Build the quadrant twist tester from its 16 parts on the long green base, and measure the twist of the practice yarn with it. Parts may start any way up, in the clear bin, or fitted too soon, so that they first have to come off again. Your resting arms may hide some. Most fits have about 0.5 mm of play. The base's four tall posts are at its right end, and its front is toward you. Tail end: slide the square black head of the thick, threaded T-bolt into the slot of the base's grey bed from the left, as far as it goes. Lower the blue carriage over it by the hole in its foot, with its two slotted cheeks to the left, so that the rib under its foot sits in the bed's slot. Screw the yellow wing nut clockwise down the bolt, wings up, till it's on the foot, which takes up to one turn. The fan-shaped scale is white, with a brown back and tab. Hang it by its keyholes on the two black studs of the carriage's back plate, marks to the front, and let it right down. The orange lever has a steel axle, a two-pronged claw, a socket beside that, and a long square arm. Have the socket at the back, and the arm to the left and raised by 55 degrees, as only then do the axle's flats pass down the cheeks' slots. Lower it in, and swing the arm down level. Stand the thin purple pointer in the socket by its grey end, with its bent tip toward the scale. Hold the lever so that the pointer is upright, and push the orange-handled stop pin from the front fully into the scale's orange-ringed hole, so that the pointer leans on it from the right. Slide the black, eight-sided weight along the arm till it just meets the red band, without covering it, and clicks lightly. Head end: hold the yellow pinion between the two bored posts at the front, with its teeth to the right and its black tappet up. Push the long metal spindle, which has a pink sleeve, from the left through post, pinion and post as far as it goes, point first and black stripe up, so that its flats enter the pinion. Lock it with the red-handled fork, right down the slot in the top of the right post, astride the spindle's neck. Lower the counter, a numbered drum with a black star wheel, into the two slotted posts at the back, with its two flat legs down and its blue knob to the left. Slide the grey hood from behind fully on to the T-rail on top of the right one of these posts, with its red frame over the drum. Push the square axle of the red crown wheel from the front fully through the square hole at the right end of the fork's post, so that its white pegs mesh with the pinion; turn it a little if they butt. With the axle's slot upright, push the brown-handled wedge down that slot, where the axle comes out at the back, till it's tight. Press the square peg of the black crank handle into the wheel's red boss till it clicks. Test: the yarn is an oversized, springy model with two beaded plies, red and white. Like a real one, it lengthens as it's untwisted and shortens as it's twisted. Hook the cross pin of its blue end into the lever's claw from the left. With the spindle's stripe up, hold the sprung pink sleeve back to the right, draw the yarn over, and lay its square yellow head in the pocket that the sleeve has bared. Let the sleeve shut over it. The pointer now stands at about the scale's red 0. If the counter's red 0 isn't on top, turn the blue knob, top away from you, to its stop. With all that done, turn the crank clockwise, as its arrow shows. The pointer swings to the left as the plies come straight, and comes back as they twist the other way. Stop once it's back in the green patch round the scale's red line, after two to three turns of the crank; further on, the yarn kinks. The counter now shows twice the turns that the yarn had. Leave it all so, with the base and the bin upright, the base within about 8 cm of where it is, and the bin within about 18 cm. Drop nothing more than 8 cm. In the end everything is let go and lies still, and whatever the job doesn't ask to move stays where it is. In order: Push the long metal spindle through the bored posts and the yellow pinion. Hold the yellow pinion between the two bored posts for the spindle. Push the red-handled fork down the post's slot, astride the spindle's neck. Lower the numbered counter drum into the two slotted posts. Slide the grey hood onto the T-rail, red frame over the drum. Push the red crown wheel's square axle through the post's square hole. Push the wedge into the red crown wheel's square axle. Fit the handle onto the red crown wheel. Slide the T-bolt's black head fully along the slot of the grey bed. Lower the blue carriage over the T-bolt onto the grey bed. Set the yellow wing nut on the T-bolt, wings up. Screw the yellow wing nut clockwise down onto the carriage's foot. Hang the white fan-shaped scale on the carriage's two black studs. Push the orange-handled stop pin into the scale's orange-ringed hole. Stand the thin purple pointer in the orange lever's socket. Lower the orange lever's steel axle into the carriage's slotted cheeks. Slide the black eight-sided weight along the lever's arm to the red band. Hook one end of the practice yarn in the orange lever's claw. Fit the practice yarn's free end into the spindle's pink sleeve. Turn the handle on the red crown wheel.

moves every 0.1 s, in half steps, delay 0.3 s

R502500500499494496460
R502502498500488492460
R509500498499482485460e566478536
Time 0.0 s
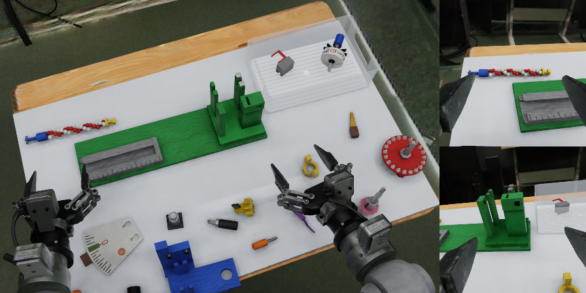C565 R529711346458527587590502543089e601685199 L422714341487529595599497515088e445702181

R513504497498478481477e579470543
R519502496499472477489
R526504493499470475500
R532504494499470473500
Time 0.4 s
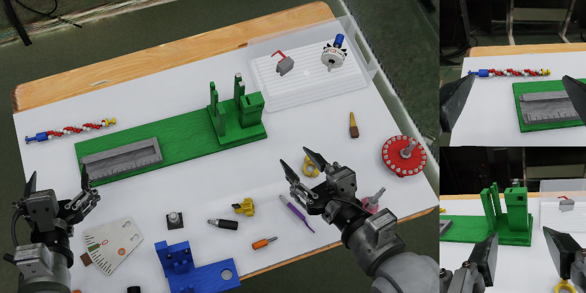C565 R529713345452532582586497551046e609682203 L422714341487529595599497515088e445702181

R532508494497470475500
R534508495497470475500
R536510495497472475500
R536510493497472475500
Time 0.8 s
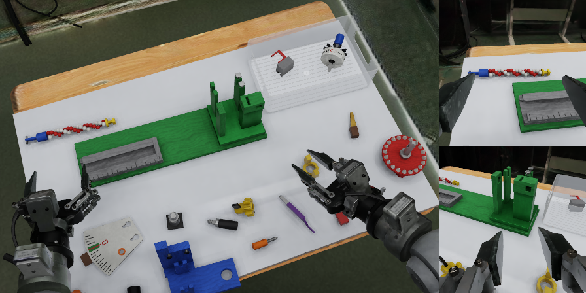C565 R533713344441541570571485569039e624674212 L422714341487529595599497515088e445702181

R536510493497470475500
R538508496497470475500
R540508496497472475500
R538506496497472475500
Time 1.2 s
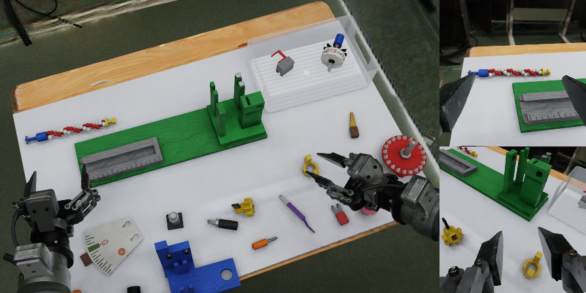C565 R539715342436553555551476583039e635664223 L422714341487529595599497515088e445702181

R538508494497470475500
R538506496499470475500
R538508496499470475500
R536508493497470475500
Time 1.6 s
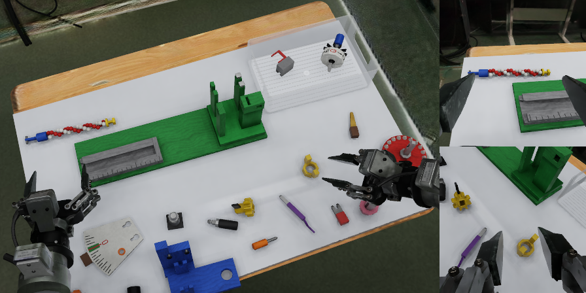C565 R546716340436566540528472592039e643653233 L422714341487529595599497515088e445702181

R538508496497472475500
R536506495497472475500
R536506495497470475500
R534506495497470477500
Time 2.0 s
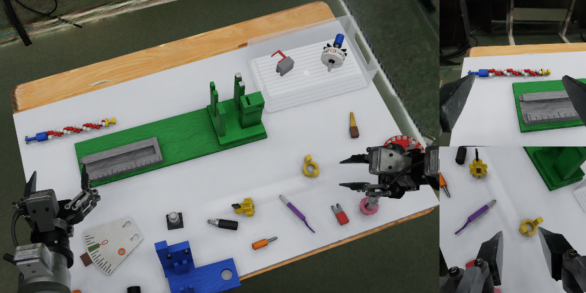C565 R553718338441577525502471596039e647644244 L422714341487529595599497515088e445702181

R534508495497472477500
R534510493497470475500
R532510492497470475500
R530510494497470477500
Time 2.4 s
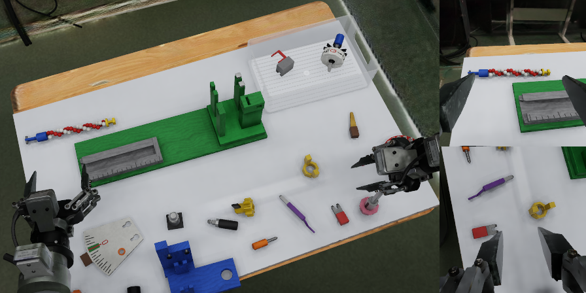C565 R560719336451587511477475594039e648636255 L422714341487529595599497515088e445702181

R530512492497470477500
R530518492497470475500
R526520491497470475500
R520524490496474479500
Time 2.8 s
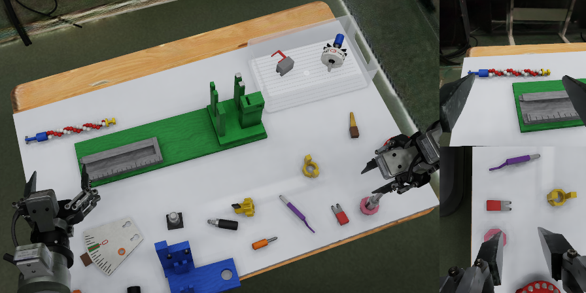C565 R566720335465594500454482587039e647627265 L422714341487529595599497515088e445702181

R516524491495480483500
R514522493497484487500
R507512497498490491500
R503512496499494496500
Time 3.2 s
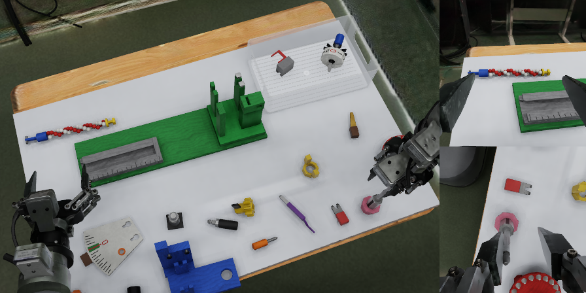C565 R570724333481598493436493576039e644619276 L422714341487529595599497515088e445702181

R502514498499496496500
R505518495499494494500
R503518496499494494500
R501514496
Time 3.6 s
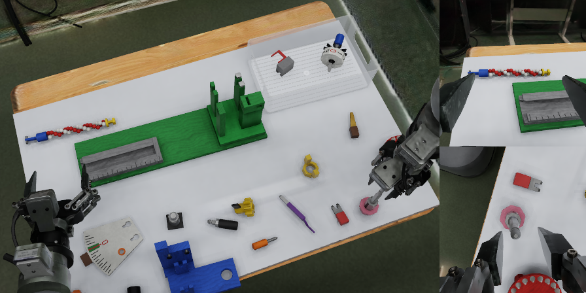C565 R571726333486599491431496572039e641616281 L422714341487529595599497515088e445702181

R501506496
R502502498
hold
hold
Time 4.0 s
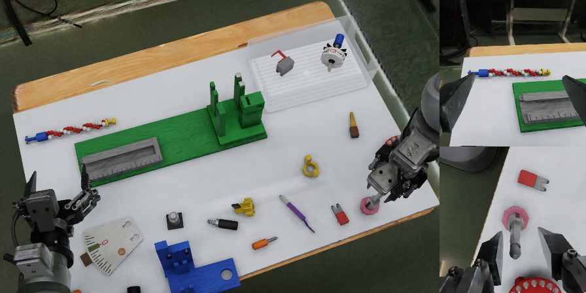C565 R571729332490599491428499570039e639613285 L422714341487529595599497515088e445702181

hold
hold
hold
hold
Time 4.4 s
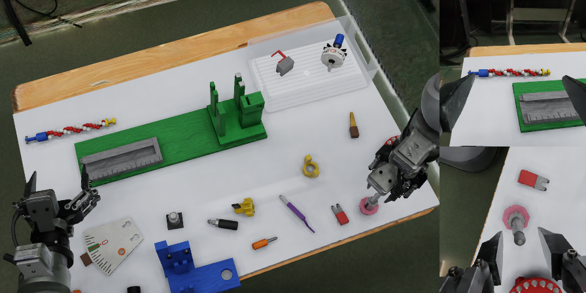C565 R571729332490599491428499570039e639613285 L422714341487529595599497515088e445702181

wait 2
R500504498498510502500
R501508496497522505500
R501512496494532507500
R501514496494536509500
R502516498494538509500
R503516495494538511500
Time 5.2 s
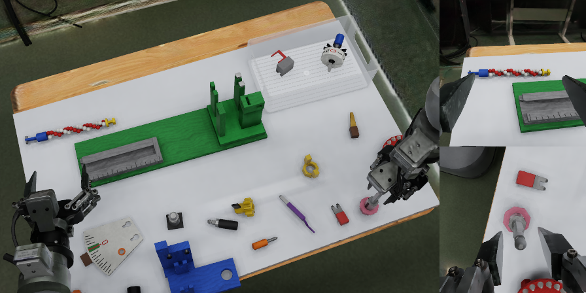C565 R572730332488599490434499575039e640614283 L422714341487529595599497515088e445702181

R499524496496526507500
R495534495497514504500
R495532493
R497530495
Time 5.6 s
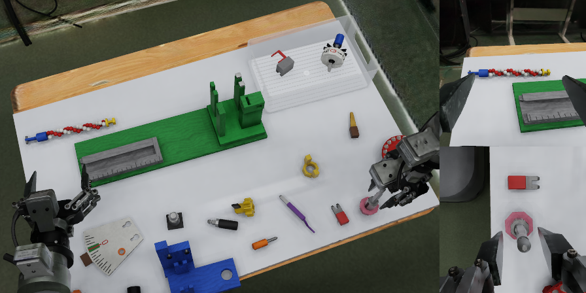C565 R572733331477597490458499591039e643618279 L422714341487529595599497515088e445702181

R496516497500500498461
R500506498500500498461
R498500500500500500472
R498500500500500500481
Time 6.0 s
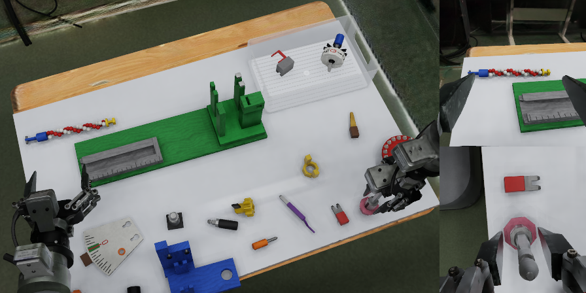C565 R571739330476597490462500592033e641617281 L422714341487529595599497515088e445702181

R498500500500498500481
R498500500500498500481
R498492500
R500484502
R495470503
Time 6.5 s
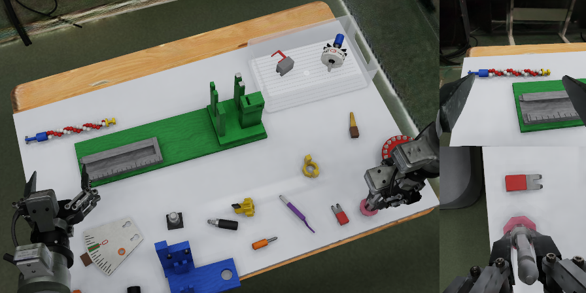C565 R571739330476597490462500592020e641616281 L422714341487529595599497515088e445702181

R493460505
R493460507
R492464509
R493478507
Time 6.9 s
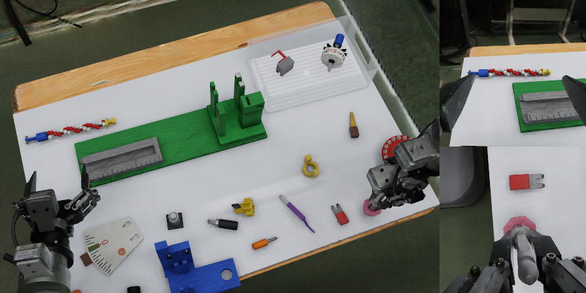C565 R572737329477597489462501592020e642617280 L422714341487529595599497515088e445702181

R493490505
R496496501
R498496502
R498496502
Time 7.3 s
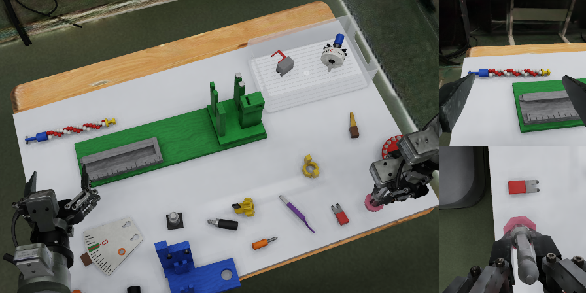C565 R571731330476597490462500592020e644619276 L422714341487529595599497515088e445702181

R497498504
R498498502
R498498502
R498498502
R498498502
R498498502
hold
R483472503496502509490 L504498499498506502460
R469446502490502518490 L508496500496514501460
R453448509489502524490 L509488498494518501462
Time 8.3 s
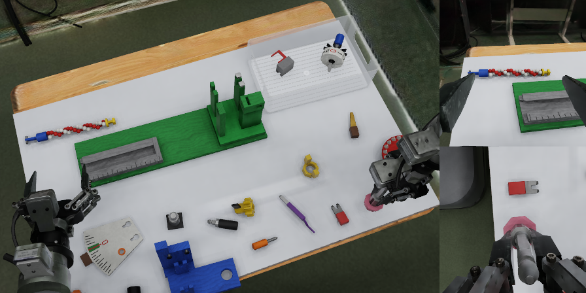C565 R571731330476597490461500592020e644619276 L422714341487529595599497515088e444702181

R442462513489504524490 L511484496493520503481
R445472511490504520490 L513484497495518503492e439480500
R444480505488502518490 L515484497493520503500e434476501
R440486502488502520490 L522484494491522504500
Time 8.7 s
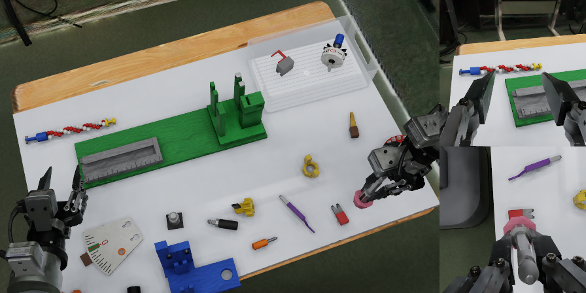C565 R564723329465592484462502593020e644620275 L424714341495532595600497506049e440701180

R438488504488502520490 L523476497493522505500
R465496503492502511490 L513482499498514502500
R463496503492500511490 L513484499498514502500e448472506
R442488502488502518490 L520486494493518503500e433464507
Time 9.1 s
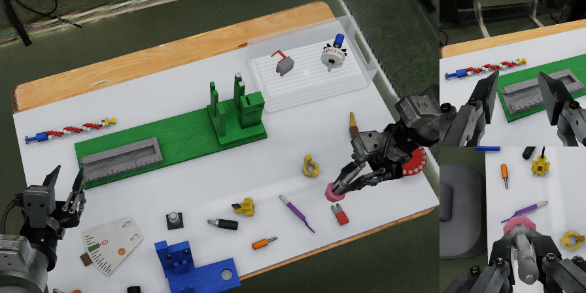C565 R548716330448582477464503593020e639614284 L429711339510538592599498490041e426696181

R434490505488502518490 L522480494493522505500
R459498502494500511490 L519484496496516501500
R457496501494500511490 L515484497495514503500
R440488504489502516490 L522484492493520503500e435456517
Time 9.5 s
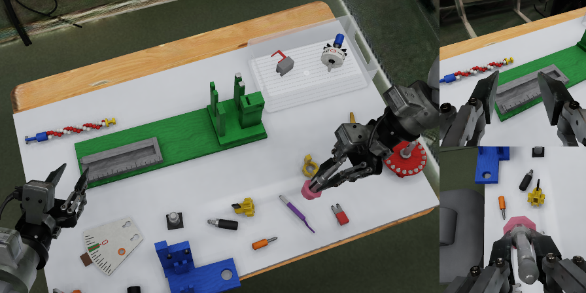C565 R537714330438573472465505593020e635611292 L432708338521542588597499478041e416691182

R430488504488502520490 L524476495493522503500e424444521
R456498503493502513490 L511488496495514503500
R459500502492502511490 L515488495495514503500
R440490504489502516490 L522486492491520502500e450454524
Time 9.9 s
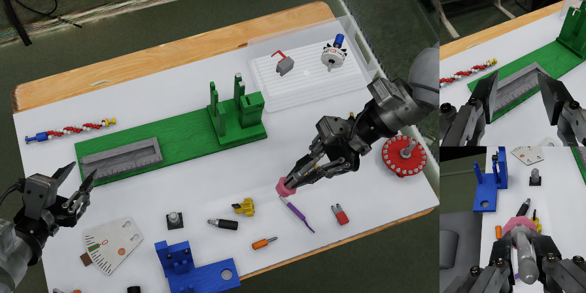C565 R525710331430564468465507593020e629610299 L437704337532546583594498465041e406685185

R430490504490500520490 L524476495491522502500e440442533
R455498501493500513490 L511486498495514503500
R455498501491502513490 L515488495495514503500
R438488504488502518490 L522486492493520503500e463456529
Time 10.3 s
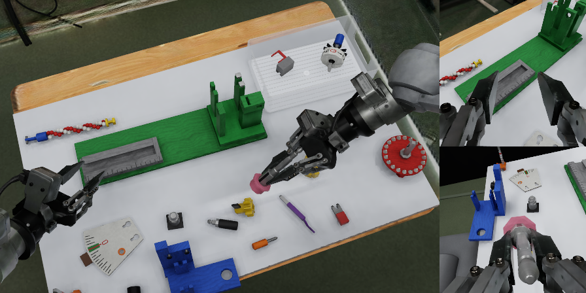C565 R513708331422553466465509593020e623611306 L441701335541550576588497454041e397677189

R428488502488502520490 L522478494493522503500e456448536
R455498501493500513490 L509488498495514503500
R455498501491500513490 L513488497493514503500
R440488504488502520490 L522484492491520502500
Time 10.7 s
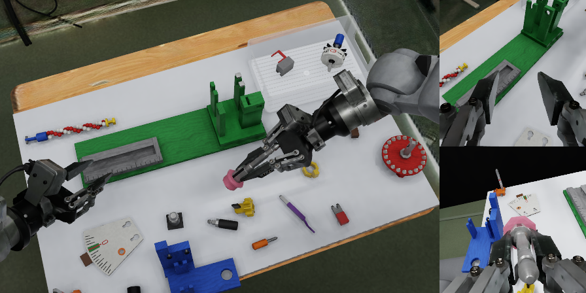C565 R502705332416540464465511593020e616615312 L446698333550554568582496443041e390669195

R429486500487502522490 L523476497493522503500e473458543
R431490498485502523490 L528476493491526502500e470454555
R433488500485502525490 L529478490489530506500
R455498499490502516490 L519482498493520503500
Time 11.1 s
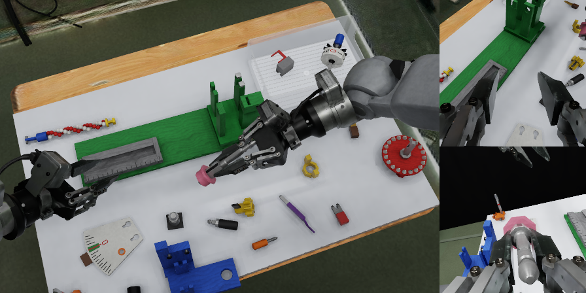C565 R490702333411526462465513593020e609620318 L450695332558557558574494432041e386664202

R474502499493500513490 L524482501494522501500
R481498502493502513490 L532486494489528504500e490466567
R487502501494502507490 L524486503493518503500e488462549
R496504497 L518496502495516503500
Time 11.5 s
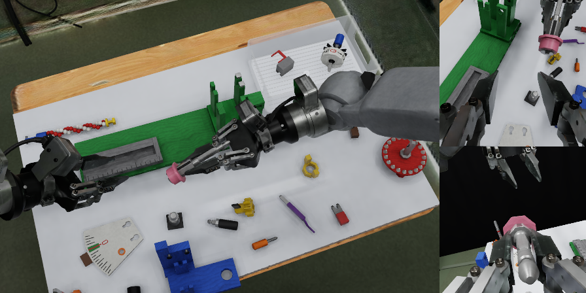C565 R479699332408510462464515592020e602628322 L456691329566562542560490421041e382658212

L523504497493518503500
L526498501496518501500
L514498503498510500500e496476528
L509504504498506500500e494472519
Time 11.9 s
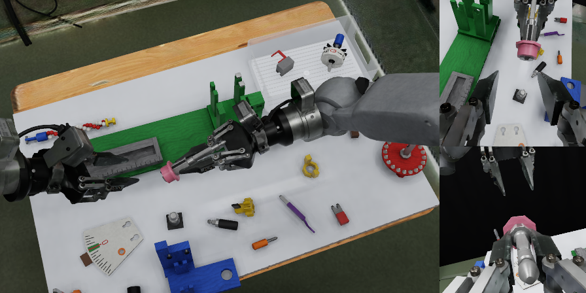C565 R477698333407505463464516592020e600631322 L461690328570565528548487413041e381653222

L505510503497504504500
L510508502498506502500
L514506501498506500500
L511508504498506502500
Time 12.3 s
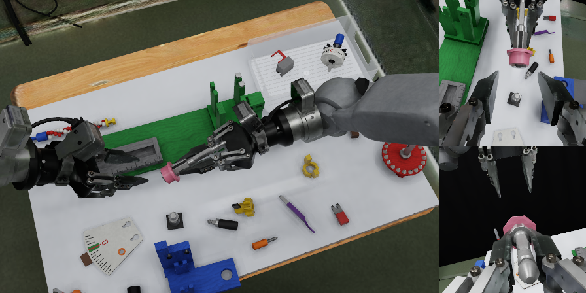C565 R477699332407505463464516592020e600632322 L465690328572566522541485410041e381650228

L510506502e496476518
L505502503e494476509
Re493496505 L496504501
Re493496505
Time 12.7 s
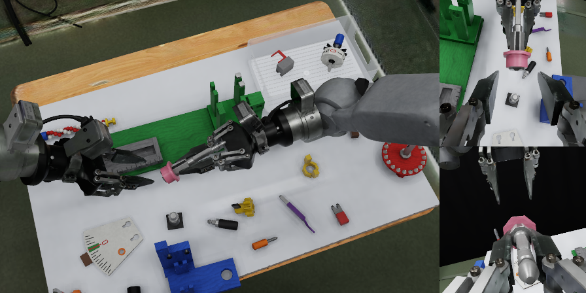C565 R477699332407505463464516592020e600632322 L467691328573566518537484409041e382650231

hold
hold
hold
hold
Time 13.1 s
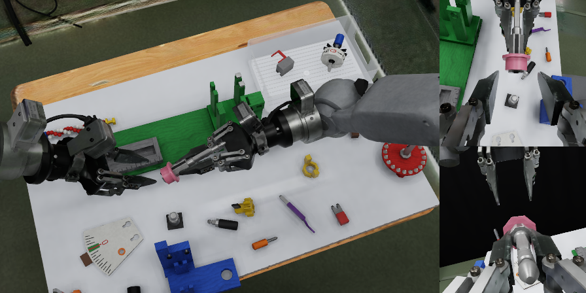C565 R477699332407504463464517592020e599631323 L468692329572567517537484409041e381648232

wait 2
L504506501498500500500
L510512502496502499500
L516520503494502499500
L518524504494502499500e503490523
L520524502e502486521
L518522502
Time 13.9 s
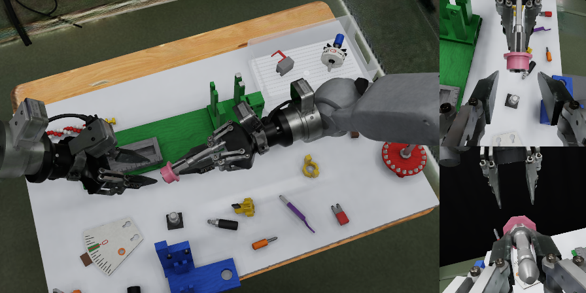C565 R477699332407505463464516592020e599631323 L468693329573567516537482409041e381648233

L516512501
L514510501
L514512501e500488512
L515514499e500484512
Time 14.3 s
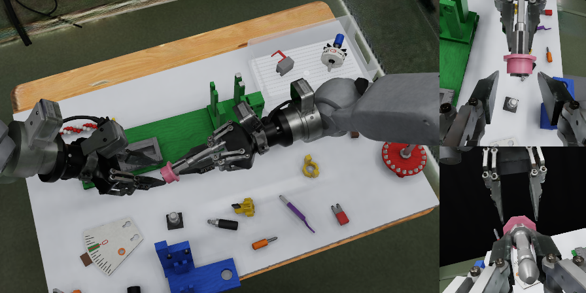C565 R477699332407505463464516592020e599631323 L471697330573567515536481409041e382646236

L510510500
L512508500
L514508501
L513508499e500486512
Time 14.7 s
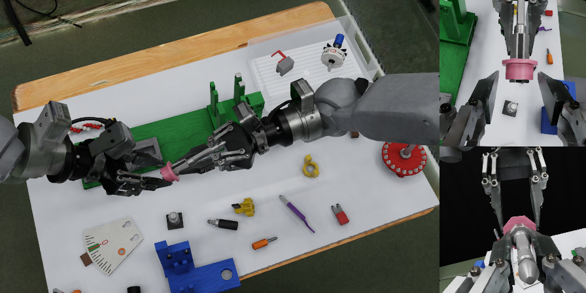C565 R477699332407505463464516592020e599631323 L473699330573567515536480409041e382645238

L509508498498502500460e498484510
L500504498500502502460
L500500500500500500470
L502500498500500500474
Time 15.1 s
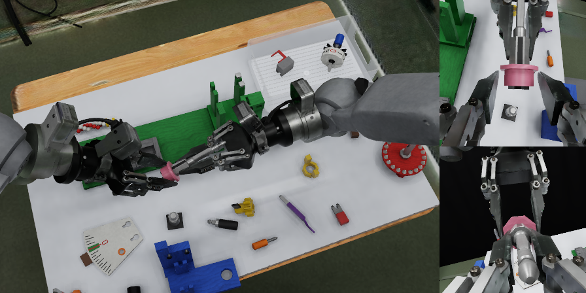C565 R477699332407505463464516592020e599631323 L475701331573567514536480409036e382644239

L502500498500500500474
L502500498500500500474
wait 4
R500500502500500500514
R500500502500500500510
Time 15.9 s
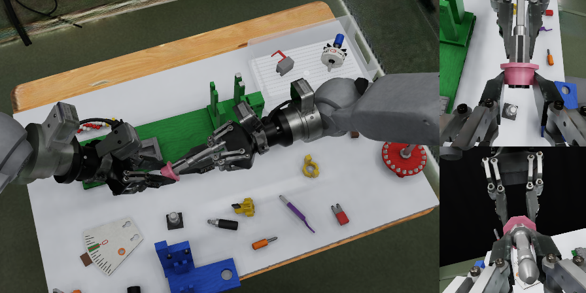C565 R477699332407504463464516592020e599631323 L475701331573567514536480409027e382643239

R500500500500500500508
hold
hold
hold
hold
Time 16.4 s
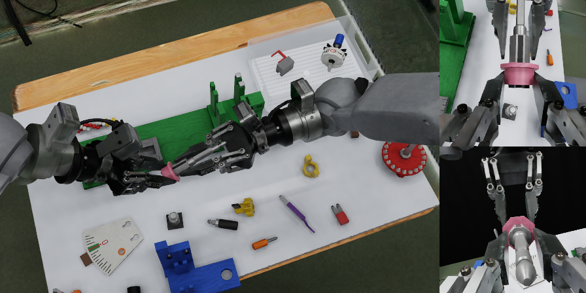C565 R477699333407505463464516592028e599631323 L476701330573567514536480409027e382643239

R511500504
R522498511
R531500519
R533500519
R529500516
R524502513
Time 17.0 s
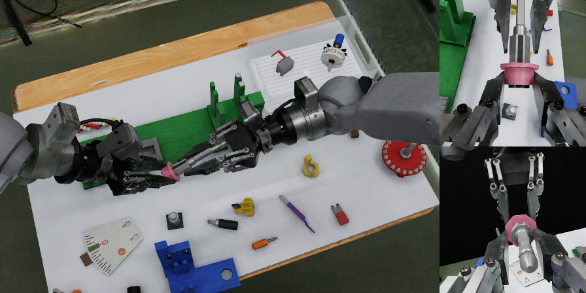C565 R480698333408504462463516591028e600631322 L476701330573567514536480409027e382643239

R514502509
R513502507
R513502507
R516502510
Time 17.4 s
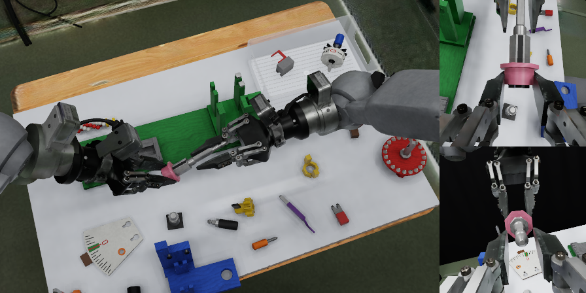C565 R484698335408504462463516592028e603630321 L476701330573567514536480409027e382643239

R516502510
R517504508
R511504506
R505504503
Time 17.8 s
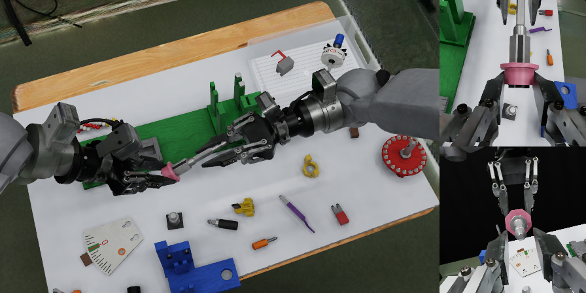C565 R487698336408504462463516592028e604630321 L476701330573567514536480409027e382643239

R504502503
hold
hold
hold
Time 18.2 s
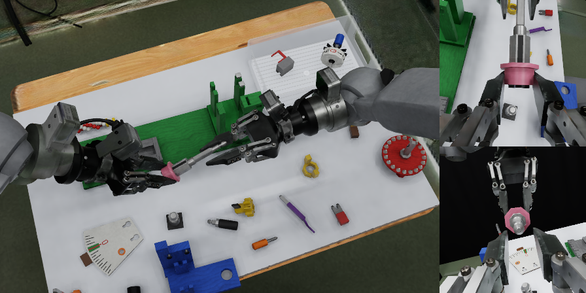C565 R488698337407504462463516592028e605630320 L476701330573567514536480409027e382643239

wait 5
R521504506504502489508
R542508513506502479508
R540508512510504469506 L471508504501502506490
R528516504513504466500 L441516510502504511490e493470503
R513500497510500482500 L452510513502500509490e493470503
R505498495507500485500 L469520530502500511490
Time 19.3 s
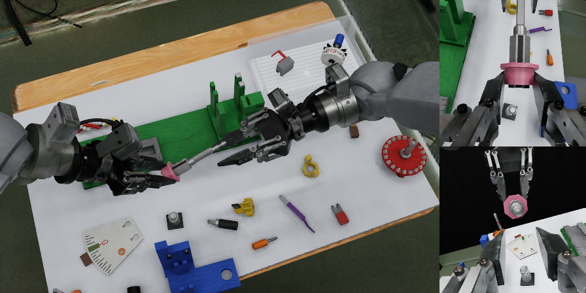C565 R494701339408516464467518593035e608626318 L475701330572568514536480409027e382643239

R506512493506502479500 L482530547501504515490
R506508491509502477500 L477536561503506517490
R504502493507502487500 L481522545502502511490
R502502492507500487500 L482524545502500511490
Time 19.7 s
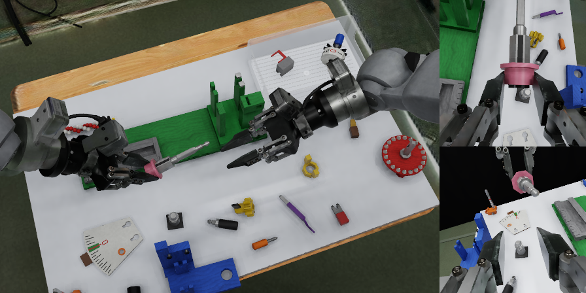C565 R498704339411532467471517594036e612618316 L468704333569572514535484408027e381639241

R506514491506502479500 L483532554503504513490
R502510490509502477500 L485536562503506515490
R500502490507500487500 L483524543500502510490e524486542
R500504490505500485500 L492522547501500513490
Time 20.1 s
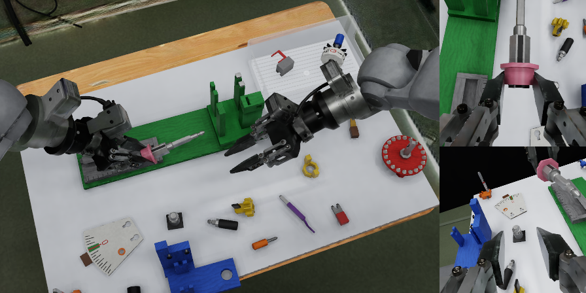C565 R500707338417547470475517595036e614612314 L464711344561578513533489406027e386639252

R506516491509502475500 L496530558503502517490
R500510488509500477500 L505528556503504515490
R500512482510500473500 L514518540502502511490
R506522483513502466500 L527510530500502508490
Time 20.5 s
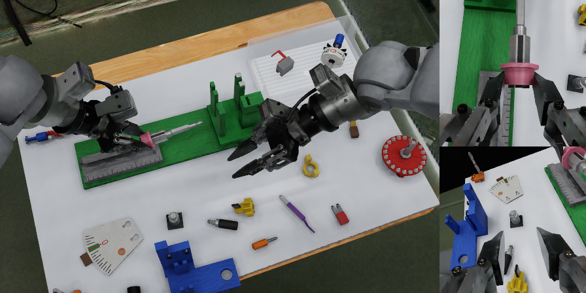C565 R501709337423558473479516596036e615609313 L462716353555583512532492406027e392637260

R502520478514500464500 L525502517
R502520478514500464500 L507500507
R502522478514500464500 L491500502
R504524478512500462500 L494500501
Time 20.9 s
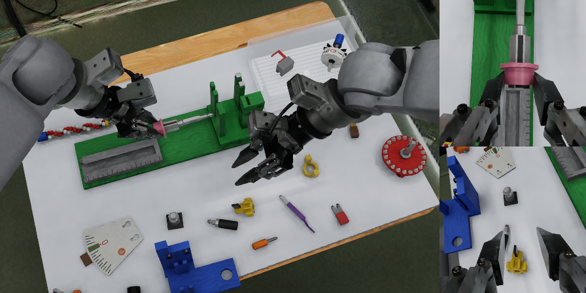C565 R503715335439577481486513598036e612601313 L468721362549587511529496405027e400637270

R506526481512500462500 L494500501
R503528484514500464500 L494500501
R501532484513500468500 L494500501
R499532484509498475500e398460522 L496500501
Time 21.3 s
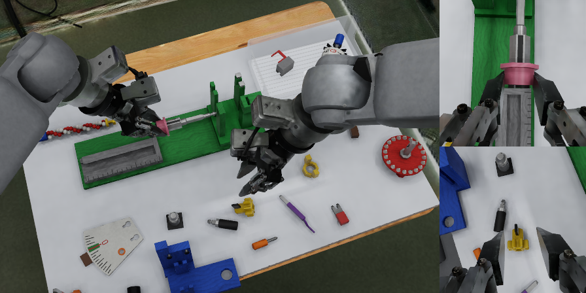C565 R506720332463592490492508599036e602595317 L468721362548587511529496404027e401637271

R501528486506498481500e399456514 Le496486499
R508516502507496485500 Le496486499
R503512505504498493500
R501512506503500495500e447476499
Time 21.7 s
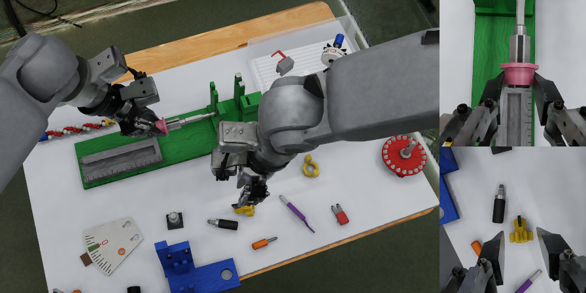C565 R506726329482598497494502600036e586590322 L468721362548587511530496405027e401637271

R502516500503500495500e433470496
R505514507506498491500
R505514507504500493500
R499514504503500495500e444482495
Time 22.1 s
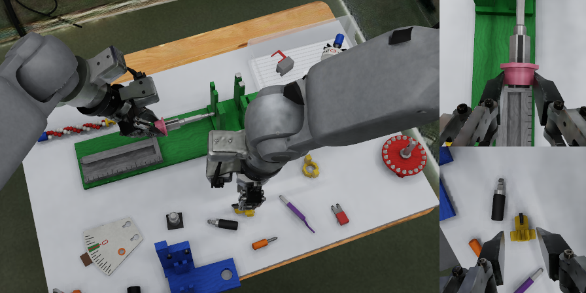C565 R506729329487599498494502600036e577586323 L467721362548587511530496405027e401635272

R500510500e452480494
R505502507
R503498507
R499498506
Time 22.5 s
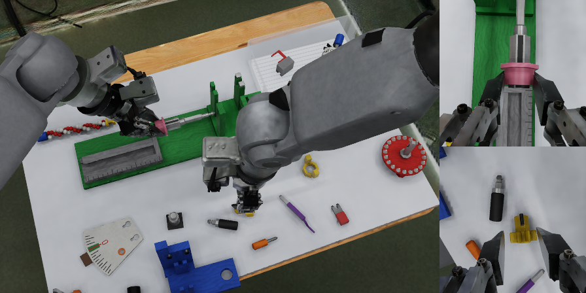C565 R506732329491600499495501600036e567583323 L467721362548587512530496405027e401635272

R499498506
R499498504
R499498504
R499498504
R499498504
R499498504
R499498504
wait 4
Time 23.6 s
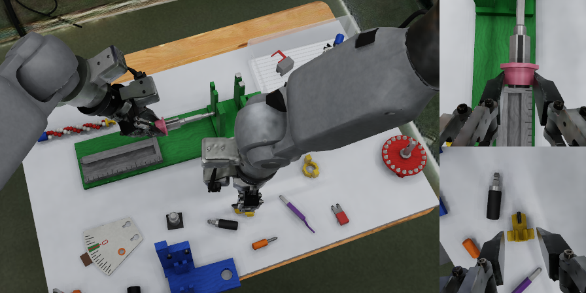C565 R507732329492600500494499600036e564581322 L467721362548587512530496405027e401635272

R498510500
R498522500
R499534496e464514507
R501540496500502498500e460518508
R504542499
R501544496
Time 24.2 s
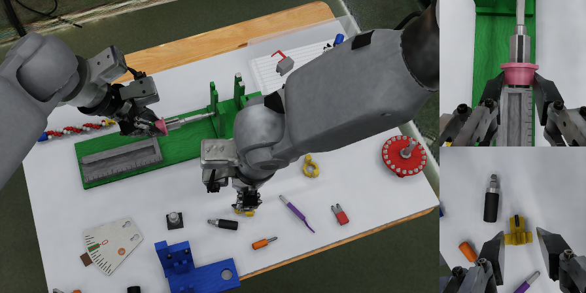C565 R506733330492600501494498600036e563582323 L467721362548587512530496405027e401635272

R499538496
R499530496
R501518496498500500464
R501508496498500500464
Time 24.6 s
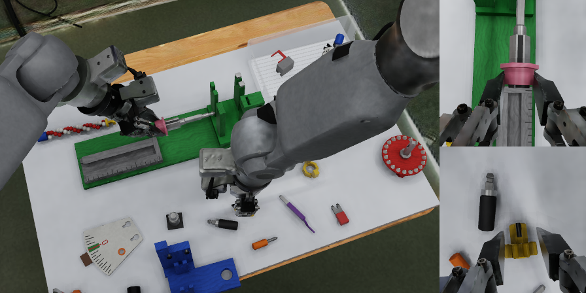C565 R506742330492600502495498600036e557587324 L467721362548587512530496405027e401635272

R500504498498500500474
R500502498498500500483
R501502496500500500483
R501502496500500500483
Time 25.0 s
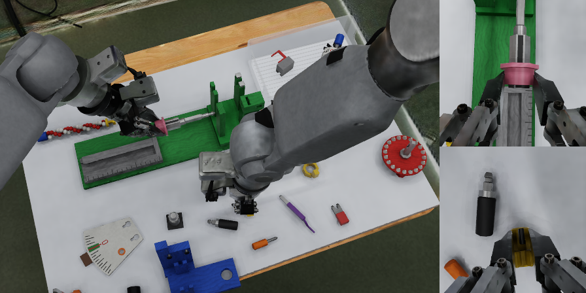C565 R506744330492600501495498600018e556589325 L467721362548587512530496405027e401635272

R501494494
R501486494
R501472494
R501464496
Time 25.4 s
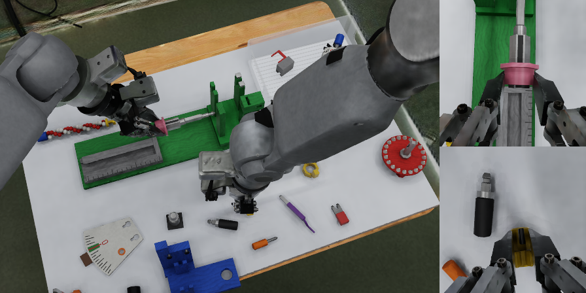C565 R506744330492600502494498600018e556589325 L467721362548587512530496405027e401635272

R498464498
R500468498
R501482496
R501492496
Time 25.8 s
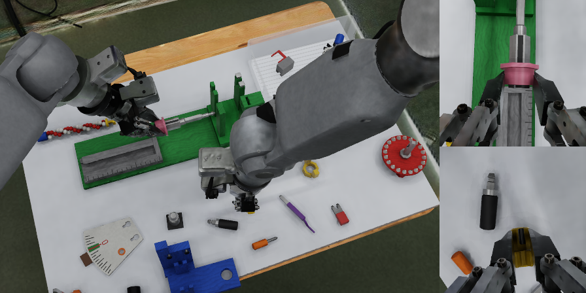C565 R506739330493600502494498600018e557585324 L467721362548587512530496405027e401635272

R501498494
R501500496
R501500496
R501500496
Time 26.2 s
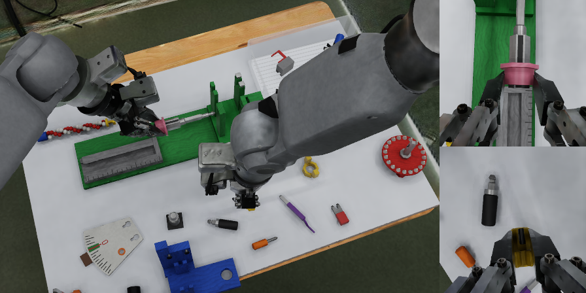C565 R506736330492600502494498600018e559582322 L467721362548587512530496405027e401635272

R501500496
R501500496
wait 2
R498470510499496504490
R496440522498494508490
R491422563499490516490
R488424587498488520490
R491430614500490520490
R486436616500488520490
R491448602501492516490
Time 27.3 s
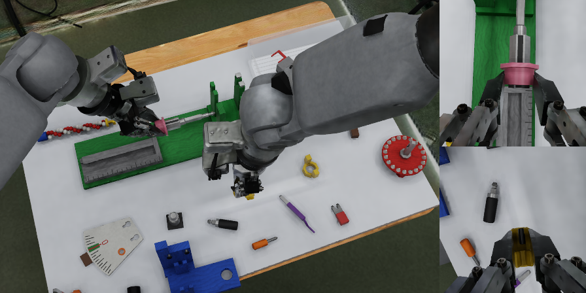C565 R505727332487599497488501599018e565577320 L467721362548587512530496405027e401635272

R494456589501494515490
R493462576500492512490
R497478553500496508490
R496486548500496508490
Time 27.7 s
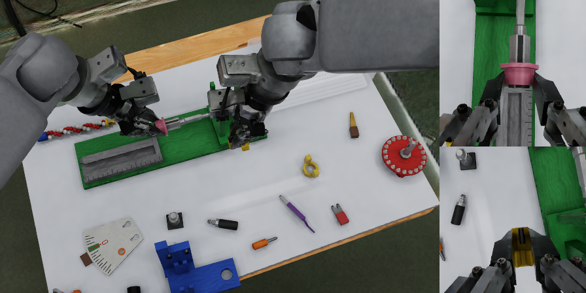C565 R502713353472596493478501598018e572576318 L467721362548587512530496405027e401635272

R495488544498494510490
R495486552500494508490
R497490542498496508490
R497492534499496506490e506524511
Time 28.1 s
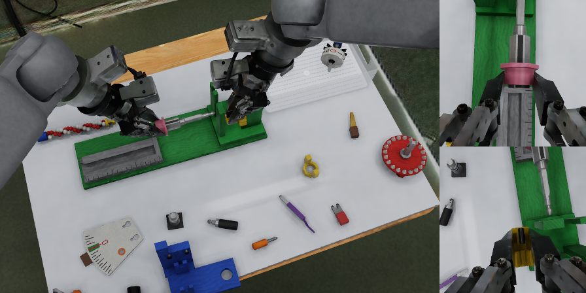C565 R501709362467594490474501597018e573578319 L467721362548587512530496405027e401635272

R499506524
R497512514501498504490
R498518508
R500516510499498504490
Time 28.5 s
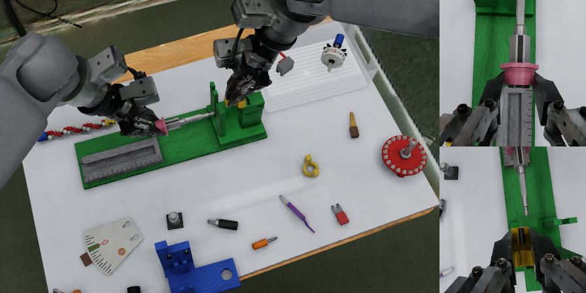C565 R500706371462592488470500595018e574583322 L467721362548587512530496405027e401635272

R500516510
R502516509
R501512506
R499506506
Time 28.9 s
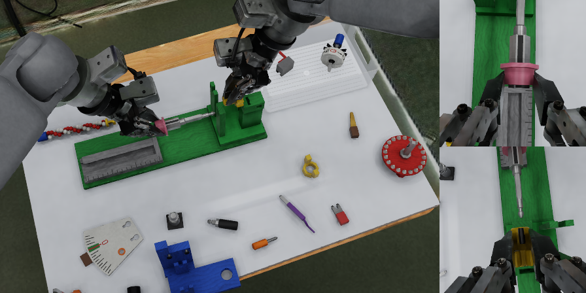C565 R499708372460591487469500595018e574585323 L467721362548587512530496405027e401635272

R497502504
hold
hold
hold
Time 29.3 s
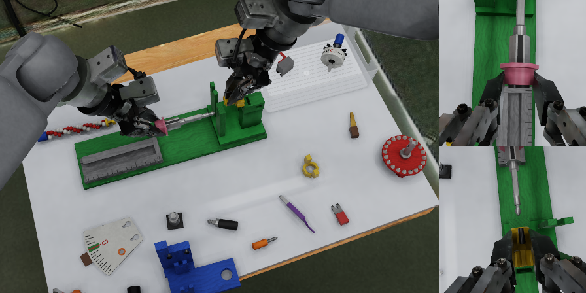C565 R499710373460591487469500595018e574587324 L467721362548587512530496405027e401635272

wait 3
R502504500 L502498500502498500490
R502506500502498498490 L506498499
R502510500 L511498498
R500514498 L510500502
R503518496 L512500502
R503520496 L514502503
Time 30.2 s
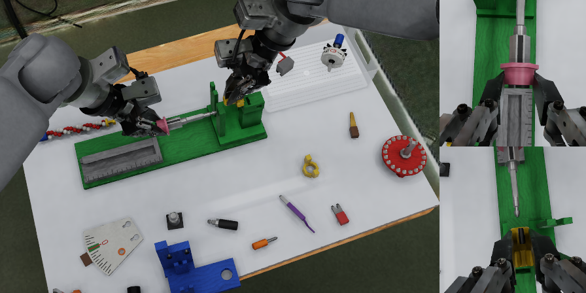C565 R499711373460591488468499595018e573588324 L468720363548587513530497405027e401635271

R502512498 L508502502
R502510500
R502512502
R502512502 Le498488500
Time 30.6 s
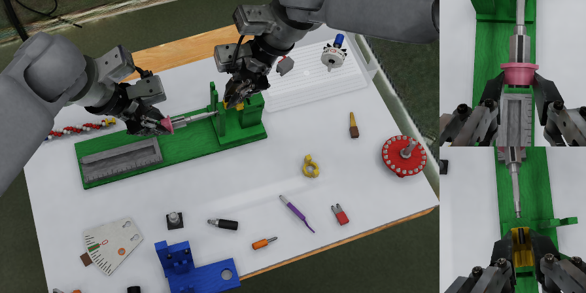C565 R499714373461591488468499595018e573589325 L470720363548587513530498405027e401635272

R502508500 Le498488500
R500502500 L496500501
R500500500
hold
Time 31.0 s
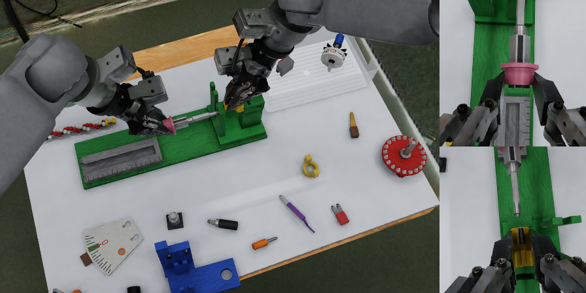C565 R499716373461591487468499595018e572590325 L471720363548587513531497405027e402635272

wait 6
R500506502500500500509
R500512500
R500516500
R500518500
R500518500
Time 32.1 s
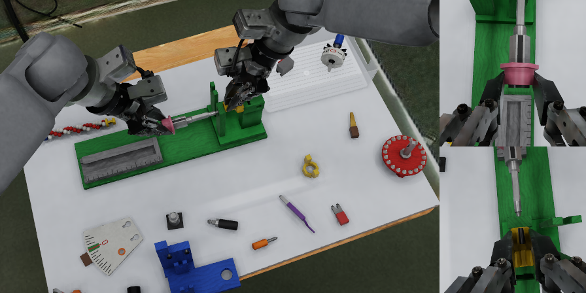C565 R499716373461591488468499595018e572590325 L471720363548587513531497405027e402634273

R502516500500502498500
R500510500
R500504500
hold
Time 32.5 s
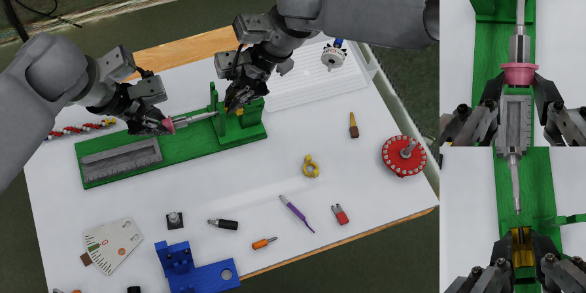C565 R499719373461591488468499595019e571592326 L471720363548587513531497405027e402634273

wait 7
L502500500502500500508
R500500498500498500500 L504502503
hold
hold
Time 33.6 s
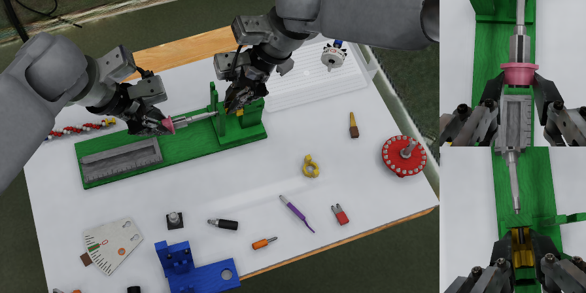C565 R499720373461592488469499595019e571592326 L471720363548587513530498405027e402634273

L508500502
L516500503
L520500504
L520502504
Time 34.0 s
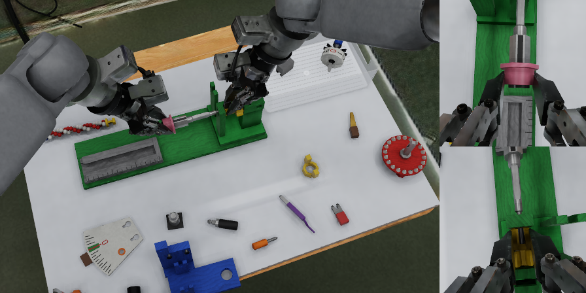C565 R499720373461591488468499595019e571592326 L471720364547587514530498405028e402634273

L519502506
L519500506
L518500504e509490508
L516500503e507488507
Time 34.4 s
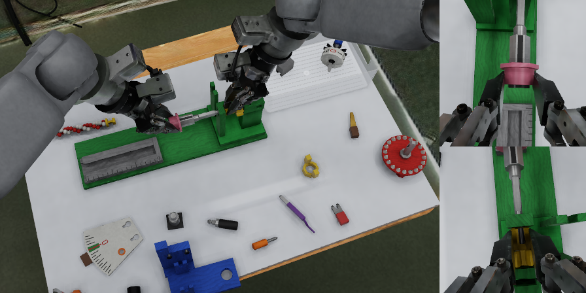C565 R500720373461592488468499595019e571592326 L474720364547587514530498405028e403634274

L507500504
L509500504
L511500504
L512500502
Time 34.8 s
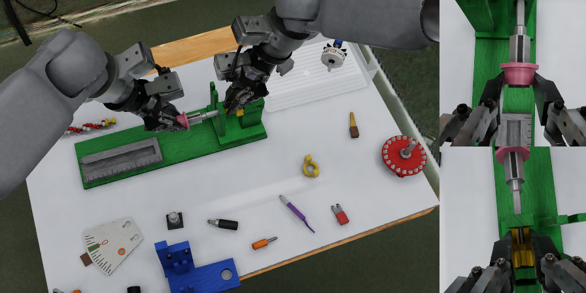C565 R500720373462592488468499595019e571592326 L478720365548587514530498405028e405633276

L506500501
hold
hold
hold
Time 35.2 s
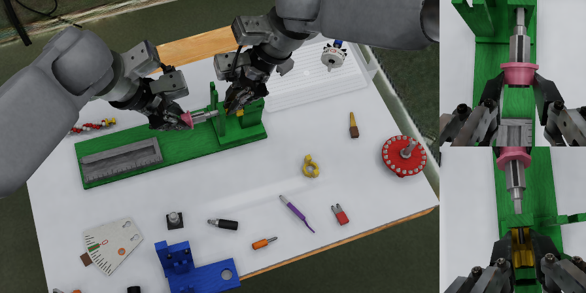C565 R500720373462592488468499595019e571592326 L480720366547587514530498405028e407633277

R500500500500500500514 L510500502
R500500500500500500509 L517500506
R506486501500500500506 L521500506
R510474502 L521500506502500498500
R513464507 L517502506
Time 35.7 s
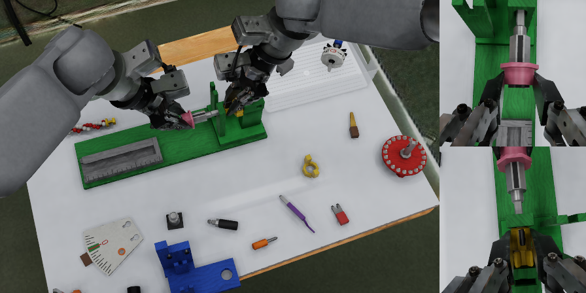C565 R500720373462592488468499595021e571592326 L480720366547587514531498405028e407633277

R513466507 L514500503
R513472505 L510500502
R509478504 L508500502
R509482504 L508500502e503486505
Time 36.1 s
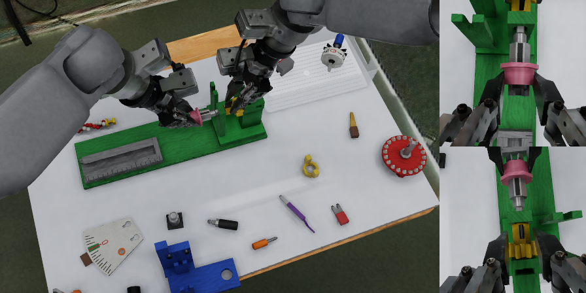C565 R501716373462592488467499595028e572590325 L484720368548587514530499405028e409634279

R507484504 L506500501e503484505
R506490501 L505500503
R502494500 L511500504500500498500
L513500505
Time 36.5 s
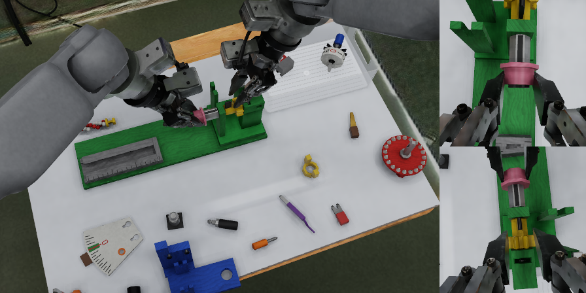C565 R503712374462592488467499595028e574588324 L486721368548586514531499405028e410633280

L510500502
L506500501
hold
hold
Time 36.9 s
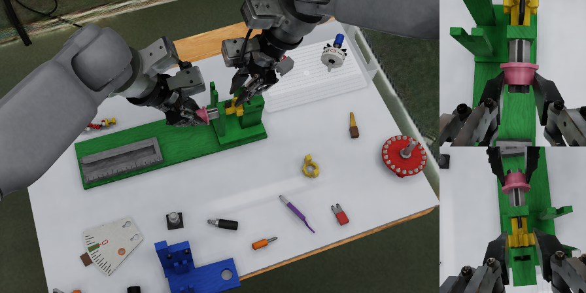C565 R503711374462592488467499595028e574587324 L488721369549586514530499405028e411632281

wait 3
L495500497
L487500495500500502500
R513486495501510504508 L487500495500500502514
R526472491503520507508 L492500498500500502509
R540480476506528511506 L489488496500500502506
R543494462507532514500 L483476494
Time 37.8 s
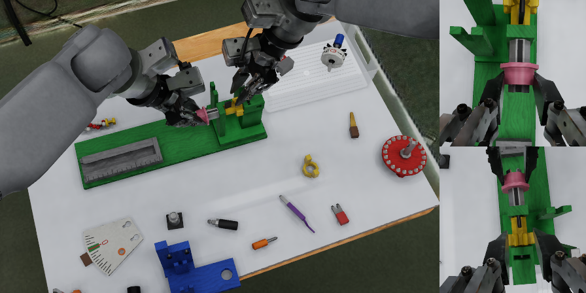C565 R503711374461591489469499595028e576586323 L487721368549586515531499405029e410632280

R549510441503532515500 L471458492
R547516438503532515500 L467450491e475458485
R530512455500520508500 L476464495e484462490
R528514453500518508500 L486488497
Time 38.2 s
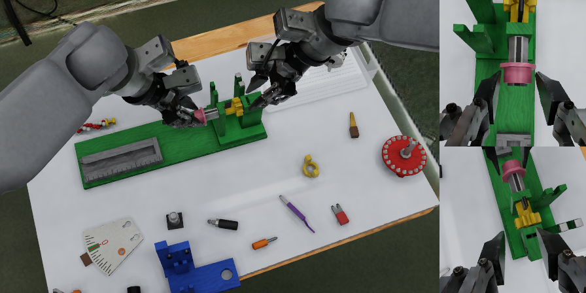C565 R511708370453588502489492599035e592582316 L485718368548587514531499405037e409630279

R533516458506526511500e587528455 L495502495
R534520452502520509500e577530461 L495502497
R529518449502520511500 L494500499
R536518454506526511500 L494500501
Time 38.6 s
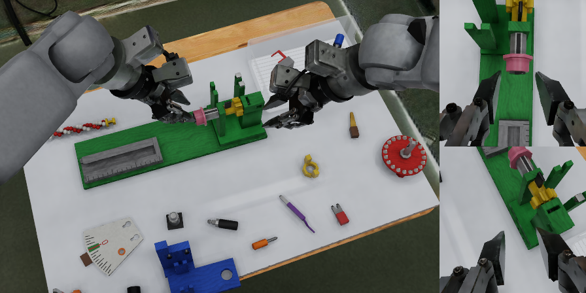C565 R518711362448584514508489599035e607583309 L482712367548586515531499405037e406625278

R533522448500522510500 L494500501
R531520449500520510500 L494502501e500482500
R538520453506524511500 L494502499e500480502
R533522450502522511500 L490502500
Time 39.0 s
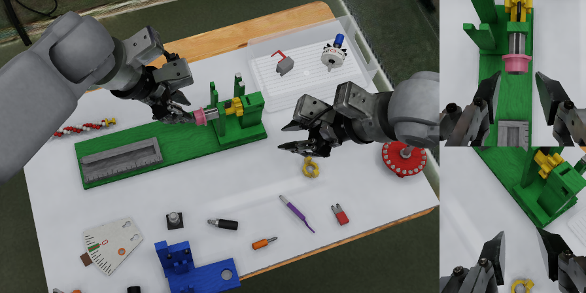C565 R526715353445580525525487596035e623590299 L482712367548586514530499405037e406625278

R531522447500522510500 L494500499
R536520452506526511500e540530447 L496500499
R532522452502522511500e524516464 L496500499
R533522448500522510500 L496502499
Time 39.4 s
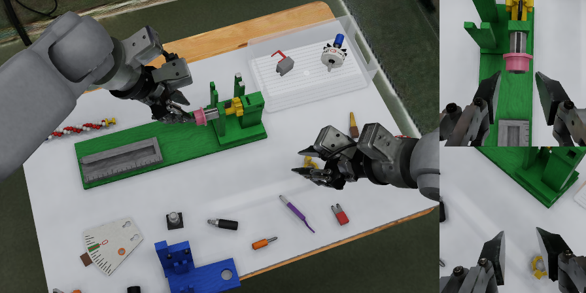C565 R533719344445576535540487591035e634598289 L482712367548586515531499405037e407623278

R543524452504526509500 L496502499
R540528447501520506500 L496502499e502484500
R538528446500522508500 L496502499e502482502
R544530446502528511500 L492502500
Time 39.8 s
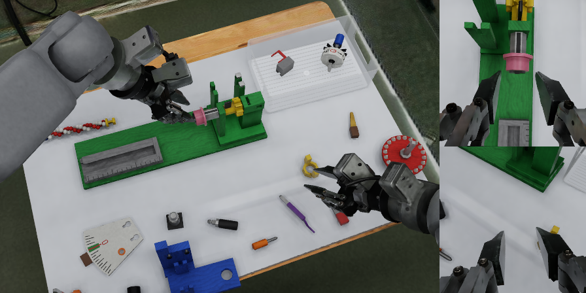C565 R539722337445570546554487583035e638601283 L482712367548586515531499405037e407623278

R536532446498522508500 L494500499
R538532446498522508500 L496500499
R543530448504528511500 L496500499
R536532452498522508500 L494500499
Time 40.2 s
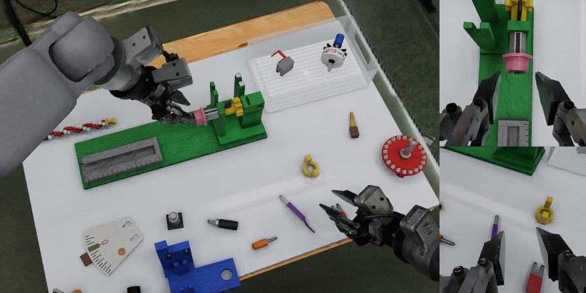C565 R547727327450564559570489571035e640605282 L482712367548586514531499405037e407621279

R535532460499522506500 L494500499
R534524472503522507500 L494502499
R534530464500522508500 L494502499e502486500
R530526475503520507500 L494502499e502484500
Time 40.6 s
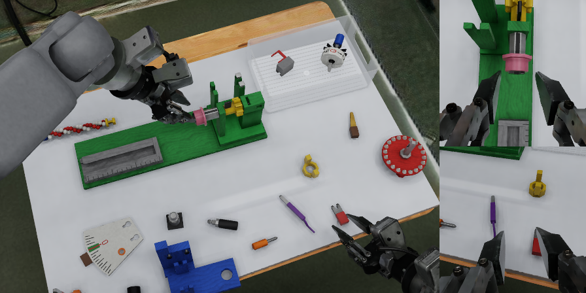C565 R553731319456559568581493559035e643615278 L482712367548586515531499405037e407621279

R524528481501520506500 L494502501
R519524488501518506500 L496500499
R514518491501512504500 L496500499
R511516498500510502500 L496500499
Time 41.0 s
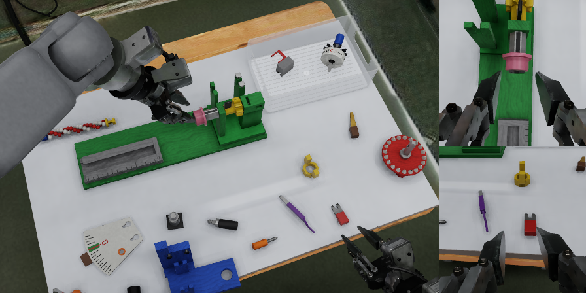C565 R558734314462555574588496548035e645624272 L482712367548586515531499405037e408619279

R507514506500508502500 L496502499
R504512511502508502500 L494502499
R503512513504508503500 L496500499
R504510509502506500500
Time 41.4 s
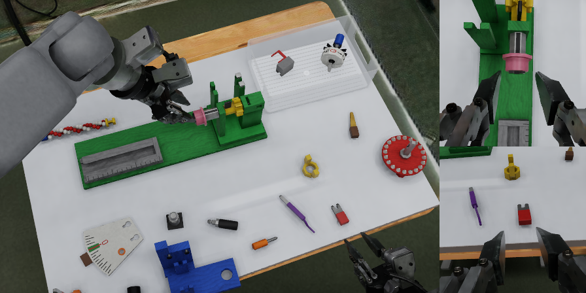C565 R560738313468554578592500539035e646632266 L482712367548586515531499405037e408619279

R505506507
R505500505
R505500503
R505502503
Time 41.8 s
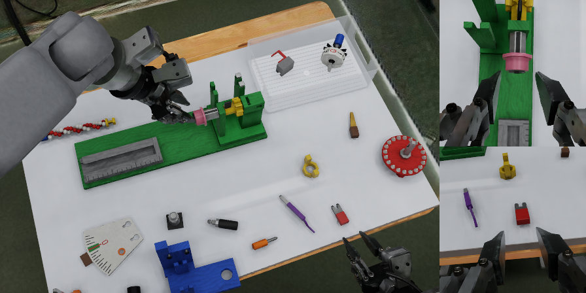C565 R560740314470552580594501535035e646636263 L482712367548587515531499405037e408619279

R504502503
R504500503
R504500503
R505500503
R505500503
R504500501
R504500501
R504500501
R504502501
R502506511
R500510518498498500500
R498514530
R499516536
R494518538
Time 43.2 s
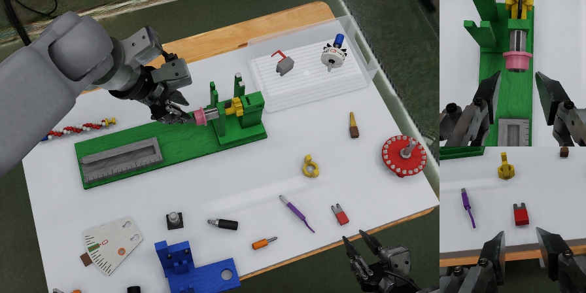C565 R560740315470553579594501535035e646636262 L482712367548587514531499405037e408619279

R493520535
R492516531
R495514525
R497506516500500500465
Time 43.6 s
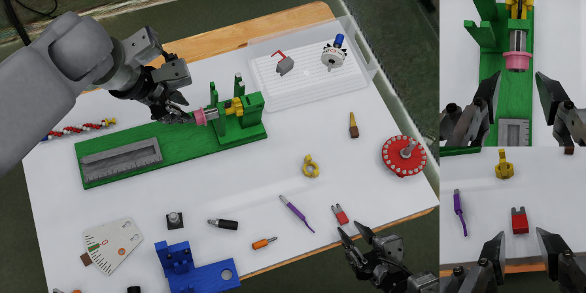C565 R558744321469554579593501536035e646639262 L482712367548587514531499405037e408619279

R503502507500500500465
R502500502500500500475
R502500502500500498483e502502492
R502500502500500498483
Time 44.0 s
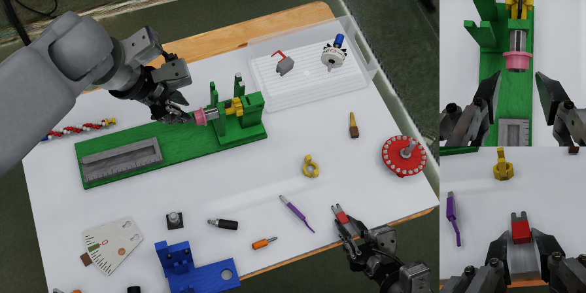C565 R557746325470553579593501535021e646642261 L482712367548587514531499405037e408619279

R502500498500500500483
R501494496
R500486498
R502472500
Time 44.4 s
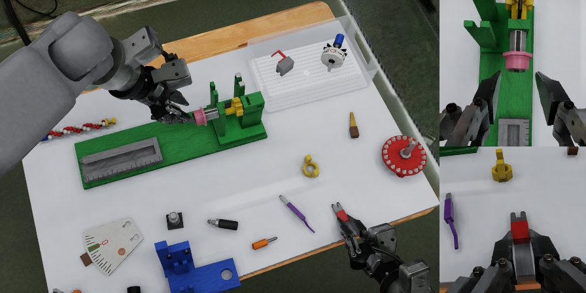C565 R557746325470553579594500535017e646642260 L482712367548587514531499405037e408619279

R502464500
R500464498
R500470498
R500484498
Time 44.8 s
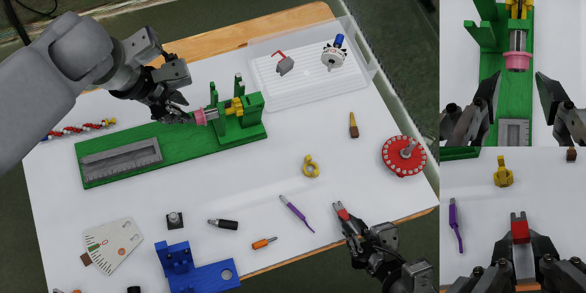C565 R557742325470553579594500535017e646639262 L482712367548587514531499405037e408619279

R500494498
hold
hold
hold
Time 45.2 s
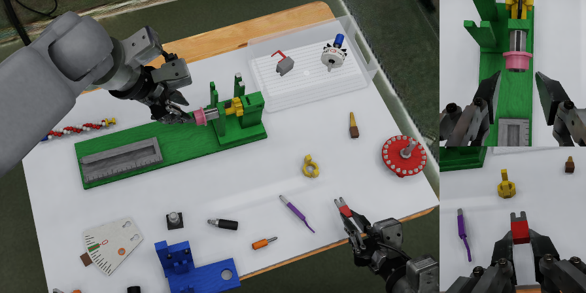C565 R557737325470553579593501536017e646634265 L482712367548587514531499405037e407619279

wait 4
R500488502509492496490 L502484498504496491523
R497474504516484493490 L505468495508492483523
R499478504521480488490 L523472497511490476517
R498480508526476485490 L550484494512492472506
R498486510526476485490 L561496490510490471500
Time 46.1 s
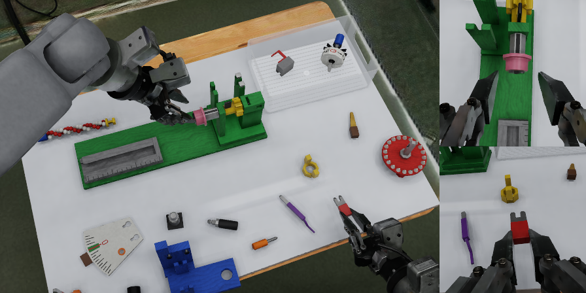C565 R556736325468551580593499538017e646634265 L482711367549586516532499405042e406619278

R497488514526476485490 L560496494510490471500
R495490515526476485490 L556496495512490472500
R492490517526476485490 L550496496510490473500
R490488520528476485490 L536496493506492479500
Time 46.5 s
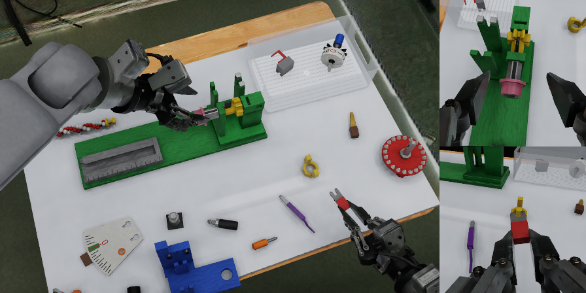C565 R554730327458540582584483551017e646631267 L488706367562574528540501408060e399625271

R489488522530476486490 L523496497505494485500
R489490524528476485490 L511498498504498491500
R489490524528476485490 L504500499
R487488526530476486490
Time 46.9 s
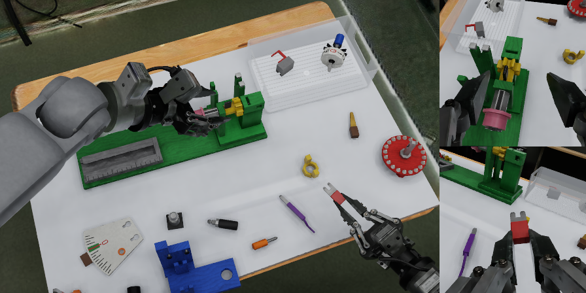C565 R551726330445527579569462561017e646631267 L497705367572559538546500411060e396634266

R488490526528476485490
R488488526528476485490
R486486528530476486490
R486488530530476486490
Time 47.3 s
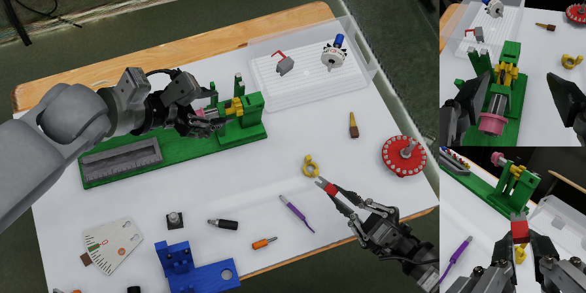C565 R547723334433518572553444563017e646633267 L498705366573556538546500411060e395636265

R486488530529476488490
R488488530529476488490
R488488530527476487490
R485486532528476485490
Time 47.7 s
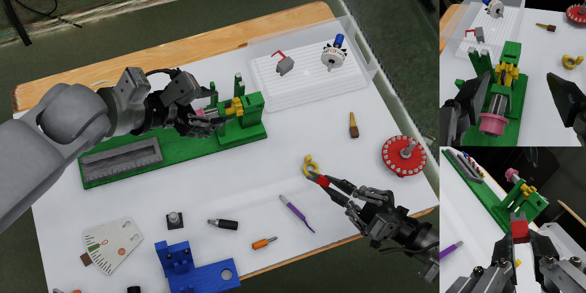C565 R543720337422512561535427559017e646634267 L498704367573556539547500412060e395636265

R485486532530478486490
R485484532529478488490
R485486532529476488490
R484484536529476488490
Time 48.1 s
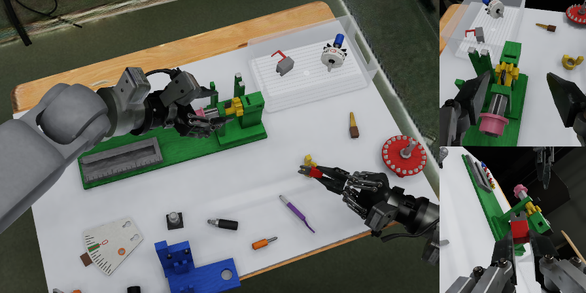C565 R540718341412509547516414548017e645637267 L498704367573556539547500412060e395636265

R484484538529478488490
R483482535531478488490
R483482535529476488490
R483482535529476490490
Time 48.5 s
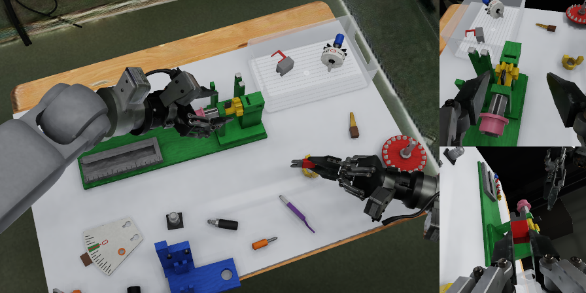C565 R536715345406510531500405531017e643643268 L498704367573556539547500412060e395636265

R482480537531478490490
R480478537529478490490e481512541
R481478535529478490490e480492555
R481480533529476488490
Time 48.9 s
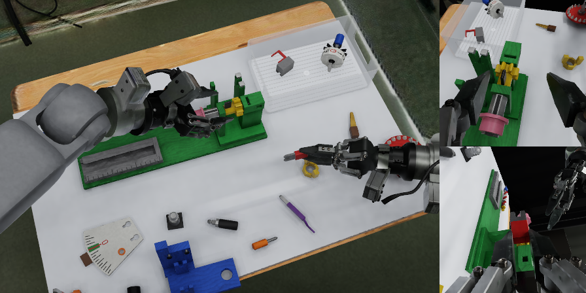C565 R532713348402514517488402513018e641648271 L498704367573556539547500412060e395636265

R481484533530476486490
R481480533529476488490
R477480530529474488490
R477482530529474488490
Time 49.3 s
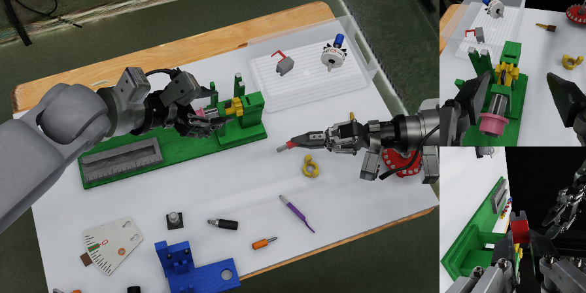C565 R528710353402522501478403487018e637649281 L498704367573556539547500412060e395636265

R477480532529476488490
R477480530529476490490
R477478530529474490490
R477480530529476490490
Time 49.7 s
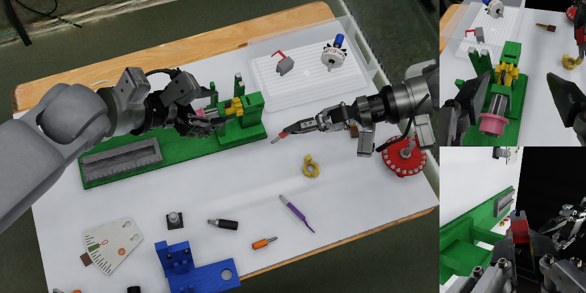C565 R525708356406531489474409467018e632646290 L498704367573556539547500412060e395636265

R475480532529476490490e468474548
R476482528529474488490e467466550
R478484526530474486490
R484482519518486493490
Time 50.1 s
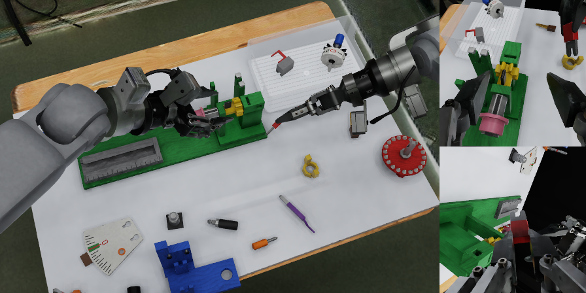C565 R520706361413544479475422442018e626645299 L498704367573556539547500412060e395636265

R486486518515488495490
R490494516516484493490
R482486517518484493490e477466530
R487490514511492496490e488466520
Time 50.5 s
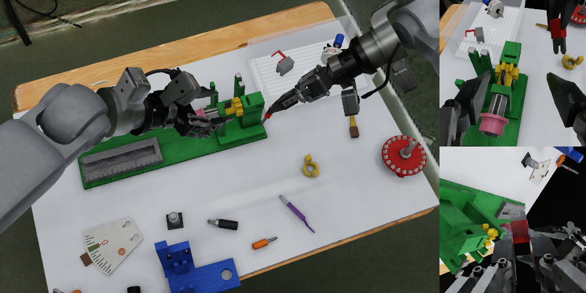C565 R517703364419553475479434428018e621641306 L498704367573556539547500412060e395636265

R494494511511492494490
R492496511514488493490
R487490514516484493490
R487490514513486495490
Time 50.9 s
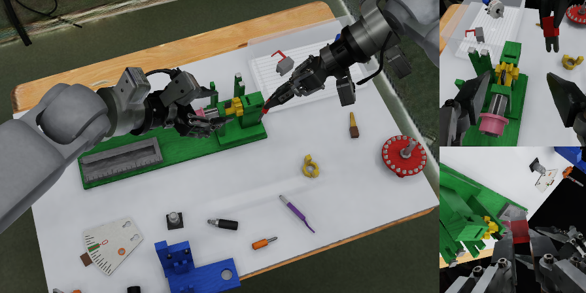C565 R516703366425560473483443420018e617636310 L498704367573556539547500412060e395636265

R492492511509494498490e489476512
R497496505e497480505
hold
hold
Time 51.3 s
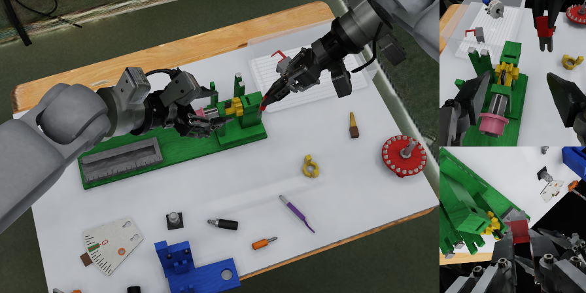C565 R514702367430565472488451414018e614634313 L498704367573556539547500412060e395636265

R497498504
R497496504
hold
hold
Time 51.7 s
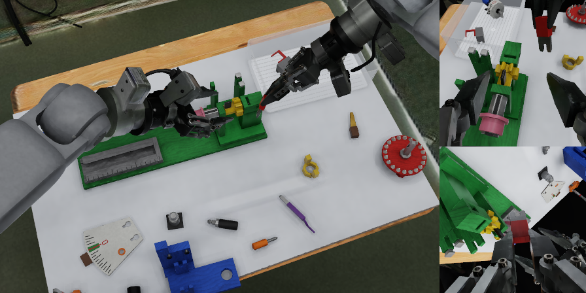C565 R514702367430566472488451413018e614632314 L498704367573556539547500412060e395636265

hold
R494496509511490496490
R489496516522478490490
R478488518527474487490
R478488520527474487490
R480492516527472487490e469460522
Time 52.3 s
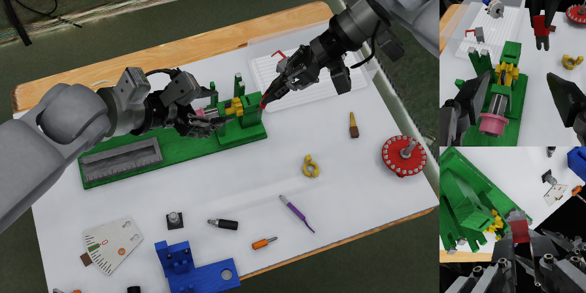C565 R514702369433569473491457410018e613630315 L498704367573556539547500412060e395636265

R481496514527474487490e471458521
R487500516530474486490
R485502511529472488490
R486506507523476488490
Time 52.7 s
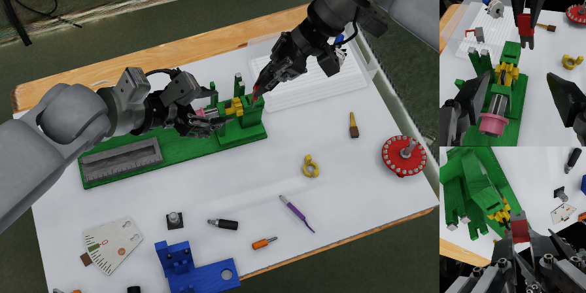C565 R510701371443579475504473404018e607626319 L498704367573556539547500412060e395636265

R489510506518480490490
R491510504516486493490
R494510501511490496490
R498512500509490496490
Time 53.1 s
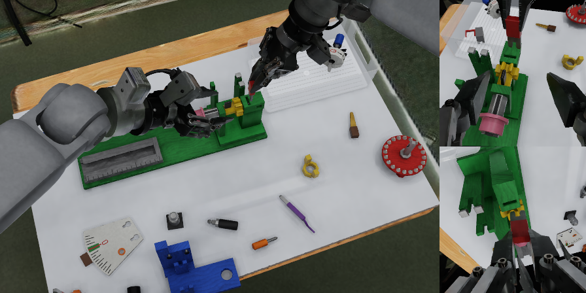C565 R509702374455588483520491402018e603621321 L498704367573556539547500412060e395636265

R500512502509492496490e493486503
R496506499505494497490e493486503
hold
hold
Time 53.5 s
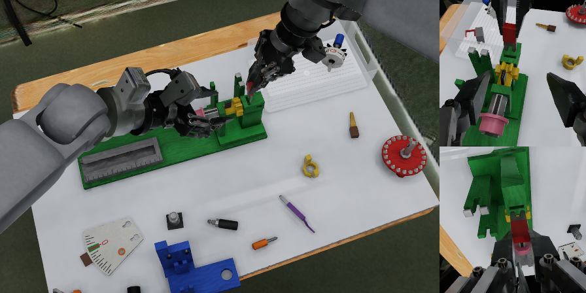C565 R508705375461591488528499404018e602619322 L498704367573556539547500412060e395636265

hold
hold
hold
hold
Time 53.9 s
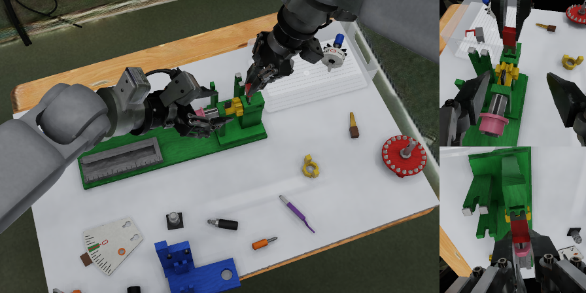C565 R508706375462592488530500405018e601618322 L498704367573556539547500412060e395636265

R500502500502500502490
R502506500504502503490
R502506498
R501506494
R501504496
R500504498
hold
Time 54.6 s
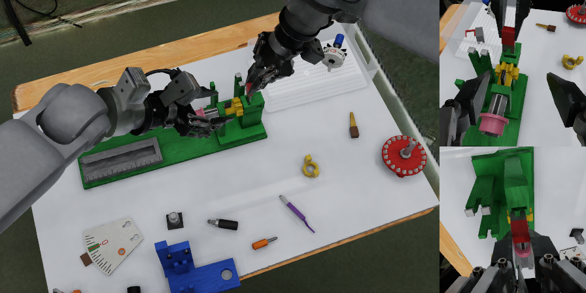C565 R508706375461591490529502404018e602618322 L498704367573556539547500412060e395636265

hold
hold
R498502498
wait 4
R500506500500500500506
R500510500
R500512498
R500510500
R500512500
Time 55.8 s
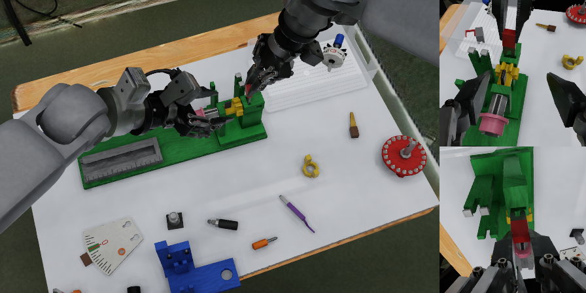C565 R508707375461591490529502404018e602619322 L498704367573556539547500412060e395636265

R500512500
R500508500
R500504500
hold
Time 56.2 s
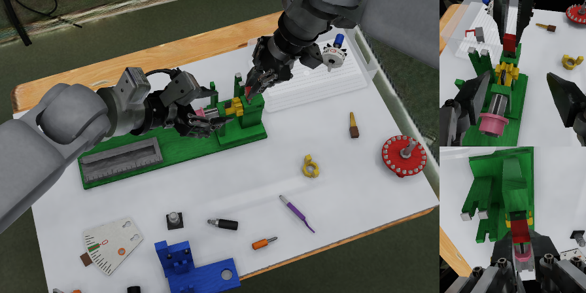C565 R508709375461591490529502404018e602619322 L498704367573556539547500412060e395636265

hold
R500502502503500496500
R500500502
R500504500
R502510502
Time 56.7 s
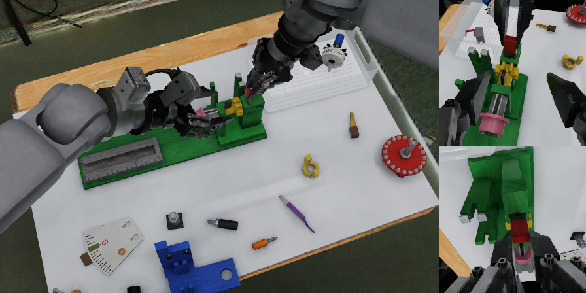C565 R508709375461591490529502404018e602620322 L498704367573556539547500412060e395636265

R502512502
R502514502
R500514502
R502514502
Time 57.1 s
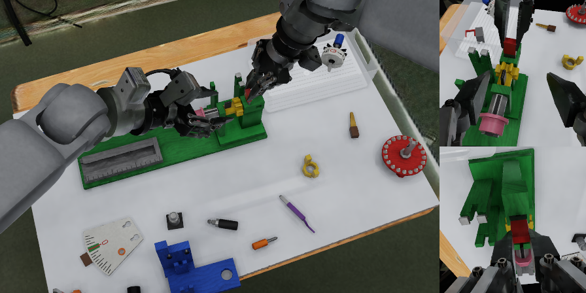C565 R508710375462592491529503404018e602620322 L498704367573556539547500412060e395636265

R502508502
hold
hold
hold
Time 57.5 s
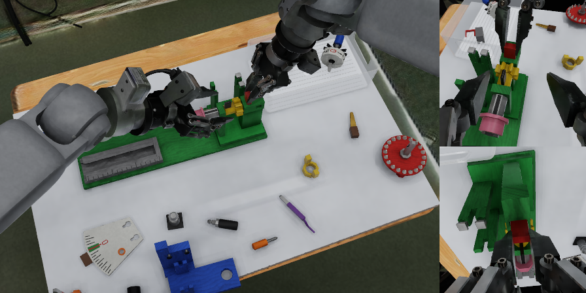C565 R508713375462592491529503404018e602621322 L498704367573556539547500412060e395636265

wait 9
R502502500500500498514
R502502500500500498509
R500502500500500500506
hold
hold
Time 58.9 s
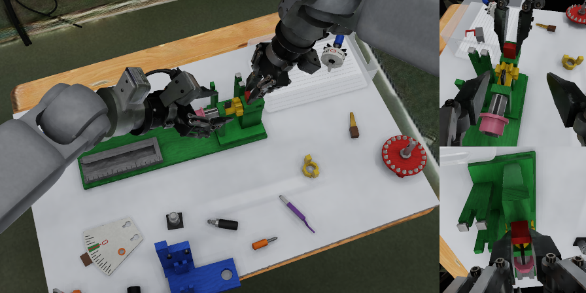C565 R508713375462592491529503404023e602621322 L498704367573556539547500412060e395636265

hold
R504482501
R510468502
R518448504
R522438504
R522444511502510502500
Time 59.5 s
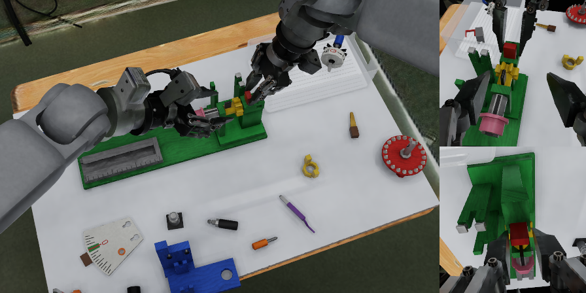C565 R509712375462592491529502404026e602620322 L498704367573556539547500412060e395636265

R523456515504522501500
R527474518504532501500
R527480520504534501500
R528492522504536499500
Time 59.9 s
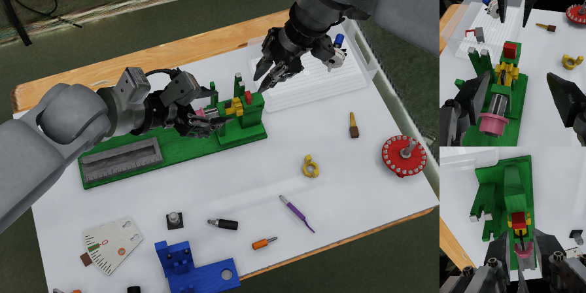C565 R513703376462592493524503403026e606617320 L498704367573556539547500412060e395636265

R528500524504536499500
R528508522504536501500
R530514523504536501500e522498482
R529516520504536501500e513472488
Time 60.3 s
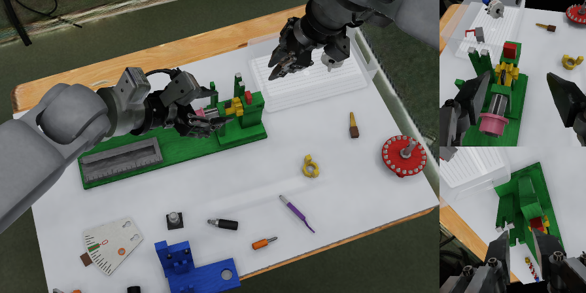C565 R518700381462592505501505400026e612617316 L498704367573556539547500412060e395636265

R534514523505536497500
R537514528505536497500
R537514530505534497500
R533516527503534496500e487460503
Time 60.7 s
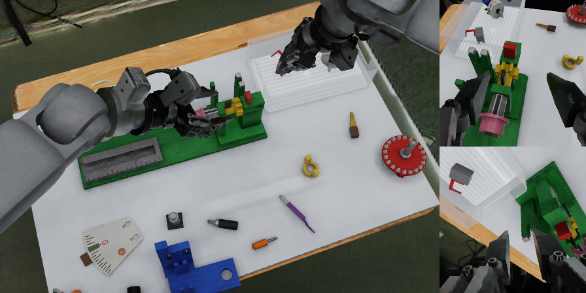C565 R524703388464591519470508405026e616615313 L498704367573556539547500412060e395636265

R533516527503536496500e487470505
R532516531505536497500
R529518528505534497500
R527522526504534499500
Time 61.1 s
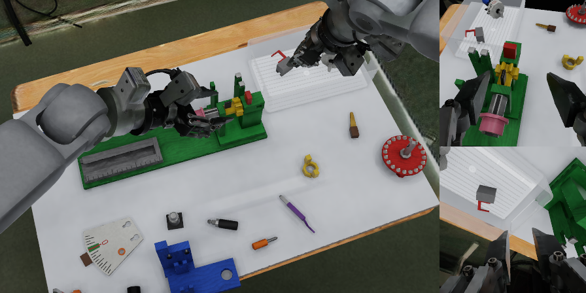C565 R531706395472591530446511417026e615608313 L498704367573556539547500412060e395636265

R527520526504536499500e479490512
R529520528504536499500e472480517
R532516533505536497500
R532516535504536499500
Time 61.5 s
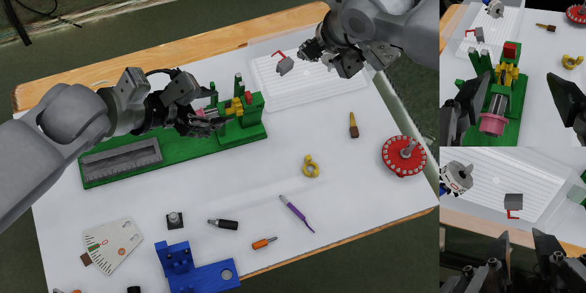C565 R537710401482590539425514435026e613608314 L498704367573556539547500412060e395636265

R528520530504536499500
R528520530504536499500e465498521
R527520530502536498500e461498523
R532518533505536497500
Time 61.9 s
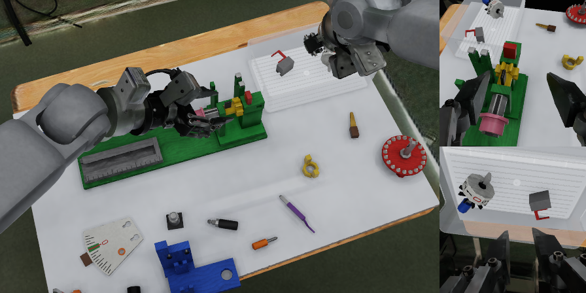C565 R544714408495589546411516458026e608607317 L498704367573556539547500412060e395636265

R530518535504536499500
R527524528502536498500
R526520532504536499500
R524524532504536499500
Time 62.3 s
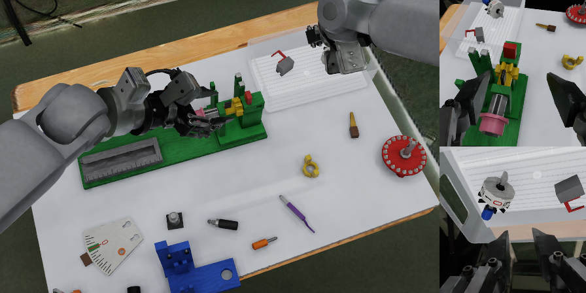C565 R550717415508588548403517484026e601608321 L498704367573556539547500412060e395636265

R525524530504536499500
R512516519504522501500
R509516514502516500500
R512518513502518500500
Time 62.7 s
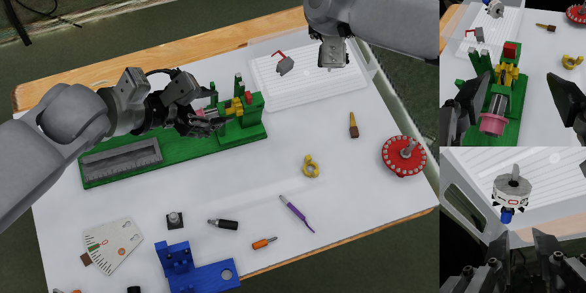C565 R557722421521586546402518511026e594613325 L498704367573556539547500412060e395636265

R509518514502516498500
R506516509502512500500
R504512509500508500500
R505512505500508500500
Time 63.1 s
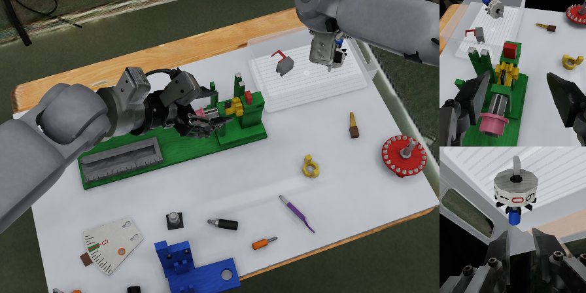C565 R560725424527585544405518525026e589617327 L498704367573556539547500412060e395636265

R503512507502508500500
R501514504500506500500
R501514504500506500500
R499508504
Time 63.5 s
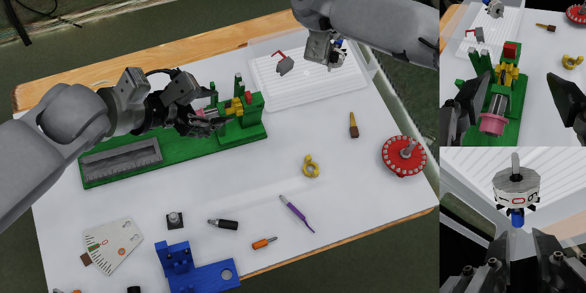C565 R561728425530585543407517532026e586619328 L498704367573556539547500412060e395636265

hold
hold
hold
hold
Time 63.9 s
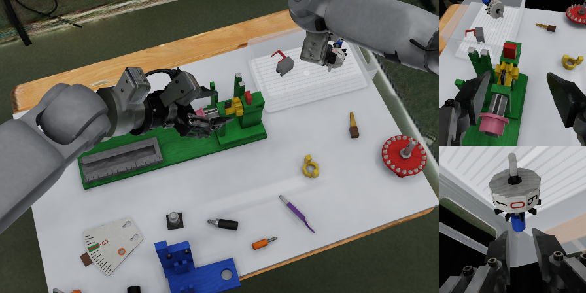C565 R562730426532585542408518535026e584621329 L498704367573556539547500412060e395636265

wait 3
R503508505
R508518510
R514528513
R515530515500500498500
R515532515
R513534515
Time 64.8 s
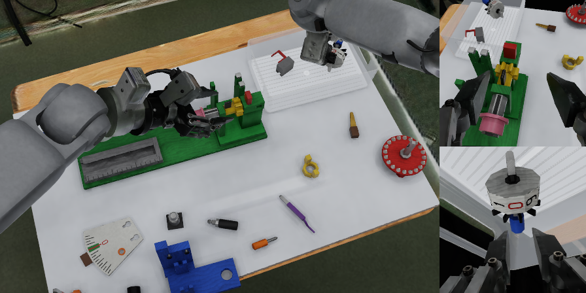C565 R562732427532585542408517535026e582623329 L498704367573556539547500412060e395636265

R514530513
R514524511
R509512506500500498473
R504504501500500498473
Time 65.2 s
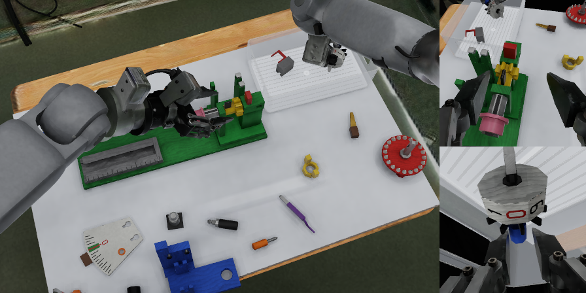C565 R564738430532585542408517535026e579627330 L498704367573556539547500412060e395636265

R500502500500500500483
R500502500500500500483
R502500500500500500483
R502492498
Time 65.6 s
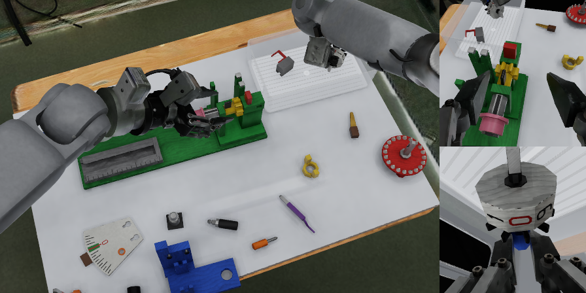C565 R566740431533585542408518535018e578630330 L498704367573556539547500412060e395636265

R502484498
R500470500
R499460504
R499460504
R500464502
R500478502
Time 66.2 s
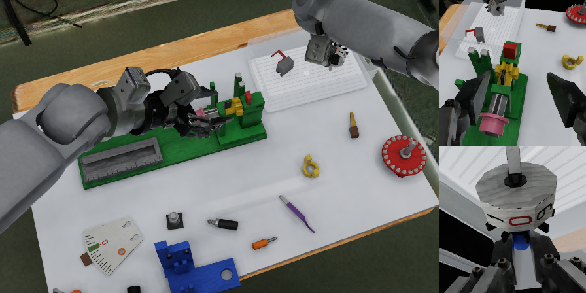C565 R566738431533585542408518535018e579628330 L498704367573556539547500412060e395636265

R500490502
hold
hold
hold
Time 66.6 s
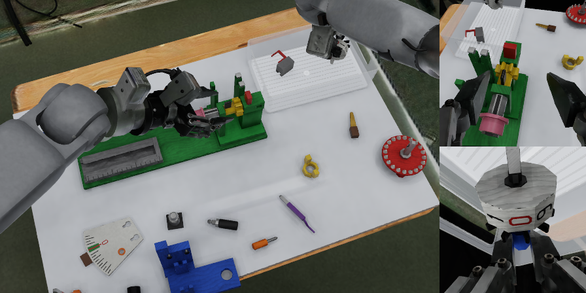C565 R566732431533585542408518535018e581624330 L498704367573556539547500412060e395636265

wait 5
R495478493500488500490 L476486497
R491454486498478502490 L450472496
R481448482497472504490 L435468517
R471454480499468504490 L440474535
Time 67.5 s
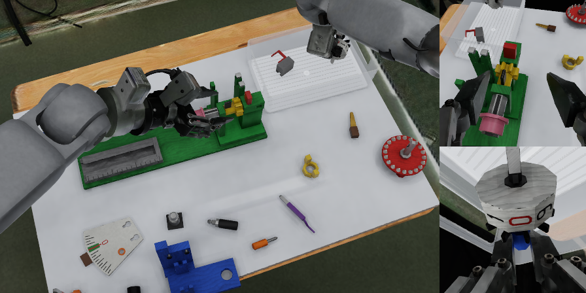C565 R565731431532585543408518534018e582623329 L498704366573556538546500411060e395635265

R473472480498474502490 L454484535
R470474477498474502490 L461486531
R458470475497466504490 L467486524502500502500
R451470470497462505490 L478488518
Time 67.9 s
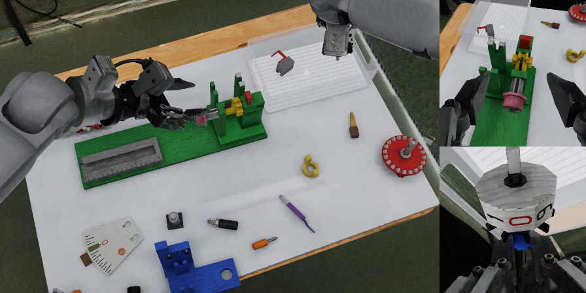C565 R562722428522586547403517515018e592615326 L486700369574556538546499411060e392632263

R451472470497462504490 L494494509
R448476467497462504490 L504498501e502510500
R445476468497462504490
R445478468497462504490 L504500499
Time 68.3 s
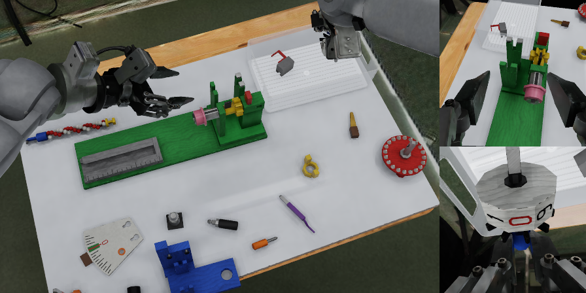C565 R553717423509587549402515490018e598610323 L480698373573557539547500412060e393631263

R445480468497462504490
R444482466497462504490
R443482468497464504490
R443482468497462504490e488464498
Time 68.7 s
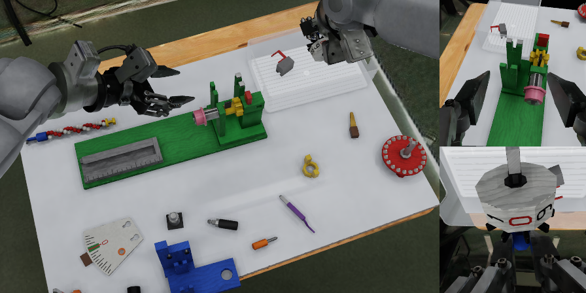C565 R542713416493588548408513463018e603606320 L481698373573557539547501412060e393632263

R443484468498462502490e482460500
R447484469498462500490
R441486467498462502490
R443488468498462502490
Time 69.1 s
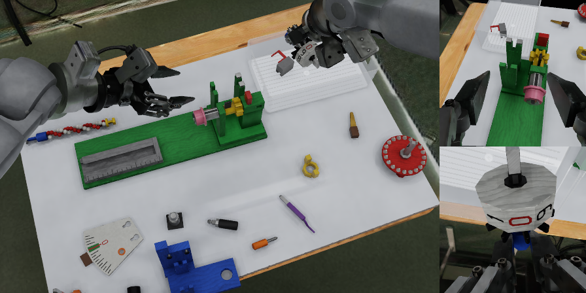C565 R530709409478588542421510439018e603602319 L481698373573557539547501412060e393632263

R441488469497462504490e464466507
R443488472497462504490e457466510
R450488475498462500490
R448490475498464502490
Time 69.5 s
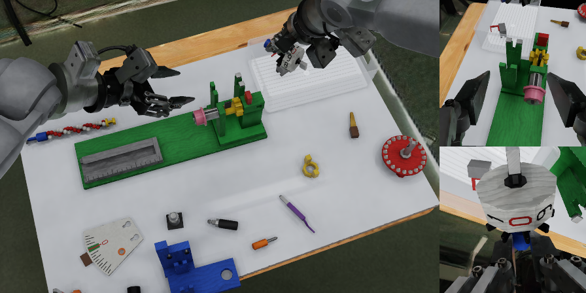C565 R518707401466589532442507419018e600597319 L481698373573557539547501412060e393632263

R446492477500464502490
R448496475498462502490
R449502471498462502490
R450506475498464502490
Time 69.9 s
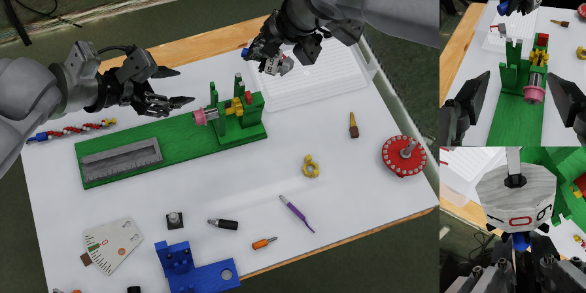C565 R506704395458588520466504406018e592593321 L481698373573557539547501412060e393632263

R450510473498462502490
R454514476498462502490
R457518479498466502490
R474514488498480502490
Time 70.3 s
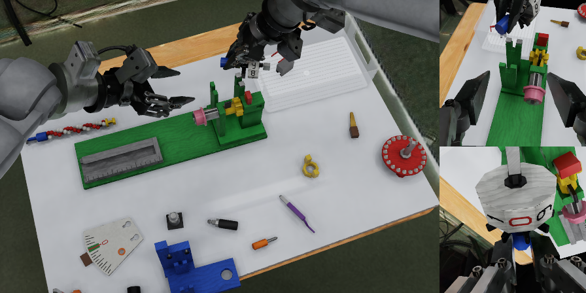C565 R496704388452588505493502400018e584593324 L481698373573557539547501412060e393632263

R481518492498482500490
R483522492498480500490
R479524492498482502490
R487518493500488502490
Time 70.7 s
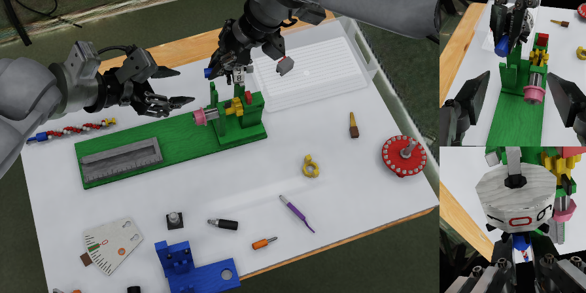C565 R489706384451587494514501401018e576596327 L481698373573557539547501412060e393632263

R495516497500492500490
R495516497500492500490
R495518497500492500490
R495518497498494500490
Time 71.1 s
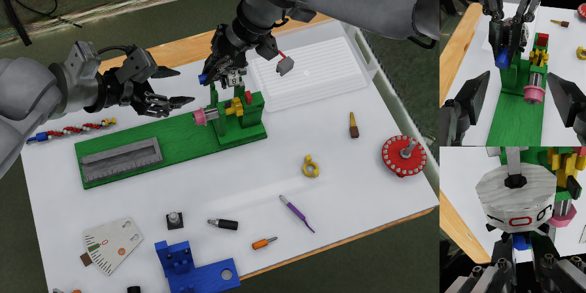C565 R487709382452587488525500403018e572600328 L481698373573557539547501412060e393632263

R495518497498494500490
R496514499
R498508498
R498504500
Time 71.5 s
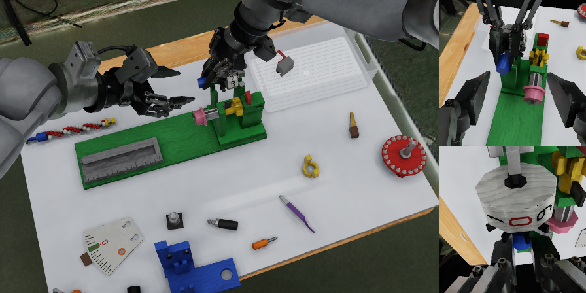C565 R486712382452587485529500404018e570602329 L481698373573557539547501412060e393632263

hold
hold
R498502498
R498502498
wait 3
R499508496
R501512496498498502490
R501510496
R502512500
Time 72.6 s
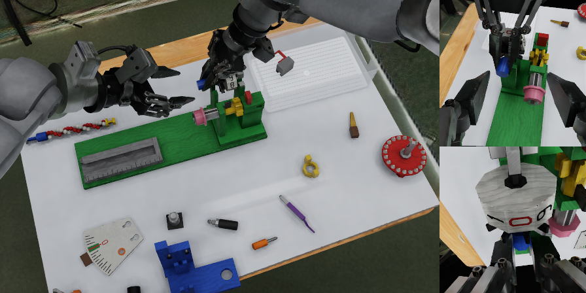C565 R486713382452587485530500405018e569604330 L481698373573557539547501412060e393632263

R500512500
R498514500
R498514502
R500510502
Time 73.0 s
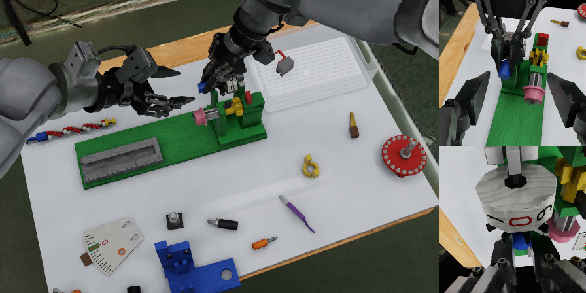C565 R486715381452586483531499405018e568605330 L481698373573557539547501412060e393632263

R500506500
hold
hold
hold
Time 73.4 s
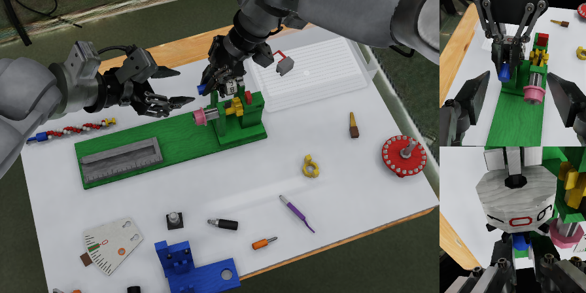C565 R486717381452586483531499405018e568606330 L481698373573557539547501412060e393632263

hold
R500508500
R500514498
R502516498
R502514500
R500510500
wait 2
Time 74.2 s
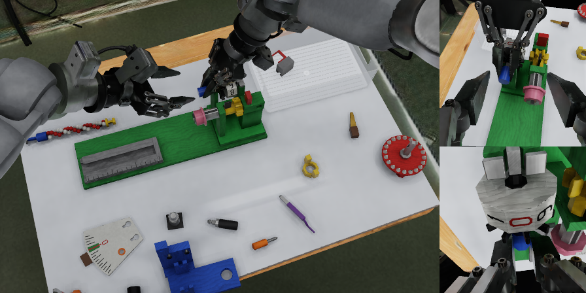C565 R486720382452586484531499405018e568608330 L481698373573557539547501412060e393632263

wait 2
R500502500500500498514
R500502500500500498509
R500502500500500500507
hold
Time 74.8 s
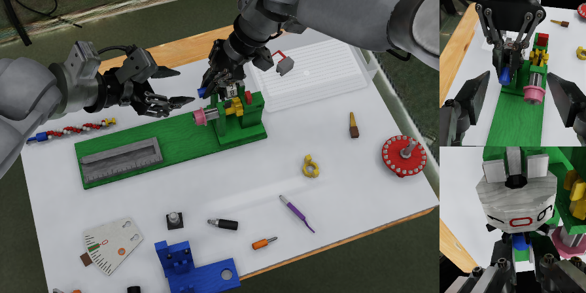C565 R486720382452586483531499405018e567608331 L481698373573557539547501412060e393632263

hold
R502496502
R502496502
R507484504
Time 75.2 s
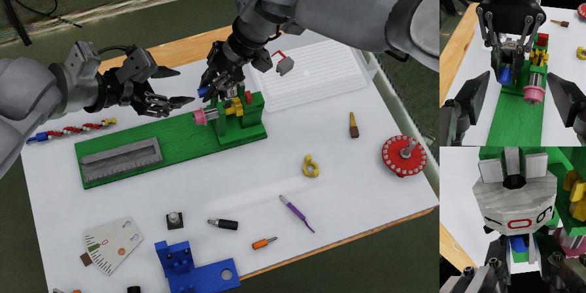C565 R485721381452586483531499405026e567609331 L481698373573557539547501412060e393632263

R515472505
R525452509
R530442512
R524446511495508503528
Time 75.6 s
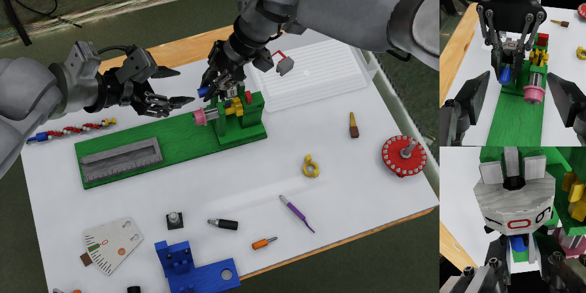C565 R486720381452586483531499405026e568608330 L481698373573557539547501412060e393632263

R517456508489518504528
R515466505483526505520
R515468505478530506506
R517474508478532506500
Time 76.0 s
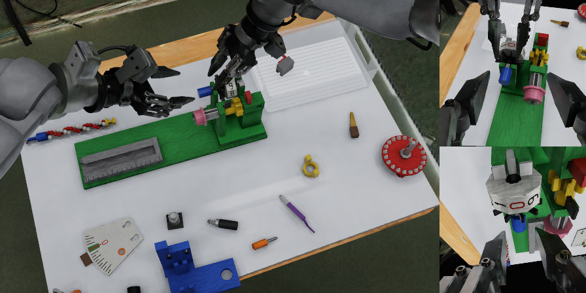C565 R491711383450585483527497404040e573603329 L481698373573557539547501412060e393632263

R518480512480532506500
R516486510480532506500
R517490506478532506500
R518494504476532505500
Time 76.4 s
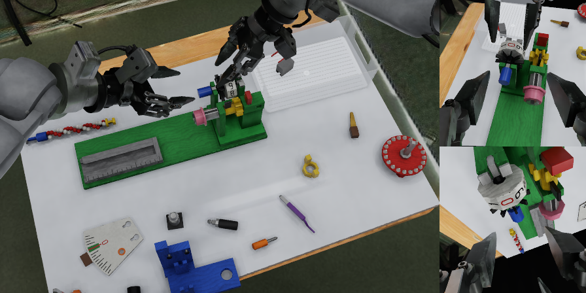C565 R493706384444581482509484402052e577603328 L481698373573557539547501412060e393632263

R517494506478532506500
R517498506478532506500
R516498503478532508500
R518500504478530508500
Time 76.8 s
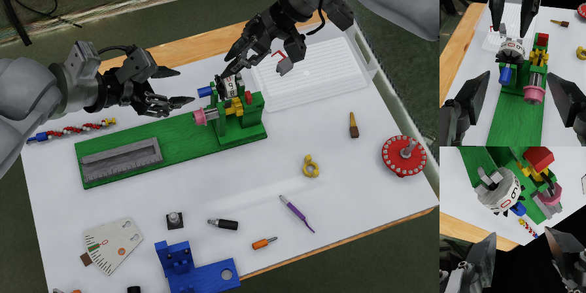C565 R497703387436575485484467407052e584605327 L481698373573557539547501412060e393632263

R518500504478530506500
R517500506478532506500
R516500503478532506500
R518502502478532506500
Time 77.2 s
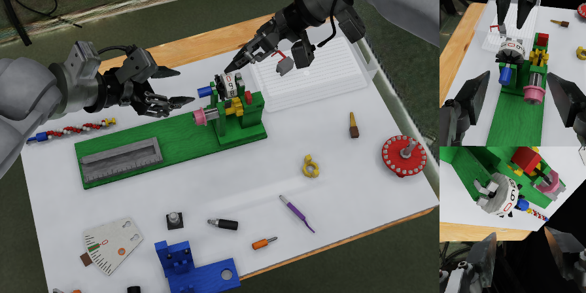C565 R500703389430570489466453419052e591607326 L481698373573557539547501412060e393632263

R516502501478530508500
R516502501478530508500
R518504504478530506500e518494490
R518504502476530505500e516488491
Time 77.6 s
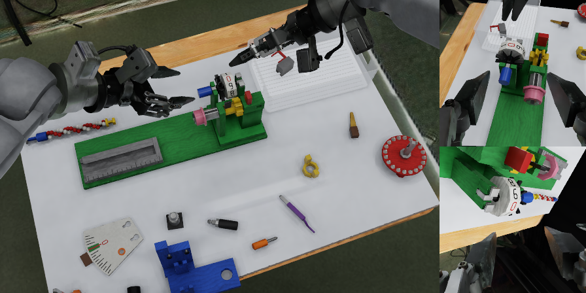C565 R503703391425566496451440437052e597609323 L481698373573557539547501412060e393632263

R522506504479530504500
R519502506478530506500
R518502504478530506500
R518502504478530506500
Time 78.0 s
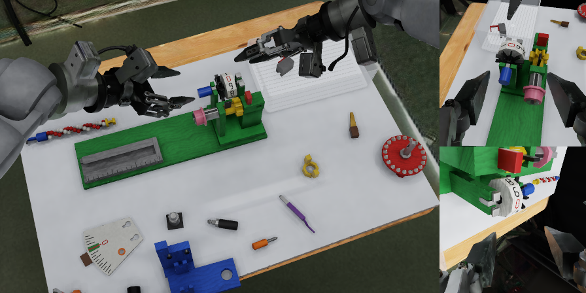C565 R507704393422562503442429461052e602609321 L481698373573557539547501412060e393632263

R516502503478530506500e517486487
R517502506480532506500e515484489
R518504504481530504500
R518506502478530506500
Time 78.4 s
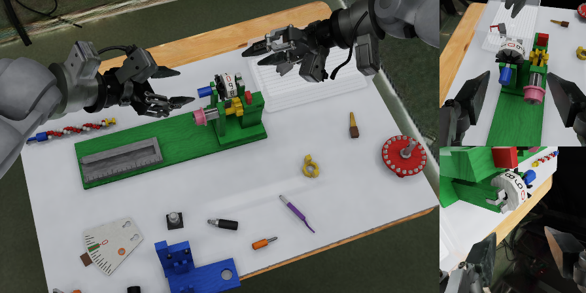C565 R510705394421560511439423484052e607610319 L481698373573557539547501412060e393632263

R517504506478530506500
R517504506478530506500
R517502506480530506500
R515504505480530506500
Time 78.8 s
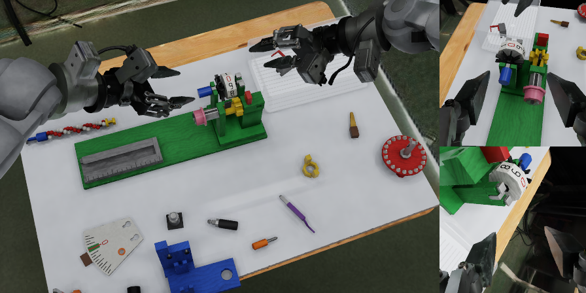C565 R514707396422559521442420514052e610608316 L481698373573557539547501412060e393632263

R515504505478532506500
R515504505480530506500
R515502505480530508500e524510484
R517504506478530508500e524512484
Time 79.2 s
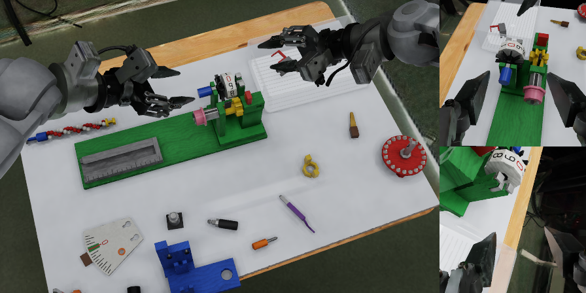C565 R519709398426560530452422539052e613608314 L481698373573557539547501412060e393632263

R513506505478530508500
R511506504482528507500
R510506502485524505500
R508504500487520503500
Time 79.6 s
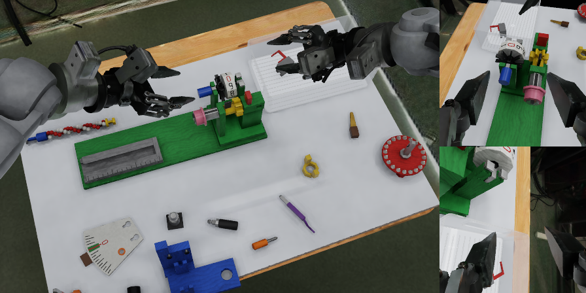C565 R522710400430562536465427558052e617609312 L481698373573557539547501412060e393632263

R505502503487518503500
R505502503487518505500
R509500508487520505500
R506502501491512502500
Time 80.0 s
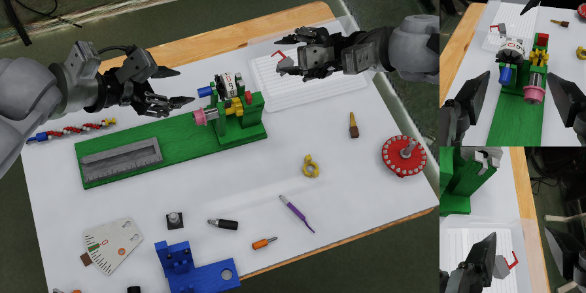C565 R526713401436565541481435573052e618610310 L481698373573557539547501412060e393632263

hold
R496498497
R498496500
R498496500
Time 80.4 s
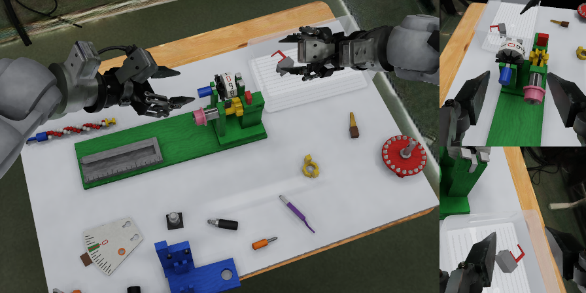C565 R527714402439567543490440579052e618610310 L481698373573557539547501412060e393632263

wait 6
R505504505491514502500
R513510507483526505500
R515514507480530506500
R517516506478530506500
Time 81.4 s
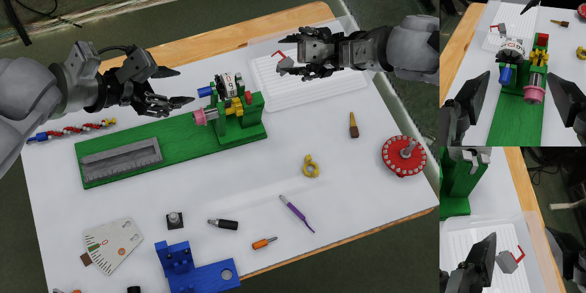C565 R527714402440567543492441580052e619610310 L481698373573557539547501412060e393632263

R515518505478530506500
R515518507478532506500
R514520509479532504500
R514518511481530504500
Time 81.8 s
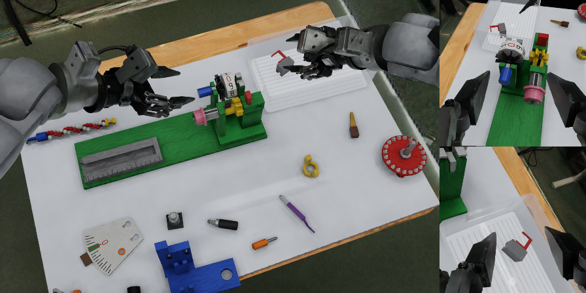C565 R531716404446571546513453588052e619610310 L481698373573557539547501412060e393632263

R512518511481530504500e497520505
R514522511479532504500e494522507
R512522513480532506500
R513524515480532506500
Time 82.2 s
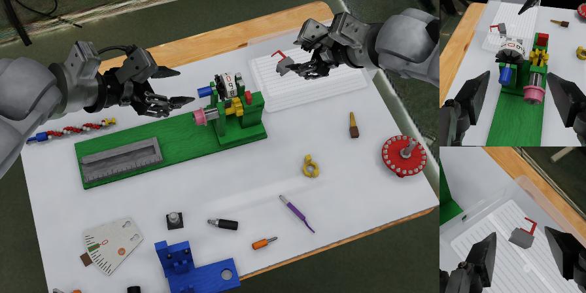C565 R534719405454576546535468588052e617612311 L481698373573557539547501412060e393632263

R510528512478532506500
R509528514479530504500
R506518509489516502500
R504516511494514501500
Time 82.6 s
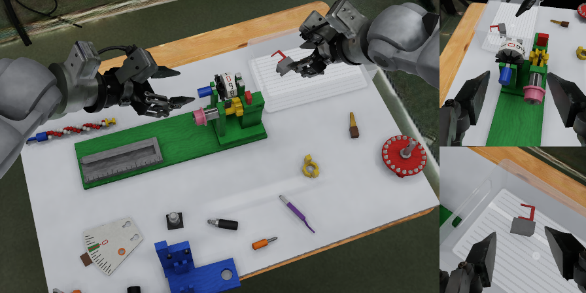C565 R536723406461581543557484581052e616615313 L481698373573557539547501412060e393632263

R504522509489516502500
R500522508490514500500
R503516507494510501500
R501516506496508501500e479492514
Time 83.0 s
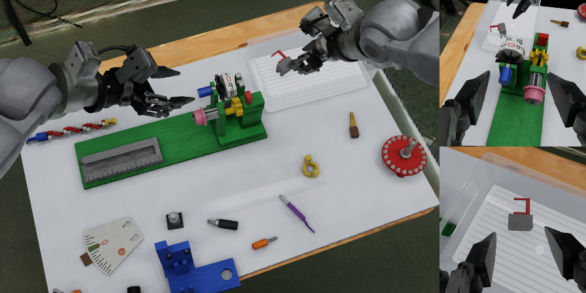C565 R537727408465584540568494573052e613617315 L481698373573557539547501412060e393632263

R503518507494510501500e474488515
R502516509495508497500
R502510509496506497500
R501508504
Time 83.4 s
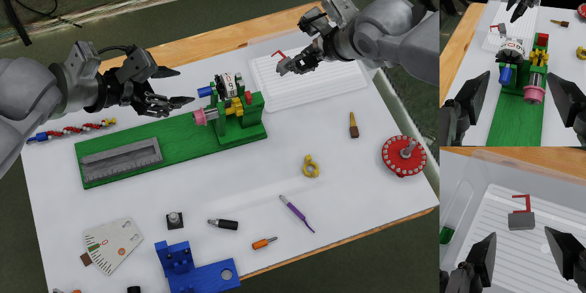C565 R536730408466586538574499568052e610617318 L481698373573557539547501412060e393632263

R504508501
R502506500
R502504502
R502504502
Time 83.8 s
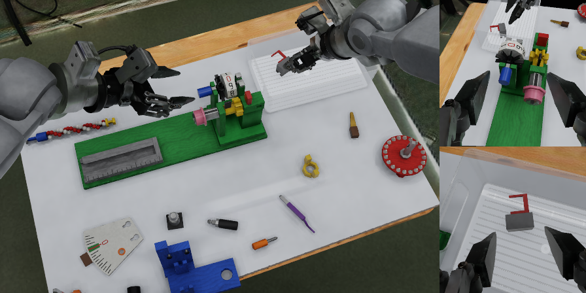C565 R536731409468587537576500565052e607617319 L481698373573557539547501412060e393632263

R502504500
R502504500
R502504500
R502504500
R502504500
R502504500
R500504498
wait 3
R497512504
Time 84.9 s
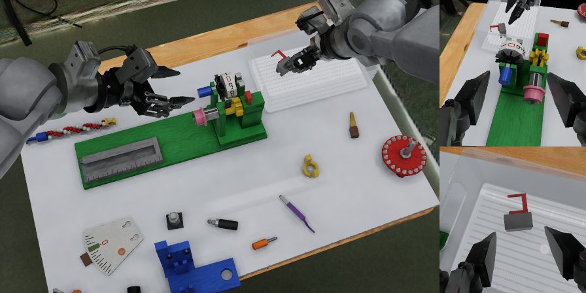C565 R537731410468587537576500565052e607617319 L481698373573557539547501412060e393632263

R493520505
R490530508502502500500
R489532512
R489536512
R489534516
R491528514e468510516
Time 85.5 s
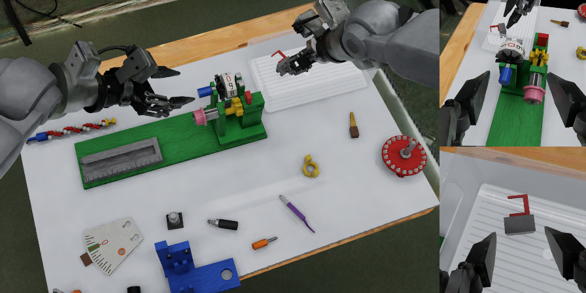C565 R535736411468587538576499565052e604619321 L481698373573557539547501412060e393632263

R494524511e473506513
R501514506500500500460
R501504504500502500460
R502500502500502500460
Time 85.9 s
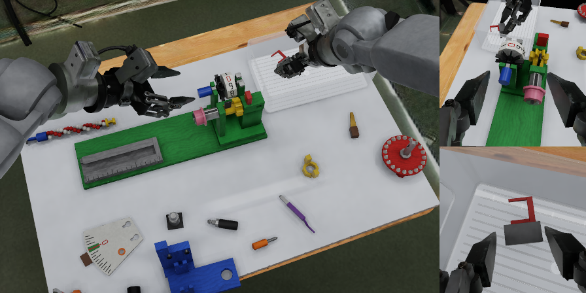C565 R533741413468587538577500564052e599622323 L481698373573557539547501412060e393632263

R502500500500500500465
R500500500500500500465
R500500500500500500465
R500492500
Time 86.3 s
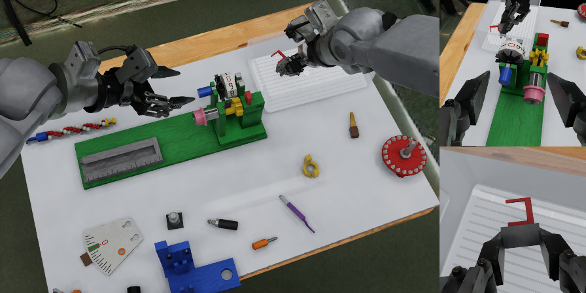C565 R533743414468587539577500564036e598622324 L481698373573557539547501412060e393632263

R500484500
R500470500
R501460504
R501458506
R501462504
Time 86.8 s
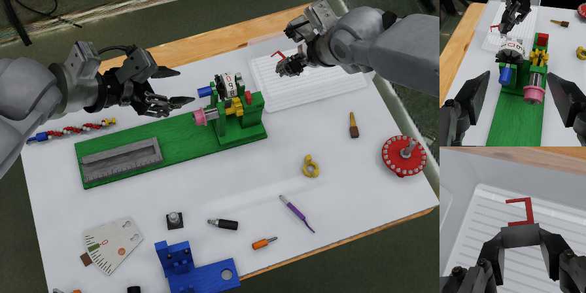C565 R533742413469587538577500564036e598621324 L481698373573557539547501412060e393632263

R501476504
R499488504e498486502
R500494502e495490503
R500494502
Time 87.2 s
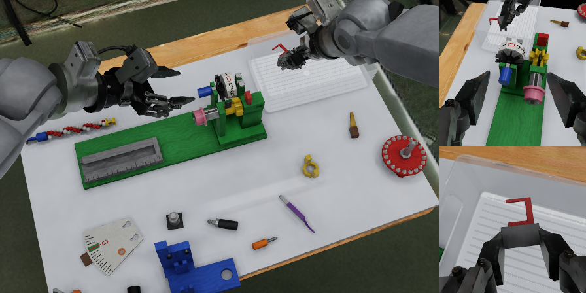C565 R533735413469587538577500564036e600618323 L481698373573557539547501412060e393632263

R498494502
R498496502
R498496502
R498496502
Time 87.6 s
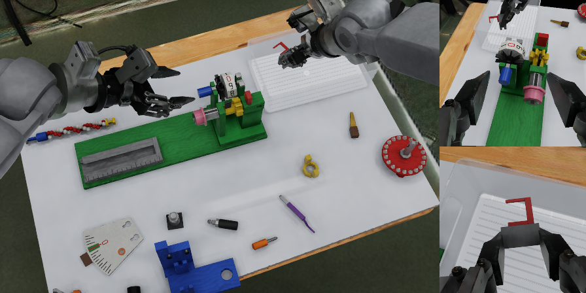C565 R533735414469587539577500564036e600617323 L481698373573557539547501412060e393632263

R498496502
R498496502
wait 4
R498474489500490500490
R497446477500482500490
R490432482500474500490
R479434483500468500490
R471448492502466500490
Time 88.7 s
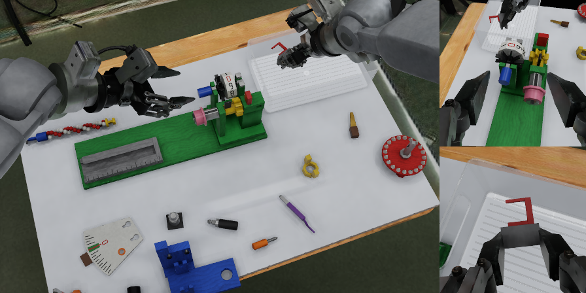C565 R532731412467587537574500568036e600615323 L481698373573557539547501412060e393632263

R465456499502466500490
R463468501500466500490
R462472504502464500490
R462478508502466498490
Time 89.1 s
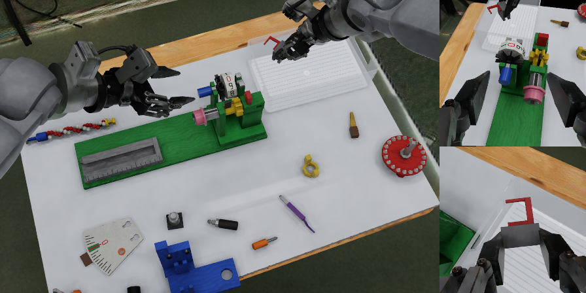C565 R528721408459587529558500582036e602609321 L481698373573557539547501412060e393632263

R462482508502466498490
R458488506500464500490
R462496504500466498490
R464500505502466498490
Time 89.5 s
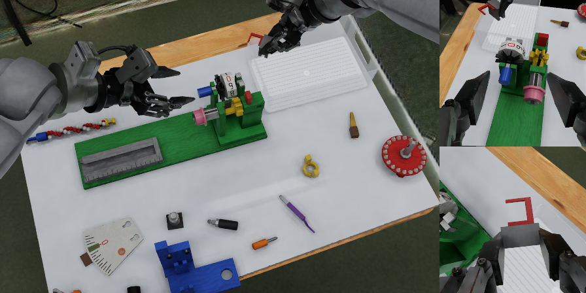C565 R518714407452586515531500595036e593607325 L481698373573557539547501412060e393632263

R461500500500466500490
R465506499500466498490
R466508497502466498490
R476512489500470500490
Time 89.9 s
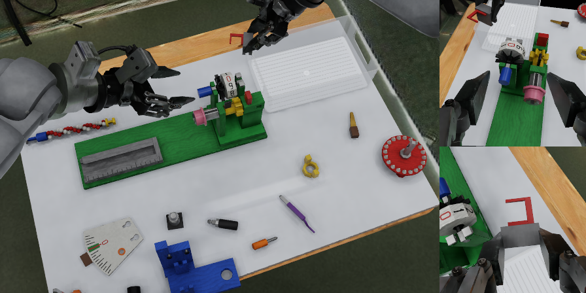C565 R509712407450586502504500600036e580610329 L481698373573557539547501412060e393632263

R487514485500478500490
R493514486500484498490
R497508485500488500490
R501508486500494500490
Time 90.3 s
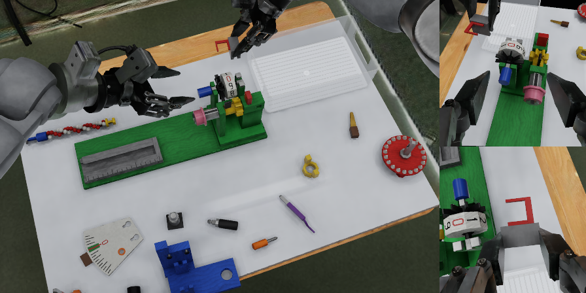C565 R502712404450586491482500598036e569615331 L481698373573557539547501412060e393632263

R505508485500496500490
R505506487500496500490
R504502489500496500490
R506502491
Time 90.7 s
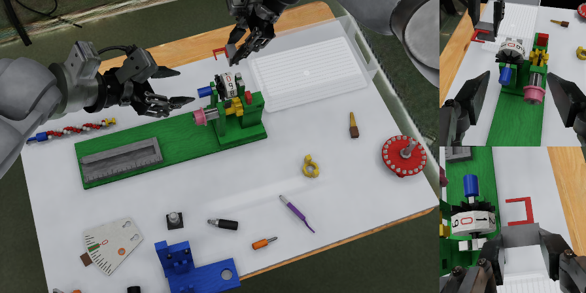C565 R501714401452587487473500596036e567617331 L481698373573557539547501412060e393632263

R505502497
hold
hold
hold
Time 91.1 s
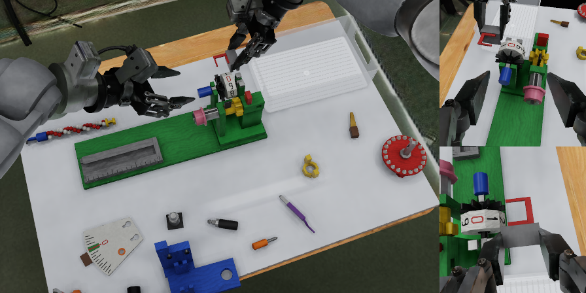C565 R502715398452587485470500595036e568616331 L481698373573557539547501412060e393632263

hold
hold
hold
hold
hold
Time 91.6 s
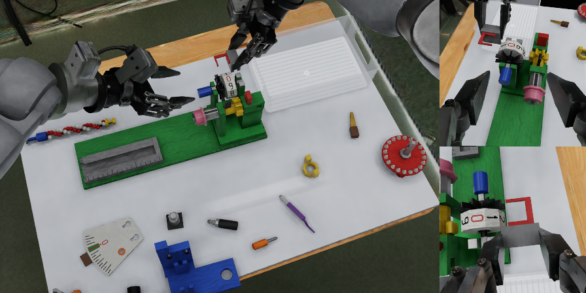C565 R502715398452587485470500595036e569615331 L481698373573557539547501412060e393632263

R501502494502498500506
R504502489
R505498487
R502496488
R502498488
R503498486
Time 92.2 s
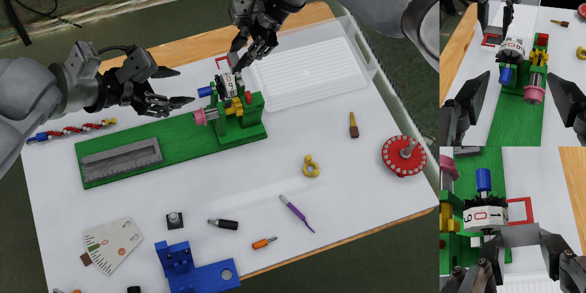C565 R503716397452587486469499595036e571614331 L481698373573557539547501412060e393632263

R504500482
R504502482
R504502491
R501502494
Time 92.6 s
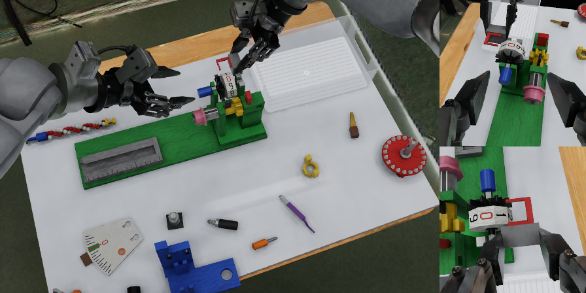C565 R503715396452587486470498595036e573612330 L481698373573557539547501412060e393632263

hold
hold
hold
hold
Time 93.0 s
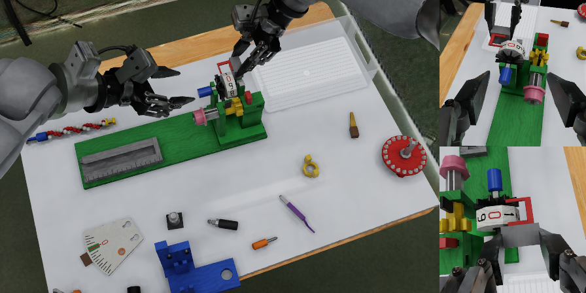C565 R503715394452587486469499595036e575611330 L481698373573557539547501412060e393632263

R504502491
R506500483
R506500479
R506500481
R506500483
R506500483
R505502485
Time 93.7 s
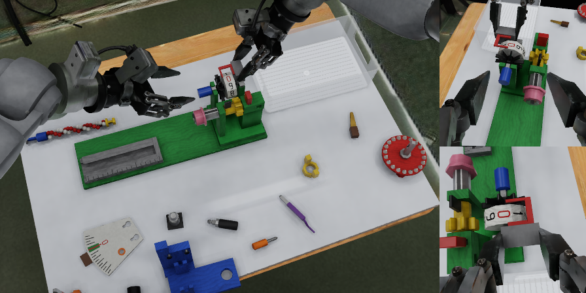C565 R504715392452587486469499595036e577609329 L481698373573557539547501412060e393632263

R505502485498502500500
R504500491
R502500490
R502502490
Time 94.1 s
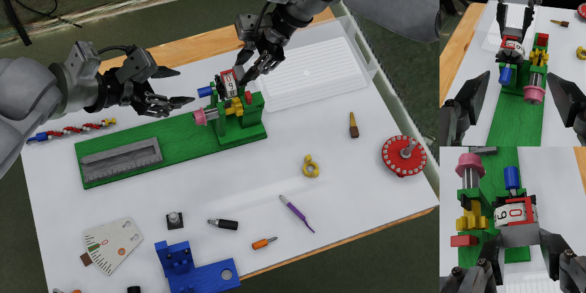C565 R505715389452587486470498595036e580607329 L481698373573557539547501412060e393632263

R502502490
R502502492
R502502492
R502502490
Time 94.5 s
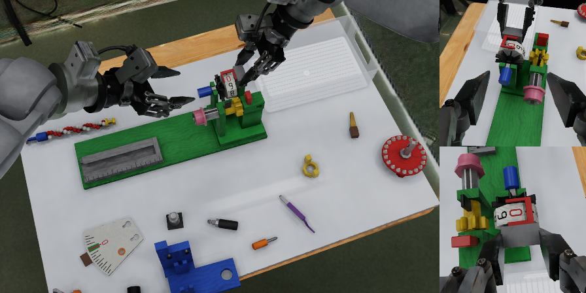C565 R505715389452587487471498596036e580607328 L481698373573557539547501412060e393632263

R502502490
R502502492
R502502492
R502502490
R502502490
R502502492
R502502492498498500514
R502502490498498500509
R502502492498498500506
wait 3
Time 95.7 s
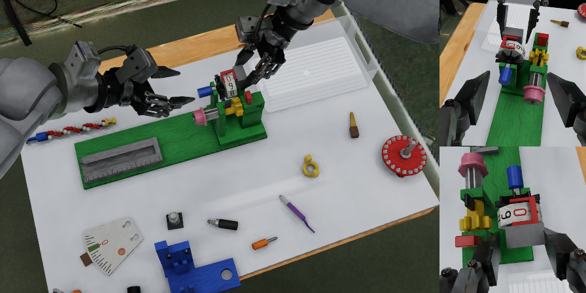C565 R505715388452587486470499595045e580607328 L481698373573557539547501412060e393632263

R507486506
R512474511502502500500
R522456513
R530444514
R543444509500504498495
R555450503501508496495
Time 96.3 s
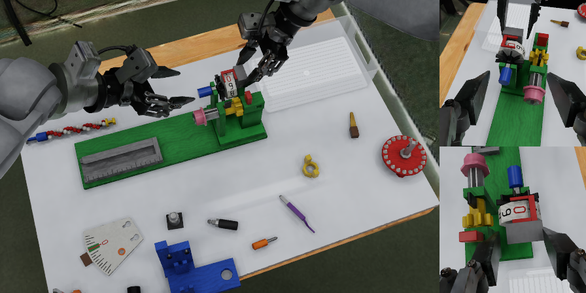C565 R507713388452587486470499595045e582605328 L481698373573557539547501412060e393632263

R563470493501510496492
R567484483501510494492e570484469
R568494479501510494492e570492469
R558492477500512498492
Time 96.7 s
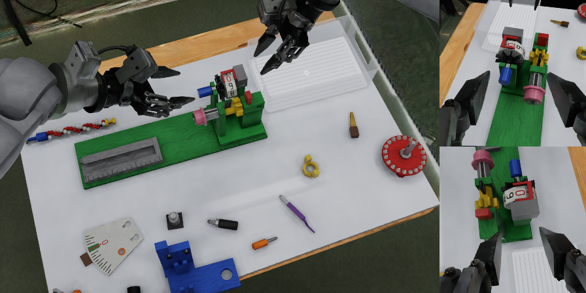C565 R517704389454588487473500596041e589600324 L481698373573557539547501412060e393632263

R562498478500510498493
R564502476501510496500
R566504477501510496500
R564504474501510496500
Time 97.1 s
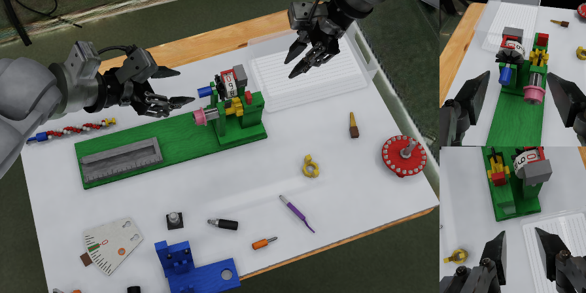C565 R530703384457590491480501598031e601597318 L481698373573557539547501412060e393632263

R564506476499510496500
R562504476499510496500
R564504476501510496500e558516457
R562504476501510496500e558522455
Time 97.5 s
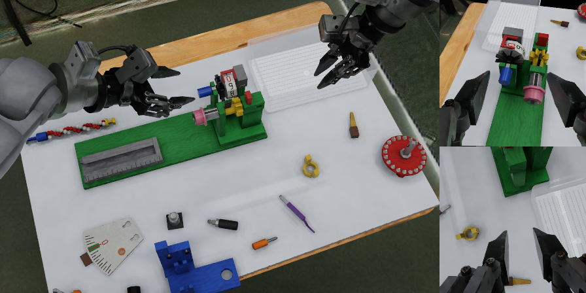C565 R544705379460591493487502599028e612596311 L481698373573557539547501412060e393632263

R558504475500510498500
R560502478500508498500
R562504476500508498500
R564506476501510496500
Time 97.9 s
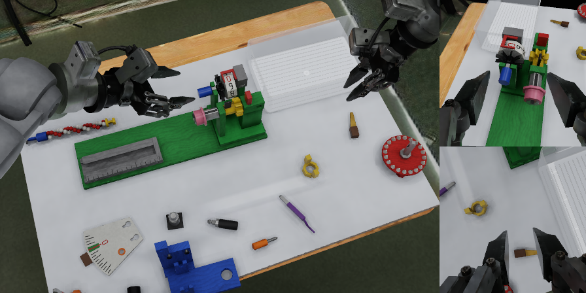C565 R557707374463593495493503600028e621598305 L481698373573557539547501412060e393632263

R562506476501510496500
R560506478500510498500
R560506476500510498500
R562508476501512496500
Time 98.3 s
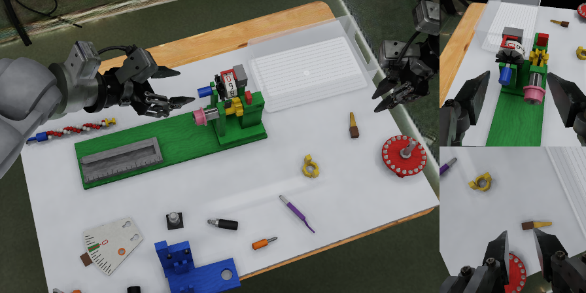C565 R572709369467594497500503600028e631602295 L481698373573557539547501412060e393632263

R558508477501512496500
R547512481500510498500
R535514487500508498500
R531514490500508498500
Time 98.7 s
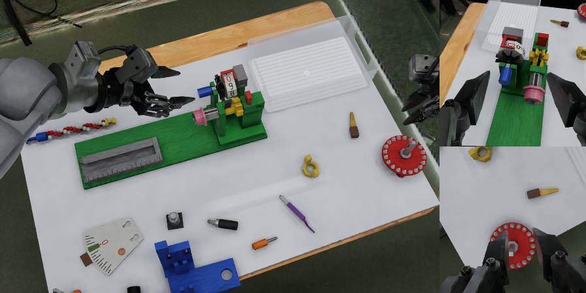C565 R584711364470595498506503600028e638608286 L481698373573557539547501412060e393632263

R524510491500506498500e513538474
R518508493
R507510497502504500500
R502514498
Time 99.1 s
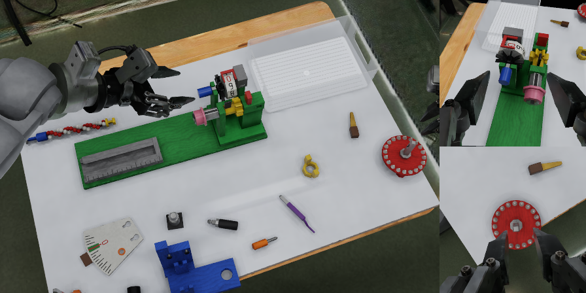C565 R594715360473596500512504599028e643616278 L481698373573557539547501412060e393632263

R500514498
R502516498500502500500
R502516498500504500500
R504516499
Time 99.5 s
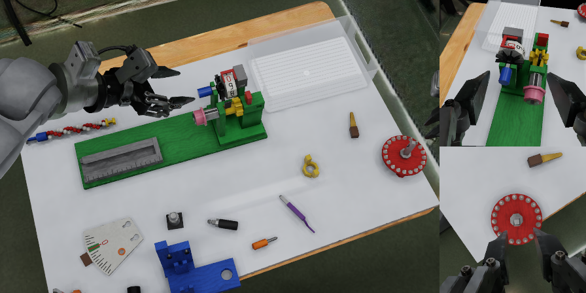C565 R595717359474597501514503599028e644620275 L481698373573557539547501412060e393632263

R502510500
R502504500
hold
hold
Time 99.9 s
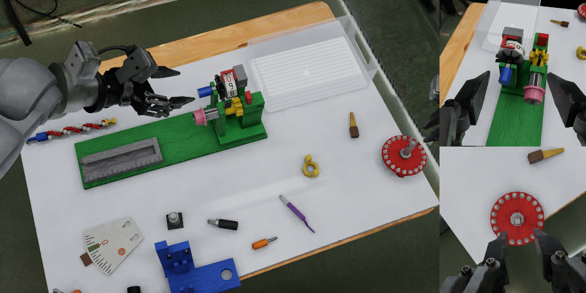C565 R596719358474597501516503599028e644620275 L481698373573557539547501412060e393632263

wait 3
R497510504
R493520503
R493532496499500496500
R493536496
R491540494
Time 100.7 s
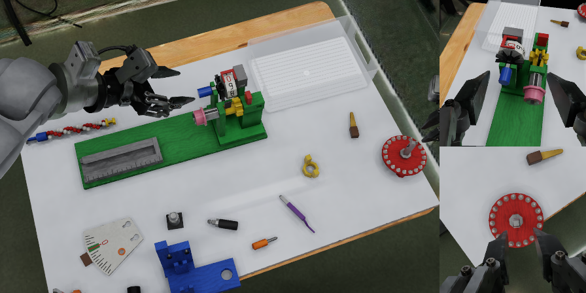C565 R595721359473596502516503599028e644619276 L481698373573557539547501412060e393632263

R493540493
R497534493
R497528495
R500516498498500500472
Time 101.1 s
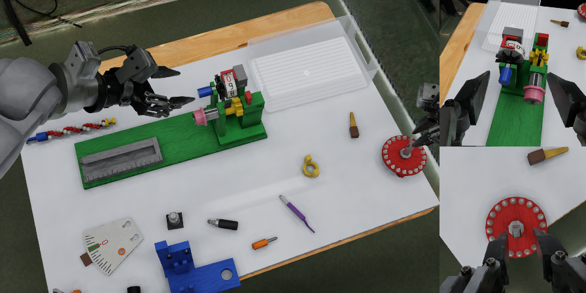C565 R593727359474597502517502599028e642615280 L481698373573557539547501412060e393632263

R503508496498502500472
R502502498500502498481
R500502498500500498491
R500502498500500500491
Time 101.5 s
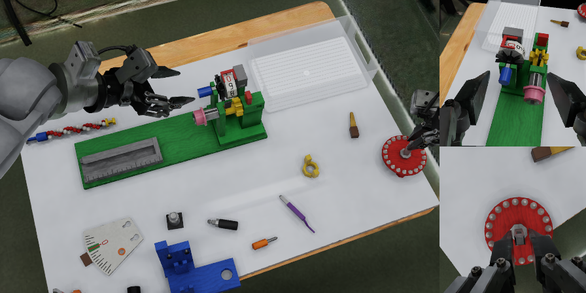C565 R592731359474597502516503599019e640613284 L481698373573557539547501412060e393632263

R500502500500500500491
R502492500
R502484498
R498472500
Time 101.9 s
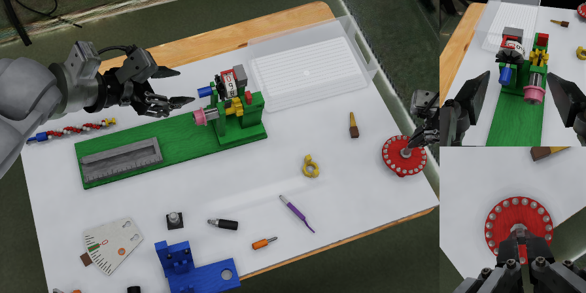C565 R592732359475597502517503598010e640614283 L481698373573557539547501412060e393632263

R494462501
R493460505
R493464507
R493478503
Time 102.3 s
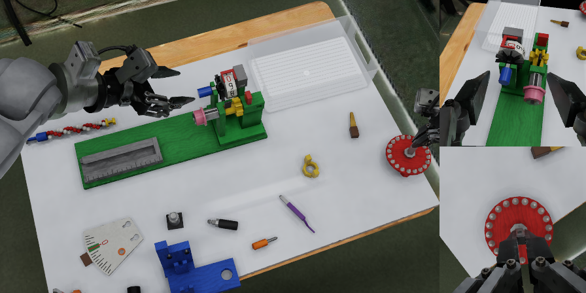C565 R594729358476597501517503598010e641615281 L481698373573557539547501412060e393632263

R493490503
R496496499
R496498499
R496498499
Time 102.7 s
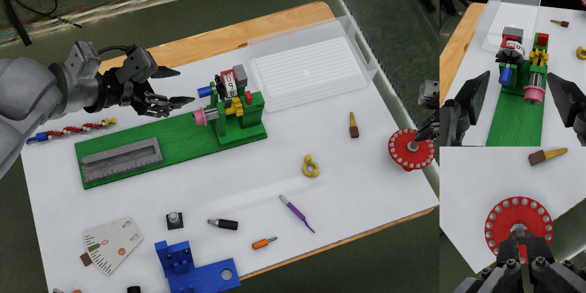C565 R593723358475597502517503598010e643617278 L481698373573557539547501412060e393632263

R496498501
hold
hold
hold
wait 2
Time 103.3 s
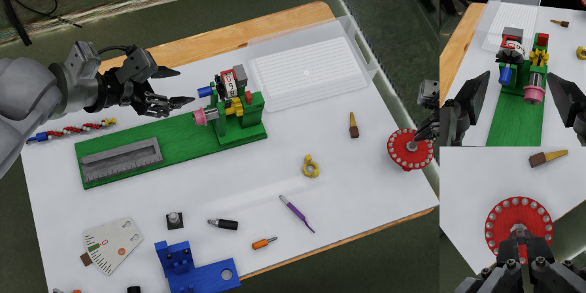C565 R593723359475597502517503598010e643617278 L481698373573557539547501412060e392632263

hold
R484476497501490504491 L484500489501502496495
R469452494504482509491 L470500479503504495495
R446448495508478512491 L453506470504502493495
R430460492509478514491 L455508462504504491495
R430470484508478512491 L457510459504504491495
R428476481506480511491 L456508456504504491495
R426478483506480511491 L457506450504506489495
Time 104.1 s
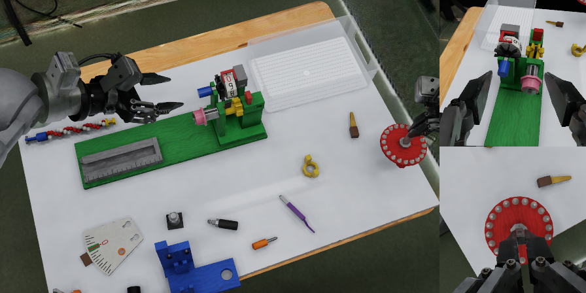C565 R585716357469595501505500600010e643618277 L475697369576552538544501410055e389633258

R428480483506478509491 L453508450504506489495
R458490487503486505491 L470508469503502495495e488520467
R458492487503488505491 L472506470503502495495e488522467
R442490486504484509491 L470500455504506489495
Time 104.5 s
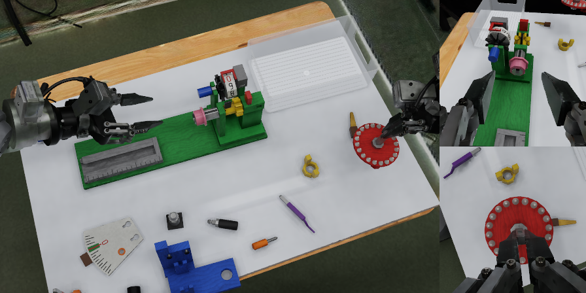C565 R573712355462593501493496600010e643618277 L468698361581546537541501409049e385635250

R427486479504480509491 L456510446505506487495
R458492487503488505491e493500513 L470510469504502493495
R456494487503488505491e496504511 L474510468504502493495
R440492484502486509491 L473504454506506489495
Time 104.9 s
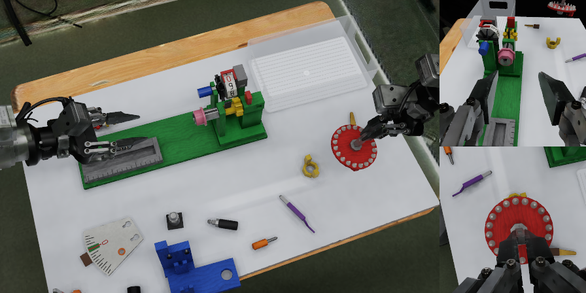C565 R562709352457590499482492598010e642615280 L462699352585540535537502407043e382639242

R427488477504480509491 L461514441505506487495
R456494485503488505491 L474510466504502493495
R456494485503488505491 L485510466504504491500
R442492484505484507491 L491506453507508485500
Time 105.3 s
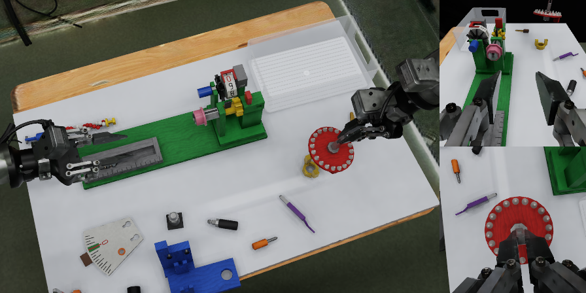C565 R549707350452588497472488595010e639613284 L455700342590530532533503406036e380641236

R427488479504480509491 L483518441508508483500
R456494487503488505491 L487512465504504491500
R458494487503488505491e486500520 L510510484502502492500e506528491
R442492484505484507491 L533504488506506489500e511536498
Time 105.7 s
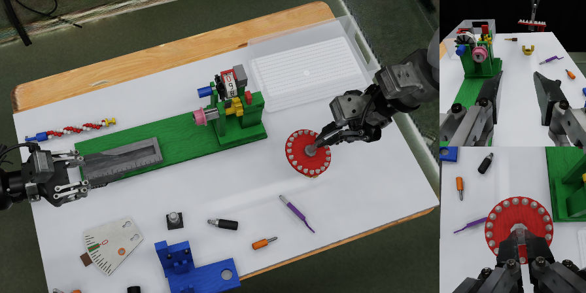C565 R538705347448585495463483591010e636610289 L453701333594520529528505404032e380645232

R427488479504480509491 L547510481507508487500
R454494484501488504491 L529508490504504493500
R456494487503488505491 L521504498
R442492486505486507491 L524500505501500496500
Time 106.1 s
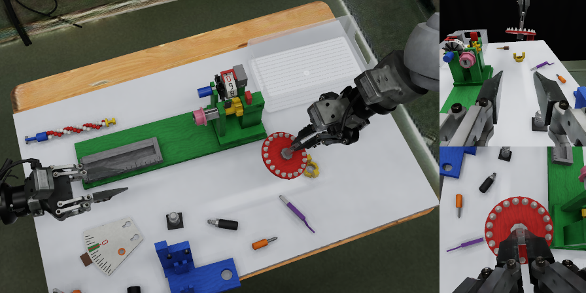C565 R527703344445583492455478587010e633608294 L456703329596513526525506403032e381650230

R429488479504482509491 L532500504e511524504
R456494485503488505491e483506521 L520502502e508522500
R456494487503488505491e481510521 L505498503
R442490484504484509491
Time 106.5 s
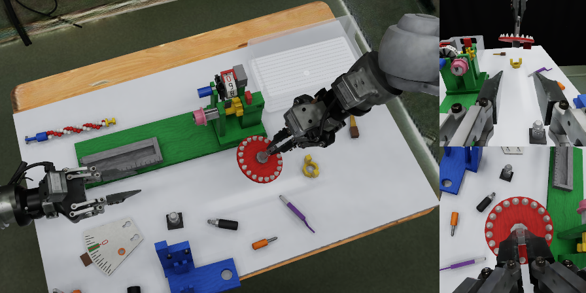C565 R517702342442581489449475582010e628605300 L461703328596510525524507403032e382652231

R428486483506480509491
R457492491503488505491
R455492491503488507491
R443490488504484509491 Le505514497
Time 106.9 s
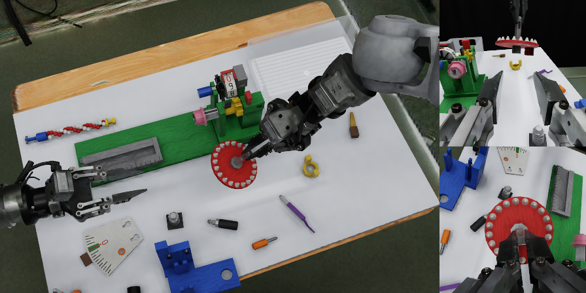C565 R504700339439578485441469575010e622606306 L463703329597509525524507403032e383655231

R438488485506480509491 Le505514495
R457492491505486505491e475510521
R466494495503490505491e480514518
R467494493503490507491
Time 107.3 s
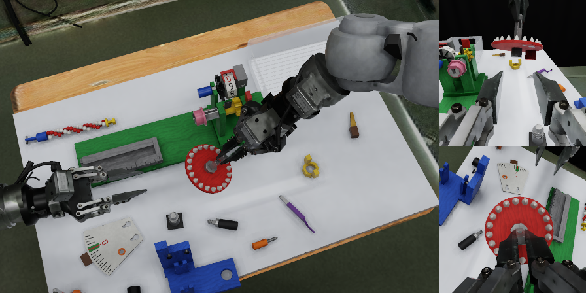C565 R493697336437575480435463567010e616605311 L463704329597509525524507403032e384656230

R468494496503490505491
R476496497503490505491
R480496498503492505491
R484498501502496502491
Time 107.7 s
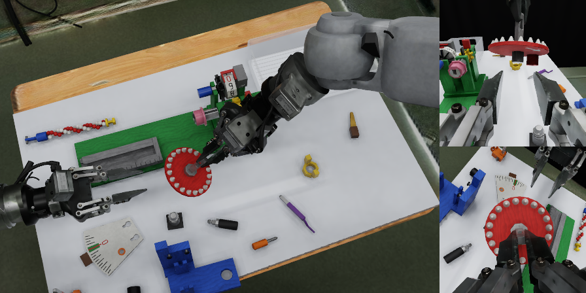C565 R486696334435573476432459560010e611606315 L463703329596509525524507403032e384656230

R488496500502496502491 Le505512497
R488496500502494502491 Le505514497
R488498500503492505491
R486498499503490505491
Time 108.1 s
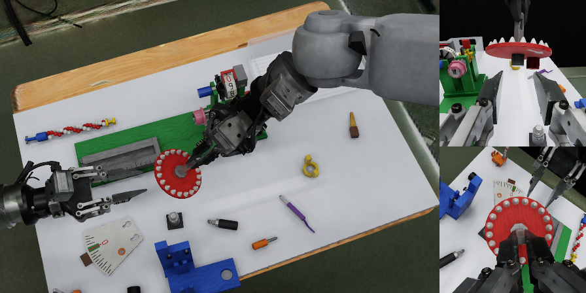C565 R482695333435571474430456556010e608606317 L463704329597509525524507403032e384656230

R492498500502494502491
R495498503
hold
hold
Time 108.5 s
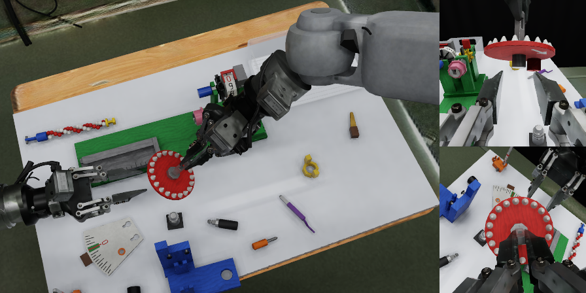C565 R479695332434570471428453552010e606606319 L463703329597509525524507403032e384658229

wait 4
L508502502
L516502503
L525502505
L529504506500502498500
L530504504
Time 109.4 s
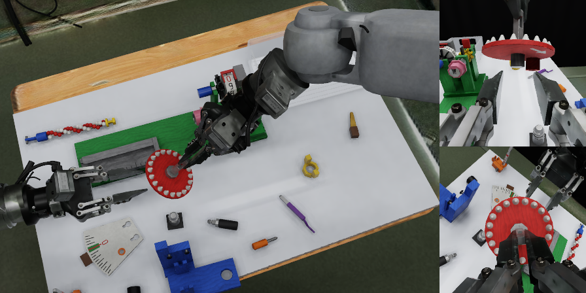C565 R479694333434570471428453551010e605606319 L464704329596509525524507403032e384658230

L525504505
L516502503e507514497
L516500501e507516495
L516498503
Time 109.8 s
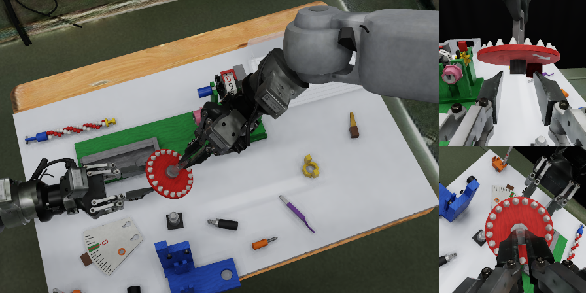C565 R479694333434570471428453551010e605606319 L469704331597508524524507403032e386660231

L517498506
L514500503
L514500503
L514500503
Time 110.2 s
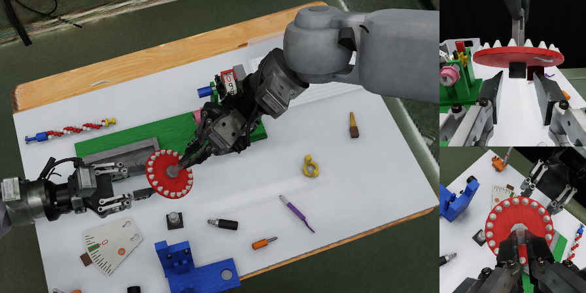C565 R479694333434570471428453551010e605606319 L472705331597508524524507403032e387662232

L514500503
L506500501500500500468
L502500500500500500468e503508495
L500500500500500500479e503508495
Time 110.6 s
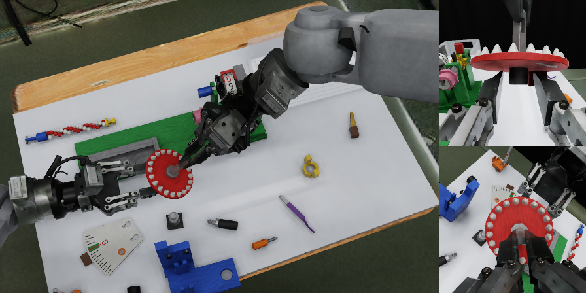C565 R479694333434570471428453551010e605606319 L474705332597508524524507403032e387662232

L500500498500500500484
L500500498500500500484
L500500500500500500484
hold
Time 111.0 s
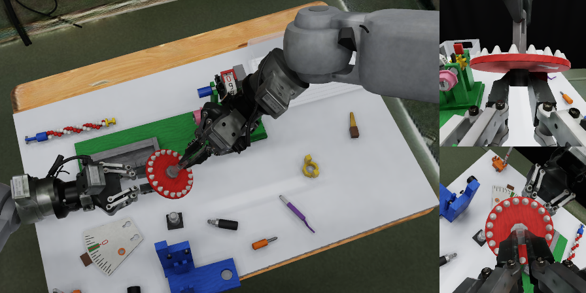C565 R479694333435570471428453551010e605606319 L475705332597508524524507403017e388664232

hold
hold
hold
R500500500500500500514
R500500500500500500510
R500500500500500500507
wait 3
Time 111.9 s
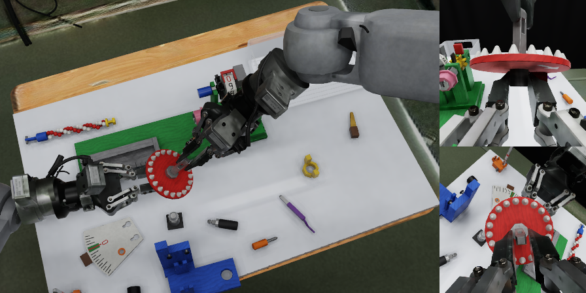C565 R479694333435570471428453551018e605606319 L475705332597508524524507403018e388664232

hold
R509492504
R517484508
R527470516
R533462519
R532462521
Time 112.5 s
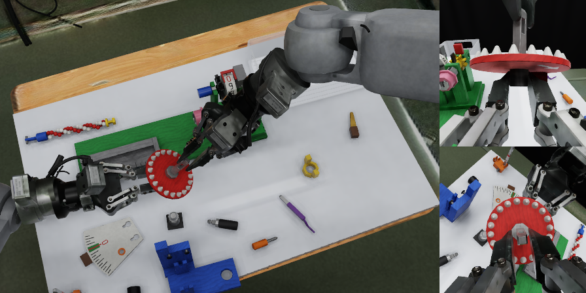C565 R480694333435570471427453551018e606606318 L475705332597508524524507403018e388664232

R527466518
R516480511
R505490505
hold
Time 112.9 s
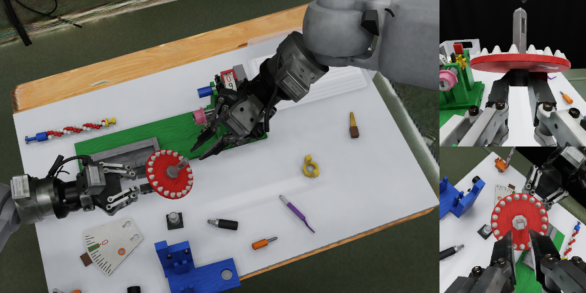C565 R486688335435570471427454551018e610605315 L475705332597508524524507403018e388664232

hold
R526486513500506500540 L506484501492492498490
R549476529498512500540 L511466504484486497490
R538482526500510502531 L511472498488492498490
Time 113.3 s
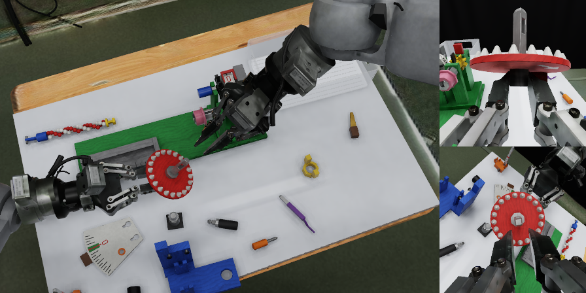C565 R487686336435570471428453551018e612604314 L475705332597508524524507403018e388663232

R537498528500512502513 L518484502491492496490
R550510537498516500500 L518490510484486497490
R562514545498520500500 L524494505480486496490
R539508528500514500500e529522477 L518494500490492498490
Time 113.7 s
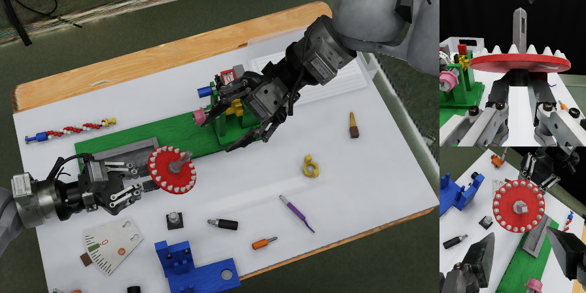C565 R494683341433569475431453555057e617605310 L477701333595509530531498405018e386661228

R537512528500514502500e527524479 L520500500490492498490
R545520532498514502500 L521506506484486497490
R559530543496520499500 L530506504482486496490
R539520530498514500500 L521504498488492498490
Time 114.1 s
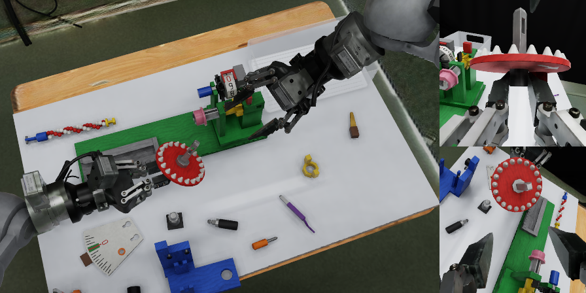C565 R502685347431569481437454562059e623607305 L480700335592510537538489408018e385661226

R537520528498512502500 L520504500489492496490
R546524536498514502500 L523510509484486497490
R560532545498520500500 L534512505482486496490
R539522528498514500500e516520483 L527502499491492496490
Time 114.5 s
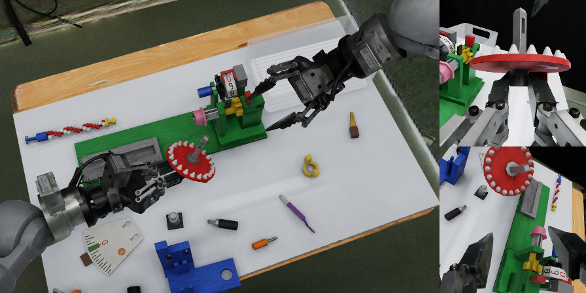C565 R511688354428569488444454569059e628611301 L484701336589513544546477414018e385661224

R538522526498514500500e515520485 L527504499489492496490
R546524534498516502500 L527510508482486496490
R560530545498520502500 L538510506482486496490
R539520528498512500500 L527504499490494498490e511520496
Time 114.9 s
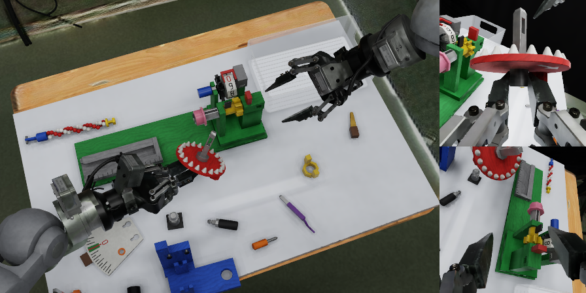C565 R520693360427568495452454575059e631613298 L489703338585516551553468422018e385663223

R539520527498514500500 L528506502489492496490e513524497
R548522534498518502500 L530510512483484494490
R554526538496520499500 L538510504482486496490
R543520529496518499500 L544510505480484496490
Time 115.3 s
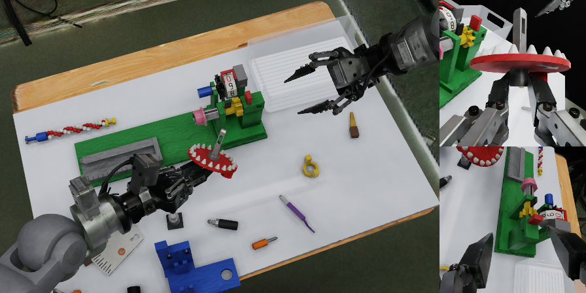C565 R528696367426568501460455580059e633615295 L494706339580521556559459431018e387665223

R532514523498516502500 L549514512475478493490
R522512513498510500500 L557514510473478492490
R511508504 L555516509473478492490
L553514511473478492490
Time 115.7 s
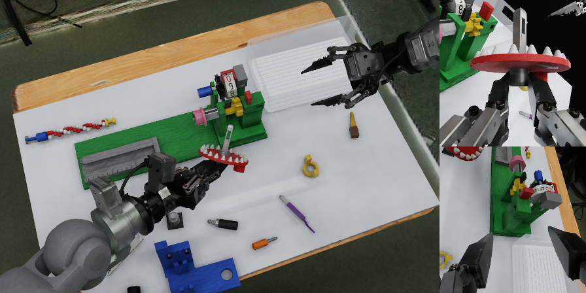C565 R536700374427567509470456585059e635616293 L500709342573528563566447447018e390670225

Re503508496 L553514511473478494490
Re503508496 L550512514475478495490e560552525
R502504498 L548510516475478493490e568554526
R504504499 L543512519473476492490
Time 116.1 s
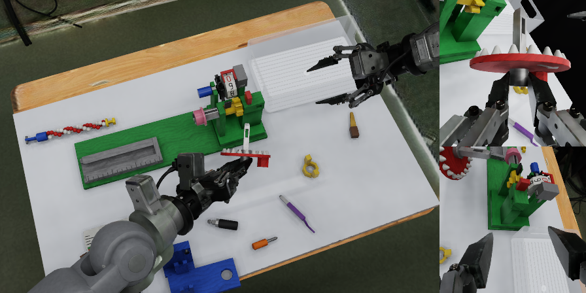C565 R538700375427568511472456586059e635617292 L510714345563539568571436471018e399679230

R502504498 L536510524473476492490
L523504517485486495490
R502502498 L512504519488488498490
L505508524484486499490
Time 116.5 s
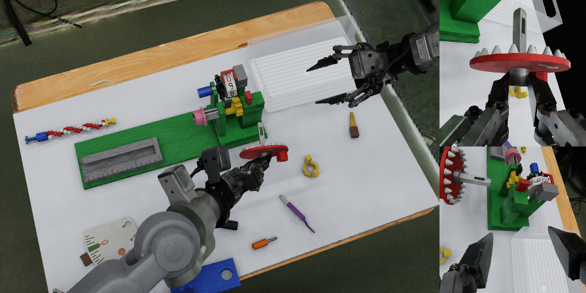C565 R538700375427567511473456586059e636618292 L519718348553550568571429497018e411688236

L514500523487488495490
L502498521494492499490
L497500516496494499490
L496498518496496499490
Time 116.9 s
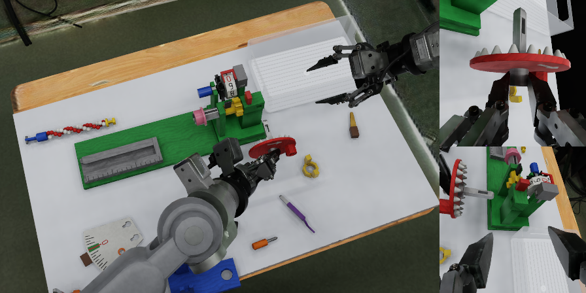C565 R538700375427568511473456586059e636618292 L522719352548557567569428511018e419691241

L496496520496496499490
L496496520496494499490
L496498520496494499490
L497496514e498490518
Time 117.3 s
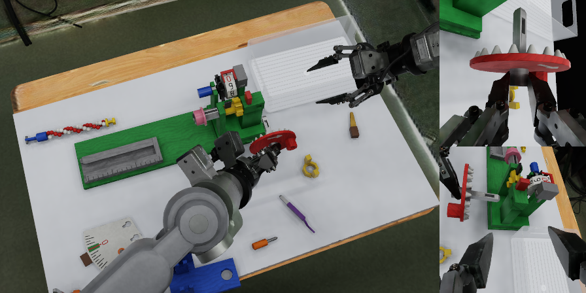C565 R539701375427568511473456586059e636618292 L523720354546559566567428517018e422692244

L496496509e493490513
L497498504
hold
hold
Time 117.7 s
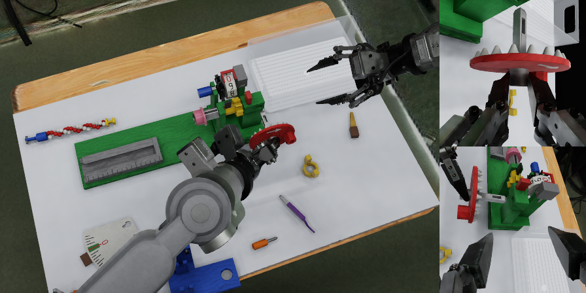C565 R539701375427568511473457586059e636618291 L522719357545560566566428520018e423691246

L497500504
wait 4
L497500504500500500507
L496500507500498502500
L496500509
L498498510
L498498510
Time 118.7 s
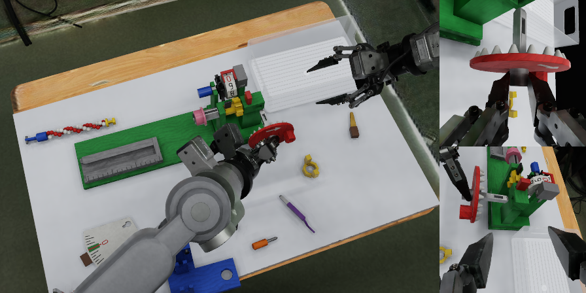C565 R539701375427568511473457586059e636618291 L522720358544560566567428521018e422691247

L500498510e493488513
L500498512e493486515
L498500512
L496500511
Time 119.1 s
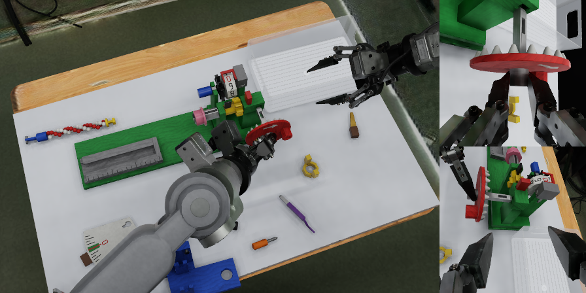C565 R539701375427568511473457586059e636618291 L521720360543561567567429521018e422690248

L498498510
L498498508
hold
hold
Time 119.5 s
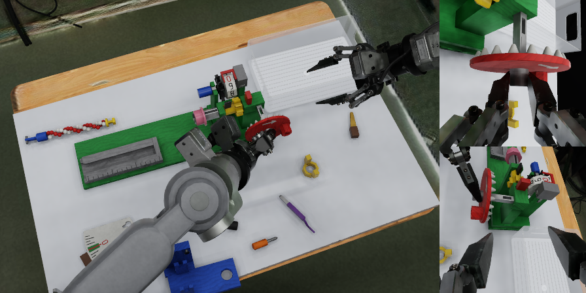C565 R539701375427568511473457586059e636618291 L520720362543561567567429521018e422688250

hold
L498498508
L495500515
L494500519
L494500519
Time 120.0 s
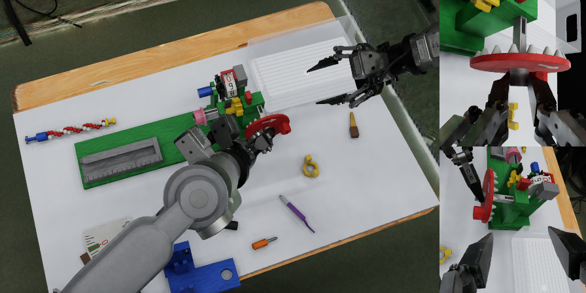C565 R539701375427568511473457586059e636618291 L520720362543561567567429521018e422688251

L494500519
L494500521
L494500519e494484519
L494500517e492484519
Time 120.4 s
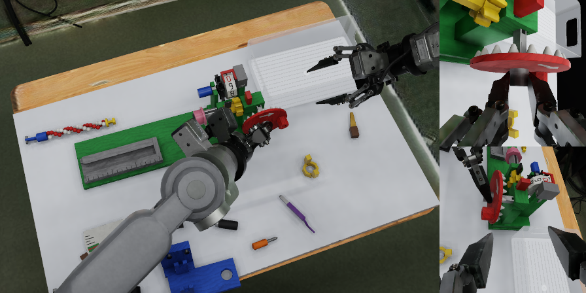C565 R539701375427568511473457586059e636618291 L519720365543561567567429521018e422687252

L495500513
L498500512
L497500514
L497500514
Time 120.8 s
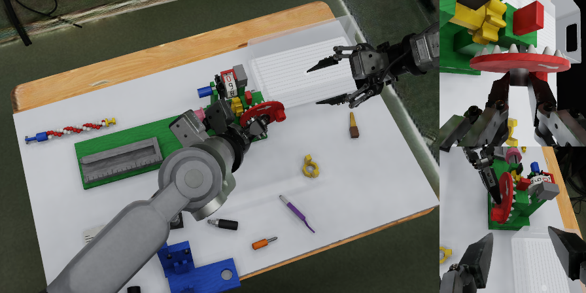C565 R539701375427568511473457586059e636618291 L518720369543561567567429521018e421685255

L498500508
Le496492507
Le495492505
hold
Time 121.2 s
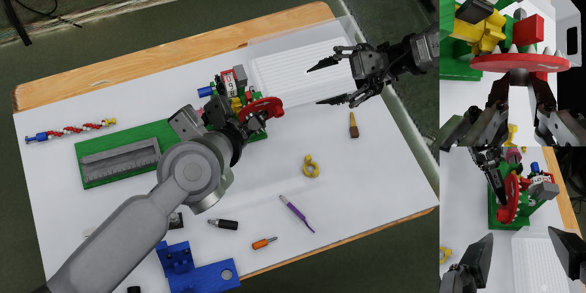C565 R539701375427568511473457586059e636618291 L517720372543561567567429521018e422684256

hold
hold
R502502500501506504473 L500498502500498500514
R502504498501512506473 L500498502500498500509
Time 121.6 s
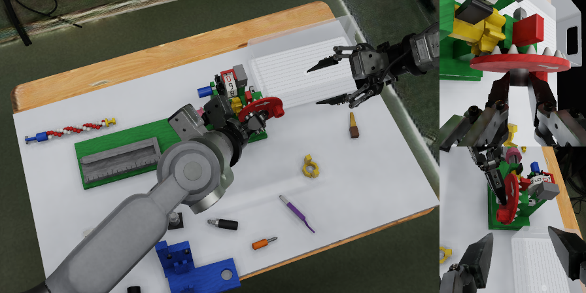C565 R539701375427568511473457586059e636618291 L517720372543561566567429521018e421683257

R509514494498522510480 L495494493500500500506
R510518492498528512493 L491488484
R515526485497530514500 L485480474
R516528481499532516500 L485474466e468488485
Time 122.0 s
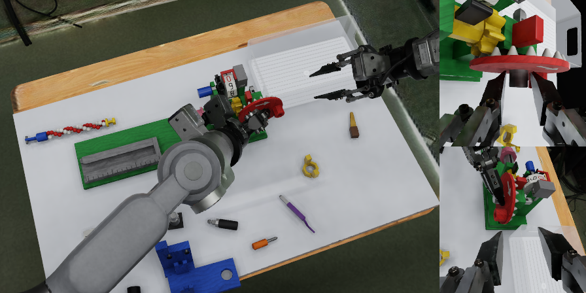C565 R539701375426565516480455587036e638619288 L517719372543561567567429521026e421683257

R521532478497534516500 L490484478e475488491
R522534474497532516500 L498494491
R519534475499532516500 L501502496
R522538474497534516500 L501502496
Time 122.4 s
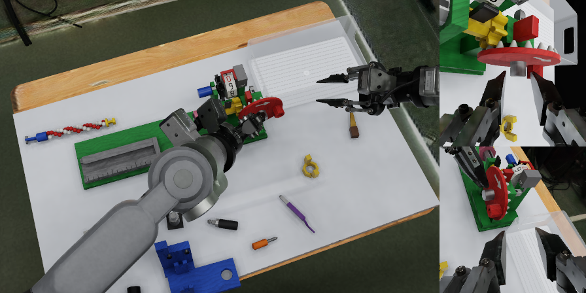C565 R542705374425557534505454589033e642620279 L514715368543561567567429522026e417682255

R522538472496532518500 L501502496
R522538472497532516500
R524542472495534515500
R521538470497532516500
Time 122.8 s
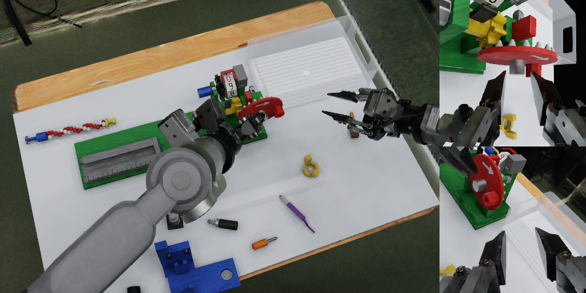C565 R547711371429548552532457584033e645621272 L514715367543561567567429521026e416681255

R523540470497532516500
R519542469497532516500
R519544469497530516500 Le493492505
R517544469495530515500 Le493490505
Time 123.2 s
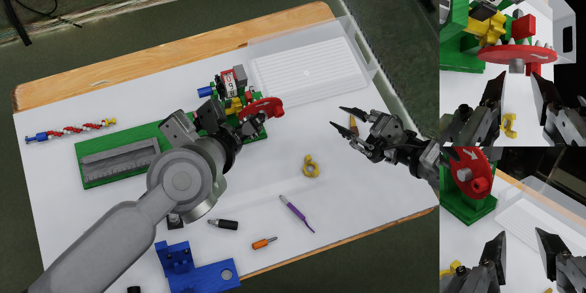C565 R553717368439541568557462573033e645621272 L514715367543561567567429521026e416681255

R518544471495532515500
R516540471497532516500
R516544471497530516500e472544547
R514544472495530515500e474552538
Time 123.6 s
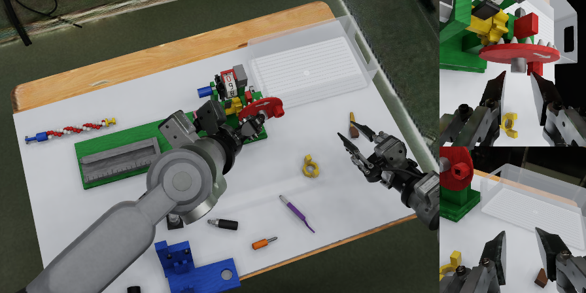C565 R558723364454534582577470556033e642623280 L514715366543561567567429522026e415680255

R519542479497532516500
R516540483497532516500
R515540487497532516500
R512538492499532516500e475566511
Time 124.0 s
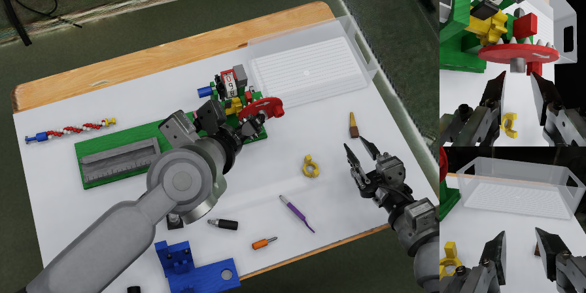C565 R563730360471530591591481536033e636631290 L514715367543561567567429521026e415680255

R505526495500518510500e494546491
R506522501498516508500
R513522509498518508500
R502518511500516508500 Le493490505
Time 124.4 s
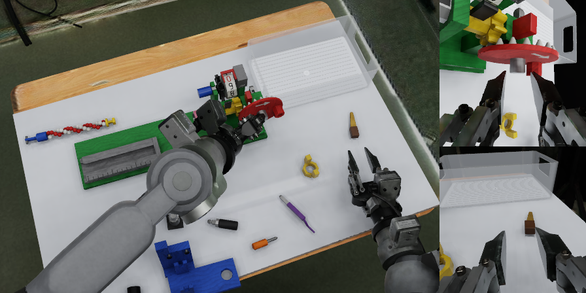C565 R566735358487529595598490516033e630641296 L514715367543561567567429521026e415680255

R505512505501510504500 Le493490505
R503510507499508504500
R504510511499508504500e504522480
R499508514501506504500e504526478
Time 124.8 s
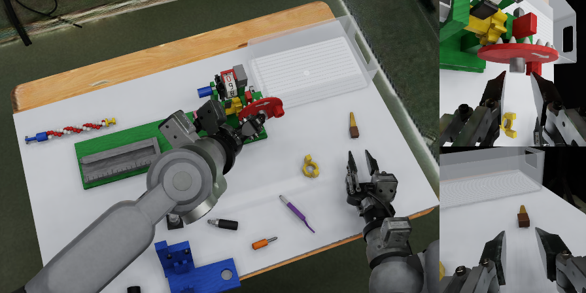C565 R568739359496529596600496505033e629648294 L514715367543561567567429522026e414680256

R504512511500508502500
R502512511500506502500
R498506508
R502504502e504510489
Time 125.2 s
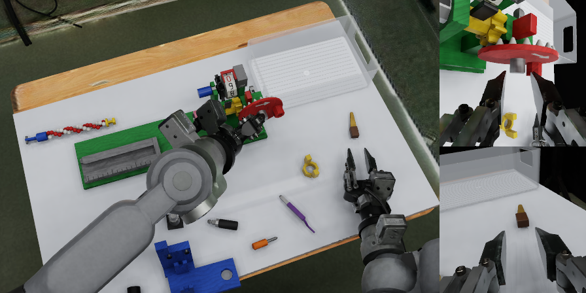C565 R568741361500529596600499500033e629652292 L514715367543561567567429521026e414679256

Re505508487
R504502501
R504500501
hold
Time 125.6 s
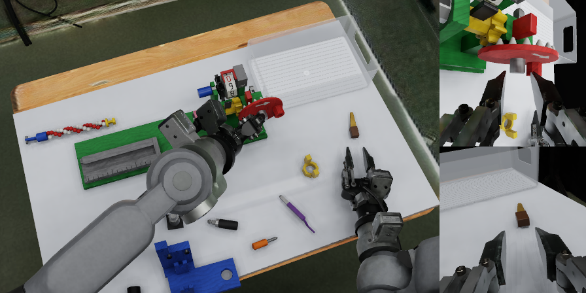C565 R567742362501529596600500499033e629654291 L514715367543561567567429521026e414679256

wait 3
R504504511
R506506522498498498500
R506506532
R508502540501498496500e508508481
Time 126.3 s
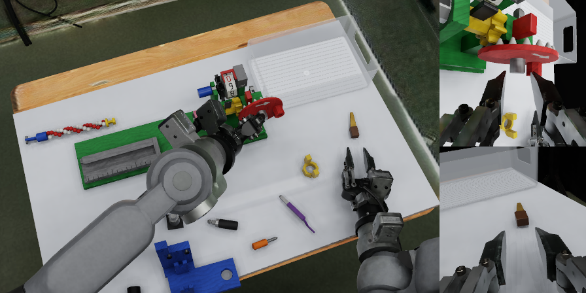C565 R568742362501529596600500499033e629654290 L514715367543561567567429521026e414679256

R506504542e507516477
R510510539
R506510530
R499508526
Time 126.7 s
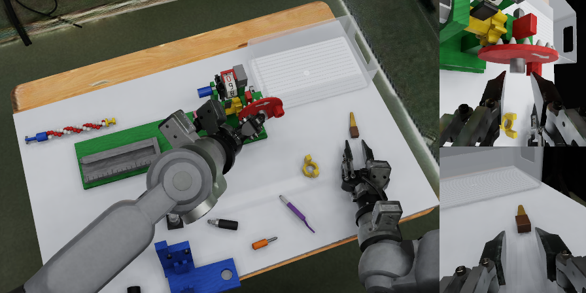C565 R568744368500530595600498501033e630654289 L514715367543561567567429521026e414679256

R496502518502500502467e500514492
R496498509502500502467e500512490
R498502500500502500478
R498504498500500500485
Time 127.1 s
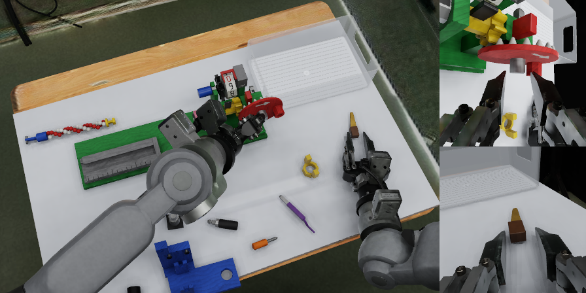C565 R570746372501530595600497500033e629656288 L514715367543561567567429521026e414679256

R498504498500500500485
R498504498498500500485
R498496498
R498488498
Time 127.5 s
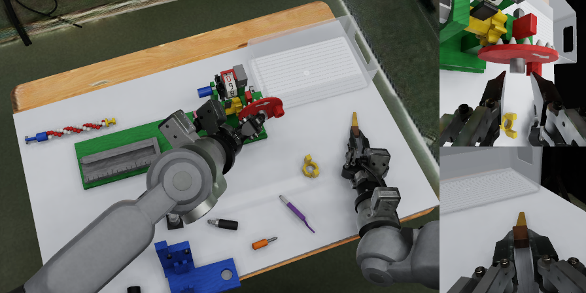C565 R569745374501529596600498500016e630657287 L514715367543561567567429521026e414679256

R498474500
R500462502e518488483
R497460504e519488479
R498466500
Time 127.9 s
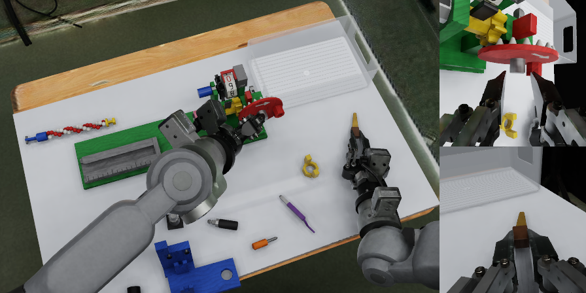C565 R569744373501530595600497500016e631656286 L514715367543561567567429521026e414679256

R498482498
R500492500
hold
hold
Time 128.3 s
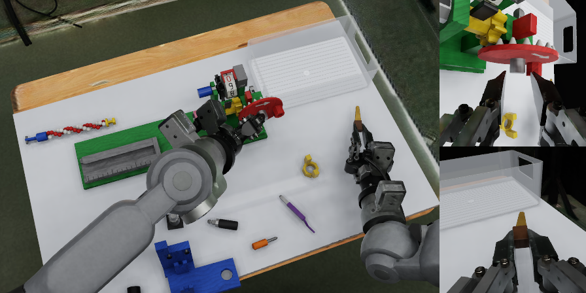C565 R569738374501530595600497500016e633653284 L514715367543561567567429521026e414679256

hold
R498478498507494495490 L482480486505506497534
R497456493515488489490 L465460470507510493534
R498450489520484482490 L444446484514516491524
R495450487522480480490 L445436499521522486508
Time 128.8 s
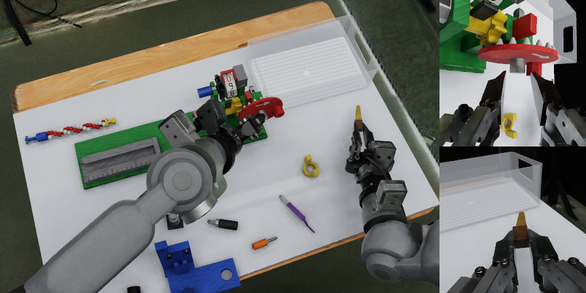C565 R569736374500529596600497501016e634652284 L514714366544560567567429520031e413679255

R494456489522480480490e515490479 L430448514521520486500
R496462489522480480490e513492478 L429458518519518488500
R501482494513490488490 L452482515509510494500
R503482496515490487490 L459504518504504499500
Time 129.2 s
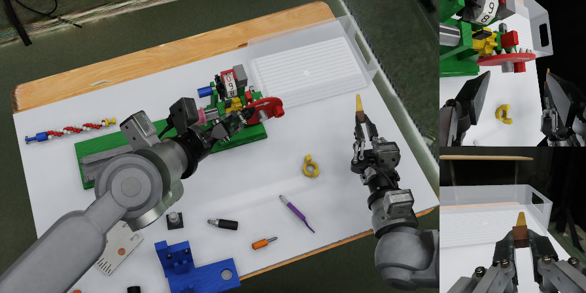C565 R567724373490514599598484512016e636649282 L505703363558548566562422502059e402674246

R491466496522482482490 L464514515505506497500
R495470495525480479490 L465516513
R493470496525480479490 L482512509
R493474496523480478490
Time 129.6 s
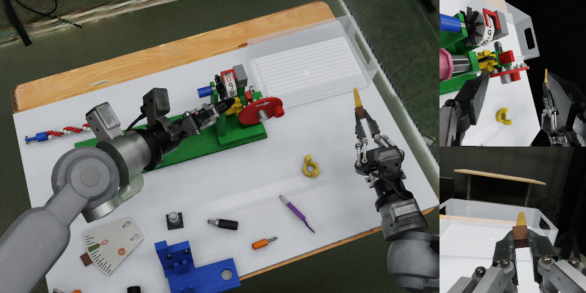C565 R565717371479502598593471520016e638647280 L497700366566539564557419491060e397671242

R492472498525480479490
R492472500525482479490e506498489
R491472502524482481490e504498489
R492474500524480481490 Le493486505
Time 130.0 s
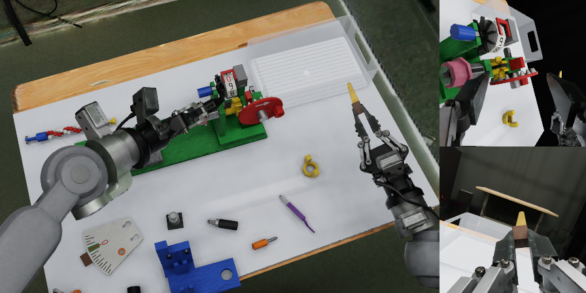C565 R562711370465490593585455527016e639645279 L493701367566539564557419491060e396670241

R490476500525480479490 Le491484504
R489476504527480479490 L496500499
R487474505527480479490 L496500499
R488474508527482479490
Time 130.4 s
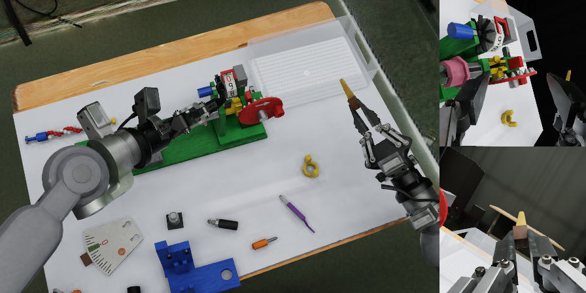C565 R558704369447479582572437530016e639644278 L494701367566539564557418490060e396670242

R486474507527480479490
R488474510526480481490
R488474510526480481490
R486476509527480479490
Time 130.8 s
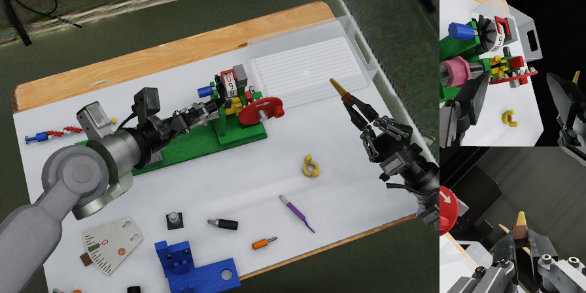C565 R554699369432474568556422526016e639643279 L494701367566539564557419491060e395669242

R485476511527482479490
R485476511526482481490 Le493488505
R484476509526480481490 Le493488505
R485476511528480481490
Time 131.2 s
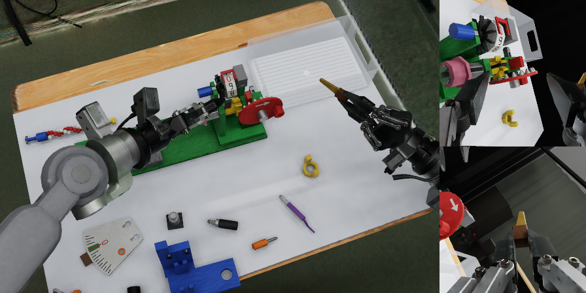C565 R550695369418474552540410518016e639643280 L493701367566539564557419491060e395668242

R483476513528480481490
R483478515526480481490
R481476514526480483490
R481476514526480483490
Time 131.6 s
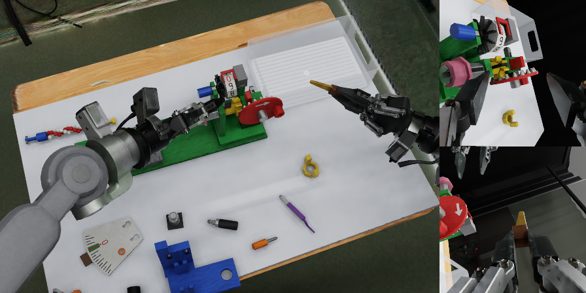C565 R546692368409478536526404508016e638643282 L493701367566539564557419491060e394667242

R481478512528480483490
R481478514528480483490
R481480514526482481490
R478478516526482481490
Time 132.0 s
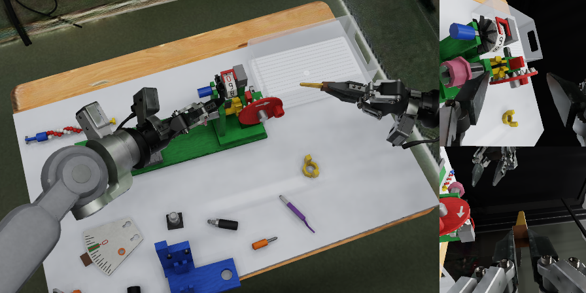C565 R542689369402489515510401491016e635644286 L493701367566539564557419491060e394667242

R479478514526480483490
R479480514528478483490e475484542
R479482514528478483490e475476544
R479484514526480481490 Le495490503
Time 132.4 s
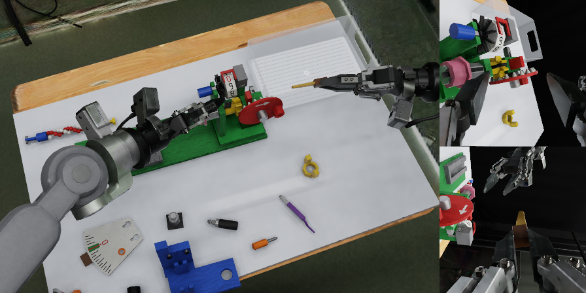C565 R538687369400503499498404473016e632643292 L493701367566539564557419491060e394667242

R477486514526480481490 Le495490503
R475486513526478481490
R475486513526478483490
R474484515526480483490e472462539
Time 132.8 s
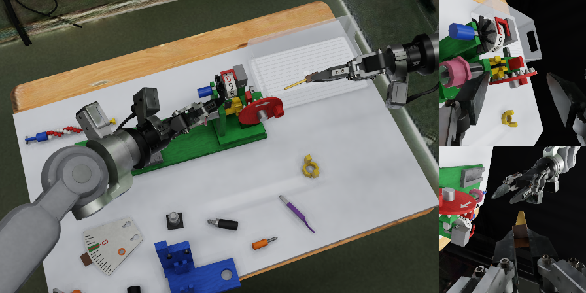C565 R534685371403518485490411455016e627640299 L493701367566539564557418491060e394666243

R477490514526480481490e472454539
R479494512524480481490
R482492510522482484490
R484494509517486489490
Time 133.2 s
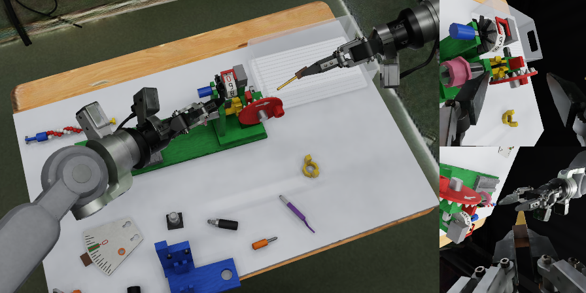C565 R530684372410535476487423438016e622636306 L493701367566539564557419491060e393666243

R484494507517486489490
R484498507517486487490e477458522
R482494509517486487490e477452524
R491500504510490490490
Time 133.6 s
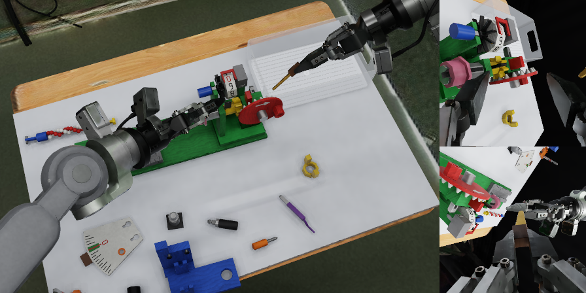C565 R527685373417549471487434426016e618630311 L493701367566539564557419491060e393666243

R493498503505496497490
hold
hold
hold
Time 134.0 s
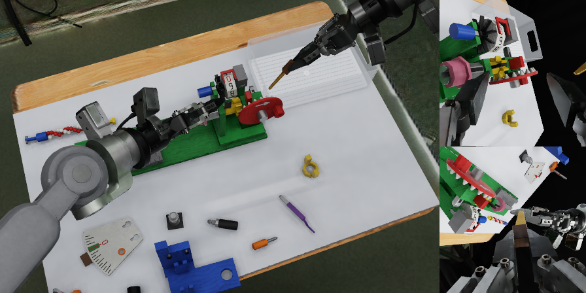C565 R524684374423556470489442420016e615625314 L493701367566539564557419491060e393666243

R493502505512490492490
R486504507522482482490
R474500509524478481490
R472500508526476481490e465454523
R476506509526478481490e465450521
R480508510525478479490
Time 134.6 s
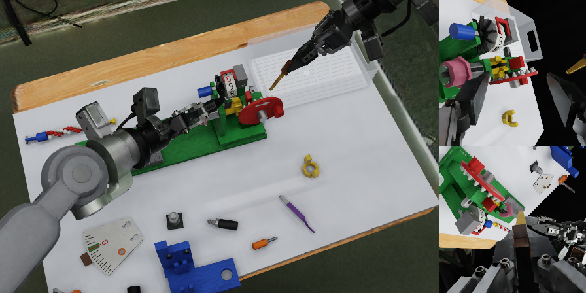C565 R524686375431566470491451413016e612622316 L493701367566539564557419491060e393666243

R480512510525478479490
R476514509524476481490
R476516507524476481490
R478520510524478481490e465460511
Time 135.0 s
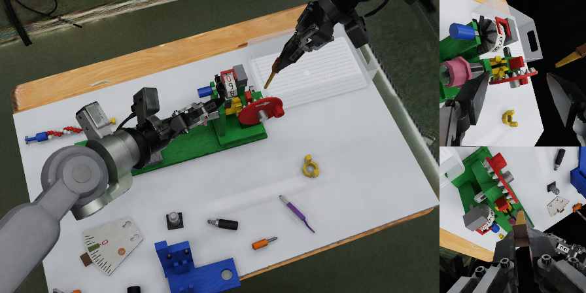C565 R520688377446580474499469405016e606614320 L493701367566539564557419491060e393666243

R478524508526478481490e465458511
R482528509527476477490
R485530505520480482490
R484526501515486487490
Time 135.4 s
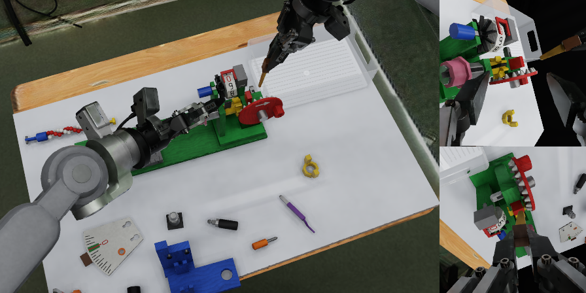C565 R516693380461591483511486402016e599609322 L493701367566539564557419491060e393666243

R491524502510490490490
R492516500507492493490
R493514503507494495490
R496514499505494495490
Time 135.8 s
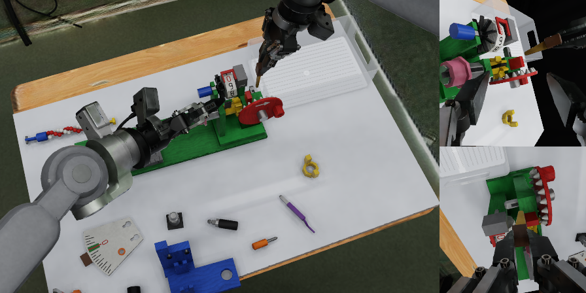C565 R514698381473596491521497402016e595605324 L493701367566539564557419491060e393666243

R494516499503494495490e485490503
R494516499505496495490
R498512502505496497490
R498506500
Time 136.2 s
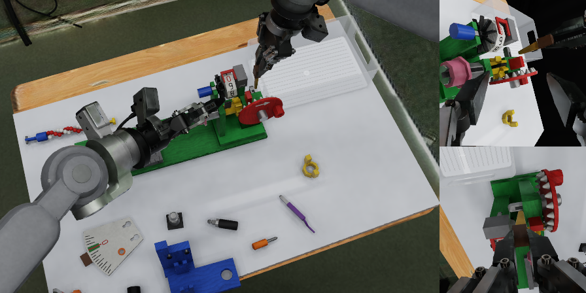C565 R512701382478597495526501404016e593605324 L493701367566539564557419491060e393666243

hold
hold
hold
R500506500504502501490
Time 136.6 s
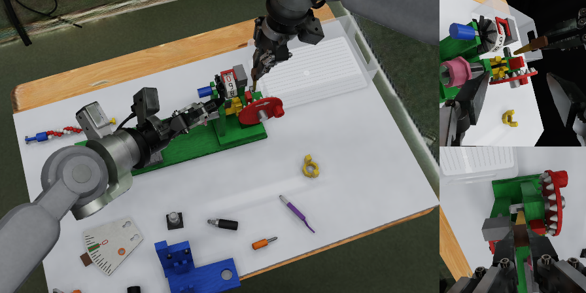C565 R512703382479598497528503404016e591604325 L493701367566539564557419491060e393666243

R500510498505502503490
R502508492
R503504496
hold
hold
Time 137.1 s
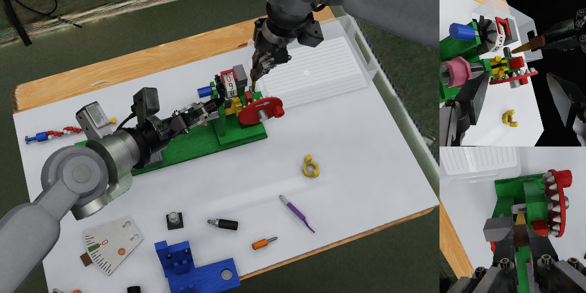C565 R512704382478598499528506404015e593604324 L493701367566539564557419491060e393666243

R490500498
R481500494
R475500493
R473500490
R473500490
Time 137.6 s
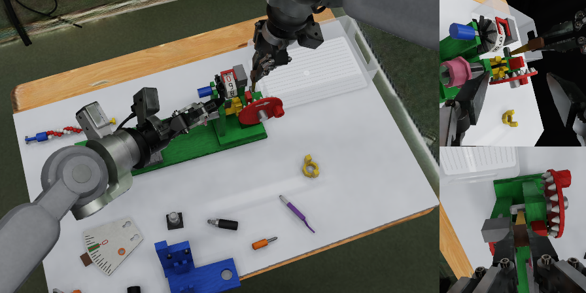C565 R511705382478598500528506404015e593604324 L493701367566539564557419491060e393666243

R473500490500500498490
R473500490
R472500488
R472502488498500500490
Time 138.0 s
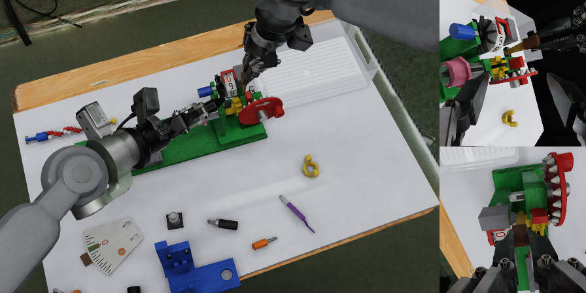C565 R506705381478598500527506404015e590604325 L493701367566539564557419491060e393666243

R474502488
R473500492
R475498495e477486503
R484500497e484482501
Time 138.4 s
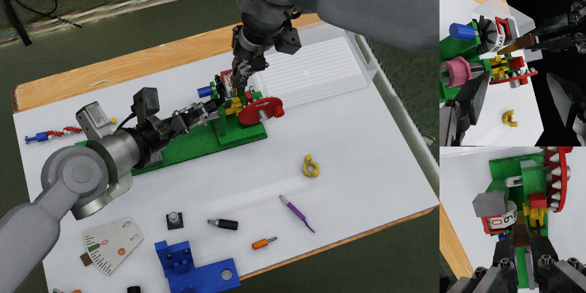C565 R501705379479598499527505404015e587604326 L493701367566539564557419491060e393666243

R490498500
R488496500500502500490
R484496497
R484496499
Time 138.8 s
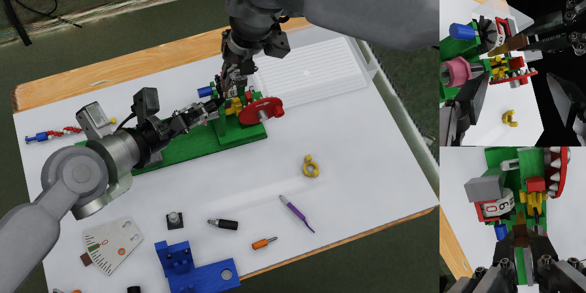C565 R497705377479598499527505404016e583603327 L493701367566539564557419491060e393666243

R484498497
R482500496e480486500
R488500498e482482500
R497498504
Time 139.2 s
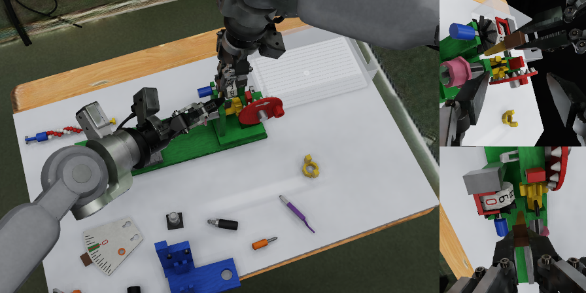C565 R495705377479598499527505404016e581602327 L493701367566539564557419491060e393666243

R501496504
R500496502
R500496502
R500496502
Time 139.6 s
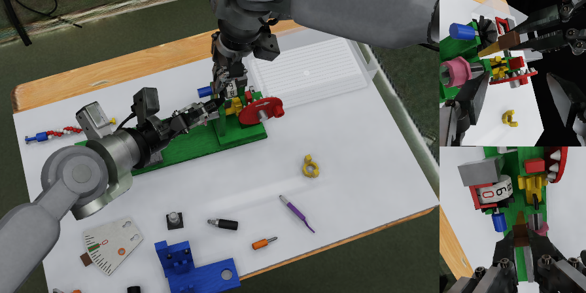C565 R493705376479598499527504404016e579600328 L493701367566539564557419491060e393666243

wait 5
R498500500494500499490
R498498498490500498490
R500502502495500497490
R502506500
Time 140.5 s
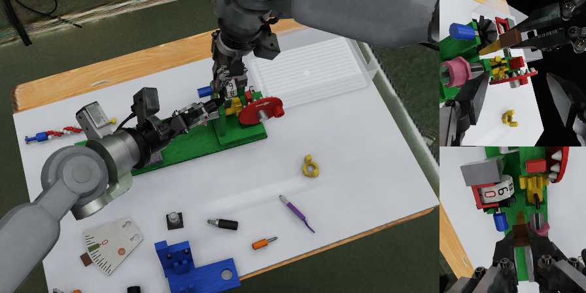C565 R493705376479598499527505404016e579600327 L493701367566539564557419491060e393666243

R500506498
R500504498
R501504496
R501504496
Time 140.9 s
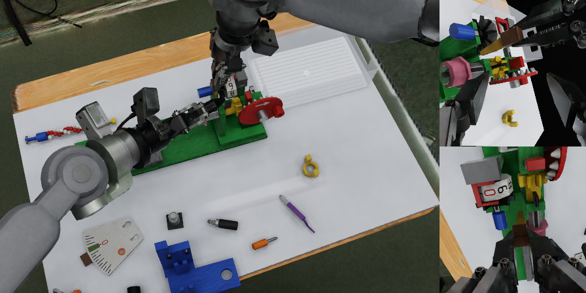C565 R493704376480598495527501404016e576600328 L493701367566539564557419491060e393666243

R503504496
R503504496
R501504496
R501504496
R503504496
R503504496
R501504496
R503506496498502500505
R505506495498504500500
R503512495
R503516496
R501520496
R501520496e492496500
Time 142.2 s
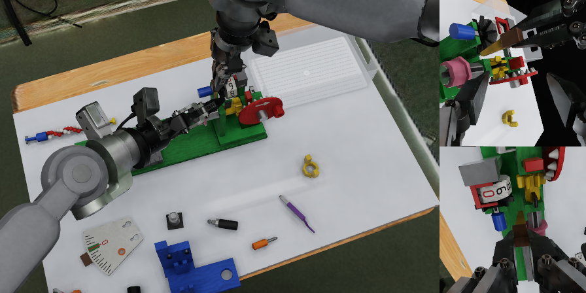C565 R493704376480598495525500403016e576600328 L493701367566539564557419491060e393666243

R500514498e492494500
R504506501
hold
hold
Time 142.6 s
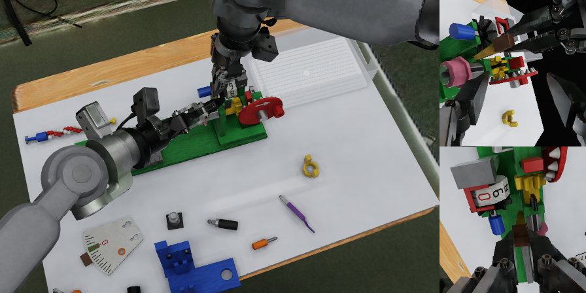C565 R493707376480598494525499403016e575601328 L493701367566539564557419491060e393666243

R494502499
R486502497498500500500
R480502496
R481504494498498500500
R481504492
R481504494496498499500
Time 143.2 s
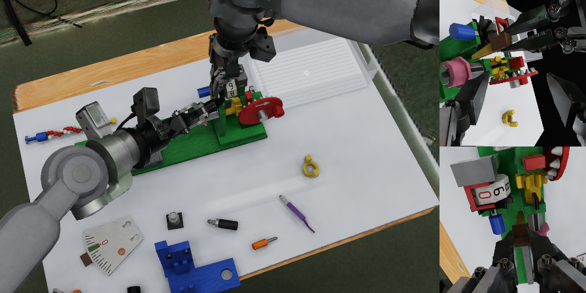C565 R491707376480598494525499403016e574600328 L493701367566539564557419491060e393666243

R489510496e477496501
R496516499e485496501
R506518501
R502514502
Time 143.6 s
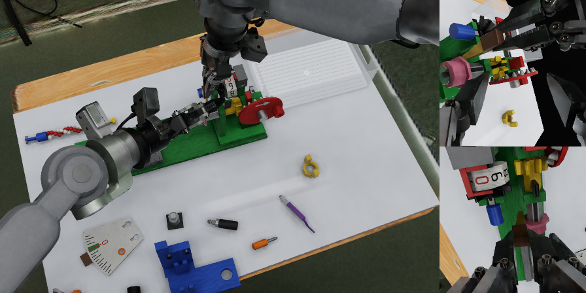C565 R488708375480598492526498404016e570601329 L493701367566539564557419491060e393666243

R500518498
R500520498
R501514496
R500508498
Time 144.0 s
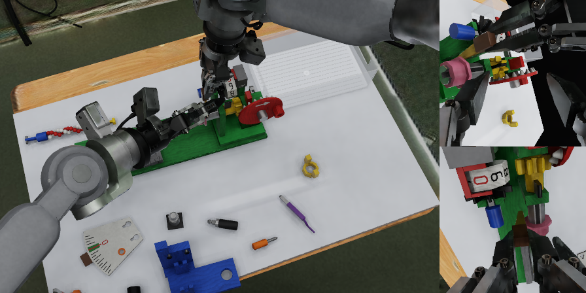C565 R488710375481598492526498404016e569601329 L493701367566539564557419491060e393666243

R500504498
R500504498
R500504498
R500504498
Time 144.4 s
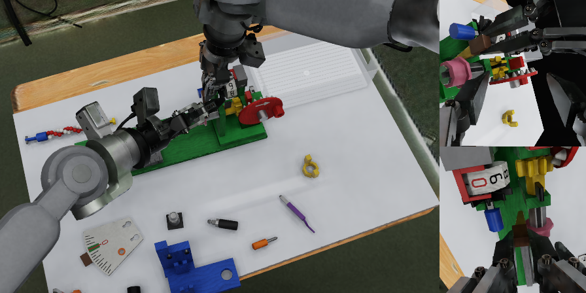C565 R488712375481598492526498404016e568602329 L493701367566539564557419491060e393666243

R498504498
hold
hold
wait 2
R500500500502500500514
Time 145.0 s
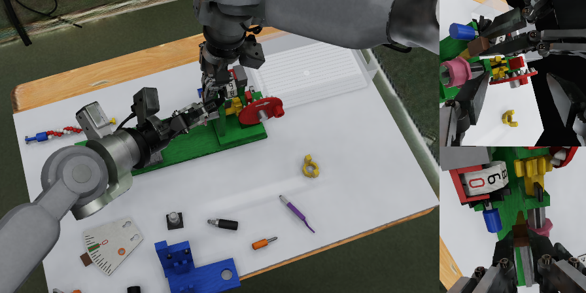C565 R488712375481598492526497404016e568602329 L493701367566539564557419491060e393666243

R500500500502500500509
R500498498500500500506
R502498500
hold
hold
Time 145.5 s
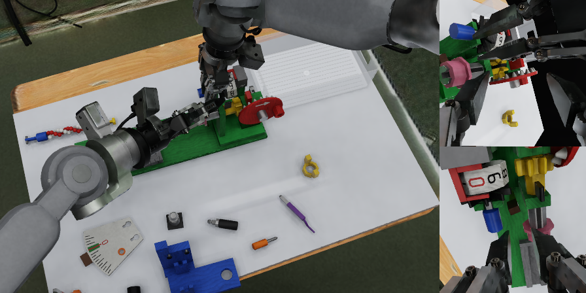C565 R487713374481598493526498404024e568602329 L493701367566539564557419491060e393666243

R504488501
R506476501498500500500
R510458502
R511448508
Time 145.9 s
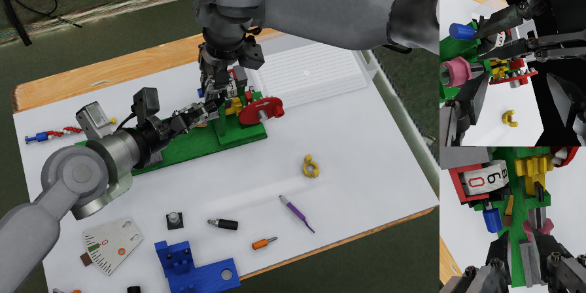C565 R488712375481598493526498404024e568602329 L493701367566539564557419491060e393666243

R507464507502500500476
R504486503500500500476
R502500498500500500484
hold
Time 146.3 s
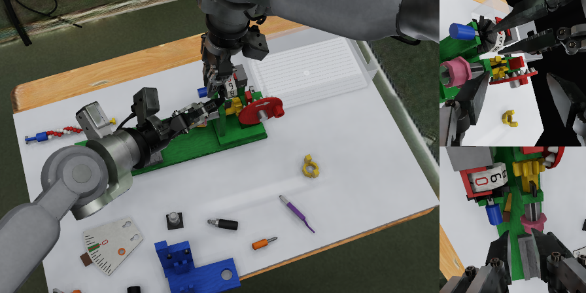C565 R489706375481598492526497404024e570599328 L493701367566539564557419491060e393666243

hold
hold
R496508497
R489518496
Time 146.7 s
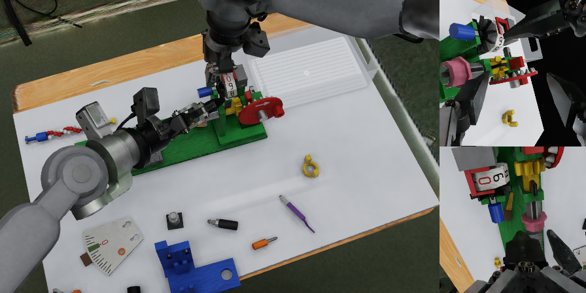C565 R489704375481598492526498404000e570598328 L493701367566539564557419491060e393666243

R489524494e481504502
R493526494e481504502
R502518502
R500510502
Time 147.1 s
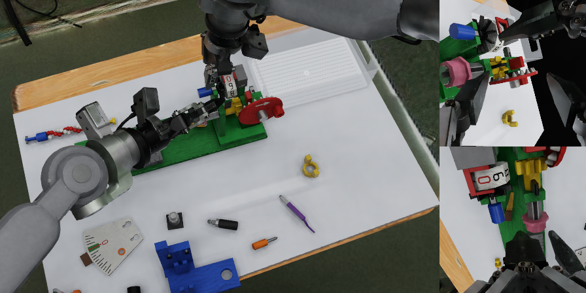C565 R488706375480598492526498403000e570598328 L493701367566539564557419491060e393666243

R500508500
R500510500
R500500500
R500490500
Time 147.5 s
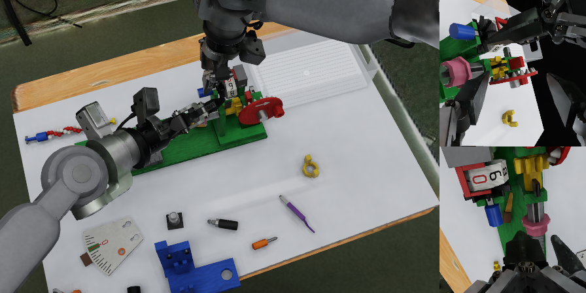C565 R488709375481598492526498403000e568599329 L493701367566539564557419491060e393666243

R498478500
R498470500
R498468500e493474493
R500470500e493474493
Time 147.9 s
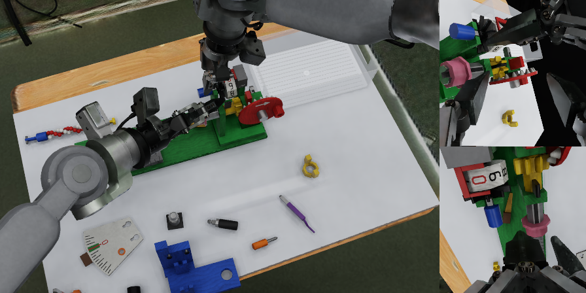C565 R488709375481598492526497403000e568598328 L493701367566539564557419491060e393666243

R502484502
R498494498
hold
hold
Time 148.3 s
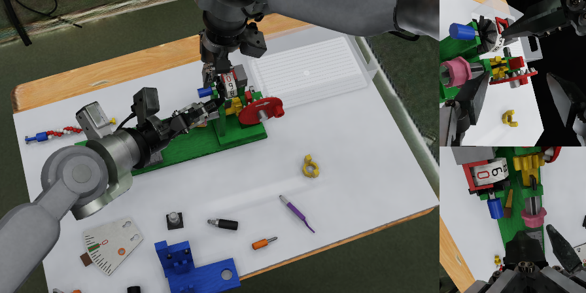C565 R488704375480598492526498403000e568595327 L493701367566539564557419491060e393666243

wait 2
R525486505497494505527 L502488492501504504495
R552474513498490512527 L504476482504510509495
R547480520500498508522 L504476489505508507494
R544478503497490514507 L502482492506514509494
R548472487494478521500 L498484489509522516494
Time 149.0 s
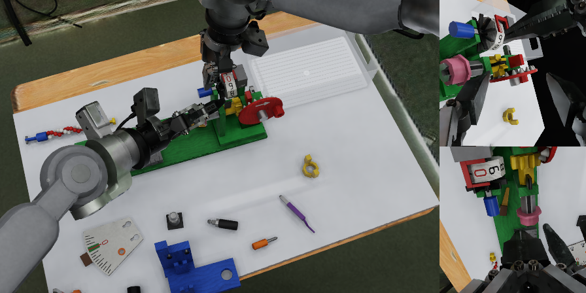C565 R488703374479597490529497404004e568594327 L493701366566540563558419490059e393665243

R558468487495478525500 L486484499512526521494
R545472479494478527500 L485492505514528523494e487440534
R532474464492476529500 L482502510512528523494e490434541
R528474463494478527500 L480508510511528525494
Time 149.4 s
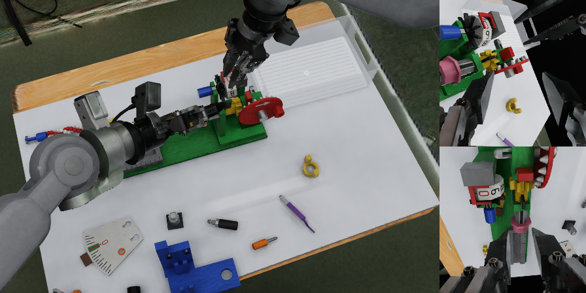C565 R500697374468594485540499409026e583594325 L494696363571543556564426477050e391660245

R523478458494478527500 L477512514514528523494
R518478453492476527500 L479512514514528523494
R512480451492476527500 L476516518512526523494e508430549
R508480451492476527500 L478516518512528523494e512422551
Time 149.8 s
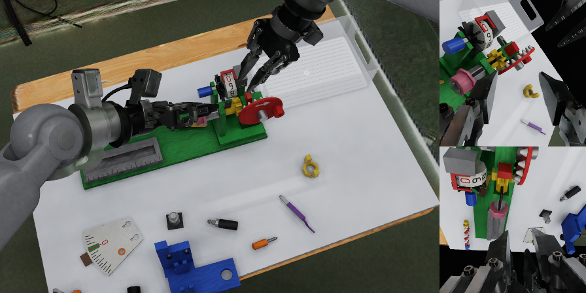C565 R506690367454585474556505417026e596597321 L491697363574550545567441456043e390649252

R503482454493478525500 L470522518513528527494
R499484457493480523500 L471522521511526525494
R494490468494484519500 L474522519512528523494
R494496478497488514500 L476524519514528523494e530450545
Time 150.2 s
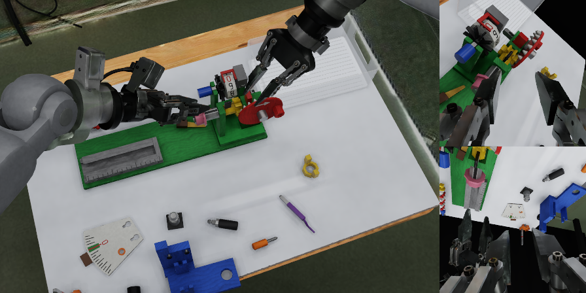C565 R508685357444573461568514428026e603602319 L487700365574559534564457437035e392638261

R498500491499496506500 L474526519514526523494e532450543
L470528516513528525495
L472528517511528525500
L474528519511528525500
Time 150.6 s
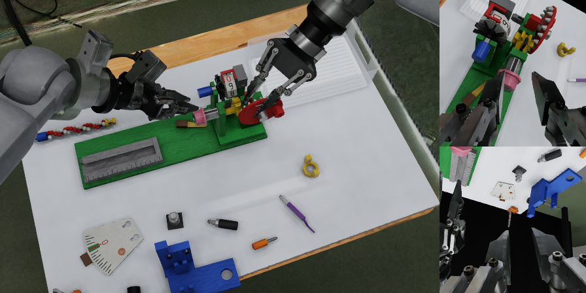C565 R507683351441565453574520436026e604605319 L483705368570567525555473421028e397630269

L476528519514528523500
L476532518514528523500
L479534514512528523500
L483534515512528523500
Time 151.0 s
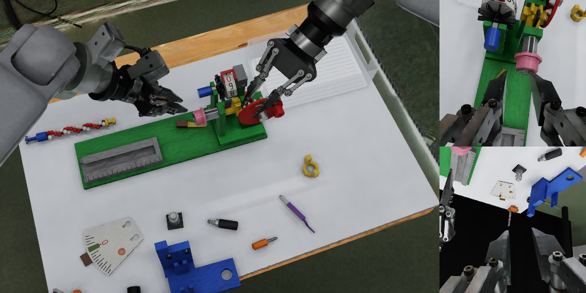C565 R507683351440565452574520435026e604605319 L478711370562577517539489409024e404624276

L483538515514528523500
Re504512501 L485542513514528523500
Re504514501 L492542509510524520500e527518518
L498538508507518516500e522524513
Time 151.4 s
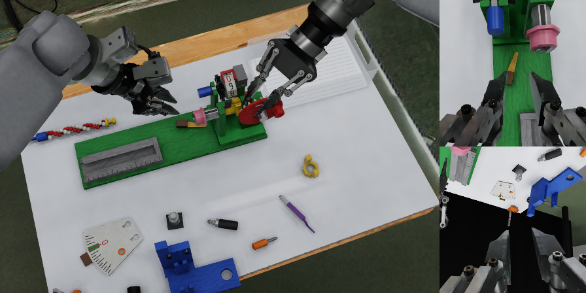C565 R507683351440565452573520435026e605605319 L474718373551585513520503402024e411623282

L505532505504512509500
L505522503503508507500
L504518503503506505500
L504516501504506503500
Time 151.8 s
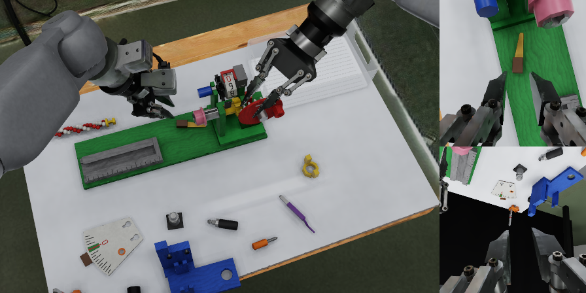C565 R507683351440564453573520435026e605607319 L472726374542590512503512401024e416625285

L506518499502504502500
L506518501501504504500
L506518501501506504500
L506516501e506522501
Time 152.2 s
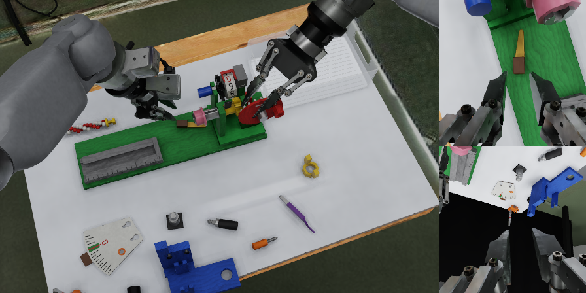C565 R507683351440565453573520435026e605607319 L472729375539591512498514401024e418627286

L502512500e500520498
L506504499
hold
hold
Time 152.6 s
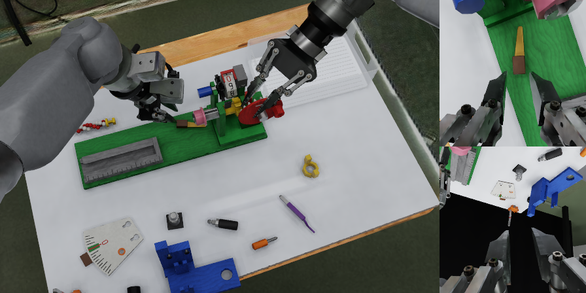C565 R507683351440565453573520435026e605607319 L473732375537592512495515401024e420629287

L502510500
L504518501500502502500
L510528502
L514532501
L512534502
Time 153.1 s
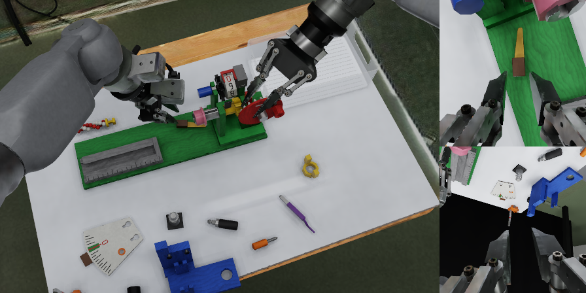C565 R507683351440565453573520435026e605607319 L473734375537592512495515401024e420630287

L512534502
L512528502e514534501
L510524502e511532498
L512510502500500498476
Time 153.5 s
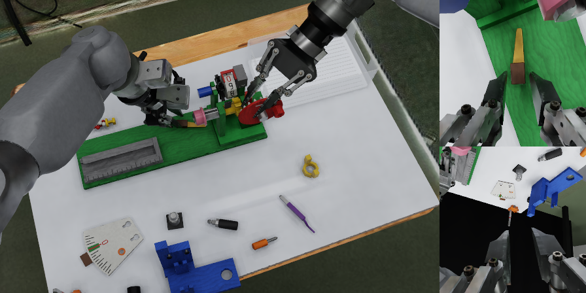C565 R507683351440565453573520435026e605607319 L475739376537592511494514401024e423633288

L506502501500502500476
L506502499500502500485
L506502499500500500485
L504502499500500500485
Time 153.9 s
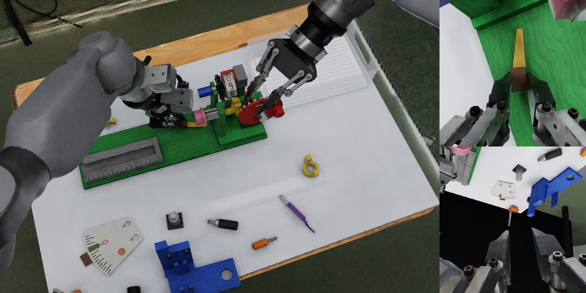C565 R507683351440565453573520435026e605607319 L476743376537592511494514401016e425638288

L500492498
L498484498
L492470498
L490462498
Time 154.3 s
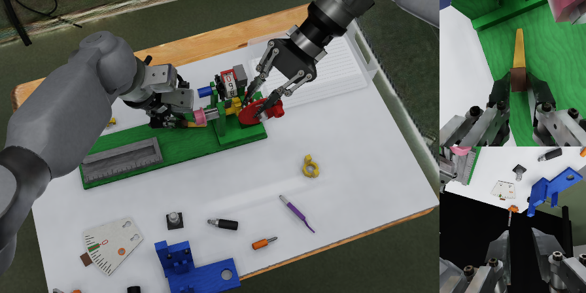C565 R507683351440565453573520435026e605607319 L476743376537592511494514401016e425638288

L490462498
L492466498
L498478500e487500493
L502490500e493508494
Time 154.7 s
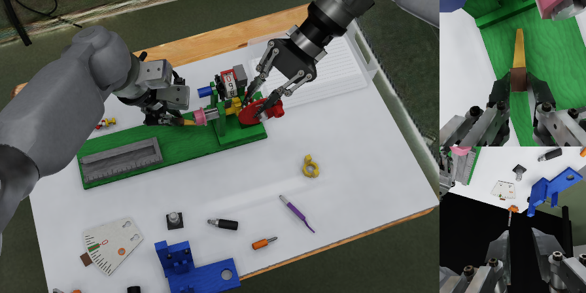C565 R507683351440565452573520435026e605607319 L474738375536592511494514401016e422635287

L509498498
L505502497
hold
hold
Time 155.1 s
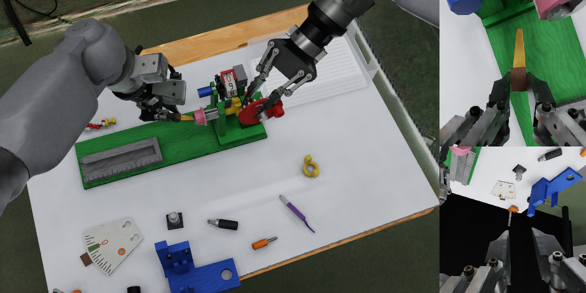C565 R507683351440565452573520435026e605607319 L473734375537592511494515401016e420634286

R500500500496506497500 L489488494507508504490
R498500500491512494500 L480476490514516509490
R495498497487518491500 L481466484520522514490
R492498498486524489500 L494466478523526515490
R491496496484526489500 L502472472523528515490
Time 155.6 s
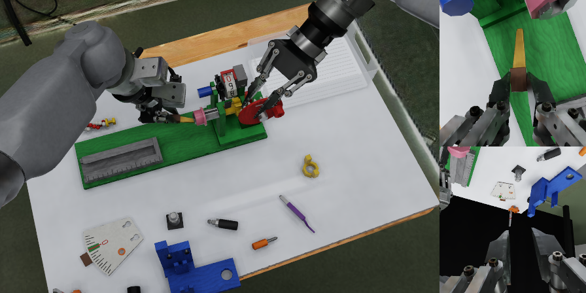C565 R507683351440565453572517433026e606607319 L472733375535593513490518402016e417633285

R491496494482528488500 L504478470521526517490
R489496494480530486500 L508478469523526517490e465478472
R489498494480530486500 L510478469523528517490e465480472
R489496494482528486500 L513480468521528515490
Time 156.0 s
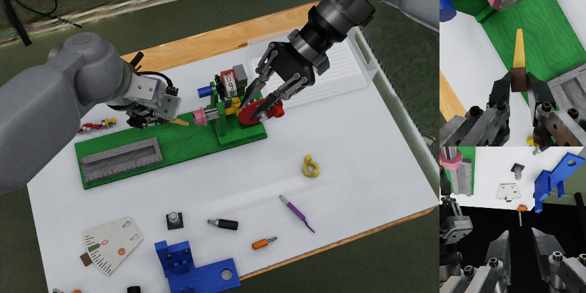C565 R505683350438564456559503420026e607606317 L468728371527593523472531409016e408625279

R489496492482528486500 L514478470523528515490
R487496491480530486500 L510482469523526515490
R487496491480530486500 L511484468521526515490
R489496494482528486500 L513484466521528517490
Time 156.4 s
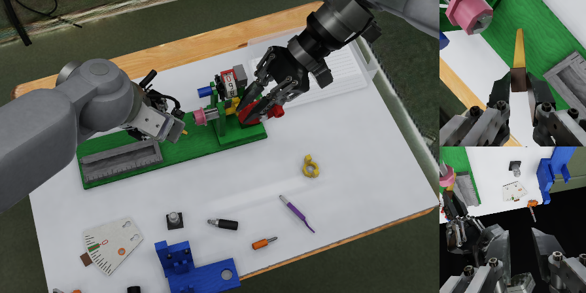C565 R503683349435565461540485410026e609604316 L468724367521591535451541423016e402621274

R487496493482528486500 L511482468523526517490
R487496493480530486500 L513482468523526515490
R487496491480528486500 L511484466521526515490
R489496492482528486500 L511484466521526517490
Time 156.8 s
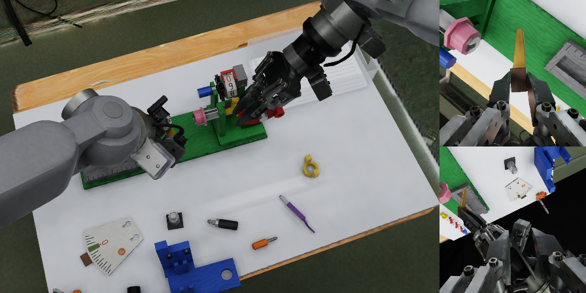C565 R500683348434567465517468407026e611602314 L469720362518587547433545441016e398616270

R487496491482528486500 L513484466521526517490
R487494491482528486500e493468494 L513486466521526515490e484490478
R485494493482528486500e487458495 L509486465521526515490e484492478
R491498492483528482500 L509486465521526515490
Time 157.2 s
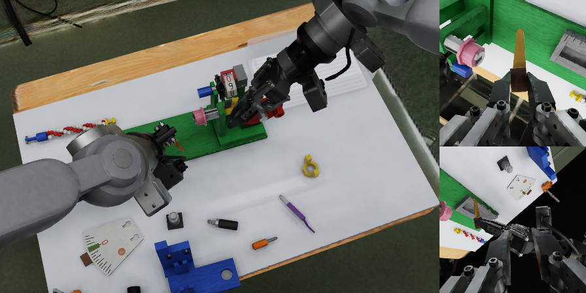C565 R498683347435569470492454412026e612601313 L470716357517580558419545463016e395612266

R491498492483528482500 L511486466521526517490
R487496491483528484500 L509486467521526517490
R489498492483528484500 L511486468521526515490
R493502493481528482500e444416493 L507486467523524515490
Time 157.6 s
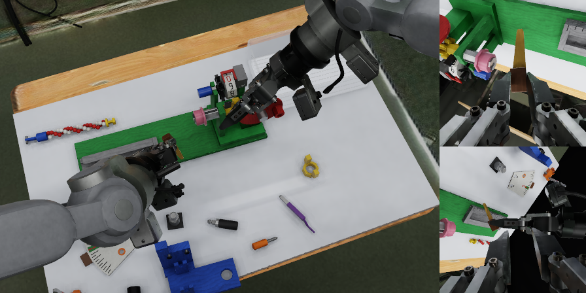C565 R495682346435572474468444424026e610595312 L472713352520571567409539486016e392609262

R495502493481528482500e438420491 L507488467521526517490
R496502497484528480500 L507490467521526517490
R497502495484528480500 L504484470523524517490e489496483
R495502493483526482500 L504490468521524517490e486502481
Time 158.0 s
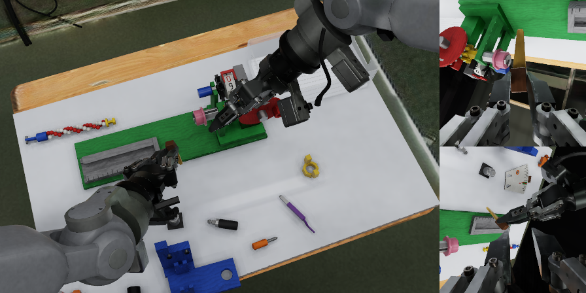C565 R492682344437574476448437443026e602582311 L474709347526561575405528510016e391606260

R495502493483528482500e426436483 L504490468520524514490
R495502495483528482500e424440482 L504492470520524514490
R496502497484528480500 L504488472521524517490
R497502495483528482500 L501488476521524517490e484506476
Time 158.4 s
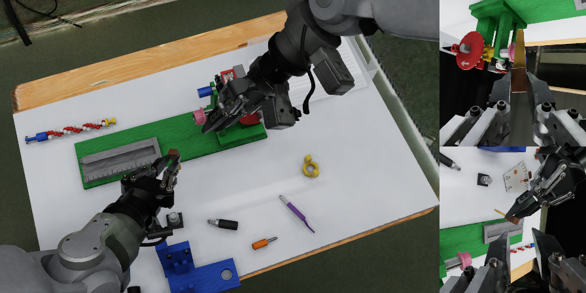C565 R490682343441577478431437465026e591571310 L475705342533551579406513531016e389605257

R495502493483528482500 L499490475523524517490e478512469
R493502493481528482500e470488496 L498494479521520515490
R493504494481526482500e476492499 L497498483518520514490
R487500495482528486500 L498498489514516511490
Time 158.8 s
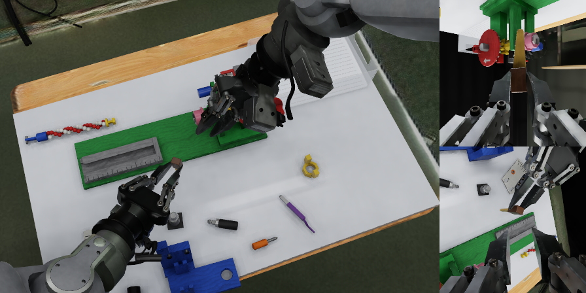C565 R488682341445581480419442491026e579562307 L476702337543542580413495549016e388604253

R489504496483528484500 L495498497511510508490e486514479
R493506496483528482500e485502503 L496500499505506503490e484518476
R494508501483528482500e507514514
R483504492480530488500
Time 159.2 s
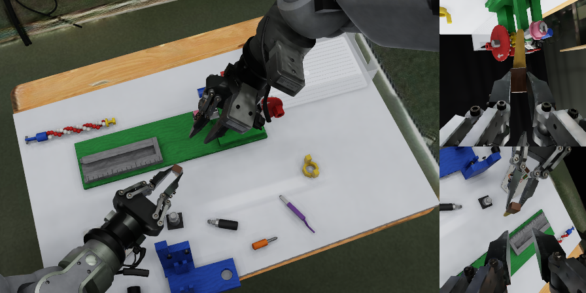C565 R486683339449583478414452517026e573560306 L477701334550536579421480559016e386605251

R483510492480528486500
R487514493484524487500e500520518
R491516496488518489500e514526523 Le492512488
R487510493489516494500 Le491514486
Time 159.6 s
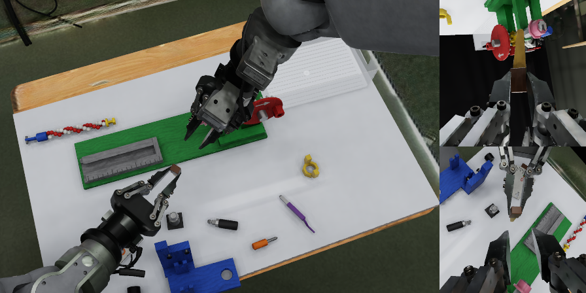C565 R484684338453585477415464539026e570560307 L476701334551535579422479559016e384607248

R492506498495508495500
R495508497497504495500
R494510499495508497500e500512510
R495514497495508495500e501514513
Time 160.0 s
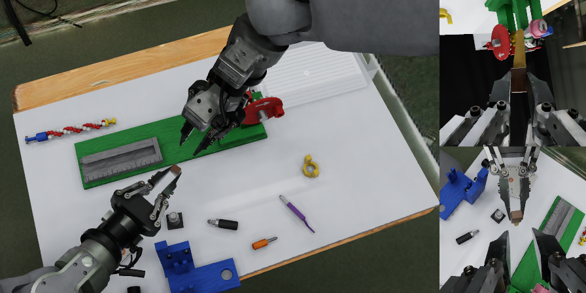C565 R482687337457587475420476555026e569564310 L476701334551535579422479559016e383608246

R495508497496506497500
R494502499
hold
hold
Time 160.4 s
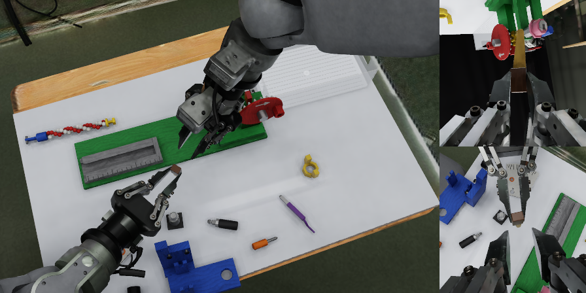C565 R481689336458587474422480559026e569565311 L476701334551535579422479560016e383608246

hold
hold
hold
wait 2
R498504498505498495500 L500500500493498505490
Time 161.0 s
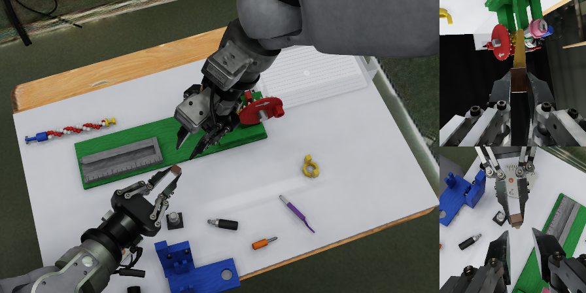C565 R481689336458587474422480560026e568565311 L476701334551535579422479560016e383608246

R497506495510498490500 L498502500484498509490
R492508490518496483500 L504492499479498514490
R490508490520496482500 L504490499476498518490
R490504488513496486500e489496496 L510486500485500511490
R494504491513496488500e501504504 L508486502491500506490
R490506490513496488500 L502496498488500508490
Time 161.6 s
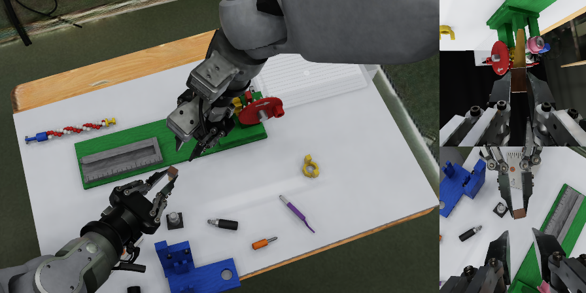C565 R480691336466592482420482558026e563563309 L475703333545550574422481560016e384602246

R491508486513496488500 L504492501490500508490
R492506490513496488500e484500499 L504494503
R495506493513496486500e491508506 L506494501
R492504488506498493500
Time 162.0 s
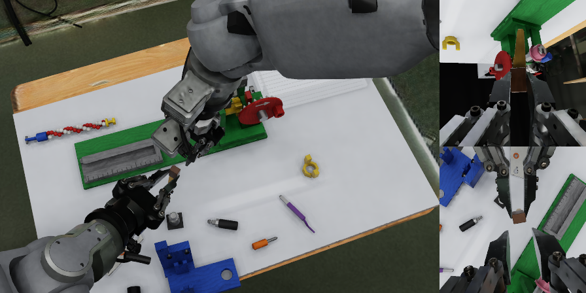C565 R479693335476597490418485555026e559561308 L475702333541560569423482561016e387596247

R496502491
hold
hold
hold
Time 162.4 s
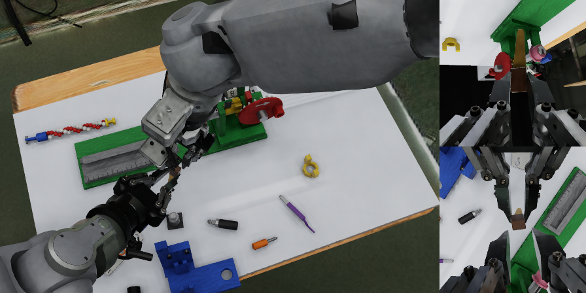C565 R478693334483598497416487553026e557562308 L476701333540561568423482561016e388594248

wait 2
R500508498500498502500
R500514498499498504500
R500516498e526526524
R500516500e527530528
R495514495
R496510497
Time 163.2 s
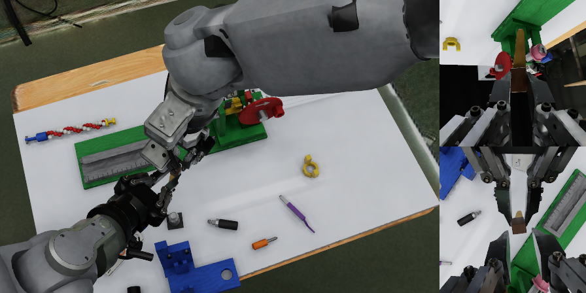C565 R478695334482598497416486552026e557563309 L476701333540561568423482561016e388594248

R498510502
R496512501e515522517
R498508502500500502474e515520515
R496502497497500504474
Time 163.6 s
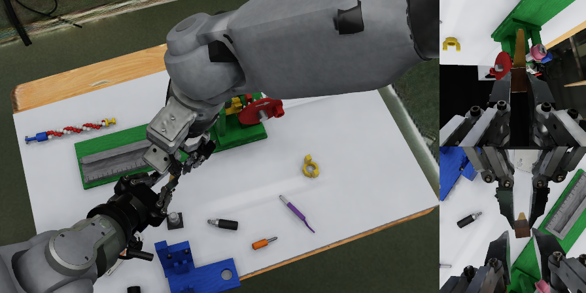C565 R478698333482598496416486552026e560567313 L476701333540561568423482561016e388594248

R498498502500500502483
R498498500500500500486
R498500500500500500486
R498500502500500502486
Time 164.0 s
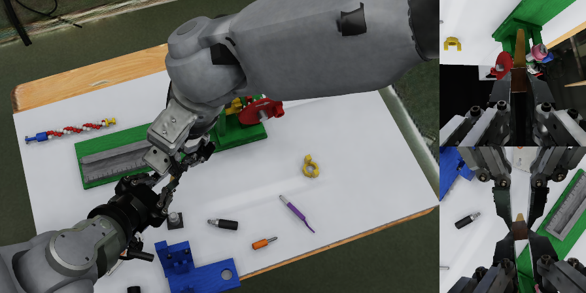C565 R478699333481598496416486552015e561569315 L476701333541561568423482562016e388594248

R500498500
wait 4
L498502500500500500514
L498502500500500500510
L498502500500500500507
hold
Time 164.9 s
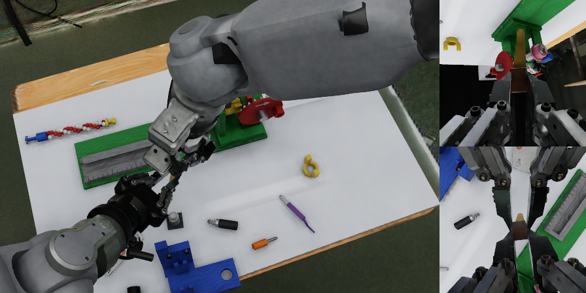C565 R478699333480598496416485552015e562569315 L476701333540561568423482562016e388594248

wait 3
L496492489
L492486480
L486474470
L483468464
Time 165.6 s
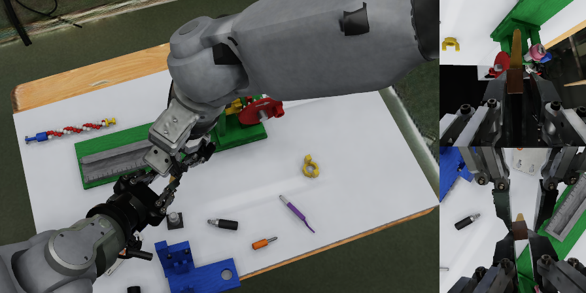C565 R478699333480598496416485552015e562569315 L476701334540561568423482561025e388594248

L485468466
L488472469
L495484483
L502494492
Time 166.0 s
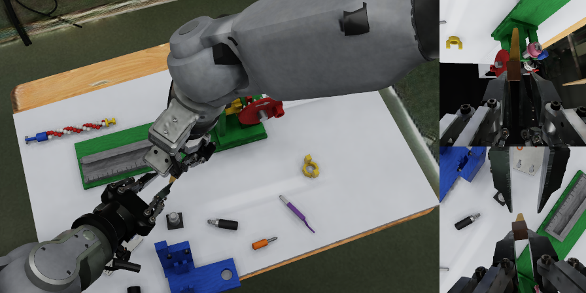C565 R478699333480598496416485552015e562569315 L472696328540561568423482561025e385591239

L503500496
L503500496
hold
hold
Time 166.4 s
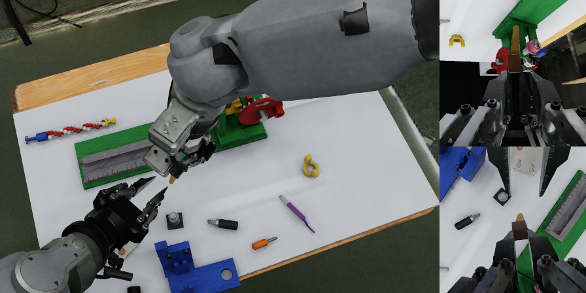C565 R478699333480598496416485552015e562569315 L470694325540561569423482561025e383590233

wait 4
R507484504509494504490 L490492488493494493535
R514466509518490510490 L479484475484490487535
R521458508524484513490 L474484476479486481526
R527460510527480516490 L477484485478484479509
R529464508527480516490e583488474 L479490494476482479500
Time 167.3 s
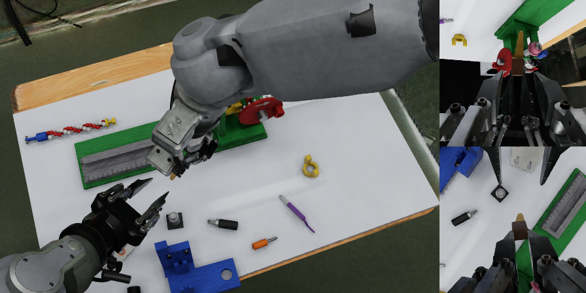C565 R478698334479598498415483550015e563568314 L470693324541562567422485561033e383590231

R531470508525480515490e584496477 L480492500478482479500
R527476510525480517490 L485496505478482477500
R529478510525480515490 L486498509476482477500
R529482510523478515490 L487500512476482479500
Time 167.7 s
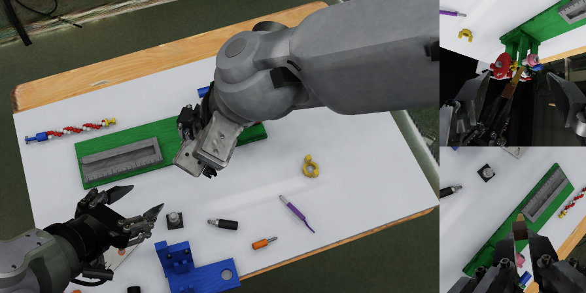C565 R483689339467593516412463531015e578563308 L466691318544567560414511551059e380590219

R528484512523476515490 L487502514476482479500e496512501
R530486514523478515490 L491504513476484479500e496512507
R528488514523478515490e575530481 L490504516476482477500
R528490514523476515490e573536480 L492504519476482479500
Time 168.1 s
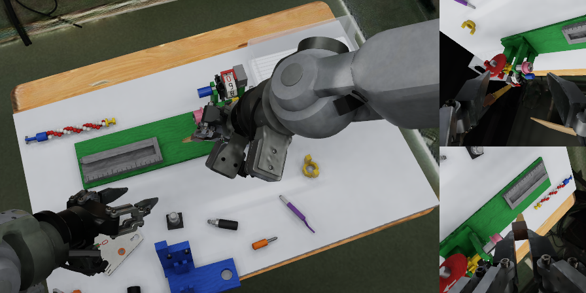C565 R487684343453584527414449507015e593564303 L464691319548570553413533535059e380591218

R528492514521476515490 L494506519476482479500
R527492518522476513490 L496506520476484479500
R527492520522476513490 L496510520476484479500
R528492524522476511490 L496508522476482479500
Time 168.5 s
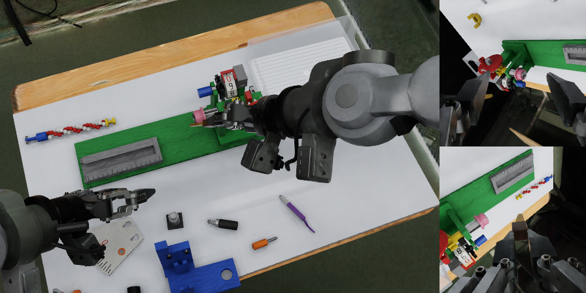C565 R492680347439572532421442481015e607569299 L463692321554570547417553516059e380592220

R529494526522476511490 L498510522474482478500
R527494528522474511490e539536490 L499510524476482479500
R528496530521474508490 L499510524476482479500e503512533
R528498532521474506490 L501510523474484478500
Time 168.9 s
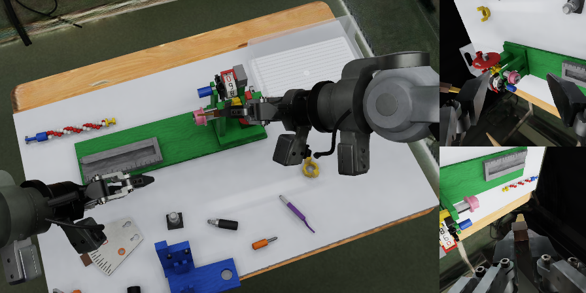C565 R497678351427561531432441456015e616575296 L463693324560569541426567495059e381592226

R527500530522472504490 L501510525476484479500
R527502530520472502490 L501510527476482479500
R526502534520472502490 L501512525474482478500
R524504533520472500490 L503512527474484478500
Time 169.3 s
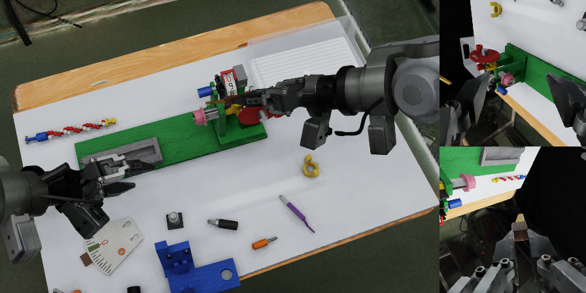C565 R501676355418552523448447433015e621581295 L464694328567565536441576473059e382594233

R524504533521470496490 L503512527476484479500
R520504531522470494490 L503512527475482481500
R519504535522470494490e476508530 L503514525473482480500
R518506530520470492490e471506531 L505514526474484478500
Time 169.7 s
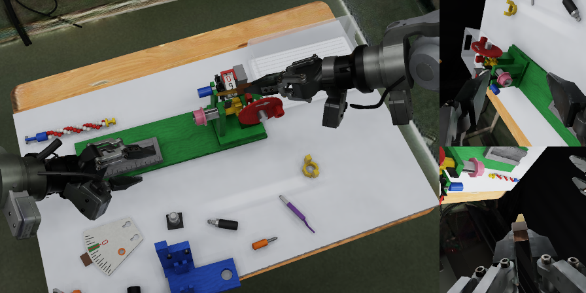C565 R506676360413548512465458416015e620583298 L466695333573559533459578452059e384595240

R518506532520470490490 L505514526474484478500e501536525
R514508531519470486490 L507514526473484480500e496542520
R514510531520470484490 L510508529476482477500
R512510531518472481490 L510508531476484477500
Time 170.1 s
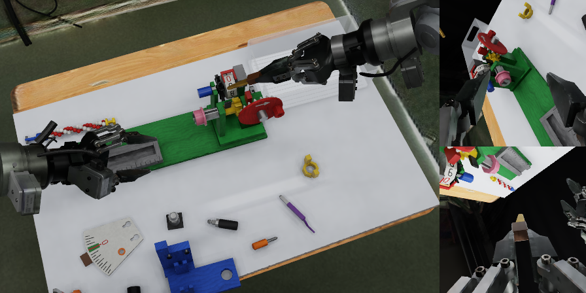C565 R510677365414551500484474405015e614584304 L467696338578553532478572434059e386598247

R512510531517474479490 L511512527474484478500
R508512528517474475490 L510512529473484480500e494554507
R507514528517474475490 L511514525473484480500e486568497
R503514525516476473490 L514504531477482475500
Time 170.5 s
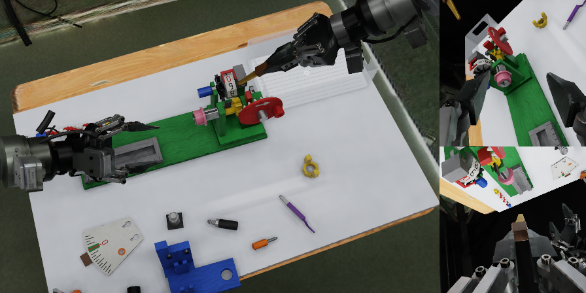C565 R513678370421560491500486401015e606582309 L470696343583546533497562422059e386603251

R505518526514480470490 L514504530476482477500
R501520523515482468490 L514510530474484478500
R502524521513484466490 L517508528474484478500e498558502
R496528518512488464490 L519508528476484479500e495564495
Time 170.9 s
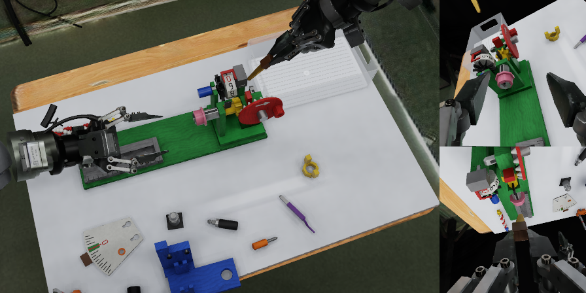C565 R516682376437577487518498402015e593578314 L472697349585538536518543411059e386614253

R492530517512490464490 L519500528477482475500
R489536512512492464490e423492509 L517504526476484477500
R488540510510494461490e418498510 L520506522478486479500
R479540502506496469490 L515506515482490486500
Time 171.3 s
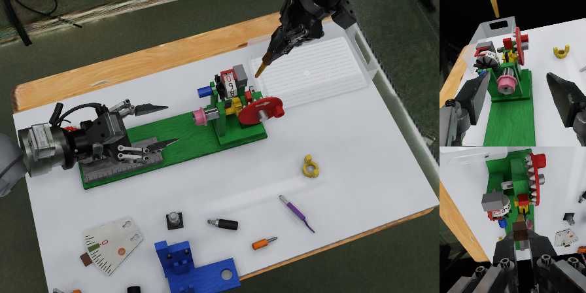C565 R516687381459591490527501404015e579574316 L475698355586531540535522409059e386623254

R476536499505498476490 L513504507489494492500e500524498
R484532499504500480490 L509500506493496494500e499522496
R490524498503500486490 L505500503495498495500
R493520496502500492490e493512507
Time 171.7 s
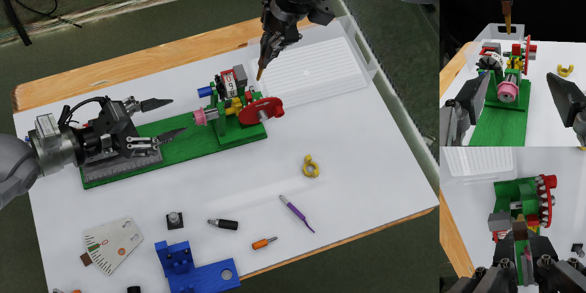C565 R514694383482598495530501405015e564573317 L478698359586526544545504411059e387627256

R495518497501500494490e502514509
R487516493501500496490
R489516494501500494490
R489518494501500494490
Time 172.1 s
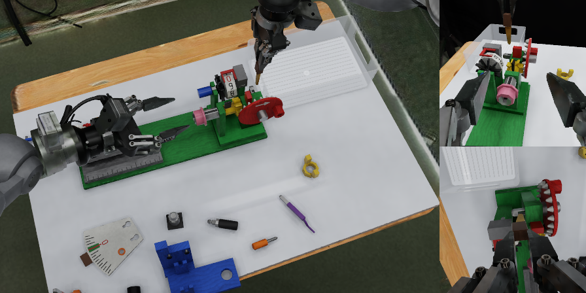C565 R513698383491600498530500405015e558574318 L479698360586525545546501411059e387630255

R489518492499500494490e500516510
R493512493e506514509
R491506494
R498502498
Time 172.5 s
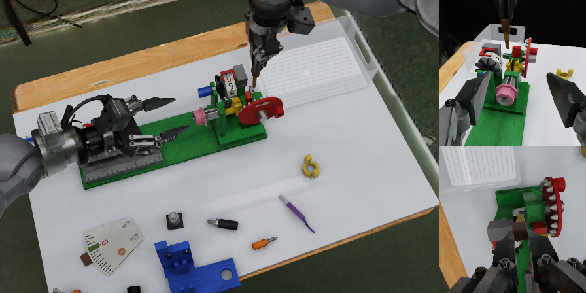C565 R512701383495600499530501404015e557576319 L479698360586525545546501411059e387630255

R499502496
R499502496
R499502496
R499502496
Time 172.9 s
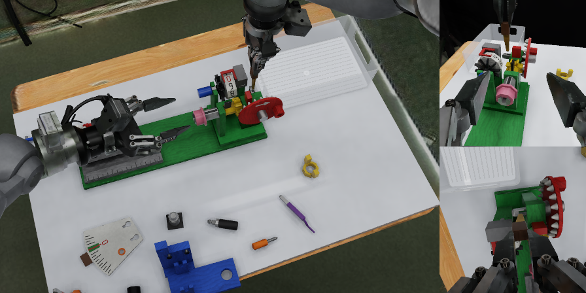C565 R511702383496600499530500404015e557577320 L479698360586525545546500411059e387630255

R499502496
R499502496
R499502496
R498502498
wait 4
R503506496502500500490
R503510495506498499490
R504508493
R503500496e514502501
R504496501e514504503
R498498498
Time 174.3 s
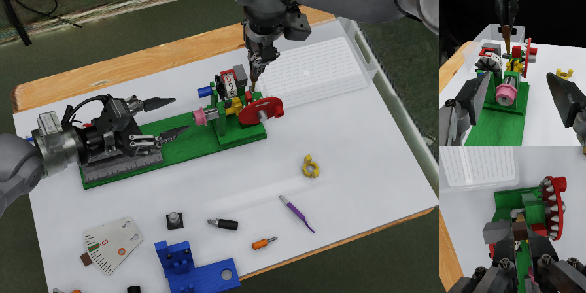C565 R511703382496600500530502405015e558577320 L479698360586525545546500411059e387630255

hold
hold
hold
R500502498498500502505
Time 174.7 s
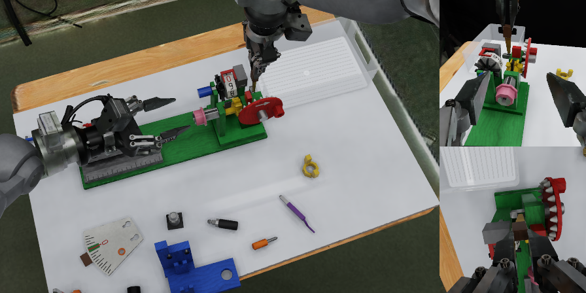C565 R511703382496600501530502405015e560577320 L479698360586525545546500411059e387630255

hold
R502508500
R500512500
R500516500
R500516500e514516509
R500510500e515514507
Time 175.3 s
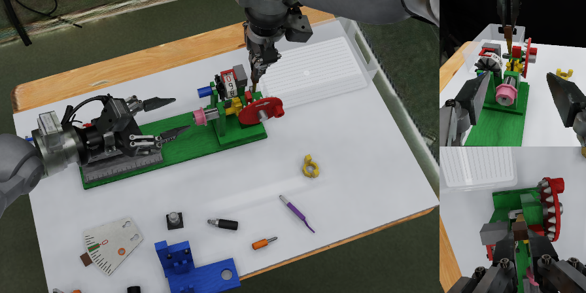C565 R512704381496600500530501405016e560578320 L479698360586525545546500411059e387630255

R498504498
hold
hold
hold
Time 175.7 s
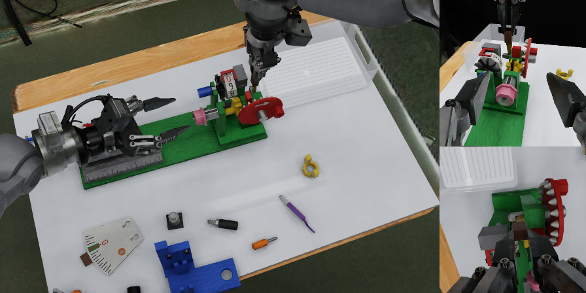C565 R512706381495600500530502405016e562580322 L479698360586525545546500411059e387630255

R500506498
R500512498
R500516498
R500518498502500500500
R501518496
R501516496502502502500e515512505
R501510496e513510505
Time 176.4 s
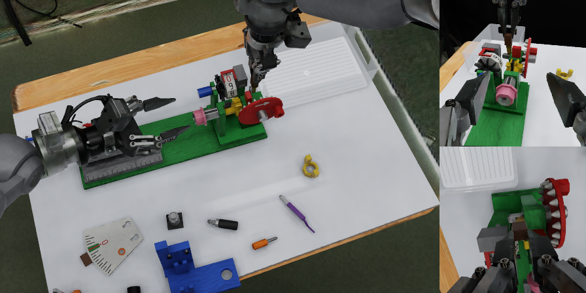C565 R512708381495600501530502405016e562581322 L479698360586525545546500411059e387630255

R499506496
R499504496
R499504496
R499504496
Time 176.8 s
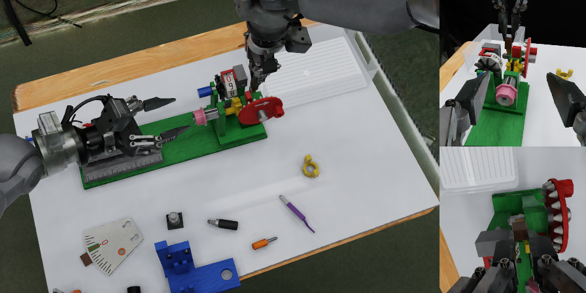C565 R512710381494600502529504404016e564582322 L479698360586525545546500411059e387630255

R500504498
R500504498
R500504498
R500502498
R500502498
R500502498
R500502498
R498502498
R500502498498500500514
R500502498498500500509
R500502498500500500506
hold
R500496502
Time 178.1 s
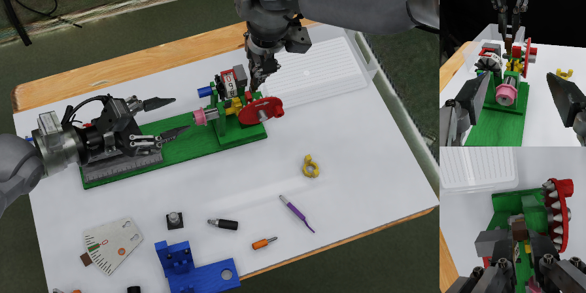C565 R512710381494600502529504404017e564582323 L479698360586525545546500411059e387630255

R499496504
R501482504
R503468505
R503450505
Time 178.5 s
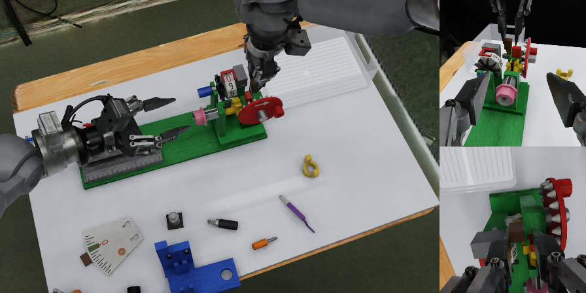C565 R512711381494600501529503404024e564583323 L479698360586525545546500411059e387630255

R505442505
R503460507502502500476
R502480509502502500476
R503494505502500500484
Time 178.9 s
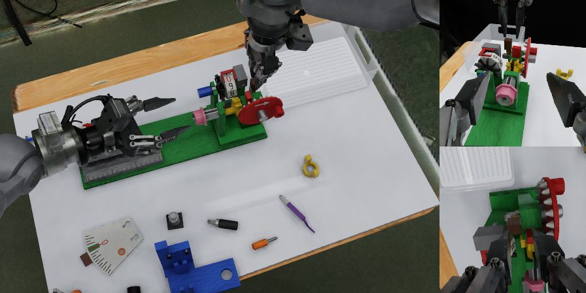C565 R512707380494600501530502405024e564580322 L479698360586525545546500411059e387630255

R503494505
R501492506
R500490508
R500498510
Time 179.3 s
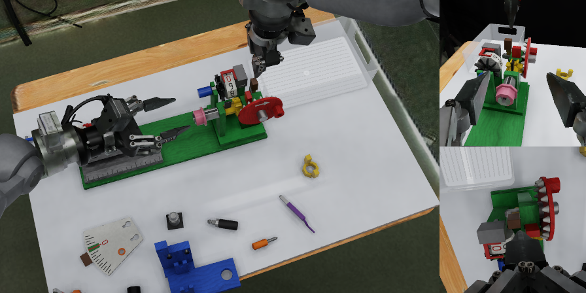C565 R512703380494600501529503404000e565578320 L479698360586525545546500411059e387630255

R500506510
R502516511
R500522508
R500518508
R500514508
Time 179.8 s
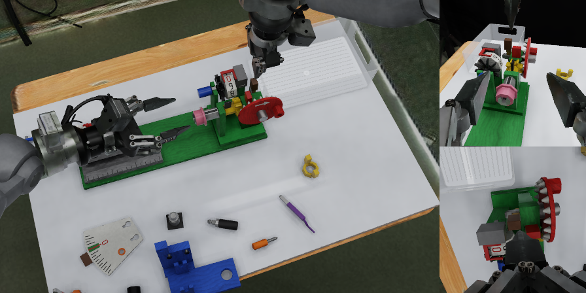C565 R512704380494600501530503404000e565579321 L479698360586525545546500411059e387630255

R500508510
R500504508
R498504508
R499506506e505512505
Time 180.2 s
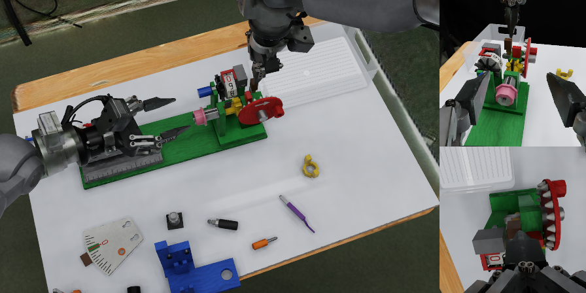C565 R512708380494600501529503404000e565581322 L479698360586525545546500411059e387630255

R501498506e507508504
R501492506
R503480507
R503468507
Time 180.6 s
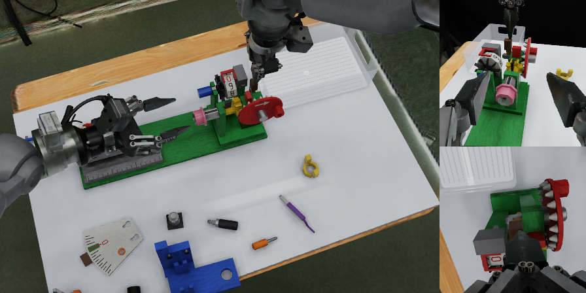C565 R512709381494600501530503405000e565582322 L479698360586525545546500411059e387630255

R500462508
R500464508
R501476506
R502486509
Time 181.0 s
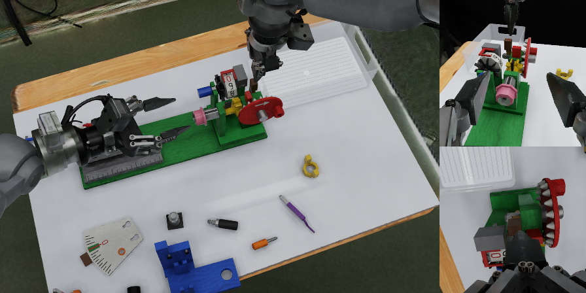C565 R512707380494600501530503405000e566581322 L479698360586525545546500411060e387630255

R503492507
R503492507
R503492507
R503492507
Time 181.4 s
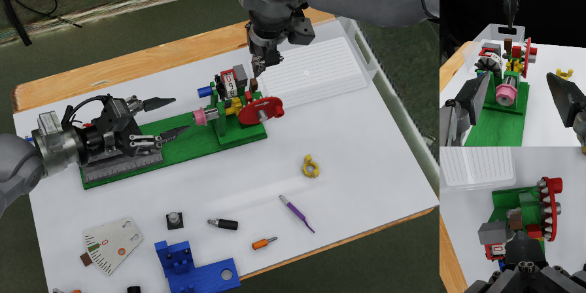C565 R512703381494600501530503405000e566579321 L479698360586525545546500411060e387630255

R501494506
R501496504
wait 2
R500506502
R500514502
R500522502
R500524502
R497518504
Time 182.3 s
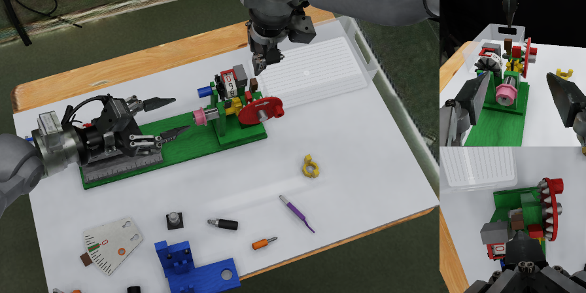C565 R512703381494600502529504404000e567579321 L479698360586525545546500411060e387630255

R497516504
R495516503
R496512501
R496510499
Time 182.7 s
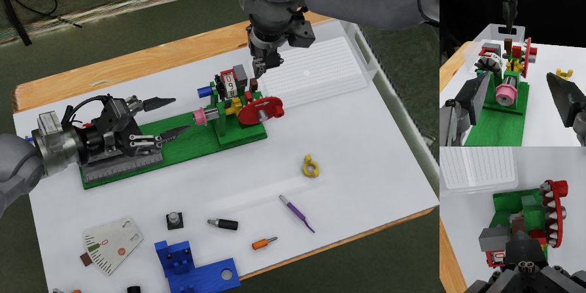C565 R512706382494600502529504404000e566581322 L479698360586525545546500411060e387630255

R496508501
R496510499
R496512499
R496508499
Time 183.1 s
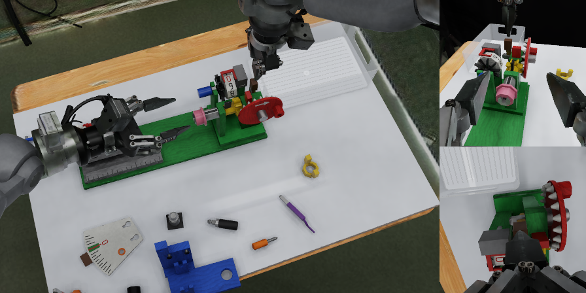C565 R512708382494600502529504404000e566582322 L479698360586525545546500411060e387630255

R496508499
R496506499
R496506499
R496508497
R496508497
R496506497
R496506497
R496506497
R496506497
R496506497
R498506498
R498506498
R500492498
R502478500
R500460502
R499450504
R500440492501506506534
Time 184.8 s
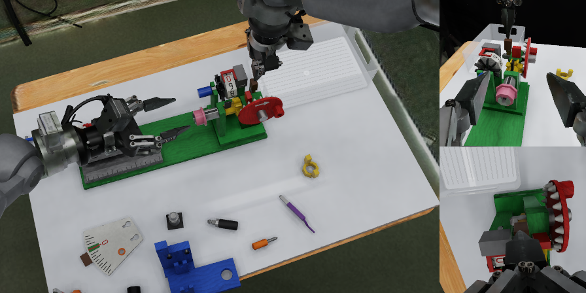C565 R512708382494600502529503404000e566582322 L479698360586525545546500411060e387630255

R501436478500510512534
R498460453498512520528
R495488436499514524511
R498504428496512520500
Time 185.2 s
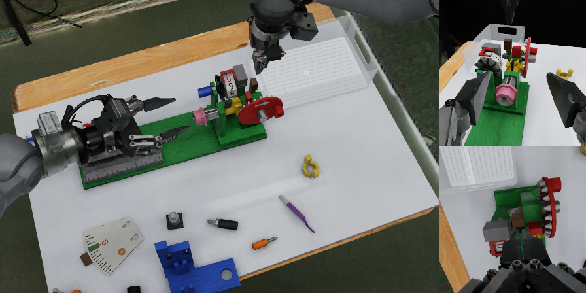C565 R512699381491600501527504404014e569577320 L479698360586525545546500411060e387630255

R498514430496510518500
R496520432498510518500
R499526426496510518500
R499528426496510518500e577532483
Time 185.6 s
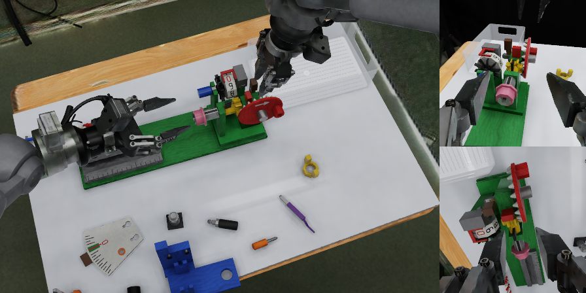C565 R512696371479598502518506402034e583574315 L479698360586525545546500411060e387630255

R500532429496510518500e577538485
R496534428496510518500
R496538428496510518500
R499542426494508517500
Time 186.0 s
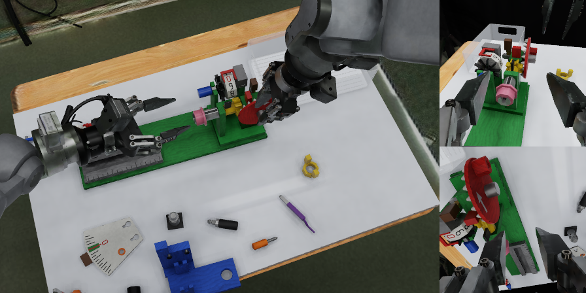C565 R512701359468595504509507401034e597578312 L479698360586525545546500411060e387630255

R501542427495508515500
R500544431495510515500
R498544430494510517500
R500546431495510515500
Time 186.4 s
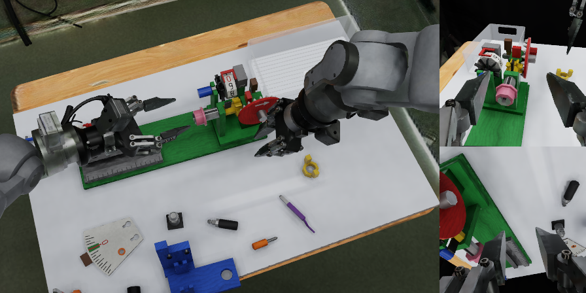C565 R511709345455589506501507400034e610586308 L479698360586525545546500411060e387630255

R498550432495510515500
R495552434495510515500e532558492
R496554438495510515500e526558495
R490550447495508515500
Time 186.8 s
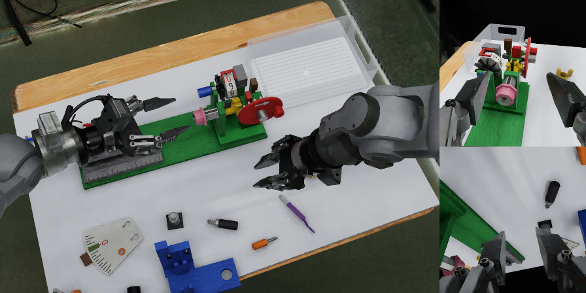C565 R510717334446583508493505400034e618595306 L479698360586525545546500411060e387630255

R492546460496508511500
R494542470496506507500
R491532476497504505500
R493524484499502504500
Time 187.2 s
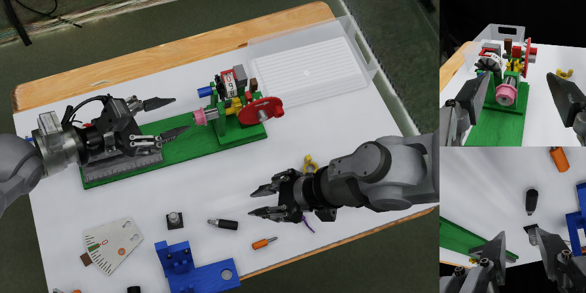C565 R508726324437577511486502401034e622605306 L479698360586525545546500411060e387630255

R494520491499502504500
R493518496
R494516499
R492514500500502502500
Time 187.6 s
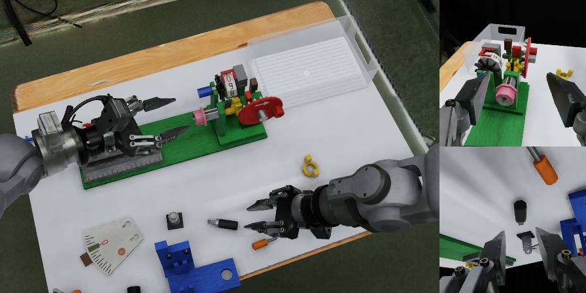C565 R507732320434575512483500401034e620609309 L479698360586525545546500411060e387630255

R492514500
R494516499
R496510501500502502500
R498504502
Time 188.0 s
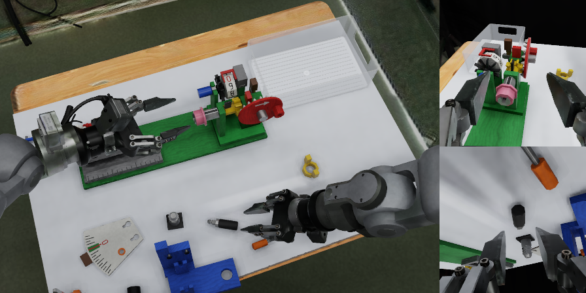C565 R505735320433574512482500402034e618611311 L479698360586525545546500411060e387630255

hold
hold
hold
R493508505500500498500
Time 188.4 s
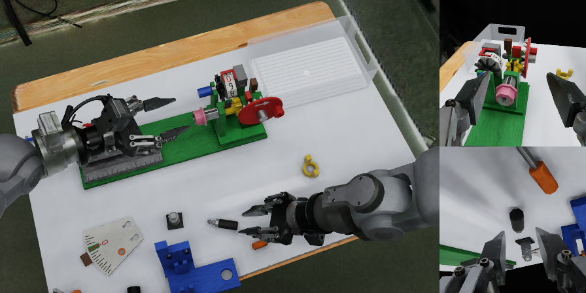C565 R505736319433573512481499402034e616613312 L479698360586525545546500411060e387630255

R487514505501498496500
R479520504501498496500
R476524505499498496500
R475528503
R474528505
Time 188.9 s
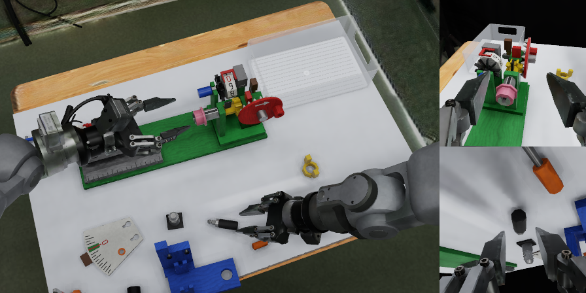C565 R503737320434574512481499402034e614613314 L479698360586525545546500411060e387630255

R479526502
R484522501
R492512500500500500466
R498504500500500500466
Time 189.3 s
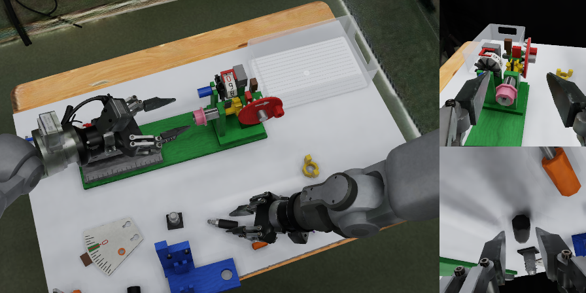C565 R499742321435575511482499402034e607616319 L479698360586525545546500411060e387630255

R500500500500500498476
R500500500500500498485
R500500500500500500485
R500500500500500500485
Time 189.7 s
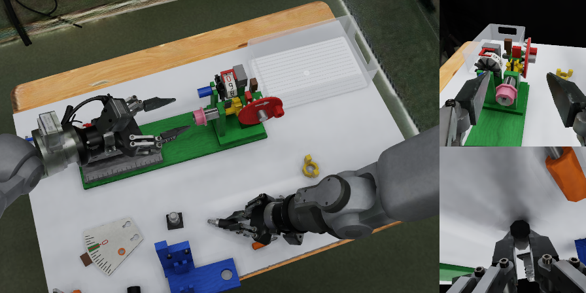C565 R497745321435575511482499402016e604618321 L479698360586525545546500411060e387630255

R500492500
R500484500
R498470500
R498462500
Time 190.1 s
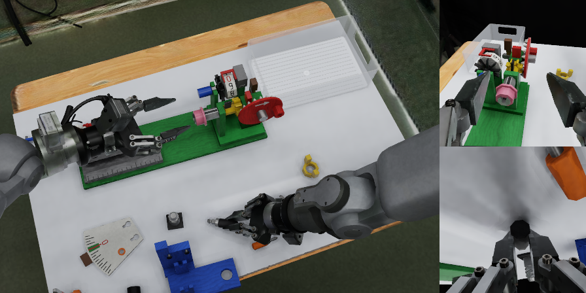C565 R497745321435575511482499402016e605618321 L479698360586525545546500411060e387630255

R498462500
R498464500e524486482
R500478498e519494488
R496488499
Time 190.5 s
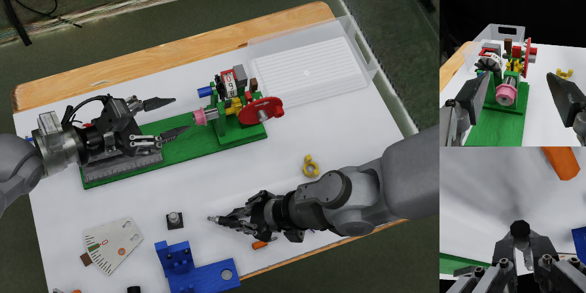C565 R497740322436576512482499402016e607615319 L479698360586525545546500411060e387630255

R498496500
R498496500
R498496500
hold
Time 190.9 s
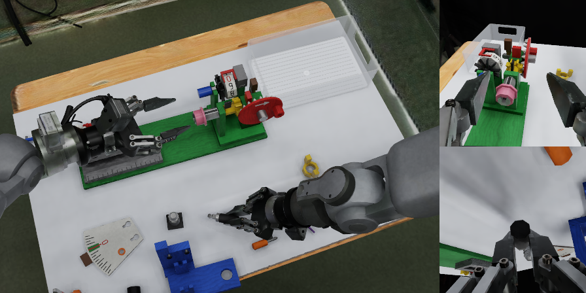C565 R497736322435576512482499402016e610613317 L479698360586525545546500411060e387630255

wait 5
R505476507502510500490
R511450515502520500490
R519448524502530502490
R530458535503536505490
R539474537501536504490
R541480537501538504490
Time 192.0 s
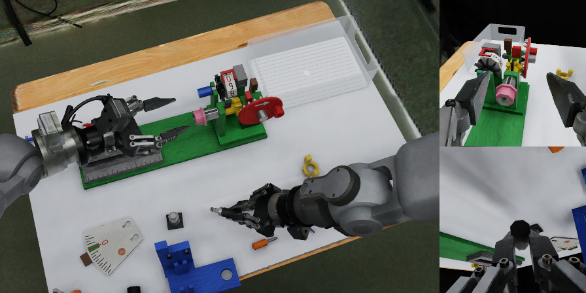C565 R499731324437575518472500404016e614612314 L479698360586525545546500411060e387630255

R544484542504538503490
R546488536502538502490e532522472
R548492536502538502490e528524475
R546494536501538504490
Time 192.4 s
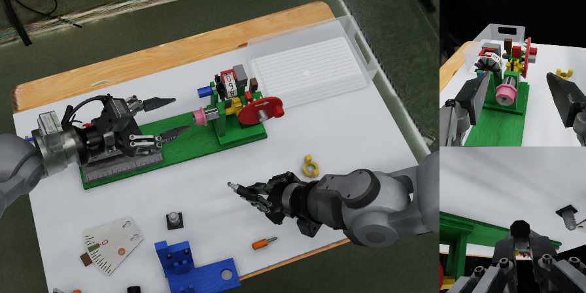C565 R507725333443573537447501415016e622613308 L479698360586525545546500411060e387630255

R546494536500538502490
R548494536500538502490
R541490541502536502490
R541492539502536502490
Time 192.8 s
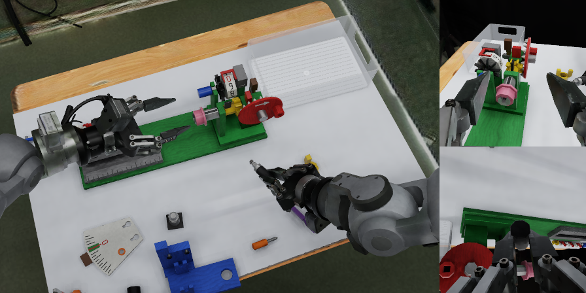C565 R515723341452572551428501430016e626616303 L479698360586525545546500411060e387630255

R519494524502520500490
R512498523502516500490
R512498531502518500490e489512512
R512498531500518500490e489512512
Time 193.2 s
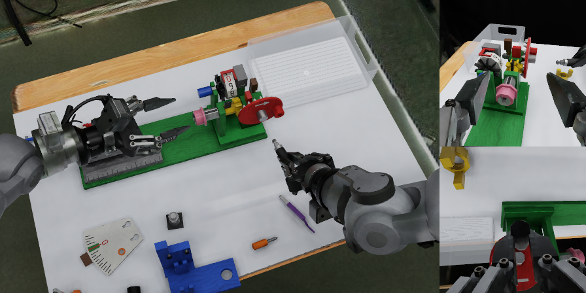C565 R525720350467570563412500453016e626617304 L479698360586525545546500411060e387630255

R509500524500514500490
R502500521502508500490
R501504516
R501504516500506500490
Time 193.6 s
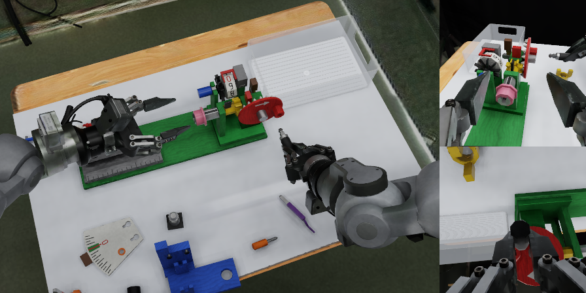C565 R527719355474570567407500464016e624619306 L479698360586525545546500411060e387630255

R501504516498506500490
R499502516500504500490
R501500516500504498490
R500502510
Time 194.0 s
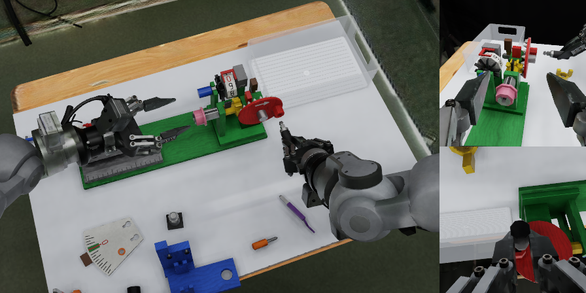C565 R527719358477570568405499468016e622619307 L479698360586525545546500411060e387630255

R501502506
R502502502
hold
hold
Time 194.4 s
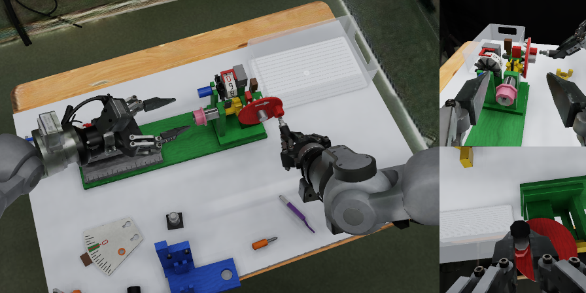C565 R527719361478570568405500470016e621619309 L479698360586525545546500411060e387630255

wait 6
R502502502500500502490
R501504504497498504490
R502502509
R501500515
R496496518
R494496517
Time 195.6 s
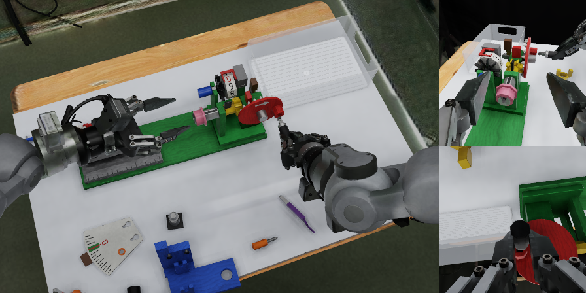C565 R527720361477570567405499469017e621619308 L479698360586525545546500411060e387630255

R495494515
R495490513
R498494508
R498494508
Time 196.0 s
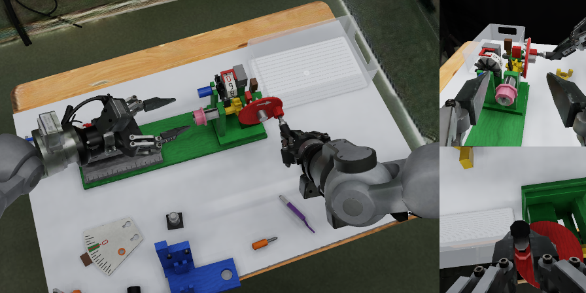C565 R527721362478571566405498469017e621619309 L479698360586525545546500411060e387630255

R498494508
R499494506
R499494506
R499494506
R499494506
R499494506
R499496504
R500496502
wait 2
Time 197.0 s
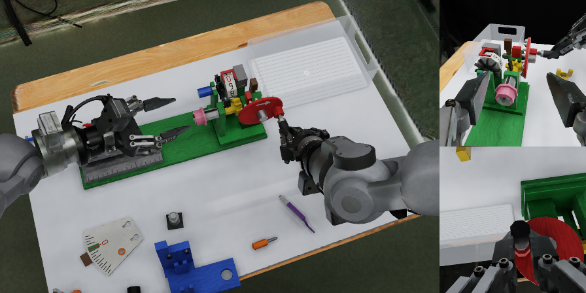C565 R527720364477571567405498469017e621619309 L479698360586525545546500411060e387630255

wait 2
R499500506499500504490
R496500511499500506490
R497502514499500506490
R495502513498500508490
R498502508
R499502504
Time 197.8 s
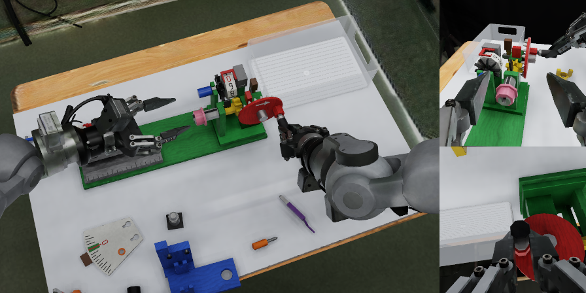C565 R526720365475570567405496469017e622619308 L479698360586525545546500411060e387630255

R499500504
R499500504
R499500504
R499500504
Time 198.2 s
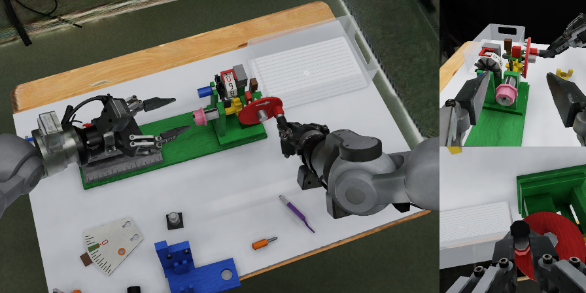C565 R526720366473570566405493469017e623619307 L479698360586525545546500411060e387630255

R499500504
R499500504
R499500504
R499500504
R499500504
R499500504
R499500504
R502498502504500493490
R502496498505500487490
R500496498504500491514 L477502481499502506478
R500500498500500498509 L455506460496506511478
R500502498500500500507 L459502471496504509484
R502500488 L474516468496506511495
R506494481 L479534451494512517500
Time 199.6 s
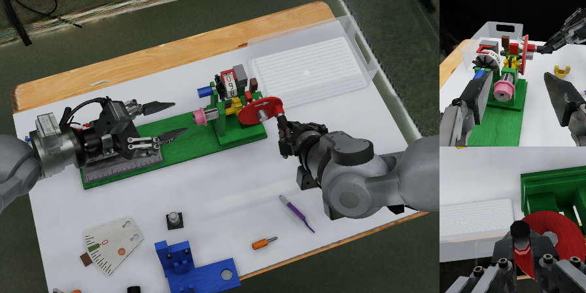C565 R526719366477570568405499469017e620618309 L478699358586526544545501411054e387629255

R507490475 L469542443494512519500
R504498480 L481524465496506511500e490498482
R505492476 L485528464496506511500e491500482
R509484467 L487536454495510515500
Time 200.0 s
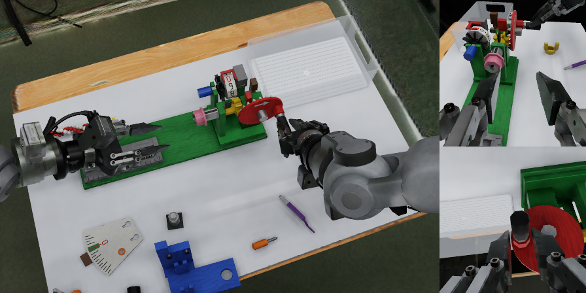C565 R526717366477569569405499469024e622618308 L471704349585538537539502408038e384625250

R510478461 L481546443492512519500
R506488473 L487526465495506513500
R503500484 L487528465495506513500
R502506490 L485538454494510517500
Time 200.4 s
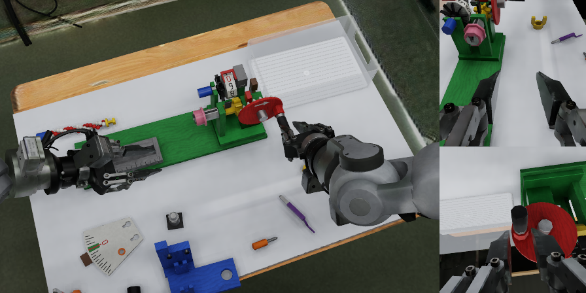C565 R528713362477569569405499469024e624617306 L467711340582548530533502406038e382624247

R502508490 L483548445492512519500
R502508490 L489530463496508511500e496502489
R502508490 L496528471496506509500e497506493
R502508490 L498534471496506511500
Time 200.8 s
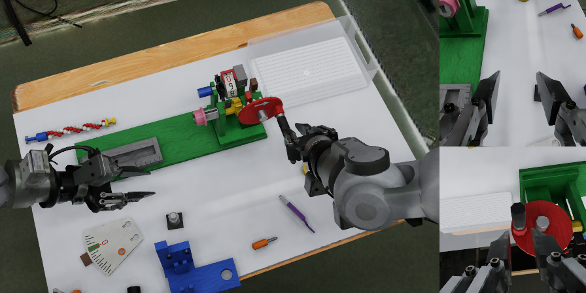C565 R528711361477569569405499469024e626617304 L464719332578559523526502404038e382621246

R500508490 L502536470496506511500
R500508490 L503528474496506509500
R502508492 L502520482496504507500
R502506492 L504516491497504505500
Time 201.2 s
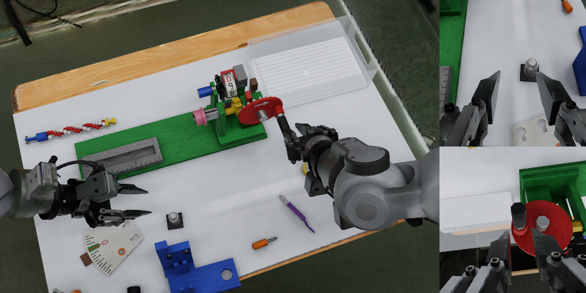C565 R528711361477569569405499469024e626617304 L462726325573566517521501402038e381621245

R500506492 L509514496
R499506494 L509514498499502504500
R499506494 L507516497
R499506494 L509514496
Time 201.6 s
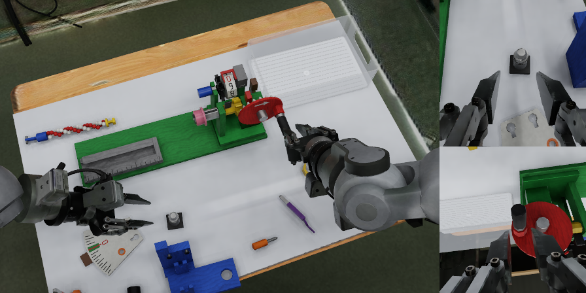C565 R528712360477569569405499469024e626617304 L463730322571569514519500402038e382621247

R499506494 L509516494498502502500
R501506494 L507514495
R501506494 L502506498
R501506494
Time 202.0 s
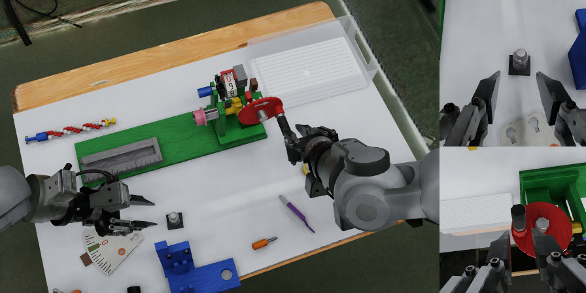C565 R528712360477569569405499469024e626617304 L465732322569571513518500402038e383622249

R499504494
R499504494
R499504496
R501504496
R501504496
R501504496
R501504496
R501504496
R501504496
R499504496
R498502498
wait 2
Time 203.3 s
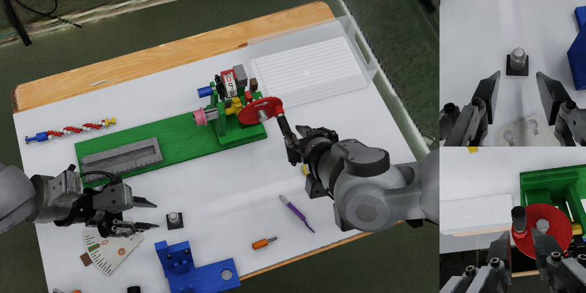C565 R528712360477569568405499469024e626617304 L466734322569571512517500401038e384622250

L508508502
L516516503498502500500
L525522505
L529522508498502500500
L529524506
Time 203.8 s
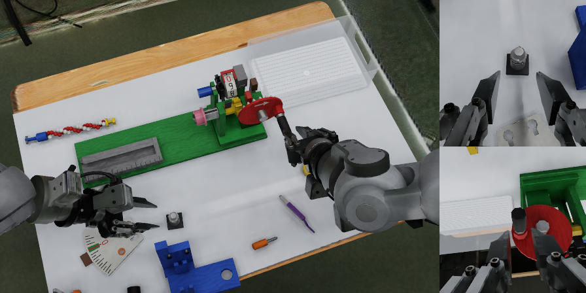C565 R528712360477570568405499469024e626617304 L466735322569571511517499401038e384623251

L529524508
L524522505
L522516504
L513508505500500500462
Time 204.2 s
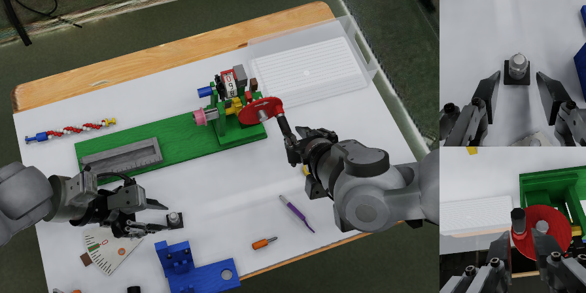C565 R528712359477570568405499469024e626617304 L470739322569572510516498401038e386626255

L507500504500500500462
L503496505500500500473
L504496503500500500482
L504496503500500500482
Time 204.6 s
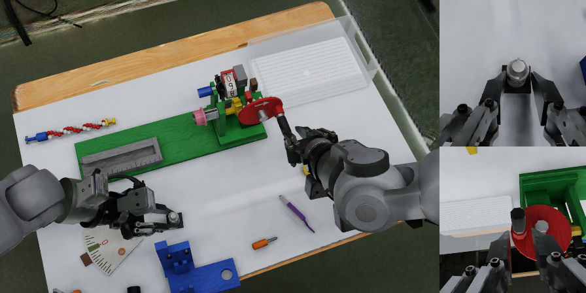C565 R528712359477570568405499469024e626617304 L474743323569572509516497401023e388628257

L503496505502500500482
L503488505
L504480503
L503468505
L504460503
L505458505e489490483
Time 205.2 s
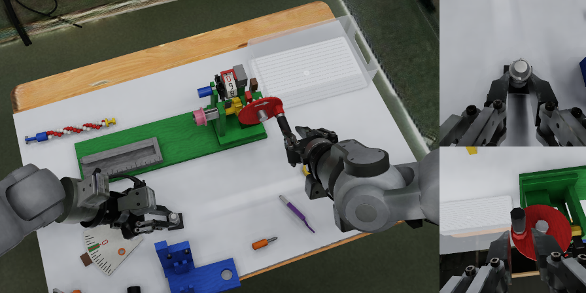C565 R528712359477570568405499469024e626617304 L474743323569572509516497401020e388628257

L505460505e491492484
L505474505
L505488503
L504494503
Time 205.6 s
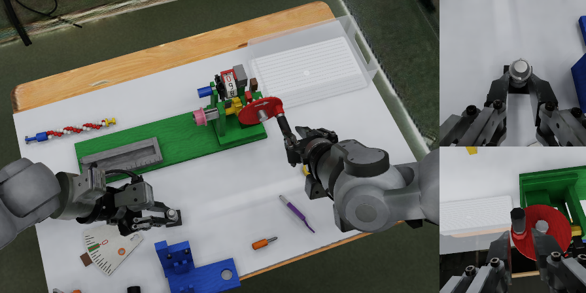C565 R528712359477570568405499469024e626617304 L473736323568572509516497401020e386625255

L504494503
L504494503
L504494503
L504494503
L501496504
L499498504
hold
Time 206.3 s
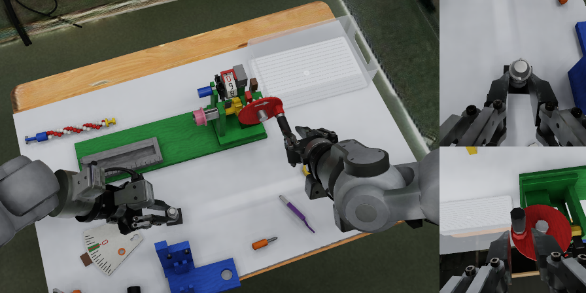C565 R528712359477570568405499469024e626617304 L474734323569572509516497401020e386625254

hold
R495486487491506502535 L495474505500490500490
R487470473482510507535 L489450506500478500490
R455458481479514512526 L478446510502470500490
R438464491477518514509 L471458510500466498490
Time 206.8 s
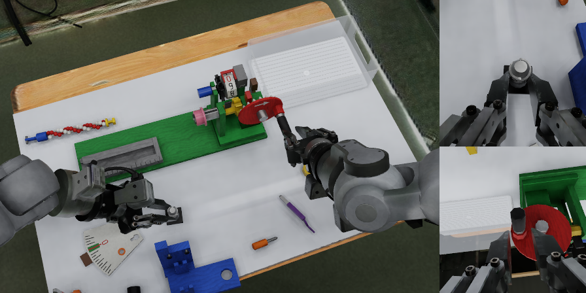C565 R528713359478571567405498470029e625616304 L474733323569572510518497402020e385624253

R423470505477516512500 L463472509500466498490
R424476513480514510500 L461482510500466500490
R445482517488510508500e459504532 L476490505500478500490
R446488515486510507500e459510530 L476492507500480500490e489512465
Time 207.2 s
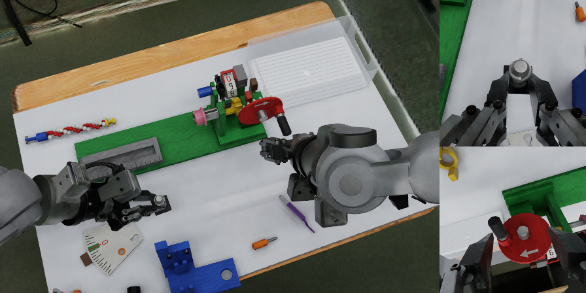C565 R520708353479581555402487483059e621614309 L467725326564572526540498408020e380620243

R438498506478514508500 L465494513500474500490e488516459
R440492512484512507500 L469498510500476498490
R442492513484512507500 L472502507498478498490
R437496509480514508500 L463502509498474500490
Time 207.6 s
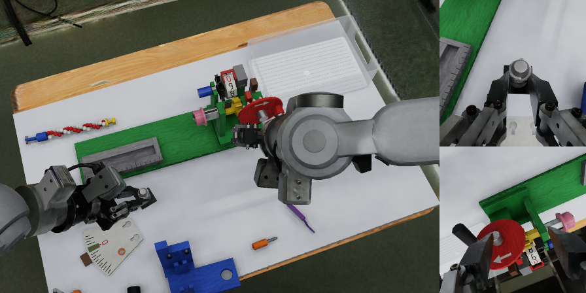C565 R508706354479587545402479494059e611614316 L460722329557572538557498418020e377621234

R440494512484512507500 L465502509500476502490
R440496512482514507500 L468504508500476500490
R435498509478516508500 L463506509500474498490
R438496514484512507500e453524521 L464508507498476500490
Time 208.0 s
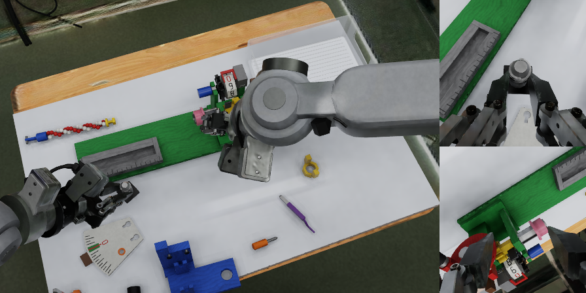C565 R497705355477591536403474504059e602614322 L453722332551572547570498429020e376622228

R440496514484512507500e451528519 L466510507498476500490
R431500506478514508500 L463508513500474500490
R439498510480514508500 L466510507500476500490
R438496512482514509500 L466510507500476500490
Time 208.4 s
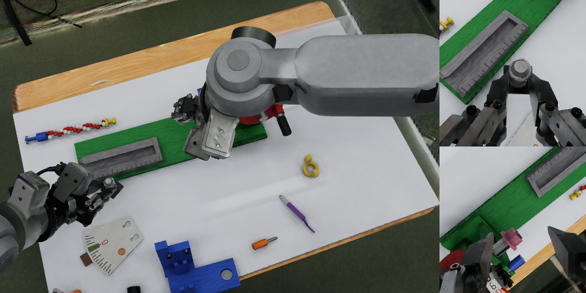C565 R485704356476593526406471516059e592616326 L445723335541572556582498443020e375623224

R434498511478514508500 L461512510498472500490
R443498509482512507500 L465510509498478500490e500520492
R443498511482514507500 L467512510500478500490e501522494
R435498507476516507500 L456516513500470500490
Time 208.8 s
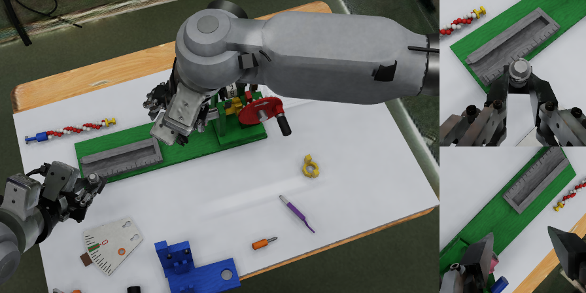C565 R472704357472595514410469529059e582620329 L437724338530572563591498459020e375625222

R445498509480514506500 L467514510500476500490
R447498511480514506500 L471514512500476500490
R437498507476516509500 L464518515500470500490
R452500506484512507500 L478516510500480500490
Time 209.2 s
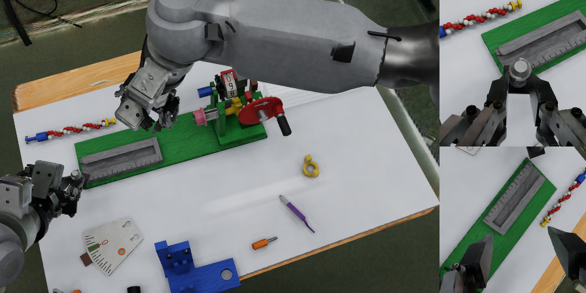C565 R458702358467594501415469543059e570623331 L427727341515572567598498480020e375628221

R462502506482512507500 L480520510500478500490
R461498502478514508500 L472524515500470500490
R470500506485512505500 L483520511498478500490
R485502505491508502500 L492520511498482500490
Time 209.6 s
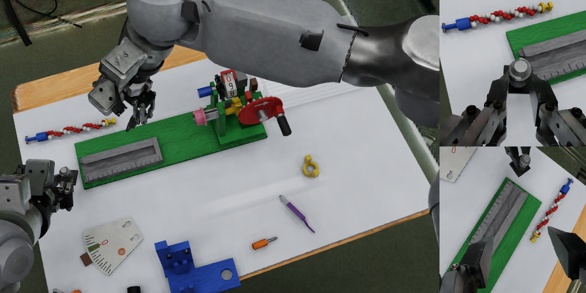C565 R448702358462592493420471553059e561626331 L421729343504572569600498495020e376630223

R491502502491506502500 L493522513500480500490e510532522
R493502503491506502500 L502524511500482500490e512534523
R498504502494504501500 L503516505500490498490
L507512504500494498490
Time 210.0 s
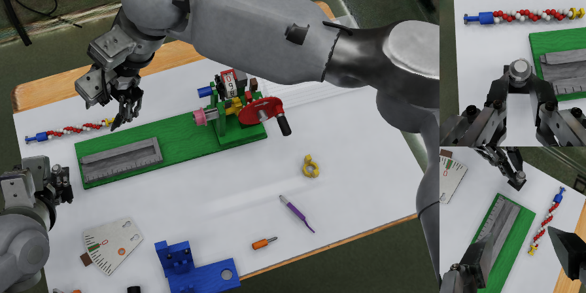C565 R441701359457589486426474562059e556629331 L416733346490572568599499516020e377634229

Re500486502 L507514504500494500490
Re500484502 L514516503500494500490
R505502507 L514514503500494500490
R501498504 L511514504498494500490
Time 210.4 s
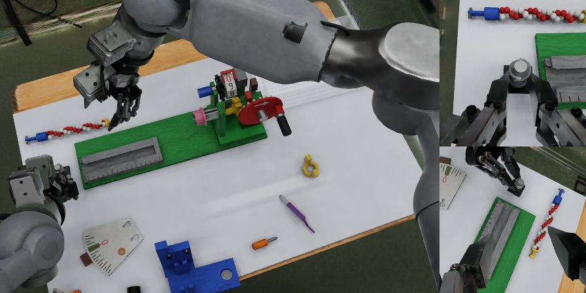C565 R441701359456588484428476565059e555630331 L415736347485572568597498523020e378638232

R501498504 L511510504
R501500504 L505506503
L502504498
L502502498
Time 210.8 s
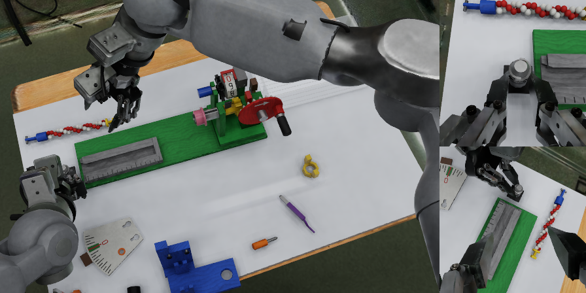C565 R441702358456588483428476565059e555628331 L417738348482572567596498528020e380641235

L504502499
L504502499
L504502499
L504502499
L504502499
L504502499
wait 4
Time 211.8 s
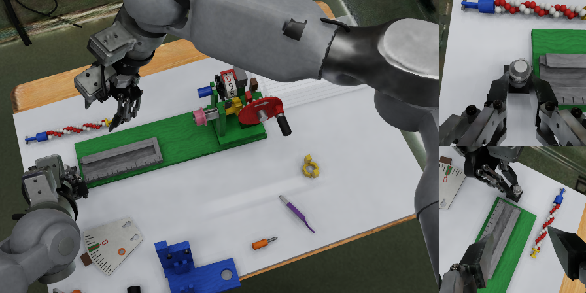C565 R441702359456588483428476565059e555628331 L418739348482573566596498528020e380641236

L505500503502500500509
L511500506504498503500
L511502504
L514502503
L509502504502498502500
L509500504
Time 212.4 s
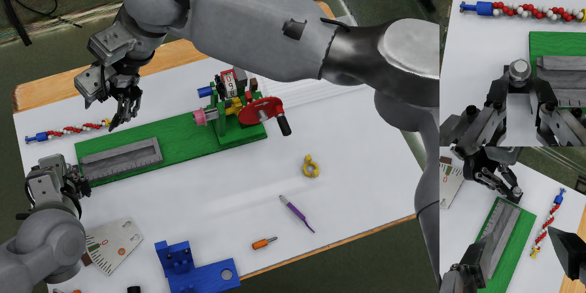C565 R441702359456588483428476565059e555628331 L419739349481571567596499529020e381642237

L506506501
L498508500
L498506500
hold
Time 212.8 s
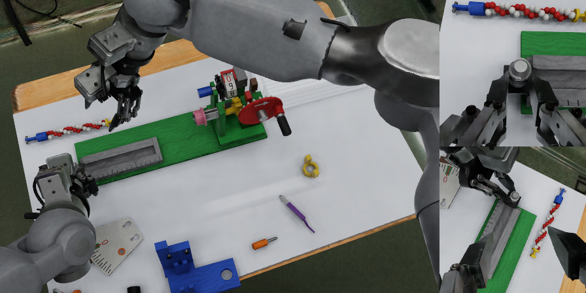C565 R441702359456588483428476565059e555628331 L421739350480571568596499529020e382643239

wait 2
L502502500
L505502503
L507502504
L507502504
L510500502
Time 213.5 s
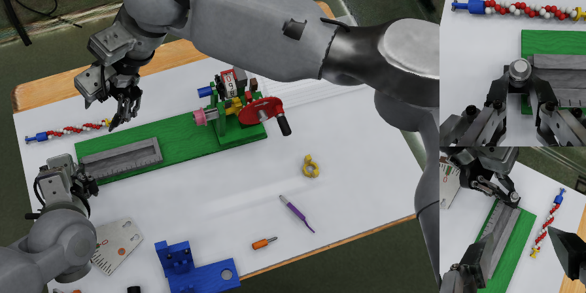C565 R441702359456588483428476565059e555628331 L421739350479571568596499530020e382644239

L514500503
L514500503
L510500502
L504500501
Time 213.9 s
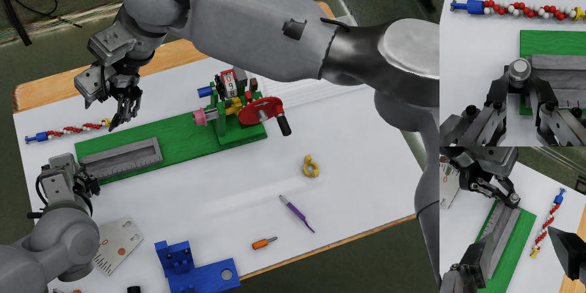C565 R441702359456588483428476565059e555628331 L422740350479571568595500530020e383644241

hold
hold
hold
L500500500500500500514
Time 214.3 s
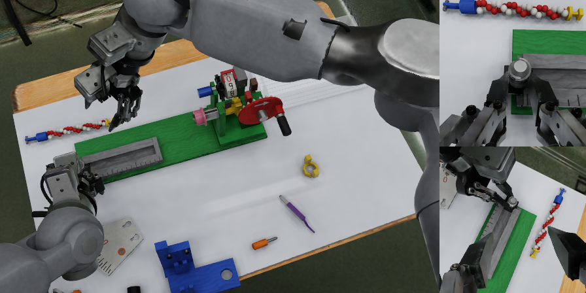C565 R441702359456588483428476565059e555628331 L424740351479571568596500529020e383645241

L500500500500500500505
hold
hold
hold
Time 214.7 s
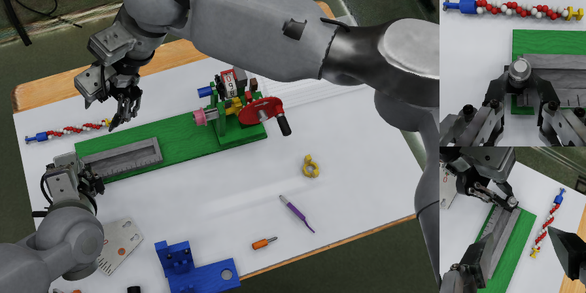C565 R441702359456588483428476565059e555628331 L424740351479571568596500529025e383645241

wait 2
L511500504
L525500509
L532500511
L531500510
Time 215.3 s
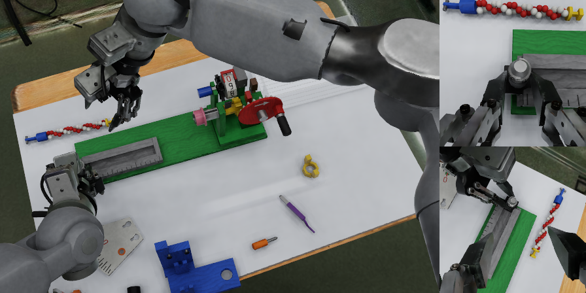C565 R441702359456588483428476565059e555628331 L424740351479571568596500529025e383645241

L527500508
L523500507
L519502506
L509502504
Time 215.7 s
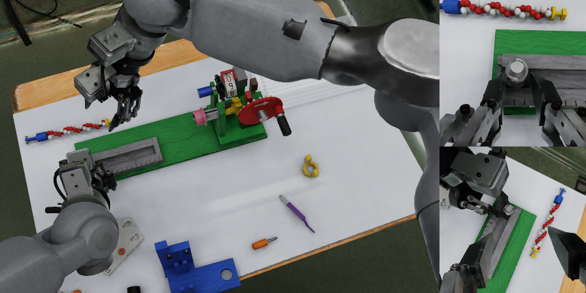C565 R441702359456588483428476565059e555628331 L430740353479571568596500529025e386646246

L507500504
L509500504
L515500505
L516500503
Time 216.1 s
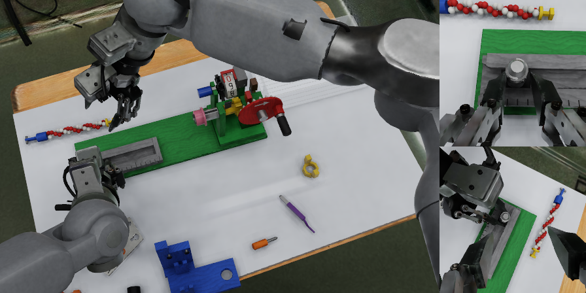C565 R441702359456588483428476565059e555628331 L433740354480571568596500529025e387648248

L510500502e504512501
L504502501e503510496
hold
hold
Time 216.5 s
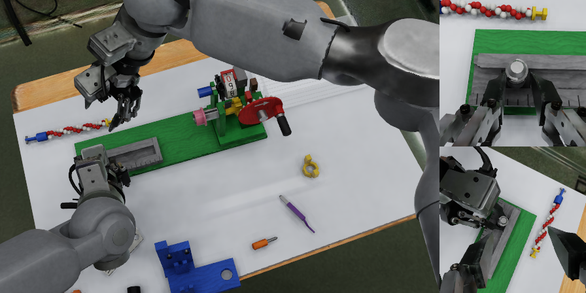C565 R441702359456588483428476565059e555628331 L436739355479571568596500529025e388648250

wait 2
L511500504
L523500509
L532500511
L531500510
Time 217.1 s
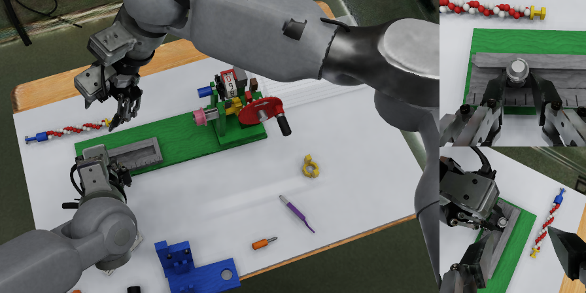C565 R441702359456588483428476565059e555628331 L437740355479571568596500530025e389650250

L527500508
L523500507
L517502506
L510502502
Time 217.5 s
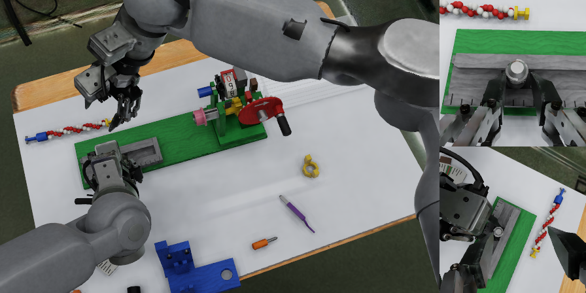C565 R441702359456588483428476565059e555628331 L442740357479571568596500529025e391651253

L508500502
L512500502
L517500506
L515500505
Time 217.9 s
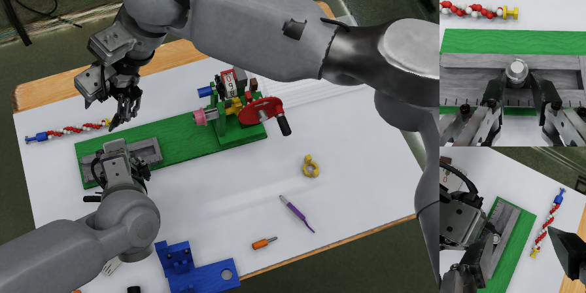C565 R441702359456588483428476565059e555628331 L445740358480571568596500529025e393652256

L510500502e506512499
Le503510496
hold
hold
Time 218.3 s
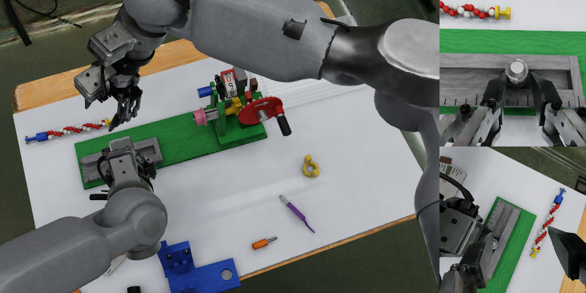C565 R441702359456588483428476565059e555628331 L448740359480571568596500529025e395653257

hold
L513500505
L527500510
L525500509
L521500506
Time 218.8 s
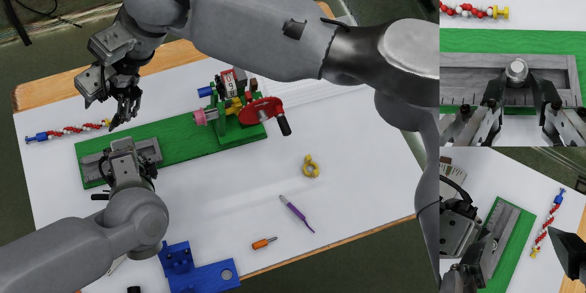C565 R441702359456588483428476565059e555628331 L448740359480571568596499529025e395654257

L519502506
L525500507
L512502502
L510500502
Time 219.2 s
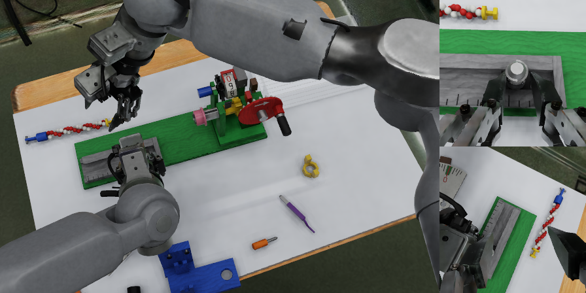C565 R441702359456588483428476565059e555628331 L453740360479571568596500529025e398655260

L514502503
L517500506
L515500505
L513500505
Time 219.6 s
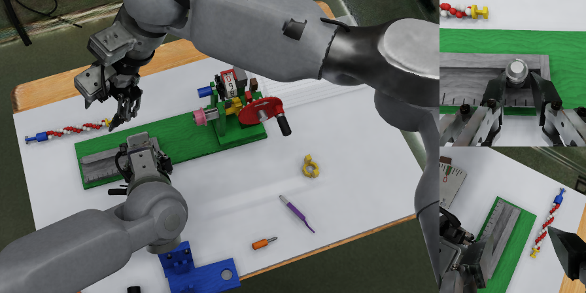C565 R441702359456588483428476565059e555628331 L455740361479571568596500529025e400656262

L512500502
L512500500
L512500500
L512500500
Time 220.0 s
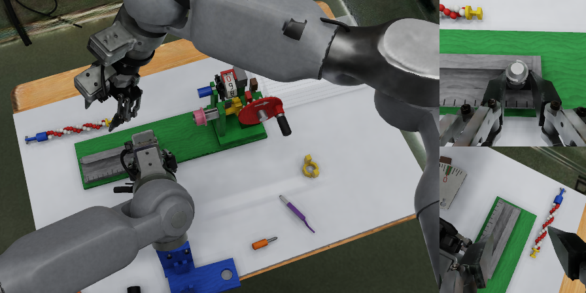C565 R441702359456588483428476565059e555628331 L457740362479571568595500530024e402657264

L510500500
L510500500
L510500500
L510500500
L510500500
L510500500
L510500500
L510500500
L510500500
L501498496500500500512
L489494494500500500512
L495484483500500500510
L505472475
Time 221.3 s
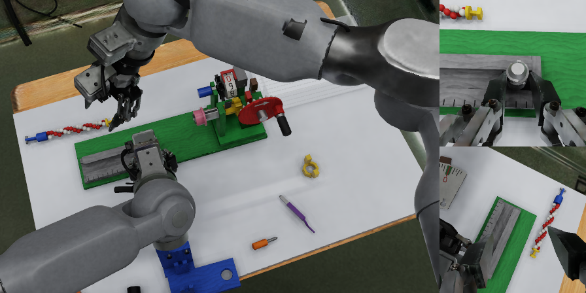C565 R441702359456588483428476565059e555628331 L457740362478570568595500530024e402657264

L508464471
L504462470
L506460462500512498496
L507458457500524498500
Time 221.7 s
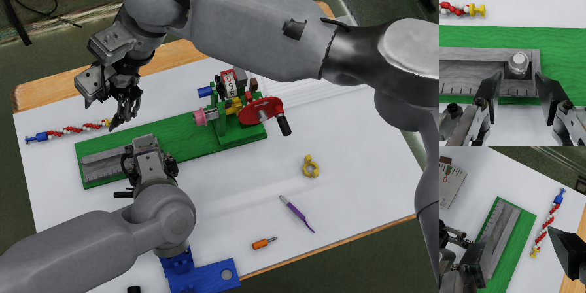C565 R441702359456588483428476565059e555628331 L458737358478571567595500530036e400655262

L498460451500532500500
L502466449498538500500
L494472450498538500500
L494474452498538498500e448458416
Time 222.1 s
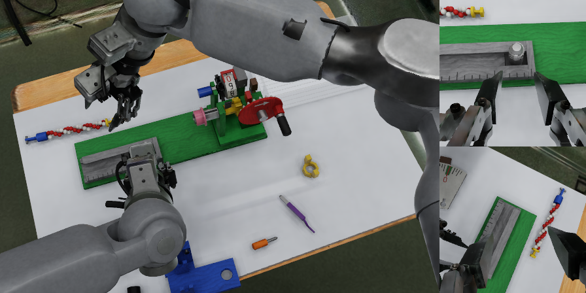C565 R441702359456588483428476565059e555628331 L461729350488571569598499519033e393651256

L490478451498538498500e453460411
L485476452498536498500
L485478454500536500500
L485478454500538500500
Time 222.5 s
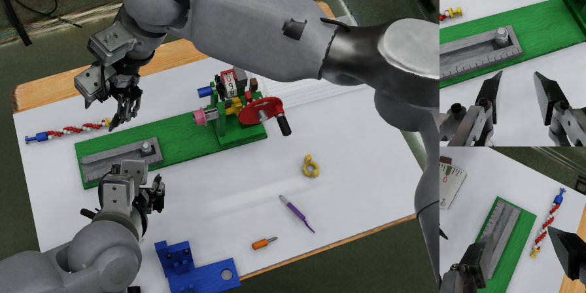C565 R441702359456588483428476565059e555628331 L462725341507572569600497493033e383643243

L485482452498538500500
L481480455498536500500
L480480457498536500500
L478480459498536500500
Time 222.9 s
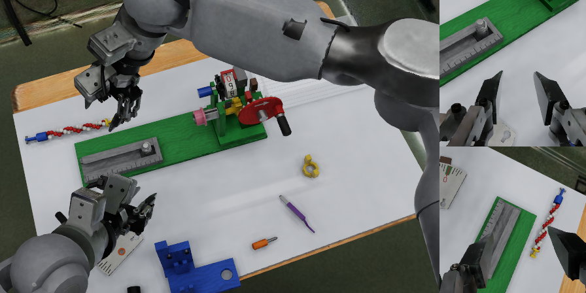C565 R441702359456588483428476565059e555628331 L462720330531572562592495461033e376633226

L478482459498534500500
L477484461500534498500
L481484461500536498500
L481486461498536500500
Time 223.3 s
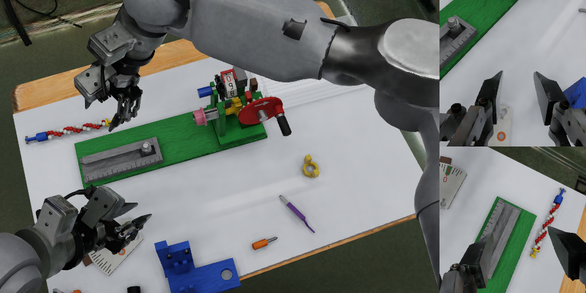C565 R441702359456588483428476565059e555628331 L462716319549572549576492436033e374627215

L487486465498534500500
L488490469500532500500
L491496484500520500500
L498502489500518500500
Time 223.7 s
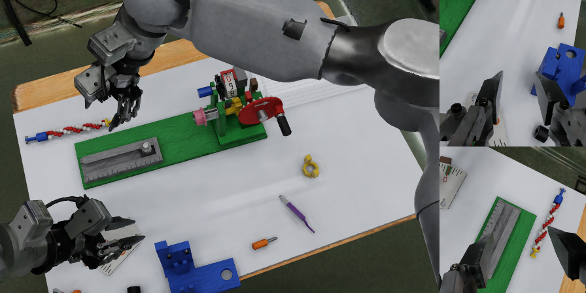C565 R441702359456588483428476565059e555628331 L461712309562571532555490417033e374624212

L505504487500522500500
L502506490500518500500e501510516
L500508498500510500500e501512513
L504510501500506498500
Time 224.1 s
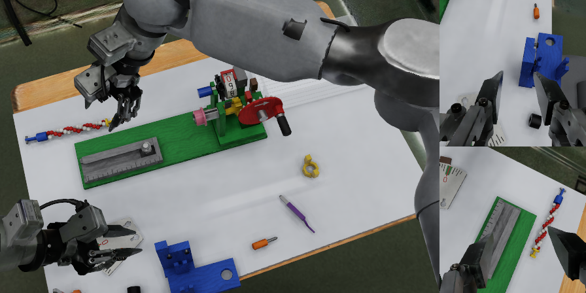C565 R441702359456588483428476565059e555628331 L461712304568571520538489408033e374623214

L506510499500506500500
L506512499500506500500
L506512499500506500500
L500510500
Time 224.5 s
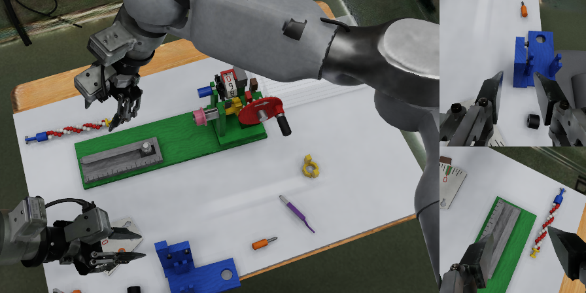C565 R441702359456588483428476565059e555628331 L463713302570570514530489405033e374624217

L496504501
L496502501
L496502501
L496502501
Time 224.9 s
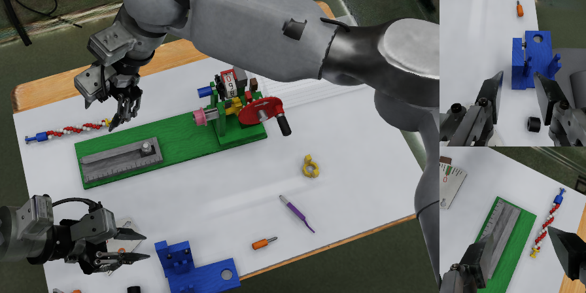C565 R441702359456588483428476565059e555628331 L464714302570570511526489404033e375625220

L496502501
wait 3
L506508501
L512516502
L522524501
L524526501
L526526501
L526528501
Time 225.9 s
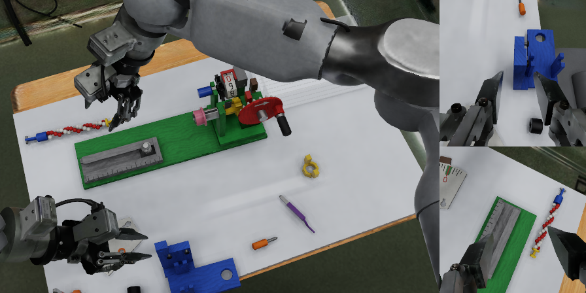C565 R441702359456588483428476565059e555628331 L465717303570570512527489404033e375626221

L524522501
L518518500
L510510500498502502468
L504504499498502502468
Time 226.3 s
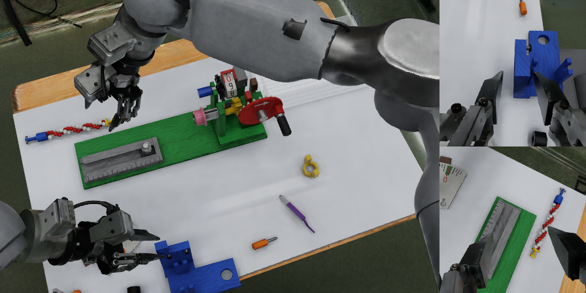C565 R441702359456588483428476565059e555628331 L470722304570570512527489404033e376628226

L502500500500500500478
L502500500500500500488
L502500500500500500487
L502500500500500500487
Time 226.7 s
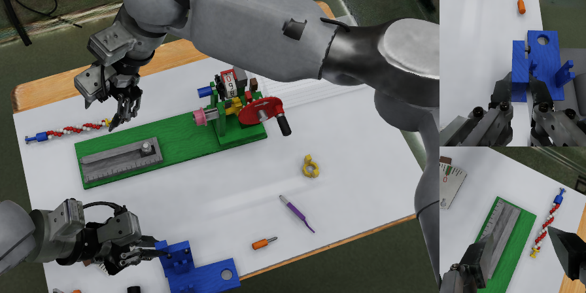C565 R441702359456588483428476565059e555628331 L472724304570571511527488404014e376629228

L502490500
L502482500
L502468500
L502460502
L502458502
L504462501
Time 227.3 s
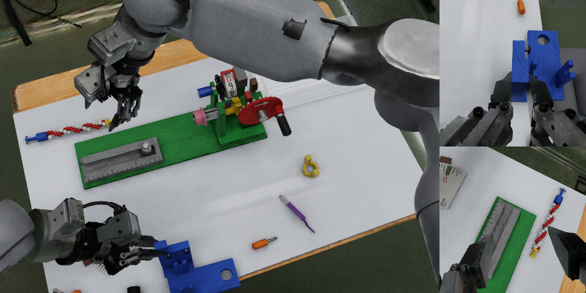C565 R441702359456588483428476565059e555628331 L472723303569571510527488404014e376628228

L504476501e498502489
L504488501e499506494
L502496500
L502496498
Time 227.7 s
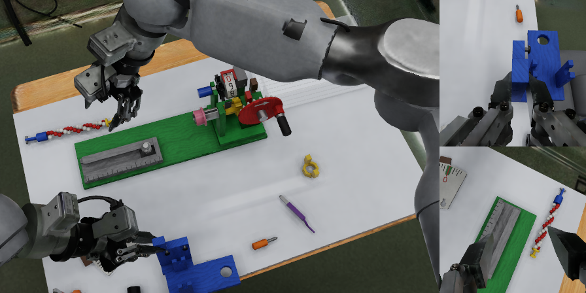C565 R441702359456588483428476565059e555628331 L472716304569571511527488404014e376626225

L502496500
L502496500
L502496500
L502496500
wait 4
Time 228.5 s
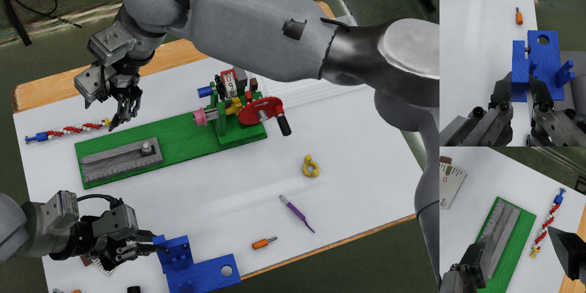C565 R441702359456588483428476565059e556628331 L472715304569571511527488404014e375627225

hold
R515486505508496502500
R533472509516492503500
R545484509526488503500
R548508506532486504500
R548532494530484504500 L491476514
R547542489530484504500 L480450529502500500490
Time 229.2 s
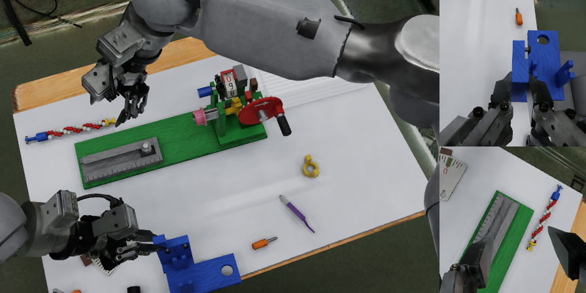C565 R445699361455589489426470560059e561627331 L472715304570571511527488404014e375627225

R531532486516490501500 L481460531
R526528483510492500500 L473478539506498501490
R523524497518492502500 L464488548
R532536492518490502500 L455482568504496503490
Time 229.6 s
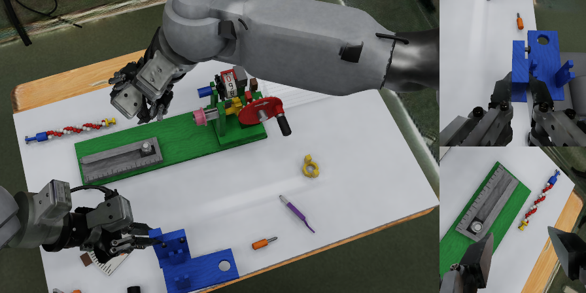C565 R452703363453588504423456546059e574626331 L471710305570571510526488404014e375625225

R521526488510494500500 L470488547
R522524492510494500500 L470492545504498501490e503508515
R523524497518490504500 L465494552e505512524
R532534492518490502500 L455492568504498501490
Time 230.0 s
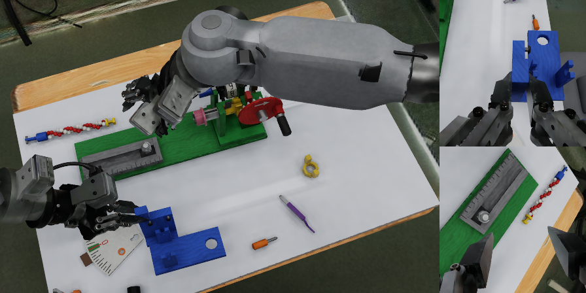C565 R458708362452587512421451536059e581627329 L464706315569571513528490404014e376624228

R523526488508494500500 L468496546
R517518489508494502500e522516490 L468498545
R519516498516492503500e529516490 L462494554504500501490
R524524493516492503500 L453492568506498501490
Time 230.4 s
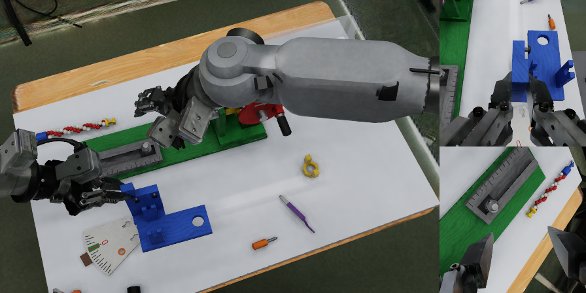C565 R462712362450584519420446525059e587628328 L458705324569571514528492404014e377625233

R514518491508496502500 L466494546
R510512490504498499500 L468496546
R505506495508496500500 L462494555502498502490
R507508495508494502500 L453492570504496503490e517514538
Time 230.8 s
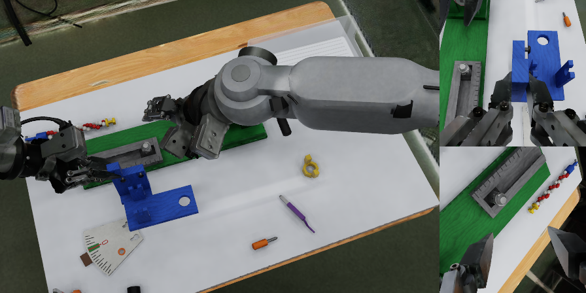C565 R465715363447581525420442516059e592630326 L452704333569571515527493404014e379626238

R507508495 L466492546e510512522
R505506495 L468496545504498499490
R501502496 L463500552
R501502496 L454498566504496501490
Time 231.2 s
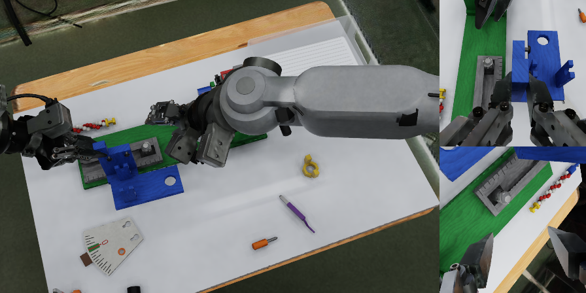C565 R466716362446579528420441511059e594631325 L445703343568571516528495404014e382627245

L466498546
L470504537
L474510538
L473510541502498502490
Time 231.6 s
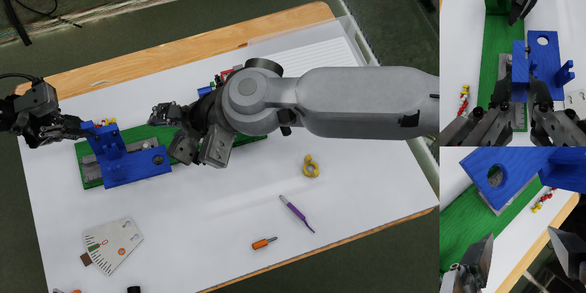C565 R467716362446579527420441511059e594631325 L438702353568571518529497404014e385628252

L473508533
L479506524
L487512516
L492514511502498500490
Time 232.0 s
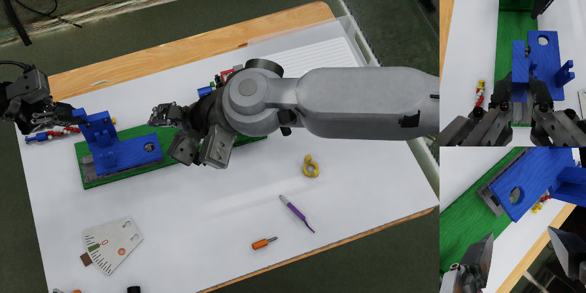C565 R467717362446579527420441511059e594631325 L434704360568571519529498404014e389629258

L494516507
L496516507
L496514509
L496514507
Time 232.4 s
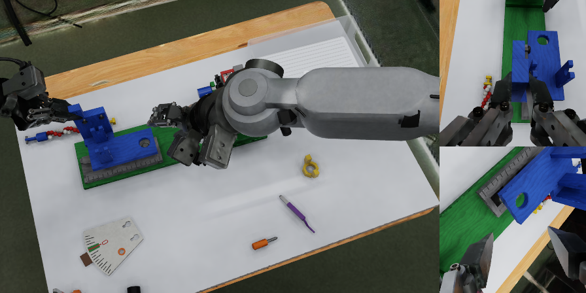C565 R467717362446579527420441511059e594631325 L432705362567571520530498404014e391630261

L495510505
L497506504
hold
hold
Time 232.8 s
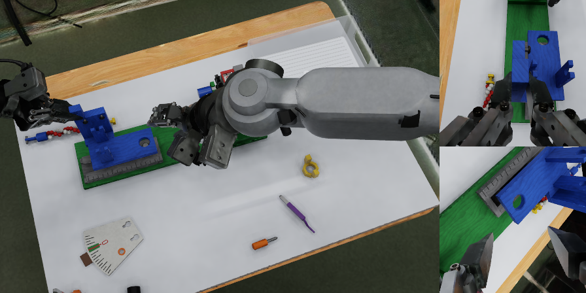C565 R467717362446579527420441511059e594631325 L431708364567571520530499405014e392632262

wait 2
L500504500
L500506500
L500510500
L500514500
L498516500
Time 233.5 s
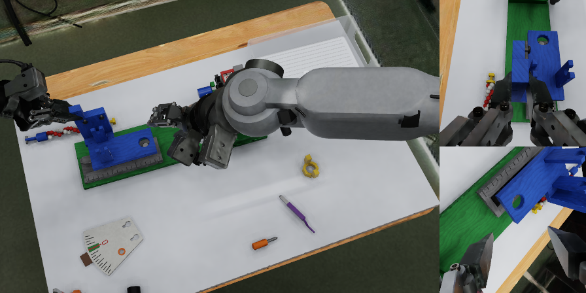C565 R467717362446579527420441511059e594631325 L431709364567571520530499405014e393632263

L498516500
L498514502
L500514502
L500516500
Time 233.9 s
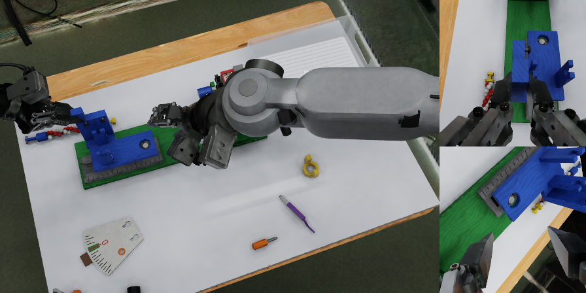C565 R467717362446579527420441511059e594631325 L431711364567571520530499405014e393634263

L498516500
L498510500
L498504500
hold
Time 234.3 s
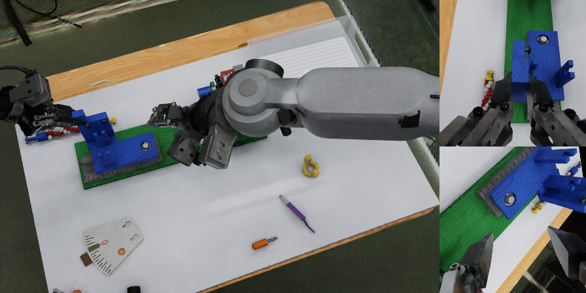C565 R467717362446579527420441511059e594631325 L431714364567571520530499405014e393635264

hold
L500508500
L500514500
L500512500
L498510500
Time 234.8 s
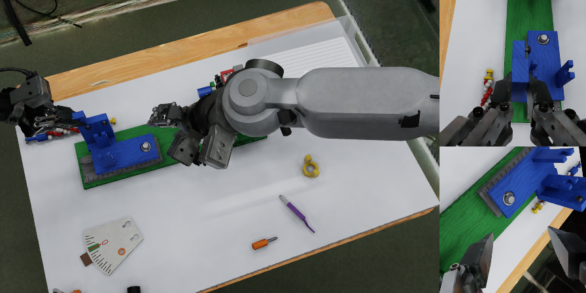C565 R467717362446579527420441511059e594631325 L431715364567571520530499405014e394635264

L498512502
L500512500
L500508500
hold
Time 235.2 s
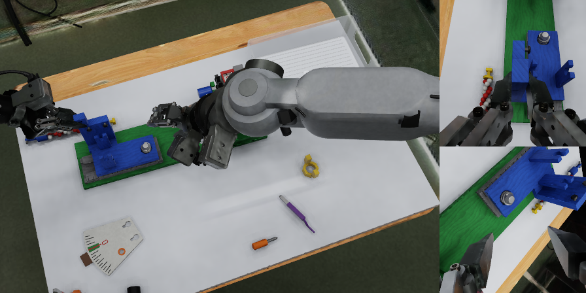C565 R467717362446579527420441511059e594631325 L431717364567571520530499405014e394636264

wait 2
R500500482498504500505 L500502500500500500514
R500500461494506501500 L500502500500500500509
R518504442486508499500 L490492498500500500506
R538506443482514498500 L483482494
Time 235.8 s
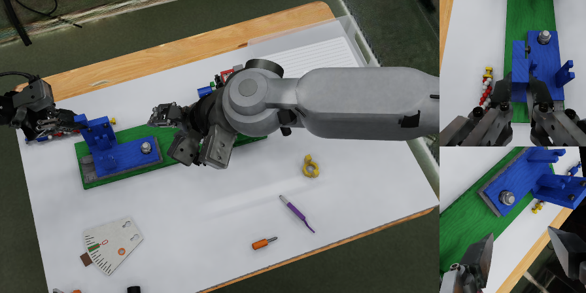C565 R467717361446580528420441512059e595631325 L431718364567571520530499405014e394637264

R537504459486512499500 L482480496
R544504466486510499500 L476474495
R561504474482514498500 L473470492
R568504477482516498500 L467464493
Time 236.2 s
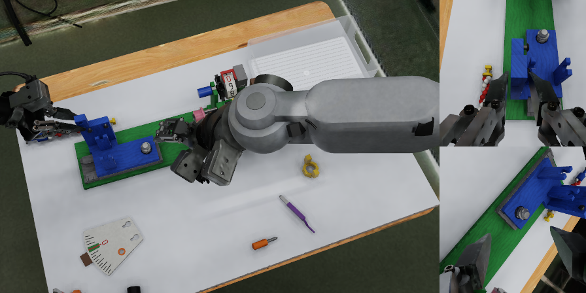C565 R472718352448582524421443523063e599631323 L429716363567571520530499405022e394636264

R569504482482514500500e559508463 L478478496
R571504484482514500500e559508461 L492490500
R571504490482516498500 Le500486502
R569502492482514498500 Le500484502
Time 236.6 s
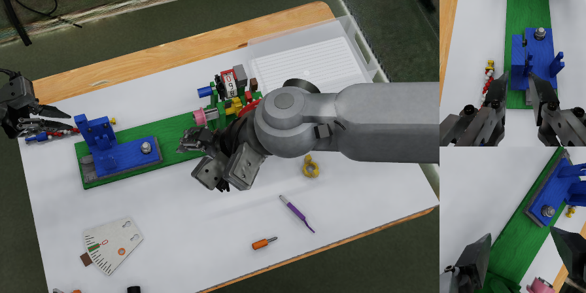C565 R483719346451585518423448537063e607631318 L425711362567571520530499405022e392634262

R572502496482514498500 L496500499
R573504501484516499500
R573504503484516499500
R575504501482514498500
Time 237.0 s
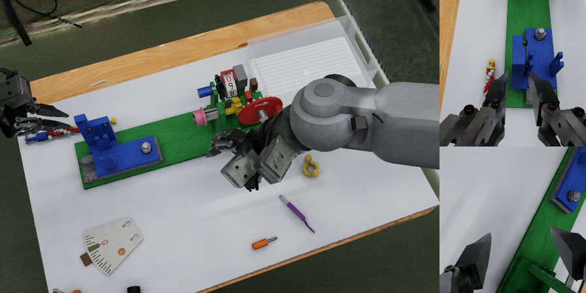C565 R497720343453587511427454551063e618631311 L424711362568571520530499405022e392632262

R574504507484516499500
R575504513484516499500
R577506512482516498500
R574504517482518498500e525502466
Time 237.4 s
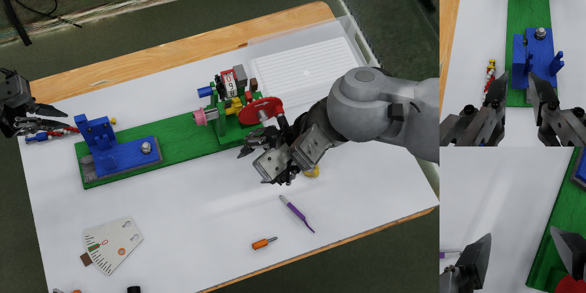C565 R512721342454589505433461563063e626629303 L424711362567571520530499405022e392632263

R574506519482518498500e523504470
R573506521480518498500 Le500486502
R571508521482516498500 Le500486502
R570508527482518498500 L496504497
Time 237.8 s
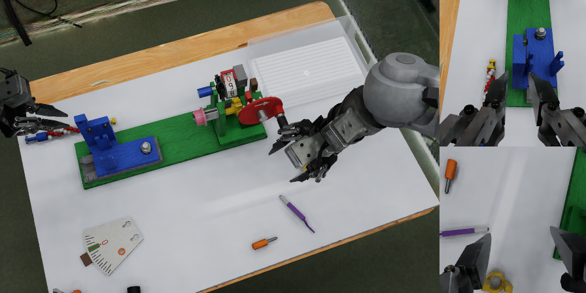C565 R526722344455589498440471574063e632628296 L424711362567571520530499405022e392631263

R568512526480518498500
R558512526482516498500
R544516523484514497500
R532518523486514497500
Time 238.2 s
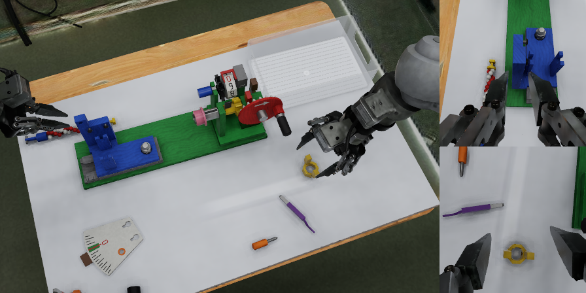C565 R538723346455589491447481583063e635628293 L424711362567571520530499405022e392630263

R521518519486512499500
R518516514488508500500
R508516512492506498500
R500514508496504499500 Le502488502
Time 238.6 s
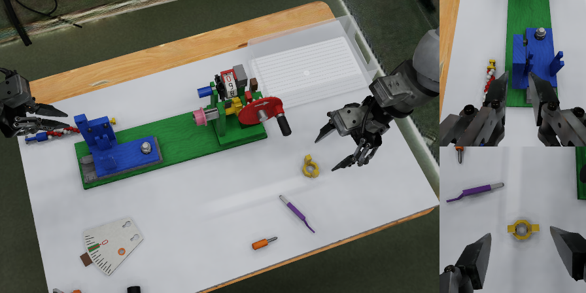C565 R547725350454588486456491589063e634628293 L424711362567571520530499405022e392630263

R495514505496504499500 Le501486504
R495514505496504499500
R494514507494504501500
R497512505
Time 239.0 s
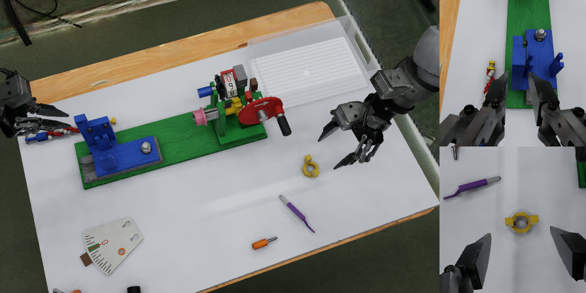C565 R549729352454587483460497592063e632630296 L424711362568571520530499405022e393629263

R499508504
hold
hold
hold
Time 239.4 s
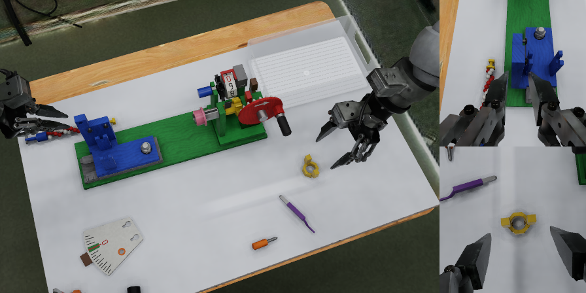C565 R548731353453586481462500593063e631631298 L424711362567571520530499405022e393628264

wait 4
R496510497
R491520494
R487528493
R485532493
R483534492
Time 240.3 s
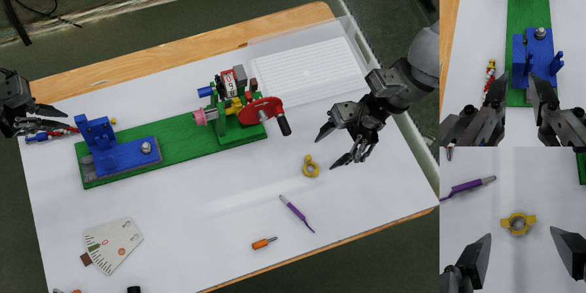C565 R547732353453586481462500593063e630631298 L424711362567571520530499405022e393628264

R484536490
R487530493
R489524494
R494512499502500498460
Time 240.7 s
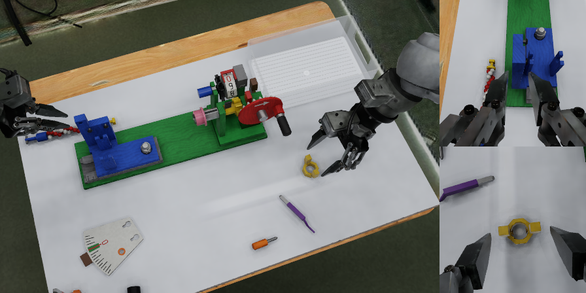C565 R544738352453586481462500593063e628633300 L424711362567571520530499405022e393628264

R498506500502500498460
R498500500500500500460
R500500500500500500460
R500500500500500500460
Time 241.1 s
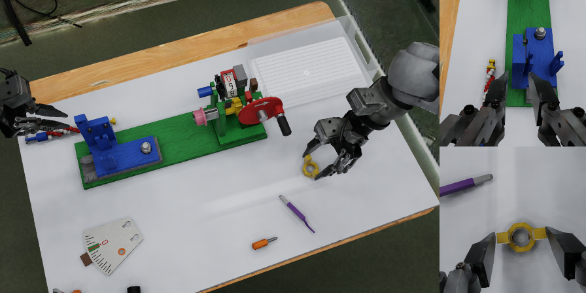C565 R542742351454587481462500593050e627635301 L424711362567571520530499405022e393628264

R500500500500500500460
R500492500
R500484500
R500470502
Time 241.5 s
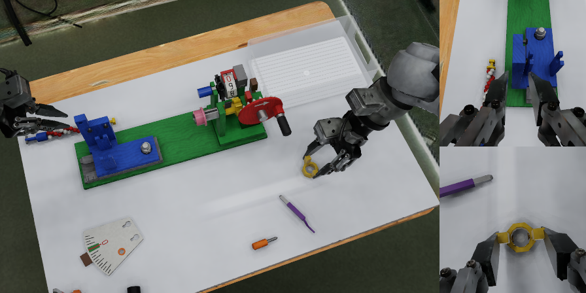C565 R542742351454587481462500593045e627635301 L424711362567571520530499405022e393628264

R499458506
R499458506
R497462505
R497476504
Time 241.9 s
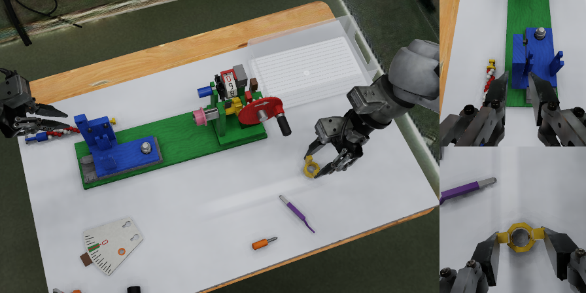C565 R543739350454587481462501593045e628634301 L424711362567571520530499405022e393628264

R497488504
R500496502
R500496502
R500496502
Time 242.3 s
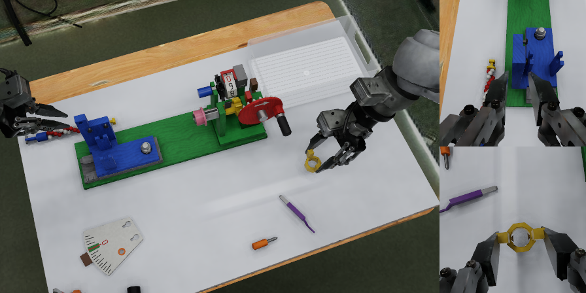C565 R542734351454587481462500593045e629632300 L424711362567571520530499405022e393628264

hold
hold
hold
hold
R494472489 L480484488500498502539
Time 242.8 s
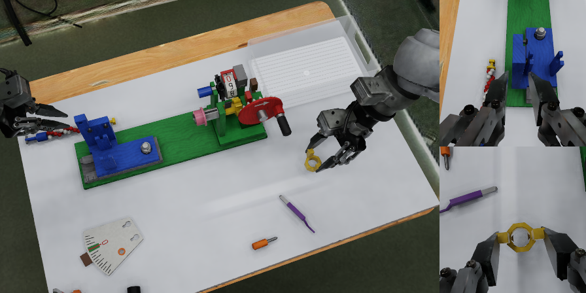C565 R542734351454587481462500593045e629632299 L424711362567571520530499405022e393628264

R486444477500496500490 L460468475499496504539
R462438474502492500490 L451472459499494506529
R445450479502492500490 L460486449497492505510
R438460475500492502490 L469496441497492505500
R430468482500492502490 L472502439496494507500
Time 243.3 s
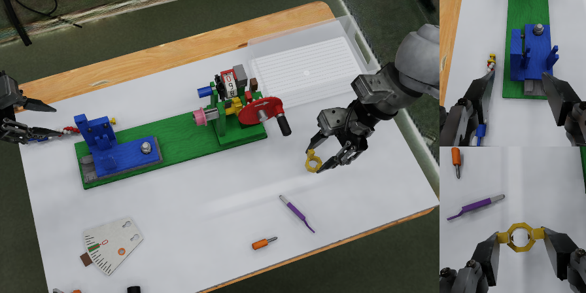C565 R541727348455587480461500592045e630630298 L419707359566572522532499405054e389625259

R425476487500492500490 L476504438496494507500
R423480488500492500490 L478508438497494505500
R451488492500494502490 L488504459
R452490496500494502490e475516523 L489504463497496504500
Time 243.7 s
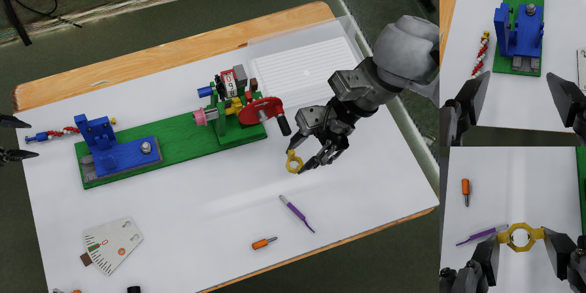C565 R529720344455587479458500591045e628630301 L411706348560576524538499407059e382621247

R439492500500494500490 L484504458499494506500
R421492498500492500490 L474506446497492505500
R451498498 L487504465497496504500
R452496506 L494500478499498504500
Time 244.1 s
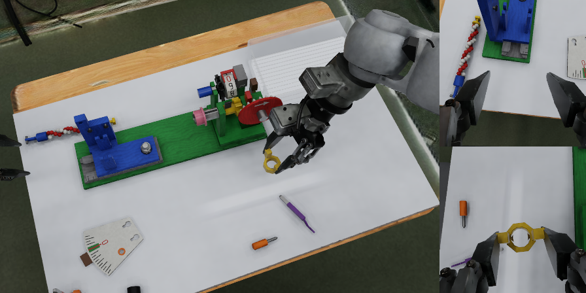C565 R518717343456587477454500589045e622632307 L407707340557578526542500409059e378618237

R441496510500496500490 L492500478499496504500
R423494509502494502490 L486500470497494504500
R452496506 L491502482
R453498511500496500490 L499500494
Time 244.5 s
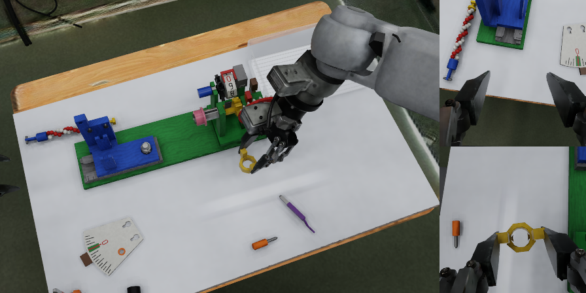C565 R508716343457587475452501588045e615634313 L405708334554580526544500410059e376617230

R440500516
R421500514500494500490
R453502511
R454504515500496500490
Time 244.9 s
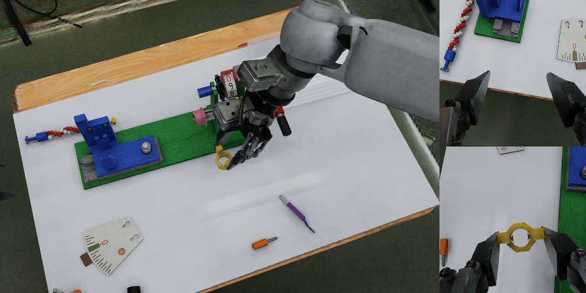C565 R495715345457587474449500586045e605635319 L403708330552581527547500412059e376617226

R443506521500496498490
R425506519
R452504513500496500490
R458510518
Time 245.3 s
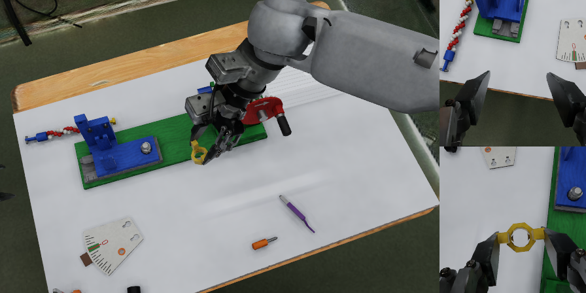C565 R486715347458586473447500585045e596636323 L403708330552581527547500411059e376617226

R448516526500496498490
R431518527500494500490
R456510517
R469518520500498498490
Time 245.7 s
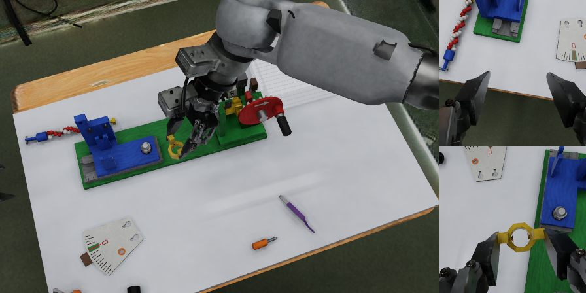C565 R473716351459587471444501583045e582637328 L403708330552581527547500412059e376617226

R469526522e446496505
R463526521500498500490
R473522521
R482516517500498498490
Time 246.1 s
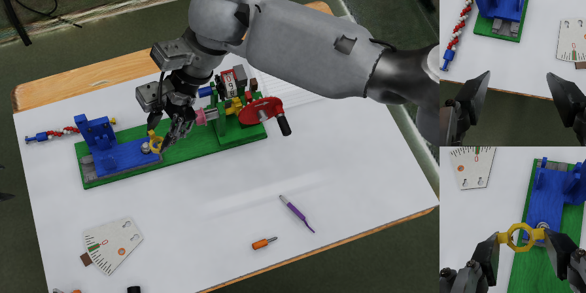C565 R464719354460586470441501581045e570638329 L403708330552581527547500412059e376617226

R490520508
R493522507
R497522505
R497520504
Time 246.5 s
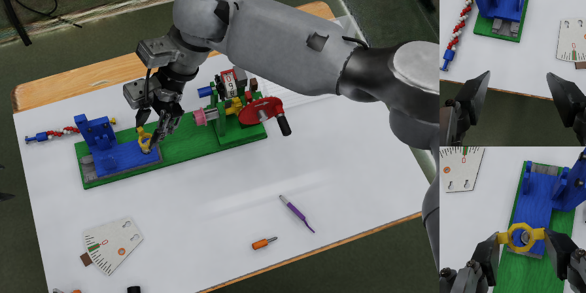C565 R459722358460587470440500580045e562638330 L403708330552581527547500412059e376617226

R495520503e485496501
R495520503e484496501
R499516506
R499506506
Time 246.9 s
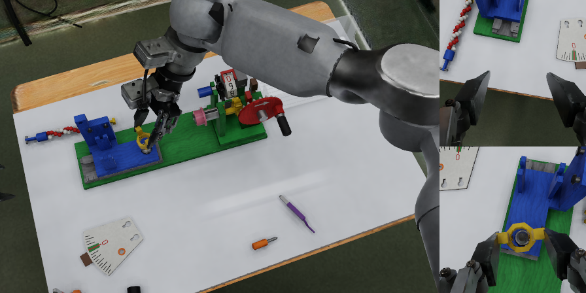C565 R457725359460586469440501580045e559639330 L403708330552581527547500412059e376617226

R498504502
hold
hold
hold
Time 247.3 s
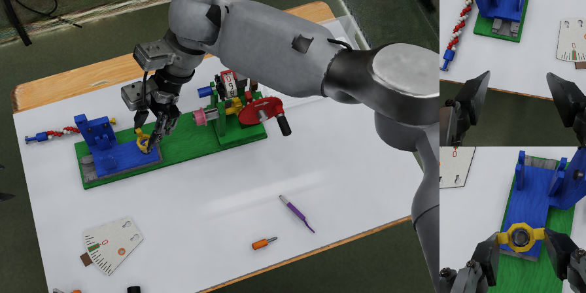C565 R457727360461587469440501580045e557639330 L403708330552581527547500412059e376617226

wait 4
R500506500502498502508
R500508500
R502512498
R502514498
R504516501
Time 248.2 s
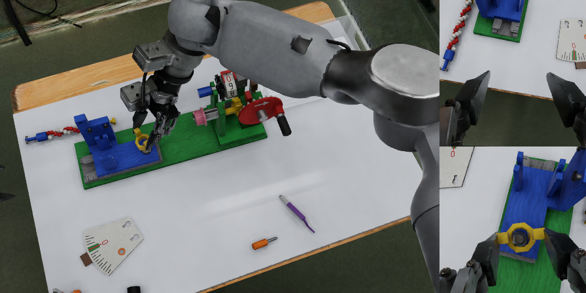C565 R457728360460587470439500580046e557639330 L403708330552581527547500412059e376617226

R502518500
R500516500
R500516498
R502510498
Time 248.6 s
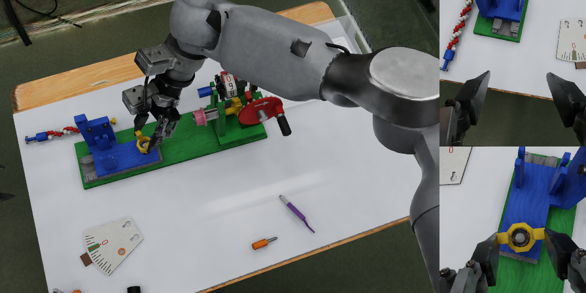C565 R457730360460587470439500579046e557640329 L403708330552581527547500412059e376617226

R502508500
R502508500
R502508500502502500508
R502508500
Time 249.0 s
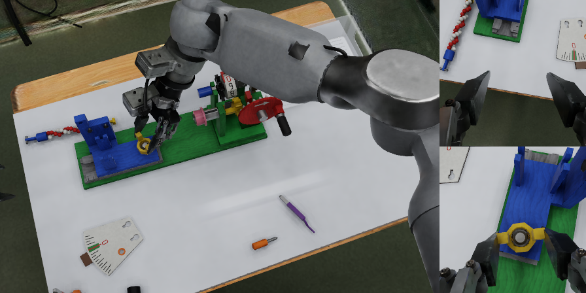C565 R457732360460586470439499579046e556641329 L403708330552581527547500412059e376617226

R502508500
R502506500
R502506500
R502506500
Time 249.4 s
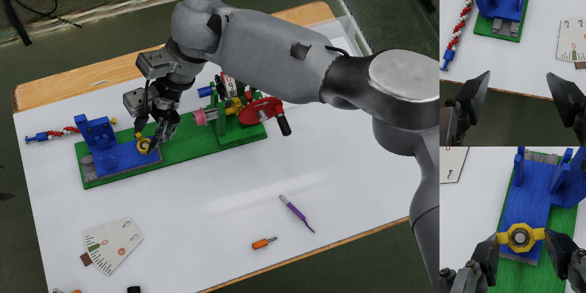C565 R457732360459586470439499580046e557641329 L403708330552581527547500412059e376617226

R502506500
R502506500
R504506501
R504506501
R502506500
R502506500
R504506501498506502490
R506504501496512507490
R506506501499526506490
R504506501500536502490
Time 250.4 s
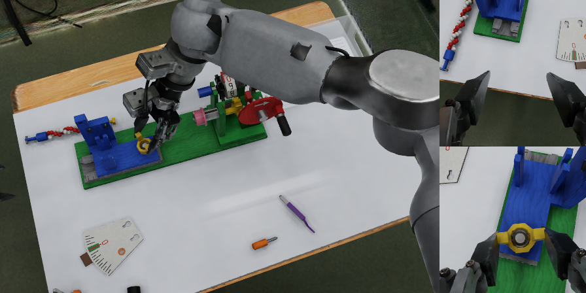C565 R457732360459586471440499580046e557641329 L403708330552581527547500412059e376617226

R504506501500538500490
R504506501500538500490
R504506501502538500490
R504508501502538500490
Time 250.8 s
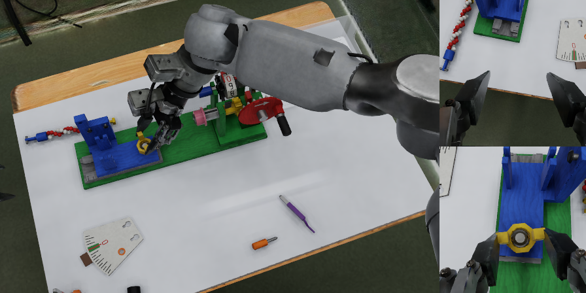C565 R457732360451585478457498590045e567644328 L403708330552581527547500412059e376617226

R504508501500538498490
R504508501500538498490
R504508501502538500490
R504508501502538500490e516450513
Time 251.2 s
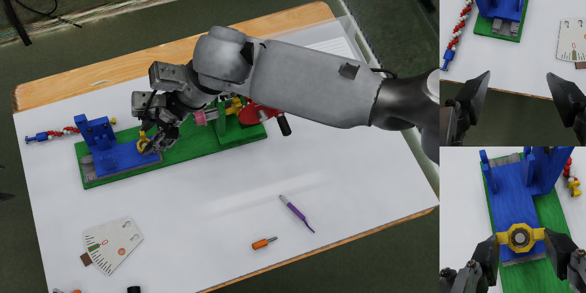C565 R457732360447584491480498598045e576647327 L403708330552581527547500412059e376617226

R508510502503536496490e502438519
R510508502503534495490
R508508502503536496490
R508508502500536498490
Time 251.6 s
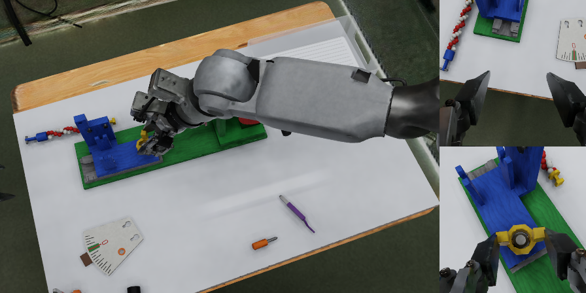C565 R456732360446584508514500599046e580646326 L403708330552581527547500412059e376617226

R506508499500536498490e492512498
R506508501500538498490e488512500
R506508499500538498490
R506508501500538498490
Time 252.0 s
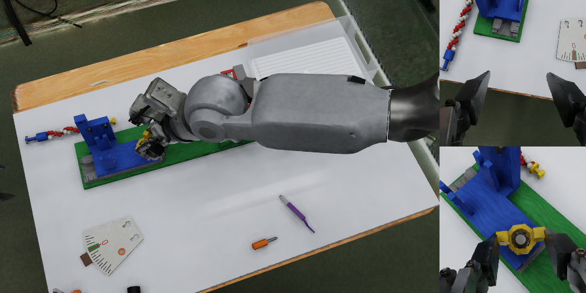C565 R457732360451584522540499592046e579644327 L403708330552581527547500412059e376617226

R504508501500538498490e471508502
R504508501500538500490e466500505
R506508501500536498490
R506508501500538498490
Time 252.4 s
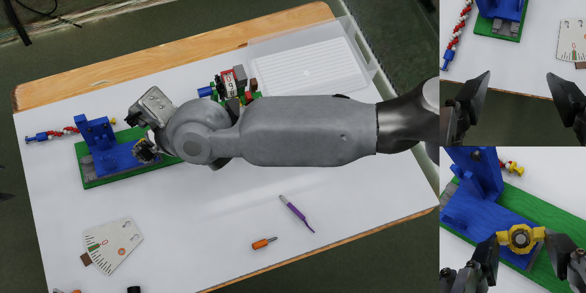C565 R457732361460584535564499577046e575648326 L403708330552581527547500412059e376617226

R504508501498538498490
R504508501498538500490
R504508501498540500490
R504508501498540500490
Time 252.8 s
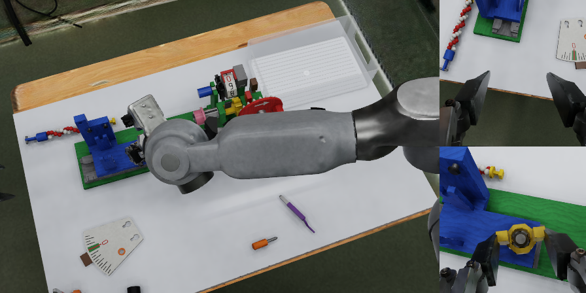C565 R457732361469584544581498559046e569650326 L403708330552581527547500412059e376617226

R502508500498538500490
R502508500498538500490
R502508500498540500490
R502508500500540500490e442490496
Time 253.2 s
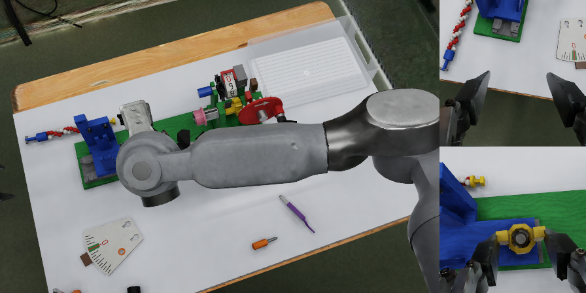C565 R458732361485584551595499531046e559655325 L403708330552581527547500412059e376617226

R502508500500540500490e441478498
R504508503498538498490
R502508500498534498490
R502508500498532500490
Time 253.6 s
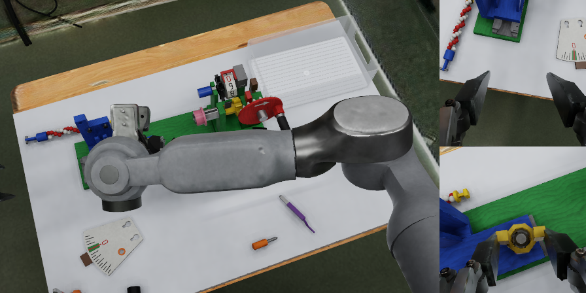C565 R458732361500584554600499502046e548656323 L403708330552581527547500412059e376617226

R502506502500516498490
R502506502e487482503
R502508500
R502506502
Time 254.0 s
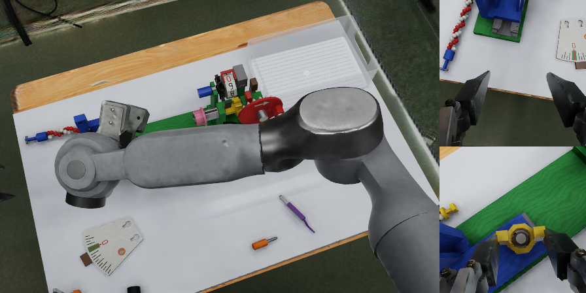C565 R458732360512585551598499480046e538650323 L403708330552581527547500412059e376617226

R502506500
R502508500
R502508500
R502508500
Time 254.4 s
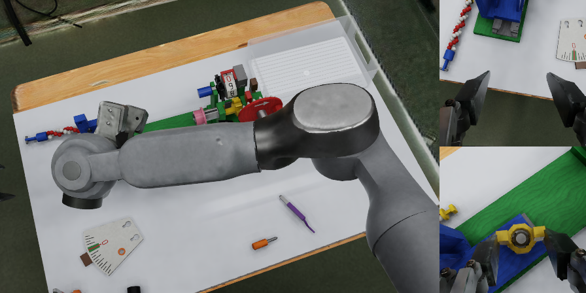C565 R458732360513585552598498478046e536648323 L403708330552581527547500412059e376617226

R502508500
R502506500
R502506500
R502508500
R502508500
R502508500500500502514
R502508500500500502512
R502506500500500500508
hold
R496498501
R496498501
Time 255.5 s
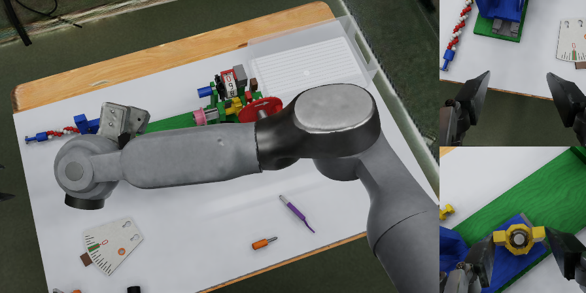C565 R459734361513585552598498478055e536648323 L403708330552581527547500412059e376617226

hold
R495486495
R494474491
R489460483 L505502503499504506484
R490452482e483428513 L511504506500508510484
R504444478502494500500e500418518 L533506517498514518489
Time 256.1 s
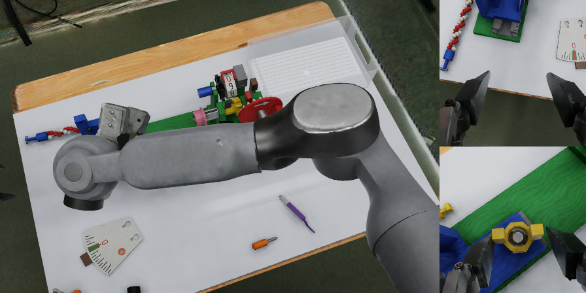C565 R459733359514585551597498477056e536646324 L403708330552581527547500412059e376616226

R520438482504490501500 L547510522498518522500
R547452489502490500500 L560506527498520522500
R565468493500492500500e563448521 L556508524498516520500
R570478496498494498500e563448519 L552508523498516518500
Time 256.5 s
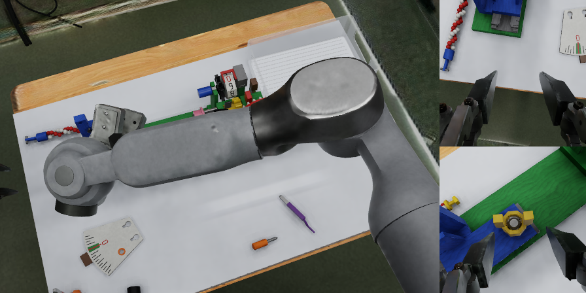C565 R459725354513585551598498479056e536635326 L405710332545587523541503409045e377615230

R569478504502492498500 L555508521496516518500
R571484502500492500500 L556508526496516520500
R571488500500494500500 L556508526498516520500e525498556
R569488502500494502500e571462504 L556508526498516518500e528500555
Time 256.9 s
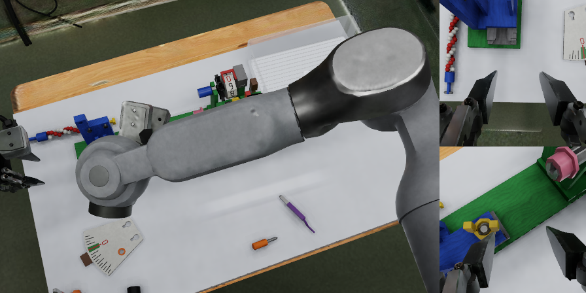C565 R469720352511585551599497483056e545626330 L415712336535592517531506405045e379612239

R571490502500494502500e571458500 L560508525496516518500
R572486507500494500500 L558508524496516518500
R571490502498494500500 L556508526498514518500
R573490503500494500500 L554508527498514520500
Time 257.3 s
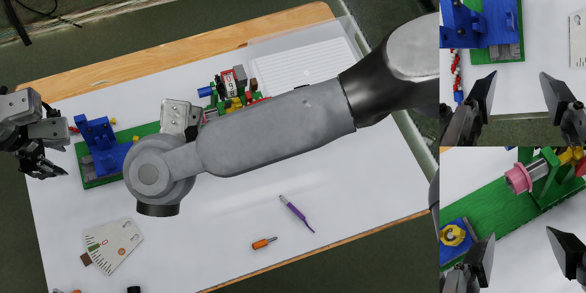C565 R485718352508586551599497489056e561621331 L426714342522597512518508402045e386610252

R571490502500494500500 L554508525498514520500
R571492500e573468482 L552508525498514520500
R573490503500494500500e576468479 L550510527496516520500
R573490503500494500500 L552508527496516520500
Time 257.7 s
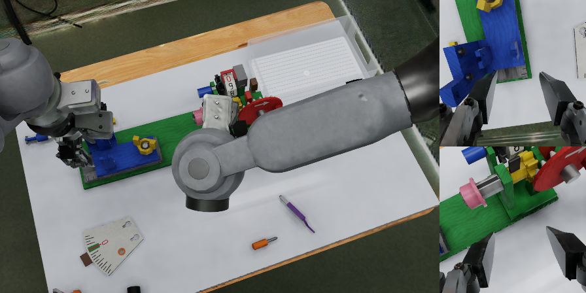C565 R500716353507586551600496493056e577616330 L438715347509599508507508401045e395608265

R573490501498496500500 L547510528498514520500
R573490501498494500500 L546514526498514520500
R569490502 L544516523498514518500
R571490500500496502500 L537522518496512518500
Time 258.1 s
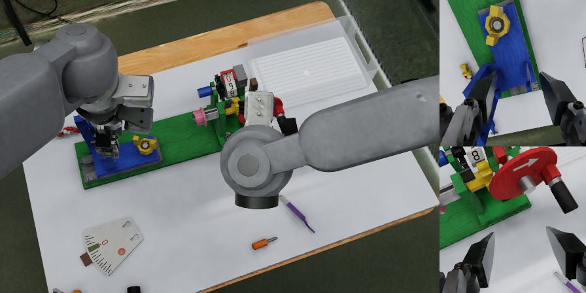C565 R514715353506586550600496497056e592612326 L448717352496600506495506400045e408606277

R571490500500494502500 L529526516496510518500
R571490500500496500500 L527528518497512516500e553532531
R562492498498496500500 L516528511498508512500e532536521
R549490498498496502500 L511528504499504506500
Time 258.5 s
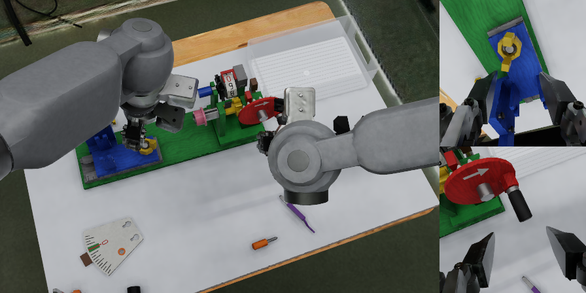C565 R528714354504586550600495501056e607611318 L456721357484598506485503401045e421607286

R543490501500496502500 L506522501499504506500
R533492501 L504518503
R525494499 L504514501e504522503
R516494499500498502500 L500508500e496520501
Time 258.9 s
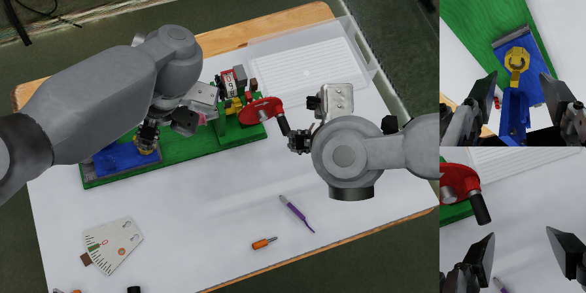C565 R539713354503587549600494504056e620611309 L459725359477597506480501402045e428612290

R513494499 L505506497
R512494500500498502500
R512494500500496502500
R512494500
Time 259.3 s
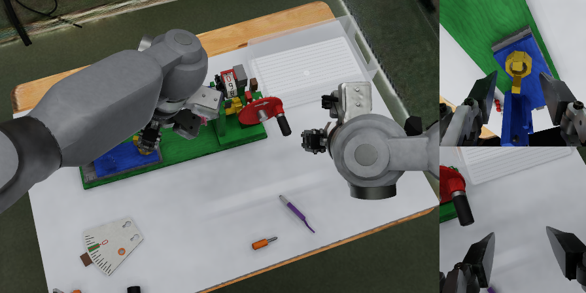C565 R546712354502587549600495506056e627612302 L459728359475597506478500402045e429615291

R513496499
R504496499
Le496512499
R496496499 Le496512499
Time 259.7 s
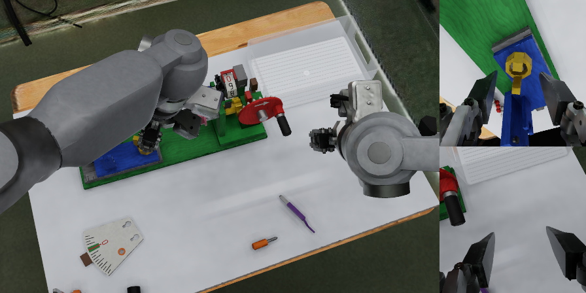C565 R549711354501587549600495507056e630612298 L459728359475597506478500402045e429615291

R496496499
R496498499
R496498499
R496498499
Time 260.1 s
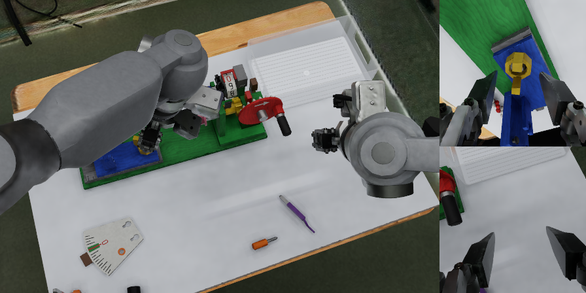C565 R550711354501587549600495507056e631613297 L459728359475597505478500402045e428617291

R496498499
R496498499
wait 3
L496508501
L492518500
L492522500500500502500
L492522500
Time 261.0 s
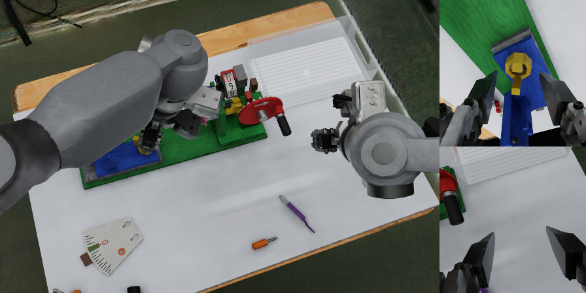C565 R549711354500587549600495508056e631613297 L459728359475597505479500402045e428617291

L498518502
L498516502
L498514502e494522499
L498514502e493524496
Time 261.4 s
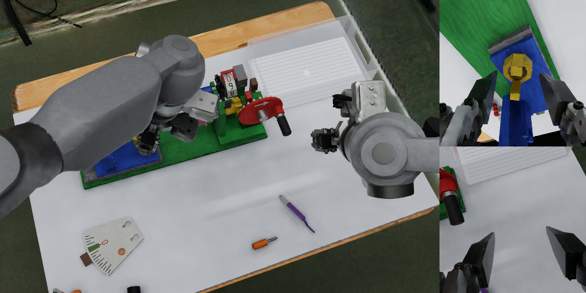C565 R549711354500587549600495508056e631613297 L457732359474596505479500402045e428619291

L502516498
L502508500500502500460
L502502500500502500460
L502500500500502500466
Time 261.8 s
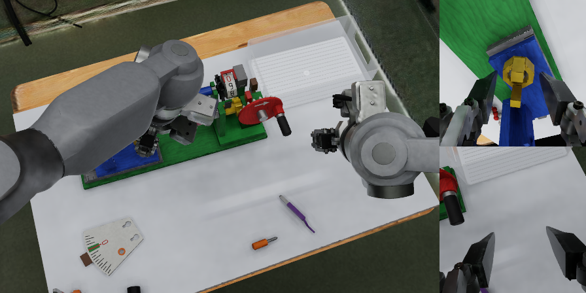C565 R549711354500587549600495508056e631613297 L457735359474596505479500402045e428623291

L502500500500500500470
L502500500500500500470
L502500500500500500470
hold
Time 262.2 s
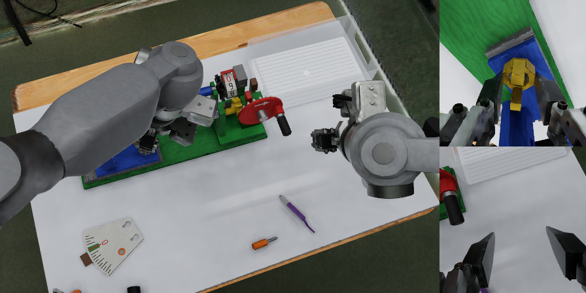C565 R549711354500587549600495508056e631613297 L456735359474596505478499402031e428623291

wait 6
L506500501500508500507
L510500502500514500500
L510500502500526500500
L508500502500536498500
L508500502502540498500e468502485
L508500502502540498500e466506485
L510502500500540498500
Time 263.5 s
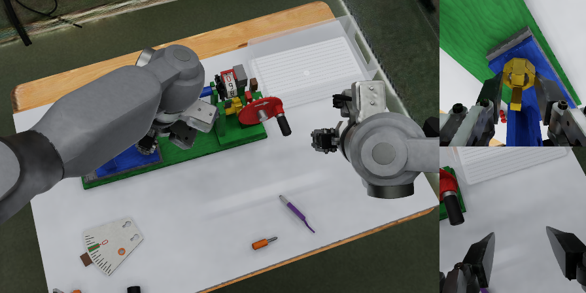C565 R549711354500587549600495508056e631613297 L457735359474596507469499405031e427623291

L508500500500540498500
L508500502500540498500
L508500502500540498500e471506484
L508500502500540498500e469510481
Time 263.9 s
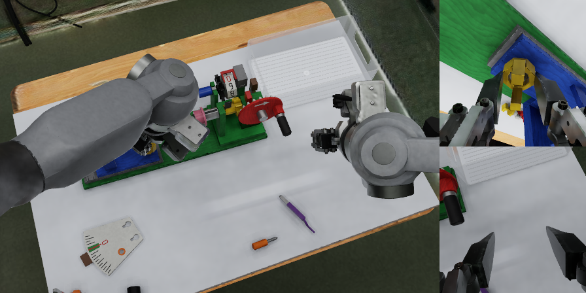C565 R549711354500587549600495508056e631613297 L457735360477596515440499420031e421622288

L508500502501538496500
L508500502500540498500
L508500502500540498500
L508500502500540498500e475504485
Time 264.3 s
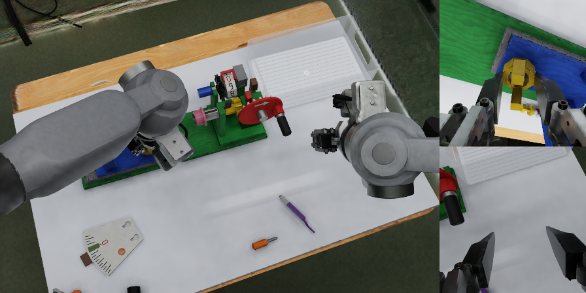C565 R549711354500587549600495508056e631613297 L457735360483596521420498440031e416622285

L508500502500540498500e475508483
L510500502501538496500
L508500502501538496500
L508498502500538498500
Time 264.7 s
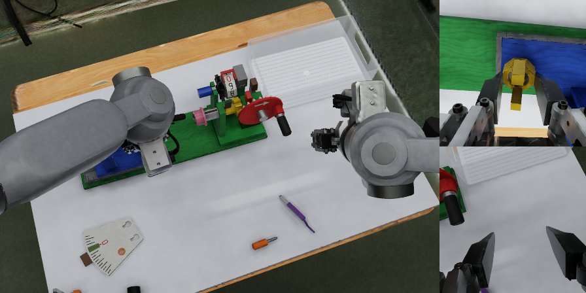C565 R549711354500587549600495508056e631613297 L456736360489596524406498466031e412620282

L508498502500538498500
L508498502500538498500
L510498502500538498500
L510498502500538498500
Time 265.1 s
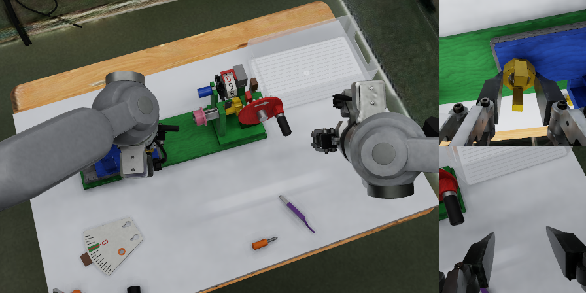C565 R549711354500587549600495508056e631613297 L456736360497597526400498494031e409620280

L510496502501538496500e505466503
L510496502501538496500e515456507
L508496502500540500500
L508496502500540498500
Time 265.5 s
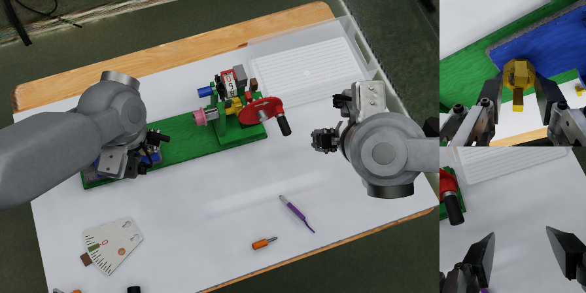C565 R549711354500587549600495508056e631613297 L457736360503597526402498519031e407618278

L508496502500538498500
L508496502498536498500e533460517
L510496502500538498500e541456521
L508496502500540500500
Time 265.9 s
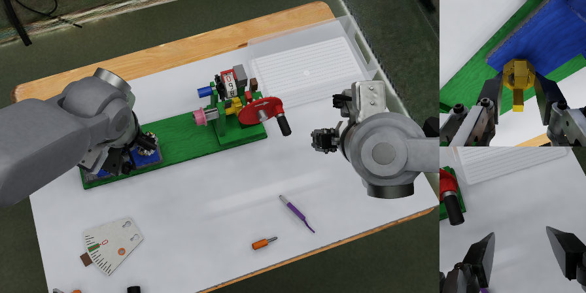C565 R549711354500587549600495508056e631613297 L457736361512597523413498550031e409611280

L508496502500540498500
L510496502500540498500
L510496502500540498500
L510496502500540500500
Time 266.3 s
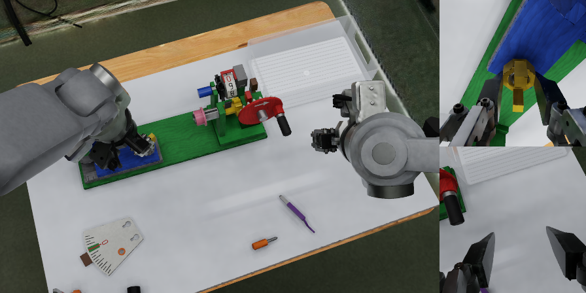C565 R549711354500587549600495508056e631613297 L457736361518597518430499572031e415606282

L510496502500538498500
L510496502500536498500e499520504
L510498502500532498500e494526501
L511496504499516496500
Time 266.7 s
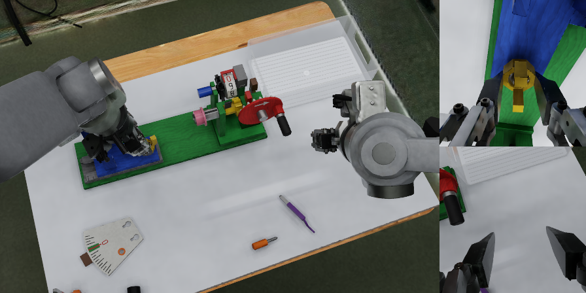C565 R549711354500587549600495508056e631613297 L457737361522597513454499589031e418605284

L509496504
L510496502
L510496502
L510496502
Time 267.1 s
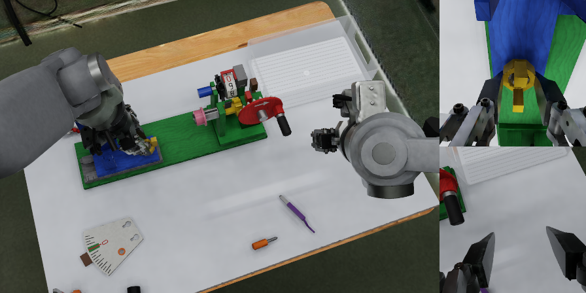C565 R549711354500587549600495508056e631613297 L457737361524597508470500595031e419608285

L510496502
L510496502
L510496502
L510496502
L510496502
L510496502
L510498502
L510496502
L510496502502500498534
L510496502502500498534
L496500499500500500525
L490500500500500502508
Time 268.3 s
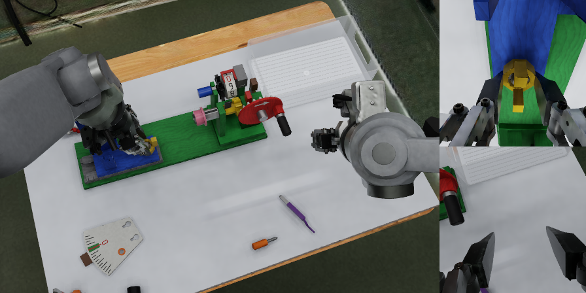C565 R549711354500587549600495508056e631613297 L457737361524597508470500595031e419608285

L490502500
L490502500
L490502500
L490502498
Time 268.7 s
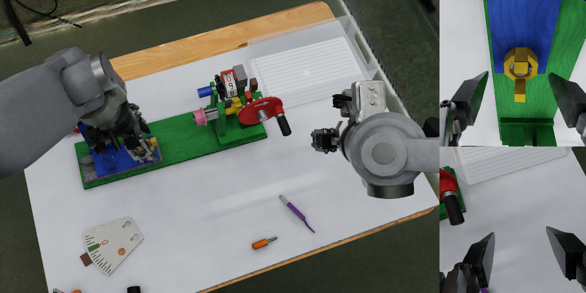C565 R549711354500587549600495508056e631613297 L460736361525596509471499596063e418608285

L486498497498488502500
L482494496497476504500
L484488499499468504500
L490486498500464502500e466500479
L495488495500464500500e464504478
L499490494500462498500
L500494492498464500500
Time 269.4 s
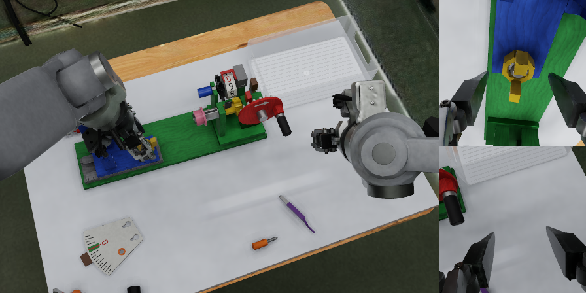C565 R549711354500587549600495508056e631613297 L458734361522597512454499589063e416607283

L497496493498464500500
L497498495500464500500e497488495
L497498493500464500500e504480499
L489496494499464504500
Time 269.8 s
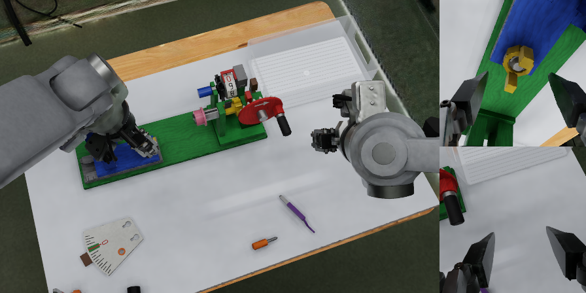C565 R549711354500587549600495508056e631613297 L458732361519597517434499575063e411608280

L491498494498464502500
L495500495498464500500e509486504
L495502493500464502500e517478508
L489500496501464504500
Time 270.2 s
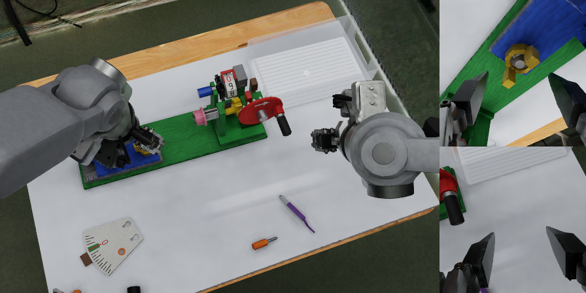C565 R549711354500587549600495508056e631613297 L457730361513597523414499551063e410606279

L493502496500464502500
L496502497498464500500
L499504496500464500500e513500509
L497506495500464502500e511504508
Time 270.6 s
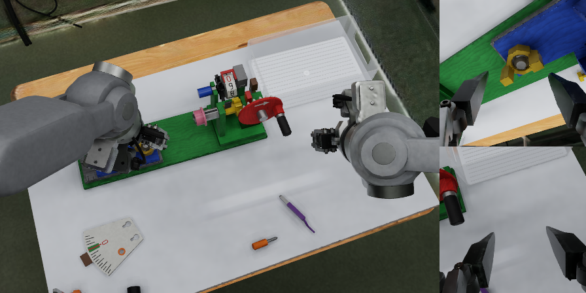C565 R549711354500587549600495508056e631613297 L457730360506596526403499525063e412604280

L495508495498466502500
L498508500500464500500
L496510499500464502500
L498510498500470502500e497534504
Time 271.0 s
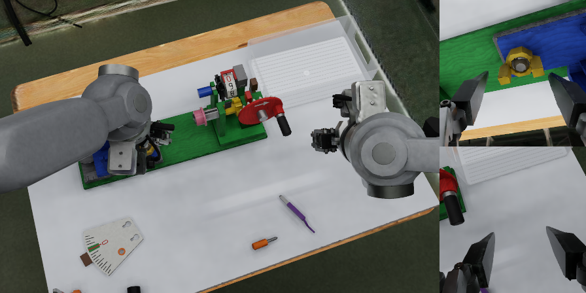C565 R549711354500587549600495508056e631613297 L457731360499597526400500498063e414605281

L496510499500476500500e490538500
L498510498498486498460
L494506499500496500460
L494502501500500500460
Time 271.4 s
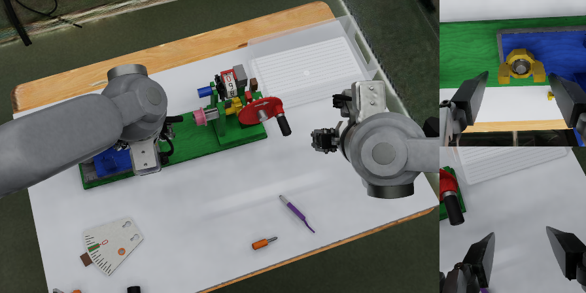C565 R549711354500587549600495508056e631613297 L457732360492596525403499474063e415609283

L500502500500500500460
L500502500500500500460
L500502500500500500460
hold
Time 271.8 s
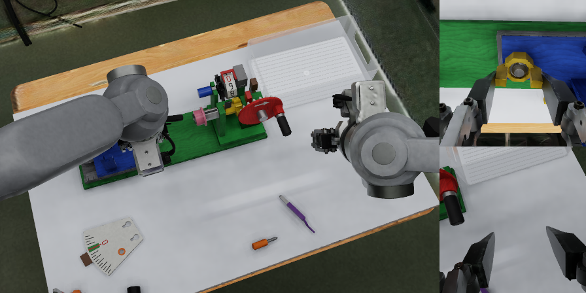C565 R549711354500587549600495508056e631613297 L457732359491596525405499470045e414611283

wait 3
L502502500500508500507
L506502501500514500500
L505502503500524498500
L506502501500534498500e480510488
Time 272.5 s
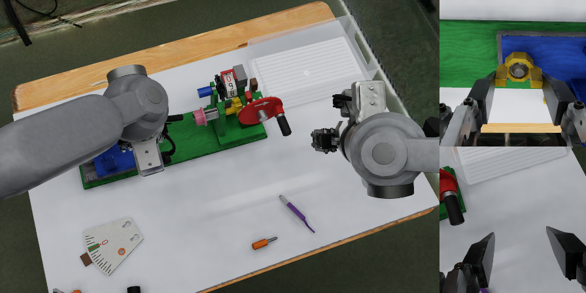C565 R549711354500587549600495508056e631613297 L457732359491596525404499471045e414611283

L506502501498538498500e479510485
L508502500498536498500
L508502500501536496500
L508500500501536496500
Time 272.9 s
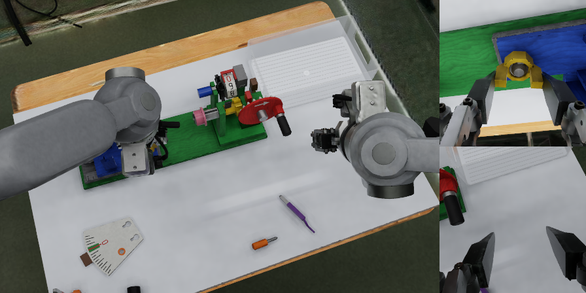C565 R549711354500587549600495508056e631613297 L457733360495596526400498491046e412611281

L506500499498536498500
L506500499498538498500e510476502
L506500499498538498500e515468505
L506500499500538500500
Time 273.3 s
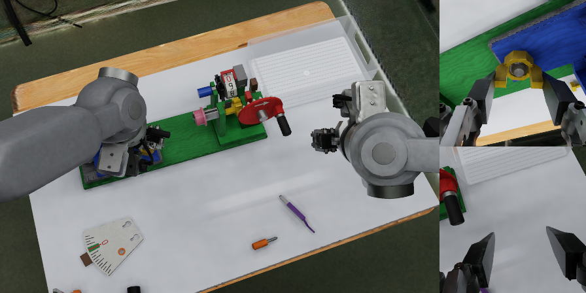C565 R549711354500587549600495508056e631613297 L457733360503597526402498519045e409611279

L506500499500536500500
L506500501500536498500e524474511
L506500501500538498500e530470514
L506500501500538500500
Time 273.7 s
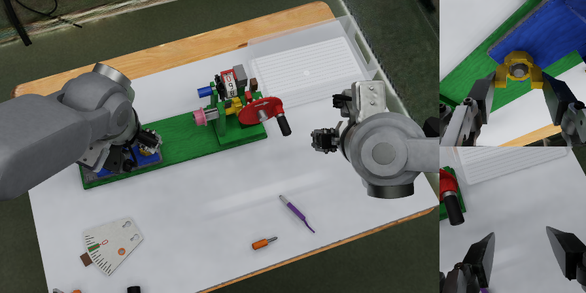C565 R549711354500587549600495508056e631613297 L457733360510597523411498545045e411606280

L506500501500536500500
L506500501500538500500
L508502502500538498500
L508502502500538498500
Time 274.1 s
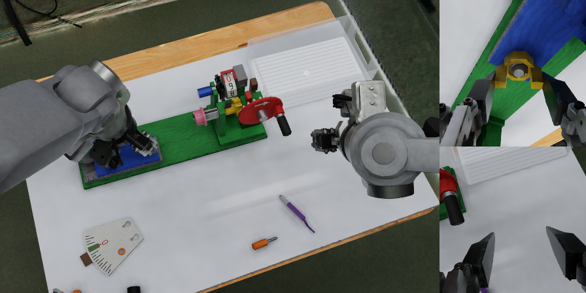C565 R549711354500587549600495508056e631613297 L457733361516597520426499568045e415602282

L508500502500538500500
L508500502500538500500e505520507
L508500502500538498500e497526505
L510500502499536496500
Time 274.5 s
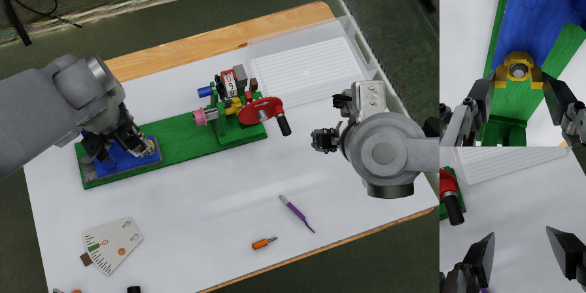C565 R549711354500587549600495508056e631613297 L457733361521597514448499585046e418602284

L508500502498536498500
L507500504500538498500
L510500502500538498500e503528507
L510500502500538500500e499532506
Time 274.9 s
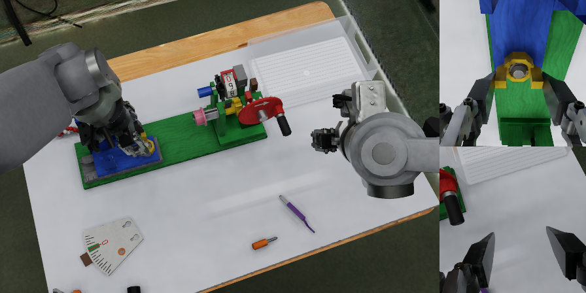C565 R549711354500587549600495508056e631613297 L457733361524597508471499596045e419605285

L512500502501536496500
L510500502501536496500
L510498502500536498500
L510498502500538500500
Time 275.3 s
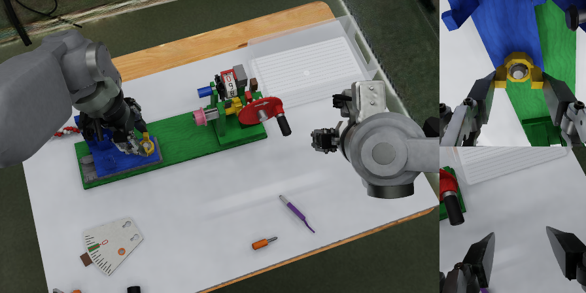C565 R549711354500587549600495508056e631613297 L457733361524597500502500600045e422610287

L512498502500534498500e509534508
L512498502498532498500e503538505
L511498504499516496507
L507498504
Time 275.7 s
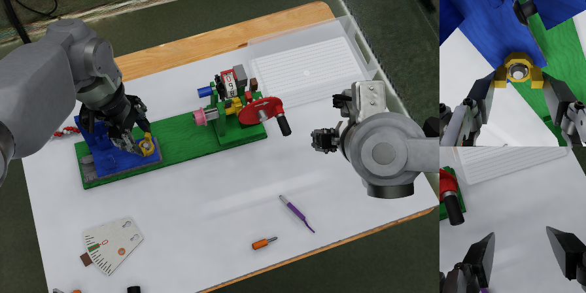C565 R549711354500587549600495508056e631613297 L457734361523597493529500596046e425613289

L507498504
L507498504
L507498504
L507498504
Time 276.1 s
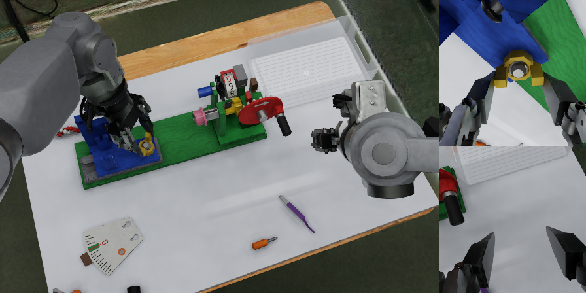C565 R549711354500587549600495508056e631613297 L458734360523597490539501592046e425617290

L507498504
L507498504
L507500504
L507500504
L507498504
L507498504
L507500504
L507500504502500498514
L507498504502500498513
L504498503500500498509
L491498502
L489500502
L492502498
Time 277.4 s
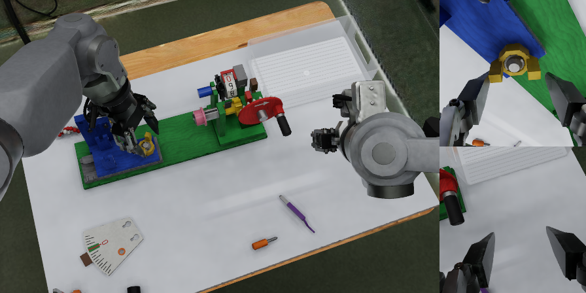C565 R549711354500587549600495508056e631613297 L460734361524597491539499592056e425617290

L492502498
L486488497499500504500
L480474498
L473454503
L472442507
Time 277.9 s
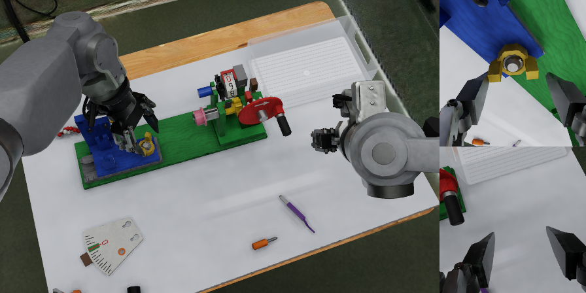C565 R549711354500587549600495508056e631613297 L460733361524596490539499592058e425617290

L470440496500488502495e462470478
L465444483500478502495e444464464
L462468457500472500494
L465488440500472500494
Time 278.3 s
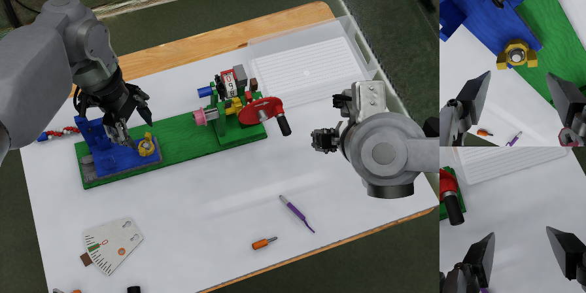C565 R549711354500587549600495508056e631613297 L457724361523597490538500593058e422612287

L468500436498478502494
L468506436498478502494
L469508434498476502494
L462510427498474502494
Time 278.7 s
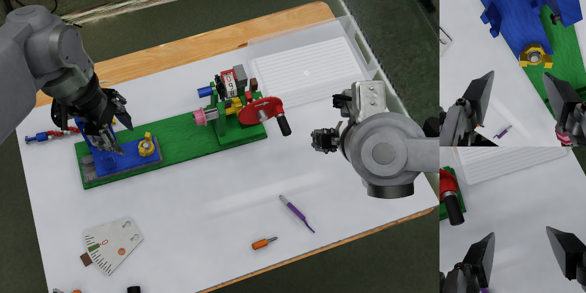C565 R549711354500587549600495508056e631613297 L450718354525597496519499598050e410604278

L466510428498476500500
L466512426498476500500
L464514425498474502500
L478508448498484502500
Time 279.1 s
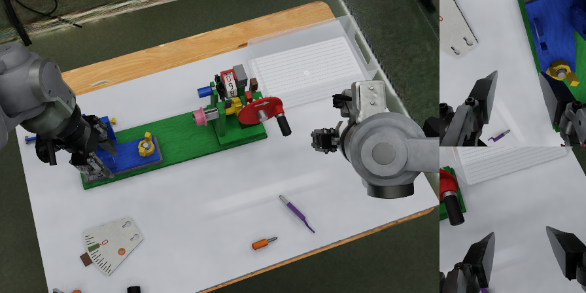C565 R549711354500587549600495508056e631613297 L444720342525597500501500600043e399600268

L479508451498484500500e465506450
L471510443500478500500e458508434
L464514427500474500500
L481508451498486500500
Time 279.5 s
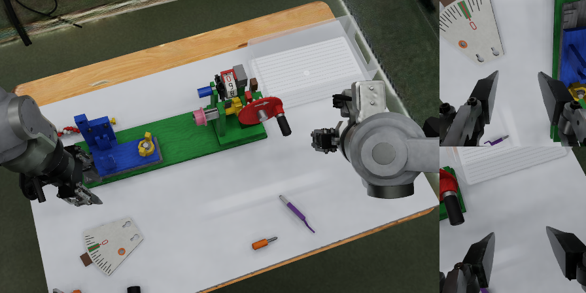C565 R549711354500587549600495508056e631613297 L439721331525597503487500599042e392599258

L481508451498484500500
L471512443500476500500
L467518430498474500500
L476520440498476500500
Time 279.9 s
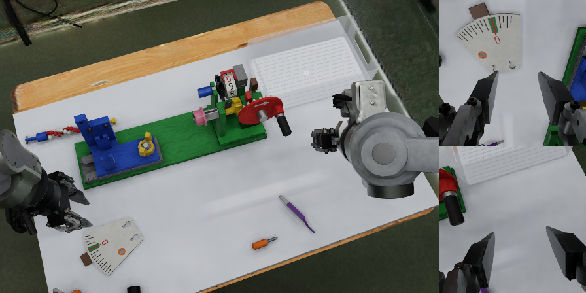C565 R549711354500587549600495508056e631613297 L435723321524597507473500596042e384601246

L481520455498480500500
L484520460498484500500
L486518467498486500500
L493514476498490500500e500490490
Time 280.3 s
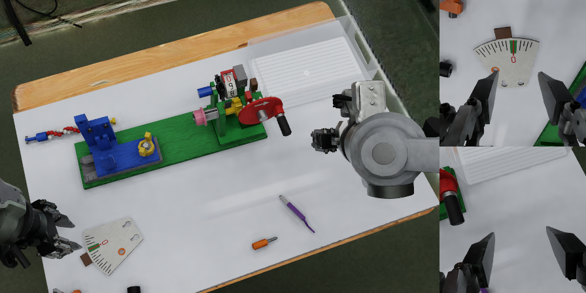C565 R549711354500587549600495508056e631613297 L429726310523597512456499590042e379603232

L495516485498494500500e505486507
L492516490500496502500
L492518490498494502500
L496520489498494502500
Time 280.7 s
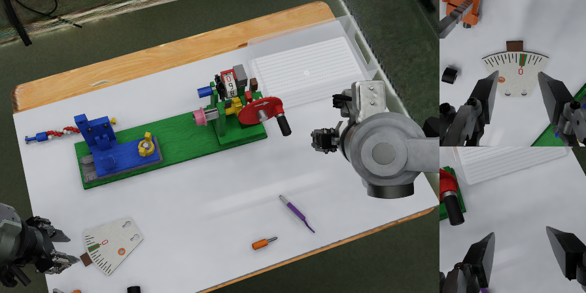C565 R549711354500587549600495508056e631613297 L428729305522596514448500586042e378604227

L496520491
L498518491498496500500e504494511
L495514493e505488513
L489508496
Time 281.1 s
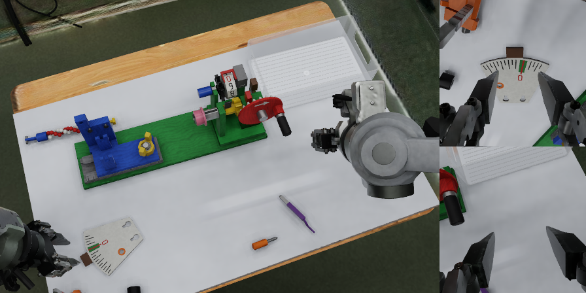C565 R549711354500587549600495508056e631613297 L427731304521597514446499584042e378604228

L490504498
L494502499
L495502497
L495502497
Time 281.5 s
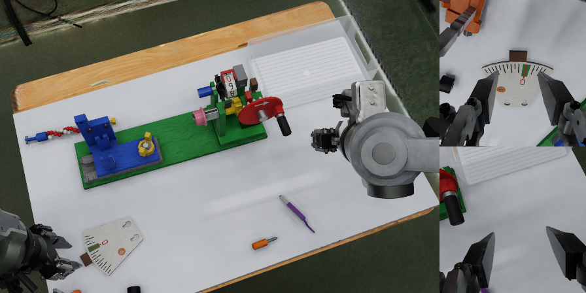C565 R549711354500587549600495508056e631613297 L427734303521597514444500583042e378603230

L495502497
L495502497
L495502497
L495502497
L496500499
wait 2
L500510500
L502520502502498500500
L506532501
L508536502
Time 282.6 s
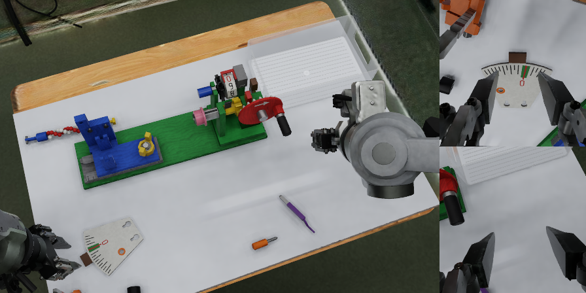C565 R549711354500587549600495508056e631613297 L427734303521597514444500583042e378603230

L507538504e508508532
L507538504e509506535
L504534499
L504528499
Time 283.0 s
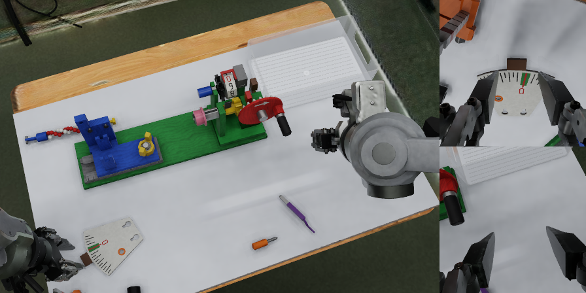C565 R549711354500587549600495508056e631613297 L427739304521597515444499583042e379605233

L502518500
L502510500
L500506500
L502506500
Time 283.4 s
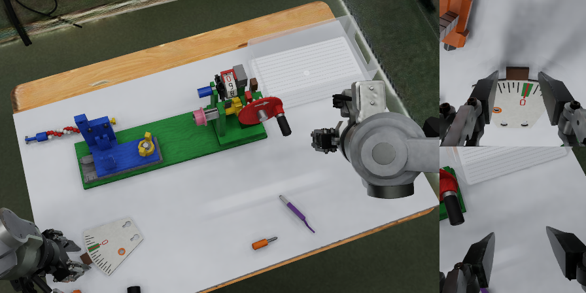C565 R549711354500587549600495508056e631613297 L429745305521597515444499583042e380607238

L500506498500498500460
L500506498500498500460e505494507
L499506496500500500469e505494507
L497504495500502502478
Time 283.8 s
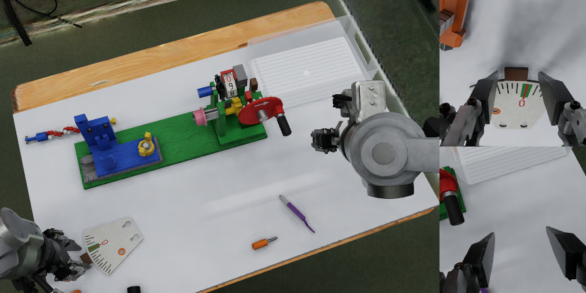C565 R549711354500587549600495508056e631613297 L429746305521597515444499583042e380608239

L497504495500500502478
L497504495500500502478
L497496495
L497488495
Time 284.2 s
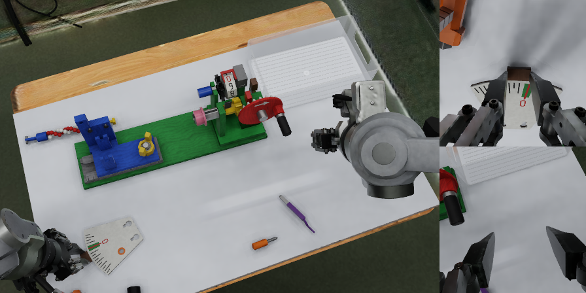C565 R549711354500587549600495508056e631613297 L429746306521596516443499582023e381607240

L500474498
L502466498
L502466500
L500470498
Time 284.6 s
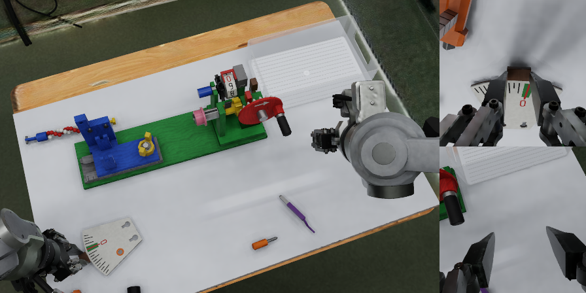C565 R549711354500587549600495508056e631613297 L429744305520597516443498582023e380606239

L500482500
L500494498e504488503
Le505490507
hold
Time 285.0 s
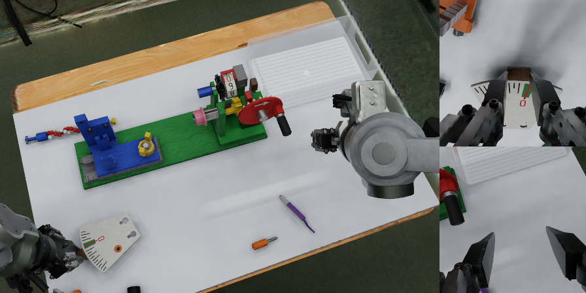C565 R549711354500587549600495508056e631613297 L429738305520597516443498582023e380602236

hold
hold
hold
hold
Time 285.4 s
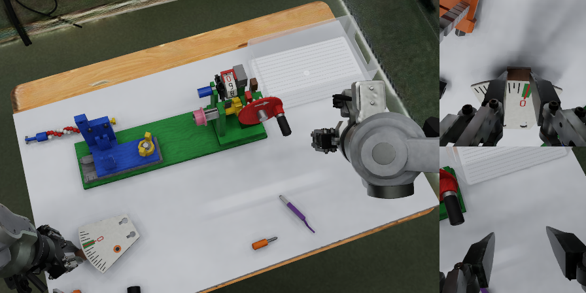C565 R549711354500587549600495508056e631613297 L429738305520597516443498582023e381601236

hold
L528496512502498490490
L557490522504496482490
L569490524504496480490
L571492521502496480490
L572494519502496482490
L542496513502498490490
L545494511502498488490
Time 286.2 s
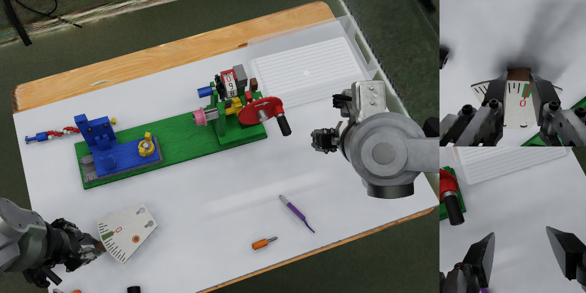C565 R549711354500587549600495508056e631613297 L440736309531593519441503581023e381603238

L560490514501496484490
L572488515500496482490
L547492510500498488490
L545490509500496488490
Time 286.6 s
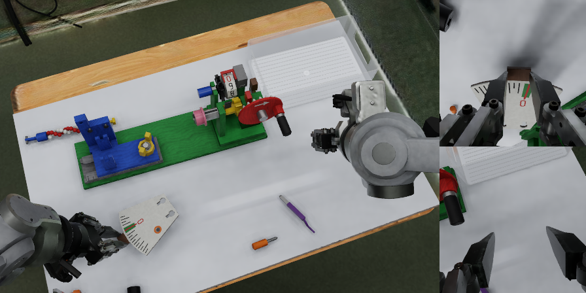C565 R549711354500587549600495508056e631613297 L451734312539590521439508579023e381606240

L558486514502494482490
L572482515502496480490
L545490507500498488490
L547486510500496488490
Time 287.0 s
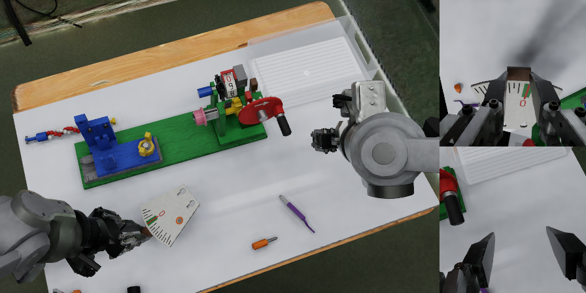C565 R549711354500587549600495508056e631613297 L462732315548585523438514577023e382609243

L558480514499492484490
L571476513498494479490e500532510
L545486507499498485490e499526504
L543482509499494485490
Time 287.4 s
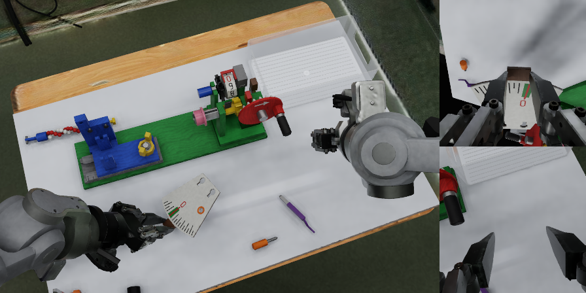C565 R549711354500587549600495508056e631613297 L473728317556579525437521575023e382612245

L554474515500490482490
L569468514499492477490
L544482505499496485490
L551472512498492481490
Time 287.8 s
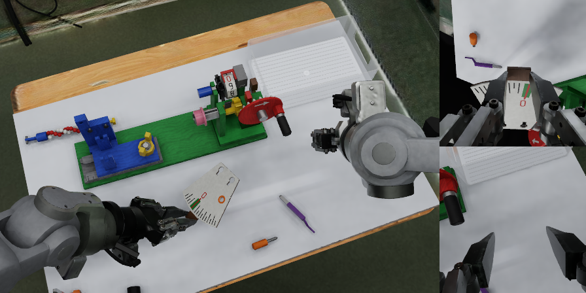C565 R549711354500587549600495508056e631613297 L484724320564572528437529572023e382617247

L574454519493486472490
L587442522493484466490
L581440523493484466490e506546509
L569442522492484468490e505546505
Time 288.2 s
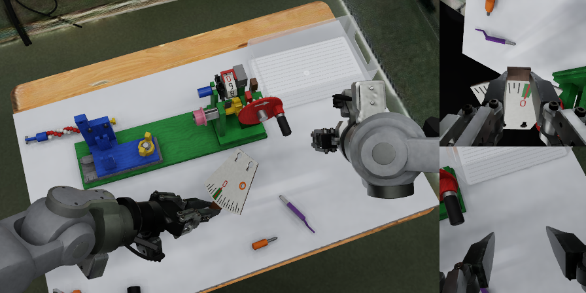C565 R549711354500587549600495508056e631613297 L495718323572562531437539567023e383621249

L565440522491484465490
L552442523488482467490
L542446523488482469490
L536444524488482469490
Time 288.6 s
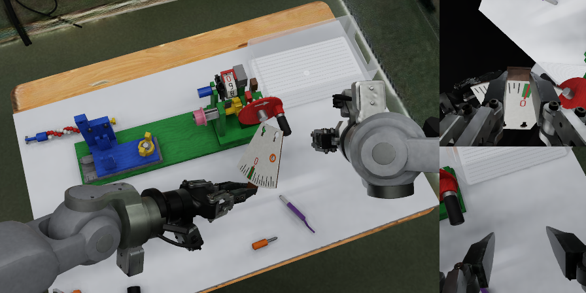C565 R549711354500587549600495508056e631613297 L509707327580548537440555558023e385628251

L534446521486482469490
L524450523486482469490
L516452524484484470490
L509456524484484470490
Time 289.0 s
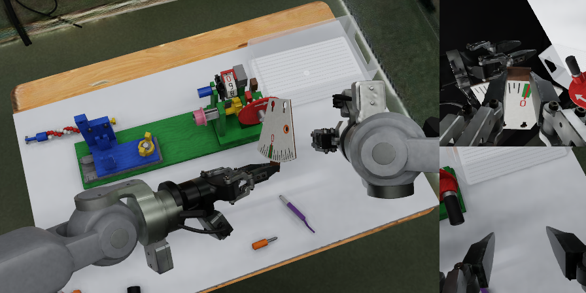C565 R549711354500587549600495508056e631613297 L519694333584531546449575542023e386635253

L507454524484482470490e504536491
L500464520481482472490
L494466521481484472490
L485472523481484472490
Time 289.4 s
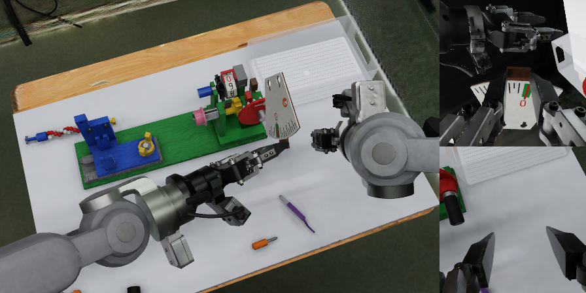C565 R549711354500587549600495508056e631613297 L522685338583520552461587529023e387639252

L481474523479482471490
L477478522479482471490
L476480519479484471490
L470486518479484473490
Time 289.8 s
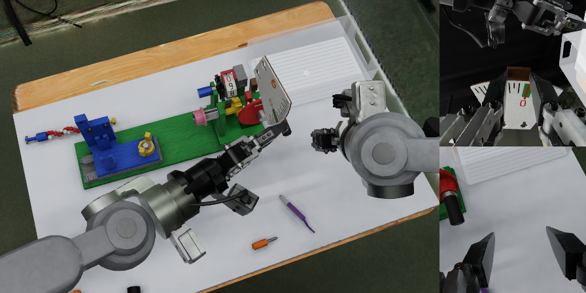C565 R549711354500587549600495508056e631613297 L520678343578510561480597509023e387646250

L466490517479484473490
L467494514479486473490
L469498510482488478490
L476498509487490483490
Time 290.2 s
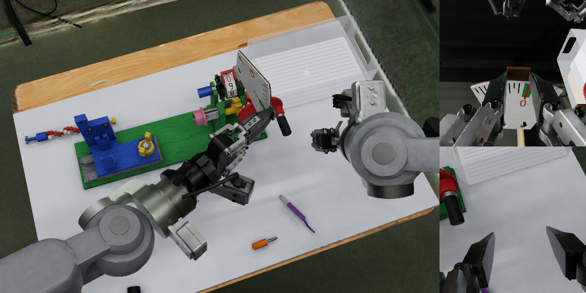C565 R549711354500587549600495508056e631613297 L515675347572506569500600492023e387650246

L480498506491494486490e500520480
L481502502492494488490e498518479
L479506504492494490490
L483504503492494490490
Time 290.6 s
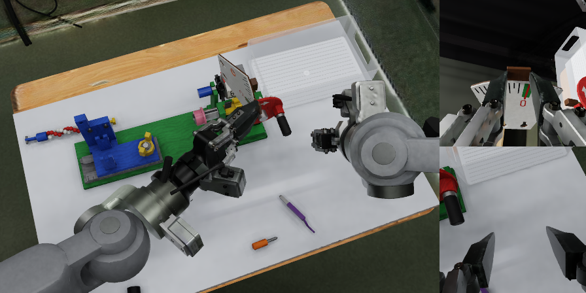C565 R549711354500587549600495508056e631613297 L511674349567504574515597481023e387653242

L483500503492494490490
L485502501493496493490
L489500502
L496500501
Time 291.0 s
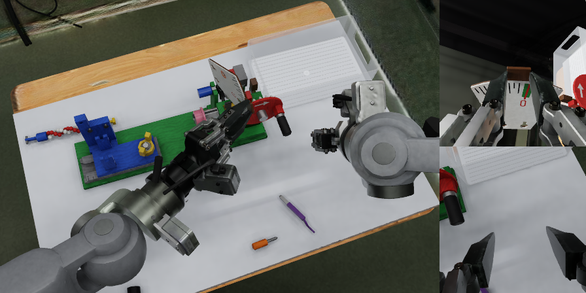C565 R549711354500587549600495508056e631613297 L507675350565504576523594475023e386655240

hold
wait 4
R496498499505494503461 L479506502490494488490
R490498498509488506461 L462510504481488476490
R477502483513482509471 L457518499475488472490
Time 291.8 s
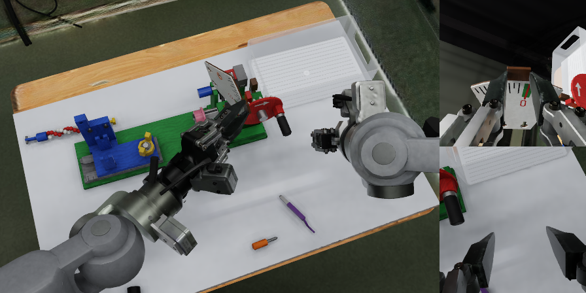C565 R549711354500587549600495508056e632613297 L506675350564504577525593474023e386656238

R466500475516478510489 L460518494477490473490
R455500460516474511500 L457520491477488473490
R449498459518472512500 L457524489477488473490
R446498454520470514500 L458526485477490473490
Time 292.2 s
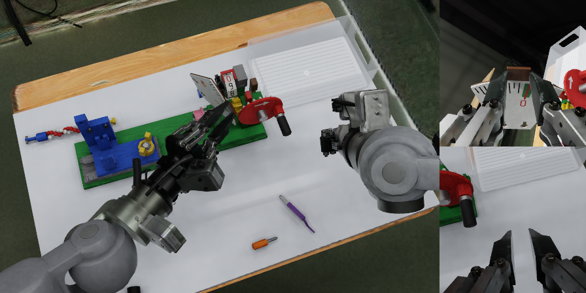C565 R546710355493583556599498515019e634614293 L500677351560505580540585465023e385657234

R445498452520470514500 L456528485477490473490
R447500448518472512500 L457528481477488471490
R445500450518472512500 L458528475477490471490e496506450
R443500449518472512500 L461532470477490471490
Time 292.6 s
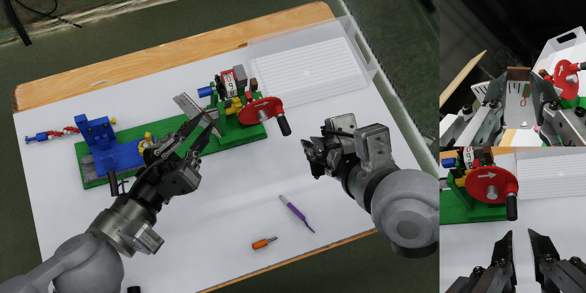C565 R534707349470569566592503539018e639618287 L490683348554508584561565455023e383658225

R445500450518472512500 L459532469477490471490
R441500449518470512500e494516509 L465532464477490471490
R444502454518470512500e490518516 L465530462479490471490
R447502459518472512500 L475526462481490472490
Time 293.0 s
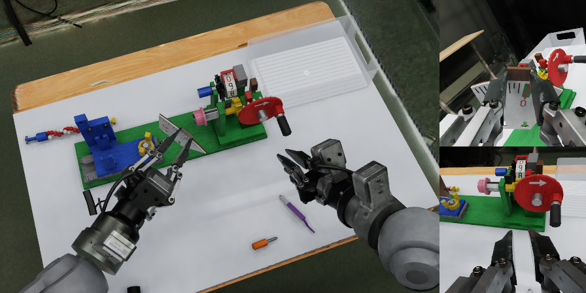C565 R523704342453556568584503555018e640620285 L482688345549511586575546452023e382658217

R445502460520472510500 L479524465481490474490
R442504464520472510500 L497510475486494481490
R445506468518474510500 L511500484493496486490
R467508481511482506500e483520521 L514494493498498491490
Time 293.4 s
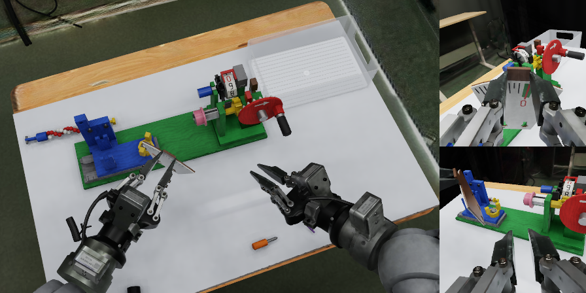C565 R509701333432538563567500574018e637622289 L474695337545515588587518453023e381656207

R471508490509486504500e487520516 L509498496
R470502498511488506500 L504498499
R468504497509488506500 L504498499
R476506497507490504500 L504498499
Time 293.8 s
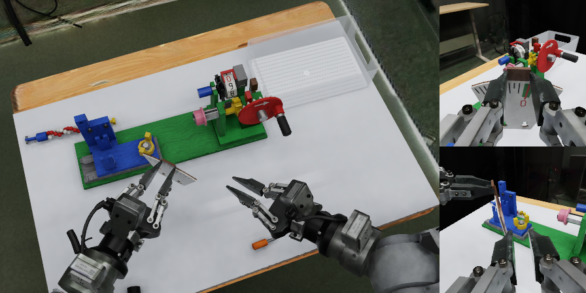C565 R500700327421527555556495583018e632625297 L474695334543516589589508455023e381655205

R480504500506492501500 L504498499
R481504502504494501500
R483502505504494503500
R485504503504496503500e493514505
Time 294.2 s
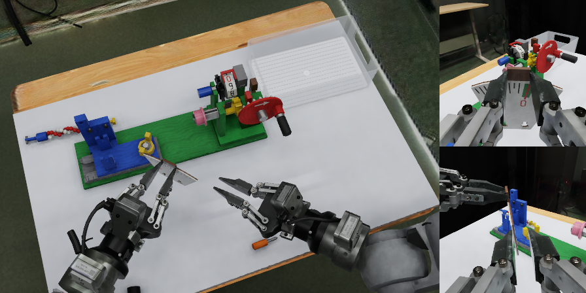C565 R494700327415519550549492587018e628628301 L475695334543516589589508455023e381655205

R485506503504496501500e495516503
R483506503502496500500
R489502504
R496502501
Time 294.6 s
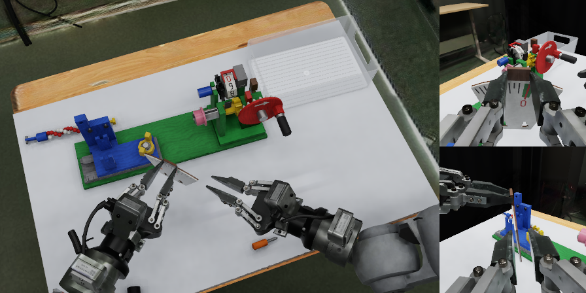C565 R490700328413517547546490588018e626630303 L475695334543515589589508455023e381656205

hold
hold
hold
R493502503
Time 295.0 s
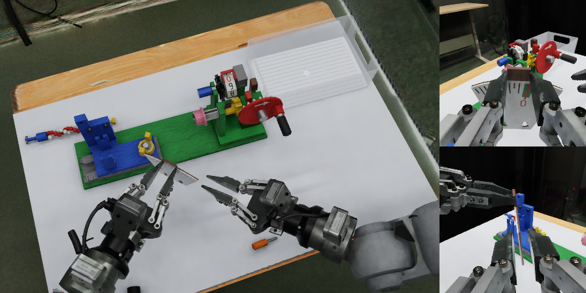C565 R489701328413516546545489589018e625631304 L475695334543515589589508455023e381656205

R487500505
R478500508
R475498511502500498500
R475500511
R477500514
R483500511
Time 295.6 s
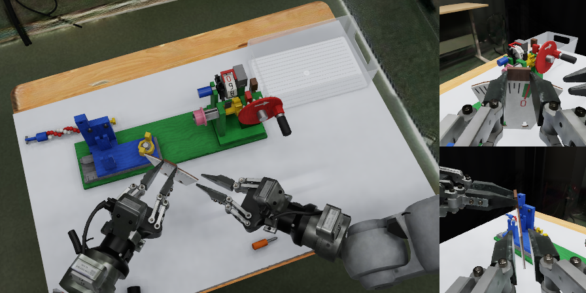C565 R486701329413517546544489589018e623632306 L475695334543516589589508455023e381656205

R488498510e496512501
R488500510e498512500
R488502508
R489504506
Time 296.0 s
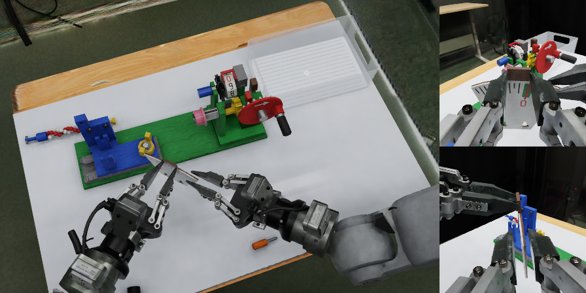C565 R482701331413517546544488589018e620633309 L475695334543516589589508455023e381656205

R489502506
R488502508
R493502507
R497502504500502500482
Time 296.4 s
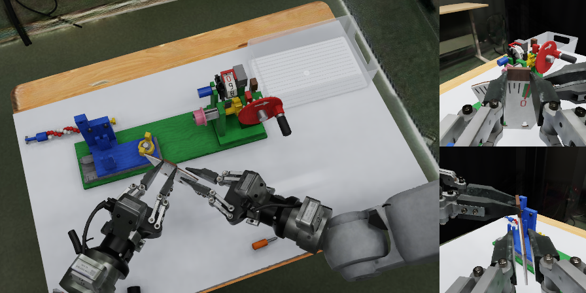C565 R479701332413517546544488589018e618635310 L475695334543516589589508455023e381656205

R500502502500502500482
R500500500500500500490
hold
hold
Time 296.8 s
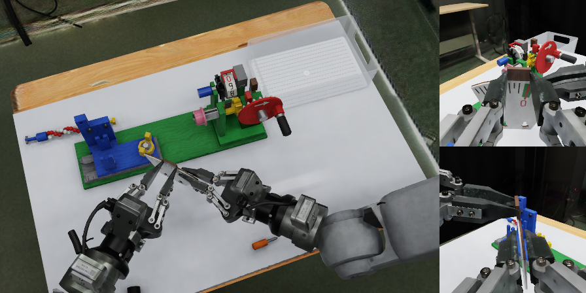C565 R478702333413517546545488589007e617635311 L475695334543516589589508455023e381656205

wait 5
L500500500500500500514
L500500500500500500510
L500500500500500500508
hold
hold
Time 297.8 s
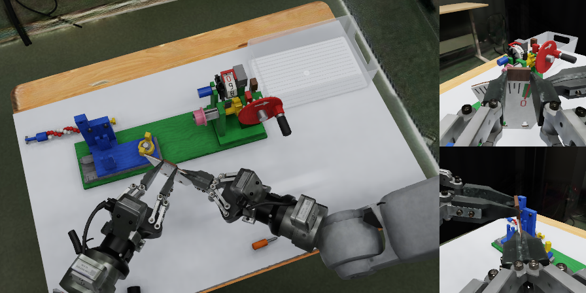C565 R478702333413517546545488589004e617636311 L475695334543516589589508455027e381656205

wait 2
L494498491
L488496479
L484496470
L486496469
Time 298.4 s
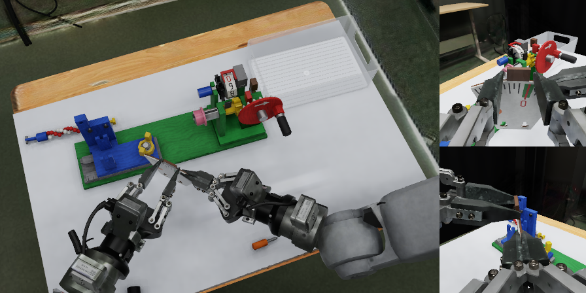C565 R478702333413517546545488589004e617636311 L475695334543516589589508455032e381656205

L490498471
L491500476
L495502485
L494502489
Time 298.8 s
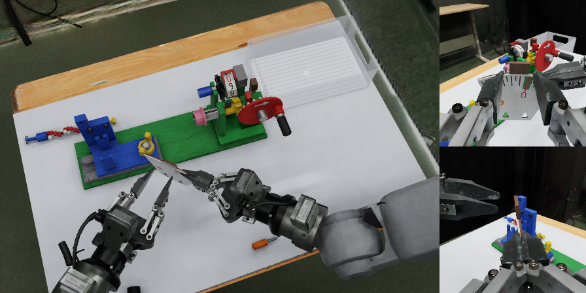C565 R478702333413517546545488589004e617636311 L472694329543515589589508455032e380651200

L495500487
L493500484
L493500484
L493500484
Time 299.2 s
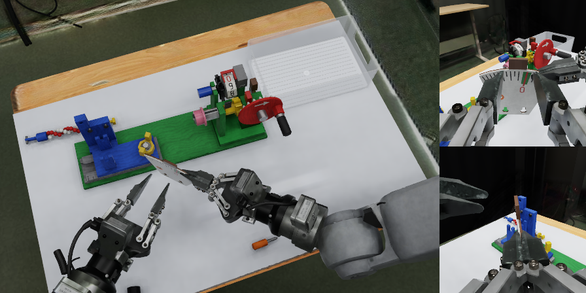C565 R478702333413517546545488589004e617636311 L471693326543515589589508455032e379648198

L496502489
L499502496
hold
hold
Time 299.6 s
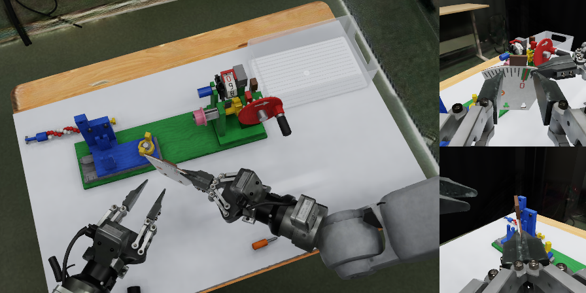C565 R478702333413517546545488589004e617636311 L470693323543515589589508455032e379646196

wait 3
R491476506498492500497 L477506485500500508528
R482452510498482498497 L453508472501500515528
R470454527502478498497 L444520495501500516520
R460472535500476498497 L447530522500500518506
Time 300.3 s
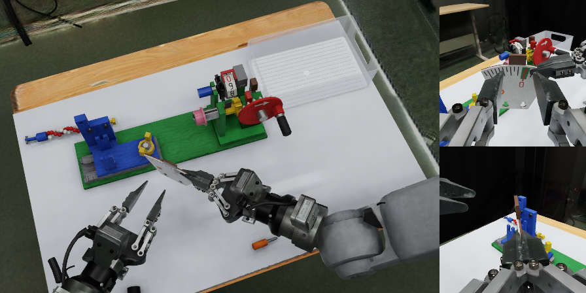C565 R478702333412517545543489589004e617635311 L469693323543516589589509455035e379645195

R459488539500478498497 L443532537502500519500
R455490540502478498497e473496523 L446530544505500517500
R454498537501476496497 L447532548505500517500
R453502541501478496497 L449532549503500517500
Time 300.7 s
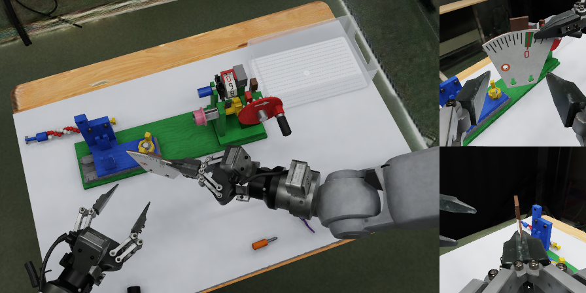C565 R471696336406519529528490596004e617629312 L459698322542521588587519454059e378640192

R453502541500478498497 L447532548502500519500
R449504539498476498497 L447530550502500519500
R451504539499478496497 L447530550503500517500
R448504544501476496497 L447530548503500517500
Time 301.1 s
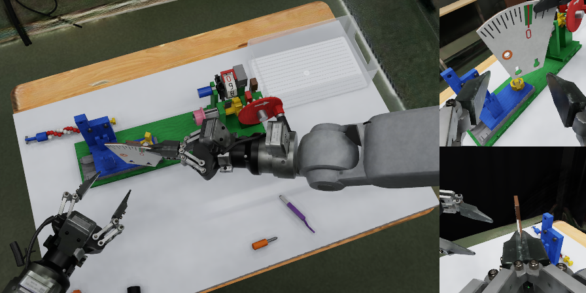C565 R463695341403521515513491599004e611628316 L451704330540523588584529454059e378643195

R446504546500472498497e424522531 L445532548504498519500e506528520
R454504546500480498497e434524525 L453524539503498515500e507526514
R462510545498486498497 L468518524502498511500
R468514534498484498497 L478514516500500510500
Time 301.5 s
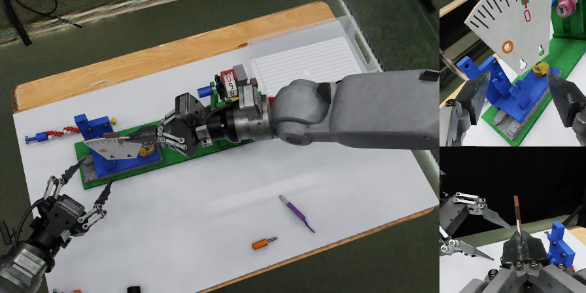C565 R454696346403524496494493600004e599628323 L441711339538527588579539454059e378646200

R470512537498488498497 L485510511500500508500
R475510532498490498497 L487504512503500507500
R483508521500494498497 L492502511
R490510518500496500497 L496500507
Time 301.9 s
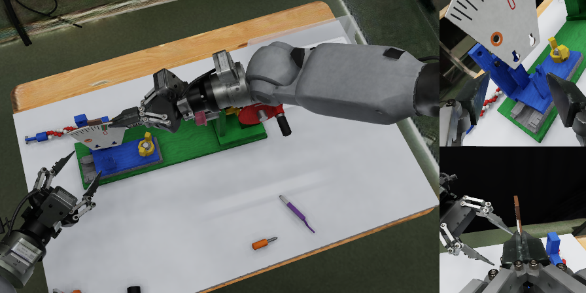C565 R446697353405525481479494598004e586632328 L434715344535530589575547454059e379650202

R493510513 L499498504
R493512515498498500497
R493508513
R493508515498498500497
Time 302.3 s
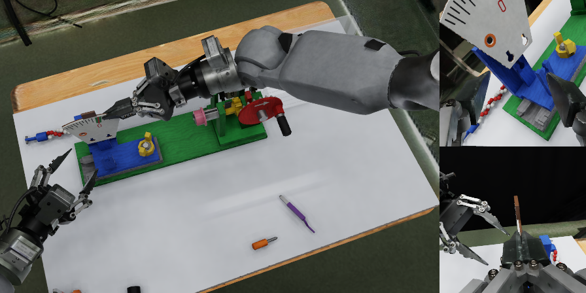C565 R442698358406525476473494596004e578634329 L432716345534530589574550455059e379650203

R493508513
R494508511500498500497
R497506504
hold
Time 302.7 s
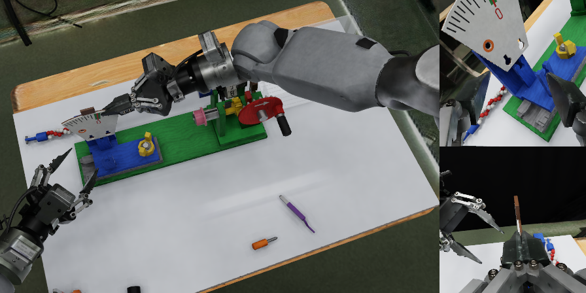C565 R441700360407525474472495596004e574636329 L433716345534530589574550455059e379650203

hold
hold
R498500502
R495500503502500500497
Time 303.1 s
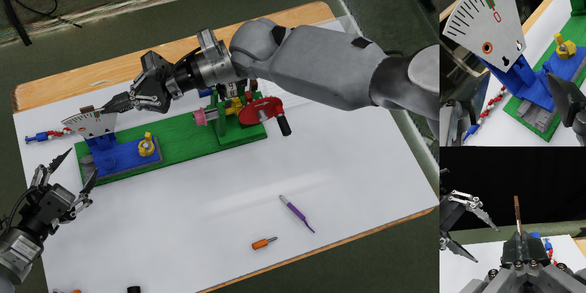C565 R441700361407526473471494596004e572637330 L433716346534530589574550455059e379650203

R495500505
R497500505
R499498506
R499498504
hold
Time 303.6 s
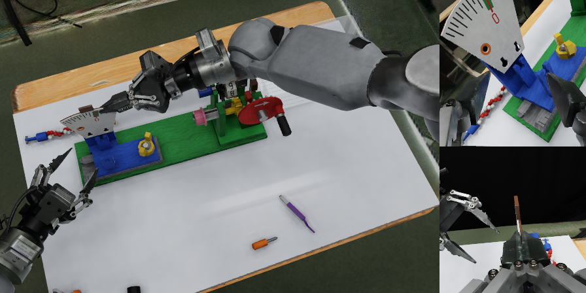C565 R440700362407526473471494595004e571637330 L433716346534530589574550455059e379650203

R500500502
R500500502
R499500504
R498502502
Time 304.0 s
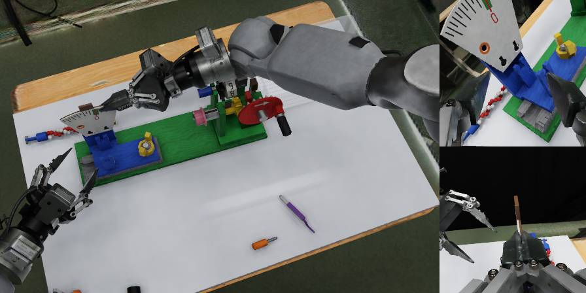C565 R440700362407526474471493595004e571637330 L433716346534530589574550455059e379650203

hold
R498500500
R498500502
R497500505
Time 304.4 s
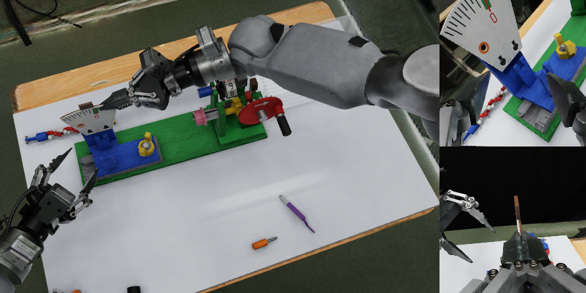C565 R440700363407526474471493595004e571638330 L433716346534530589574550455059e379650203

R496500511496500499497
R496500507
R499502504
hold
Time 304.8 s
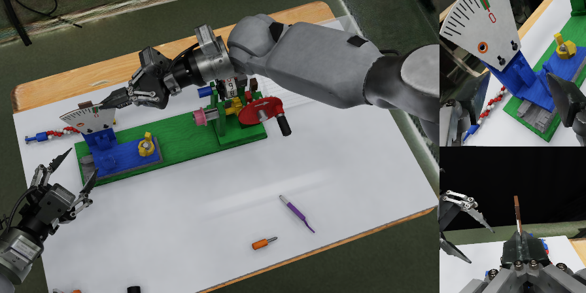C565 R440700364407526473471494595004e570638330 L433716346534530589574550455059e379650203

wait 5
R500506502
R500510502496500499497
R499514504
R499516504496498497497
R500516502
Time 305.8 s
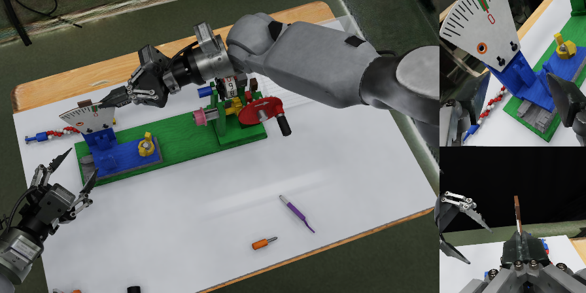C565 R439701364407525473471496596004e568639330 L433716346534530589574550455059e379650203

R500516500
R500516498
R500516498
R501516496
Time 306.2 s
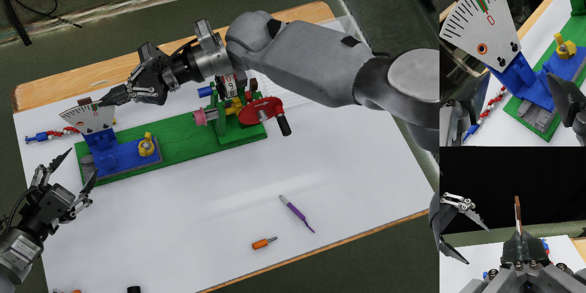C565 R439701365407525471470497595004e566640329 L433716346534530589574550455059e379650203

R501516496
R501516496
R501516496
R501516496
R501516496
R501516496
R501516496
R501516496
R500512498502500500497
R500508498504500501497
R500514498506502501497
R501518496506502501497
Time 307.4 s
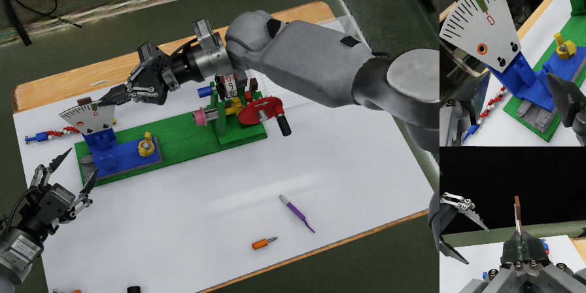C565 R439701365407524471470497595004e566640329 L433716346534530589574550455059e379650203

R501518496
R501518496
R501518496
R501518496
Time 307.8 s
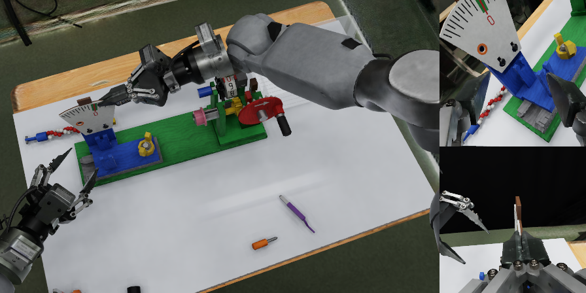C565 R439701365407523473470493595005e567640329 L433716346534530589574550455059e379650203

R501518496
R501518496
R501518496
R501518496
R501518496
R501518496
R501518496
R501518496
R501518496
R501514496502502498496
R500510498504500501496
R501514496506500501496
R501518496506502501496
R501518496
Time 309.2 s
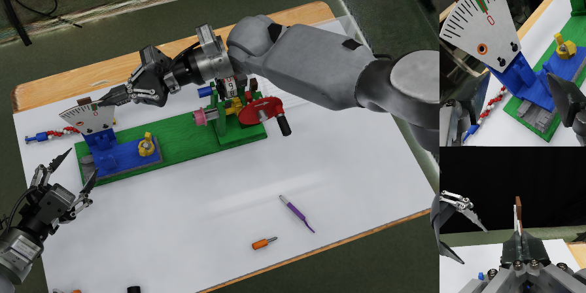C565 R439701365406523473471491595005e568641329 L433716346534530589574550455059e379650203

R503518496
R503518496
R501518496
R501518496
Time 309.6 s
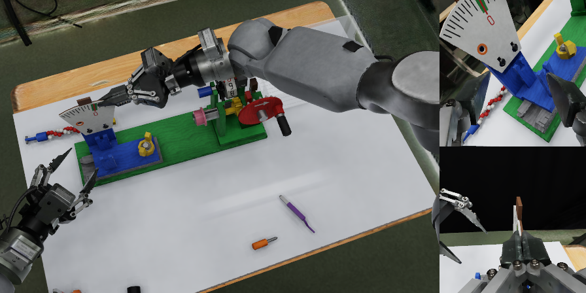C565 R439701365406521475472487595005e568641329 L433716346534530589574550455059e379650203

R503518496
R503518496
R501518496
R501518496
R503518496
R503518496
R501518496
R501518496
R501514496502500500496
R500510498505500503496
R500514498506502501496
R501520496506502499496
R503518496
R503518496e503514496
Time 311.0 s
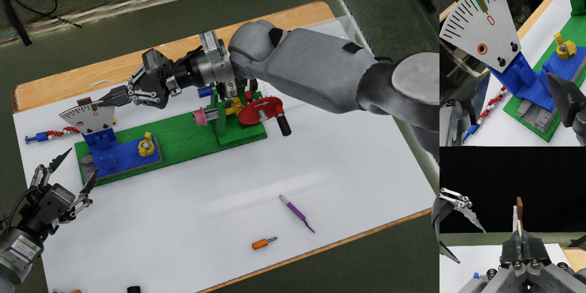C565 R439701365405520475472484595005e568641329 L433716346534530589574550455059e379650203

R503518496e503514496
R503518496
R503518496
R503518496
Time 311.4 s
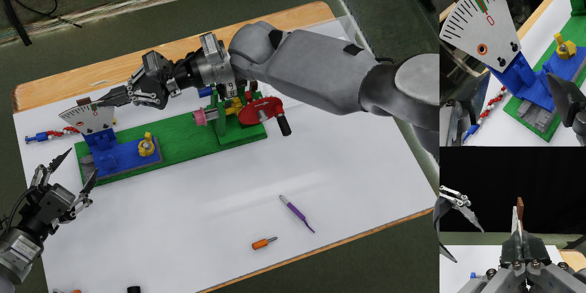C565 R439701365405520476472481594006e569642329 L433716346534530589574550455059e379650203

R503518496
R503518496
R503518496
R503518496
R503518496
R503518496
R503518496
R503514496502500500495
R500510498505500503495
R500514498505502503495
R502520498506502501495
R503520496e506520493
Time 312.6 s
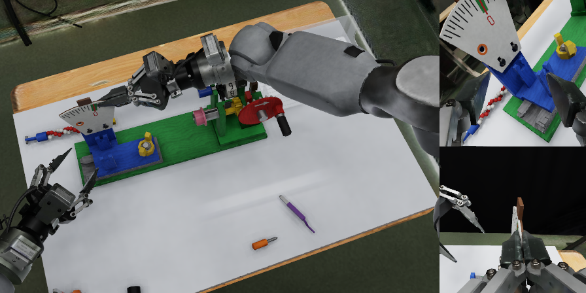C565 R439701365405519476473480594006e570643329 L433716346534530589574550455059e379650203

R503520496e505518495
R503518496
R503520496
R503520496
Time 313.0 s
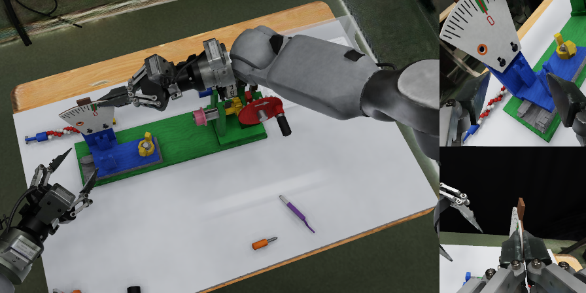C565 R439700365404517477474475593006e570644328 L433716346534530589574550455059e379650203

R503520496
R503520496
R503520496
R503520496
R503520496
R503520496
R503520496
R503520496
R503514496502500500494
R500510498505500503494
R502516498505500503494
R502520498506502501494
R500520498e508524491
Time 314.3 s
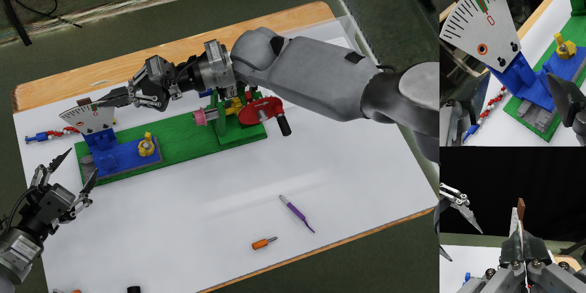C565 R439700365404516478474474593006e571645328 L433716346534530589574550455059e379650203

R501520496e506522493
R503518496
R503520496
R503520496
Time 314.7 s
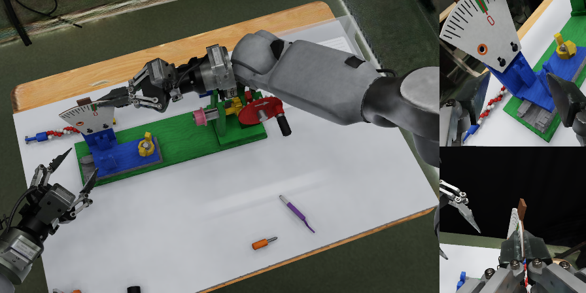C565 R439700366403514479475469592007e571647327 L433716346534530589574550455059e379650203

R503520496
R503520496
R503520496
R503520496
R503520496
R503520496
R503520496
R503520496
R503514496502500500494
R500510498505500503494
R500516498507502504494
R502520498507502504494e506530489
R503520496e506528489
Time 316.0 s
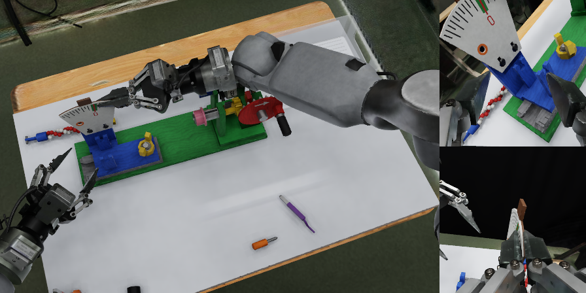C565 R439700365403513479476468591007e572649326 L433716346534530589574550455059e379650203

R503520496
R503520496
R503520496
R503520496
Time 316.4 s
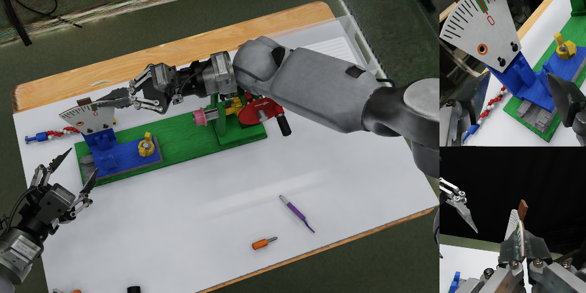C565 R439700366403510480478462590008e573652325 L433716346534530589574550455059e379650203

R503520496
R503520496
R503520496
R503520496
R503520496
R503520496
R503520496
R503520496
R501516496502500498493
R500510498505500503493
R502516498507500504493
R502522498507502506493e501536484
R504522501e503536484
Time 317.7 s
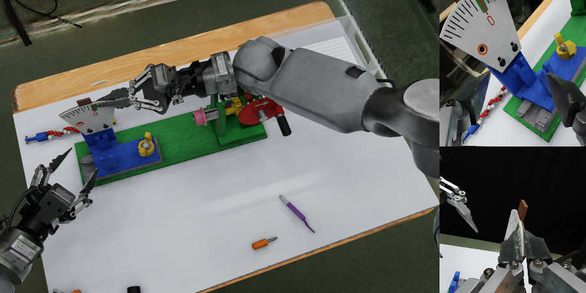C565 R439700365403510480477461589008e573653325 L433716346534530589574550455059e379650203

R504522503
R504528501
R504530499
R504530499
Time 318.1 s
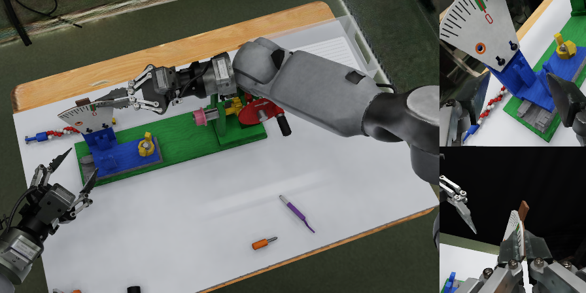C565 R438699365402508480478455587009e573655324 L433716346534530589574550455059e379650203

R504530499
R504530499
R504530499
R504530499
R500500500500500500492
R500500500
hold
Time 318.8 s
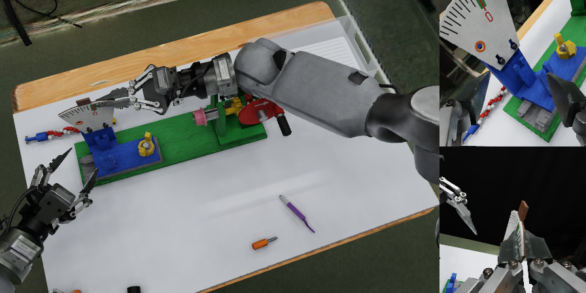C565 R439699365402508480479456587008e575655324 L433716346534530589574550455059e379650203

hold
R500504500
R500508502
R502514502502500502493
R501516504e491534486
R503520507e490542482
R502524509499502504493
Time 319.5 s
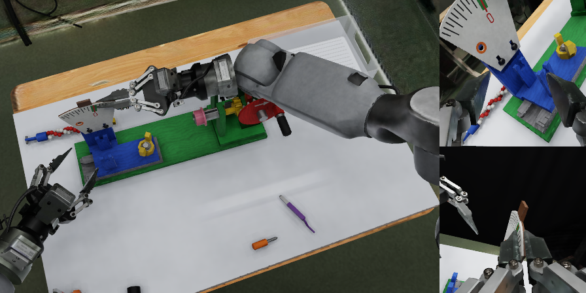C565 R439699365402508480479456587008e574655324 L433716346534530589574550455059e379650203

R502526509
R502526509
R500500500500500500493
R500500500500500500493
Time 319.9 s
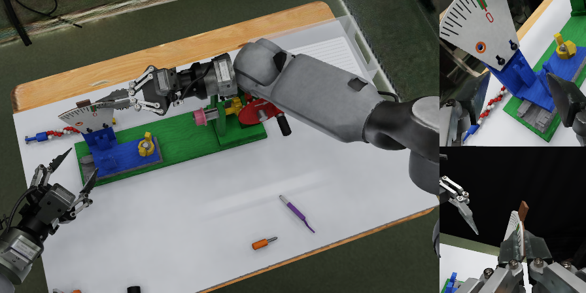C565 R439699364402508480478454586008e575659322 L433716346534530589574550455059e379650203

R499492506
R499492506
R500494502
R500494502
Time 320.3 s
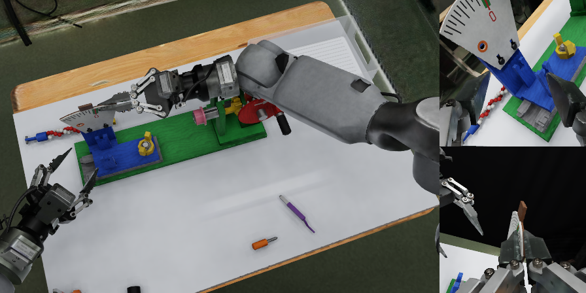C565 R440699363403507478478454586007e576659322 L433716346534530589574550455059e379650203

R500494502
R499494504492500498493
R499494506484498497493
R497496505480496496494
R496496507477496493494e476516495
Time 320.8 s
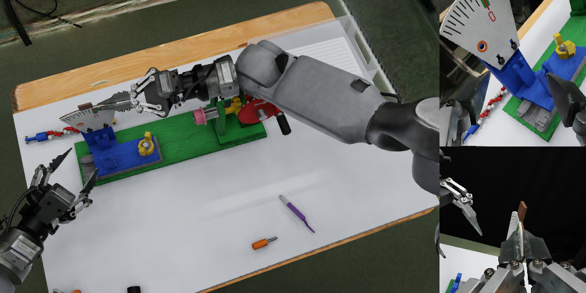C565 R440699363403507479478455587007e575660321 L433716346534530589574550455059e379650203

R496498507475496493494e475520493
R496496507473496494494
R497498505473496494495
R497500505475496495495
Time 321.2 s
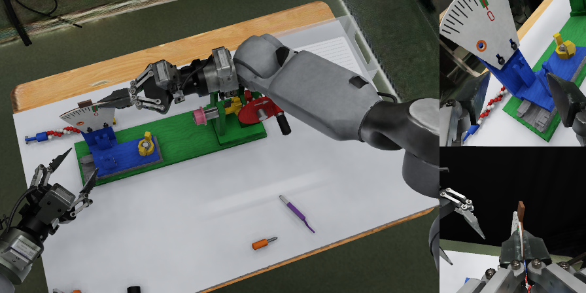C565 R440699364403508476474468591006e573661321 L433716346534530589574550455059e379650203

R497500504480496496496
R497500504485498495496
R498500502491498496496
hold
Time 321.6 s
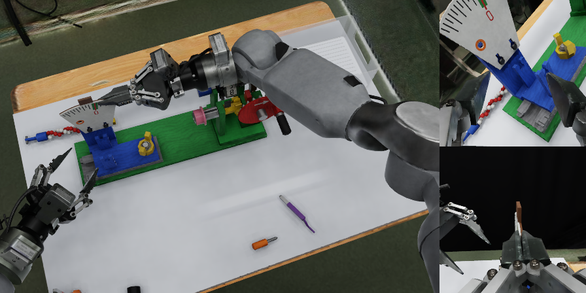C565 R439699365404507472471488595005e567662321 L433716346534530589574550455059e379650203

hold
hold
hold
R499504494
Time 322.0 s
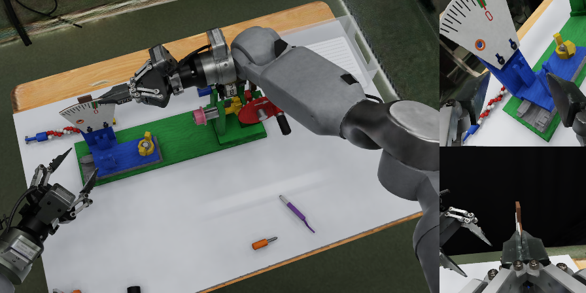C565 R439699365405507470470495595004e565662321 L433716346534530589574550455059e379650203

R500508492502500500497
R500506492
R499506494
R501504496
R501504496
R501504496
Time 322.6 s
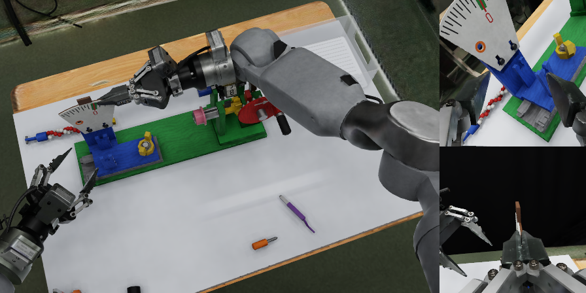C565 R439699365405507470470494595004e565662321 L433716346534530589574550455059e379650203

R501504496
R501504496
R501504496
R501504496
R501504496
R501504496
R502504498
R502504498
R502504498
R505506497500502500497
R505510497
R503512496
R502516498
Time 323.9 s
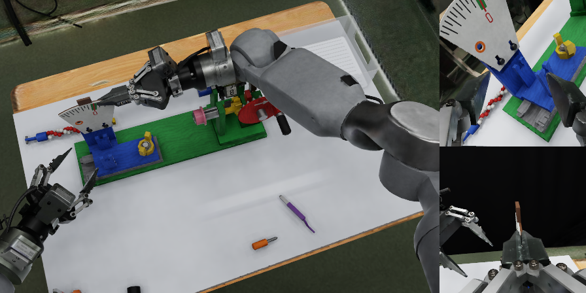C565 R439699365405507471470494595004e565663321 L433716346534530589574550455059e379650203

R502520498
R502518498
R502518498
R502518498
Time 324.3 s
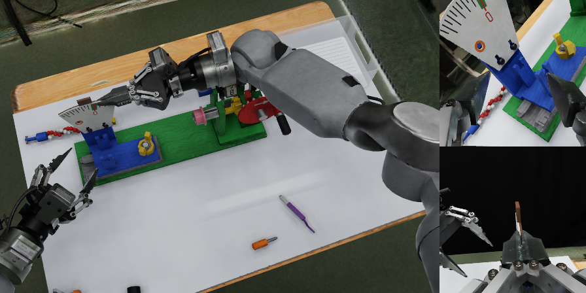C565 R439699365405506471471493595004e566663321 L433716346534530589574550455059e379650203

R502518498
R502518498
R502518498
R502518498
R502518498
R502518498
R502518498
R502518498
R502518498
R502518498
R502508500501502494508
R500496502502500488500
R502496502506500481500
R499492504511500478500
R501492504509500477500
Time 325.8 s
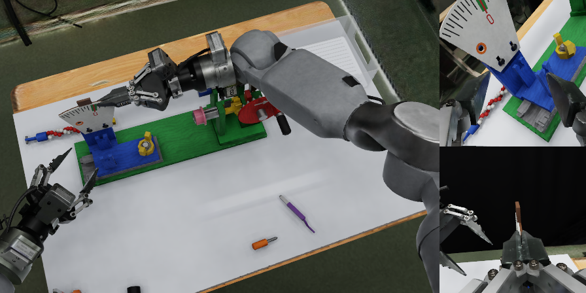C565 R439700364405509472471494596004e567662321 L433716346534530589574550455059e379650203

R503492505508500479500
R501490504506500489500
R501490504
R501490504
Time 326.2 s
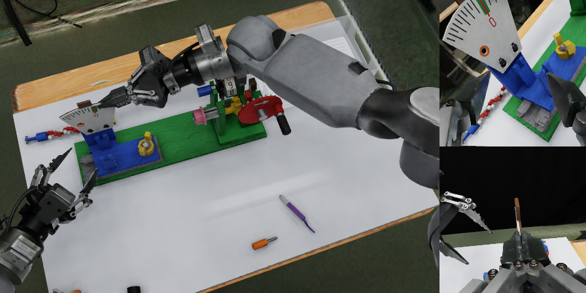C565 R439701364407525473470495595004e571656324 L433716346534530589574550455059e379650203

R501490504
R501490504
R501490504
R501490504
R501490504
R501490504
R499492504
R499492504
R499492504
R499494504
hold
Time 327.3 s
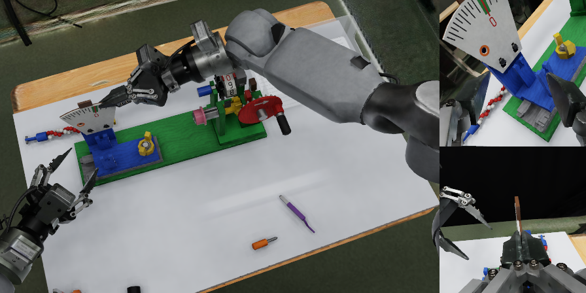C565 R440701364408529473470494595004e573654324 L433716346534530589574550455059e379650203

R498506500
R498506500
R498506500
R498504498
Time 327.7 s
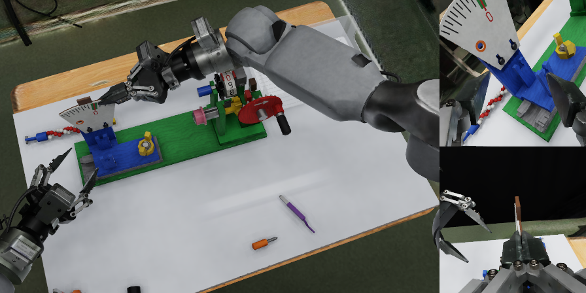C565 R439699365408528473470493595004e573654325 L433716346534530589574550455059e379650203

R500504498
R500504498
R500504498
R500504498
R500504498
R501504494
R502504492
R502504492
R503502495
R503506496
R503508496
R502512498
R500512498
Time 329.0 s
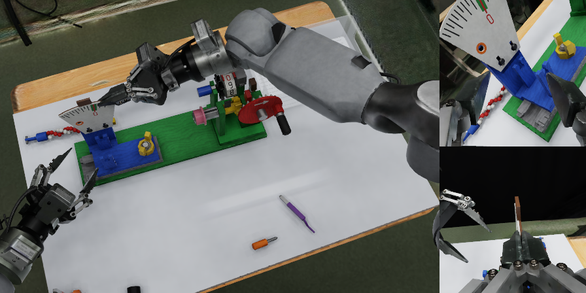C565 R439700365408528473470493595004e573654324 L433716346534530589574550455059e379650203

R500512498
R501512496
R501508496
R501506496
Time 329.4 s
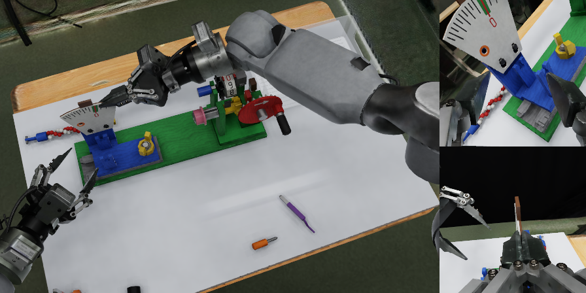C565 R440702365408528474471493595004e572655324 L433716346534530589574550455059e379650203

R500504498
R500504498
R501504496
R501504496
R501504496
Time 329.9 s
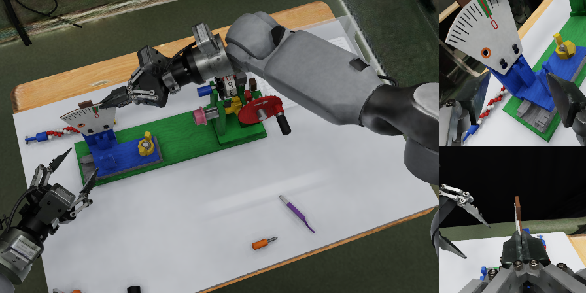C565 R440702365408528473471493595004e572655324 L433716346534530589574550455059e379650203

R501504496
R501504496
R501504496
R501504496
R500504498
R500504498
R500504498
R500506498
R500506498500500500514 L506498471494506499472
R500506498500500500512 L514496444488512498472
R508500502498500500509 L533502441484514497479
R515488507 L556508454484514497493
R522486511 L565510460487514495500
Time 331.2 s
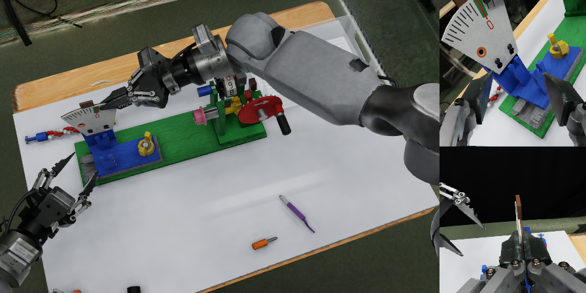C565 R440703364408529473470493595010e572655324 L433716342537532587573548451045e379649201

R530480514 L563512462487514495500
R536476516 L562516466486514497500
R539476518 L566514469486514497500
R524480513 L570514469487514495500
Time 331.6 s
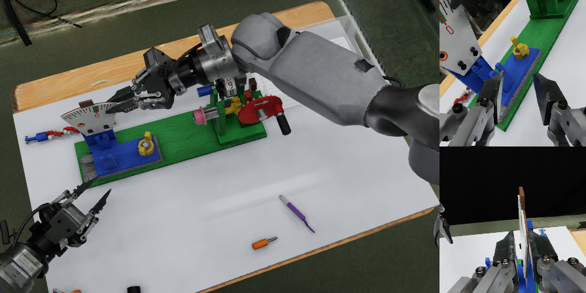C565 R443704365408529473470495595015e574655324 L444718332546540579569540440031e378645199

R507484507 L570514469489514496500
R498486502 L567516471489512496500
R497488504 L567516471487512495500
R497488504 L570514469487514495500
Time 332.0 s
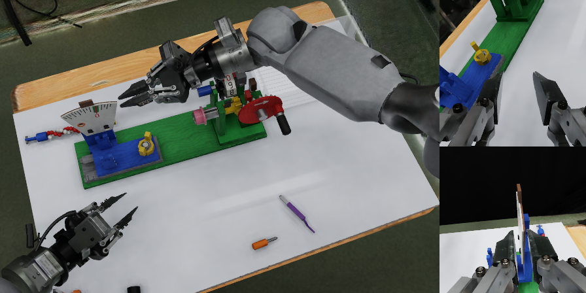C565 R449702367408529473471495595015e578654324 L455721326553546571564533431031e378646200

R499490504 L567514471489514496500e509528514
R500492502 L567516471488514498500e511532515
R500492502 L568516469486512497500
R500492502 L567514471487512495500
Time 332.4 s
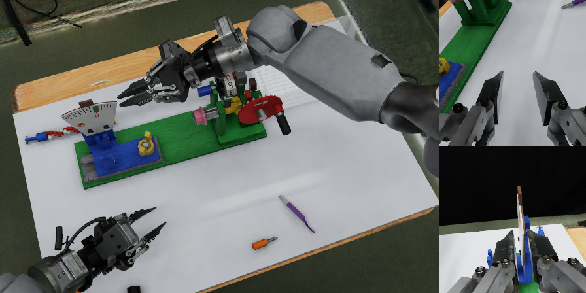C565 R449701367408529473470494595015e578654324 L470725320562551560557524422031e379650204

R499494504 L568516469487514495500
R499494504 L567520471487514495500
R499494504 L564518474487514495500
R499494504 L536512485492508498500
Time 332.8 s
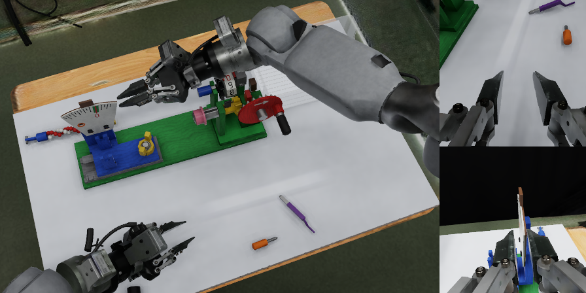C565 R449701367408529473470494595015e578654324 L483729313568555549550514415031e381656208

R499496504 L530512492494506499500
R499496504 L535518491492506498500
R501498504 L541516490492508498500
L530514492494506499500
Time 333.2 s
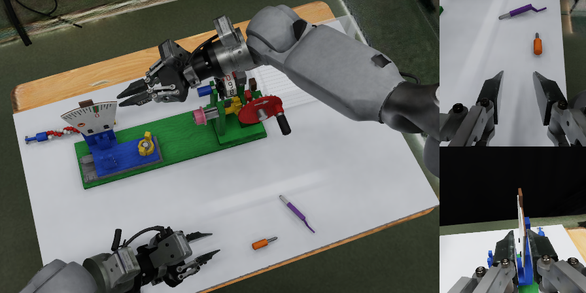C565 R449701367408529473470494595015e578654324 L494732309573556540544507410031e384661214

L521510496496504499500
L517510497496504499500
L514510501
L512510502496502499500
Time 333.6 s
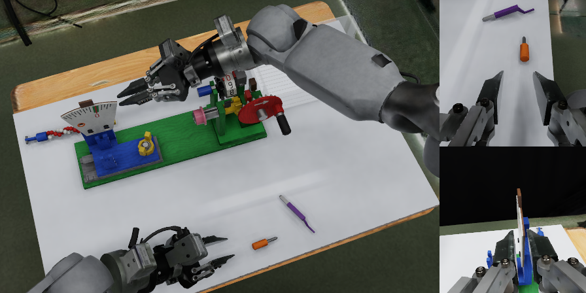C565 R449701367408529473470494595015e578653324 L501735307575557534540502408031e386665218

L510510502
L512508502
L512508502498502500500
L508508500
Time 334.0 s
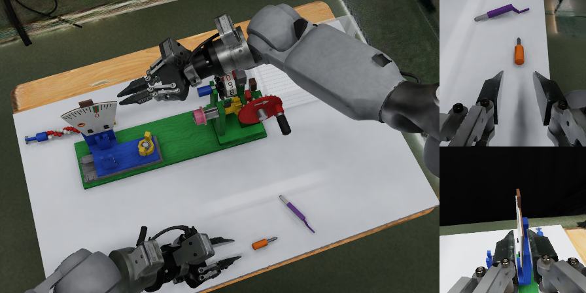C565 R449701367408529473470494595015e578653324 L504736307576557531538500407031e387666221

L502504500
hold
hold
hold
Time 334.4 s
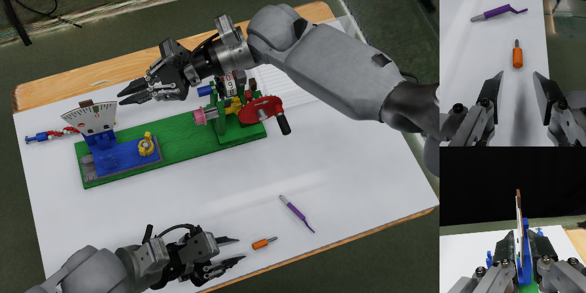C565 R449700367408528473470494595015e578653324 L506738307577557530537499407031e389668223

L509506504497500504500
L517510506496498507500
L527514510496496507500
L529516508496498507500
L531520510
L526522513
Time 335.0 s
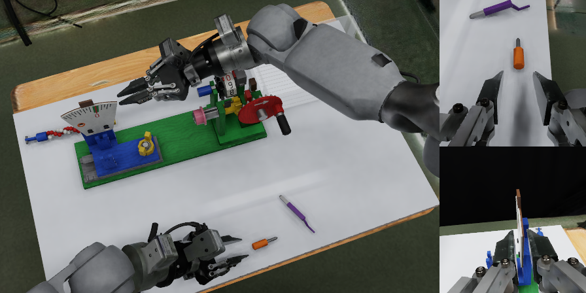C565 R449700367408528473470494595015e578653324 L508740308574560529538498408031e390670225

L518524510
L517522506
L510514502500498500469
L502506498500500500469
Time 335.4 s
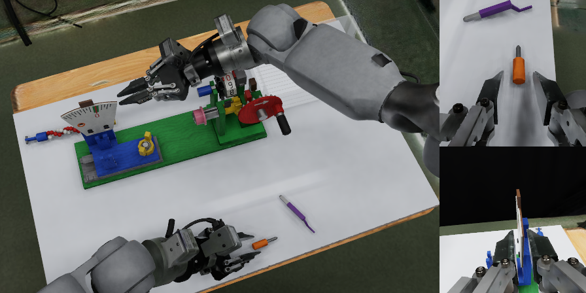C565 R449700367408528473470494595015e578653324 L514743311573562529539498408031e394673230

L498502498500500500480
L498502500500500500489
L498502500500500502489
L498502500500500502489
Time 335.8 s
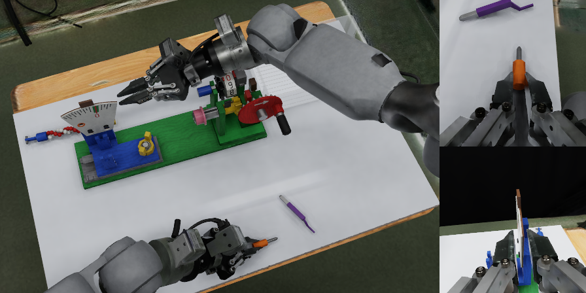C565 R449700367408528473470494595015e578653324 L516745311572562529539498408012e396675231

L498492500
L498484500
L498472502
L497464504
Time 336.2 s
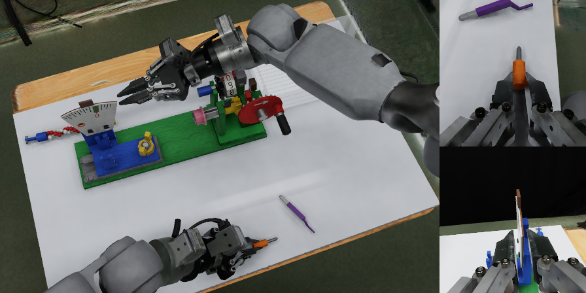C565 R449700367408528473470494595015e578653324 L516745311572563529539498408012e396675231

L497462504
L500464502
L498480502
L498492502
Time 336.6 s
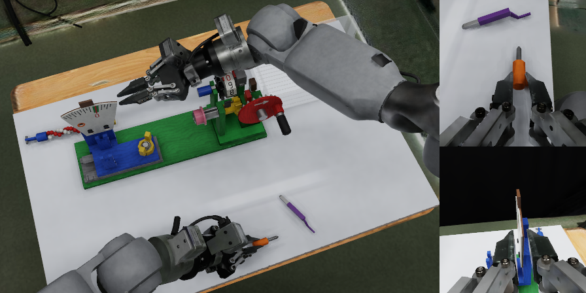C565 R449700367408528473470494595015e578653324 L516740311572563529539498408012e395674232

hold
hold
hold
hold
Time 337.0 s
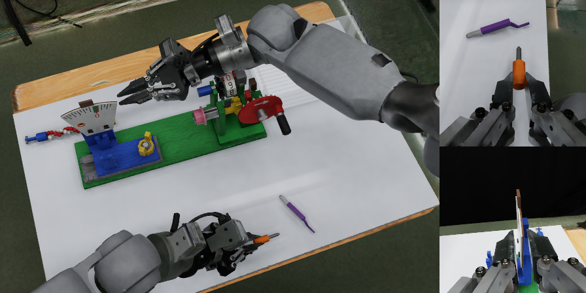C565 R449700367408528473470494595015e578653324 L516737311572563529539498408012e394673232

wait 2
L491478504499490494490
L482456509496480489490
L465456513497472485490
L455464519498468481490
L441478520494466480490
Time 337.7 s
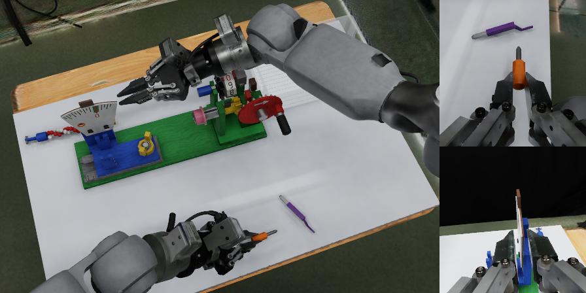C565 R449700367408528473470494595015e578653324 L515735312572562531541497409012e393672230

L438482522494468480490
L434486525495468483490
L434488525495468483490
L458494514498480489490
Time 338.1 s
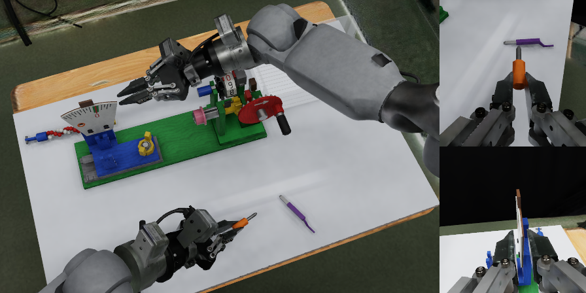C565 R449700367408528473470494595015e578653324 L504726317571553547561487422012e389670217

L459498512498480489490
L445492519495472485490
L452500513496480491490
L456496515498480489490
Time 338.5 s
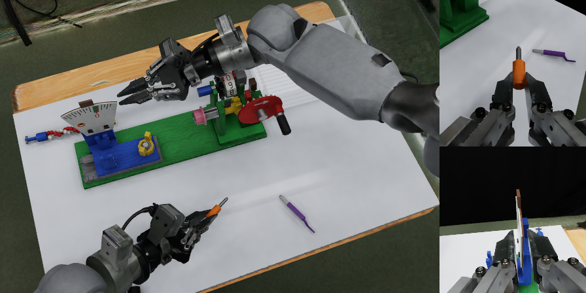C565 R449700367408528473470494595015e578653324 L494724321567547558572479434012e388668209

L443494519495474485490
L452500515496480491490
L452498517496478489490
L443494521495472483490
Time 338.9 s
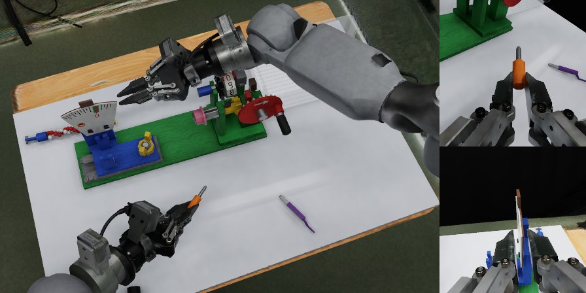C565 R449700367408528473470494595015e578653324 L485721325561542567579470447012e387667204

L452500513498480491490
L452500513498480491490
L441496518495472485490
L454498515496480489490
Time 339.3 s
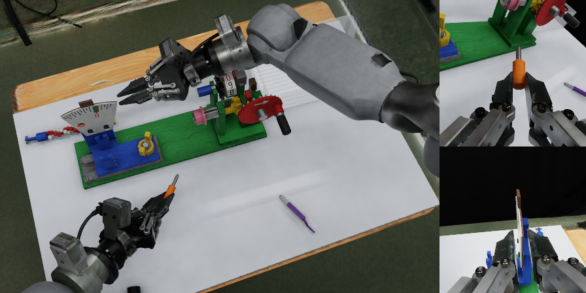C565 R449700367408528473470494595015e578653324 L472719330551538577584460464012e386665199

L454498515496480489490
L440496522495472485490
L454500515496480489490
L456498515498480489490
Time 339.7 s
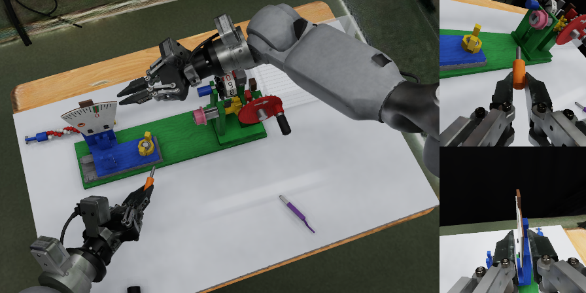C565 R449700367408528473470494595015e578653324 L462718334542535584585452478012e386664196

L442494523497472485490e511514486
L458498516496480489490e510514490
L461496519497480487490
L450496524495474485490
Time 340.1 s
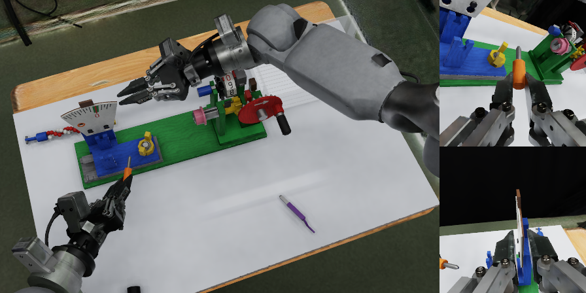C565 R449700367408528473470494595015e578653324 L454716338533534588583445491012e387664195

L461496521498480489490
L474496519498484491490
L474500519496484491490
L475496521498486491490
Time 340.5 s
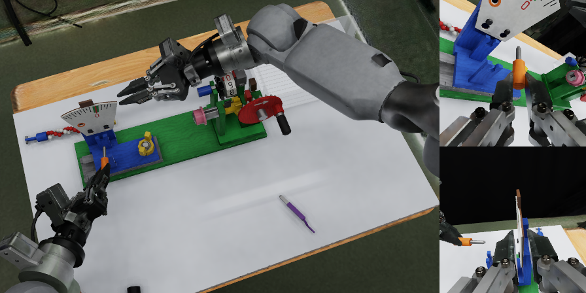C565 R449700367408528473470494595015e578653324 L442714343519533592577436507012e389667194

L478496520499488494490
L489500512500494498490
L494500511500496498490
L493502513498494498490
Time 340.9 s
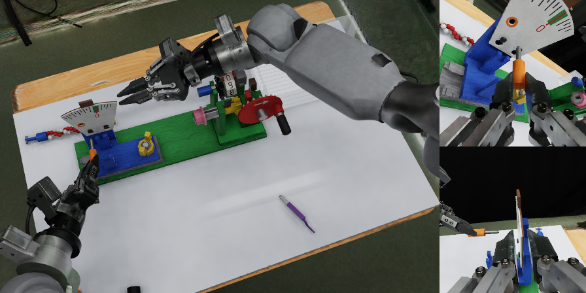C565 R449700367408528473470494595015e578653324 L437713347511534593571432516012e390670195

L493500515499494496490
L493498513499496496490
L491500513498496498490
L493500515500494498490e513518507
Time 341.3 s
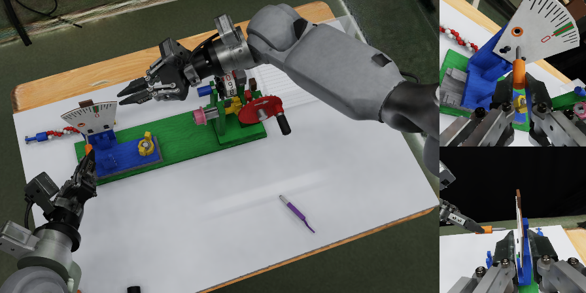C565 R449700367408528473470494595015e578653324 L435713349508534594569431519012e391672197

L496502509e512516502
L500506500
L500508498
L500506498
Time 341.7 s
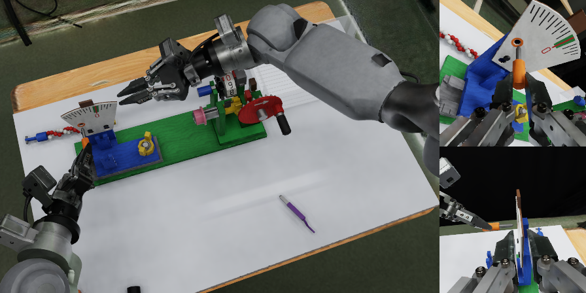C565 R449700367408528473470494595015e578653324 L434712352506534594568430521012e392674198

L500506498
L500506498
L502506498
L502504498
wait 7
L497500505500502498507
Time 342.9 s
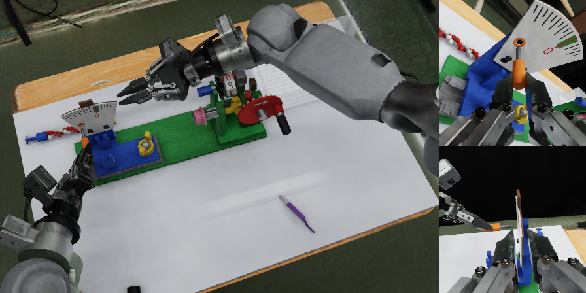C565 R449700367408528473470494595015e578653324 L433713352505534594567429522012e393675198

L496498511503502496500
L492496511
L494496511
L493496515
L492496517
L492496517
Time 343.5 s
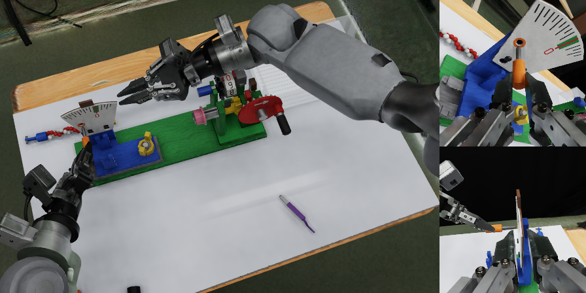C565 R449700367408528473470494595015e578653324 L433713353507533594566428521012e393675199

L494498511
L497500505
hold
hold
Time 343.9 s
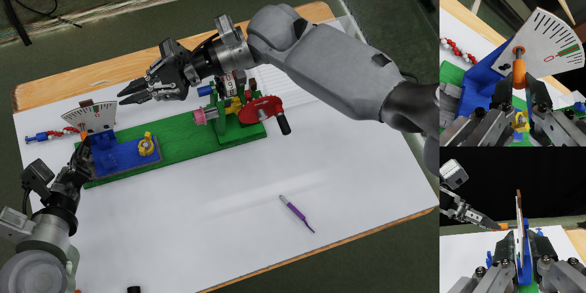C565 R449700367408528473470494595015e578653324 L432713355507533594566428521012e394676200

hold
L496500507
L495500513
L496500511
L496500511
L497500514
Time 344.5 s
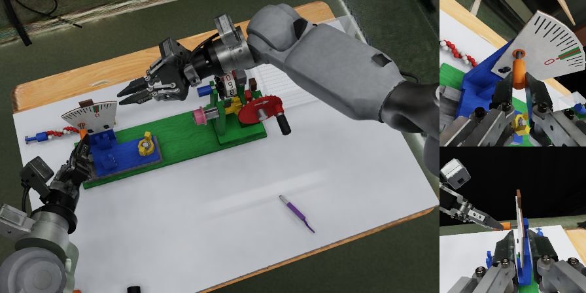C565 R449700367408528473470494595015e578653324 L432713356507533594566428520012e394676201

L495500515502498500500
L498500508
hold
hold
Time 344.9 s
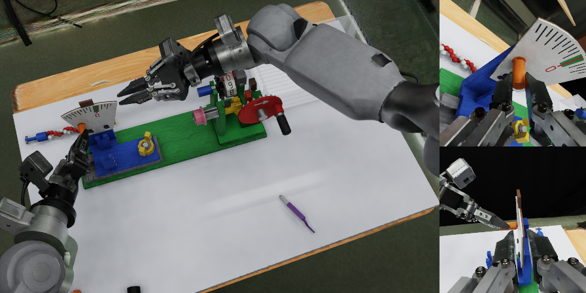C565 R449700367408528473470494595015e578653324 L431713359507533594566428521012e394677203

hold
R529500498498508498510 L500500502500500498514
R558500496497516493510 L500500502500500498509
R557504493497514495507 L498500502500500500506
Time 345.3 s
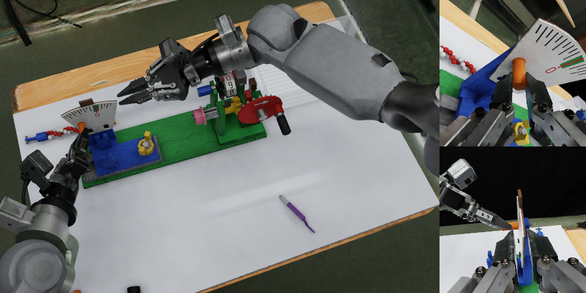C565 R449700367408528473470494595015e578653324 L431713360506532594566428520012e395677204

R551510480497514495500 L498496491
R555516469495518493500 L497492483
R571520462496520491500 L497490475
R547514469497512495500 L499494484
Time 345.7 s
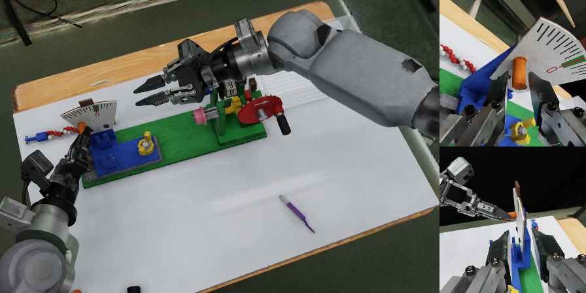C565 R457700368407531482480496598024e592652320 L431713360506532594566428520021e394677203

R542516464497510495500 L499492477
R552520464497516493500 L497488467
R566526456496520491500e577492442 L496486460
R544518464495512495500e552500458 L499490473
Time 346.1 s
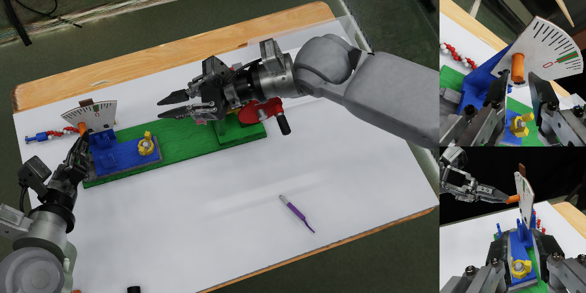C565 R468703363407535493492498600024e607650313 L431712356507532594566428520021e393675200

R540514463496510497500 L499492475501506504500
R550518465497516493500 L496492471500512508500
R565528454496520491500 L493492464500514510500
R541518461497512495500 L497494477501510506500
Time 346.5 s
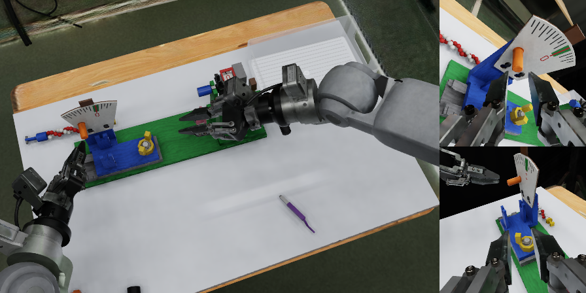C565 R477707357408539501502501600024e618649306 L431710350506532594566428520021e391672196

R541520461495510495500 L497500477503512507500
R550520463497516495500 L494500470502518509500
R563528454495518493500 L485506462501520513500
R541520459495510495500 L488502477500512508500
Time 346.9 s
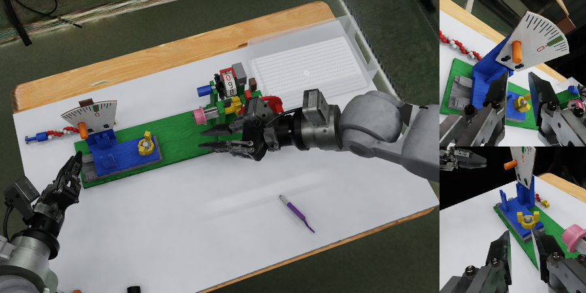C565 R487710351410542512514502599024e628644297 L431708345514532594572431513021e387664191

R540518463497512493500 L490508478500512508500
R552520464497518493500 L493504474502520511500
R561526449493518493500 L484510468501520515500
R541520461495510495500 L486508481500512508500
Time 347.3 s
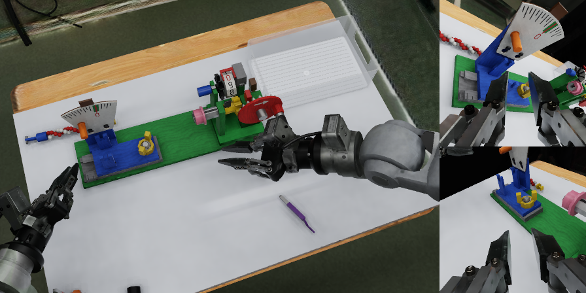C565 R497714345414546521525503597024e635639290 L430708339523531592577436503021e384656187

R540518463497510495500 L490510480500512508500
R552520464497516493500 L491508474502518511500
R563528452494518491500 L486510470501520513500
R541518461495512495500 L488508481500512508500
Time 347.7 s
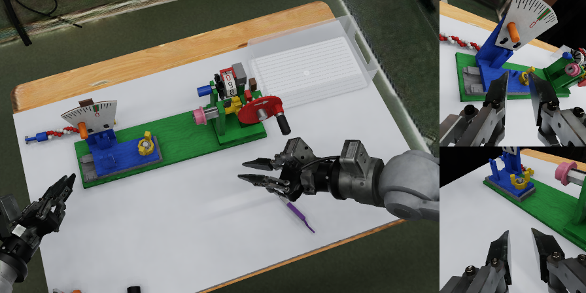C565 R506717339418550529535503594024e640632283 L429709334532532589581441492021e383650186

R540518463497512495500 L488506481500512508500
R552522464497518493500 L491506476502520511500
R563530452493520493500 L481508474501520513500
R541520461495512495500 L483506484502512509500
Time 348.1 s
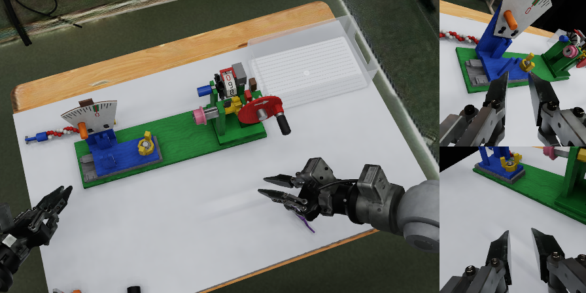C565 R516721333424553537545503589024e643626278 L428711329541533585583447481021e382646185

R540522463495512493500 L486506481502512509500
R550522465495518493500 L489506475502518511500
R560530455493522493500 L483506474501520513500
R542522466495514495500 L485504485502512509500
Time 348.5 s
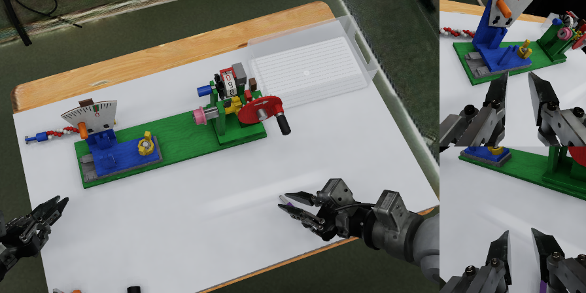C565 R526725327431557544556502583024e644621274 L426712324549535580583453470021e381643184

R539528467493516493500 L484506476502516511500
R550536474496524489500 L485508464503526515500
R535530470495518493500 L478506477501518513500
R510528484495512497500 L479508475503520513500
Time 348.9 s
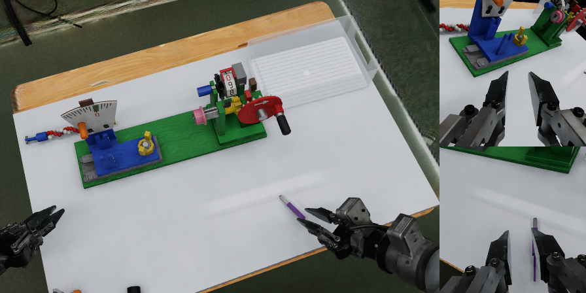C565 R534729321438561550565502576024e645618273 L425713320555537575582458461021e380642184

R499530504497514495500 L484510460505530517500
R495524503496508497500 L476510458504530519500
R495510497 L476508460504530519500
L476510458504532519500e501510506
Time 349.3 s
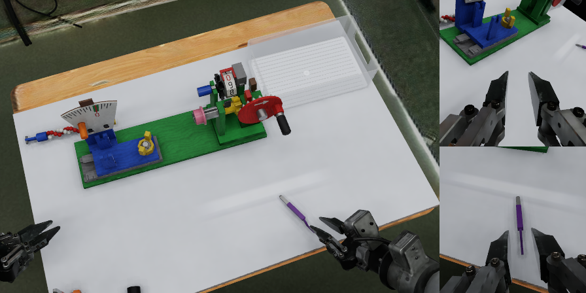C565 R542735319450565558575499566024e644621274 L423715312565542563576468443021e380641185

L477510461505532517500e501514506
L481508463505530517500
L479510463504532519500
L483510462507532518500
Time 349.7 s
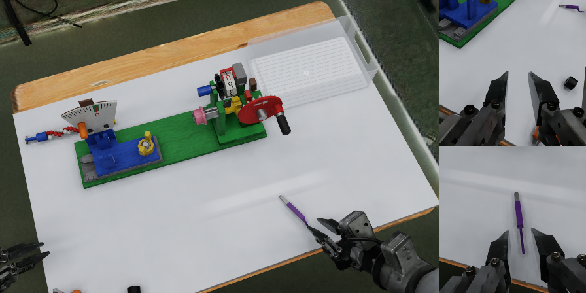C565 R541737319452566558577500564024e644624276 L420718303571550550565478427021e380641186

L487510465507532518500
L492514462505532517500
L494512468505532517500
L498510481502520511500
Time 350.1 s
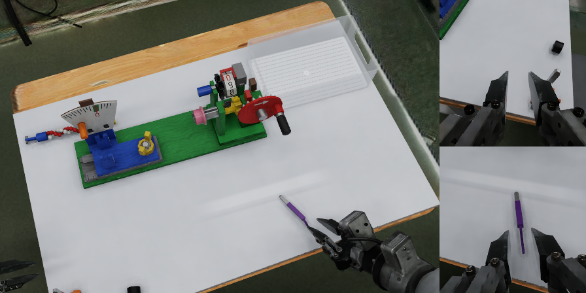C565 R541737319452566558577500564024e644624276 L416721293574559532546490412021e380643188

L504508491503516507500
L505514485502518509500
L507512487502516509500
L506506493501510506500
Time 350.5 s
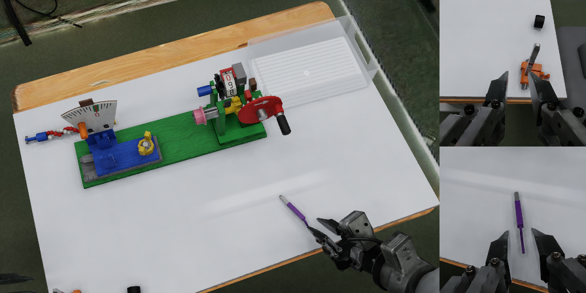C565 R541737319452566558577500564024e644624276 L415724287573566519529495405021e379644190

L509506498501508504500e496490507
L511508498502506502500e496490509
L509510496502506502500
L507510497501508504500
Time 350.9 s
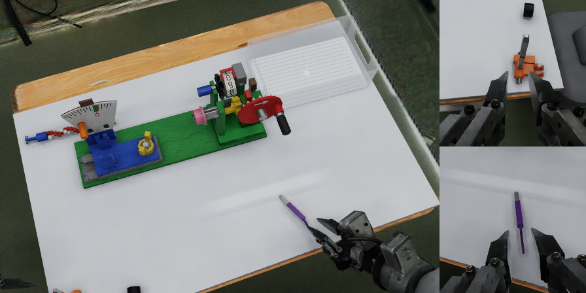C565 R541737319452566558577500564024e644624276 L416727285571569513521498402021e379645192

L508506500501506504500
L506500501
hold
hold
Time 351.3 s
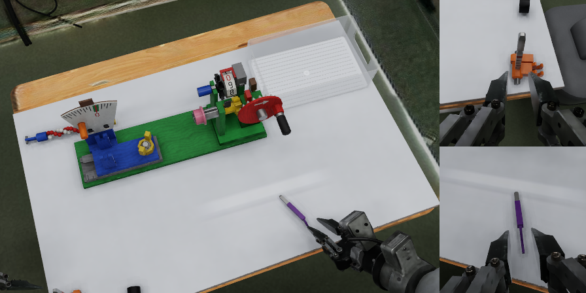C565 R541737319452566558577500564024e644624276 L418729285570571510516499401021e379645193

hold
R497508505 L506508499
R492516511 L512518500
R484520517 L523526499
R479520524502502500500 L529530498500500502500
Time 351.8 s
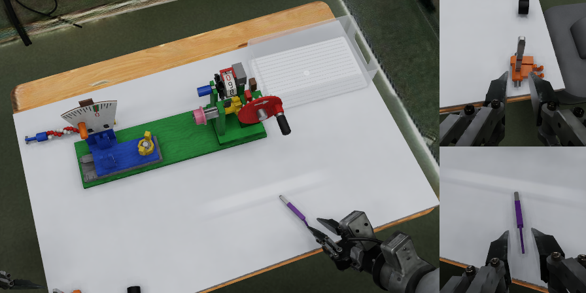C565 R541737319452566558577500564024e644625276 L418729285569571510516499401021e379645194

R478520528 L531530500
R476522526 L533526501
R481518523 L527522499
R484514519 L521520498
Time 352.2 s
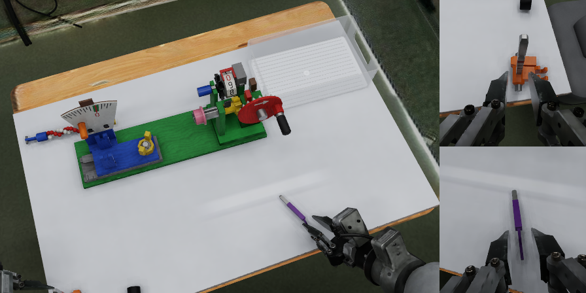C565 R539741322453567558577499564024e643629278 L421733285568572511516499401021e379646194

R489506512502500500475 L513512499500500500479e498496508
R494500507502500500475 L508504500500500500479e497492505
R495496503500500500484 L500498500500500500487
R495496503500500500494 L500498500500500500495
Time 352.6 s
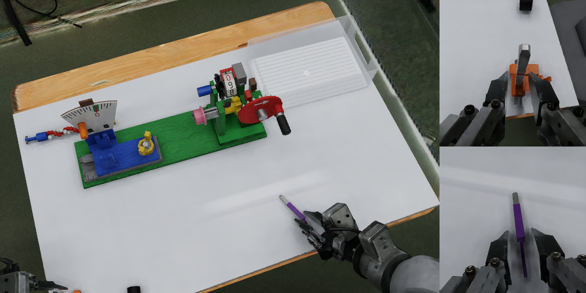C565 R536745326453566558577499563020e641635281 L426738286568572511516499401017e380649195

R496496501502500502494 L500500500500500500495
R496498501502500502494 L498498500500500500495
R498492500 L498490500
R498484498 L500482500
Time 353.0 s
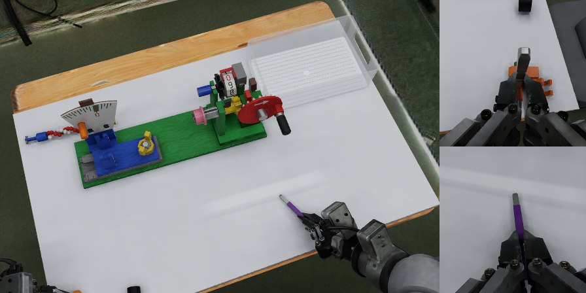C565 R536746326453567558577499563007e640635281 L427739286568572510516499401007e379648195

R496470499 L500470502
R496460501 L500462502
R493458503 L498462502
R494462501 L500466502
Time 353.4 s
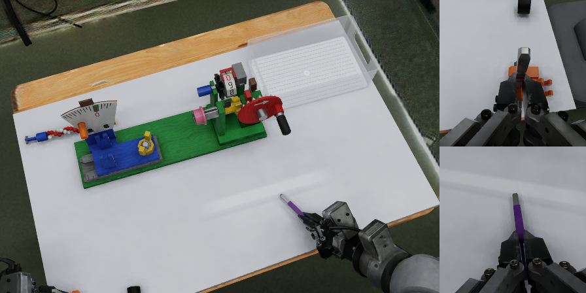C565 R536744326453566559578499563007e641635280 L427737285568572510516499401007e379647195

R494476501 L500480502
R494488501 L500492502
R496494501
R496494501
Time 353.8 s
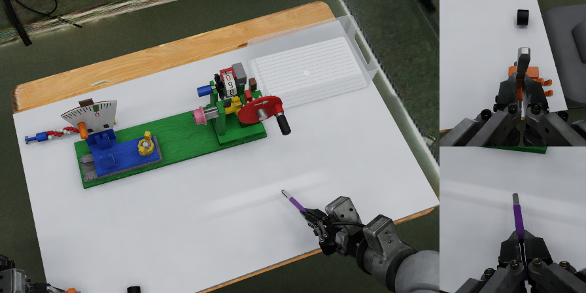C565 R536738326453566559578499563007e642630279 L427730285568572510516499401007e379644194

R498496502
R498498502
hold
hold
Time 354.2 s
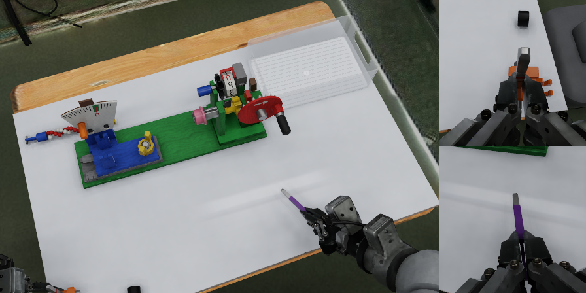C565 R536737326453566559577499563007e642629278 L427730286568572510516499401007e379644193

hold
R490478490499496506493 L501480506497490495495
R482456480497492514493 L501460515495480493495
R460458496497492516493 L499466522495476493495
R444472513497494514493 L505478524495478493495
R428476520499494514493 L507486524495478493495
R430482522497494514493 L507488528495476493495
R428484524497492514493 L507492528493476493495
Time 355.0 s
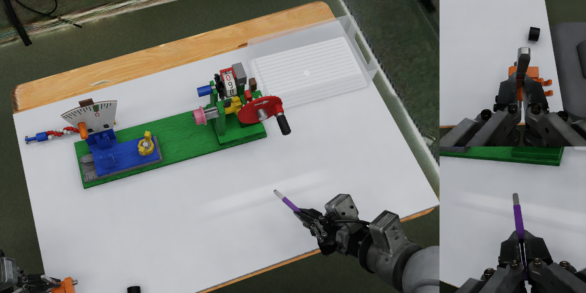C565 R530731324445563554574507567007e643626277 L427723289570569518529495404007e378641191

R431484529500494512493 L507492528494478491495
R431486529500494512493 L506492532496478491495
R427486526500494512493 L505496534495476493495
R431486527500494510493 L510496531495478493495
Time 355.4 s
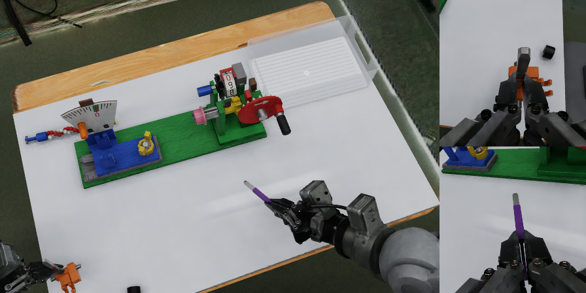C565 R516727328437559550570516570007e640633282 L428720296570566527545489411007e378640190

R430486524498494512493 L512496531494478491495
R429486528498494512493e471552521 L509496535494478491494
R429488528498494512493e469552520 L509498535495478493495
R432490525498496512493 L509496535495478493495
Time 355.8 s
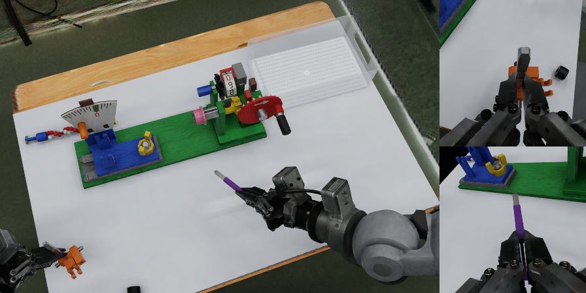C565 R504725332431555547566521572007e636640287 L429719302568563536557485419007e378640190

R432492523498494512493 L514496533494478491495
R430486524497494514493 L512496533496478491495
R431486529497494514493 L513496535496476491495
R429486526497494514493 L512496539494474491495
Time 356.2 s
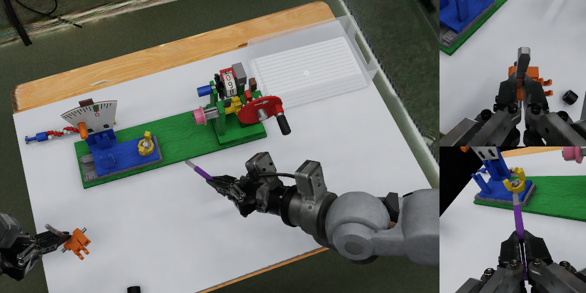C565 R488722337424549542560529575007e629650292 L430717310565561546570477432007e379642190

R444488523500496510493 L514498531493480493494
R456490517500494510493 L513496537494476491495
R461492512498494512493e477528503 L513494548494470489495
R477496512498498508493e486522499 L518494551492468488495
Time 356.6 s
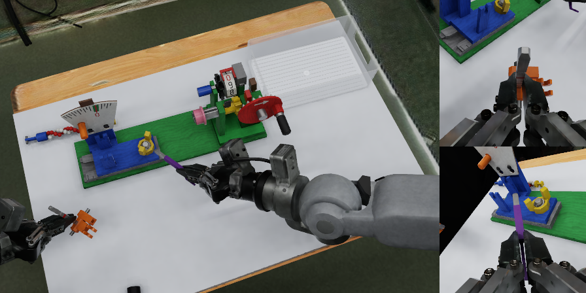C565 R474719341417542537553536576007e622657297 L432716318559559555579470447007e379645191

R493504505 L518494551492468488495
R500506500 L518492551494468489495
R500504500 L516492550492466488495
L517492548493468486495
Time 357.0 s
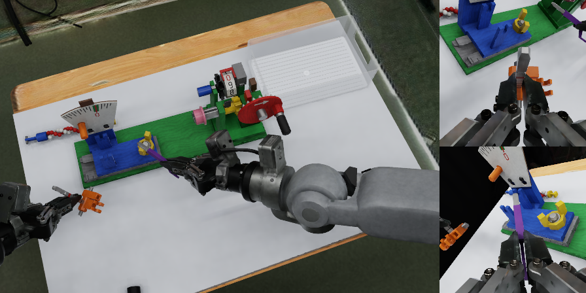C565 R468717344414537534548540578007e618661298 L433715329550558565586461468007e380650193

R500504498 L516492550495468487495e510532533
R500504498 L512498551494466489495e510532539
L515498548494470489495
L514498530495482493495
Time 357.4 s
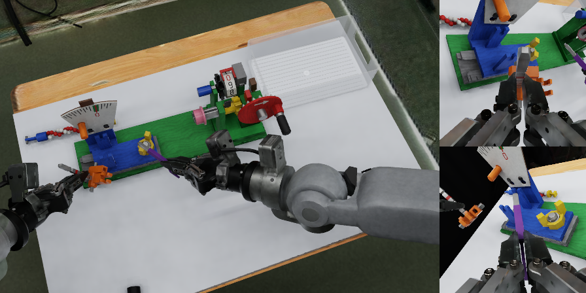C565 R468718344414537534548540578007e618661298 L435713339538557573587452492007e383658198

L505502526497486495495
L500502531497484493495
L502506529497484493495
L499504522499488496495e506510522
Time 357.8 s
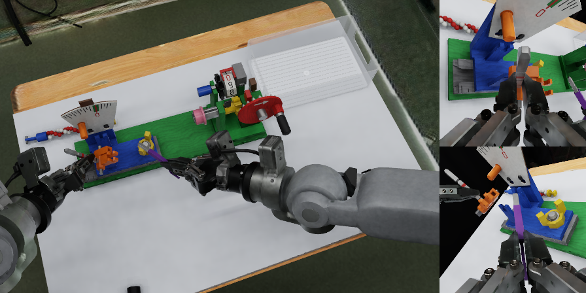C565 R468718344414537534548540578007e618661298 L436713347527558576584447511007e385664204

L501506516498492498495e503504517
L498510512498494500495
L500512512498494498495
L500512512498494498495
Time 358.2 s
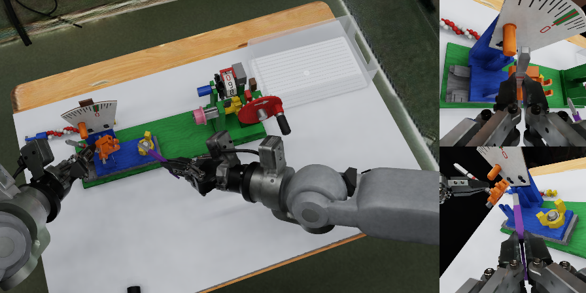C565 R468718344414537534548540578007e618662298 L436714352522558578580444520007e387668208

L500512512498494498495
L500508510
L499504504
hold
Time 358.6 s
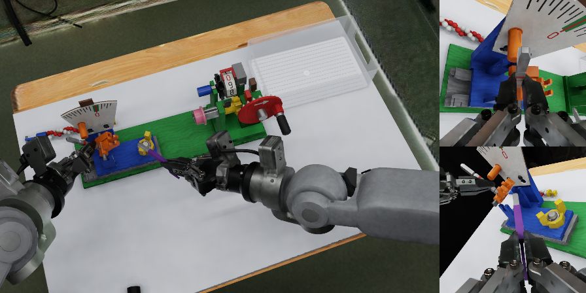C565 R468718344414537534548540578007e618662298 L436716355519559578579443524007e388669210

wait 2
L499506504498500500508
L497512505
L499514504
L502516500
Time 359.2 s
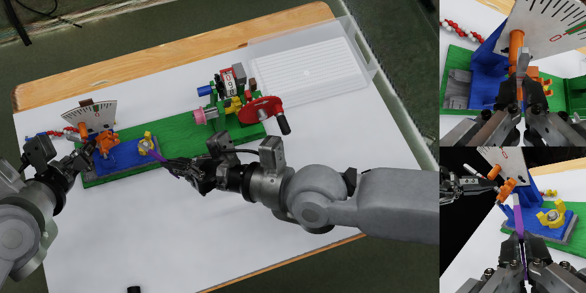C565 R468718344414537534548540578007e618662298 L435716355519559578578442525007e389670211

L504516499
L502518498
L502514498
L502510498
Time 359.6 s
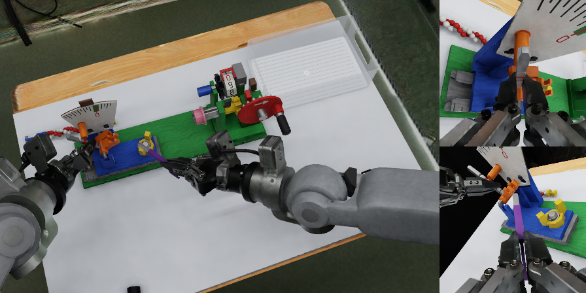C565 R468718344414537534548540578007e618662298 L435718356519559578578443525007e389671212

L502506498
L502506498
L502504498
hold
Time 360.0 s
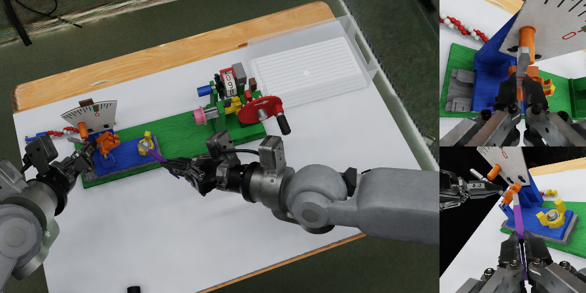C565 R468718343414537534548540578007e618662298 L435720356519559578578442525007e390671212

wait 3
L502500498
L502506498
L502512498
L500516498
L500512498
L500506498
hold
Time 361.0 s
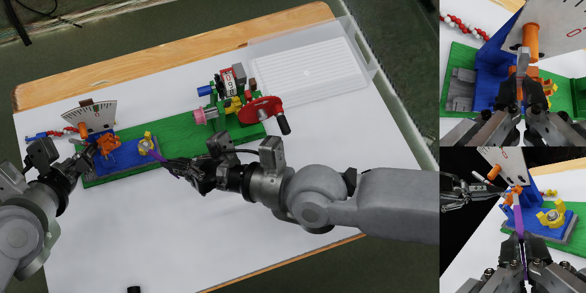C565 R468718343414537534548540578007e618662298 L435721356519559578578443525007e390672212

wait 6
L500502498502498492500
L498502498503498484500
L496504499508500473500
L496506499511500468500
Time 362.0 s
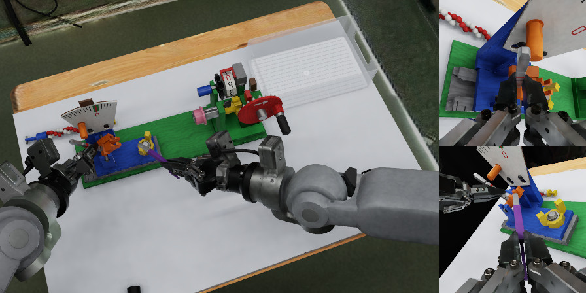C565 R468718343414537534548540578007e618662298 L435722356519559578577442525007e390672211

L494506499509500465500
L494508499509500465500
L496508499511500466500
L496508499511500466500
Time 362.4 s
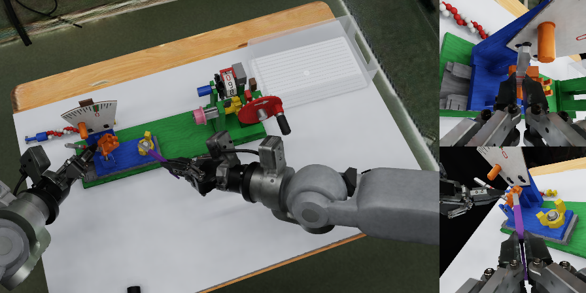C565 R468718343414537534548540578007e618662298 L434722356530550582564426521007e390672207

L496510499509500465500
L496510499509500465500
L498510500509498465500e528534502
L498510500509498465500e529534506
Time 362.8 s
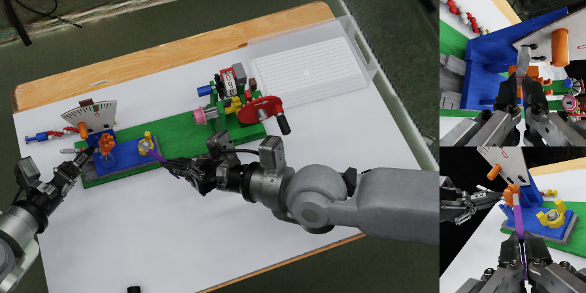C565 R468718343414537534548540578007e618662298 L434723356540536585546413515007e392674204

L498510500511500466500
L500510500511500466500
L500510500508500471500
L500510500507500477500
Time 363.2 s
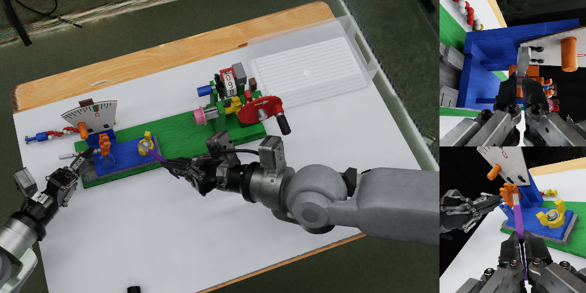C565 R468718343414537534548540578007e618662298 L433724355547516587519402507007e397681205

L502506502502500488500
L502506502e494496509
Le491492506
hold
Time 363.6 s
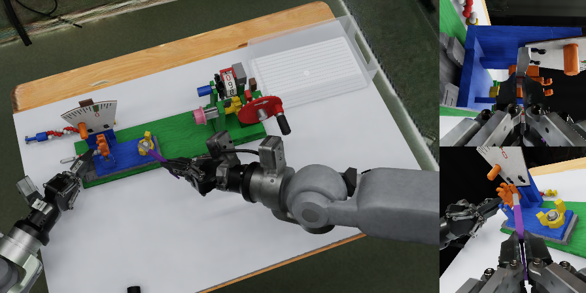C565 R468718343414537534548540578007e618662298 L433725355548502588501400501007e402686208

hold
hold
R498482500506492493493
R496464499513486488493
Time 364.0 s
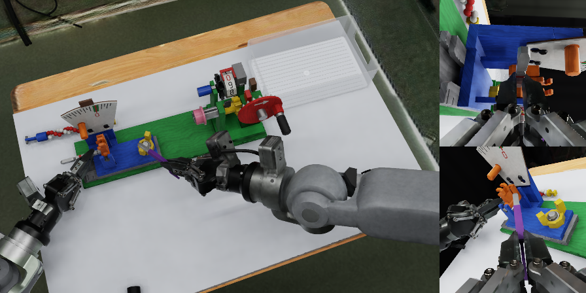C565 R468718343414537534548540578007e618661298 L433726355548501588499400501007e401685208

R490444508521480488493
R488448508524474484493
R487456512524474482493
R487462514524476481493
R485468513524476481493
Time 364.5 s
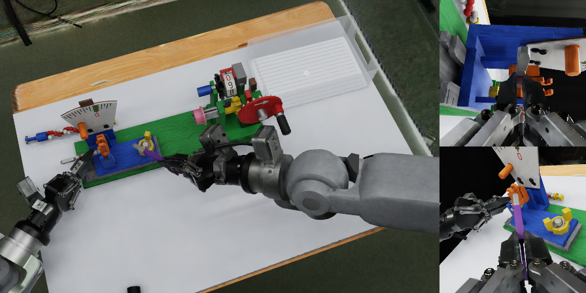C565 R467713343414542528542529586007e618657301 L433726355548501588499400501007e401685208

R483468513524474482493
R483472513522474482493
R483474515522476482493
R481476514524474482493
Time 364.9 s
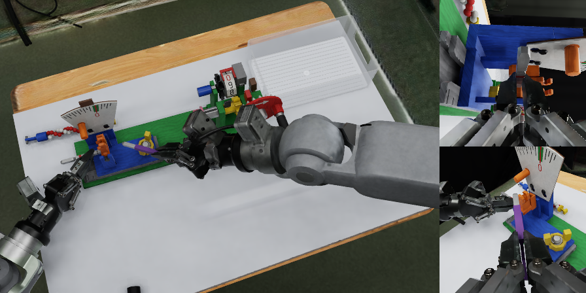C565 R465707344416551519527508596007e615652307 L433726355548501588499400501007e401685208

R481478512524474482493
R481480514524476481493
R481480512524476481493
R479480512522474482493
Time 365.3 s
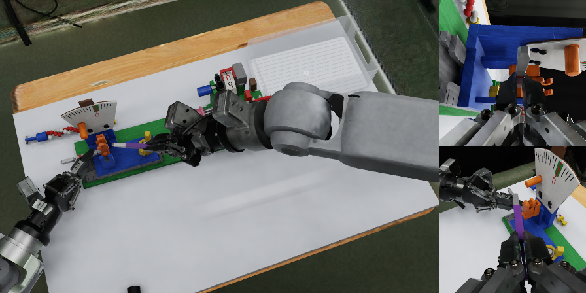C565 R462704346420559512508491599007e609646313 L433726355548501588499400501007e401685208

R481482514522474482493e454436537
R480482516524474481493e452430537
R483484515527474479493
R481484514524474481493
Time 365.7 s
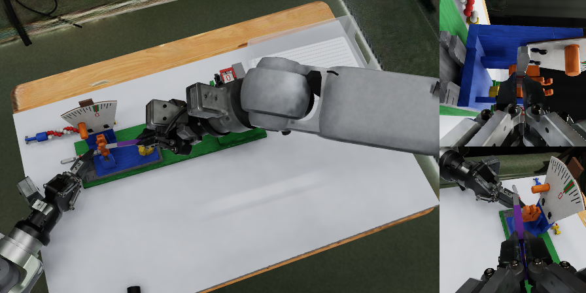C565 R458701347427568508487475596007e601639320 L433726355548501588499400501007e401685208

R481486512522474480493
R481484514522476482493
R479486512524476482493
R479488512524474481493e442434515
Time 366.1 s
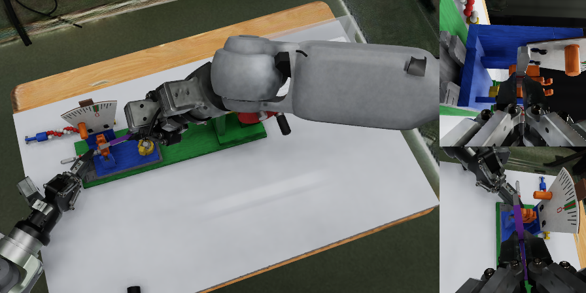C565 R455700349436576507467465588007e592629326 L433726355548501588499400501007e401685208

R480488510522474480493e438434512
R482486517524474481493
R483490515524474481493
R481492512524474481493
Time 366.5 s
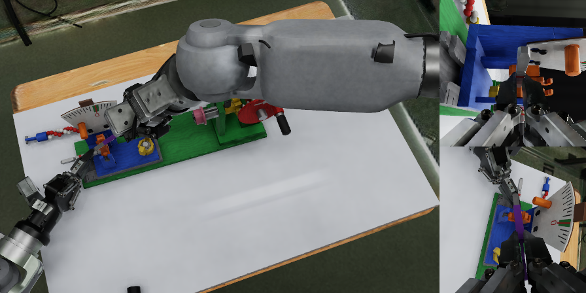C565 R451698351446584508444457571007e580618330 L433726355548501588499400501007e401685208

R479490512524474481493
R481490512522476482493
R481492512522476482493
R483494513524474481493
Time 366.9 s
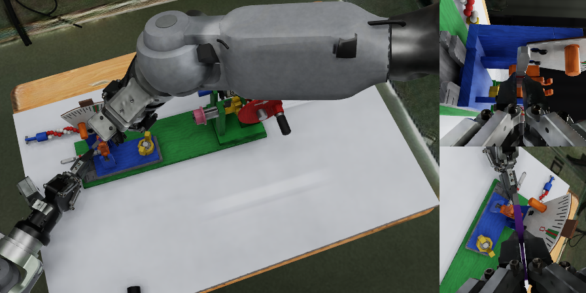C565 R448697353457589514426456551007e568608330 L433726355548501588499400501007e401685208

R482496510524474481493
R482496510522474480493
R483498511522474480493
R483498513524474481493e453494492
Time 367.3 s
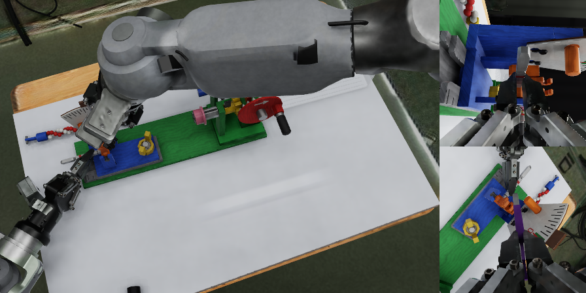C565 R444696355466592521413461529007e557602329 L433726355548501588499400501007e401685208

R483500511522474480493e457502493
R481506504520476482493
R482510507522476482493
R486514507522474480493
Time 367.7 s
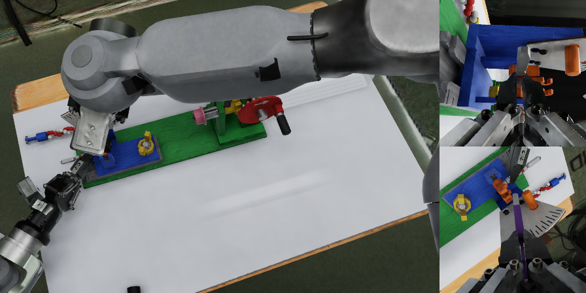C565 R441696357475592531404472506007e546598327 L433726355548501588499400501007e401685208

R487514512522474480493e464518495
R490518510520478484493e475530501
R490526500511484488493
R492524498508488489493
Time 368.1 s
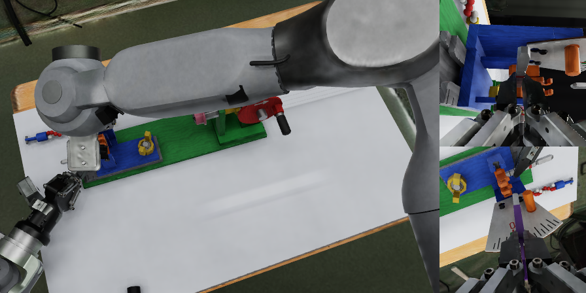C565 R438698359480589542402486484007e537597325 L433726355548501588499400501007e401685208

R498512502507492495493e497528505
R500512502505494497493e506536509
R499518496500496498493
R498518498503496496493
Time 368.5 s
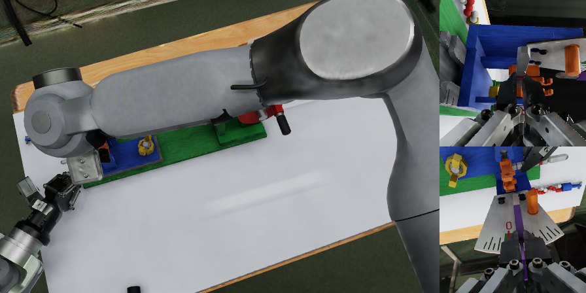C565 R436701360483586548404497472007e533601324 L433726355548501588499400501007e401685208

R498514502503496496493
R498512500503496496493e505534507
R500506502e509532508
R499508494
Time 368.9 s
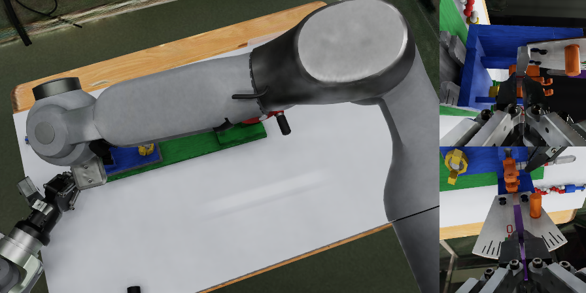C565 R436704361483585550405500469007e533606325 L433726355548501588499400501007e401685208

hold
hold
hold
R502500500496500499493
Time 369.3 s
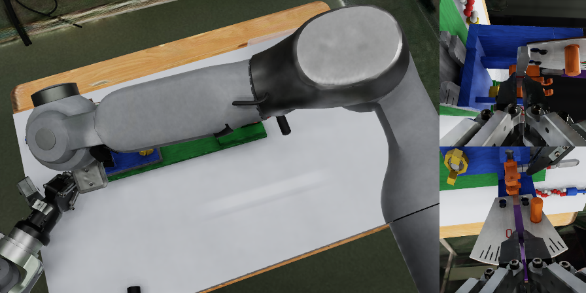C565 R435705361484585551406501467007e533610326 L433726355548501588499400501007e401685208

R504502501492502498493
R503500505
R501498504e507514504
Re507512504
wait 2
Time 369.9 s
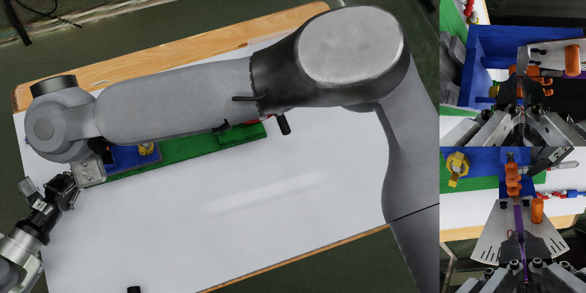C565 R436705361485586548405501468007e533610326 L433726355548501588499400501007e401685209

hold
R502500500500500502508
hold
R500504500
R498510498
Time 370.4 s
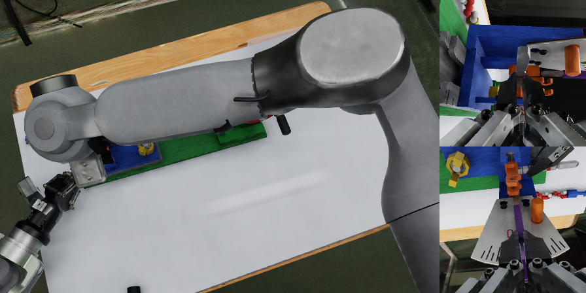C565 R436705361485586548405501468007e534612326 L433726355548501588499400501007e401685209

R498512498e504528503
R498514498e503532505
R499516494
R500514498
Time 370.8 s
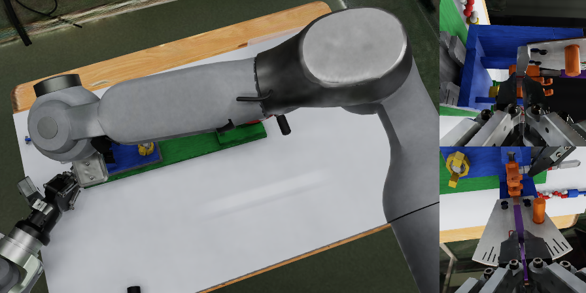C565 R436706361484586548405500468008e535613327 L433726355548501588499400501007e401685209

R500508500
R500504498
hold
hold
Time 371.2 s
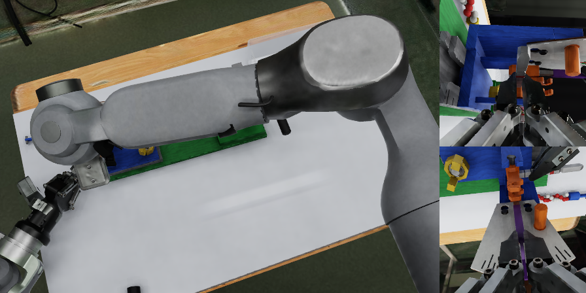C565 R436708361484586548405500468008e535616327 L433726355548501588499400501007e401685209

R500508498
R500514498
R500516498
R500516498
R500516498e500526500
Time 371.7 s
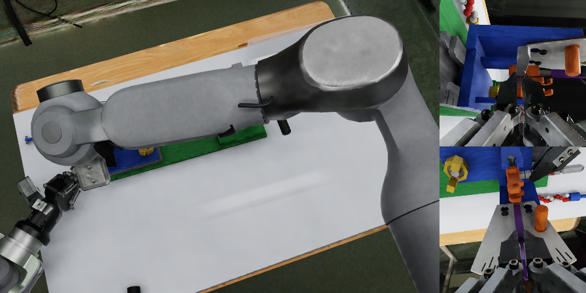C565 R436709361484586548405500468008e535617327 L433726355548501588499400501007e401685209

R498516498e500528500
R500512498
R500504498
hold
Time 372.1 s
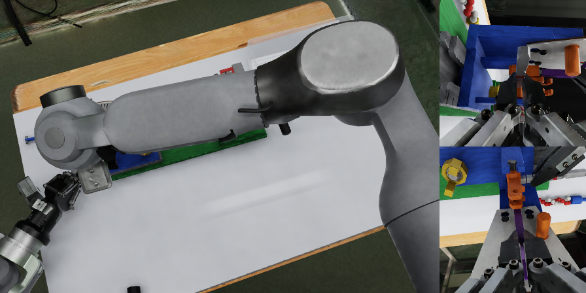C565 R436711361484586548405500468008e535619327 L433726355548501588499400501007e401685209

hold
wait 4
R500502500500500498514
R500502500500500498509
R498500500500500500506
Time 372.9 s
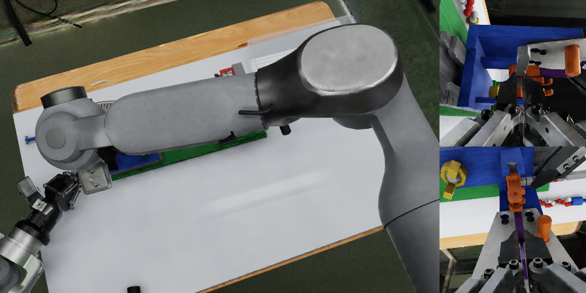C565 R436712361484586548405500468008e535621327 L433726355548501588499400501007e401685209

hold
hold
hold
R500488498
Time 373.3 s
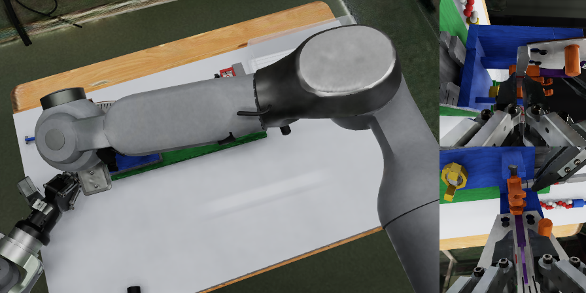C565 R436713361484586548405501468017e535621327 L433726355548501588499400501007e401685209

R502478492
R505462487
R506454483
R506450481 Le486486509
R506448479 Le483484511
R502464488
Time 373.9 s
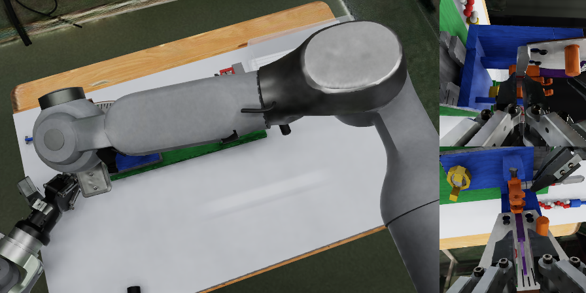C565 R437709358485587547405501468017e536619328 L433726355548501588499400501007e401685209

R498482498 L502502500500502502530
R502496502 L502502500500502502530
R502496502 L495494503502500500522
R502496502 L493488507504498501507
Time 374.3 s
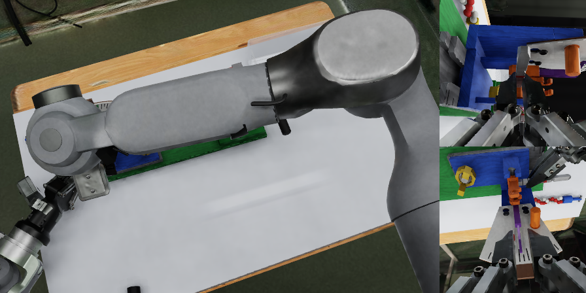C565 R438702355484587547405500468017e538615328 L433726355549501587499400502010e399683210

L493490507
L493490507
L493490507
L493490507
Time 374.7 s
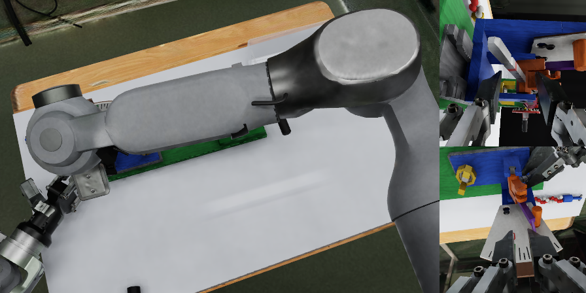C565 R438702355484586548405500468017e538615328 L434727355549502587500400502036e399683210

L490490500500498498500
L487490491
L484494478
L483498474
L486498479
L489496483e483480492
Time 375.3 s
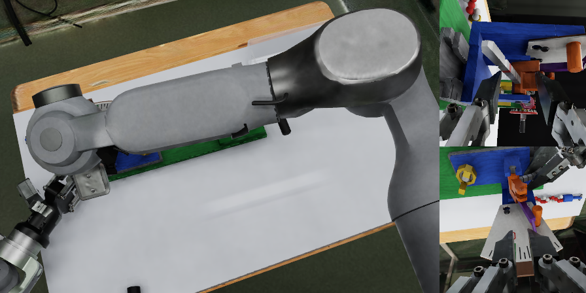C565 R438702355484586548405500468017e538615328 L432726354549501587499400502036e398682209

Re500486498 L489496485e482480496
Re498484498 L490498488
L492496488
R495500497 L490496488
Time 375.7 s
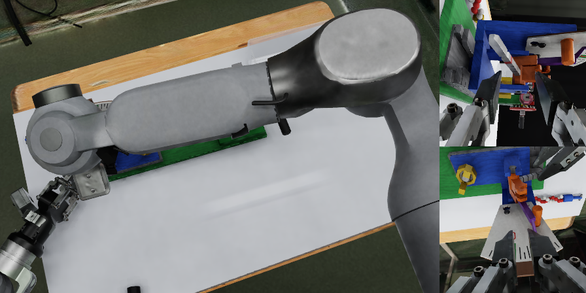C565 R438702355484586548405500468017e538615328 L430726349548501587499400502036e396680206

R495502495 L492500488
R495502495 L495498495
R496500497 L496496497e494492501
R496500497 L496496499
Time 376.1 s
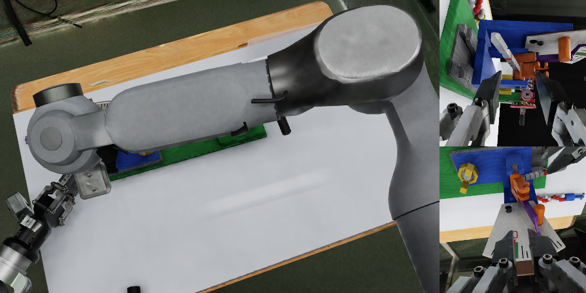C565 R439702355485586548405501468017e538613328 L429726347549501587499400502036e395678205

R496500497 L498496502
R496500497 L498496502
R496500497 L498496502
R496500497 L498496502
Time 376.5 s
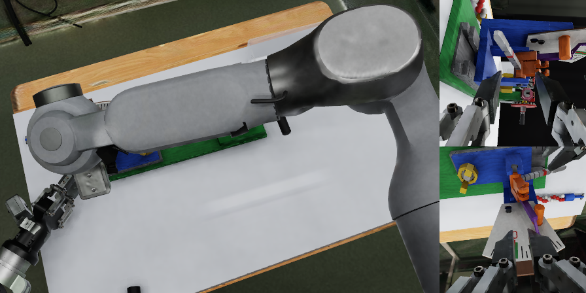C565 R439702355485586548405501468017e538613328 L429726346549502587499400502036e394677204

L498496502
L498496502
L498496502
L496498501
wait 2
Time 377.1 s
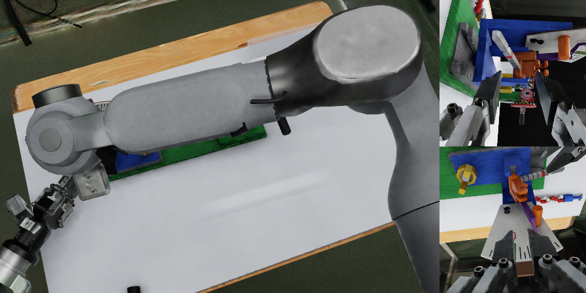C565 R438702355484586548405500468017e537613328 L429726346549501587499400502036e394677204

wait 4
R522482492495508505540 L496492479494504509506
R544464485490516508540 L492484460488510518506
R564466497490520510533 L499482455488512520500
R571482504492520511515 L516486462488512518500
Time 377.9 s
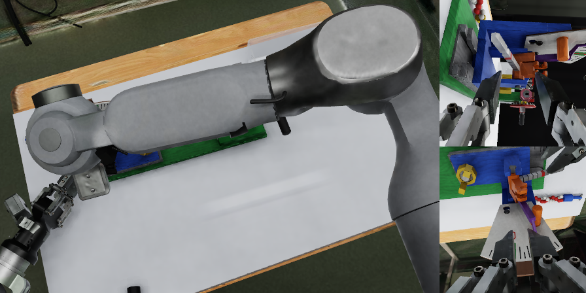C565 R439701354484587547405499469021e539613328 L428726346549503587500400503037e393676204

R580494508490520508505e578482508 L522492464486514518500
R550498504493512505500e547476501 L515496477492508511500
R551498512495510503500 L514494480494508511500
R563502509493514507500 L520502473489510516500e481458494
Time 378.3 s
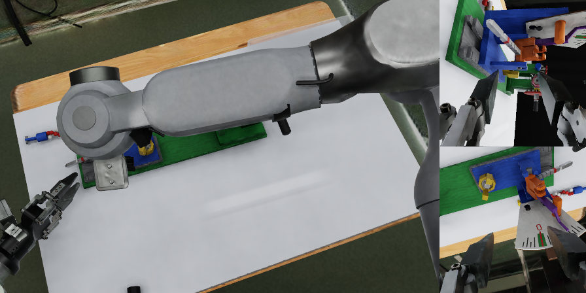C565 R450697354484589543402491483058e551611330 L427724338554518582515402512041e387665198

R580504517492518509500 L519496469488512520500e477450493
R551502509495510505500 L516494481492508511500
R550506504493510505500e548486496 L521496480492508511500
R562508505491514506500e561488492 L522504472489510516500
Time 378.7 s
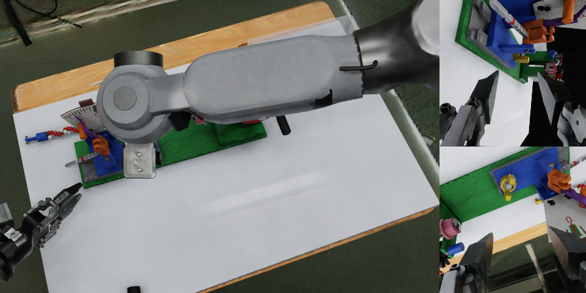C565 R462696356484590540401486493059e562609331 L429724333556530577526405518041e383658196

R582504519493516505500 L524496470488514520500
R553504511495510503500 L518496481492508511500
R551504509495510505500 L518494481494508511500
R562506509493514507500 L520502471489510516500
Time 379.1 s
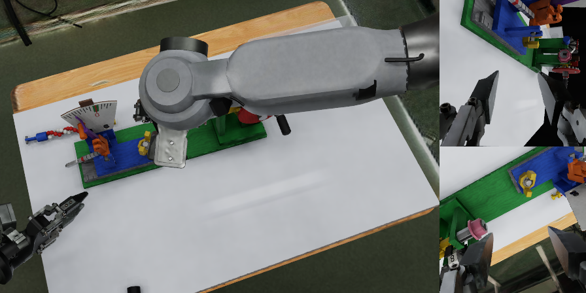C565 R471697357483591537402482501059e572608330 L432724329557540572535409522041e381653194

R579508514491518506500 L524496470488512520500
R550506506495510505500 L520494482494508511500
R552506507495510505500 L520496482494508511500e493478507
R564508507493512507500 L518502471489510516500e493476507
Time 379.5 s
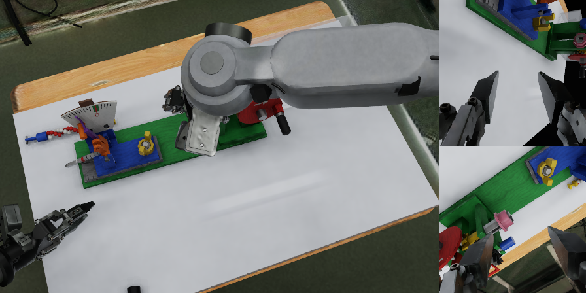C565 R485698360483593534403478512059e586609327 L435724323556553564549417527041e380648193

R579510512491516506500 L524496470488512518500
R552508507493512505500 L520496482492508511500
R550508506493512505500 L521496480492508511500
R562508507491514506500 L520502471489510516500
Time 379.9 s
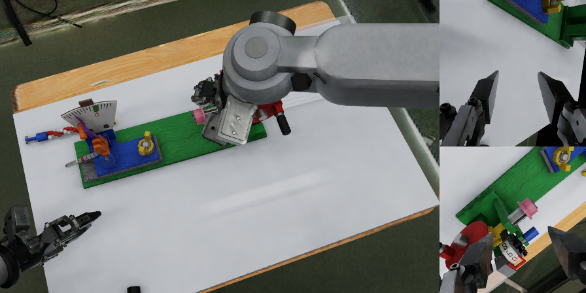C565 R494698362482593532405475519059e596610324 L438724319554562557557423529041e379644194

R577510512491516506500 L527496469488514518500
R552506507495510505500 L520496482494510511500
R550508506493512505500 L522496484494508511500
R562510507490516508500 L522502474489510516500e493492523
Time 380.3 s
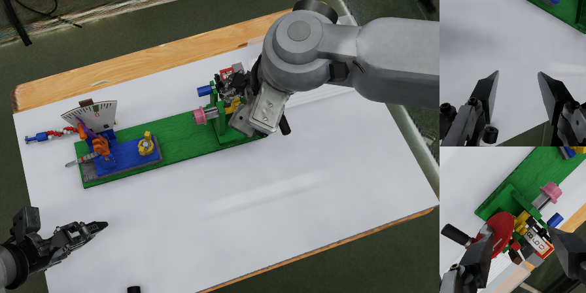C565 R508699365480594528409472531059e608612318 L441725313549573548568434531041e378643195

R578512516490520508500 L531496470488512518500e494492529
R555508511493514505500 L520496482491508513500
R548512514491516506500 L525496477489512514500
R558518518488522510500 L526502464485516523500
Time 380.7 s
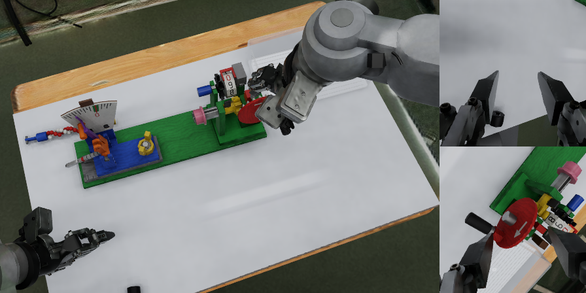C565 R517700366478594525413470539059e616614313 L444725310545580541575442531041e378643197

R555516520493518507500e530524473 L530496473490512516500
R523520517493512505500e507522493 L530498472489512516500
R497528514493512505500 L525504460483516525500e499504563
R498522512495508503500 L537504459480520527500e503504584
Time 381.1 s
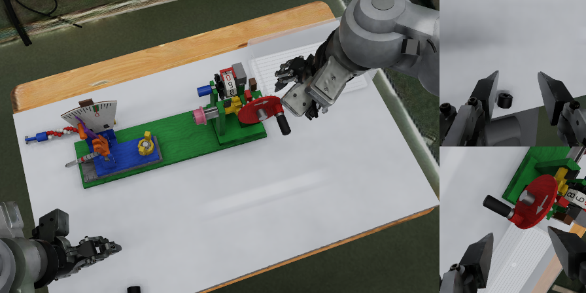C565 R529702370476595522421468552059e623616307 L448725303535589528586457529041e377644205

R500512500 L530506463482518527500
R502504498 L521504478490512516500
R502504498 L516510481491510513500
R502504498 L510516480489510516500e506484562
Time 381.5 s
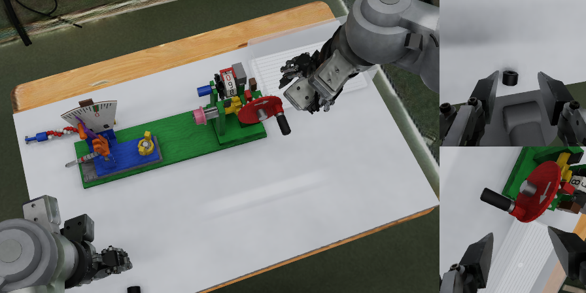C565 R530706372474595520425467558059e623619307 L452726295520597514594477524041e378645216

R502504498 L516516483489510514500e506474569
R502504498 L502510490494506511500
R502504498 L501512494496504507500
L501514494497504505500
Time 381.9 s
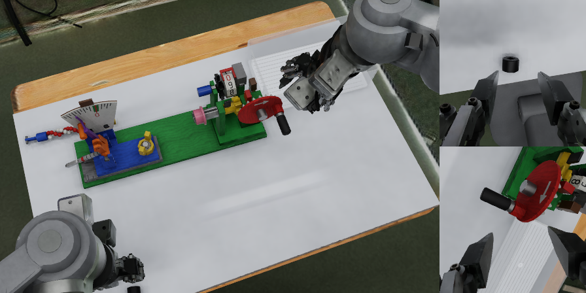C565 R530706372474595520425467558059e623619307 L455729291511599505598488519041e379646227

L503516495495504505500e503470535
L503516495495504505500e502462541
L498514498496504507500
L498510498
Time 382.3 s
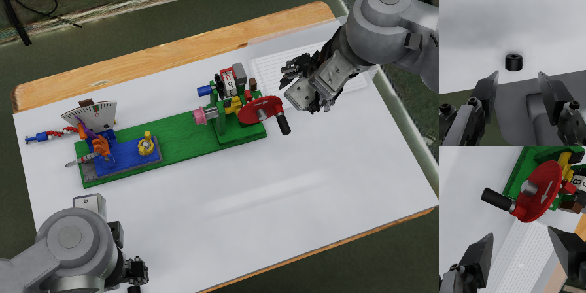C565 R530706372474595520425468558059e623619307 L456730290506600503598494516041e380645233

L500506498e501482515
Le500480512
hold
hold
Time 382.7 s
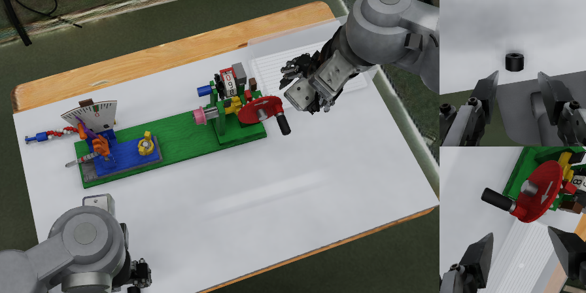C565 R530706372474595520425468558059e623619307 L456733289503600500599497514041e381640239

hold
hold
hold
hold
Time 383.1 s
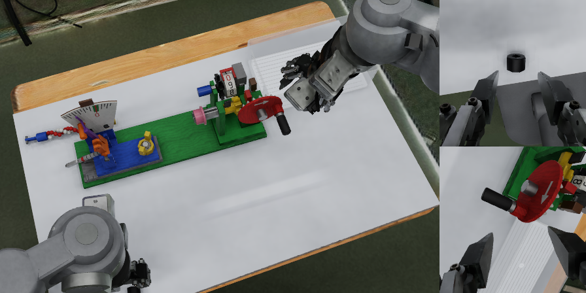C565 R530706372474595520425468558059e623619306 L456733289503600500599497514041e381637240

L500510500
L498520500496500499500
L497532495e505492517
L497538495496498501500e506490520
L495538497
L496538499
L499534496
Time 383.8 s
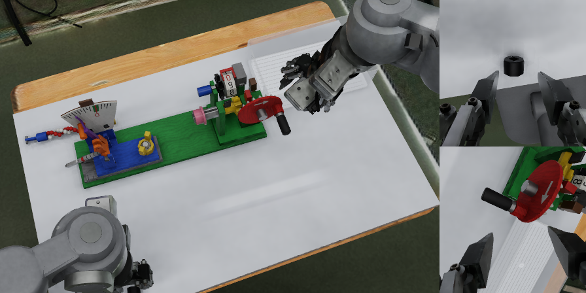C565 R530706372474595520425468558059e624619306 L456738289503600498599497515041e381638242

L499528494e504498511
L501516496498500500460e502492511
L496506499500500502460
L498502500500500500469
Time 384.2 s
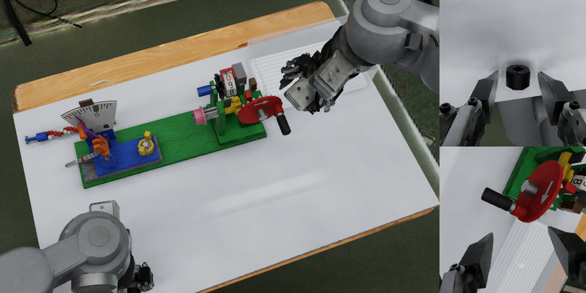C565 R530706372474595520425468558059e624619306 L456745289503600497599498515042e383639244

L500502498500500500478
L500502498500500500477
L498502498500500500477
L498492498
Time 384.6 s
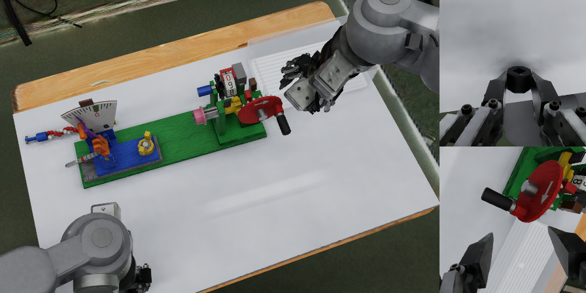C565 R530706372474595520425468558059e624619306 L456746289503600497599498515024e383638245

L498484498
L498472500
L498464502
L497464504e495466503
L499468504e497464505
L498480502
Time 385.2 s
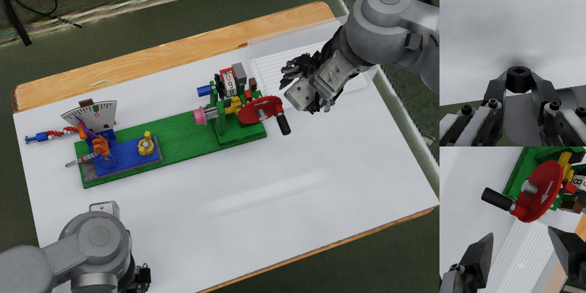C565 R530706372474595520425468558059e624619306 L456742289503600497599498515024e382636244

L500492500
hold
hold
hold
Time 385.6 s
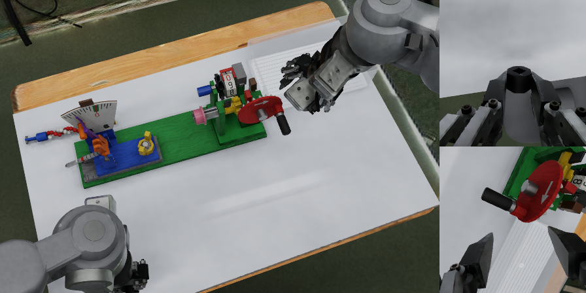C565 R530706372474595520425468558059e624619306 L456737289503600497599497515024e382631244

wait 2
R486478489499498506500 L497482505503490496490
R473456480500496510500 L494466511508480491490
R449458479500492512500 L487468522510476490490
R433474478500492512500 L487480522508476489490
R425484478500492512500 L485486523508478491490
R424492474500492512500 L480490527508478491490
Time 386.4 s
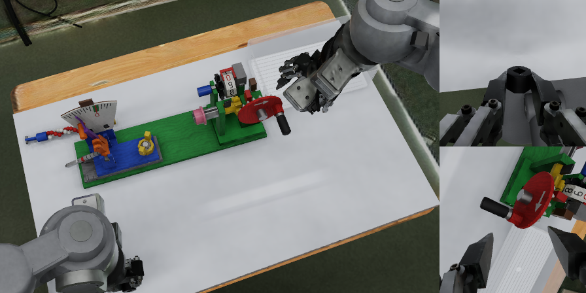C565 R527702370470594518426465557059e624619306 L454733290506600501597494524024e380630240

R423498476500494510500 L480494527508476489490
R424502474498494510500e472522525 L478498528508476489490
R423500476498492510500e470524525 L478502526508476491490
R423502478498492510500 L476504530508476491490e494520462
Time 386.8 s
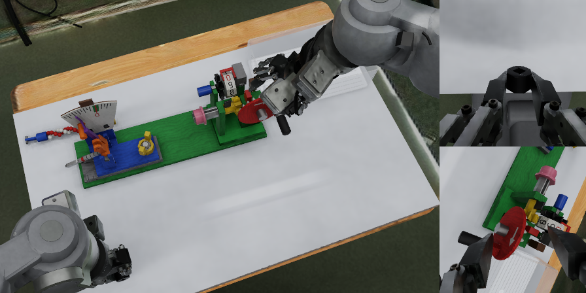C565 R513699366461591517427459554059e621619309 L451730295513599508591485539024e377629232

R422502480500494510500 L474504527508476491490e496522460
R425502478500494510500 L474506529508476489490
R425504476498494510500 L476506530508476489490
R425504478498494510500 L471506531508476491490
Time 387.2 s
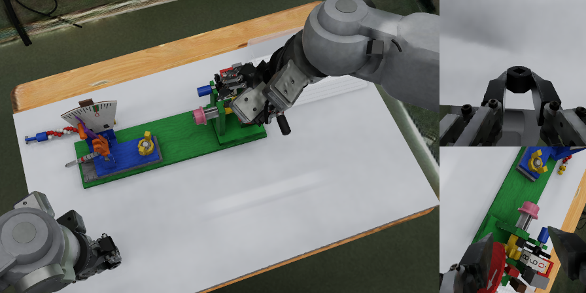C565 R500700363455588515427455552059e616622313 L448730300516597515584478550024e376630225

R425502478498494510500 L472506529508476491490
R425502478498494510500e461530523 L469506530508476491490
R424502480498494510500e459532520 L470508528506476491490e501520474
R425502478498496510500 L471508531508476491490e501522476
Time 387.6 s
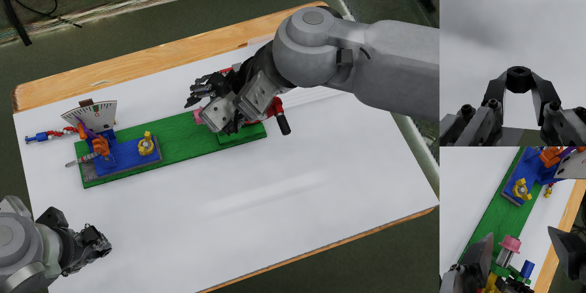C565 R484700359448584512429449549059e608625318 L442731307520595525571468563024e375632219

R425502478500496510500 L471508531508476489490
R423502476500494510500 L470508528508476489490
R425502478498492512500 L465510534508474489490
R424500480498492512500 L465510534508472489490
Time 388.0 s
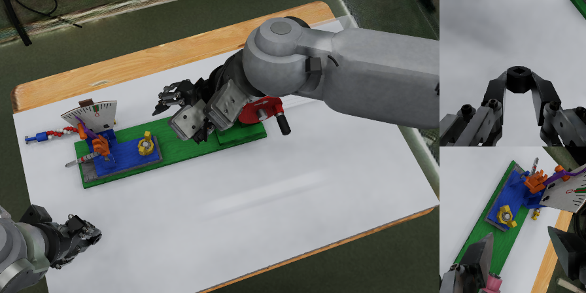C565 R469701355442581510431445547059e600630322 L437732314522592534557460572024e375634214

R440500484498496510500 L468508528506478493490e503522484
R448498483498496510500e473530505 L467510532508476491490e506528483
R454498486498494510500e477530501 L462510543511468486490
R469498490498496508500 L457512542511464486490
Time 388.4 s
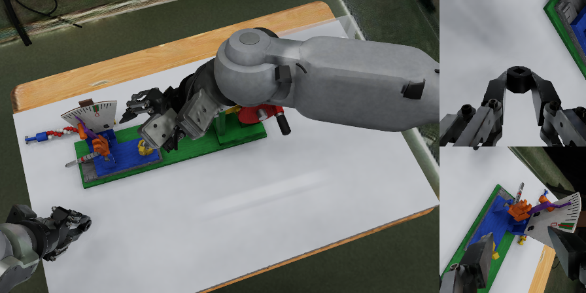C565 R457701352436577507433440545059e593633325 L431733320522588542542452577024e375635212

R489498496 L452510543511464488490
L459510543511466486490e508538489
L462510545513466486490e513550488
L465510542511464486490
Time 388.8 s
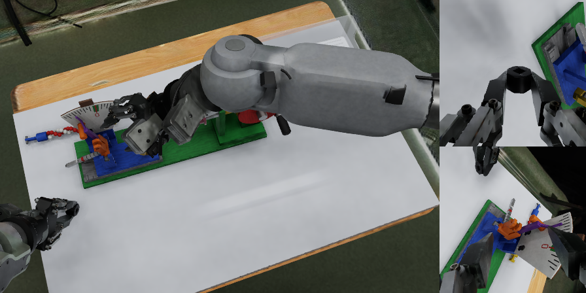C565 R448701349431573504436437543059e589637326 L424734328519583553521444580024e376640210

L467510540511466486490
L475506542513466486490
L478506536511468486490
L489504522506480489490
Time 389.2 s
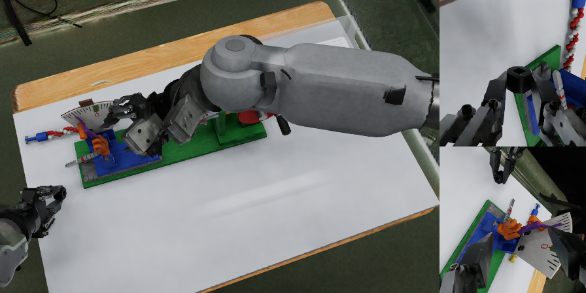C565 R448701349431572504436436543059e589638326 L415736338511576564492436576024e379650207

L492500519506480493490
L498498522507480493490e529554496
L508500520508484491490e534558495
L502502509503488495490
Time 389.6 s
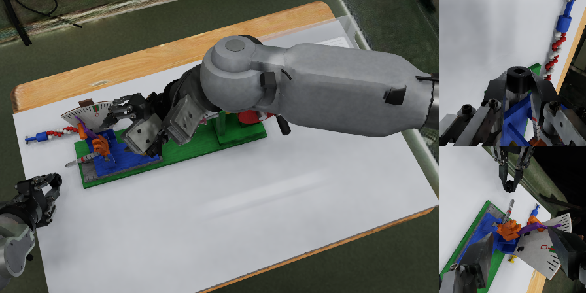C565 R448701349431572504436436543059e589638326 L411736344504571571473433569024e384661206

L501500506500492498490
L509496508503494496490
L514496509503494496490e534548493
L513498509503492496490e543556490
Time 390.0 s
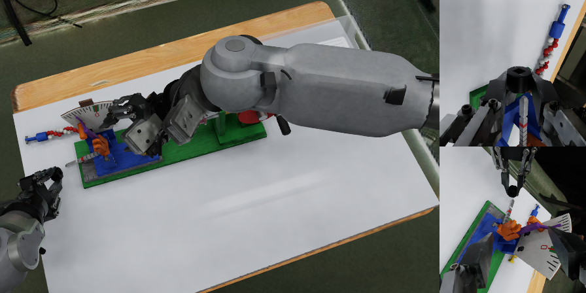C565 R448701349431572504436436543059e589638326 L412736347499568573463432563024e389670205

L511498504503492495490
hold
Le509510496
Le507508497
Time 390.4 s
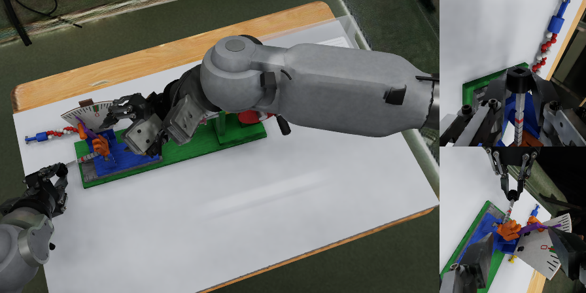C565 R448701349431572504436436543059e589638326 L414735349497567574459432560024e393676205

hold
hold
hold
L500500502502502502490
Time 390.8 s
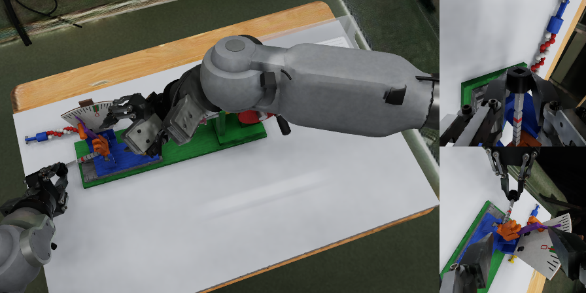C565 R448701349431572504436436543059e589638326 L414735349497567574458431560024e395678205

L501498504
Le513514495
Le513514495
hold
hold
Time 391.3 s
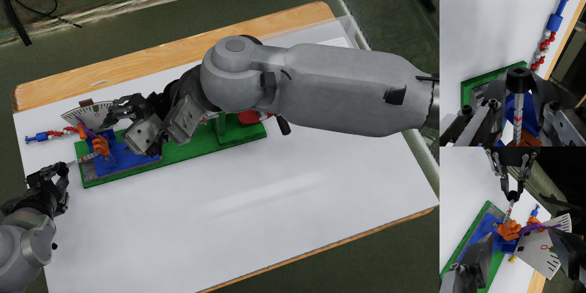C565 R448701349431572504436436543059e589638326 L415735349497566575459431560024e395678205

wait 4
L498500500502502500490
hold
L500500500e522522492
L504498501e530530494
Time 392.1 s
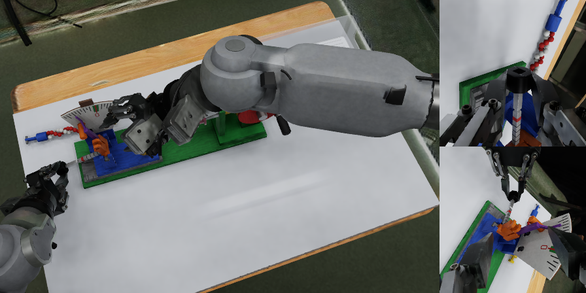C565 R448701349431572504436436543059e589638326 L415735350497566575460430559024e397680204

L512496502
L509494504
L509494504
L511494504e522522501
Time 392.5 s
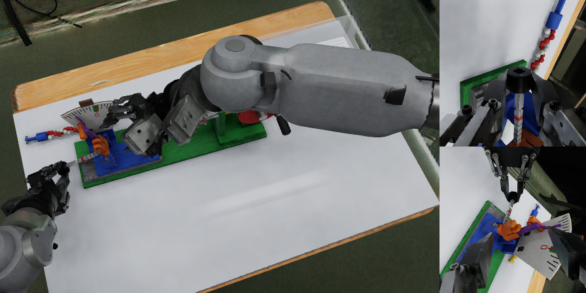C565 R448701349431572504436436543059e589638326 L415735350497566575460430559024e400683203

L509496504e522520501
L506498501
hold
hold
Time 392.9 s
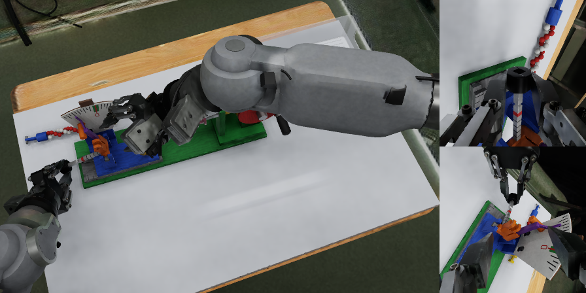C565 R448701349431572504436436543059e589638326 L417734350497566575460430559024e402686204

hold
L506498501500500500507
L514496503
L519494506
L523492507
L515494505e517516506
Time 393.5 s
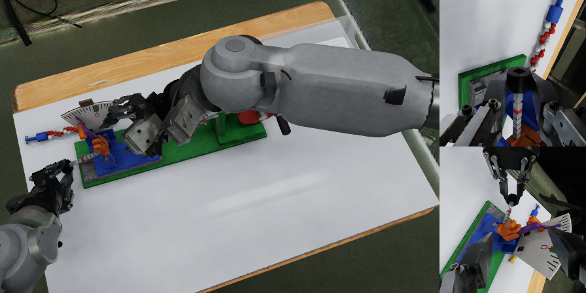C565 R448701349431572504436436543059e589638326 L417734350497566575460430559024e403687204

L513494505e520518504
L517494506
L518494504500500498500
L522494504
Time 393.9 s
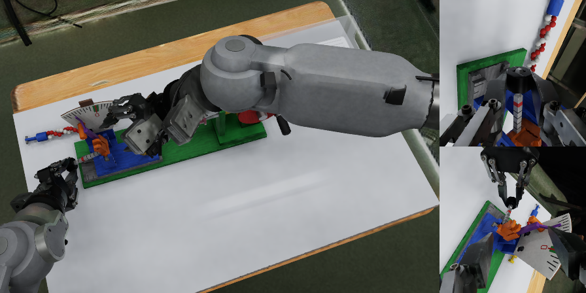C565 R448701349431572504436436543059e589638326 L420733351496566575460430559024e405688205

L523492507
L517494506
L509496504e515512505
L505498503e514512503
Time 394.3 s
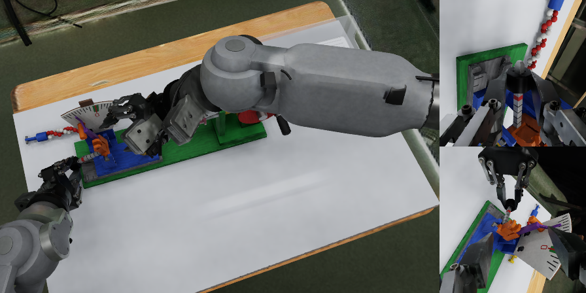C565 R448701349431572504436436543059e589638326 L421733352496566575459430559024e407690205

hold
hold
hold
L500500500500498500514
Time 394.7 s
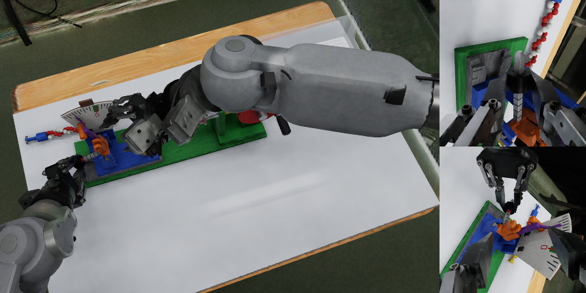C565 R448701349431572504436436543059e589638326 L423732352497566575460430559024e409691206

L500500500500498500509
L502500500500500500506
hold
hold
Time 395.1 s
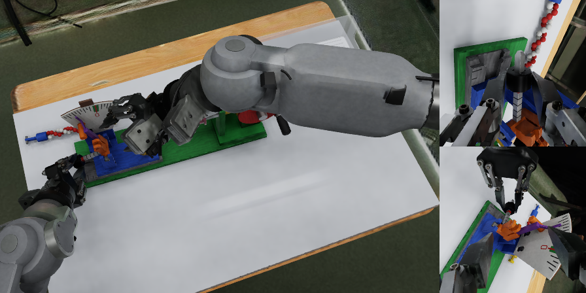C565 R448701349431572504436436543059e589638326 L423732352496566575459430559029e409691206

hold
L500492488
L501482478500502500500
L499470463
L499460455
L502472470e504500472
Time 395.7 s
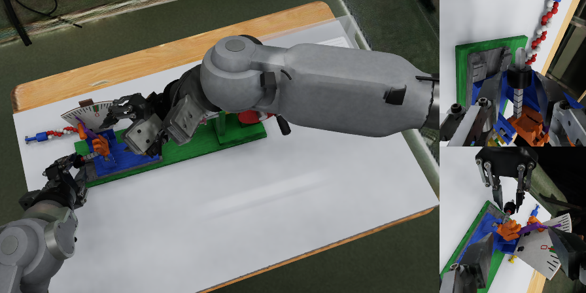C565 R448701349431572504436436543059e589638326 L424732352497566575459430559033e409691206

L502488490e512508490
hold
hold
hold
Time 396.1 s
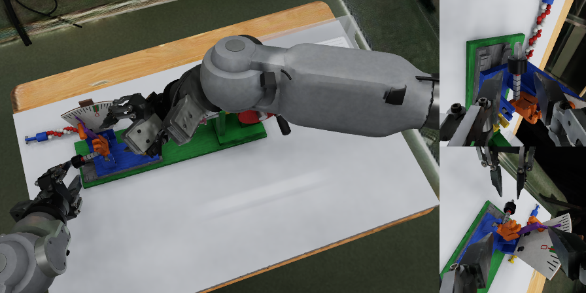C565 R448701349431572504436436543059e589638326 L423725345497566575460430559033e407689200

L500492492500510508495
L499484484501518515495
L493484484502524521494
L494490489503528525500
L493494496503530527500
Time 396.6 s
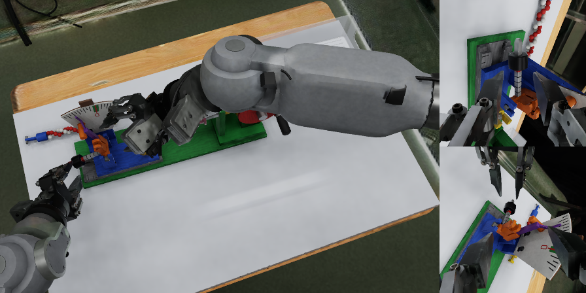C565 R448701349431572504436436543059e589638326 L424725344498565576463429560032e407689199

L492494500503530525500
L489494504503528525500e478476499
L487498505503528525500e479478502
L488500508503530525500
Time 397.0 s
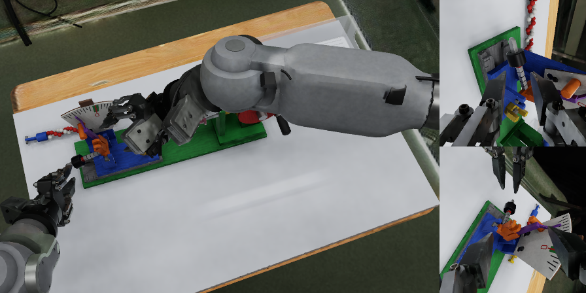C565 R448701349431572504436436543059e589638326 L424722342502564577488424564026e400682196

L482502509503528527500
L484502509501528525500
L488502510501528525500
L483500513503528527500
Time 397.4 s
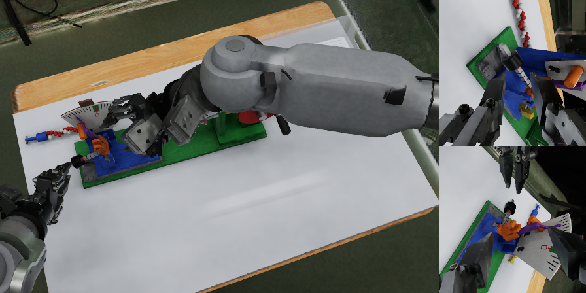C565 R448701349431572504436436543059e589638326 L422722343508563577519423561026e395677196

L487502512503530525500
L483502513503528525500
L481502512503528525500
L485502513503528525500
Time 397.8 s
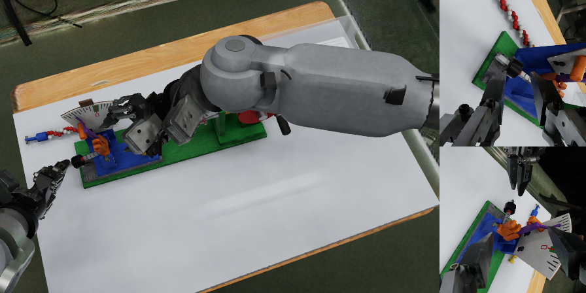C565 R448701349431572504436436543059e589638326 L421722345514564576546428552026e391672199

L483502513503528525500
L485502513503530525500
L481502512503528525500
L481502512501528525500
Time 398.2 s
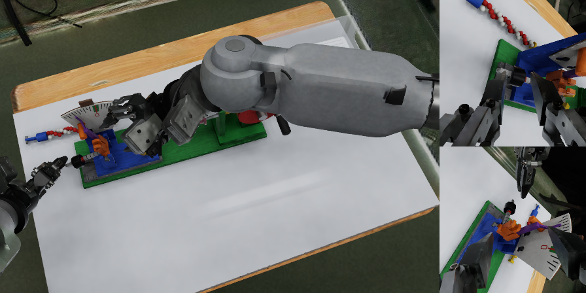C565 R448701349431572504436436543059e589638326 L419722348518565574568437538026e388669203

L483504513501528525500e477460530
L483502515503528525500e473454531
L481504512503530527500
L483504511503530525500
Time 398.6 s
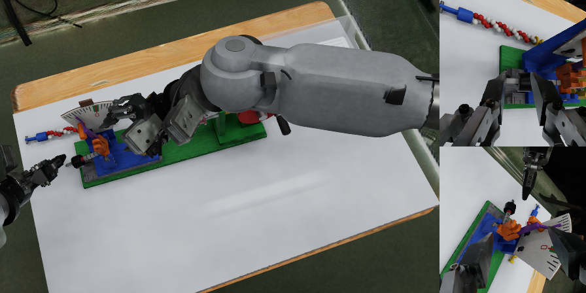C565 R448701349431572504436436543059e589638326 L418723350522567571585451520026e386666207

L483502513503528525500
L487502514501528525500e483458533
L489500516501528525500e482452537
L479502512503528527500
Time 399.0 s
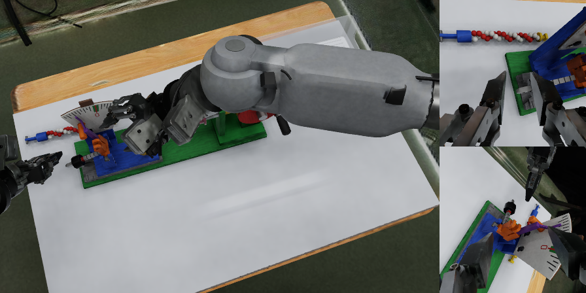C565 R448701349431572504436436543059e589638326 L415724352524570567595468499026e382659213

L481502512503528525500
L485502513503530523500
L489500516503530523500e491464533
L485502513503528525500e491460533
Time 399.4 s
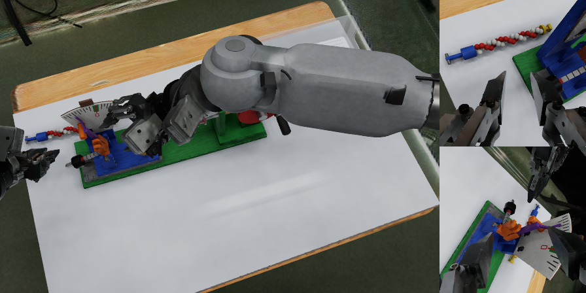C565 R448701349431572504436436543059e589638326 L414725354525573564597484481026e380653218

L485502511503528527500
L487504512501528525500
L489504514501530525500
L487502514503530525500
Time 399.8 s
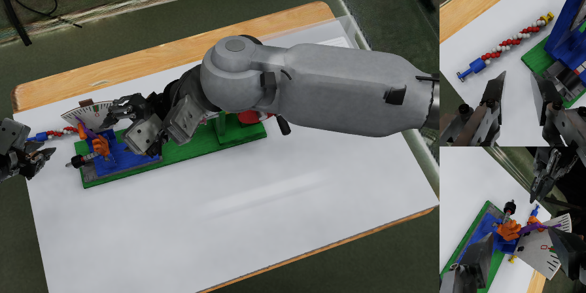C565 R448701349431572504436436543059e589638326 L411726356525577559590504457026e379646225

L487502514503528525500
L487504512503528525500
L489504512503530523500
L487506512501530523500
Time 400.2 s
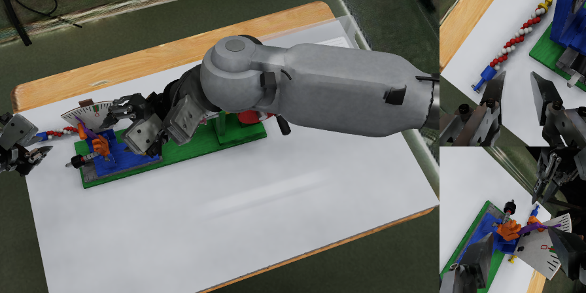C565 R448701349431572504436436543059e589638326 L409727359523580555576521439026e379643231

L487508512501528525500
L491508514503528525500
L493510513503530525500
L493514513502526521500
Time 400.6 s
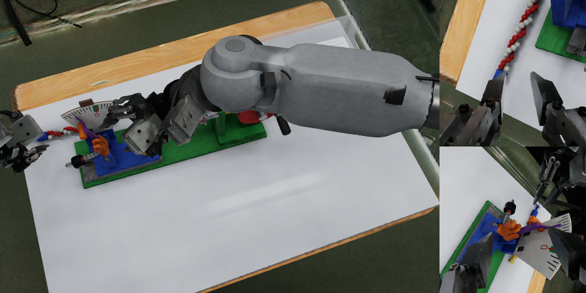C565 R448701349431572504436436543059e589638326 L407728361520583552556534425026e380640236

L494512511501518516500
L494512509501514515500
L497506505500510508500
L499506504501506504500
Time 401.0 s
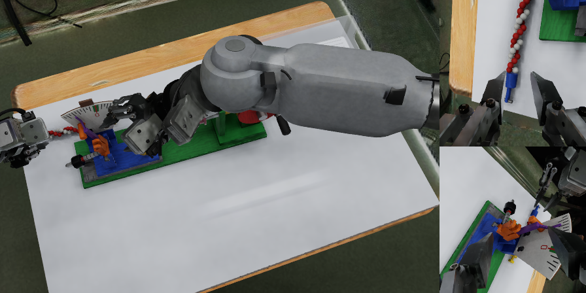C565 R448701349431572504436436543059e589638326 L406731363516585550534543417026e381638240

L496508507501506506500
L498512508500508508500
L499508506499506504500
L498502502
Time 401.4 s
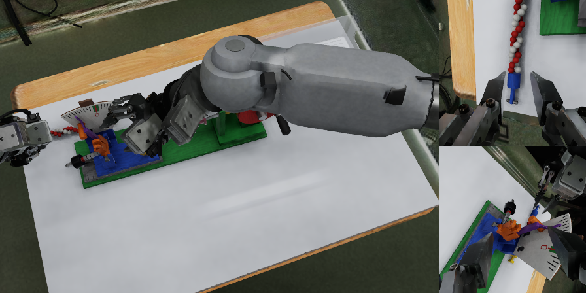C565 R448701349431572504436436543059e589638326 L406733364514585550526546415026e382638243

L496498501
hold
hold
L496508507491502496500
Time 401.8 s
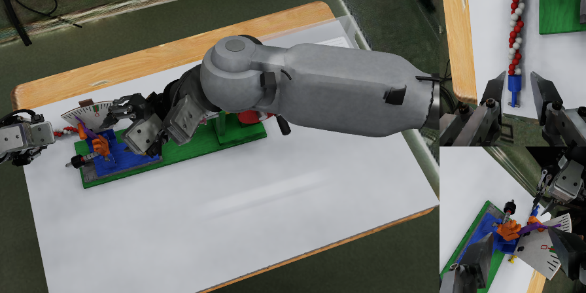C565 R448701349431572504436436543059e589638326 L406734365514586549522546414026e383638244

L497516516482502490500
L488520526478500489500
L480524529478500489500
L482528527487498495500
L485532521
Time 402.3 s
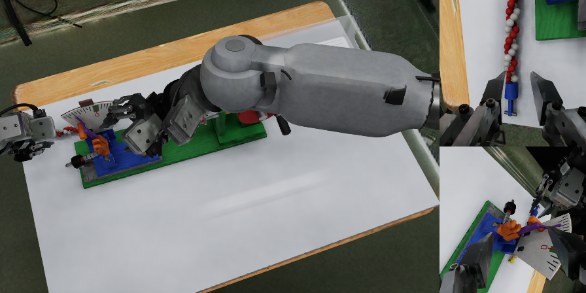C565 R448701349431572504436436543059e589638326 L408737367520589541522536410026e386639251

L496534507
L503530505
L500516502500500500474
L498508500500500500474
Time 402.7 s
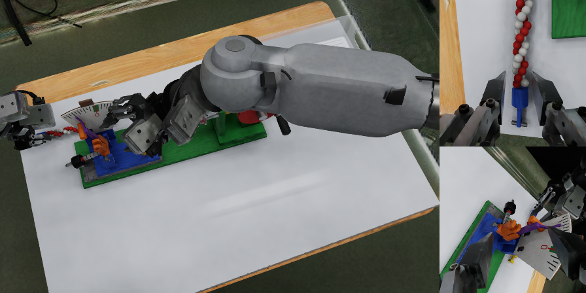C565 R448701349431572504436436543059e589638326 L407742371523591534523529407026e393641261

L496504499500500500484
L496502497500500500485
L498502498500500500485
L498502498500500500485
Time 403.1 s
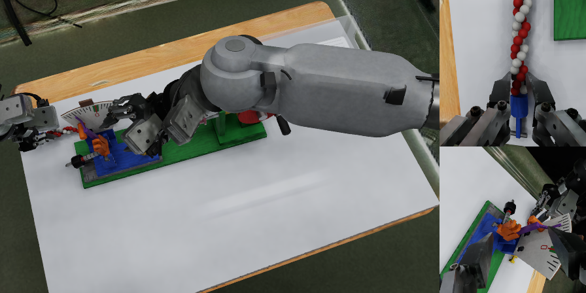C565 R448701349431572504436436543059e589638326 L407745372523591534523529407016e395643263

L498494498
L498486498
L496472499500498500487
L496462501500498500487
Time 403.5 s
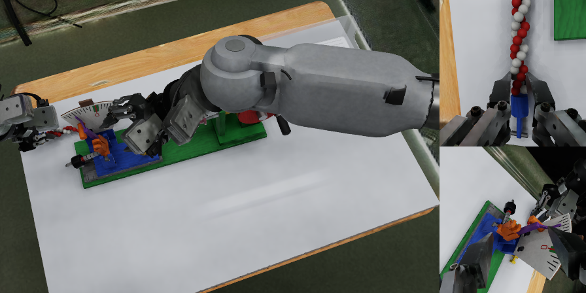C565 R448701349431572504436436543059e589638326 L407745372523591534523529407015e395643263

L498462502502500500487
L500464502
L498480500
L498490502
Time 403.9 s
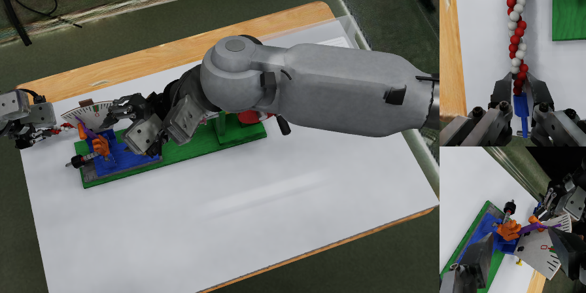C565 R448701349431572504436436543059e589638326 L407740372523591534524528407014e393641262

hold
hold
R513492499498506508500 L487470495
R527482495496514518500 L475444491
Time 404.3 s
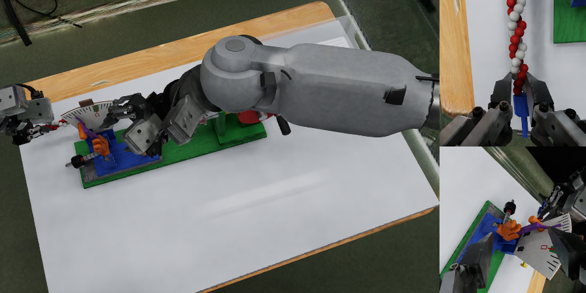C565 R448701349431572504436436543059e590638325 L407737372522591534524529407014e392639260

R526492495498512512500 L478452499
R517506489498510512500 L491450502
R509508487496512518500 L498440498500502498490
R519520488494516517500 L493422503
R515522487494516517500 L493420503504500499490
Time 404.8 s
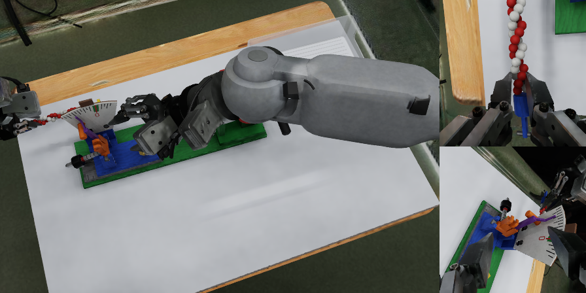C565 R451698349425566509446431548059e597640322 L404729371522591534524529407014e390635258

R511524484494516519500 L500422502
R511526484494516519500 L500424502504502499490
R512530482494516519500 L504422501e489484483
R511530484494516519500 L504422499504502499490e489486483
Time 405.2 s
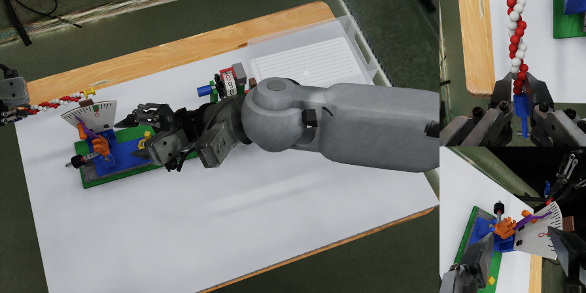C565 R453700348419557515459426554059e603644318 L403717370523591535524529407014e388630256

R511532484494516517500 L510422502505502497490
R511532484494516517500 L522430494
R510532484494516519500 L535434487504500499490
R510532484494516519500e509548465 L544440485505502497490
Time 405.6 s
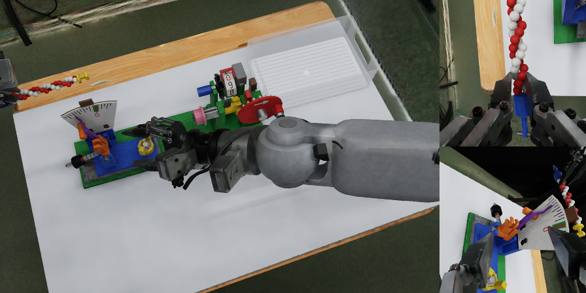C565 R455704346413543525479423560059e608652311 L404700370525590536523531408014e385626253

R510534484494516517500e505548464 L553456480505504497490
R508532483494516519500 L562472476
R507532485494516519500 L569480473504502499490
R507532487494516517500 L571484472504504499490
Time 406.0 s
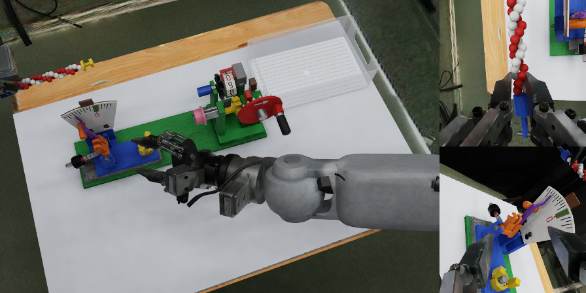C565 R457709344412531535498423564059e611660306 L410688368526589538523533408014e383622249

R507530487494516517500 L572492470504504499490
R507528487494516519500 L573496472505502497490
R507528487494514517500 L574502470
R506526489497514516500 L570508467502504498490
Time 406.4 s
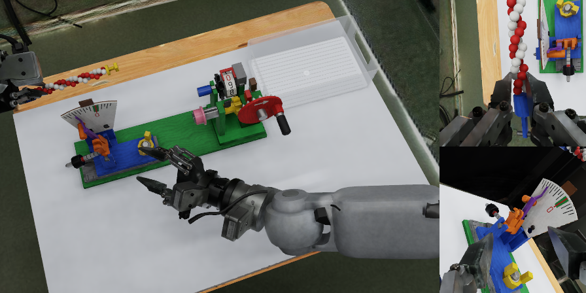C565 R458712342412521543514425565059e611667300 L421685363527588540523534409014e382621245

R506522491497514516500 L572508468
R504520491495510513500 L567520471502502498490
R501514494496508509500 L565532473505502497490e499528494
R502508498498508508500 L559540471
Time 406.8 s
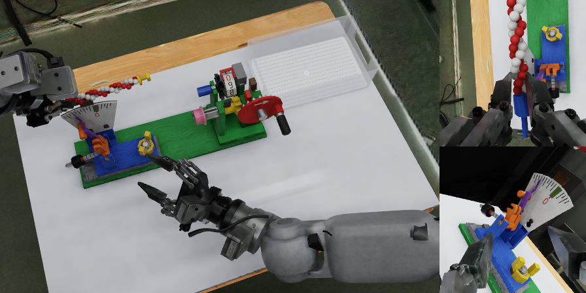C565 R460716341416509554533430564059e608675295 L437685357529586542522537410014e380623243

R500506498499504506500 L537556479500502498490
R500506498 L520566492
L507578493500502498490
L504570501
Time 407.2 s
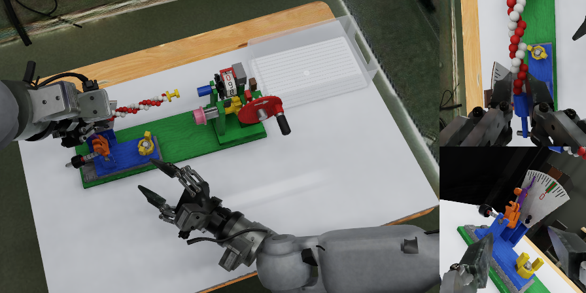C565 R461718339419504558541434563059e606680292 L448691353530585544522539410014e380627242

L497560505
L494546509
L496538507
L497528505
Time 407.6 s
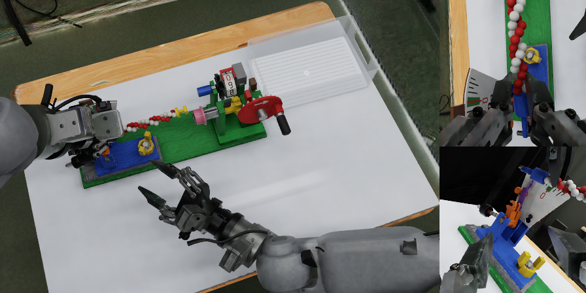C565 R461718339419504558542434563059e606680291 L450704353532584544521539411014e381633242

L496522507
L496516511
L496516511
L496514511
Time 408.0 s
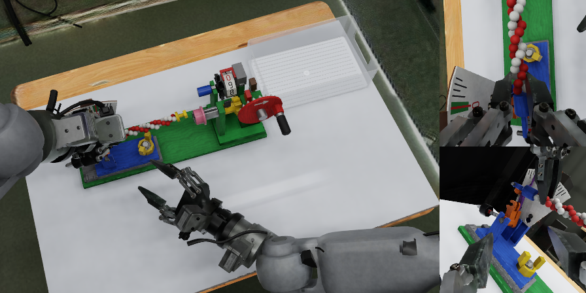C565 R461718339419504558542434563059e606680291 L450710354532584544522539410014e382635243

L496514509
L496514509
L497512505
L498508502
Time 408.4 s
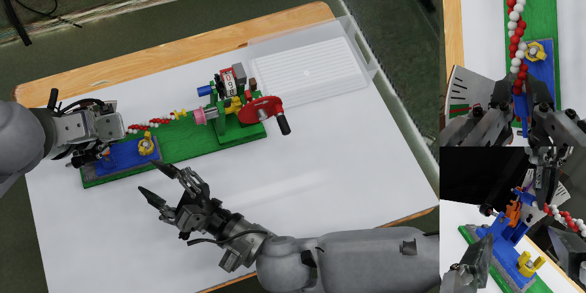C565 R461718339419504558542434563059e606680291 L449713356532584544522539410014e382636245

hold
hold
hold
hold
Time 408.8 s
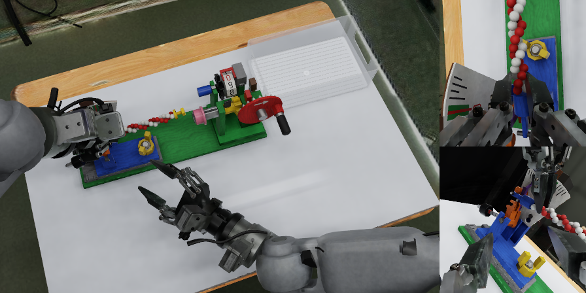C565 R461718339419504558542434563059e606680291 L448714357532584544522539410014e383637245

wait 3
L500502502504502501490
hold
L498510498
L496514497
L498518498
L502518500
L509508504
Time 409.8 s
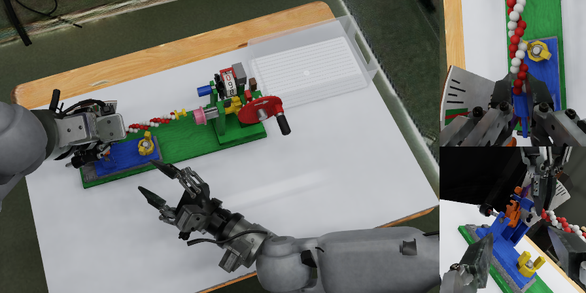C565 R461718339419504558542434563059e606680291 L449715358532583545520541411014e383637245

L516500503
L513500505499500506490
L513502505498500512490
L514496503498502508490
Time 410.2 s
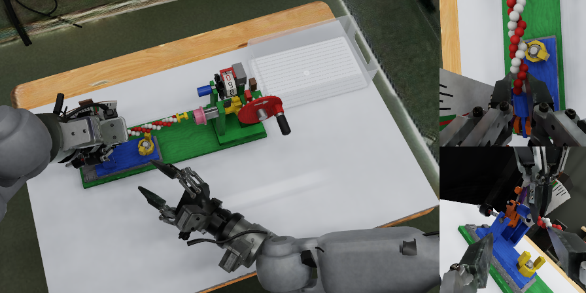C565 R461718339419504558542434563059e606680291 L449718358532583545521541411014e383638246

L512490500
L504492499493502496490
L504492501487502495490
L501492504498500500490
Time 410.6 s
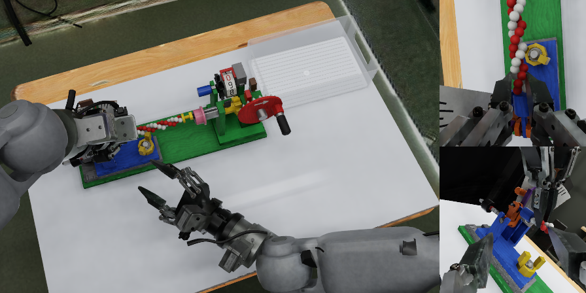C565 R461718339419504558542434563059e606680291 L451719359527585544519540410014e385638249

L501494504514498503490
L502500500520498504490
L502502498519498506490
L504498499502500500490
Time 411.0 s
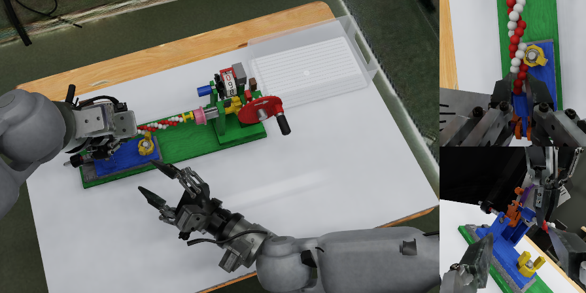C565 R461718339419504558542434563059e606680291 L452718359529587540519536409014e386637251

L505494497487502495490
L501490504491502496490
L501490506
L501494504
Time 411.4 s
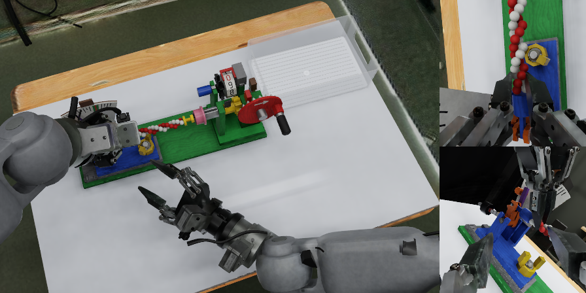C565 R461718339419504558542434563059e606680291 L452719358526585547519543412013e384639248

L502494502
L502494502e500488502
L502494502e500488502
L502494502
L502494502
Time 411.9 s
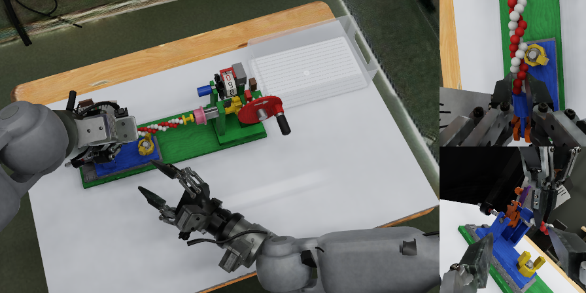C565 R461718339419504558542434563059e606680291 L452719358527585544519540410013e385638249

L502492502
L502492502
L502494502
L502494502
L502494502
L502500502500498508490
L500506502498498518490
L504510501495498525490
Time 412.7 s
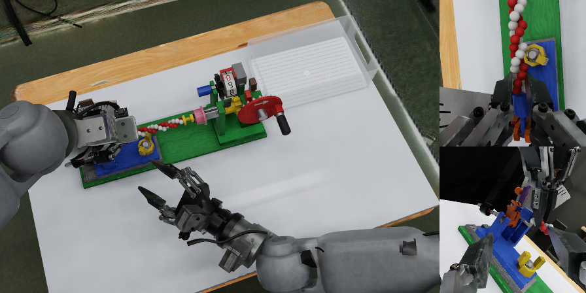C565 R461718339419504558542434563059e606680291 L452719358528585544519540410013e385637250

L502512500492498531490
L502514498491500535490
L500514500491502535490
L498512500492502527490
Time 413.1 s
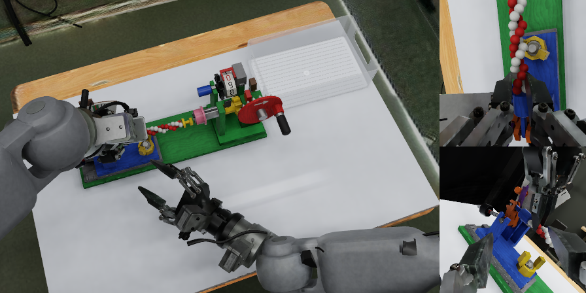C565 R461718339419504558542434563059e606680291 L451721359514590542515540410013e389633256

L485506503494500527490
R526502491498504498500 L482502500496500518514e554408544
R555502481495508497500 L483496503498502508509
R547502479495504497500 L489498502500500502506
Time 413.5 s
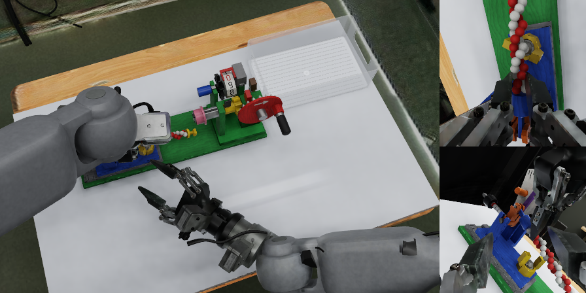C565 R461718339419504558542434563059e607680291 L453725358496593536507537407013e398619270

R551504490495506497500 L496490497
R564506499495510495500 L497482493e510462500
R578510500493510494500 L500476490e513452499
R547506499495506497500 L496482497
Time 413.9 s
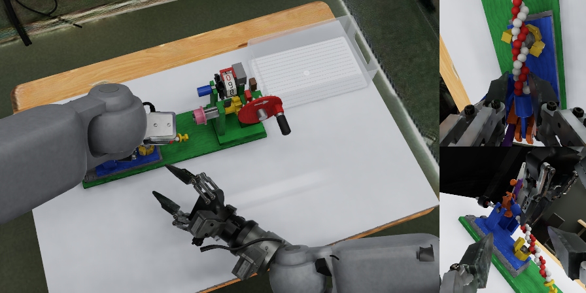C565 R468719337421507561543435563059e611678289 L451725358491593535504536407021e404609275

R548506506495506495500 L500478492
R562504509493510494500 L503470486
R577508512493512494500e546466473 L503458484e512442490
R548506504496506497500e529480477 L502472490e519444496
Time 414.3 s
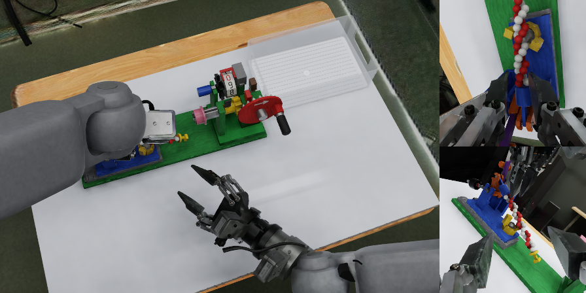C565 R480720337425512565545436563059e619672286 L451721357491593535504536407021e406602275

R548508506495506497500 L500478498499500496515
R561508511493508494500 L506484493492498488515
R575508513493510494500 L509476498493496486511e508468491
R547504508496506497500 L505480505497496493500e517464497
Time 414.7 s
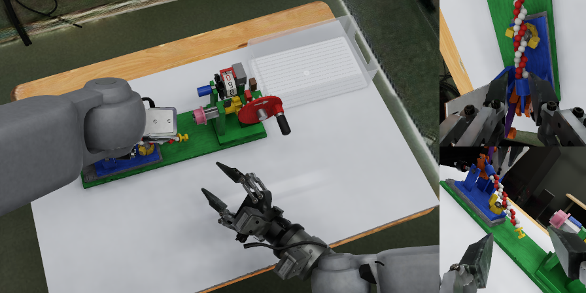C565 R492722339430516569547437562059e626667282 L452715355492593535505536407023e408594273

R548506506497506495500 L504492511495498493500
R561506511493510494500 L516504510491496484500
R575508513493512494500 L517504516490494480500
R545502507496506497500 L510502510493496486500e509502508
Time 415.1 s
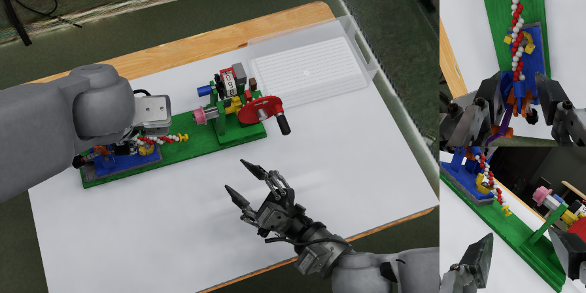C565 R503723342434521572549438562059e631660281 L455712354499595531509530405035e409590273

R548506506495506497500 L509504514494496489500e510504510
R561506511493508496500e524464482 L517508516493496484500
R575510513493510493500e526458481 L523512519490494480500
R548506506495508495500 L512508513492494488500
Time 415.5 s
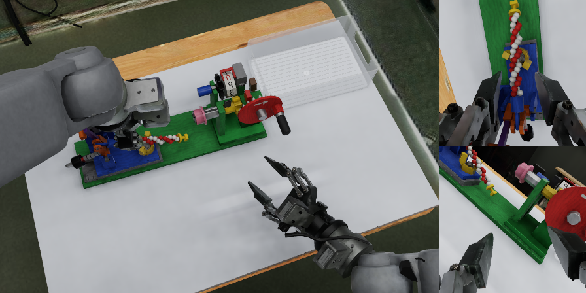C565 R515725344440526576551439561059e635654279 L459713356510596525514523404035e409592274

R546504503495508495500 L515508517495494487500
R554506507495508497500 L525510515492494480500
R559506510495508495500 L521514517491494482500
R538504506497506495500 L512506513494496489500
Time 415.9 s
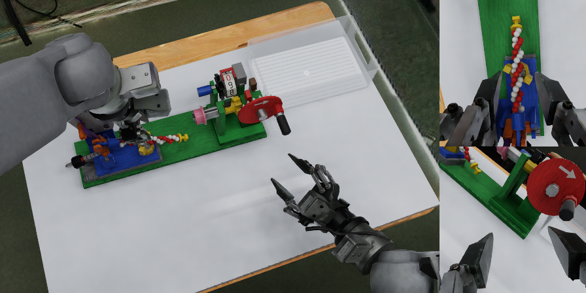C565 R526727346446531578553440561059e639647277 L462715359519596520519516403035e410596276

R530502504496506497500 L516510513495494487500
R528502502495508497500 L520514514493492482500
R530502502495508495500 L518518510493494484500
R515498499 L509510508496496491500e493534503
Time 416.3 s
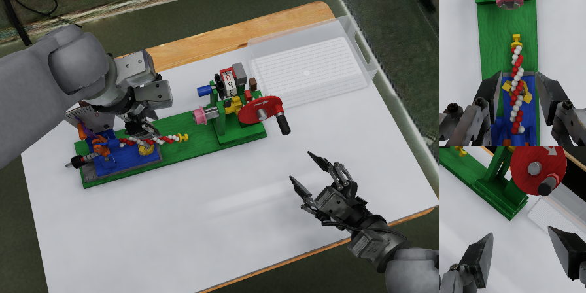C565 R536728347451535580554441560059e641642276 L467716361530594516524509403035e410602278

R504498499 L505510505497498493500e492532500
L504512503497496493500
L500516502497496495500
L502514500497498495500
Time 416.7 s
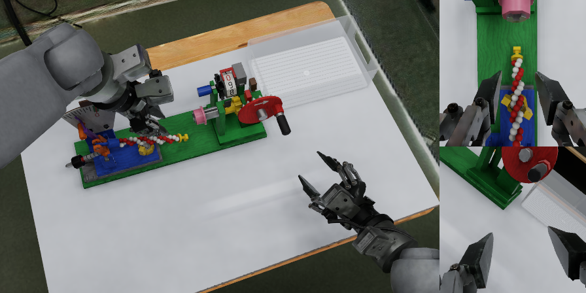C565 R540728348455538581555441559059e642639276 L470719363537592513527503404035e410608280

L504514501497498495500
L506514501499498496500
L504508501e495520497
Le495514497
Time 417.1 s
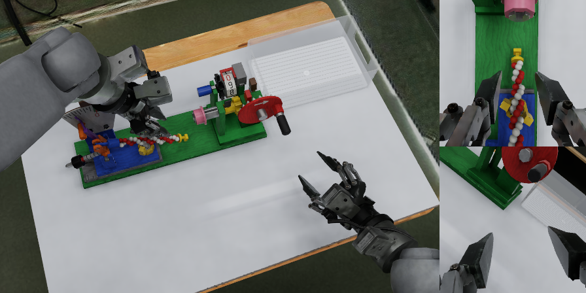C565 R540728348455538581555441559059e642639276 L470722364540591513529501404035e410612280

hold
hold
hold
hold
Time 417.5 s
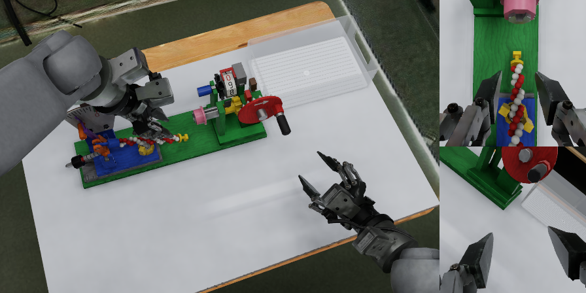C565 R540728348455538581555441559059e642639276 L471723364541590513529500404035e409614280

L498510500499500504500
L502520500498500508500
L506530499498500510500
L506534499498500512500
L506536501498500508500
L510534502e509530508
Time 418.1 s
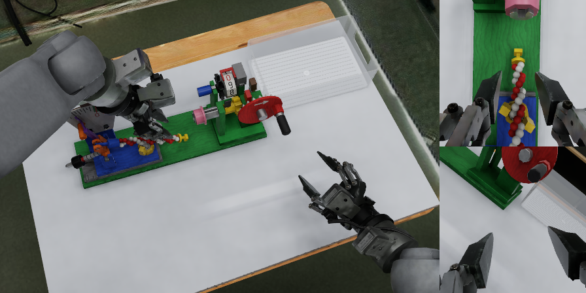C565 R540728348455538581555441559059e642639276 L471725364538592512530500405035e411615281

L507536504e505536505
L514534503
L513526505
L511520504
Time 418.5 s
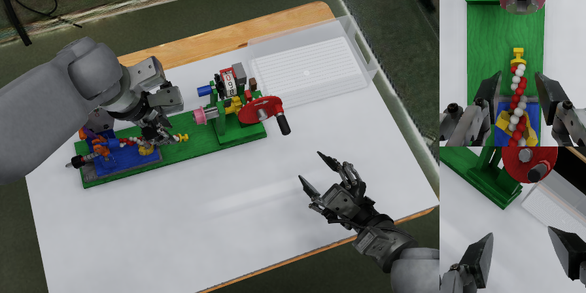C565 R540728348455538581555441559059e642639276 L472731364534593512530501404035e414618283

L505512503502500502465
L504504503502500502465
L504500499500500500475
L502500498500502500485e496508497
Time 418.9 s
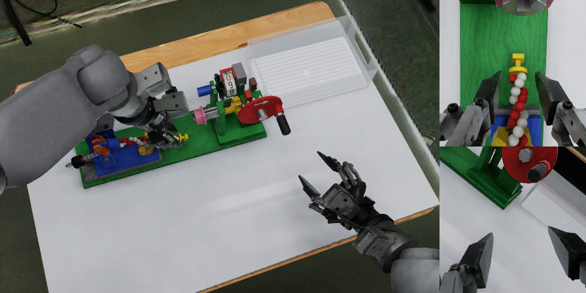C565 R540728348455538581555441559059e642639276 L474737365534593512530501405030e415623284

L502500498500502500485
L504500501500500500485
L506492501501500494490
L510484502502500488490
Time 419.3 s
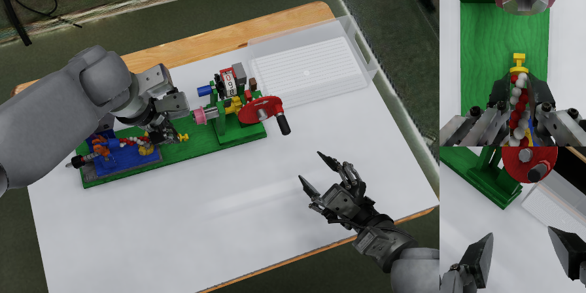C565 R540728348455538581555441559059e642639276 L474737365534593512530501405016e415624284

L514472503502500478490
L518466504503500474490
L513462505507500475490
L514458503508500473490
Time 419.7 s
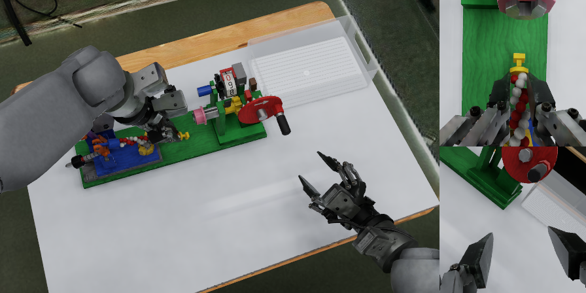C565 R540728348455538581555441559059e642639276 L475735365539591513530500405016e413624283

L514456501508500471490e462524466
L510456500508500471490e464528466
L511456498508500471490
L508456500510500473490
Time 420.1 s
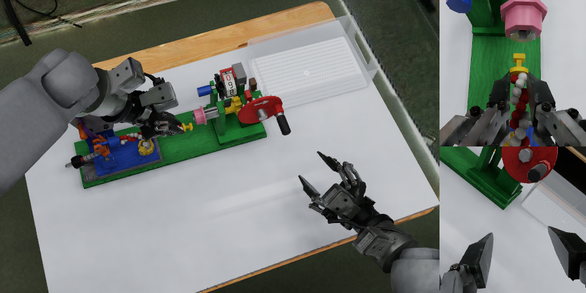C565 R540728348455538581555441559059e642639276 L477727366556581517530499405016e406626278

L506464499507500477490
L505470497506502481490
L502484498504500491490
L500494500
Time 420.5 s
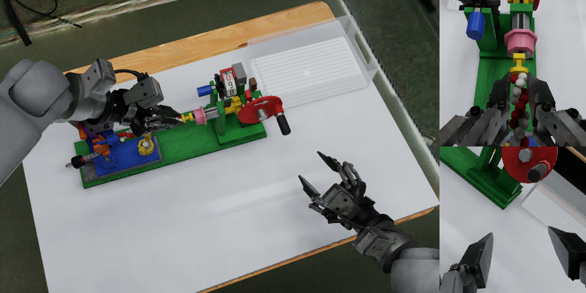C565 R540728348455538581555441559059e642639276 L478718366570568522530499405016e400631272

L506498499
L504498501
L504498501
L504498501
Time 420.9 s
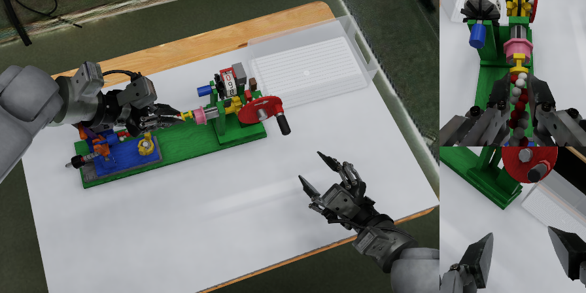C565 R540728348455538581555441559059e642639276 L478716366574563523530499405016e398632270

L504498501
L504498501
L504498499
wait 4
R500498498503494496495
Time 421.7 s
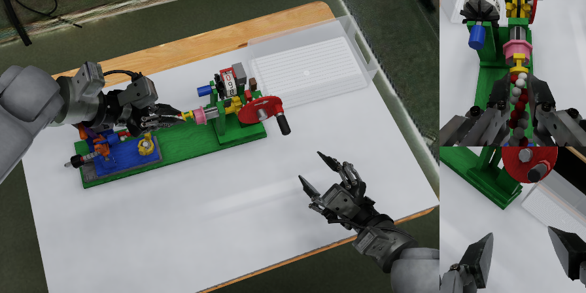C565 R540728348455538581555441559059e642639276 L478715366574563523530499405016e398632270

R501494496507488495495
R499492496510480490495
R499494494513474486495
R498488500515472485495
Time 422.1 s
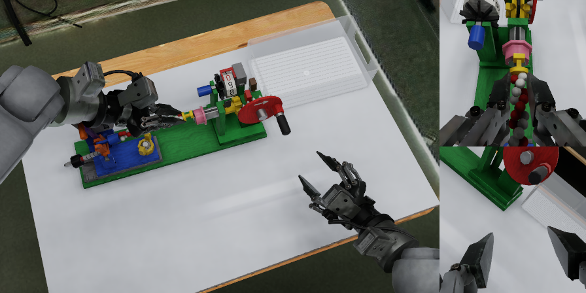C565 R539727347453537580553440559057e642638276 L478715366574563523530499405016e398632270

R498488502517470485495
R493484505517470485495
R495486505518470483495
R488482508520468484500
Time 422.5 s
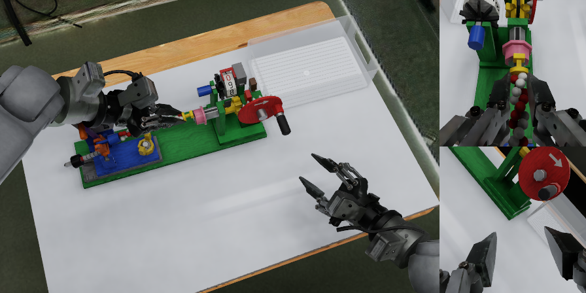C565 R538725346443535574538431562052e643633275 L478715366574563523530499405016e398632270

R490482510518468483500
R489482512517470485500
R487480514519470486500
R485482513519470486500
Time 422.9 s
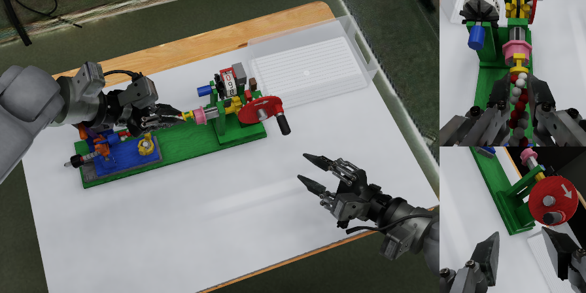C565 R535722345428533561513420558046e644628275 L478715366574563523530499405016e398632270

R485480515519470486500
R485480515520470484500
R485480515520470484500
R482478517519468486500
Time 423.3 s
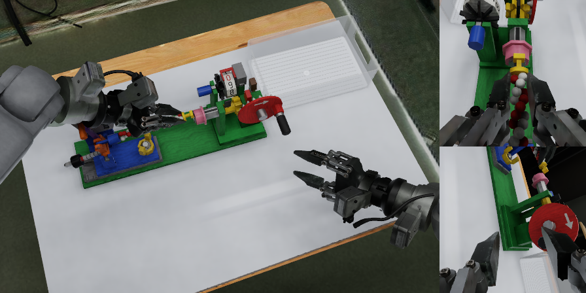C565 R531719345419534548491413548046e644626275 L478715366574563523530499405016e398632270

R480480518519468486500
R478480520519470486500
R476478518519470488500
R476478518519470488500
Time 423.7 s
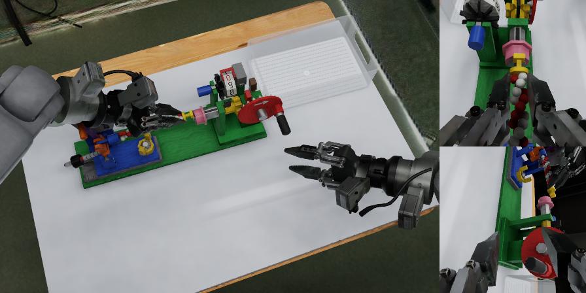C565 R527715346414539532471410532046e644626276 L478715366574563523530499405016e398632270

R478480520519470486500
R475478521519468486500
R473478521519468488500
R473478523521470488500
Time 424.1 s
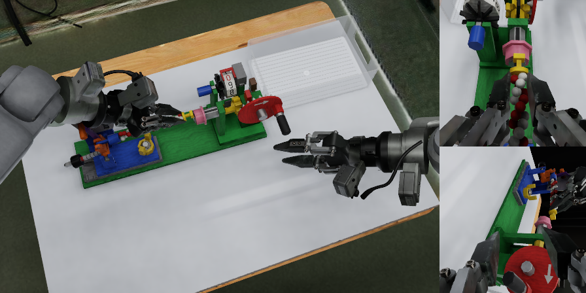C565 R522713347413545517456411513046e642630278 L478715366574563523530499405016e398632270

R473480521521470486500
R471478521519470488500
R469476522519470488500
R473482521520468484500
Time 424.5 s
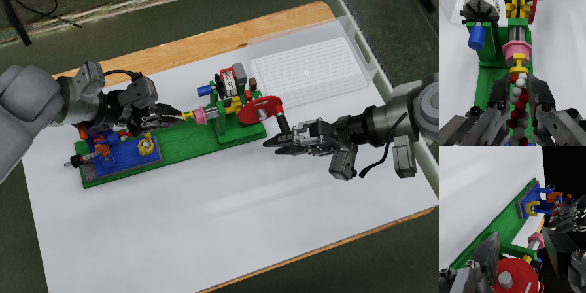C565 R517710349416554503446416490046e639635284 L478715366574563523530499405016e398632270

R475482521522464482500e442394592
R475482523523460478500e430386594
R480482529525458477500e421384588
R481480531527460477500e417392577
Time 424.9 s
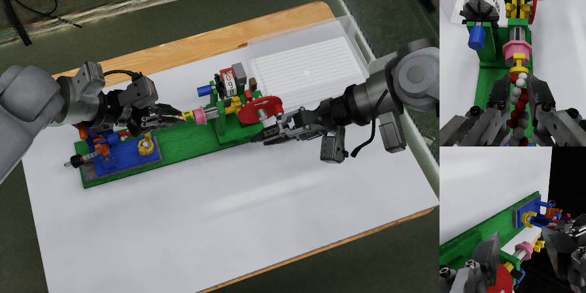C565 R511707350420559493445422471046e632629295 L478715366574563523530499405016e398632270

R481482531522466480500
R479488522520468482500
R477490522520468484500
R475488521520468484500
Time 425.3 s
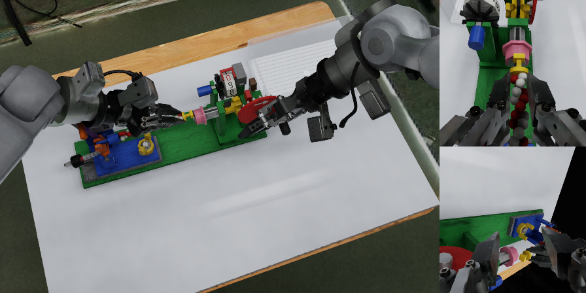C565 R506705353432571483447435445046e619612310 L478715366574563523530499405016e398632270

R475490521518468483500e415440534
R473490521518468483500e410440529
R477492524520468484500
R477494524520468484500
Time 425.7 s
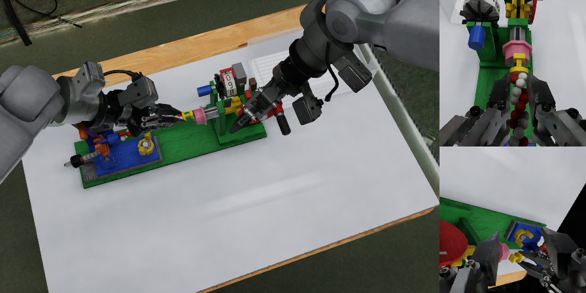C565 R501703355445580478456449426046e605602318 L478715366574563523530499405016e398632270

R475494523520468484500e406446511
R473494523520468484500e397442505
R481496525522468482500
R488496518512482490500
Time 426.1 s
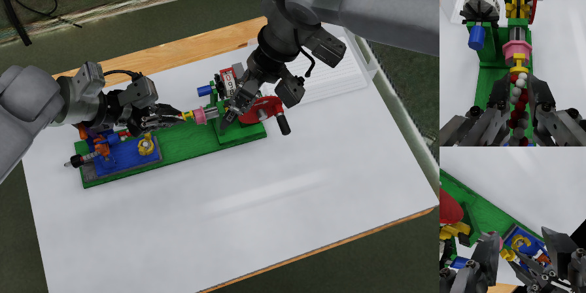C565 R496702358459588477470463412046e588593323 L478715366574563523530499405016e398632270

R487496514510484492500e436468493
R488500520512480490500e424464491
R488498518513480488500
R495498515510490492500
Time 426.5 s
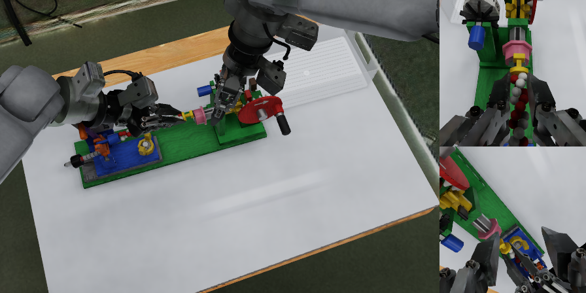C565 R492702360471593480484474405046e573585323 L478715366574563523530499405016e398632270

R493500513507490493500
R491500513509486494500e457486491
R487502514510484492500e453486490
R493502515510484490500
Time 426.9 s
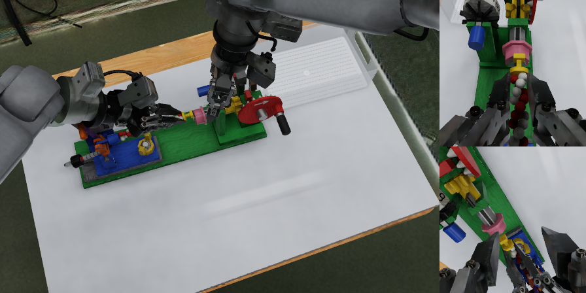C565 R490703362478596483494481402046e562581322 L478715366574563523530499405016e398632270

R491498513507490495500
R497500505
R501500504
R501500504
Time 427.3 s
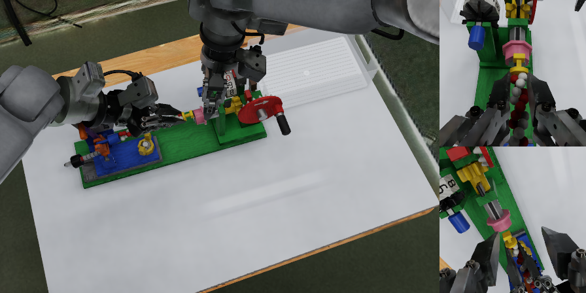C565 R488703364484598486503487401046e555580321 L478715366574563523530499405016e398632270

R501500504
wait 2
R492506509507488493500
R483512515515474487500
R483510505510480492500
R489512502507486493500e485512503
R494516509507486493500e491516506
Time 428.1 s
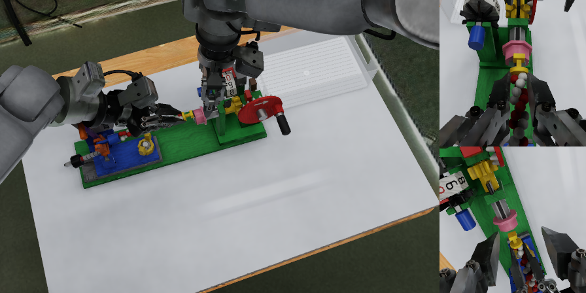C565 R488704366489599490510491401046e553580321 L478715366574563523530499405016e398632270

R485516503505486495500
R489512502505490495500
R494510501505492497500
R497514504503492496500e506518509
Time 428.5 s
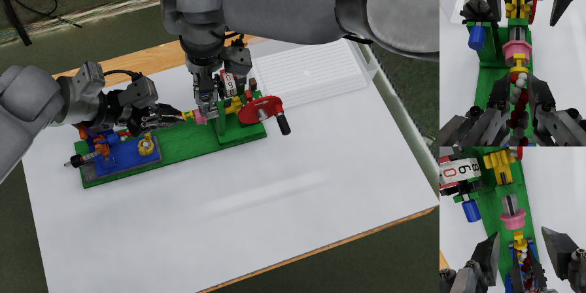C565 R486707368495600496521497402046e547581321 L478715366574563523530499405016e398632270

R500516500503492496500e508522512
R493516496502494498500
R496508499
R499504496
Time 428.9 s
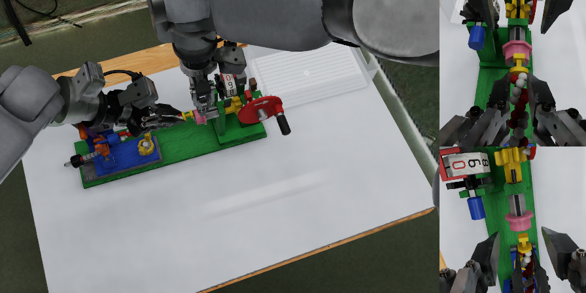C565 R485709369499600499528500404046e545583321 L478715366574563523530499405016e398632270

hold
hold
hold
hold
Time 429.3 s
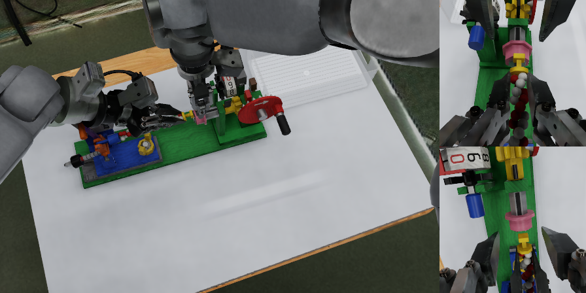C565 R484710369500600500530500405046e545585322 L478715366574563523530499405016e398632270

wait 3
R500512500
R502524500
R503540496
R502546498498500500500
R502540498e507540518
R500534500e509538516
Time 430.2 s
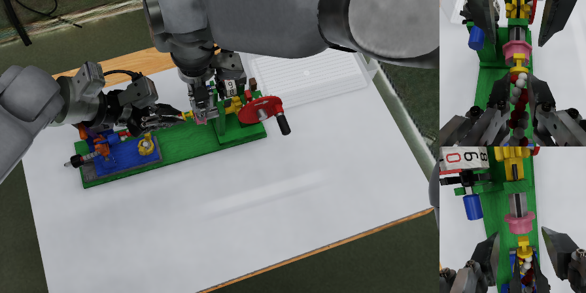C565 R484713368500600501530501405046e545586323 L478715366574563523530499405016e398632270

R495518497498502502495
R498508500498500500495
R500500502500500500495
R498502500500500500495
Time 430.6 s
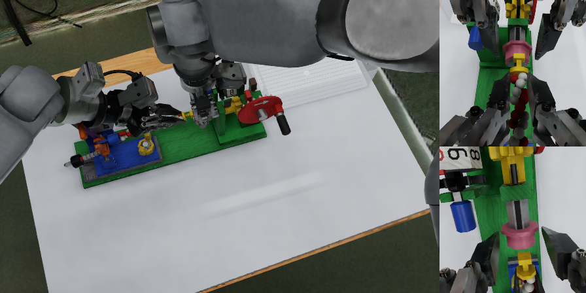C565 R485720368500600500530500405045e546592325 L478715366574563523530499405016e398632270

R498502498500500500495
R498502498500500500495
R498502498498500500495
R498502500498500500495
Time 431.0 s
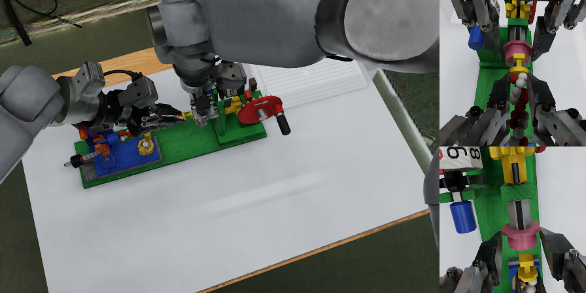C565 R485721368500600500530500405039e546593325 L478715366574563523530499405016e398632270

R500502500500500500495
R500502500500500500495
R500500500500500500495
R504500501500500500508
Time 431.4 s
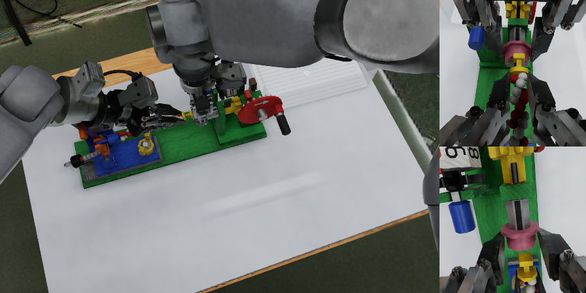C565 R485721368500600499530499405036e546593325 L478715366574563523530499405016e398632270

R508502502
R515502505
R521502506
R523502507
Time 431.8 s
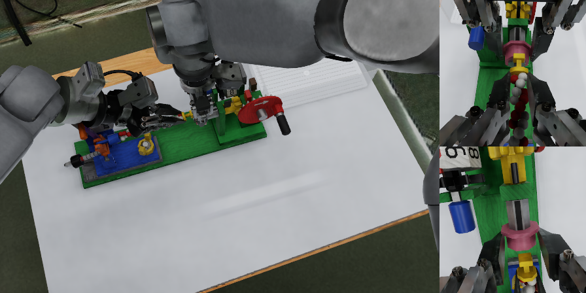C565 R485721368500600500530500405036e546593325 L478715366574563523530499405016e398632270

R519500506e523506507
R513500505e519508506 L505502503
L511504504498500502490
L511504504
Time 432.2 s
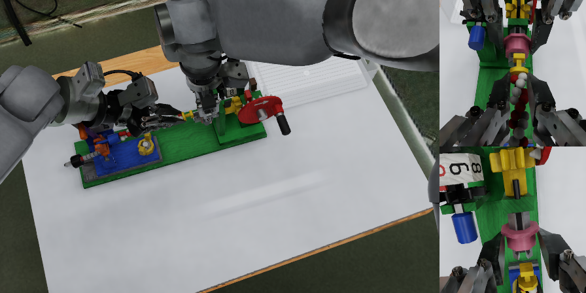C565 R488721369500600500530500405036e548593326 L478715366574563523530499405016e398632270

L511502504498502502490
L509504504
L509502504
L504502503
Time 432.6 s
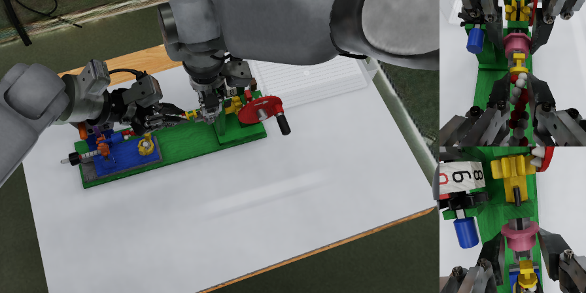C565 R488721369500600500530500405036e550593326 L480716366574564522530499405016e399632271

hold
hold
hold
hold
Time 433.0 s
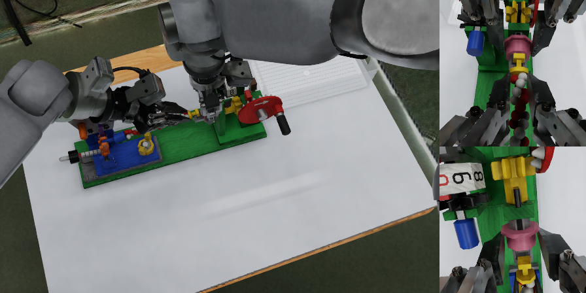C565 R489721369500600500530500405036e550593326 L481716367573564522530498405016e401632272

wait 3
L500504498500500502490
L499506496
L500508498499502504490
L500508500499500506490
L498510500496500507490
L498512498496500507490
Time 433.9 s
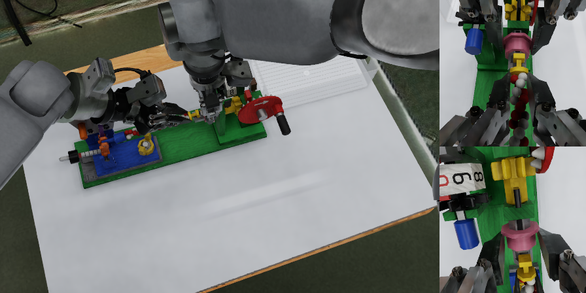C565 R489721369500600500530500405036e550593326 L481717367573565521530498405016e401632272

L498514498498502508490
L496514497498502508490
L496508497499500506490
L498504498
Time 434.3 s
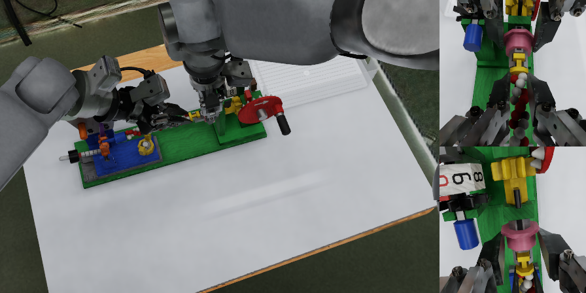C565 R489721369500600499530499405036e550593326 L481718367570568520530498405016e402631273

L498502498
hold
hold
hold
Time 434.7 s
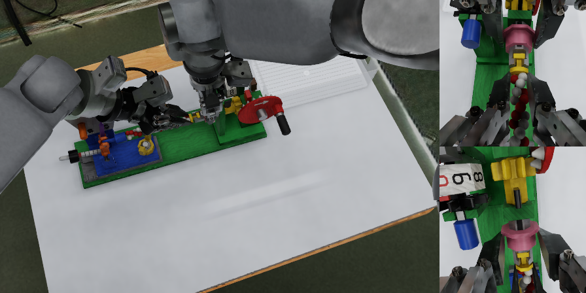C565 R489721369500600499530499405036e550593326 L481720367568571520530498404016e403631274

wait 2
R492500498
R485500495
R477500493
R473500492
R481500494500500500514
R490500498500500500513
R494500499500500502509
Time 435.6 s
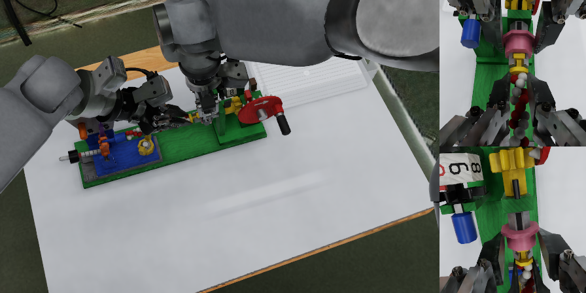C565 R487721369500600499530499404036e549594326 L481720367568571520530498404016e403631274

R495500495
R495500495
R493500493
R493500493
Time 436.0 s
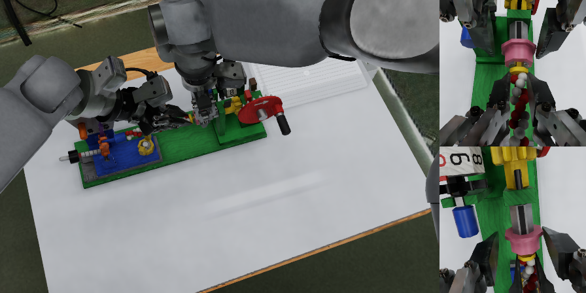C565 R486721369500600500529500404047e547594326 L481720367568571520529498404016e403631274

R493486493 L500502500500500500514
R493470493 L500502500500500500510
R493448494 L490490498500500500508
R494434499 L482476498
R496440499503504505495 L467460499
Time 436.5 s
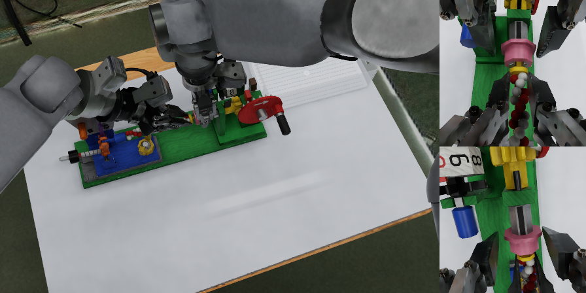C565 R486720369500600499529499404047e548593326 L481720367568571519529498404020e402630274

R498452498504510509495 L460452496
R508466489507518514495 L460448496511490498500
R515472489509524518495 L464448495518482500500
R523480478508526522495 L471462482525480499500
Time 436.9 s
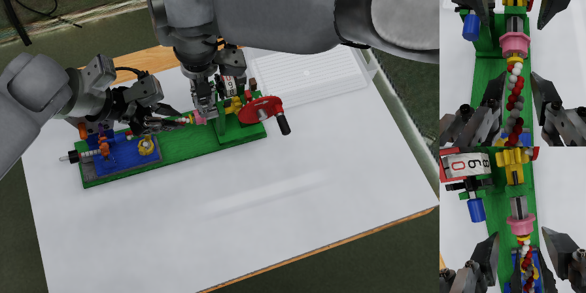C565 R485709369498600501527501404045e552587324 L476716365568571518529497404025e399628271

R527486477510528522495 L478470477529478500500
R532494472510528522495e590480480 L479484471529474500500
R531498470509528524500e579476473 L484492470529476500500e455528409
R542502474512528521500 L484500468527476499500e464536415
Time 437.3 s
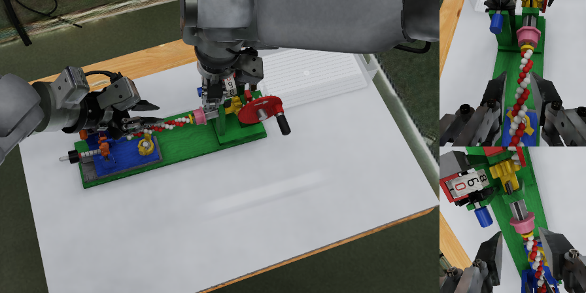C565 R489705369487599510507511401039e568584323 L467708364563568538542511410025e388625258

R544506472510528520500 L482500470527474497500
R540506465510528522500e577502473 L482500470529474498500
R535504468509528524500e567500471 L480504469529474498500
R543506468510528520500 L478510467527474499500
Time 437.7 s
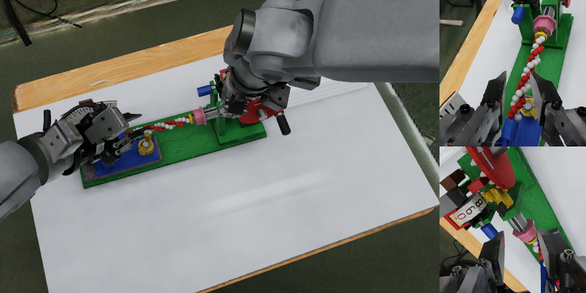C565 R497705366474594523483519403036e586583319 L460707360552558563558530424025e380629240

R543510470510528522500 L476510468527474499500
R540510465509528524500 L475508470527474499500
R542514464508530522500 L473512470525474499500
R540514463506530522500 L473510472527474499500
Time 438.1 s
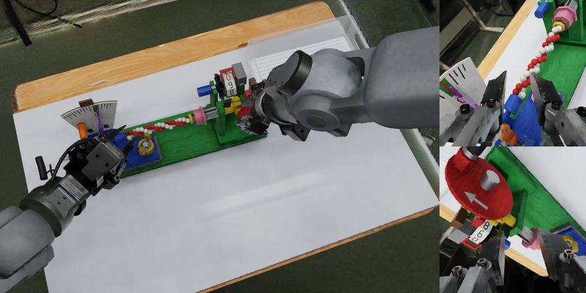C565 R505706363466586538459523412036e601587314 L454708355537542583571545445025e377635228

R538514465508528522500 L469510471527472499500
R539514467510530522500 L473512472527472499500
R540516465507530524500 L477510475527474499500
R537518469505528524500 L475512481525476499500e524564505
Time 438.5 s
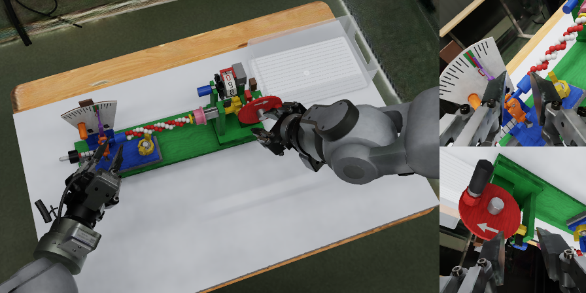C565 R513707360462576553437522425036e615596309 L447708350519524595579554471025e378642224

R536518473508530522500 L475510483523476499500e525564505
R533518478508530520500 L480506490518480500500
R529522477506528520500e500548508 L491504496515484499500
R515514485503516513500e501534504 L492500500508490500500
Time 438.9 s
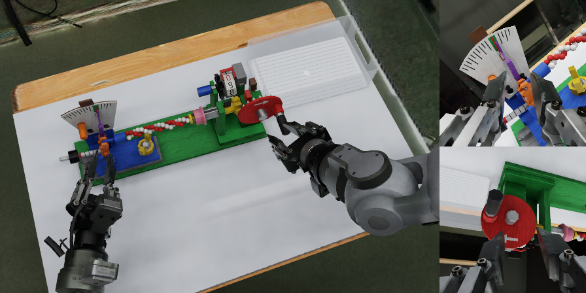C565 R522708357464564568419515443036e622605306 L442709345501504600582557496025e381653225

R508518491501514513500
R507510504505518515500 L493498503
R506514501504514511500 L493496503
R499512504503508507500e497532505 L495496503e502508488
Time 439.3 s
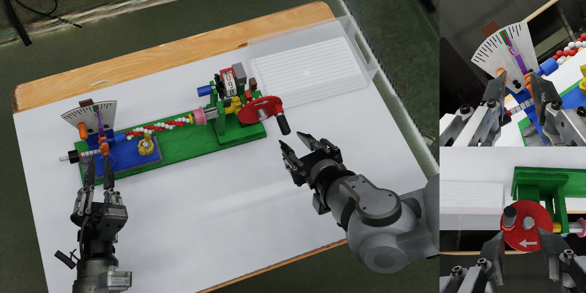C565 R527710355469556577409507458036e622613307 L441710344493497600582557508025e385660227

R496510509503506505500e502534500 L495496503e503510486
R498510512501506504500 L494498501
R498510512501506504500 L494498501
R496506511501504504500 L493498503
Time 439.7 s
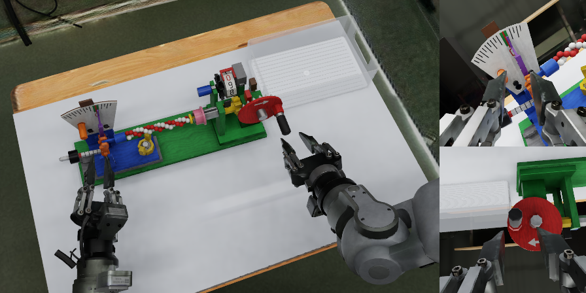C565 R528712356472551581406502467036e620618310 L441710344493496600582557508025e385660226

R495502505e505520495 L493498503
R494500501e507518493 L493498503
L496498501
L496498501
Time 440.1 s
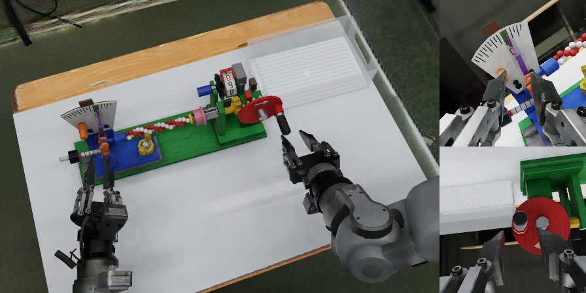C565 R529714358474550583405500470036e619621311 L441710344493497600582557508025e385661225

R498498502 L496498501
R498498502 L496498501
L496498501
L496496501
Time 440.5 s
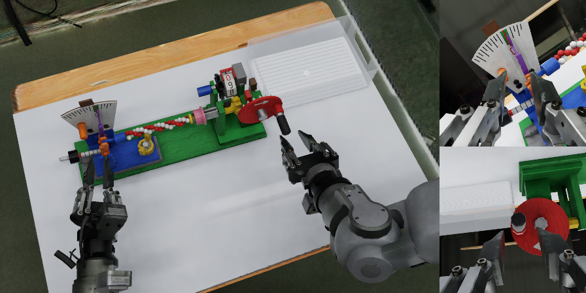C565 R528714358474550583405500470036e620623309 L440710344492496600582557508025e385661225

L496496501
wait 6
R498504508500500502500
R497510514499500506500
R498514522499502506500
R499518522499502504500e508526489
R497510516e513528486
R502512511
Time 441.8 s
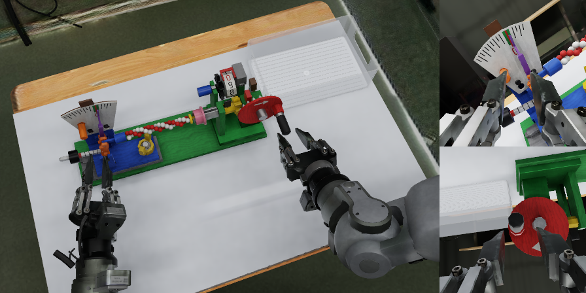C565 R527715360473550582405497470036e621624309 L440710345492496600582557509025e385661225

R496510511
R493510513
R494506511e503518496
R494506509e506520493
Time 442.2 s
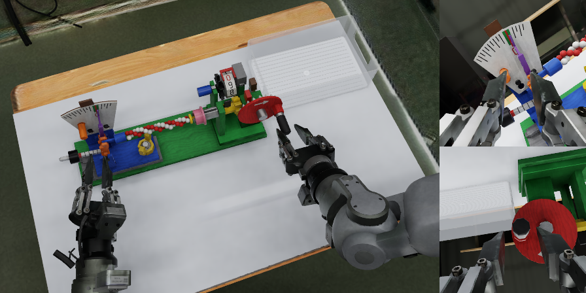C565 R527717363472550582405496471036e622627308 L440710345492496600582557509025e385661225

R498508510
R498508510
R497506505500500500464
R496502499500500502464
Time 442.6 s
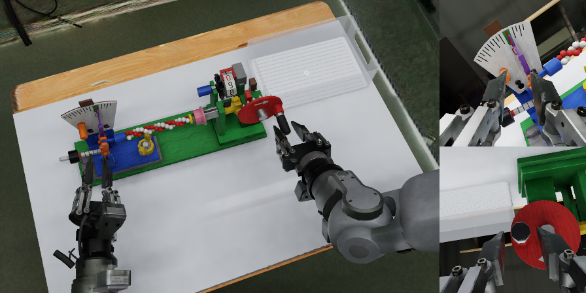C565 R526718366472549582405496470036e622629308 L440710345492496600582557509025e385661225

R496502497500500502475
R502502498500500500484
R500502498500500500484
R500502498500500500484
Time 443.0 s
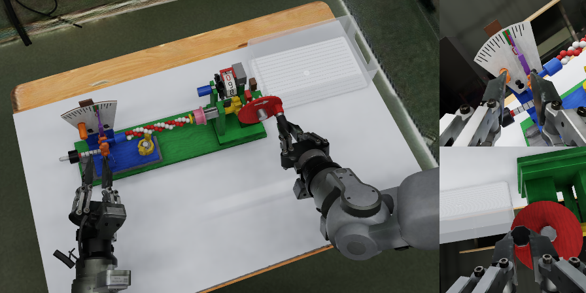C565 R526719367472549582405495470016e621630308 L440710345492496600582557509025e385661225

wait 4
R500504498
R500508498
R498514498
R496520497
R493522496e496526499
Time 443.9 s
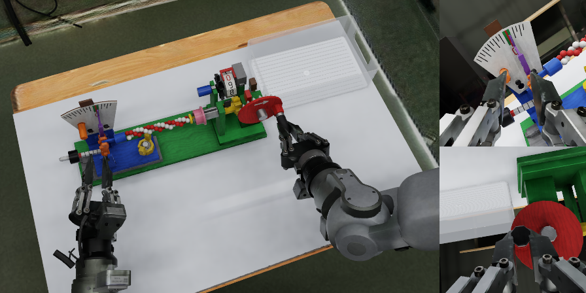C565 R526719367472549583405495471016e621630308 L440710345492496600582557509025e385661225

R489524496e496532499
R485524493
R481522492
R477518491
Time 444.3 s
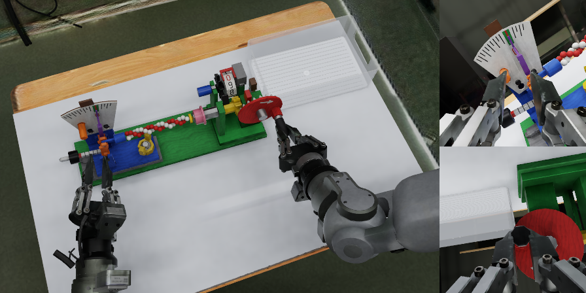C565 R525722367472549583405495471016e620633309 L440710345492496600582557509025e385661225

R473516490e487530503
R471510490e490532500
R472506488
R468502487
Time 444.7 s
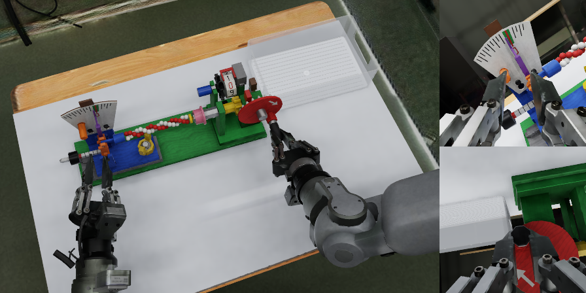C565 R522726366473549583404495471016e617637310 L440710345492496600582557509025e385661225

R466498489
R464492488
R464486488e492522498
R464480488e497522495
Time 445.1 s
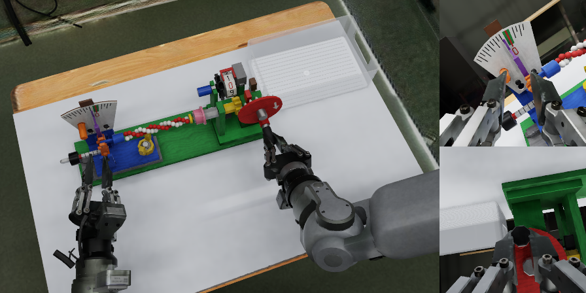C565 R519727364474549583404496472016e615641311 L440710345492496600582557509025e385661225

R466476489
R469470490
R473466490
R481464494
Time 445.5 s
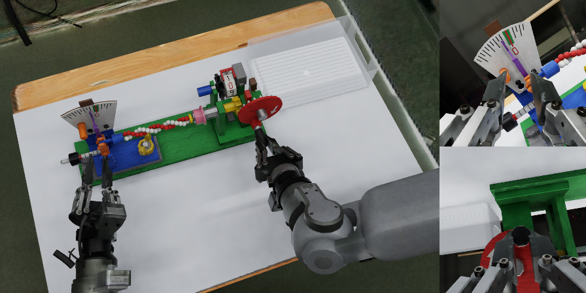C565 R515727363474550583404497472016e613644311 L440710345492496600582557509025e385661225

R486466497
R494468499e509500494
R498468500e512498490
R504468501
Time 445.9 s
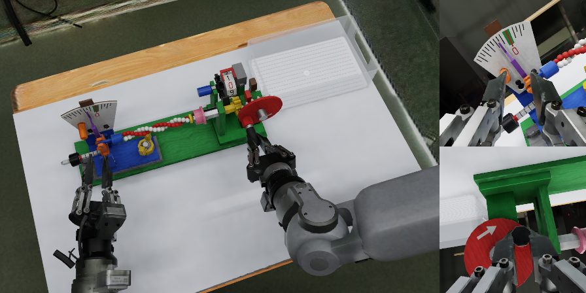C565 R510722362472550582405495470016e612644312 L440710345492496600582557509025e385661225

R507468504
R511470504
R515474505
R517478506
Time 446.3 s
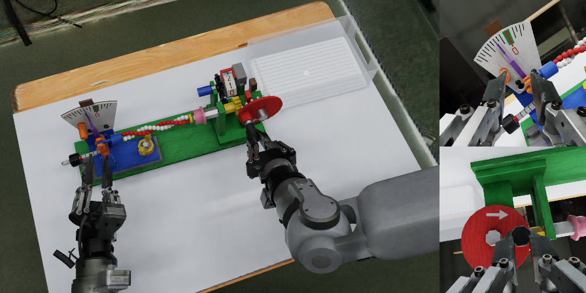C565 R510717362472549582405495470016e614644311 L440710345492496600582557509025e385661225

R521480506
R523484507
R525486507
R527492508
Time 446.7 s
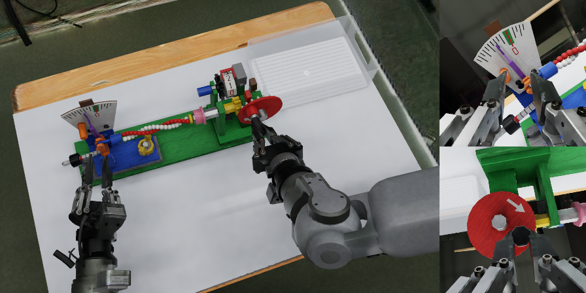C565 R513713363472549582405495470016e618640309 L440710345492496600582557509025e385661225

R529494508
R529500508
R527504508
R527508508
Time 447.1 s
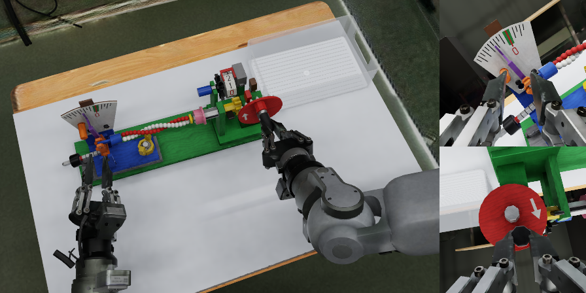C565 R517711364471549582405495470016e622637306 L440710345492496600582557509025e385661225

R529514510
R527518510
R525520507
R522518504
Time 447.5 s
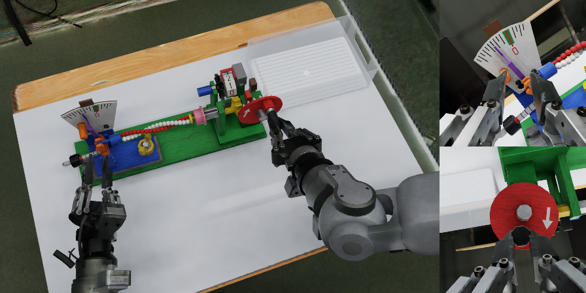C565 R521711365471549582405494469016e625636303 L440710345492496600582557509025e385661225

R518518504
R514520503
R512518502e504510493
R512518502e504510493
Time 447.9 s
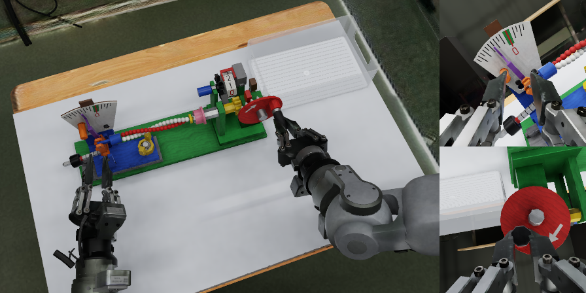C565 R524714366471548583405494470016e626636302 L440710345492496600582557509025e385661225

R510516502
R508512502
R504508501
R504506501
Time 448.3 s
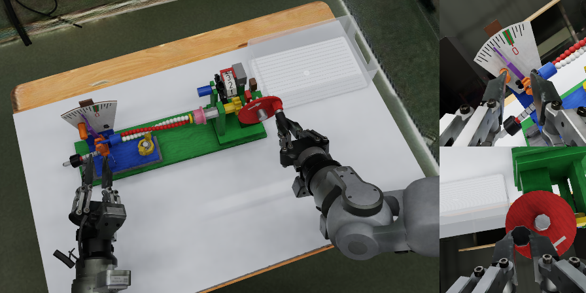C565 R525716366471548583405495470016e627637301 L440710345492496600582557509025e385661225

R504504499
R504504499
R504504501
R504504501
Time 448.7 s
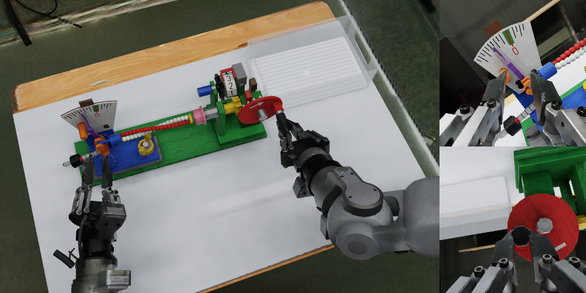C565 R525716366471549583405495470016e627637301 L440710345492496600582557509025e385661225

R504504501
R504504499
R504504499
R504504501
R504504501
R504504501
R504506499
R504508499
R504514499
R504520499
R502524498
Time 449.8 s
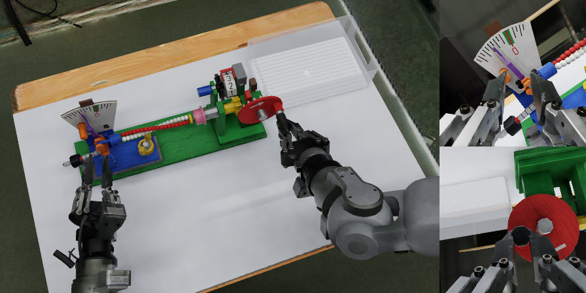C565 R525717367471549583405495470016e627637301 L440710345492496600582557509025e385661225

R498528498
R495528497
R491526494
R487524493
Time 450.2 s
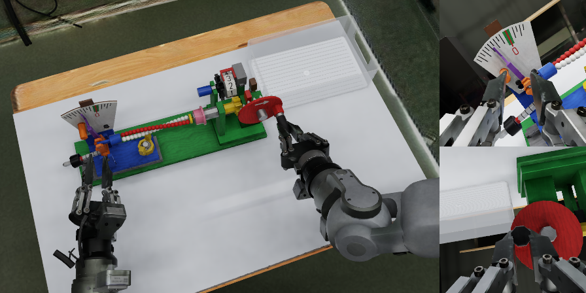C565 R526719367472549583405495470016e626638301 L440710345492496600582557509025e385661225

R483522492
R479520492
R475516491
R473512490
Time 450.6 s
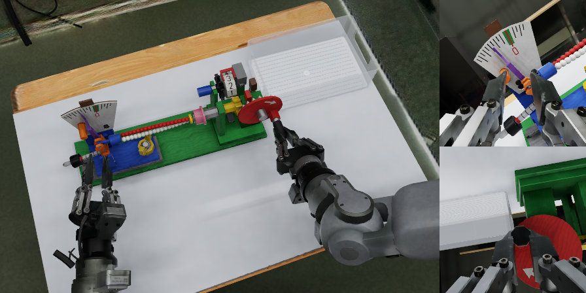C565 R524724366472549583405495471017e623641303 L440710345492496600582557509025e385661225

R471508490e485526505
R471502490e485526503
R470498488
R468494487
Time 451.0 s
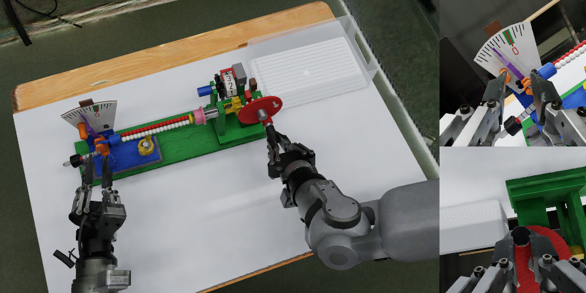C565 R520727365473549583404496471017e620644306 L440710345492496600582557509025e385661225

R464488486
R464482488
R464476488
R464470488
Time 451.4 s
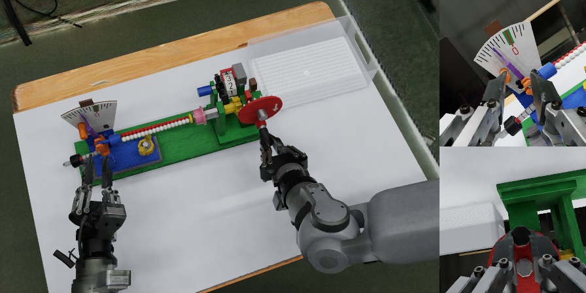C565 R517727364474549583404496472017e617648307 L440710345492496600582557509025e385661225

R462464488
R462456488501496504490
R467450493503496507490
R473446501505496507490e505496497
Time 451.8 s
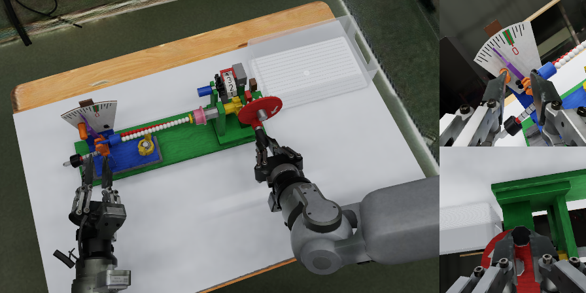C565 R515727363475551582404498473017e615648308 L440710345492496600582557509025e385661225

R491454506
R500458508
R506460509
R512464513
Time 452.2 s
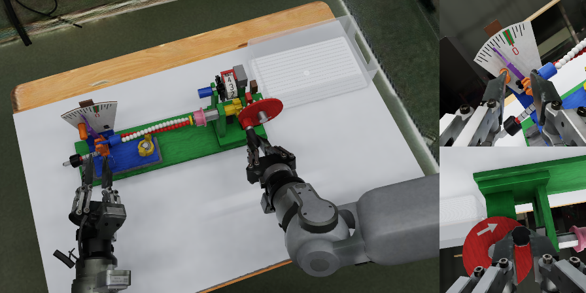C565 R510722360472551582405496470017e615648309 L440710345492496600582557509025e385661225

R516468513
R521470515
R525472515
R529478516
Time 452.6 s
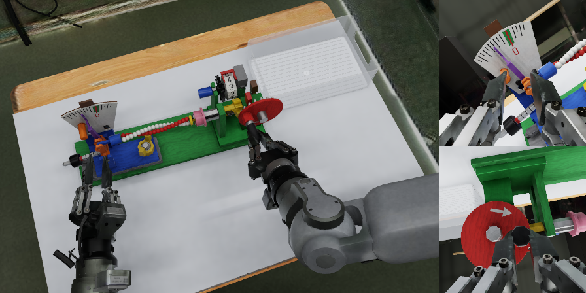C565 R511716361471550581405495469017e617646308 L440710345492496600582557509025e385661225

R531482517
R533488517
R535492517
R537498518
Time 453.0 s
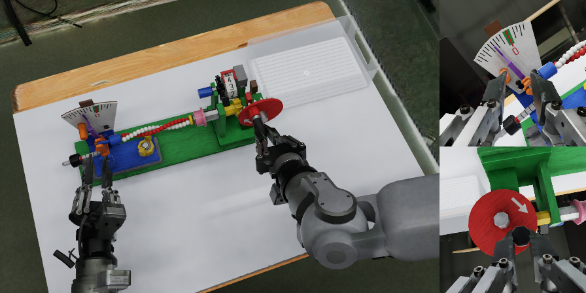C565 R514712362470550582405494469017e621642305 L440710345492496600582557509025e385661225

R539502518
R537508518501506496490
R531512517
R525512515e511502484
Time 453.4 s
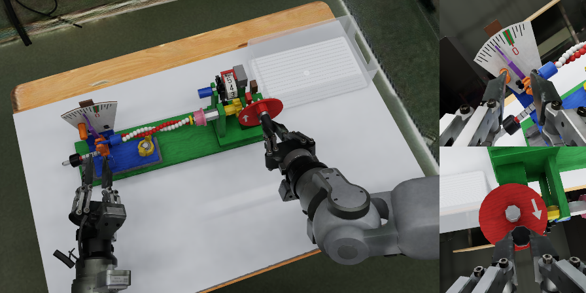C565 R517711363470549581405494468017e625640302 L440710345492496600582557509025e385661225

R523514515e511504484
R520516512
R510510510
R504504509
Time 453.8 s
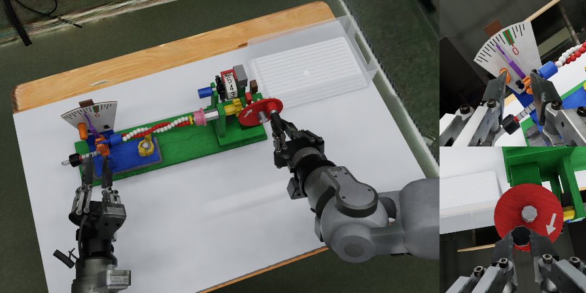C565 R522712364472550582405495470017e627639300 L440710345492496600582557509025e385661225

R504502509
R502498509
R500496508
R498494508
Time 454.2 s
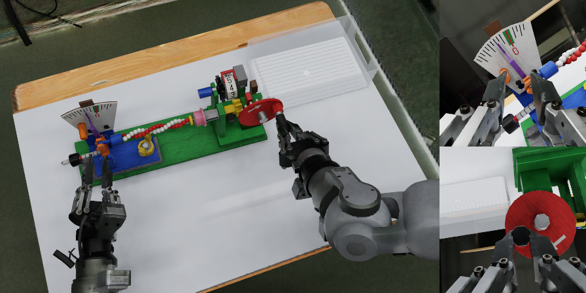C565 R525715365473550582404496471017e628640299 L440710345492496600582557509025e385661225

R498494508
R498494508
R498494508
R498494508
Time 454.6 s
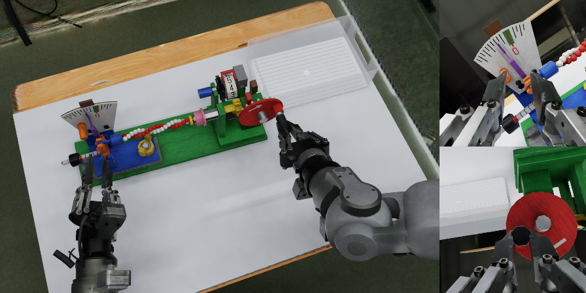C565 R525715365473550582404496471017e628640298 L440710345492496600582557509025e385661225

R498494508
R498494508
R498494508
R498494508
R498494508
R498494508
R502500502
R505504497502502502490
R506510499
R506518499
R506526501
R504528499
R498528498
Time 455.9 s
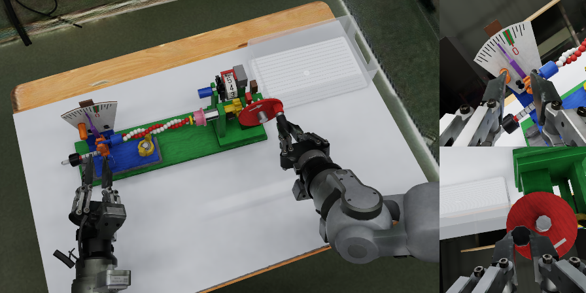C565 R525716365473549583404494471017e628640298 L440710345492496600582557509025e385661225

R495528497
R491526496
R487524495
R483520494
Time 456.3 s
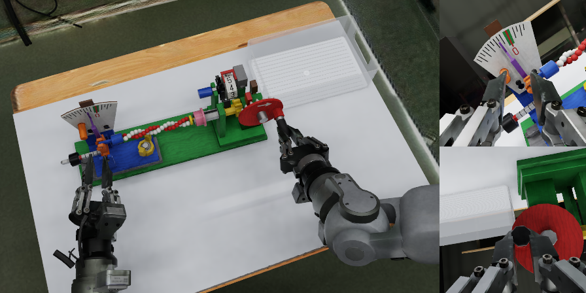C565 R526720365473549583404495472017e627642299 L440709345492496600582557509025e385661225

R481518492
R477516491
R473514490
R471508490
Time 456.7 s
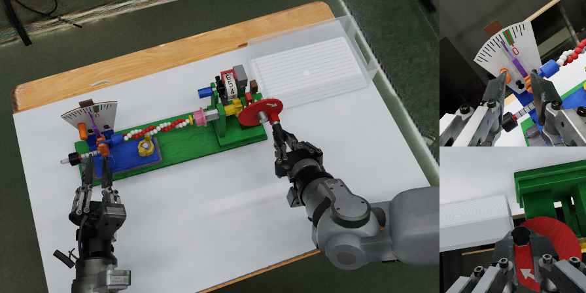C565 R524725365474549583404495472017e624645301 L440709345492496600582557509025e385661225

R469504490
R468500489
R466496489
R466490489e485520503
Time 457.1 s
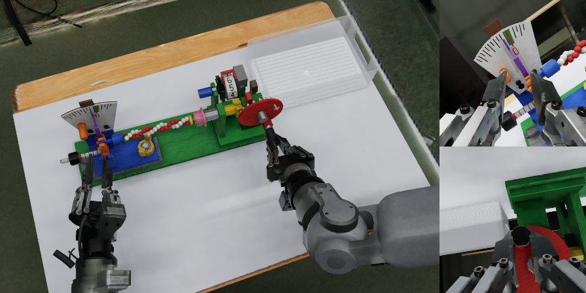C565 R520727364474550583404495473017e621648303 L440709345492496600582557509025e385661225

R468486489e487518501
R471486490
R471482490
R469478490
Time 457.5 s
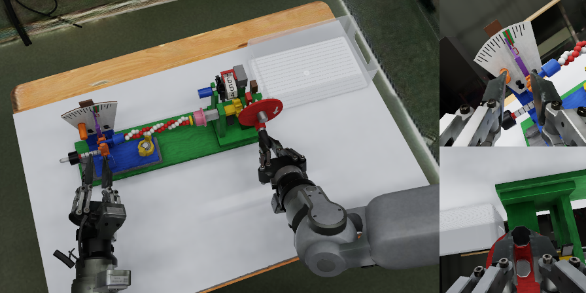C565 R517727363475550583404496473017e618651304 L440709345492496600582557509025e385661225

R471476492
R471476492
R477478493
R481482494
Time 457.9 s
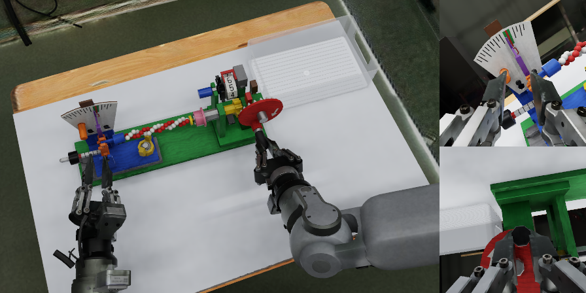C565 R515727362476551583404497473017e617652305 L440709345492496600582557509025e385661225

R484484497
R486484497
R486484497
R486484497
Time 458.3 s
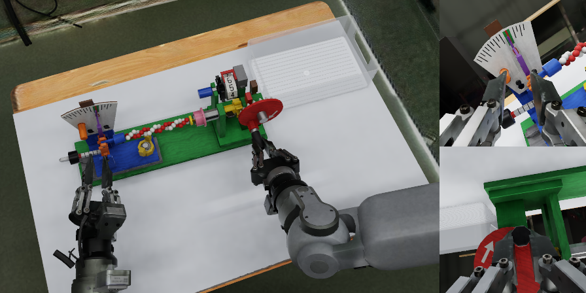C565 R513726361475551582404496473017e616653305 L440709345492496600582557509025e385661225

R486484497
R486484497
R486484497
R486484497
R486484497
R486484497
R486484497
R488490498
R492494498
R496496499
R500500500
hold
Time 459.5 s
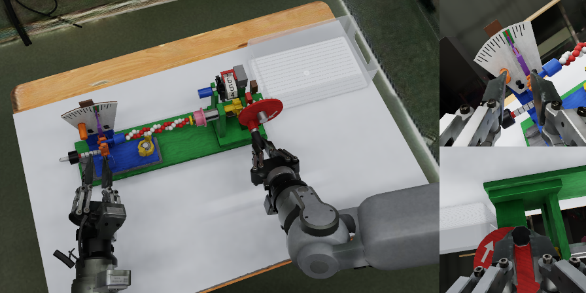C565 R513726361475550583404496473017e616653305 L440709345492496600582557509025e385661225

hold
R496494499
R492492498
R489488496
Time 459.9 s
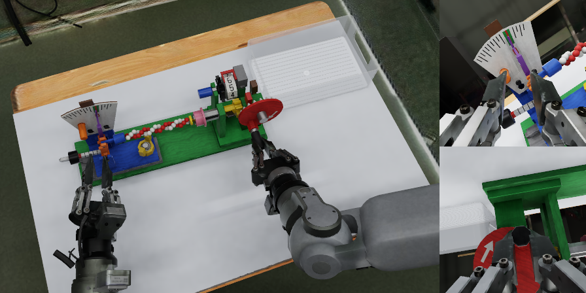C565 R513726361473550583404495472017e617652305 L440709345492496600582557509025e385661225

R487484495
R485482495
R483480494
R482480496
R484482497
R488484498
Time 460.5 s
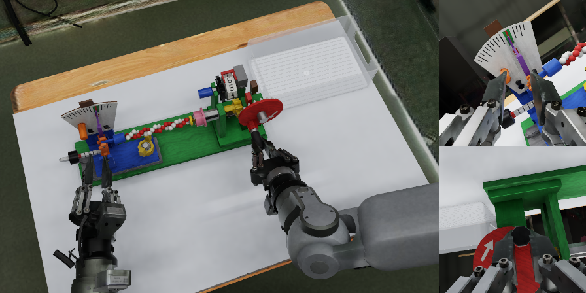C565 R513726361474550583404496473017e616653305 L440709345492496600582557509025e385661225

R488486498
R488486498
R488486498
R488486498
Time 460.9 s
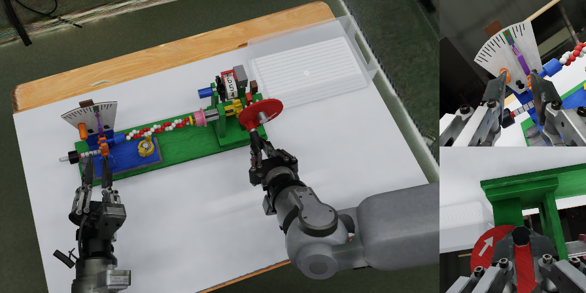C565 R512725361474550582404496473017e616653306 L440709345492496600582557509025e385661225

R488486498
R488486498
R488486498
R488486498
R488486498
R488486498
R492492498
R498498500
R498498500502498502515
R498498500502500500515
R498498500502500500513
R496498499500500502505
R496496499
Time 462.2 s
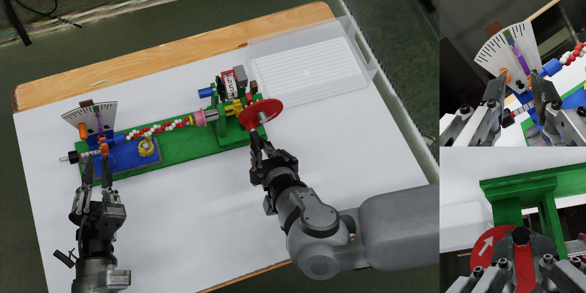C565 R513725361474550583404495472021e616653305 L440709345492496600582557509025e385661225

R496494501
R496494501
R497488493
R501484484
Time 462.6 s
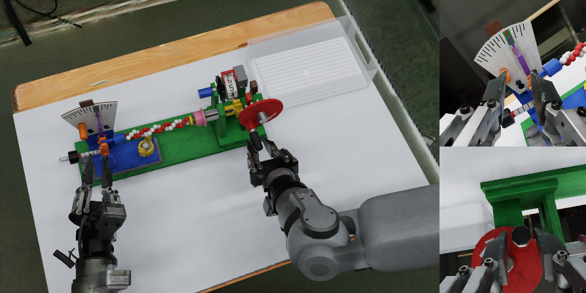C565 R513725361474550583404495472030e616653305 L440709345492496600582557509025e385661225

R506476471
R508476463
R504482472
R502484478
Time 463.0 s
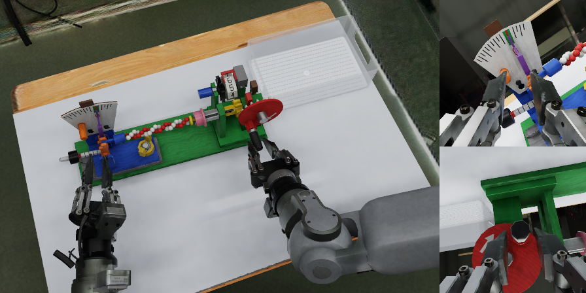C565 R513724359474550583404495472030e617652305 L440709345492496600582557509025e385661225

R504484480
R502484478e511506486
R502486482e511508486
R500490488
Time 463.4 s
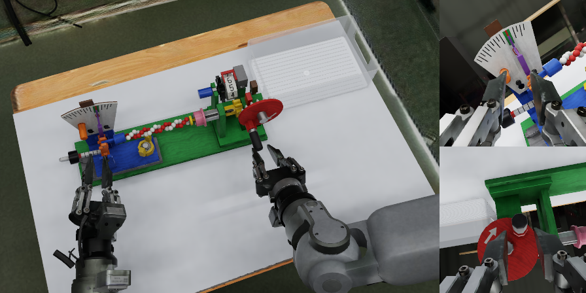C565 R515721354474550583404495472030e619651304 L440709345492496600582557509025e385661225

R500488490
R500488488
R501488486
R500490488
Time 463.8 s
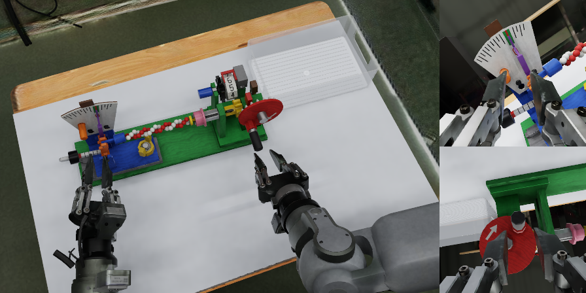C565 R516719351474550583404495472030e620652301 L440709345492496600582557509025e385661225

R499492494
R498494498
R498494500
R498494500
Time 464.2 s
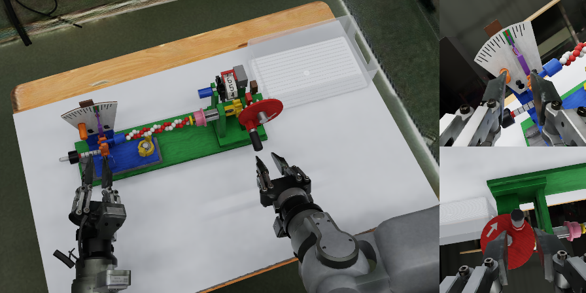C565 R516718349474550583404495472030e621652301 L440709345492496600582557509025e385661225

hold
hold
hold
hold
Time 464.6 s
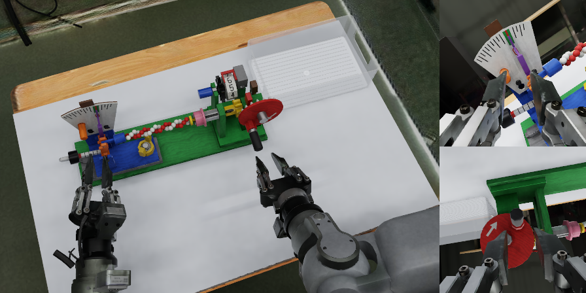C565 R516718348473550583404495472030e621652301 L440709345492496600582557509025e385661225

hold
hold
hold
hold
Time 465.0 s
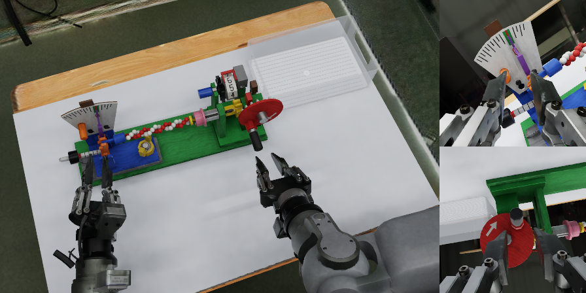C565 R516717348473550583404495472030e621652301 L440709345492496600582557509025e385661225

hold
hold
hold
hold
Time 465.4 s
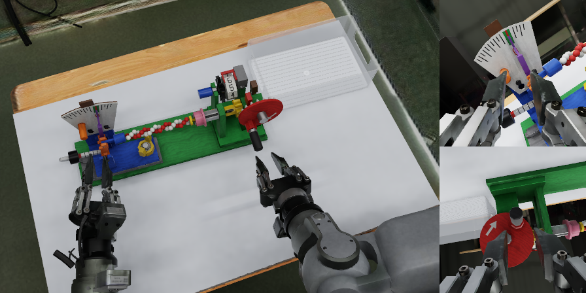C565 R516717348473550583404495472030e621652301 L440709345492496600582557509025e385661225

done
